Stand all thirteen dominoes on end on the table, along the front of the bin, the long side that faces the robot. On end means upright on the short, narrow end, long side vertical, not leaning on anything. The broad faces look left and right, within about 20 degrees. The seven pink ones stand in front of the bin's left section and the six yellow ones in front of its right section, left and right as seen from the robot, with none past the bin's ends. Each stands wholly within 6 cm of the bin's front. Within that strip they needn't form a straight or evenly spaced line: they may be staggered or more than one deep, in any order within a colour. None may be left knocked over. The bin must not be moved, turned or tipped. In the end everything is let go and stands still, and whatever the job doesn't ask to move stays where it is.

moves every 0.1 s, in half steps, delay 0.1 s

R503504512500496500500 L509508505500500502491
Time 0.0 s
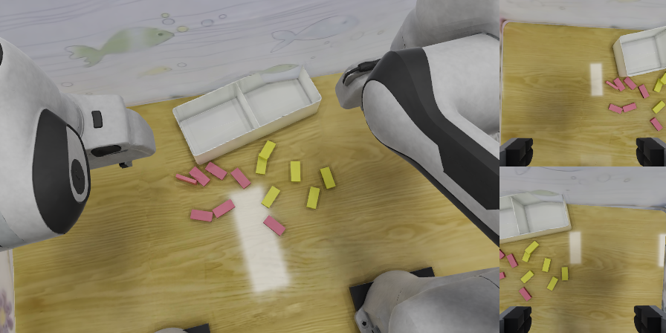C574 R557647315501600499597499525079e585561204 L446648289502600498597499522078e472561178

R508508521500490502500 L517516508500498504491
R519520544500480502500 L536534518502498504483
R531532565498472500500 L557554526502494504483
R539540580496466498500 L570570528502494502483
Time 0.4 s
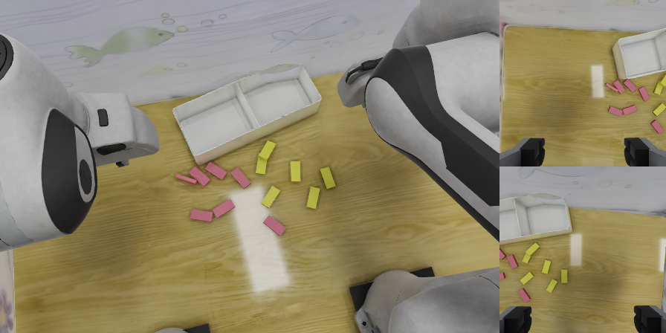C574 R558648318499600502595501531079e585560207 L449649291499600500597501522041e472561179

R544546584494464497500 L580582531502492498483
R544548584493464495500 L580584533502492498483
R543550582495462494500 L578584533502492496483
R531540563495470494500 L561568525500492496489
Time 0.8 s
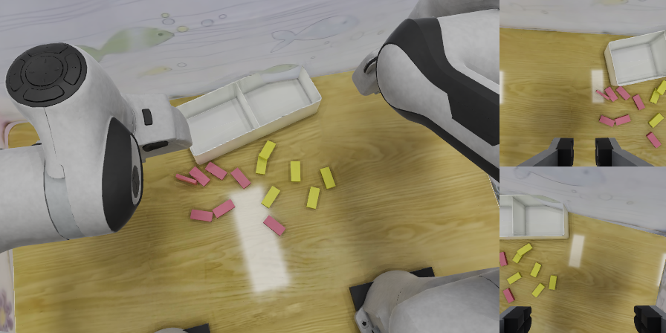C574 R564653329498600501589502546079e583557218 L459658296498600503597502524021e472558185

R531538557497470494500 L561566523500492496486
R532536553497468494500 L565568525502492498500
R536538552499464494500 L574572530502492498505
R531532543497470494500 L563564521502492498500
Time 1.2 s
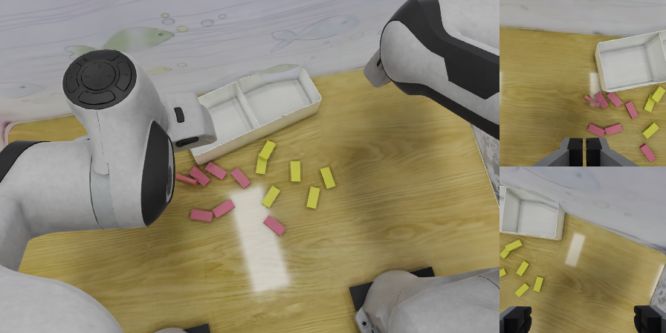C574 R569657336498600501581501558079e582555228 L467666300497600506596502526002e471556195

R533536541497470494500 L565568521500492496500
R533538539497468494500 L565568525502492496500
R537542540498464496500 L574572530502492496500
R532536533498470496500 L563562525500492496500
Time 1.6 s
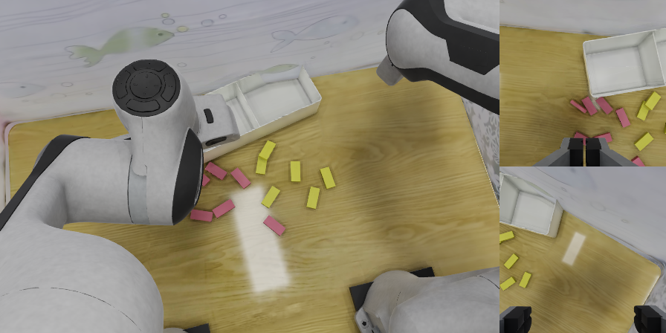C574 R573661340498600501573501569079e582554234 L475674303496600508596501529002e471555204

R534538530498470496500 L566564529500494496500
R533538526500468496500 L566566535500494498500
R535540526500464496500 L571570538502494500500
R531536521498470496500 L558562532500494500500
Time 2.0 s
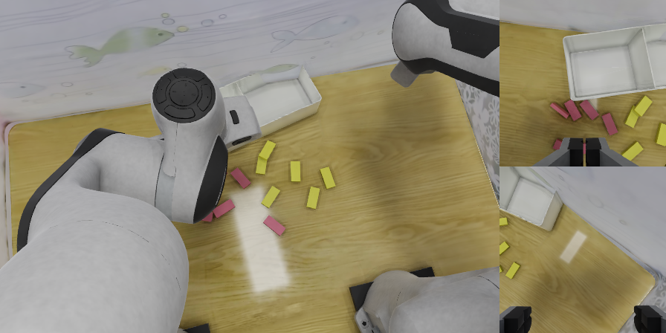C574 R578665343499600501562500579079e581554240 L484681307496599510595501531002e471555216

R532536517498470496500 L558566534500492498500
R532538515498468496500 L557568538500492498500
R536542512500464496500 L563572541502492498500
R529536509498472496500 L554562534500494496500
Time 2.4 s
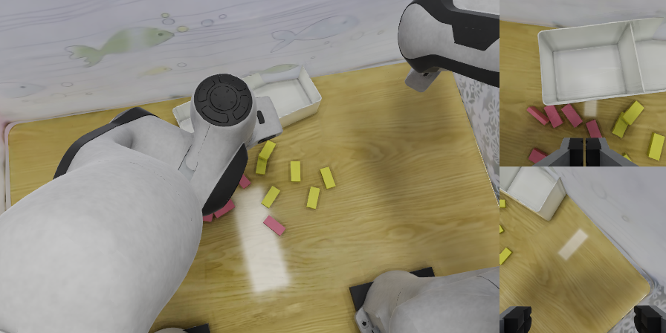C574 R582669344499600501550500587079e581555244 L492689310494599513595502533002e470557229

R530538503498470498500 L558568536500494496500
R532540496498468498500 L563570537500494496500
R536542494500464498500 L571574538502492498500
R529538493500472498500 L562564531500494498500
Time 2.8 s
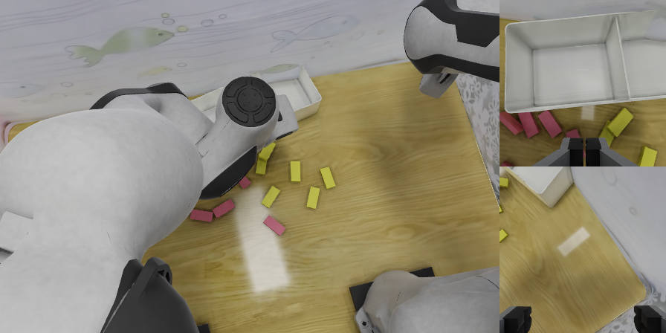C574 R587673344500600500537500593079e581555247 L500696315494599515594500535002e469561241

R526538485498474498500 L558564530500494498500
R524536481498476498500 L549558527
R524534481498476498500 L543552527500494500500
R524532481500478500500 L539548524
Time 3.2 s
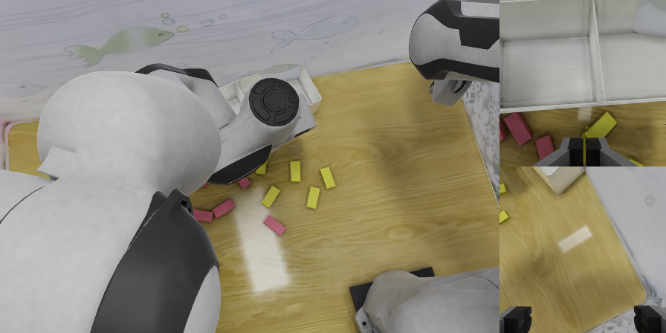C574 R590676343500600500526500597079e581555248 L508703318494599515593500537002e471565251

R522530483500482500500 L534544520
R519526486500484498500 L528538517500496502500
R515524488500488498500 L522534514
R515522488500488498500 L519530512
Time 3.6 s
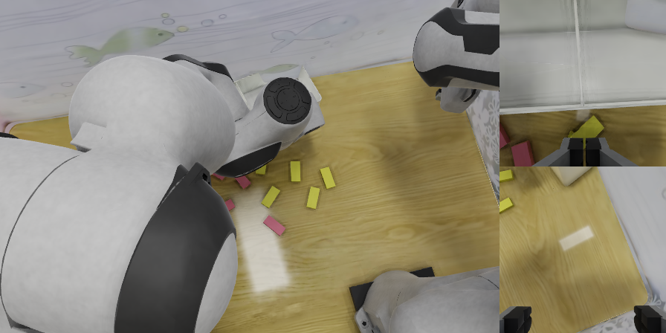C574 R592678341500600500519500598079e582555248 L512707320494599515593500538002e473569256

R517522486498488498500 L517528512
R519524486498488498500 L517528512502498502500
R519524486498488498500 L517528510
R517522488500490498500 L515526508
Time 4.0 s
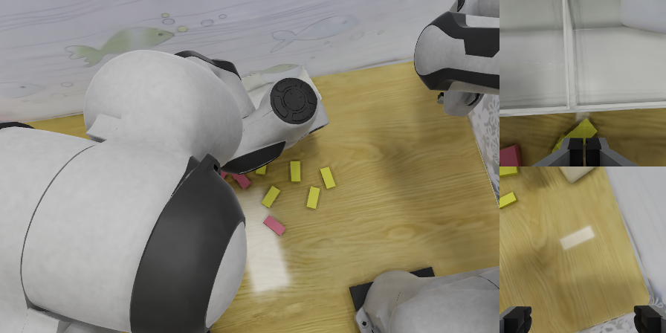C574 R593679340499600500515500599079e582555248 L514709322493598516592500538002e474570258

R513518490500494498500 L513522507
R511516493 L509518505
R511514493 L504516504
R511514495 L502516504
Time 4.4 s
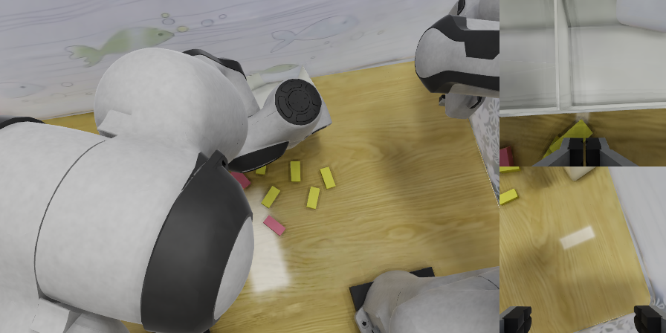C574 R593680340499600500514500599079e582555249 L515709322493598516592500538002e475571259

R511514495 L504514502
R509514495 L504514502
R508510495 L506510501
R504506498 L504506502
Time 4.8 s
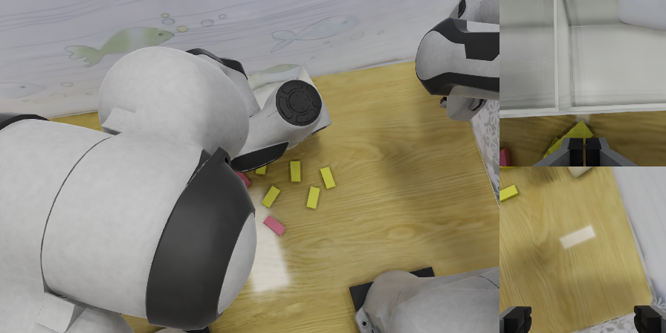C574 R594681339500600500513500599079e582555249 L515711322493598516592500539002e476572260

hold
hold
L498496500
L498496500
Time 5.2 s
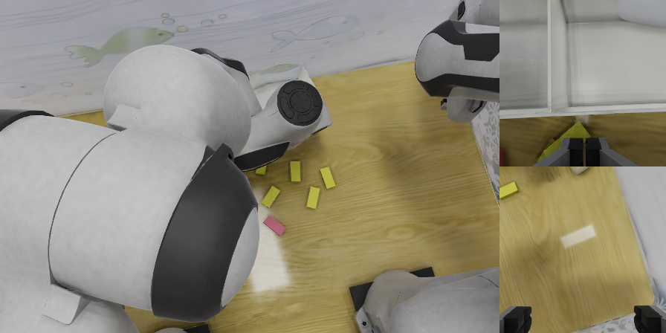C574 R595682339500600500512500599079e582555250 L515712322493598516592500539002e476573261

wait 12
L498510500
L496520500
L496522500
L500530500
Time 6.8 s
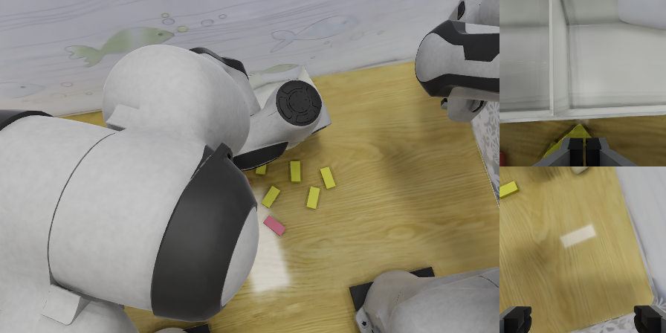C574 R595682339500600500512500599079e582555250 L514712323493598517592500538002e476573261

L504536500
L506540499
L508536501
L508534503
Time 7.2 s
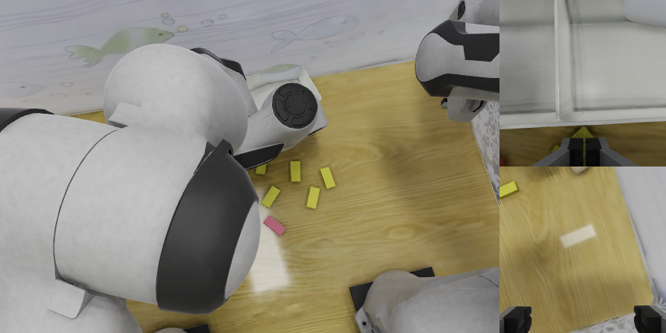C574 R595682339500600500512500599079e582555250 L513714323493598517592500538002e477574262

L509532505
L509528505
L509526505
L511524505
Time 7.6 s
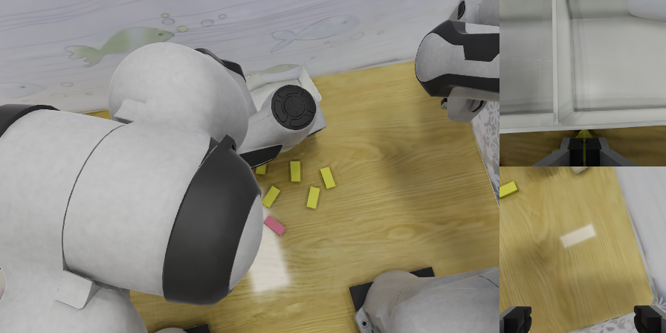C574 R595682339500600500512500599079e582555250 L513715323493598517592500538002e477575263

L511524505
L511524505
L508524503
L508524503
L508524503
L508524503
L509524505
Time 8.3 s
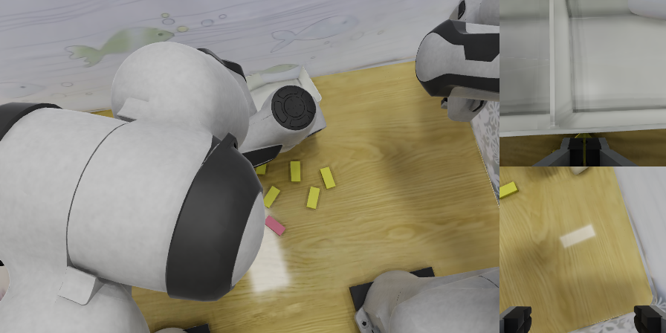C574 R595681339500600500512500599079e582555250 L513716323493598517592500538002e478575264

L508522503
L506518503
L502510504
L500504502
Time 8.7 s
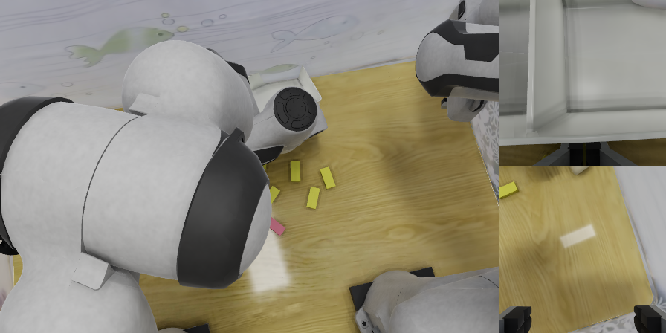C574 R595681339500600500512500599079e582555250 L515719323493598516592500539002e479577265

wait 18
L498502498
hold
hold
hold
L498516500
L498518500
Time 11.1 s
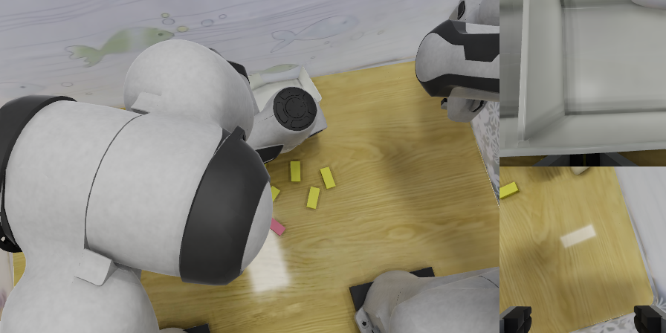C574 R595681339500600500512500599079e582555250 L514719324493598516592500539002e479578266

L502520496
L505520489
L513518472
L521516457
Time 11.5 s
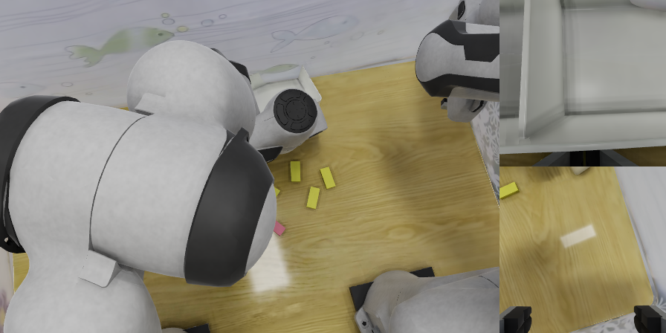C574 R595681339500600500512500599079e582555250 L515719324493598518592500539002e480578265

L525516451
L528514443
L526516443
L520518447
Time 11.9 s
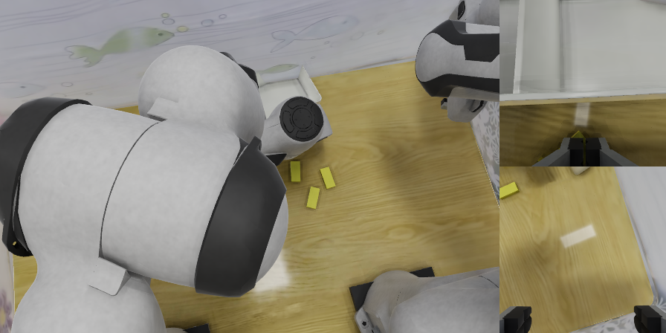C574 R595681339500600500512500599079e582555250 L517719320493598518592499539002e482577264

L517522452
L513522456
L511524458494498499500
L513522456494498499500
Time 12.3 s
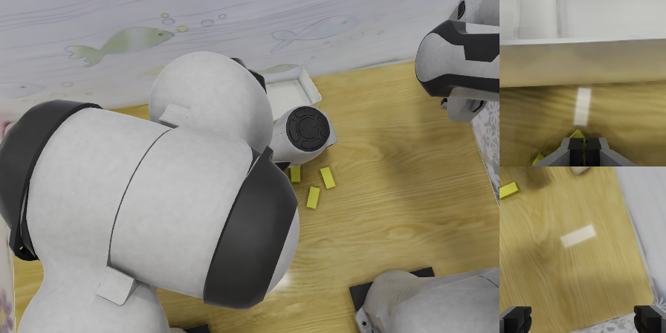C574 R595681339500600500512500599079e582555250 L519719317493598519592499539002e484576263

L513520454494500501500
L513524456494500501500
L510524461492500501500
L508522467492500501500
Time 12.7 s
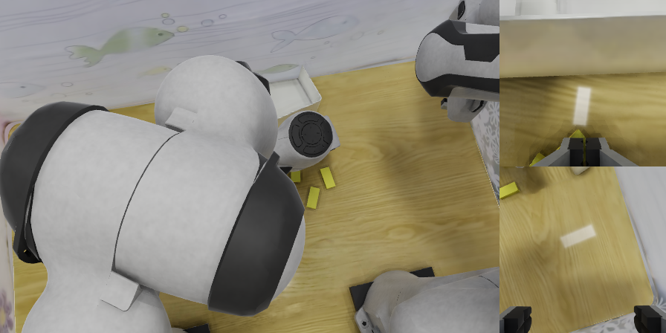C574 R595681339500600500512500599079e582555250 L520719315493598519592499539002e485576262

L505520469492500501500
L505520471492500501500
L500500500500500500500
hold
L500498500
L500496500
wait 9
L500486500
L500474500498500504500
L500442500
L500408500
L498400502
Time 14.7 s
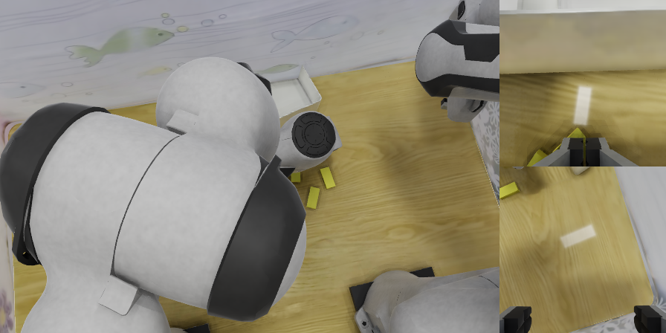C574 R595681339500600500512500599079e582555250 L521717315492598518592500540002e484574260

L490404503
L486430502
L488456497
L492474499
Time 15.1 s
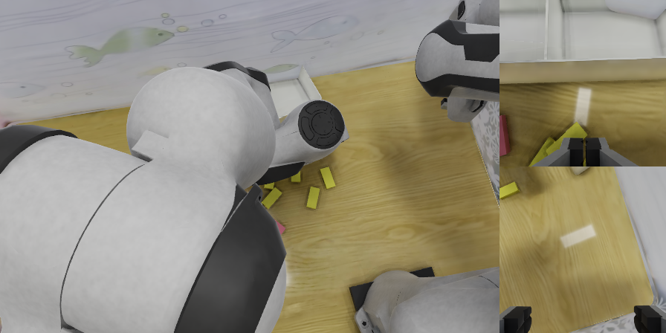C574 R595681339500600500512500599079e582555250 L521707315492598519592500540002e481569254

L496482500
L498482504
L499482506
L497482506
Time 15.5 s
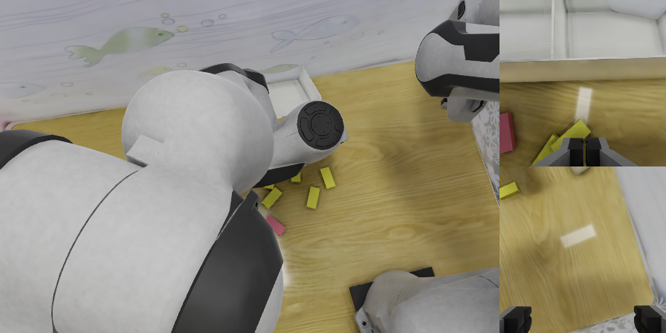C574 R595681339500600500512500599079e582555250 L521707314492598518592500540002e480568253

L497484506
L498488502
L500494500
hold
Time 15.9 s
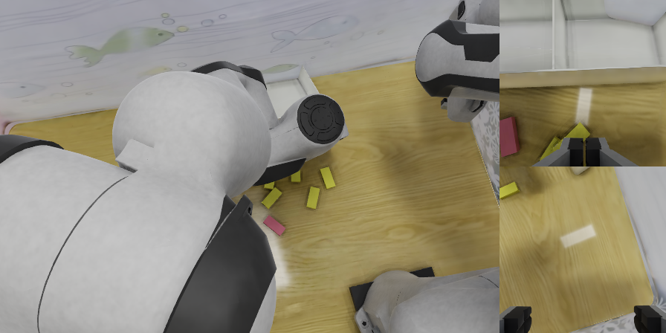C574 R595681339500600500512500599079e582555250 L520704315492598519592500539002e479567252

L500502496
L500504496
hold
hold
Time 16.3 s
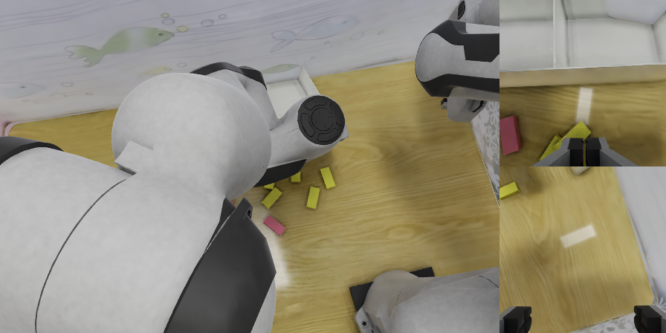C574 R595681339500600500512500599079e582555250 L520705315491598518592501539002e479567252

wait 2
L492502501500500498500
L482504498498500496500
L455510491493500495500
L430516486491500491500
L422516483489500491500
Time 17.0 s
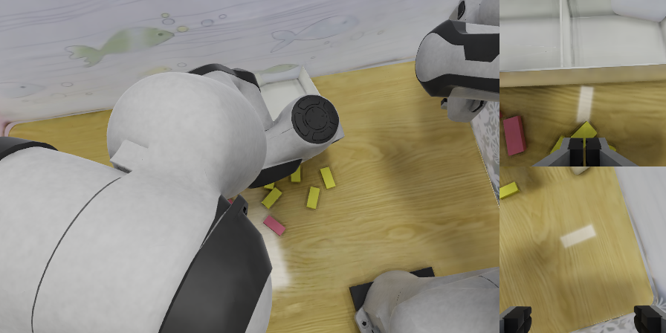C574 R595681339500600500512500599079e582555250 L516706314492599515592501539002e477567252

L413516480489500491500
L413514476489500491500
L419512475489500491500
L443508480491500493500
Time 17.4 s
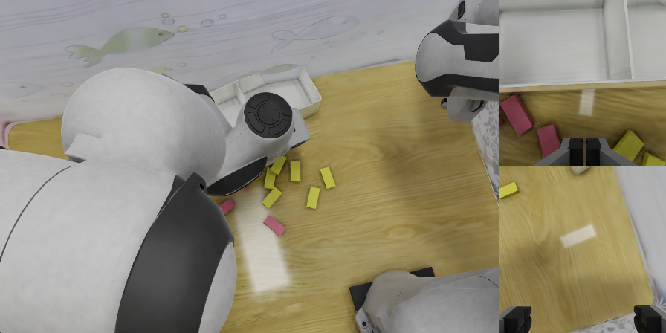C574 R595681339500600500512500599079e582555250 L501709311496600508592501539002e471567253

L452506483493500493500
L460504486495500494500
L462504488495500494500
L467504490495500494500
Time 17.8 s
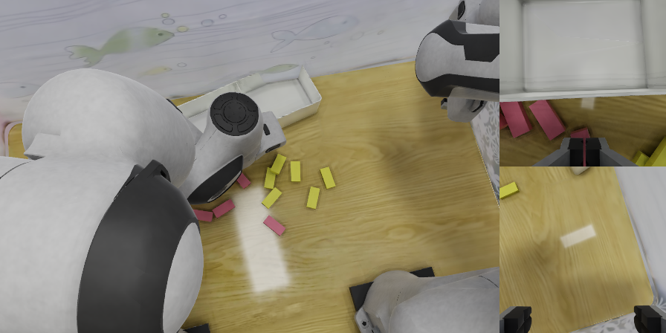C574 R595681339500600500512500599079e582555250 L493711309498600504592501540002e466566253

L471502491
L477500495
L483500496500500496500
L492498497
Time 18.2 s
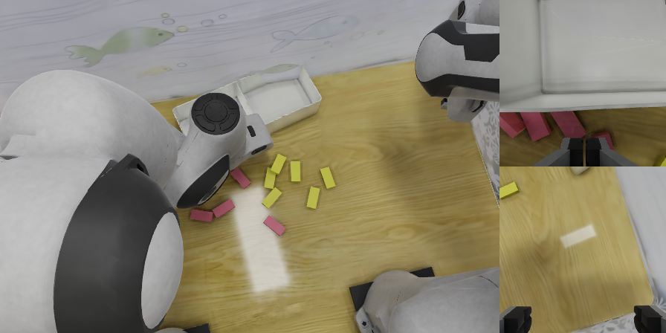C574 R595681339500600500512500599079e582555250 L489712308499600501592501540002e464566253

L494500497
L492500497500502496500
L488500497
L488500499
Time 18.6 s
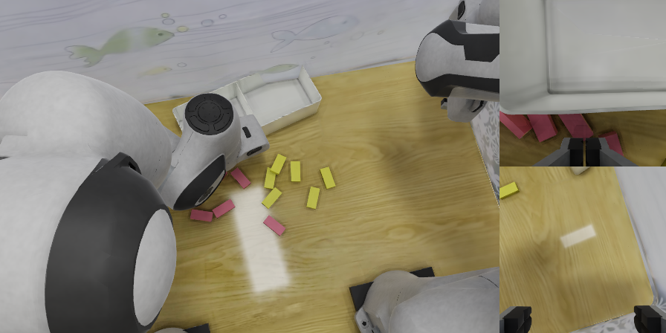C574 R595681339500600500512500599079e582555250 L487712307500600500592500539002e462566253

L492500501
hold
L504498502
L504498502
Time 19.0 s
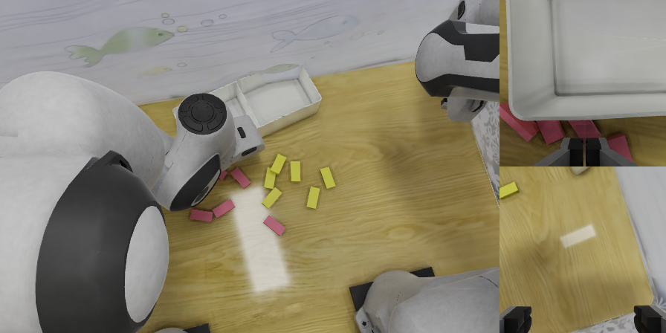C574 R595681339500600500512500599079e582555250 L485712307500600500592500539002e461566253

L504498502
hold
hold
hold
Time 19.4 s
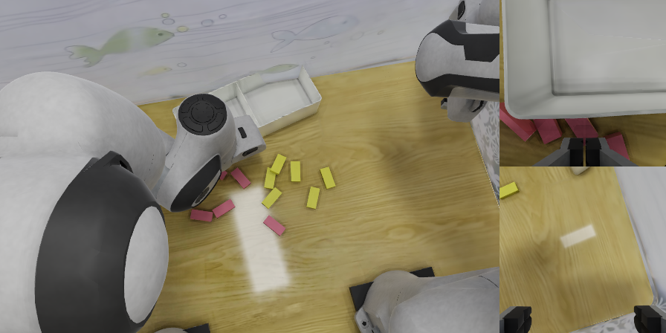C574 R595681339500600500512500599079e582555250 L486712307501600501592499539002e461566253

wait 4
L500514500498500500500
L500524500
L500526500
L502534500
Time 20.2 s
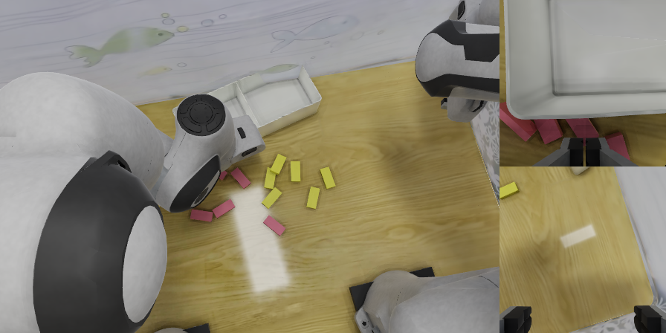C574 R595681339500600500512500599079e582555250 L485712307501600501592499539002e461567254

L504538500
L506540501
L508536503
L509534505
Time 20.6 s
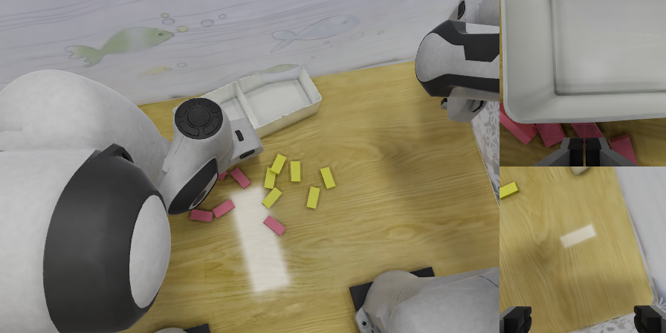C574 R595681339500600500512500599079e582555250 L485715306501600500592499539002e462568255

L507532507
L507528509
L507526511
L509526511
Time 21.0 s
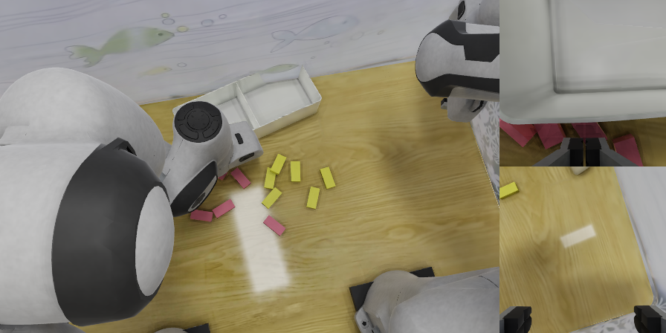C574 R595681339500600500512500599079e582555250 L485716305502600500592498538002e462568256

L509524511
L510526513
L508526513
L508526513
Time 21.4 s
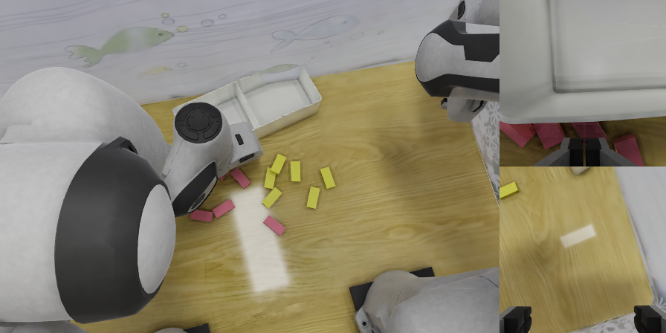C574 R595681339500600500512500599079e582555250 L485716305502600500592498538002e462569257

L508526513
L510526513
L510526513
L510526515
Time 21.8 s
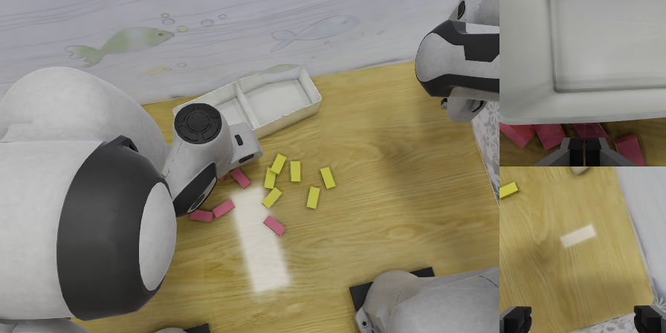C574 R595681339500600500512500599079e582555250 L485717305501600500592499538002e462569258

L508524513
L507520509
L503512506
L500504502
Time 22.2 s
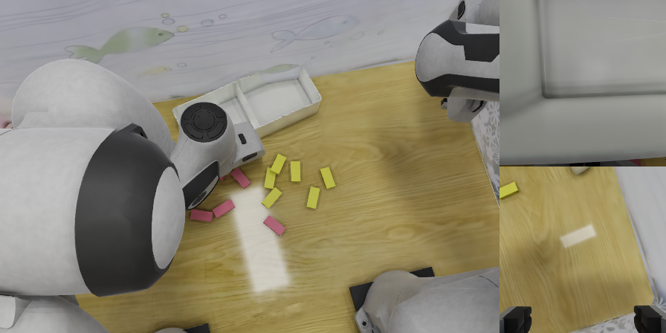C574 R595681339500600500512500599079e582555250 L486720307501600500592499539002e463571261

hold
L498498498
L498498496
L498498496
L498498496
L498498496
L498498496
L498498496
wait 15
L500502500
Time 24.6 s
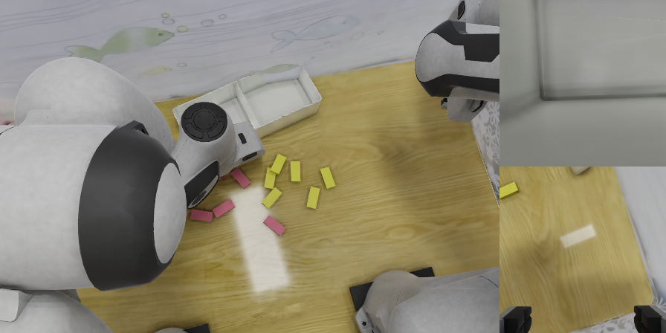C574 R595681339500600500512500599079e582555250 L486720307501600500592499539002e463572261

hold
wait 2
L500514502
L500518502
L504520500
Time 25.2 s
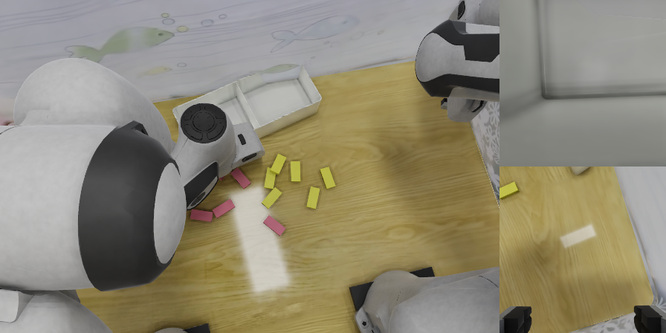C574 R595681339500600500512500599079e582555250 L486720306501600501592499539002e463572261

L509522495
L520524484
L531522472
L544520459
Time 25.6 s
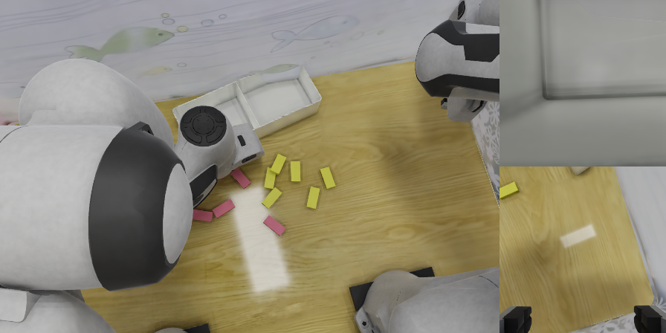C574 R595681339500600500512500599079e582555250 L486720306501600502592499539002e465572261

L552520448
L556520441494500501500
L553520438494500501500
L550520440494500501500
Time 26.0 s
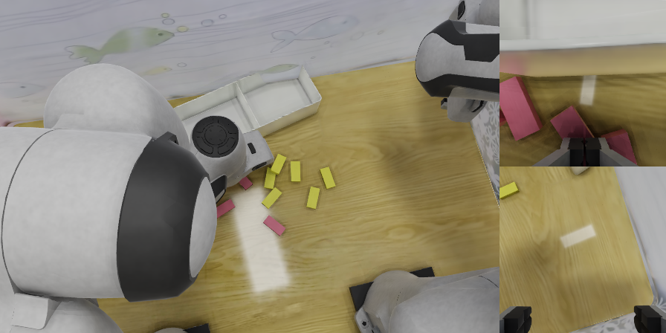C574 R595681339500600500512500599079e582555250 L492720301501600503592498540002e470571260

L544518443494502501500
L535518452494502501500
L530520458494500503500
L524516463494500503500
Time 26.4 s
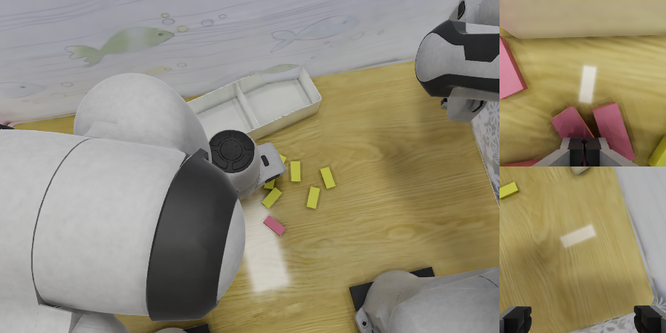C574 R595681339500600500512500599079e582555250 L497720296501600502592498539002e474570258

L522516465494500503500
L522516465494500501500
L521516469
L521516469
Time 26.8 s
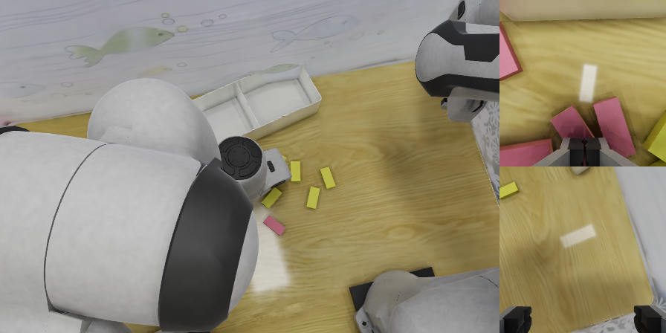C574 R595681339500600500512500599079e582555250 L499720294501600502592498540002e476570257

L521518471
L517518474
L514520478
L512518481
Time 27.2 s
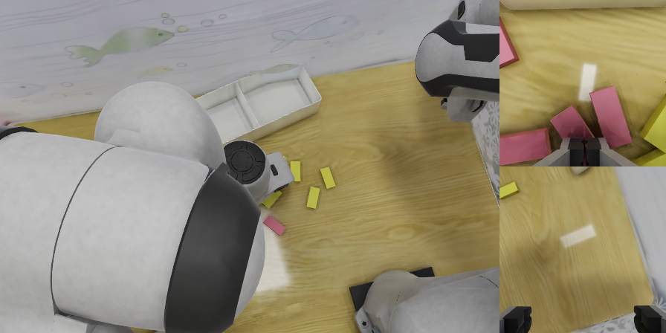C574 R595681339500600500512500599079e582555250 L500720292501600502592498540002e477570257

L510518483
L500500500500500500500
hold
hold
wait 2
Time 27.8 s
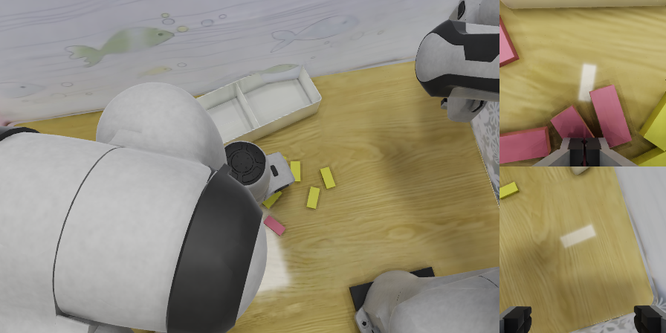C574 R595681339500600500512500599079e582555250 L500720292501600502592498540002e477569256

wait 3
L500490500498500502500
L500478500498500504500
L500446500
L500412502
L497406506
L487412508
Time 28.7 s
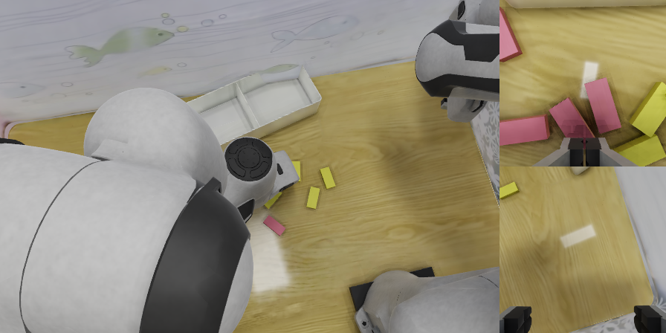C574 R595681339500600500512500599079e582555250 L503714291501600499591500541002e474566251

L481440506504504504500
L486466502
L494484503
L500492504
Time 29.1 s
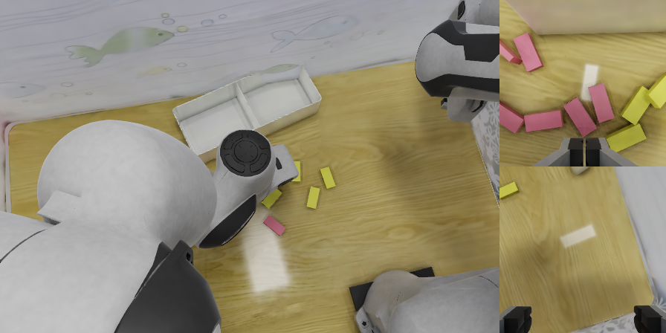C574 R595681339500600500512500599079e582555250 L500708291499600501591500540002e471561243

L501492508
L501492510
L501492510
L499492510
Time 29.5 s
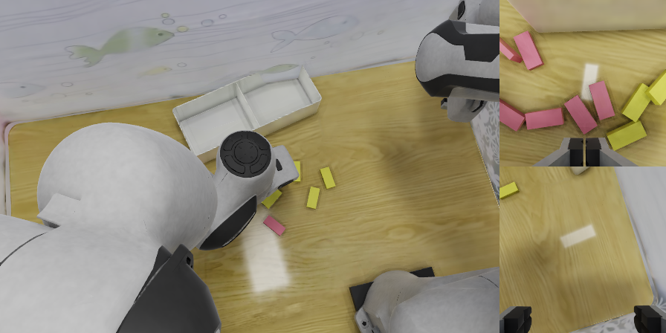C574 R595681339500600500512500599079e582555250 L500708291500600501592500540002e471561242

L499494510
L501494508
L503498506
L502500504
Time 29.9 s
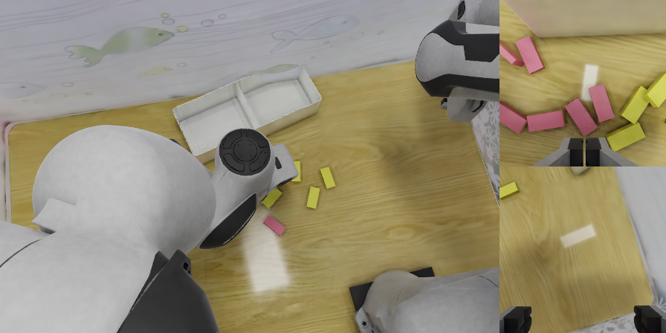C574 R595681339500600500512500599079e582555250 L500707292499600502592500539002e471560241

hold
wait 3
L508504501496502498500
L514506502494504497500
L533510506483514492500
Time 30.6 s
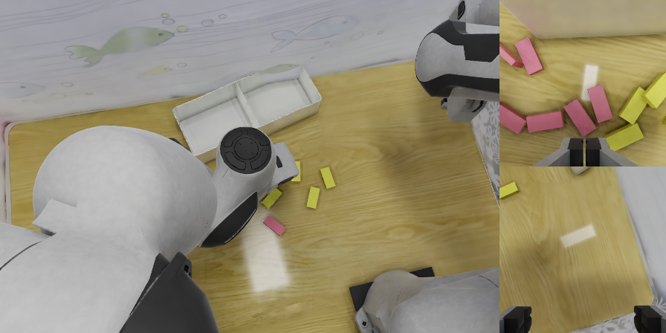C574 R595681339500600500512500599079e582555250 L501706292499600500592501539002e471560241

L547516509473522489500
L562522513464528486500
L570528518460530484500
L577534522458530485500
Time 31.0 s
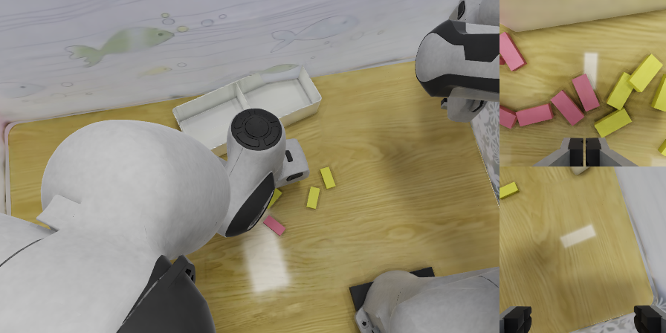C574 R595681339500600500512500599079e582555250 L507706292501599486597503526002e470562244

L579538521456530485500
L581540521454530487500
L581540521454530487500
L581538521455530491533
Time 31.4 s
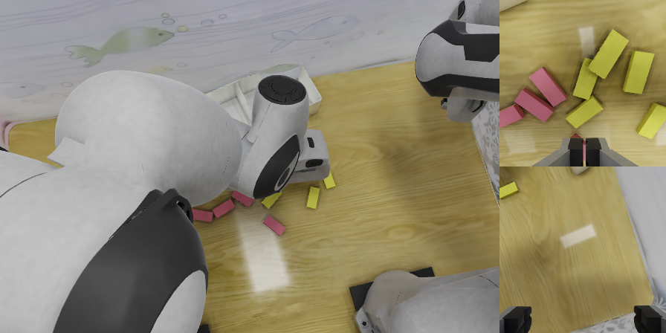C574 R595681339500600500512500599079e582555250 L517708294500594465600503508002e469568255

L579540521455530493533
L577540520457530497521
L570540518462528500500
L554540518470524501500
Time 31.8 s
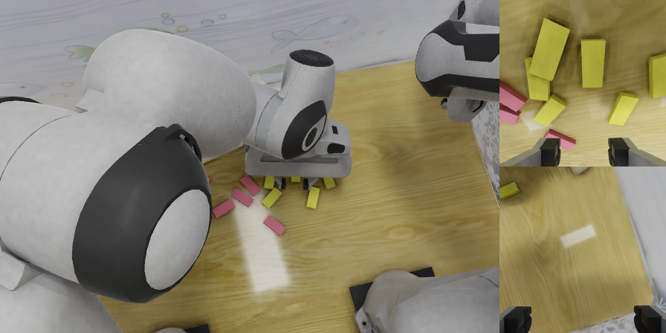C574 R595681339500600500512500599079e582555250 L528709295497584445600500493036e470577267

L540542520476522505500
L528542519481518506500
L520538520485516508500
L516536518489514507500
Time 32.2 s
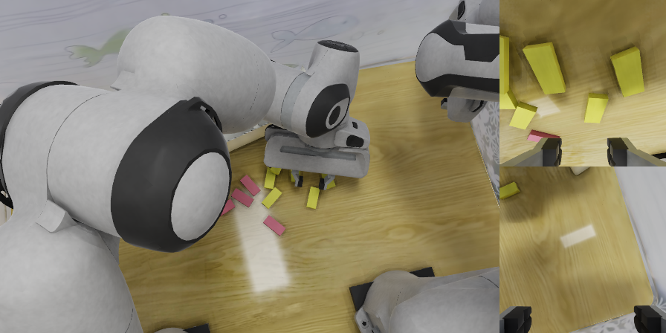C574 R595681339500600500512500599079e582555250 L534710296491576436599498484034e473586274

L514536519491514507500
L510534515493512507500
L510534515493512507500
L510534515493512507500
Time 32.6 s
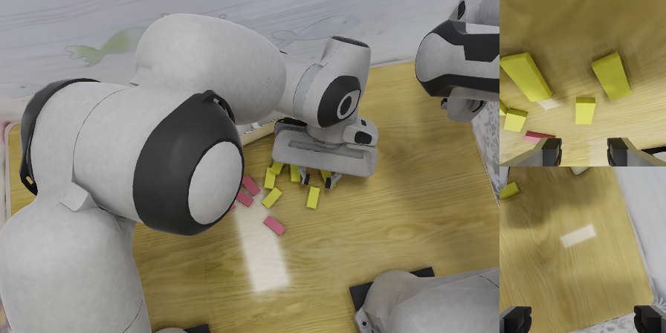C574 R595681339500600500512500599079e582555250 L537711297488572432598497480034e475591277

L506534515495510509500
L500534514499508508500
L495534513501506508500
L491532511503506506500
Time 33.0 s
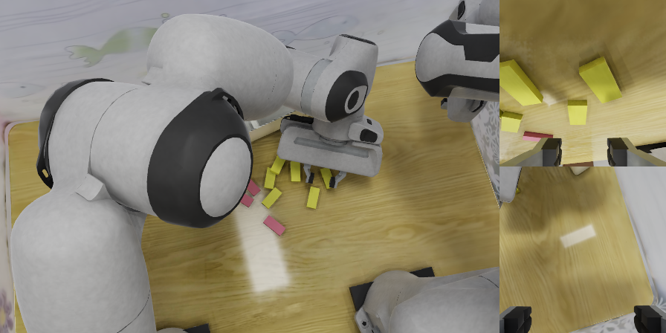C574 R595681339500600500512500599079e582555250 L539711297486570430597497478034e477593279

L491530511503506506500
L491530509505506506500
L495526507503504506500
L498518504
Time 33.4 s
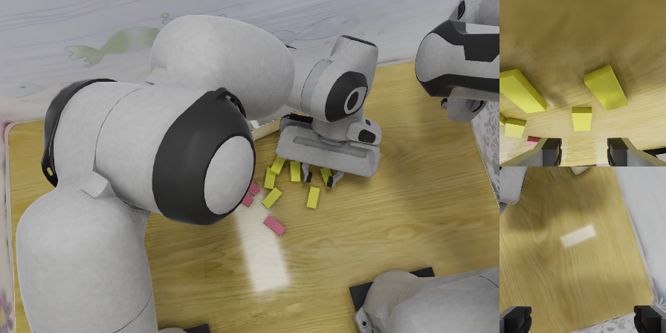C574 R595681339500600500512500599079e582555250 L538714298483570431597499475034e478595280

L500510502
hold
hold
L498494500
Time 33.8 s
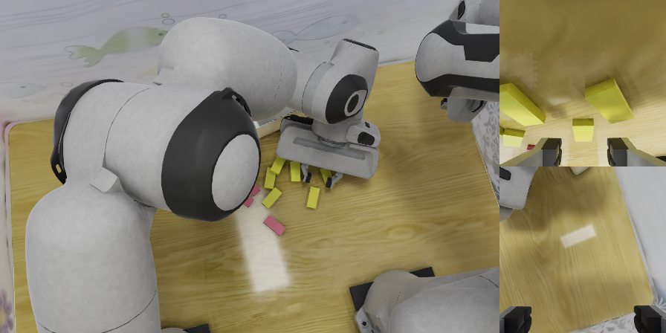C574 R595681339500600500512500599079e582555250 L538716299482570431597499474034e479597281

L498494500
L498496498
L498496498
L498496498
L498496498
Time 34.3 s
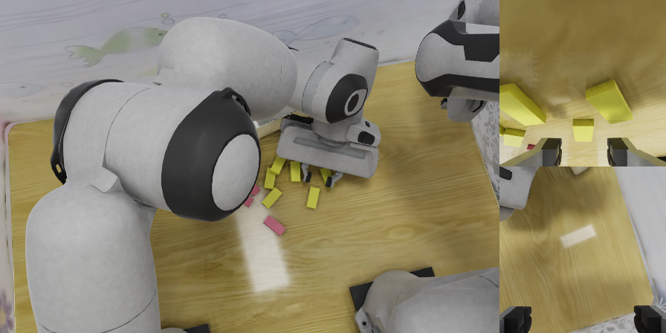C574 R595681339500600500512500599079e582555250 L538716299482570431597500475034e479597281

L498496498
L498496498
L498496498
L498496498
L498496498
L498496498
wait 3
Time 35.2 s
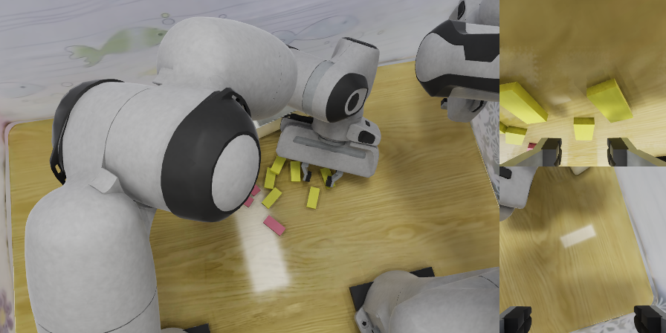C574 R595681339500600500512500599079e582555250 L538715299482570431597501475034e479596280

hold
L500500496
L497506490
L496510486
L496516480
L496518480
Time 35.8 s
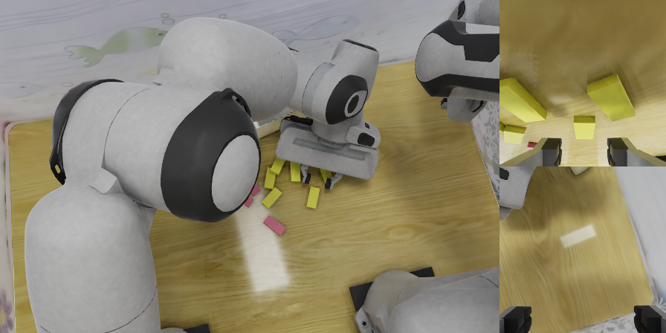C574 R595681339500600500512500599079e582555250 L537716297481569430597501474034e479596280

L496520482
L496518486
L495518491
L495516494
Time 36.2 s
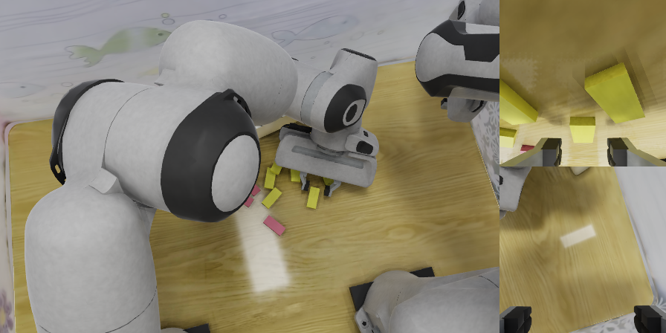C574 R595681339500600500512500599079e582555250 L537718294481569430597501474034e479596280

L496516496
L496516496
L496514498
L496512500
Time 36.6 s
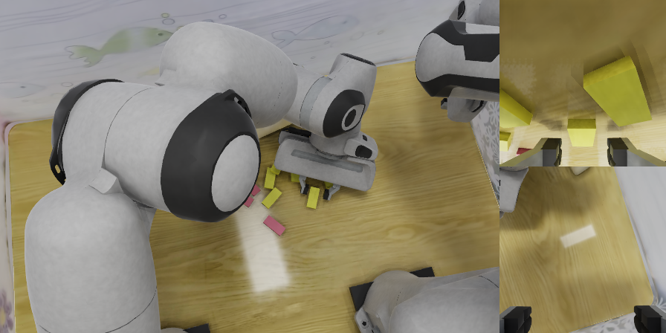C574 R595681339500600500512500599079e582555250 L537719293481569430597501474034e478596280

L498510502
L498510504
L499508506
L496508504
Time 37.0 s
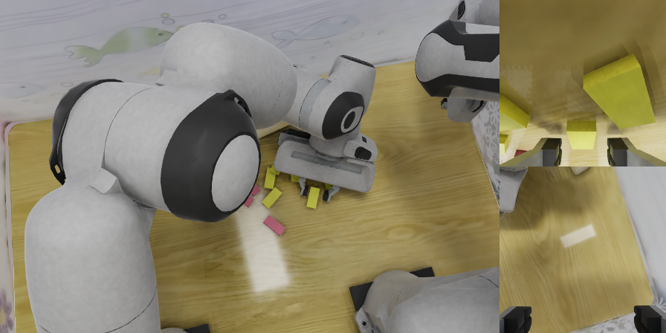C574 R595681339500600500512500599079e582555250 L537719293481570431597501475034e478596280

L498506502
hold
hold
hold
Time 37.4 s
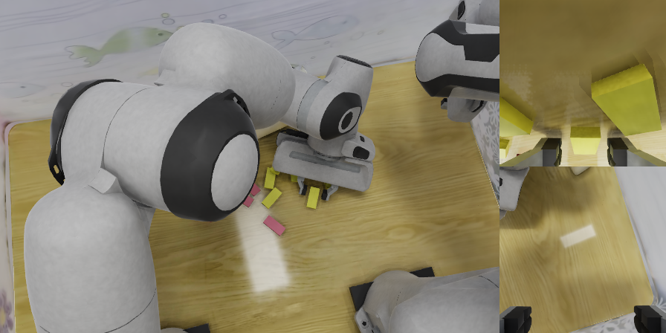C574 R595681339500600500512500599079e582555250 L536720293482570431597501475034e478596280

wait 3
L502502500500500498495
L502502500500500498495
L502502500500500498495
L500500500500500498495
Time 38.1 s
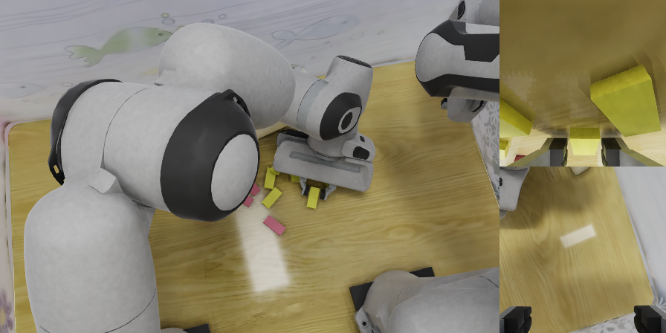C574 R595681339500600500512500599079e582555250 L536720293482570431597500475026e478596280

L500500500500500498495
L500500500500500498495
L500500500500500498495
L500500500500500498495
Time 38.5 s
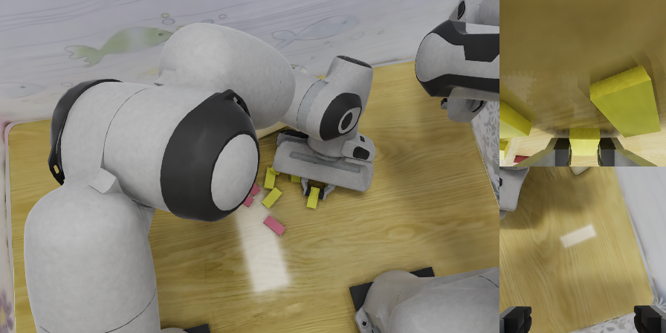C574 R595681339500600500512500599079e582555250 L536720293482570431597500475019e478596280

L500500500500500498495
L500488500500500498507
L500476500
L500454498508494497500
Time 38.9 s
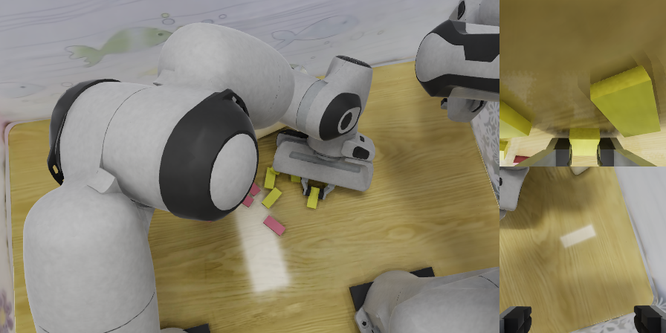C574 R595681339500600500512500599079e582555250 L537720293483571431597500476019e477595280

L498434496516486496500
L493438493528476497500
L488448487534466498500
L484464482538462500500
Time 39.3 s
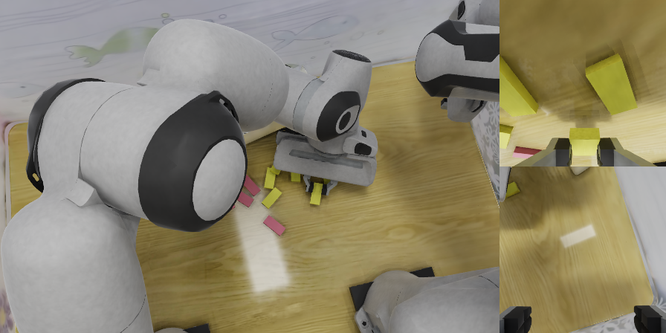C574 R595681339500600500512500599079e582555250 L537715295491579439599498483019e475588276

L483476476540460501500
L483482476541460503500
L487484477539458504500
L488482481539458506500
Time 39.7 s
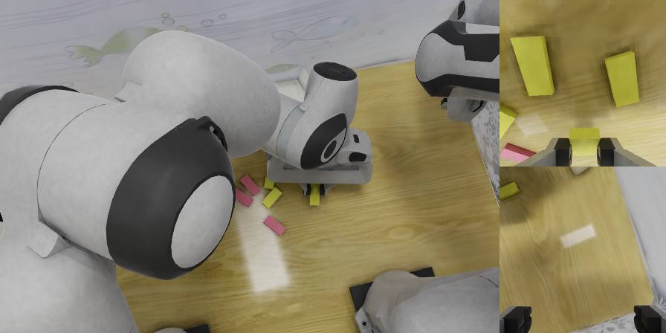C574 R595681339500600500512500599079e582555250 L536714293502590457600498501019e473578267

L488482485539458508500
L489482489540458512500
L489484491542458513500
L491484491542460515500
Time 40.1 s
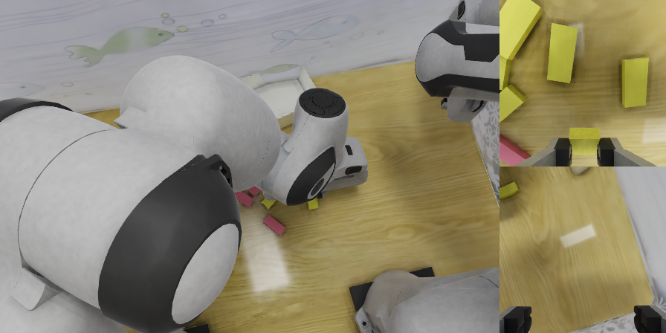C574 R595681339500600500512500599079e582555250 L534713291507597476598498522019e476572260

L493482491542462517500
L493482493542462519500
L495480494542462519500
L498480496540462520500
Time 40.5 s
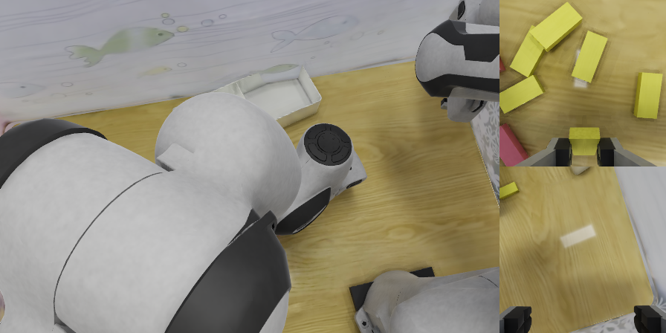C574 R595681339500600500512500599079e582555250 L532714289501600498592500539019e484568251

L500480496538462520500
L500480498539460522500
L500482500539460522500
L498482502537460526500
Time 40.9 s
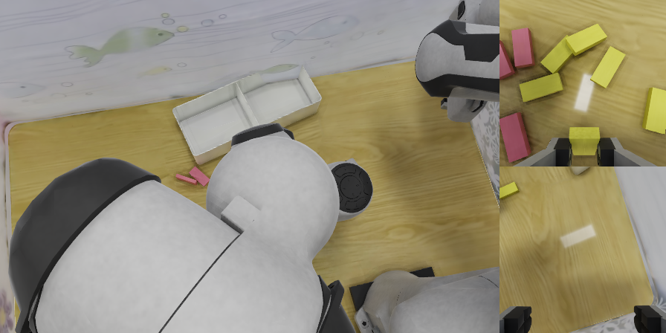C574 R595681339500600500512500599079e582555250 L530713287489598515583500556019e493567243

L497482506537460528500
L499480512538462530500
L502480518538462532500
L504480518538462532500
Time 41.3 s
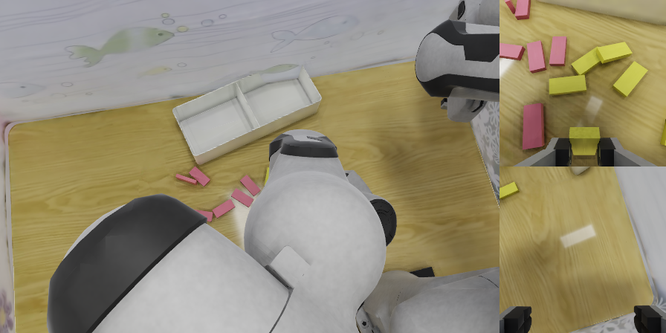C574 R595681339500600500512500599079e582555250 L528712284471592526571503571019e499566236

L506482519536462534500
L506484517534462534500
L508490513532460537500
L513502511528464533500
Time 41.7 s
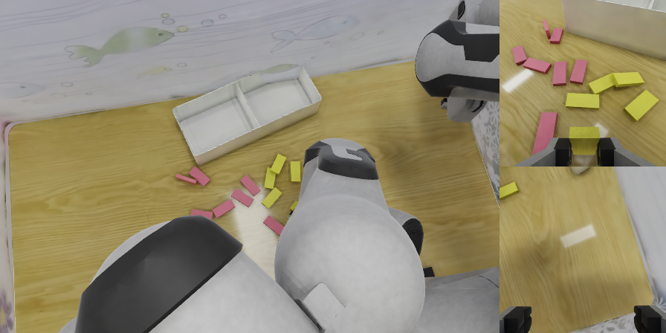C574 R595681339500600500512500599079e582555250 L525709284451581532557502582019e502567233

L517510508523470530500
L521522510516480520500
L521526512513486513500
L519522512509490507500
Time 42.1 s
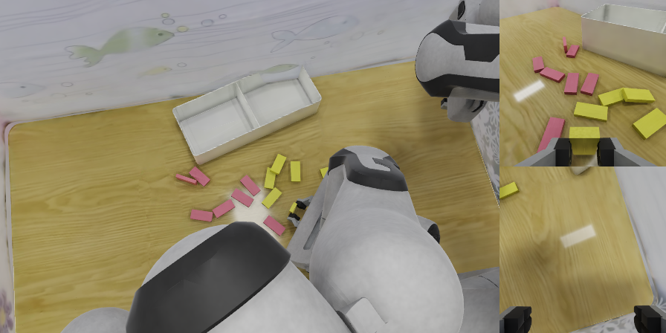C574 R595681339500600500512500599079e582555250 L525711284440574532549502587019e507570232

L519520512509490505500
L521518512508492503500
L523514511508492503500
L523514509506494503500
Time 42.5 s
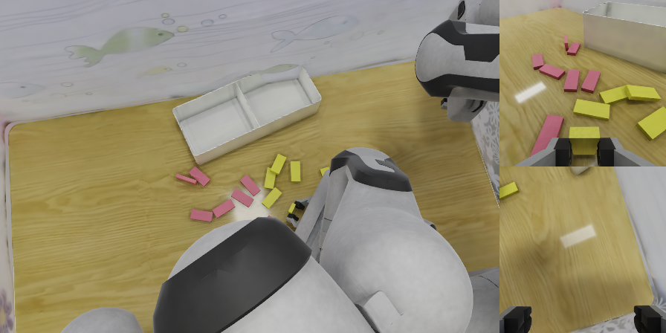C574 R595681339500600500512500599079e582555250 L524713284439572532548502588019e510572233

L523516509506494501500
L525514509506494501500
L525512509506494501500
L525510509508494501500
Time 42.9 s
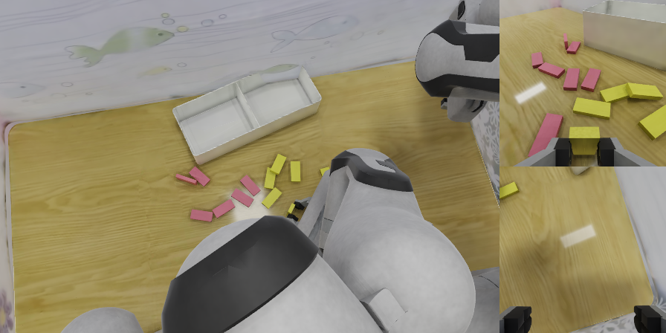C574 R595681339500600500512500599079e582555250 L524714284438572532548502588019e511573233

L525508509508494501500
L523506509506494501500
L523506509506494501500
L521506508506496501500
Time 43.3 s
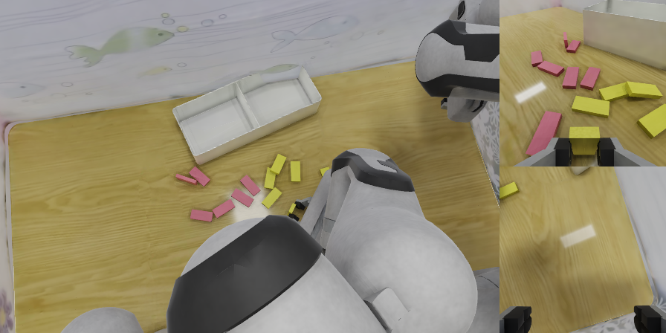C574 R595681339500600500512500599079e582555250 L525715285439572531547501588019e512574233

L513504507504496504500
L504502504
hold
L496496502
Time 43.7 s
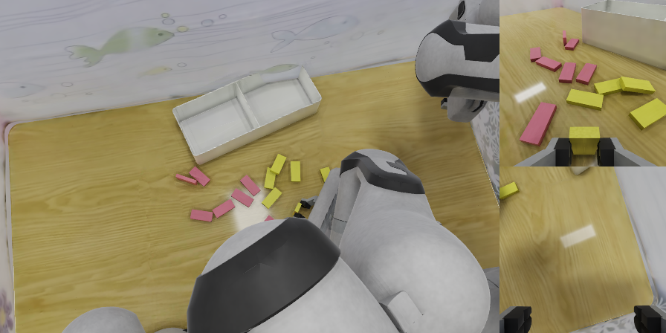C574 R595681339500600500512500599079e582555250 L527716285437571532546500589019e514575233

L496496502
L496496500500500498522
L498498498500500498522
L500498498500502498514
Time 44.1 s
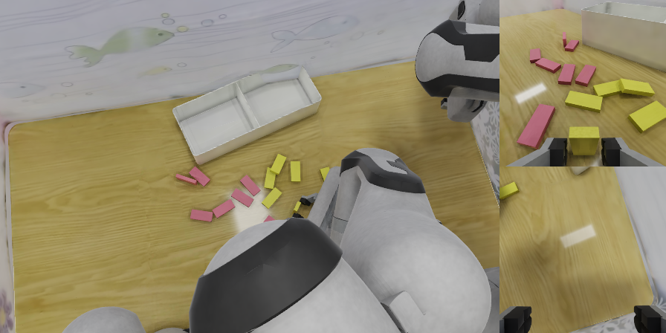C574 R595681339500600500512500599079e582555250 L527715286437570532545500589042e515576233

hold
hold
hold
hold
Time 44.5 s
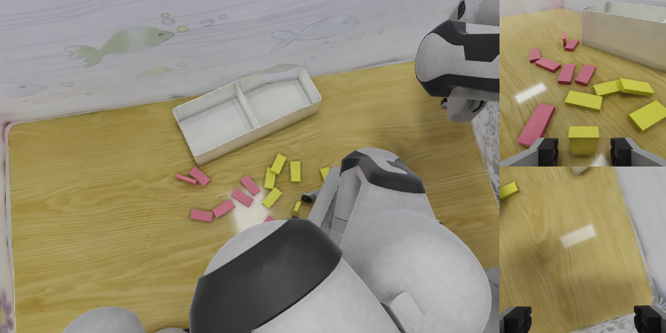C574 R595681339500600500512500599079e582555250 L527715286437571532545500589039e515576233

L498498498
L496496498497500494500
L494496499495500489500
L494494499487500477500
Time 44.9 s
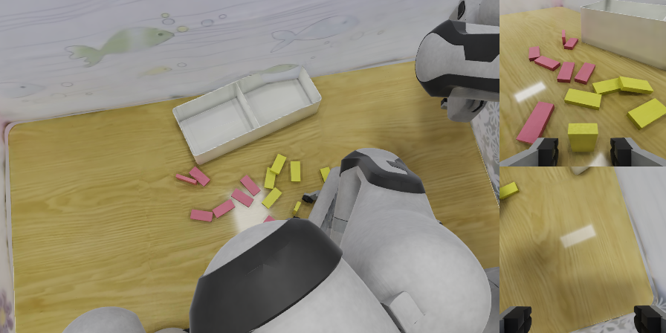C574 R595681339500600500512500599079e582555250 L528716286438572532545499589039e514575233

L490490499482500466500
L488484499475500459500
L484478502473502455500
L482474502471502453500
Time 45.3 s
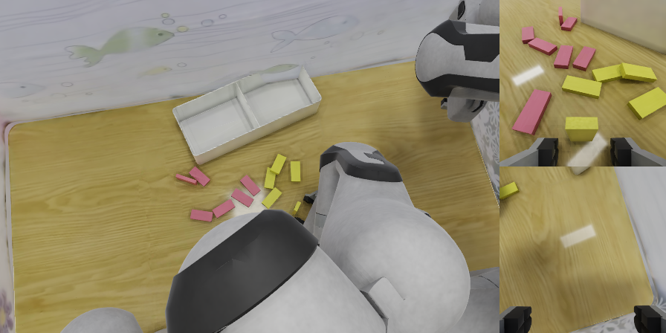C574 R595681339500600500512500599079e582555250 L528717286453584526545498589039e509573236

L484474498471500453500
L487476495473500453500
L489478493473502453500
L491480493475502453500
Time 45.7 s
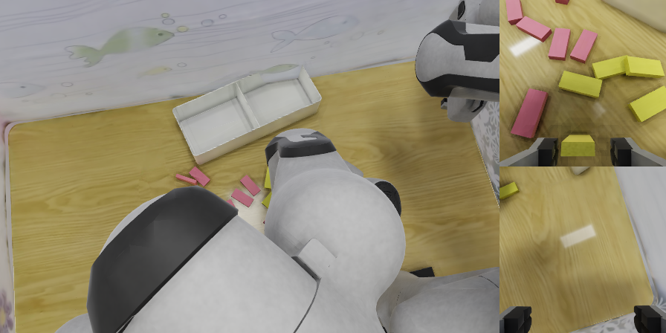C574 R595681339500600500512500599079e582555250 L527716287475596513544499590039e500569240

L491480493475504453500
L491480495480504462500
L490480497485504472500
L492482499492504483500
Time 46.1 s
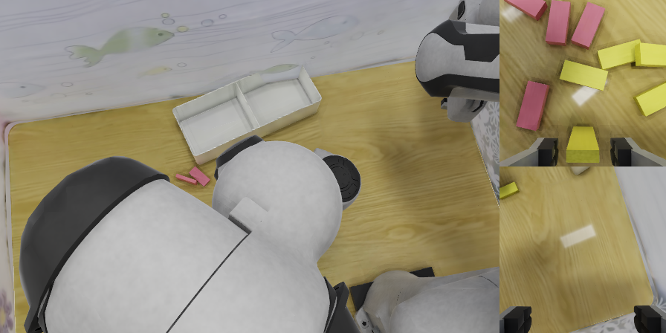C574 R595681339500600500512500599079e582555250 L527715286496600502544500590039e492567245

L498484498497504490500
L500486496499504494500
L502488496
L500488496
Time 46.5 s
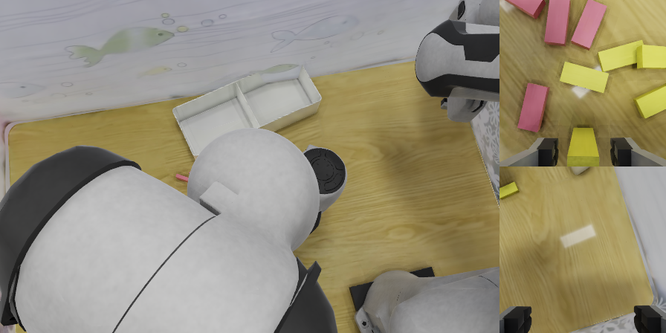C574 R595681339500600500512500599079e582555250 L527715286499600500544500590039e488567247

L496488498
L494490501
L494494501
hold
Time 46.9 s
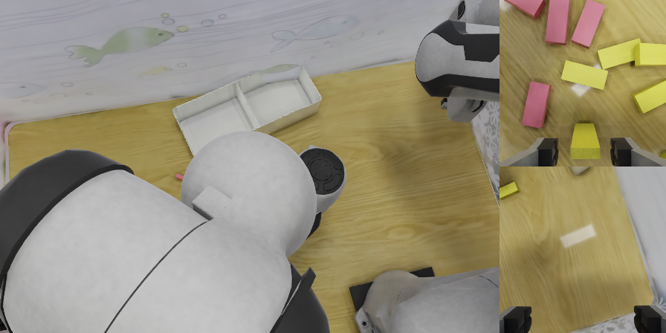C574 R595681339500600500512500599079e582555250 L526713286501600501546499589039e487566246

hold
hold
L504502500
L502502502
L502502502
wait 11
L502502502500500502495
L502502502500500502495
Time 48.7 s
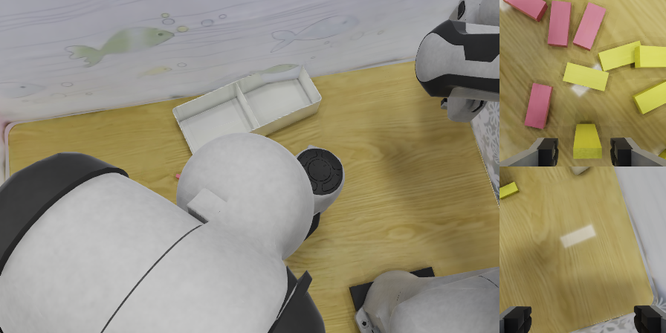C574 R595681339500600500512500599079e582555250 L526713286501600501546499589038e487566245

L502504502500500502495
L500504500500500502495
L500504500500500500495
L500504500498498500495
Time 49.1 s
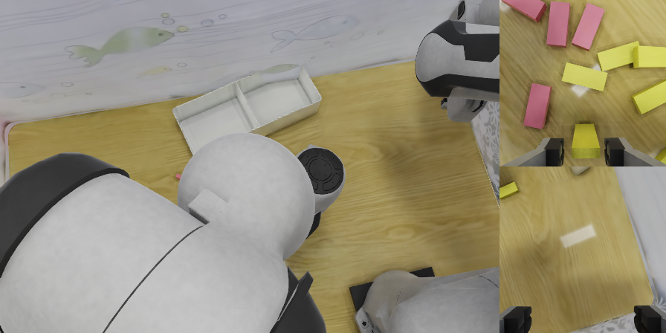C574 R595681339500600500512500599079e582555250 L526713286500600501546499589021e487566245

L500504500498498500495
L500504500500498500495
L502502500500498500495
L502502500500498500495
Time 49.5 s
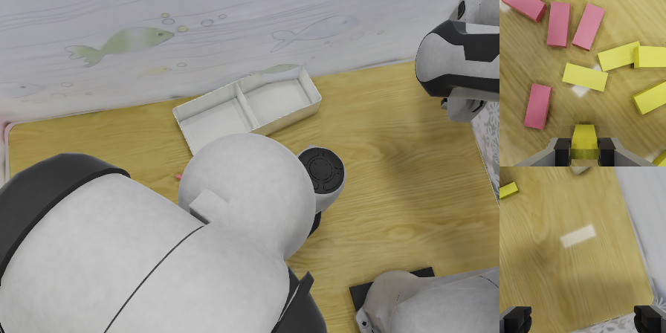C574 R595681339500600500512500599079e582555250 L526713286500600500546500589019e487566245

L502502500500498500495
L502502500500498500495
L502492500500498500507
L500480500
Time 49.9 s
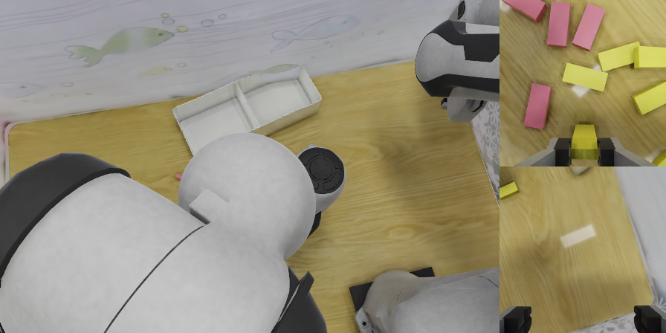C574 R595681339500600500512500599079e582555250 L526713286500600500545500589019e487566245

L498466514500490500500
L495452529500478500500
L489452549500464500500
L485454564502454500500
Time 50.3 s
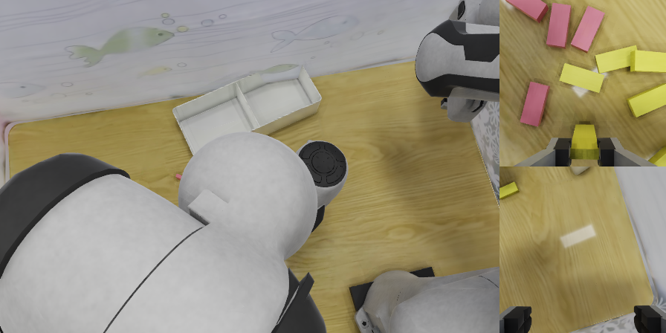C574 R595681339500600500512500599079e582555250 L527711289500600499537501593019e487565245

L482462572502448500500
L478470577502446500500
L478476577500444500500
L480480577500444500500
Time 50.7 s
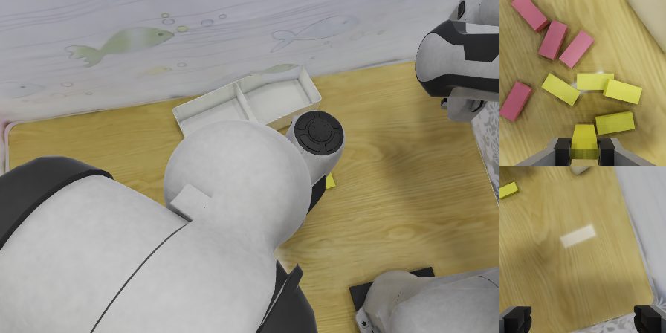C574 R595681339500600500512500599079e582555250 L525707300500600500510500599019e485565246

L483486578500442500500
L485492580500442498500
L487494580500444498500
L488496574500448500500
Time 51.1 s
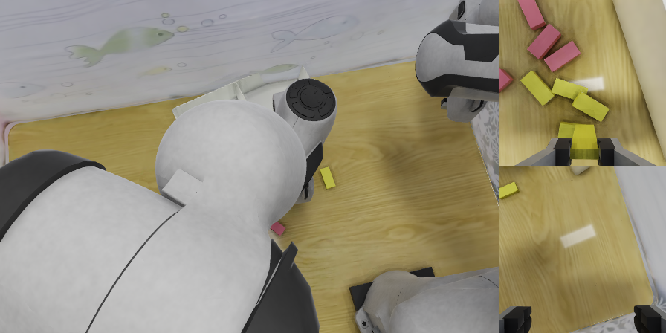C574 R595681339500600500512500599079e582555250 L522705312500600501480499598019e485567248

L490496555498462500500
L494502539498472500500
L497506527500480498500
L498516516500488498500
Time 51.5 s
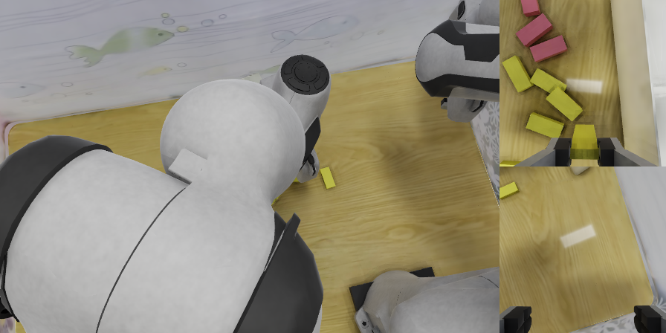C574 R595681339500600500512500599079e582555250 L521706319499600500464500593019e487569252

L499520510500492500500
L499516506
L499514506
L501512508
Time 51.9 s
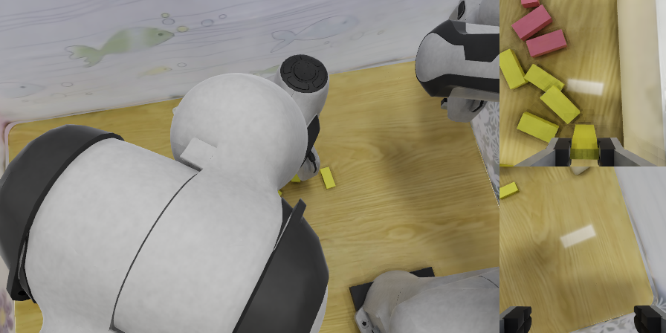C574 R595681339500600500512500599079e582555250 L521710319499600498461501592019e488571254

L501512508
L501506508
L501506506
L501504506
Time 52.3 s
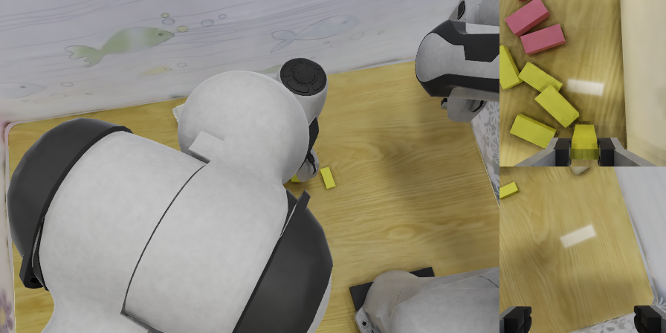C574 R595681339500600500512500599079e582555250 L521712320499600498461501592019e489572256

L501502506
L501500506
L501500506
L501500506
L501500506
L501500506
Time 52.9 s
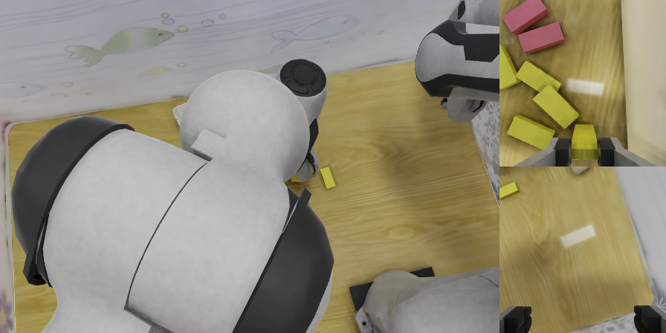C574 R595681339500600500512500599079e582555250 L521713320499600499461501592019e489573256

hold
hold
hold
hold
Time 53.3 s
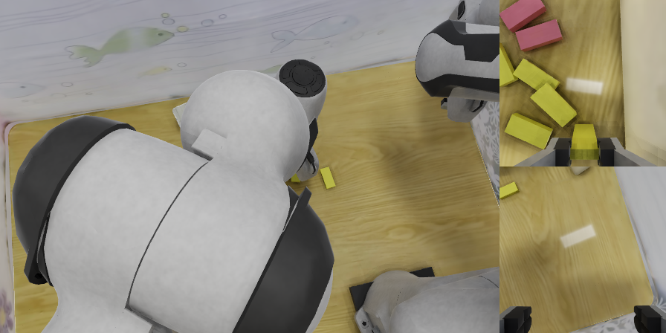C574 R595681339500600500512500599079e582555250 L521713320499600500460500592019e489573256

hold
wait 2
L500500498500500498514
L500500498500500498509
L500498498500502500505
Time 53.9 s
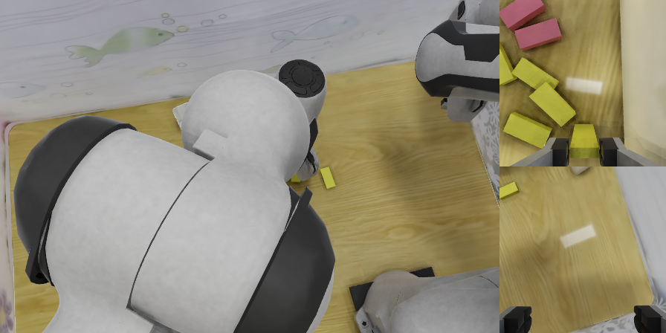C574 R595681339500600500512500599079e582555250 L521713321500600500460500592031e489573256

L500496498
L500494500
L500492500
L500492500
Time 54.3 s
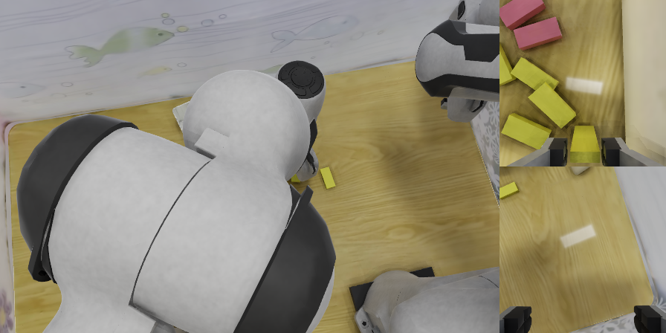C574 R595681339500600500512500599079e582555250 L521714321500600500460500592025e489573256

L500492500
L500480500
L500466498
L498432496
L493402495
L462390482498492500500
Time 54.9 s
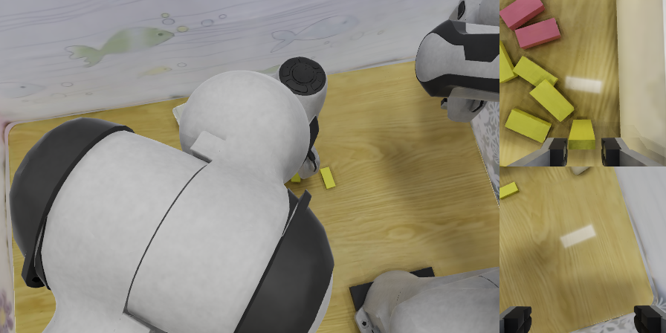C574 R595681339500600500512500599079e582555250 L522709322500600501460499592025e487571253

L430390468498484500500
L402424453498478500500
L389458442498474500500
L386484438498472500500
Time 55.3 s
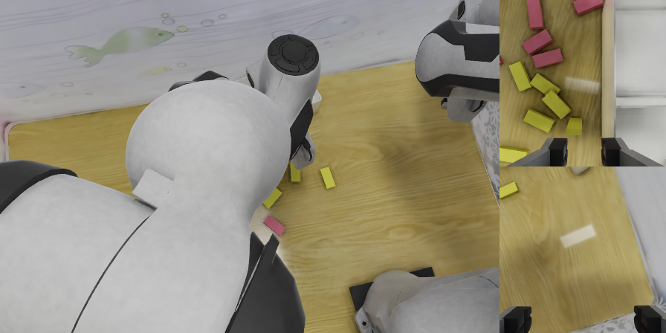C574 R595681339500600500512500599079e582555250 L513696320500600501455499589025e481564245

L414496447498476500500
L418500451500474498500
L418500455500472498500
L410500452500470498500
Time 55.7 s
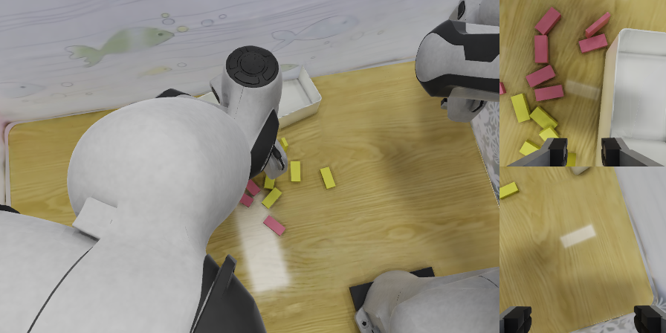C574 R595681339500600500512500599079e582555250 L500697315499600500446500584025e476561241

L423498458502474498500
L421496457502472498540
L418496455502472498540
L410496452502470498528
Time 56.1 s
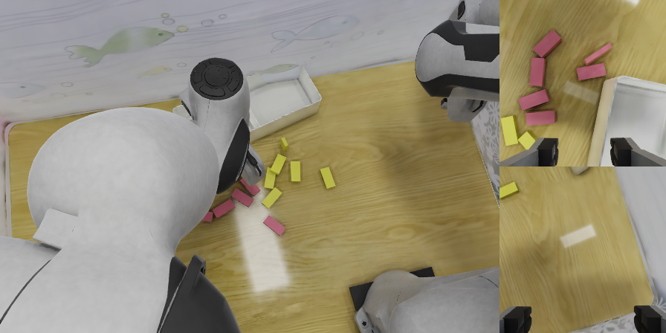C574 R595681339500600500512500599079e582555250 L488698311499600500438500578061e473560239

L425496456502474498507
L427508456502474498500
L431518457502476498500
L433526459502476498500
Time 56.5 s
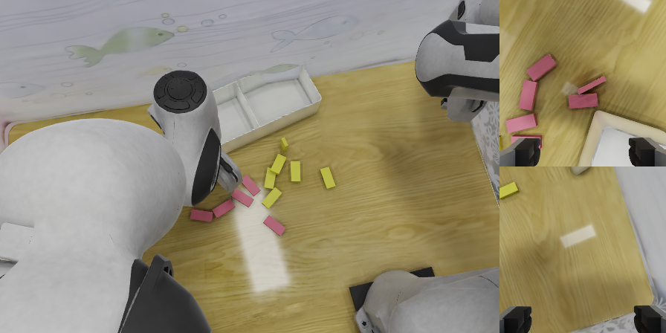C574 R595681339500600500512500599079e582555250 L477699307499600500429500571067e470559237

L444524464500480498500
L459532472500488500500
L474538481500492500500
L482544486
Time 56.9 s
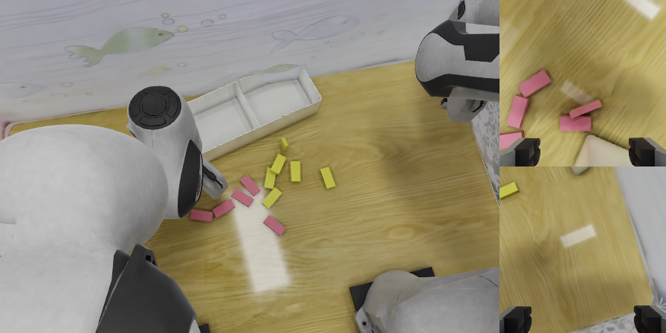C574 R595681339500600500512500599079e582555250 L470702304500600501424500565067e469559239

L487546487
L491544489
L491538491
L491532493
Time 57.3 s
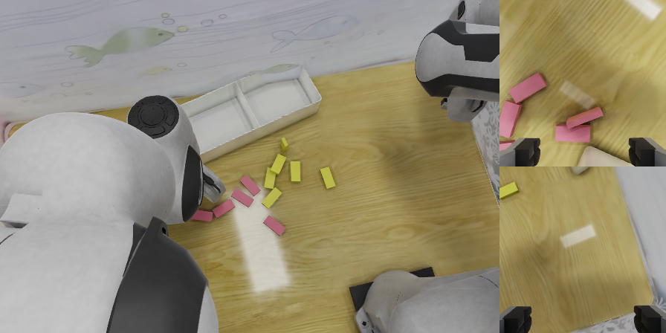C574 R595681339500600500512500599079e582555250 L470707303500600501423499564067e470561243

L491528495
L492528497
L494526499
L494522501
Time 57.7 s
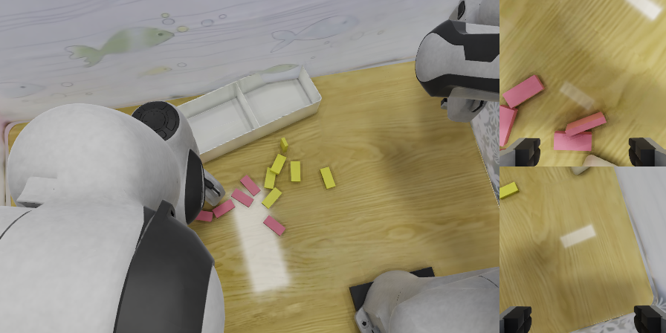C574 R595681339500600500512500599079e582555250 L469709302500600501423499564067e470562245

L496518500
L496514502
L496512502
L494512503
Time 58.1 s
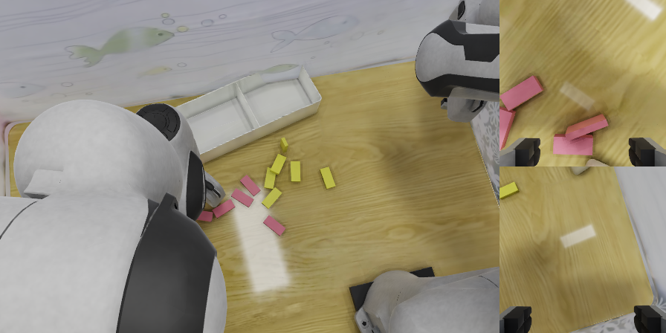C574 R595681339500600500512500599079e582555250 L469710302500600501424499564067e471563247

L494512503
L494510503
L496508502
L498504502
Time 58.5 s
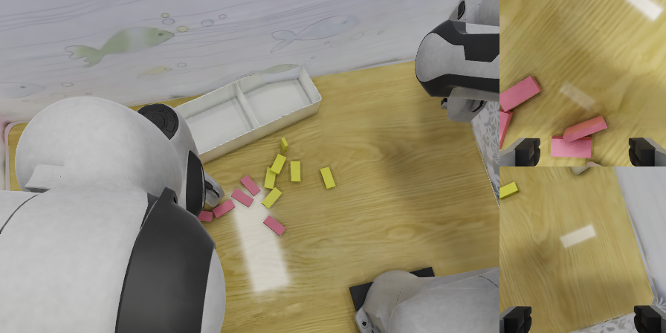C574 R595681339500600500512500599079e582555250 L468711302500600500423500564067e470563248

hold
hold
hold
hold
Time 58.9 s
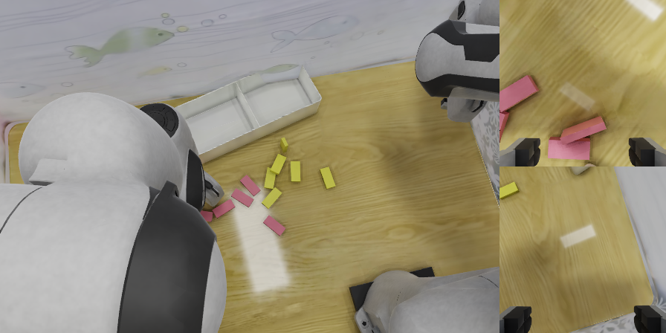C574 R595681339500600500512500599079e582555250 L468712303500600500423500564067e471564249

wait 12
L502510498
L502520498
L502522498
L500530496
L496534496
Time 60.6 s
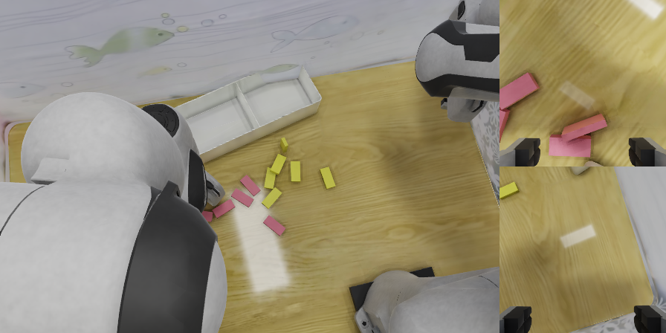C574 R595681339500600500512500599079e582555250 L469712303500600501423500564067e471564249

L496538496
L496536498
L498534500
L498528502
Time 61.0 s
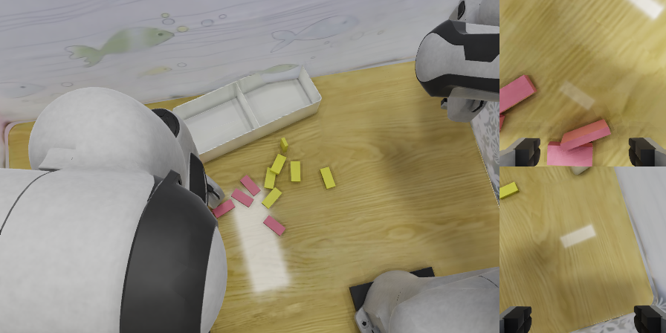C574 R595681339500600500512500599079e582555250 L469715302500600501423499564067e471566252

L498524504
L499522506
L499520506
L499520506
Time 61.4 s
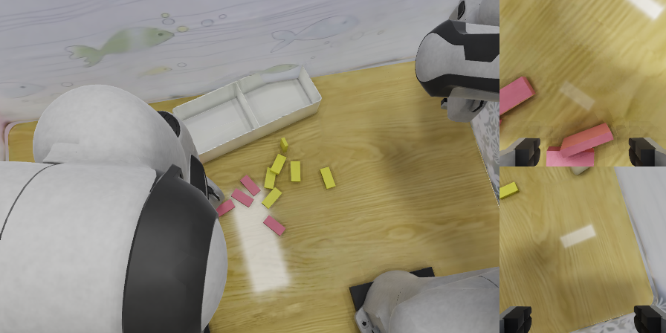C574 R595681339500600500512500599079e582555250 L468716302500600501423499564067e471566253

L501522506
L500520504
L500516504
L500512504
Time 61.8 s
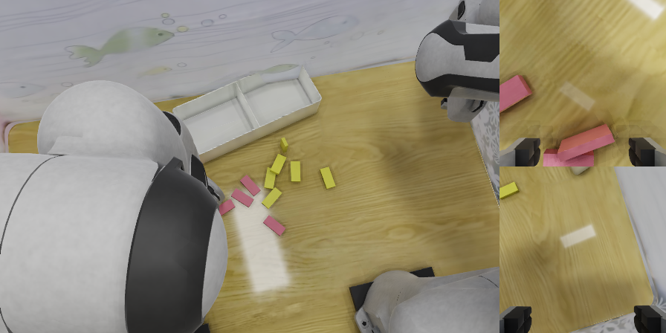C574 R595681339500600500512500599079e582555250 L469718302500600500423500564067e471568255

L500508502
L500506502
L498504500
L498504500
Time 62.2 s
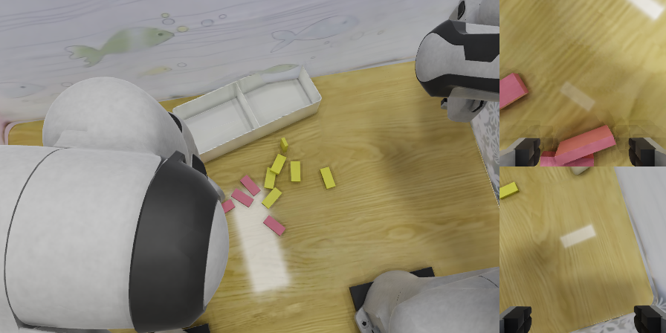C574 R595681339500600500512500599079e582555250 L469719302500600500423500564067e471568256

hold
hold
hold
hold
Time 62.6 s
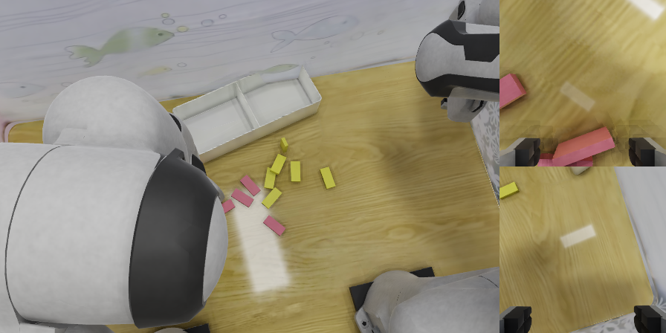C574 R595681339500600500512500599079e582555250 L468719303500600500423500564067e470569257

hold
L502502500
L500504500
L500504500500500500495
L500504500500500500495
L500502500500500500495
L500500500500500500495
L500500500500500500495
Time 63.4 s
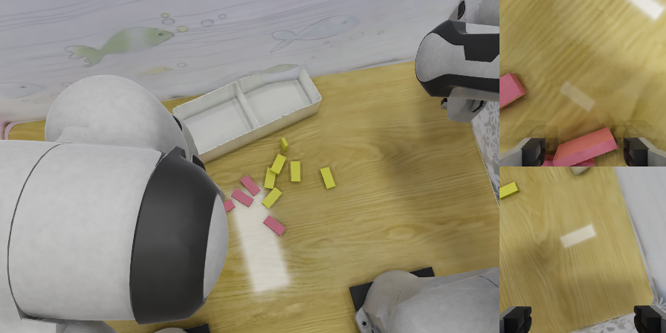C574 R595681339500600500512500599079e582555250 L469719302500600500423500564058e471569257

L500500500500500500495
L500500500500500500495
L500500500500500500495
L500500500500500500495
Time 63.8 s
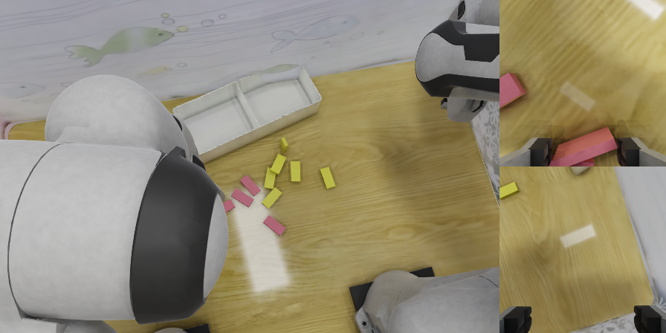C574 R595681339500600500512500599079e582555250 L469719302500600500423500564044e471569257

L500500500500500500495
L500500500500500500495
L500500500500500500495
L500488500500500500507
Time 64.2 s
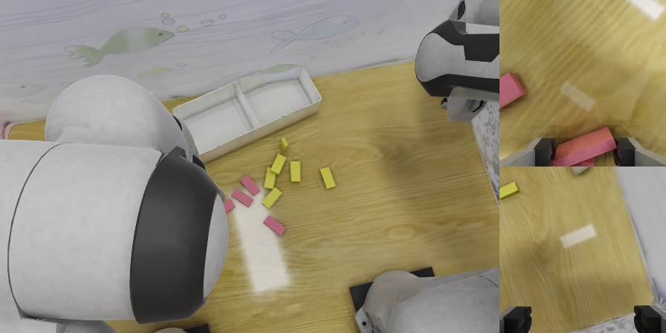C574 R595681339500600500512500599079e582555250 L468719302500600500423500564043e471569257

L500478500
L519450488
L535422474
L562422459500504500500
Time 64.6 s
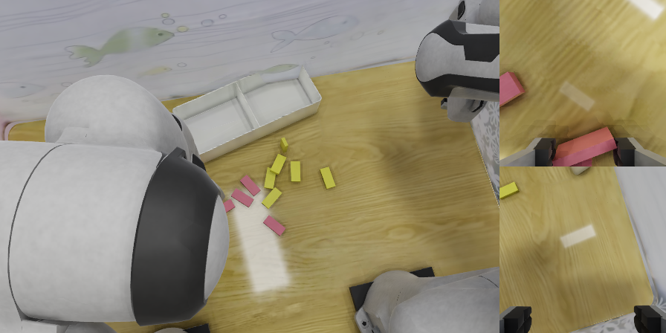C574 R595681339500600500512500599079e582555250 L469718303499600500424499565043e472568254

L586432442500506498500
L596450427500508498500
L594472425498512498500
L591484431498514500500
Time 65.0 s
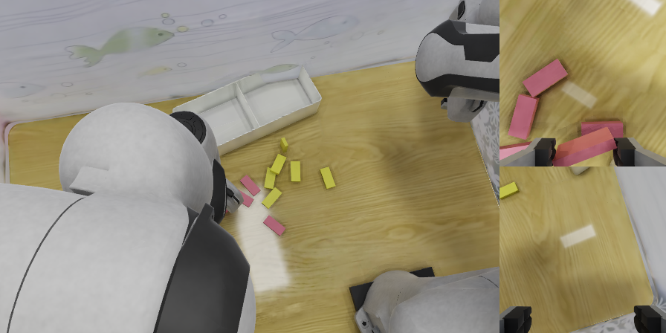C574 R595681339500600500512500599079e582555250 L482711298500600501427499569043e476564247

L592492439498518500500
L567490454500512500500
L568492460500516500500
L570496462500522502500
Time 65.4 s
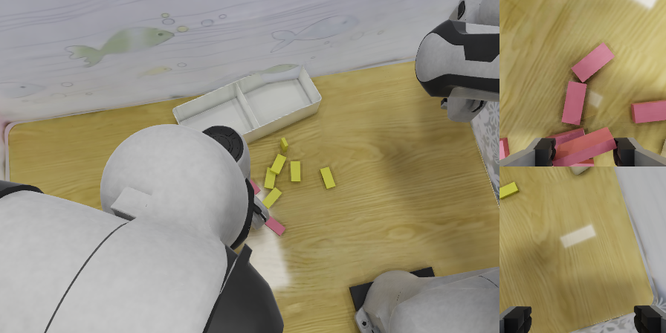C574 R595681339500600500512500599079e582555250 L494712293501600500434501575043e480563244

L580498463500528502500
L593502465500534502500
L599504471500538502500
L580506481500532502500
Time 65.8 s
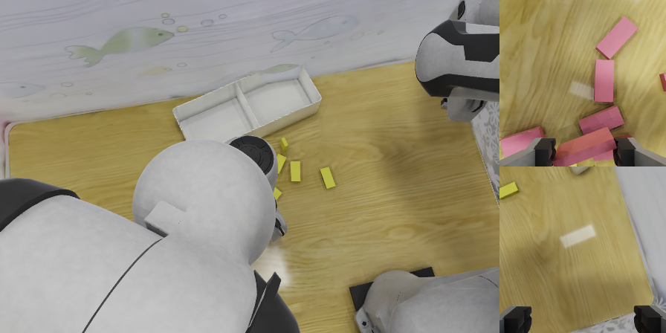C574 R595681339500600500512500599079e582555250 L506712289501600500449500586043e484563242

L581510487500536502500
L583514491500542502500
L586514492500548502500
L582514495498548504500
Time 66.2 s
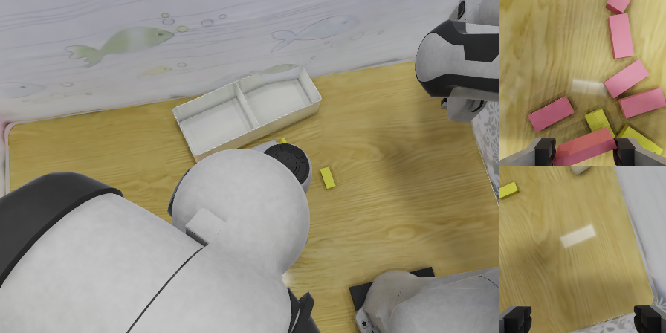C574 R595681339500600500512500599079e582555250 L518712287502600501466500594043e488565242

L562512495498540504500
L550512498498534504500
L540510498498532504500
L534508498498528504500
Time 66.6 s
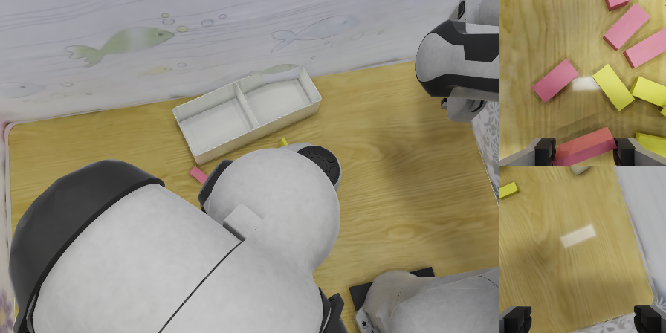C574 R595681339500600500512500599079e582555250 L528714287502600501484499599043e492567244

L526504497498522504500
L518510496498514504500
L509514495498510504500
L505516493498508504500
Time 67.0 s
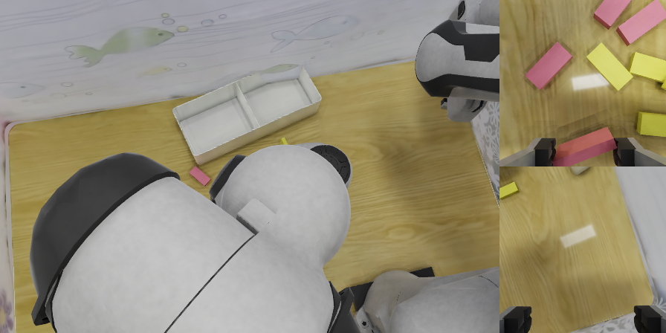C574 R595681339500600500512500599079e582555250 L531715288502600500491500600043e494568245

L504518496498506504500
L504520496500506504500
L504516498
L504512498
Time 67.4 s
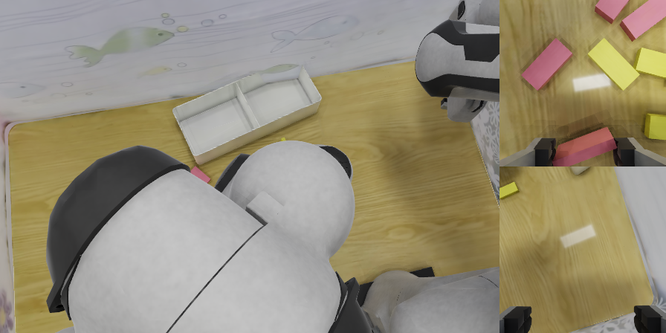C574 R595681339500600500512500599079e582555250 L531718287501600499492501600043e495570247

L502508498
L502504498
hold
hold
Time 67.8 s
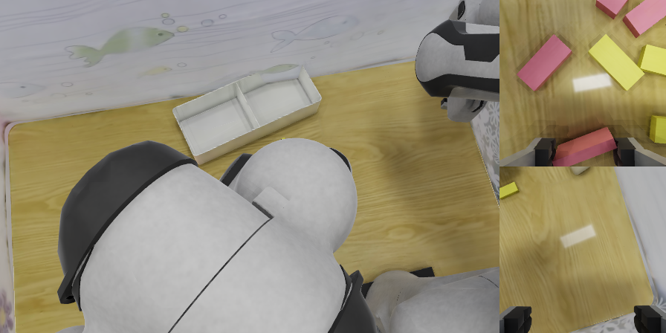C574 R595681339500600500512500599079e582555250 L531719287501600499493501600043e496571248

hold
hold
hold
hold
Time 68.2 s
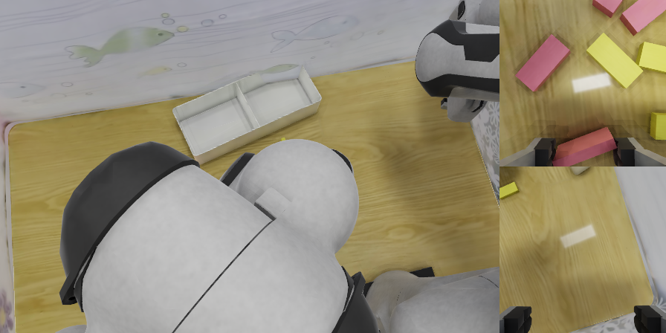C574 R595681339500600500512500599079e582555250 L531719287500600500496500600043e497571247

hold
hold
hold
hold
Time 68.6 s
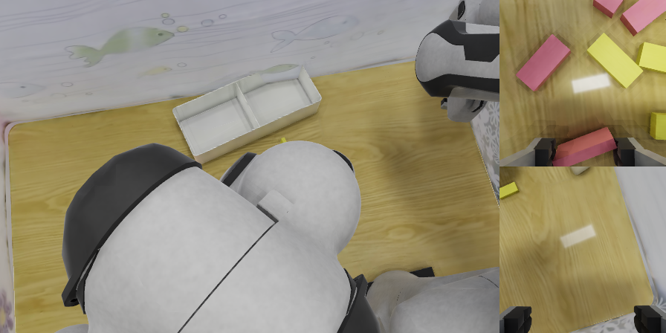C574 R595681339500600500512500599079e582555250 L531719287500600500495500600043e497571247

L500500500500498500514
L500500500500500500513
L500500500500500500510
hold
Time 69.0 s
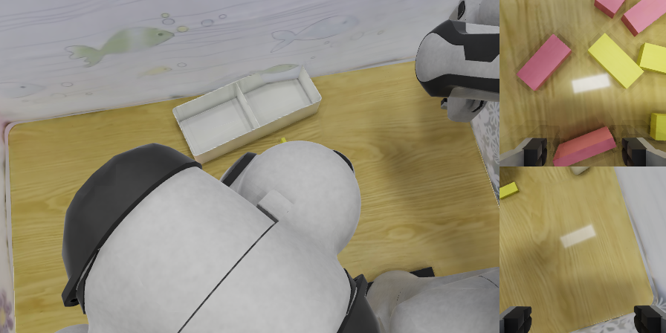C574 R595681339500600500512500599079e582555250 L531719287500600500494500600057e497571247

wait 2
R490502499500496500491 L500488500
R480506500500490500491 L500476500
R453514495500480500483 L486458504
R427522492500470500483 L473442507
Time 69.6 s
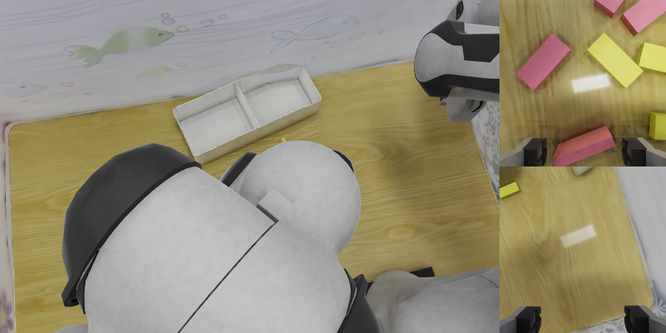C574 R593681339500600500508500600061e581555250 L531719287500600501494499600057e496570246

R422526489500470500483 L464436506
R416530483500468498495 L438438507
R417532481500468498493 L412444506
R417532479502466496500 L392452508
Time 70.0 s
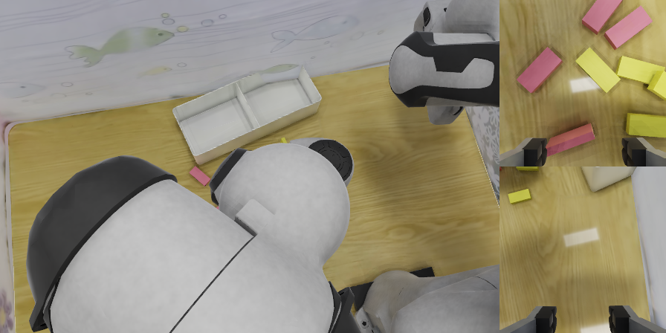C574 R581684338501600499492501600028e579556251 L527713291500600502492499600057e492567244

R442524482502476498508 L410462502
R445522480502474496500 L409464500
R445522478503472494500 L411464498
R435524475503468492500 L403462499496506500500
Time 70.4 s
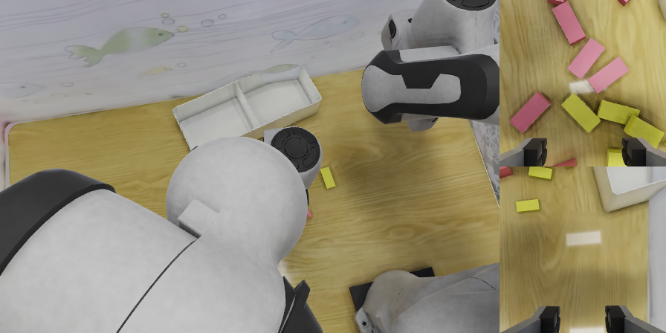C574 R571687336502600500479501598035e577556253 L515710294500600502492498600057e485564242

R447522478503474492500 L419466495
R445524474503472492500 L415464495
R445524474505472489500 L411462494
R436526471507468487500 L401460495
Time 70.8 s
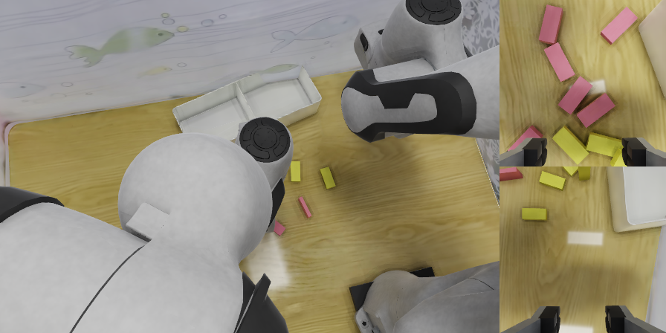C574 R562690333505600501465501594035e574556254 L504707296499600501492499600057e480562241

R449522474505476491500 L418466491
R447522472507476491500 L416464489
R444522470509474489500 L414464488
R438524467509472487500 L404462489
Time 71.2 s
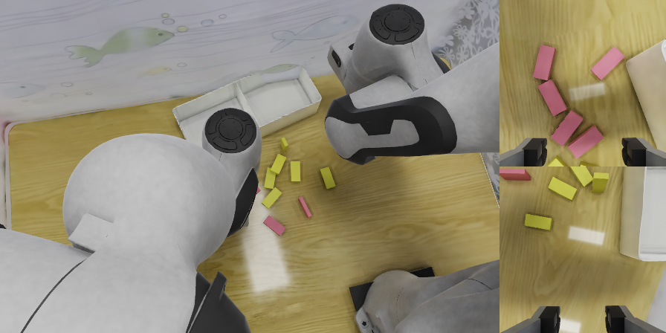C574 R554693330509600504452501588035e572556255 L493704298499600501492499600057e475560238

R448520470507480491500 L422466487
R448520468509478491500 L418466487
R448522466511476489500 L416466485
R441524462511472489500 L406464484498506498500
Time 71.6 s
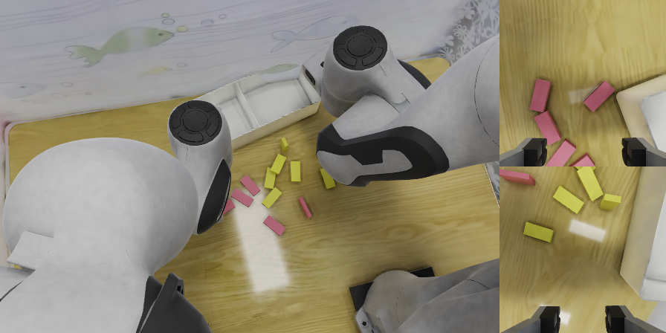C574 R546695327514599509441501581035e569557257 L481701300499600501492499600057e470558235

R452520467509480491500 L426468482
R450520465509480491500 L423468480
R450520465513478490500 L421466479500506496500
R441520462515474488500 L411466480500506496500
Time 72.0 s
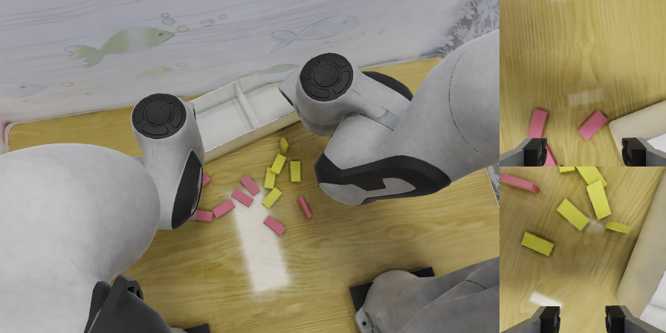C574 R538698322518597515432501573035e567558258 L469699301498600501492499600057e466557232

R452518469511480493500 L427470478500504496500
R450518469511480493500 L425468476498504496500
R450518471515478490500 L425468476498506496500
R446520470519474488500 L415466477498506496500
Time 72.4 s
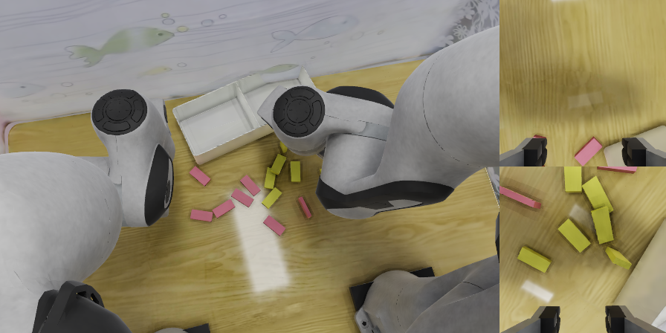C574 R531700316520595523423500564035e564558258 L457696301498600500492499600057e462556229

R457516477515482488500 L431470480500506496500
R455518475515480488500 L428468482500506496500
R453520475519478488500 L426466482500506496500
R450524471523476487500 L416464483498506496500
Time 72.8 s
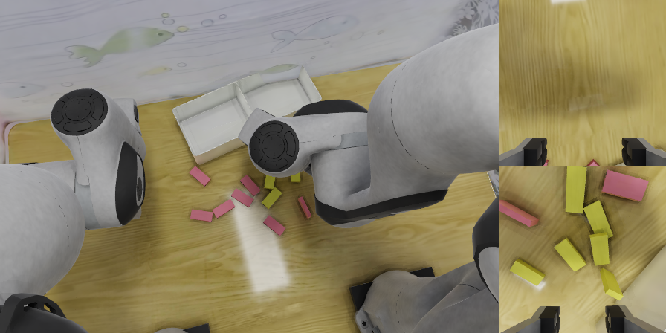C574 R524702312522593531417501555035e559559259 L446693300499600501492499600057e459556226

R459520476517482492500 L432468486498506498500
R464528480515484492500 L428468486500506498500
R468534485515486494500 L426468484500506496500
R468542485517484494500 L415466481500506496500
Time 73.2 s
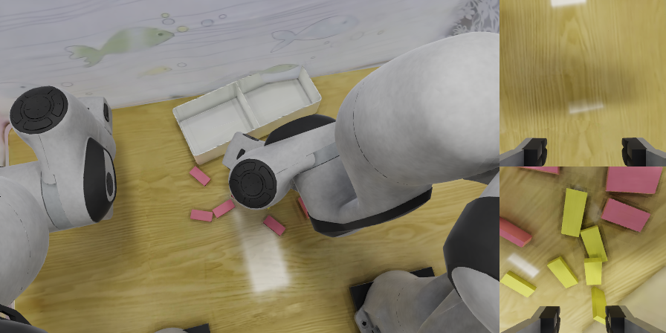C574 R519706307523589539412502548035e554561260 L435691300498600501492499600057e457556224

R475536489516488496500 L433470481498506496500
R479530494512492497500 L432470482500506496500
R486522502508496499500 L430468482500506496500
R491516505508496501500 L419466481500506496500
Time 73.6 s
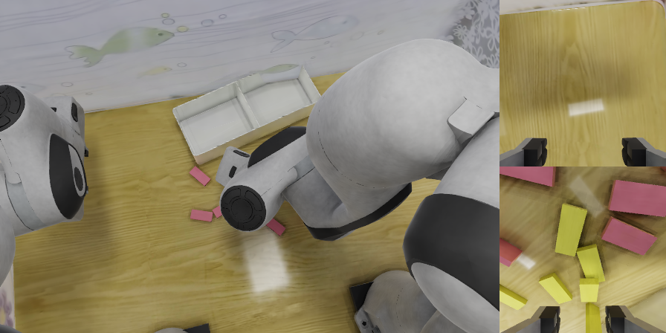C574 R516710305524587543410502544035e549563263 L423688299498600501492499600057e455555222

R493510507506498501500 L435470481500506496500
R494506505506498501500 L439472481500506496500
R494504505506498503500 L449476480500506496500
R496502504506498503500 L456478481498506496500
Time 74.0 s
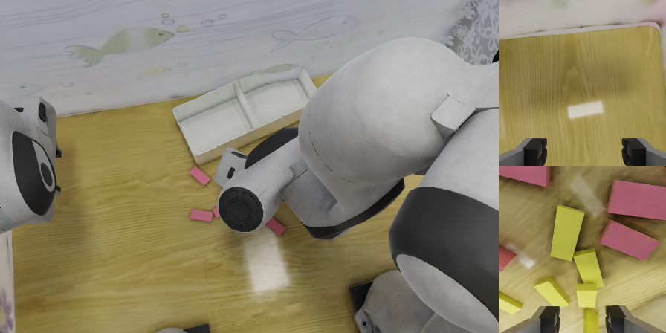C574 R516712305524587544410503543035e548564264 L413685298498600501492499600057e453556221

R496502504506498503500 L460478480497506494500
R496502504506498501500 L466480484497506494500
R496502502 L472484485499506494500
L478486486500506496500
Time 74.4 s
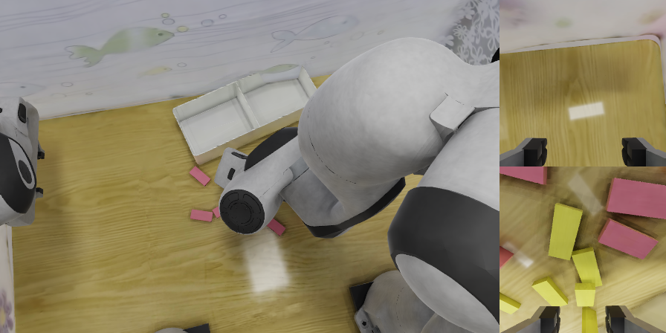C574 R516712305523586546410501543035e548564264 L407683296498600500492499600057e453556221

L480488486499506494500
L482490486499506494500
L482490486499506494500
L484490486499504494500
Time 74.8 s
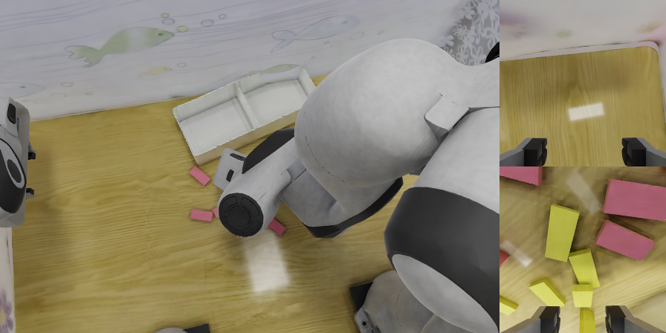C574 R515712305522586547410501543035e547565264 L404682296498600501492499600057e452556220

L490492487499504494500
L495494489499504494500
L499496490499506494500
L501496490499506494500
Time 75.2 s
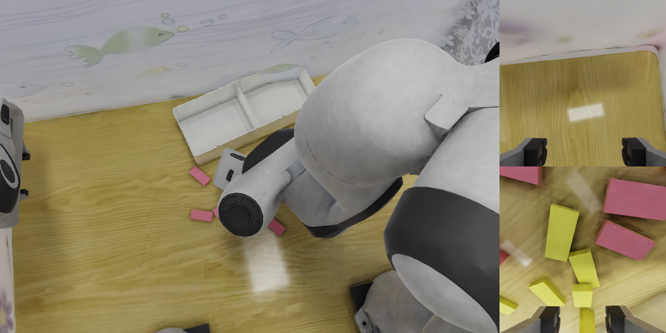C574 R515712305522586547410501543035e547565264 L402682296497600501492499600057e452556220

L501496490499506494500
L501496490499504494500
L501494492499504494500
L504494498
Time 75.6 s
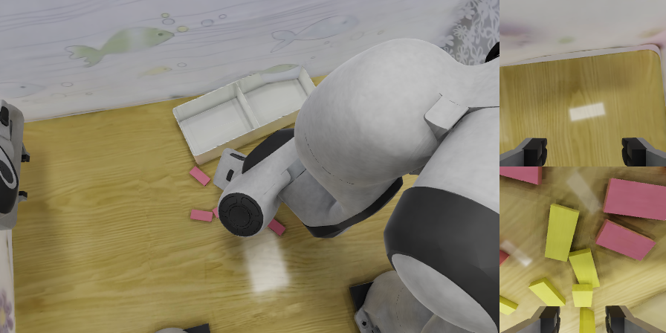C574 R515712305523586547410501543035e547565264 L402682294499600500494500600057e452556220

L506494501
L506494503
L506496501
L504496500
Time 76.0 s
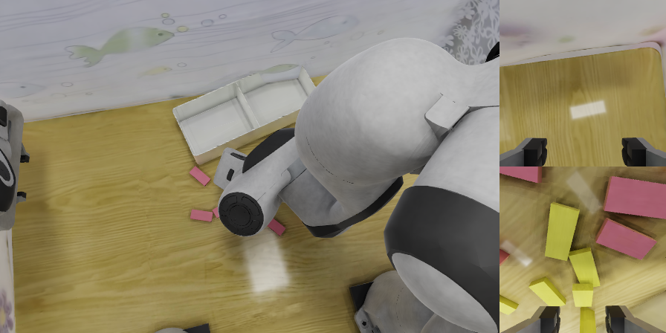C574 R515712306523586547410501543035e547565264 L402682295500600500495500600057e452556220

hold
hold
hold
hold
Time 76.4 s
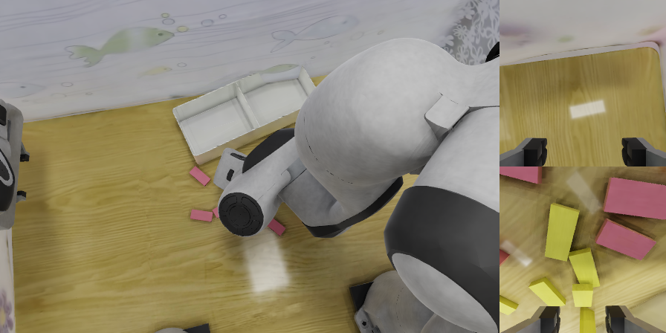C574 R515712305523586547410501543035e547565264 L402681295500600500495500600057e452555219

L502504498
L502504498
L502504498
L502504498
L502504498
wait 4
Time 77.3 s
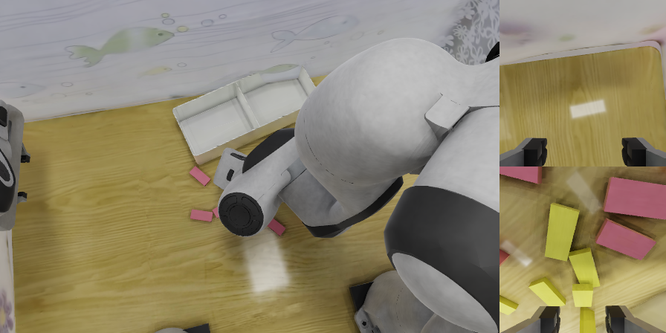C574 R515712305523586547410501543035e547565264 L403681294500600500495500600057e452555219

hold
R502506504
R505512508
R507520511
R508526513
R506530515
R502530516
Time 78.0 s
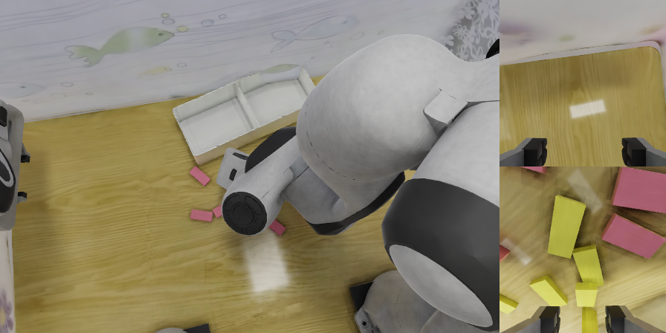C574 R517713306523585547409501541035e547565266 L403681294500600500495500600057e452555219

R498530516
R498526514
R497524512
R499522512
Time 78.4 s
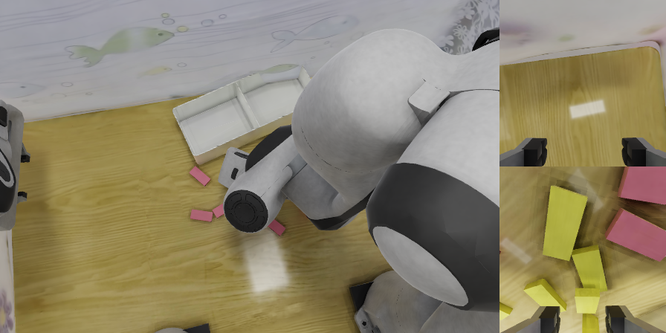C574 R517716308523585547409502541035e546567268 L403681294500600500495500600057e452555219

R499520512
R499516512
R497514510
R497512508
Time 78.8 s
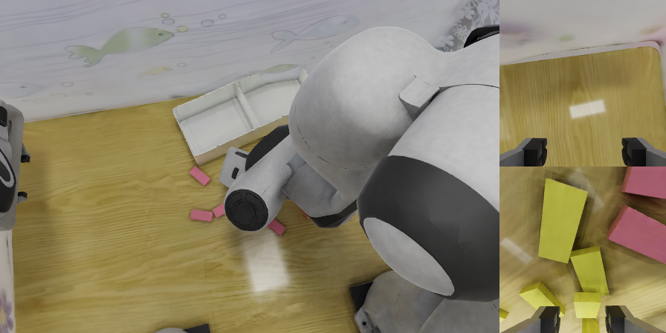C574 R518717308523585547409502541035e545568269 L403681294500600500495500600057e452555219

R497510506
R497510506
R497510506
R499510506
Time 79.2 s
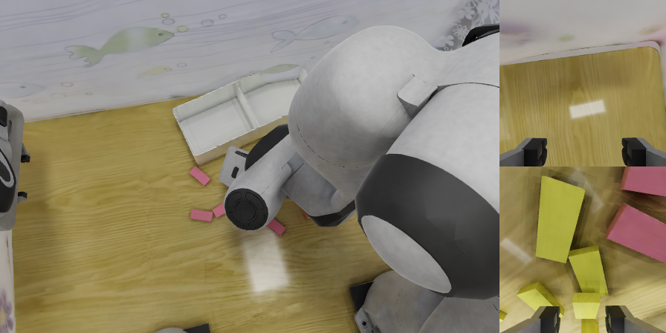C574 R518717309523585547409501542035e544568270 L403681294500600500495500600057e452555219

R498508504
R496504500
R496500498
R496498496
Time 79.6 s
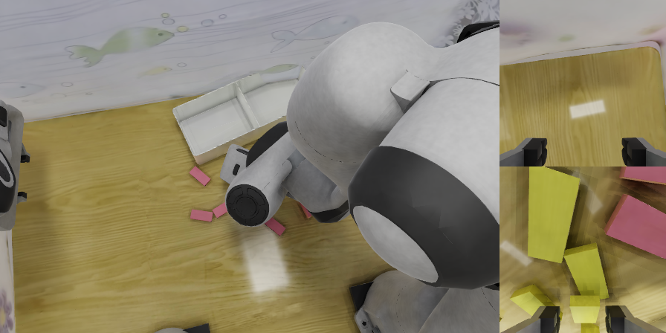C574 R518719310523586546410501543035e544569271 L402681294500600500495500600057e452555219

R498496496
R500496498
hold
R502496500
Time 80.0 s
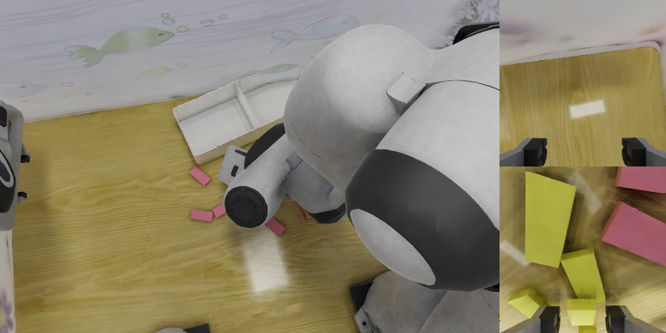C574 R517719309522586546409501543035e543569271 L402681294500600500495500600057e452555219

R502496500
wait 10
R502498500
hold
R502498500500500500495
R502498500500500500495
R502498500500500500495
R502498500500500500495
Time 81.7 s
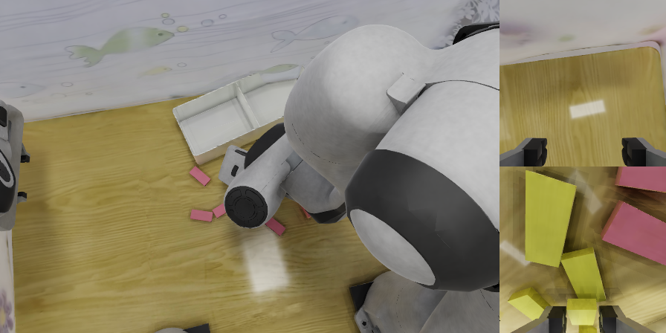C574 R517719309522586546410501543027e543569270 L402681294500600500495500600057e452555219

R502498500500500500495
R502498500500500500495
R502498500500500500495
R502500500500500500495
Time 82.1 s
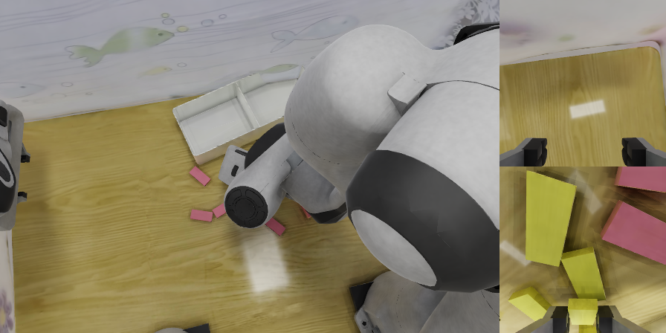C574 R517718309522586546410500543020e543569270 L403681294500600500495500600057e452555219

R502500500500500500495
R500488500500500500507
R500476502
R500446500
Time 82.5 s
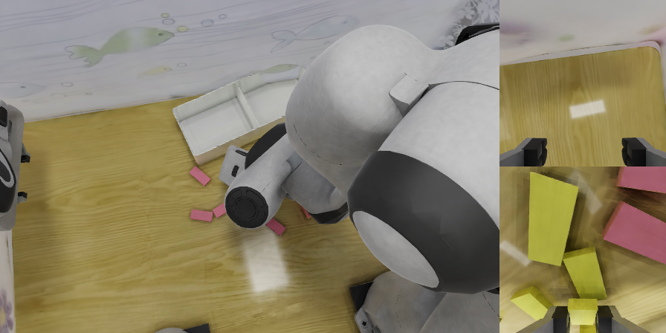C574 R517718309522586547410500543020e545568269 L403681294500600500495500600057e452555219

R500420500
R473426489
R447440478498500500500
R449464474
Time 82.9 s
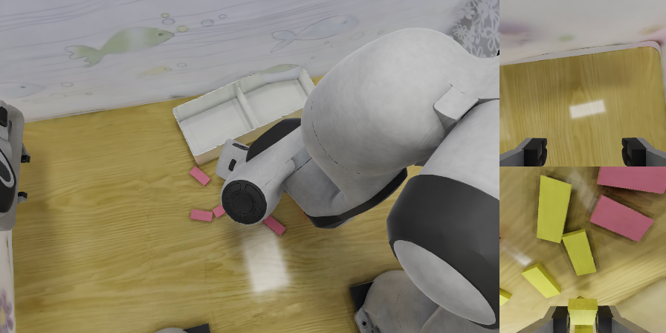C574 R514708309521586547410499543020e549564264 L403681294500600500495500600057e452555219

R434488467492498501500
R424504464486498502500
R409510464482498504500
R421512475486498504500
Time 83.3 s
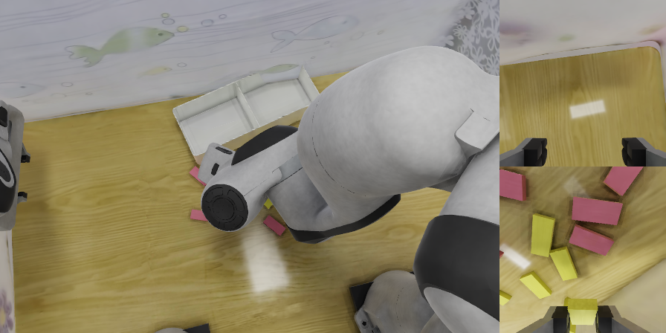C574 R506705304520588544410499543020e550562260 L403681294500600500495500600057e452555219

R413518476479496506500
R406524472469496510500
R400528471465496512500
R392532470458494517500
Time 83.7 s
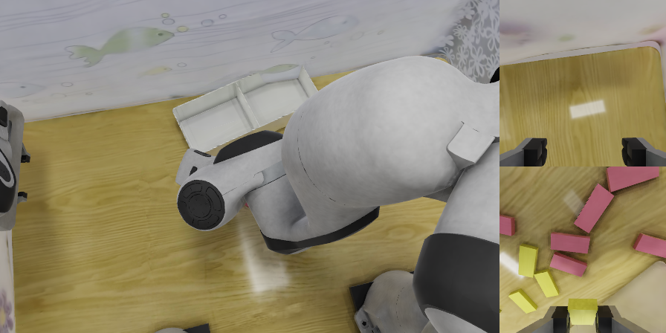C574 R495704300515592536409499541020e548563260 L403681294500600500495500600057e452555219

R390534470450494520500
R394536472444494520500
R399534475442494523500
R405534478442494525500
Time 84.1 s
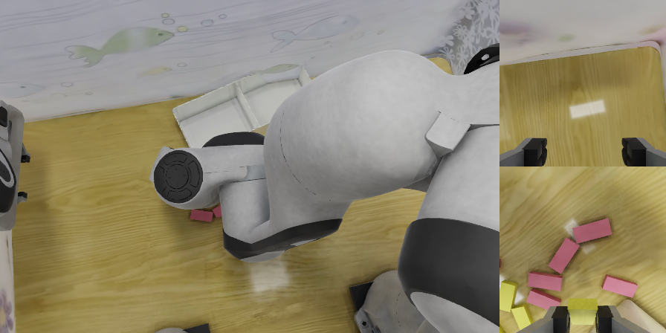C574 R483704295507599513408501539020e547565264 L403681294500600500495500600057e452555219

R407532478443494527500
R411530478441494527500
R411528478439496527500
R413524478436496525500
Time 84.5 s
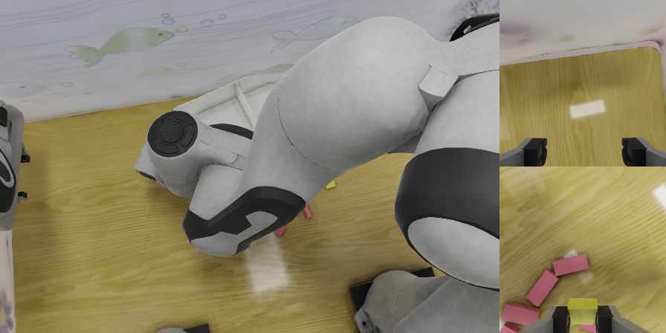C574 R474706291497599488406501535020e549570275 L403681294500600500495500600057e452555219

R413522478434496525500
R413518480434496525500
R413516480433498528500
R415512479433498528500
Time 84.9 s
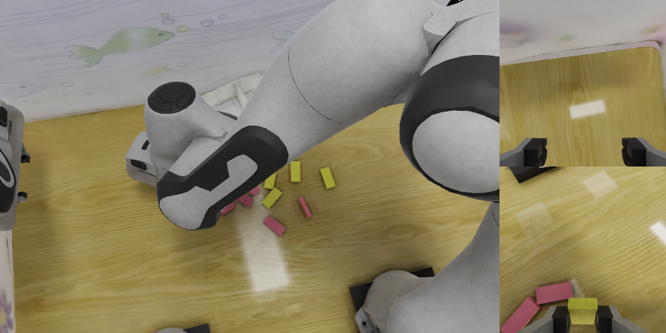C574 R467707288490592463405503531020e553579289 L403681294500600500495500600057e452555219

R415510479431500528500
R430508486446502522500
R436508489454502521500
R445508490460502519500
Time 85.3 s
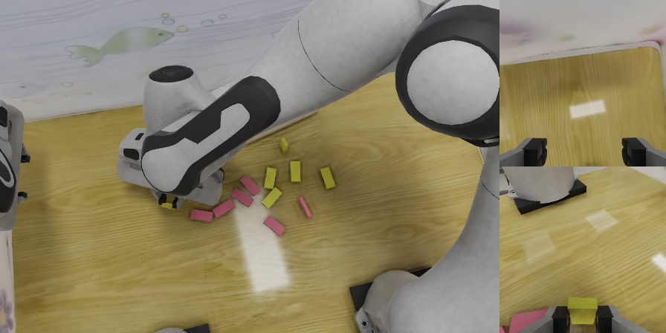C574 R461709286485580442404503528020e556590301 L403681294500600500495500600057e452555219

R453510491470502516500
R459514495477504513500
R466512498481506510500
R472514497485504510500
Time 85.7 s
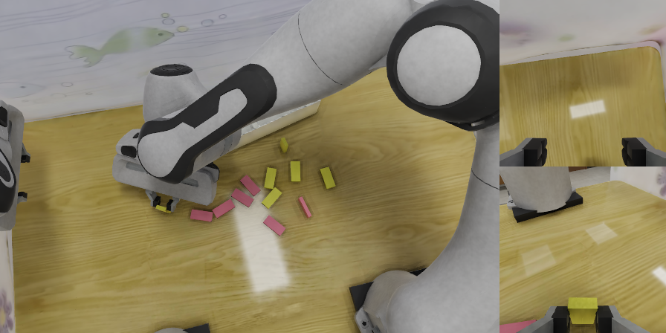C574 R458710285483575436404502527019e557596305 L403681294500600500495500600057e452555219

R474516499487504508500
R474516501487504508500
R474518503489504507500
R474522503489504507500
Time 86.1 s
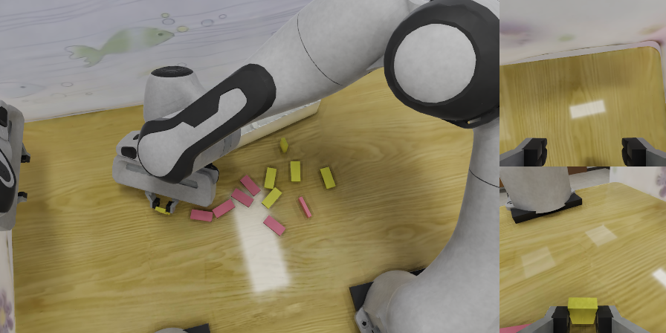C574 R458711285483574435404502527019e557597306 L403681294500600500495500600057e452555219

R476520503489504507500
R474520503489504507500
R474516501491504507500
R474514501491504507500
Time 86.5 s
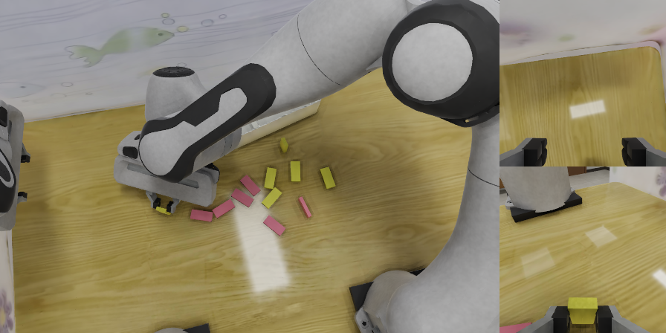C574 R458712285483574435404502528019e557598306 L403681294500600500495500600057e452555219

R474514501491504507500
R474514503491504507500
R476512501491504507500
R482512498492504505500
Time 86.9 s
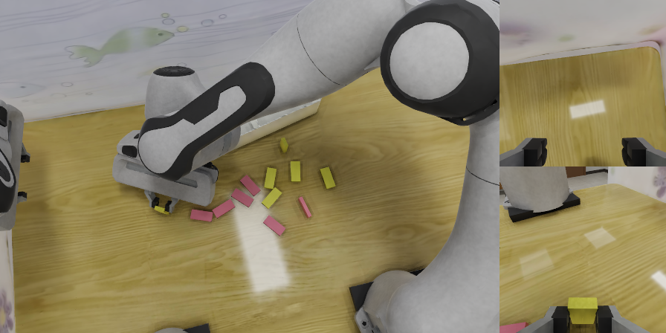C574 R456713285481572433404500528019e557600307 L402681294500600500495500600057e452555219

R488508497
R496502498
hold
R502496502
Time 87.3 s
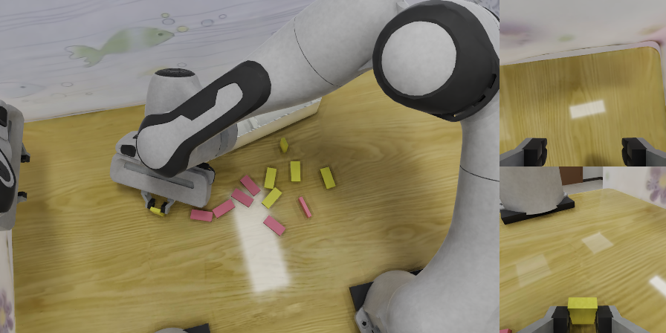C574 R455714285479569431404500530019e556604309 L402681294500600500495500600057e452555219

R502496500
R504496500502498500522
R504496502502498500522
R504496502502500498515
R504496502
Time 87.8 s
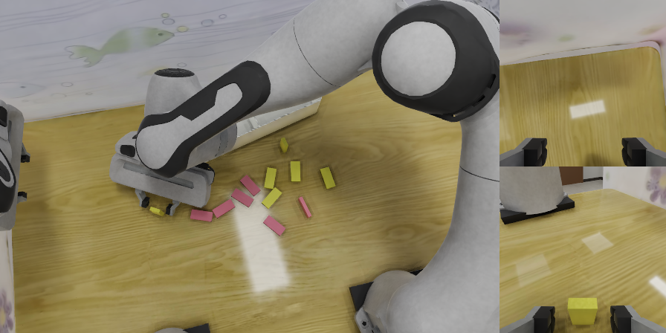C574 R454714285479569431404500529043e556604309 L402681294500600500495500600057e452555219

R504496502
R504496502
R504496502
R504496502
R504496502508500497500
R504496500513500494500
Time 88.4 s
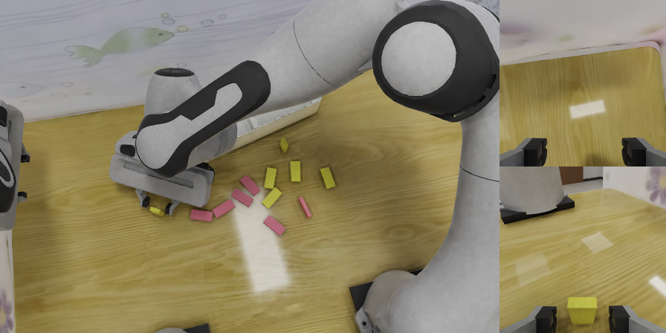C574 R454714285479570432404500529040e555603308 L402681294500600500495500600057e452555219

R504498498527500491500
R505500493541500485500
R509500491550498482500
R511498491558496479500
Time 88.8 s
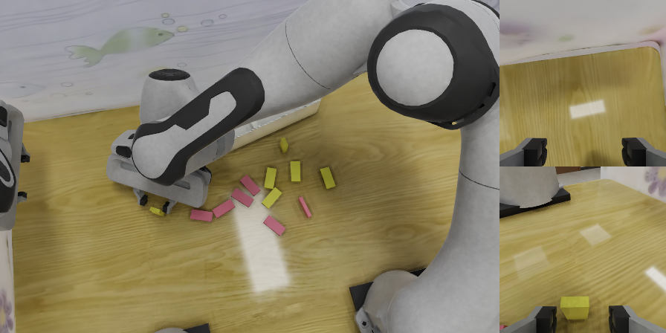C574 R453714285480578441405499531040e551597303 L402681294500600500495500600057e452555219

R513496492560496479500
R516496496560496479500
R518496498558496481500
R518498498556496482500
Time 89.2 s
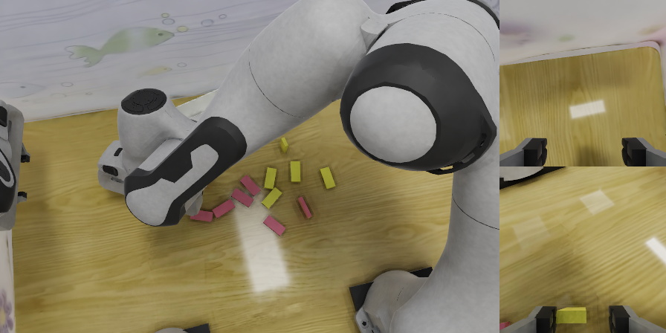C574 R452713285489593465405500530040e541586290 L402681294500600500495500600057e452555219

R518500496555498484500
R518500496555498484500
R517504494545498487500
R519504494533498488500
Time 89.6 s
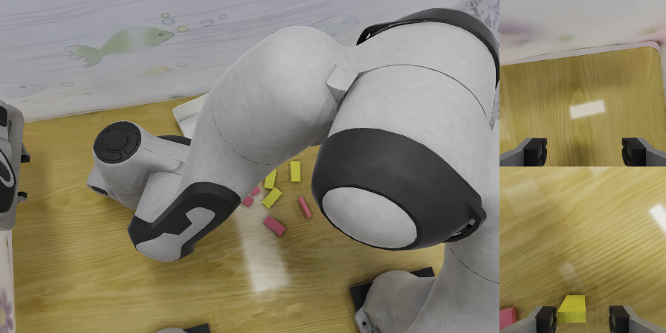C574 R452712285497600491405500530040e534579277 L402681294500600500495500600057e452555219

R520508496519496494500
R522514500511496495500
R523518504506498495500
R522518502
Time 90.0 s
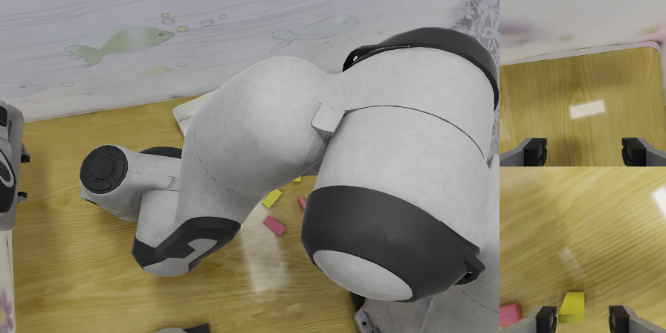C574 R452711285499600499405499530040e531577271 L402681294500600500495500600057e452555219

R520518498
R520518496
R517516494
R512512497
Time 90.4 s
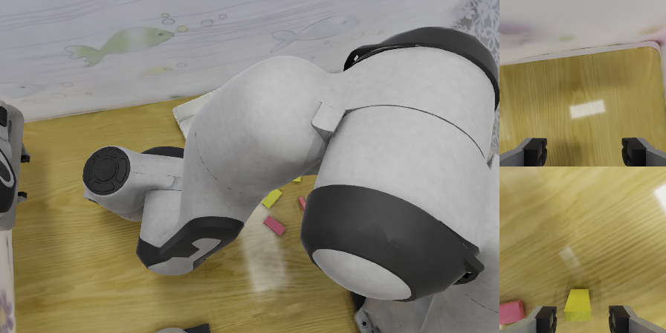C574 R454712284501600500405500530040e532577271 L402681294500600500495500600057e452555219

R504508500
R498506502
R496504502
R496504502
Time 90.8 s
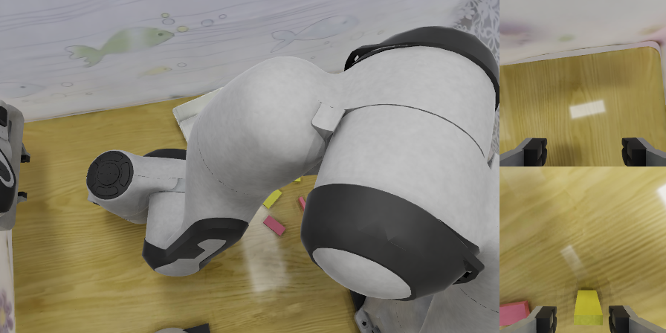C574 R455713284501600501404501529040e532577271 L402681294500600500495500600057e452555219

R496504500
R496504498
R496504496
R496504496
R496504496
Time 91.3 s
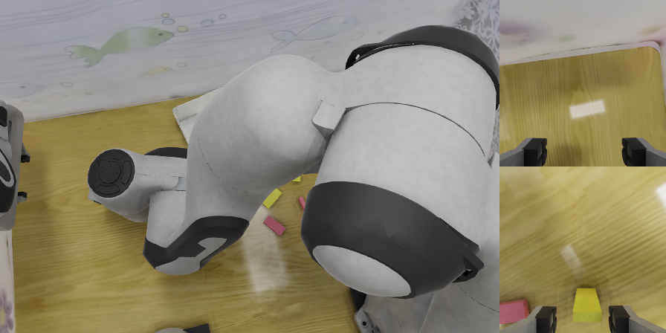C574 R455713285501600500404501530040e532577271 L402681294500600500495500600057e452555219

R496502498
R496500500
R496500500
R496498502
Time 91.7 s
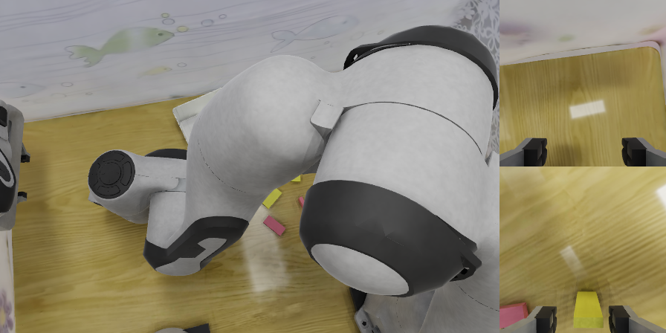C574 R455713284501600500404501529040e532577272 L402681294500600500495500600057e452555219

R496500502
hold
hold
hold
hold
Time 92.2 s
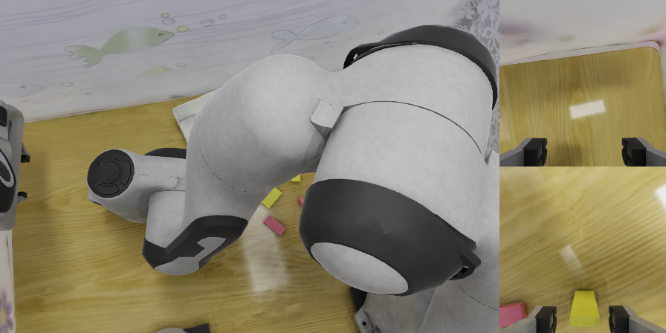C574 R455713284500600500404500530040e531577272 L402681294500600500495500600057e452555219

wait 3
R502498500500498500495
R502498500500498500495
R502498500500498500495
R502498500500500500495
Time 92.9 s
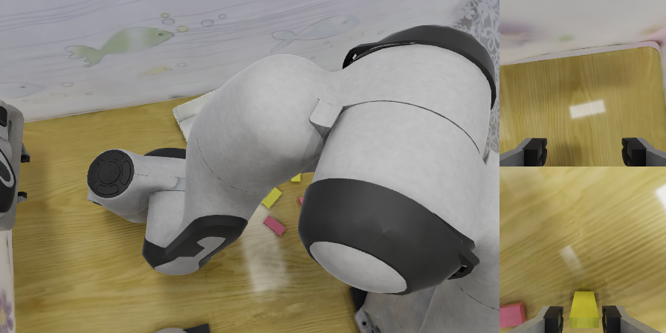C574 R455713284500600500404500529032e531577272 L402681294500600500495500600057e452555219

R502498500500500500495
R502498500500500500495
R502498500500500500495
R502498500500500500495
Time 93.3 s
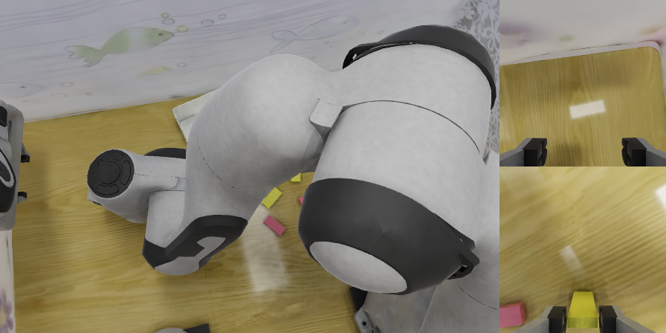C574 R455713284500600500404500529020e531577272 L402681294500600500495500600057e452555219

R502498500500500500495
R502498500500498500495
R502498500500498500495
R502488500500500500507
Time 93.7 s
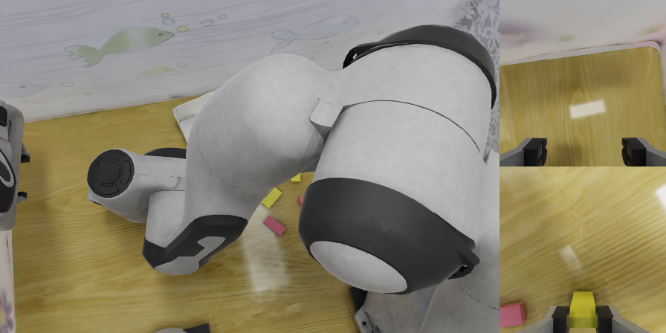C574 R455713284500600500404500529020e532577272 L402681294500600500495500600057e452555219

R502478500
R519464510500508500500
R538452520502514500500
R564454533502524498500
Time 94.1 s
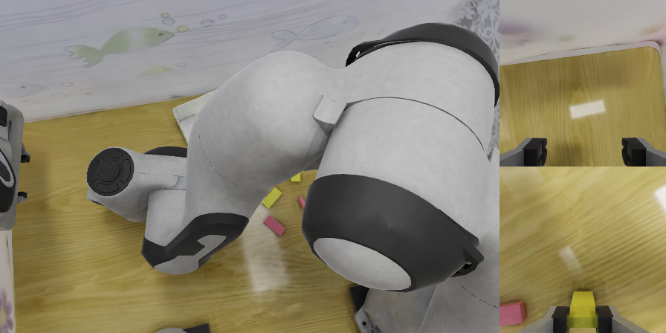C574 R455711286499600500405500530020e533576272 L402681294500600500495500600057e452555219

R587462537500532498500
R598470533500538498500
R602476533500542500500
R600480533500544502500
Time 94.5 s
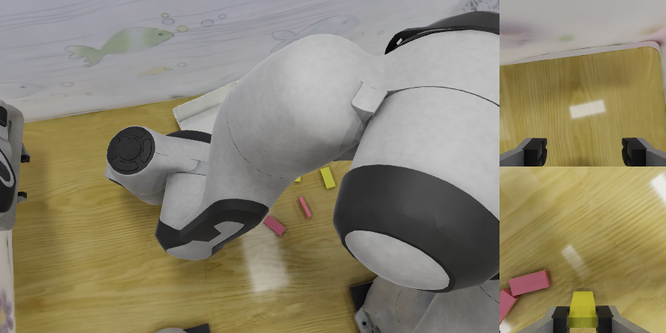C574 R466708293501600500410501543020e539572272 L402681294500600500495500600057e452555219

R599480535500544502500
R599480537500544502500
R597480539502544502500
R597478539502544502500
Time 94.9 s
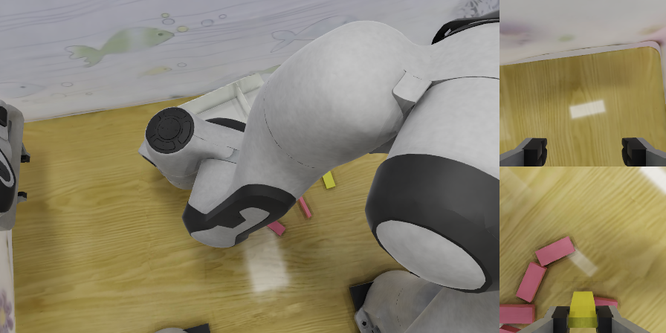C574 R479708299502600499419502558020e545569271 L402681294500600500495500600057e452555219

R597478539502544504500
R595478538502546504500
R595478540502546504500
R595480540502546502500
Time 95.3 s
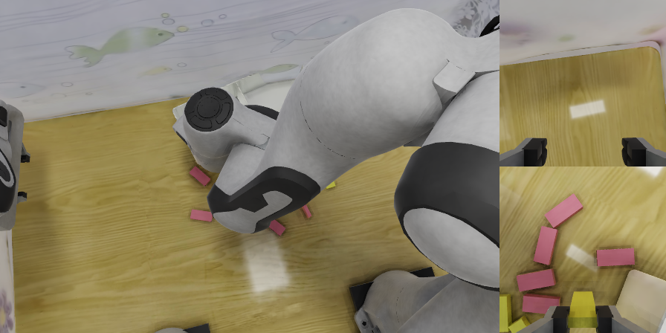C574 R493707307502600499431502572020e551566271 L402681294500600500495500600057e452555219

R595480540502544502500
R593480540504544504500
R589480536504544504500
R582480531504540504500
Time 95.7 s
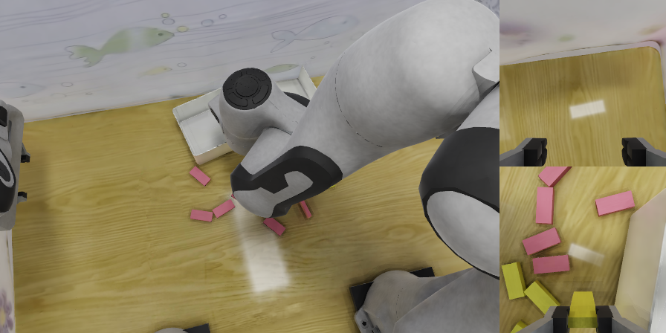C574 R506707314502600499445502584020e556564270 L402681294500600500495500600057e452555219

R569482526502536504500
R548482515502528504500
R531490507504520504500
R520498502504516502500
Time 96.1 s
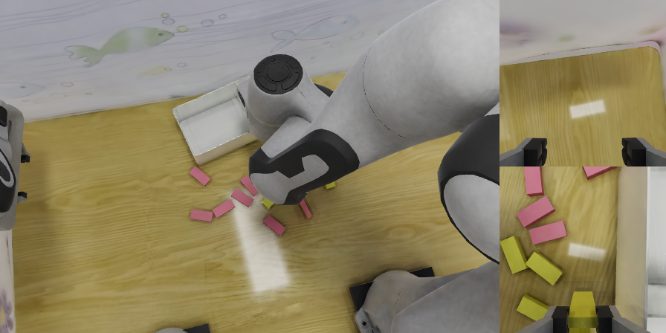C574 R514707318501600498455502590020e558564270 L402681294500600500495500600057e452555219

R514508498504514502500
R508514497504510502500
R504516498502508502500
R500520496502506502500
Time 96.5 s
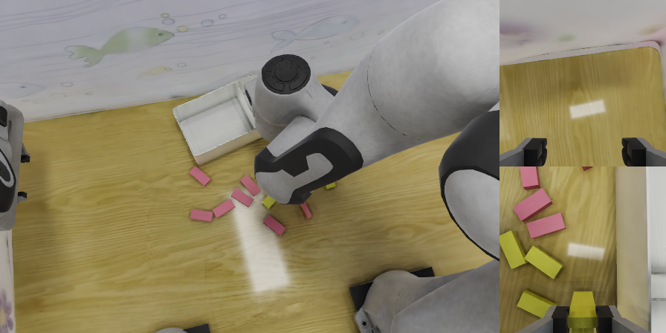C574 R516708318501600499458501591020e559564271 L402681294500600500495500600057e452555219

R498524498502506502500
R498526500502506502500
R498526500502506502500
R498524502502506502500
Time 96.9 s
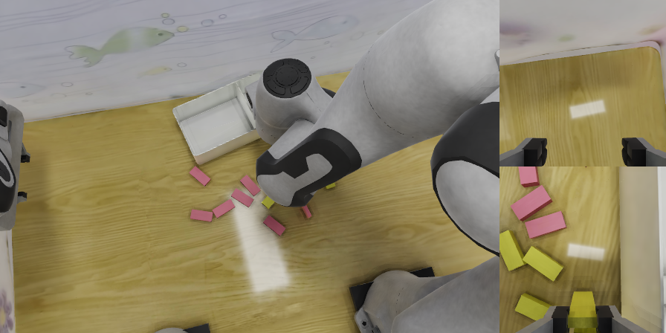C574 R516710317501600499459502591020e558565272 L402681294500600500495500600057e452555219

R498518502504506500500
R496514504504506500500
R494510505
R495506507
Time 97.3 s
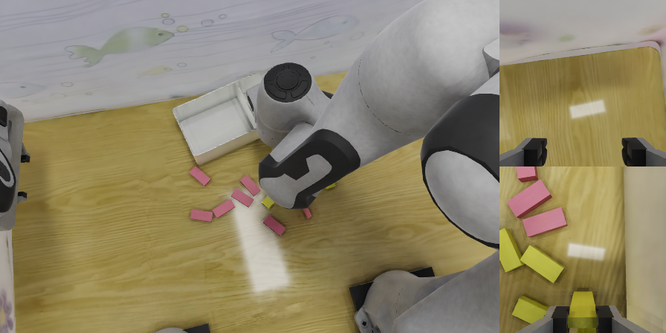C574 R516712317501600499459502591020e557566274 L402681294500600500495500600057e452555219

R495506507
R497506506
R497506506
R496506504
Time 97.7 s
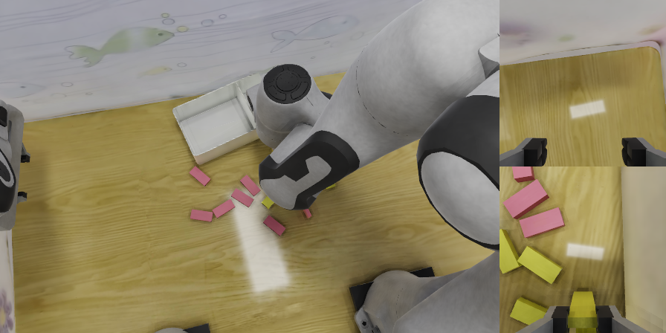C574 R516712317501600500460500592020e556566274 L402681294500600500495500600057e452555219

R496504502
hold
hold
hold
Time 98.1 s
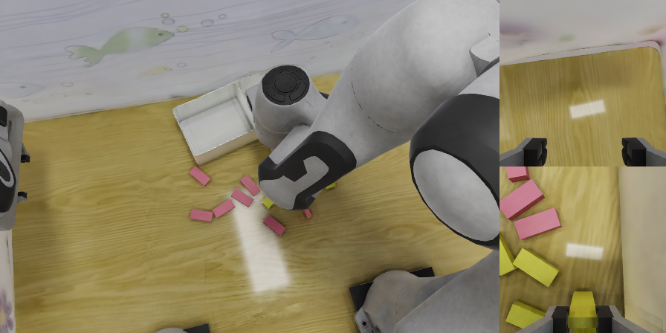C574 R516713317501600500461500592020e555566274 L402681294500600500495500600057e452555219

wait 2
R502498500500498500514
R502498500500498500509
R502498500500500500506
hold
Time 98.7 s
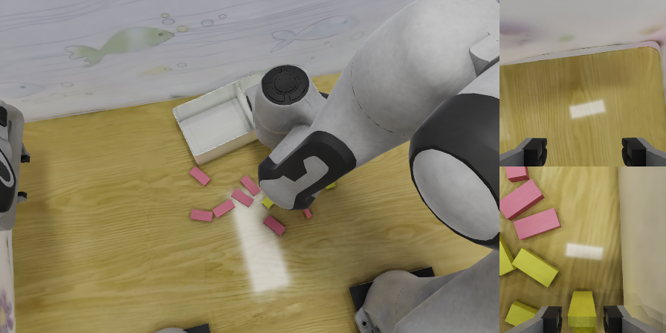C574 R516713318501600500461500592028e555567274 L402681294500600500495500600057e452555219

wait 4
R502486500
R502472500
R502442500
R500410498
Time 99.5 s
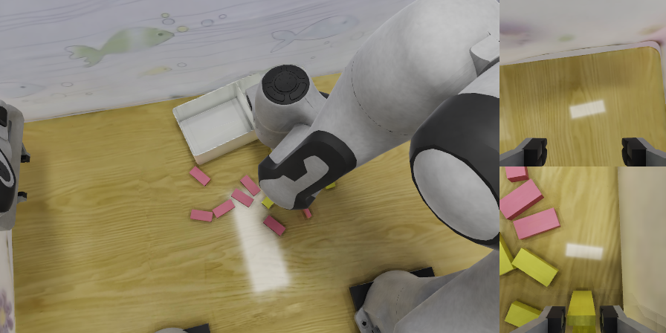C574 R515712318500600500461500592026e556565273 L402681294500600500495500600057e452555219

R485414477503496492500
R473428457506494483500
R456458432511492475500
R446484417513492468500
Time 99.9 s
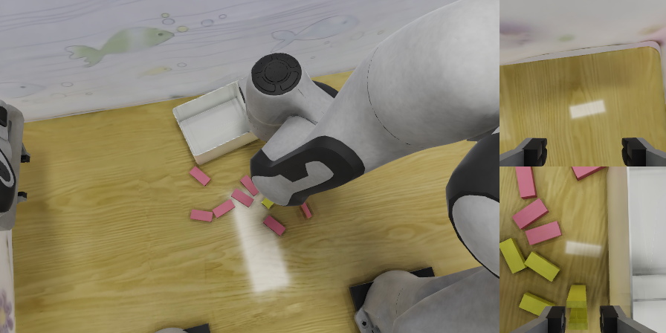C574 R512702316506600503459500591026e558562266 L402681294500600500495500600057e452555219

R440500412514492466500
R457502440509494475500
R456504453511494477510
R453508455513494474510
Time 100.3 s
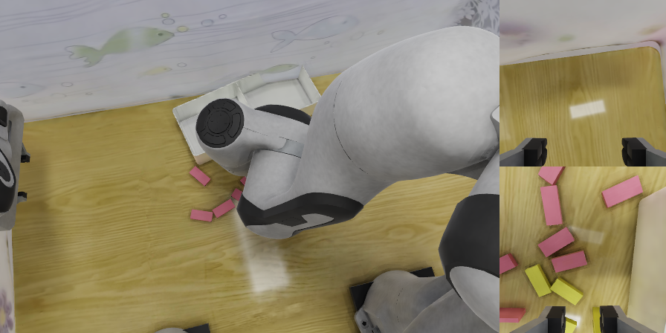C574 R504702304519598510455500589030e553561261 L402681294500600500495500600057e452555219

R444516448515494470506
R451516455509496475500
R444522448511494475500
R442524446513494472500
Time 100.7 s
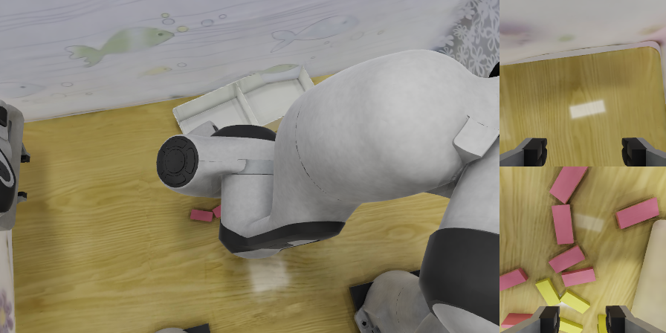C574 R497703297531593518452499588035e548563260 L402681294500600500495500600057e452555219

R439526444513494470500
R444524450511494477500
R451530457510494479500
R462532468508496483500
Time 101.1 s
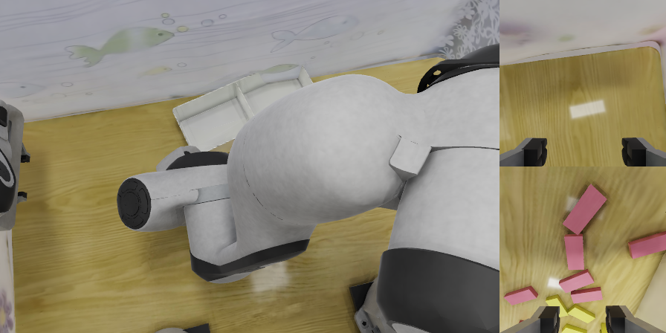C574 R490706289541588525449499586035e540567261 L402681294500600500495500600057e452555219

R471532473506498485500
R473530477507498487500
R477524478505498487500
R480520480505498489500
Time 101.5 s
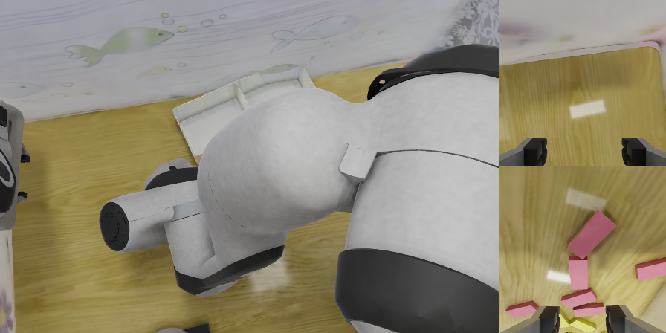C574 R487710287545585528448500585035e534571262 L402681294500600500495500600057e452555219

R482516480505498489500
R484512484503498492500
R486514485503498494500
R488516487503498494500
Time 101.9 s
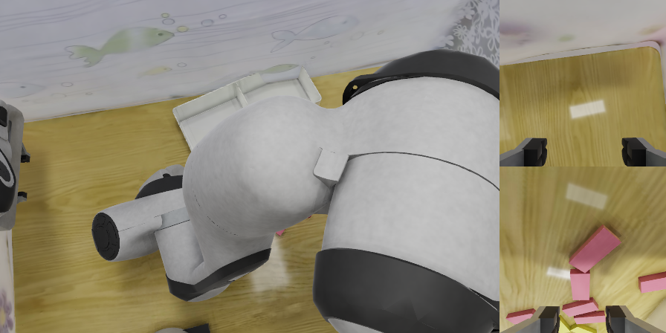C574 R485712285547583529447500585035e531573263 L402681294500600500495500600057e452555219

R493514489503500494500
R493512489
R493508491
R493504493
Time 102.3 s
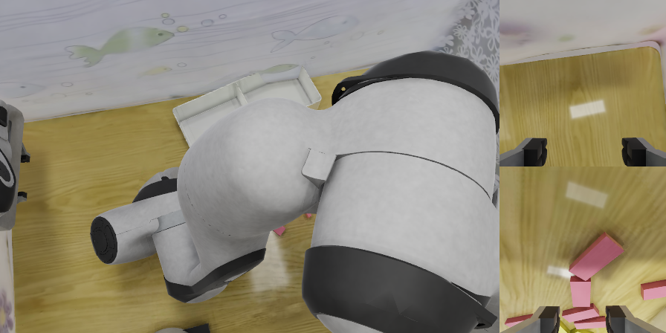C574 R484714285548583530447500585035e530574263 L402681294500600500495500600057e452555219

R495502492
R495500492
R495502491
R497502492
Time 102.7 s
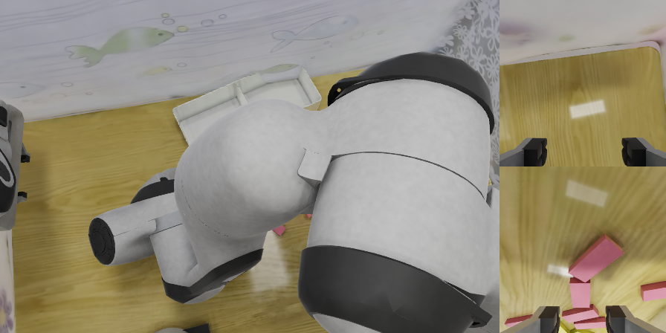C574 R484714284549582530447500585035e529575263 L402681294500600500495500600057e452555219

R497502494
hold
hold
hold
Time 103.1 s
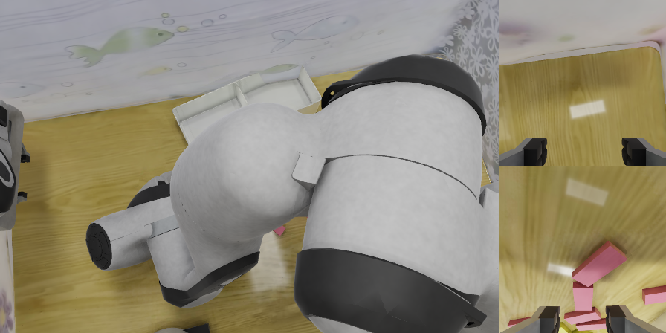C574 R484714284550581531447500585035e528575263 L402681294500600500495500600057e452555219

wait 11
R506506503
R511512505
R515518508
R517524508
R517528506
R517528504
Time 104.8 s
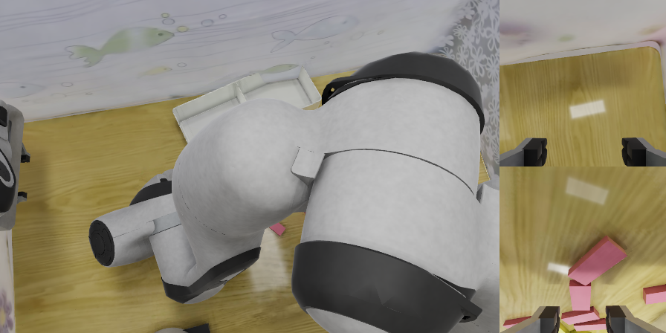C574 R485715285550581531447501585035e528576264 L402681294500600500495500600057e452555219

R515528504
R513524505
R512520503
R510518503
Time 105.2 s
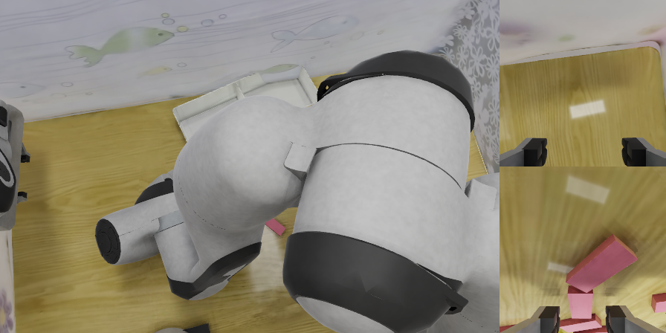C574 R486718286551581531447501585035e527577265 L402681294500600500495500600057e452555219

R510514503
R508514501
R508512501
R508510499
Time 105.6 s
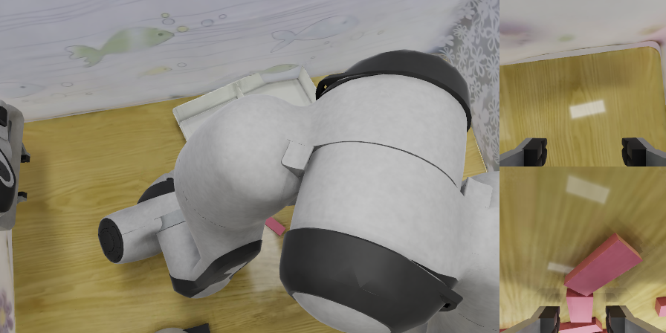C574 R487719286551581531447501585035e527578266 L402681294500600500495500600057e452555219

R506510499
R506508499
R506508499
R504504500
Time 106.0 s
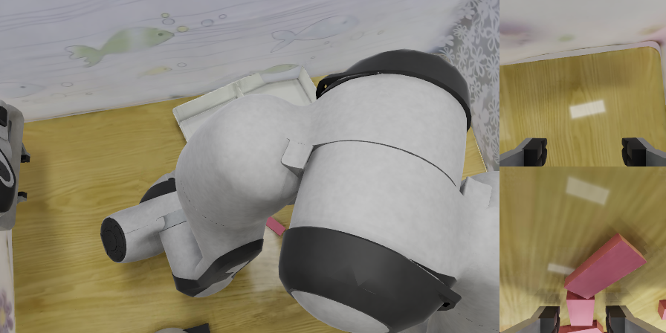C574 R488720286550581530447501585035e527578266 L402681294500600500495500600057e452555219

hold
hold
hold
hold
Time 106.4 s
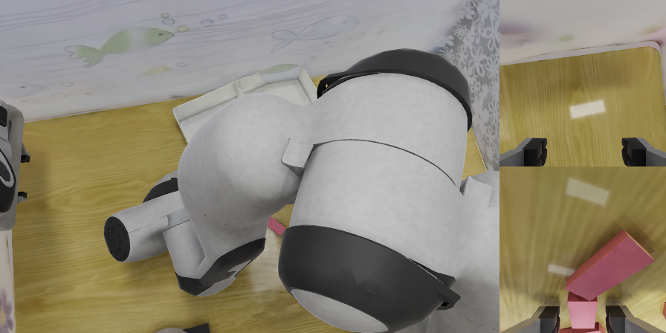C574 R488720286549582530447501585035e527578266 L402681294500600500495500600057e452555219

R498500498
hold
R498500500500498502495
R500500502500498502495
R500500502500500500495
R502500500500500500495
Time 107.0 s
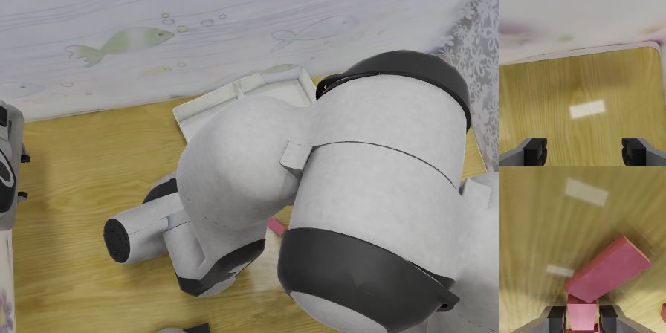C574 R487720286549582531447500585028e526578266 L402681294500600500495500600057e452555219

R502500500500500500495
R502500498500500500495
R502500500500500500495
R502500500500500500495
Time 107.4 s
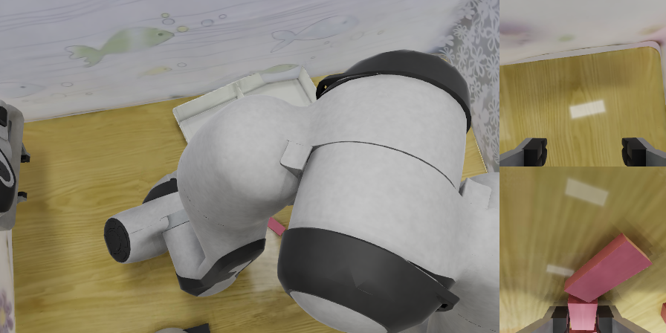C574 R488720286549582531447500585019e526578266 L402681294500600500495500600057e452555219

R502500500500500500495
R502488500500500500507
R500476500
R502446498496498504500
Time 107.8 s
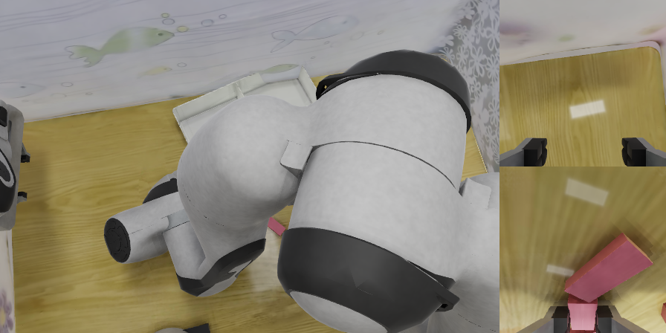C574 R488720286549582531447500585019e527577265 L402681294500600500495500600057e452555219

R502414496493498509500
R503412490484494522500
R506420483474492533500
R514444480466490540500
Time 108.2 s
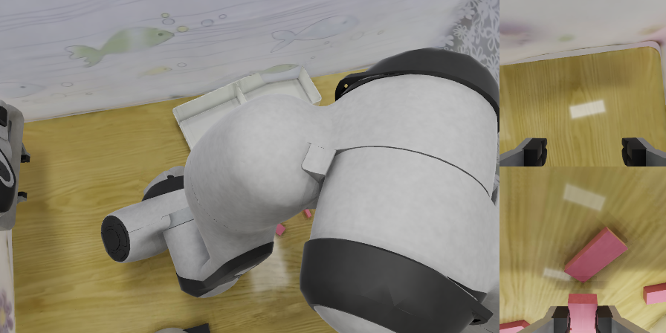C574 R485713286540587529444498583019e532573263 L402681294500600500495500600057e452555219

R520462482464490542500
R522476481464490542500
R518482480463488542500
R512484481462488540500
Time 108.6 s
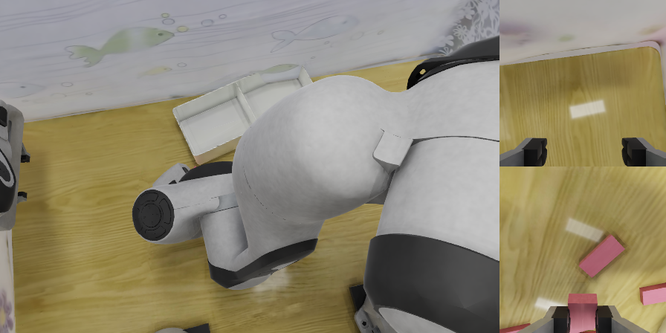C574 R487711283517597514439499579019e542567263 L402681294500600500495500600057e452555219

R510484483464488540500
R507484487466488540500
R507484489466488540500
R507486489466488540500
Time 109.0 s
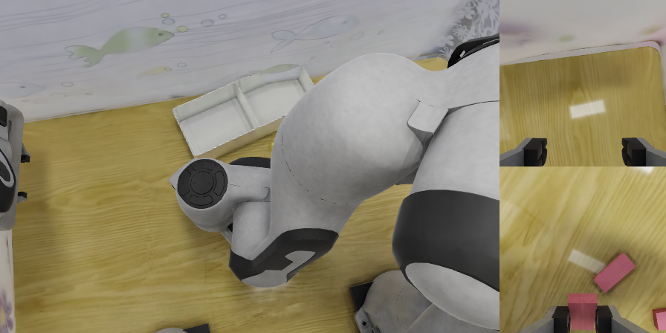C574 R487710279496600496434500575019e549566269 L402681294500600500495500600057e452555219

R505492489462488540500
R501500490459490543500
R494504487455490543500
R486504485451490546500
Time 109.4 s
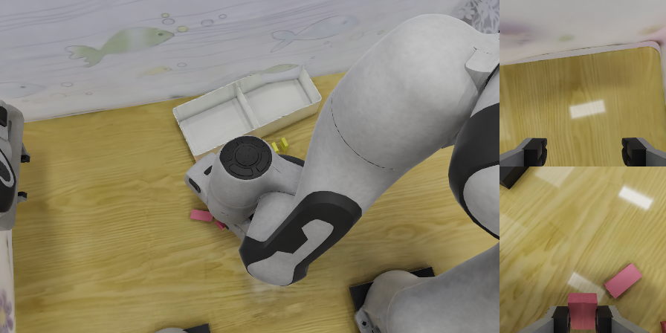C574 R490709278481596480428500570019e562570281 L402681294500600500495500600057e452555219

R482502482449490548500
R480498480449490548500
R480494480449488548500
R478492484449488548500
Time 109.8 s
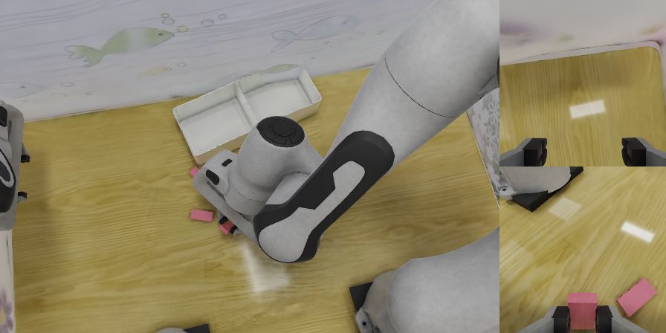C574 R491711274466584458425502566019e581584298 L402681294500600500495500600057e452555219

R475488491449488548500
R473488497455490543500
R474490501460492541500
R477498507473494531500
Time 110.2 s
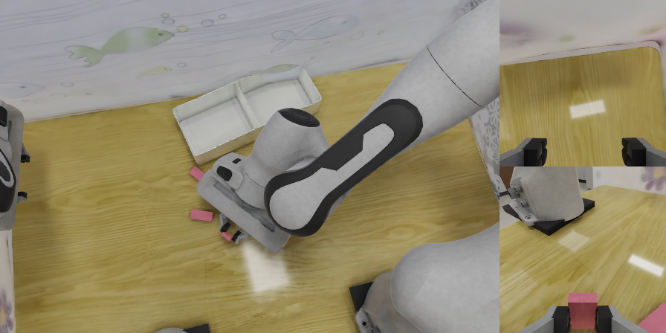C574 R491711271455566440421503561019e598602307 L402681294500600500495500600057e452555219

R481506510484496520500
R487510512493498513500
R491512513497496508500
R494516515499496506500
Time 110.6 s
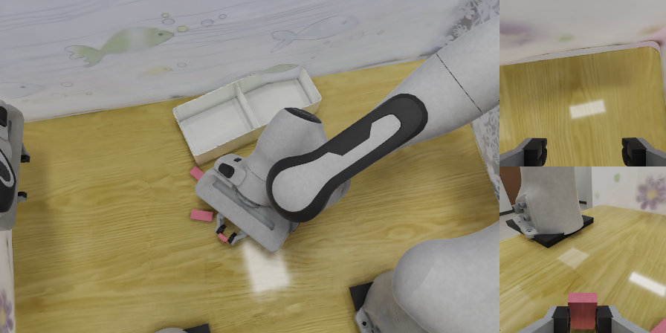C574 R489711270451559435421502561019e605612309 L402681294500600500495500600057e452555219

R494516515501496506500
R492516515501496506500
R491516513499496506500
R489512513499498506500
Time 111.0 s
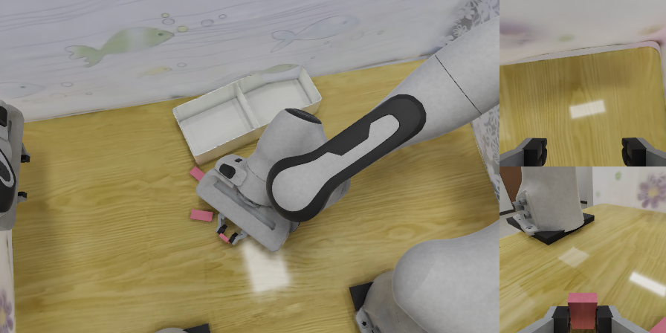C574 R490713270452559435421502561019e604613310 L402681294500600500495500600057e452555219

R489510513499498506500
R489508513499498506500
R489506513501498506500
R491506513501498506500
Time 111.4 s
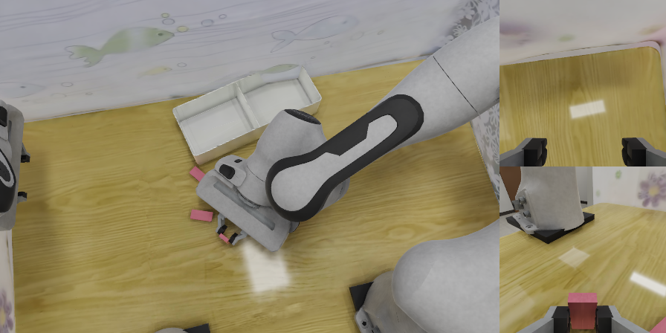C574 R490714270452559435421502561019e604614310 L402681294500600500495500600057e452555219

R491506513501498506500
R491504511499498506500
R495504507
R496502502
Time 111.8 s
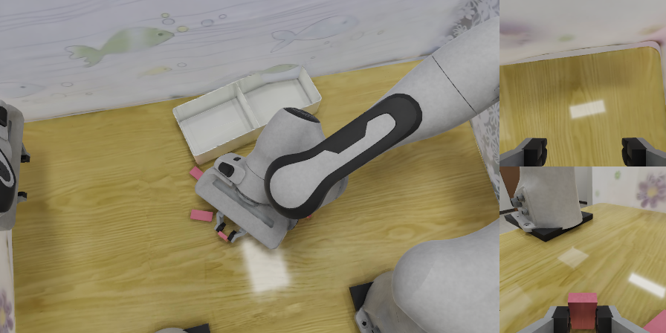C574 R489715272451558435420500560019e604615310 L402681294500600500495500600057e452555219

hold
hold
R504496500
R504496502
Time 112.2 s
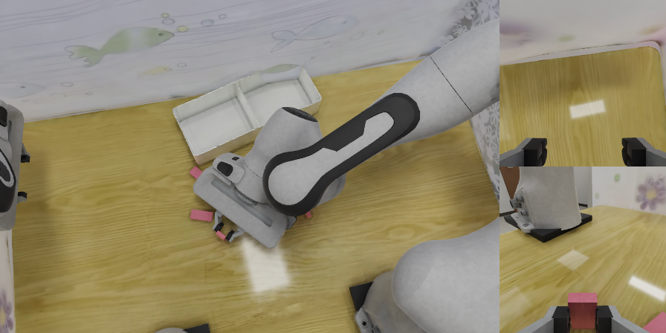C574 R488715272450557434420500560019e604617311 L402681294500600500495500600057e452555219

R504496502502500500523
R504496502502500500523
R504496502502500500515
R504496502
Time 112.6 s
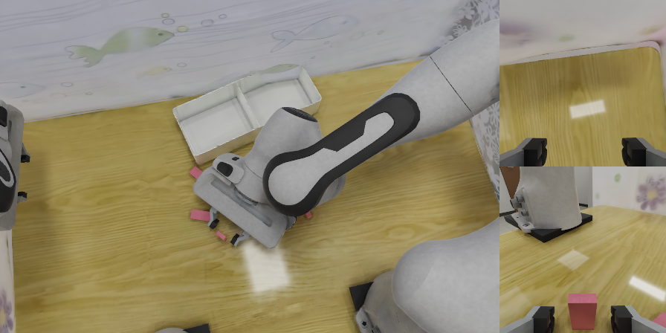C574 R488715272451557434420500560044e604617311 L402681294500600500495500600057e452555219

R504496502
R504496502
R504496502
R504496500
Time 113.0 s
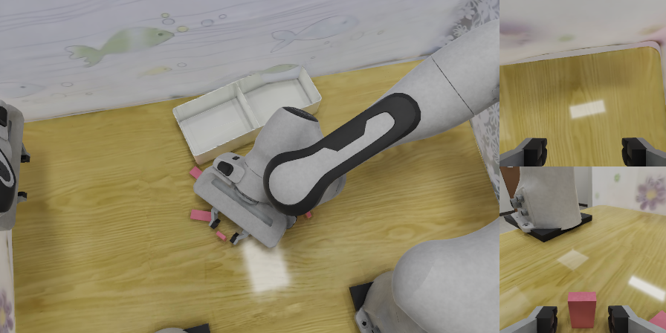C574 R488715272450557434420500560039e605617311 L402681294500600500495500600057e452555219

R502496498506500495500
R502496496511500491500
R502498496522500481500
R504500498531500472500
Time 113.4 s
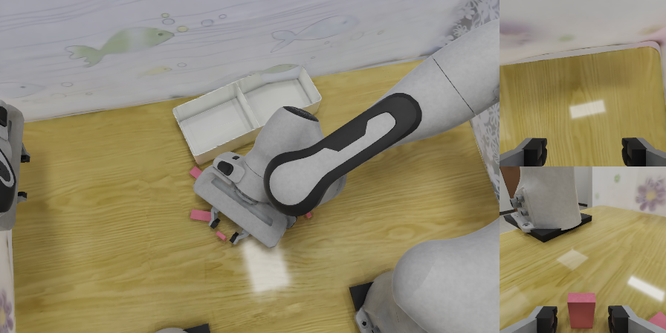C574 R488714272450558436420498560039e602614310 L402681294500600500495500600057e452555219

R504500496540500465500
R504500498548498460500
R504498500552498458500
R506498503554498458500
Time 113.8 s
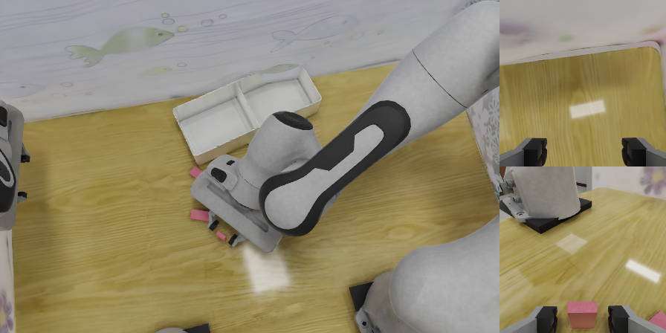C574 R487714271459573446420500560039e589600307 L402681294500600500495500600057e452555219

R509498509554500458500
R510498513552500460500
R508494515552502464500
R504492518551504466500
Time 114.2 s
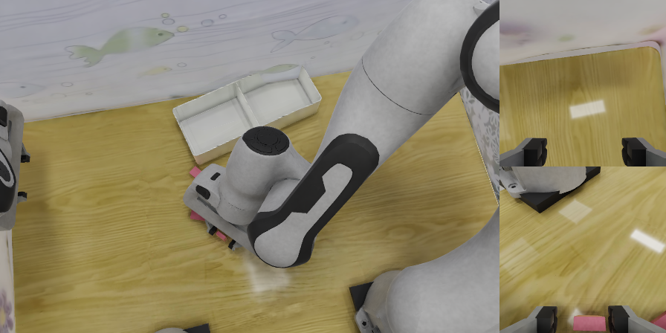C574 R488715270476590463418502558039e567582295 L402681294500600500495500600057e452555219

R500488516549506470500
R496482515547506473500
R491478513544506477500
R489476509542506479500
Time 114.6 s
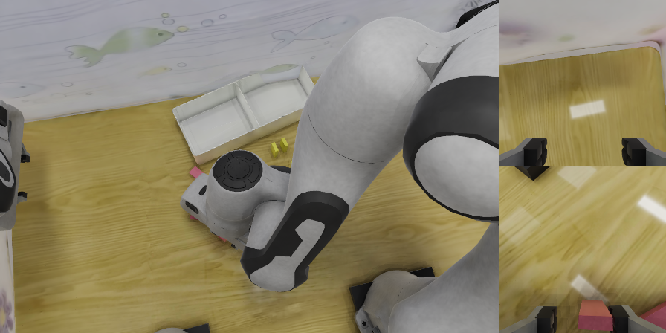C574 R490716271492598483418503557039e550571277 L402681294500600500495500600057e452555219

R491476507534506484500
R489478505529504487500
R489482507517504494500
R487486510510504497500
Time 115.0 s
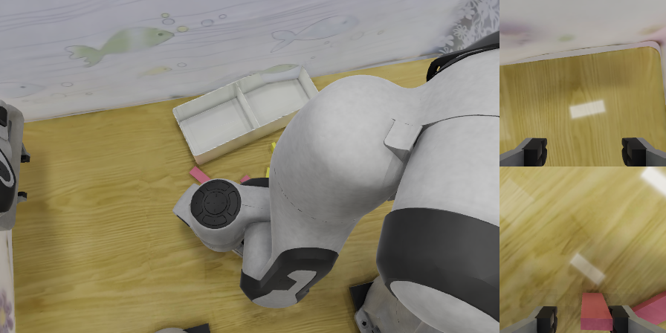C574 R490714270500600497419502558039e543566264 L402681294500600500495500600057e452555219

R487490512506504499500
R487492512504504502500
R485492510504504502500
R487492506
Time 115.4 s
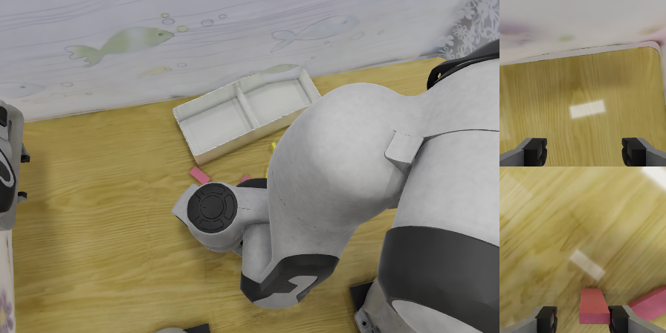C574 R490714272501600499420501559039e543566262 L402681294500600500495500600057e452555219

R488492499
R494494497
R498496498
hold
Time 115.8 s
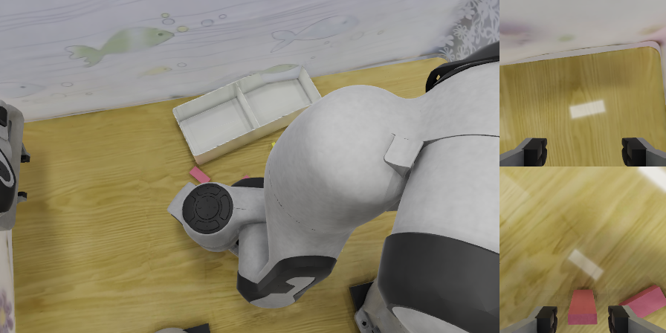C574 R488713272500600500420500560039e543566262 L402681294500600500495500600057e452555219

hold
R504502500
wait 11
R498500500500500502495
R498500500500500502495
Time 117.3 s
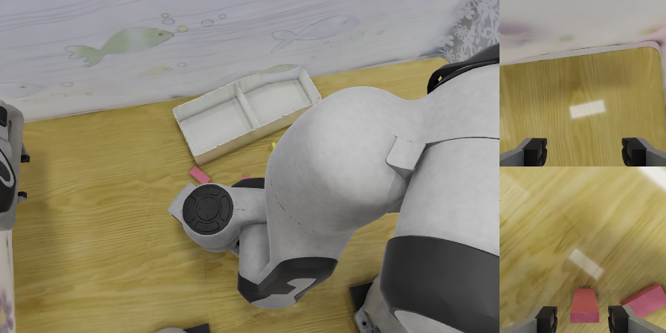C574 R489713272501600500420501560039e543566261 L402681294500600500495500600057e452555219

R498500500500500502495
R498500500500500502495
R498500500500500500495
R500500500500500500495
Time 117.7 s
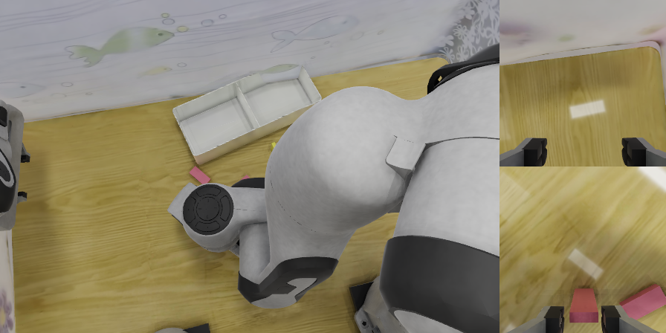C574 R488713272500600500420500560021e543566261 L402681294500600500495500600057e452555219

R500500500500500500495
R500500500500500500495
R500500500500500500495
R500500500500500500495
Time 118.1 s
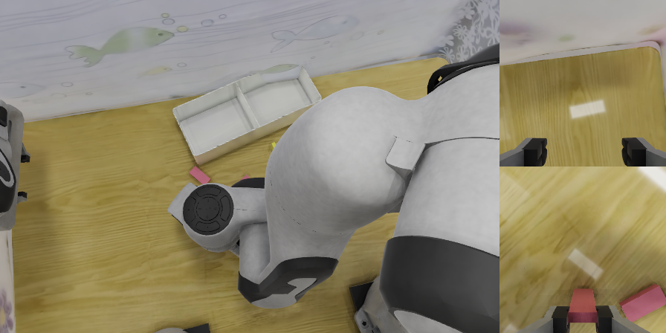C574 R488713272500600500420500560020e543566261 L402681294500600500495500600057e452555219

R500500500500500500495
R500490500500500500507
R500480500
R508464517500508500500
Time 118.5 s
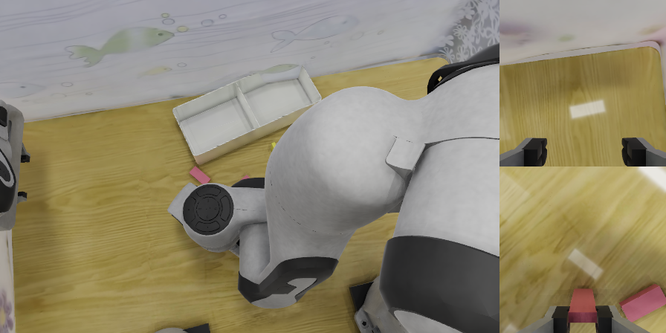C574 R488713272500600500420500560019e544565261 L402681294500600500495500600057e452555219

R518452536500514500500
R535456562500522498500
R549464581500524498500
R556476586500526498500
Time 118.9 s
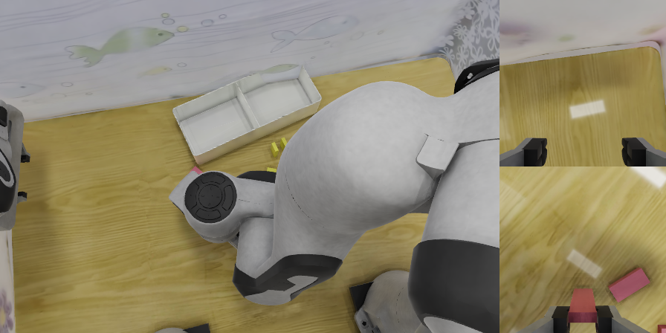C574 R490708279499600501426499567019e548563261 L402681294500600500495500600057e452555219

R556484584498528498500
R554488583498530496500
R552490585496530496500
R537490560498520496500
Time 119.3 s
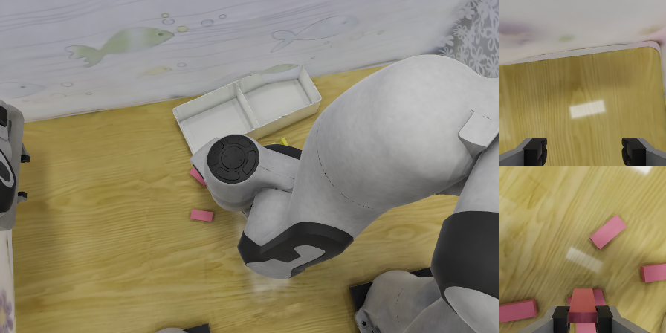C574 R498707291499600501437499578019e553562262 L402681294500600500495500600057e452555219

R533490565498520498500
R532488571498522498500
R538488584496528498500
R530488567496520498500
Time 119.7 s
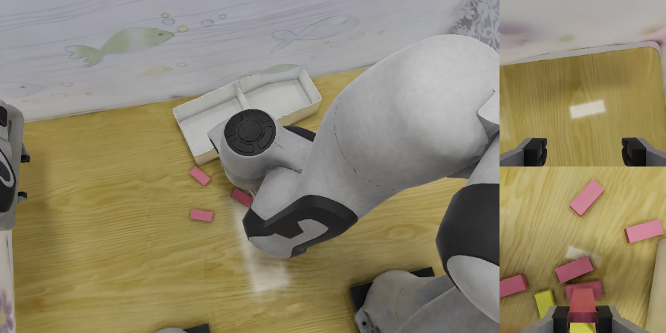C574 R503706301499600502447498585019e555562264 L402681294500600500495500600057e452555219

R530490567496520498500
R527492561496518498500
R525494560496518498500
R519496546496514498500
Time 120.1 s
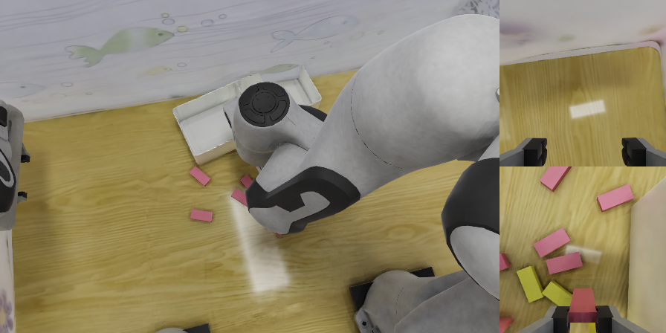C574 R508705310500600502456498590019e557562265 L402681294500600500495500600057e452555219

R512506533494510499500
R506516521494508499500
R502528514494506501500
R497534510492504501500
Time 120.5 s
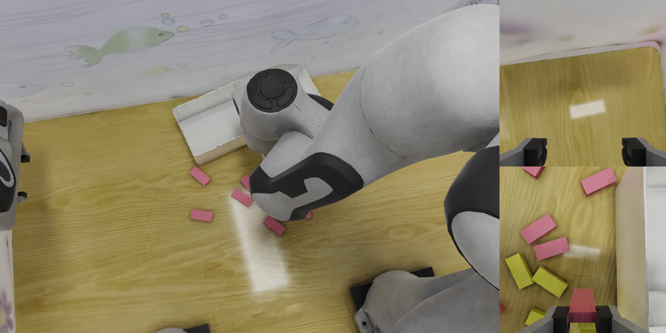C574 R511704314500600503459498591019e558562266 L402681294500600500495500600057e452555219

R493536509494502501500
R489538507494502501500
R487538508
R487536508
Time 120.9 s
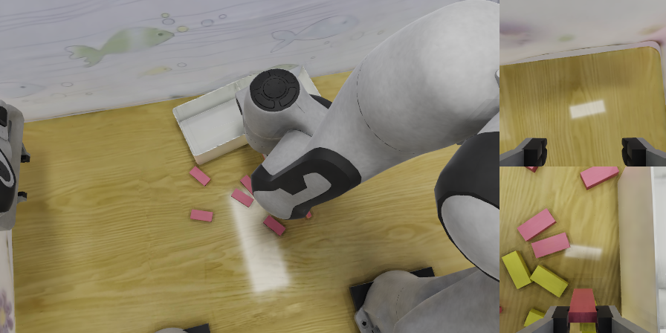C574 R511707314500600501461499592019e557563269 L402681294500600500495500600057e452555219

R487534510
R489534509
R489528509
R489524509
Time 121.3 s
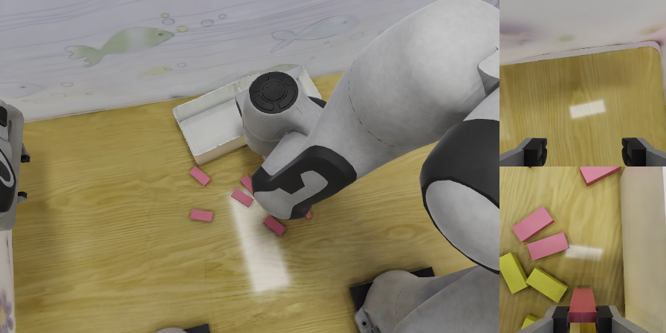C574 R511710313500600501461499592019e555565271 L402681294500600500495500600057e452555219

R489520509
R489518509
R489516509
R491516509
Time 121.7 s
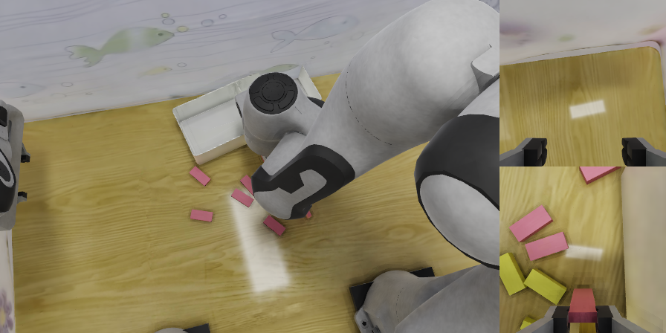C574 R511710314500600501461499592019e555565272 L402681294500600500495500600057e452555219

R491516507
R494514505
R496508502
hold
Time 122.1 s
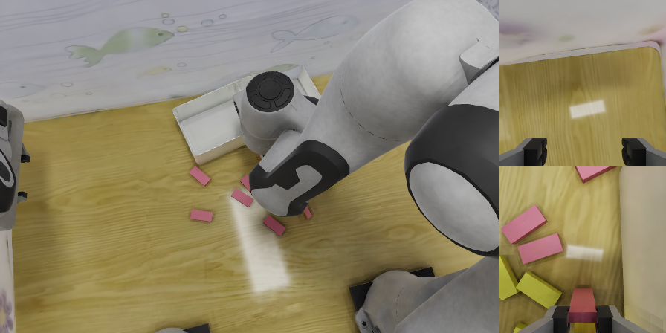C574 R510713315500600500461500592019e554567274 L402681294500600500495500600057e452555219

hold
hold
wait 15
R502498498500500500514
R502498500500500500510
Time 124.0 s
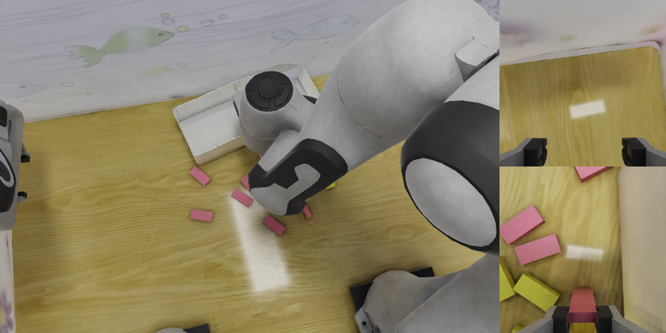C574 R509713315500600500461500592023e554567274 L402681294500600500495500600057e452555219

R502498500500500500506
R500496500
hold
hold
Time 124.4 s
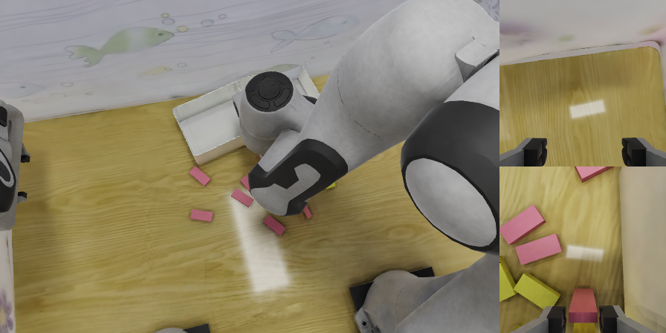C574 R510713315500600500461500592026e554567274 L402681294500600500495500600057e452555219

hold
hold
R502488498
R500476498
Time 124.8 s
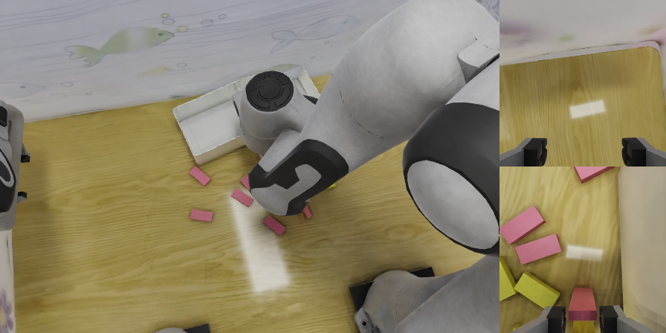C574 R510712315500600500461500592026e554566273 L402681294500600500495500600057e452555219

R502446498500496498500
R504420496501494494500
R509414489507482487500
R512416483510470479500
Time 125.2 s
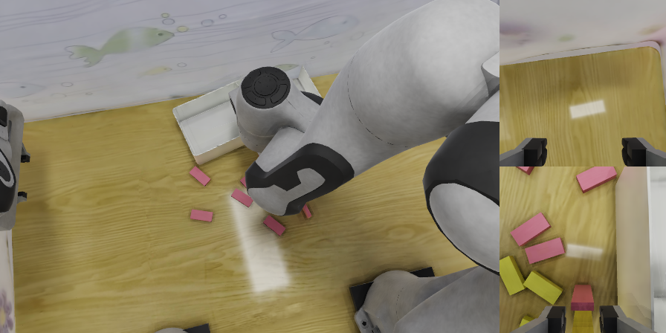C574 R509704315503600502458500591026e557563267 L402681294500600500495500600057e452555219

R513450474513462474500
R511484471517456472500
R509514469519458472500
R507532471519458474500
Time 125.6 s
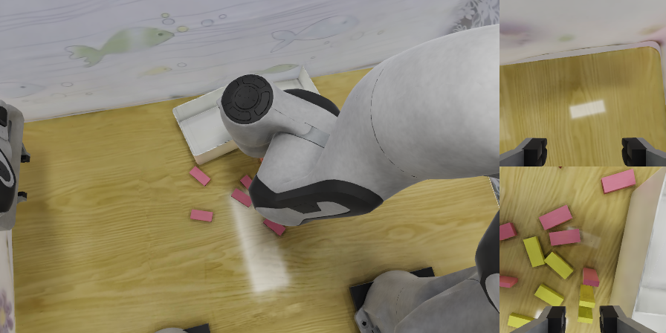C574 R511698311515598513439499579026e559559258 L402681294500600500495500600057e452555219

R505540477519458474500
R502544480519458476500
R498548482519460476500
R496552482520460478500
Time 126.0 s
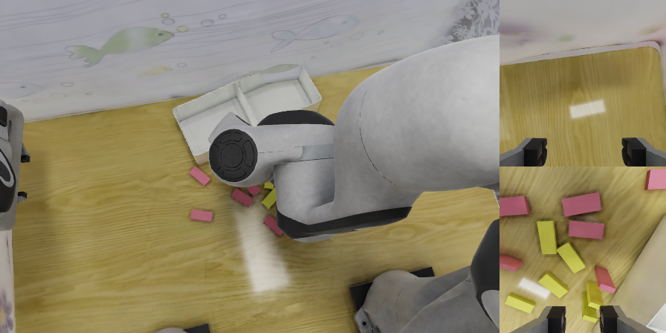C574 R513701306522592531423498563026e557559258 L402681294500600500495500600057e452555219

R496554482522460477510
R496554482524460479510
R496554482524460481506
R494552483524462483500
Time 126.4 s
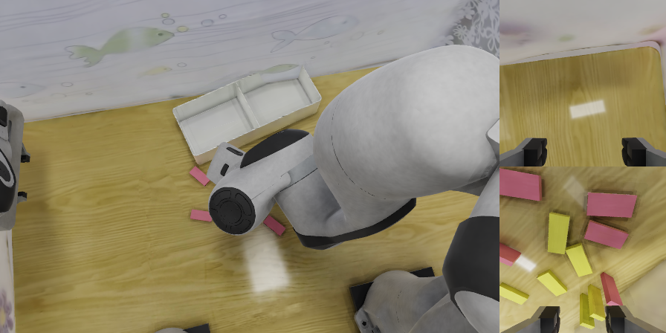C574 R513706303523584549410498545035e553561260 L402681294500600500495500600057e452555219

R494546487517472488500
R495542489515476490500
R495538492513478490500
R495536492513480492500
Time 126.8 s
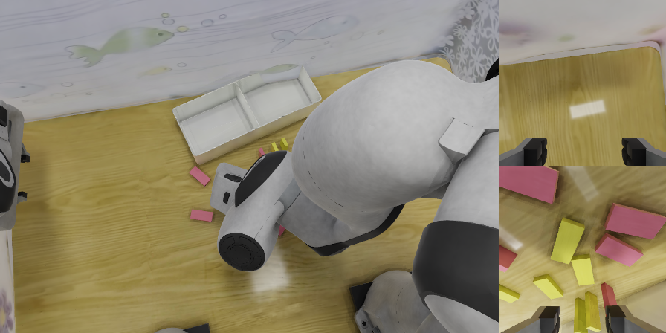C574 R513709301518577561405498531035e548563261 L402681294500600500495500600057e452555219

R495536491513480492500
R495532491509486493500
R495532489507486493500
R493532489508486495500
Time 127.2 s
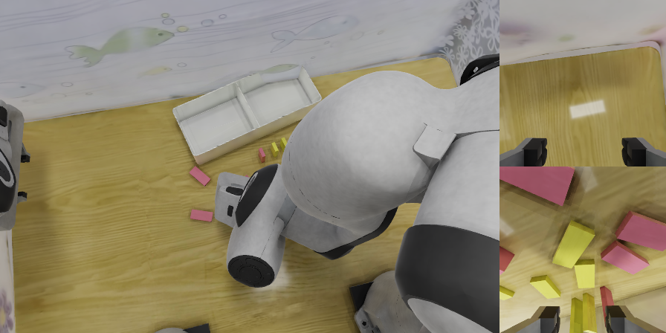C574 R514711300515573567403499522035e546564261 L402681294500600500495500600057e452555219

R493530493506490495500
R495528492504494496500
R493526495
R494524497
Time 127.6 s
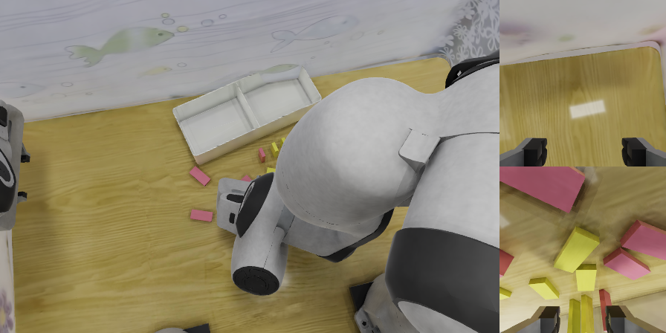C574 R514711299513571570402499519035e544565262 L402681294500600500495500600057e452555219

R494524497
R494524497
R494522497
R492518499
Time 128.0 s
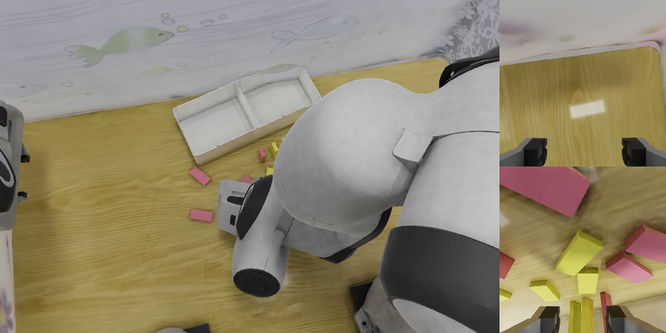C574 R514713299513570570402500518035e543566262 L402681294500600500495500600057e452555219

R490512503
R492506505
R496500504
R500496502
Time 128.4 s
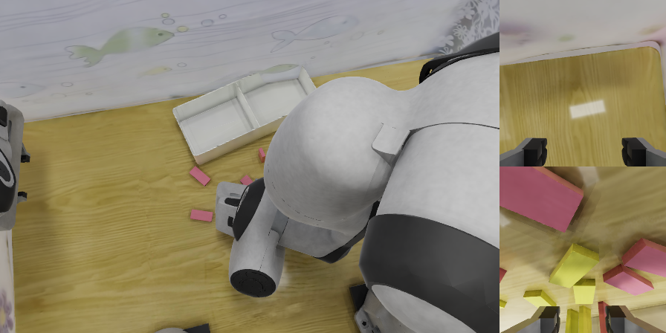C574 R513715299513571569402501518035e541567264 L402681294500600500495500600057e452555219

R502494502
R504494500
R504494500
R504494500
R504494500
R504494500
R504494500
R504494500
R504494500
R504494500
R504494500
R502494502
R502494502
R502496502
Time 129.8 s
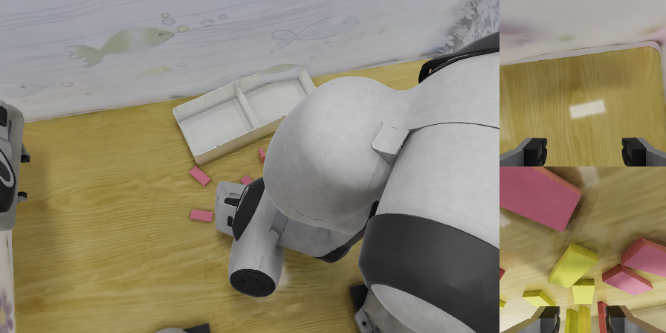C574 R513715299513571570402501518035e541567264 L402681294500600500495500600057e452555219

hold
hold
hold
hold
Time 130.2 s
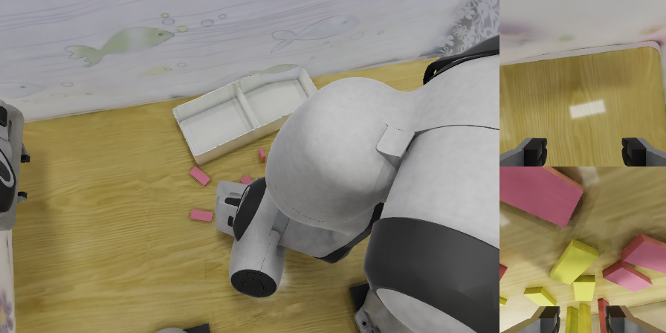C574 R513714299513570570402500518035e542567264 L402681294500600500495500600057e452555219

R501508506
R501514512
R502520518
R502524522
R500528520
R498534518
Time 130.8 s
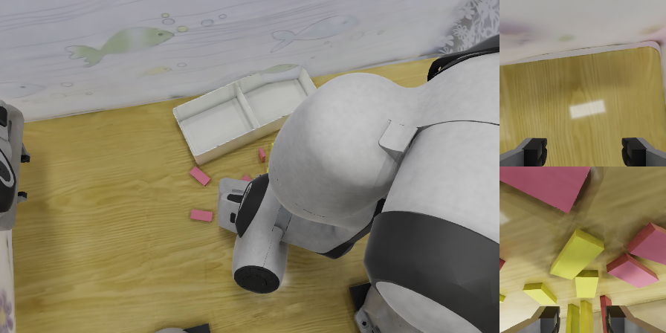C574 R514714301513570571401500517035e542567264 L402681294500600500495500600057e452555219

R496538517
R493540513
R491540513
R489540511
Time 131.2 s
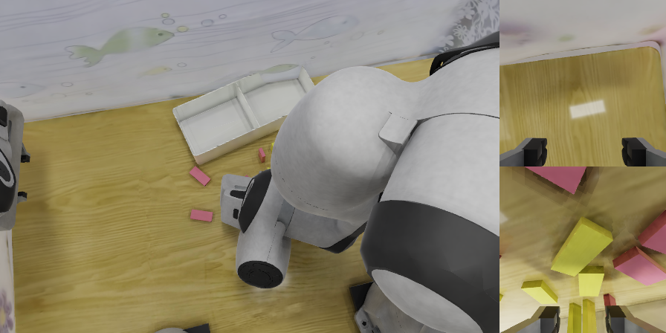C574 R515715303512570571401500517035e542568266 L402681294500600500495500600057e452555219

R489538511
R491536509
R491534507
R491532507
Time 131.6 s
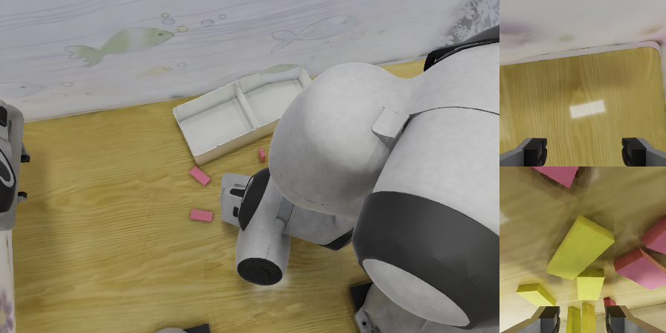C574 R515716304513570571401500517035e541569267 L402681294500600500495500600057e452555219

R491530505
R491528505
R492528505
R496524502
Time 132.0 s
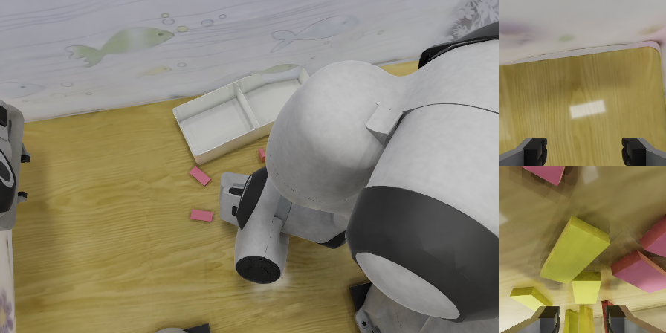C574 R514718304513570570402500518035e540570268 L402681294500600500495500600057e452555219

R500516500
R500506498
R500498498
R500500500
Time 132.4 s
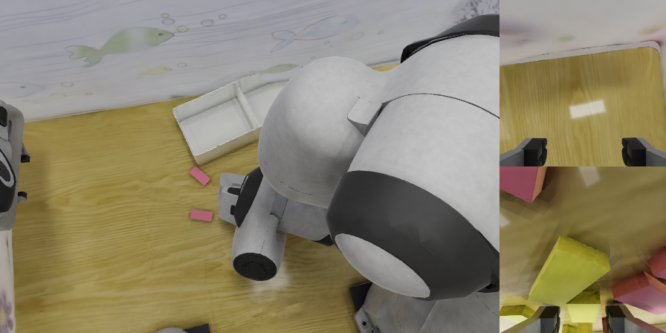C574 R514721305513571569402501518035e538572270 L402681294500600500495500600057e452555219

hold
R500498500
R502496498
R502496498
R502496498500500500495
R502496498500500500495
R502496498500500500495
R502496498500500500495
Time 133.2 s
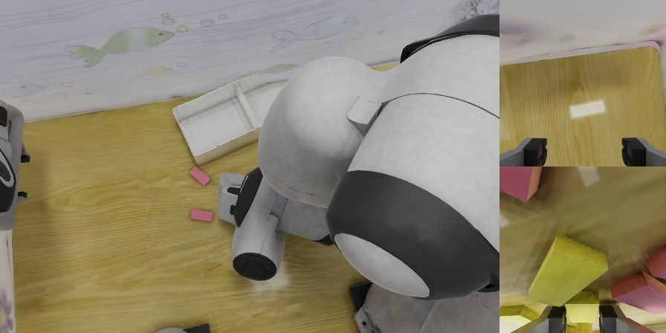C574 R514721305513571569402500519025e538572270 L402681294500600500495500600057e452555219

R502496498500500500495
R502496498500500500495
R504496498500500500495
R504496498500500498495
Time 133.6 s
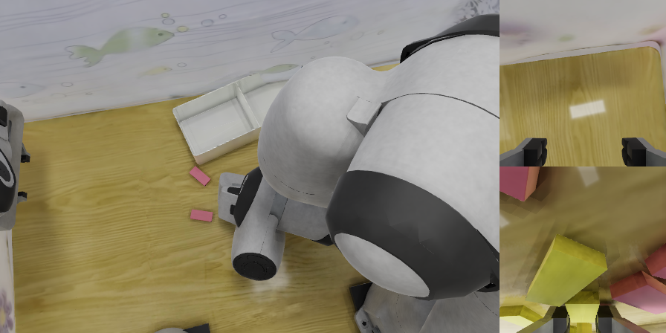C574 R514721305513571569402500519019e538572270 L402681294500600500495500600057e452555219

R504496498500500498495
R504496498500500498507
R504496498
R504496498
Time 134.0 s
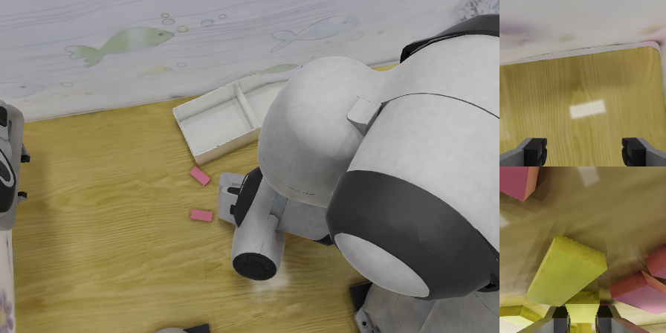C574 R514721305513571569402500519019e538572270 L402681294500600500495500600057e452555219

R504496498
R504496498
R504496498
R504496498
R504496498
R504484496
R506472495
R506440495
R506406497498502500500
R517388504487506506500
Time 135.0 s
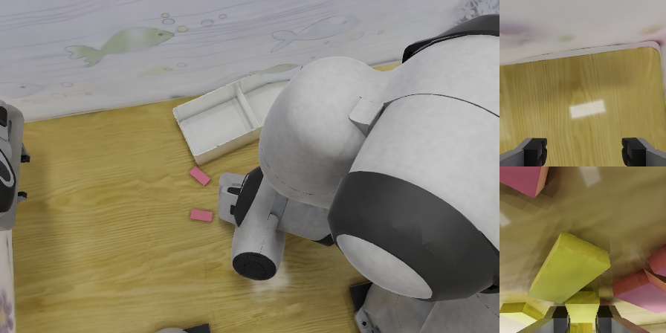C574 R514719305515571568402502518019e541570268 L402681294500600500495500600057e452555219

R528380513477512509500
R545402521467518512500
R555430526461522514500
R559460526458524517500
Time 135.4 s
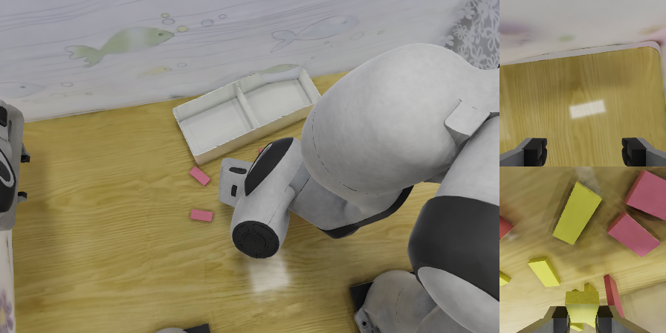C574 R518706308516582555403502525019e552562263 L402681294500600500495500600057e452555219

R557480524456524517500
R551490522456524519500
R545492521458524519500
R538492520460522521500
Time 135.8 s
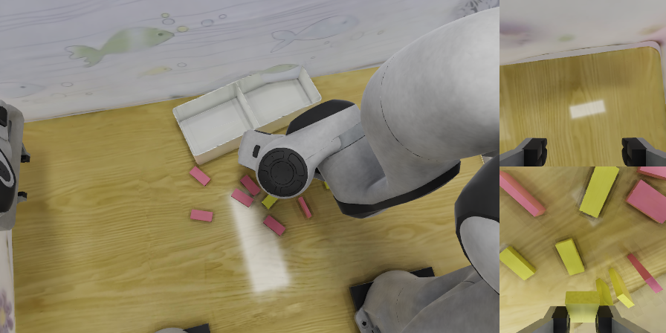C574 R526705313515594532407502536019e560560264 L402681294500600500495500600057e452555219

R536494518462520520500
R534496514464518522500
R534496512466518522500
R531496511466518522500
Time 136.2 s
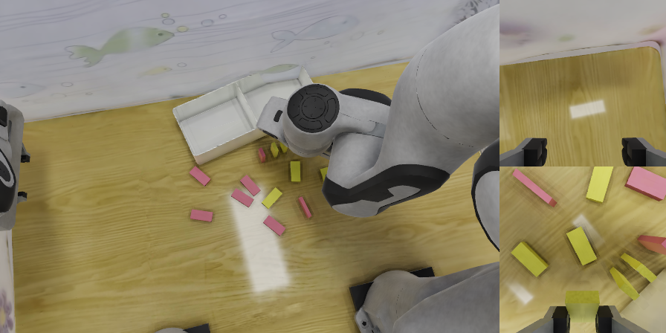C574 R533705317508599511411502546019e564560266 L402681294500600500495500600057e452555219

R532496513466518524500
R536496516465520526500
R540496520461522527500
R541496528459522531500
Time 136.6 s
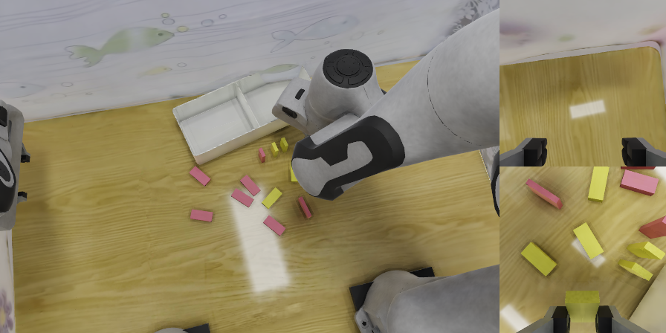C574 R539706319497600493416501554019e568560267 L402681294500600500495500600057e452555219

R536496536459522533500
R529500541462522535500
R523506540460524537500
R521510540460524539500
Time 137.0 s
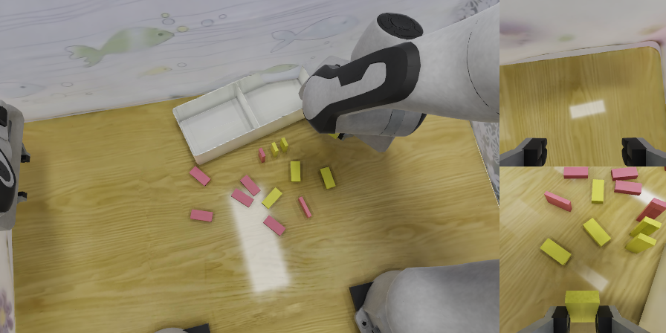C574 R548704324481595475423501564019e575562270 L402681294500600500495500600057e452555219

R521510540460524541500
R523510544462524540500
R525510545464524542500
R521512544468522540500
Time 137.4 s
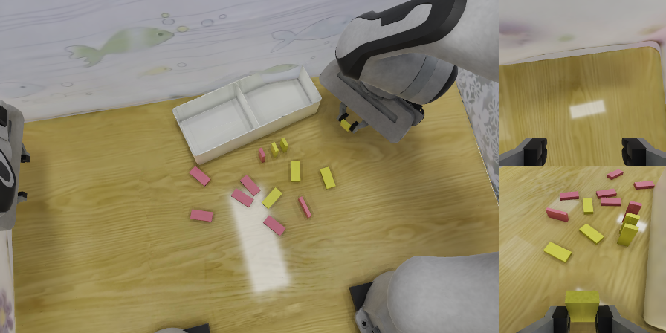C574 R554705328461584461431502572019e583566278 L402681294500600500495500600057e452555219

R517512540472520537500
R506522532481514528500
R493530523488510519500
R483536514493506513500
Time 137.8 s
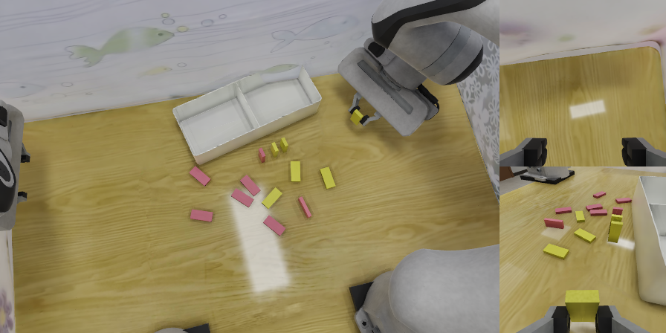C574 R559708332447573456437501578019e590572285 L402681294500600500495500600057e452555219

R479534508497502508500
R481528508499502506500
R483524512
R485522512
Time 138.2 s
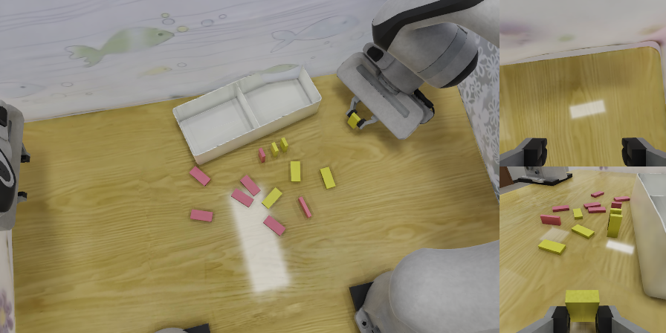C574 R558712332445571455438501578019e593576289 L402681294500600500495500600057e452555219

R487520512
R487518512
R487518510
R487518510
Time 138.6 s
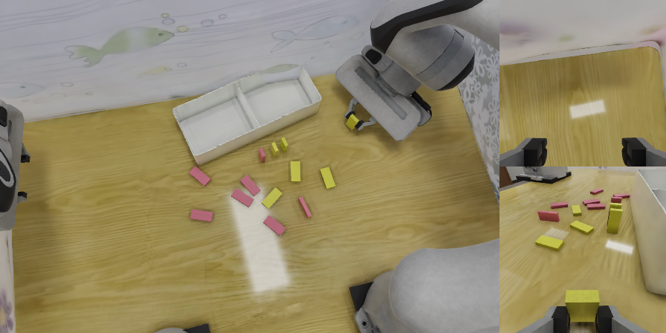C574 R558715332445570455438501578019e594578291 L402681294500600500495500600057e452555219

R487516510
R487512510
R487508512
R489506511
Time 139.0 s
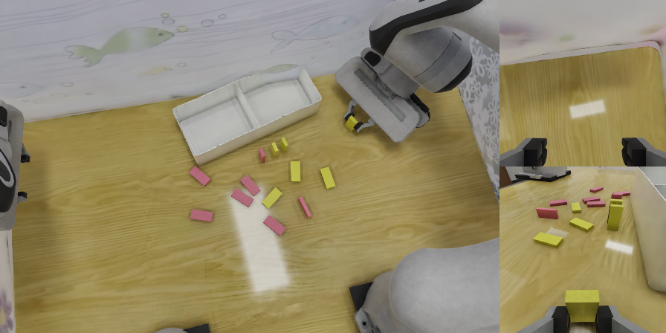C574 R558716332444570455438501579019e594579292 L402681294500600500495500600057e452555219

R489504511
R489504509
R491504505
R494502503
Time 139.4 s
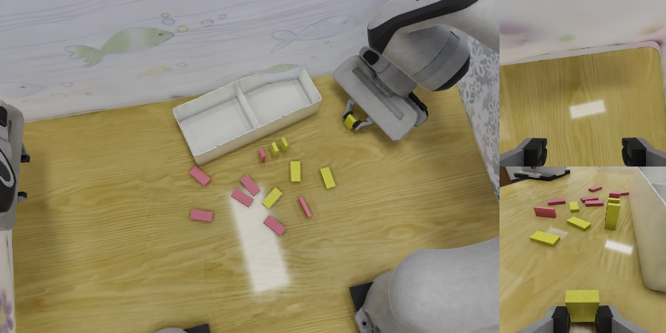C574 R557717333444570456438500578019e594579293 L402681294500600500495500600057e452555219

hold
hold
hold
R502498500500500500522
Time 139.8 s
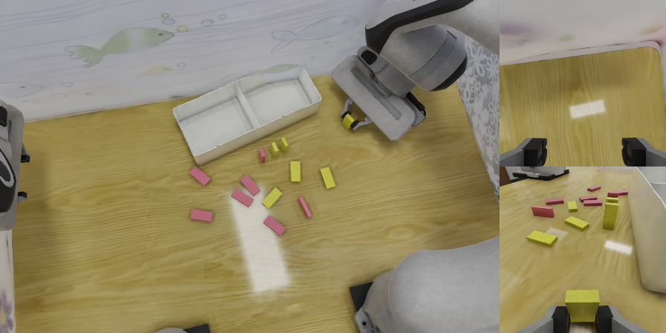C574 R556717333444570456438500579019e593580293 L402681294500600500495500600057e452555219

R500498498500500500522
R500498498500500502515
hold
hold
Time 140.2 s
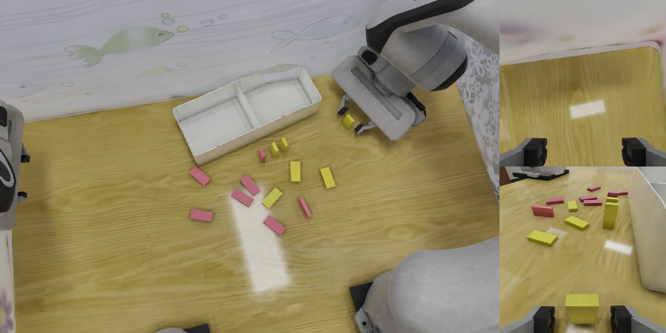C574 R556717333444570456438500578040e593580293 L402681294500600500495500600057e452555219

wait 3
R500498498504500496500
R500496498507500491500
R500494498516500478500
R497490494524500467500
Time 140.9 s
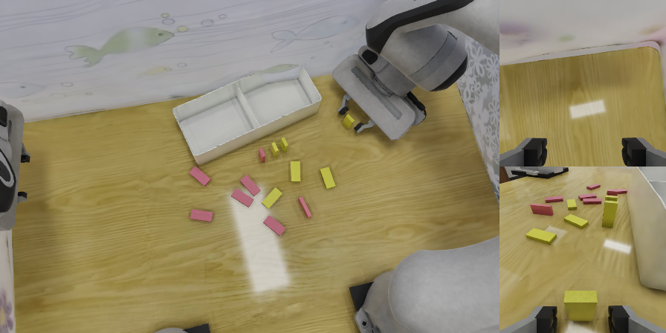C574 R557718335445573458439499579040e592579293 L402681294500600500495500600057e452555219

R495482489530498458500
R492470483531498452500
R494462481533498450500
R498460482532498448500
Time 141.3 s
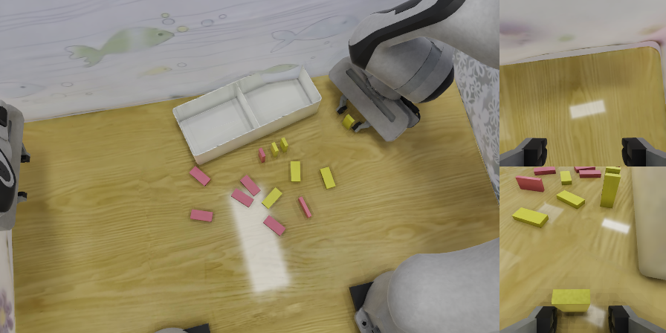C574 R556719335459586471439498579040e586575290 L402681294500600500495500600057e452555219

R504462481532498448500
R508464483533498450500
R508466485533498450500
R506468485535498452500
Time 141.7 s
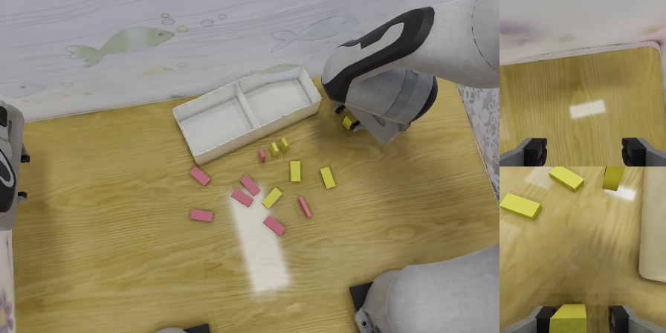C574 R556717335481597486439500579040e577570285 L402681294500600500495500600057e452555219

R503468488530498460500
R499470488523498471500
R497472490514498482500
R499474494509500491500
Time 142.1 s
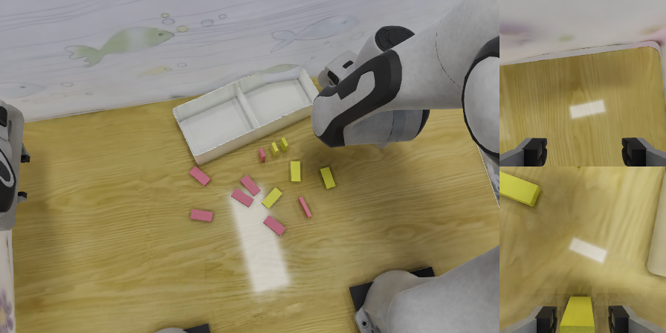C574 R556716334498600497438501579040e569568281 L402681294500600500495500600057e452555219

R502476496508500495500
R502478496506500497500
R501478494506498497500
R497480492
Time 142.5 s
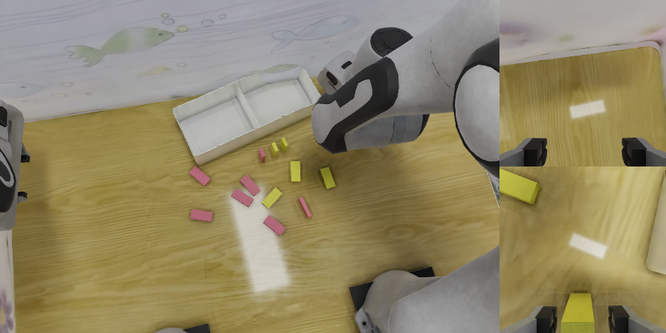C574 R557715334499600498438501579040e567567280 L402681294500600500495500600057e452555219

R495484492
R495490494
R498498498
R500502500
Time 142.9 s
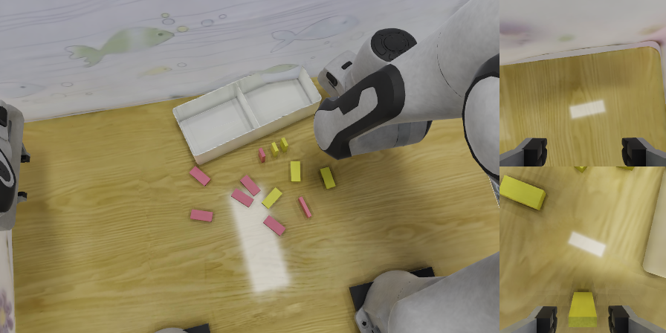C574 R556712333500600500438500578040e568566277 L402681294500600500495500600057e452555219

R500506502
R500506504
R500506504
R500506504
R500506504
R500506504
R500506504
R500506504
R500506504
R500506504
R500506504
R500504504
R500504504
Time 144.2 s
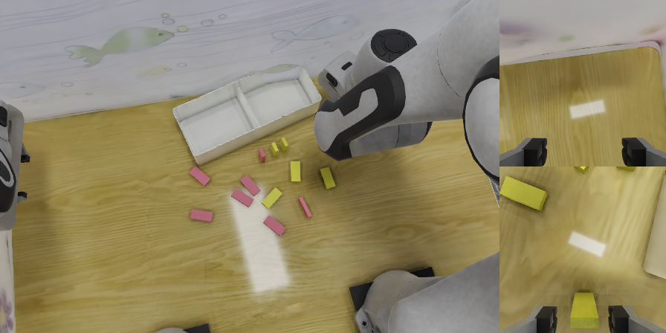C574 R556713333500600500438500578040e567566277 L402681294500600500495500600057e452555219

hold
hold
hold
hold
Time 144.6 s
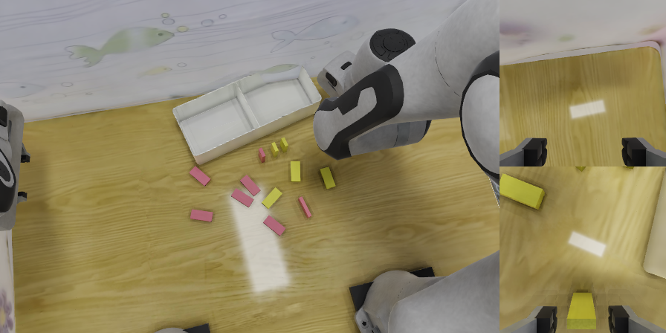C574 R556713333500600500438500578040e567566278 L402681294500600500495500600057e452555219

hold
R500498498500500500495
R500498498500500500495
R500498498500500500495
R500498498500500500495
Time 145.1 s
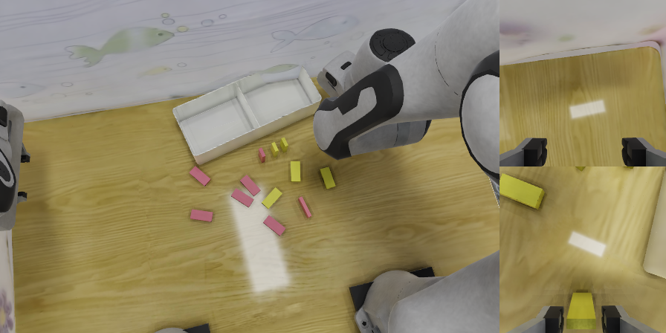C574 R556713333500600500438500578032e567566278 L402681294500600500495500600057e452555219

R500498498500500500495
R500498498500500500495
R500498498500500500495
R500498498500500500495
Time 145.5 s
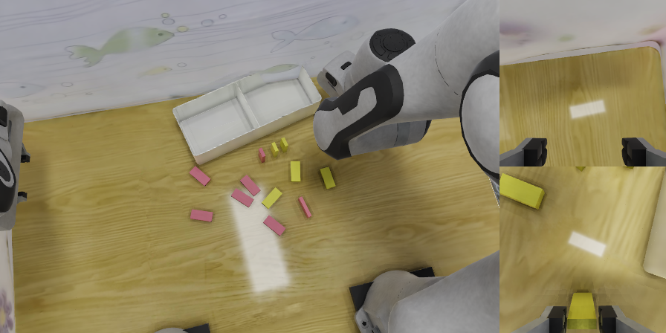C574 R556713333500600500438500578020e567566278 L402681294500600500495500600057e452555219

R500498498500500500495
R500498498500502500495
R500498498500502500495
R500486498500502500507
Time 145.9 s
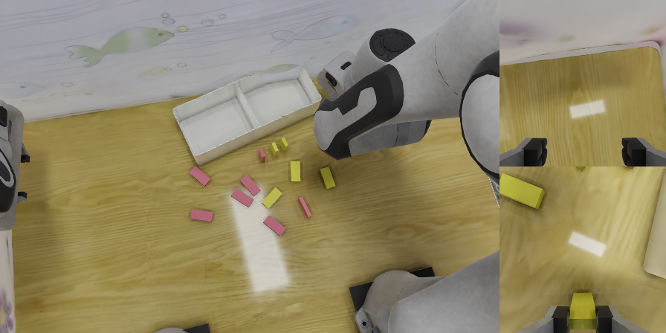C574 R556713333500600500438500578019e567566278 L402681294500600500495500600057e452555219

R500474498
R481460494500510500500
R460444486500520500500
R435444477500530500500
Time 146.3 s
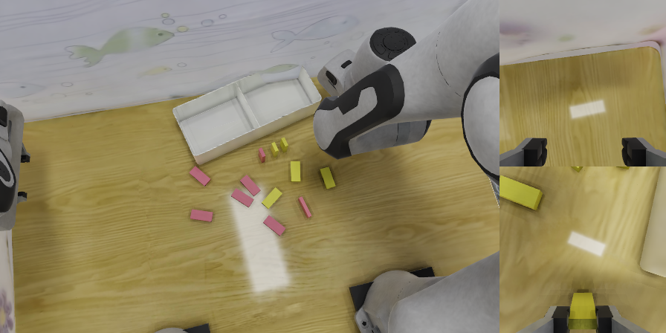C574 R555711334500600500441500581019e567565276 L402681294500600500495500600057e452555219

R420450471500534500500
R424462466498532500500
R442478466498526500500
R461492472498520500500
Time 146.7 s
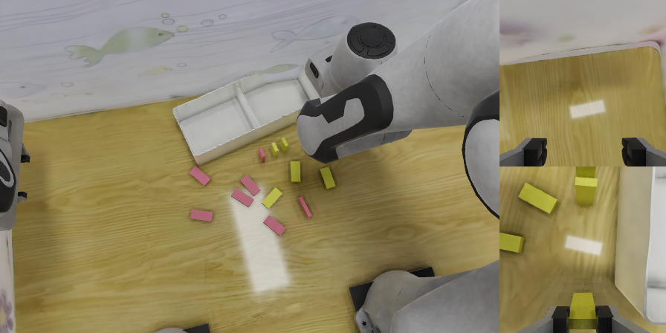C574 R543706332500600501455499589020e565563271 L402681294500600500495500600057e452555219

R482506480498514500500
R492514485498508500500
R497516488
R497520492
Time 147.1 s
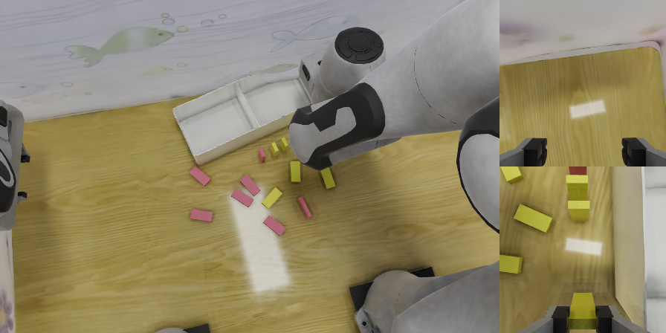C574 R541707330500600500460500591020e563563271 L402681294500600500495500600057e452555219

R495524494
R495528494
R496524496
R496524496
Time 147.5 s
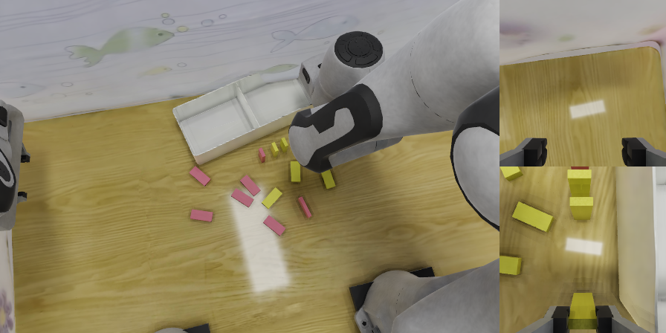C574 R542709329500600500460500591020e563564272 L402681294500600500495500600057e452555219

R494522499
R494520501
R494516501
R494512501
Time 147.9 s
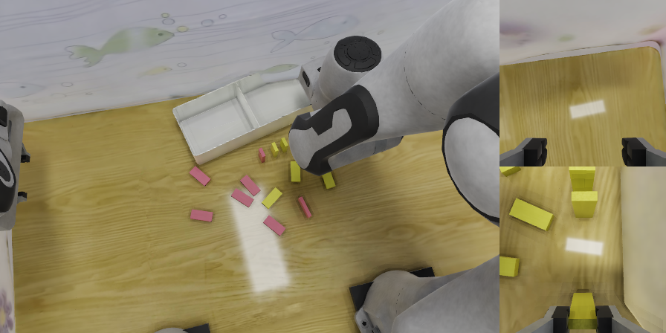C574 R542711329500600500460500591020e562565274 L402681294500600500495500600057e452555219

R492510503
R492508503
R492508503
R492508503
R492506503
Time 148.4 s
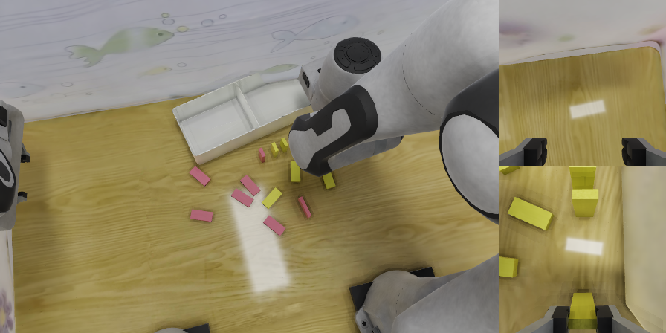C574 R542712329500600500460500592020e562565275 L402681294500600500495500600057e452555219

R492504501
R494502501
R496500498
hold
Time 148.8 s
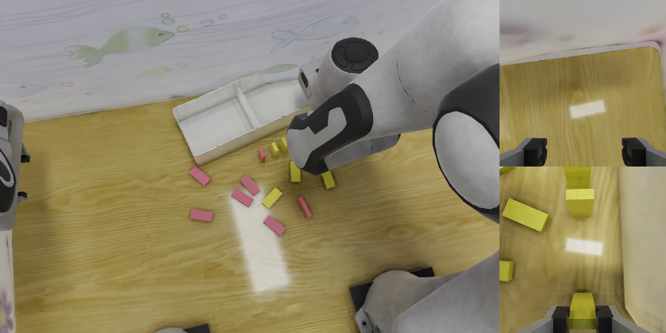C574 R541713329500600500461500592020e561566276 L402681294500600500495500600057e452555219

hold
hold
hold
R502498500500498500514
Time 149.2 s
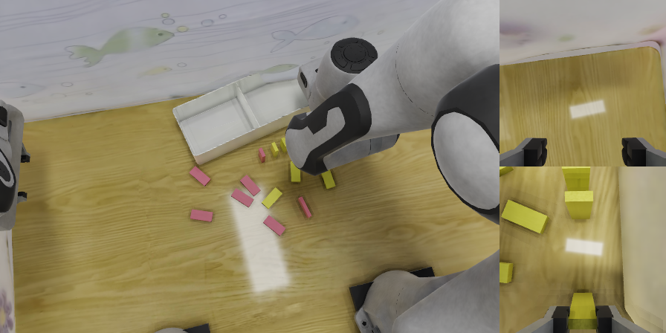C574 R541713329500600500461500592020e561566276 L402681294500600500495500600057e452555219

R502498500500498500510
R502498500500498500506
hold
hold
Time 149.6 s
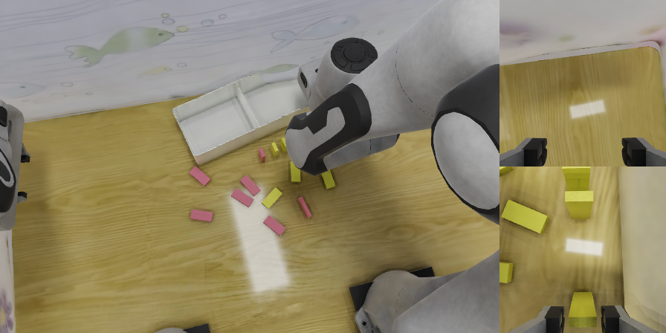C574 R541713329500600500461500592026e561566276 L402681294500600500495500600057e452555219

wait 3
R502488500
R502476500
R499448494
R495420491500498498500
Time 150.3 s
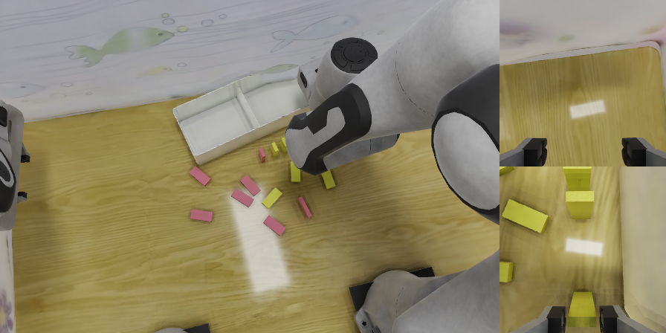C574 R541712329500600500460500592026e561565274 L402681294500600500495500600057e452555219

R480426464501490494500
R465440438503482492500
R466462429505482491500
R467490417505480489500
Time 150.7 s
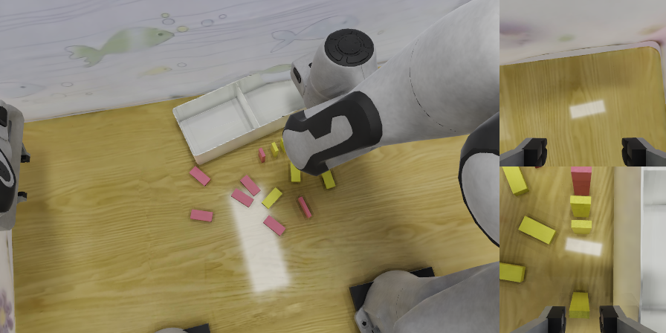C574 R535704326501600501454499589026e562561267 L402681294500600500495500600057e452555219

R467506417505478489500
R465516417507478489500
R460520416509476489510
R456524416509476489510
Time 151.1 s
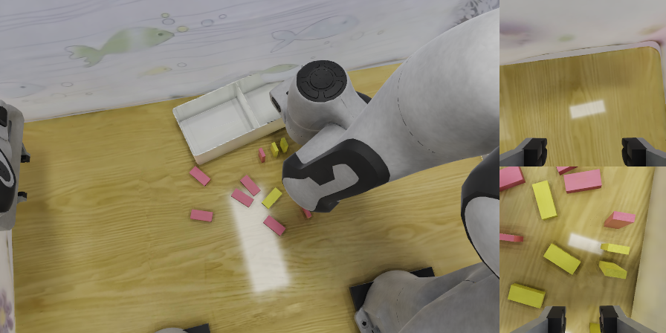C574 R529706314506600504443500582030e560560263 L402681294500600500495500600057e452555219

R457526420507478491506
R469522443505484493500
R477524452506486495500
R482524462506488495500
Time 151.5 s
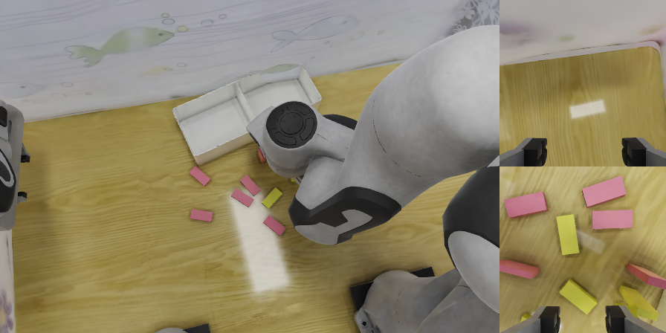C574 R522708304509599508434500575035e556561262 L402681294500600500495500600057e452555219

R484524464506488495500
R484522466504490496500
R485520472504492496500
R487518477504494496500
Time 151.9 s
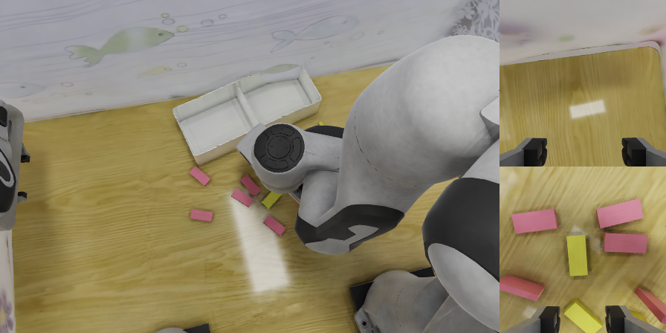C574 R519710298510599510430500571035e553561262 L402681294500600500495500600057e452555219

R490516485504494498500
R495514492
R495514494
R493514495504496498500
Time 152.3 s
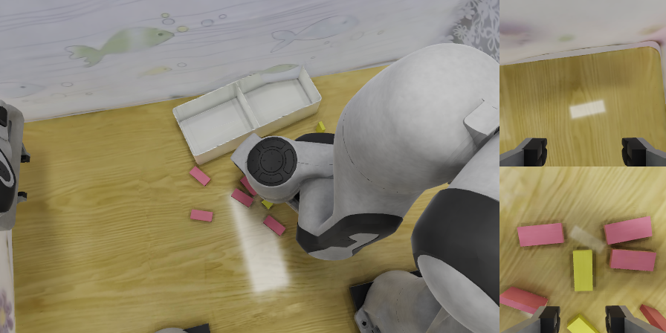C574 R518711296511599511428500569035e552562261 L402681294500600500495500600057e452555219

R491514491504496498500
R491514493
R496512496
R498512500
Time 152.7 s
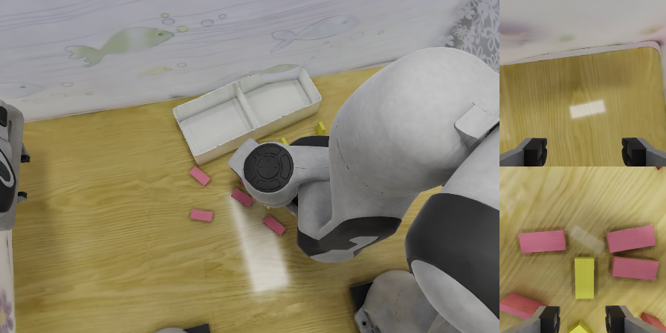C574 R516712294511599511426500568035e551562261 L402681294500600500495500600057e452555219

R500510504
R502510504
R502510504
R500508504
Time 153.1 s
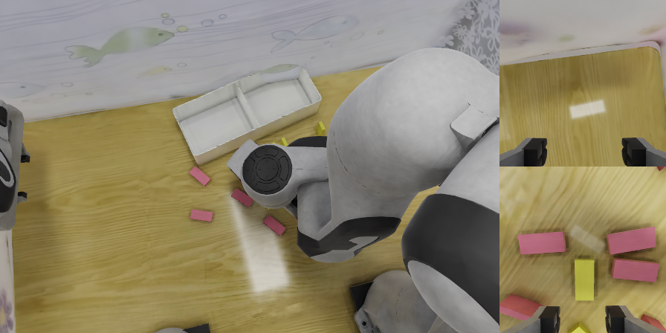C574 R517712294511599512427500568035e550563261 L402681294500600500495500600057e452555219

R498506502
R498504500
hold
hold
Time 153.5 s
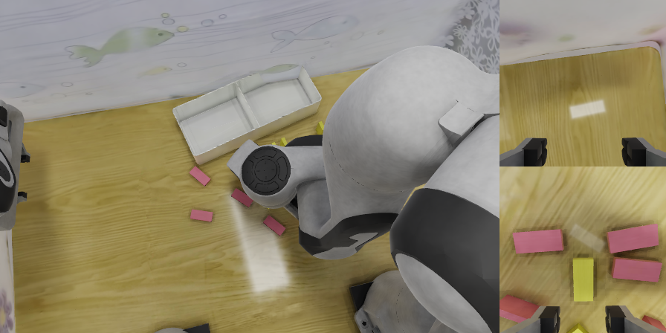C574 R516713294512599512427500568035e549563262 L402681294500600500495500600057e452555219

hold
hold
R502508502
R504518504
R504520504
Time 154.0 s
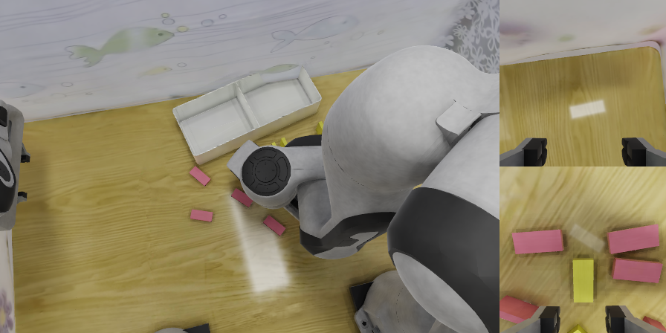C574 R517714294511599513426500568035e548564263 L402681294500600500495500600057e452555219

R502526504
R500526504
R498526504
R498522504
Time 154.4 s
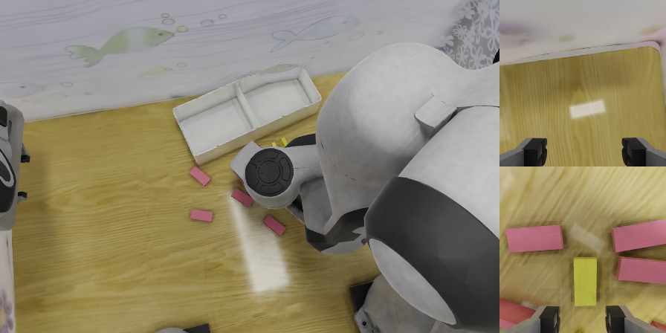C574 R517717295511599513427500568035e545566264 L402681294500600500495500600057e452555219

R498518504
R498512502
R498508502
R498506500
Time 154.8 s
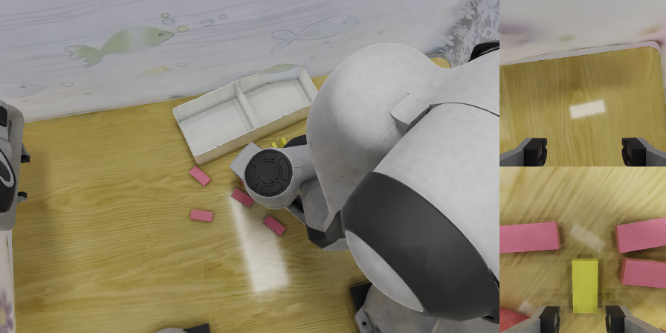C574 R518719295512599512427500568035e542567266 L402681294500600500495500600057e452555219

R498504500
R498504500
R498504502
R498504502
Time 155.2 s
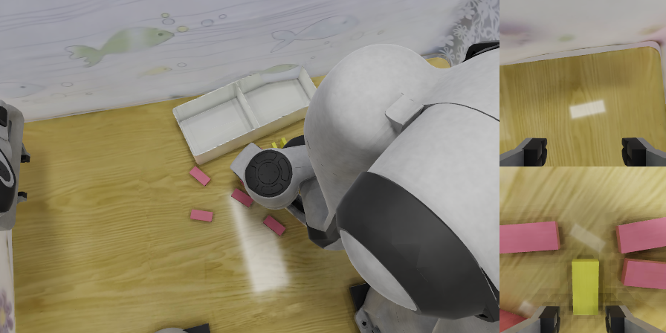C574 R518719295512599512427500568035e542568266 L402681294500600500495500600057e452555219

R498504502
R498504500
R500504500
hold
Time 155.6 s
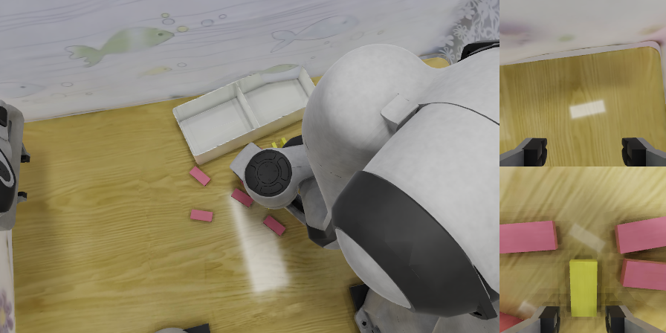C574 R517720295512599512427500568035e541568266 L402681294500600500495500600057e452555219

R500502500
R500502500
hold
hold
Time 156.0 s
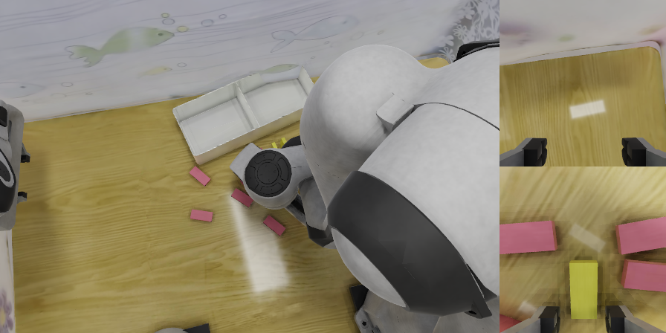C574 R517720295512599512427500568035e540569266 L402681294500600500495500600057e452555219

hold
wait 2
R500504500
R500506500
R500506500500498500495
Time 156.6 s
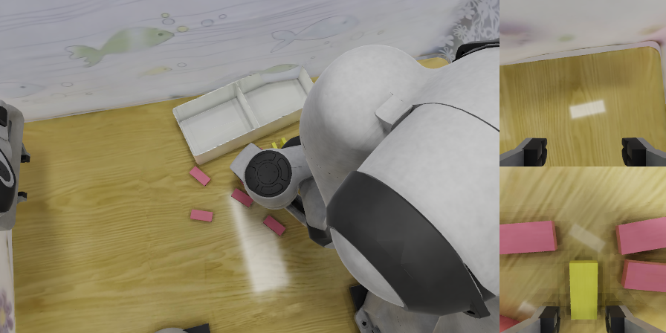C574 R517721295512599513427500568035e540569266 L402681294500600500495500600057e452555219

R500504500500498500495
R500502500500500500495
R500500502500500500495
R500500502500500500495
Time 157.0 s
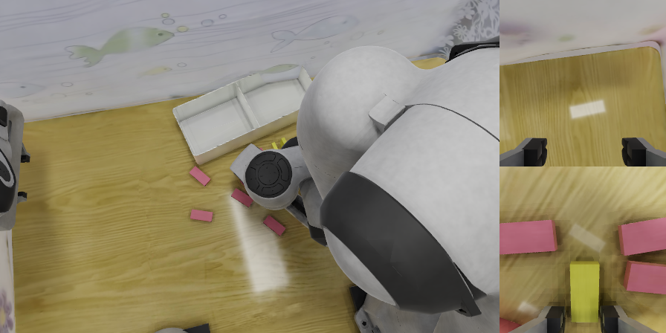C574 R518721295512599513426500567024e539569267 L402681294500600500495500600057e452555219

R500500500500500500495
R500500500500500500495
R500500500500500500495
R500500500500500500495
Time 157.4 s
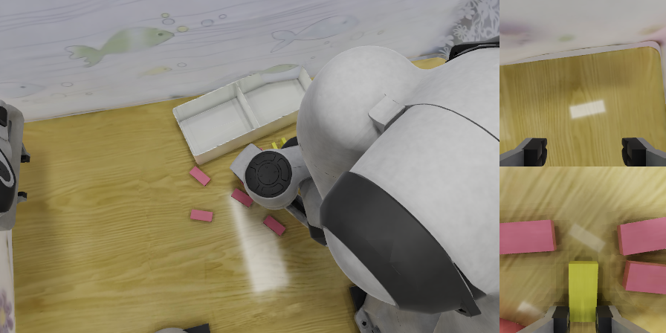C574 R517721295511599513426500567019e539569267 L402681294500600500495500600057e452555219

R500490500500500500507
R500478500
R517448512500504500500
R533418524500506500500
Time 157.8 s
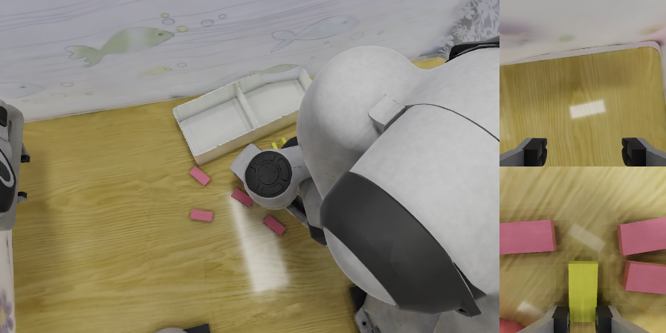C574 R517721296512599513426500568019e542568266 L402681294500600500495500600057e452555219

R557416540500510500500
R580420545500512500500
R593434542500514500500
R595456540498516498500
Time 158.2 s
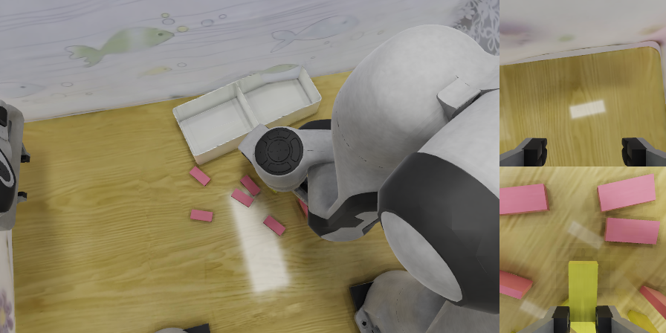C574 R524713305512598513430499571019e551564266 L402681294500600500495500600057e452555219

R593470538498516498500
R591480540496516498500
R589484542496516500500
R588486544496516500500
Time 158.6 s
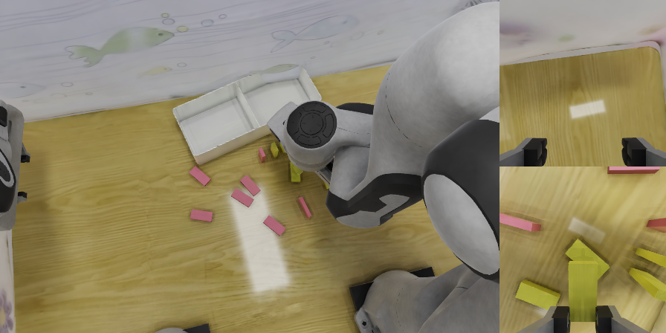C574 R537711313514598512436500576019e558562267 L402681294500600500495500600057e452555219

R586486547498516502500
R582488549498514502500
R580490553498514502500
R579494556498514502500
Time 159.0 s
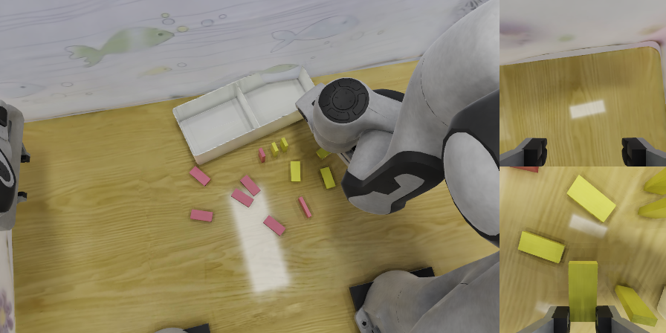C574 R550710321515598511442500581019e562562270 L402681294500600500495500600057e452555219

R579496556498514502500
R581502555498514502500
R579504556498514502500
R579508556496514502500
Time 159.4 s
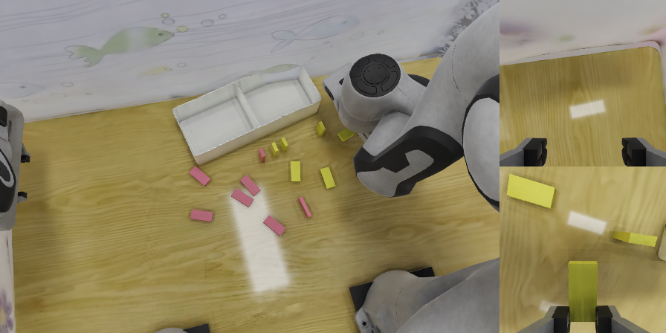C574 R562709330516598510448499585019e567563272 L402681294500600500495500600057e452555219

R577508558496514502500
R573510558496514502500
R573510556496514502500
R571510554496514502500
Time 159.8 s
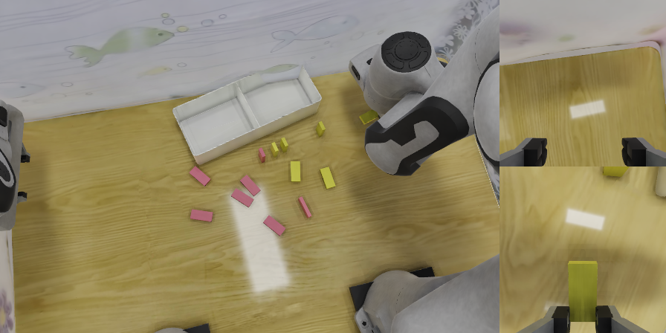C574 R574709339516598510454499589019e570565277 L402681294500600500495500600057e452555219

R562508547496512502500
R546518535494510501500
R531528523494508501500
R513526511494504503500
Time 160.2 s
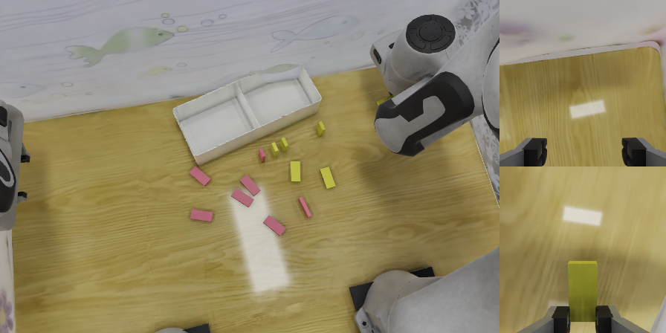C574 R583711345517598509460498591019e573568281 L402681294500600500495500600057e452555219

R502532504494502503500
R498530500
R498528500
R498526500
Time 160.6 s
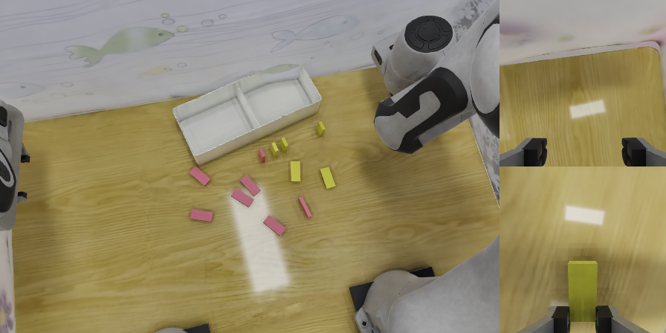C574 R584715346517598507459500591019e573571285 L402681294500600500495500600057e452555219

R498524500
R498522502
R498520502
R498514502
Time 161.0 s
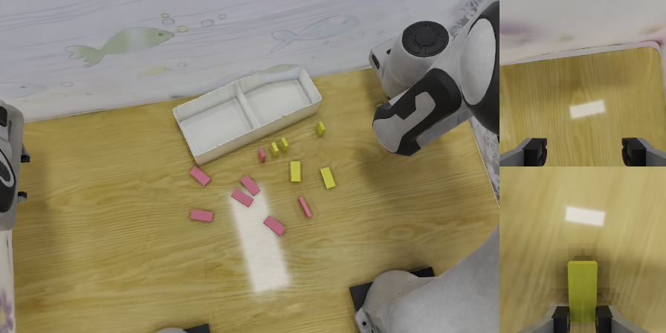C574 R584719346517598507459500591019e572573288 L402681294500600500495500600057e452555219

R498510502
R500508502
R500504502
hold
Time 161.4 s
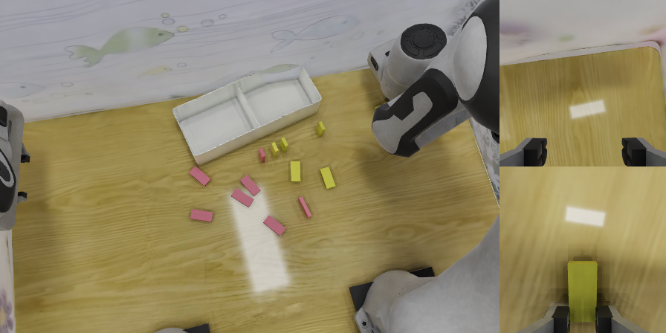C574 R584720346517598507459501591019e572574290 L402681294500600500495500600057e452555219

hold
hold
hold
hold
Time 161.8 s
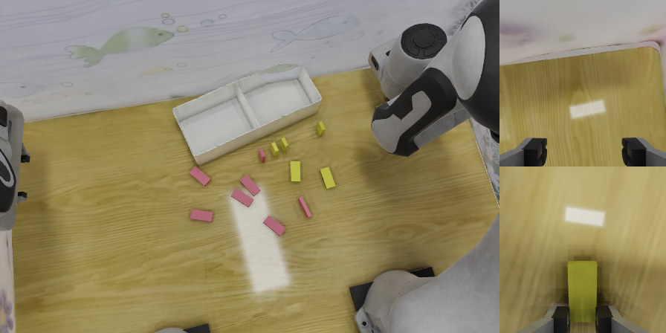C574 R584720346517598507461500592019e572574290 L402681294500600500495500600057e452555219

R496500498
R496500498
R496500498
hold
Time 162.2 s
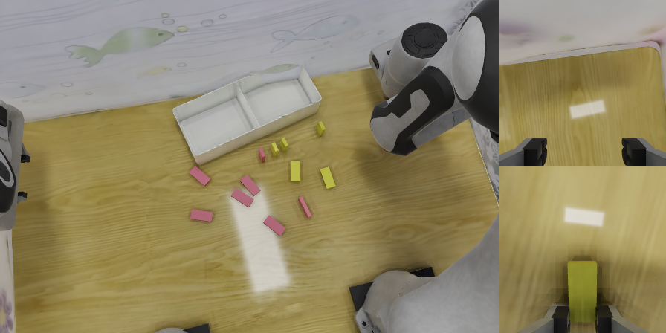C574 R584720346516598507461500592019e572574290 L402681294500600500495500600057e452555219

hold
hold
hold
R502500498500500500514
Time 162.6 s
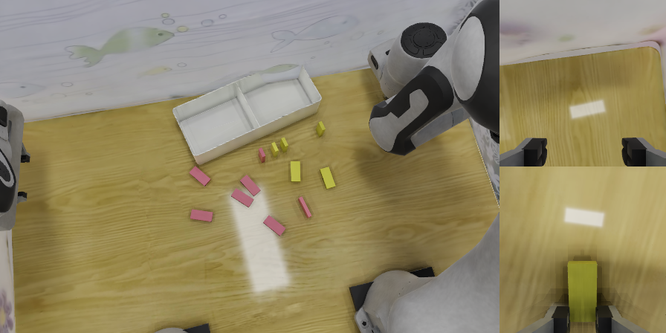C574 R583720346516598507460500592019e572574290 L402681294500600500495500600057e452555219

R502500498500500500514
R502500498500500500510
hold
hold
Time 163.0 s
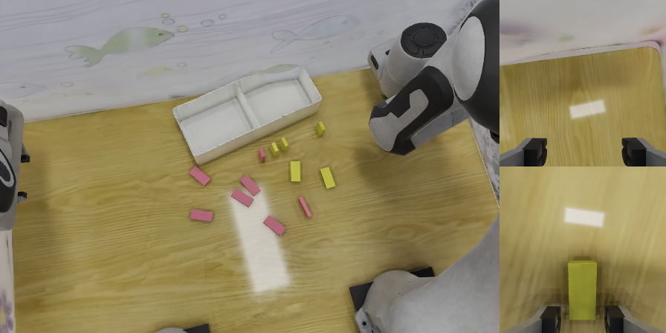C574 R583721346516598507460500592032e572574290 L402681294500600500495500600057e452555219

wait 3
R502490498
R502480498
R498444496503500494500
R493406495505500489500
R483382490511500475500
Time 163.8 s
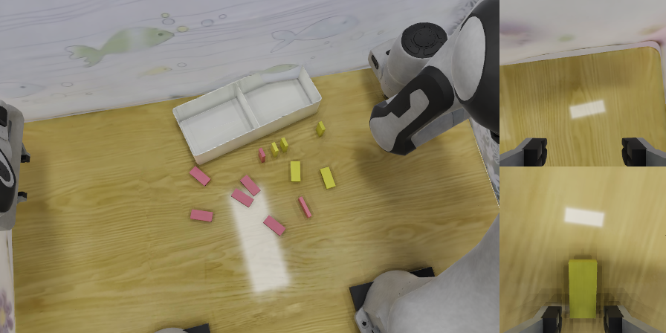C574 R584719347517598507460500592032e571572287 L402681294500600500495500600057e452555219

R472370481516500464500
R461392474519502458500
R454422469521504455500
R459468472521504455500
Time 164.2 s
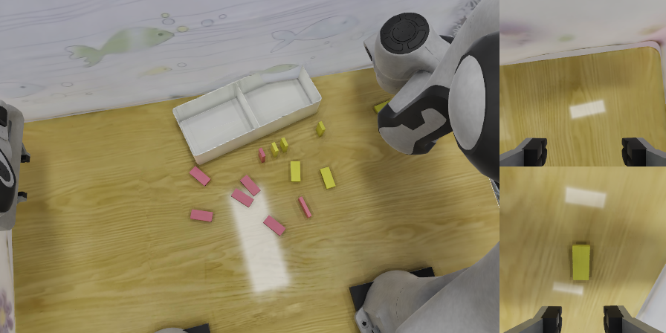C574 R580704345536592515459501591032e564566276 L402681294500600500495500600057e452555219

R467500478523502455500
R478524486522500459500
R487536493518500466500
R494540503515500472500
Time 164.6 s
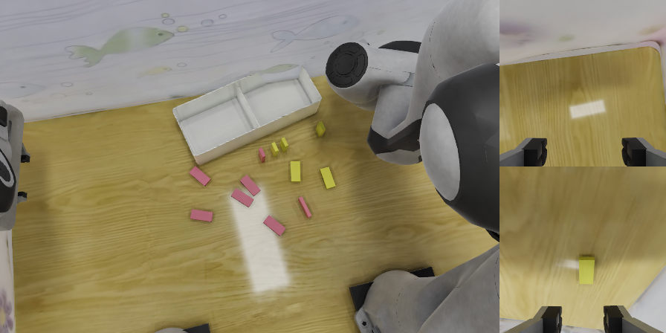C574 R574706340553582521461502592032e557566273 L402681294500600500495500600057e452555219

R499536512515500476500
R500528520514498478500
R499518524514498482500
R496514523512496485500
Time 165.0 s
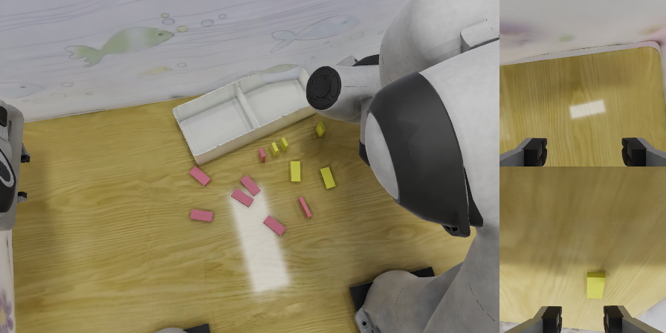C574 R574711339560577522462503592032e550570276 L402681294500600500495500600057e452555219

R495510523513496487500
R492510521513496487500
R492512519513496487500
R492510519513496488500
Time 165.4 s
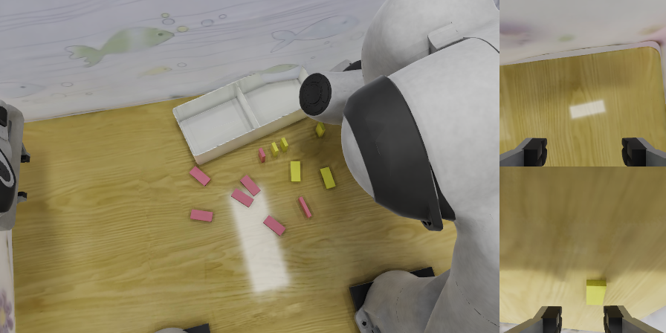C574 R574714339562575523462504592032e546572278 L402681294500600500495500600057e452555219

R494506521513496490500
R496500521511496493500
R496496523511496493500
R496494523511496495500
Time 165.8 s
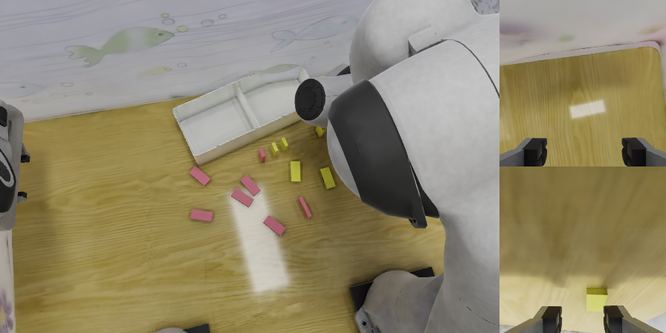C574 R574715338564574523462504592032e544574279 L402681294500600500495500600057e452555219

R496492521511496495500
R496494517509498495500
R497498510506498497500
R499500506
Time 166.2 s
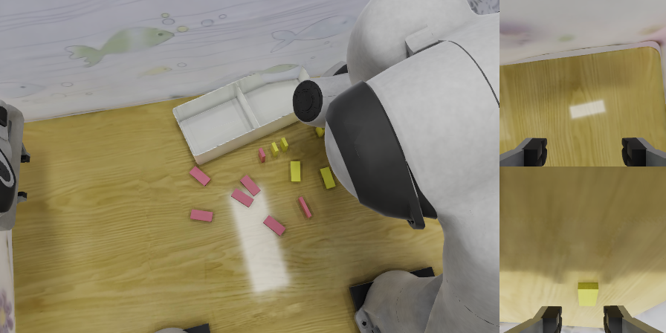C574 R573714341565571527460501592032e544574279 L402681294500600500495500600057e452555219

hold
hold
hold
hold
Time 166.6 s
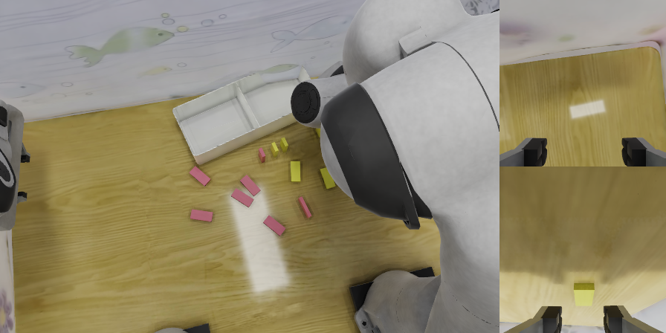C574 R573715341565571528460500592032e543575279 L402681294500600500495500600057e452555219

hold
R506504501500502500509
R513510505500502500509
R517516508500502500507
R521520510
R521522510
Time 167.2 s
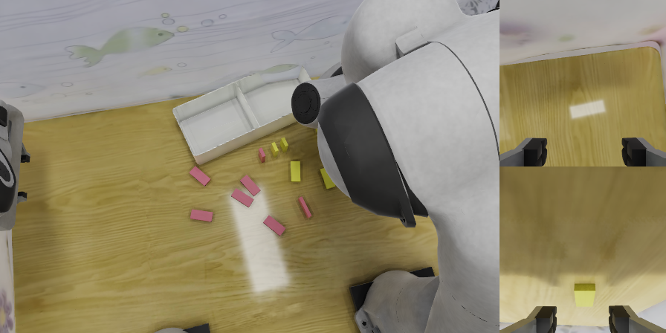C574 R574716342566570528461500592040e542576280 L402681294500600500495500600057e452555219

R519522510
R517520510
R515516508
R513514507
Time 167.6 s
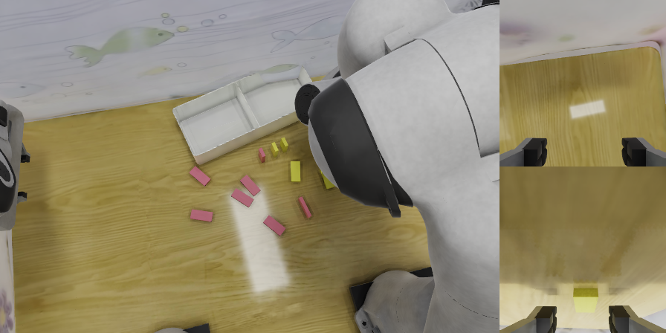C574 R577718343567569528461500592040e541578282 L402681294500600500495500600057e452555219

R511514507
R509512505
R507510505
R504508504
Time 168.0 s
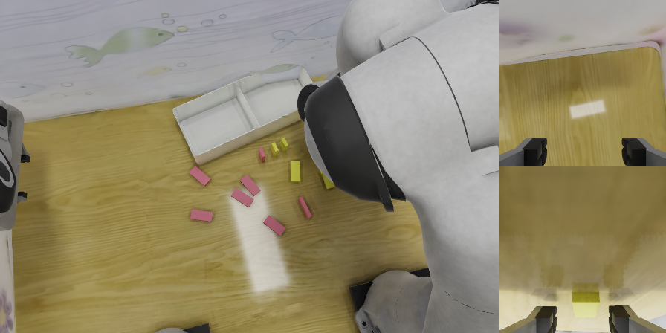C574 R578719343567569528461500592040e540579283 L402681294500600500495500600057e452555219

R504506504
R504504504
R504504504
R504502502
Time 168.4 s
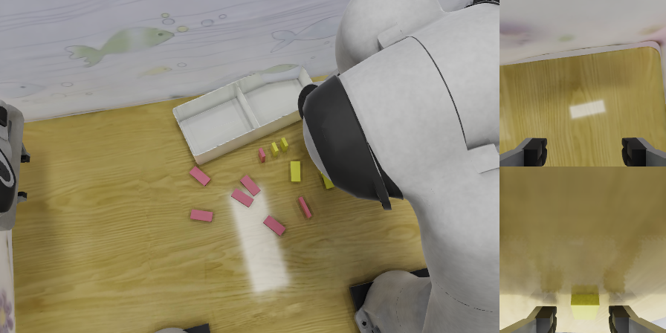C574 R578720343566570528461500592040e540580284 L402681294500600500495500600057e452555219

hold
hold
hold
hold
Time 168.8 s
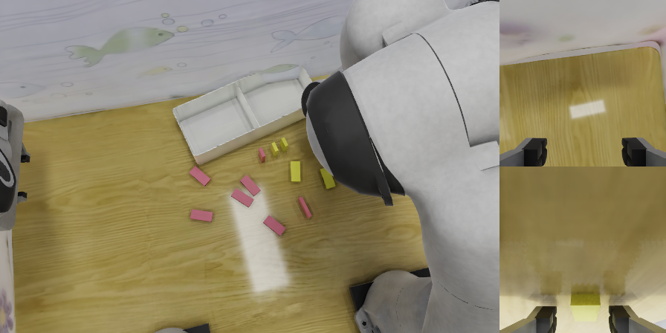C574 R578720343565571527461500592040e541580284 L402681294500600500495500600057e452555219

hold
R498500500
R498502500
R498502500500500500495
R498502500500500500495
R498502500500500500495
R498502500500500500495
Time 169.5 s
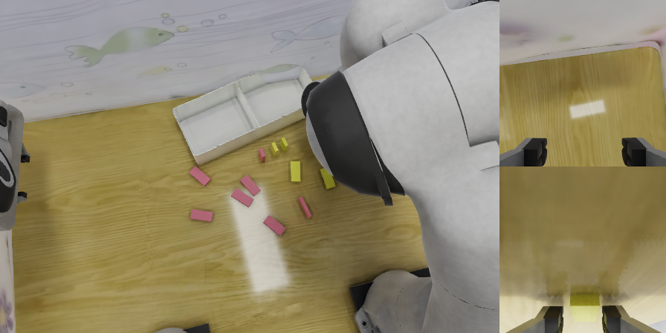C574 R578720344565571528461500592032e541580284 L402681294500600500495500600057e452555219

R498502500500500500495
R498502500500500500495
R498500500500500500495
R500500498500500500495
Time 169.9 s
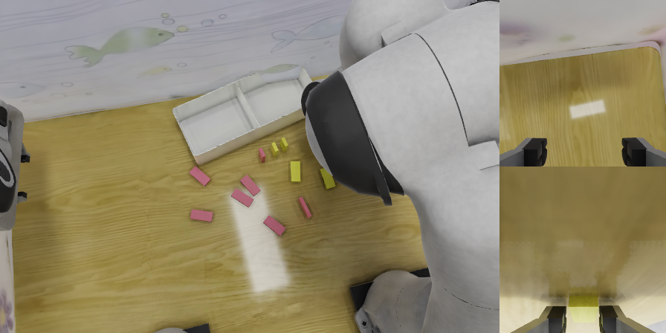C574 R578720344565571528461500592019e541580285 L402681294500600500495500600057e452555219

R500500498500500500495
R500500498500500500495
R500500498500500500495
R500490498500500500507
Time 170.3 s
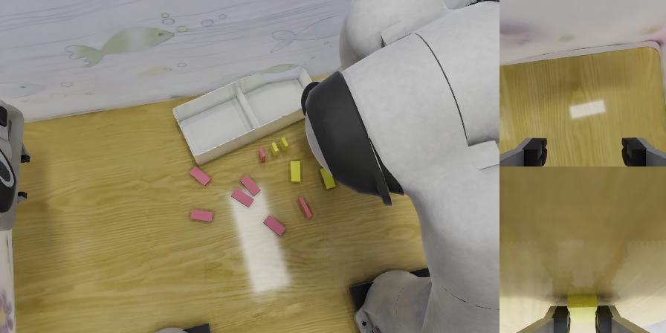C574 R578720344565571528461500592019e541580285 L402681294500600500495500600057e452555219

R500478498
R496456496495498509500
R493434495492496517500
R491432493485494532500
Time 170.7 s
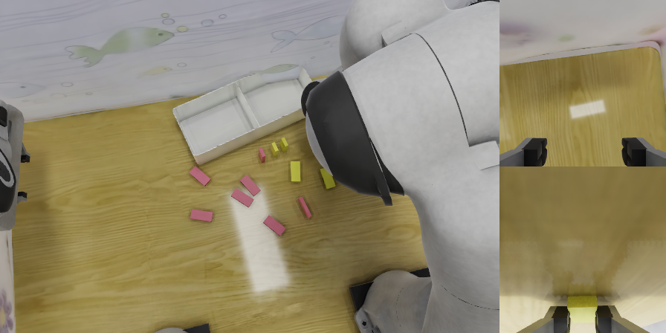C574 R578719345564572528459501591019e543578284 L402681294500600500495500600057e452555219

R492436485481496544500
R495448474476498551500
R497458472476498553500
R493466471476498551500
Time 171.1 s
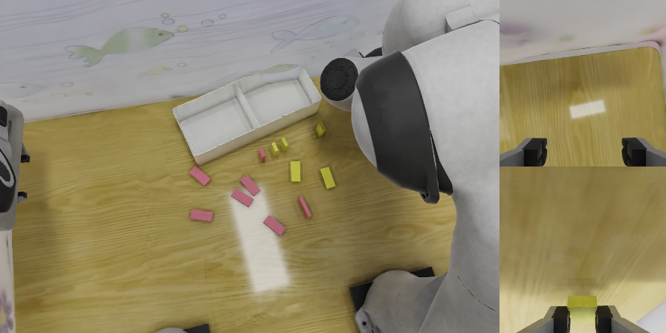C574 R576714345546586522455501589019e553573282 L402681294500600500495500600057e452555219

R485472472476498551500
R481474474475496549500
R481472474477494549500
R485468476479494547500
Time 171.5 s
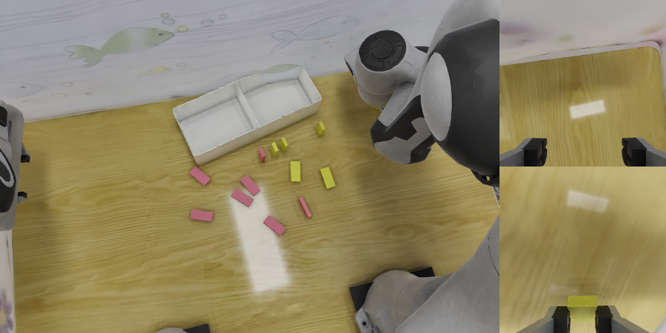C574 R574714343523597510452502588019e567569282 L402681294500600500495500600057e452555219

R491466475479494545500
R495466472479494543500
R497468472477492543500
R495468470474492541500
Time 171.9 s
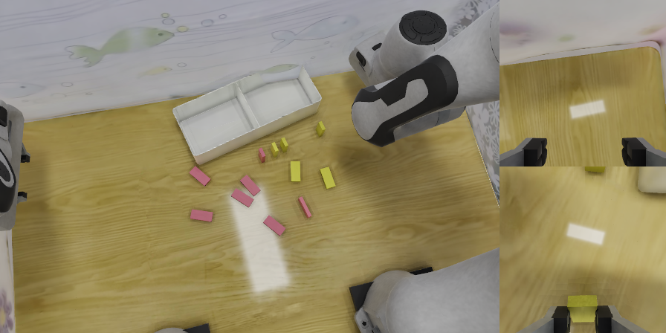C574 R571712342499600500449500586019e580568281 L402681294500600500495500600057e452555219

R495470472472492541500
R492472479473492543500
R490474483471490544500
R486480485471490546500
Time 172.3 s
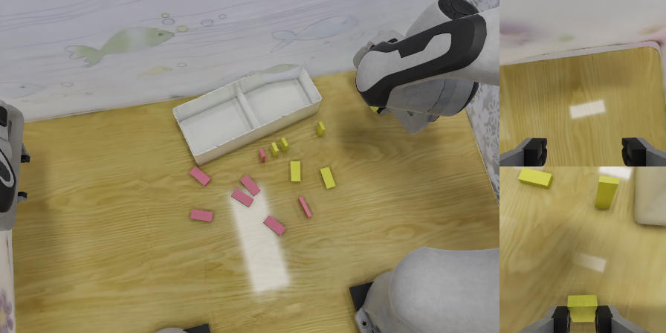C574 R570709339479597485445501584019e589567279 L402681294500600500495500600057e452555219

R483486488469492548500
R479492490469492550500
R477494493470492552500
R477496495470494552500
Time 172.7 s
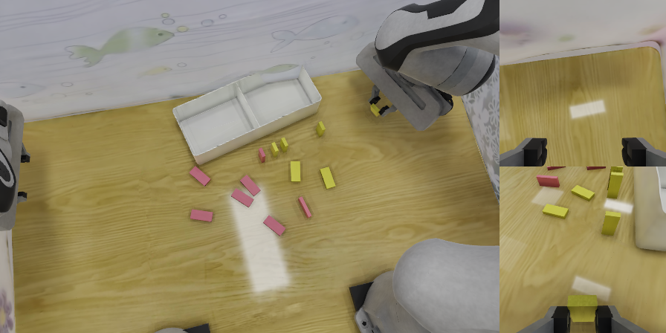C574 R569707337462587469441503580019e595569280 L402681294500600500495500600057e452555219

R477496496471496550500
R478504498478498541500
R480510500485500532500
R480516500491500523500
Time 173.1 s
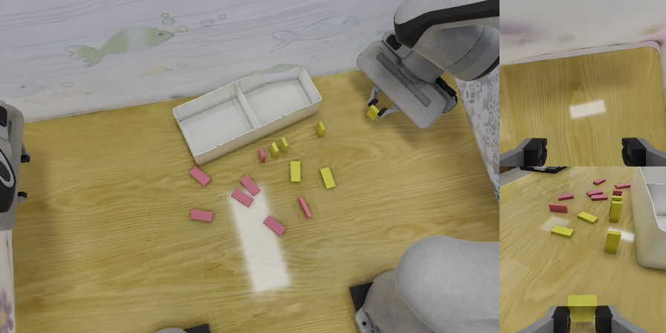C574 R568708336450576458438503579019e602575284 L402681294500600500495500600057e452555219

R482516498494500517500
R488510497497500512500
R492508497497500510500
R496508498499500508500
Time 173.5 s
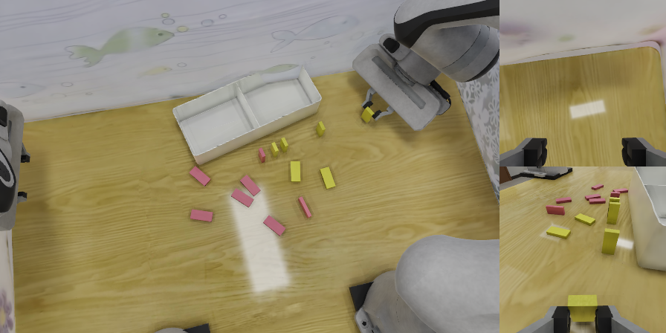C574 R567712336447572456438502579019e605579287 L402681294500600500495500600057e452555219

R496510498499500508500
R498510498501500508500
R498512496501500506500
R500510496
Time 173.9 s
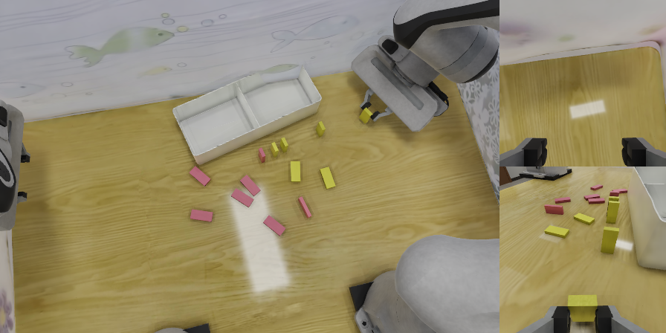C574 R566713337446572456439502579019e605580288 L402681294500600500495500600057e452555219

R500506496
hold
hold
hold
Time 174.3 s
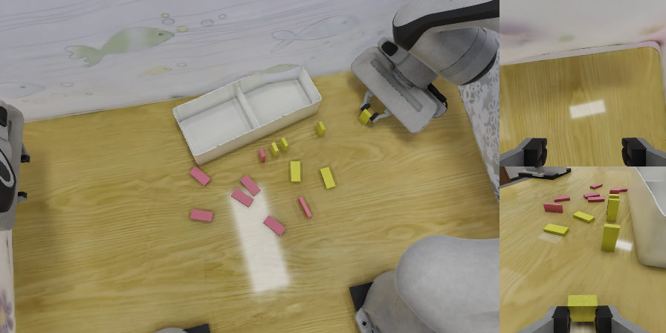C574 R566714336445572456439501579019e606581289 L402681294500600500495500600057e452555219

hold
hold
R496498498
R494498501
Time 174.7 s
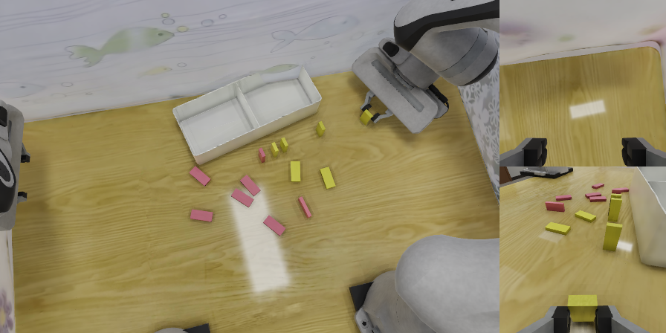C574 R567714336445571457438500579019e606581289 L402681294500600500495500600057e452555219

R494498501
R496498500
hold
hold
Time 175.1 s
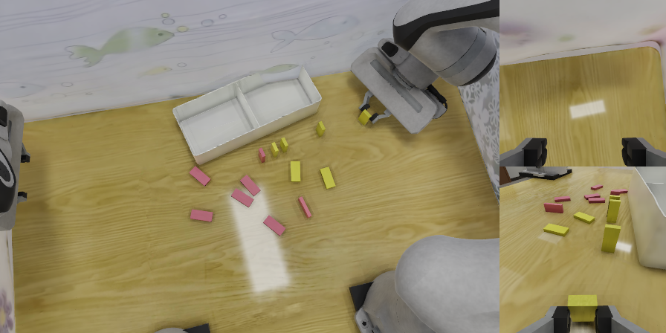C574 R566714336444571456438500579019e606581289 L402681294500600500495500600057e452555219

hold
R502498500500500500523
R502498500500500500523
R500500500500500500515
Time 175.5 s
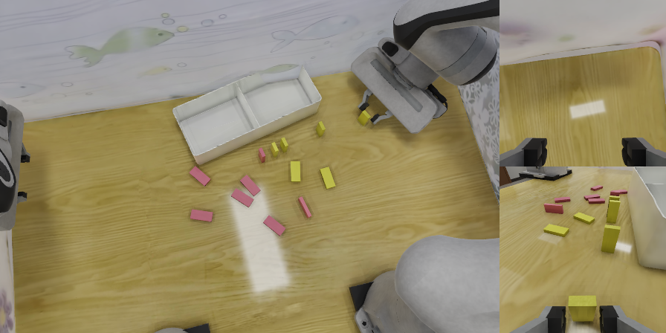C574 R566714336444571456438500579043e606581289 L402681294500600500495500600057e452555219

hold
hold
hold
hold
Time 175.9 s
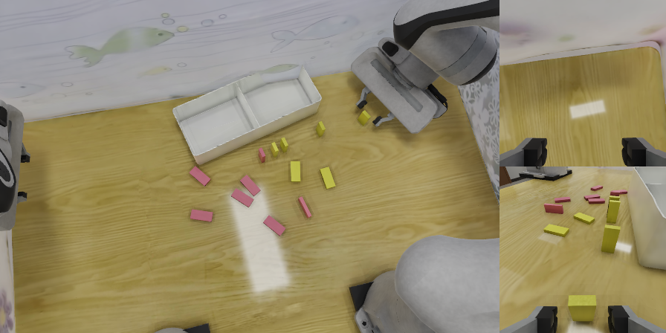C574 R566714336444571456438500579039e605581289 L402681294500600500495500600057e452555219

hold
R500500498504500496500
R500498498507500491500
R500498498518500478500
R500498496524500467500
R499492488530498458500
R500484480531498452500
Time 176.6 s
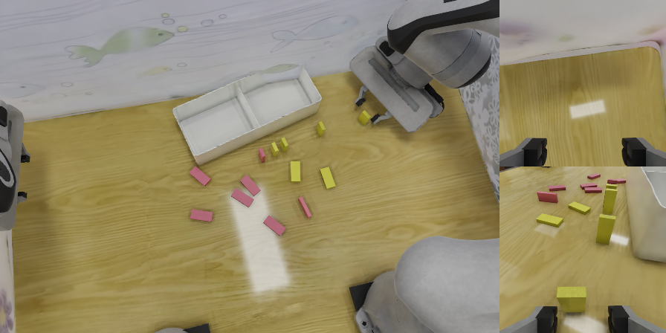C574 R565717339450579464439497579039e602579289 L402681294500600500495500600057e452555219

R505478477532498446500
R511476477534498444500
R515476476534498444500
R513476476534498448500
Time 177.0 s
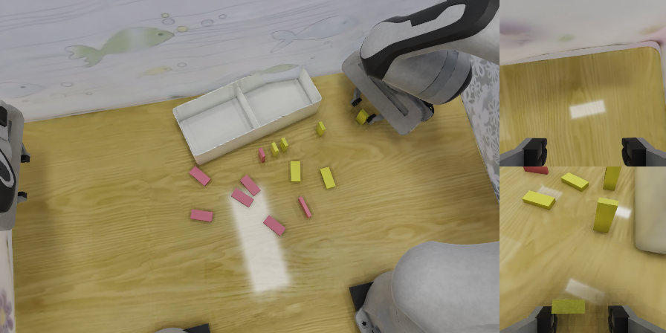C574 R564716339469592478439498579039e593573286 L402681294500600500495500600057e452555219

R514476478535498450500
R510476481535498452500
R508476483530498460500
R502474484525500469500
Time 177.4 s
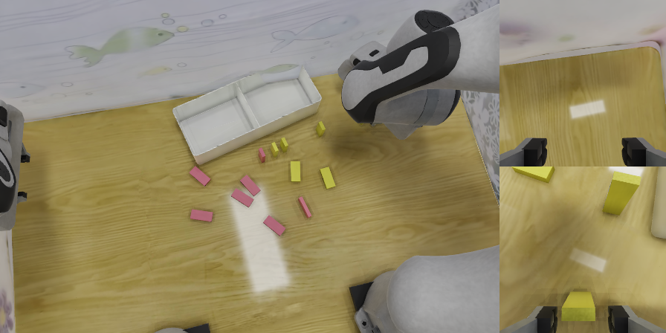C574 R566716338492599493438501579039e583569283 L402681294500600500495500600057e452555219

R498476486516500482500
R501476488511500491500
R503480488508500495500
R505480489506500497500
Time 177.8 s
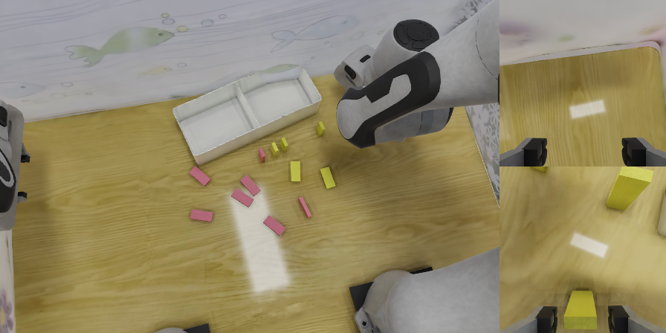C574 R565715337499600497438501579039e577568282 L402681294500600500495500600057e452555219

R503482488506500497500
R501482488506498497500
R501484488
R501486490
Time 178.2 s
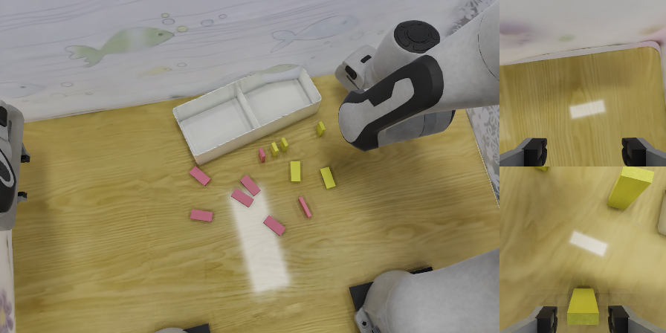C574 R566714337500600499438501579039e577567281 L402681294500600500495500600057e452555219

R501492494
hold
hold
R500504504
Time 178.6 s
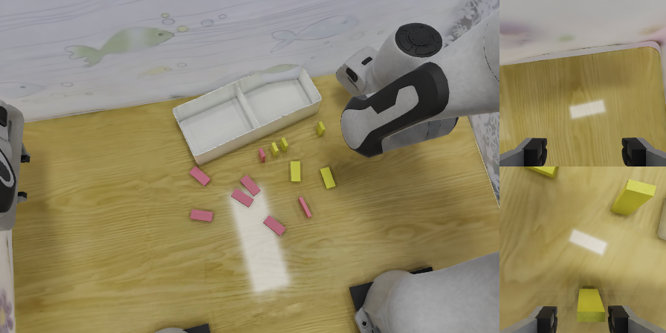C574 R566712335500600500438500578039e577566279 L402681294500600500495500600057e452555219

R500506504
R500506504
R500506504
R500504504
R500504504
R500504504
R498504504
R498504504
R498504504
R498504504
R498506502
R498506502
R498506500
R498504500
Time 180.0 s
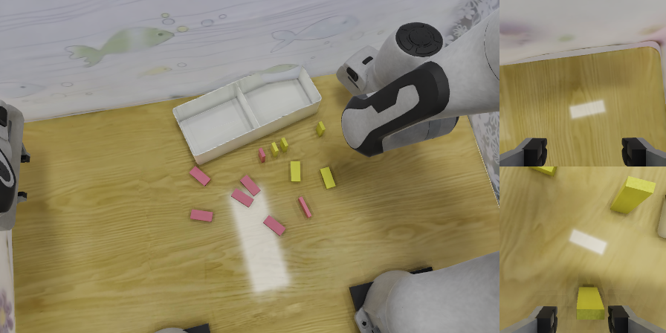C574 R566713336500600500438500579039e577566279 L402681294500600500495500600057e452555219

hold
hold
hold
hold
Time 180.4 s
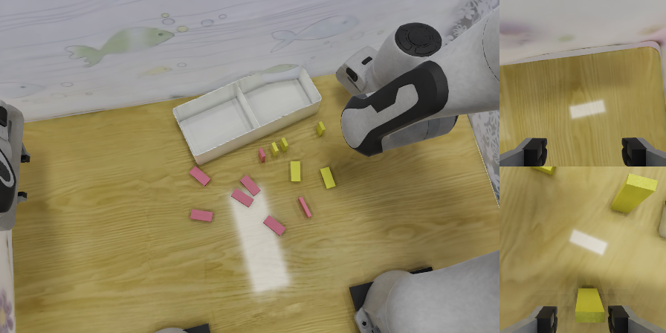C574 R566713336500600500438500579039e577566280 L402681294500600500495500600057e452555219

R494498503
R489498505
R488498503
R490498503
R492500501
R494500499
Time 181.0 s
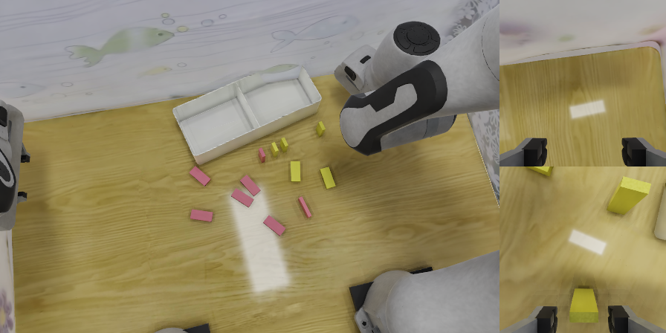C574 R565713337500600500438500578039e577566280 L402681294500600500495500600057e452555219

R496500498
R496500498
R496500498
R496500498
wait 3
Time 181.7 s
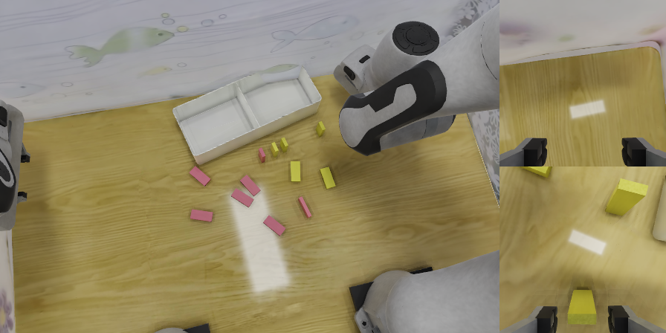C574 R565713337500600500438500578039e576566280 L402681294500600500495500600057e452555219

hold
hold
R502500500500500500495
R502500500500500500495
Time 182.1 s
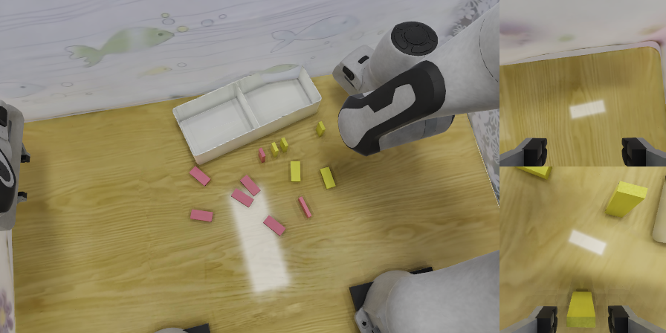C574 R564713336500600500438500578038e576566280 L402681294500600500495500600057e452555219

R502500500500500500495
R502500500500500500495
R502500500500500500495
R502500500500500500495
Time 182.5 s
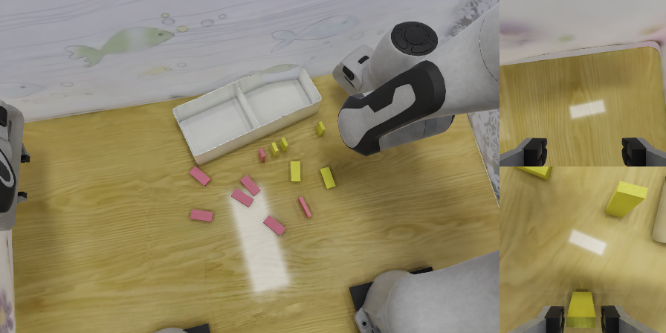C574 R564713336500600500438500578021e576566280 L402681294500600500495500600057e452555219

R502500500500500500495
R502500500500500500495
R502500500500500500495
R502500500500500500495
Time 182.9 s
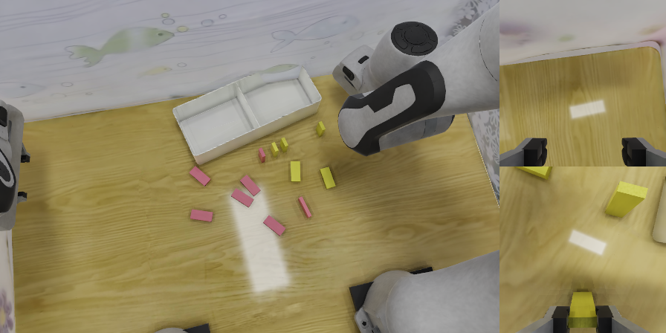C574 R564713336500600500438500578020e576566280 L402681294500600500495500600057e452555219

R502500500500500500495
R502490500500500500507
R502478500
R494448497500502500500
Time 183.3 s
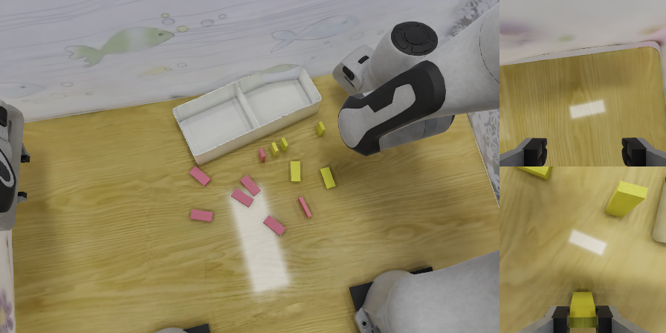C574 R564713336500600500438500578019e576566279 L402681294500600500495500600057e452555219

R483416494500504500500
R447396480502512500500
R418384465502516500500
R404408450504520500500
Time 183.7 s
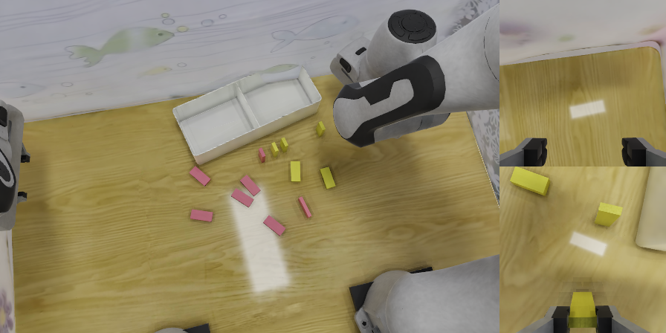C574 R559704337500600498441501581019e574563272 L402681294500600500495500600057e452555219

R401436441504520500500
R408464438502520500500
R415482439502520500500
R417488445500522500500
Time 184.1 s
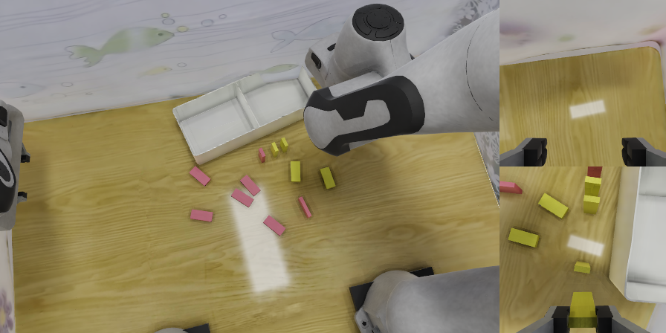C574 R543698331500600499448501586019e570559263 L402681294500600500495500600057e452555219

R418490451500522502500
R420490455502520502500
R421494457502520500500
R444506466502514500500
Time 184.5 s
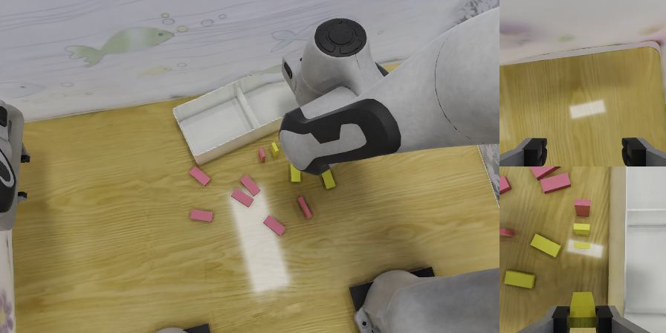C574 R530698325500600499457501591019e567559262 L402681294500600500495500600057e452555219

R467520478502508500500
R489536489
R500552496
R502546498
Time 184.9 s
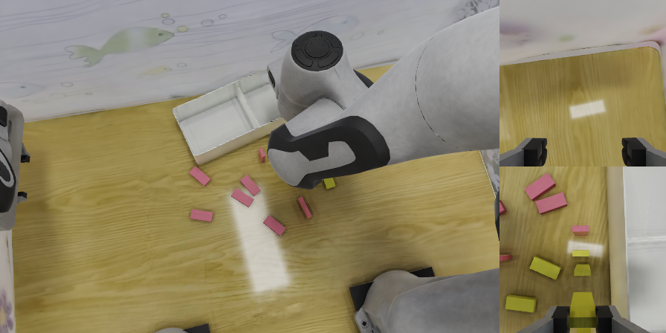C574 R526700322501600500460501592019e565560264 L402681294500600500495500600057e452555219

R500548498
R496542500
R492536503
R492530503
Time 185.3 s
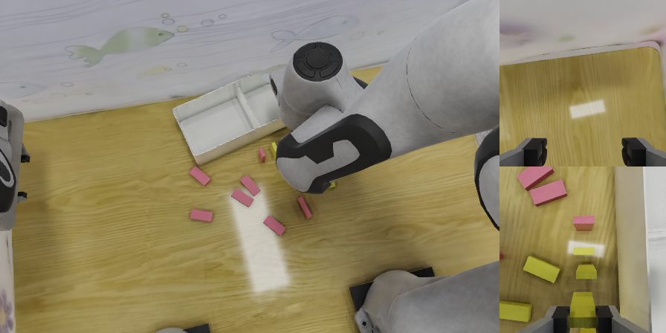C574 R527706322501600499461502592019e564562270 L402681294500600500495500600057e452555219

R492526503
R492524503
R492520505
R492520503
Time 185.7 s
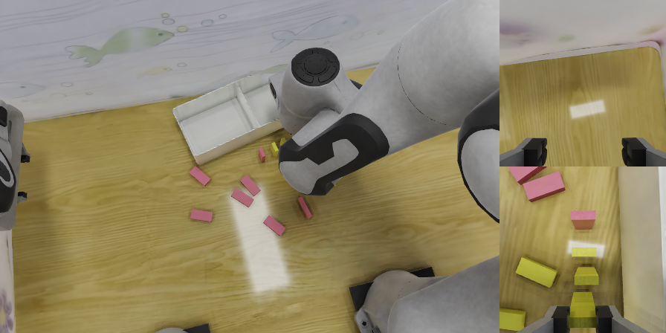C574 R527710322501600499461502592019e563564274 L402681294500600500495500600057e452555219

R492518503
R492514503
R492510503
R494506503
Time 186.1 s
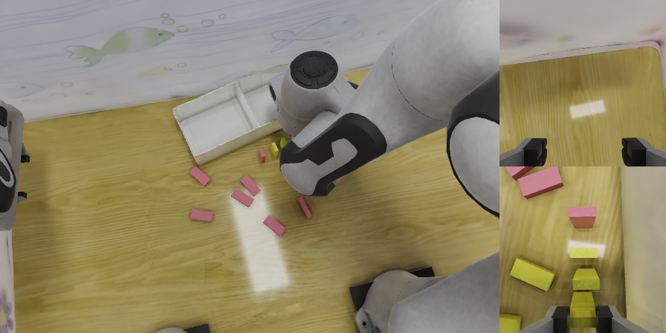C574 R527712322501600499461502592019e562566276 L402681294500600500495500600057e452555219

R494504503
R494502503
R494502503
R496502500
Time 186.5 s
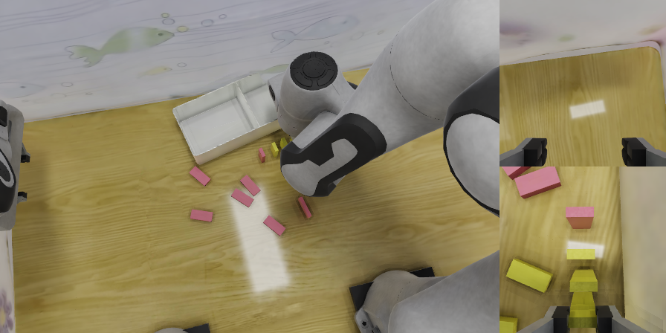C574 R526712322501600500461501592019e562566276 L402681294500600500495500600057e452555219

hold
hold
hold
hold
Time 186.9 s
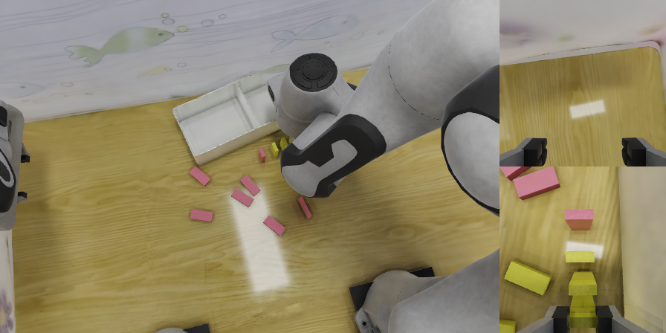C574 R526712322500600500461500592019e562566277 L402681294500600500495500600057e452555219

R500500500500500500514
R500500500500500500510
R500500500500500500506
hold
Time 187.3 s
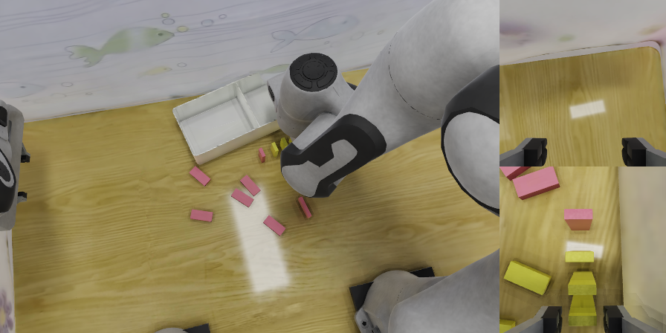C574 R526712322500600500461500592028e562566277 L402681294500600500495500600057e452555219

hold
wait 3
R500488500
R500476500
R502448498500496498500
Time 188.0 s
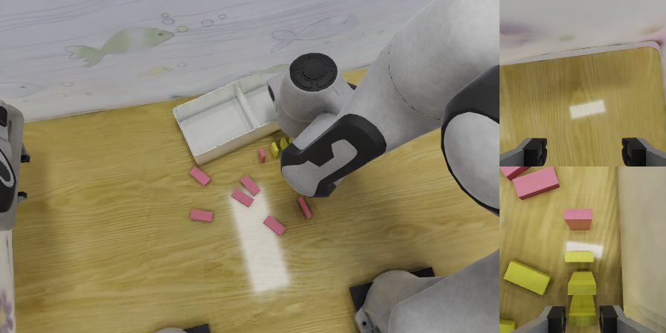C574 R526712323500600500461500592026e562566276 L402681294500600500495500600057e452555219

R503418494502494496500
R508420483505480487500
R515428472510468479500
R519456458515460474500
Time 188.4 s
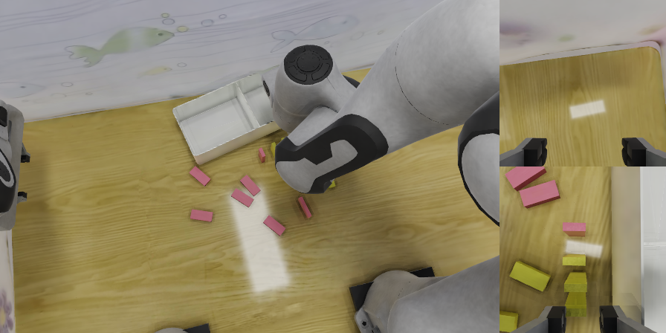C574 R524705323503600502454500589026e563563272 L402681294500600500495500600057e452555219

R520482447517456472500
R520498445519456472500
R520504449519458472500
R519504458521458473500
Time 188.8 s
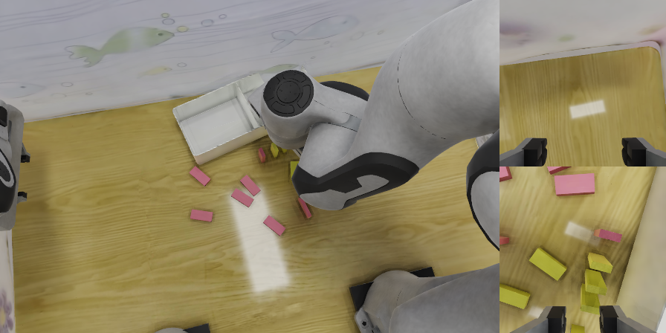C574 R525706317514598514434499575026e562562267 L402681294500600500495500600057e452555219

R516504462521458475500
R514506464524456477500
R512510464526456479500
R512512464526458479500
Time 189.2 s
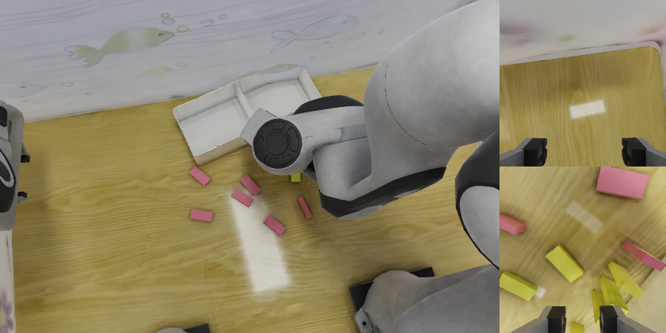C574 R526708312519593530417499556026e560562267 L402681294500600500495500600057e452555219

R510514465526458481500
R508516467528458483510
R506516467530458484510
R504516465531458486506
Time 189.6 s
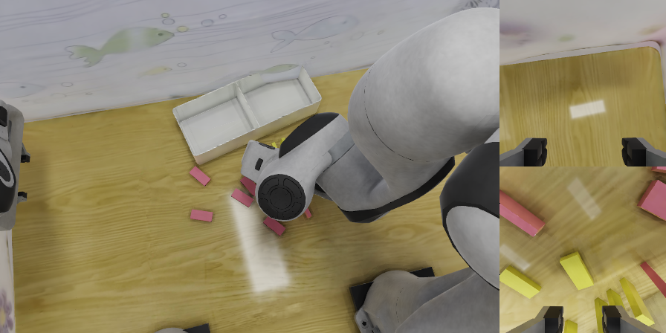C574 R527711307517586547407499536035e556562266 L402681294500600500495500600057e452555219

R502514466529460489500
R501510472523470491500
R502506478521474494500
R502504482519476494500
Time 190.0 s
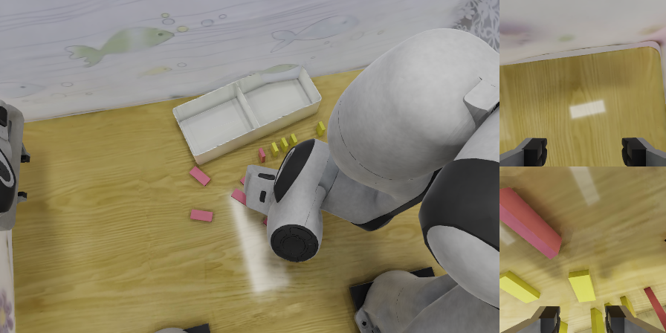C574 R526713303510580559402499518035e553563266 L402681294500600500495500600057e452555219

R504504483520478496500
R506504481520478496500
R506504481518480496500
R504504481518482498500
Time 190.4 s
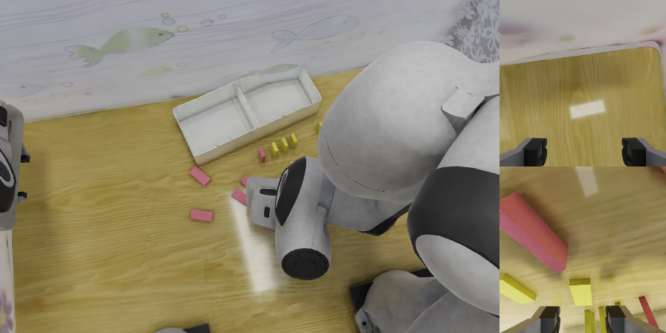C574 R526715301504575566400499507035e550564266 L402681294500600500495500600057e452555219

R504502485514488498500
R503498490510492499500
R503496494506496497500
R504494498506498497500
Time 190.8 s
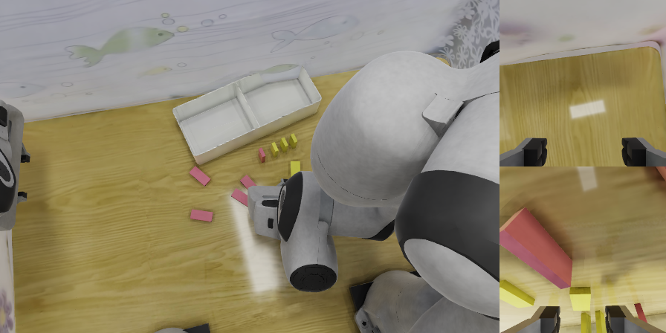C574 R526716300501573569400499502035e549565267 L402681294500600500495500600057e452555219

R506492497506498497500
R506492497506498497500
R506494497
R506494497
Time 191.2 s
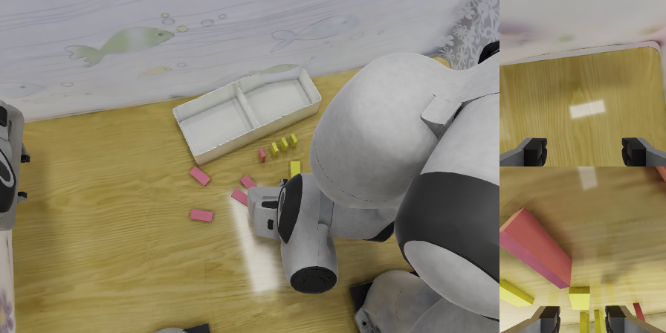C574 R526715299500571570400500501035e549565267 L402681294500600500495500600057e452555219

R506494499
R504496502
R504496504
R502496504
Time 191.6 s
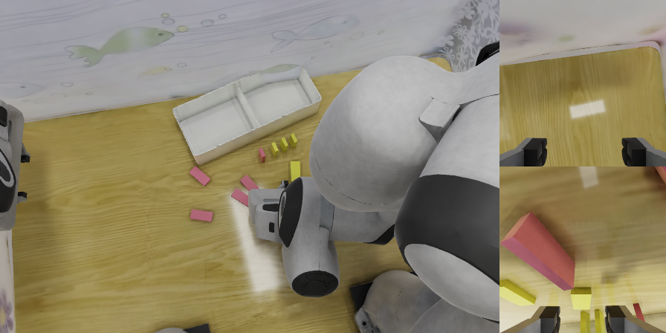C574 R527715299500571571400500500035e549565267 L402681294500600500495500600057e452555219

R502496502
R502496502
R500496502
R500496500
R500496500
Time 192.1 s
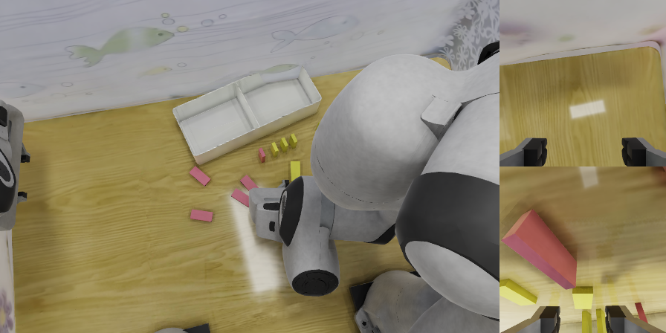C574 R527715299501571570400500501035e549565267 L402681294500600500495500600057e452555219

R500496500
R500496500
R500496500
R500496500
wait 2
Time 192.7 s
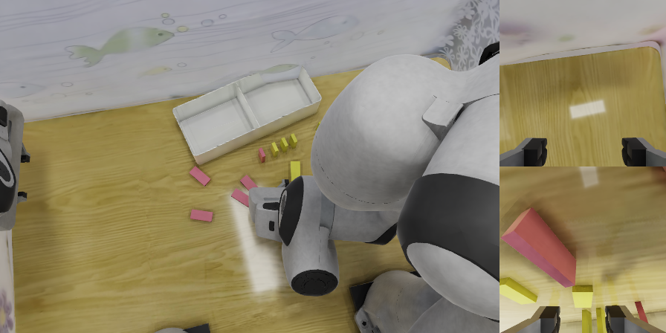C574 R527715300501571571400500501035e549565266 L402681294500600500495500600057e452555219

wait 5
R499506506
R499510512
R498516518
R499522524
R499526528
R497530530
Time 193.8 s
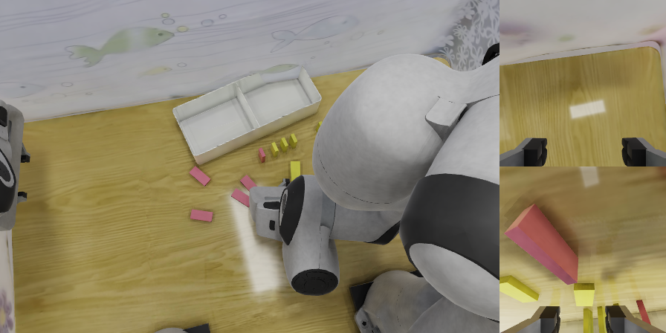C574 R527715300502571571400500502035e549565267 L402681294500600500495500600057e452555219

R497536530
R497538527
R496540523
R498542522
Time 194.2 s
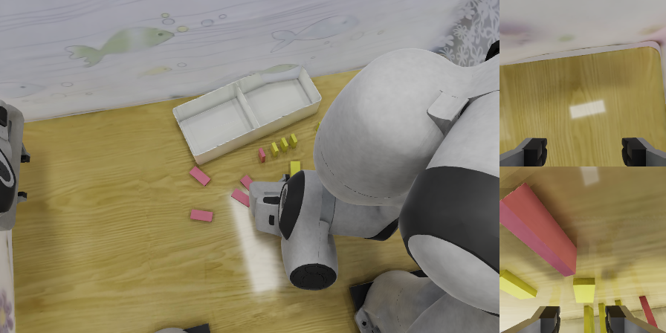C574 R527715302502570571400500503035e549565267 L402681294500600500495500600057e452555219

R498540520
R498540520
R498536518
R498534516
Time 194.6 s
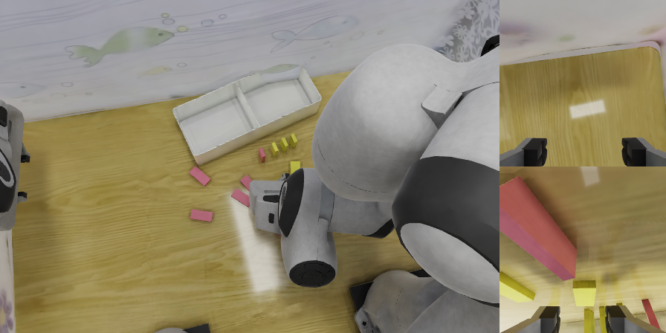C574 R527716303503571571400501503035e549566269 L402681294500600500495500600057e452555219

R498534516
R498532516
R499532512
R500530502
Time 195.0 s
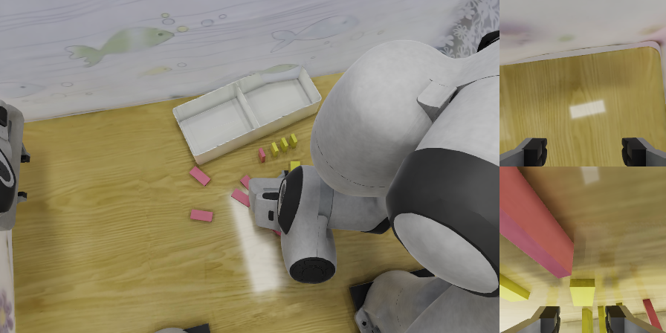C574 R527717306501570572400501501035e548567271 L402681294500600500495500600057e452555219

R501524494
R501514492
R499504494
R500496496
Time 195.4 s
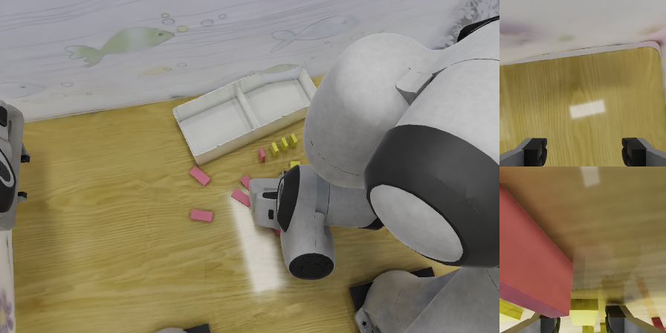C574 R527721305502571570400501502035e546570274 L402681294500600500495500600057e452555219

R500496496
R500496496500498502495
R500496496500498502495
R500496496500500500495
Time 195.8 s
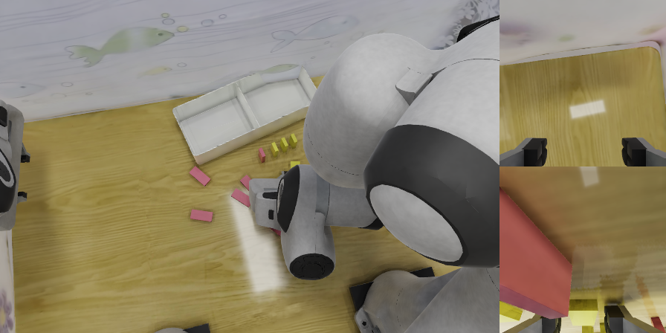C574 R527721305501571570400500501025e546570274 L402681294500600500495500600057e452555219

R502494496500500500495
R502494498500500500495
R502494498500500500495
R500490496500500500495
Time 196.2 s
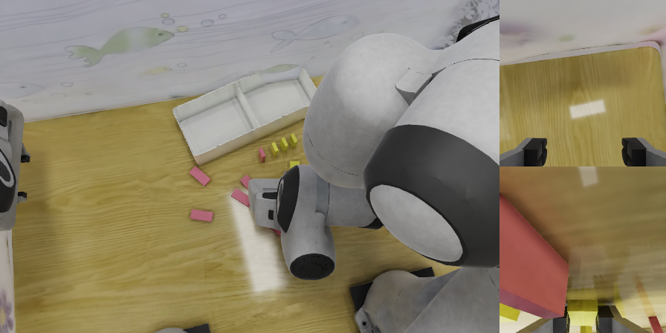C574 R527721305500571570400500501020e546570274 L402681294500600500495500600057e452555219

R500490496500500500495
R500490496500500500495
R500490496500500500507
R500490496
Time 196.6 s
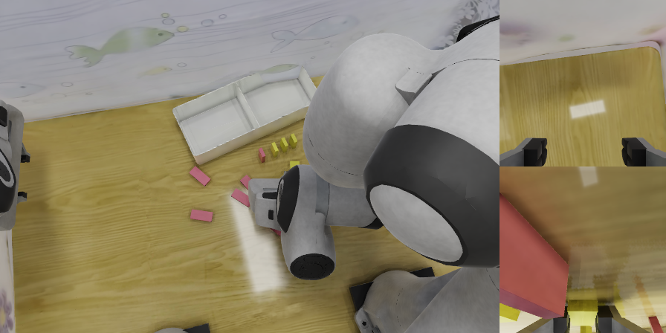C574 R527721305500571570400500501019e546570274 L402681294500600500495500600057e452555219

R500490496
R500490496
R500490496
R500490496
R500490496
R500490498
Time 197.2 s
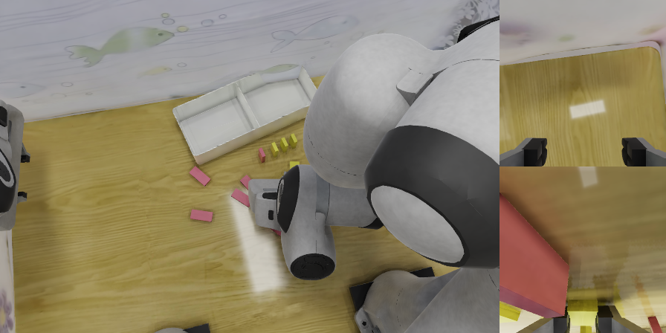C574 R527720305500571570400500501019e547569274 L402681294500600500495500600057e452555219

R500492500
R500496500
hold
hold
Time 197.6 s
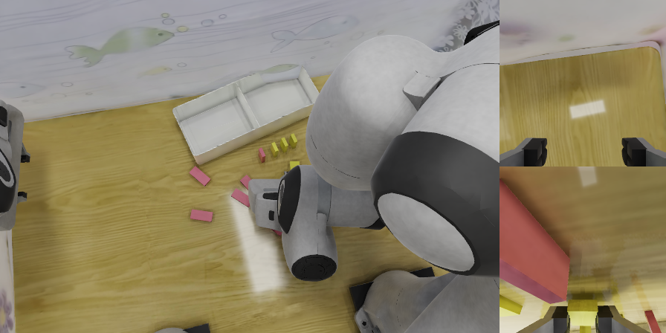C574 R527719305500571571400499500019e547569273 L402681294500600500495500600057e452555219

hold
R500492500
R500480500
R507450507492506499500
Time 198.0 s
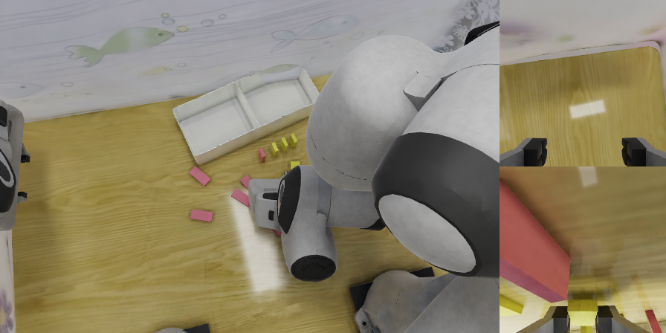C574 R527719305501571570400500501019e549567271 L402681294500600500495500600057e452555219

R514420515484512500500
R529396527474520501500
R543382539468526504500
R555400546464530506500
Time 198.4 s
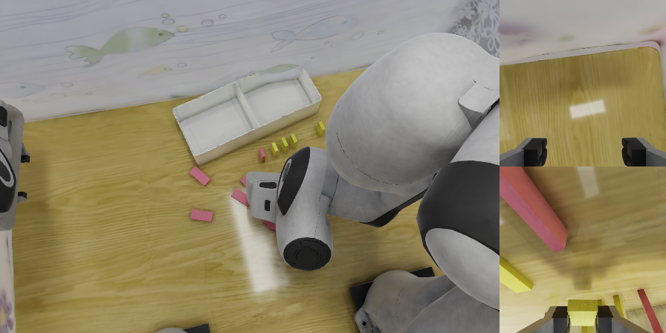C574 R527708306507580560400501510019e556562263 L402681294500600500495500600057e452555219

R559424546463532508500
R561464539461532510500
R560496535459532511500
R556516532459532511500
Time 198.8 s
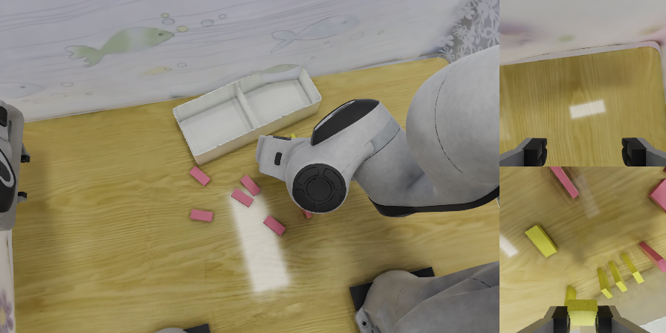C574 R533697313510590542403499526019e567557254 L402681294500600500495500600057e452555219

R554526530459530511500
R550532529459528513500
R547536525461526512500
R547540523463526514500
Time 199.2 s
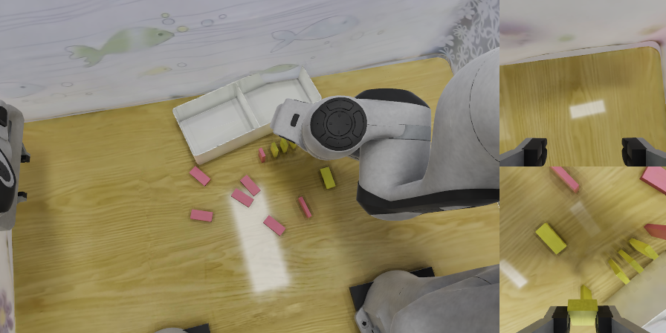C574 R539697318508597523409498541019e570557256 L402681294500600500495500600057e452555219

R545540521463526514500
R541540522464526516500
R539540522462526518500
R541540526458528521500
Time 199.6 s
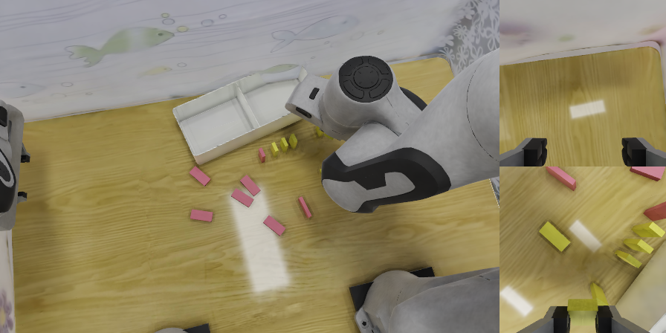C574 R545699321502600508415497553019e570557257 L402681294500600500495500600057e452555219

R540540534456530523500
R537540542457530527500
R534540549457532531500
R532544549459532533500
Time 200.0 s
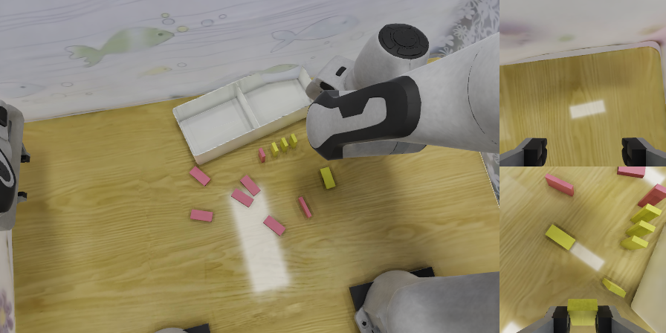C574 R551700325489599491425498566019e571558261 L402681294500600500495500600057e452555219

R530544549460532535500
R529544547462530536500
R529544547462530538500
R532544549464532540500
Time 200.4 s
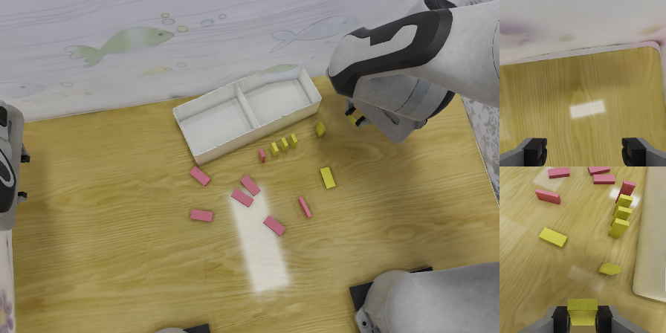C574 R556702330470593478437498578019e576561270 L402681294500600500495500600057e452555219

R534544549466532542500
R538544548468532542500
R539544546470530542500
R530540537477522531500
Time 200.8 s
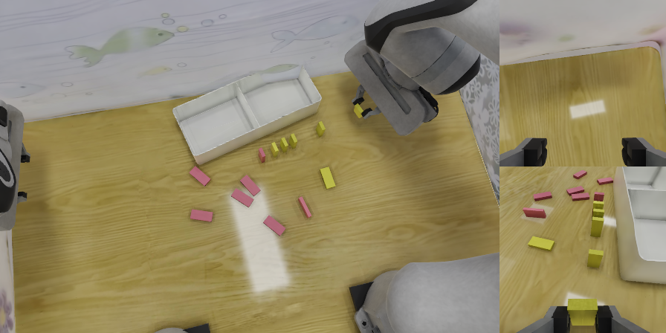C574 R561703336449582474452498588019e582566278 L402681294500600500495500600057e452555219

R526542531481518528500
R519542526483516524500
R514538517486510520500
R511542511489506513500
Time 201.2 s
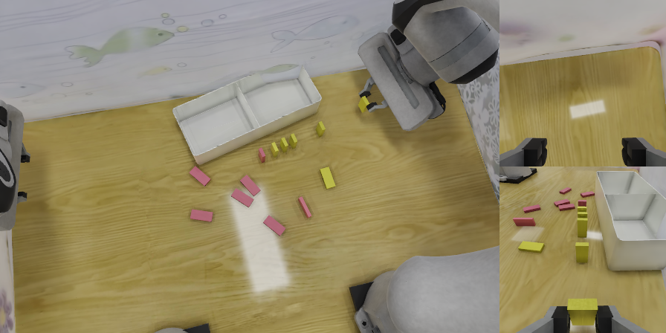C574 R563705340438574474460498591019e587570283 L402681294500600500495500600057e452555219

R511544507491502509500
R508542503491502507500
R508542501493502507500
R508544501493502507500
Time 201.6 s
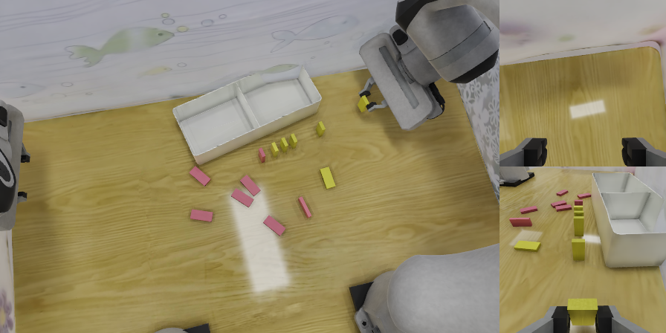C574 R563707340437573474461499592020e589572286 L402681294500600500495500600057e452555219

R510542501494500505500
R510544503494500505500
R510544503494500505500
R512542503494502505500
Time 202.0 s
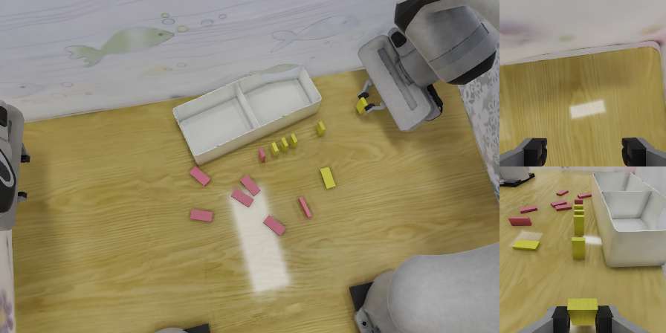C574 R563709340436572473460499592020e589573287 L402681294500600500495500600057e452555219

R512540503494502503500
R512536503494502503500
R512534503
R512534503
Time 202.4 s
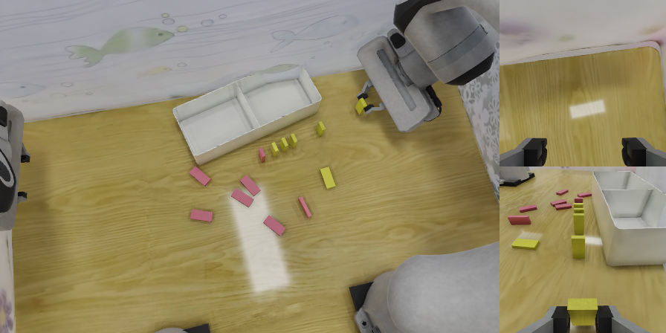C574 R563709340436572473460499592020e590574288 L402681294500600500495500600057e452555219

R512534503
R510532501
R508526499
R504516500
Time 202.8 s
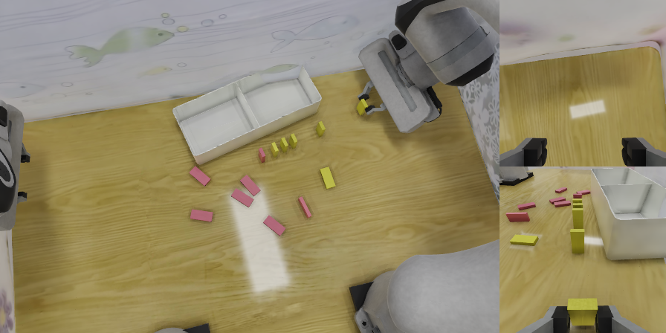C574 R564713341435571473461500592020e591576290 L402681294500600500495500600057e452555219

R500504500
R500496500
R500490498
R500492496
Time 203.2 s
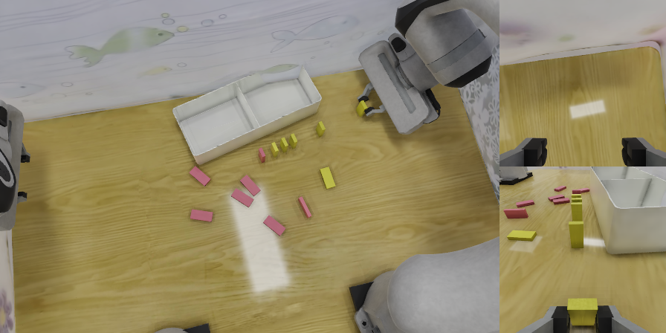C574 R565715341434570473462500592020e592578292 L402681294500600500495500600057e452555219

R499492494
R499492494500498500522
R499492494500498500522
R499492494500498498515
R500492496
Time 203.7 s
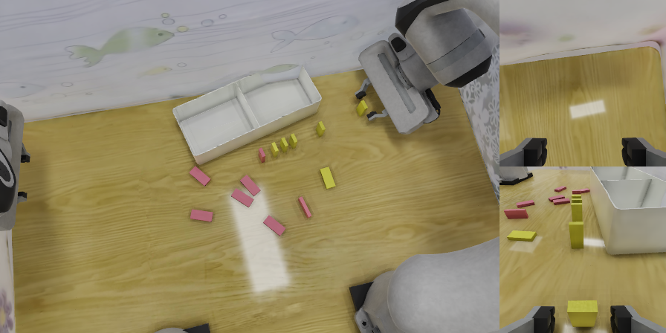C574 R565715341434570472462500592043e592578292 L402681294500600500495500600057e452555219

R500492496
R499494494
R499496494
R499498494
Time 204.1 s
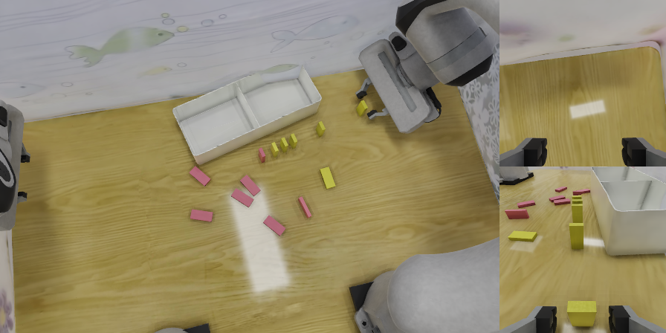C574 R565714341435570472461500592040e591577291 L402681294500600500495500600057e452555219

R497500494501500494500
R498500496505500487500
R498500498509502475500
R498500500516502462500
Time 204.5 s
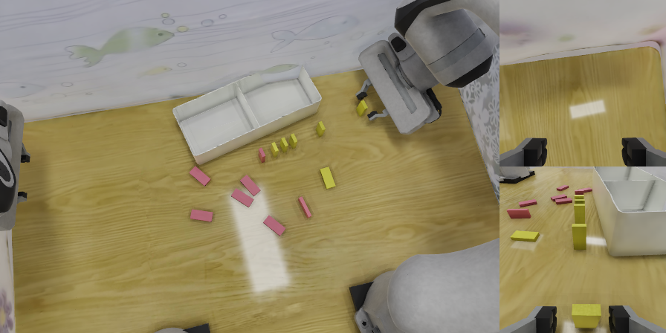C574 R565714341438573473460500592040e589575290 L402681294500600500495500600057e452555219

R496498498519502454500
R494494497521500451500
R493492495520500449500
R498492496521502451500
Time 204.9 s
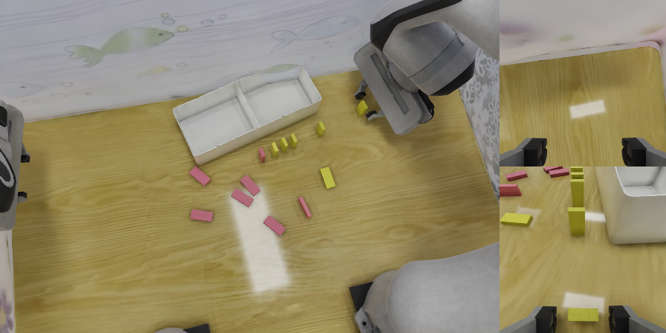C574 R564714341457588481460500592040e583571286 L402681294500600500495500600057e452555219

R502494496521502451500
R508494495521504451500
R510496497519504452500
R508496497521504453500
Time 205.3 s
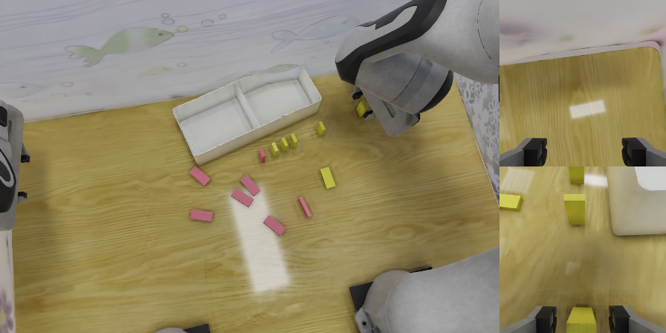C574 R563713341481598491459500591040e575568282 L402681294500600500495500600057e452555219

R506496499518504462500
R506496499515504470500
R508498501508504483500
R512498503505504491500
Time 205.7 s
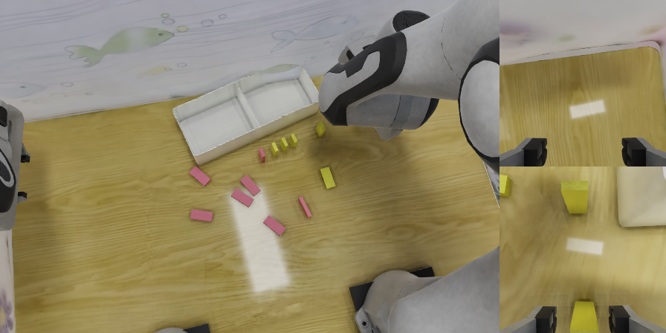C574 R562713340498600498460501591040e568567280 L402681294500600500495500600057e452555219

R515498504
R517498506
R515500506
R511500505
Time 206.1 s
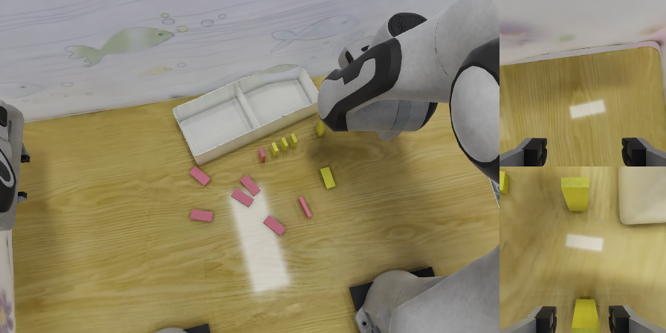C574 R564713340500600499460500592040e566567280 L402681294500600500495500600057e452555219

R504500502
hold
hold
hold
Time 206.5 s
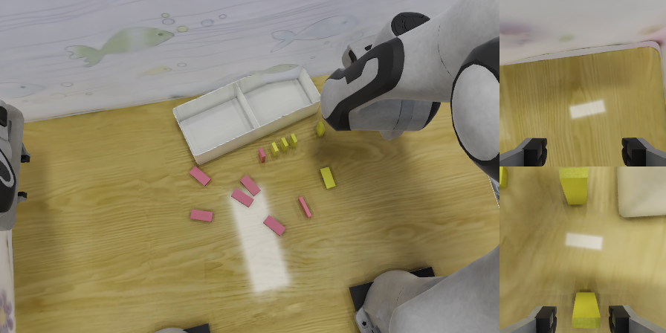C574 R564712340500600500461500592040e567567280 L402681294500600500495500600057e452555219

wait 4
R502500502
R502502502
R502502502500500500495
R502502502500500500495
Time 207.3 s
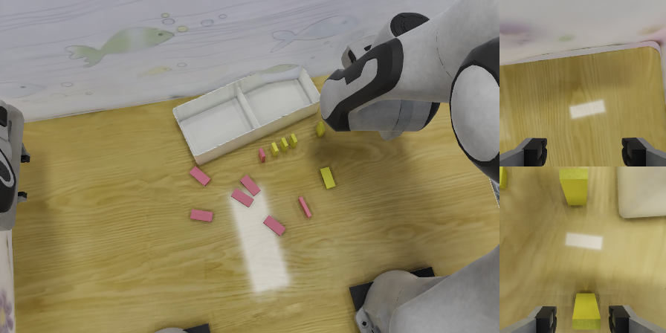C574 R564712340500600500461500592039e566567280 L402681294500600500495500600057e452555219

R502502502500498500495
R502502502500498500495
R502502502500498500495
R502502502500500500495
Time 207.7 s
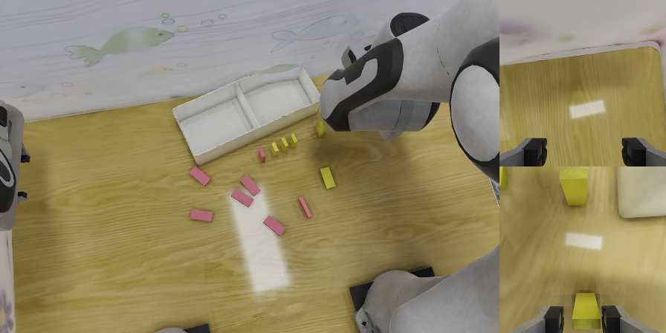C574 R564712340500600500461500592022e566567280 L402681294500600500495500600057e452555219

R502502502500500500495
R502502502500500500495
R502502502500500500495
R502502502500500500495
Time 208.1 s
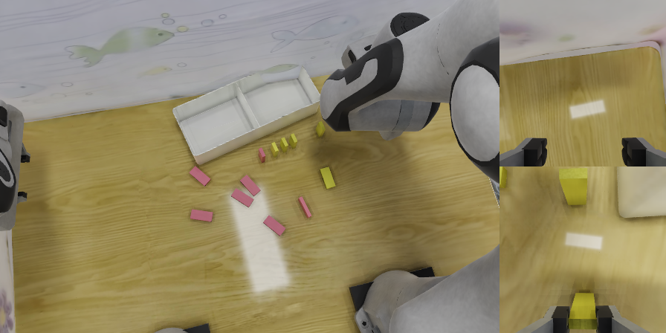C574 R564712340500600500461500592020e566567280 L402681294500600500495500600057e452555219

R502502502500500500495
R500490502498500500507
R500476502
R489444495
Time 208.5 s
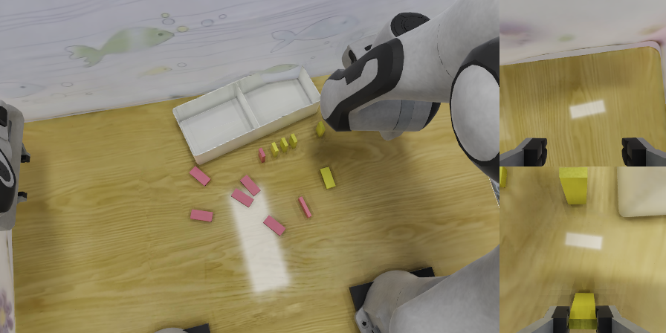C574 R565712341500600500461500592020e567566278 L402681294500600500495500600057e452555219

R475412489
R447404476
R425408460
R412424448
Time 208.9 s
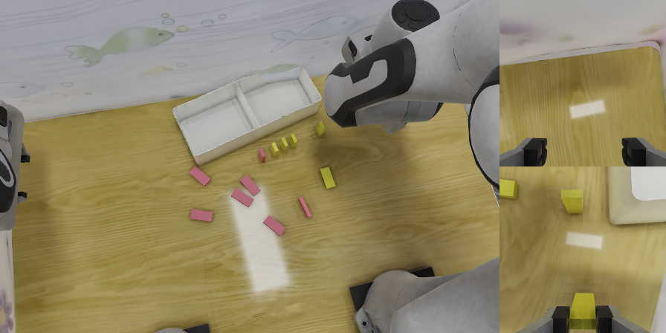C574 R561702341501600500460500592020e568563271 L402681294500600500495500600057e452555219

R430448450
R430468450
R426482450
R416490447
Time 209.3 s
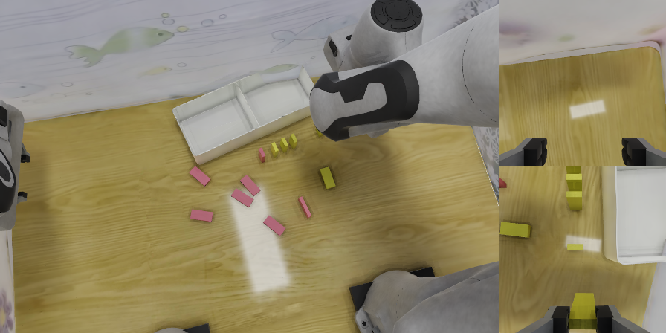C574 R550697335500600501460499592020e568559263 L402681294500600500495500600057e452555219

R429492456
R424492454
R422492454
R424490454
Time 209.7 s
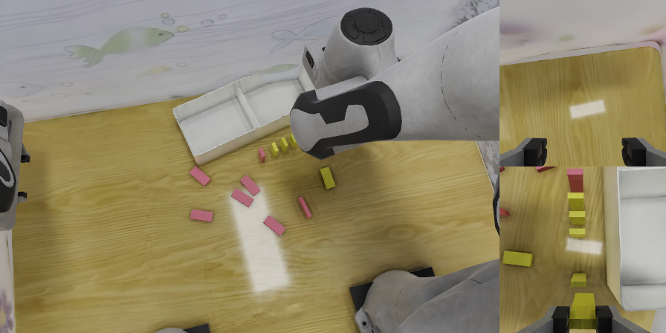C574 R539697330500600500460500592020e566559261 L402681294500600500495500600057e452555219

R437500461
R454508467
R473526479
R486542485
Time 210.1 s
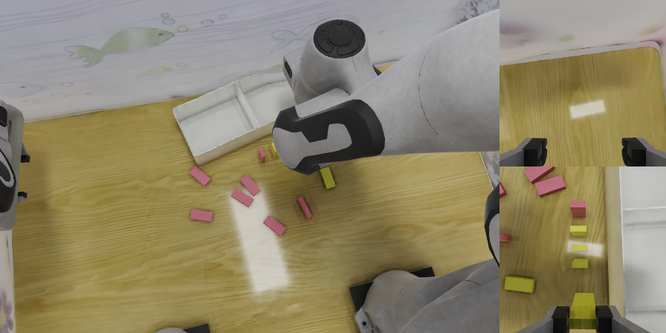C574 R532698326500600500460500592020e563559261 L402681294500600500495500600057e452555219

R491554491
R489560493
R487558495
R486550498
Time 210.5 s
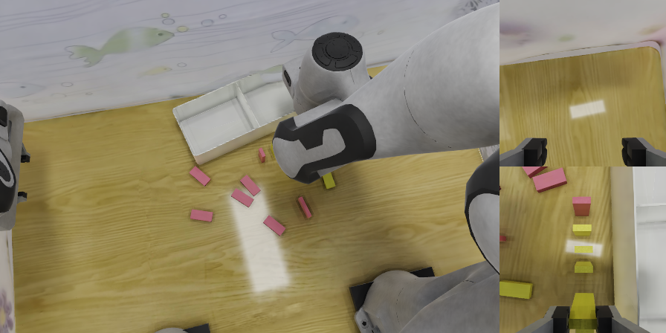C574 R533704324500600500460500591020e561561265 L402681294500600500495500600057e452555219

R486540502
R484534504
R485530506
R485528506
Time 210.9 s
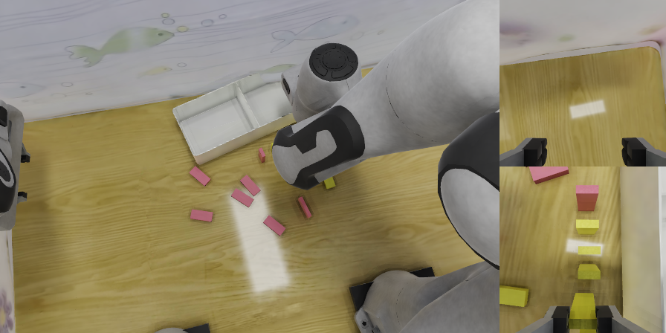C574 R533708324501600500459500591020e559563269 L402681294500600500495500600057e452555219

R485530506
R485526508
R487524508
R487518508
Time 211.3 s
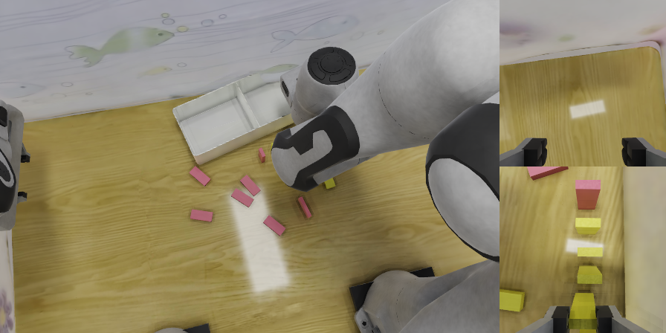C574 R532710324501600500459500591020e558564270 L402681294500600500495500600057e452555219

R487516508
R487512506
R487512506
R489512505
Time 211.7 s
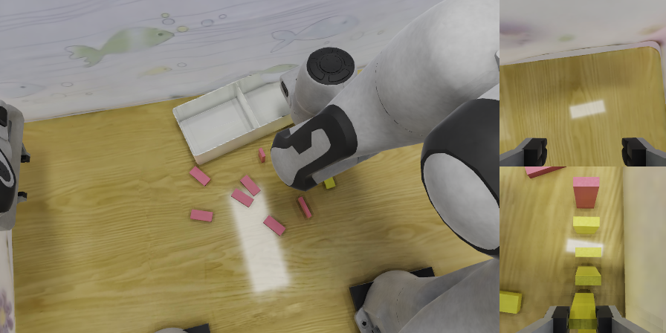C574 R532711324501600500460500591020e557565272 L402681294500600500495500600057e452555219

R490510503
R496506502
hold
hold
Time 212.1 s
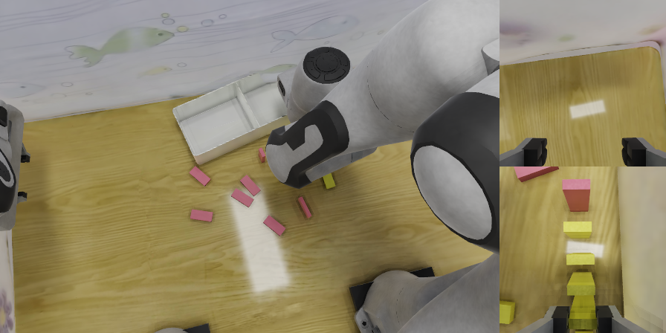C574 R531712325500600499461501592020e556566273 L402681294500600500495500600057e452555219

hold
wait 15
R500496498502498500514
R500496498502498500510
R500498498502498500506
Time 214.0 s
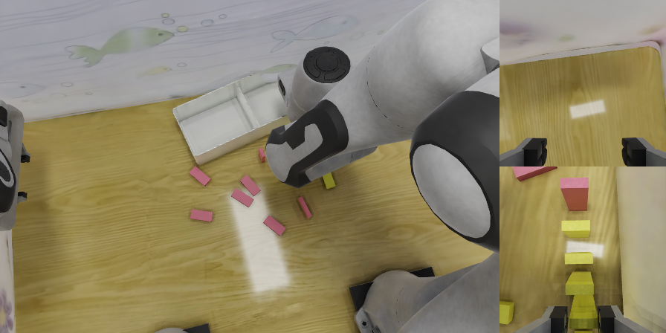C574 R531712325500600499461500592032e556566273 L402681294500600500495500600057e452555219

hold
hold
hold
hold
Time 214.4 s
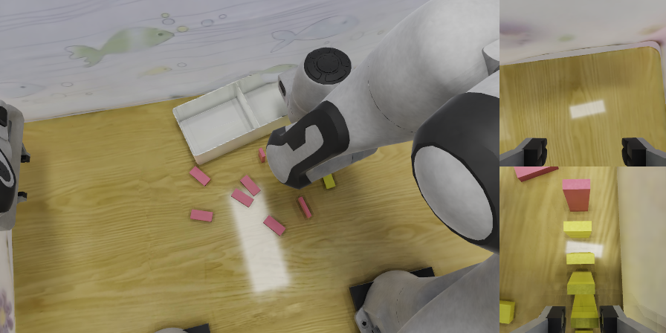C574 R531712324500600500461500592026e556566273 L402681294500600500495500600057e452555219

hold
R502488502
R504478502
R493452491500494500500
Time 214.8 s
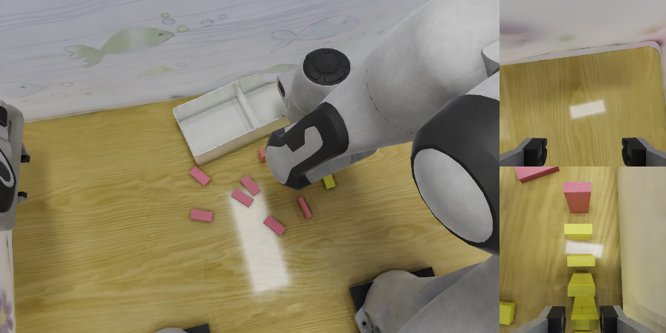C574 R530711325500600501461499592026e557565271 L402681294500600500495500600057e452555219

R481432476498488498500
R463432456498478498500
R449440439498470498500
R444456434500470498500
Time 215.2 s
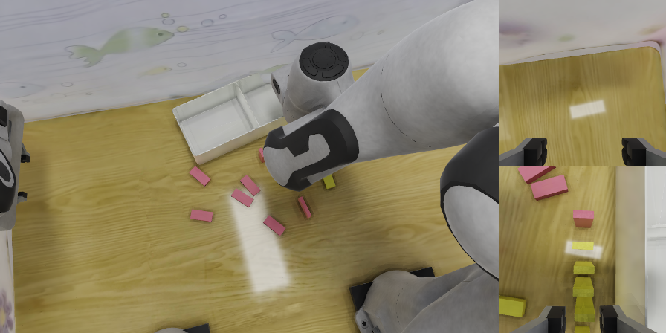C574 R526703321499600501453499588026e559561264 L402681294500600500495500600057e452555219

R442486430498468498500
R442510432498466496500
R442528434498466496500
R441538438498466496535
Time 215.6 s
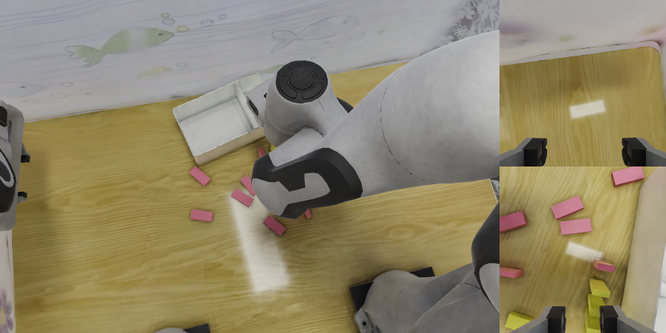C574 R517701310499600500439499579026e559559258 L402681294500600500495500600057e452555219

R437546441500466498535
R435554443500468498521
R449550459498476498500
R454550465498482498500
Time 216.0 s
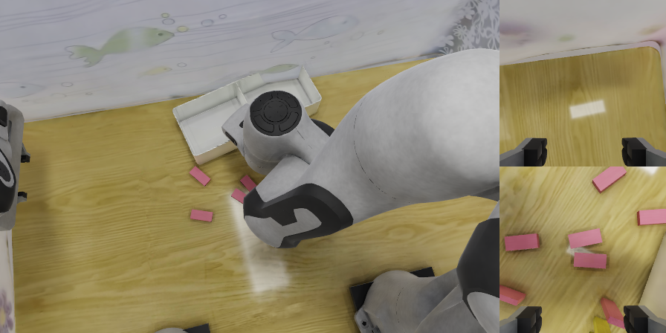C574 R509704301500600501426499568060e555560258 L402681294500600500495500600057e452555219

R457546473498484498500
R457544477498486498500
R457540479498488498500
R458538483498490498500
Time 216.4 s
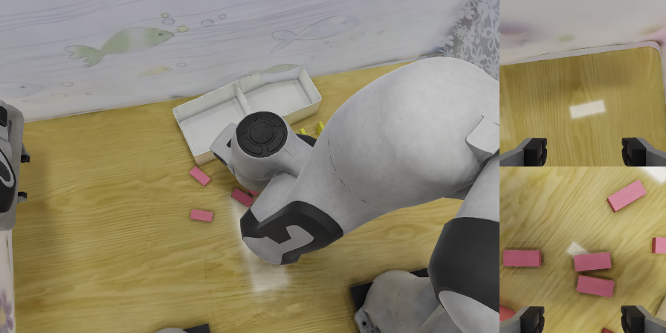C574 R505708296500600501420499560059e552561260 L402681294500600500495500600057e452555219

R460536486498492500500
R465534492498494500500
R472530497
R473530497
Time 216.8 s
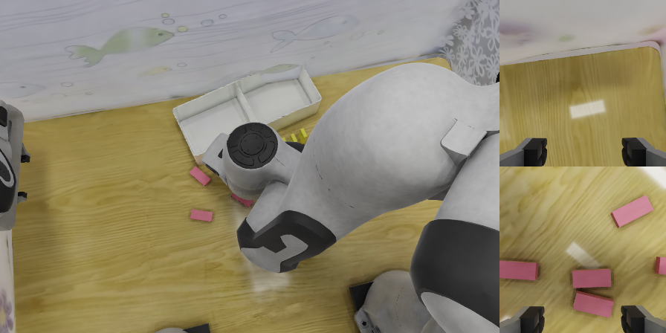C574 R502709293499600501418499557059e549563260 L402681294500600500495500600057e452555219

R471530495498498498500
R469530493498496498500
R471530493
R473528497
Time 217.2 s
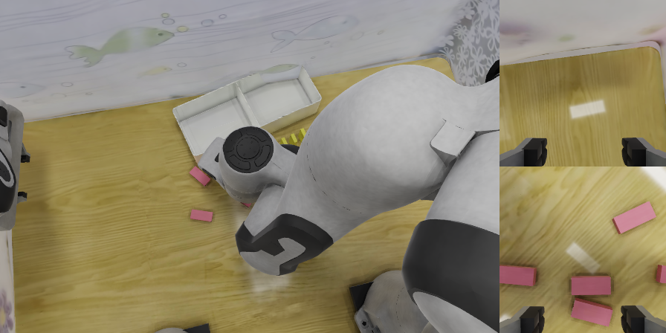C574 R501710292500600501416499554059e548563261 L402681294500600500495500600057e452555219

R478526502
R480526504
R483524506
R483524506
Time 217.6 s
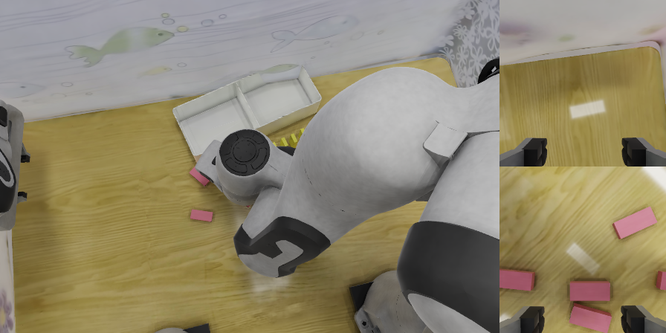C574 R500710292500600501416499554059e547564261 L402681294500600500495500600057e452555219

R487524506
R490520503
R496514500
R500506500
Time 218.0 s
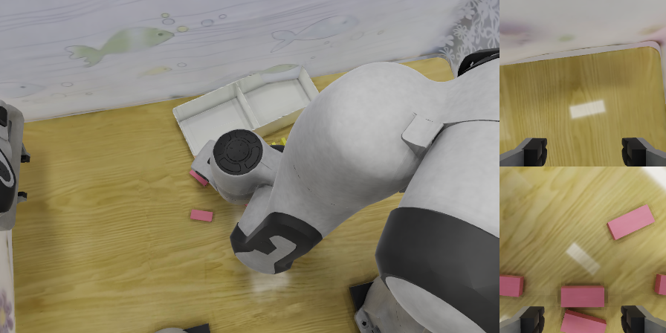C574 R498714292500600500416500555059e544566263 L402681294500600500495500600057e452555219

hold
R504492500
R504490500
R504490500
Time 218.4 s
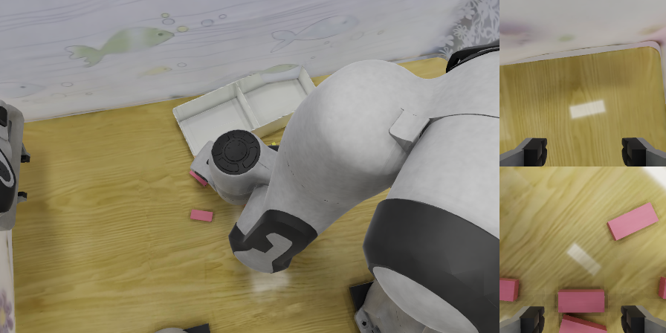C574 R498715292500600500416500555059e543566265 L402681294500600500495500600057e452555219

R504490500
R504490500
R504490500
R504492500
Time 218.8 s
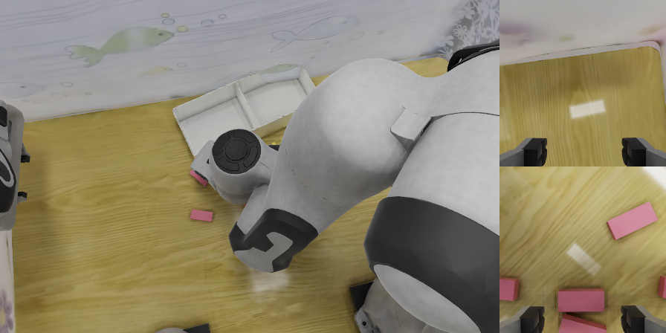C574 R498714292500600500417500555059e544566265 L402681294500600500495500600057e452555219

R504492498
R506494497
R506496495
R506498495
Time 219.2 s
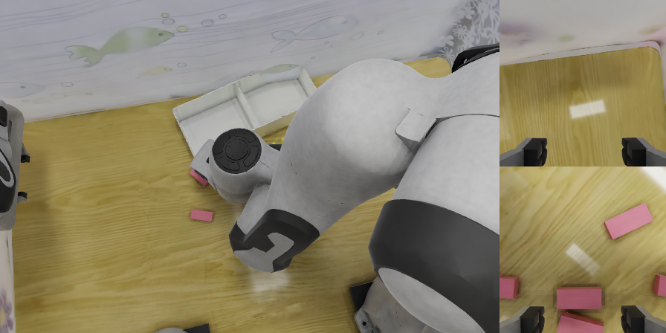C574 R498713293500600500416500555059e544566264 L402681294500600500495500600057e452555219

R504500498
hold
hold
hold
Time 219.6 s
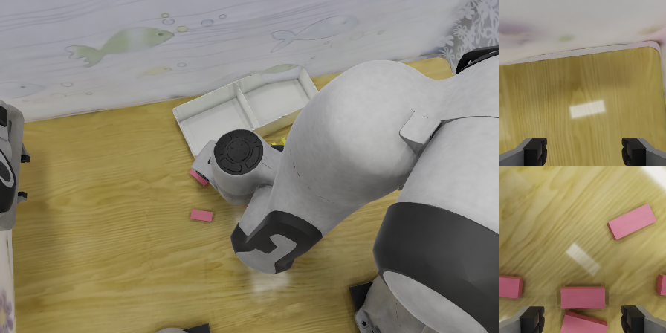C574 R498713292500600500416500555059e545566264 L402681294500600500495500600057e452555219

hold
R500514500
R500524500
R498526500
R498532502
R498538502
R496542504
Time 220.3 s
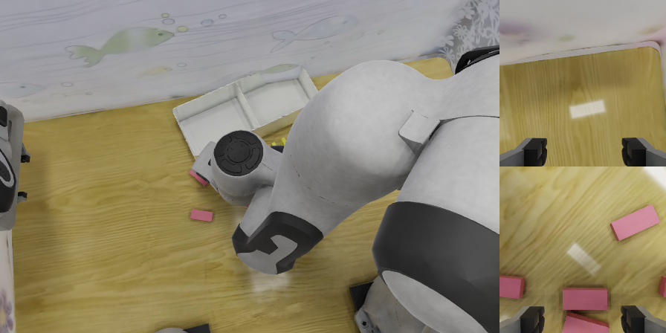C574 R499714292501600500416501554059e544566264 L402681294500600500495500600057e452555219

R494540505
R492538505
R491536505
R489532505
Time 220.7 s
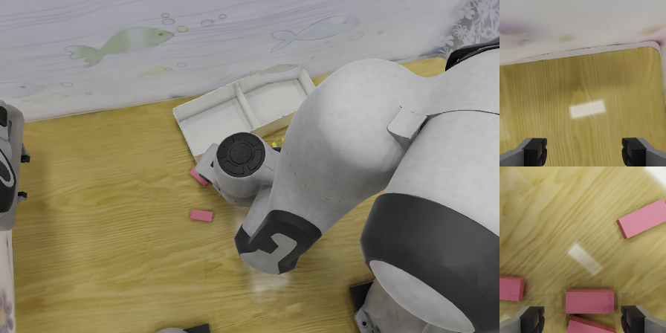C574 R500716291501600499416501554059e543567265 L402681294500600500495500600057e452555219

R487530508
R487528508
R487528510
R487528510
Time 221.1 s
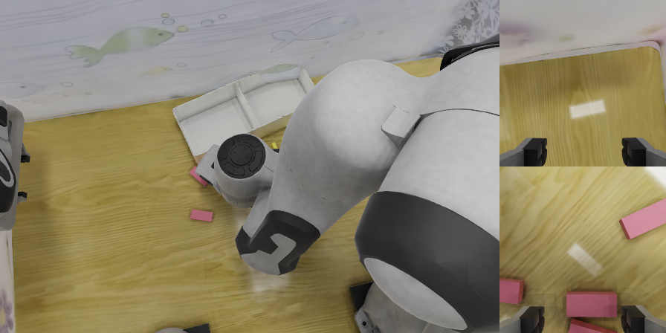C574 R500717291501600499416501554059e542568266 L402681294500600500495500600057e452555219

R487528510
R489528507
R492524503
R496518500
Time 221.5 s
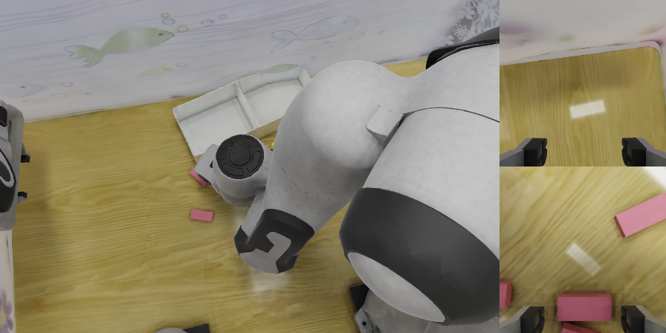C574 R498720292500600500416500555059e540570267 L402681294500600500495500600057e452555219

R500508500
hold
R502494500
R502492500
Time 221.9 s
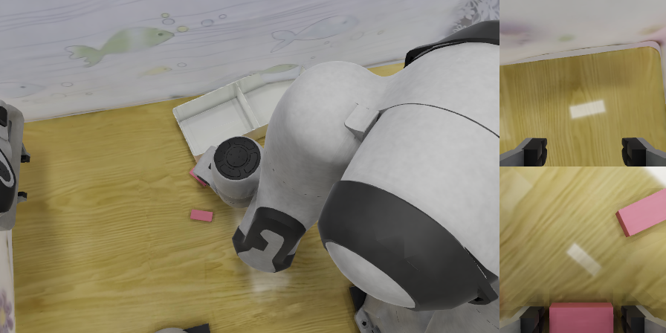C574 R498722292500600500416500555059e537572268 L402681294500600500495500600057e452555219

R502492500
R502492500
R502492500
R502492500
R502492500
R502492500
R502494500
R504494500
R504496498
R506498497
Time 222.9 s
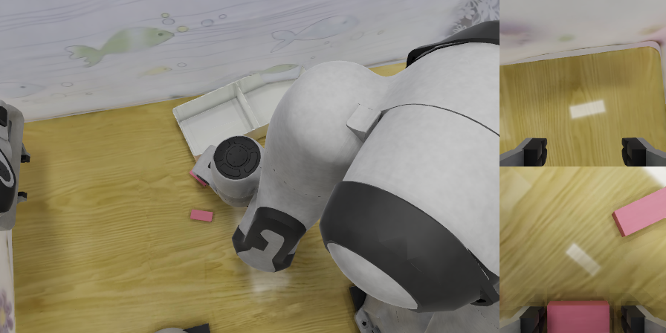C574 R497721293500600500416500555059e538571268 L402681294500600500495500600057e452555219

R506498495
R506498497
R504500498
hold
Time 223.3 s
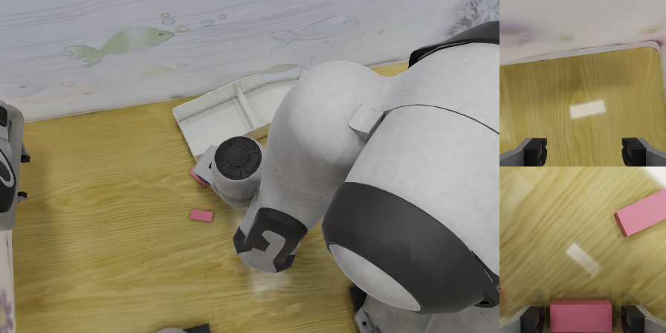C574 R498721292500600500416500555059e538571268 L402681294500600500495500600057e452555219

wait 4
R500504500
R500504500500498500495
R500504500500498500495
R500504500500500500495
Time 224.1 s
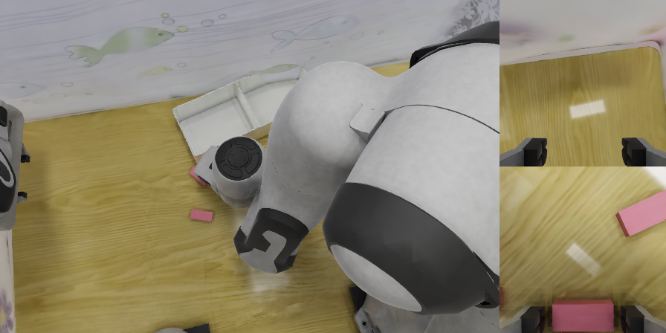C574 R498721292500600500416500554049e538571268 L402681294500600500495500600057e452555219

R500504500500500500495
R500504500500500500495
R498504500500500500495
R498504500500500500495
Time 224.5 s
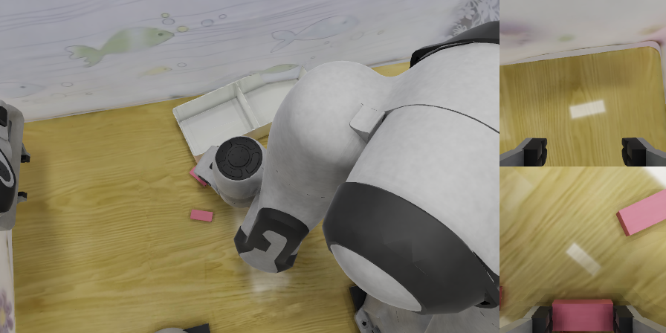C574 R498721292500600500416500555045e538571268 L402681294500600500495500600057e452555219

R498504500500500500495
R498504500500500500495
R498492498500500500507
R498480498
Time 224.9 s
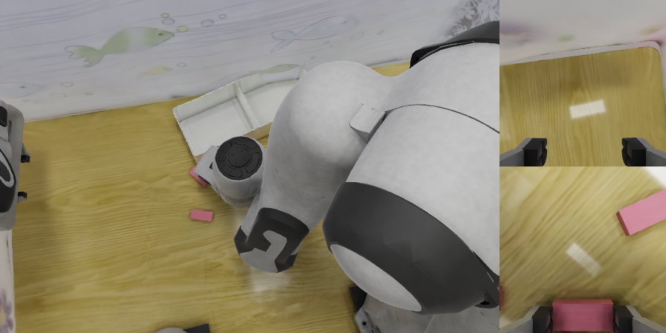C574 R498721292500600500416500555044e538571268 L402681294500600500495500600057e452555219

R497468474500492500500
R498456448500484500500
R500460426500478500500
R501466415500476500500
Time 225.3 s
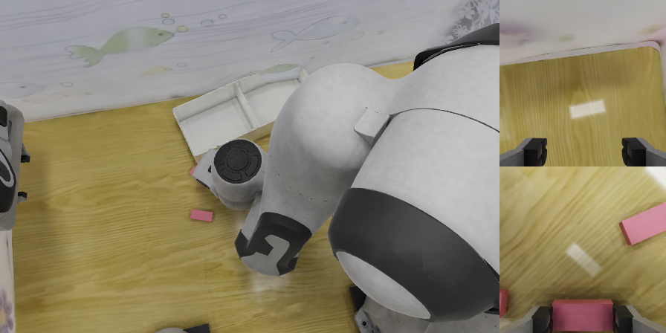C574 R498719288500600500413500550044e539569266 L402681294500600500495500600057e452555219

R503476421500478500500
R503482435500482500500
R501486452500486500500
R500494468500490502500
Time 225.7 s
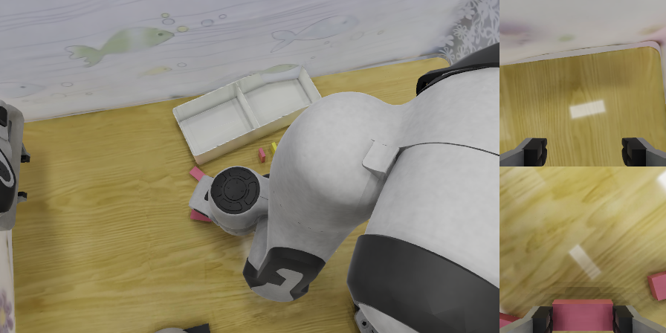C574 R498718277502600500408502540044e539567261 L402681294500600500495500600057e452555219

R500500478500494502500
R500504484
R501504490500498504500
R499510494
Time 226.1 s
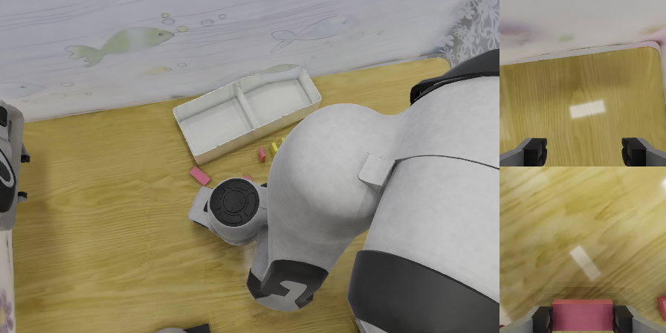C574 R498718274501600500407501537044e539567259 L402681294500600500495500600057e452555219

R500514496
R498518498
R498520498
R496520498
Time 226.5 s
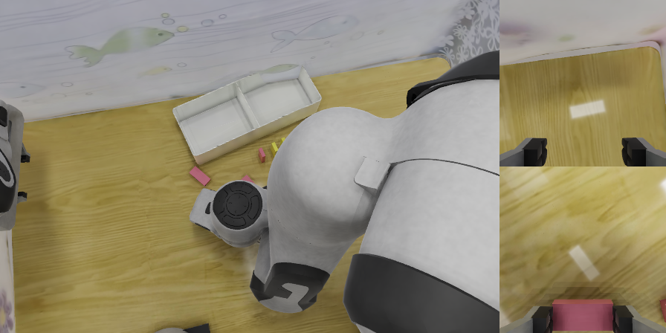C574 R498719274501600500407501537044e538567259 L402681294500600500495500600057e452555219

R496516498
R494514501
R494512501
R492510503
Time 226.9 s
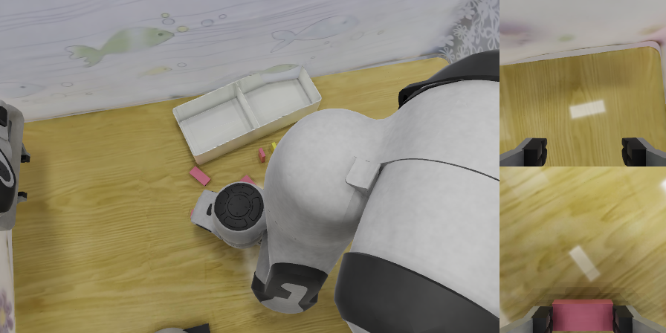C574 R499720274501600500407501537044e537568259 L402681294500600500495500600057e452555219

R492510503
R494510501
R494508503
R494506503
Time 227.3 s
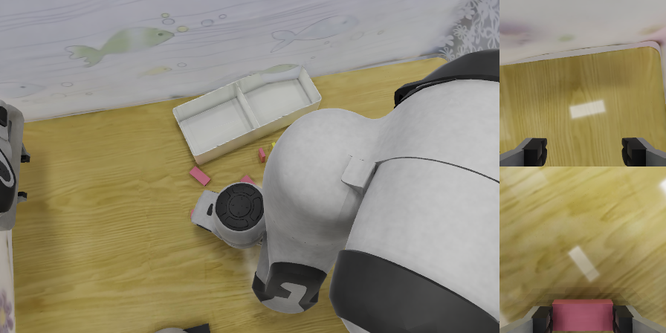C574 R499720274500600500407500537044e536569260 L402681294500600500495500600057e452555219

R494502503
hold
hold
hold
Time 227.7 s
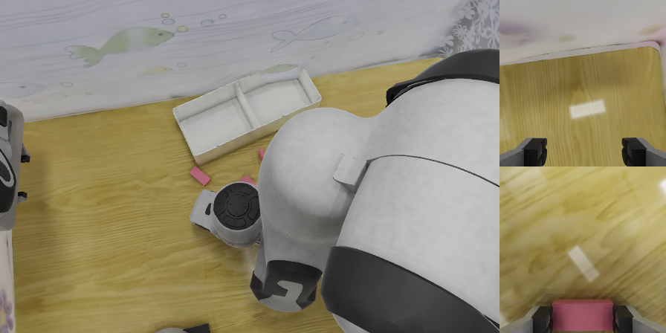C574 R498721274500600500407500537044e535569260 L402681294500600500495500600057e452555219

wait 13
R502498498500500498514
R502498498500500498514
R502498500500500500510
hold
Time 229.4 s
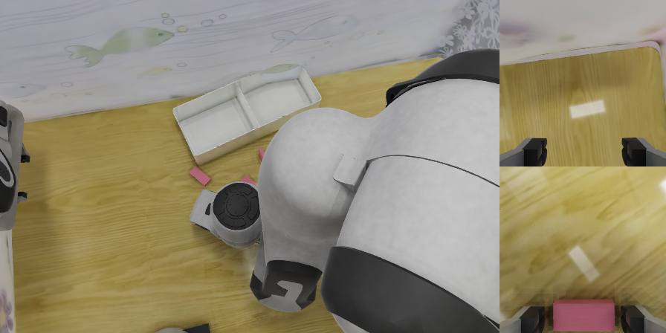C574 R498721274500600500407500537059e535569260 L402681294500600500495500600057e452555219

hold
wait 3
R500484500
R500472500
R512452517500502500500
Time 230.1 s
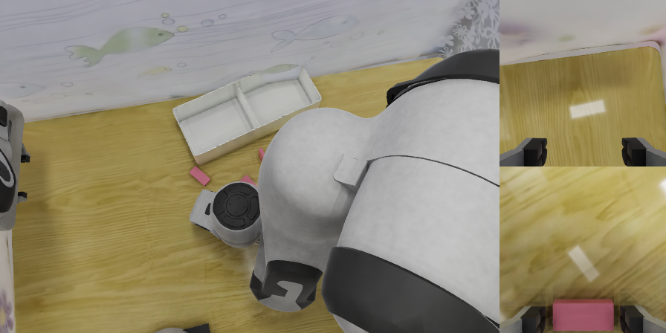C574 R497720274500600500407500537057e537568260 L402681294500600500495500600057e452555219

R524434536500504500500
R543438560500508500500
R557446576500510500500
R566460583500510500500
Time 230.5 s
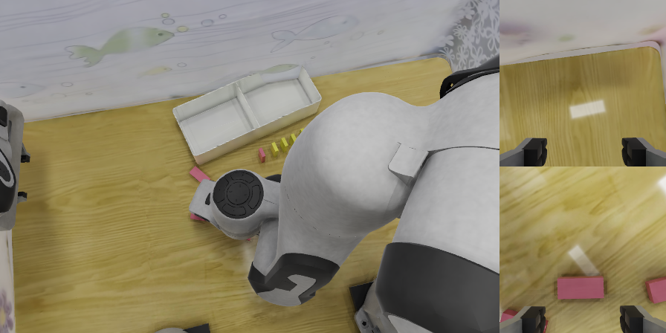C574 R500712280500600500408500540057e545564260 L402681294500600500495500600057e452555219

R551476559500508500500
R548482553498508500500
R546482551498510500500
R553480560496510500500
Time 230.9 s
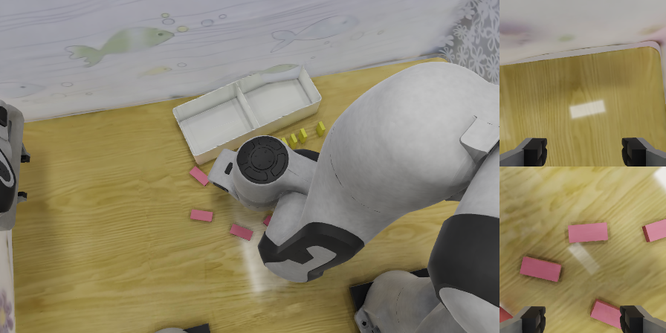C574 R508709291500600501411500545057e553561260 L402681294500600500495500600057e452555219

R544482551498508500500
R550478555498510500500
R552478554498510500500
R559474560498512500500
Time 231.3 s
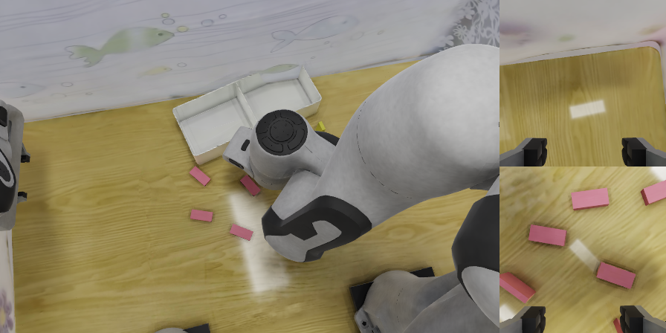C574 R515706300501600501413500550057e558560260 L402681294500600500495500600057e452555219

R548478549498508502500
R552478551498510502500
R556478552498510502500
R563476557498512502500
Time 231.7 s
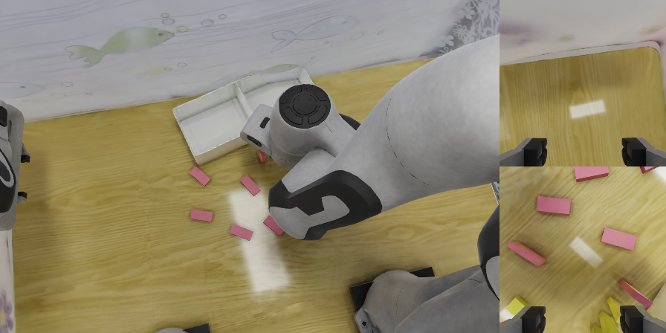C574 R523703307501600501416500554057e562559259 L402681294500600500495500600057e452555219

R552480549498510502500
R556478550498510502500
R560476554496512502500
R569474559496512502500
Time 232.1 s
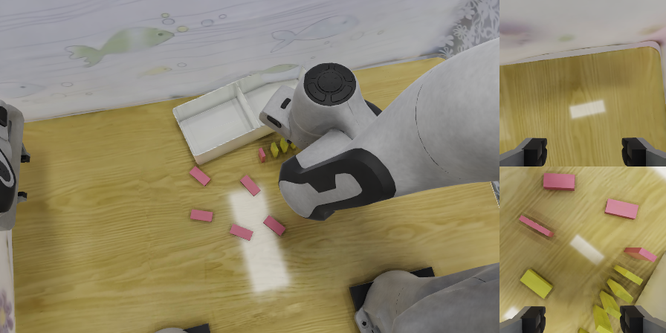C574 R532700314501600501419500559057e565558257 L402681294500600500495500600057e452555219

R556478550498510502500
R560476550498510502500
R564476547498512502500
R572474550496512502500
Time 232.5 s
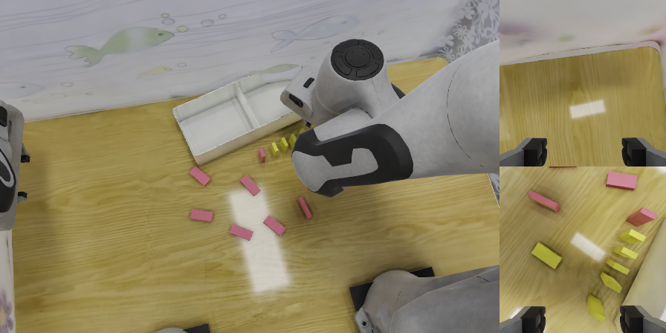C574 R541697321502600501423501564057e568557256 L402681294500600500495500600057e452555219

R559478544498510504500
R565478541498510504500
R567476539498512504500
R577474542496512504500
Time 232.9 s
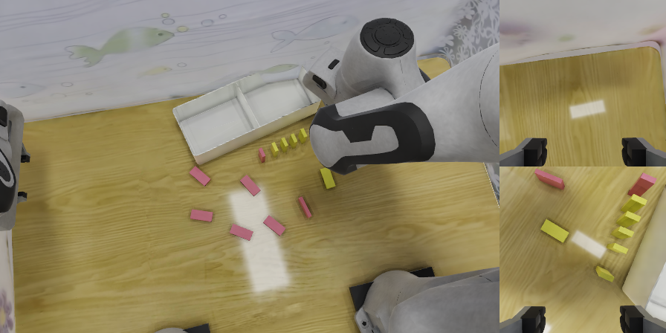C574 R551694327502600501427501569057e571556254 L402681294500600500495500600057e452555219

R562478535496510504500
R566476535498510504500
R570476532499512506500
R580474533499512506500
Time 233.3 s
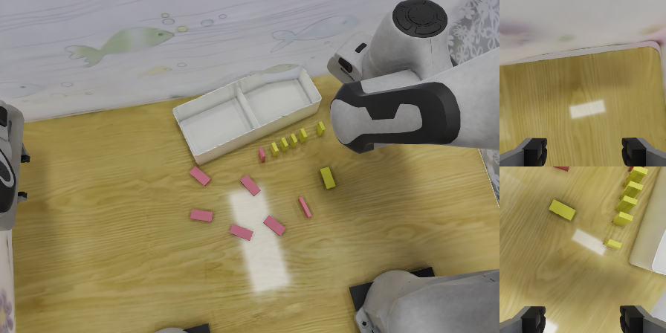C574 R562691332503600501432501573057e574556253 L402681294500600500495500600057e452555219

R567480527499510506500
R571478524498510504500
R573478522498510504500
R581474523498512504500
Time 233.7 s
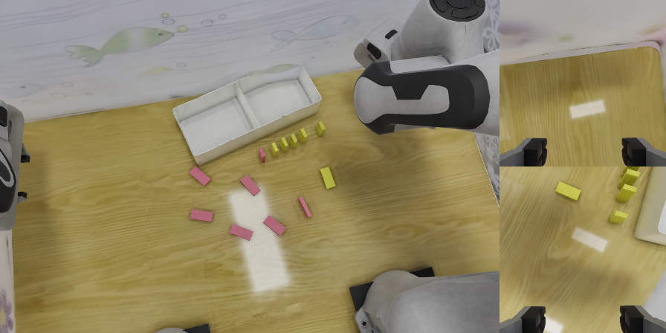C574 R573688335502600500437501577057e576556252 L402681294500600500495500600057e452555219

R569478520498508504500
R574478518498508504500
R578476515498508504500
R586476514498510504500
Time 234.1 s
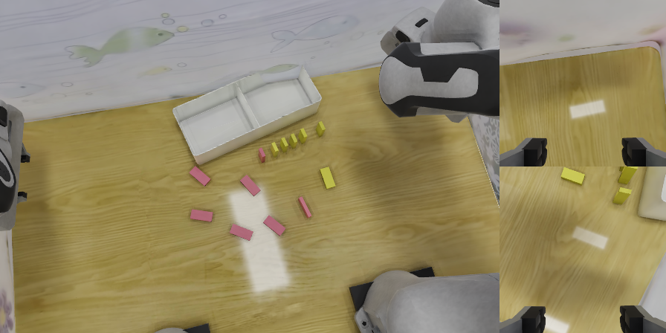C574 R583684337502600500442501581057e578555250 L402681294500600500495500600057e452555219

R576478514500508504500
R562482511500506504500
R535490508 L510502501500502504491
R517494504 L522504500499506506491
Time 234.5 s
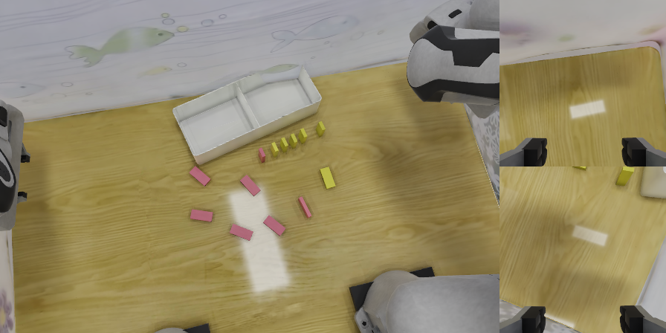C574 R594682338502600500446501584057e580555250 L403681294500600500495500600050e452555219

R506498503 L550510500500514514484
R504498504 L576518499500518520492
R504498504 L595522499503520524493
R504498504 L604524496505520524508
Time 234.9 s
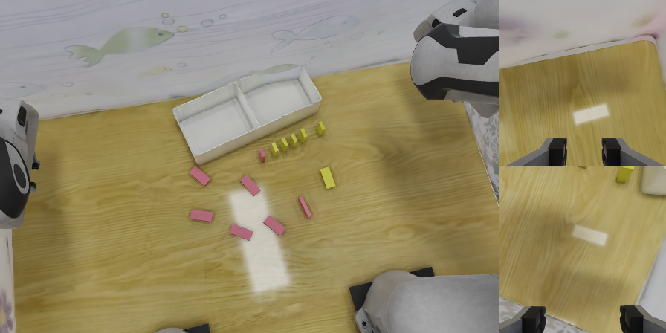C574 R594682338502600500446501584057e580555249 L410683295492600499504502600033e454555219

R504498504 L604522494506522521500
R504498504 L602522493508522521500
R502500504 L574516492508516515500
L573516490508516515500
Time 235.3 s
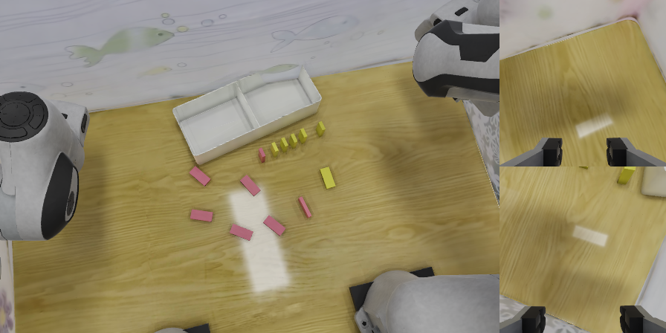C574 R594681338501600500445500583057e580555249 L425687296480598502517501599033e456555218

L574516492508518515500
L586520492508520517500
L574516492507516511500
L576518492507516511500
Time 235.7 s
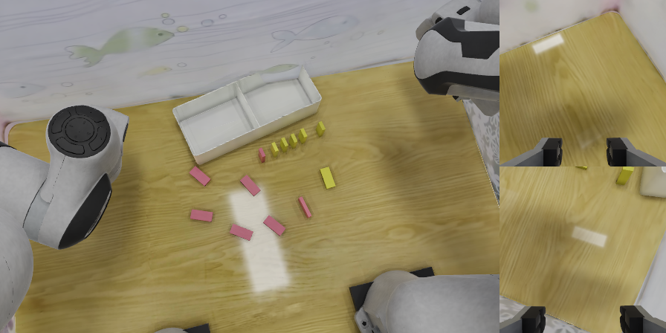C574 R594681339500600500445500584057e580555249 L436689296472596507527501596033e458555218

L578520493507518511500
L588524494508522513500
L574522494505516509500
L578526493505518508500
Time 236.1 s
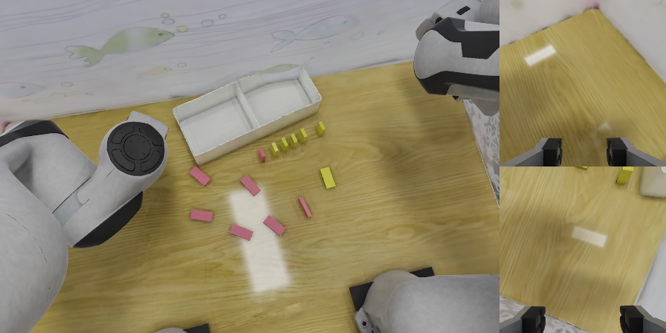C574 R594681339500600500445500584057e580555249 L447690296466593513537500593033e461555219

L582530495505518508500
L594536495505522509500
L580534495503516508500
L584538495501518508500
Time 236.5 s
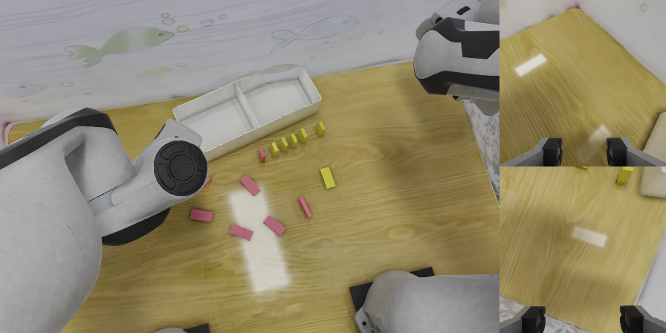C574 R594681339500600500445500584057e580555249 L458692296464591521547499588033e463555220

L586538498501520508500
L595540501503522510500
L579536505503518508500
L583538509503518506500
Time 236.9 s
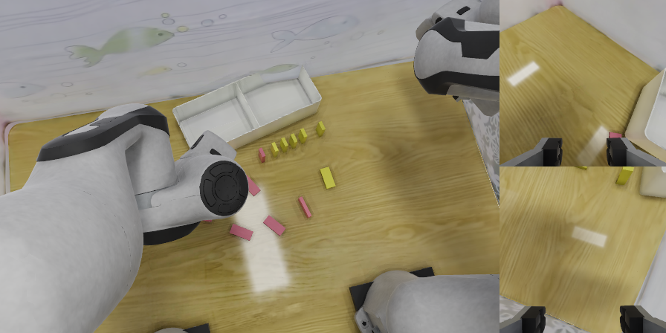C574 R594681339500600500445500584057e580555250 L470694295462588527556499583033e466555223

L588540510503520506500
L596542509505522506500
L581540507503518506500
L587542506502518504500
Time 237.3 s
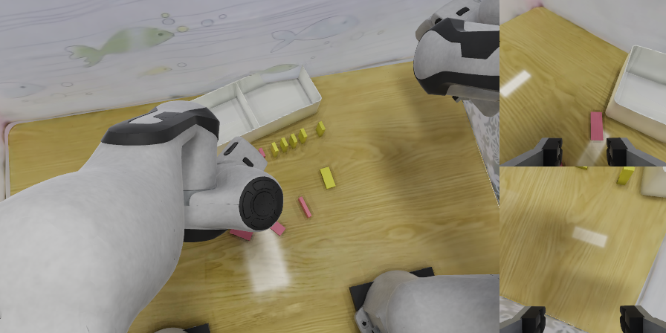C574 R594681338500600500445500584057e580555250 L481696296462586533565500576033e469556228

L591542506502520504500
L601544507502522504500
L585542505502518502500
L589544504502518502500
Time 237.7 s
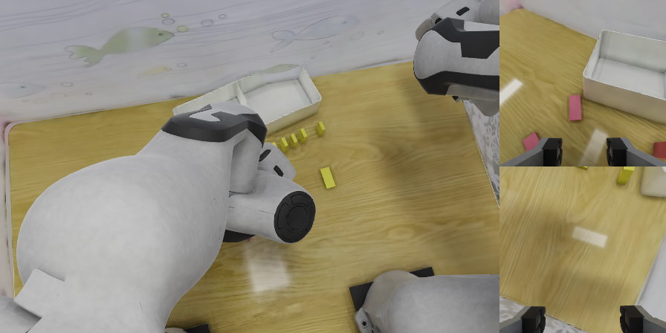C574 R595681339500600500445500584057e580555250 L493699297463584539573500569033e473558233

L591546504502520502500
L601546505502522502500
L587542502502518500500
L591544502502520498500
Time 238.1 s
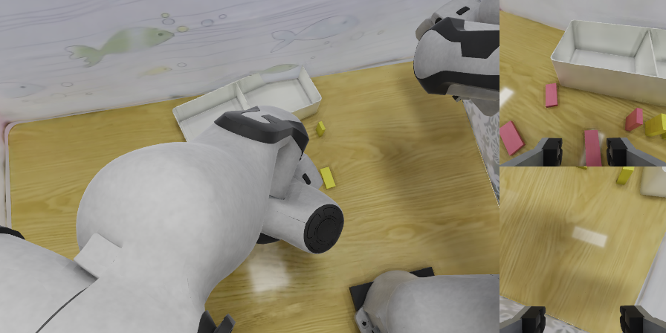C574 R594681339500600500445500584057e580555250 L504701297466583544580501560033e477560238

L593546502502520498500
L601548501500522500500
L587544500500518500500
L593546500500518498500
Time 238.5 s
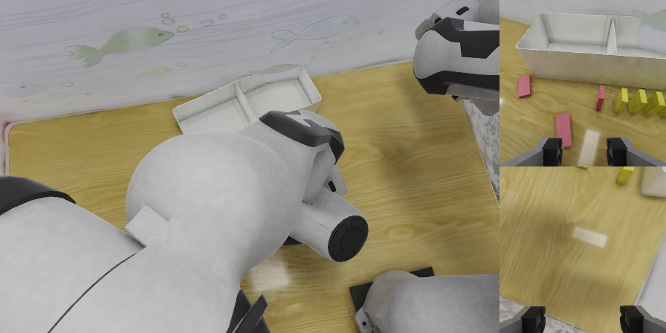C574 R594681339500600500445500584057e580555250 L516704298470582549586501551033e481563242

L595548499500520498500
L602550499500524498500
L586546498500518498500
L584546497498518498500
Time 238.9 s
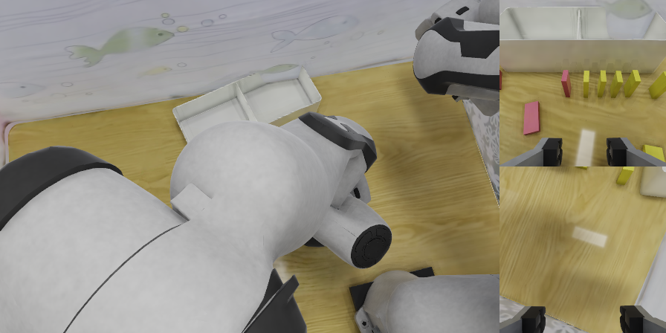C574 R594681339500600500445500584057e580555250 L528706298475581553591500542033e485566247

L576544497498516498500
L570540498498516498500
L564538499498514498500
L556536498498514498500
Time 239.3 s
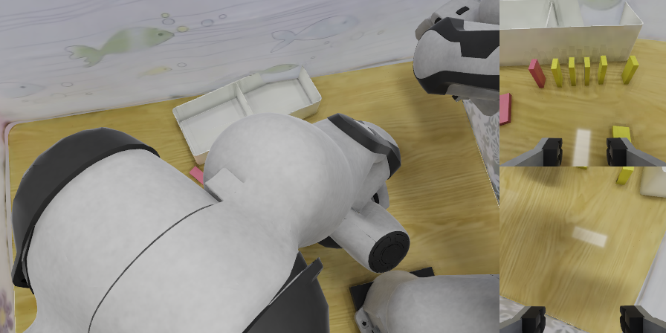C574 R594681339500600500445500584057e580555250 L536709298479581555593500536033e489569250

L548534497496512500500
L540532496496512500500
L536532496496510500500
L536530496496510500500
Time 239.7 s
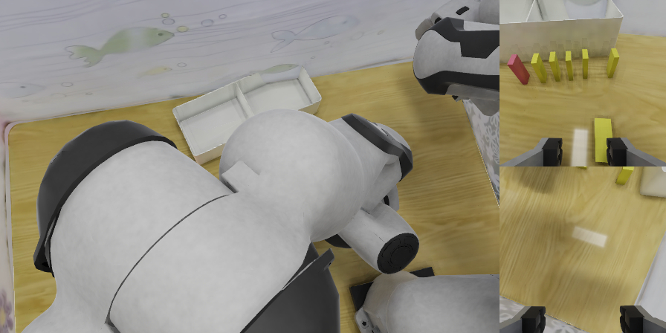C574 R594681339500600500445500584057e580555250 L541710299482581555595500532033e491571252

L536530496498510500500
L536530494498510500500
L529530493498508500500
L525528493496506498500
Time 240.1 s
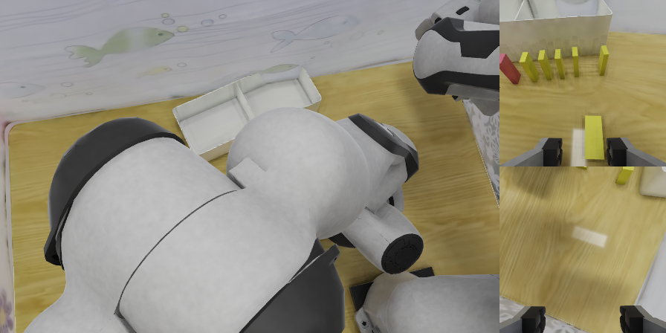C574 R594681339500600500445500584057e580555250 L544711299483581556596500529033e492572253

L519526494496504498500
L517524494
L515524494
L515524494
L513524494
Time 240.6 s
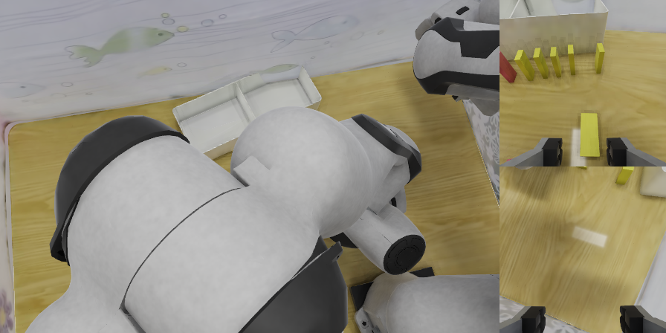C574 R594681339500600500445500584057e580555250 L545712298484581556596500529033e493573254

L510518497
L506512499
hold
L500496500
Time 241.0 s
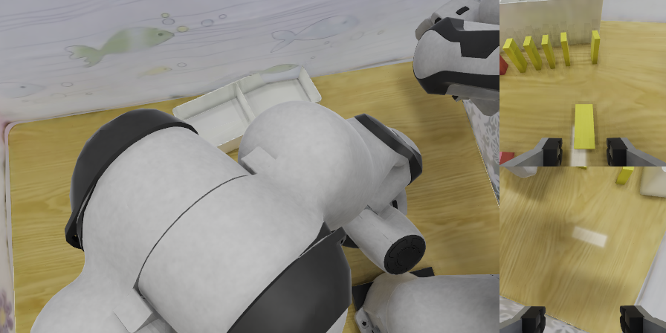C574 R594681339500600500445500584057e580555250 L546715298484582555596500527033e494575256

L498492500
L496492500
L496492498
L496492498
L496492498
L496492500
L496492500
L496494498
L496494498
L496498496
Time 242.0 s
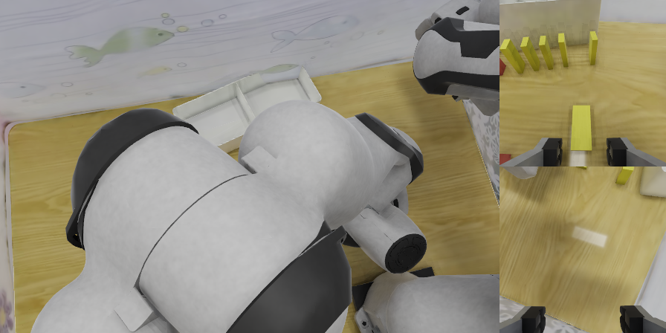C574 R594681339500600500445500584057e580555250 L547714299485582555596500527033e494575256

L493498495
L493500495
L495500494
L498500496
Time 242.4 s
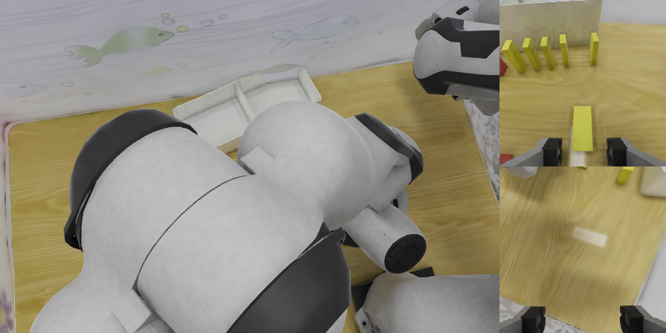C574 R594681339500600500445500584057e580555250 L546714298484582555596500528033e493575256

hold
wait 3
L499506506
L497514510
L496520515
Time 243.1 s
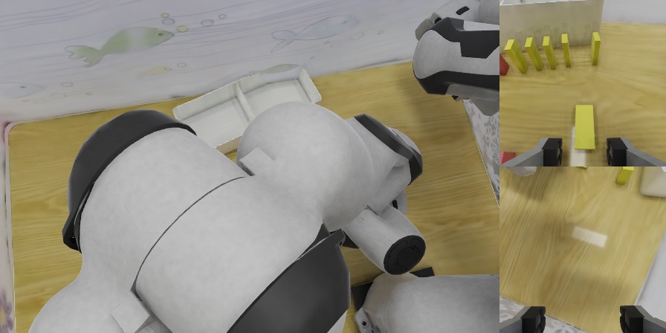C574 R594681339500600500445500584057e580555250 L546714298484582555596500528033e493574256

L496526517
L498532518
L500536516
L502540516
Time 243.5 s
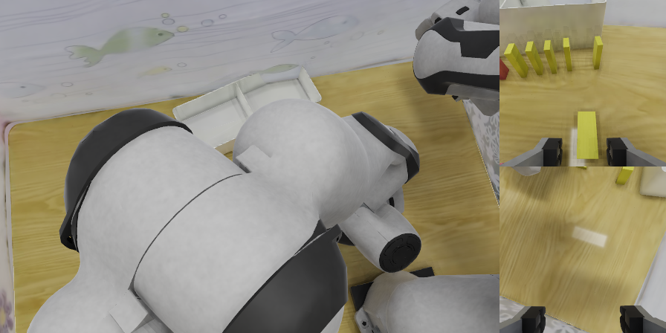C574 R594681339500600500445500584057e580555250 L544714300484581556596499528033e493575256

L506540515
L508538517
L510538519
L512534519
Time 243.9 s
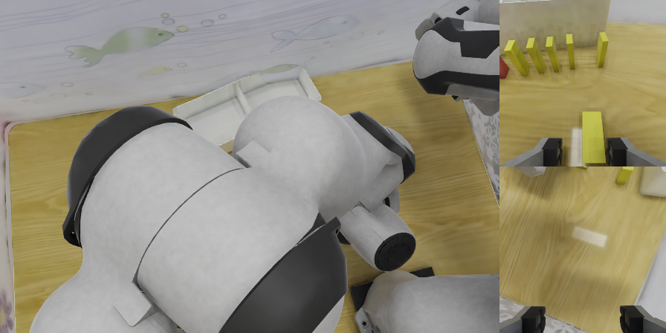C574 R594681339500600500445500584057e580555250 L543716300484581556596500528033e493576257

L512534519
L512530517
L514530515
L513528513
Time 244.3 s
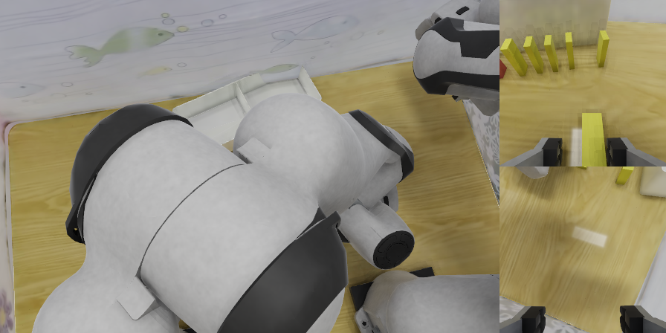C574 R594681339500600500445500584057e580555250 L543717301484581556596500528033e493577258

L513528513
L511526511
L509520507
L506512503
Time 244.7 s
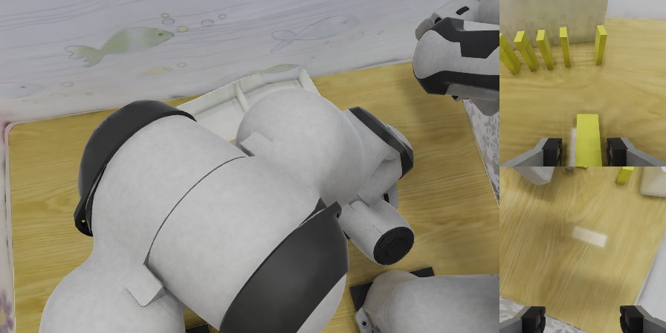C574 R594681339500600500445500584057e580555250 L544720302484582555596500528033e494578260

L504502500
L502494498
L502494498
L502494498
L502494498502502502495
L502494498502502502495
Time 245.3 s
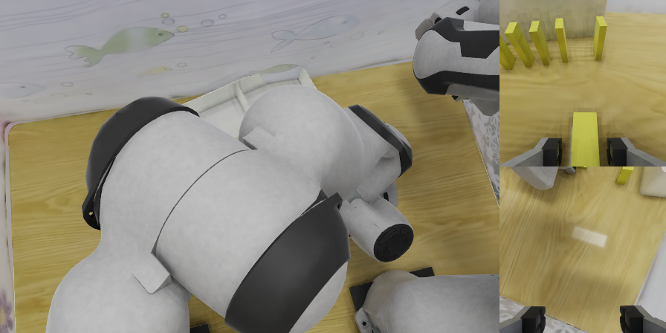C574 R594681339500600500445500584057e580555250 L545721303484582555596500528033e495580262

L502494498502502502495
L502494498502502500495
L500494498500502500495
L500494498500500500495
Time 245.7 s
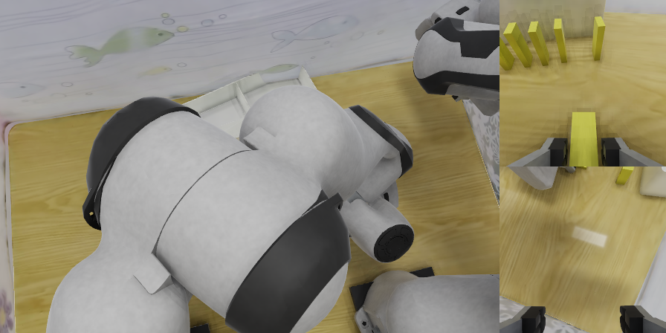C574 R594681339500600500445500584057e580555250 L545721302484582555596500528019e495580262

L498494498500500500495
L498494500500500500495
L498494500500500500495
L498494500500500500507
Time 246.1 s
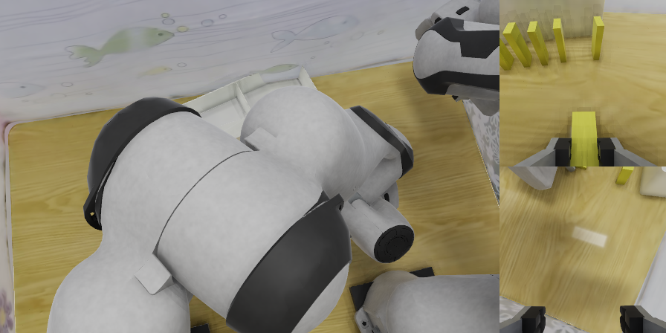C574 R594681339500600500445500584057e580555250 L545721302485582555596500527019e495580261

L498494500
L498494500
L498494500
L498494498
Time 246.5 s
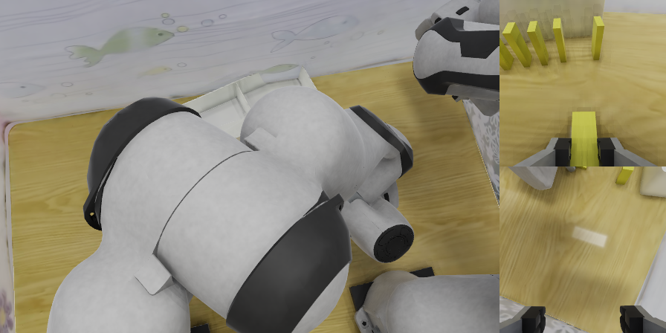C574 R594681339500600500445500584057e580555250 L545721303485582555596499528019e495580261

L498494498
L498496498
L498498496
L496498496
L496500496
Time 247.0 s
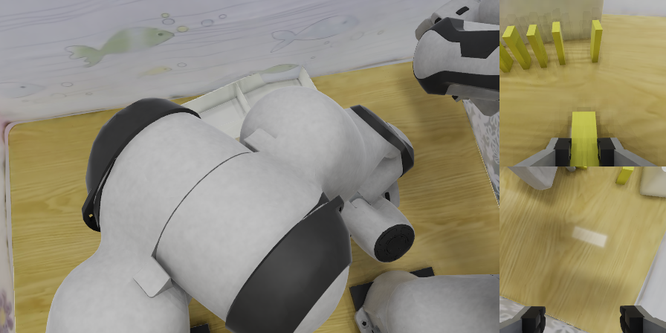C574 R594681339500600500445500584057e580555250 L545720303485582555596499527019e495579261

L496500496
L496500496
L496500496
L498498498
L498498498
hold
L500488500
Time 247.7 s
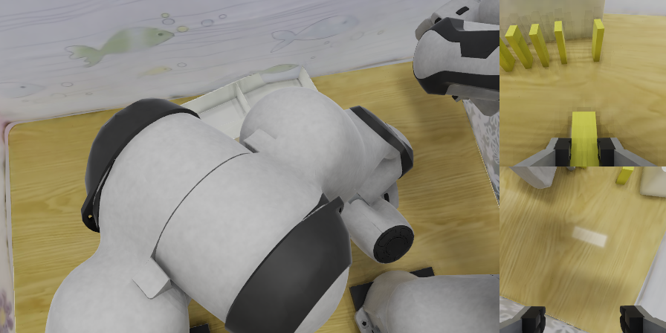C574 R594681339500600500445500584057e580555250 L545720302485582555596500527019e495579261

L500478500
L501456494490498497500
L503438488479496494500
L500444484467494490500
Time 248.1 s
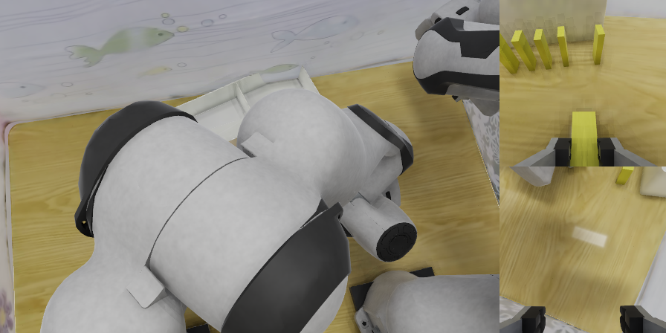C574 R594681339500600500445500584057e580555250 L546716301484585551596500530019e493576259

L496458482458492487500
L492478481452490483500
L491494477450488482500
L495502474449488480500
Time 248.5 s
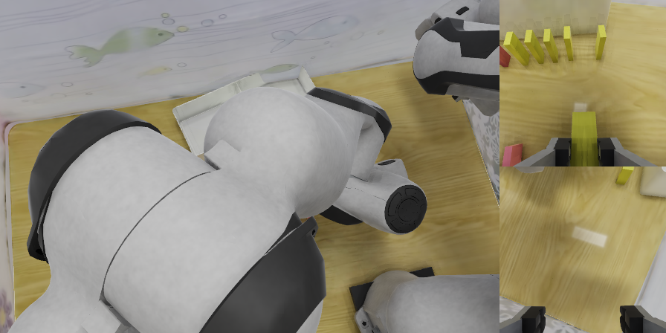C574 R594681339500600500445500584057e580555250 L546710298488595530594500535019e487572256

L499504474449488480500
L503502472449490478500
L507504473449490476500
L509506473449490472500
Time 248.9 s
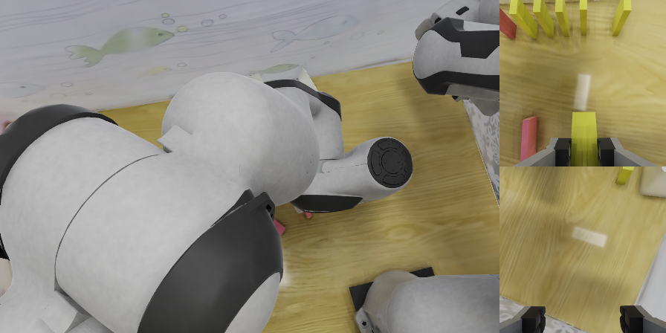C574 R594681339500600500445500584057e580555250 L545709294496600505591502542019e479572259

L513510472446488470500
L515510474446488468500
L517508474444488466500
L521506475446488464500
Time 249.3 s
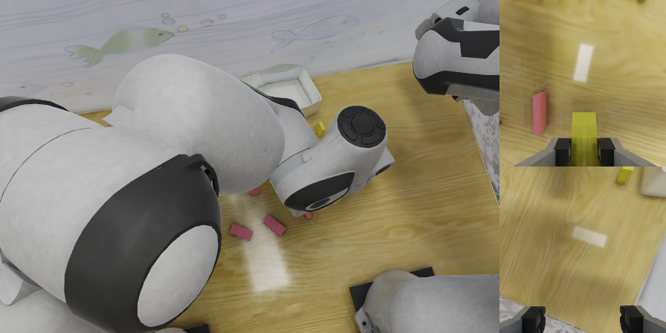C574 R594681339500600500445500584057e580555250 L544709290507598482588502547019e468575264

L526502477445486462500
L528498481445486460500
L530492484445486460500
L533488490447484458500
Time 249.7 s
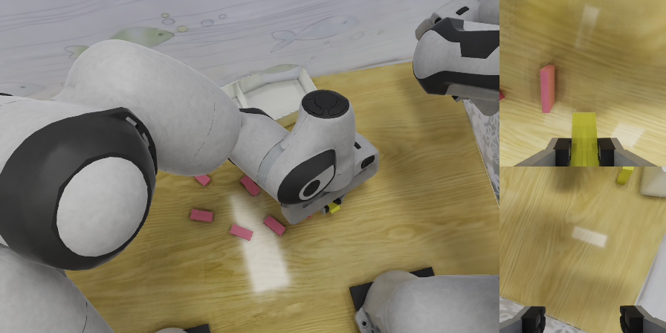C574 R594681339500600500445500584057e580555250 L543709284521589459585504553019e456583271

L536484494449484455500
L536482496448484453500
L534480498448482451500
L533486506459484456500
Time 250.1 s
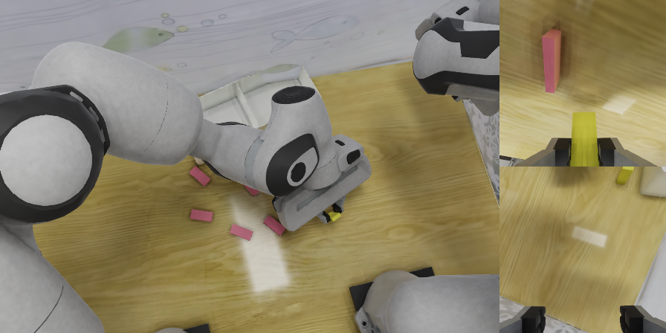C574 R594681339500600500445500584057e580555250 L544709279537573442582505558019e444593277

L532494513470488463500
L528502519481492472500
L527508523488494479500
L521508526492496485500
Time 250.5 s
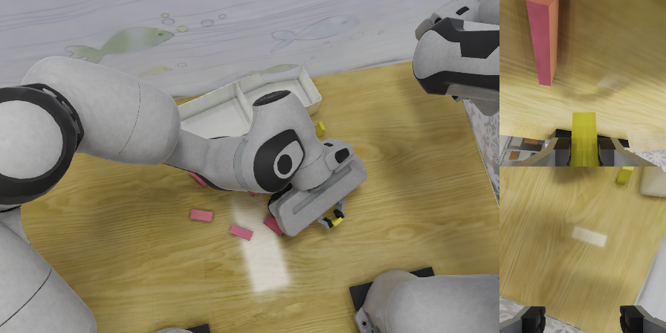C574 R594681339500600500445500584057e580555250 L545711277546561436579503561019e436603280

L519510528494496487500
L519510528497498488500
L519514528497498490500
L521510526499498490500
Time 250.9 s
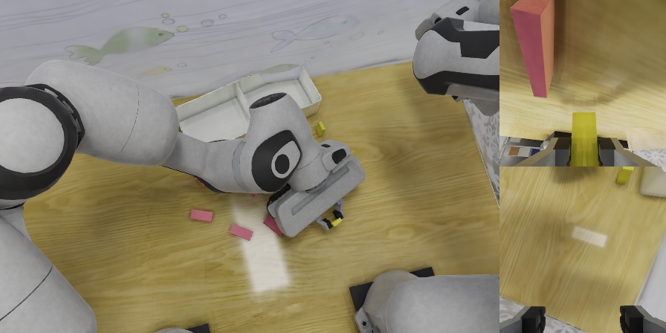C574 R594681339500600500445500584057e580555250 L545713278547560436579503561019e436606281

L523510526499498490500
L523510526499498490500
L523510528499498488500
L523508528499498488500
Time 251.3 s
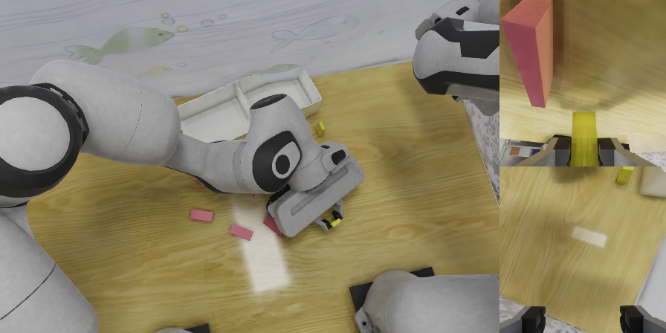C574 R594681339500600500445500584057e580555250 L545714278547560435579504561019e436606281

L523506528499496488500
L523504526499496490500
L521502526499496490500
L521502526499496490500
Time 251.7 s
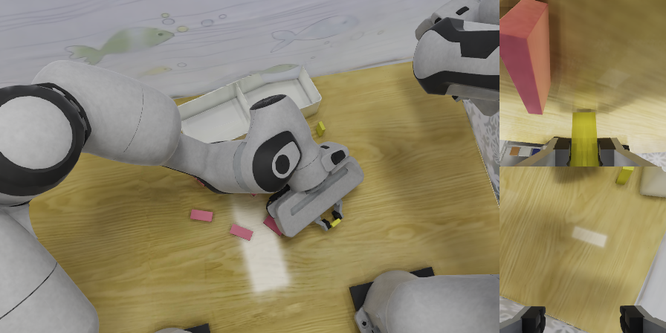C574 R594681339500600500445500584057e580555250 L545715278547560435579503561019e436607282

L521500526499496490500
L521500522499498490500
L518500514499498492500
L513498505
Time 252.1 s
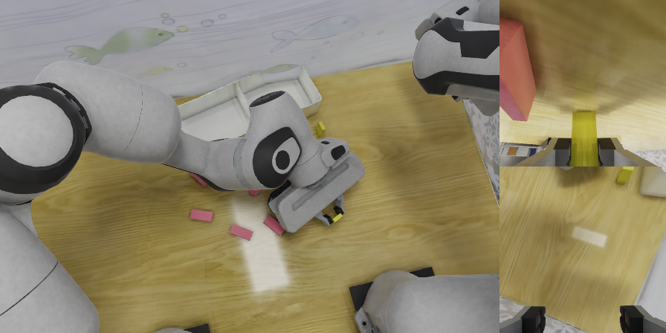C574 R594681339500600500445500584057e580555250 L547715281550558436579501562019e436610282

L506498499
hold
L496496500
L494496501
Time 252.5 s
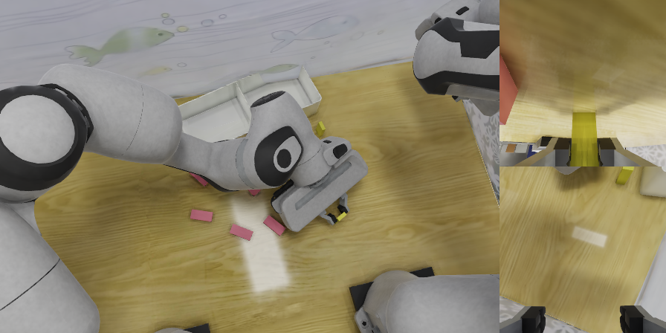C574 R594681339500600500445500584057e580555250 L549715281552557436578500562019e436612283

L494496501
L492498501
L492498501
L492500501
L492500501
L492500501
L492500501
L492500499
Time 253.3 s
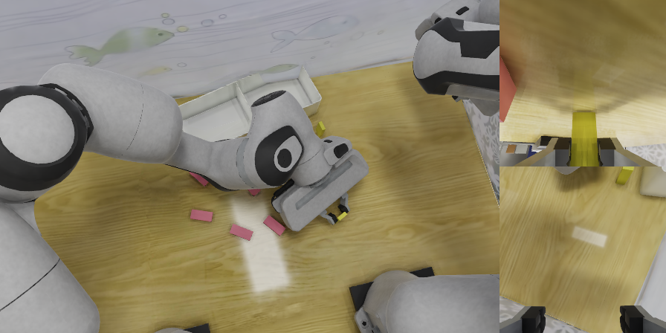C574 R594681339500600500445500584057e580555250 L549715281551557436578499562019e436612283

L494500499
L496500496
L497500494
L497500494
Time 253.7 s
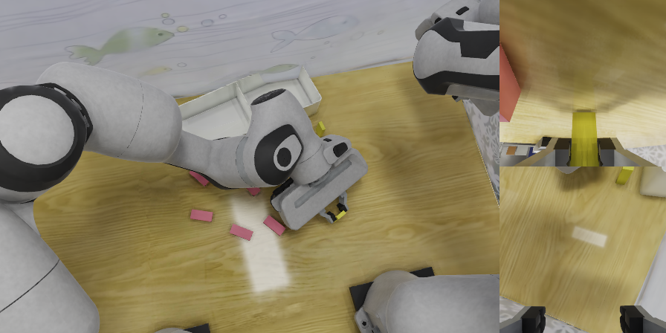C574 R594681339500600500445500584057e580555250 L548715282551558436579499562019e436611283

L497500494
L499500494498500500521
L500500496498500500521
L500500498498500500515
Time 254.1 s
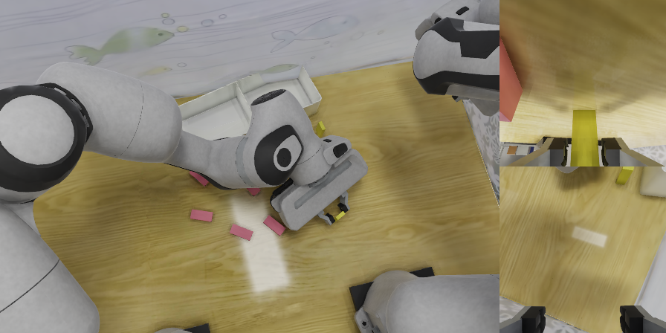C574 R594681339500600500445500584057e580555250 L548715281550558435579500561041e436611283

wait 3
L500500500504498504500
L500500500511498509500
L500498500522498518500
L502498500533498528500
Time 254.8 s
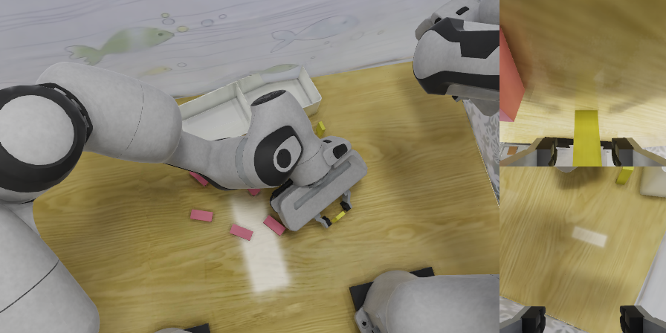C574 R594681339500600500445500584057e580555250 L548715281550560437579500562041e438608282

L504496498542500536500
L504496498549502539500
L504496500551504543500
L500494502551502543500
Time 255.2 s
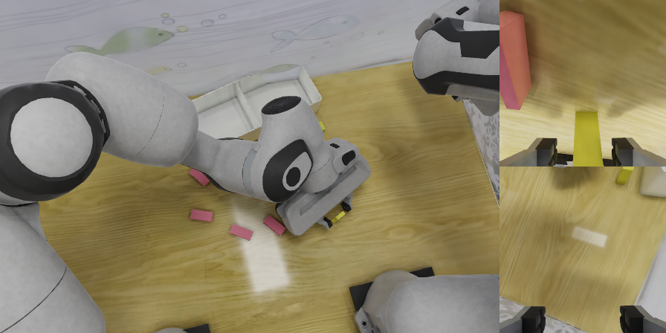C574 R594681339500600500445500584057e580555250 L548715280540577450578500562041e448596279

L500492504551502541500
L499490506551502539500
L501490506551500539500
L503488506550500537500
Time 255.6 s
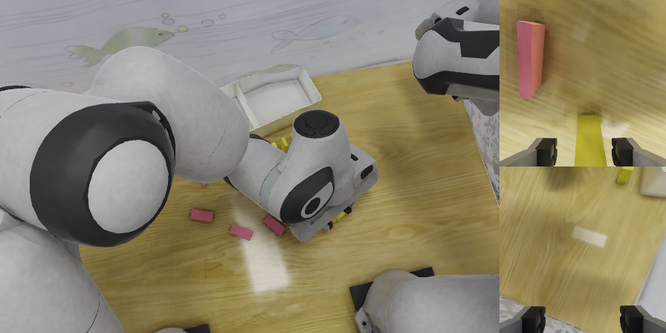C574 R594681339500600500445500584057e580555250 L547715280523592468579502562041e466582270

L505484506550500535500
L508482503550500533500
L510480503543500525500
L512482501534500518500
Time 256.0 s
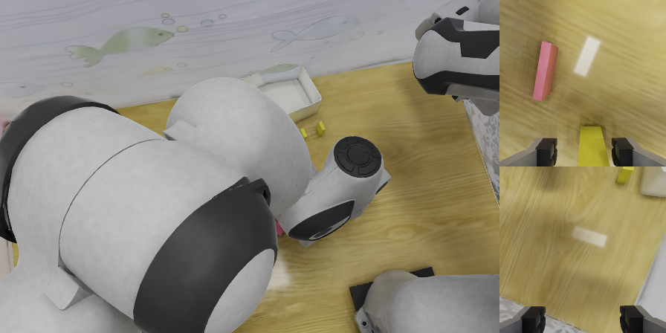C574 R594681339500600500445500584057e580555250 L546715281504600491579502562041e483573259

L512486499521500510500
L508494497510500503500
hold
hold
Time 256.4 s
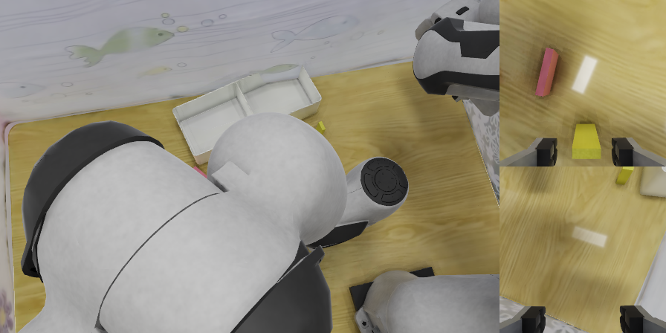C574 R594681339500600500445500584057e580555250 L547713281499600499579501562041e489570252

L504502498
L508500495
L509500495
L508500495
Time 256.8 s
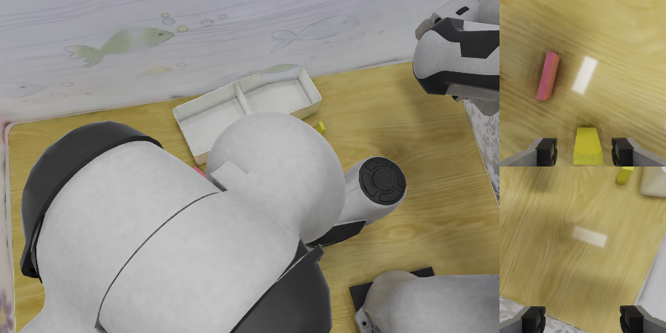C574 R594681339500600500445500584057e580555250 L547713281500600500579500562041e489570252

L506500495
hold
hold
hold
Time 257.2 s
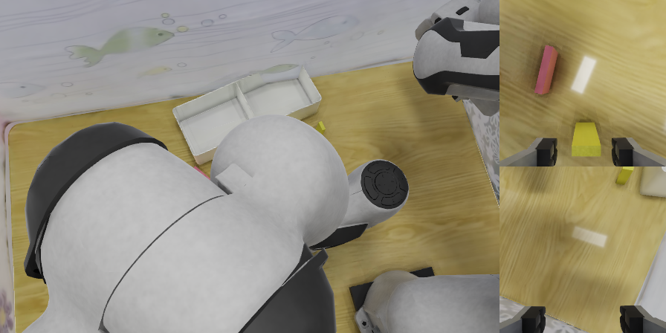C574 R594681339500600500445500584057e580555250 L548713281500600500579500562041e490570251

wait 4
L500500500500500500495
L500500500500500500495
L500500500500500500495
L500500500500500500495
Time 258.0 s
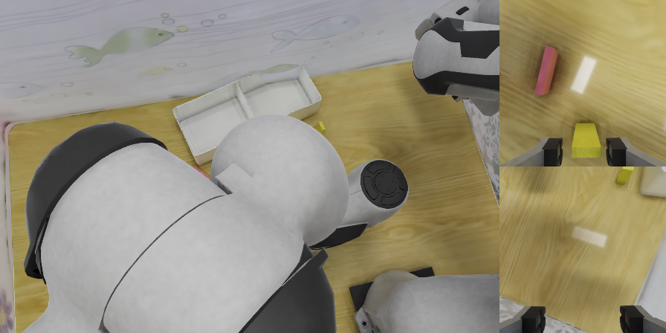C574 R594681339500600500445500584057e580555250 L548713281500600500579500562033e490570251

L500500500500500500495
L500500500500500500495
L500500500500500500495
L500500500500500500495
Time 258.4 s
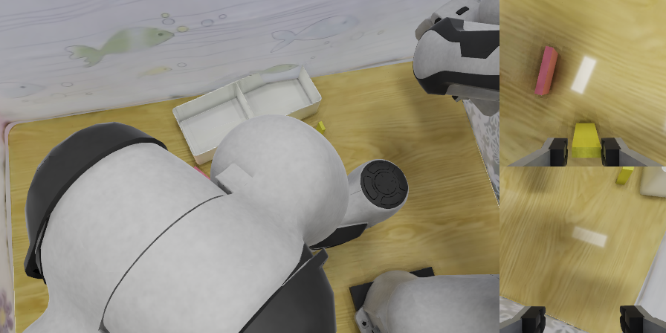C574 R594681339500600500445500584057e580555250 L548713281500600500579500562024e490570251

L500500500500500500495
L500500500500500500495
L500500500500500500495
L500500500500500500495
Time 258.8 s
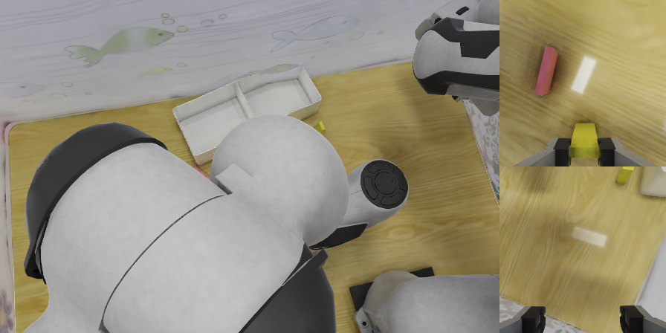C574 R594681339500600500445500584057e580555250 L548713281500600500579500562019e490570251

L500490500500500500507
L500478500
L496464515500490500500
L491454527498478500500
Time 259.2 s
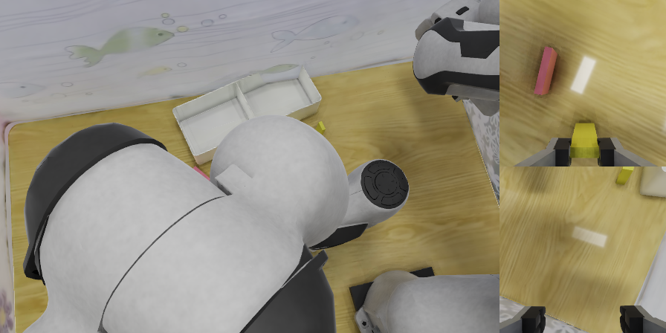C574 R594681339500600500445500584057e580555250 L549712281501600501578499562019e489569250

L483460546498462502500
L478470559498452502500
L479482565496446502500
L482490570496444500500
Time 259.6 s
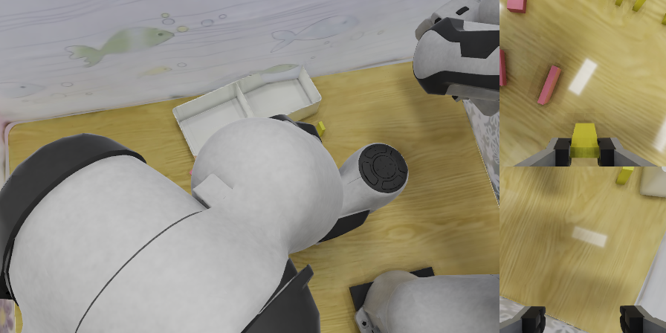C574 R594681339500600500445500584057e580555250 L546707288501600502564498577019e486567248

L486496574496442500500
L488498576496442500500
L490500576494442501500
L494502575494442501500
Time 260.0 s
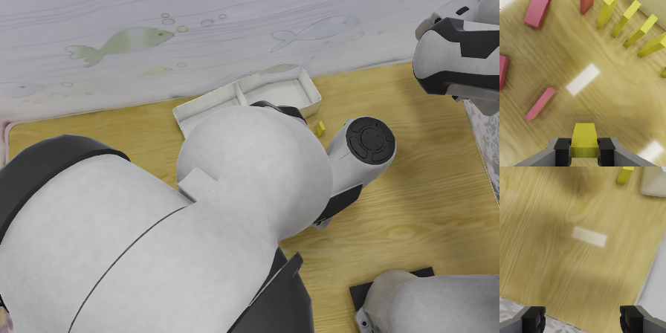C574 R594681339500600500445500584057e580555250 L542705299500600503539497592019e485567249

L497506577492442499500
L499510577492442499500
L501516576492442499500
L501518576492442499500
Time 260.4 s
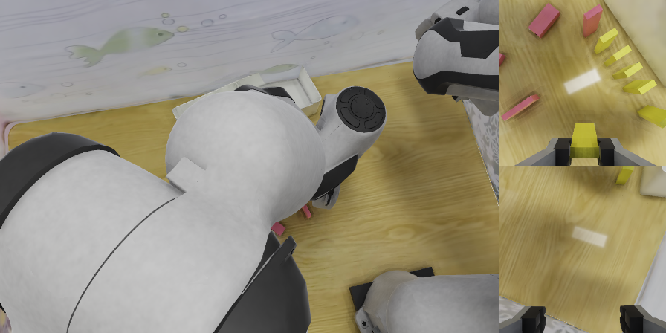C574 R594681339500600500445500584057e580555250 L538703309500600504510496599019e485568251

L503518576492442499500
L502518574492442499500
L504518574492442499500
L504518570492446499500
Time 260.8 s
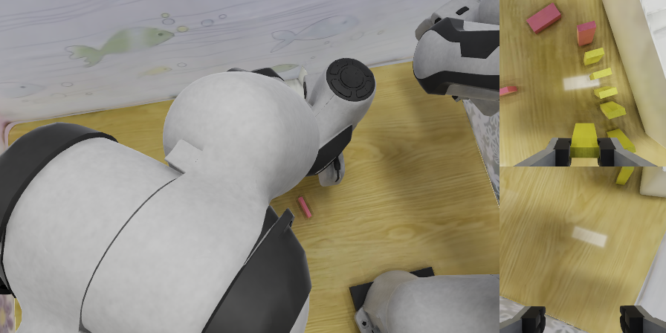C574 R594681339500600500445500584057e580555250 L536702320500600503481497598019e485570254

L508518553492460499500
L512526539492472499500
L513532529492480499500
L514542519492486499500
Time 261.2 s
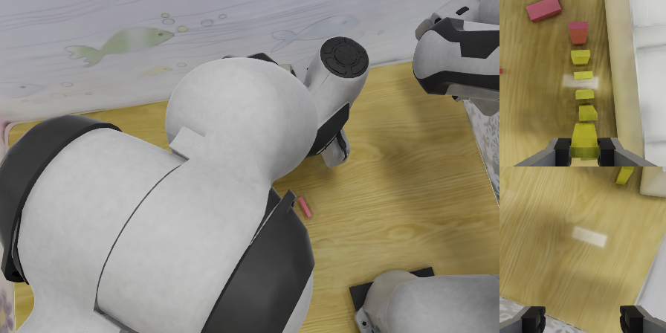C574 R594681339500600500445500584057e580555250 L535703326499600503464497593019e486572256

L515546512494492499500
L515544510494494499500
L517540510494496499500
L517538512496496498500
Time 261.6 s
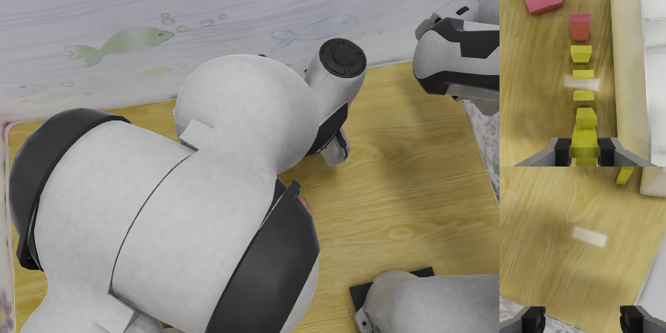C574 R594681339500600500445500584057e580555250 L534707326499600502462498592019e487574258

L515538512
L515532512
L515532512
L515532512
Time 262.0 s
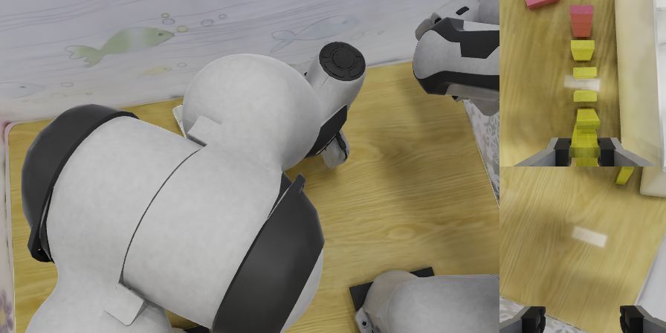C574 R594681339500600500445500584057e580555250 L535709326499600501461498592019e488575260

L513530513
L513528513
L513524513
L513522513
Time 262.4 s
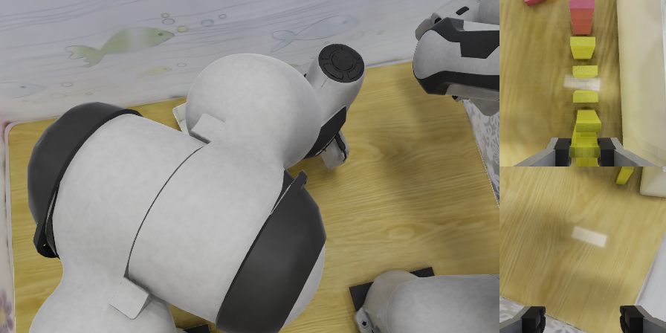C574 R594681339500600500445500584057e580555250 L535710326499600501461498592019e489576260

L513520511
L513520511
L513518509
L511514507
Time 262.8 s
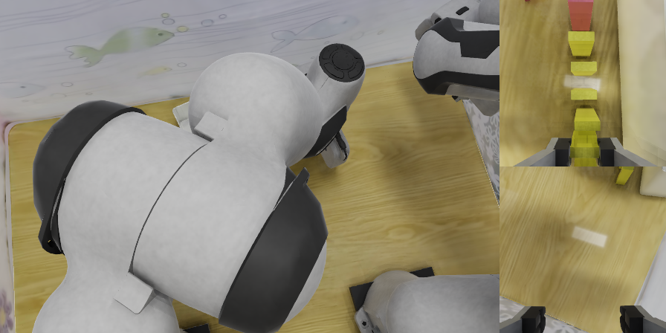C574 R594681339500600500445500584057e580555250 L536712327499600501461499592019e489577261

L507508505
hold
L498498498
L496498496
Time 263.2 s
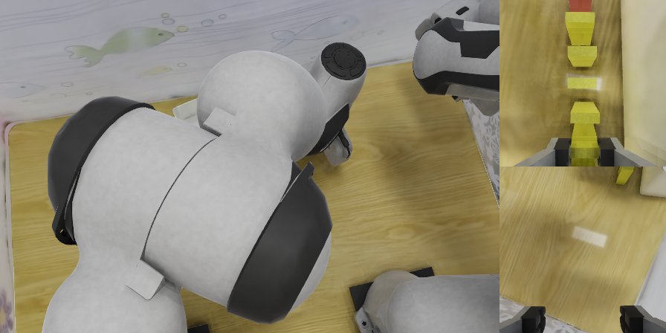C574 R594681339500600500445500584057e580555250 L537713328500600501460499591019e490579263

L496498496
L496498496
L496498496
L496498496
L496496496
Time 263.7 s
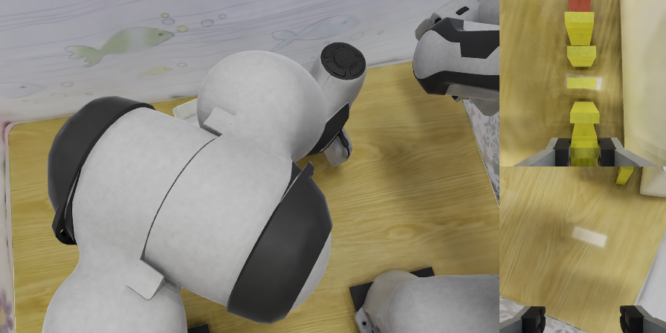C574 R594681339500600500445500584057e580555250 L537713328500600501460499592019e490579263

L496498496
L496498496
L496496496
L496496496
L496498496
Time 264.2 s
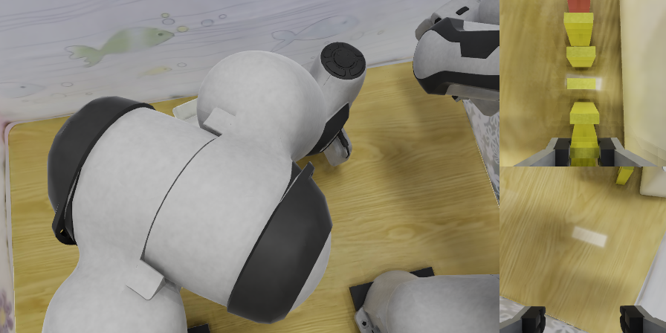C574 R594681339500600500445500584057e580555250 L537713328500600500461500592019e490579263

L498496496
L498496498
L498496498
L498496498500500498514
L500496498500500498509
L500496498500500498505
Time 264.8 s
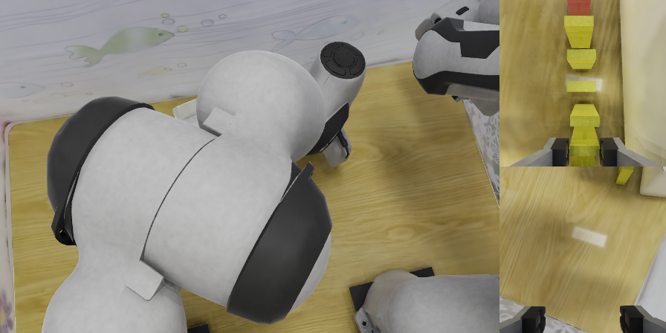C574 R594681339500600500445500584057e580555250 L536713328499600499461500592031e490579263

hold
L500496500
hold
hold
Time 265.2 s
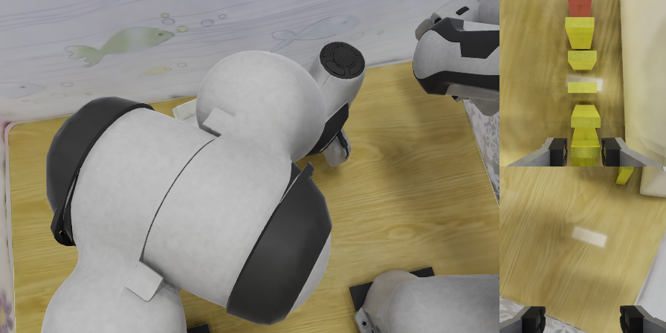C574 R594681339500600500445500584057e580555250 L536713328499600500461500592026e490578262

hold
L502488500
L502478500
L502450500
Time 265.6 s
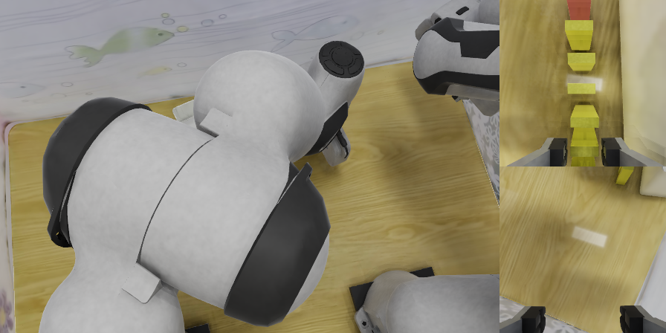C574 R594681339500600500445500584057e580555250 L536712328500600500460500592026e489577261

L502424498
L500430496
L489434493
L477442489
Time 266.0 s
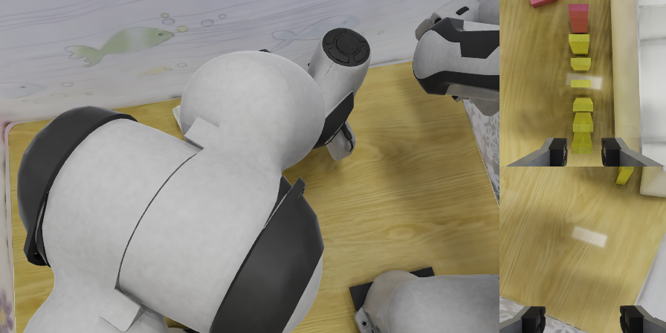C574 R594681339500600500445500584057e580555250 L537702328501600500461500592026e487573257

R492500499 L450462484
R484502498 L427474478
R478502498500498500500 L419484475
R453506497 L411488474
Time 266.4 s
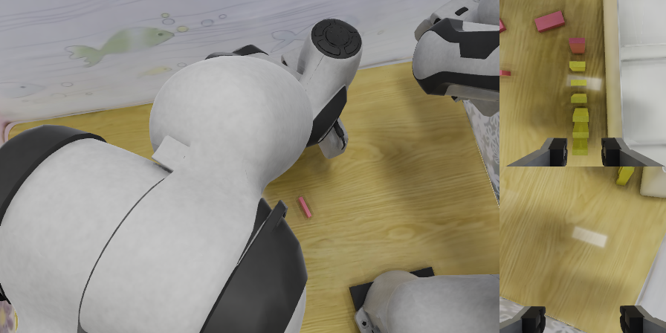C574 R593682338500600500445500583057e580555250 L528697326500600499461501592026e483568252

R431508496500496500500 L411488474
R413510492 L409486474
R431508494 L435488481
R429508492502496500500 L436488483
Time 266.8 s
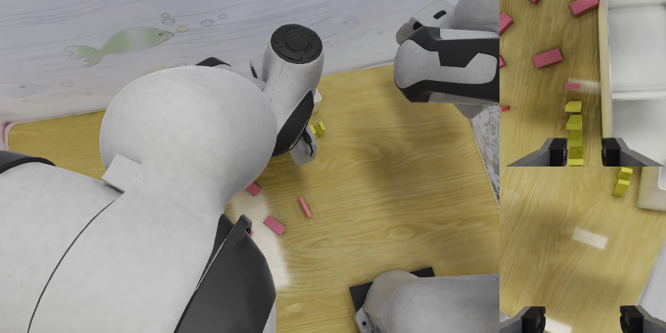C574 R583683338501600499443501582057e578555250 L514696322500600498461502592026e478564248

R426508490 L434486483
R414508490502496500500 L424486482
R428506490 L436488487
R424508488502496500500 L432488486
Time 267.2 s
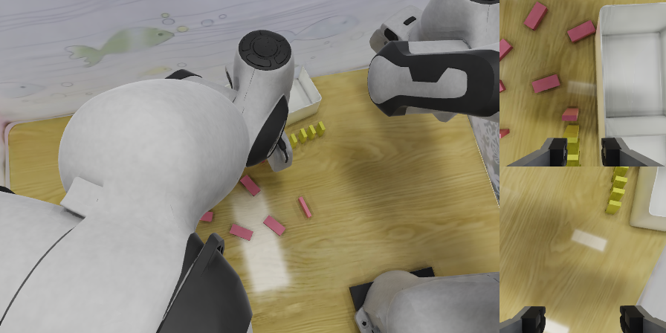C574 R572685336501600499441501580057e576555250 L504694319500600498461502592026e474562243

R422508489 L430486486
R414512486502496500500 L422486483
R430510490 L436488487
R428512488502496498500 L434486487
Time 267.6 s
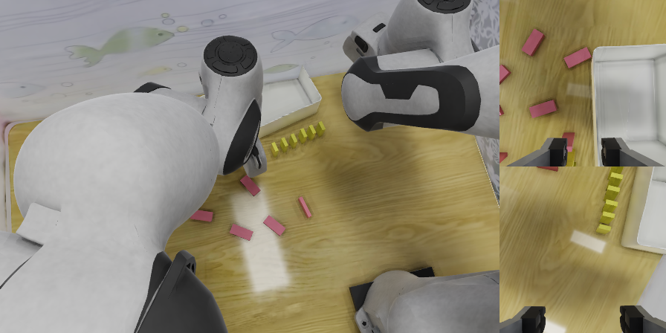C574 R560686334501600500439501579057e574555250 L493693316500600498461502592026e471560239

R424514486 L430486486
R414518486504496498500 L422484485
R430516490 L436486489
R428520488502496496500 L432486488
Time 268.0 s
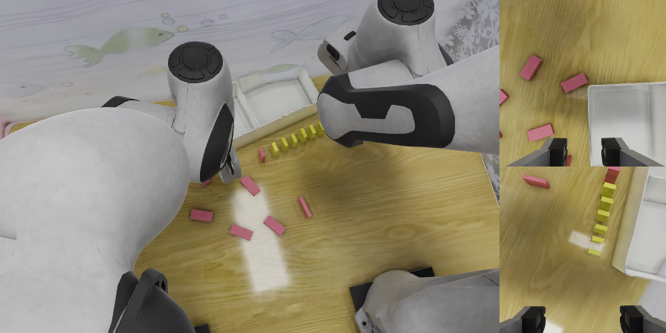C574 R549686331502600502437500578057e572555250 L482692314500600498461502592026e468558235

R424524488502496496500 L430484488
R414528486502496496500 L422484485
R428528490 L436486489
R424530488502496496500 L434486489
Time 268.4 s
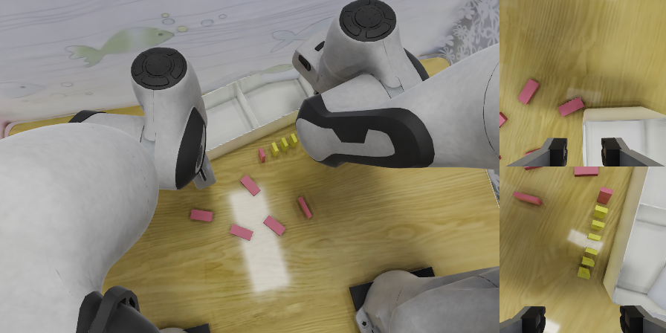C574 R538687328504600504435499576057e570555250 L471690311500600498461502592026e466557231

R420530491502494496500 L430484488
R410530488501494494500 L420484487
R423526495 L434486489
R419526495502496496500 L432484488
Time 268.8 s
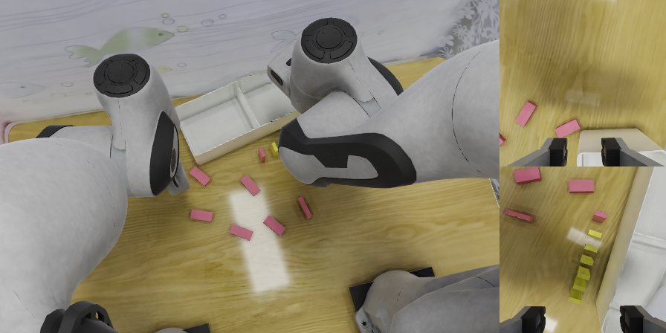C574 R528689324507600506433500574057e567556251 L460689308501600499460502592026e463556227

R415528493502496496500 L428484488
R406530488503496494500 L418482485
R421528493 L434484489
R418530489502496496500 L430484488
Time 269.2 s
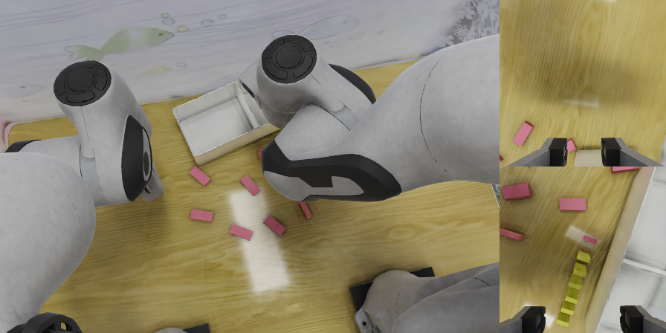C574 R518690320509599510431499573057e564557254 L450688306501600500460501592026e461555224

R416530487501496494500 L426484486
R406532484503496492500 L416482483
R422528489501498494500 L430484488
R418530485501498492500 L426484486
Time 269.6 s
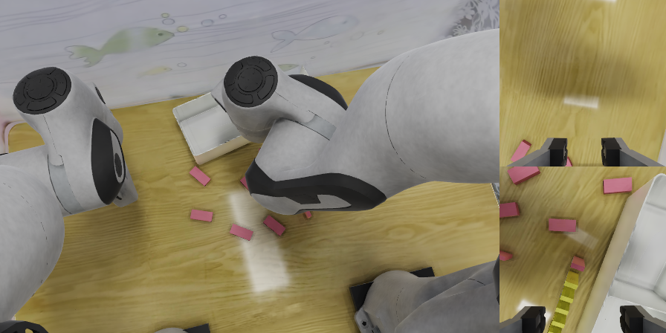C574 R507692316511599513429498571057e560558256 L439687303502600500460501591026e460555222

R418530483503496490500 L424484484
R409530480505496487500 L412482484500504504500
R422528485503498490500 L426484488
R419528481503498490500 L422482489
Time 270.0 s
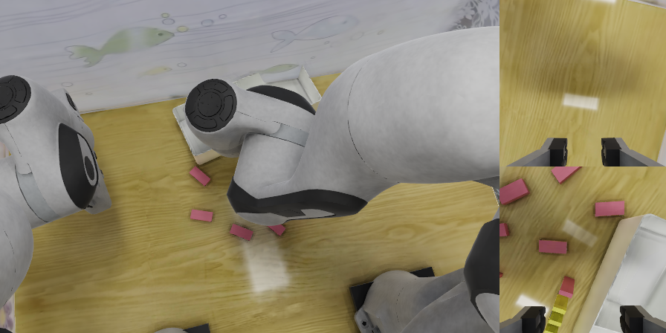C574 R497694312514598517428498569057e556560259 L429686300502600501460500592026e458555220

R417530479505496489500 L418482489499502506500
R409532476507496487500 L408480488497502506500
R423530480505498489500 L421482495496502504500
R423532480505498489500 L415480495496502504500
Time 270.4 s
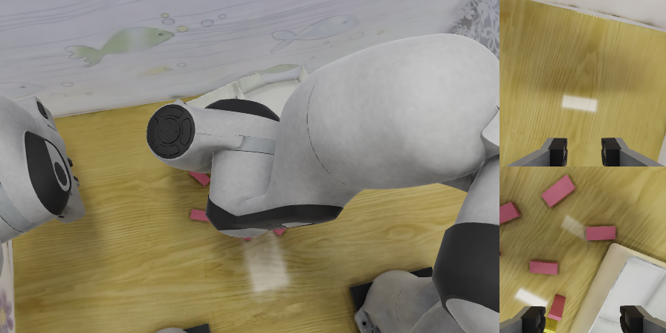C574 R486695307517596521426499567057e550562260 L419684296502600501460500592026e457555219

R425532480507498489500 L409480496496502504500
R425532480507498489500 L407482494496502504500
R438550487505498489500 L415484495496502504500
R453564493501498492500 L430490500496502504500
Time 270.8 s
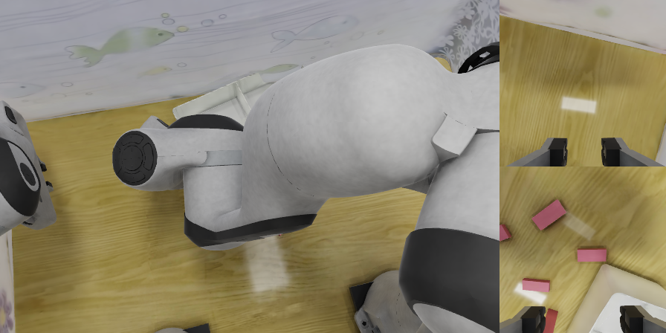C574 R478697303520594526424498565057e545565262 L408682294502600502460499592026e455555218

R470560503499500494500 L450494506494502505500
R481564510 L467498512494502505500
R485558514 L475500513494502505500
R485554514 L477502513494502505500
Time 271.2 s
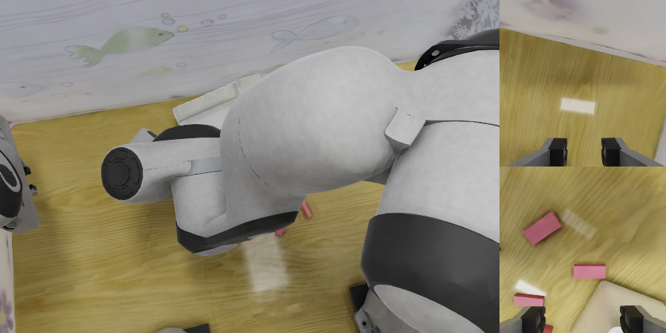C574 R476703302522594526424500565057e540568265 L405681293502600503460498592026e455555217

R485552512 L477502513494502505500
R483548510 L477502513494502505500
R483546508 L477502513494502505500
R483540508 L483506510494500503500
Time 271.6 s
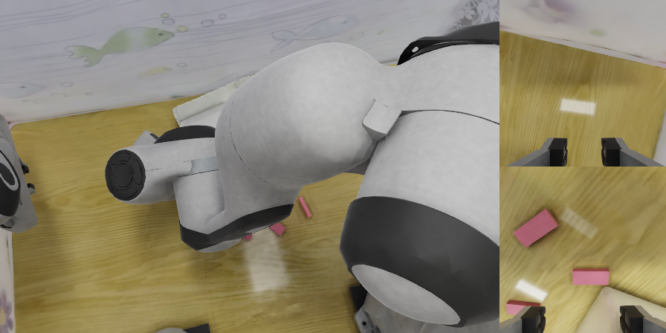C574 R476708302523594526424501565057e538571267 L404680293501600502461499592026e454555218

R483538508 L489506507
R483538510 L496506504
R485536510
R485534510 L506498499
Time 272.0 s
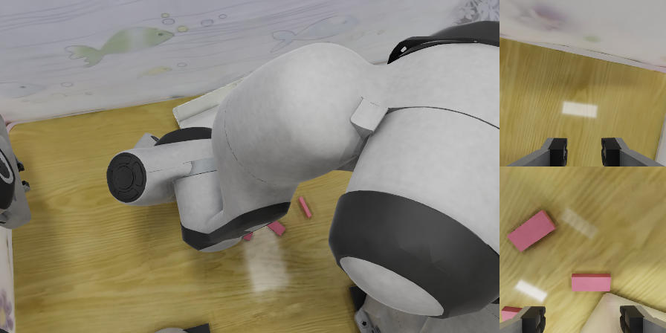C574 R476710302523594526424501565057e537572268 L401682294500600499461501592026e453556221

R485530510 L506496499
R485526510 L506494499
R485524510 L506494499
R485522510 L506494499
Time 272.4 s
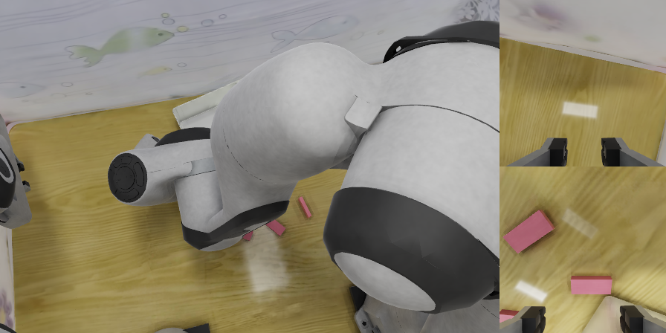C574 R476711302523594526424501565057e536573269 L402682294500600499461501592026e453556222

R487522508 L506494499
R491518505 L504494498
R494510503 L504494498
L504494498
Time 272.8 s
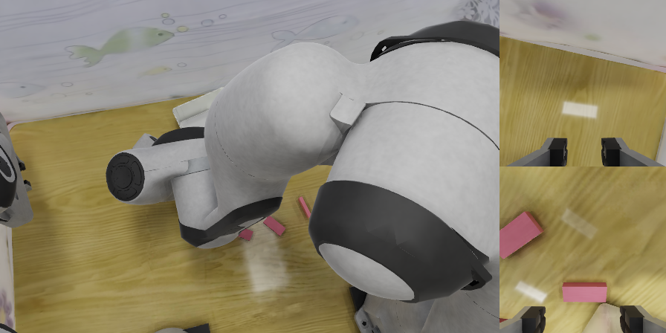C574 R474714303523594525424501565057e534575271 L402682295500600499461501592026e453556221

R500496500 L504496498
R502492500 L504498496
R502492498 L504500496
R504492498 L504502496
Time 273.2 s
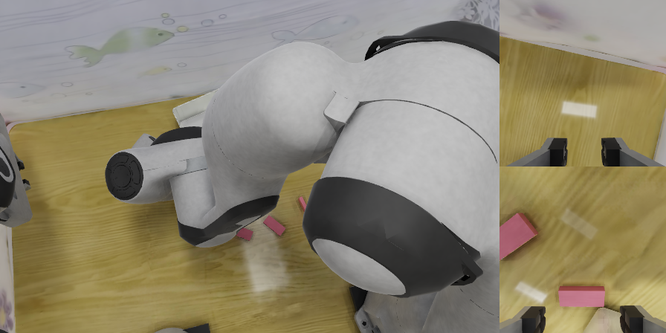C574 R474714303523594525424501565057e533576271 L402681295500600500460500592026e454555221

R504492498 L504502496
R504492500 L504502496
R504492500
R504492500
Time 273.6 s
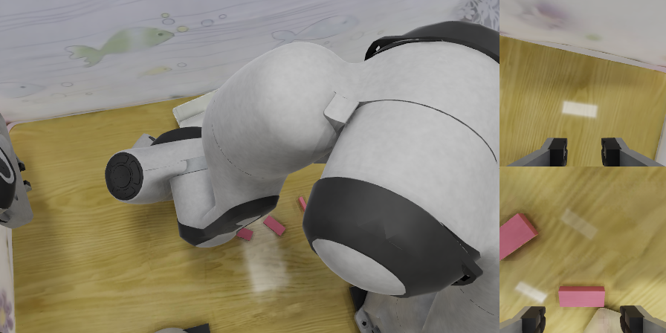C574 R474714303523594525424501565057e533575271 L402681294500600500461501592026e454555220

R504492500
R504494498
R506496497
R506498495
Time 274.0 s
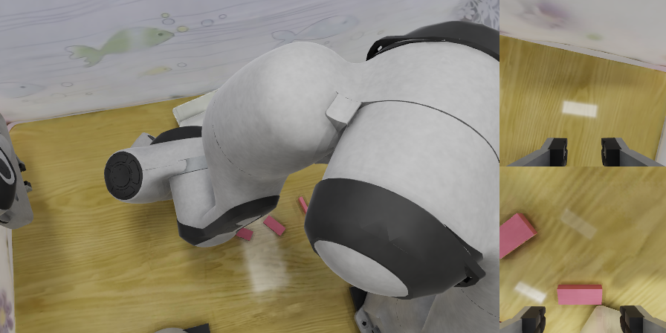C574 R474713303522594526424500565057e534575271 L403681294501600500461500592026e454555220

R506500495
R504500498
hold
hold
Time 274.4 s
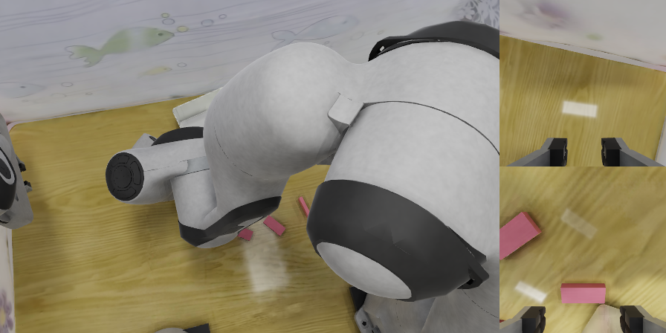C574 R474713303523594526424501565057e534575271 L403681294501600500461500592026e454555220

hold
R502512504
R505520506
R505522508
R505528509
R503532510
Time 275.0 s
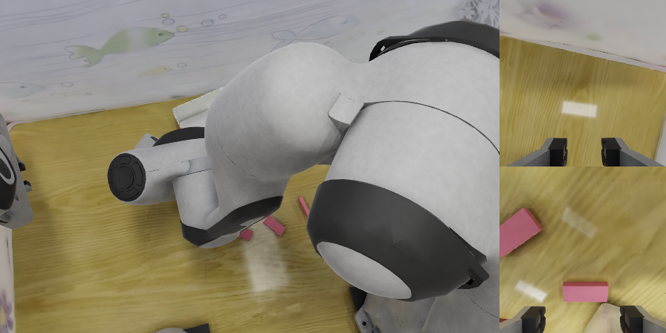C574 R476714303523594526424501565057e534575271 L402681294500600500461500592026e454555220

R501536508
R497536506
R494536505
R494534505
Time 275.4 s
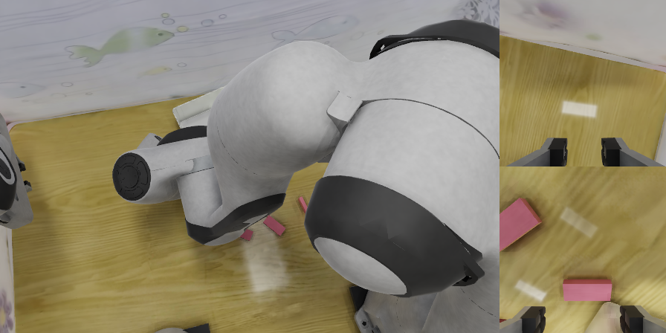C574 R477715304523594526424500565057e534575271 L403681294500600500461500592026e454555220

R492532505
R493530507
R491528507
R491526507
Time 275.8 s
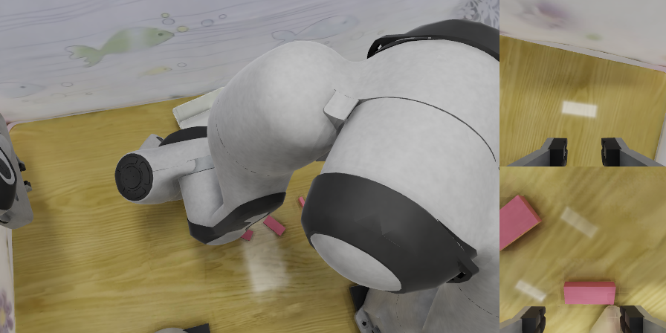C574 R477716304523594526424501565057e533576272 L403681294500600500461500592026e454555220

R491526505
R491526505
R491528505
R491526507
R491520507
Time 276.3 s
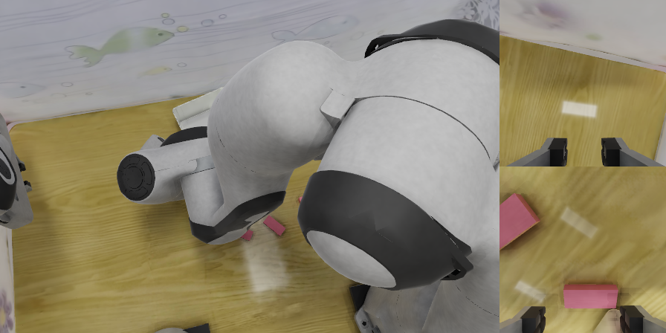C574 R477718304523594525424501565057e533577273 L402681294500600500461500592026e454555220

R489514507
R489510507
R491508507
R492508505
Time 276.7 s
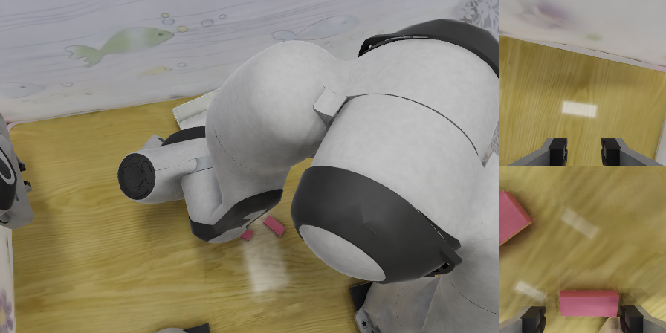C574 R477719305523594525424501565057e532578273 L402681294500600500461500592026e454555220

R496508502
R498506502
R498504502
hold
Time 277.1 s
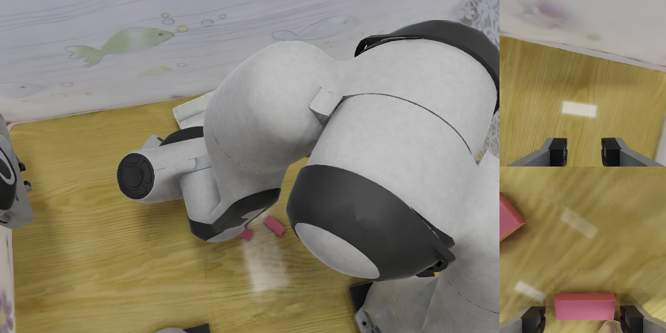C574 R476720305523594525424501565057e531579274 L402681294500600500461500592026e454555220

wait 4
R500502500
R500504500
R500504500500500500495
R500502500500500500495
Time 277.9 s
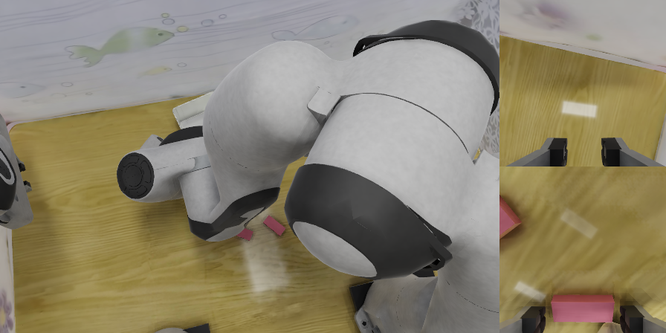C574 R476721305523594525424501565054e531579274 L402681294500600500461500592026e454555220

R500502500500500500495
R500500500500500500495
R500500500500500500495
R500500500500500500495
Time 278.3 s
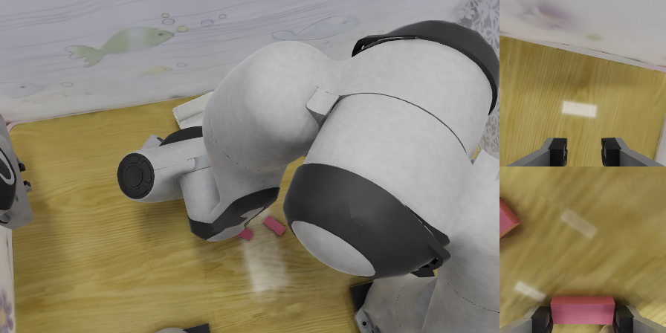C574 R476721305523594525424501565045e531579274 L402681294500600500461500592026e454555220

R500500500500500500495
R500500500500500500495
R500490500500500500507
R500478500
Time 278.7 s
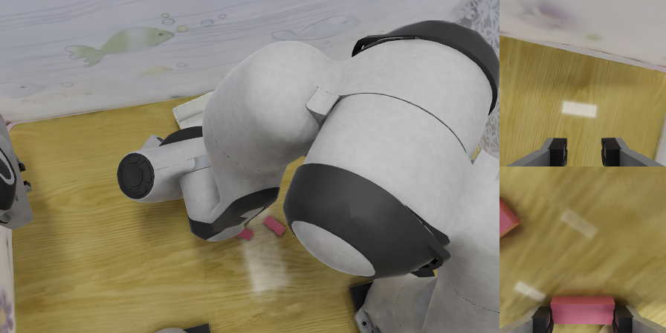C574 R476721305523594525424501565044e531579274 L402681294500600500461500592026e454555220

R498464496
R497450492
R482452468500498500500
R467458443500494498500
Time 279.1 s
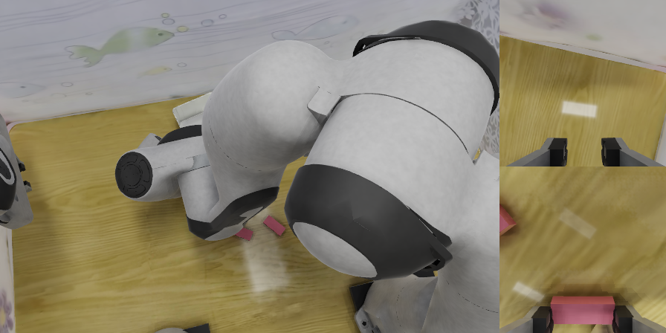C574 R474719305521594526424499565044e531579273 L402681294500600500461500592026e454555220

R471466439500494496500
R466474427499486494500
R461478424499478494500
R462480432498476496500
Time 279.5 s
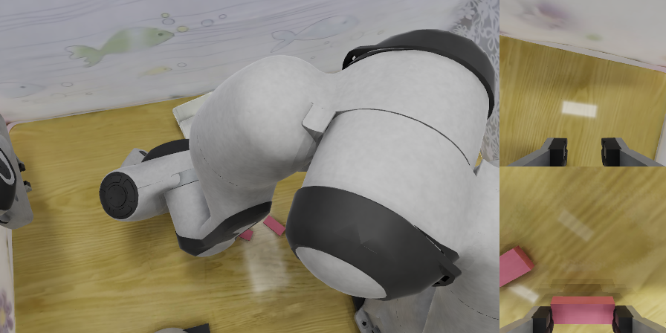C574 R467717296519594528419498559044e529578270 L402681294500600500461500592026e454555220

R463482436500466496500
R463486444499456494500
R466488449501448494500
R467490453500444496500
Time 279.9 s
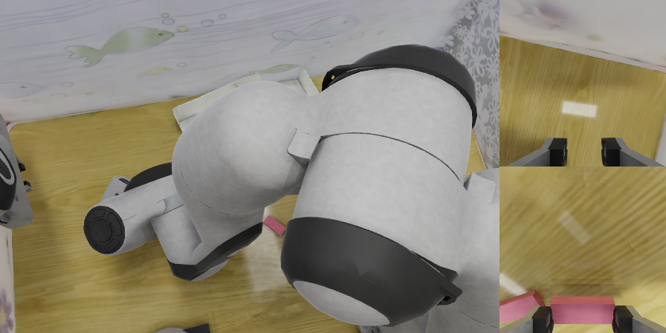C574 R461716286513594531409499542044e527578266 L402681294500600500461500592026e454555220

R469494457500444496500
R469496459498444496500
R474498463498444496500
R474500463498442496500
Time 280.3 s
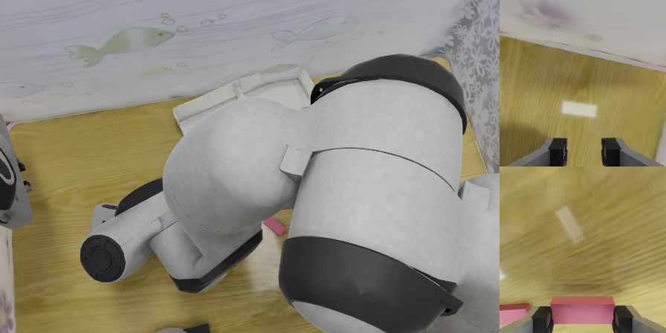C574 R456716280505594535401499516044e526578265 L402681294500600500461500592026e454555220

R476500466498446496500
R481502470498450496500
R488500479498464496500
R493506489500478498500
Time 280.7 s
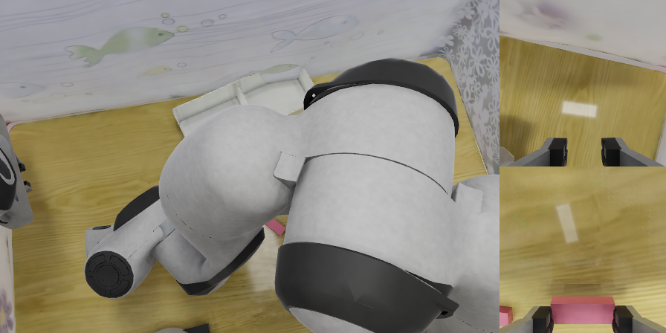C574 R452716275497594534400499492044e525579264 L402681294500600500461500592026e454555220

R495510492500486498500
R497514494500490498500
R496516496498494498500
R496518498
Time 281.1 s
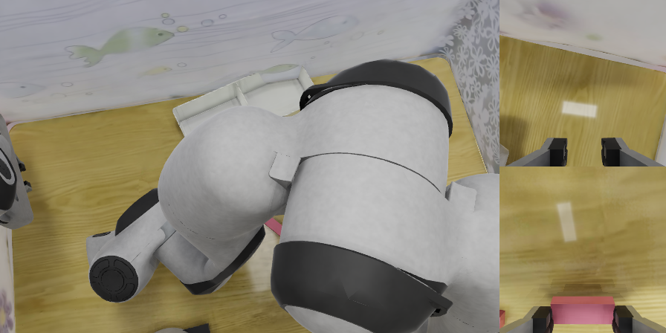C574 R452718274495594534401500487044e524580265 L402681294500600500461500592026e454555220

R496514500
R496512502
R496508502
R496504502
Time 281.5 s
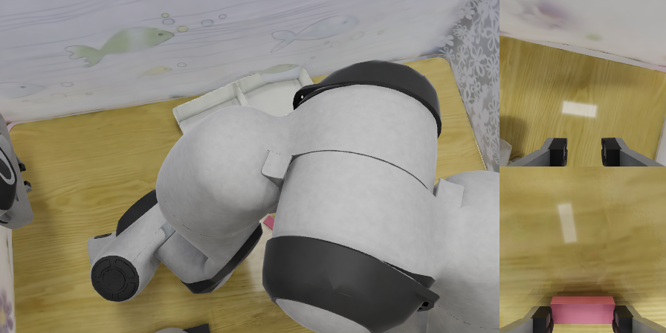C574 R452720274496594534401500486044e523581265 L402681294500600500461500592026e454555220

hold
hold
hold
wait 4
R500498500500498500514
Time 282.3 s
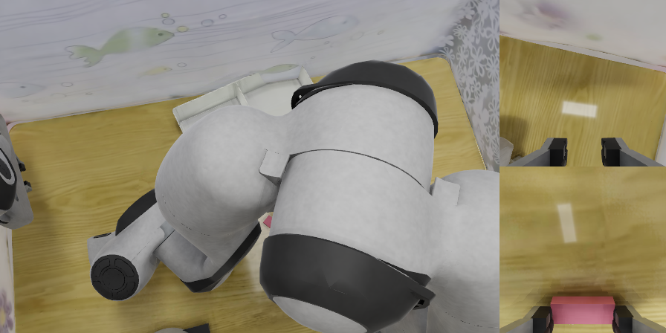C574 R452720275495594534401500486044e523581266 L402681294500600500461500592026e454555220

R500498500500498500514
R502498500500500500510
hold
hold
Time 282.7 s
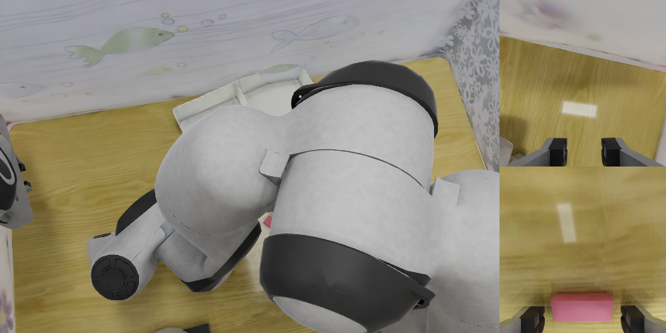C574 R452720274495594534401500486057e523581266 L402681294500600500461500592026e454555220

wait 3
R502486500
R502474500
R519454508498504498500
R538432516496508498500
R567430527490514497500
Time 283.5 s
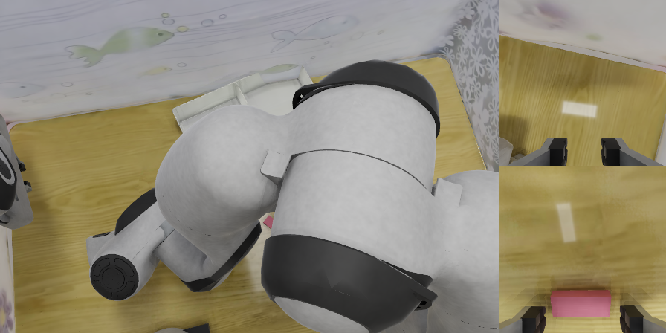C574 R451718276495594534401500487057e525580265 L402681294500600500461500592026e454555220

R592436532488518497500
R610446534485520496500
R591462520487516495500
R590466516488516497500
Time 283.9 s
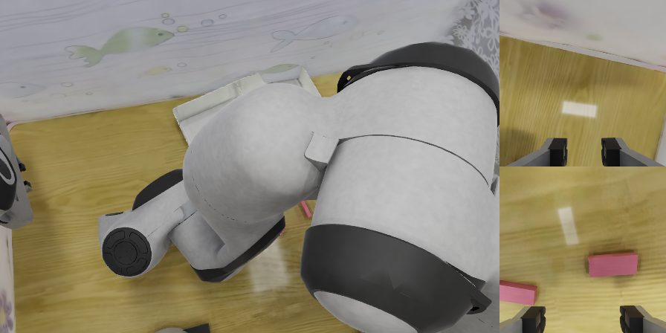C574 R462712282498596529400499495057e532574266 L402681294500600500461500592026e454555220

R590466516486516498500
R597466519486518498500
R582468517488514497500
R587466520490516499500 L504502500500500502509
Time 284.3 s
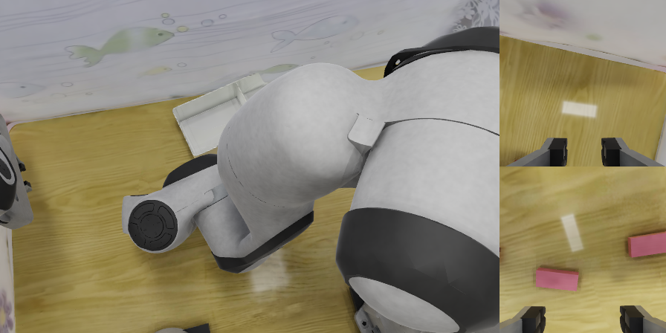C574 R473710286500597524400500503057e539570266 L402681294500600500461500592026e454555220

R589464520490518499500 L510504499498500504509
R597462523488520499500 L514506498498500504506
R582466515492516499500 L516506496
R587466518492516499500 L535514492497498508500
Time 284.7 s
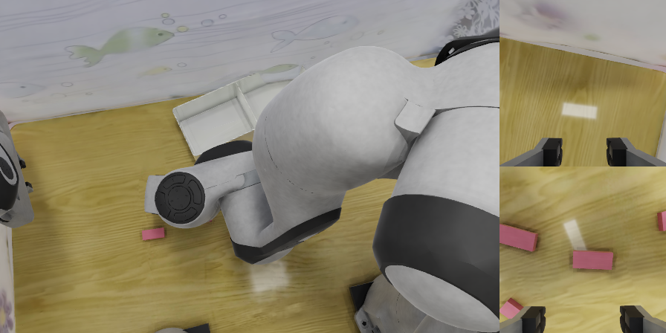C574 R483708291502598519401500512057e545566266 L403681295499600499462500592033e454555220

R589466518492518501500 L555522486495498513500
R597466521490520501500 L572526482494498515500
R582468515492516501500 L564520483497498510500
R586468516494516501500 L568518480497500512500
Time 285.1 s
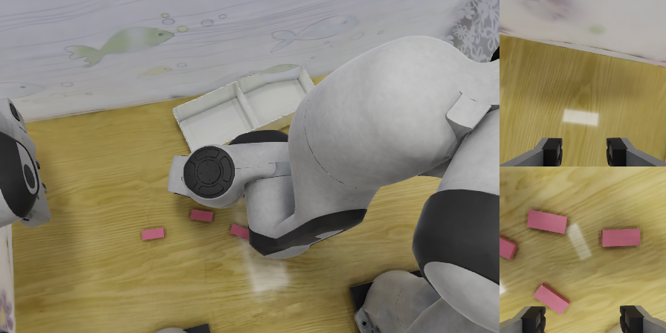C574 R494705296503599515402500520057e552563264 L410685294492600495462501593033e455555221

R589468518494516501500 L572516476496500517500
R597468521492518501500 L582518475496500519500
R582470515494514501500 L570512476498500514500
R584470517496516500500 L572510476500500514500
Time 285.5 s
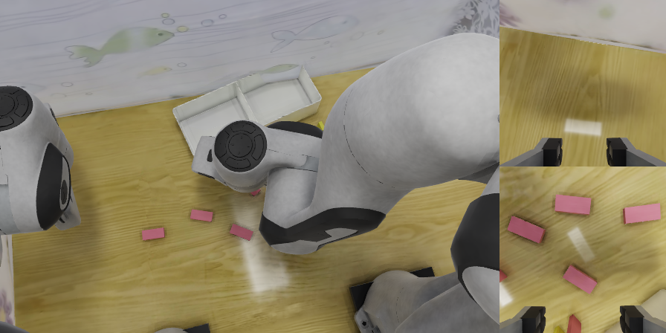C574 R504702301503599510404500528057e557560261 L420689293483598492464502593033e457555222

R589470518496518500500 L572510474498502516500
R597470521496518500500 L579512473498504518500
R580474515496514500500 L566508475498502514500
R586472516498516500500 L566508475498504514500
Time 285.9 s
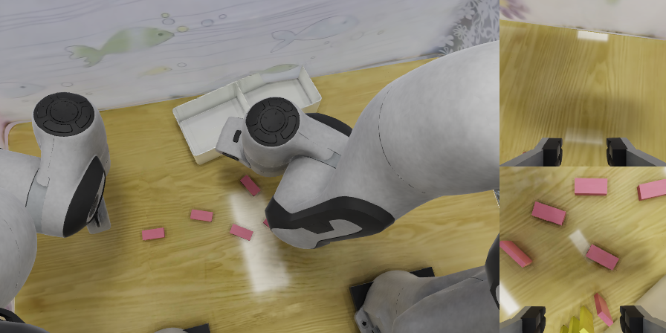C574 R515700305503600507407500536057e562558256 L431692292475596490467501594033e459555223

R591472518496518500500 L567510472496506519500
R601472523496520500500 L575514471494508521500
R586476516496514500500 L566510475494506519500
R588474516496516498500 L568514478494508519500
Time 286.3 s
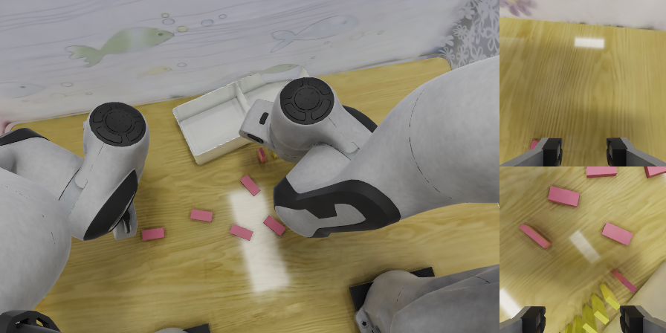C574 R525697310502600506410499544057e565557253 L441695290466594490472500596033e461555224

R590474514496518498500 L568518478494510521500
R599472519494520501500 L576524477495512523500
R582476511496516500500 L562522479496508519500
R584474511496516500500 L564524479496510519500
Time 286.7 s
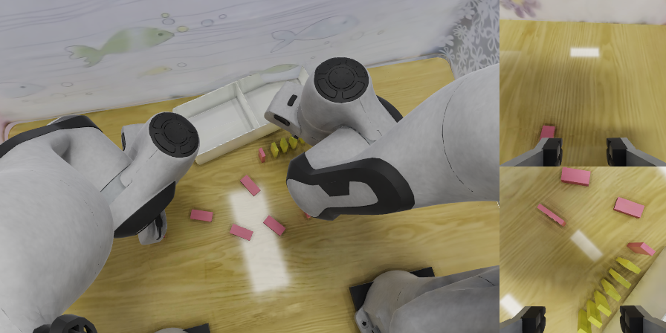C574 R536695316502600505414499551057e568556250 L451697288457590491478500598033e464556226

R586474510494518501500 L564524481494514521500
R594472514494520501500 L570524482495516525500
R578476509494516503500 L557520490496514521500
R578474511494516503500 L560520493498516520500
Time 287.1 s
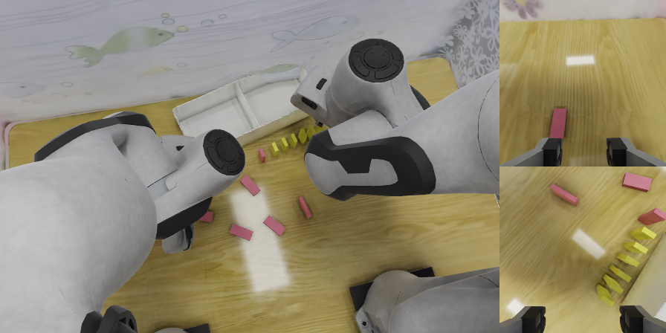C574 R548693320502600504419500558057e571555248 L461700285449586493487500599033e467557231

R578474513494516503500 L558522497498516522500
R587472520494518503500 L564524495499520524500
R570476516496516502500 L552520496500514520500
R570474518496516504500 L554524496502516520500
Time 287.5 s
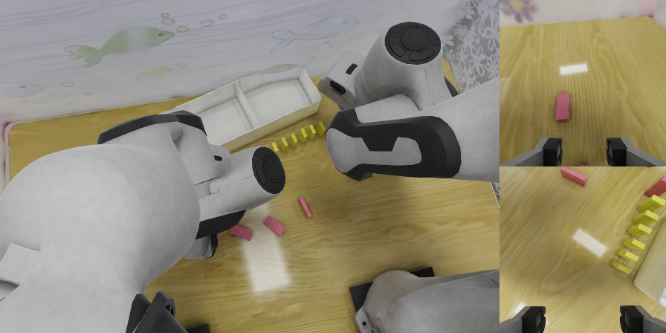C574 R559690324502600503424500565057e574555247 L470703283442581498497501600033e470559236

R572474518494516505500 L552526498502518522500
R583472521494518505500 L558528497503522524500
R566476515494514505500 L548524499502516520500
R568476516494516505500 L540530500502514518500
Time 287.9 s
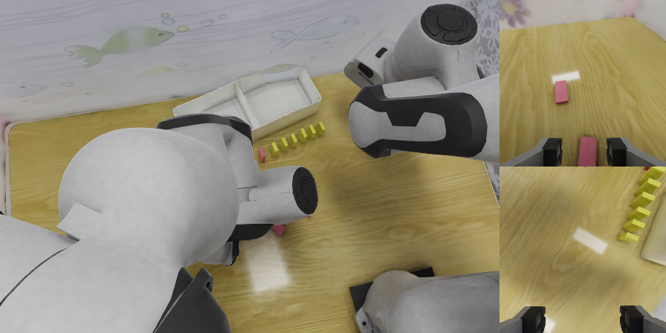C574 R570688329502600502430500571057e576555247 L479707282436576505508501600033e474561242

R568476518494516505500 L530536501504512516500
R577474524494518505500 L526540501504510516500
R564480517496514504500 L520534502504508514500
R560484515496514504500 L512526503503504510500
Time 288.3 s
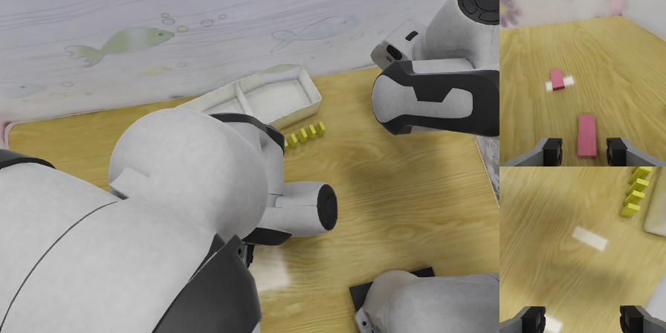C574 R580684334502600502436499577057e578555247 L483712282433573509515501599033e477565249

R550488513494512505500 L505516506505502508500
R546490511494510505500 L499508506505500508500
R542494511494508505500 L495502507505500508500
R535498510494508505500 L493500507505500508500
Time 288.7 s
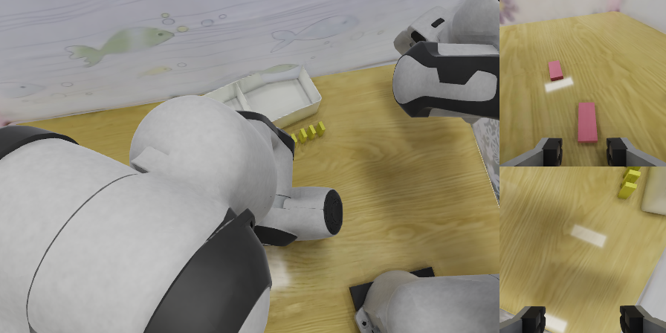C574 R588682336502600503441499580057e579555247 L485714281433573509516502599033e479568253

R529502507492506503500 L494500505505500508500
R523504505492506503500 L492502505505500508500
R521506504492504505500 L492502505505498508500
R521506504492504505500 L494500505505498508500
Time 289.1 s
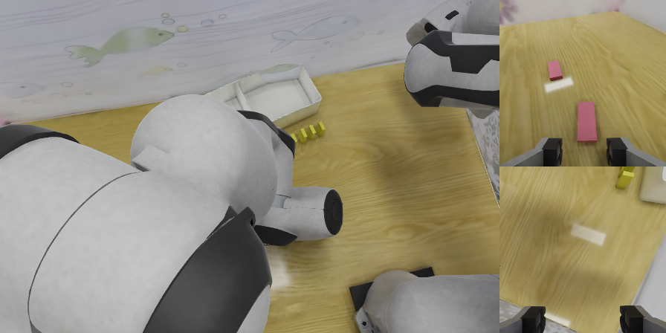C574 R591681338502600503443499582057e579555248 L485714281432573509516502599033e479568253

R521506504494504505500 L494500505507498507500
R518504502494504505500 L494500505507498507500
R512506501494502505500 L492498505505500508500
R508506497494502505500 L494500505505500506500
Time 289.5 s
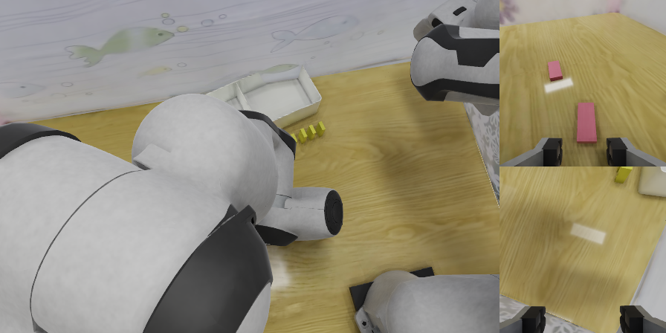C574 R594680339502600503445499584057e580555249 L485714282431572510515501599033e479568254

R504508496492500505500 L496500504
R502508496492500505500
R502508496492500505500
R502508496494500505500
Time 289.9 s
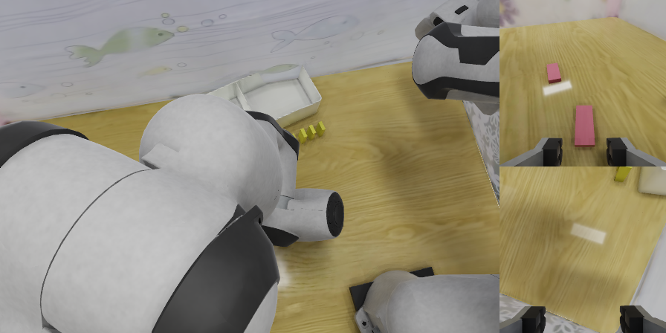C574 R594680339502600502445500584057e580555249 L484714282430571511515500599033e480568254

R502508496496500504500
R500506498
R498502498
R494500501
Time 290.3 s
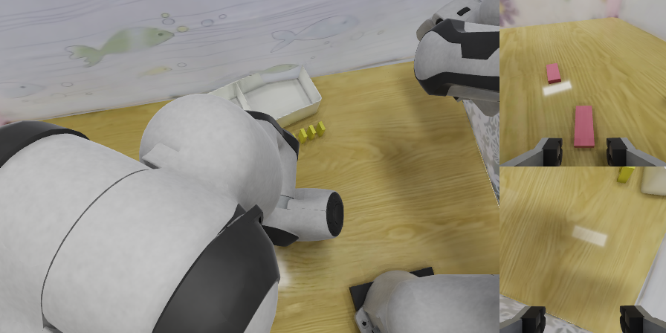C574 R595682339500600500445500584057e580555250 L484714282430571511515500599033e480568254

R494498501
R496498500
hold
hold
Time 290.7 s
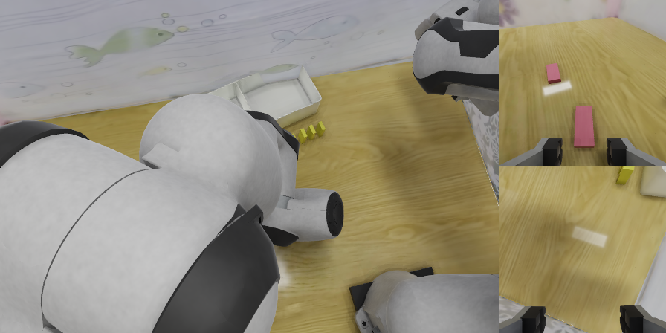C574 R594681339500600500445500583057e580555250 L484714282430571511515500599033e480569254

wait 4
L494504499
L488510501
L482516500
L478522498
L479524496
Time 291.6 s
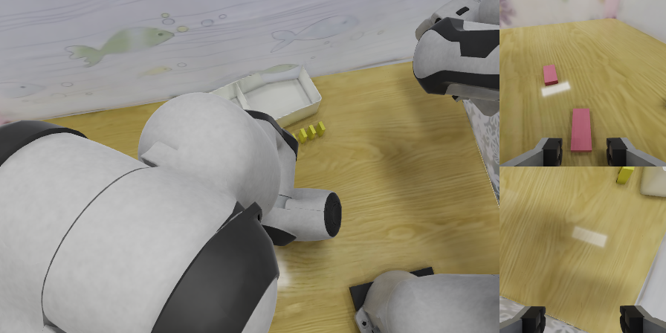C574 R595681339500600500445500584057e580555250 L482715283430570513517499599033e480569255

L481524496
L484524498
L488520497
L490518499
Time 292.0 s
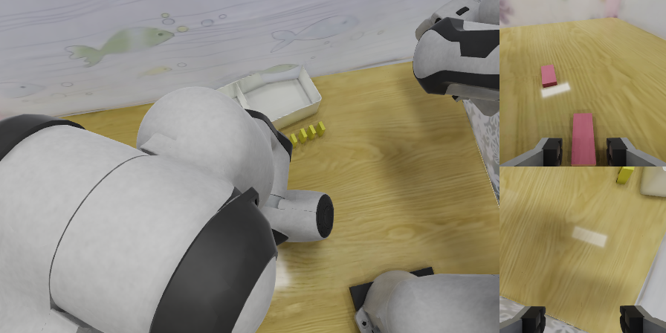C574 R595681339500600500445500584057e580555250 L480718283429570512517499599033e480570257

L492516499
L494514501
L496512500
L498512500
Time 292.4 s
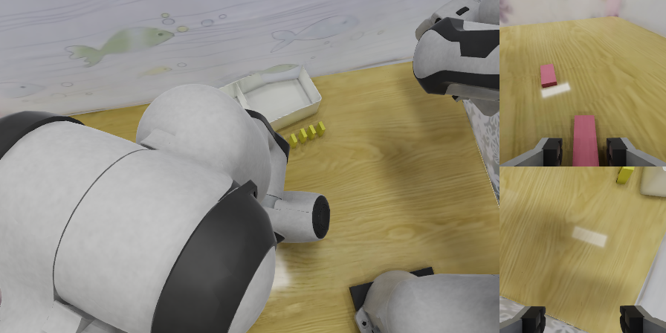C574 R595681339500600500445500584057e580555250 L479718283429570512517499599033e479571258

L498510500
L498510502
L498508502
L498506500
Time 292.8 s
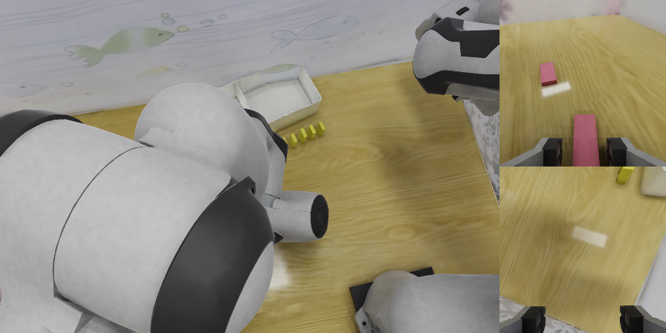C574 R595681339500600500445500584057e580555250 L479719283430570512516499599033e479571258

hold
hold
hold
hold
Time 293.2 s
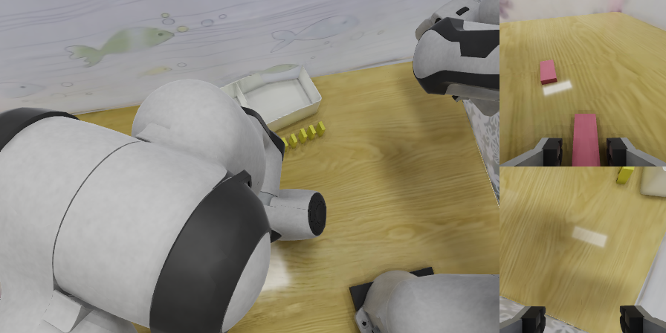C574 R595681339500600500445500584057e580555250 L478720283430571511515500599033e479572259

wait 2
L502500500
L502500500500500500495
L502500500500500500495
L502500500500500500495
L502500500500500500495
L502500500500500502495
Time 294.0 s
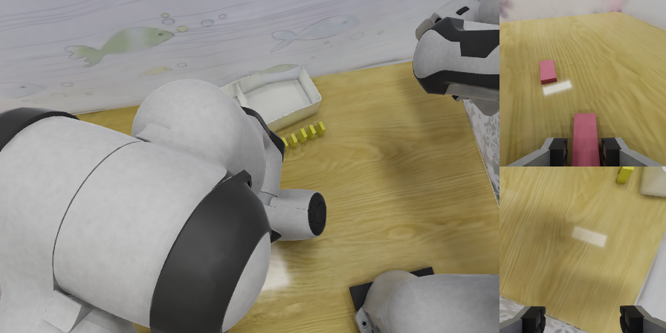C574 R595681339500600500445500584057e580555250 L478720283430571511515500599025e479572259

L502500500500500502495
L502500500500500502495
L502500500500500502495
L500500500500500502495
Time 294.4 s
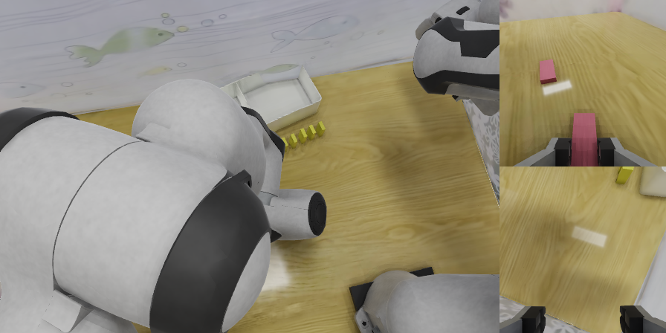C574 R595681339500600500445500584057e580555250 L478720283430571511515500599019e479572259

L502488500500500500507
L502476500
L516442500497502492500
L528410503496504482500
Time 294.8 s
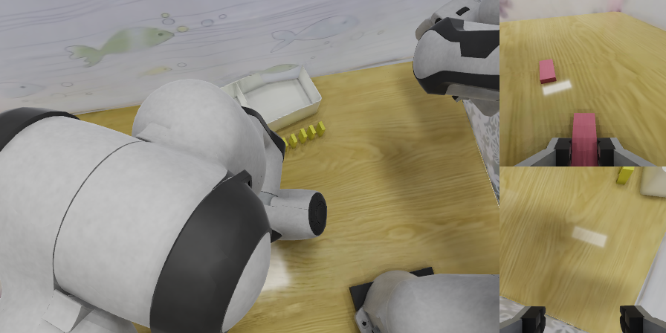C574 R594681339500600500445500584057e580555250 L479720283431571511515500599018e478570257

L549392507494508466500
L555382508493512455500
L551406502492514449500
L546434499492514447500
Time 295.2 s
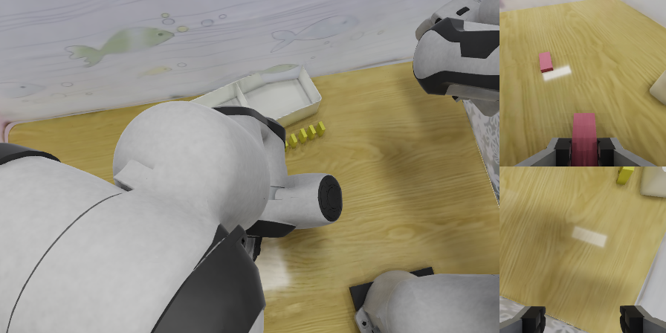C574 R594681339500600500445500584057e580555250 L492709286447584509518500598018e477564246

L546464495490514447500
L551484492486514447500
L556492496484514447500
L560494499484514447500
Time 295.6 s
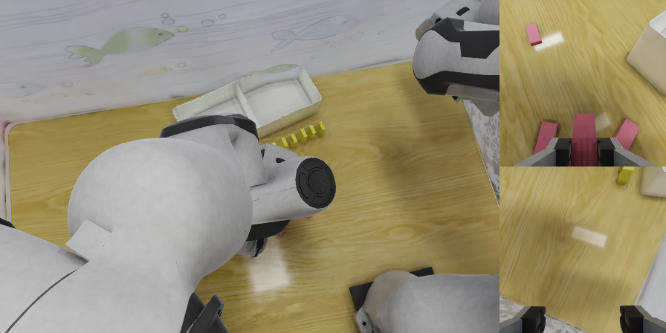C574 R594681339500600500445500584057e580555250 L502706287473596507524500597018e474560238

L561494501486514447500
L563498503486514447500
L563502503486514447500
L563506505484514447500
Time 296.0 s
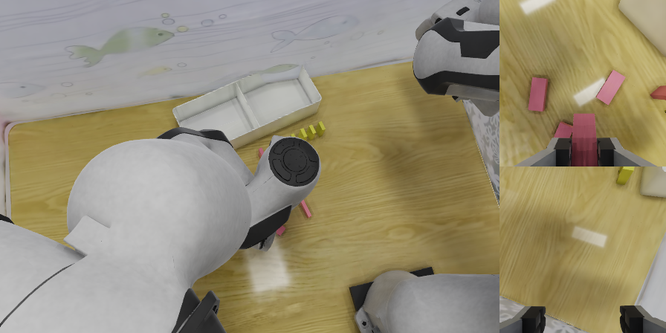C574 R594681339500600500445500584057e580555250 L515705287500600499529501596019e472561241

L561508509484514445500
L564508515484514443500
L571506522481512442500
L577506526481510440500
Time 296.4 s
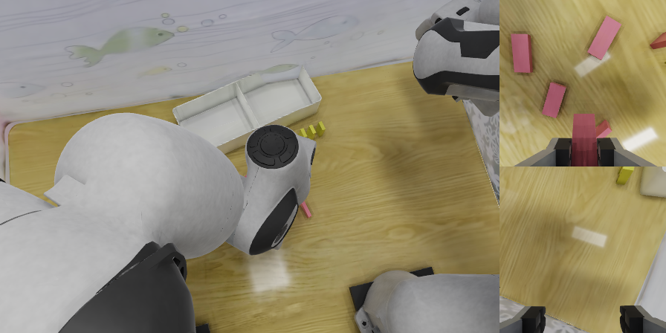C574 R594681339500600500445500584057e580555250 L525705287522597489536502593019e464565250

L581506523479510438500
L583506521477510436500
L582506517477510438500
L574504516477510442500
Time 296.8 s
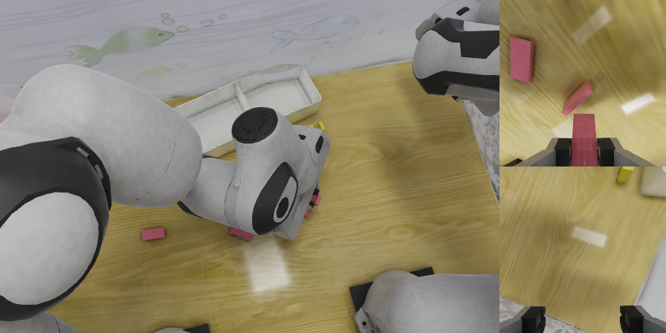C574 R594681339500600500445500584057e580555250 L537706289546586477541502591019e449578265

L554502514483508456500
L538506514488506465500
L523508511493506475500
L509516509498506484500
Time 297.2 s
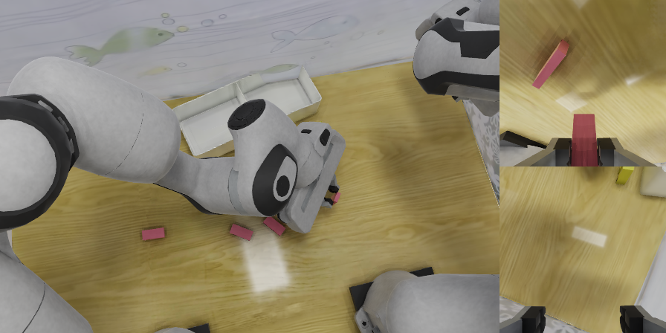C574 R594681339500600500445500584057e580555250 L545707290560573469543503590019e439592274

L497524508503504490500
L491524507503504494500
L489524507506504495500
L493524507506504497500
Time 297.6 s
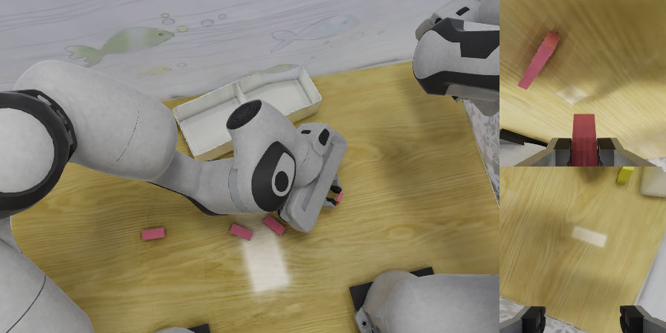C574 R594681339500600500445500584057e580555250 L546710290563570467544503590019e437597277

L495524509508504497500
L495520509508504497500
L495520509508504497500
L495520509508504497500
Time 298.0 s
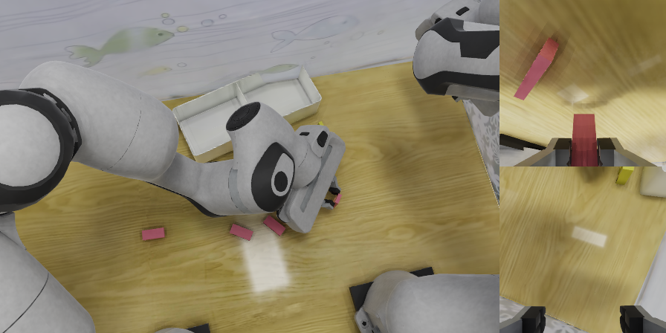C574 R594681339500600500445500584057e580555250 L546712290563570466544504590019e437599278

L493518511510504497500
L493514511510502497500
L495510511510502497500
L495508509510502497500
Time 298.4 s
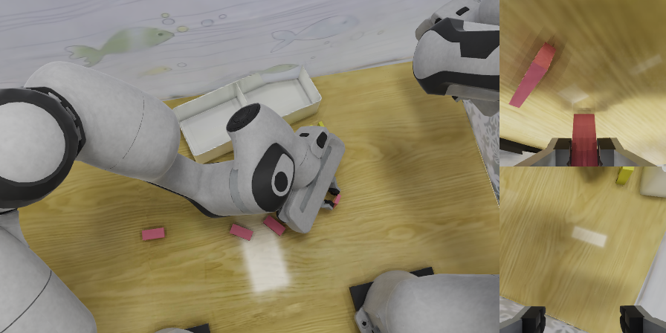C574 R594681339500600500445500584057e580555250 L546713290563570466544504590019e437600278

L493508509510504499500
L493508509508504499500
L493506507506502499500
L494504505
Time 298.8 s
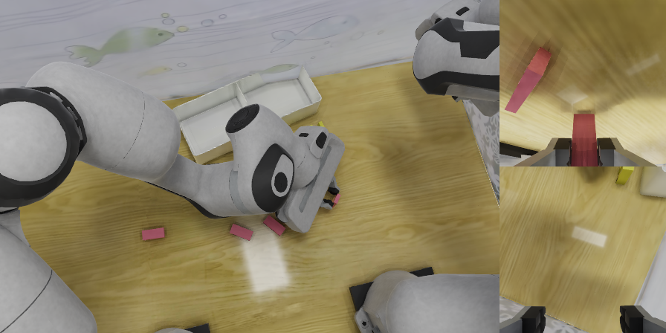C574 R594681339500600500445500584057e580555250 L545714290563570467545501589019e437600279

L498500502
hold
hold
L500498500500500500522
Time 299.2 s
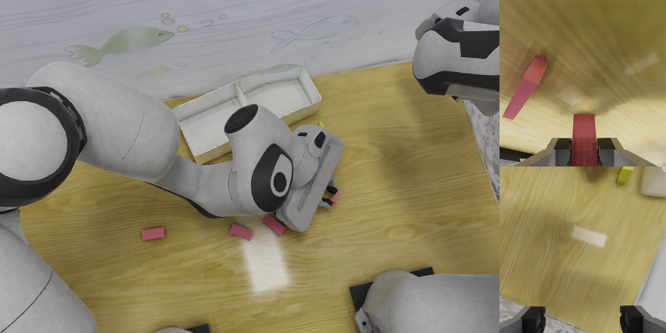C574 R594681339500600500445500584057e580555250 L545714291563571468545500589019e437600279

L500498500500500500522
L500498500500500500514
hold
hold
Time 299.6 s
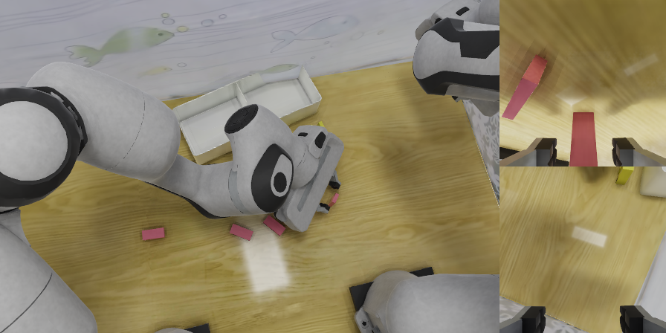C574 R594681339500600500445500584057e580555250 L545714291563571468545500589040e438600279

hold
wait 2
L500498500503500506500
L500498500505500511500
L500498500513500525500
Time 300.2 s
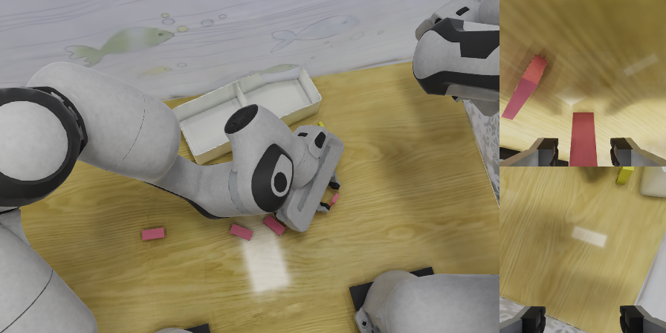C574 R594681339500600500445500584057e580555250 L546714291563571468545500589039e440599279

L496498498518500538500
L490496499524500552500
L488490499527500557500
L484484502529498561500
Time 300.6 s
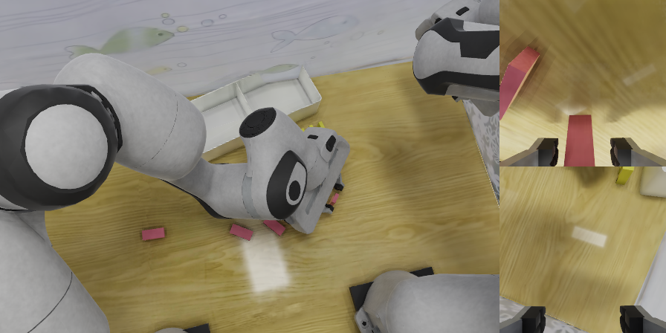C574 R594681339500600500445500584057e580555250 L548716290552581474546500589039e454591276

L482478502529498561500
L478478504531496559500
L478476504530496555500
L480476502528496553500
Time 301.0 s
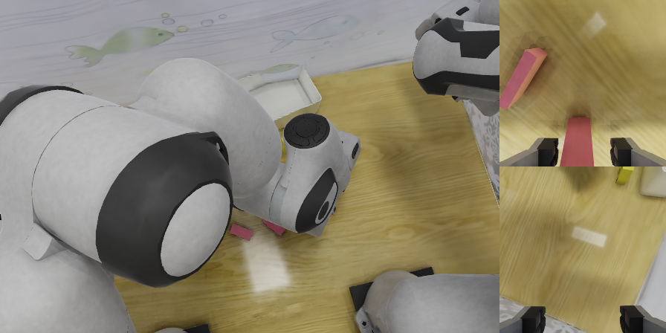C574 R594681339500600500445500584057e580555250 L548716291527595486547500588039e478577264

L480478500526496551500
L482482500521496544500
L484486502516494534500
L482492504508494521500
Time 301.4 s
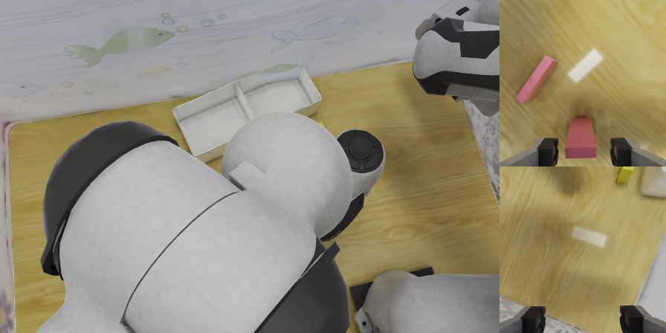C574 R594681339500600500445500584057e580555250 L548713290506600498548499588039e493571251

L479498506504494514500
L475500509501494510500
L475500509501494508500
L479500506501496508500
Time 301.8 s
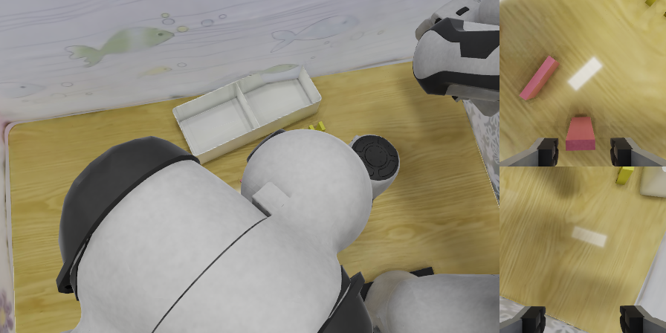C574 R594681339500600500445500584057e580555250 L547713290502600500547499588039e495571248

L484498504501496506500
L492496501
L496496498
L498496498
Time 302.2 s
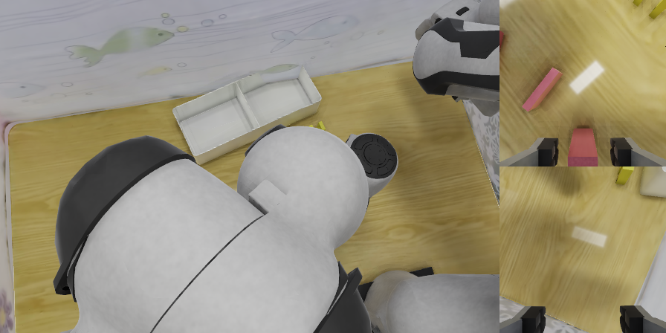C574 R594681339500600500445500584057e580555250 L545713291500600500545500589039e495570248

hold
hold
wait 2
L498500498500500500495
L498500498500500500495
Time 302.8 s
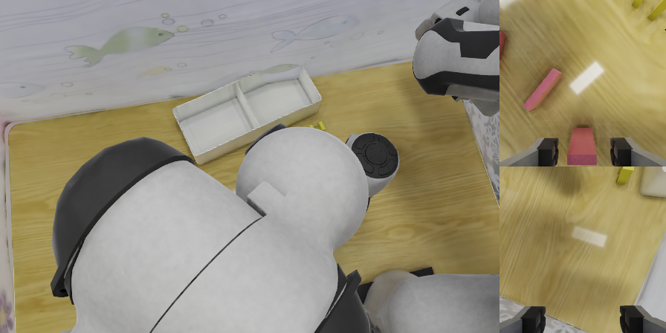C574 R594681339500600500445500584057e580555250 L545713291500600500545500589038e495570248

L498500498500500500495
L498500498500500500495
L498500498500500500495
L498500498500500500495
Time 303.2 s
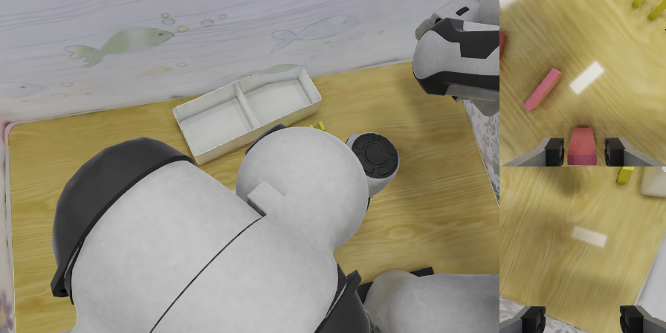C574 R594681339500600500445500584057e580555250 L545713291500600500545500589021e495570248

L498500498500500500495
L500500498500500500495
L500500498500500500495
L500500498500500500495
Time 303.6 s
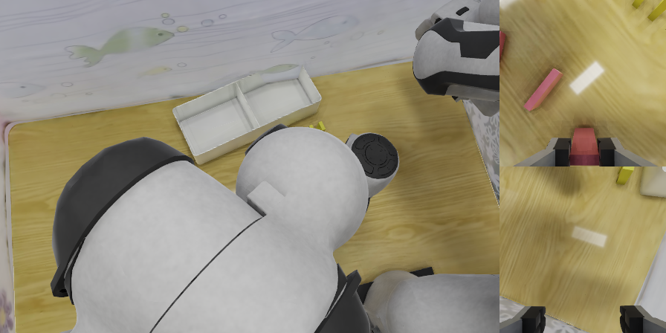C574 R594681339500600500445500584057e580555250 L545713291500600500545500589019e495570248

L500500498500500500495
L500500498500500500495
L500488500500500500507
L498476500
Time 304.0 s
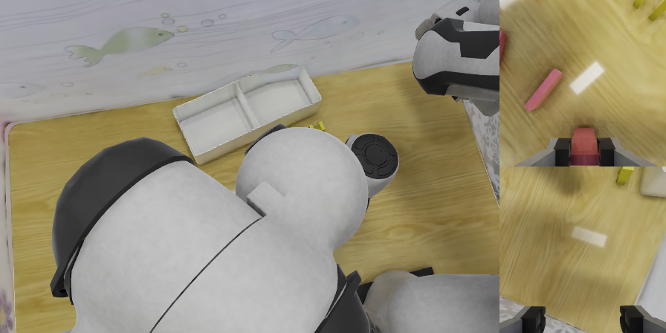C574 R594681339500600500445500584057e580555250 L545713291499600500545500589019e494570247

L481450510500488500500
L464430518500478498500
L441434531500464498500
L423446535500454496500
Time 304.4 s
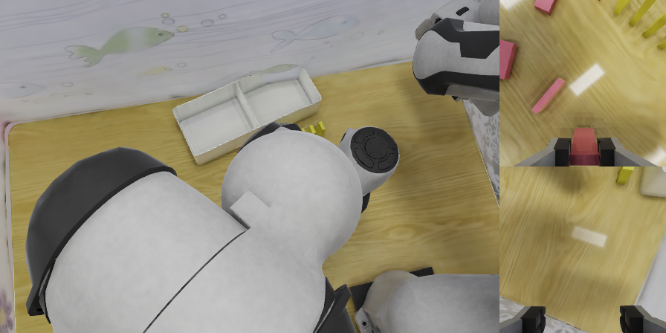C574 R594681339500600500445500584057e580555250 L541706294499600501538500592019e491567245

L436468525498462498500
L435482527498460498500
L435488529498456498500
L451492526498462496500
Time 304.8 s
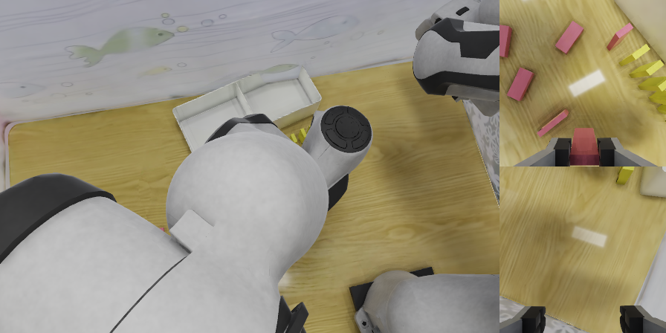C574 R594681339500600500445500584057e580555250 L530702299498600501518499598019e485563241

L443488531498460496500
L437484533498456496500
L449486528498462496500
L441484531500460496500
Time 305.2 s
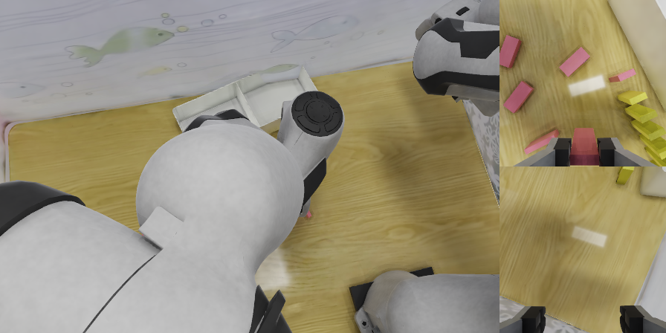C574 R594681339500600500445500584057e580555250 L521700304499600501498499600019e482562241

L437482533500456496500
L449484526500462498500
L443484531498460498500
L438482535498456496500
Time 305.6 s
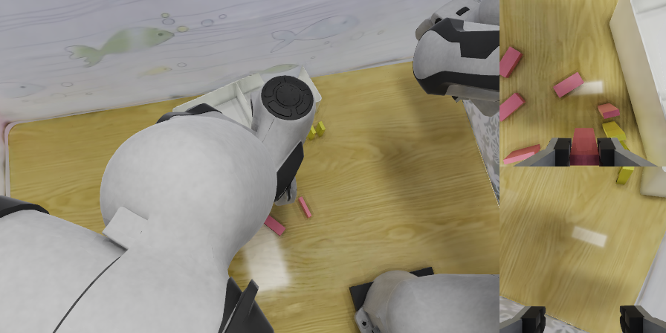C574 R594681339500600500445500584057e580555250 L511698308498600501479499598019e479561240

L455486527500466496500
L466498522500474496500
L480510516500480496500
L493530509498486496500
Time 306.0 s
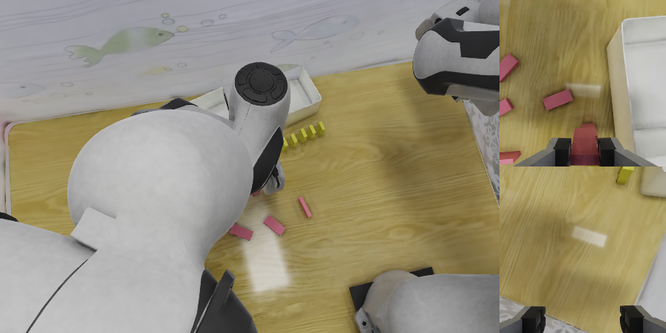C574 R594681339500600500445500584057e580555250 L504697311498600501464499593019e477561240

L499548508498492496500
L503562508500496496500
L505568511
L505566511
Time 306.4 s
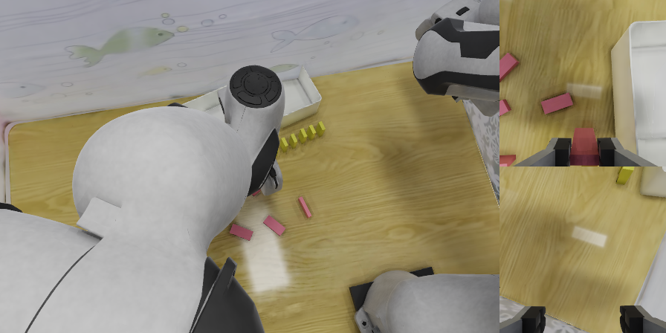C574 R594681339500600500445500584057e580555250 L503701311499600500462499592019e478562242

L506558513
L508548515
L510540517
L510536519
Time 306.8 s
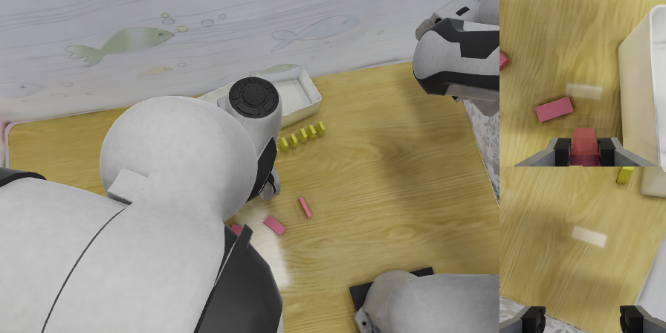C574 R594681339500600500445500584057e580555250 L502707310498600500461499592019e480564247

L510536521
L510538521
L510536521
L511532523
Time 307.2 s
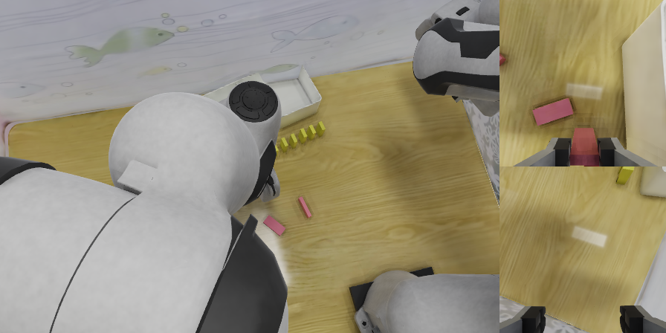C574 R594681339500600500445500584057e580555250 L502709309498600500461499592019e480565248

L511526523
L511522525
L511520525
L511520525
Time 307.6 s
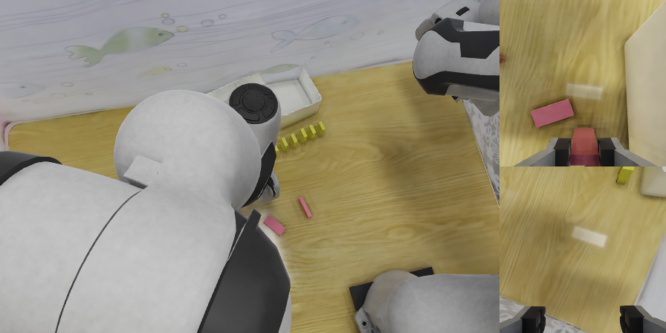C574 R594681339500600500445500584057e580555250 L503710310499600500461499592019e481566250

L508520521
L506518513
L501512508
L500504502
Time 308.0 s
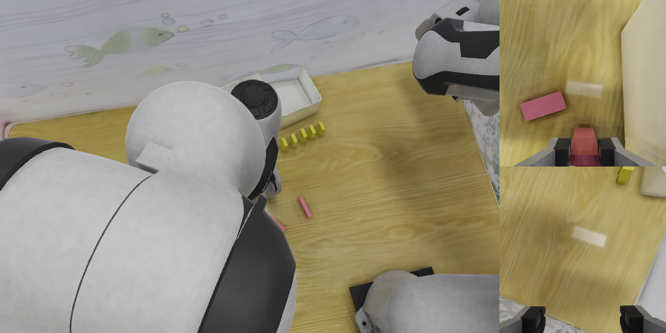C574 R594681339500600500445500584057e580555250 L504713312500600500461500592019e482568252

hold
L498494496
L498494496
L498494496
L500494496
L500494496
L500496496
L500494496
L500494496
L500496496
L500496496
L500496496
L500496496
L500496496
L500496496
L500498496
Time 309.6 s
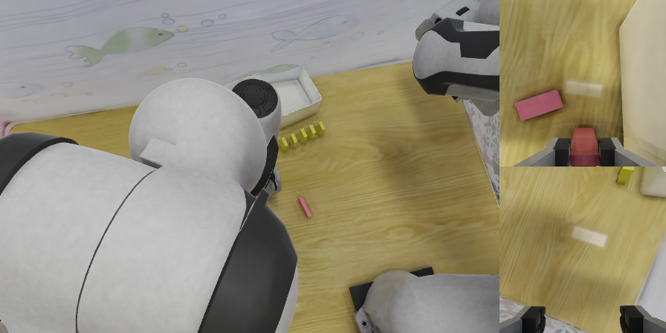C574 R594681339500600500445500584057e580555250 L504713313500600500461500592019e482569253

L500498496
hold
hold
hold
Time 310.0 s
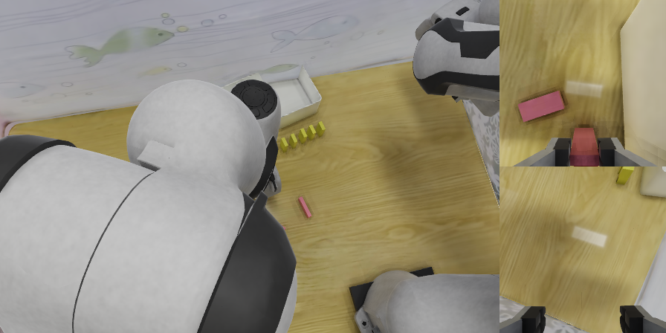C574 R594681339500600500445500584057e580555250 L504712312500600500461500592019e482568253

hold
L500500500500500500514
L500500500500500500509
L500500500500500500505
hold
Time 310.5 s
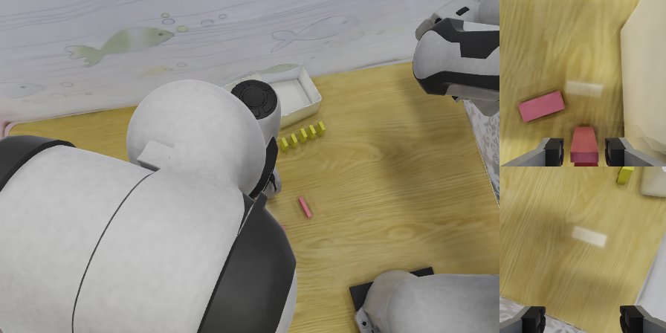C574 R594681339500600500445500584057e580555250 L504712312500600500461500592028e482568253

hold
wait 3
L500488500
L500476500
L501448492500508500500
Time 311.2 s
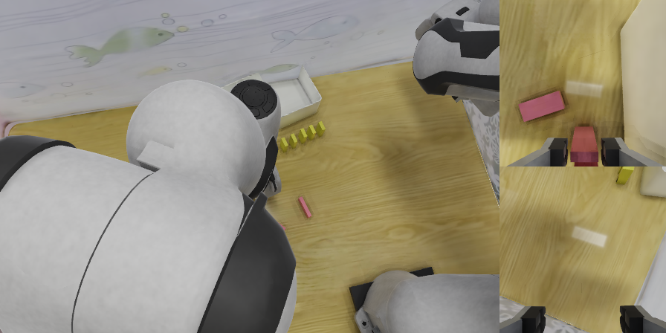C574 R594681339500600500445500584057e580555250 L504712312500600500461500592025e481567251

L500426484500518500500
L498424468500534502500
L497430456500546502500
L494446444501554506500
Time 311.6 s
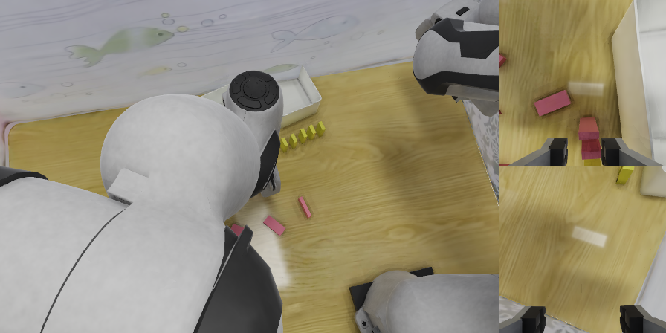C574 R594681339500600500445500584057e580555250 L504702310501600499473501596025e478563244

L493460438501556508500
L492472432501556512500
L494478430502558514500
L496490426504556520500
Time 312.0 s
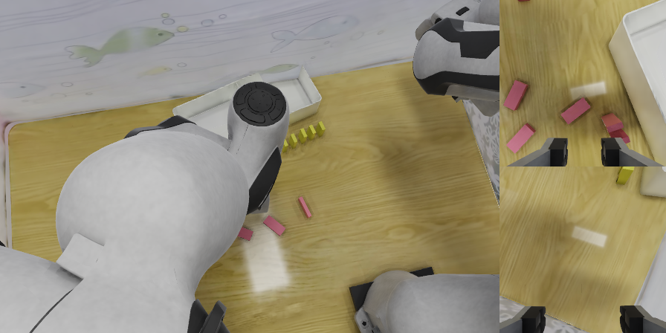C574 R594681339500600500445500584057e580555250 L504697300496600499501501600025e475558234

L495498422505552526500
L495516418510544533509
L497528416512536539509
L499524442511522529507
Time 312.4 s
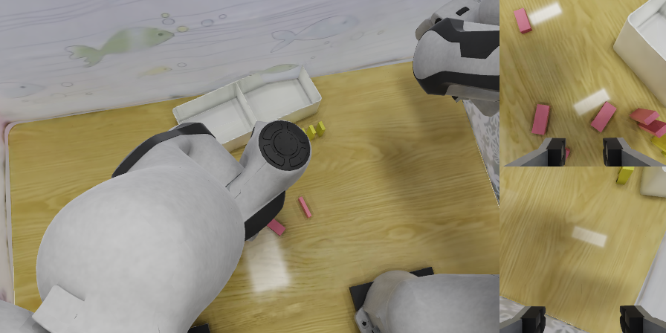C574 R594681339500600500445500584057e580555250 L502699288481598504528501596033e474557229

L502534449512514531500
L501540460514510533500
L502542466514508531500
L507550469513504527500
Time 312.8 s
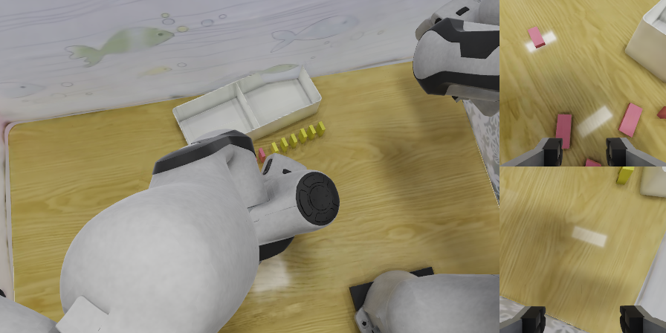C574 R594681339500600500445500584057e580555250 L501702280466593512535501594033e476557229

L509554475511502525500
L508552483511500523500
L511548491510502519500
L514544500510502517500
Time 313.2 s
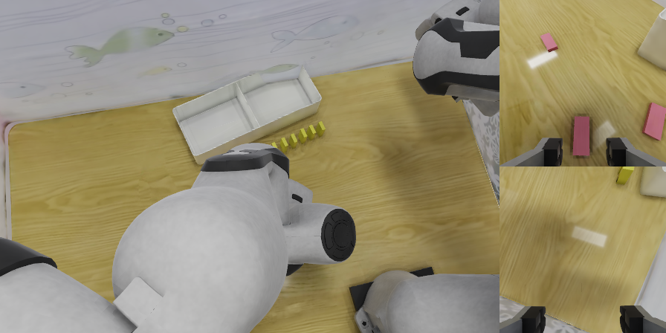C574 R594681339500600500445500584057e580555250 L500707274455588516536501593033e480559232

L515540504510502513500
L515532510507500509500
L515532510507500509500
L515532510509500509500
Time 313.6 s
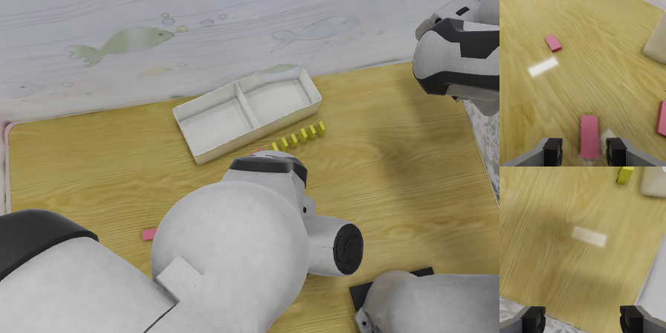C574 R594681339500600500445500584057e580555250 L500709272450585517536502593033e484560235

L515534506509500511500
L517532506509500509500
L519530508507502505500
L518526514506502503500
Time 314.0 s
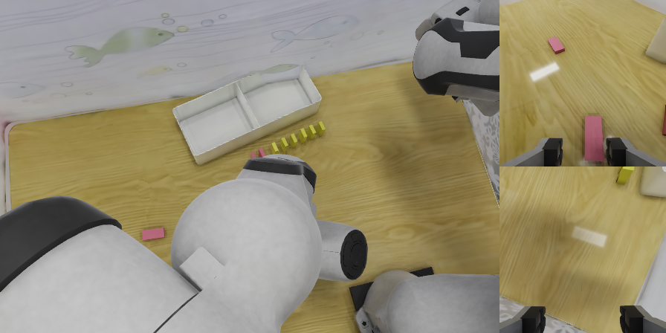C574 R594681339500600500445500584057e580555250 L500711271447583518536502593033e486562237

L516522516506502501500
L514520517506500501500
L516520516506500501500
L513520513
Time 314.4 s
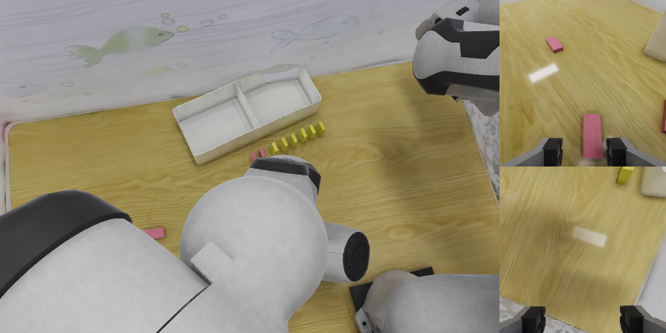C574 R594681339500600500445500584057e580555250 L501712272447582520536501593033e487563238

L509518507
L504512502
L500506498
hold
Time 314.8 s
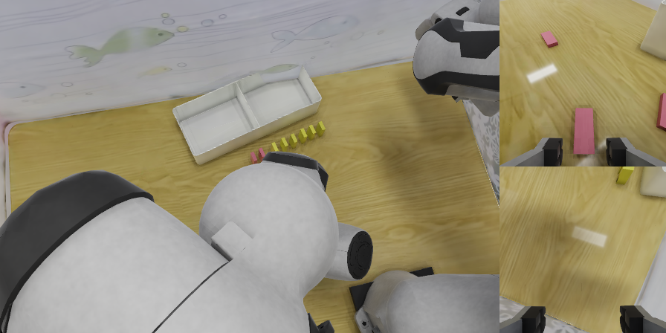C574 R594681339500600500445500584057e580555250 L502715273446582520536501593033e490564241

L498494500
L498492500
L498492500
L498492500
L498492500
L498492500
L498492500
L498492500
L498494498
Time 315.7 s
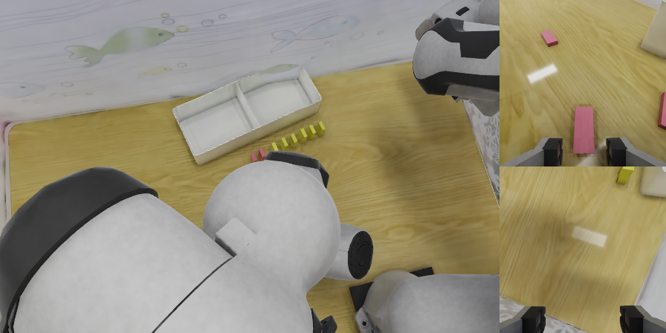C574 R594681339500600500445500584057e580555250 L502714273446582521536500593033e490565241

L498496496
L495498494
L495498494
L495500494
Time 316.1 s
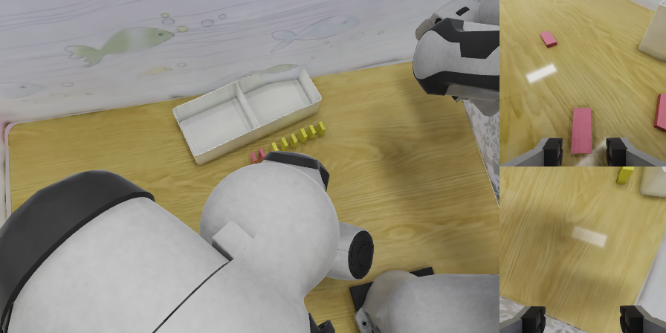C574 R594681339500600500445500584057e580555250 L502714273446582521536500593033e489564241

hold
hold
hold
hold
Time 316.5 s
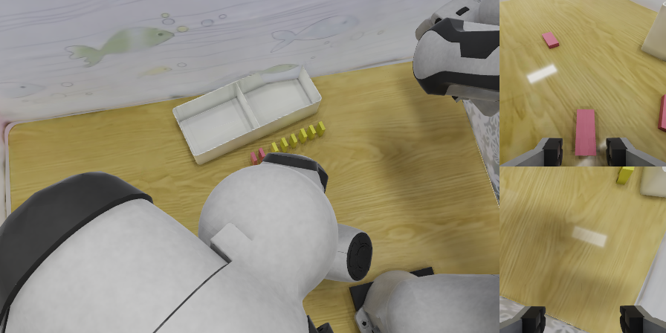C574 R594681339500600500445500584057e580555250 L502714273446581521536500593033e489564241

hold
L498506502
L492512505
L489520505
L485526506500500498500
L483530506
L484536504
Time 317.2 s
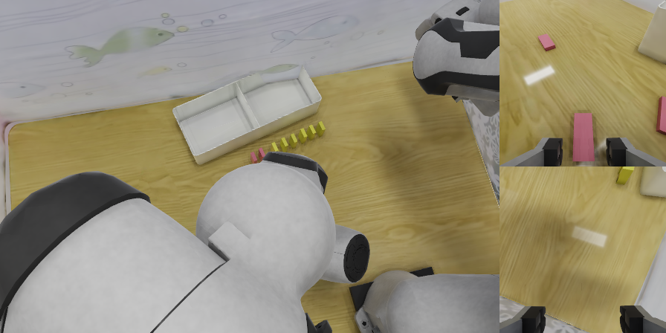C574 R594681339500600500445500584057e580555250 L500714274446581523539499592033e489564241

L486538504
L490538501496496498500
L492538501496494498500
L492536503496494498500
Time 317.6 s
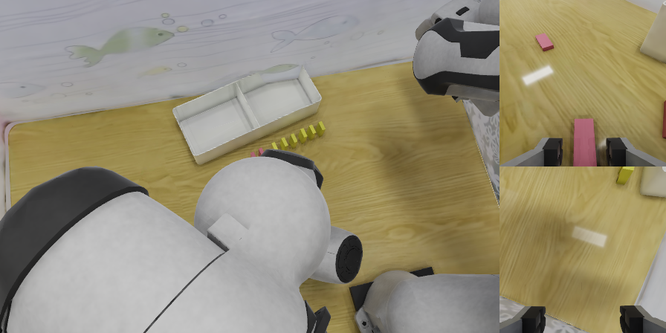C574 R594681339500600500445500584057e580555250 L499716274447581523539499592033e489565242

L494534505498494498500
L495532507
L497530506
L499528506498494498500
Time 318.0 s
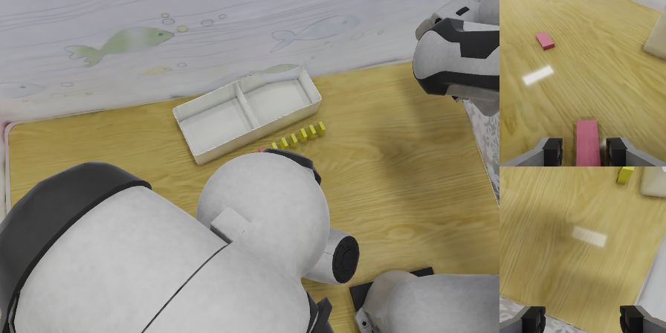C574 R594681339500600500445500584057e580555250 L498717274447581523539499592033e490566243

L501528506498494498500
L501528506
L501526506
L501522506
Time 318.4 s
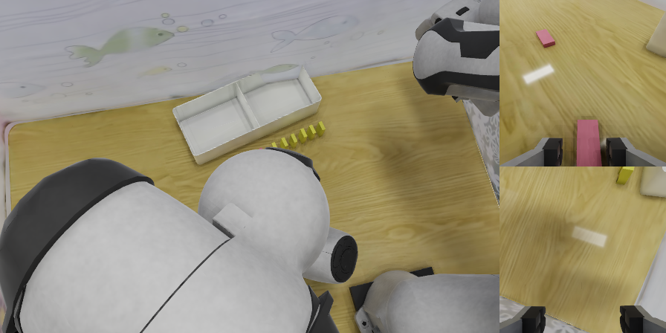C574 R594681339500600500445500584057e580555250 L498718274447582522538499593033e491567245

L501514506
L502506504
hold
L502494500
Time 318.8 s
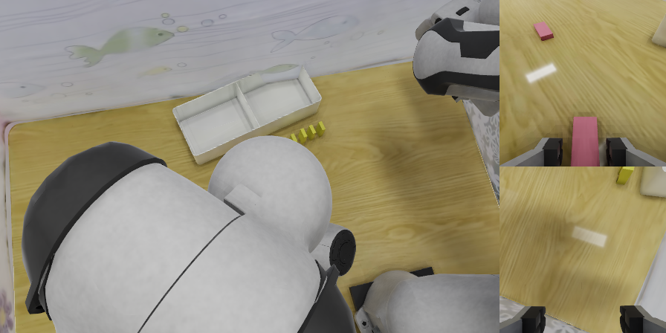C574 R594681339500600500445500584057e580555250 L498721275446582521536500593033e492569248

L500492498
L500492498
L500492498
L500492498
L500492498
L500492498
L500492498
L500492498
L500494496
L497496494
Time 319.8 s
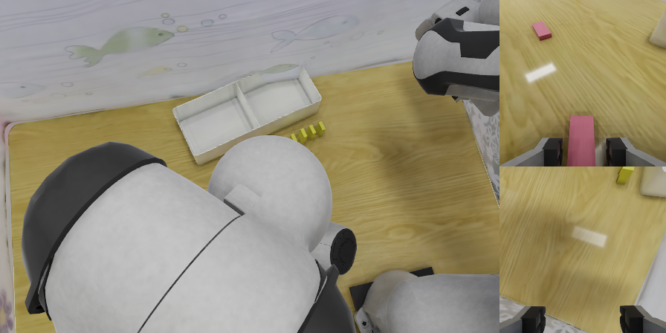C574 R594681339500600500445500584057e580555250 L498720275447582521536500593033e492568247

L497496494
L497498494
hold
hold
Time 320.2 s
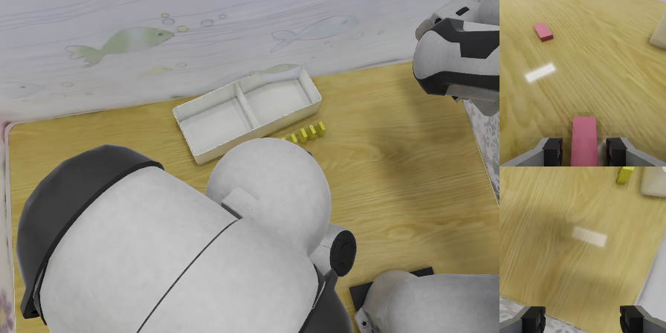C574 R594681339500600500445500584057e580555250 L498720274447582521537500593033e492568247

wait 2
L500502502
hold
L500504502500500500495
L500504502500500500495
L500504502500500500495
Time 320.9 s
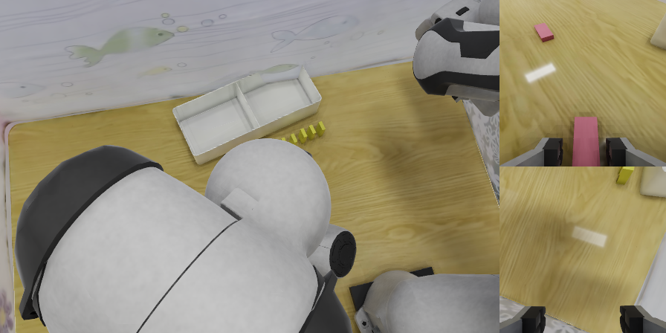C574 R594681339500600500445500584057e580555250 L498720274447582521537500593024e492568247

L500504502500500500495
L500504502500500500495
L500504502500500500495
L500504502500500500495
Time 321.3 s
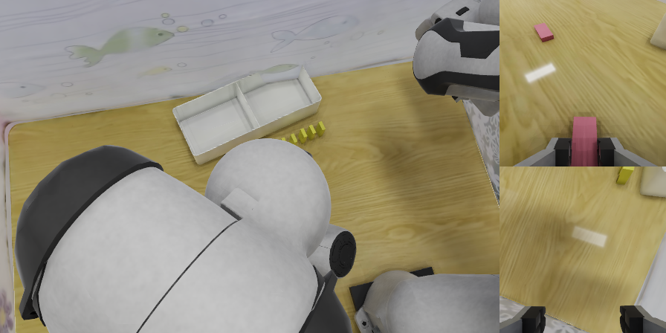C574 R594681339500600500445500584057e580555250 L498720274447582521537500593019e492568247

L500504502500500500495
L500504502500500500495
L500492502500500500507
L500480500
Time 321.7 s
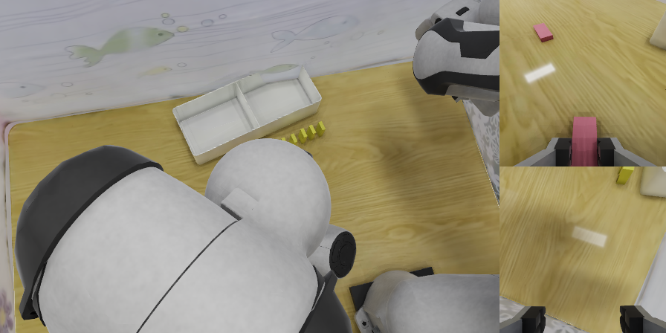C574 R594681339500600500445500584057e580555250 L498720274447582522537500593019e491568246

L513450505495500492500
L525420509492500483500
L544402513486502469500
L554396516483504458500
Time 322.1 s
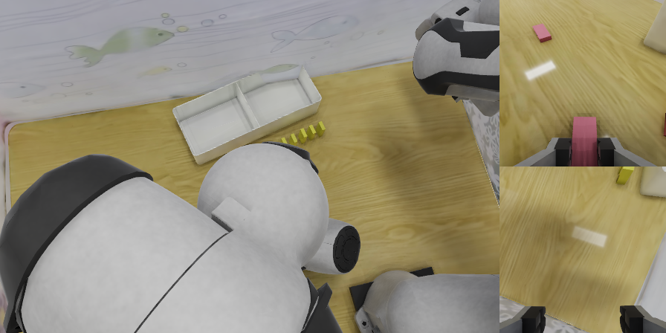C574 R594681339500600500445500584057e580555250 L502715276452586519536500593019e488565242

L556420518480506452500
L556450516478506450500
L556480516476506450500
L560500515476506450500
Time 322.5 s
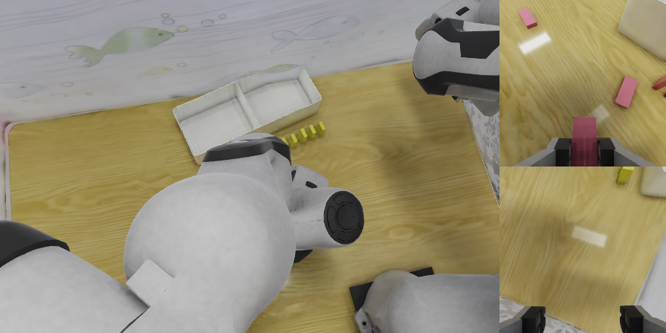C574 R594681339500600500445500584057e580555250 L513705280476596511538499592019e480559234

L564510517476506450500
L567516519476506450500
L569522520476506450500
L571524524476506450500
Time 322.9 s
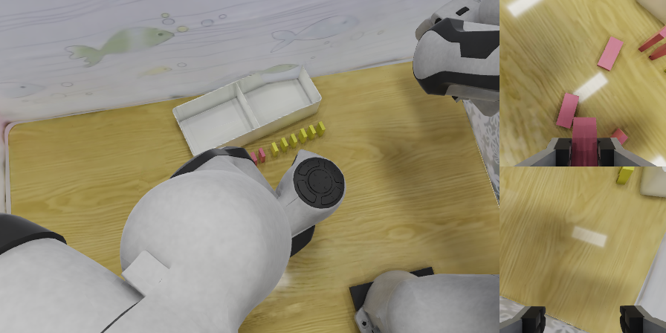C574 R594681339500600500445500584057e580555250 L523705281501600500539500592019e479560237

L576524532476506448500
L583522539476504446500
L589522542473504443500
L593522542473502441500
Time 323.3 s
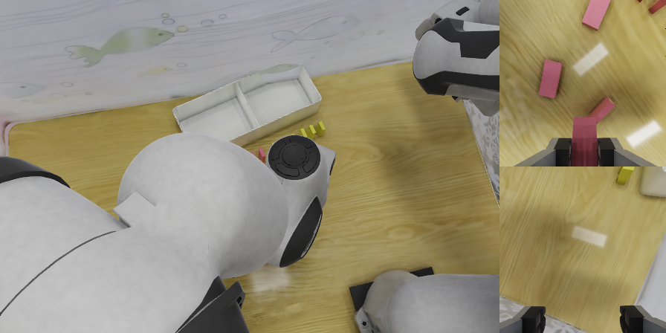C574 R594681339500600500445500584057e580555250 L532706284522597489542500591019e473565249

L595520540471502439500
L597518537471502437500
L599516535471502437500
L599512535471500435500
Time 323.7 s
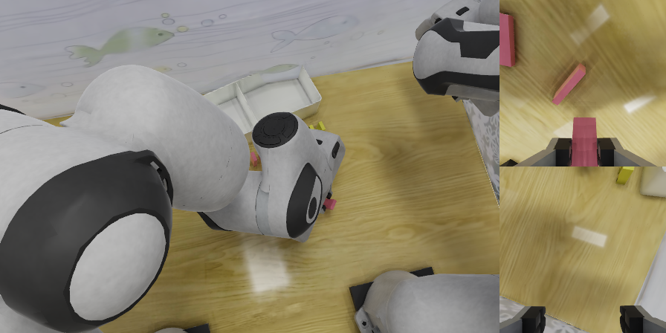C574 R594681339500600500445500584057e580555250 L543709288544587477544501590019e460577266

L595508536471500437500
L586506535473500441500
L572502532478500450500
L560502530483498458500
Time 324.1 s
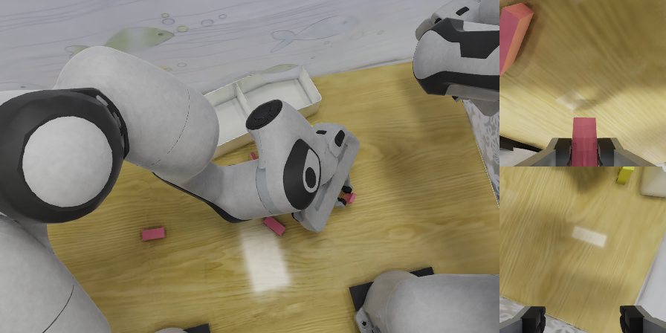C574 R594681339500600500445500584057e580555250 L554711291563570467546502589019e449593278

L549502525486498463500
L536498520491500473500
L524502517494500479500
L516506516498500484500
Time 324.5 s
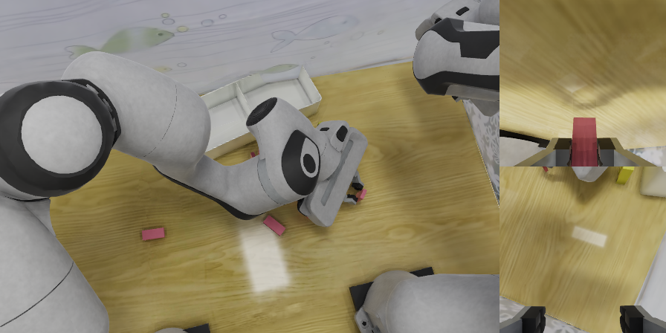C574 R594681339500600500445500584057e580555250 L559712292570561463546502589019e445603283

L510506515499500488500
L506510513499500490500
L506514513499500490500
L506514513501500490500
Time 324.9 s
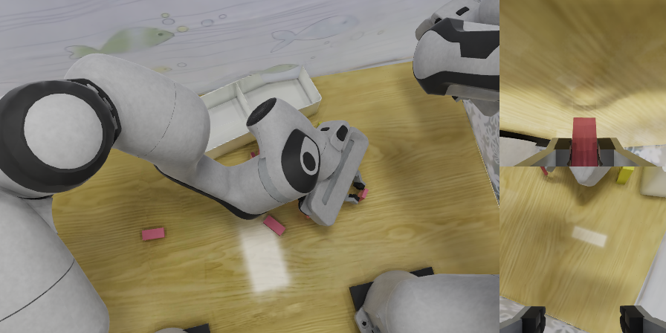C574 R594681339500600500445500584057e580555250 L559713292570560463545502589019e444606284

L508514513501500490500
L510514513501500490500
L510512513501500490500
L510510513501500492500
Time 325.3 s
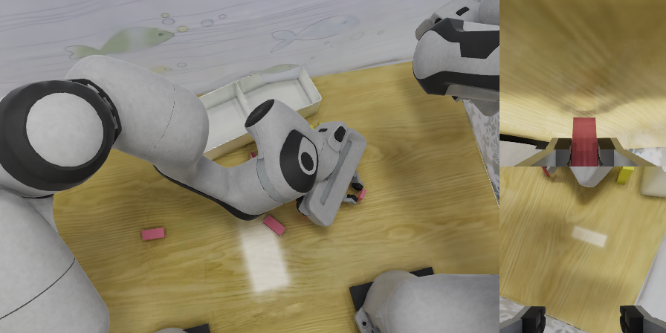C574 R594681339500600500445500584057e580555250 L559715292571560462545502589019e444607284

L510508513501500492500
L510506513501500492500
L512504513501500492500
L512504513501500492500
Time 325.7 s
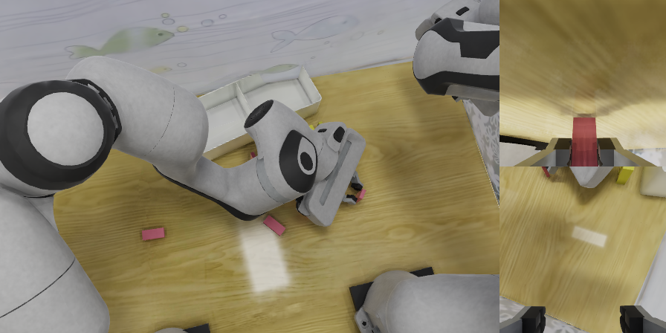C574 R594681339500600500445500584057e580555250 L559715293571559463545502589019e444608284

L509504511501500494500
L507504505
L504502502
hold
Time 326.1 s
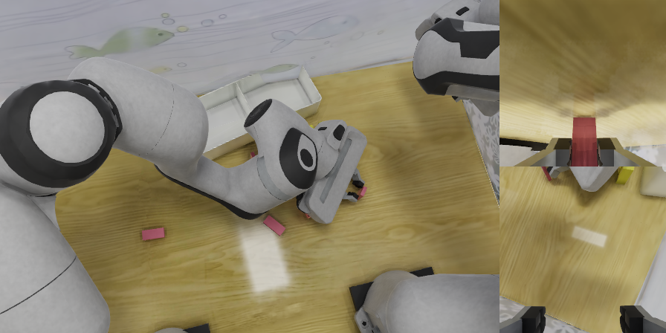C574 R594681339500600500445500584057e580555250 L560716294573557463545500589019e444610285

hold
hold
hold
hold
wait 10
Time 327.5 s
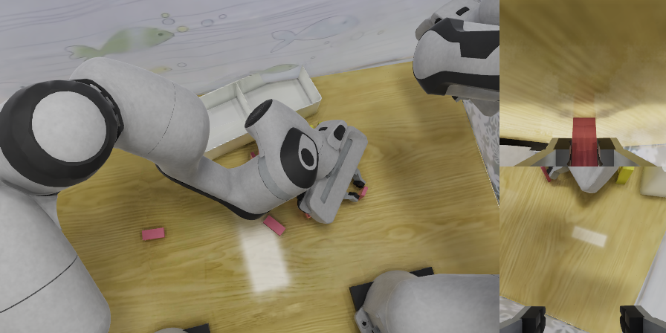C574 R594681339500600500445500584057e580555250 L560716294573557463545500589019e444610285

L500498498500500500522
L500500496500500500522
L500500496500500500514
L500500496
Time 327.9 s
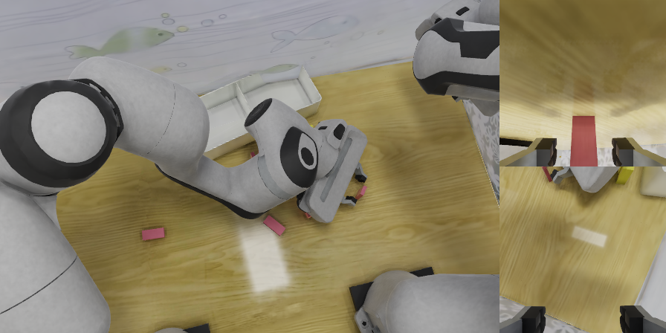C574 R594681339500600500445500584057e580555250 L560716294573558463545500589042e444610285

hold
hold
hold
hold
L500500498503500506500
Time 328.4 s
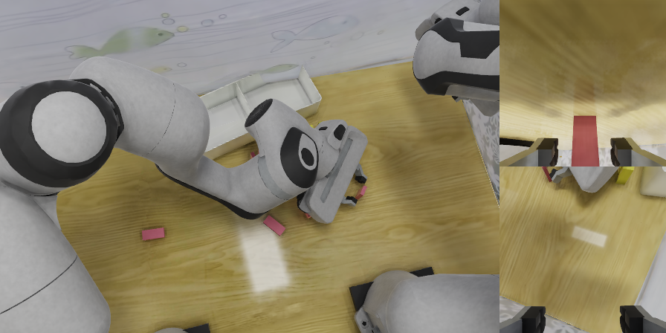C574 R594681339500600500445500584057e580555250 L560716294573558463545500589040e444609285

L500498500505500511500
L500498500513500525500
L500498502519498540500
L498496500524498550500
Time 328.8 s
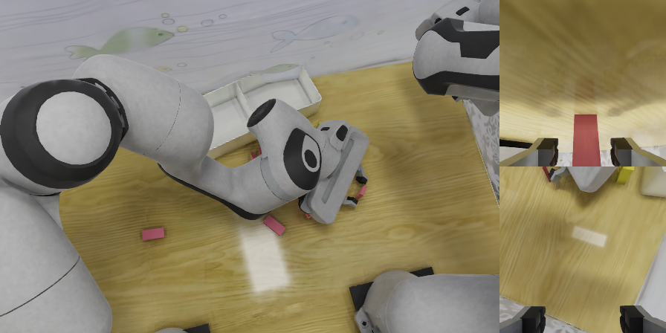C574 R594681339500600500445500584057e580555250 L560716294569563465546499589040e450604284

L498492502526498555500
L496488504529498557500
L493486507531498557500
L491486507530498555500
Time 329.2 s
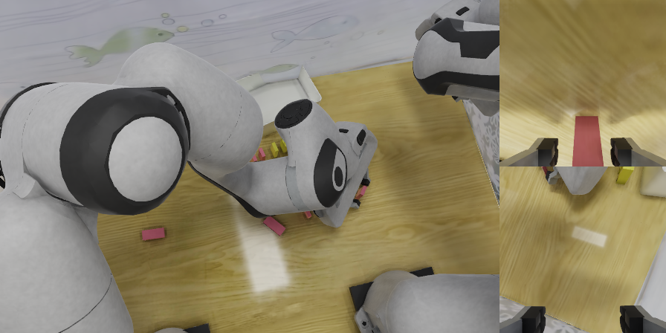C574 R594681339500600500445500584057e580555250 L561716293550582473547501588040e469590276

L491486507530496553500
L490488503528496553500
L490492501526498553500
L488494499526498551500
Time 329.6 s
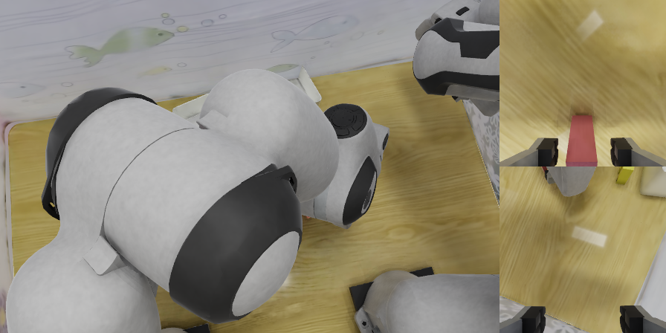C574 R594681339500600500445500584057e580555250 L561714294527595486546500589040e490578261

L490498499526498551500
L490502501521498542500
L490508503514498535500
L491514507508498521500
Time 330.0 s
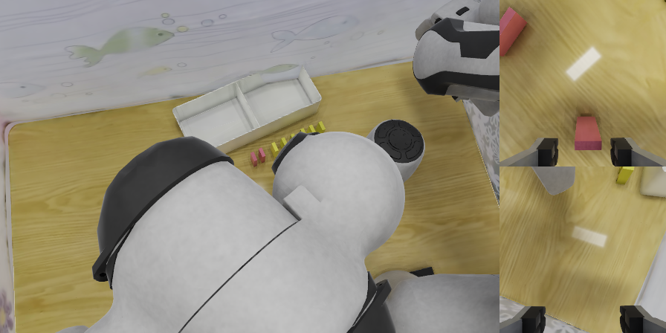C574 R594681339500600500445500584057e580555250 L561711292506600498546499589040e501573248

L487518513504498514500
L487520513501500510500
L487520513501500510500
L491520511501500508500
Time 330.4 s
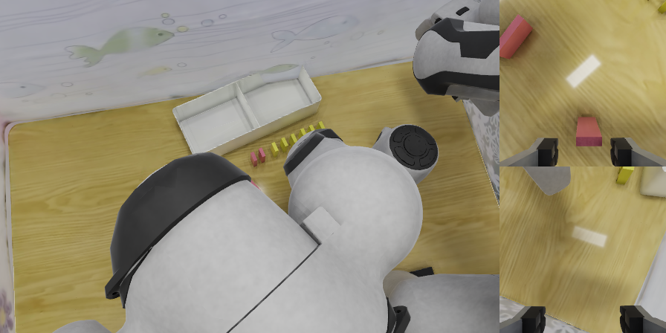C574 R594681339500600500445500584057e580555250 L560711293503600500546499589040e503573245

L495520509501500506500
L500518504
L502518502
L504514502
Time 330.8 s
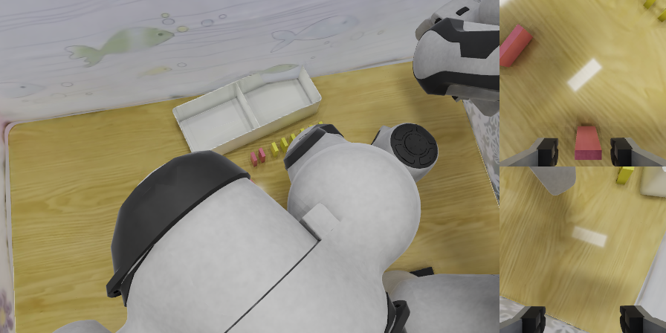C574 R594681339500600500445500584057e580555250 L559712294500600500545500589040e503573246

L504508502
hold
hold
L500494498
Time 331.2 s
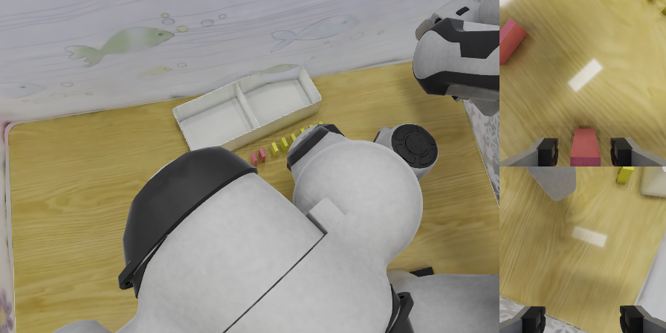C574 R594681339500600500445500584057e580555250 L560714294500600500546500589040e504575247

L500496498
L500496498
L498496498
L498496498
L498496498
L498496498
L498496498
L498496498
L498496498
L498496498
L498496498
L498496498
L498496498
L498498496
L496500496
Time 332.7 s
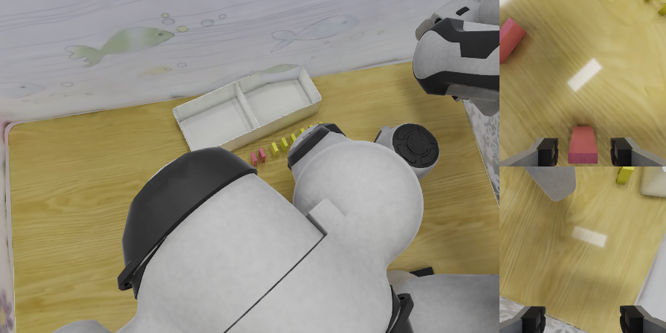C574 R594681339500600500445500584057e580555250 L560713295500600500546500589040e504574247

L496500496
L498500496
hold
hold
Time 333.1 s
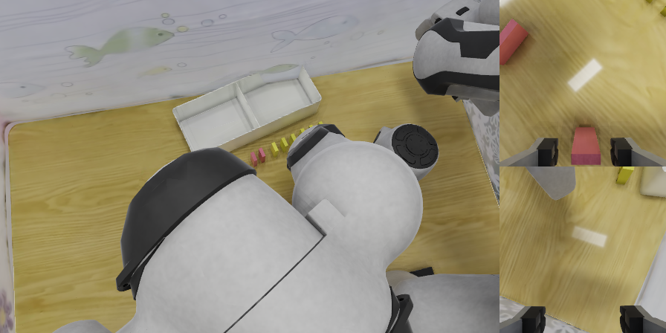C574 R594681339500600500445500584057e580555250 L560713294500600500546500589040e504574246

hold
L500500500500500500495
L500500500500500500495
L500500500500500500495
L500500500500500500495
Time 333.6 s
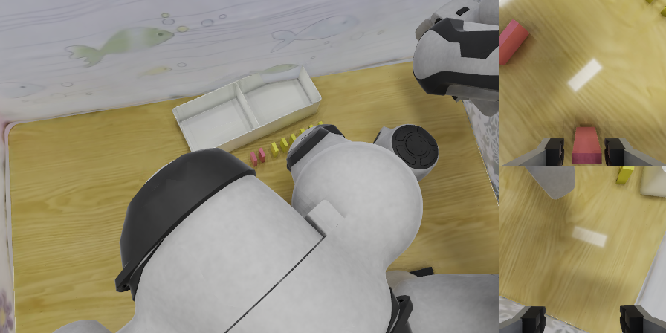C574 R594681339500600500445500584057e580555250 L560713294500600500546500589031e504574246

L500500500500500500495
L500500500500500500495
L500500502500500500495
L500500502500500500495
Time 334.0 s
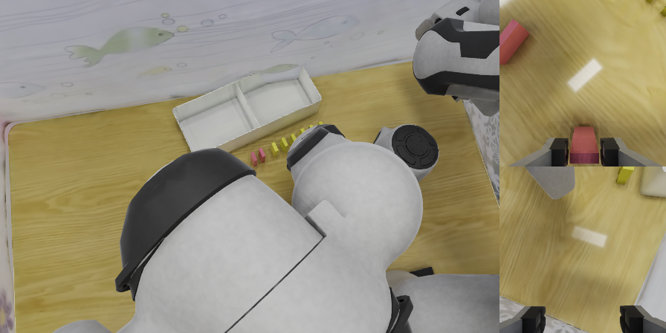C574 R594681339500600500445500584057e580555250 L560713294500600500546500589021e504574246

L500500502500500500495
L500500500500500500495
L500500500500500500495
L500500500500500500495
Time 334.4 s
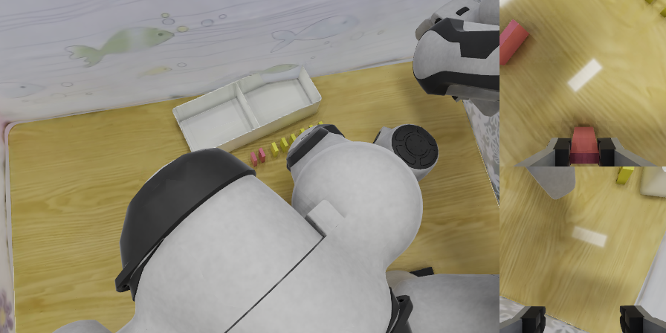C574 R594681339500600500445500584057e580555250 L560713294500600500546500589019e504574246

L500490500500500500507
L500480500
L482464504500492500500
L463452508500484500500
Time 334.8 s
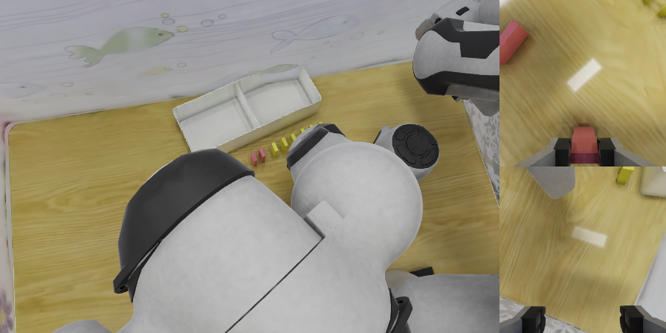C574 R594681339500600500445500584057e580555250 L560711295501600501545499589019e503573245

L433454514498474502500
L413462516496468502500
L411472514496466500500
L407478514496464500500
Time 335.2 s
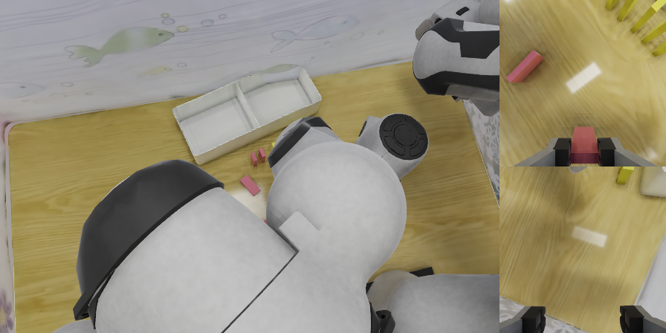C574 R594681339500600500445500584057e580555250 L550706298500600502533498594019e498569243

L407482514496462498500
L413484516496464498500
L413482518498462496500
L411482518498462496500
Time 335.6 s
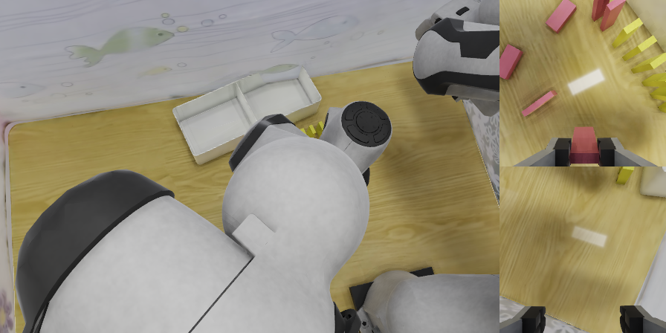C574 R594681339500600500445500584057e580555250 L537703301499600501515499599019e492565241

L415482518498462496500
L413482518498462498500
L412480520500460498500
L418482519500464498500
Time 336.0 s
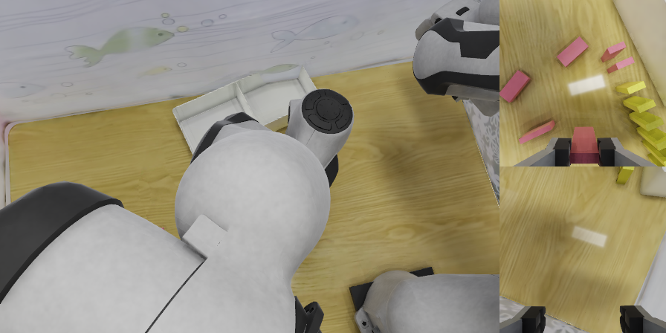C574 R594681339500600500445500584057e580555250 L523701304498600501496499600019e486563240

L416480520500462496500
L414480520500462496500
L418482519498464496500
L416482520498464496500
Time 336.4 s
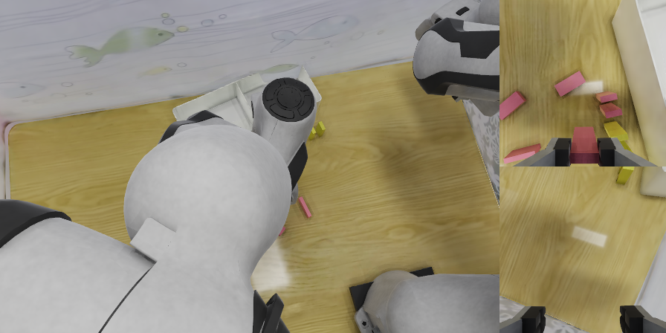C574 R594681339500600500445500584057e580555250 L510699308499600501477499597019e481561239

L416484520498462496500
L439500513498472498500
L460516506498480498500
L486534502498490498500
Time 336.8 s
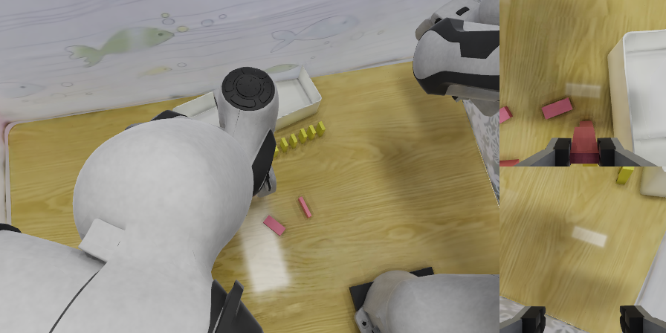C574 R594681339500600500445500584057e580555250 L499698310499600501463499593019e478560238

L498548502498494498500
L501546506
L501554508
L499556510
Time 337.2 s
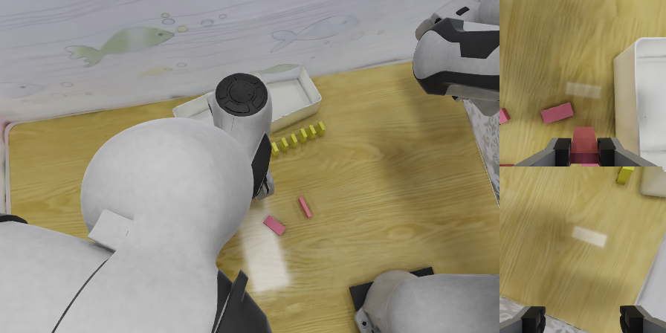C574 R594681339500600500445500584057e580555250 L499701309500600501460499592019e479561240

L498554514
L498550514
L498544516
L500540518
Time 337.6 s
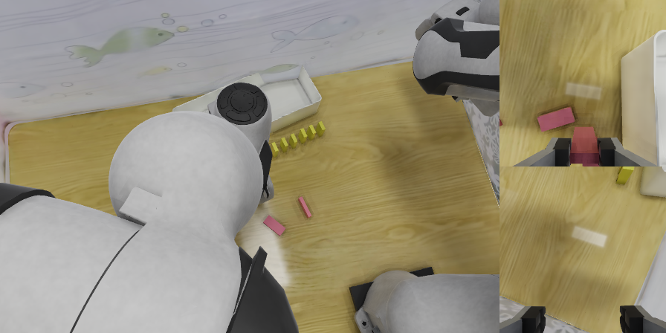C574 R594681339500600500445500584057e580555250 L499706308499600501459499591019e482563244

L502536520
L502536522
L502536522
L502532522
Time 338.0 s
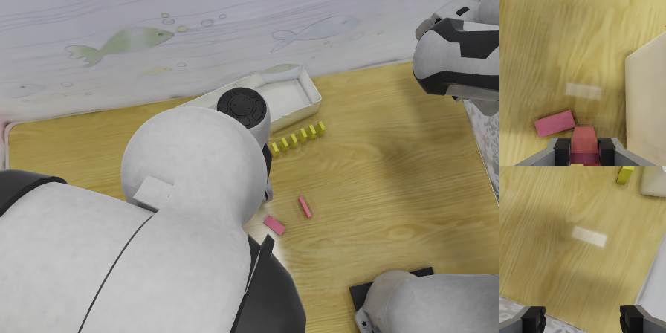C574 R594681339500600500445500584057e580555250 L499709307499600501459499591019e483565246

L502530522
L504526522
L504522522
L504520522
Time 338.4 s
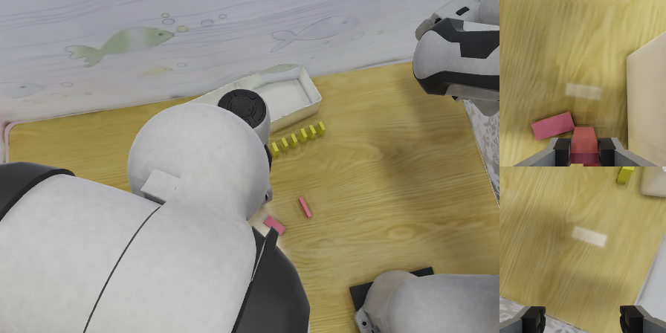C574 R594681339500600500445500584057e580555250 L499710308499600501459499591019e484566247

L504520522
L502520520
L502516514
L501510508
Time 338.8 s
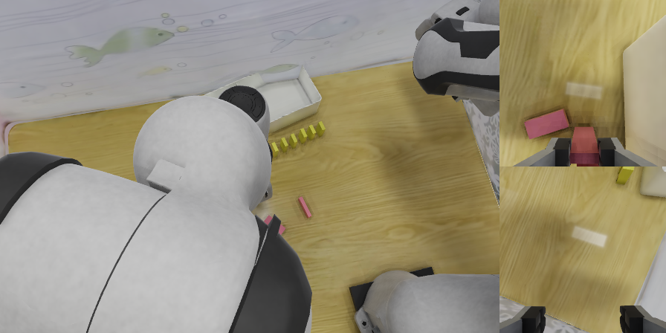C574 R594681339500600500445500584057e580555250 L499712310500600500460500592019e484567249

hold
L502496498
L500494496
L499494494
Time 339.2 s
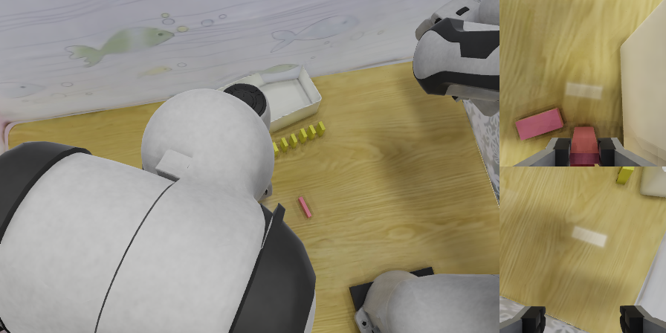C574 R594681339500600500445500584057e580555250 L499713311500600500461500592019e485568251

L499494494
L499494494
L499494494
L499496494
L499496494
L499496494
L499496494
L499496494
L499496494
L500496496
L500496498
L500496500
hold
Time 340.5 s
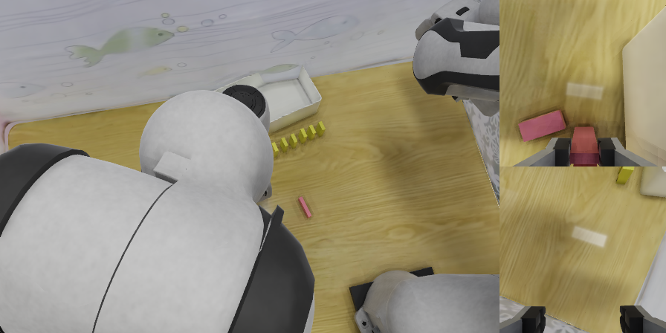C574 R594681339500600500445500584057e580555250 L499713310500600500461500592019e485568251

hold
hold
hold
hold
L500500500500500500514
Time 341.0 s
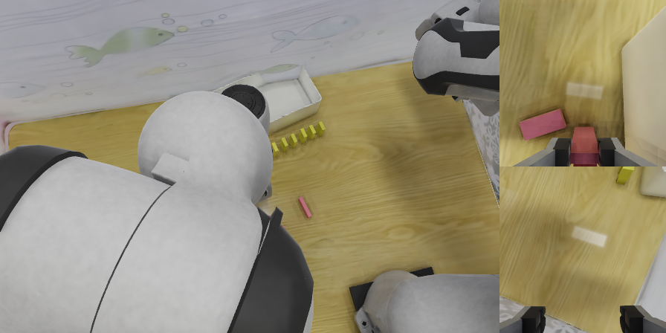C574 R594681339500600500445500584057e580555250 L499712310500600500461500592019e484567250

L500500500500500500509
L500500500500500500505
hold
hold
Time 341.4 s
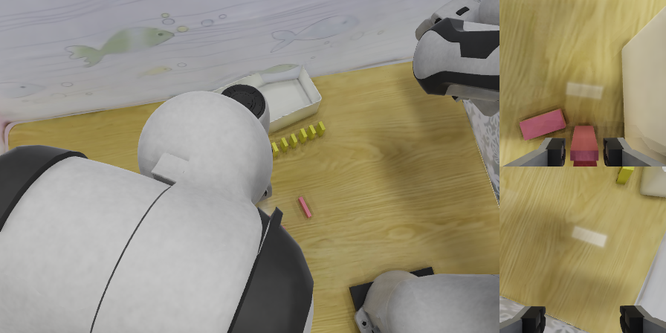C574 R594681339500600500445500584057e580555250 L499712310500600500461500592026e484567250

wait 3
L500488500
L500476500
L485434488500504500500
L471396471498506500500
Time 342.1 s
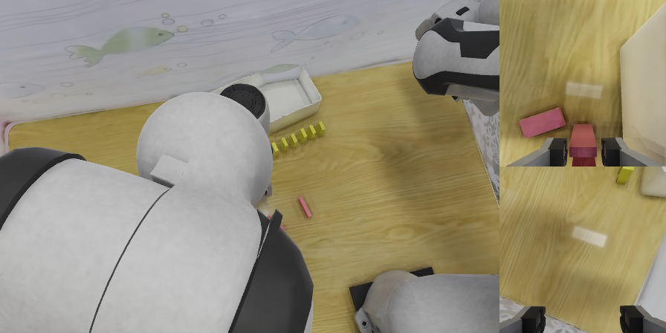C574 R594681339500600500445500584057e580555250 L499710311500600500461500592026e482565247

L450394453498510504500
L439404436497510506500
L433426425497508508500
L446454436497506508500
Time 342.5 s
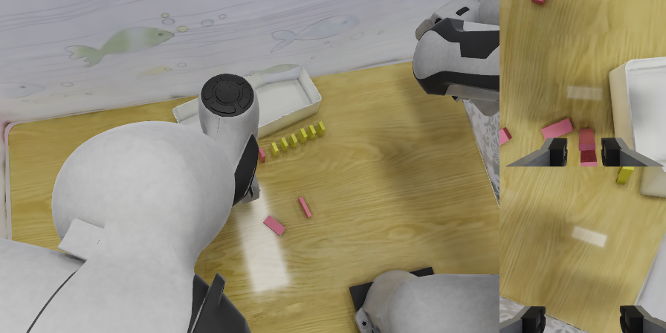C574 R594681339500600500445500584057e580555250 L491697305498600499468501595026e474559235

L445478438496506517500
L437496441495508523500
L425506440493508529500
L419518441494508537500
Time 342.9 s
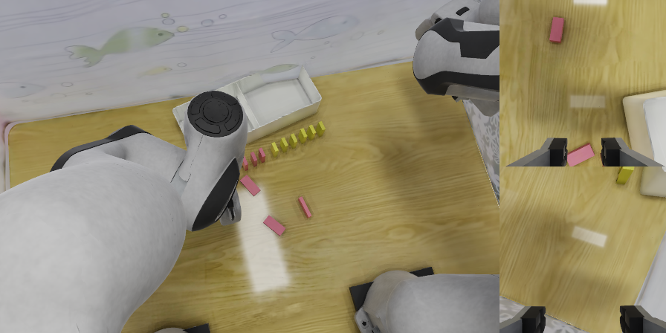C574 R594681339500600500445500584057e580555250 L484695294489599496475501597026e466556227

L417526441493506541500
L433524455496504537500
L439532459495504541509
L437542461495506547509
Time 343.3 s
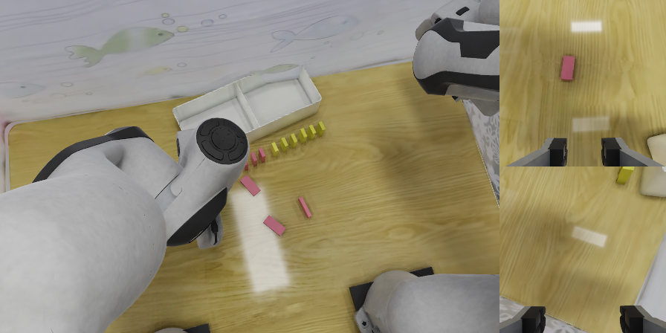C574 R594681339500600500445500584057e580555250 L474699285472596492480502598028e465556226

L451538475496504539506
L453548479497504541500
L454554483497504541500
L454552487497504541500
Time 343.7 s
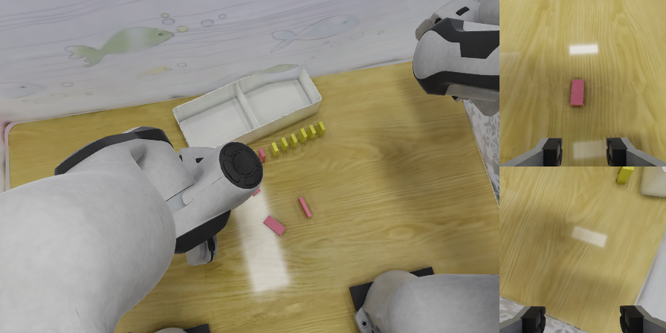C574 R594681339500600500445500584057e580555250 L468703278455589491483502599033e468557230

L459552495498504538500
L466546504500504534500
L473542511502504532500
L480536516501504528500
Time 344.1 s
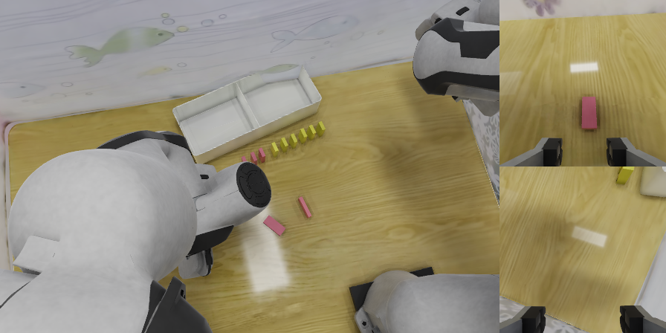C574 R594681339500600500445500584057e580555250 L463708274443581489485503599033e473559237

L484532518503504526500
L484530520505504524500
L486526522506502519500
L488526519506502519500
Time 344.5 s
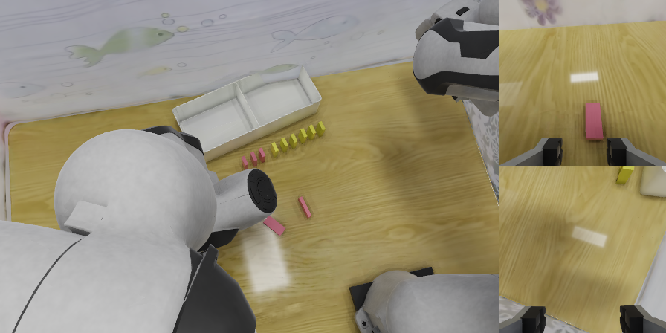C574 R594681339500600500445500584057e580555250 L461711272437577488485504599033e476561242

L486526520506504519500
L488524519506504519500
L490522521506504515500
L495518525506504513500
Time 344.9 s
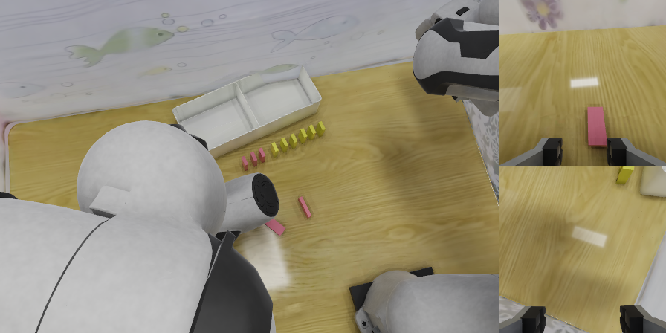C574 R594681339500600500445500584057e580555250 L460712271433574487485504599033e478563244

L495516527507504511500
L495514527507502509500
L495514525507502509500
L496514521507502507500
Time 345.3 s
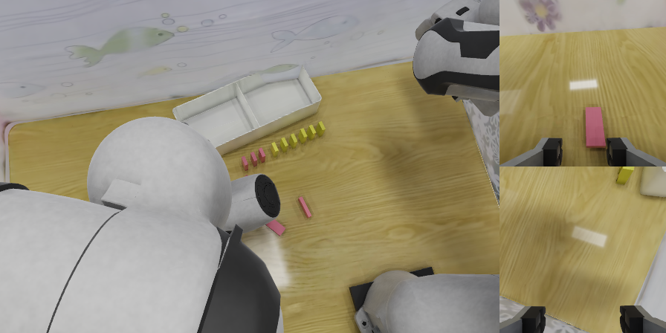C574 R594681339500600500445500584057e580555250 L460713273432572489487502599033e480564246

L497512512505500506500
L498508504
hold
hold
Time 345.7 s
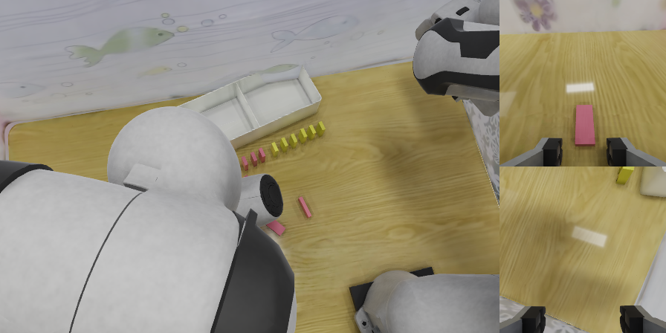C574 R594681339500600500445500584057e580555250 L459715275430570490487500599033e481566249

L498494500
L500494500
L500494500
L500494500
L500494500
L500494500
L500494500
L500494500
L498494498
L498496498
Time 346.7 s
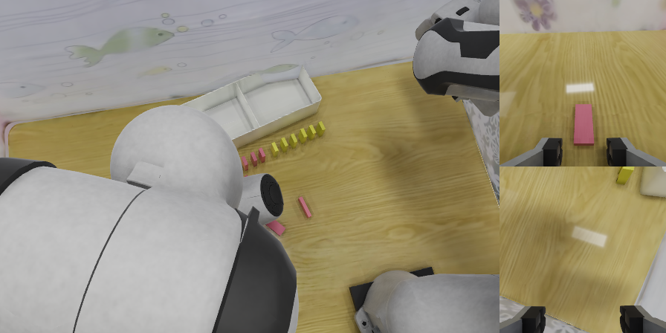C574 R594681339500600500445500584057e580555250 L460715275430571491487500599033e482566249

L498496496
L495498494
L495500492
L497500492
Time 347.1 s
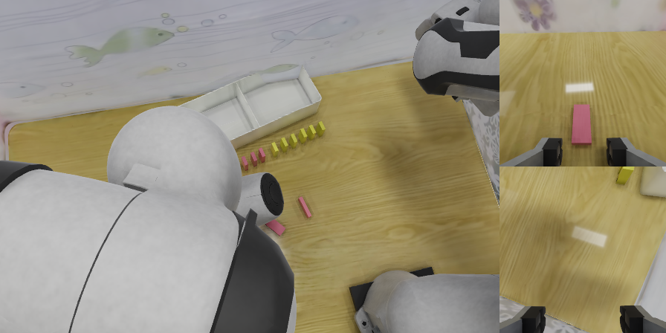C574 R594681339500600500445500584057e580555250 L459714275430571491486499599033e481566249

L497500494
hold
hold
hold
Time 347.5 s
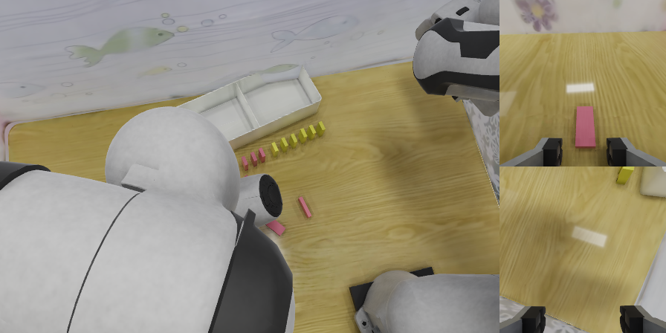C574 R594681339500600500445500584057e580555250 L459714275430571491486500599033e481566249

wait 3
L496506500
L490512499
L484518498
L481524496
L481526494
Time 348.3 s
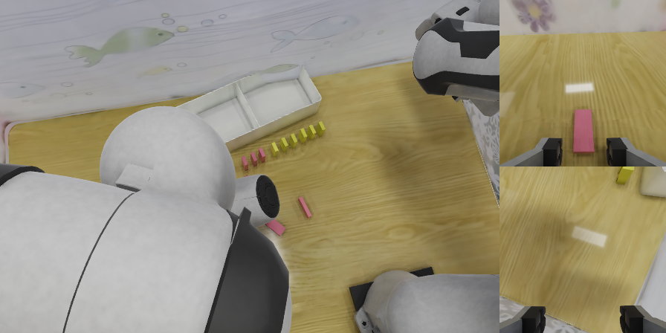C574 R594681339500600500445500584057e580555250 L457714275430571491488500599033e480565249

L483530496
L485532496
L489534495
L492534497
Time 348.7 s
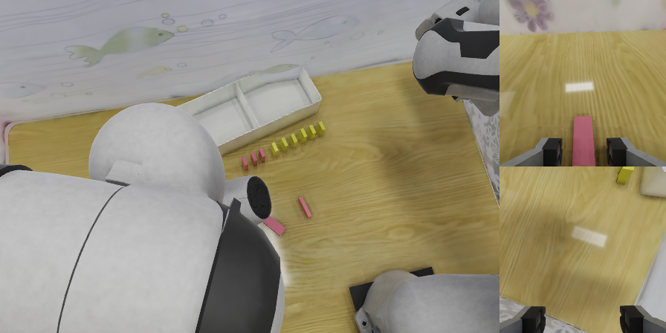C574 R594681339500600500445500584057e580555250 L455715274431572491488500599033e480566250

L492532497
L494530499
L494528501
L496526502
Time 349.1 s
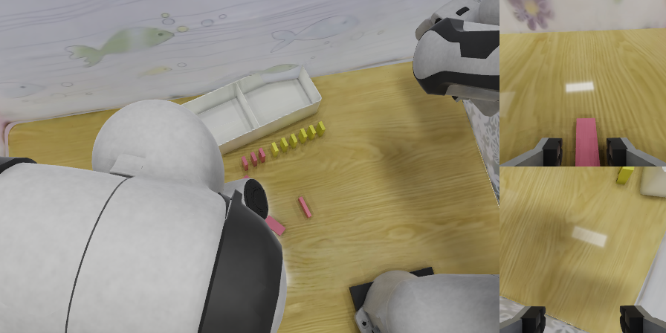C574 R594681339500600500445500584057e580555250 L454717273431572491488501599033e480567251

L498524504
L498524504
L498524504
L499522506
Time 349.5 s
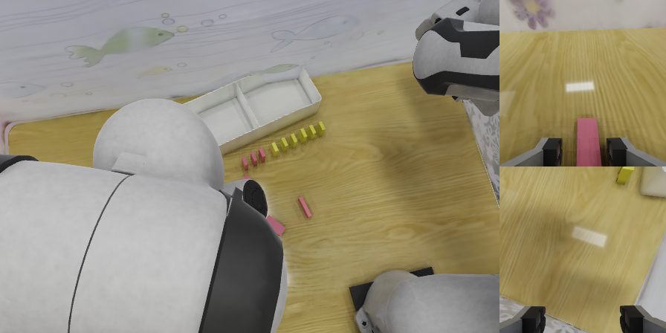C574 R594681339500600500445500584057e580555250 L454717273431572491487500599033e480567252

L499518506
L499514506
L500506504
hold
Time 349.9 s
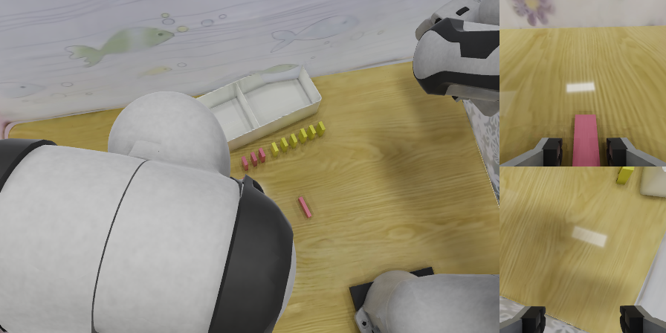C574 R594681339500600500445500584057e580555250 L453720274430571490486500599033e482570255

L504496500
L504494500
L504494498
L504494498
L504494498
L504494498
L502494498
L502492498
L500492498
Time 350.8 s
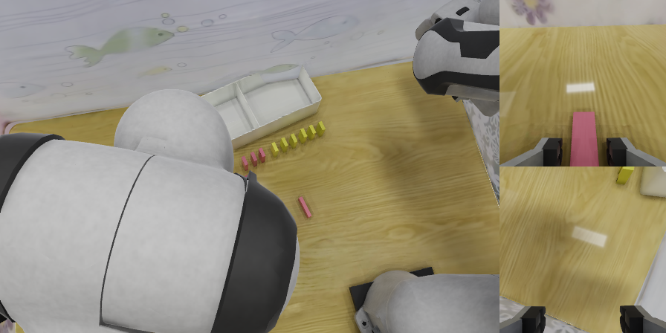C574 R594681339500600500445500584057e580555250 L454720274430571490486500599033e482570256

L500492498
L500494498
L500494496
L497496494
L497498494
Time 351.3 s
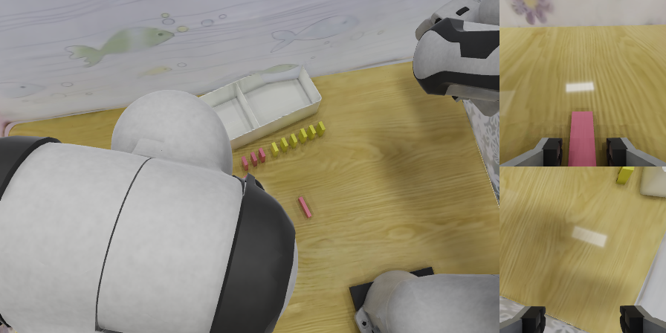C574 R594681339500600500445500584057e580555250 L454720274430571491486500599033e482570255

L498498496
hold
hold
hold
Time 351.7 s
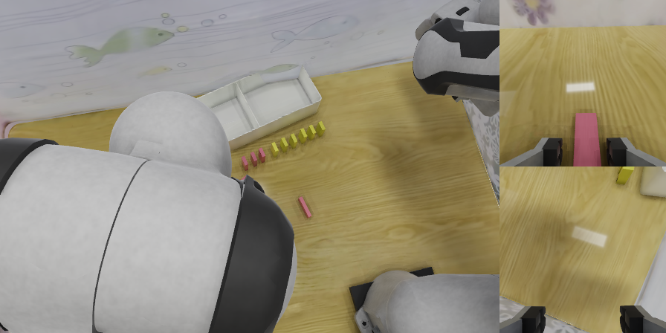C574 R594681339500600500445500584057e580555250 L454720274430571490486500599033e482569255

hold
L500502502
hold
L500502502500500500495
L500502502500500500495
L500502502500500500495
L500502502500500500495
L500502502500500500495
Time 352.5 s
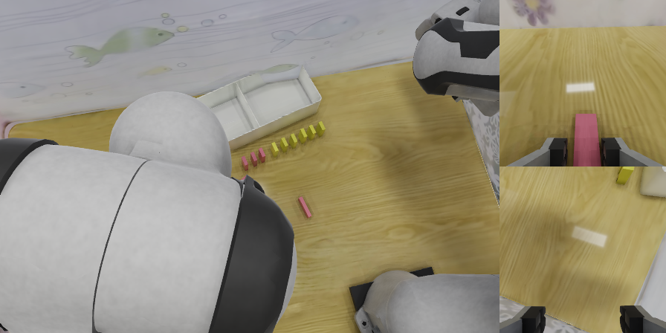C574 R594681339500600500445500584057e580555250 L454720274430571490486500599024e482569255

L500502502500500500495
L500502502500500500495
L500502502500500500495
L500502502500500500495
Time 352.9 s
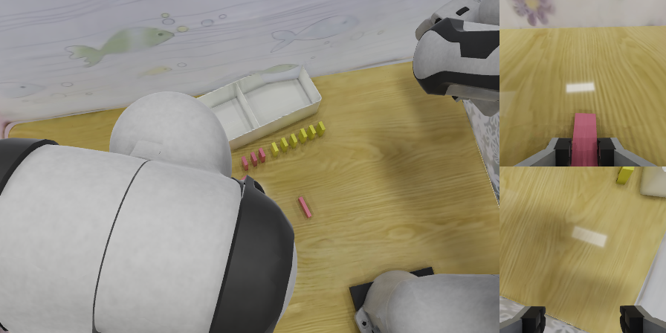C574 R594681339500600500445500584057e580555250 L454720274430571490486500599018e482569254

L500490502500500500507
L500478502
L515456506501504494500
L529436511500510486500
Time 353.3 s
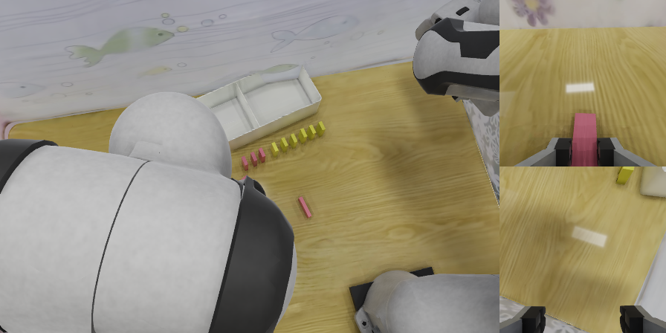C574 R594681339500600500445500584057e580555250 L454719275430571491487499599018e481568252

L554440512501518472500
L572448512500522462500
L586464510499526454500
L592476510497528452500
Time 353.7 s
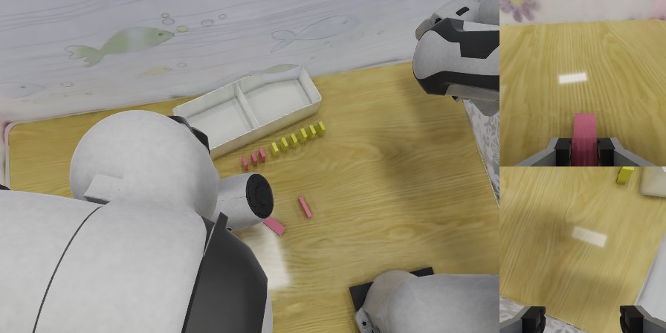C574 R594681339500600500445500584057e580555250 L463712279441581500498498600018e477563244

L592486512495530452500
L588490514493530453500
L586492514491530453500
L582492517489528453500
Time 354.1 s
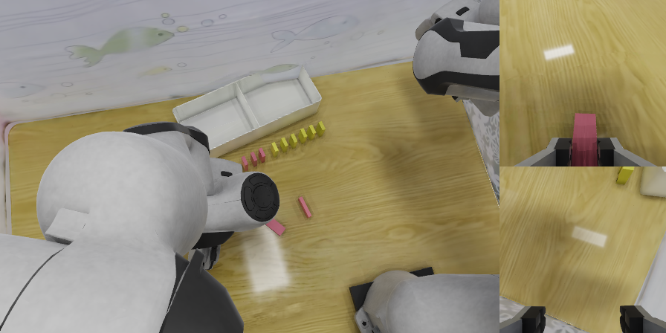C574 R594681339500600500445500584057e580555250 L478711283463592507515499599018e474560240

L581492519487526455500
L579492521487526455500
L575494522487526457500
L570496518487526459500
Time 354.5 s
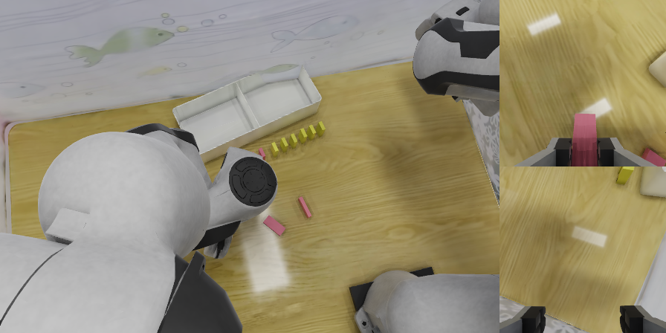C574 R594681339500600500445500584057e580555250 L492709286485599504528500596018e474560240

L566498517486526461500
L562502517486526463500
L565504521486526461500
L570506528483524460500
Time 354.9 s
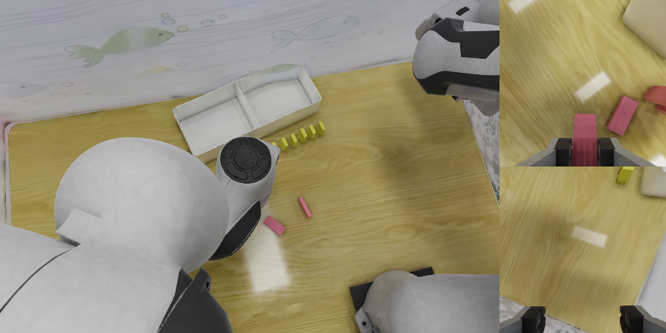C574 R594681339500600500445500584057e580555250 L502707288503600498542501591018e472561241

L578508535479524458500
L589508540475526457500
L599506543473526453500
L606506544470526451500
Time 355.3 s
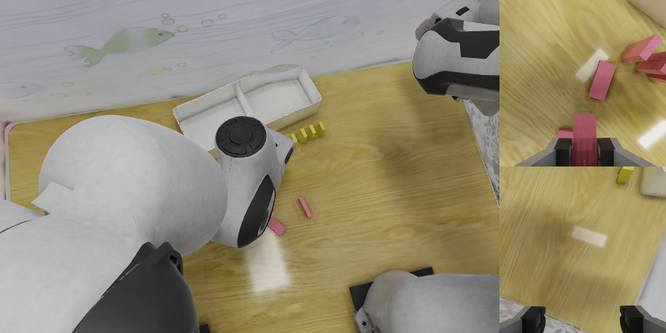C574 R594681339500600500445500584057e580555250 L512707290517598487556502583018e466563247

L608504544466526449500
L608502544464524450500
L608500544464524450500
L608498544462524450500
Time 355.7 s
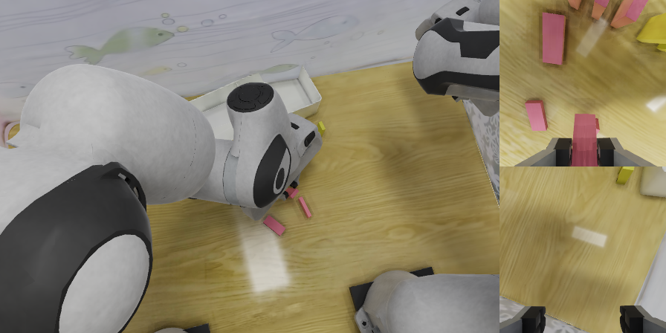C574 R594681339500600500445500584057e580555250 L526707294530590468568504573018e459571259

L603496543463522454500
L593496542467518457500
L576500536474512467500
L560508530481508474500
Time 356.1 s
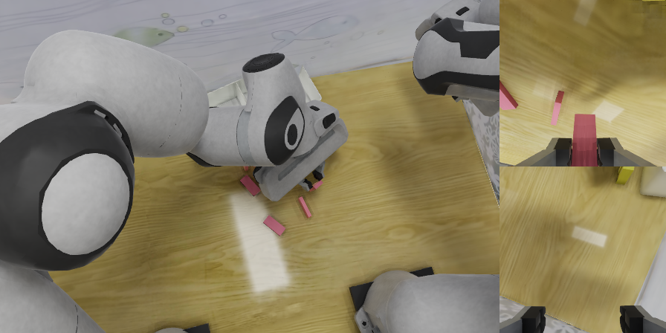C574 R594681339500600500445500584057e580555250 L537706298538578450577503564018e454581270

L545516525486506479500
L529524521492504485500
L518528520495502489500
L510526519497500490500
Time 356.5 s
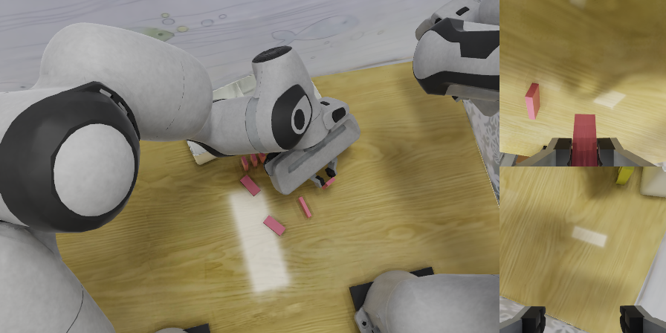C574 R594681339500600500445500584057e580555250 L542708299541573445579503562018e454587275

L508524517499500490500
L508522517499500492500
L508522519501500492500
L508524519501500492500
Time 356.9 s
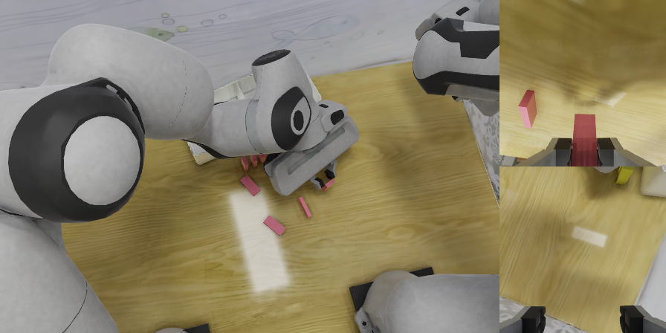C574 R594681339500600500445500584057e580555250 L542711298541572444579503561018e454589277

L510524519501500492500
L510520521501498492500
L510516521501498492500
L510512521503498492500
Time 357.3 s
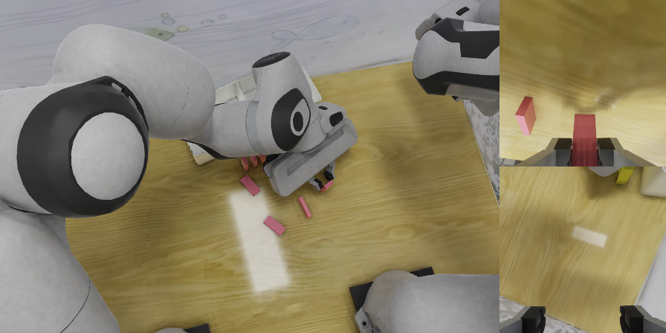C574 R594681339500600500445500584057e580555250 L542713298541571443579503561018e455590278

L510510521503498492500
L510508519503498492500
L510508519503498492500
L508508517501498494500
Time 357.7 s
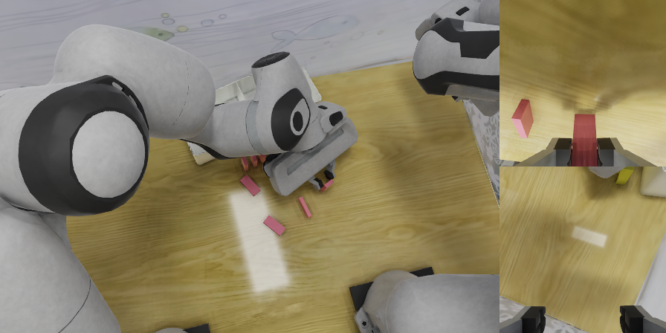C574 R594681339500600500445500584057e580555250 L542713299542572444579502561018e454592278

L505506511
L503504506
hold
hold
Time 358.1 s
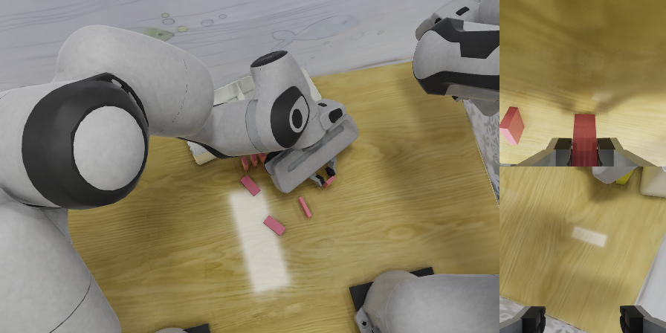C574 R594681339500600500445500584057e580555250 L543714301544570444579500562018e454593279

L498496498
L498496498
L498496498500500500522
L498496498500500500522
L498496498500500500514
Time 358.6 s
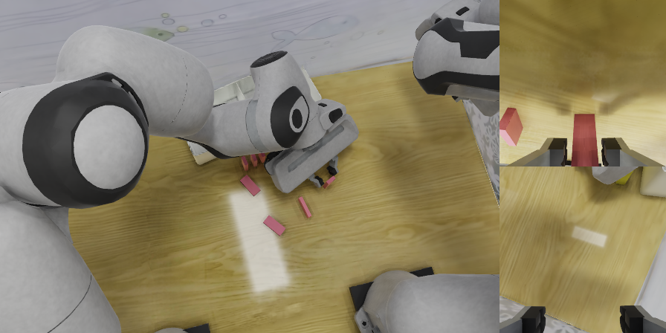C574 R594681339500600500445500584057e580555250 L543714301544570444579500562042e454594280

L498496498
L498496498
L498496498
L498496498
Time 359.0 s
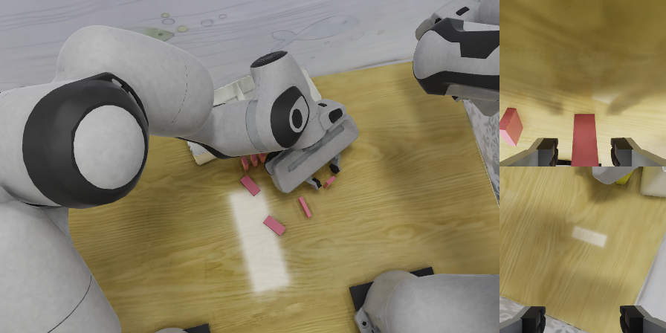C574 R594681339500600500445500584057e580555250 L543714301544570444579500562040e454593279

L498496498
L498496498505500506500
L496496498511500509500
L496496498522500518500
L495496494531500529500
L497494488538500536500
L494494487543500541500
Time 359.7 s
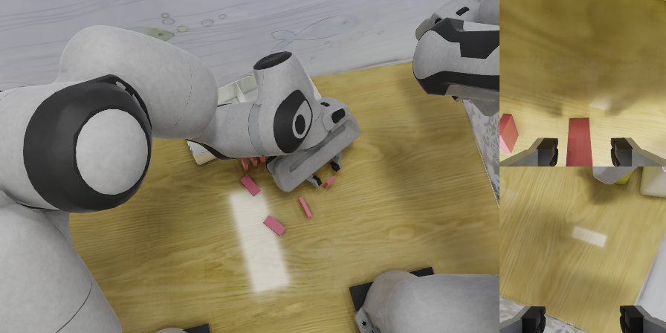C574 R594681339500600500445500584057e580555250 L544715302540579453579497561040e458590277

L493490489545498543500
L491488491545498545500
L489486493545496543500
L489484495545496541500
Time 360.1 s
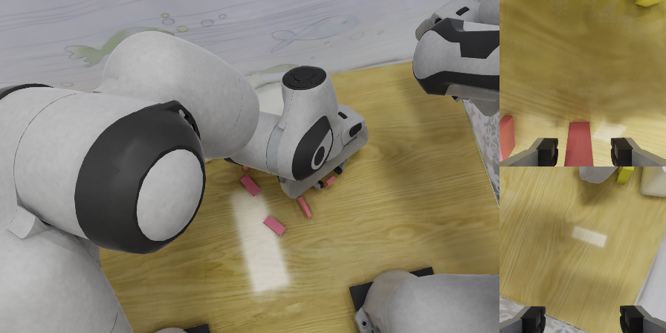C574 R594681339500600500445500584057e580555250 L544715301523593471580499560040e471581270

L490484497547494539500
L492482497546494537500
L494482497537494528500
L496482496529494521500
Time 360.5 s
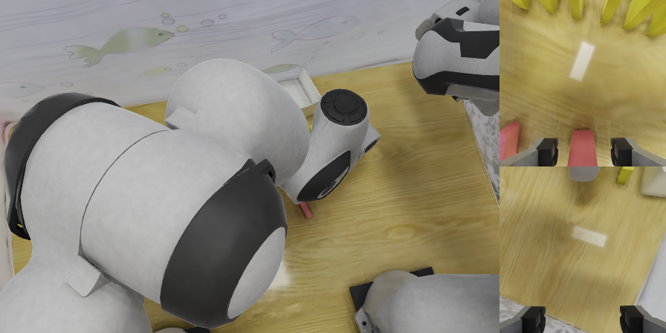C574 R594681339500600500445500584057e580555250 L544715301505600492580501560040e484575261

L496482496519494512500
L492486499511494507500
L490490501506494503500
L492490499504494502500
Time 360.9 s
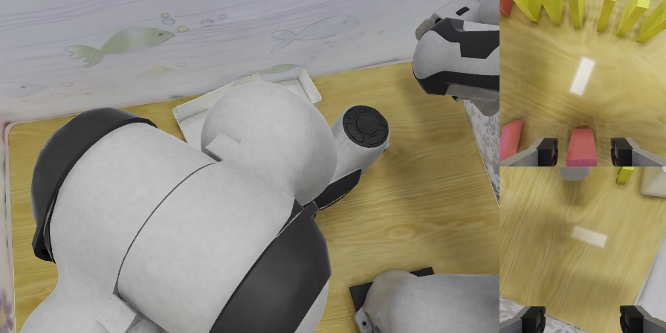C574 R594681339500600500445500584057e580555250 L544714301500600498580501560040e489573257

L494492499504494502500
L496490496504494502500
L498490496504496502500
L500492496
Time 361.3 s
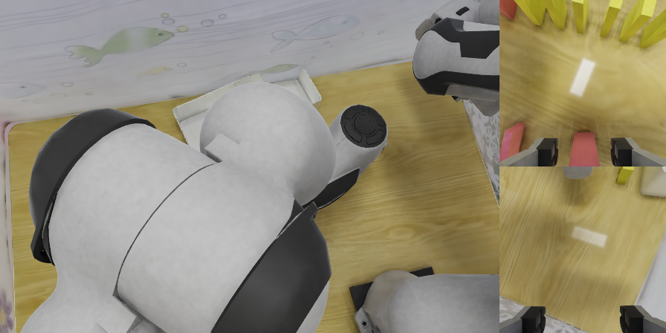C574 R594681339500600500445500584057e580555250 L543714301500600499579501561040e489573256

L500494496
hold
hold
hold
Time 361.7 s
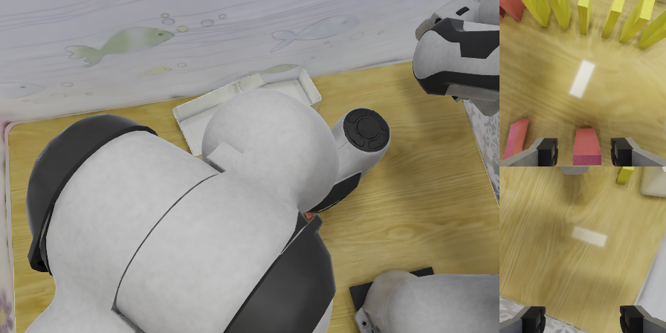C574 R594681339500600500445500584057e580555250 L543713300500600500579500562040e490572255

L500504502
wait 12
L504502500
L506502495
L506502495500500498495
L506502497500500500495
L504500498500500500495
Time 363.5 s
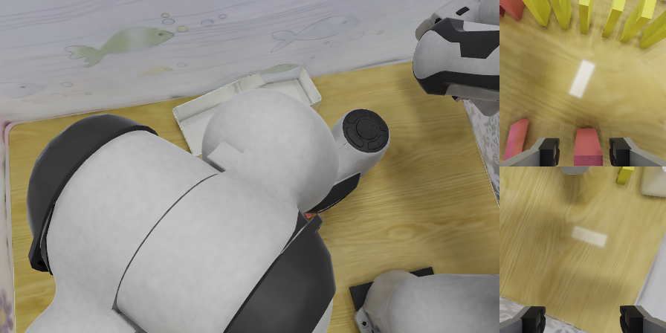C574 R594681339500600500445500584057e580555250 L543713300500600500579500561031e490572255

L504500498500500500495
L504500498500500500495
L504500498500500500495
L502500500500500500495
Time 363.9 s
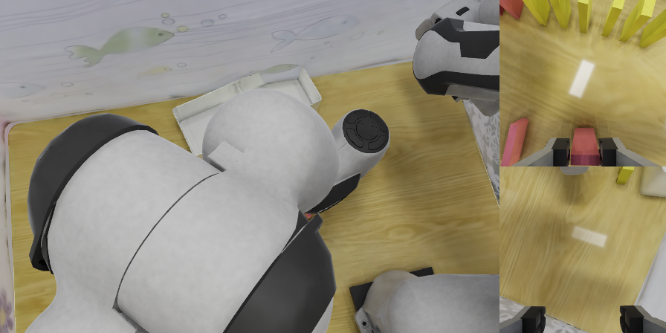C574 R594681339500600500445500584057e580555250 L543713300500600500579500561024e490572255

L502500500500500500495
L502500500500500500495
L502500500500498500495
L502500500500498500495
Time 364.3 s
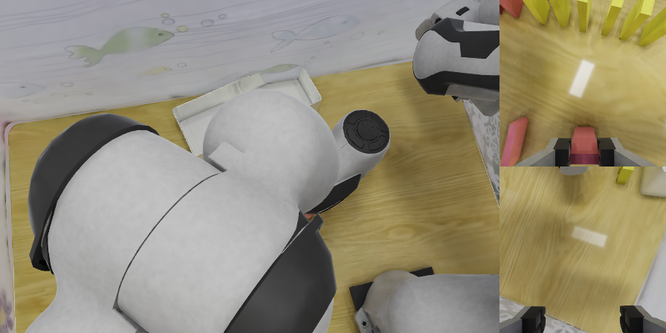C574 R594681339500600500445500584057e580555250 L543713300500600500579500561019e490572255

L500500500500500500495
L500488502500500500507
L498478502
L484462504500488500500
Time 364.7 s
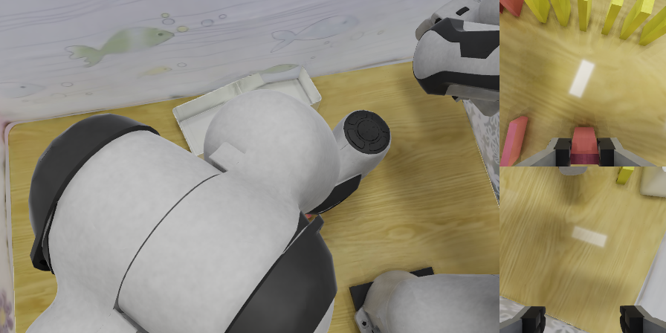C574 R594681339500600500445500584057e580555250 L544713300500600500579500561019e490572255

L471446507500478500500
L447444510500462500500
L424446508498452502500
L410454502498446502500
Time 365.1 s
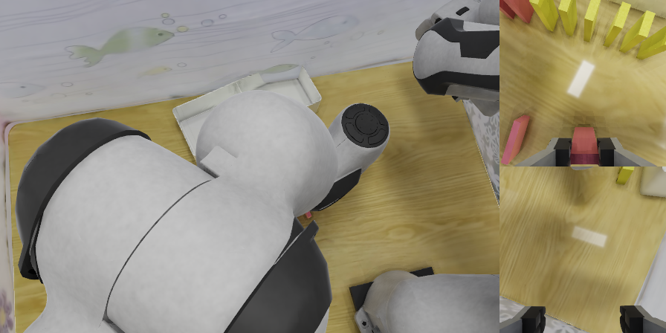C574 R594681339500600500445500584057e580555250 L541709302501600501569499572019e488570253

L403460499498442502500
L403462499498442502500
L407462498498440500500
L409462498500440500500
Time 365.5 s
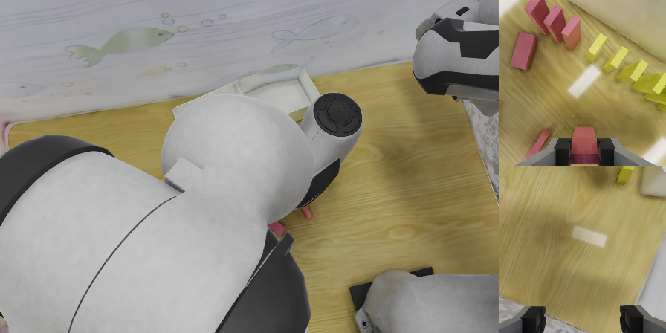C574 R594681339500600500445500584057e580555250 L529706305500600500546500589019e484566249

L409464498500440500500
L409464498500440500500
L411464496500440498500
L411464496500442498500
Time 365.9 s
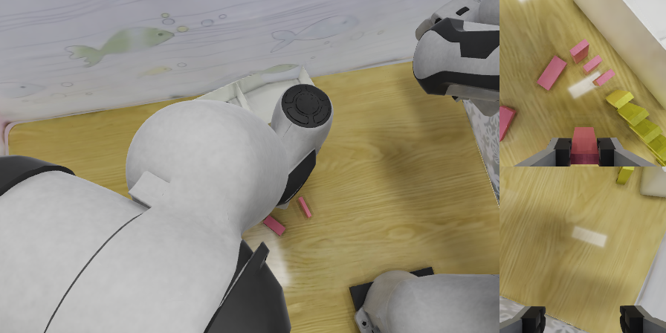C574 R594681339500600500445500584057e580555250 L518703307499600500518500598019e480564246

L413464496500442498500
L413464496500442498500
L415464495500440498500
L415466495500440498500
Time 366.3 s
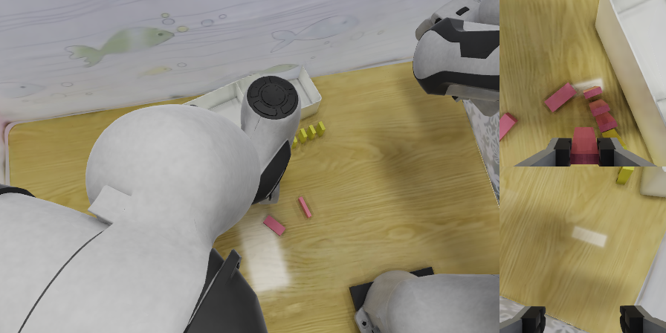C574 R594681339500600500445500584057e580555250 L507701309500600501489499599019e476562243

L417466493498442498500
L434480489498454498500
L452492487498468498500
L472514483498480498500
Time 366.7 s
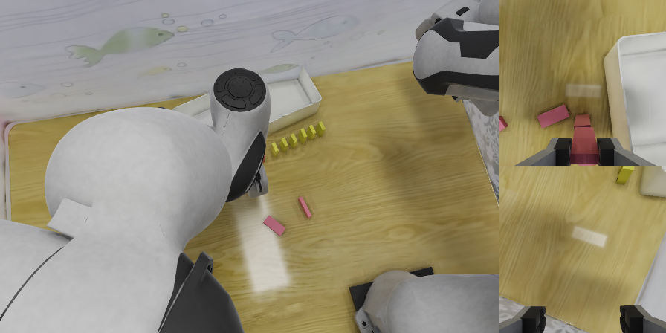C574 R594681339500600500445500584057e580555250 L497699310499600501466499594019e474561241

L484530484498488498500
L490542487500492498500
L491550489
L491548493
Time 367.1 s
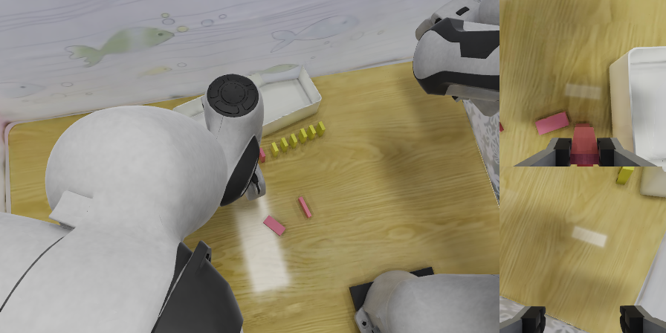C574 R594681339500600500445500584057e580555250 L496703309499600501462499592019e474562244

L491542495
L492532497
L494526499
L494520503
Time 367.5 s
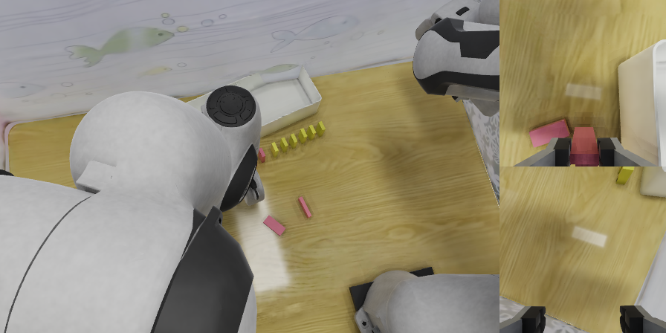C574 R594681339500600500445500584057e580555250 L495709308500600500461500592019e476564248

L496520502
L496520504
L496516504
L497512506
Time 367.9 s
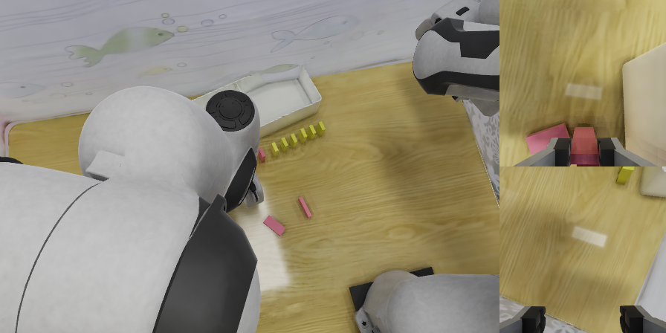C574 R594681339500600500445500584057e580555250 L495711307500600500461500592019e476566250

L497508506
L497504506
L499504506
L499504506
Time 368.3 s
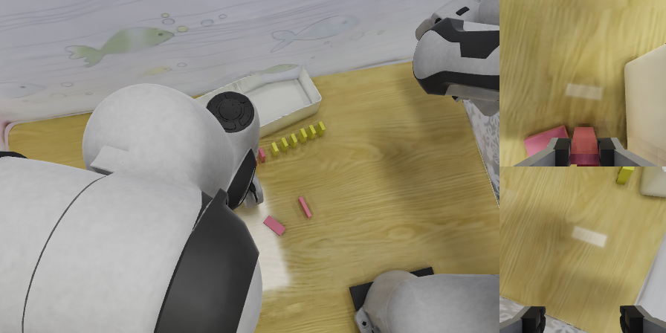C574 R594681339500600500445500584057e580555250 L495712307500600500461500592019e476566251

L499504506
L500504504
hold
hold
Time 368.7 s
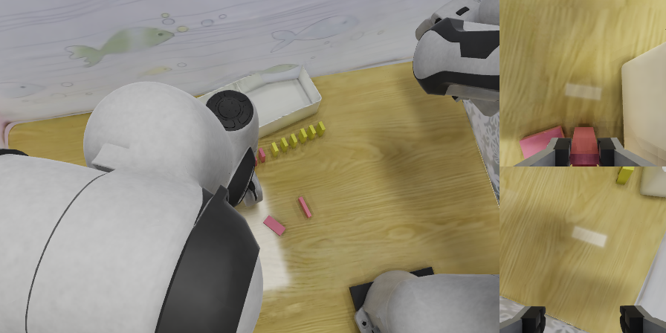C574 R594681339500600500445500584057e580555250 L495712308500600500461499592019e476566252

hold
hold
hold
hold
L500498500500500500514
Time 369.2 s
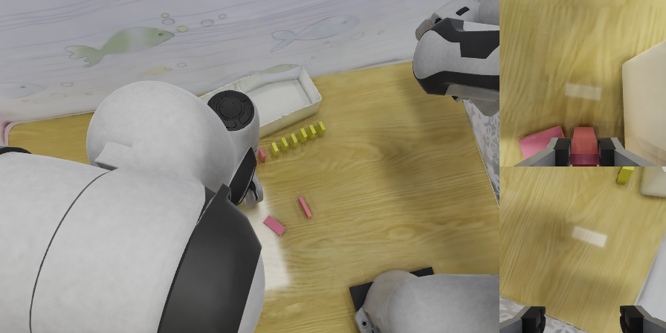C574 R594681339500600500445500584057e580555250 L495713308500600500461500592019e477567252

L500498500500500500509
L500498500500502500505
hold
hold
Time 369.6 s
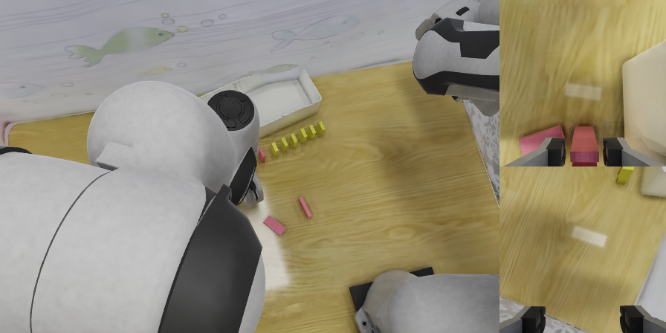C574 R594681339500600500445500584057e580555250 L495713308500600500460500592025e477567252

hold
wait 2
L502482500500508500500
L506468499500512500500
L516428498498528500500
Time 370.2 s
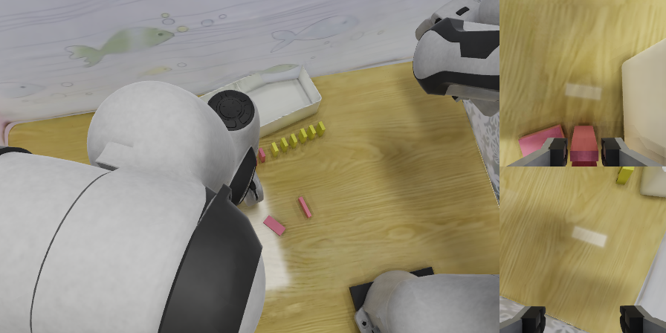C574 R594681339500600500445500584057e580555250 L495712309500600501462499592025e476566250

L523392493498542500500
L531386490498552502500
L529396487500556502500
L524426481500558504500
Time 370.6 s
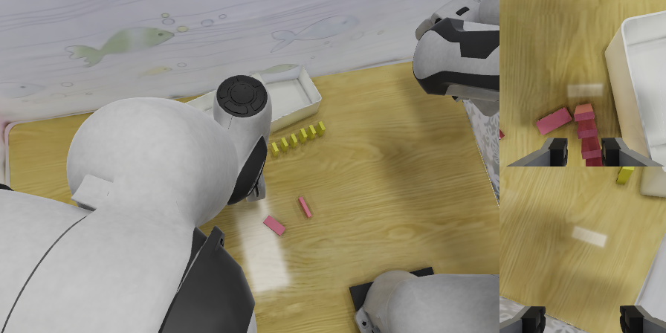C574 R594681339500600500445500584057e580555250 L501700310500600500484500599025e475562243

L521454475499558506500
L521476469499558510500
L522484467499560512500
L524490461502558516500
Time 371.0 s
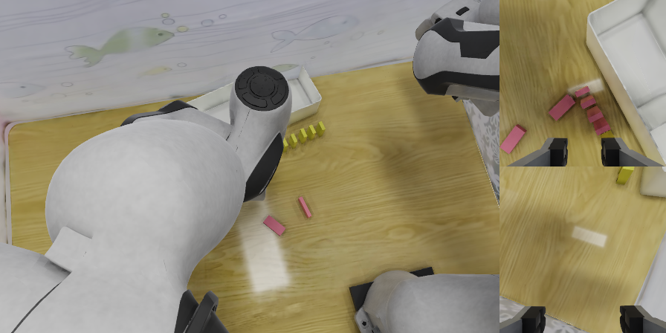C574 R594681339500600500445500584057e580555250 L507695308498600501512499599025e475559237

L526490459504558520500
L523496451507556525500
L522502443509552529500
L519514433514544533500
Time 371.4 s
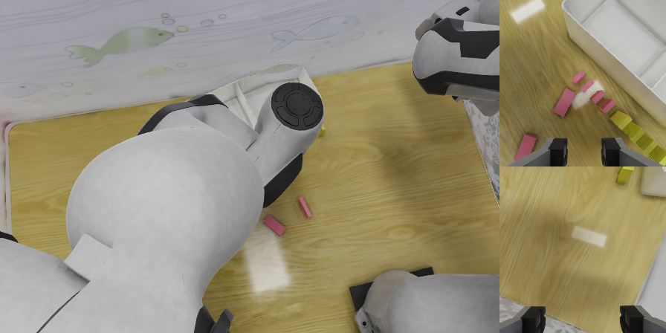C574 R594681339500600500445500584057e580555250 L513696303489599506541499591025e477559236

L518522426518538536500
L515534420525530540509
L513546418527526543509
L505538441519516530507
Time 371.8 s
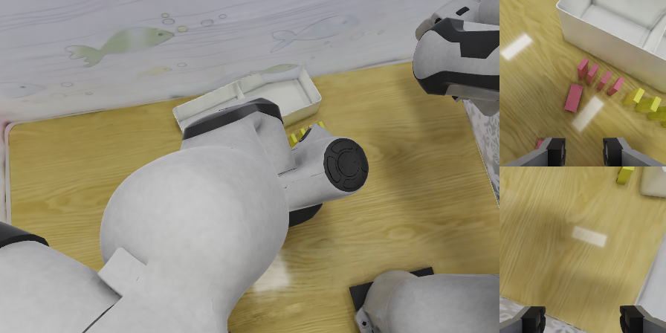C574 R594681339500600500445500584057e580555250 L516700293472594520558499582033e480560235

L504544445521510530500
L499546454524508532500
L496540462523504530500
L502540464521504526500
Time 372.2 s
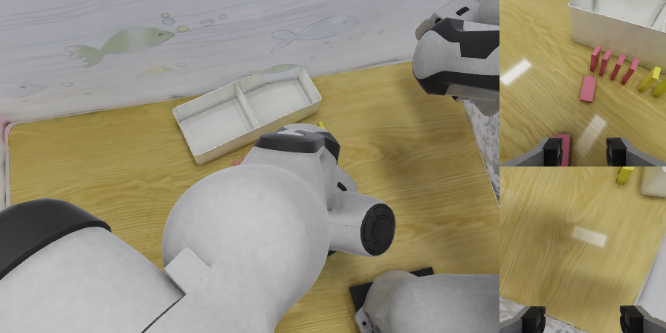C574 R594681339500600500445500584057e580555250 L517705283460586530562501579033e486562237

L505536473521504522500
L502532484520502520500
L503530488518502518500
L503526492518502514500
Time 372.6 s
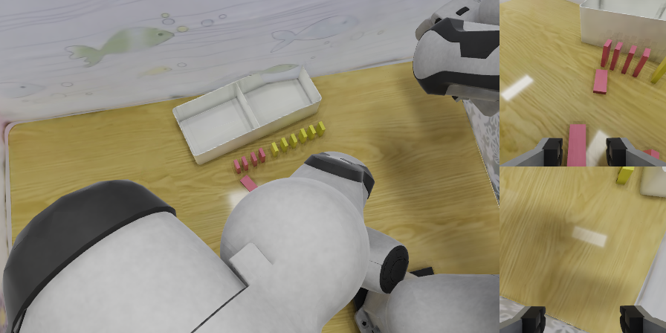C574 R594681339500600500445500584057e580555250 L518710278452579537562502578033e492565239

L504522496515502512500
L502514502513502507500
L501508508511502505500
L499504512508502503500
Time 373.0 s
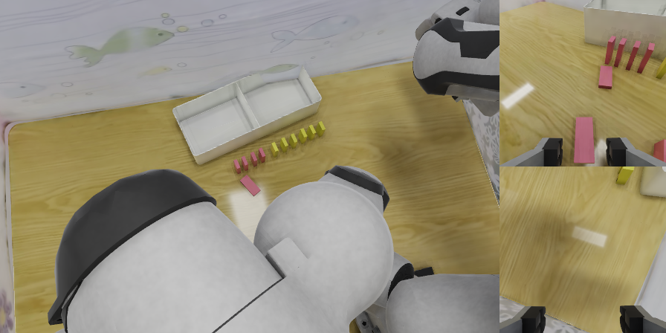C574 R594681339500600500445500584057e580555250 L518712276448576539563502578033e496567240

L499500512508502501500
L499500512508502501500
L499502510508502501500
L499502508506500501500
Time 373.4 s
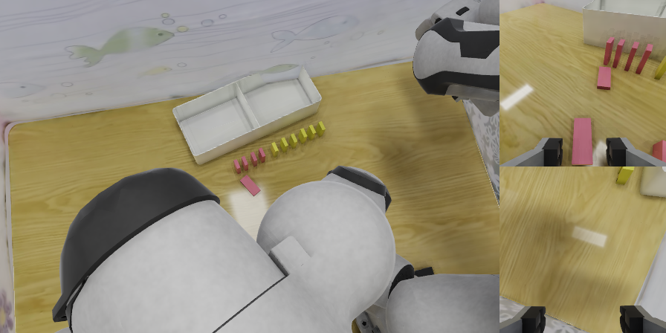C574 R594681339500600500445500584057e580555250 L518712277448575541563501578033e496567241

L500504504
L500504502
hold
hold
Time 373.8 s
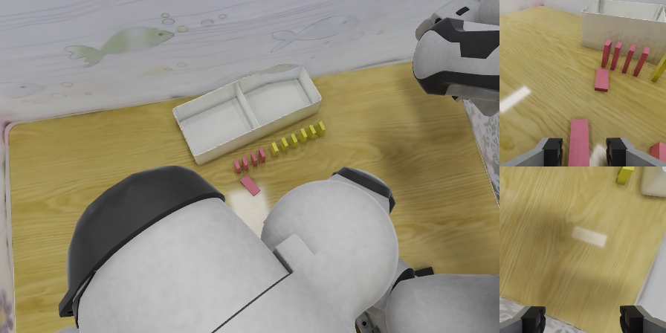C574 R594681339500600500445500584057e580555250 L518713277448574543563500577033e497568241

L496500502
L496498502
hold
hold
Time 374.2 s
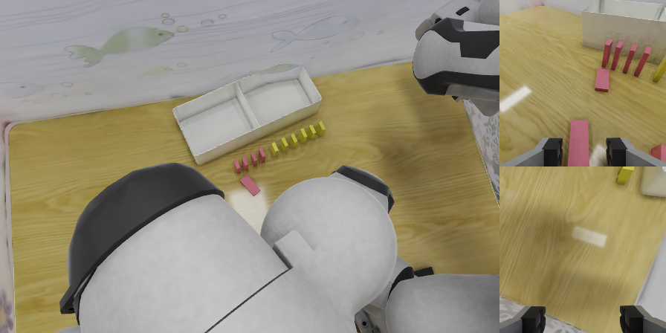C574 R594681339500600500445500584057e580555250 L518713277447574542563500578033e497568242

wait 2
L498502500
L496506500
L492514503500502502500
L488520503
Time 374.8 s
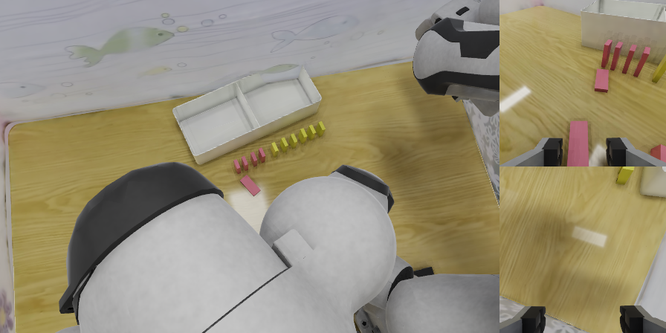C574 R594681339500600500445500584057e580555250 L518713278448574543564500577033e497568242

L484526504502500504500
L482528504
L487524506
L489522507502498504500
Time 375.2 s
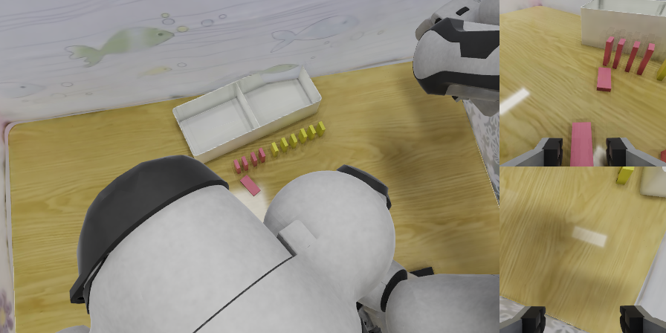C574 R594681339500600500445500584057e580555250 L516716277447573544564500577033e498569244

L491522509
L493516507
L493516507
L493514507504498502500
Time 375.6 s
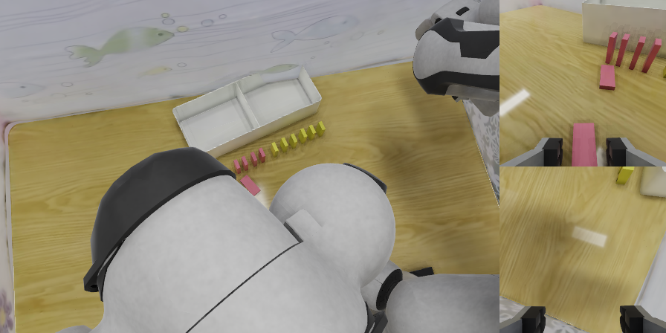C574 R594681339500600500445500584057e580555250 L515718278447572544564501577033e499571246

L493512507
L494510505
L496508504
L498506504
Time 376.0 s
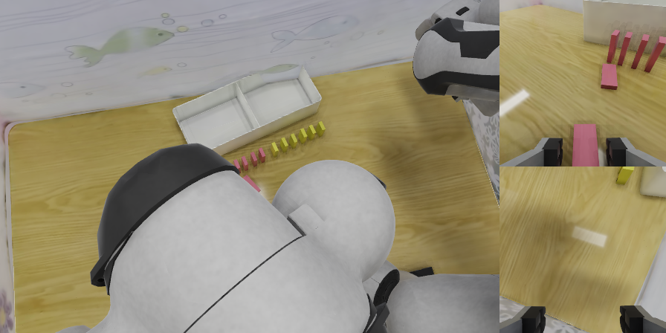C574 R594681339500600500445500584057e580555250 L514719278446572544564500577033e500572247

L498504504
L498504504
hold
hold
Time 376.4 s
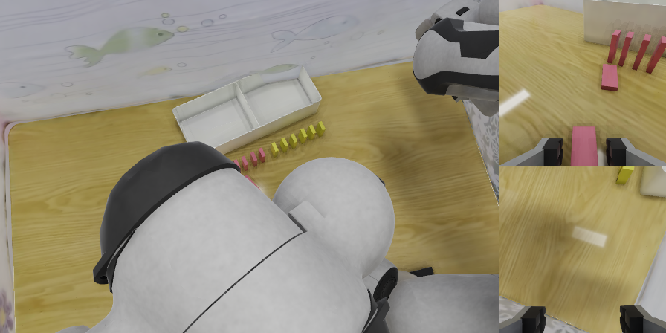C574 R594681339500600500445500584057e580555250 L514720279446571544563500578033e501572247

L504500498
L502498498
hold
hold
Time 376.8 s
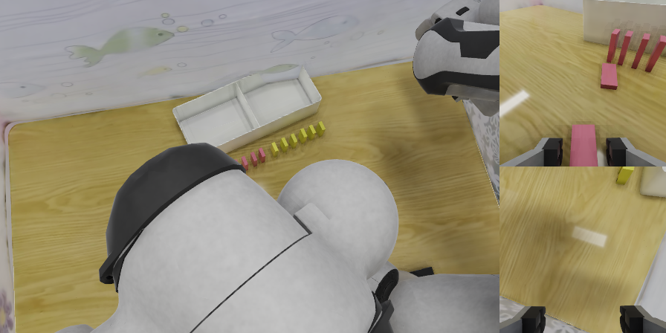C574 R594681339500600500445500584057e580555250 L514720279446571545564500577033e501573247

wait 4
L500500498498500502500
hold
L500500498498500502495
L500500498498500502495
L500500498498500502495
L502502498498500500495
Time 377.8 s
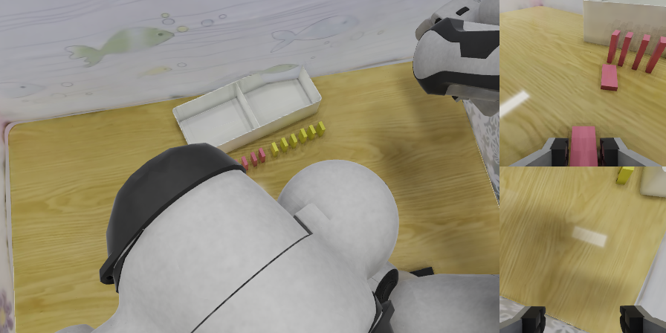C574 R594681339500600500445500584057e580555250 L514720279446571545563500577025e501573247

L502502498498500500495
L502502498498500500495
L502502498498500500495
L502502498498500500495
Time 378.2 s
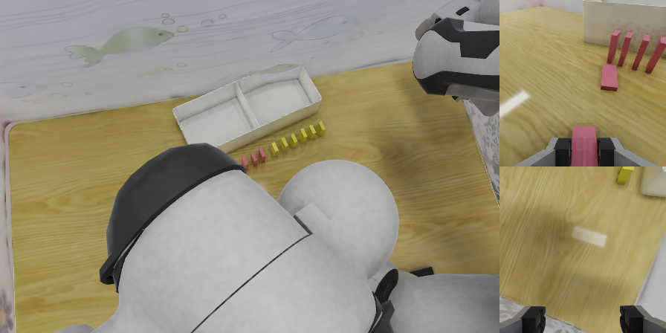C574 R594681339500600500445500584057e580555250 L514720279446571545563500577019e501573247

L502502498498500500495
L502490498498500500507
L500480498
L500458500493502493500
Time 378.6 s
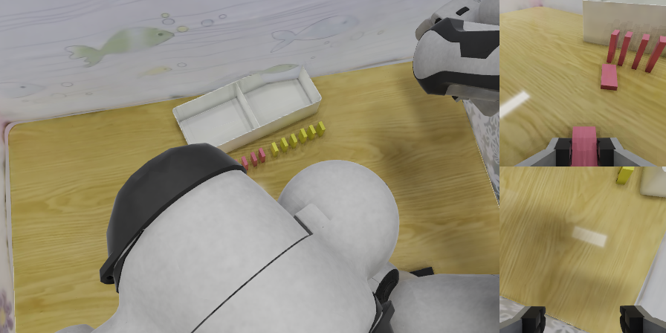C574 R594681339500600500445500584057e580555250 L514720279445571544564501577018e501572246

L500438504488502485500
L499436506479504472500
L489440507474504465500
L479452506469504461500
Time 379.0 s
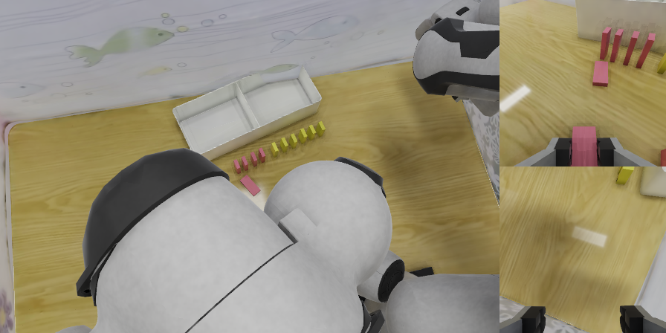C574 R594681339500600500445500584057e580555250 L518716280453579539566502575018e496569245

L472464503469504459500
L474476499467504459500
L479482496467506459500
L481484496465506460500
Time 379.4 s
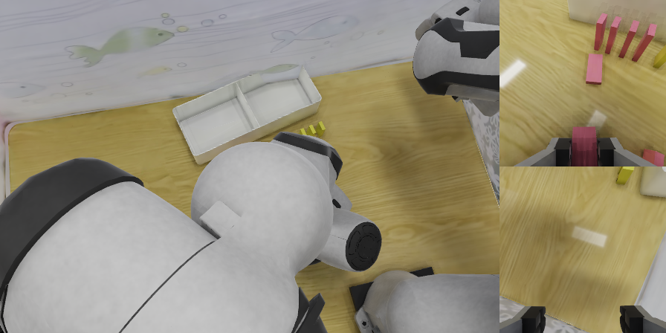C574 R594681339500600500445500584057e580555250 L517714282471593525568502573018e487565244

L485484496465506460500
L485482496467506461500
L485484496467506461500
L487484491470506463500
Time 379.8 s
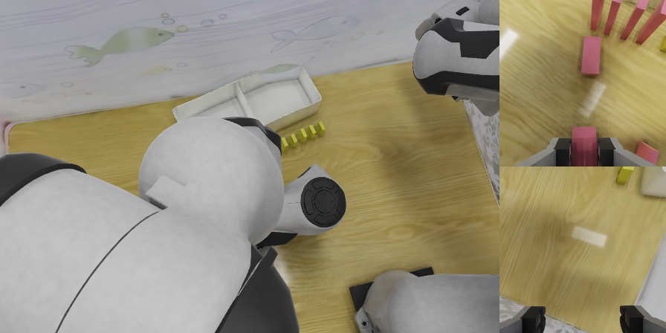C574 R594681339500600500445500584057e580555250 L517713283490599506570502571018e480565247

L487488491470506463500
L487490491470506463500
L487494495470506463500
L490500497468506463500
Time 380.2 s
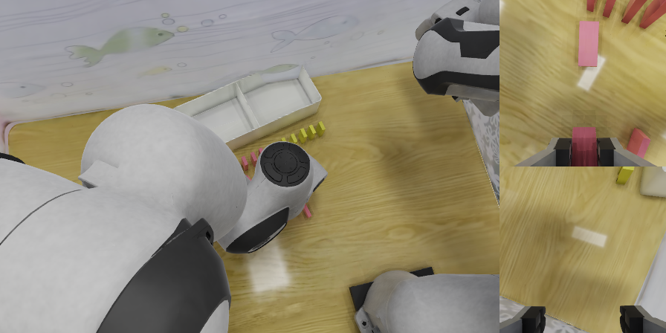C574 R594681339500600500445500584057e580555250 L516711283507599490574502568018e468565251

L494504499464506464500
L500506502462504462500
L509504505459504460500
L513502507457504459500
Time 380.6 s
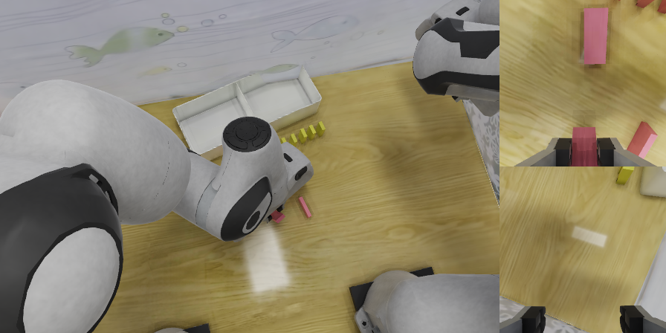C574 R594681339500600500445500584057e580555250 L514711283521594472576502565018e451570257

L513502507457504459500
L511502507459504458500
L509502507461504460500
L509506505468502467500
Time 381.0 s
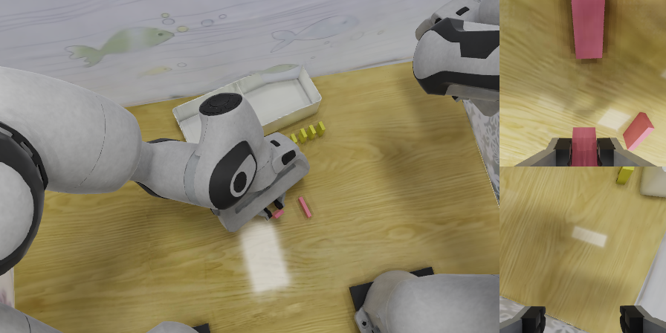C574 R594681339500600500445500584057e580555250 L515711284536580452579502562018e436581263

L507510505473500475500
L502516502484500484500
L498522500491500491500
L494518499496500496500
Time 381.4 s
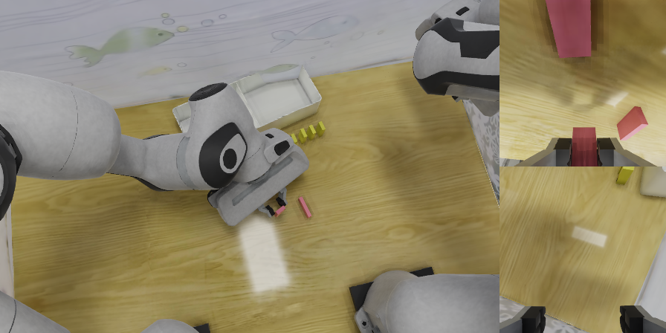C574 R594681339500600500445500584057e580555250 L517712285544571445579499561018e428589267

L492520497
L492522497
L492520499
L494520499
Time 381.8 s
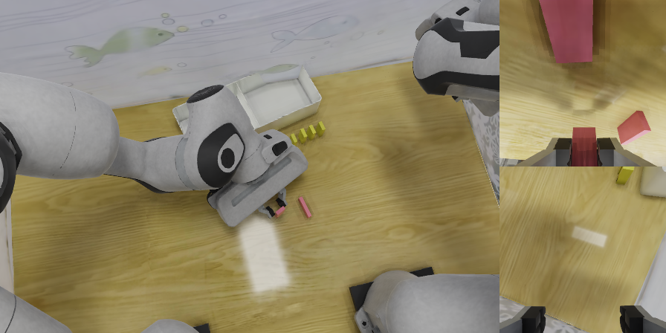C574 R594681339500600500445500584057e580555250 L517714284545570444579499562018e427591268

L494520501
L494518501
L494518501
L494516501
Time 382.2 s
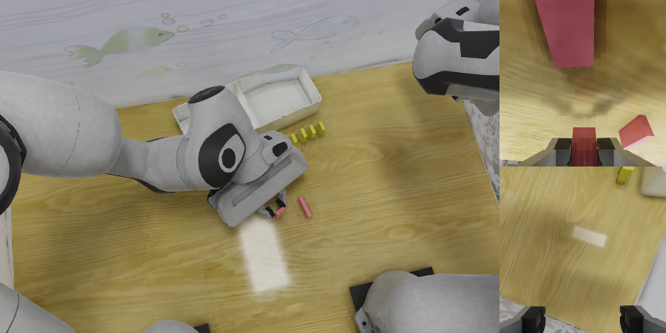C574 R594681339500600500445500584057e580555250 L517715284544569443579500561018e428592269

L494514501
L492514501
L492512501
L494512501
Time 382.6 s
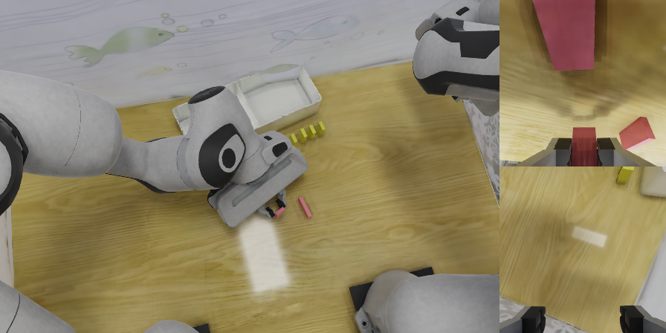C574 R594681339500600500445500584057e580555250 L516716284544569443579500561018e428592269

L496508500
L498504500
hold
hold
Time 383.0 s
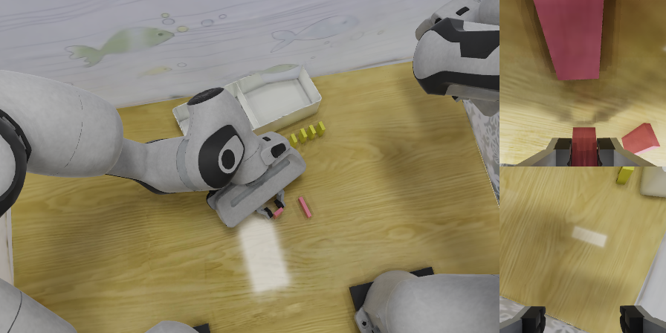C574 R594681339500600500445500584057e580555250 L516716284544570444579500561018e428592269

L500500500500500500522
L500500500500500500522
L500500500500500500515
hold
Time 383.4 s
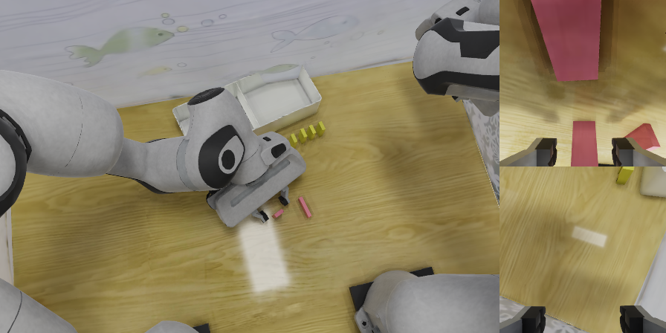C574 R594681339500600500445500584057e580555250 L516717284544570444579500561042e428592269

hold
hold
L500500500504498504500
L500498500509498507500
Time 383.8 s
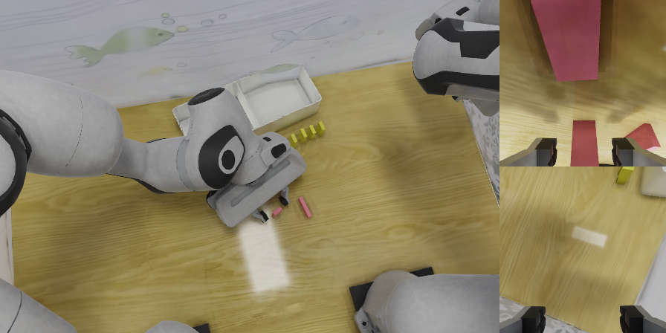C574 R594681339500600500445500584057e580555250 L516717285544570444579499561042e429592270

L500496496518498516500
L499494490525500523500
L494490485532500533500
L488484481537500540500
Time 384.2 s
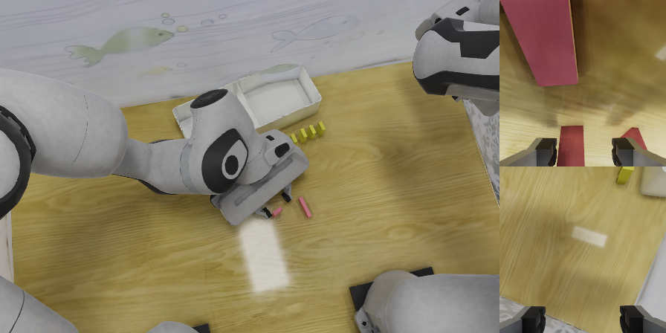C574 R594681339500600500445500584057e580555250 L519717286543576452578496562042e432590269

L478482482539502544500
L472480485542502548500
L468478487544502547500
L469478489543500545500
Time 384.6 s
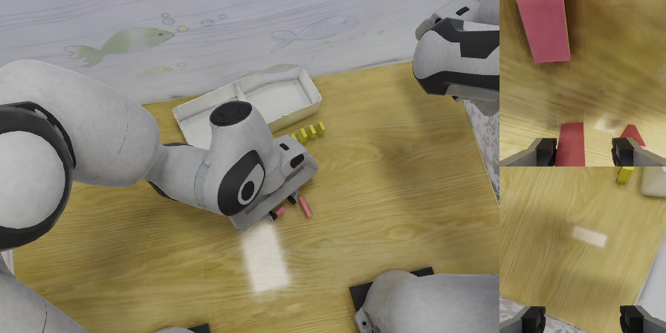C574 R594681339500600500445500584057e580555250 L520717285530589466579497561042e446580267

L471476491543500543500
L473474493543498541500
L475472495542498537500
L477468496540496534500
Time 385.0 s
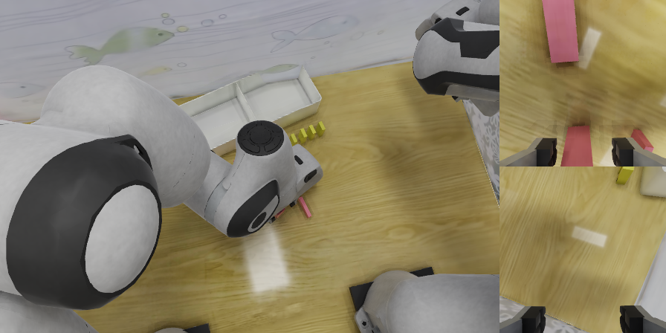C574 R594681339500600500445500584057e580555250 L518717285513598483580500560042e464572260

L481468496535496526500
L485466496529496521500
L487468495519496512500
L487472495511494507500
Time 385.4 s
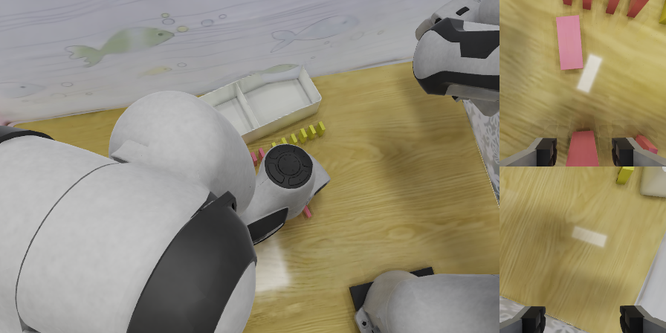C574 R594681339500600500445500584057e580555250 L518716285501600497580501559042e477568254

L485474496506494501500
L483478496506494501500
L483478496506494501500
L487478495506496501500
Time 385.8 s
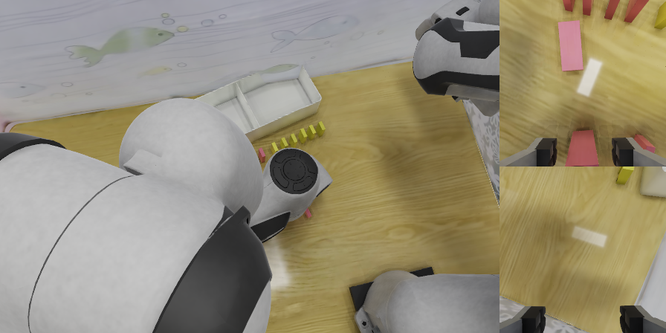C574 R594681339500600500445500584057e580555250 L517715285500600498580501561042e478566251

L496480496
L502484496
L504492498
hold
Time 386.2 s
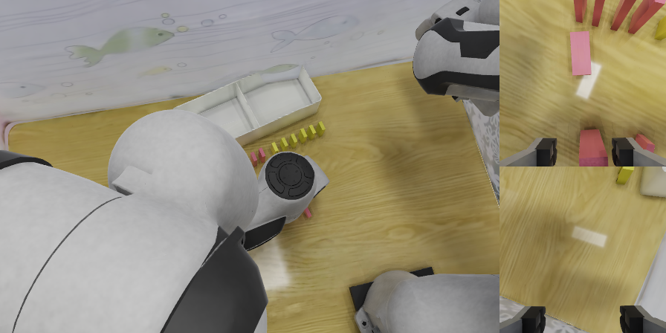C574 R594681339500600500445500584057e580555250 L516712284500600501579500561042e478565248

L502506502
L500508502
L500508504
L500508502
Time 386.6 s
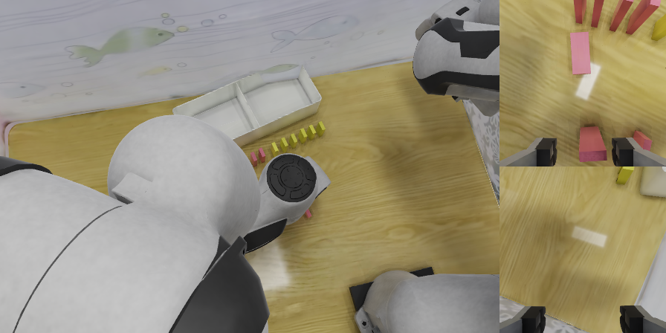C574 R594681339500600500445500584057e580555250 L516712284500600501579500561042e478564247

L502508502
L502508502
L502508502
L502508502
L502506502
L502504504
L505502506
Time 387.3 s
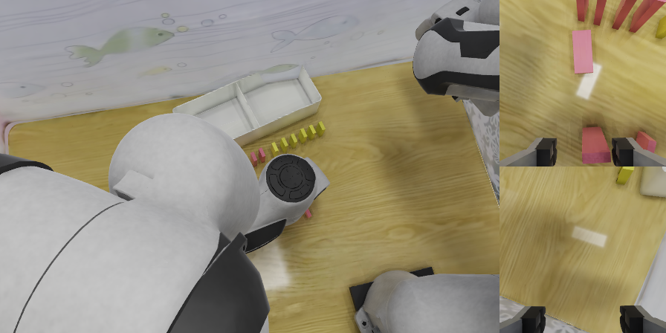C574 R594681339500600500445500584057e580555250 L516713283499600500579500561042e478564248

L503500508
L503500506
hold
hold
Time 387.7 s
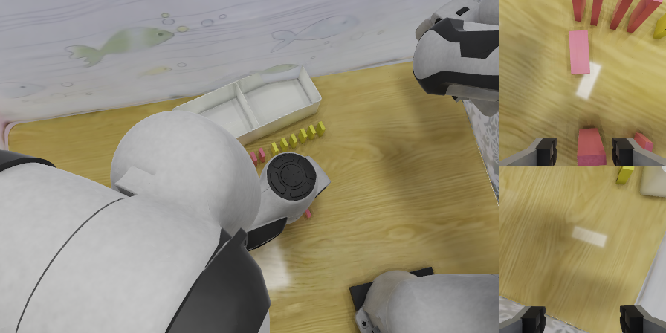C574 R594681339500600500445500584057e580555250 L516713284500600501579500561042e478565248

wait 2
L500500498
L502500496
L502500496498500500495
L502500496498500500495
L502498496500500500495
L502498498500500498495
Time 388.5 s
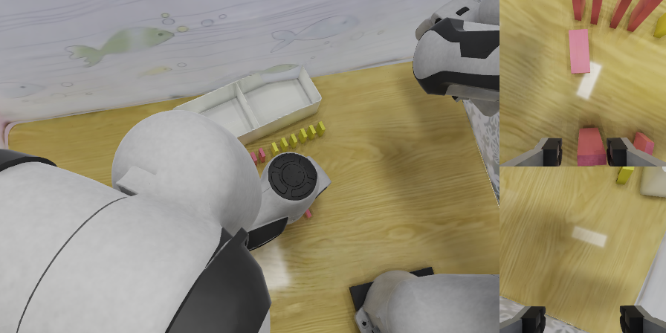C574 R594681339500600500445500584057e580555250 L516713284499600500579500561034e478565248

L500498500500498498495
L500498500500498498495
L500498500500498498495
L500498500500498498495
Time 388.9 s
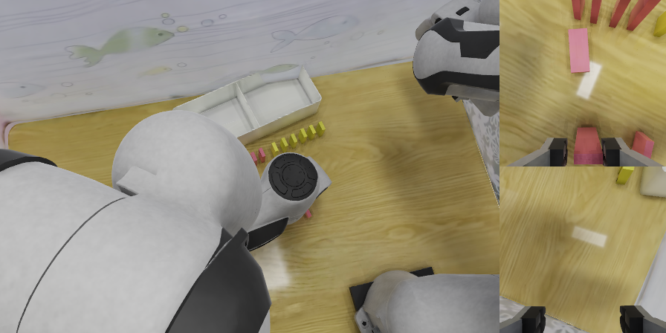C574 R594681339500600500445500584057e580555250 L516713284499600500579500561023e478565248

L500498500500498500495
L500500498500500500495
L500500498500500500495
L500500498500500500495
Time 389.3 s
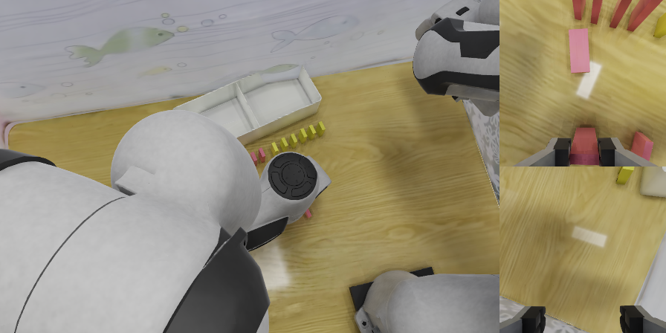C574 R594681339500600500445500584057e580555250 L516713284500600500579500562019e478565248

L500488498500500500507
L500476498
L491462505500490500500
L475448513502480502500
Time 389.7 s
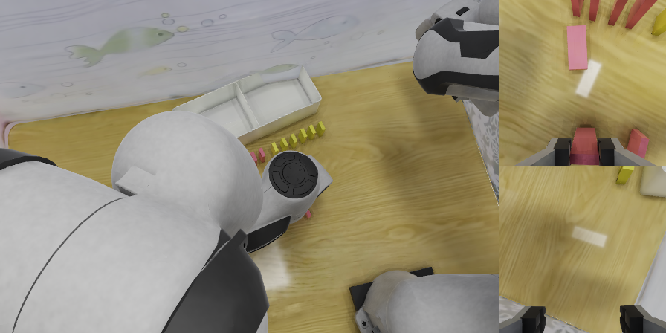C574 R594681339500600500445500584057e580555250 L518712284501600499577500564019e477564247

L458446523502466504500
L446452524505458506500
L442460525503452506500
L442466523503448506500
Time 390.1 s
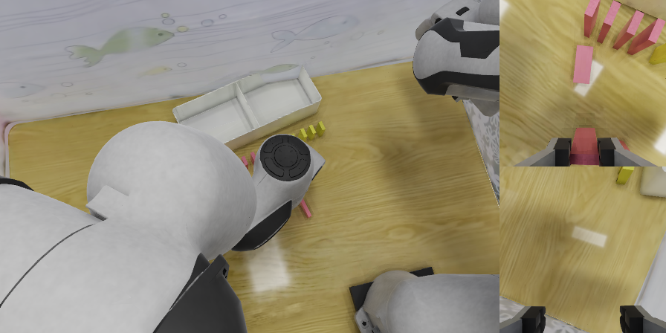C574 R594681339500600500445500584057e580555250 L514707289502600499563500577019e474562243

L448470520503444506500
L450472520503442506500
L450472522503442506500
L448470524501442506500
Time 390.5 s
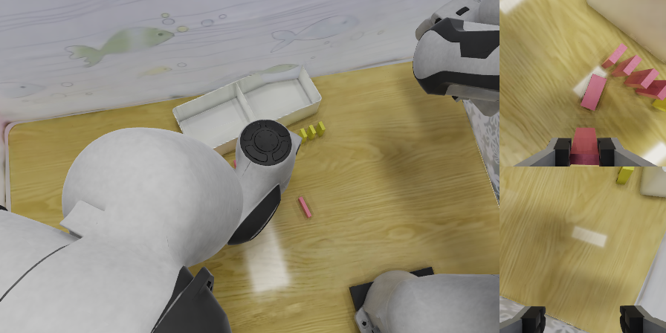C574 R594681339500600500445500584057e580555250 L508705293502600499539500592019e473560241

L449468526501440506500
L451468530501440506500
L453468533502440504500
L456468535502440504500
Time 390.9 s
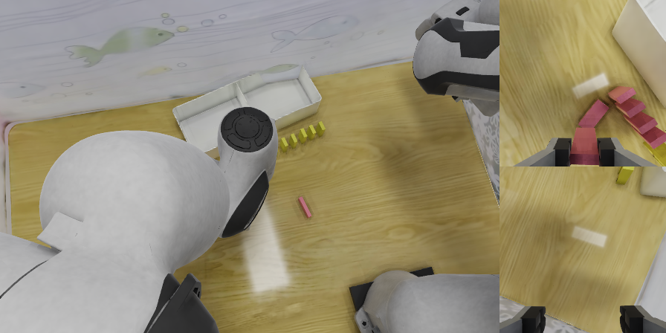C574 R594681339500600500445500584057e580555250 L501702297501600499511501599019e471560239

L456468535500440504500
L456468535500440504500
L458468535500442504500
L458468535500442504500
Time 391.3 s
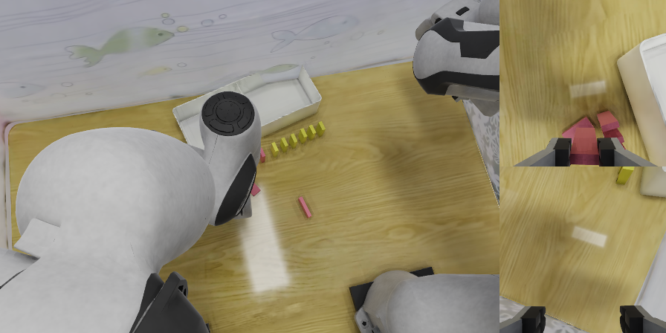C574 R594681339500600500445500584057e580555250 L495700303501600499482501598019e470559238

L467482526500454504500
L476496519500466504500
L485516510500480502500
L492536505500488502500
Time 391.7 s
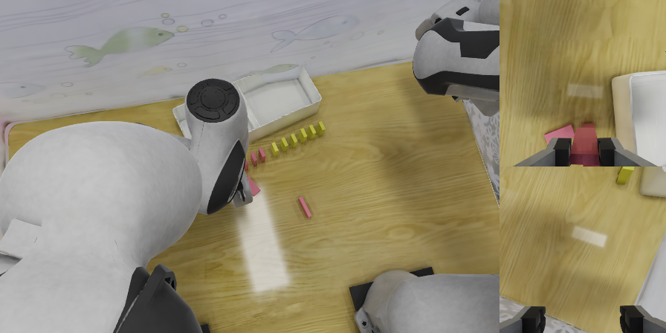C574 R594681339500600500445500584057e580555250 L491699306501600500464501593019e469559239

L496548504500494502500
L498556504
L503552506
L505544508
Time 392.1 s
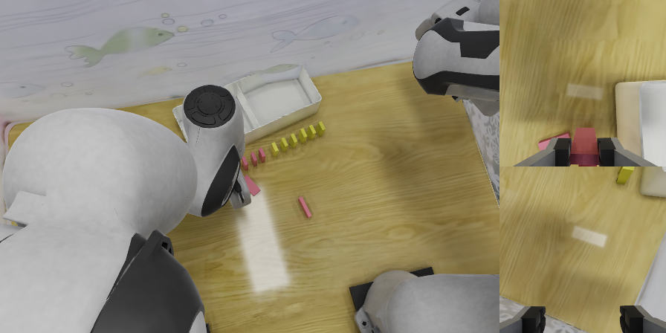C574 R594681339500600500445500584057e580555250 L489705305501600499462501592019e469561244

L507534511
L507526511
L507522511
L507522509
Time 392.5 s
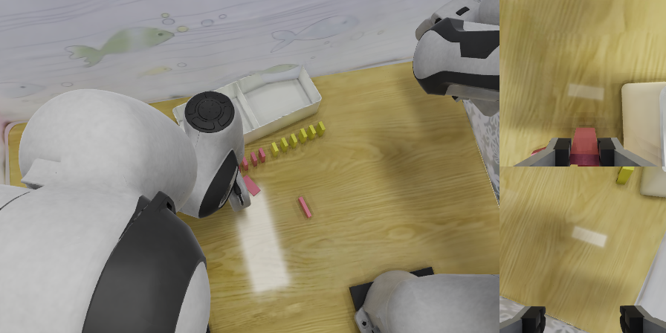C574 R594681339500600500445500584057e580555250 L490709305502600499461502592019e469564249

L507522509
L505518509
L505514509
L505510509
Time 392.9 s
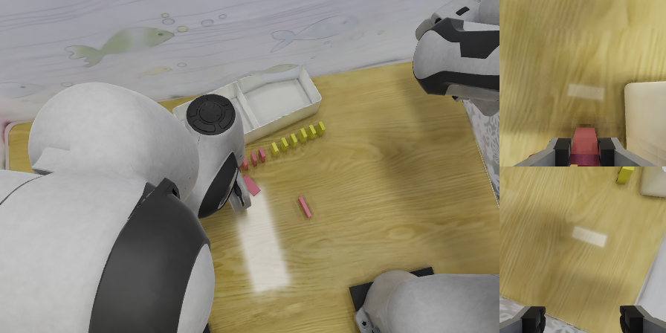C574 R594681339500600500445500584057e580555250 L490712305502600499461502592019e469565251

L505506509
L505504509
L505504508
L505504508
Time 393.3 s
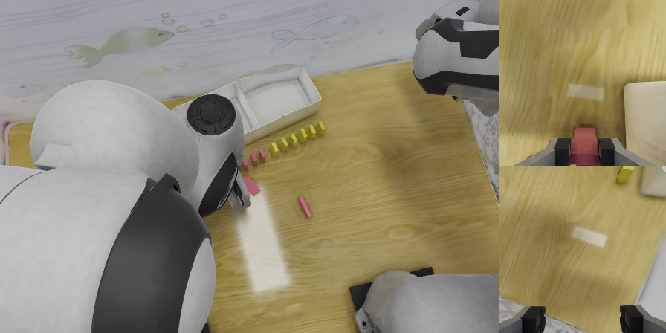C574 R594681339500600500445500584057e580555250 L490712306501600499461501592019e469565252

L504504504
L502504502
hold
hold
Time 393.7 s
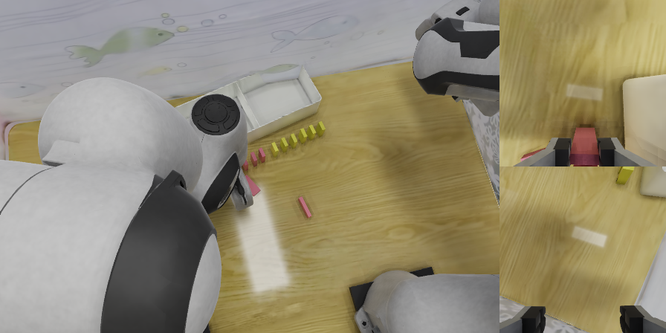C574 R594681339500600500445500584057e580555250 L491713306500600500461500592019e470566252

hold
hold
hold
L500498500500500500514
L500498500500500500509
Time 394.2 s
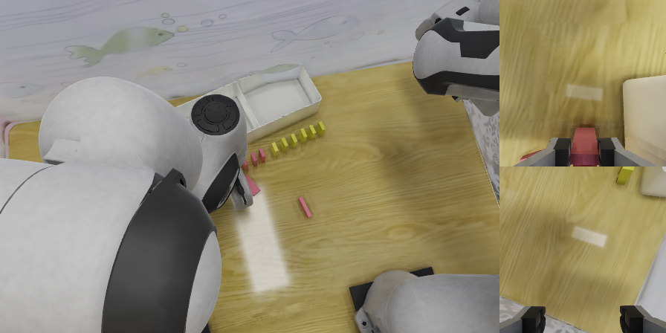C574 R594681339500600500445500584057e580555250 L490713306500600500461500592022e470566253

L500498500500500500505
hold
hold
hold
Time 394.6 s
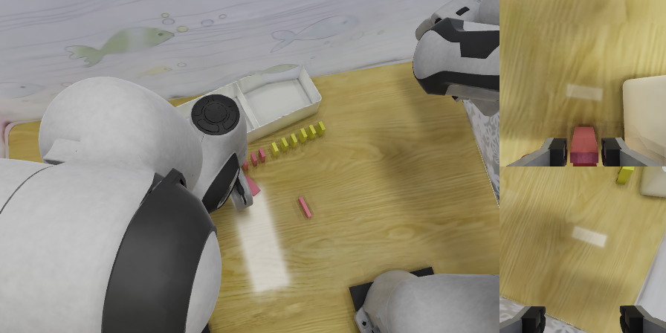C574 R594681339500600500445500584057e580555250 L490713306500600500461500592026e470566252

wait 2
L500486500
L500476500
L504446496500510500500
L507416489500518502500
L510408483498532504500
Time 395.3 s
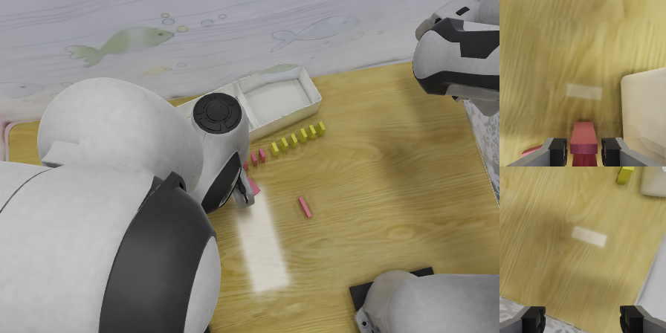C574 R594681339500600500445500584057e580555250 L492710307501600500464500593026e470564249

L509410475498544504500
L510430465499550506500
L509450457497554508500
L507468455497554512500
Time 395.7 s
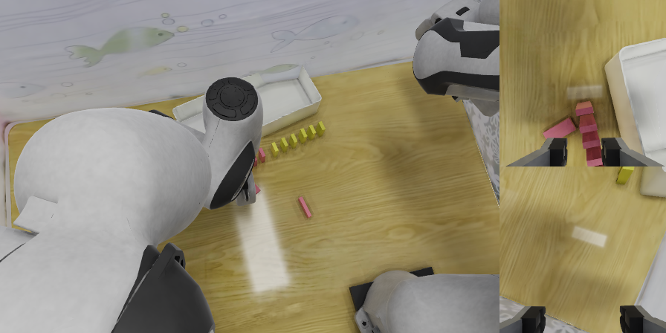C574 R594681339500600500445500584057e580555250 L496699306498600500485499599026e470560240

L507478457498554516500
L510488461500554520500
L512494462500554522500
L512500462501552526500
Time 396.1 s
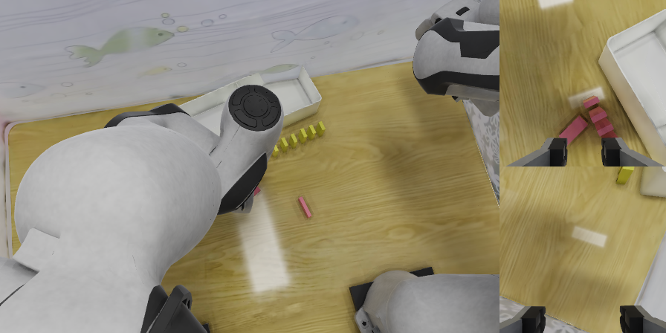C574 R594681339500600500445500584057e580555250 L499698303490599502513499599026e471559236

L514504464503548530500
L514510466508544531500
L517518470510542531500
L517526474512540533500
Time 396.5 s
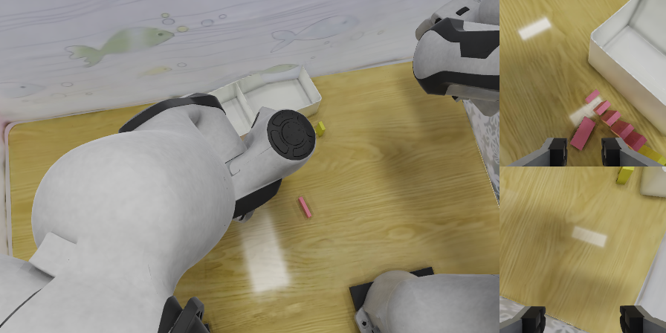C574 R594681339500600500445500584057e580555250 L501699299476596512538498593026e473559236

L515534476512538533500
L516542482514536533509
L517546488514534535509
L517550492518532534506
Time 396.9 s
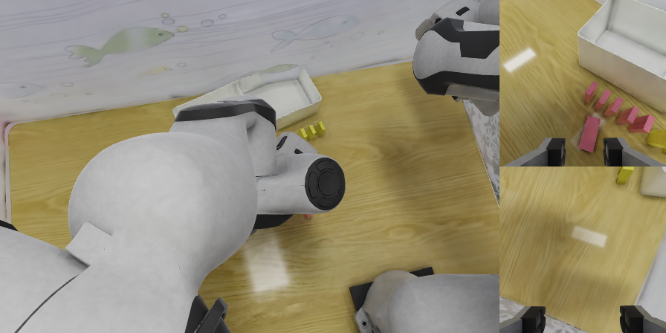C574 R594681339500600500445500584057e580555250 L503703296465590526556498583033e476560239

L518550496518530532500
L516542496515522524500
L512538499512518521500
L508532501512514519500
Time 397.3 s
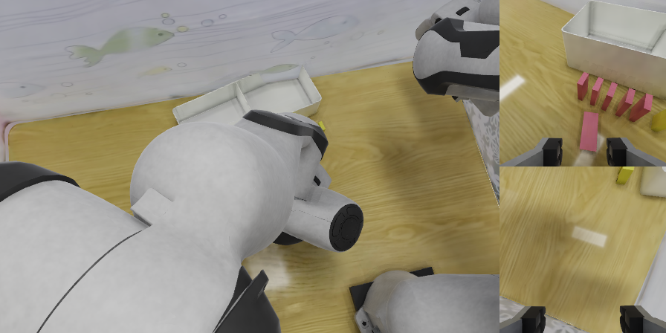C574 R594681339500600500445500584057e580555250 L506709294458581540567499574033e481564245

L504526502512512517500
L504526500512512515500
L504522500510510515500
L504522498510510515500
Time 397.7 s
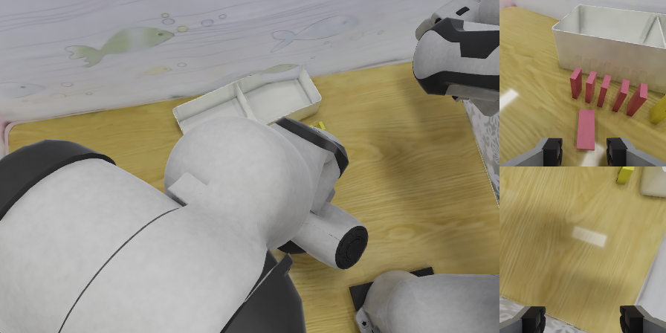C574 R594681339500600500445500584057e580555250 L507711294456576548572499569033e485567249

L504522500512510515500
L504520500509508511500
L502516498505504508500
L500512500
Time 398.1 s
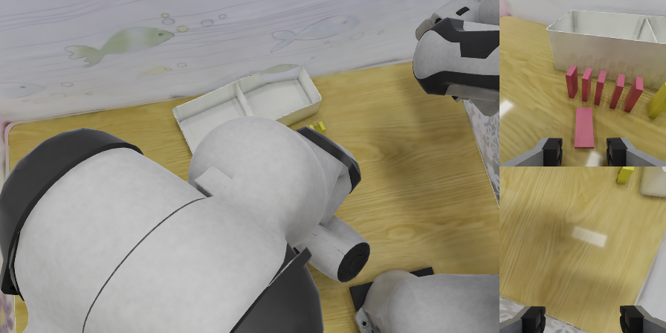C574 R594681339500600500445500584057e580555250 L508714294455572553575499566033e487568250

L498506502
L496504502
L496504502
L496504500
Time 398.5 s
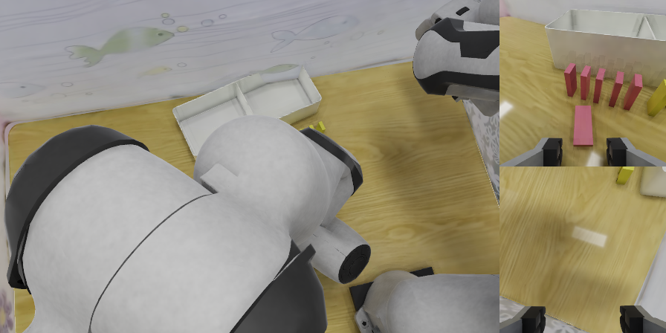C574 R594681339500600500445500584057e580555250 L508714294454571553575499566033e488569251

L498504500
L500504500
hold
hold
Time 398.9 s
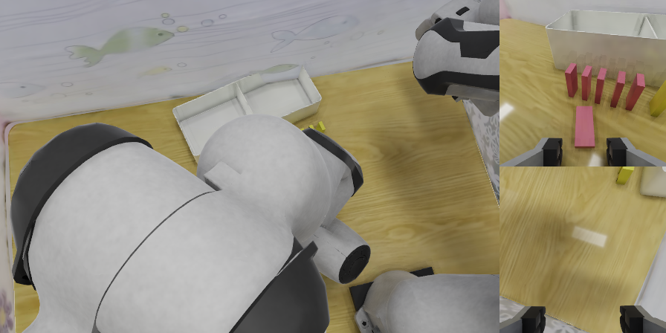C574 R594681339500600500445500584057e580555250 L507714294453571553575500566033e488570252

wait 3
L496504502
L491510507
L487516513
L488520515
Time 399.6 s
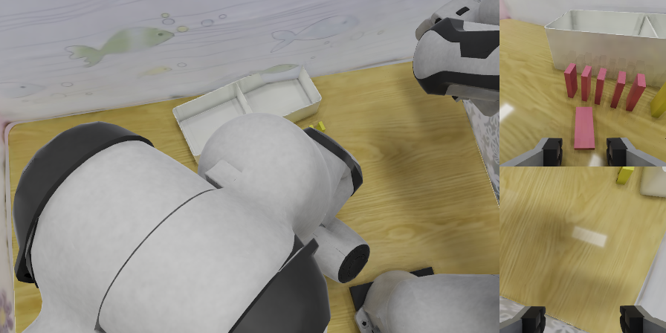C574 R594681339500600500445500584057e580555250 L506715295453570554576500565033e489570253

L487522513
L491520511
L491520511
L493516509
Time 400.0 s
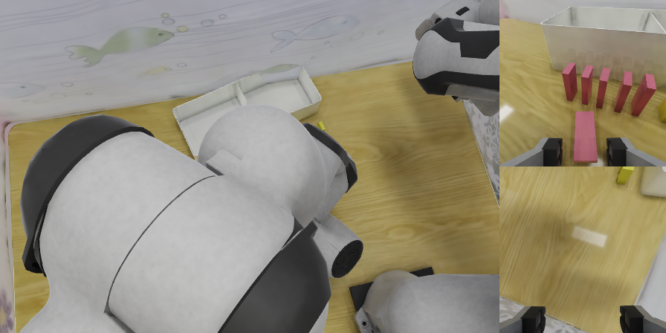C574 R594681339500600500445500584057e580555250 L505718297453570554576501565033e489572255

L493514509
L495512507
L495510507
L496508504
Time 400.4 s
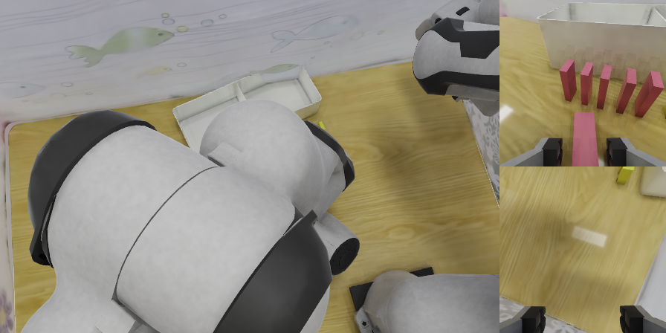C574 R594681339500600500445500584057e580555250 L504719298453570554576501565033e489573256

L496506504
L496504502
L496502502
hold
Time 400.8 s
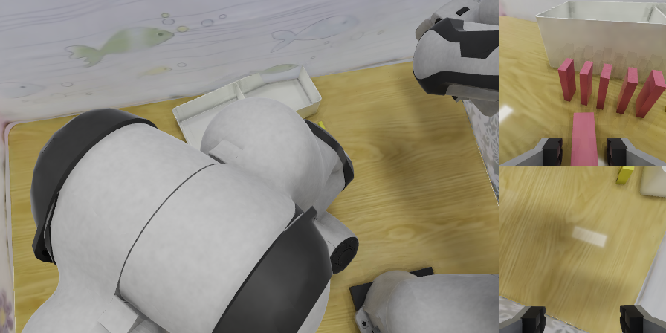C574 R594681339500600500445500584057e580555250 L504720298453570554576501565033e489573257

hold
hold
hold
hold
L504502496
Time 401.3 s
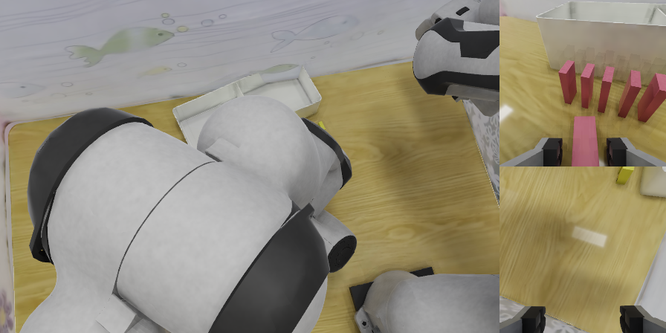C574 R594681339500600500445500584057e580555250 L503720299453570553575500566033e489574257

L506502495
L506500497
hold
hold
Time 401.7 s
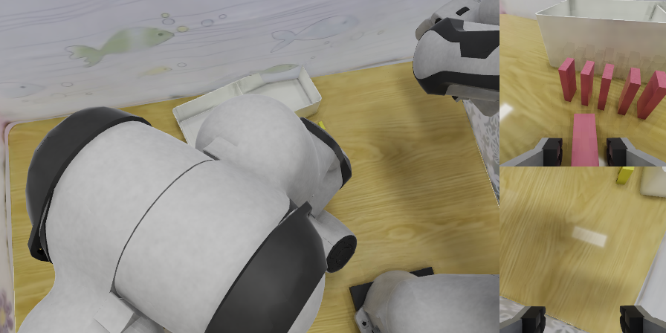C574 R594681339500600500445500584057e580555250 L504720298453571553575500566033e489574257

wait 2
L498502500
hold
L498502500500500500495
L500502500500500500495
L500502500500500500495
L500502500500500500495
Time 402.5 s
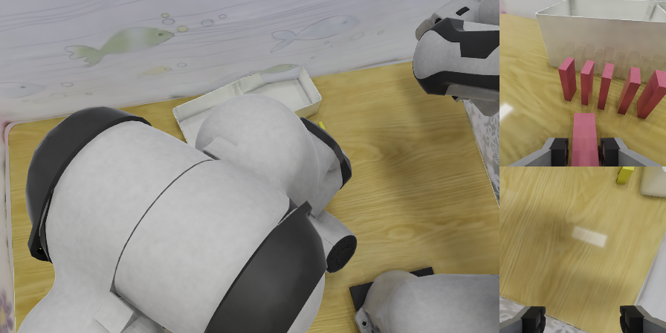C574 R594681339500600500445500584057e580555250 L504720298453571553575500566025e489574257

L500502500500500500495
L500502500500500500495
L500502500500500500495
L500502500500500500495
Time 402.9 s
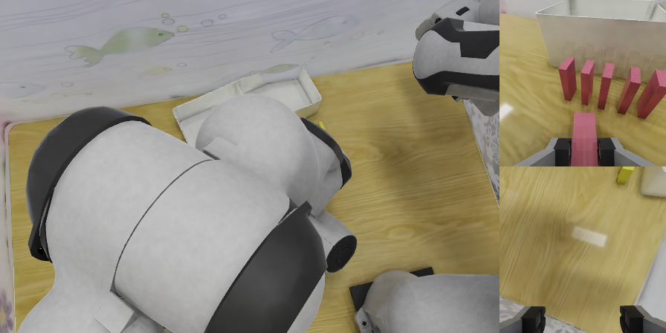C574 R594681339500600500445500584057e580555250 L504720298453571553575500566019e489574257

L500502500500500500495
L500490500500500500507
L500478500
L502454498491500493500
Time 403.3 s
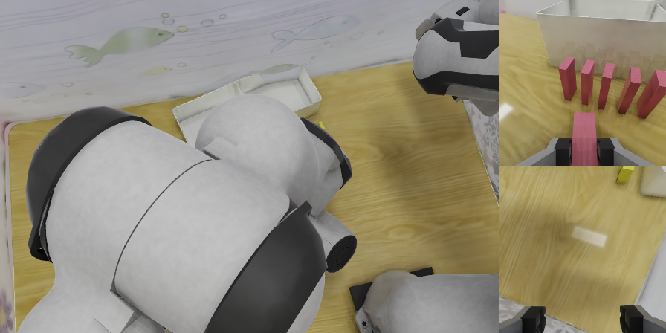C574 R594681339500600500445500584057e580555250 L504720298453571553575500566018e488573257

L506432495484500486500
L505430493473502477500
L501432490467502474500
L494442483462502470500
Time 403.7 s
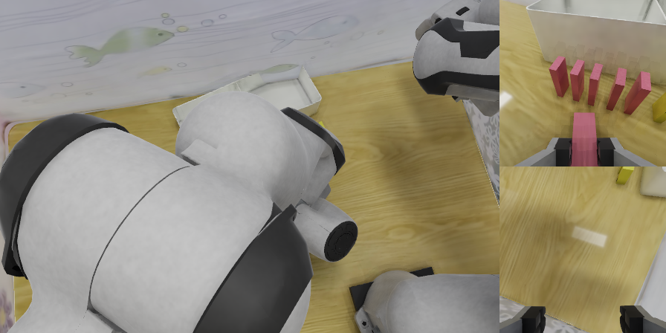C574 R594681339500600500445500584057e580555250 L507716299463581545575498566018e484570255

L491454477460504470500
L493464475458504470500
L495470474458504470500
L499472476460504468500
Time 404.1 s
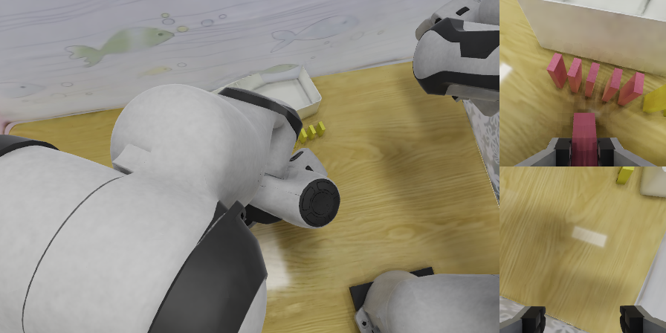C574 R594681339500600500445500584057e580555250 L508713297478594525575500566018e476567252

L499472476460506468500
L501472476462506466500
L501472474462506466500
L501474472462506466500
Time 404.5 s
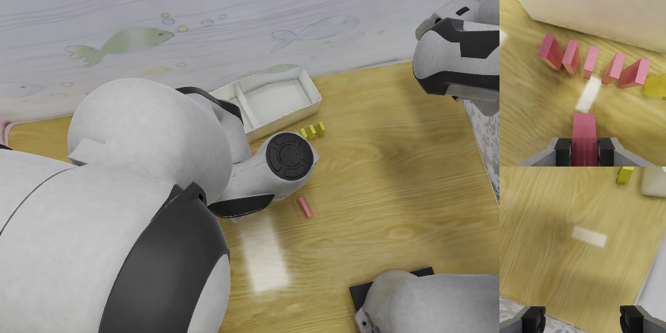C574 R594681339500600500445500584057e580555250 L511711296497600503575501566018e469566252

L499476472462508466500
L497484472460508468500
L503492472458508466500
L511498473456506463500
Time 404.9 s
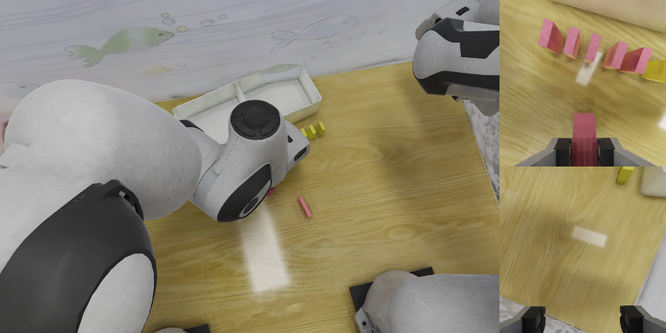C574 R594681339500600500445500584057e580555250 L510708294512598484576501565018e457567253

L519498476453506459500
L524496479453506457500
L526496481451504455500
L528494481453504455500
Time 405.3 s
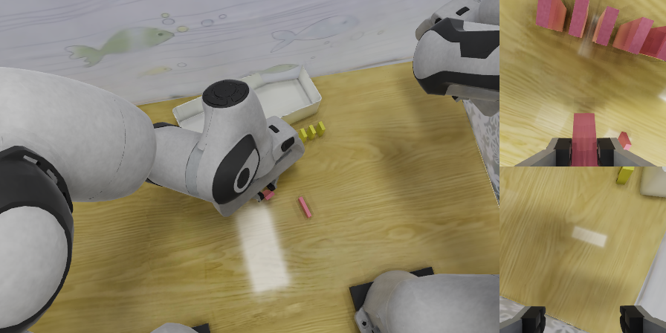C574 R594681339500600500445500584057e580555250 L511707292527589464577502564018e443573257

L528492479453504455500
L526500481462504464500
L522508483473504471500
L516518484482504480500
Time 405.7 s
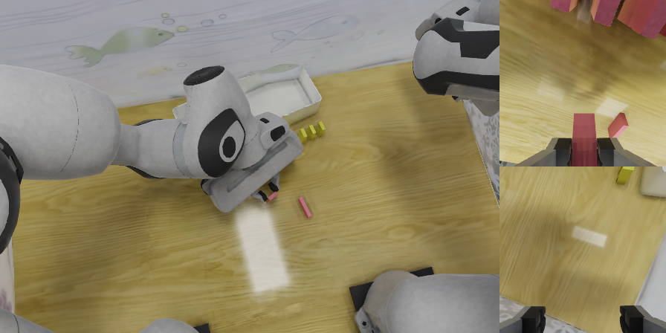C574 R594681339500600500445500584057e580555250 L513707291540576449577501563018e432582262

L512522483488504487500
L508520483493506491500
L506520485495506494500
L507520487498508496500
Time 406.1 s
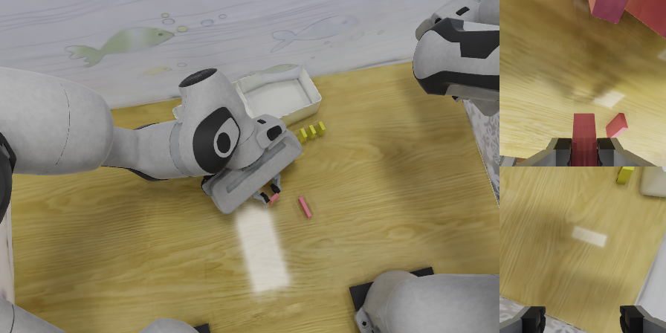C574 R594681339500600500445500584057e580555250 L514710291544572447577500564018e429587265

L507522489498508498500
L507522489498508498500
L509522489500506496500
L507518489500506496500
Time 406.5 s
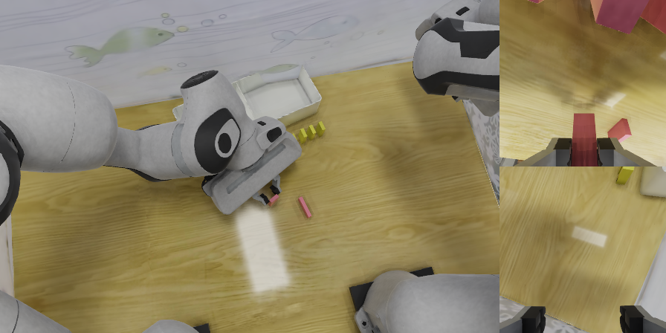C574 R594681339500600500445500584057e580555250 L514712291544572446577501564018e430588267

L507516489500506496500
L505512489500506496500
L505510489500506496500
L505508489500506498500
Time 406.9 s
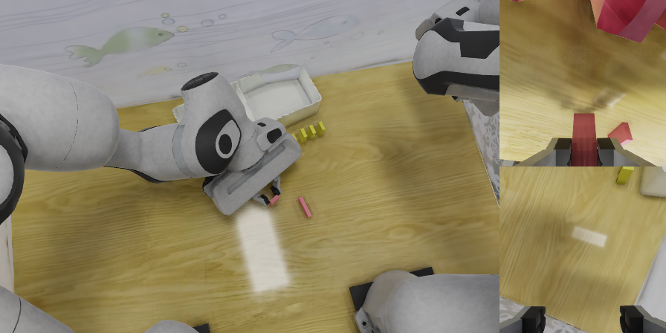C574 R594681339500600500445500584057e580555250 L514713291544571446577501564018e430589268

L505508489500508498500
L505506491500506498500
L505502493
hold
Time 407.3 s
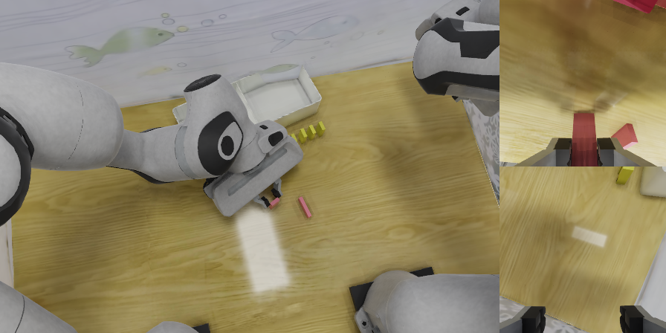C574 R594681339500600500445500584057e580555250 L515714289543571444579500561019e431589268

hold
hold
L496498500
L496498500
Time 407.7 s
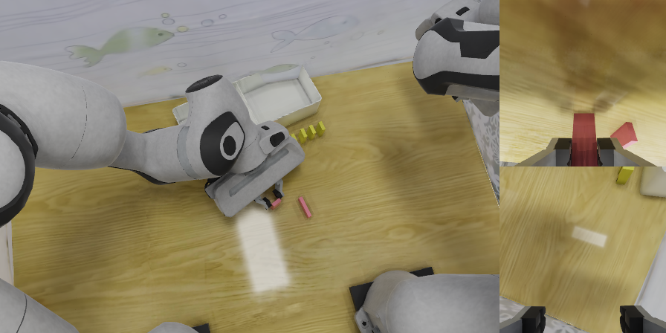C574 R594681339500600500445500584057e580555250 L515714289544571444579500562019e432589269

hold
hold
hold
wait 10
L500498498500500500522
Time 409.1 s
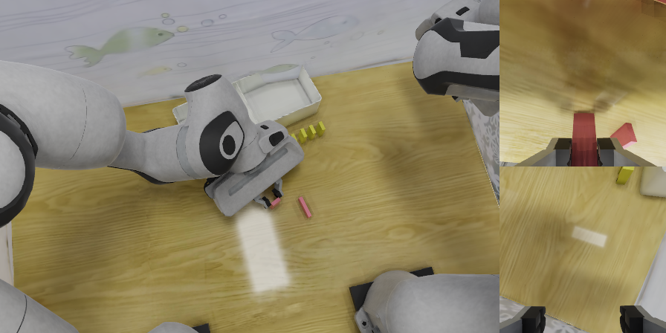C574 R594681339500600500445500584057e580555250 L515714290543571444579500562019e432589269

L500498496500500500522
L500500496500500500515
hold
hold
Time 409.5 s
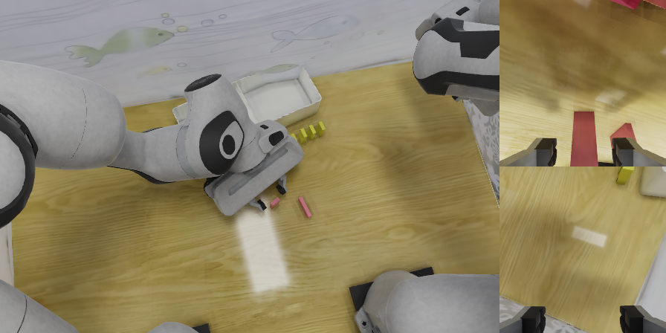C574 R594681339500600500445500584057e580555250 L515714289543571444579500562041e432588268

hold
L500500496504500504500
L500500496509500507500
L502498498518500514500
L502498498527500521500
L502498498533500528500
L502498496538502534500
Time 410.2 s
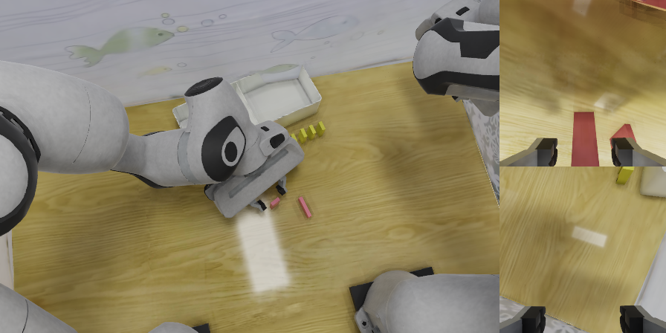C574 R594681339500600500445500584057e580555250 L515714290541577452578498563041e436584266

L502498496540502538500
L500498498541502540500
L498498500541500540500
L498498502541500540500
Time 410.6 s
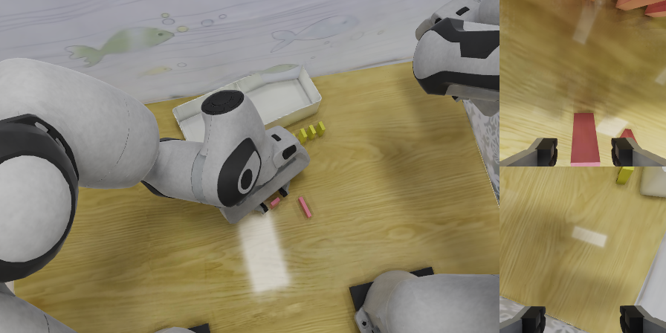C574 R594681339500600500445500584057e580555250 L515714289528590467579499562041e448575262

L498496502540500536500
L502494502540500534500
L504492502540500532500
L506492501538500530500
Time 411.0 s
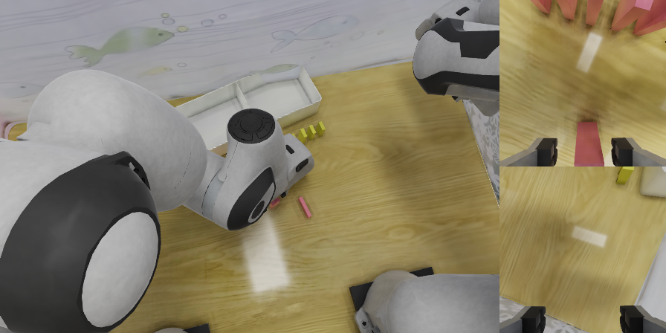C574 R594681339500600500445500584057e580555250 L514714289511598485579501561041e464568256

L508492499531498523500
L510492497524498515500
L509496495515498508500
L506500495509498505500
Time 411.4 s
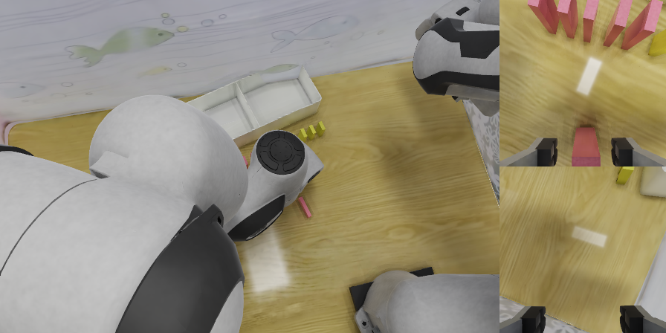C574 R594681339500600500445500584057e580555250 L515712290501600498579501561041e475565251

L504504496
L504506496
L503506494
L505506493
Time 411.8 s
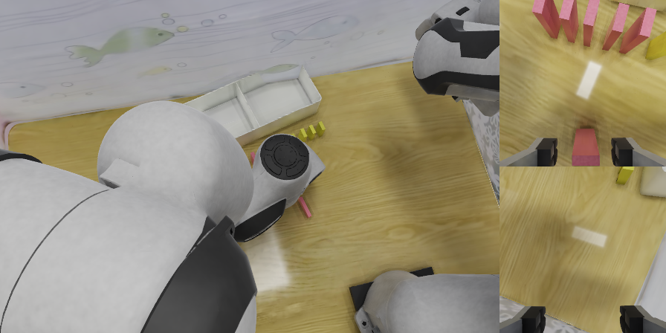C574 R594681339500600500445500584057e580555250 L514712290500600500579500561041e476565249

L507506493
L508506495
L504504498
L502504500
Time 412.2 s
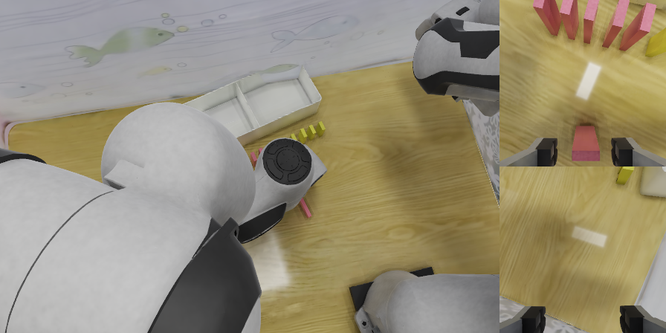C574 R594681339500600500445500584057e580555250 L515712289499600500579500562041e477565249

L500504500
L500504500
L500504500
L500504500
L500504500
L500504500
L500504500
L500504500
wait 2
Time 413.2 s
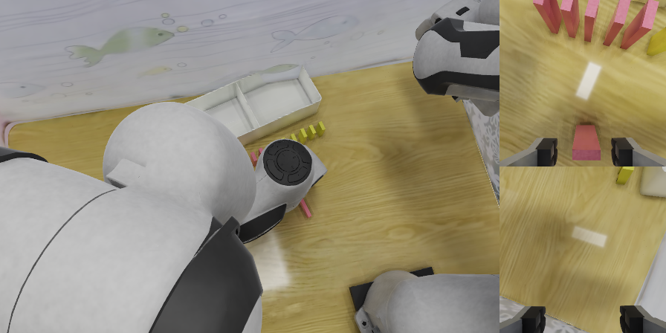C574 R594681339500600500445500584057e580555250 L515713289500600500579500562041e477565250

hold
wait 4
L500500504500500500495
L500500504500500500495
L500500504500500500495
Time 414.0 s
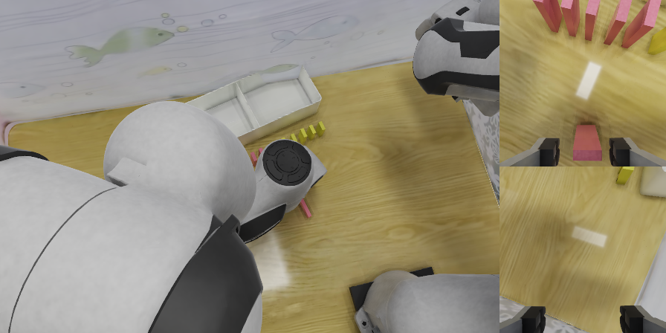C574 R594681339500600500445500584057e580555250 L515713288500600500579500562032e477565250

L500500504500500500495
L500500504500500500495
L500500504500500500495
L500500502500500500495
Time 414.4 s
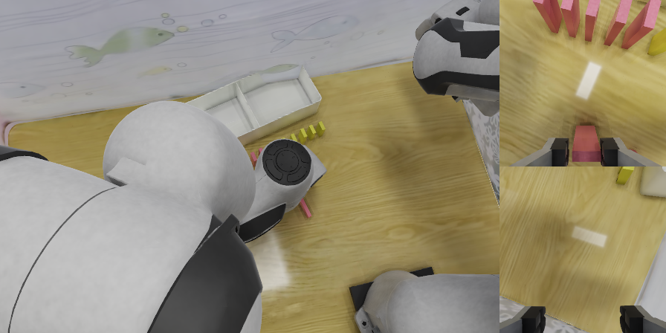C574 R594681339500600500445500584057e580555250 L515713289500600500578500562025e477565250

L502500500500502500495
L502500500500502500495
L502500500500502500495
L502500500500500500495
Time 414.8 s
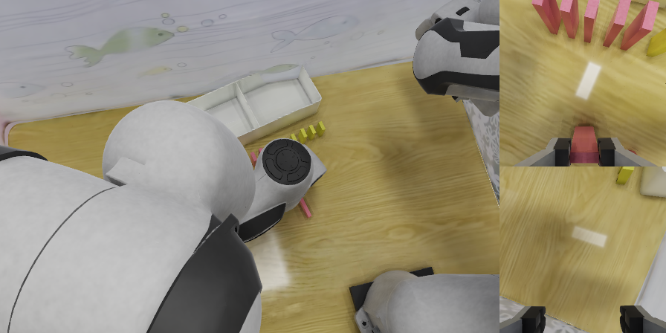C574 R594681339500600500445500584057e580555250 L515713289500600500579500562019e477565250

L502500500500500500495
L500490500500500500507
L500478500
L490462503500488500500
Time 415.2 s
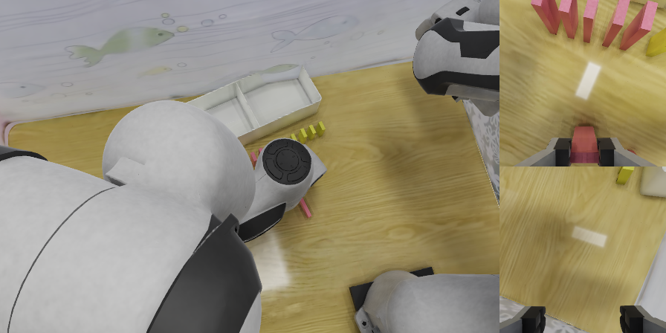C574 R594681339500600500445500584057e580555250 L515713289500600500579500562019e476565249

L479448508500478500500
L461446514500464502500
L447450516500456504500
L439458511501450506500
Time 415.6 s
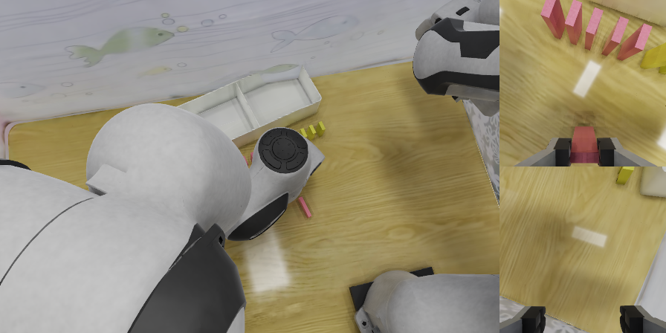C574 R594681339500600500445500584057e580555250 L514708293502600499568499573019e474563247

L438464505501446506500
L442466501500442504500
L442466501500440504500
L442466501500440504500
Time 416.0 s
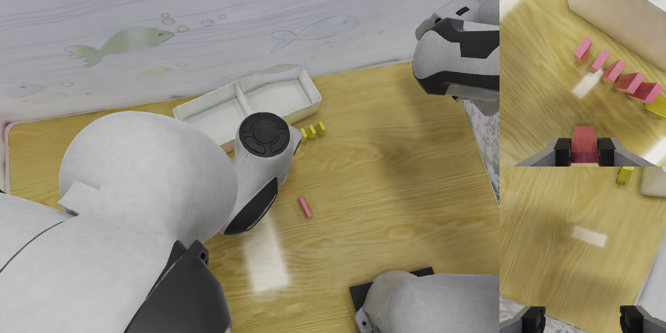C574 R594681339500600500445500584057e580555250 L507706297502600499546500589019e472562244

L440466501500440504500
L442466501500440504500
L442466501500438504500
L444466500500438504500
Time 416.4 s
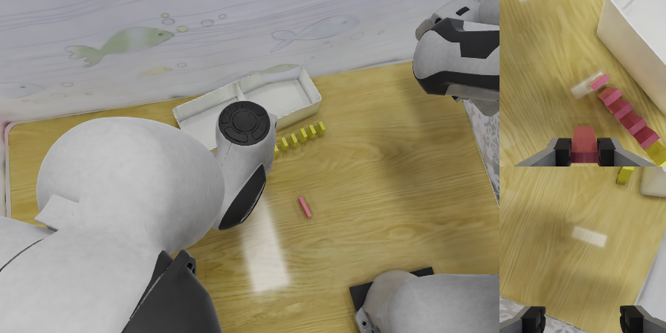C574 R594681339500600500445500584057e580555250 L500703300502600500519500598019e471560241

L444466500500438504500
L446466502500440504500
L446464502500438502500
L448464504500440502500
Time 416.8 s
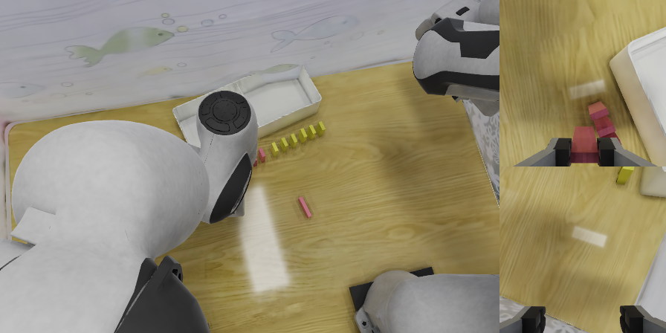C574 R594681339500600500445500584057e580555250 L493701303501600500490500599019e469559239

L450466504500440502500
L462478500500452502500
L473492497500464500500
L485514492498478500500
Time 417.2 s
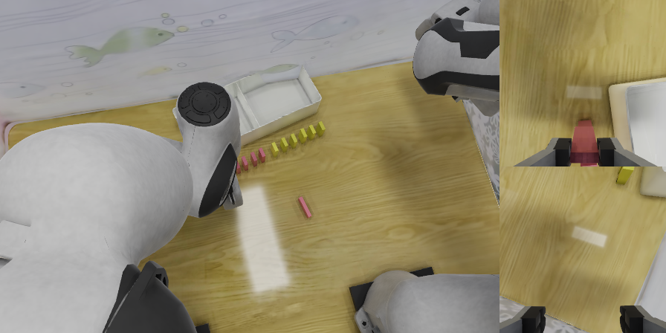C574 R594681339500600500445500584057e580555250 L487700305500600501466500594019e468559238

L493530491498486500500
L497544490500492500500
L499550492
L501548492
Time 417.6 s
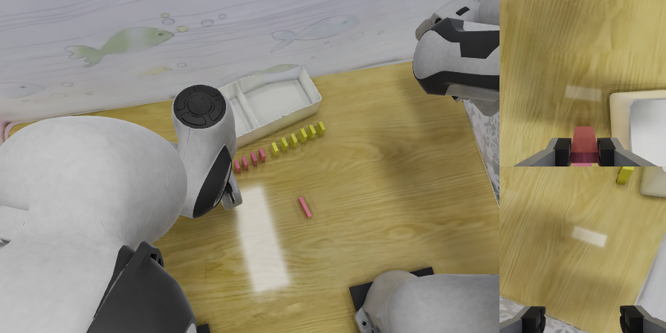C574 R594681339500600500445500584057e580555250 L485704305500600501462499593019e467560241

L505540493
L508530497
L508524501
L508518503
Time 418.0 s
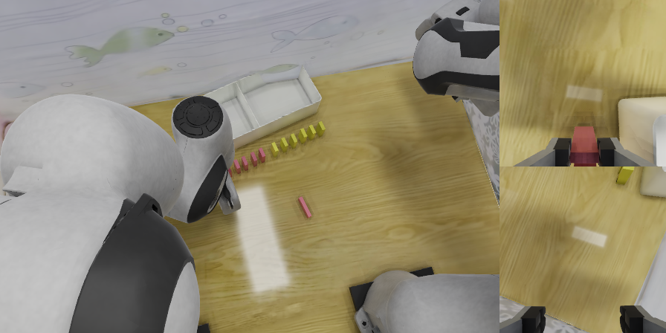C574 R594681339500600500445500584057e580555250 L485709304501600500462500592019e467563248

L506518501
L506518501
L506514501
L506510501
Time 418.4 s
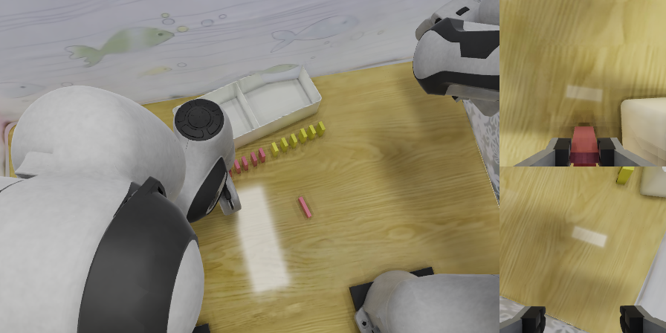C574 R594681339500600500445500584057e580555250 L485712304501600500462500592019e467565250

L506504501
L506502501
L506500501
L506498501
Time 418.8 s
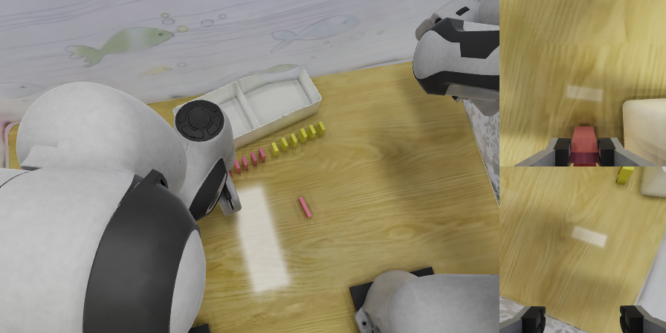C574 R594681339500600500445500584057e580555250 L485713304501600500462500592019e468565251

L506498499
L504498500
hold
hold
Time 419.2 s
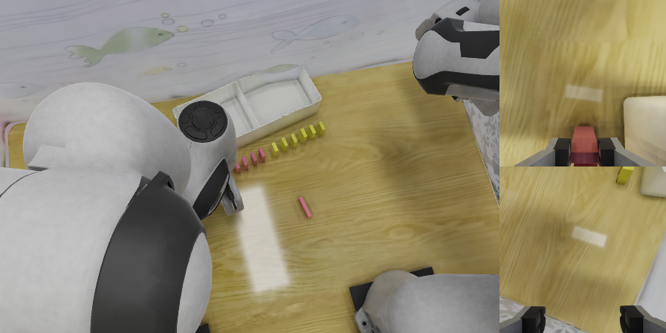C574 R594681339500600500445500584057e580555250 L486713304500600500461500592019e468565251

hold
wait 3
L500498500500500500514
L500498500500500500509
L500498500500500500505
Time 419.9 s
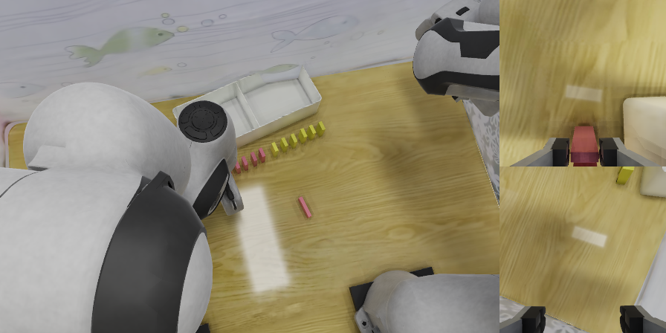C574 R594681339500600500445500584057e580555250 L486713304500600500461500592031e468565251

hold
hold
hold
hold
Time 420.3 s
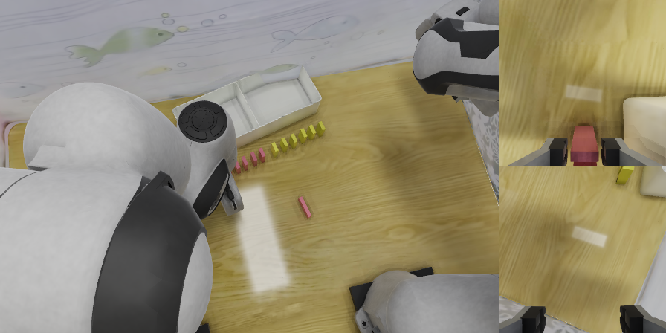C574 R594681339500600500445500584057e580555250 L486713304500600500461500592025e468565251

hold
L500488500
L500476500
L502454498500502500500
L502436496
L511444491499516494500
L518460484503532490500
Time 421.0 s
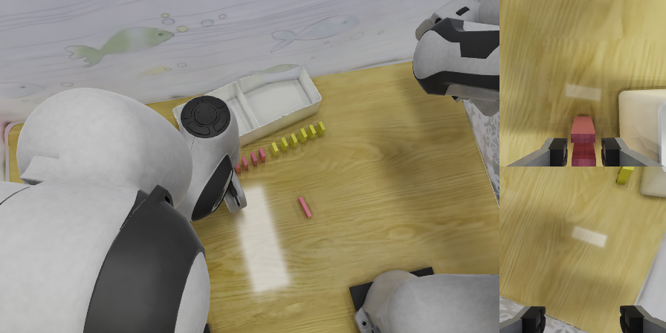C574 R594681339500600500445500584057e580555250 L488707306501600501462499592025e468563248

L527482475502544486500
L530500466502550484500
L535508468502552482500
L535512472504552479500
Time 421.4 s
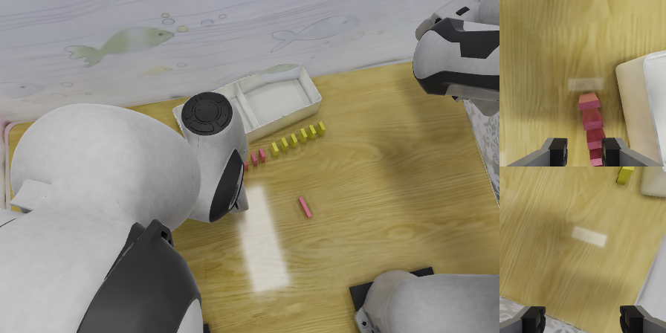C574 R594681339500600500445500584057e580555250 L495705304509600501484500599025e467562244

L537516474502554478500
L540522477500554478500
L542524477497554476500
L546524481495552476500
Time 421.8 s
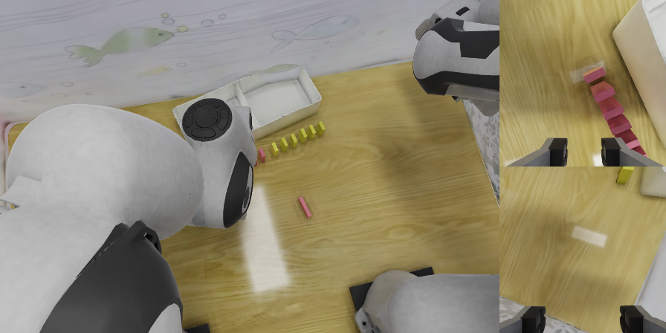C574 R594681339500600500445500584057e580555250 L501705300518598498512500599025e464562246

L551524484493552475500
L553522488491552473500
L555520488489554473500
L555518490487554473500
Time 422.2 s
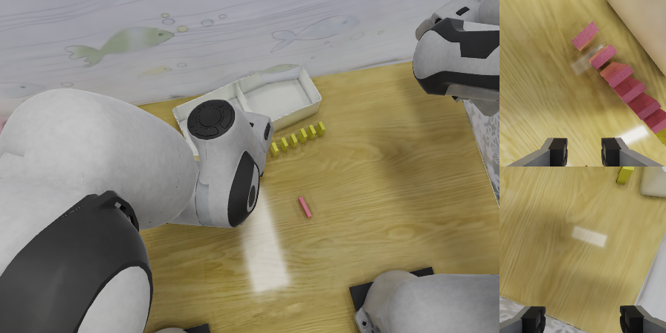C574 R594681339500600500445500584057e580555250 L508708297525596490537500593025e459565251

L555518490487554473500
L555518490485556476500
L555518488485556476500
L555518488483556476500
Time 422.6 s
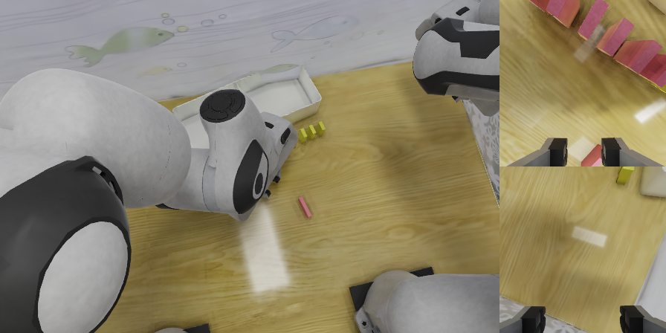C574 R594681339500600500445500584057e580555250 L515709295529593476560502580025e455570257

L557516488481554476500
L555516488482550480500
L547514491486540483500
L541514491488536485500
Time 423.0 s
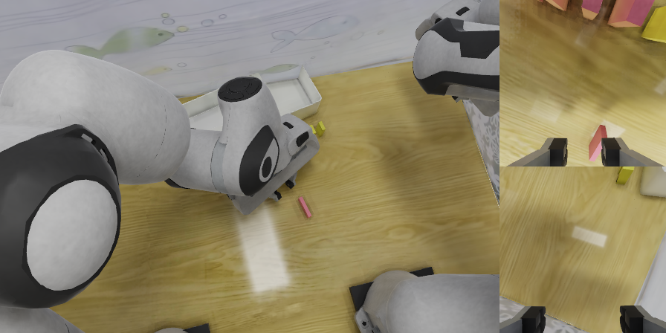C574 R594681339500600500445500584057e580555250 L522710293529588462577502563025e453574263

L531514492488532487500
L525514493489530489500
L522514496489528491500
L520514498491524491500
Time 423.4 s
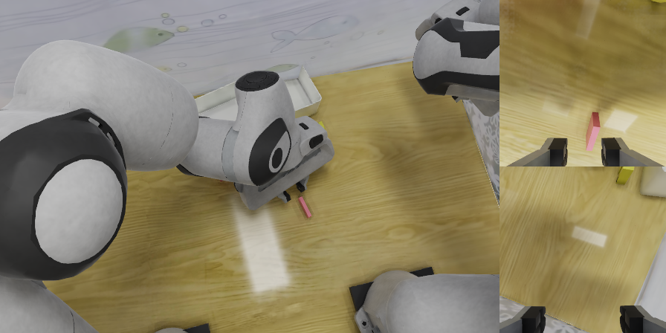C574 R594681339500600500445500584057e580555250 L526711292526585455585502553025e454578267

L520514498491524491500
L520514496491524491500
L516514496493518493500
L512512499495512492500
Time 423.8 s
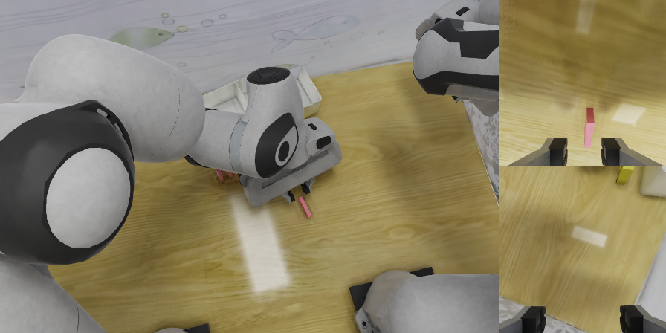C574 R594681339500600500445500584057e580555250 L528712291524583450589502545025e454580269

L506510499495508494500
L502508500495508494500
L500508500498508496500
L502508500498508496500
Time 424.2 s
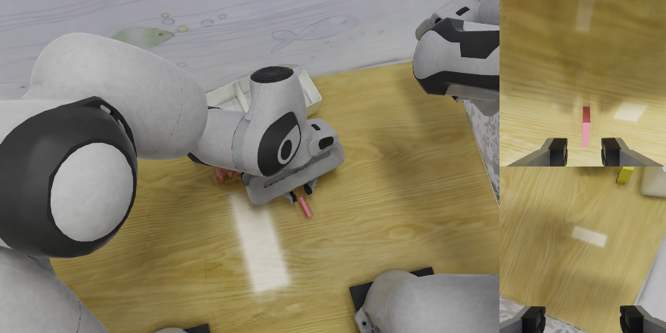C574 R594681339500600500445500584057e580555250 L529712291524583449590501544025e454581270

L502508500498506496500
L504506500
L504504500
hold
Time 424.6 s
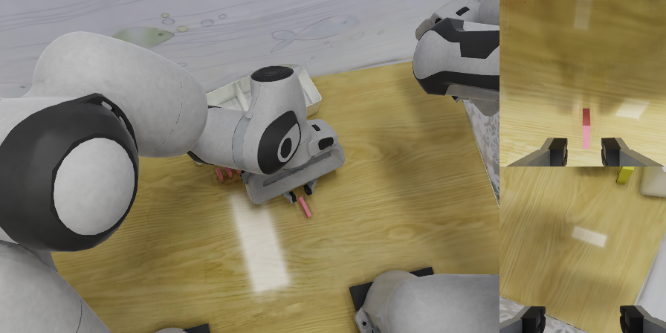C574 R594681339500600500445500584057e580555250 L529713291524582448591500541025e454582271

hold
hold
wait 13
L500504496500500500509
L501510492500500500509
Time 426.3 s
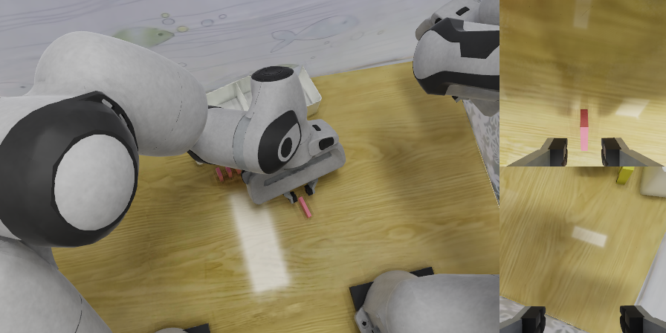C574 R594681339500600500445500584057e580555250 L529713291524582447591500541028e454583272

L504518485500500500507
L506524483
L506526481
L508528481
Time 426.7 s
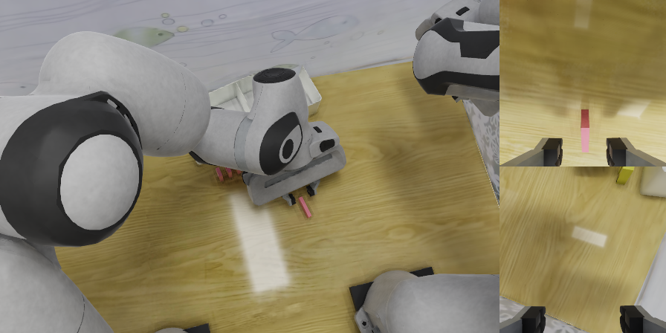C574 R594681339500600500445500584057e580555250 L530714290523582447592501540033e455583272

L508530481
L508528483
L508528483
L508526485
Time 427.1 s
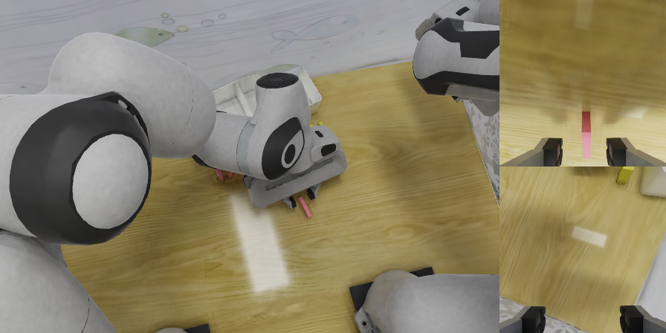C574 R594681339500600500445500584057e580555250 L530716289522582447592501540033e457583272

L508524485
L508522485
L507520487
L507518489
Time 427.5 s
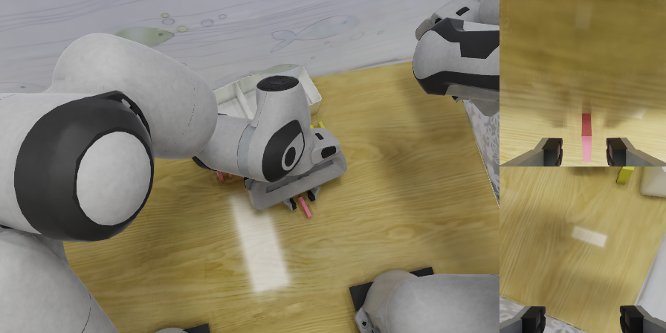C574 R594681339500600500445500584057e580555250 L530717288522582447592501540033e457584273

L507518489
L507518489
L507516489
L505512493
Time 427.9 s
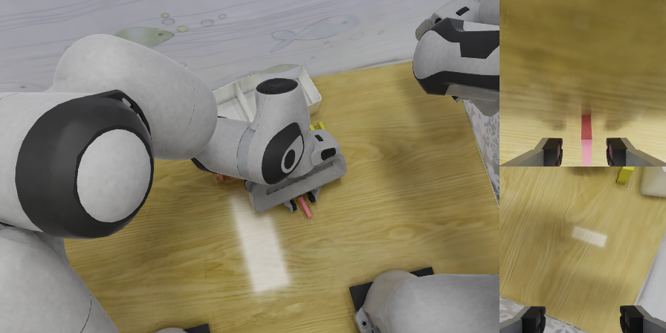C574 R594681339500600500445500584057e580555250 L531719287523582448592500540033e456585274

L504506498
hold
L498496504
L498494504
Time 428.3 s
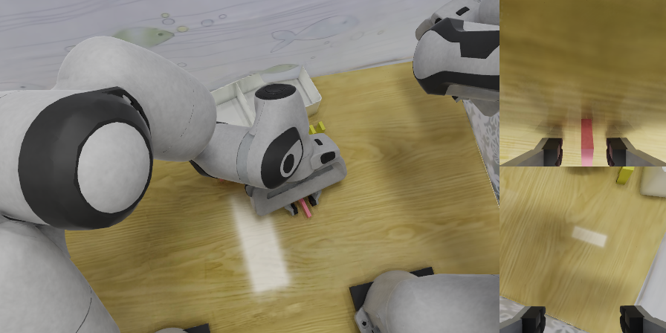C574 R594681339500600500445500584057e580555250 L531720287524581447591500541033e456586275

L498494504
L498494504
L498494504
L498494504
L498494504
L498494504
L498496502
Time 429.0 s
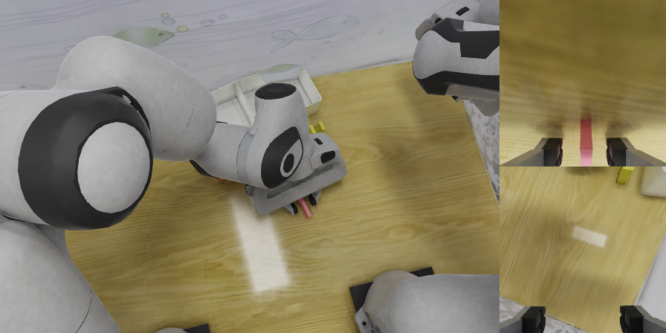C574 R594681339500600500445500584057e580555250 L531720287524581447591500542033e456586275

L498496500
L498496500
L498496498
L498498498
L498498496
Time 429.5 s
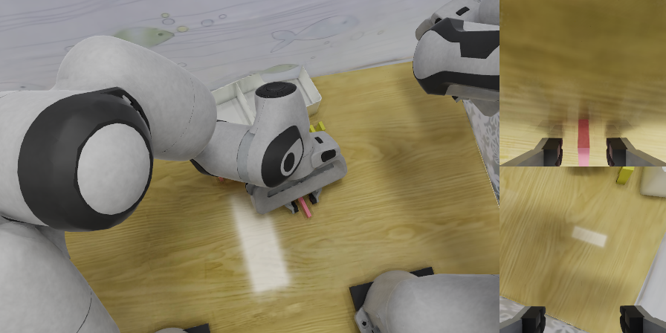C574 R594681339500600500445500584057e580555250 L531719288524582448591499541033e456586275

L498500496
L498500496
hold
hold
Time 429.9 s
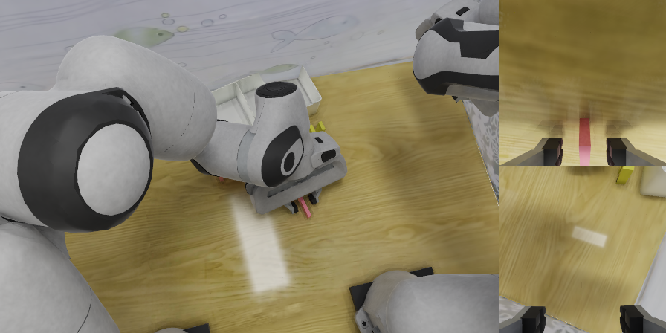C574 R594681339500600500445500584057e580555250 L531719287524582447591500541033e456586274

hold
L498502498
L498502500500500500495
L498502498500500500495
L500502498500500500495
L500502498500500500495
L500502498500500500495
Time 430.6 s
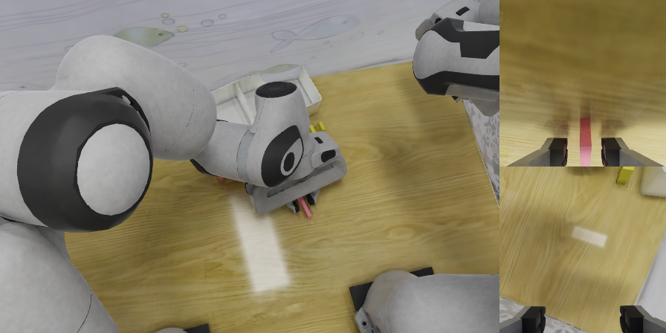C574 R594681339500600500445500584057e580555250 L531719287524582447591500541024e456586274

L500502498500500500495
L500502498500500500495
L500502498500500500495
L500502500500500500495
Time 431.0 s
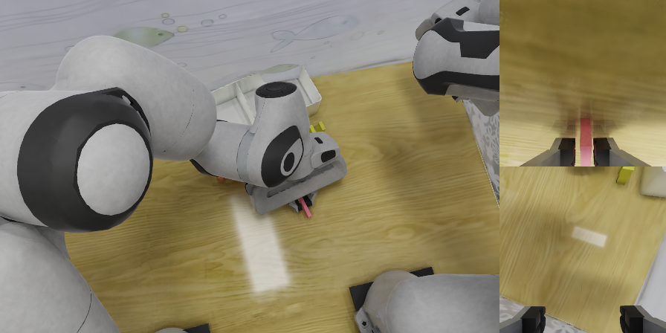C574 R594681339500600500445500584057e580555250 L531719287524582447591500541008e456586274

L500502500500500500495
L500502500500500500495
L500502500500500500495
L500502500500500500495
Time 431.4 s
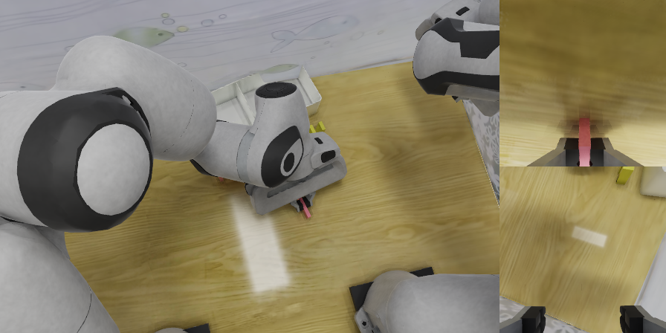C574 R594681339500600500445500584057e580555250 L531719287524582447591500541007e456586274

L500502500500500500495
L500490500500500500507
L500478500
L498456504511502505500
L495432507521504510500
L491436509534506516500
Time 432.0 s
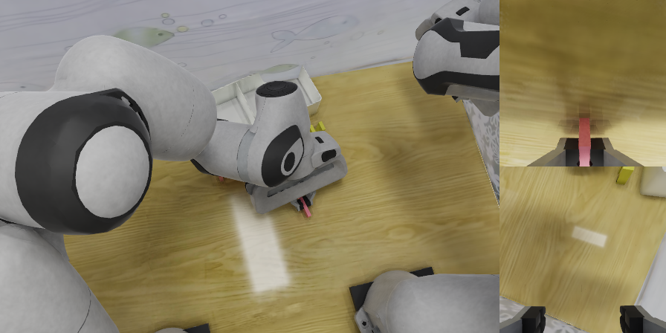C574 R594681339500600500445500584057e580555250 L531717288523583449591499540007e457583272

L485448512547508521500
L483468510553508524500
L485482508555510524500
L487488510555510524500
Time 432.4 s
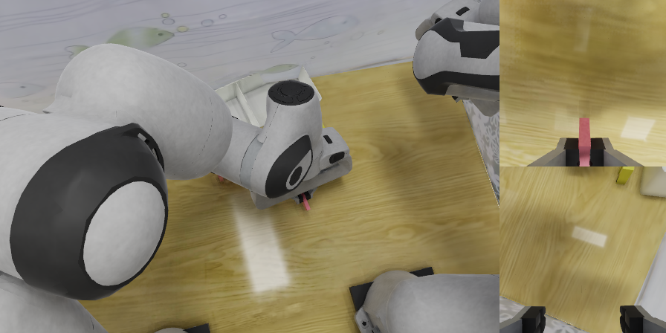C574 R594681339500600500445500584057e580555250 L529711290513594469593500537007e464573263

L489488511555512522500
L492486515557512520500
L494484515556512518500
L496484515554510516500
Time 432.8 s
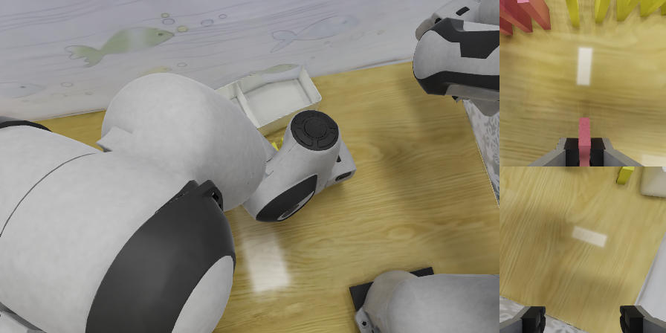C574 R594681339500600500445500584057e580555250 L527712293500600496595501531007e476568254

L497482512554510514500
L499482512552510512500
L502484514552510512500
L504486520554510512500
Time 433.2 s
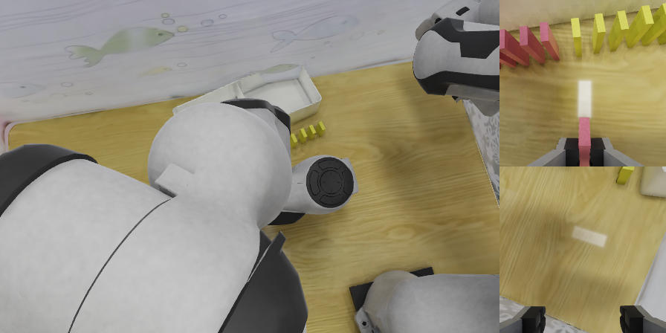C574 R594681339500600500445500584057e580555250 L524710293493597523596501527007e485566247

L507488529556510512500
L508488535556510512500
L510488535556510512500
L508488533555510510500
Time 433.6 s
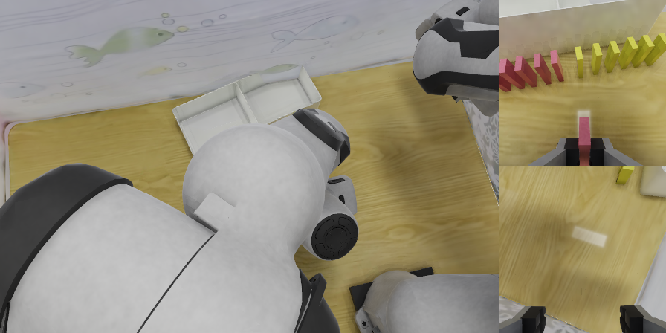C574 R594681339500600500445500584057e580555250 L523709296488586549598501522007e490566243

L507486529557512510500
L506490519555512510500
L503494512553512510500
L503506506541510507500
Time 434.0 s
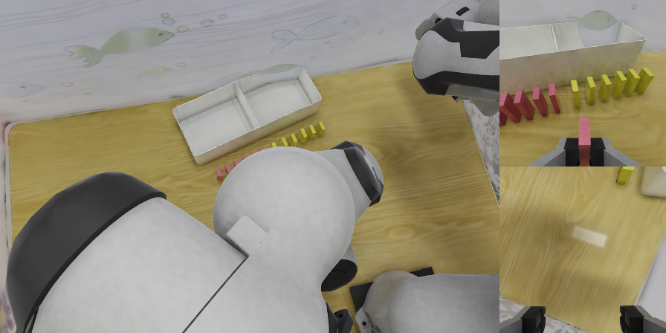C574 R594681339500600500445500584057e580555250 L522707301487568572598500517007e493566241

L504518502531508505500
L506532501516506502500
L506540503508504501500
L508540503
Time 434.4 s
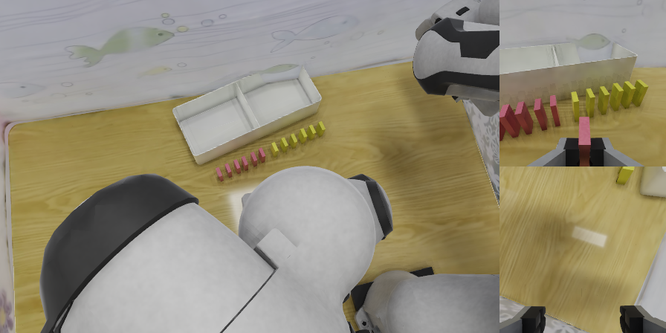C574 R594681339500600500445500584057e580555250 L521708300488559580599500515007e496567241

L511538505
L515536506
L519536508
L519536508
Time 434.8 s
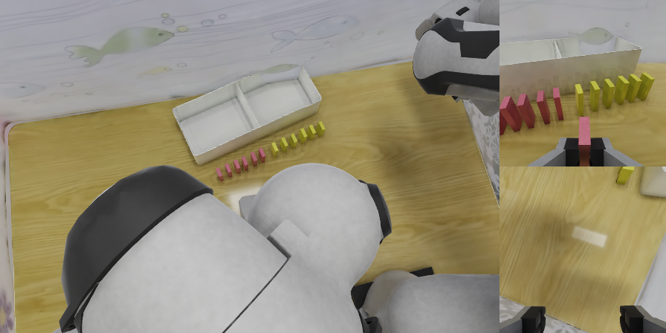C574 R594681339500600500445500584057e580555250 L520711300488559580599500515007e498569242

L519536508
L519532508
L519528508
L519524508
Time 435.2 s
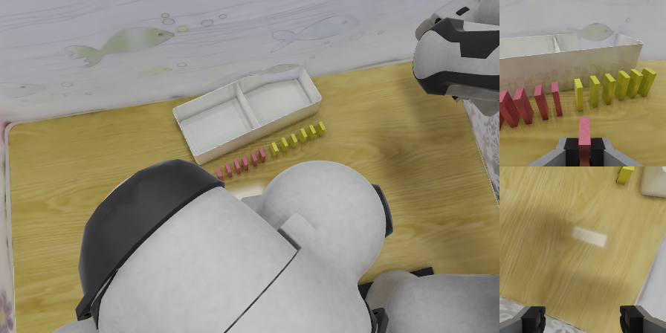C574 R594681339500600500445500584057e580555250 L520713300488559580599500515007e500570244

L517520508
L517518508
L517518508
L515518506
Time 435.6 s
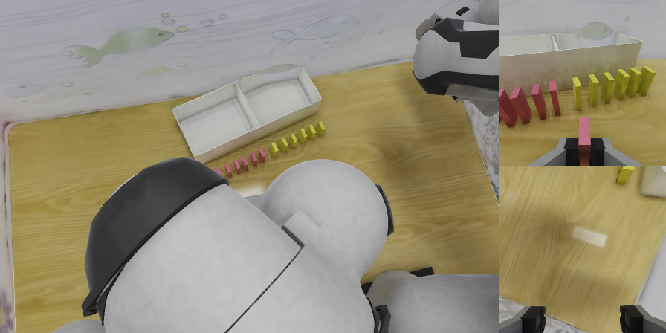C574 R594681339500600500445500584057e580555250 L521713300488558581599500514007e501571244

L511516505
L506510501
hold
L500496500
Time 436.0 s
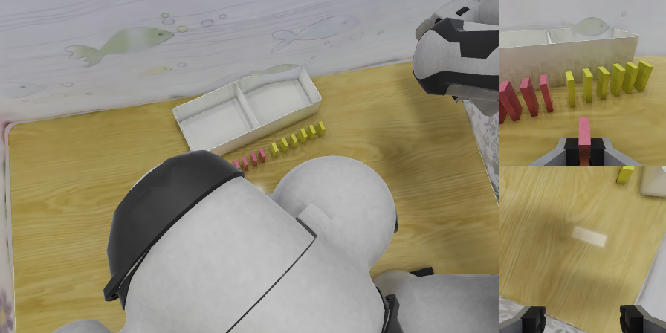C574 R594681339500600500445500584057e580555250 L523716301489558581599500514007e503573246

L498494498
L498494498
L498494498
L498494498
L498494498
L498494498
L498494498
L498494498
L498494498
L498494498
L498494498
L498494498
L498496498
L496498498
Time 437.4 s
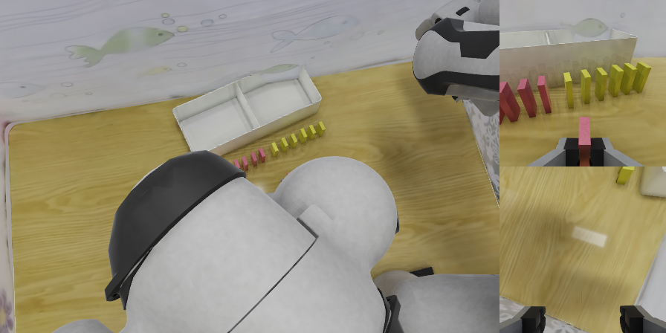C574 R594681339500600500445500584057e580555250 L523715301489558581599499514007e503573246

L496498496
L496500498
hold
L500500500500500502534
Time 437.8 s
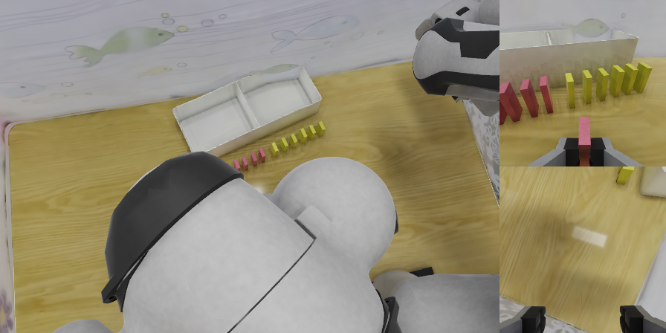C574 R594681339500600500445500584057e580555250 L523715301489558581599500514007e502573245

L500500500500500502534
L500500500500500502523
hold
hold
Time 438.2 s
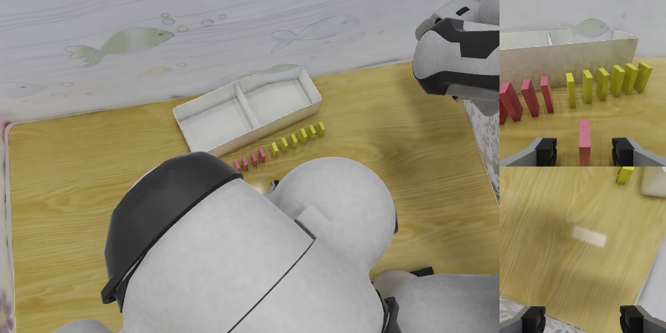C574 R594681339500600500445500584057e580555250 L523715301489558581599500514042e502573245

hold
hold
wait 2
L500500500498494500500
L498500500494488499500
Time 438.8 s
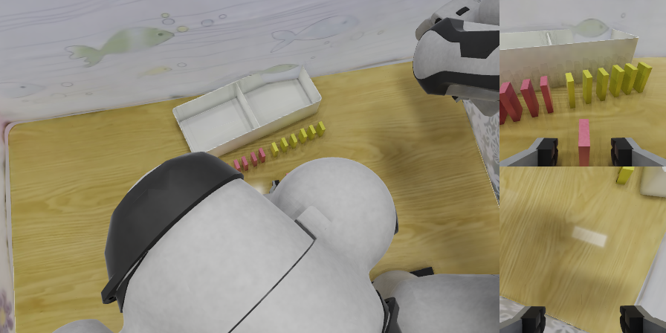C574 R594681339500600500445500584057e580555250 L523715301489558581599500514040e502572245

L498500500486474498500
L502498502477464495500
L505496508475458491500
L508496515473456489500
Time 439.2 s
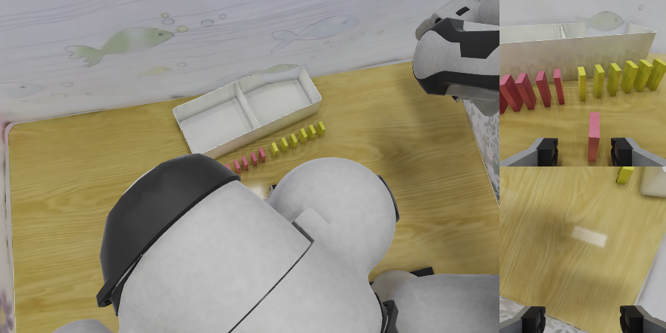C574 R594681339500600500445500584057e580555250 L522715298477564573596501529040e501572245

L502498518472454487500
L500500518472452485500
L500502516474452483500
L502504514476452483500
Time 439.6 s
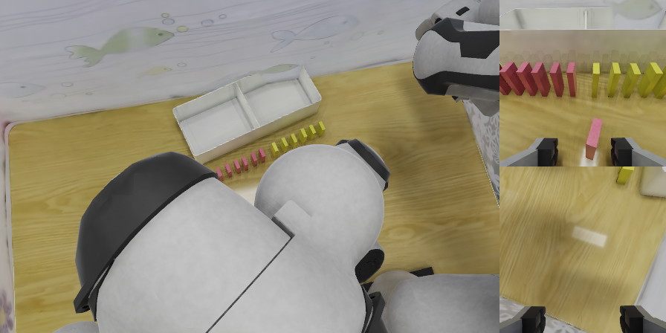C574 R594681339500600500445500584057e580555250 L521714299465575557586501551040e498570246

L503504512476454481500
L505504509477454478500
L505502511479454476500
L505502511479454476500
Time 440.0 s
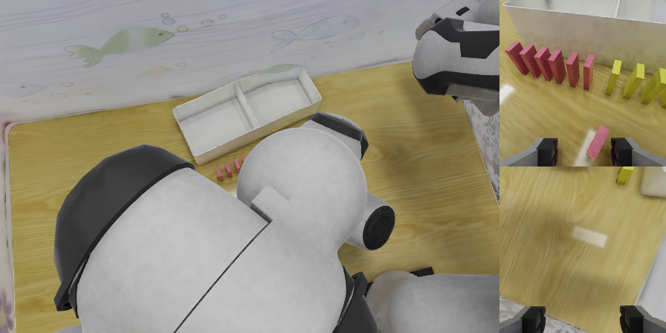C574 R594681339500600500445500584057e580555250 L521714299461584538571500571040e495570247

L505502511481454476500
L505500511483454474500
L505500511485452474500
L503500512485452474500
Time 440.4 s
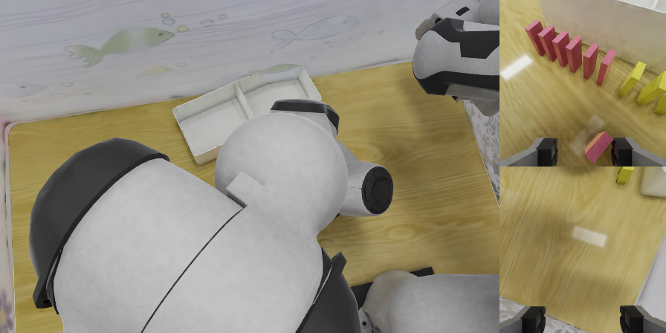C574 R594681339500600500445500584057e580555250 L521714299464591521552500586040e492569249

L503500512487454471500
L503500510489454471500
L503500508491454471500
L500500504491452471500
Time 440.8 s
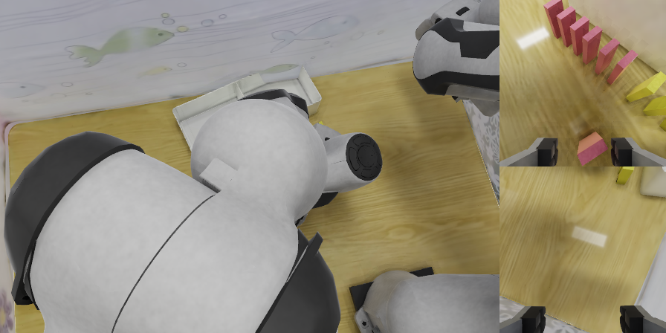C574 R594681339500600500445500584057e580555250 L522713300474596509530500595040e488569251

L498500500492452469500
L498498498494452468500
L496496498496452468500
L496496498499452470500
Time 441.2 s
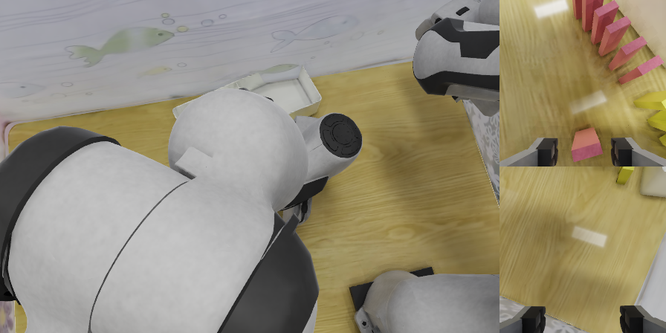C574 R594681339500600500445500584057e580555250 L523714301487599501506500600040e485569253

L496494498499460474500
L496496498500468480500
L498496498500478486500
L500496498501486492500
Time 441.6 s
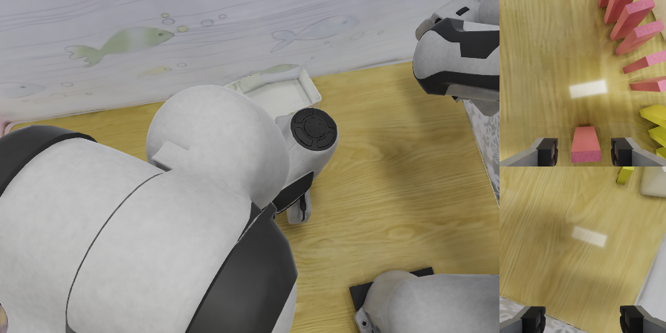C574 R594681339500600500445500584057e580555250 L522713301498600500490500600040e482569253

L500496498499490494500
L502498498500492496500
L502498498500492496500
L500498500500492496500
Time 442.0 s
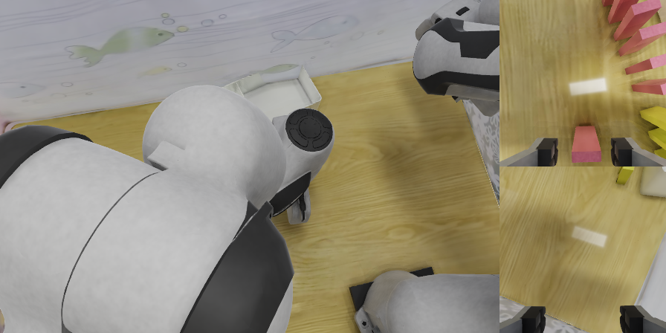C574 R594681339500600500445500584057e580555250 L522713301499600500489500599040e482569253

L498498500500494498500
hold
hold
hold
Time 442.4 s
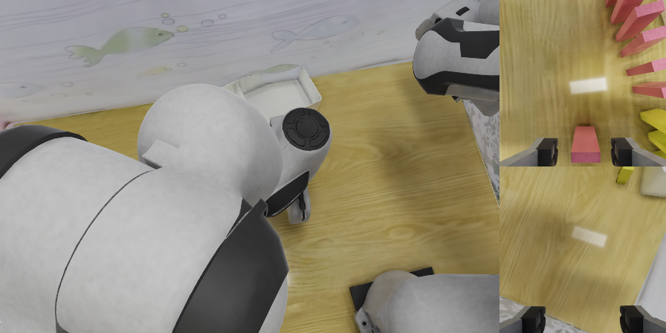C574 R594681339500600500445500584057e580555250 L522713301500600500486500599040e481569254

hold
hold
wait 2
L500500500500500500495
L500500500500500500495
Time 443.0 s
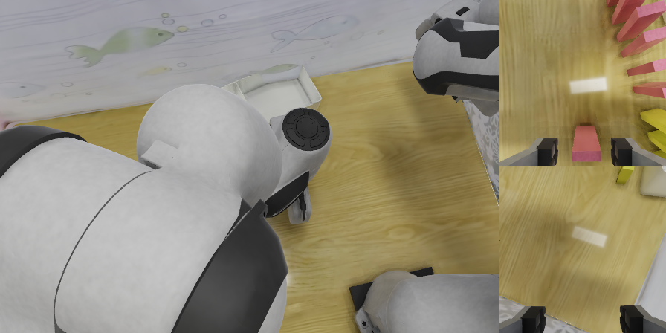C574 R594681339500600500445500584057e580555250 L522713301500600500486500599038e481568253

L500500500500500500495
L500500500500500500495
L500500500500500500495
L500500500500500500495
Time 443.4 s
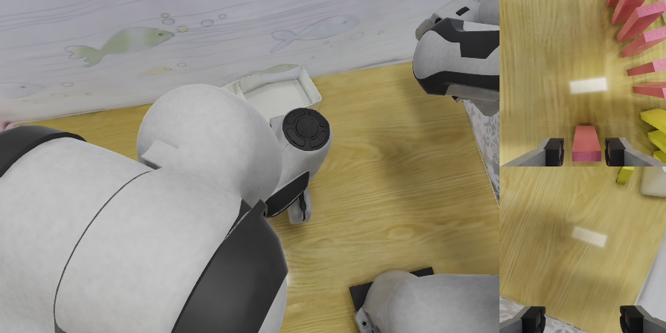C574 R594681339500600500445500584057e580555250 L522713301500600500486500599022e481568253

L500500500500500500495
L500500500500500500495
L500500500500500500495
L500500500500500500495
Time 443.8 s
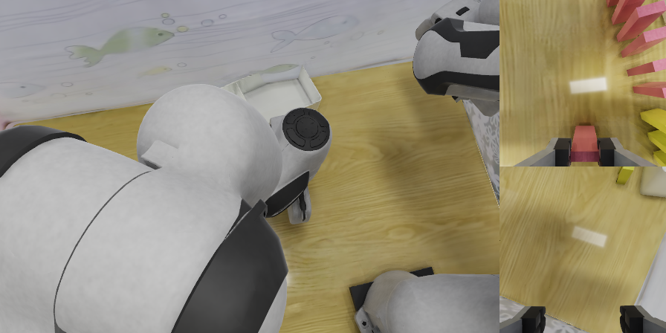C574 R594681339500600500445500584057e580555250 L522713301500600500486500599019e481568253

L500500500500500500495
L500500500500500500495
L500488500500500500507
L500478500
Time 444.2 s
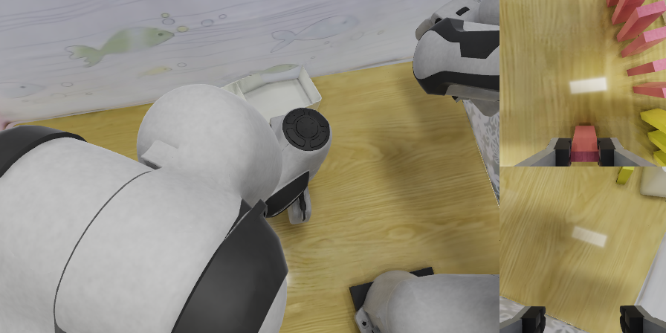C574 R594681339500600500445500584057e580555250 L522713301500600500486500599019e481568253

L500448500
L496420498
L464420500498498502500
L434430499500494502500
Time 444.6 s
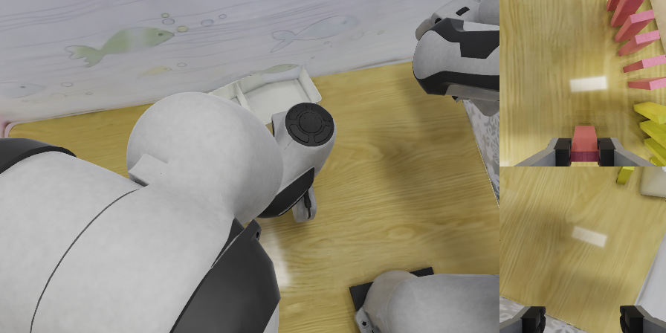C574 R594681339500600500445500584057e580555250 L523705301501600500483500599019e478565248

L405454499500490502500
L393474496498488502500
L393486496498488502500
L423492499498494500500
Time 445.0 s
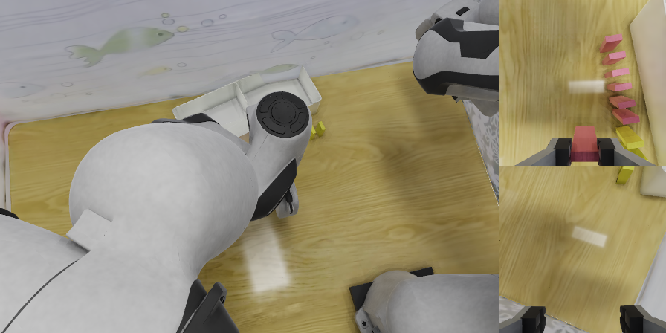C574 R594681339500600500445500584057e580555250 L509699301500600501475499597019e474560239

L428492500498494500500
L424490503500492500500
L412490504500490500500
L428490504500492500500
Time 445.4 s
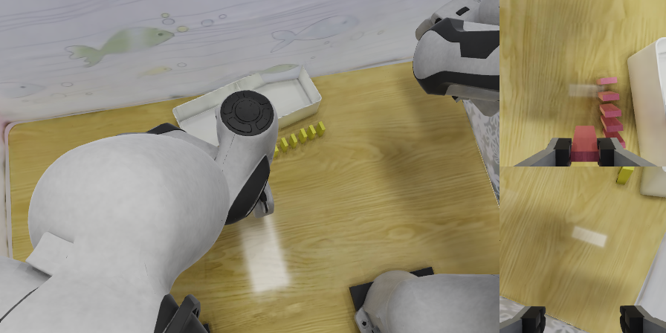C574 R594681339500600500445500584057e580555250 L498698301500600500468500595019e471558235

L424490505500492498500
L422488505500492498500
L426490504500492498500
L440502503
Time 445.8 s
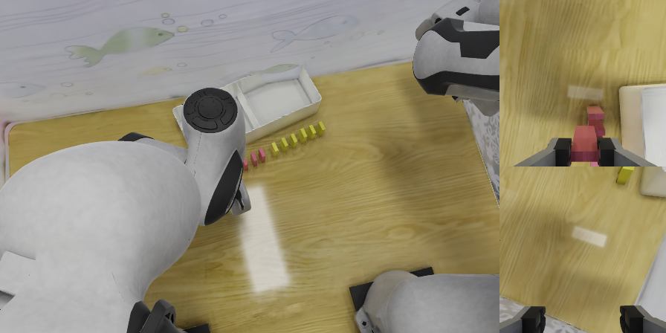C574 R594681339500600500445500584057e580555250 L487697302500600500461500592019e469557233

L458514503
L480532502
L490548503
L496560504
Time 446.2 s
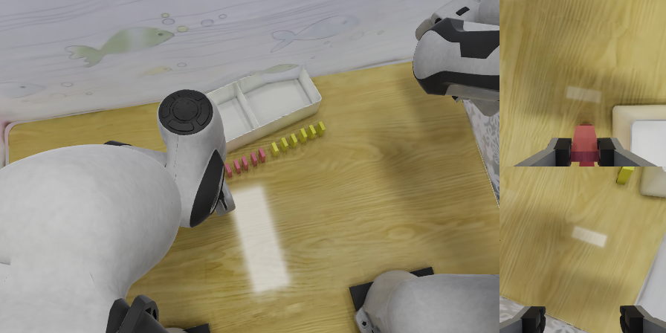C574 R594681339500600500445500584057e580555250 L482698301500600501459499591019e468558234

L499566508
L501564510
L503556512
L508548513
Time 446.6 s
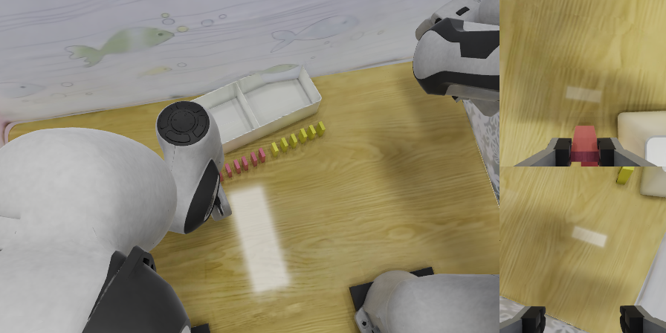C574 R594681339500600500445500584057e580555250 L480705300500600501460500592019e467560240

L510542517
L510538519
L510538521
L508538521
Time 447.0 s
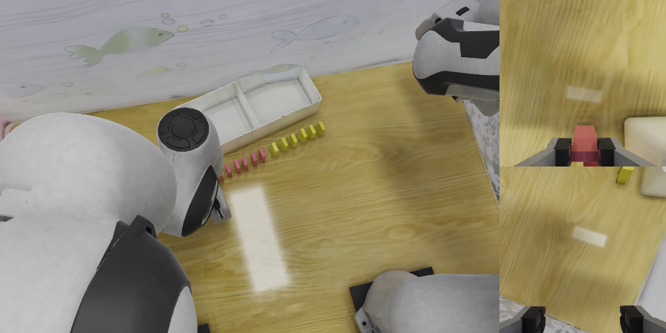C574 R594681339500600500445500584057e580555250 L480708299501600500460500592019e467561244

L508534521
L508530521
L508526521
L508524521
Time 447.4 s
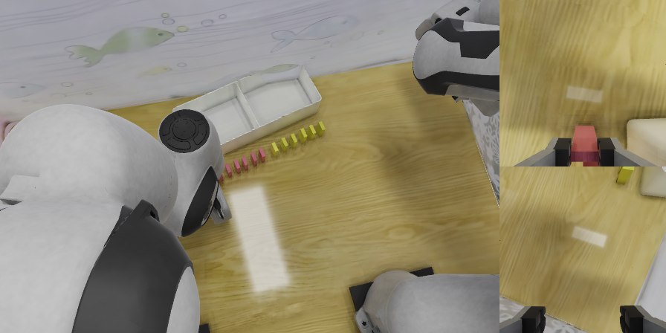C574 R594681339500600500445500584057e580555250 L480710299501600500460500592019e467562246

L506522519
L506522519
L506520517
L505518511
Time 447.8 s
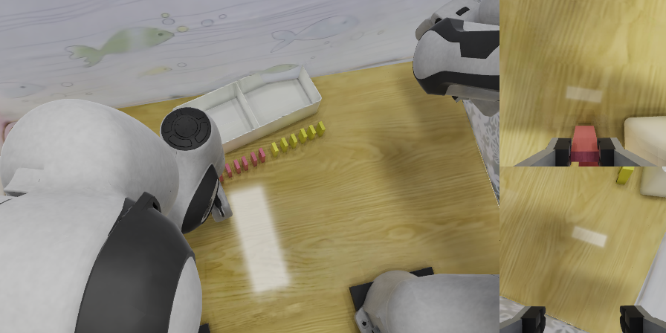C574 R594681339500600500445500584057e580555250 L481711301500600500461500592019e467563248

L503512506
L500504500
hold
L498496496
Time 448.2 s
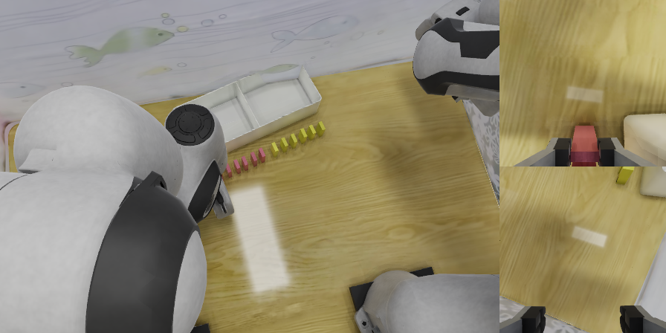C574 R594681339500600500445500584057e580555250 L481713302501600500461501592019e468565251

L498496496
L500494496
L500494496
L500494496
L500496496
L500496496
L500496496
L500496496
L500496496
L500496496
L500496496
L500496496
L500496496
L500496496
L500496498
L500496500
hold
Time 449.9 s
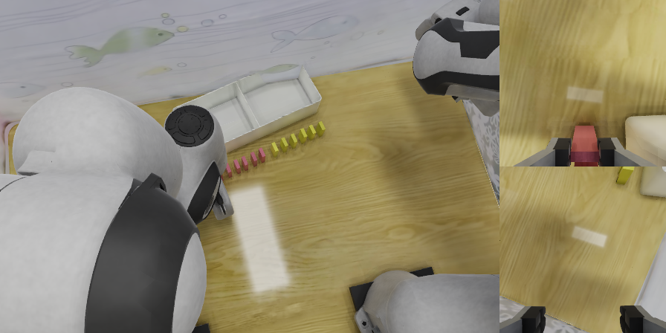C574 R594681339500600500445500584057e580555250 L481713302500600500461501592019e468565250

hold
hold
hold
hold
L500500500500498500514
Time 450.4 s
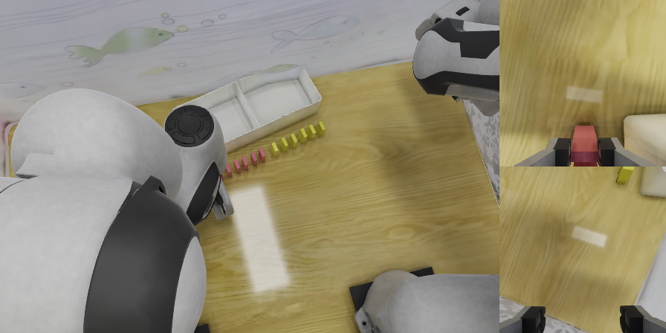C574 R594681339500600500445500584057e580555250 L481712302500600500461500592019e468564250

L500500500500498500509
L500500500500498500505
hold
hold
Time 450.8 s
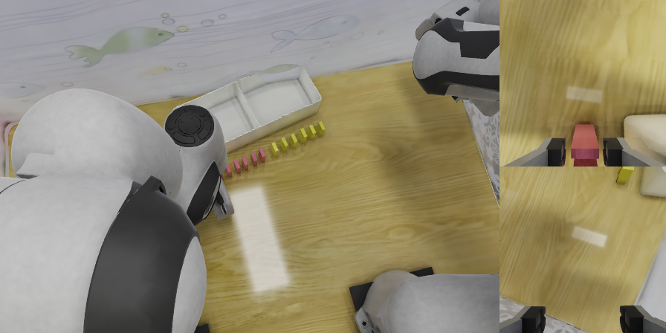C574 R594681339500600500445500584057e580555250 L481712302500600500461500592025e468564250

hold
hold
hold
R500500500500500500521 L498490500
R500500500500500500521 L498478500
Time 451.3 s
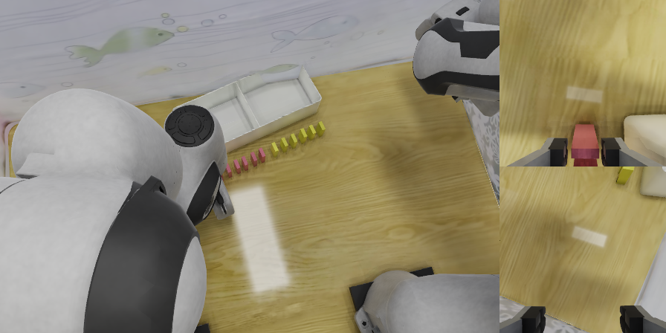C574 R594681339500600500445500584065e580555250 L481712302500600500460500592025e468564249

R500500500500500500513 L498448500
L500422498
L498428496
L483428494
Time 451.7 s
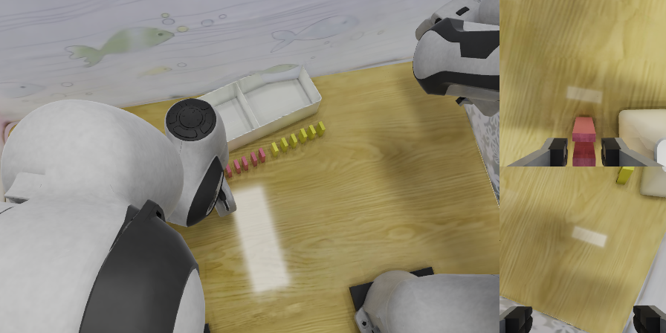C574 R594681339500600500445500584078e580555250 L483705303500600500459500591025e468561243

L471434491
L442450488
L420462489
L414474488
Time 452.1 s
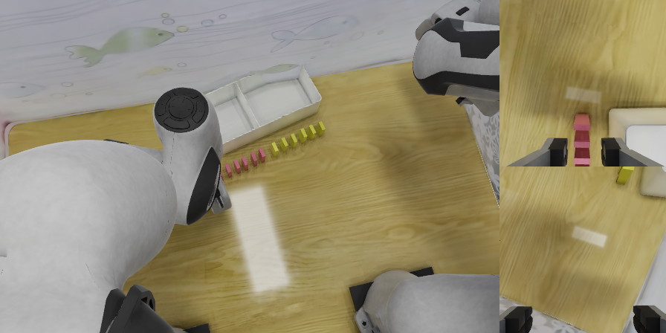C574 R594681339500600500445500584078e580555250 L478697302500600500459500591025e467557232

L404480489
L402482489
L400480489
L429484492
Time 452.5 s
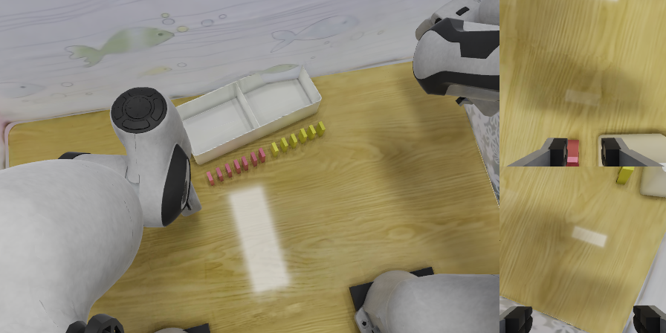C574 R594681339500600500445500584078e580555250 L464694300499600500459500591025e465556227

L427482492500504498540
L424482490500504498540
L410480490500506498538
L398478487500504498517
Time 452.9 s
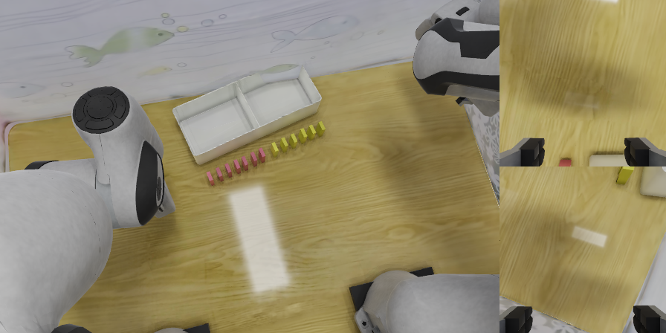C574 R594681339500600500445500584078e580555250 L453692300500600500459500591071e463555223

L394476488500504498506
L394476490
L423482495500506500500
L423480499500506500500
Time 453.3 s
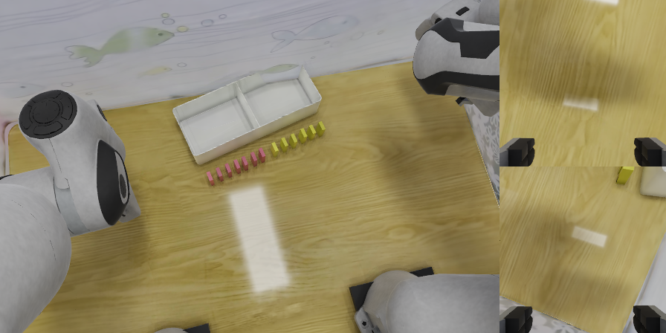C574 R594681339500600500445500584078e580555250 L439689297500600501458500591076e461555220

L418480501498508500500
L401478501498508500500
L418482501498508500500
L413482500498506502500
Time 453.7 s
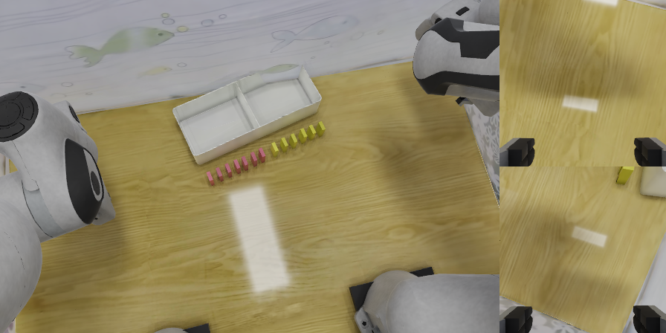C574 R594681339500600500445500584078e580555250 L429687296501600501458500591076e460555219

L409482498498506502500
L401480499498506502500
L415484499498508500500
L422486501498508500500
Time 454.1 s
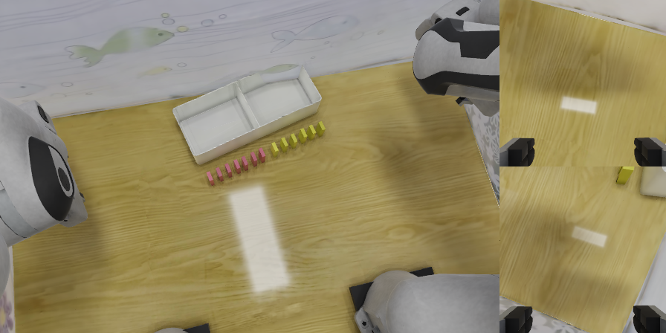C574 R594681339500600500445500584078e580555250 L419684295500600502458499591076e458555218

L430490502496508500500
L434492501496506500500
L436494501496506500500
L440498503496506500500
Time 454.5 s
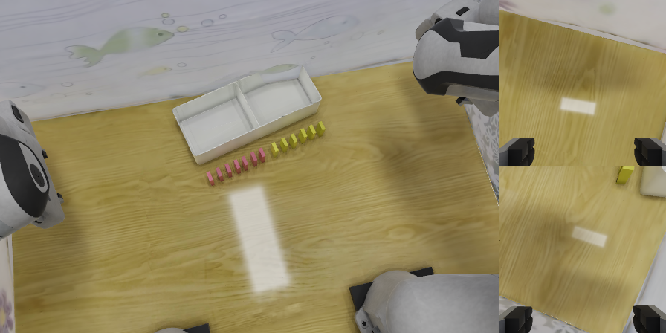C574 R594681339500600500445500584078e580555250 L412682294501600502458499591076e457555217

L446502502496508500500
L452504503496508500500
L460508504494508501500
L460508504494506501500
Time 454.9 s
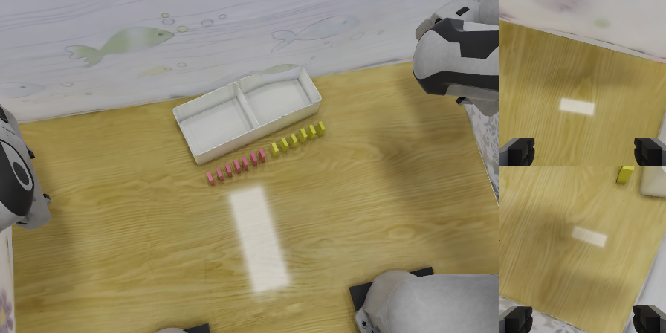C574 R594681339500600500445500584078e580555250 L408680294501600502458498591076e457555217

L458508505494506501500
L454508503494506501500
L454510503494508501500
L458512505494508501500
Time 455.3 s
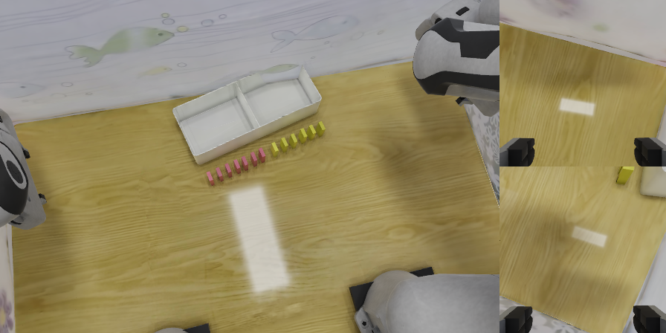C574 R594681339500600500445500584078e580555250 L407680294501600502457498590076e457555217

L464514506494508501500
L468514506494508501500
L470514505496506500500
L470512505496506500500
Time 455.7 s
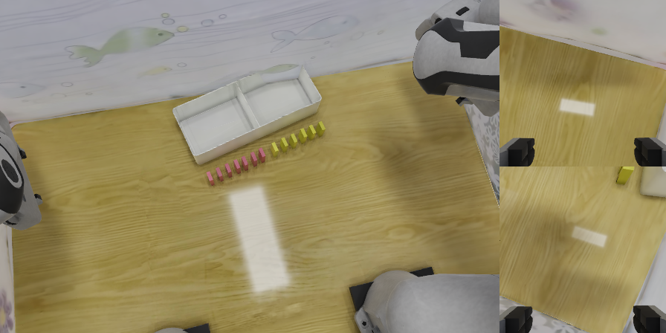C574 R594681339500600500445500584078e580555250 L405680294501600502458498591076e456555218

L474512505496506500500
L484510504
L494508505
L502502504
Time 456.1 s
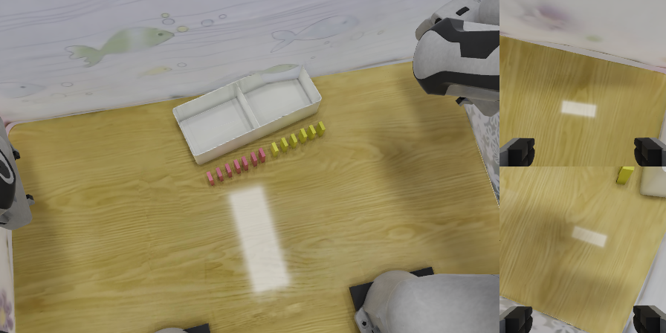C574 R594681339500600500445500584078e580555250 L402681294501600500461500592076e455555221

L504498502
L504494500
L502494496
L502494496
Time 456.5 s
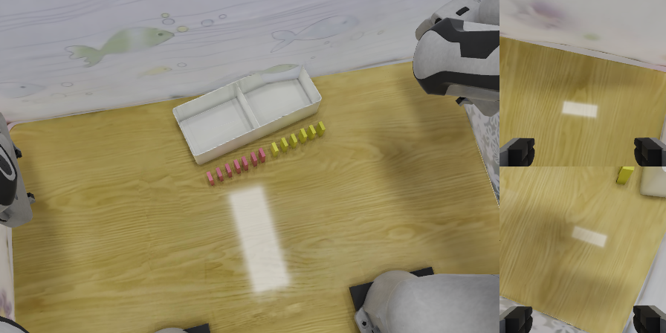C574 R594681339500600500445500584078e580555250 L402682295500600500461500592076e454556222

L502494496
L504494498
L504494498
L504494498
L504494498
L504496498
L506498497
L506500495
L506502495
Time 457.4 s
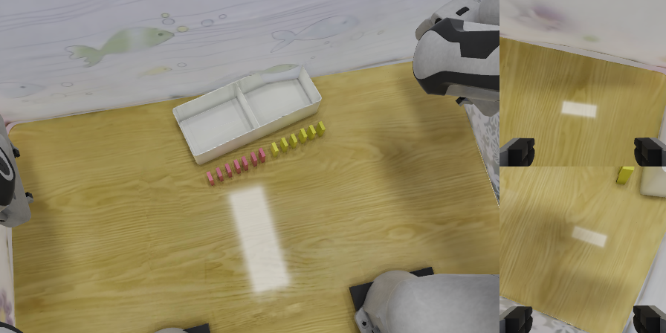C574 R594681339500600500445500584078e580555250 L402681295500600500461500592076e454555221

L504502496
L504502498
hold
hold
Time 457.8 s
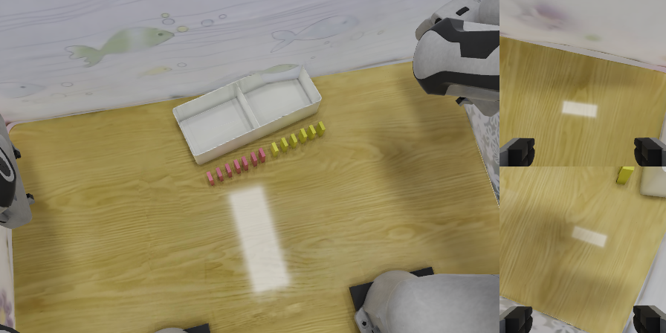C574 R594681339500600500445500584078e580555250 L402681294501600500461500592076e455555221

hold
hold
hold
hold
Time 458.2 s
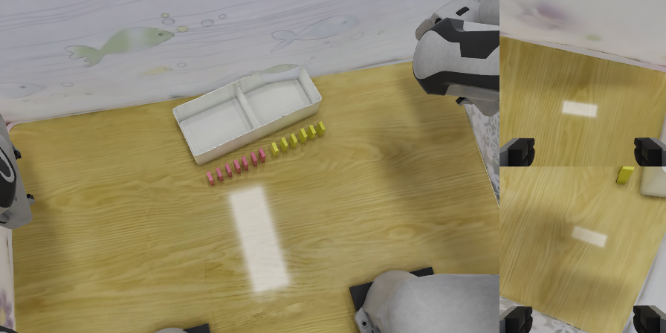C574 R594681339500600500445500584078e580555250 L402681294501600500461500592076e455555221

hold
hold
hold
hold
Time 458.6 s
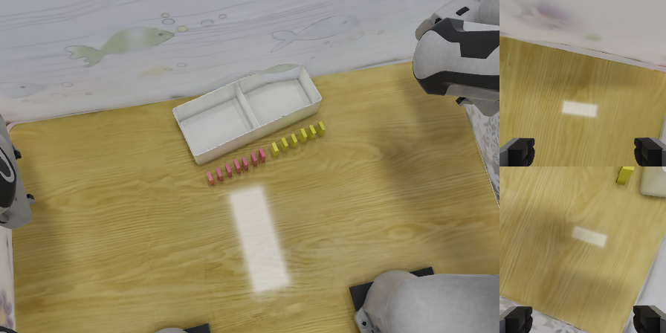C574 R594681339500600500445500584078e580555250 L402681294501600500461500592076e455555221

hold
hold
hold
hold
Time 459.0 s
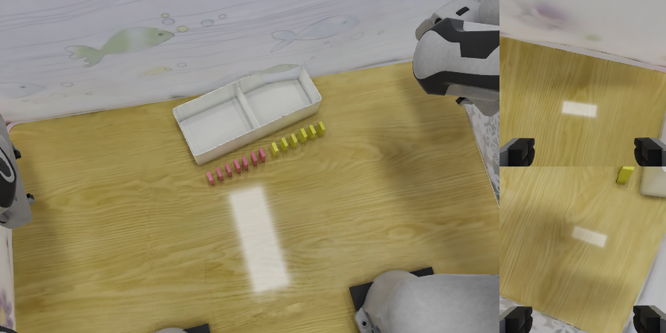C574 R594681339500600500445500584078e580555250 L402681294500600500461500592076e455555221

done
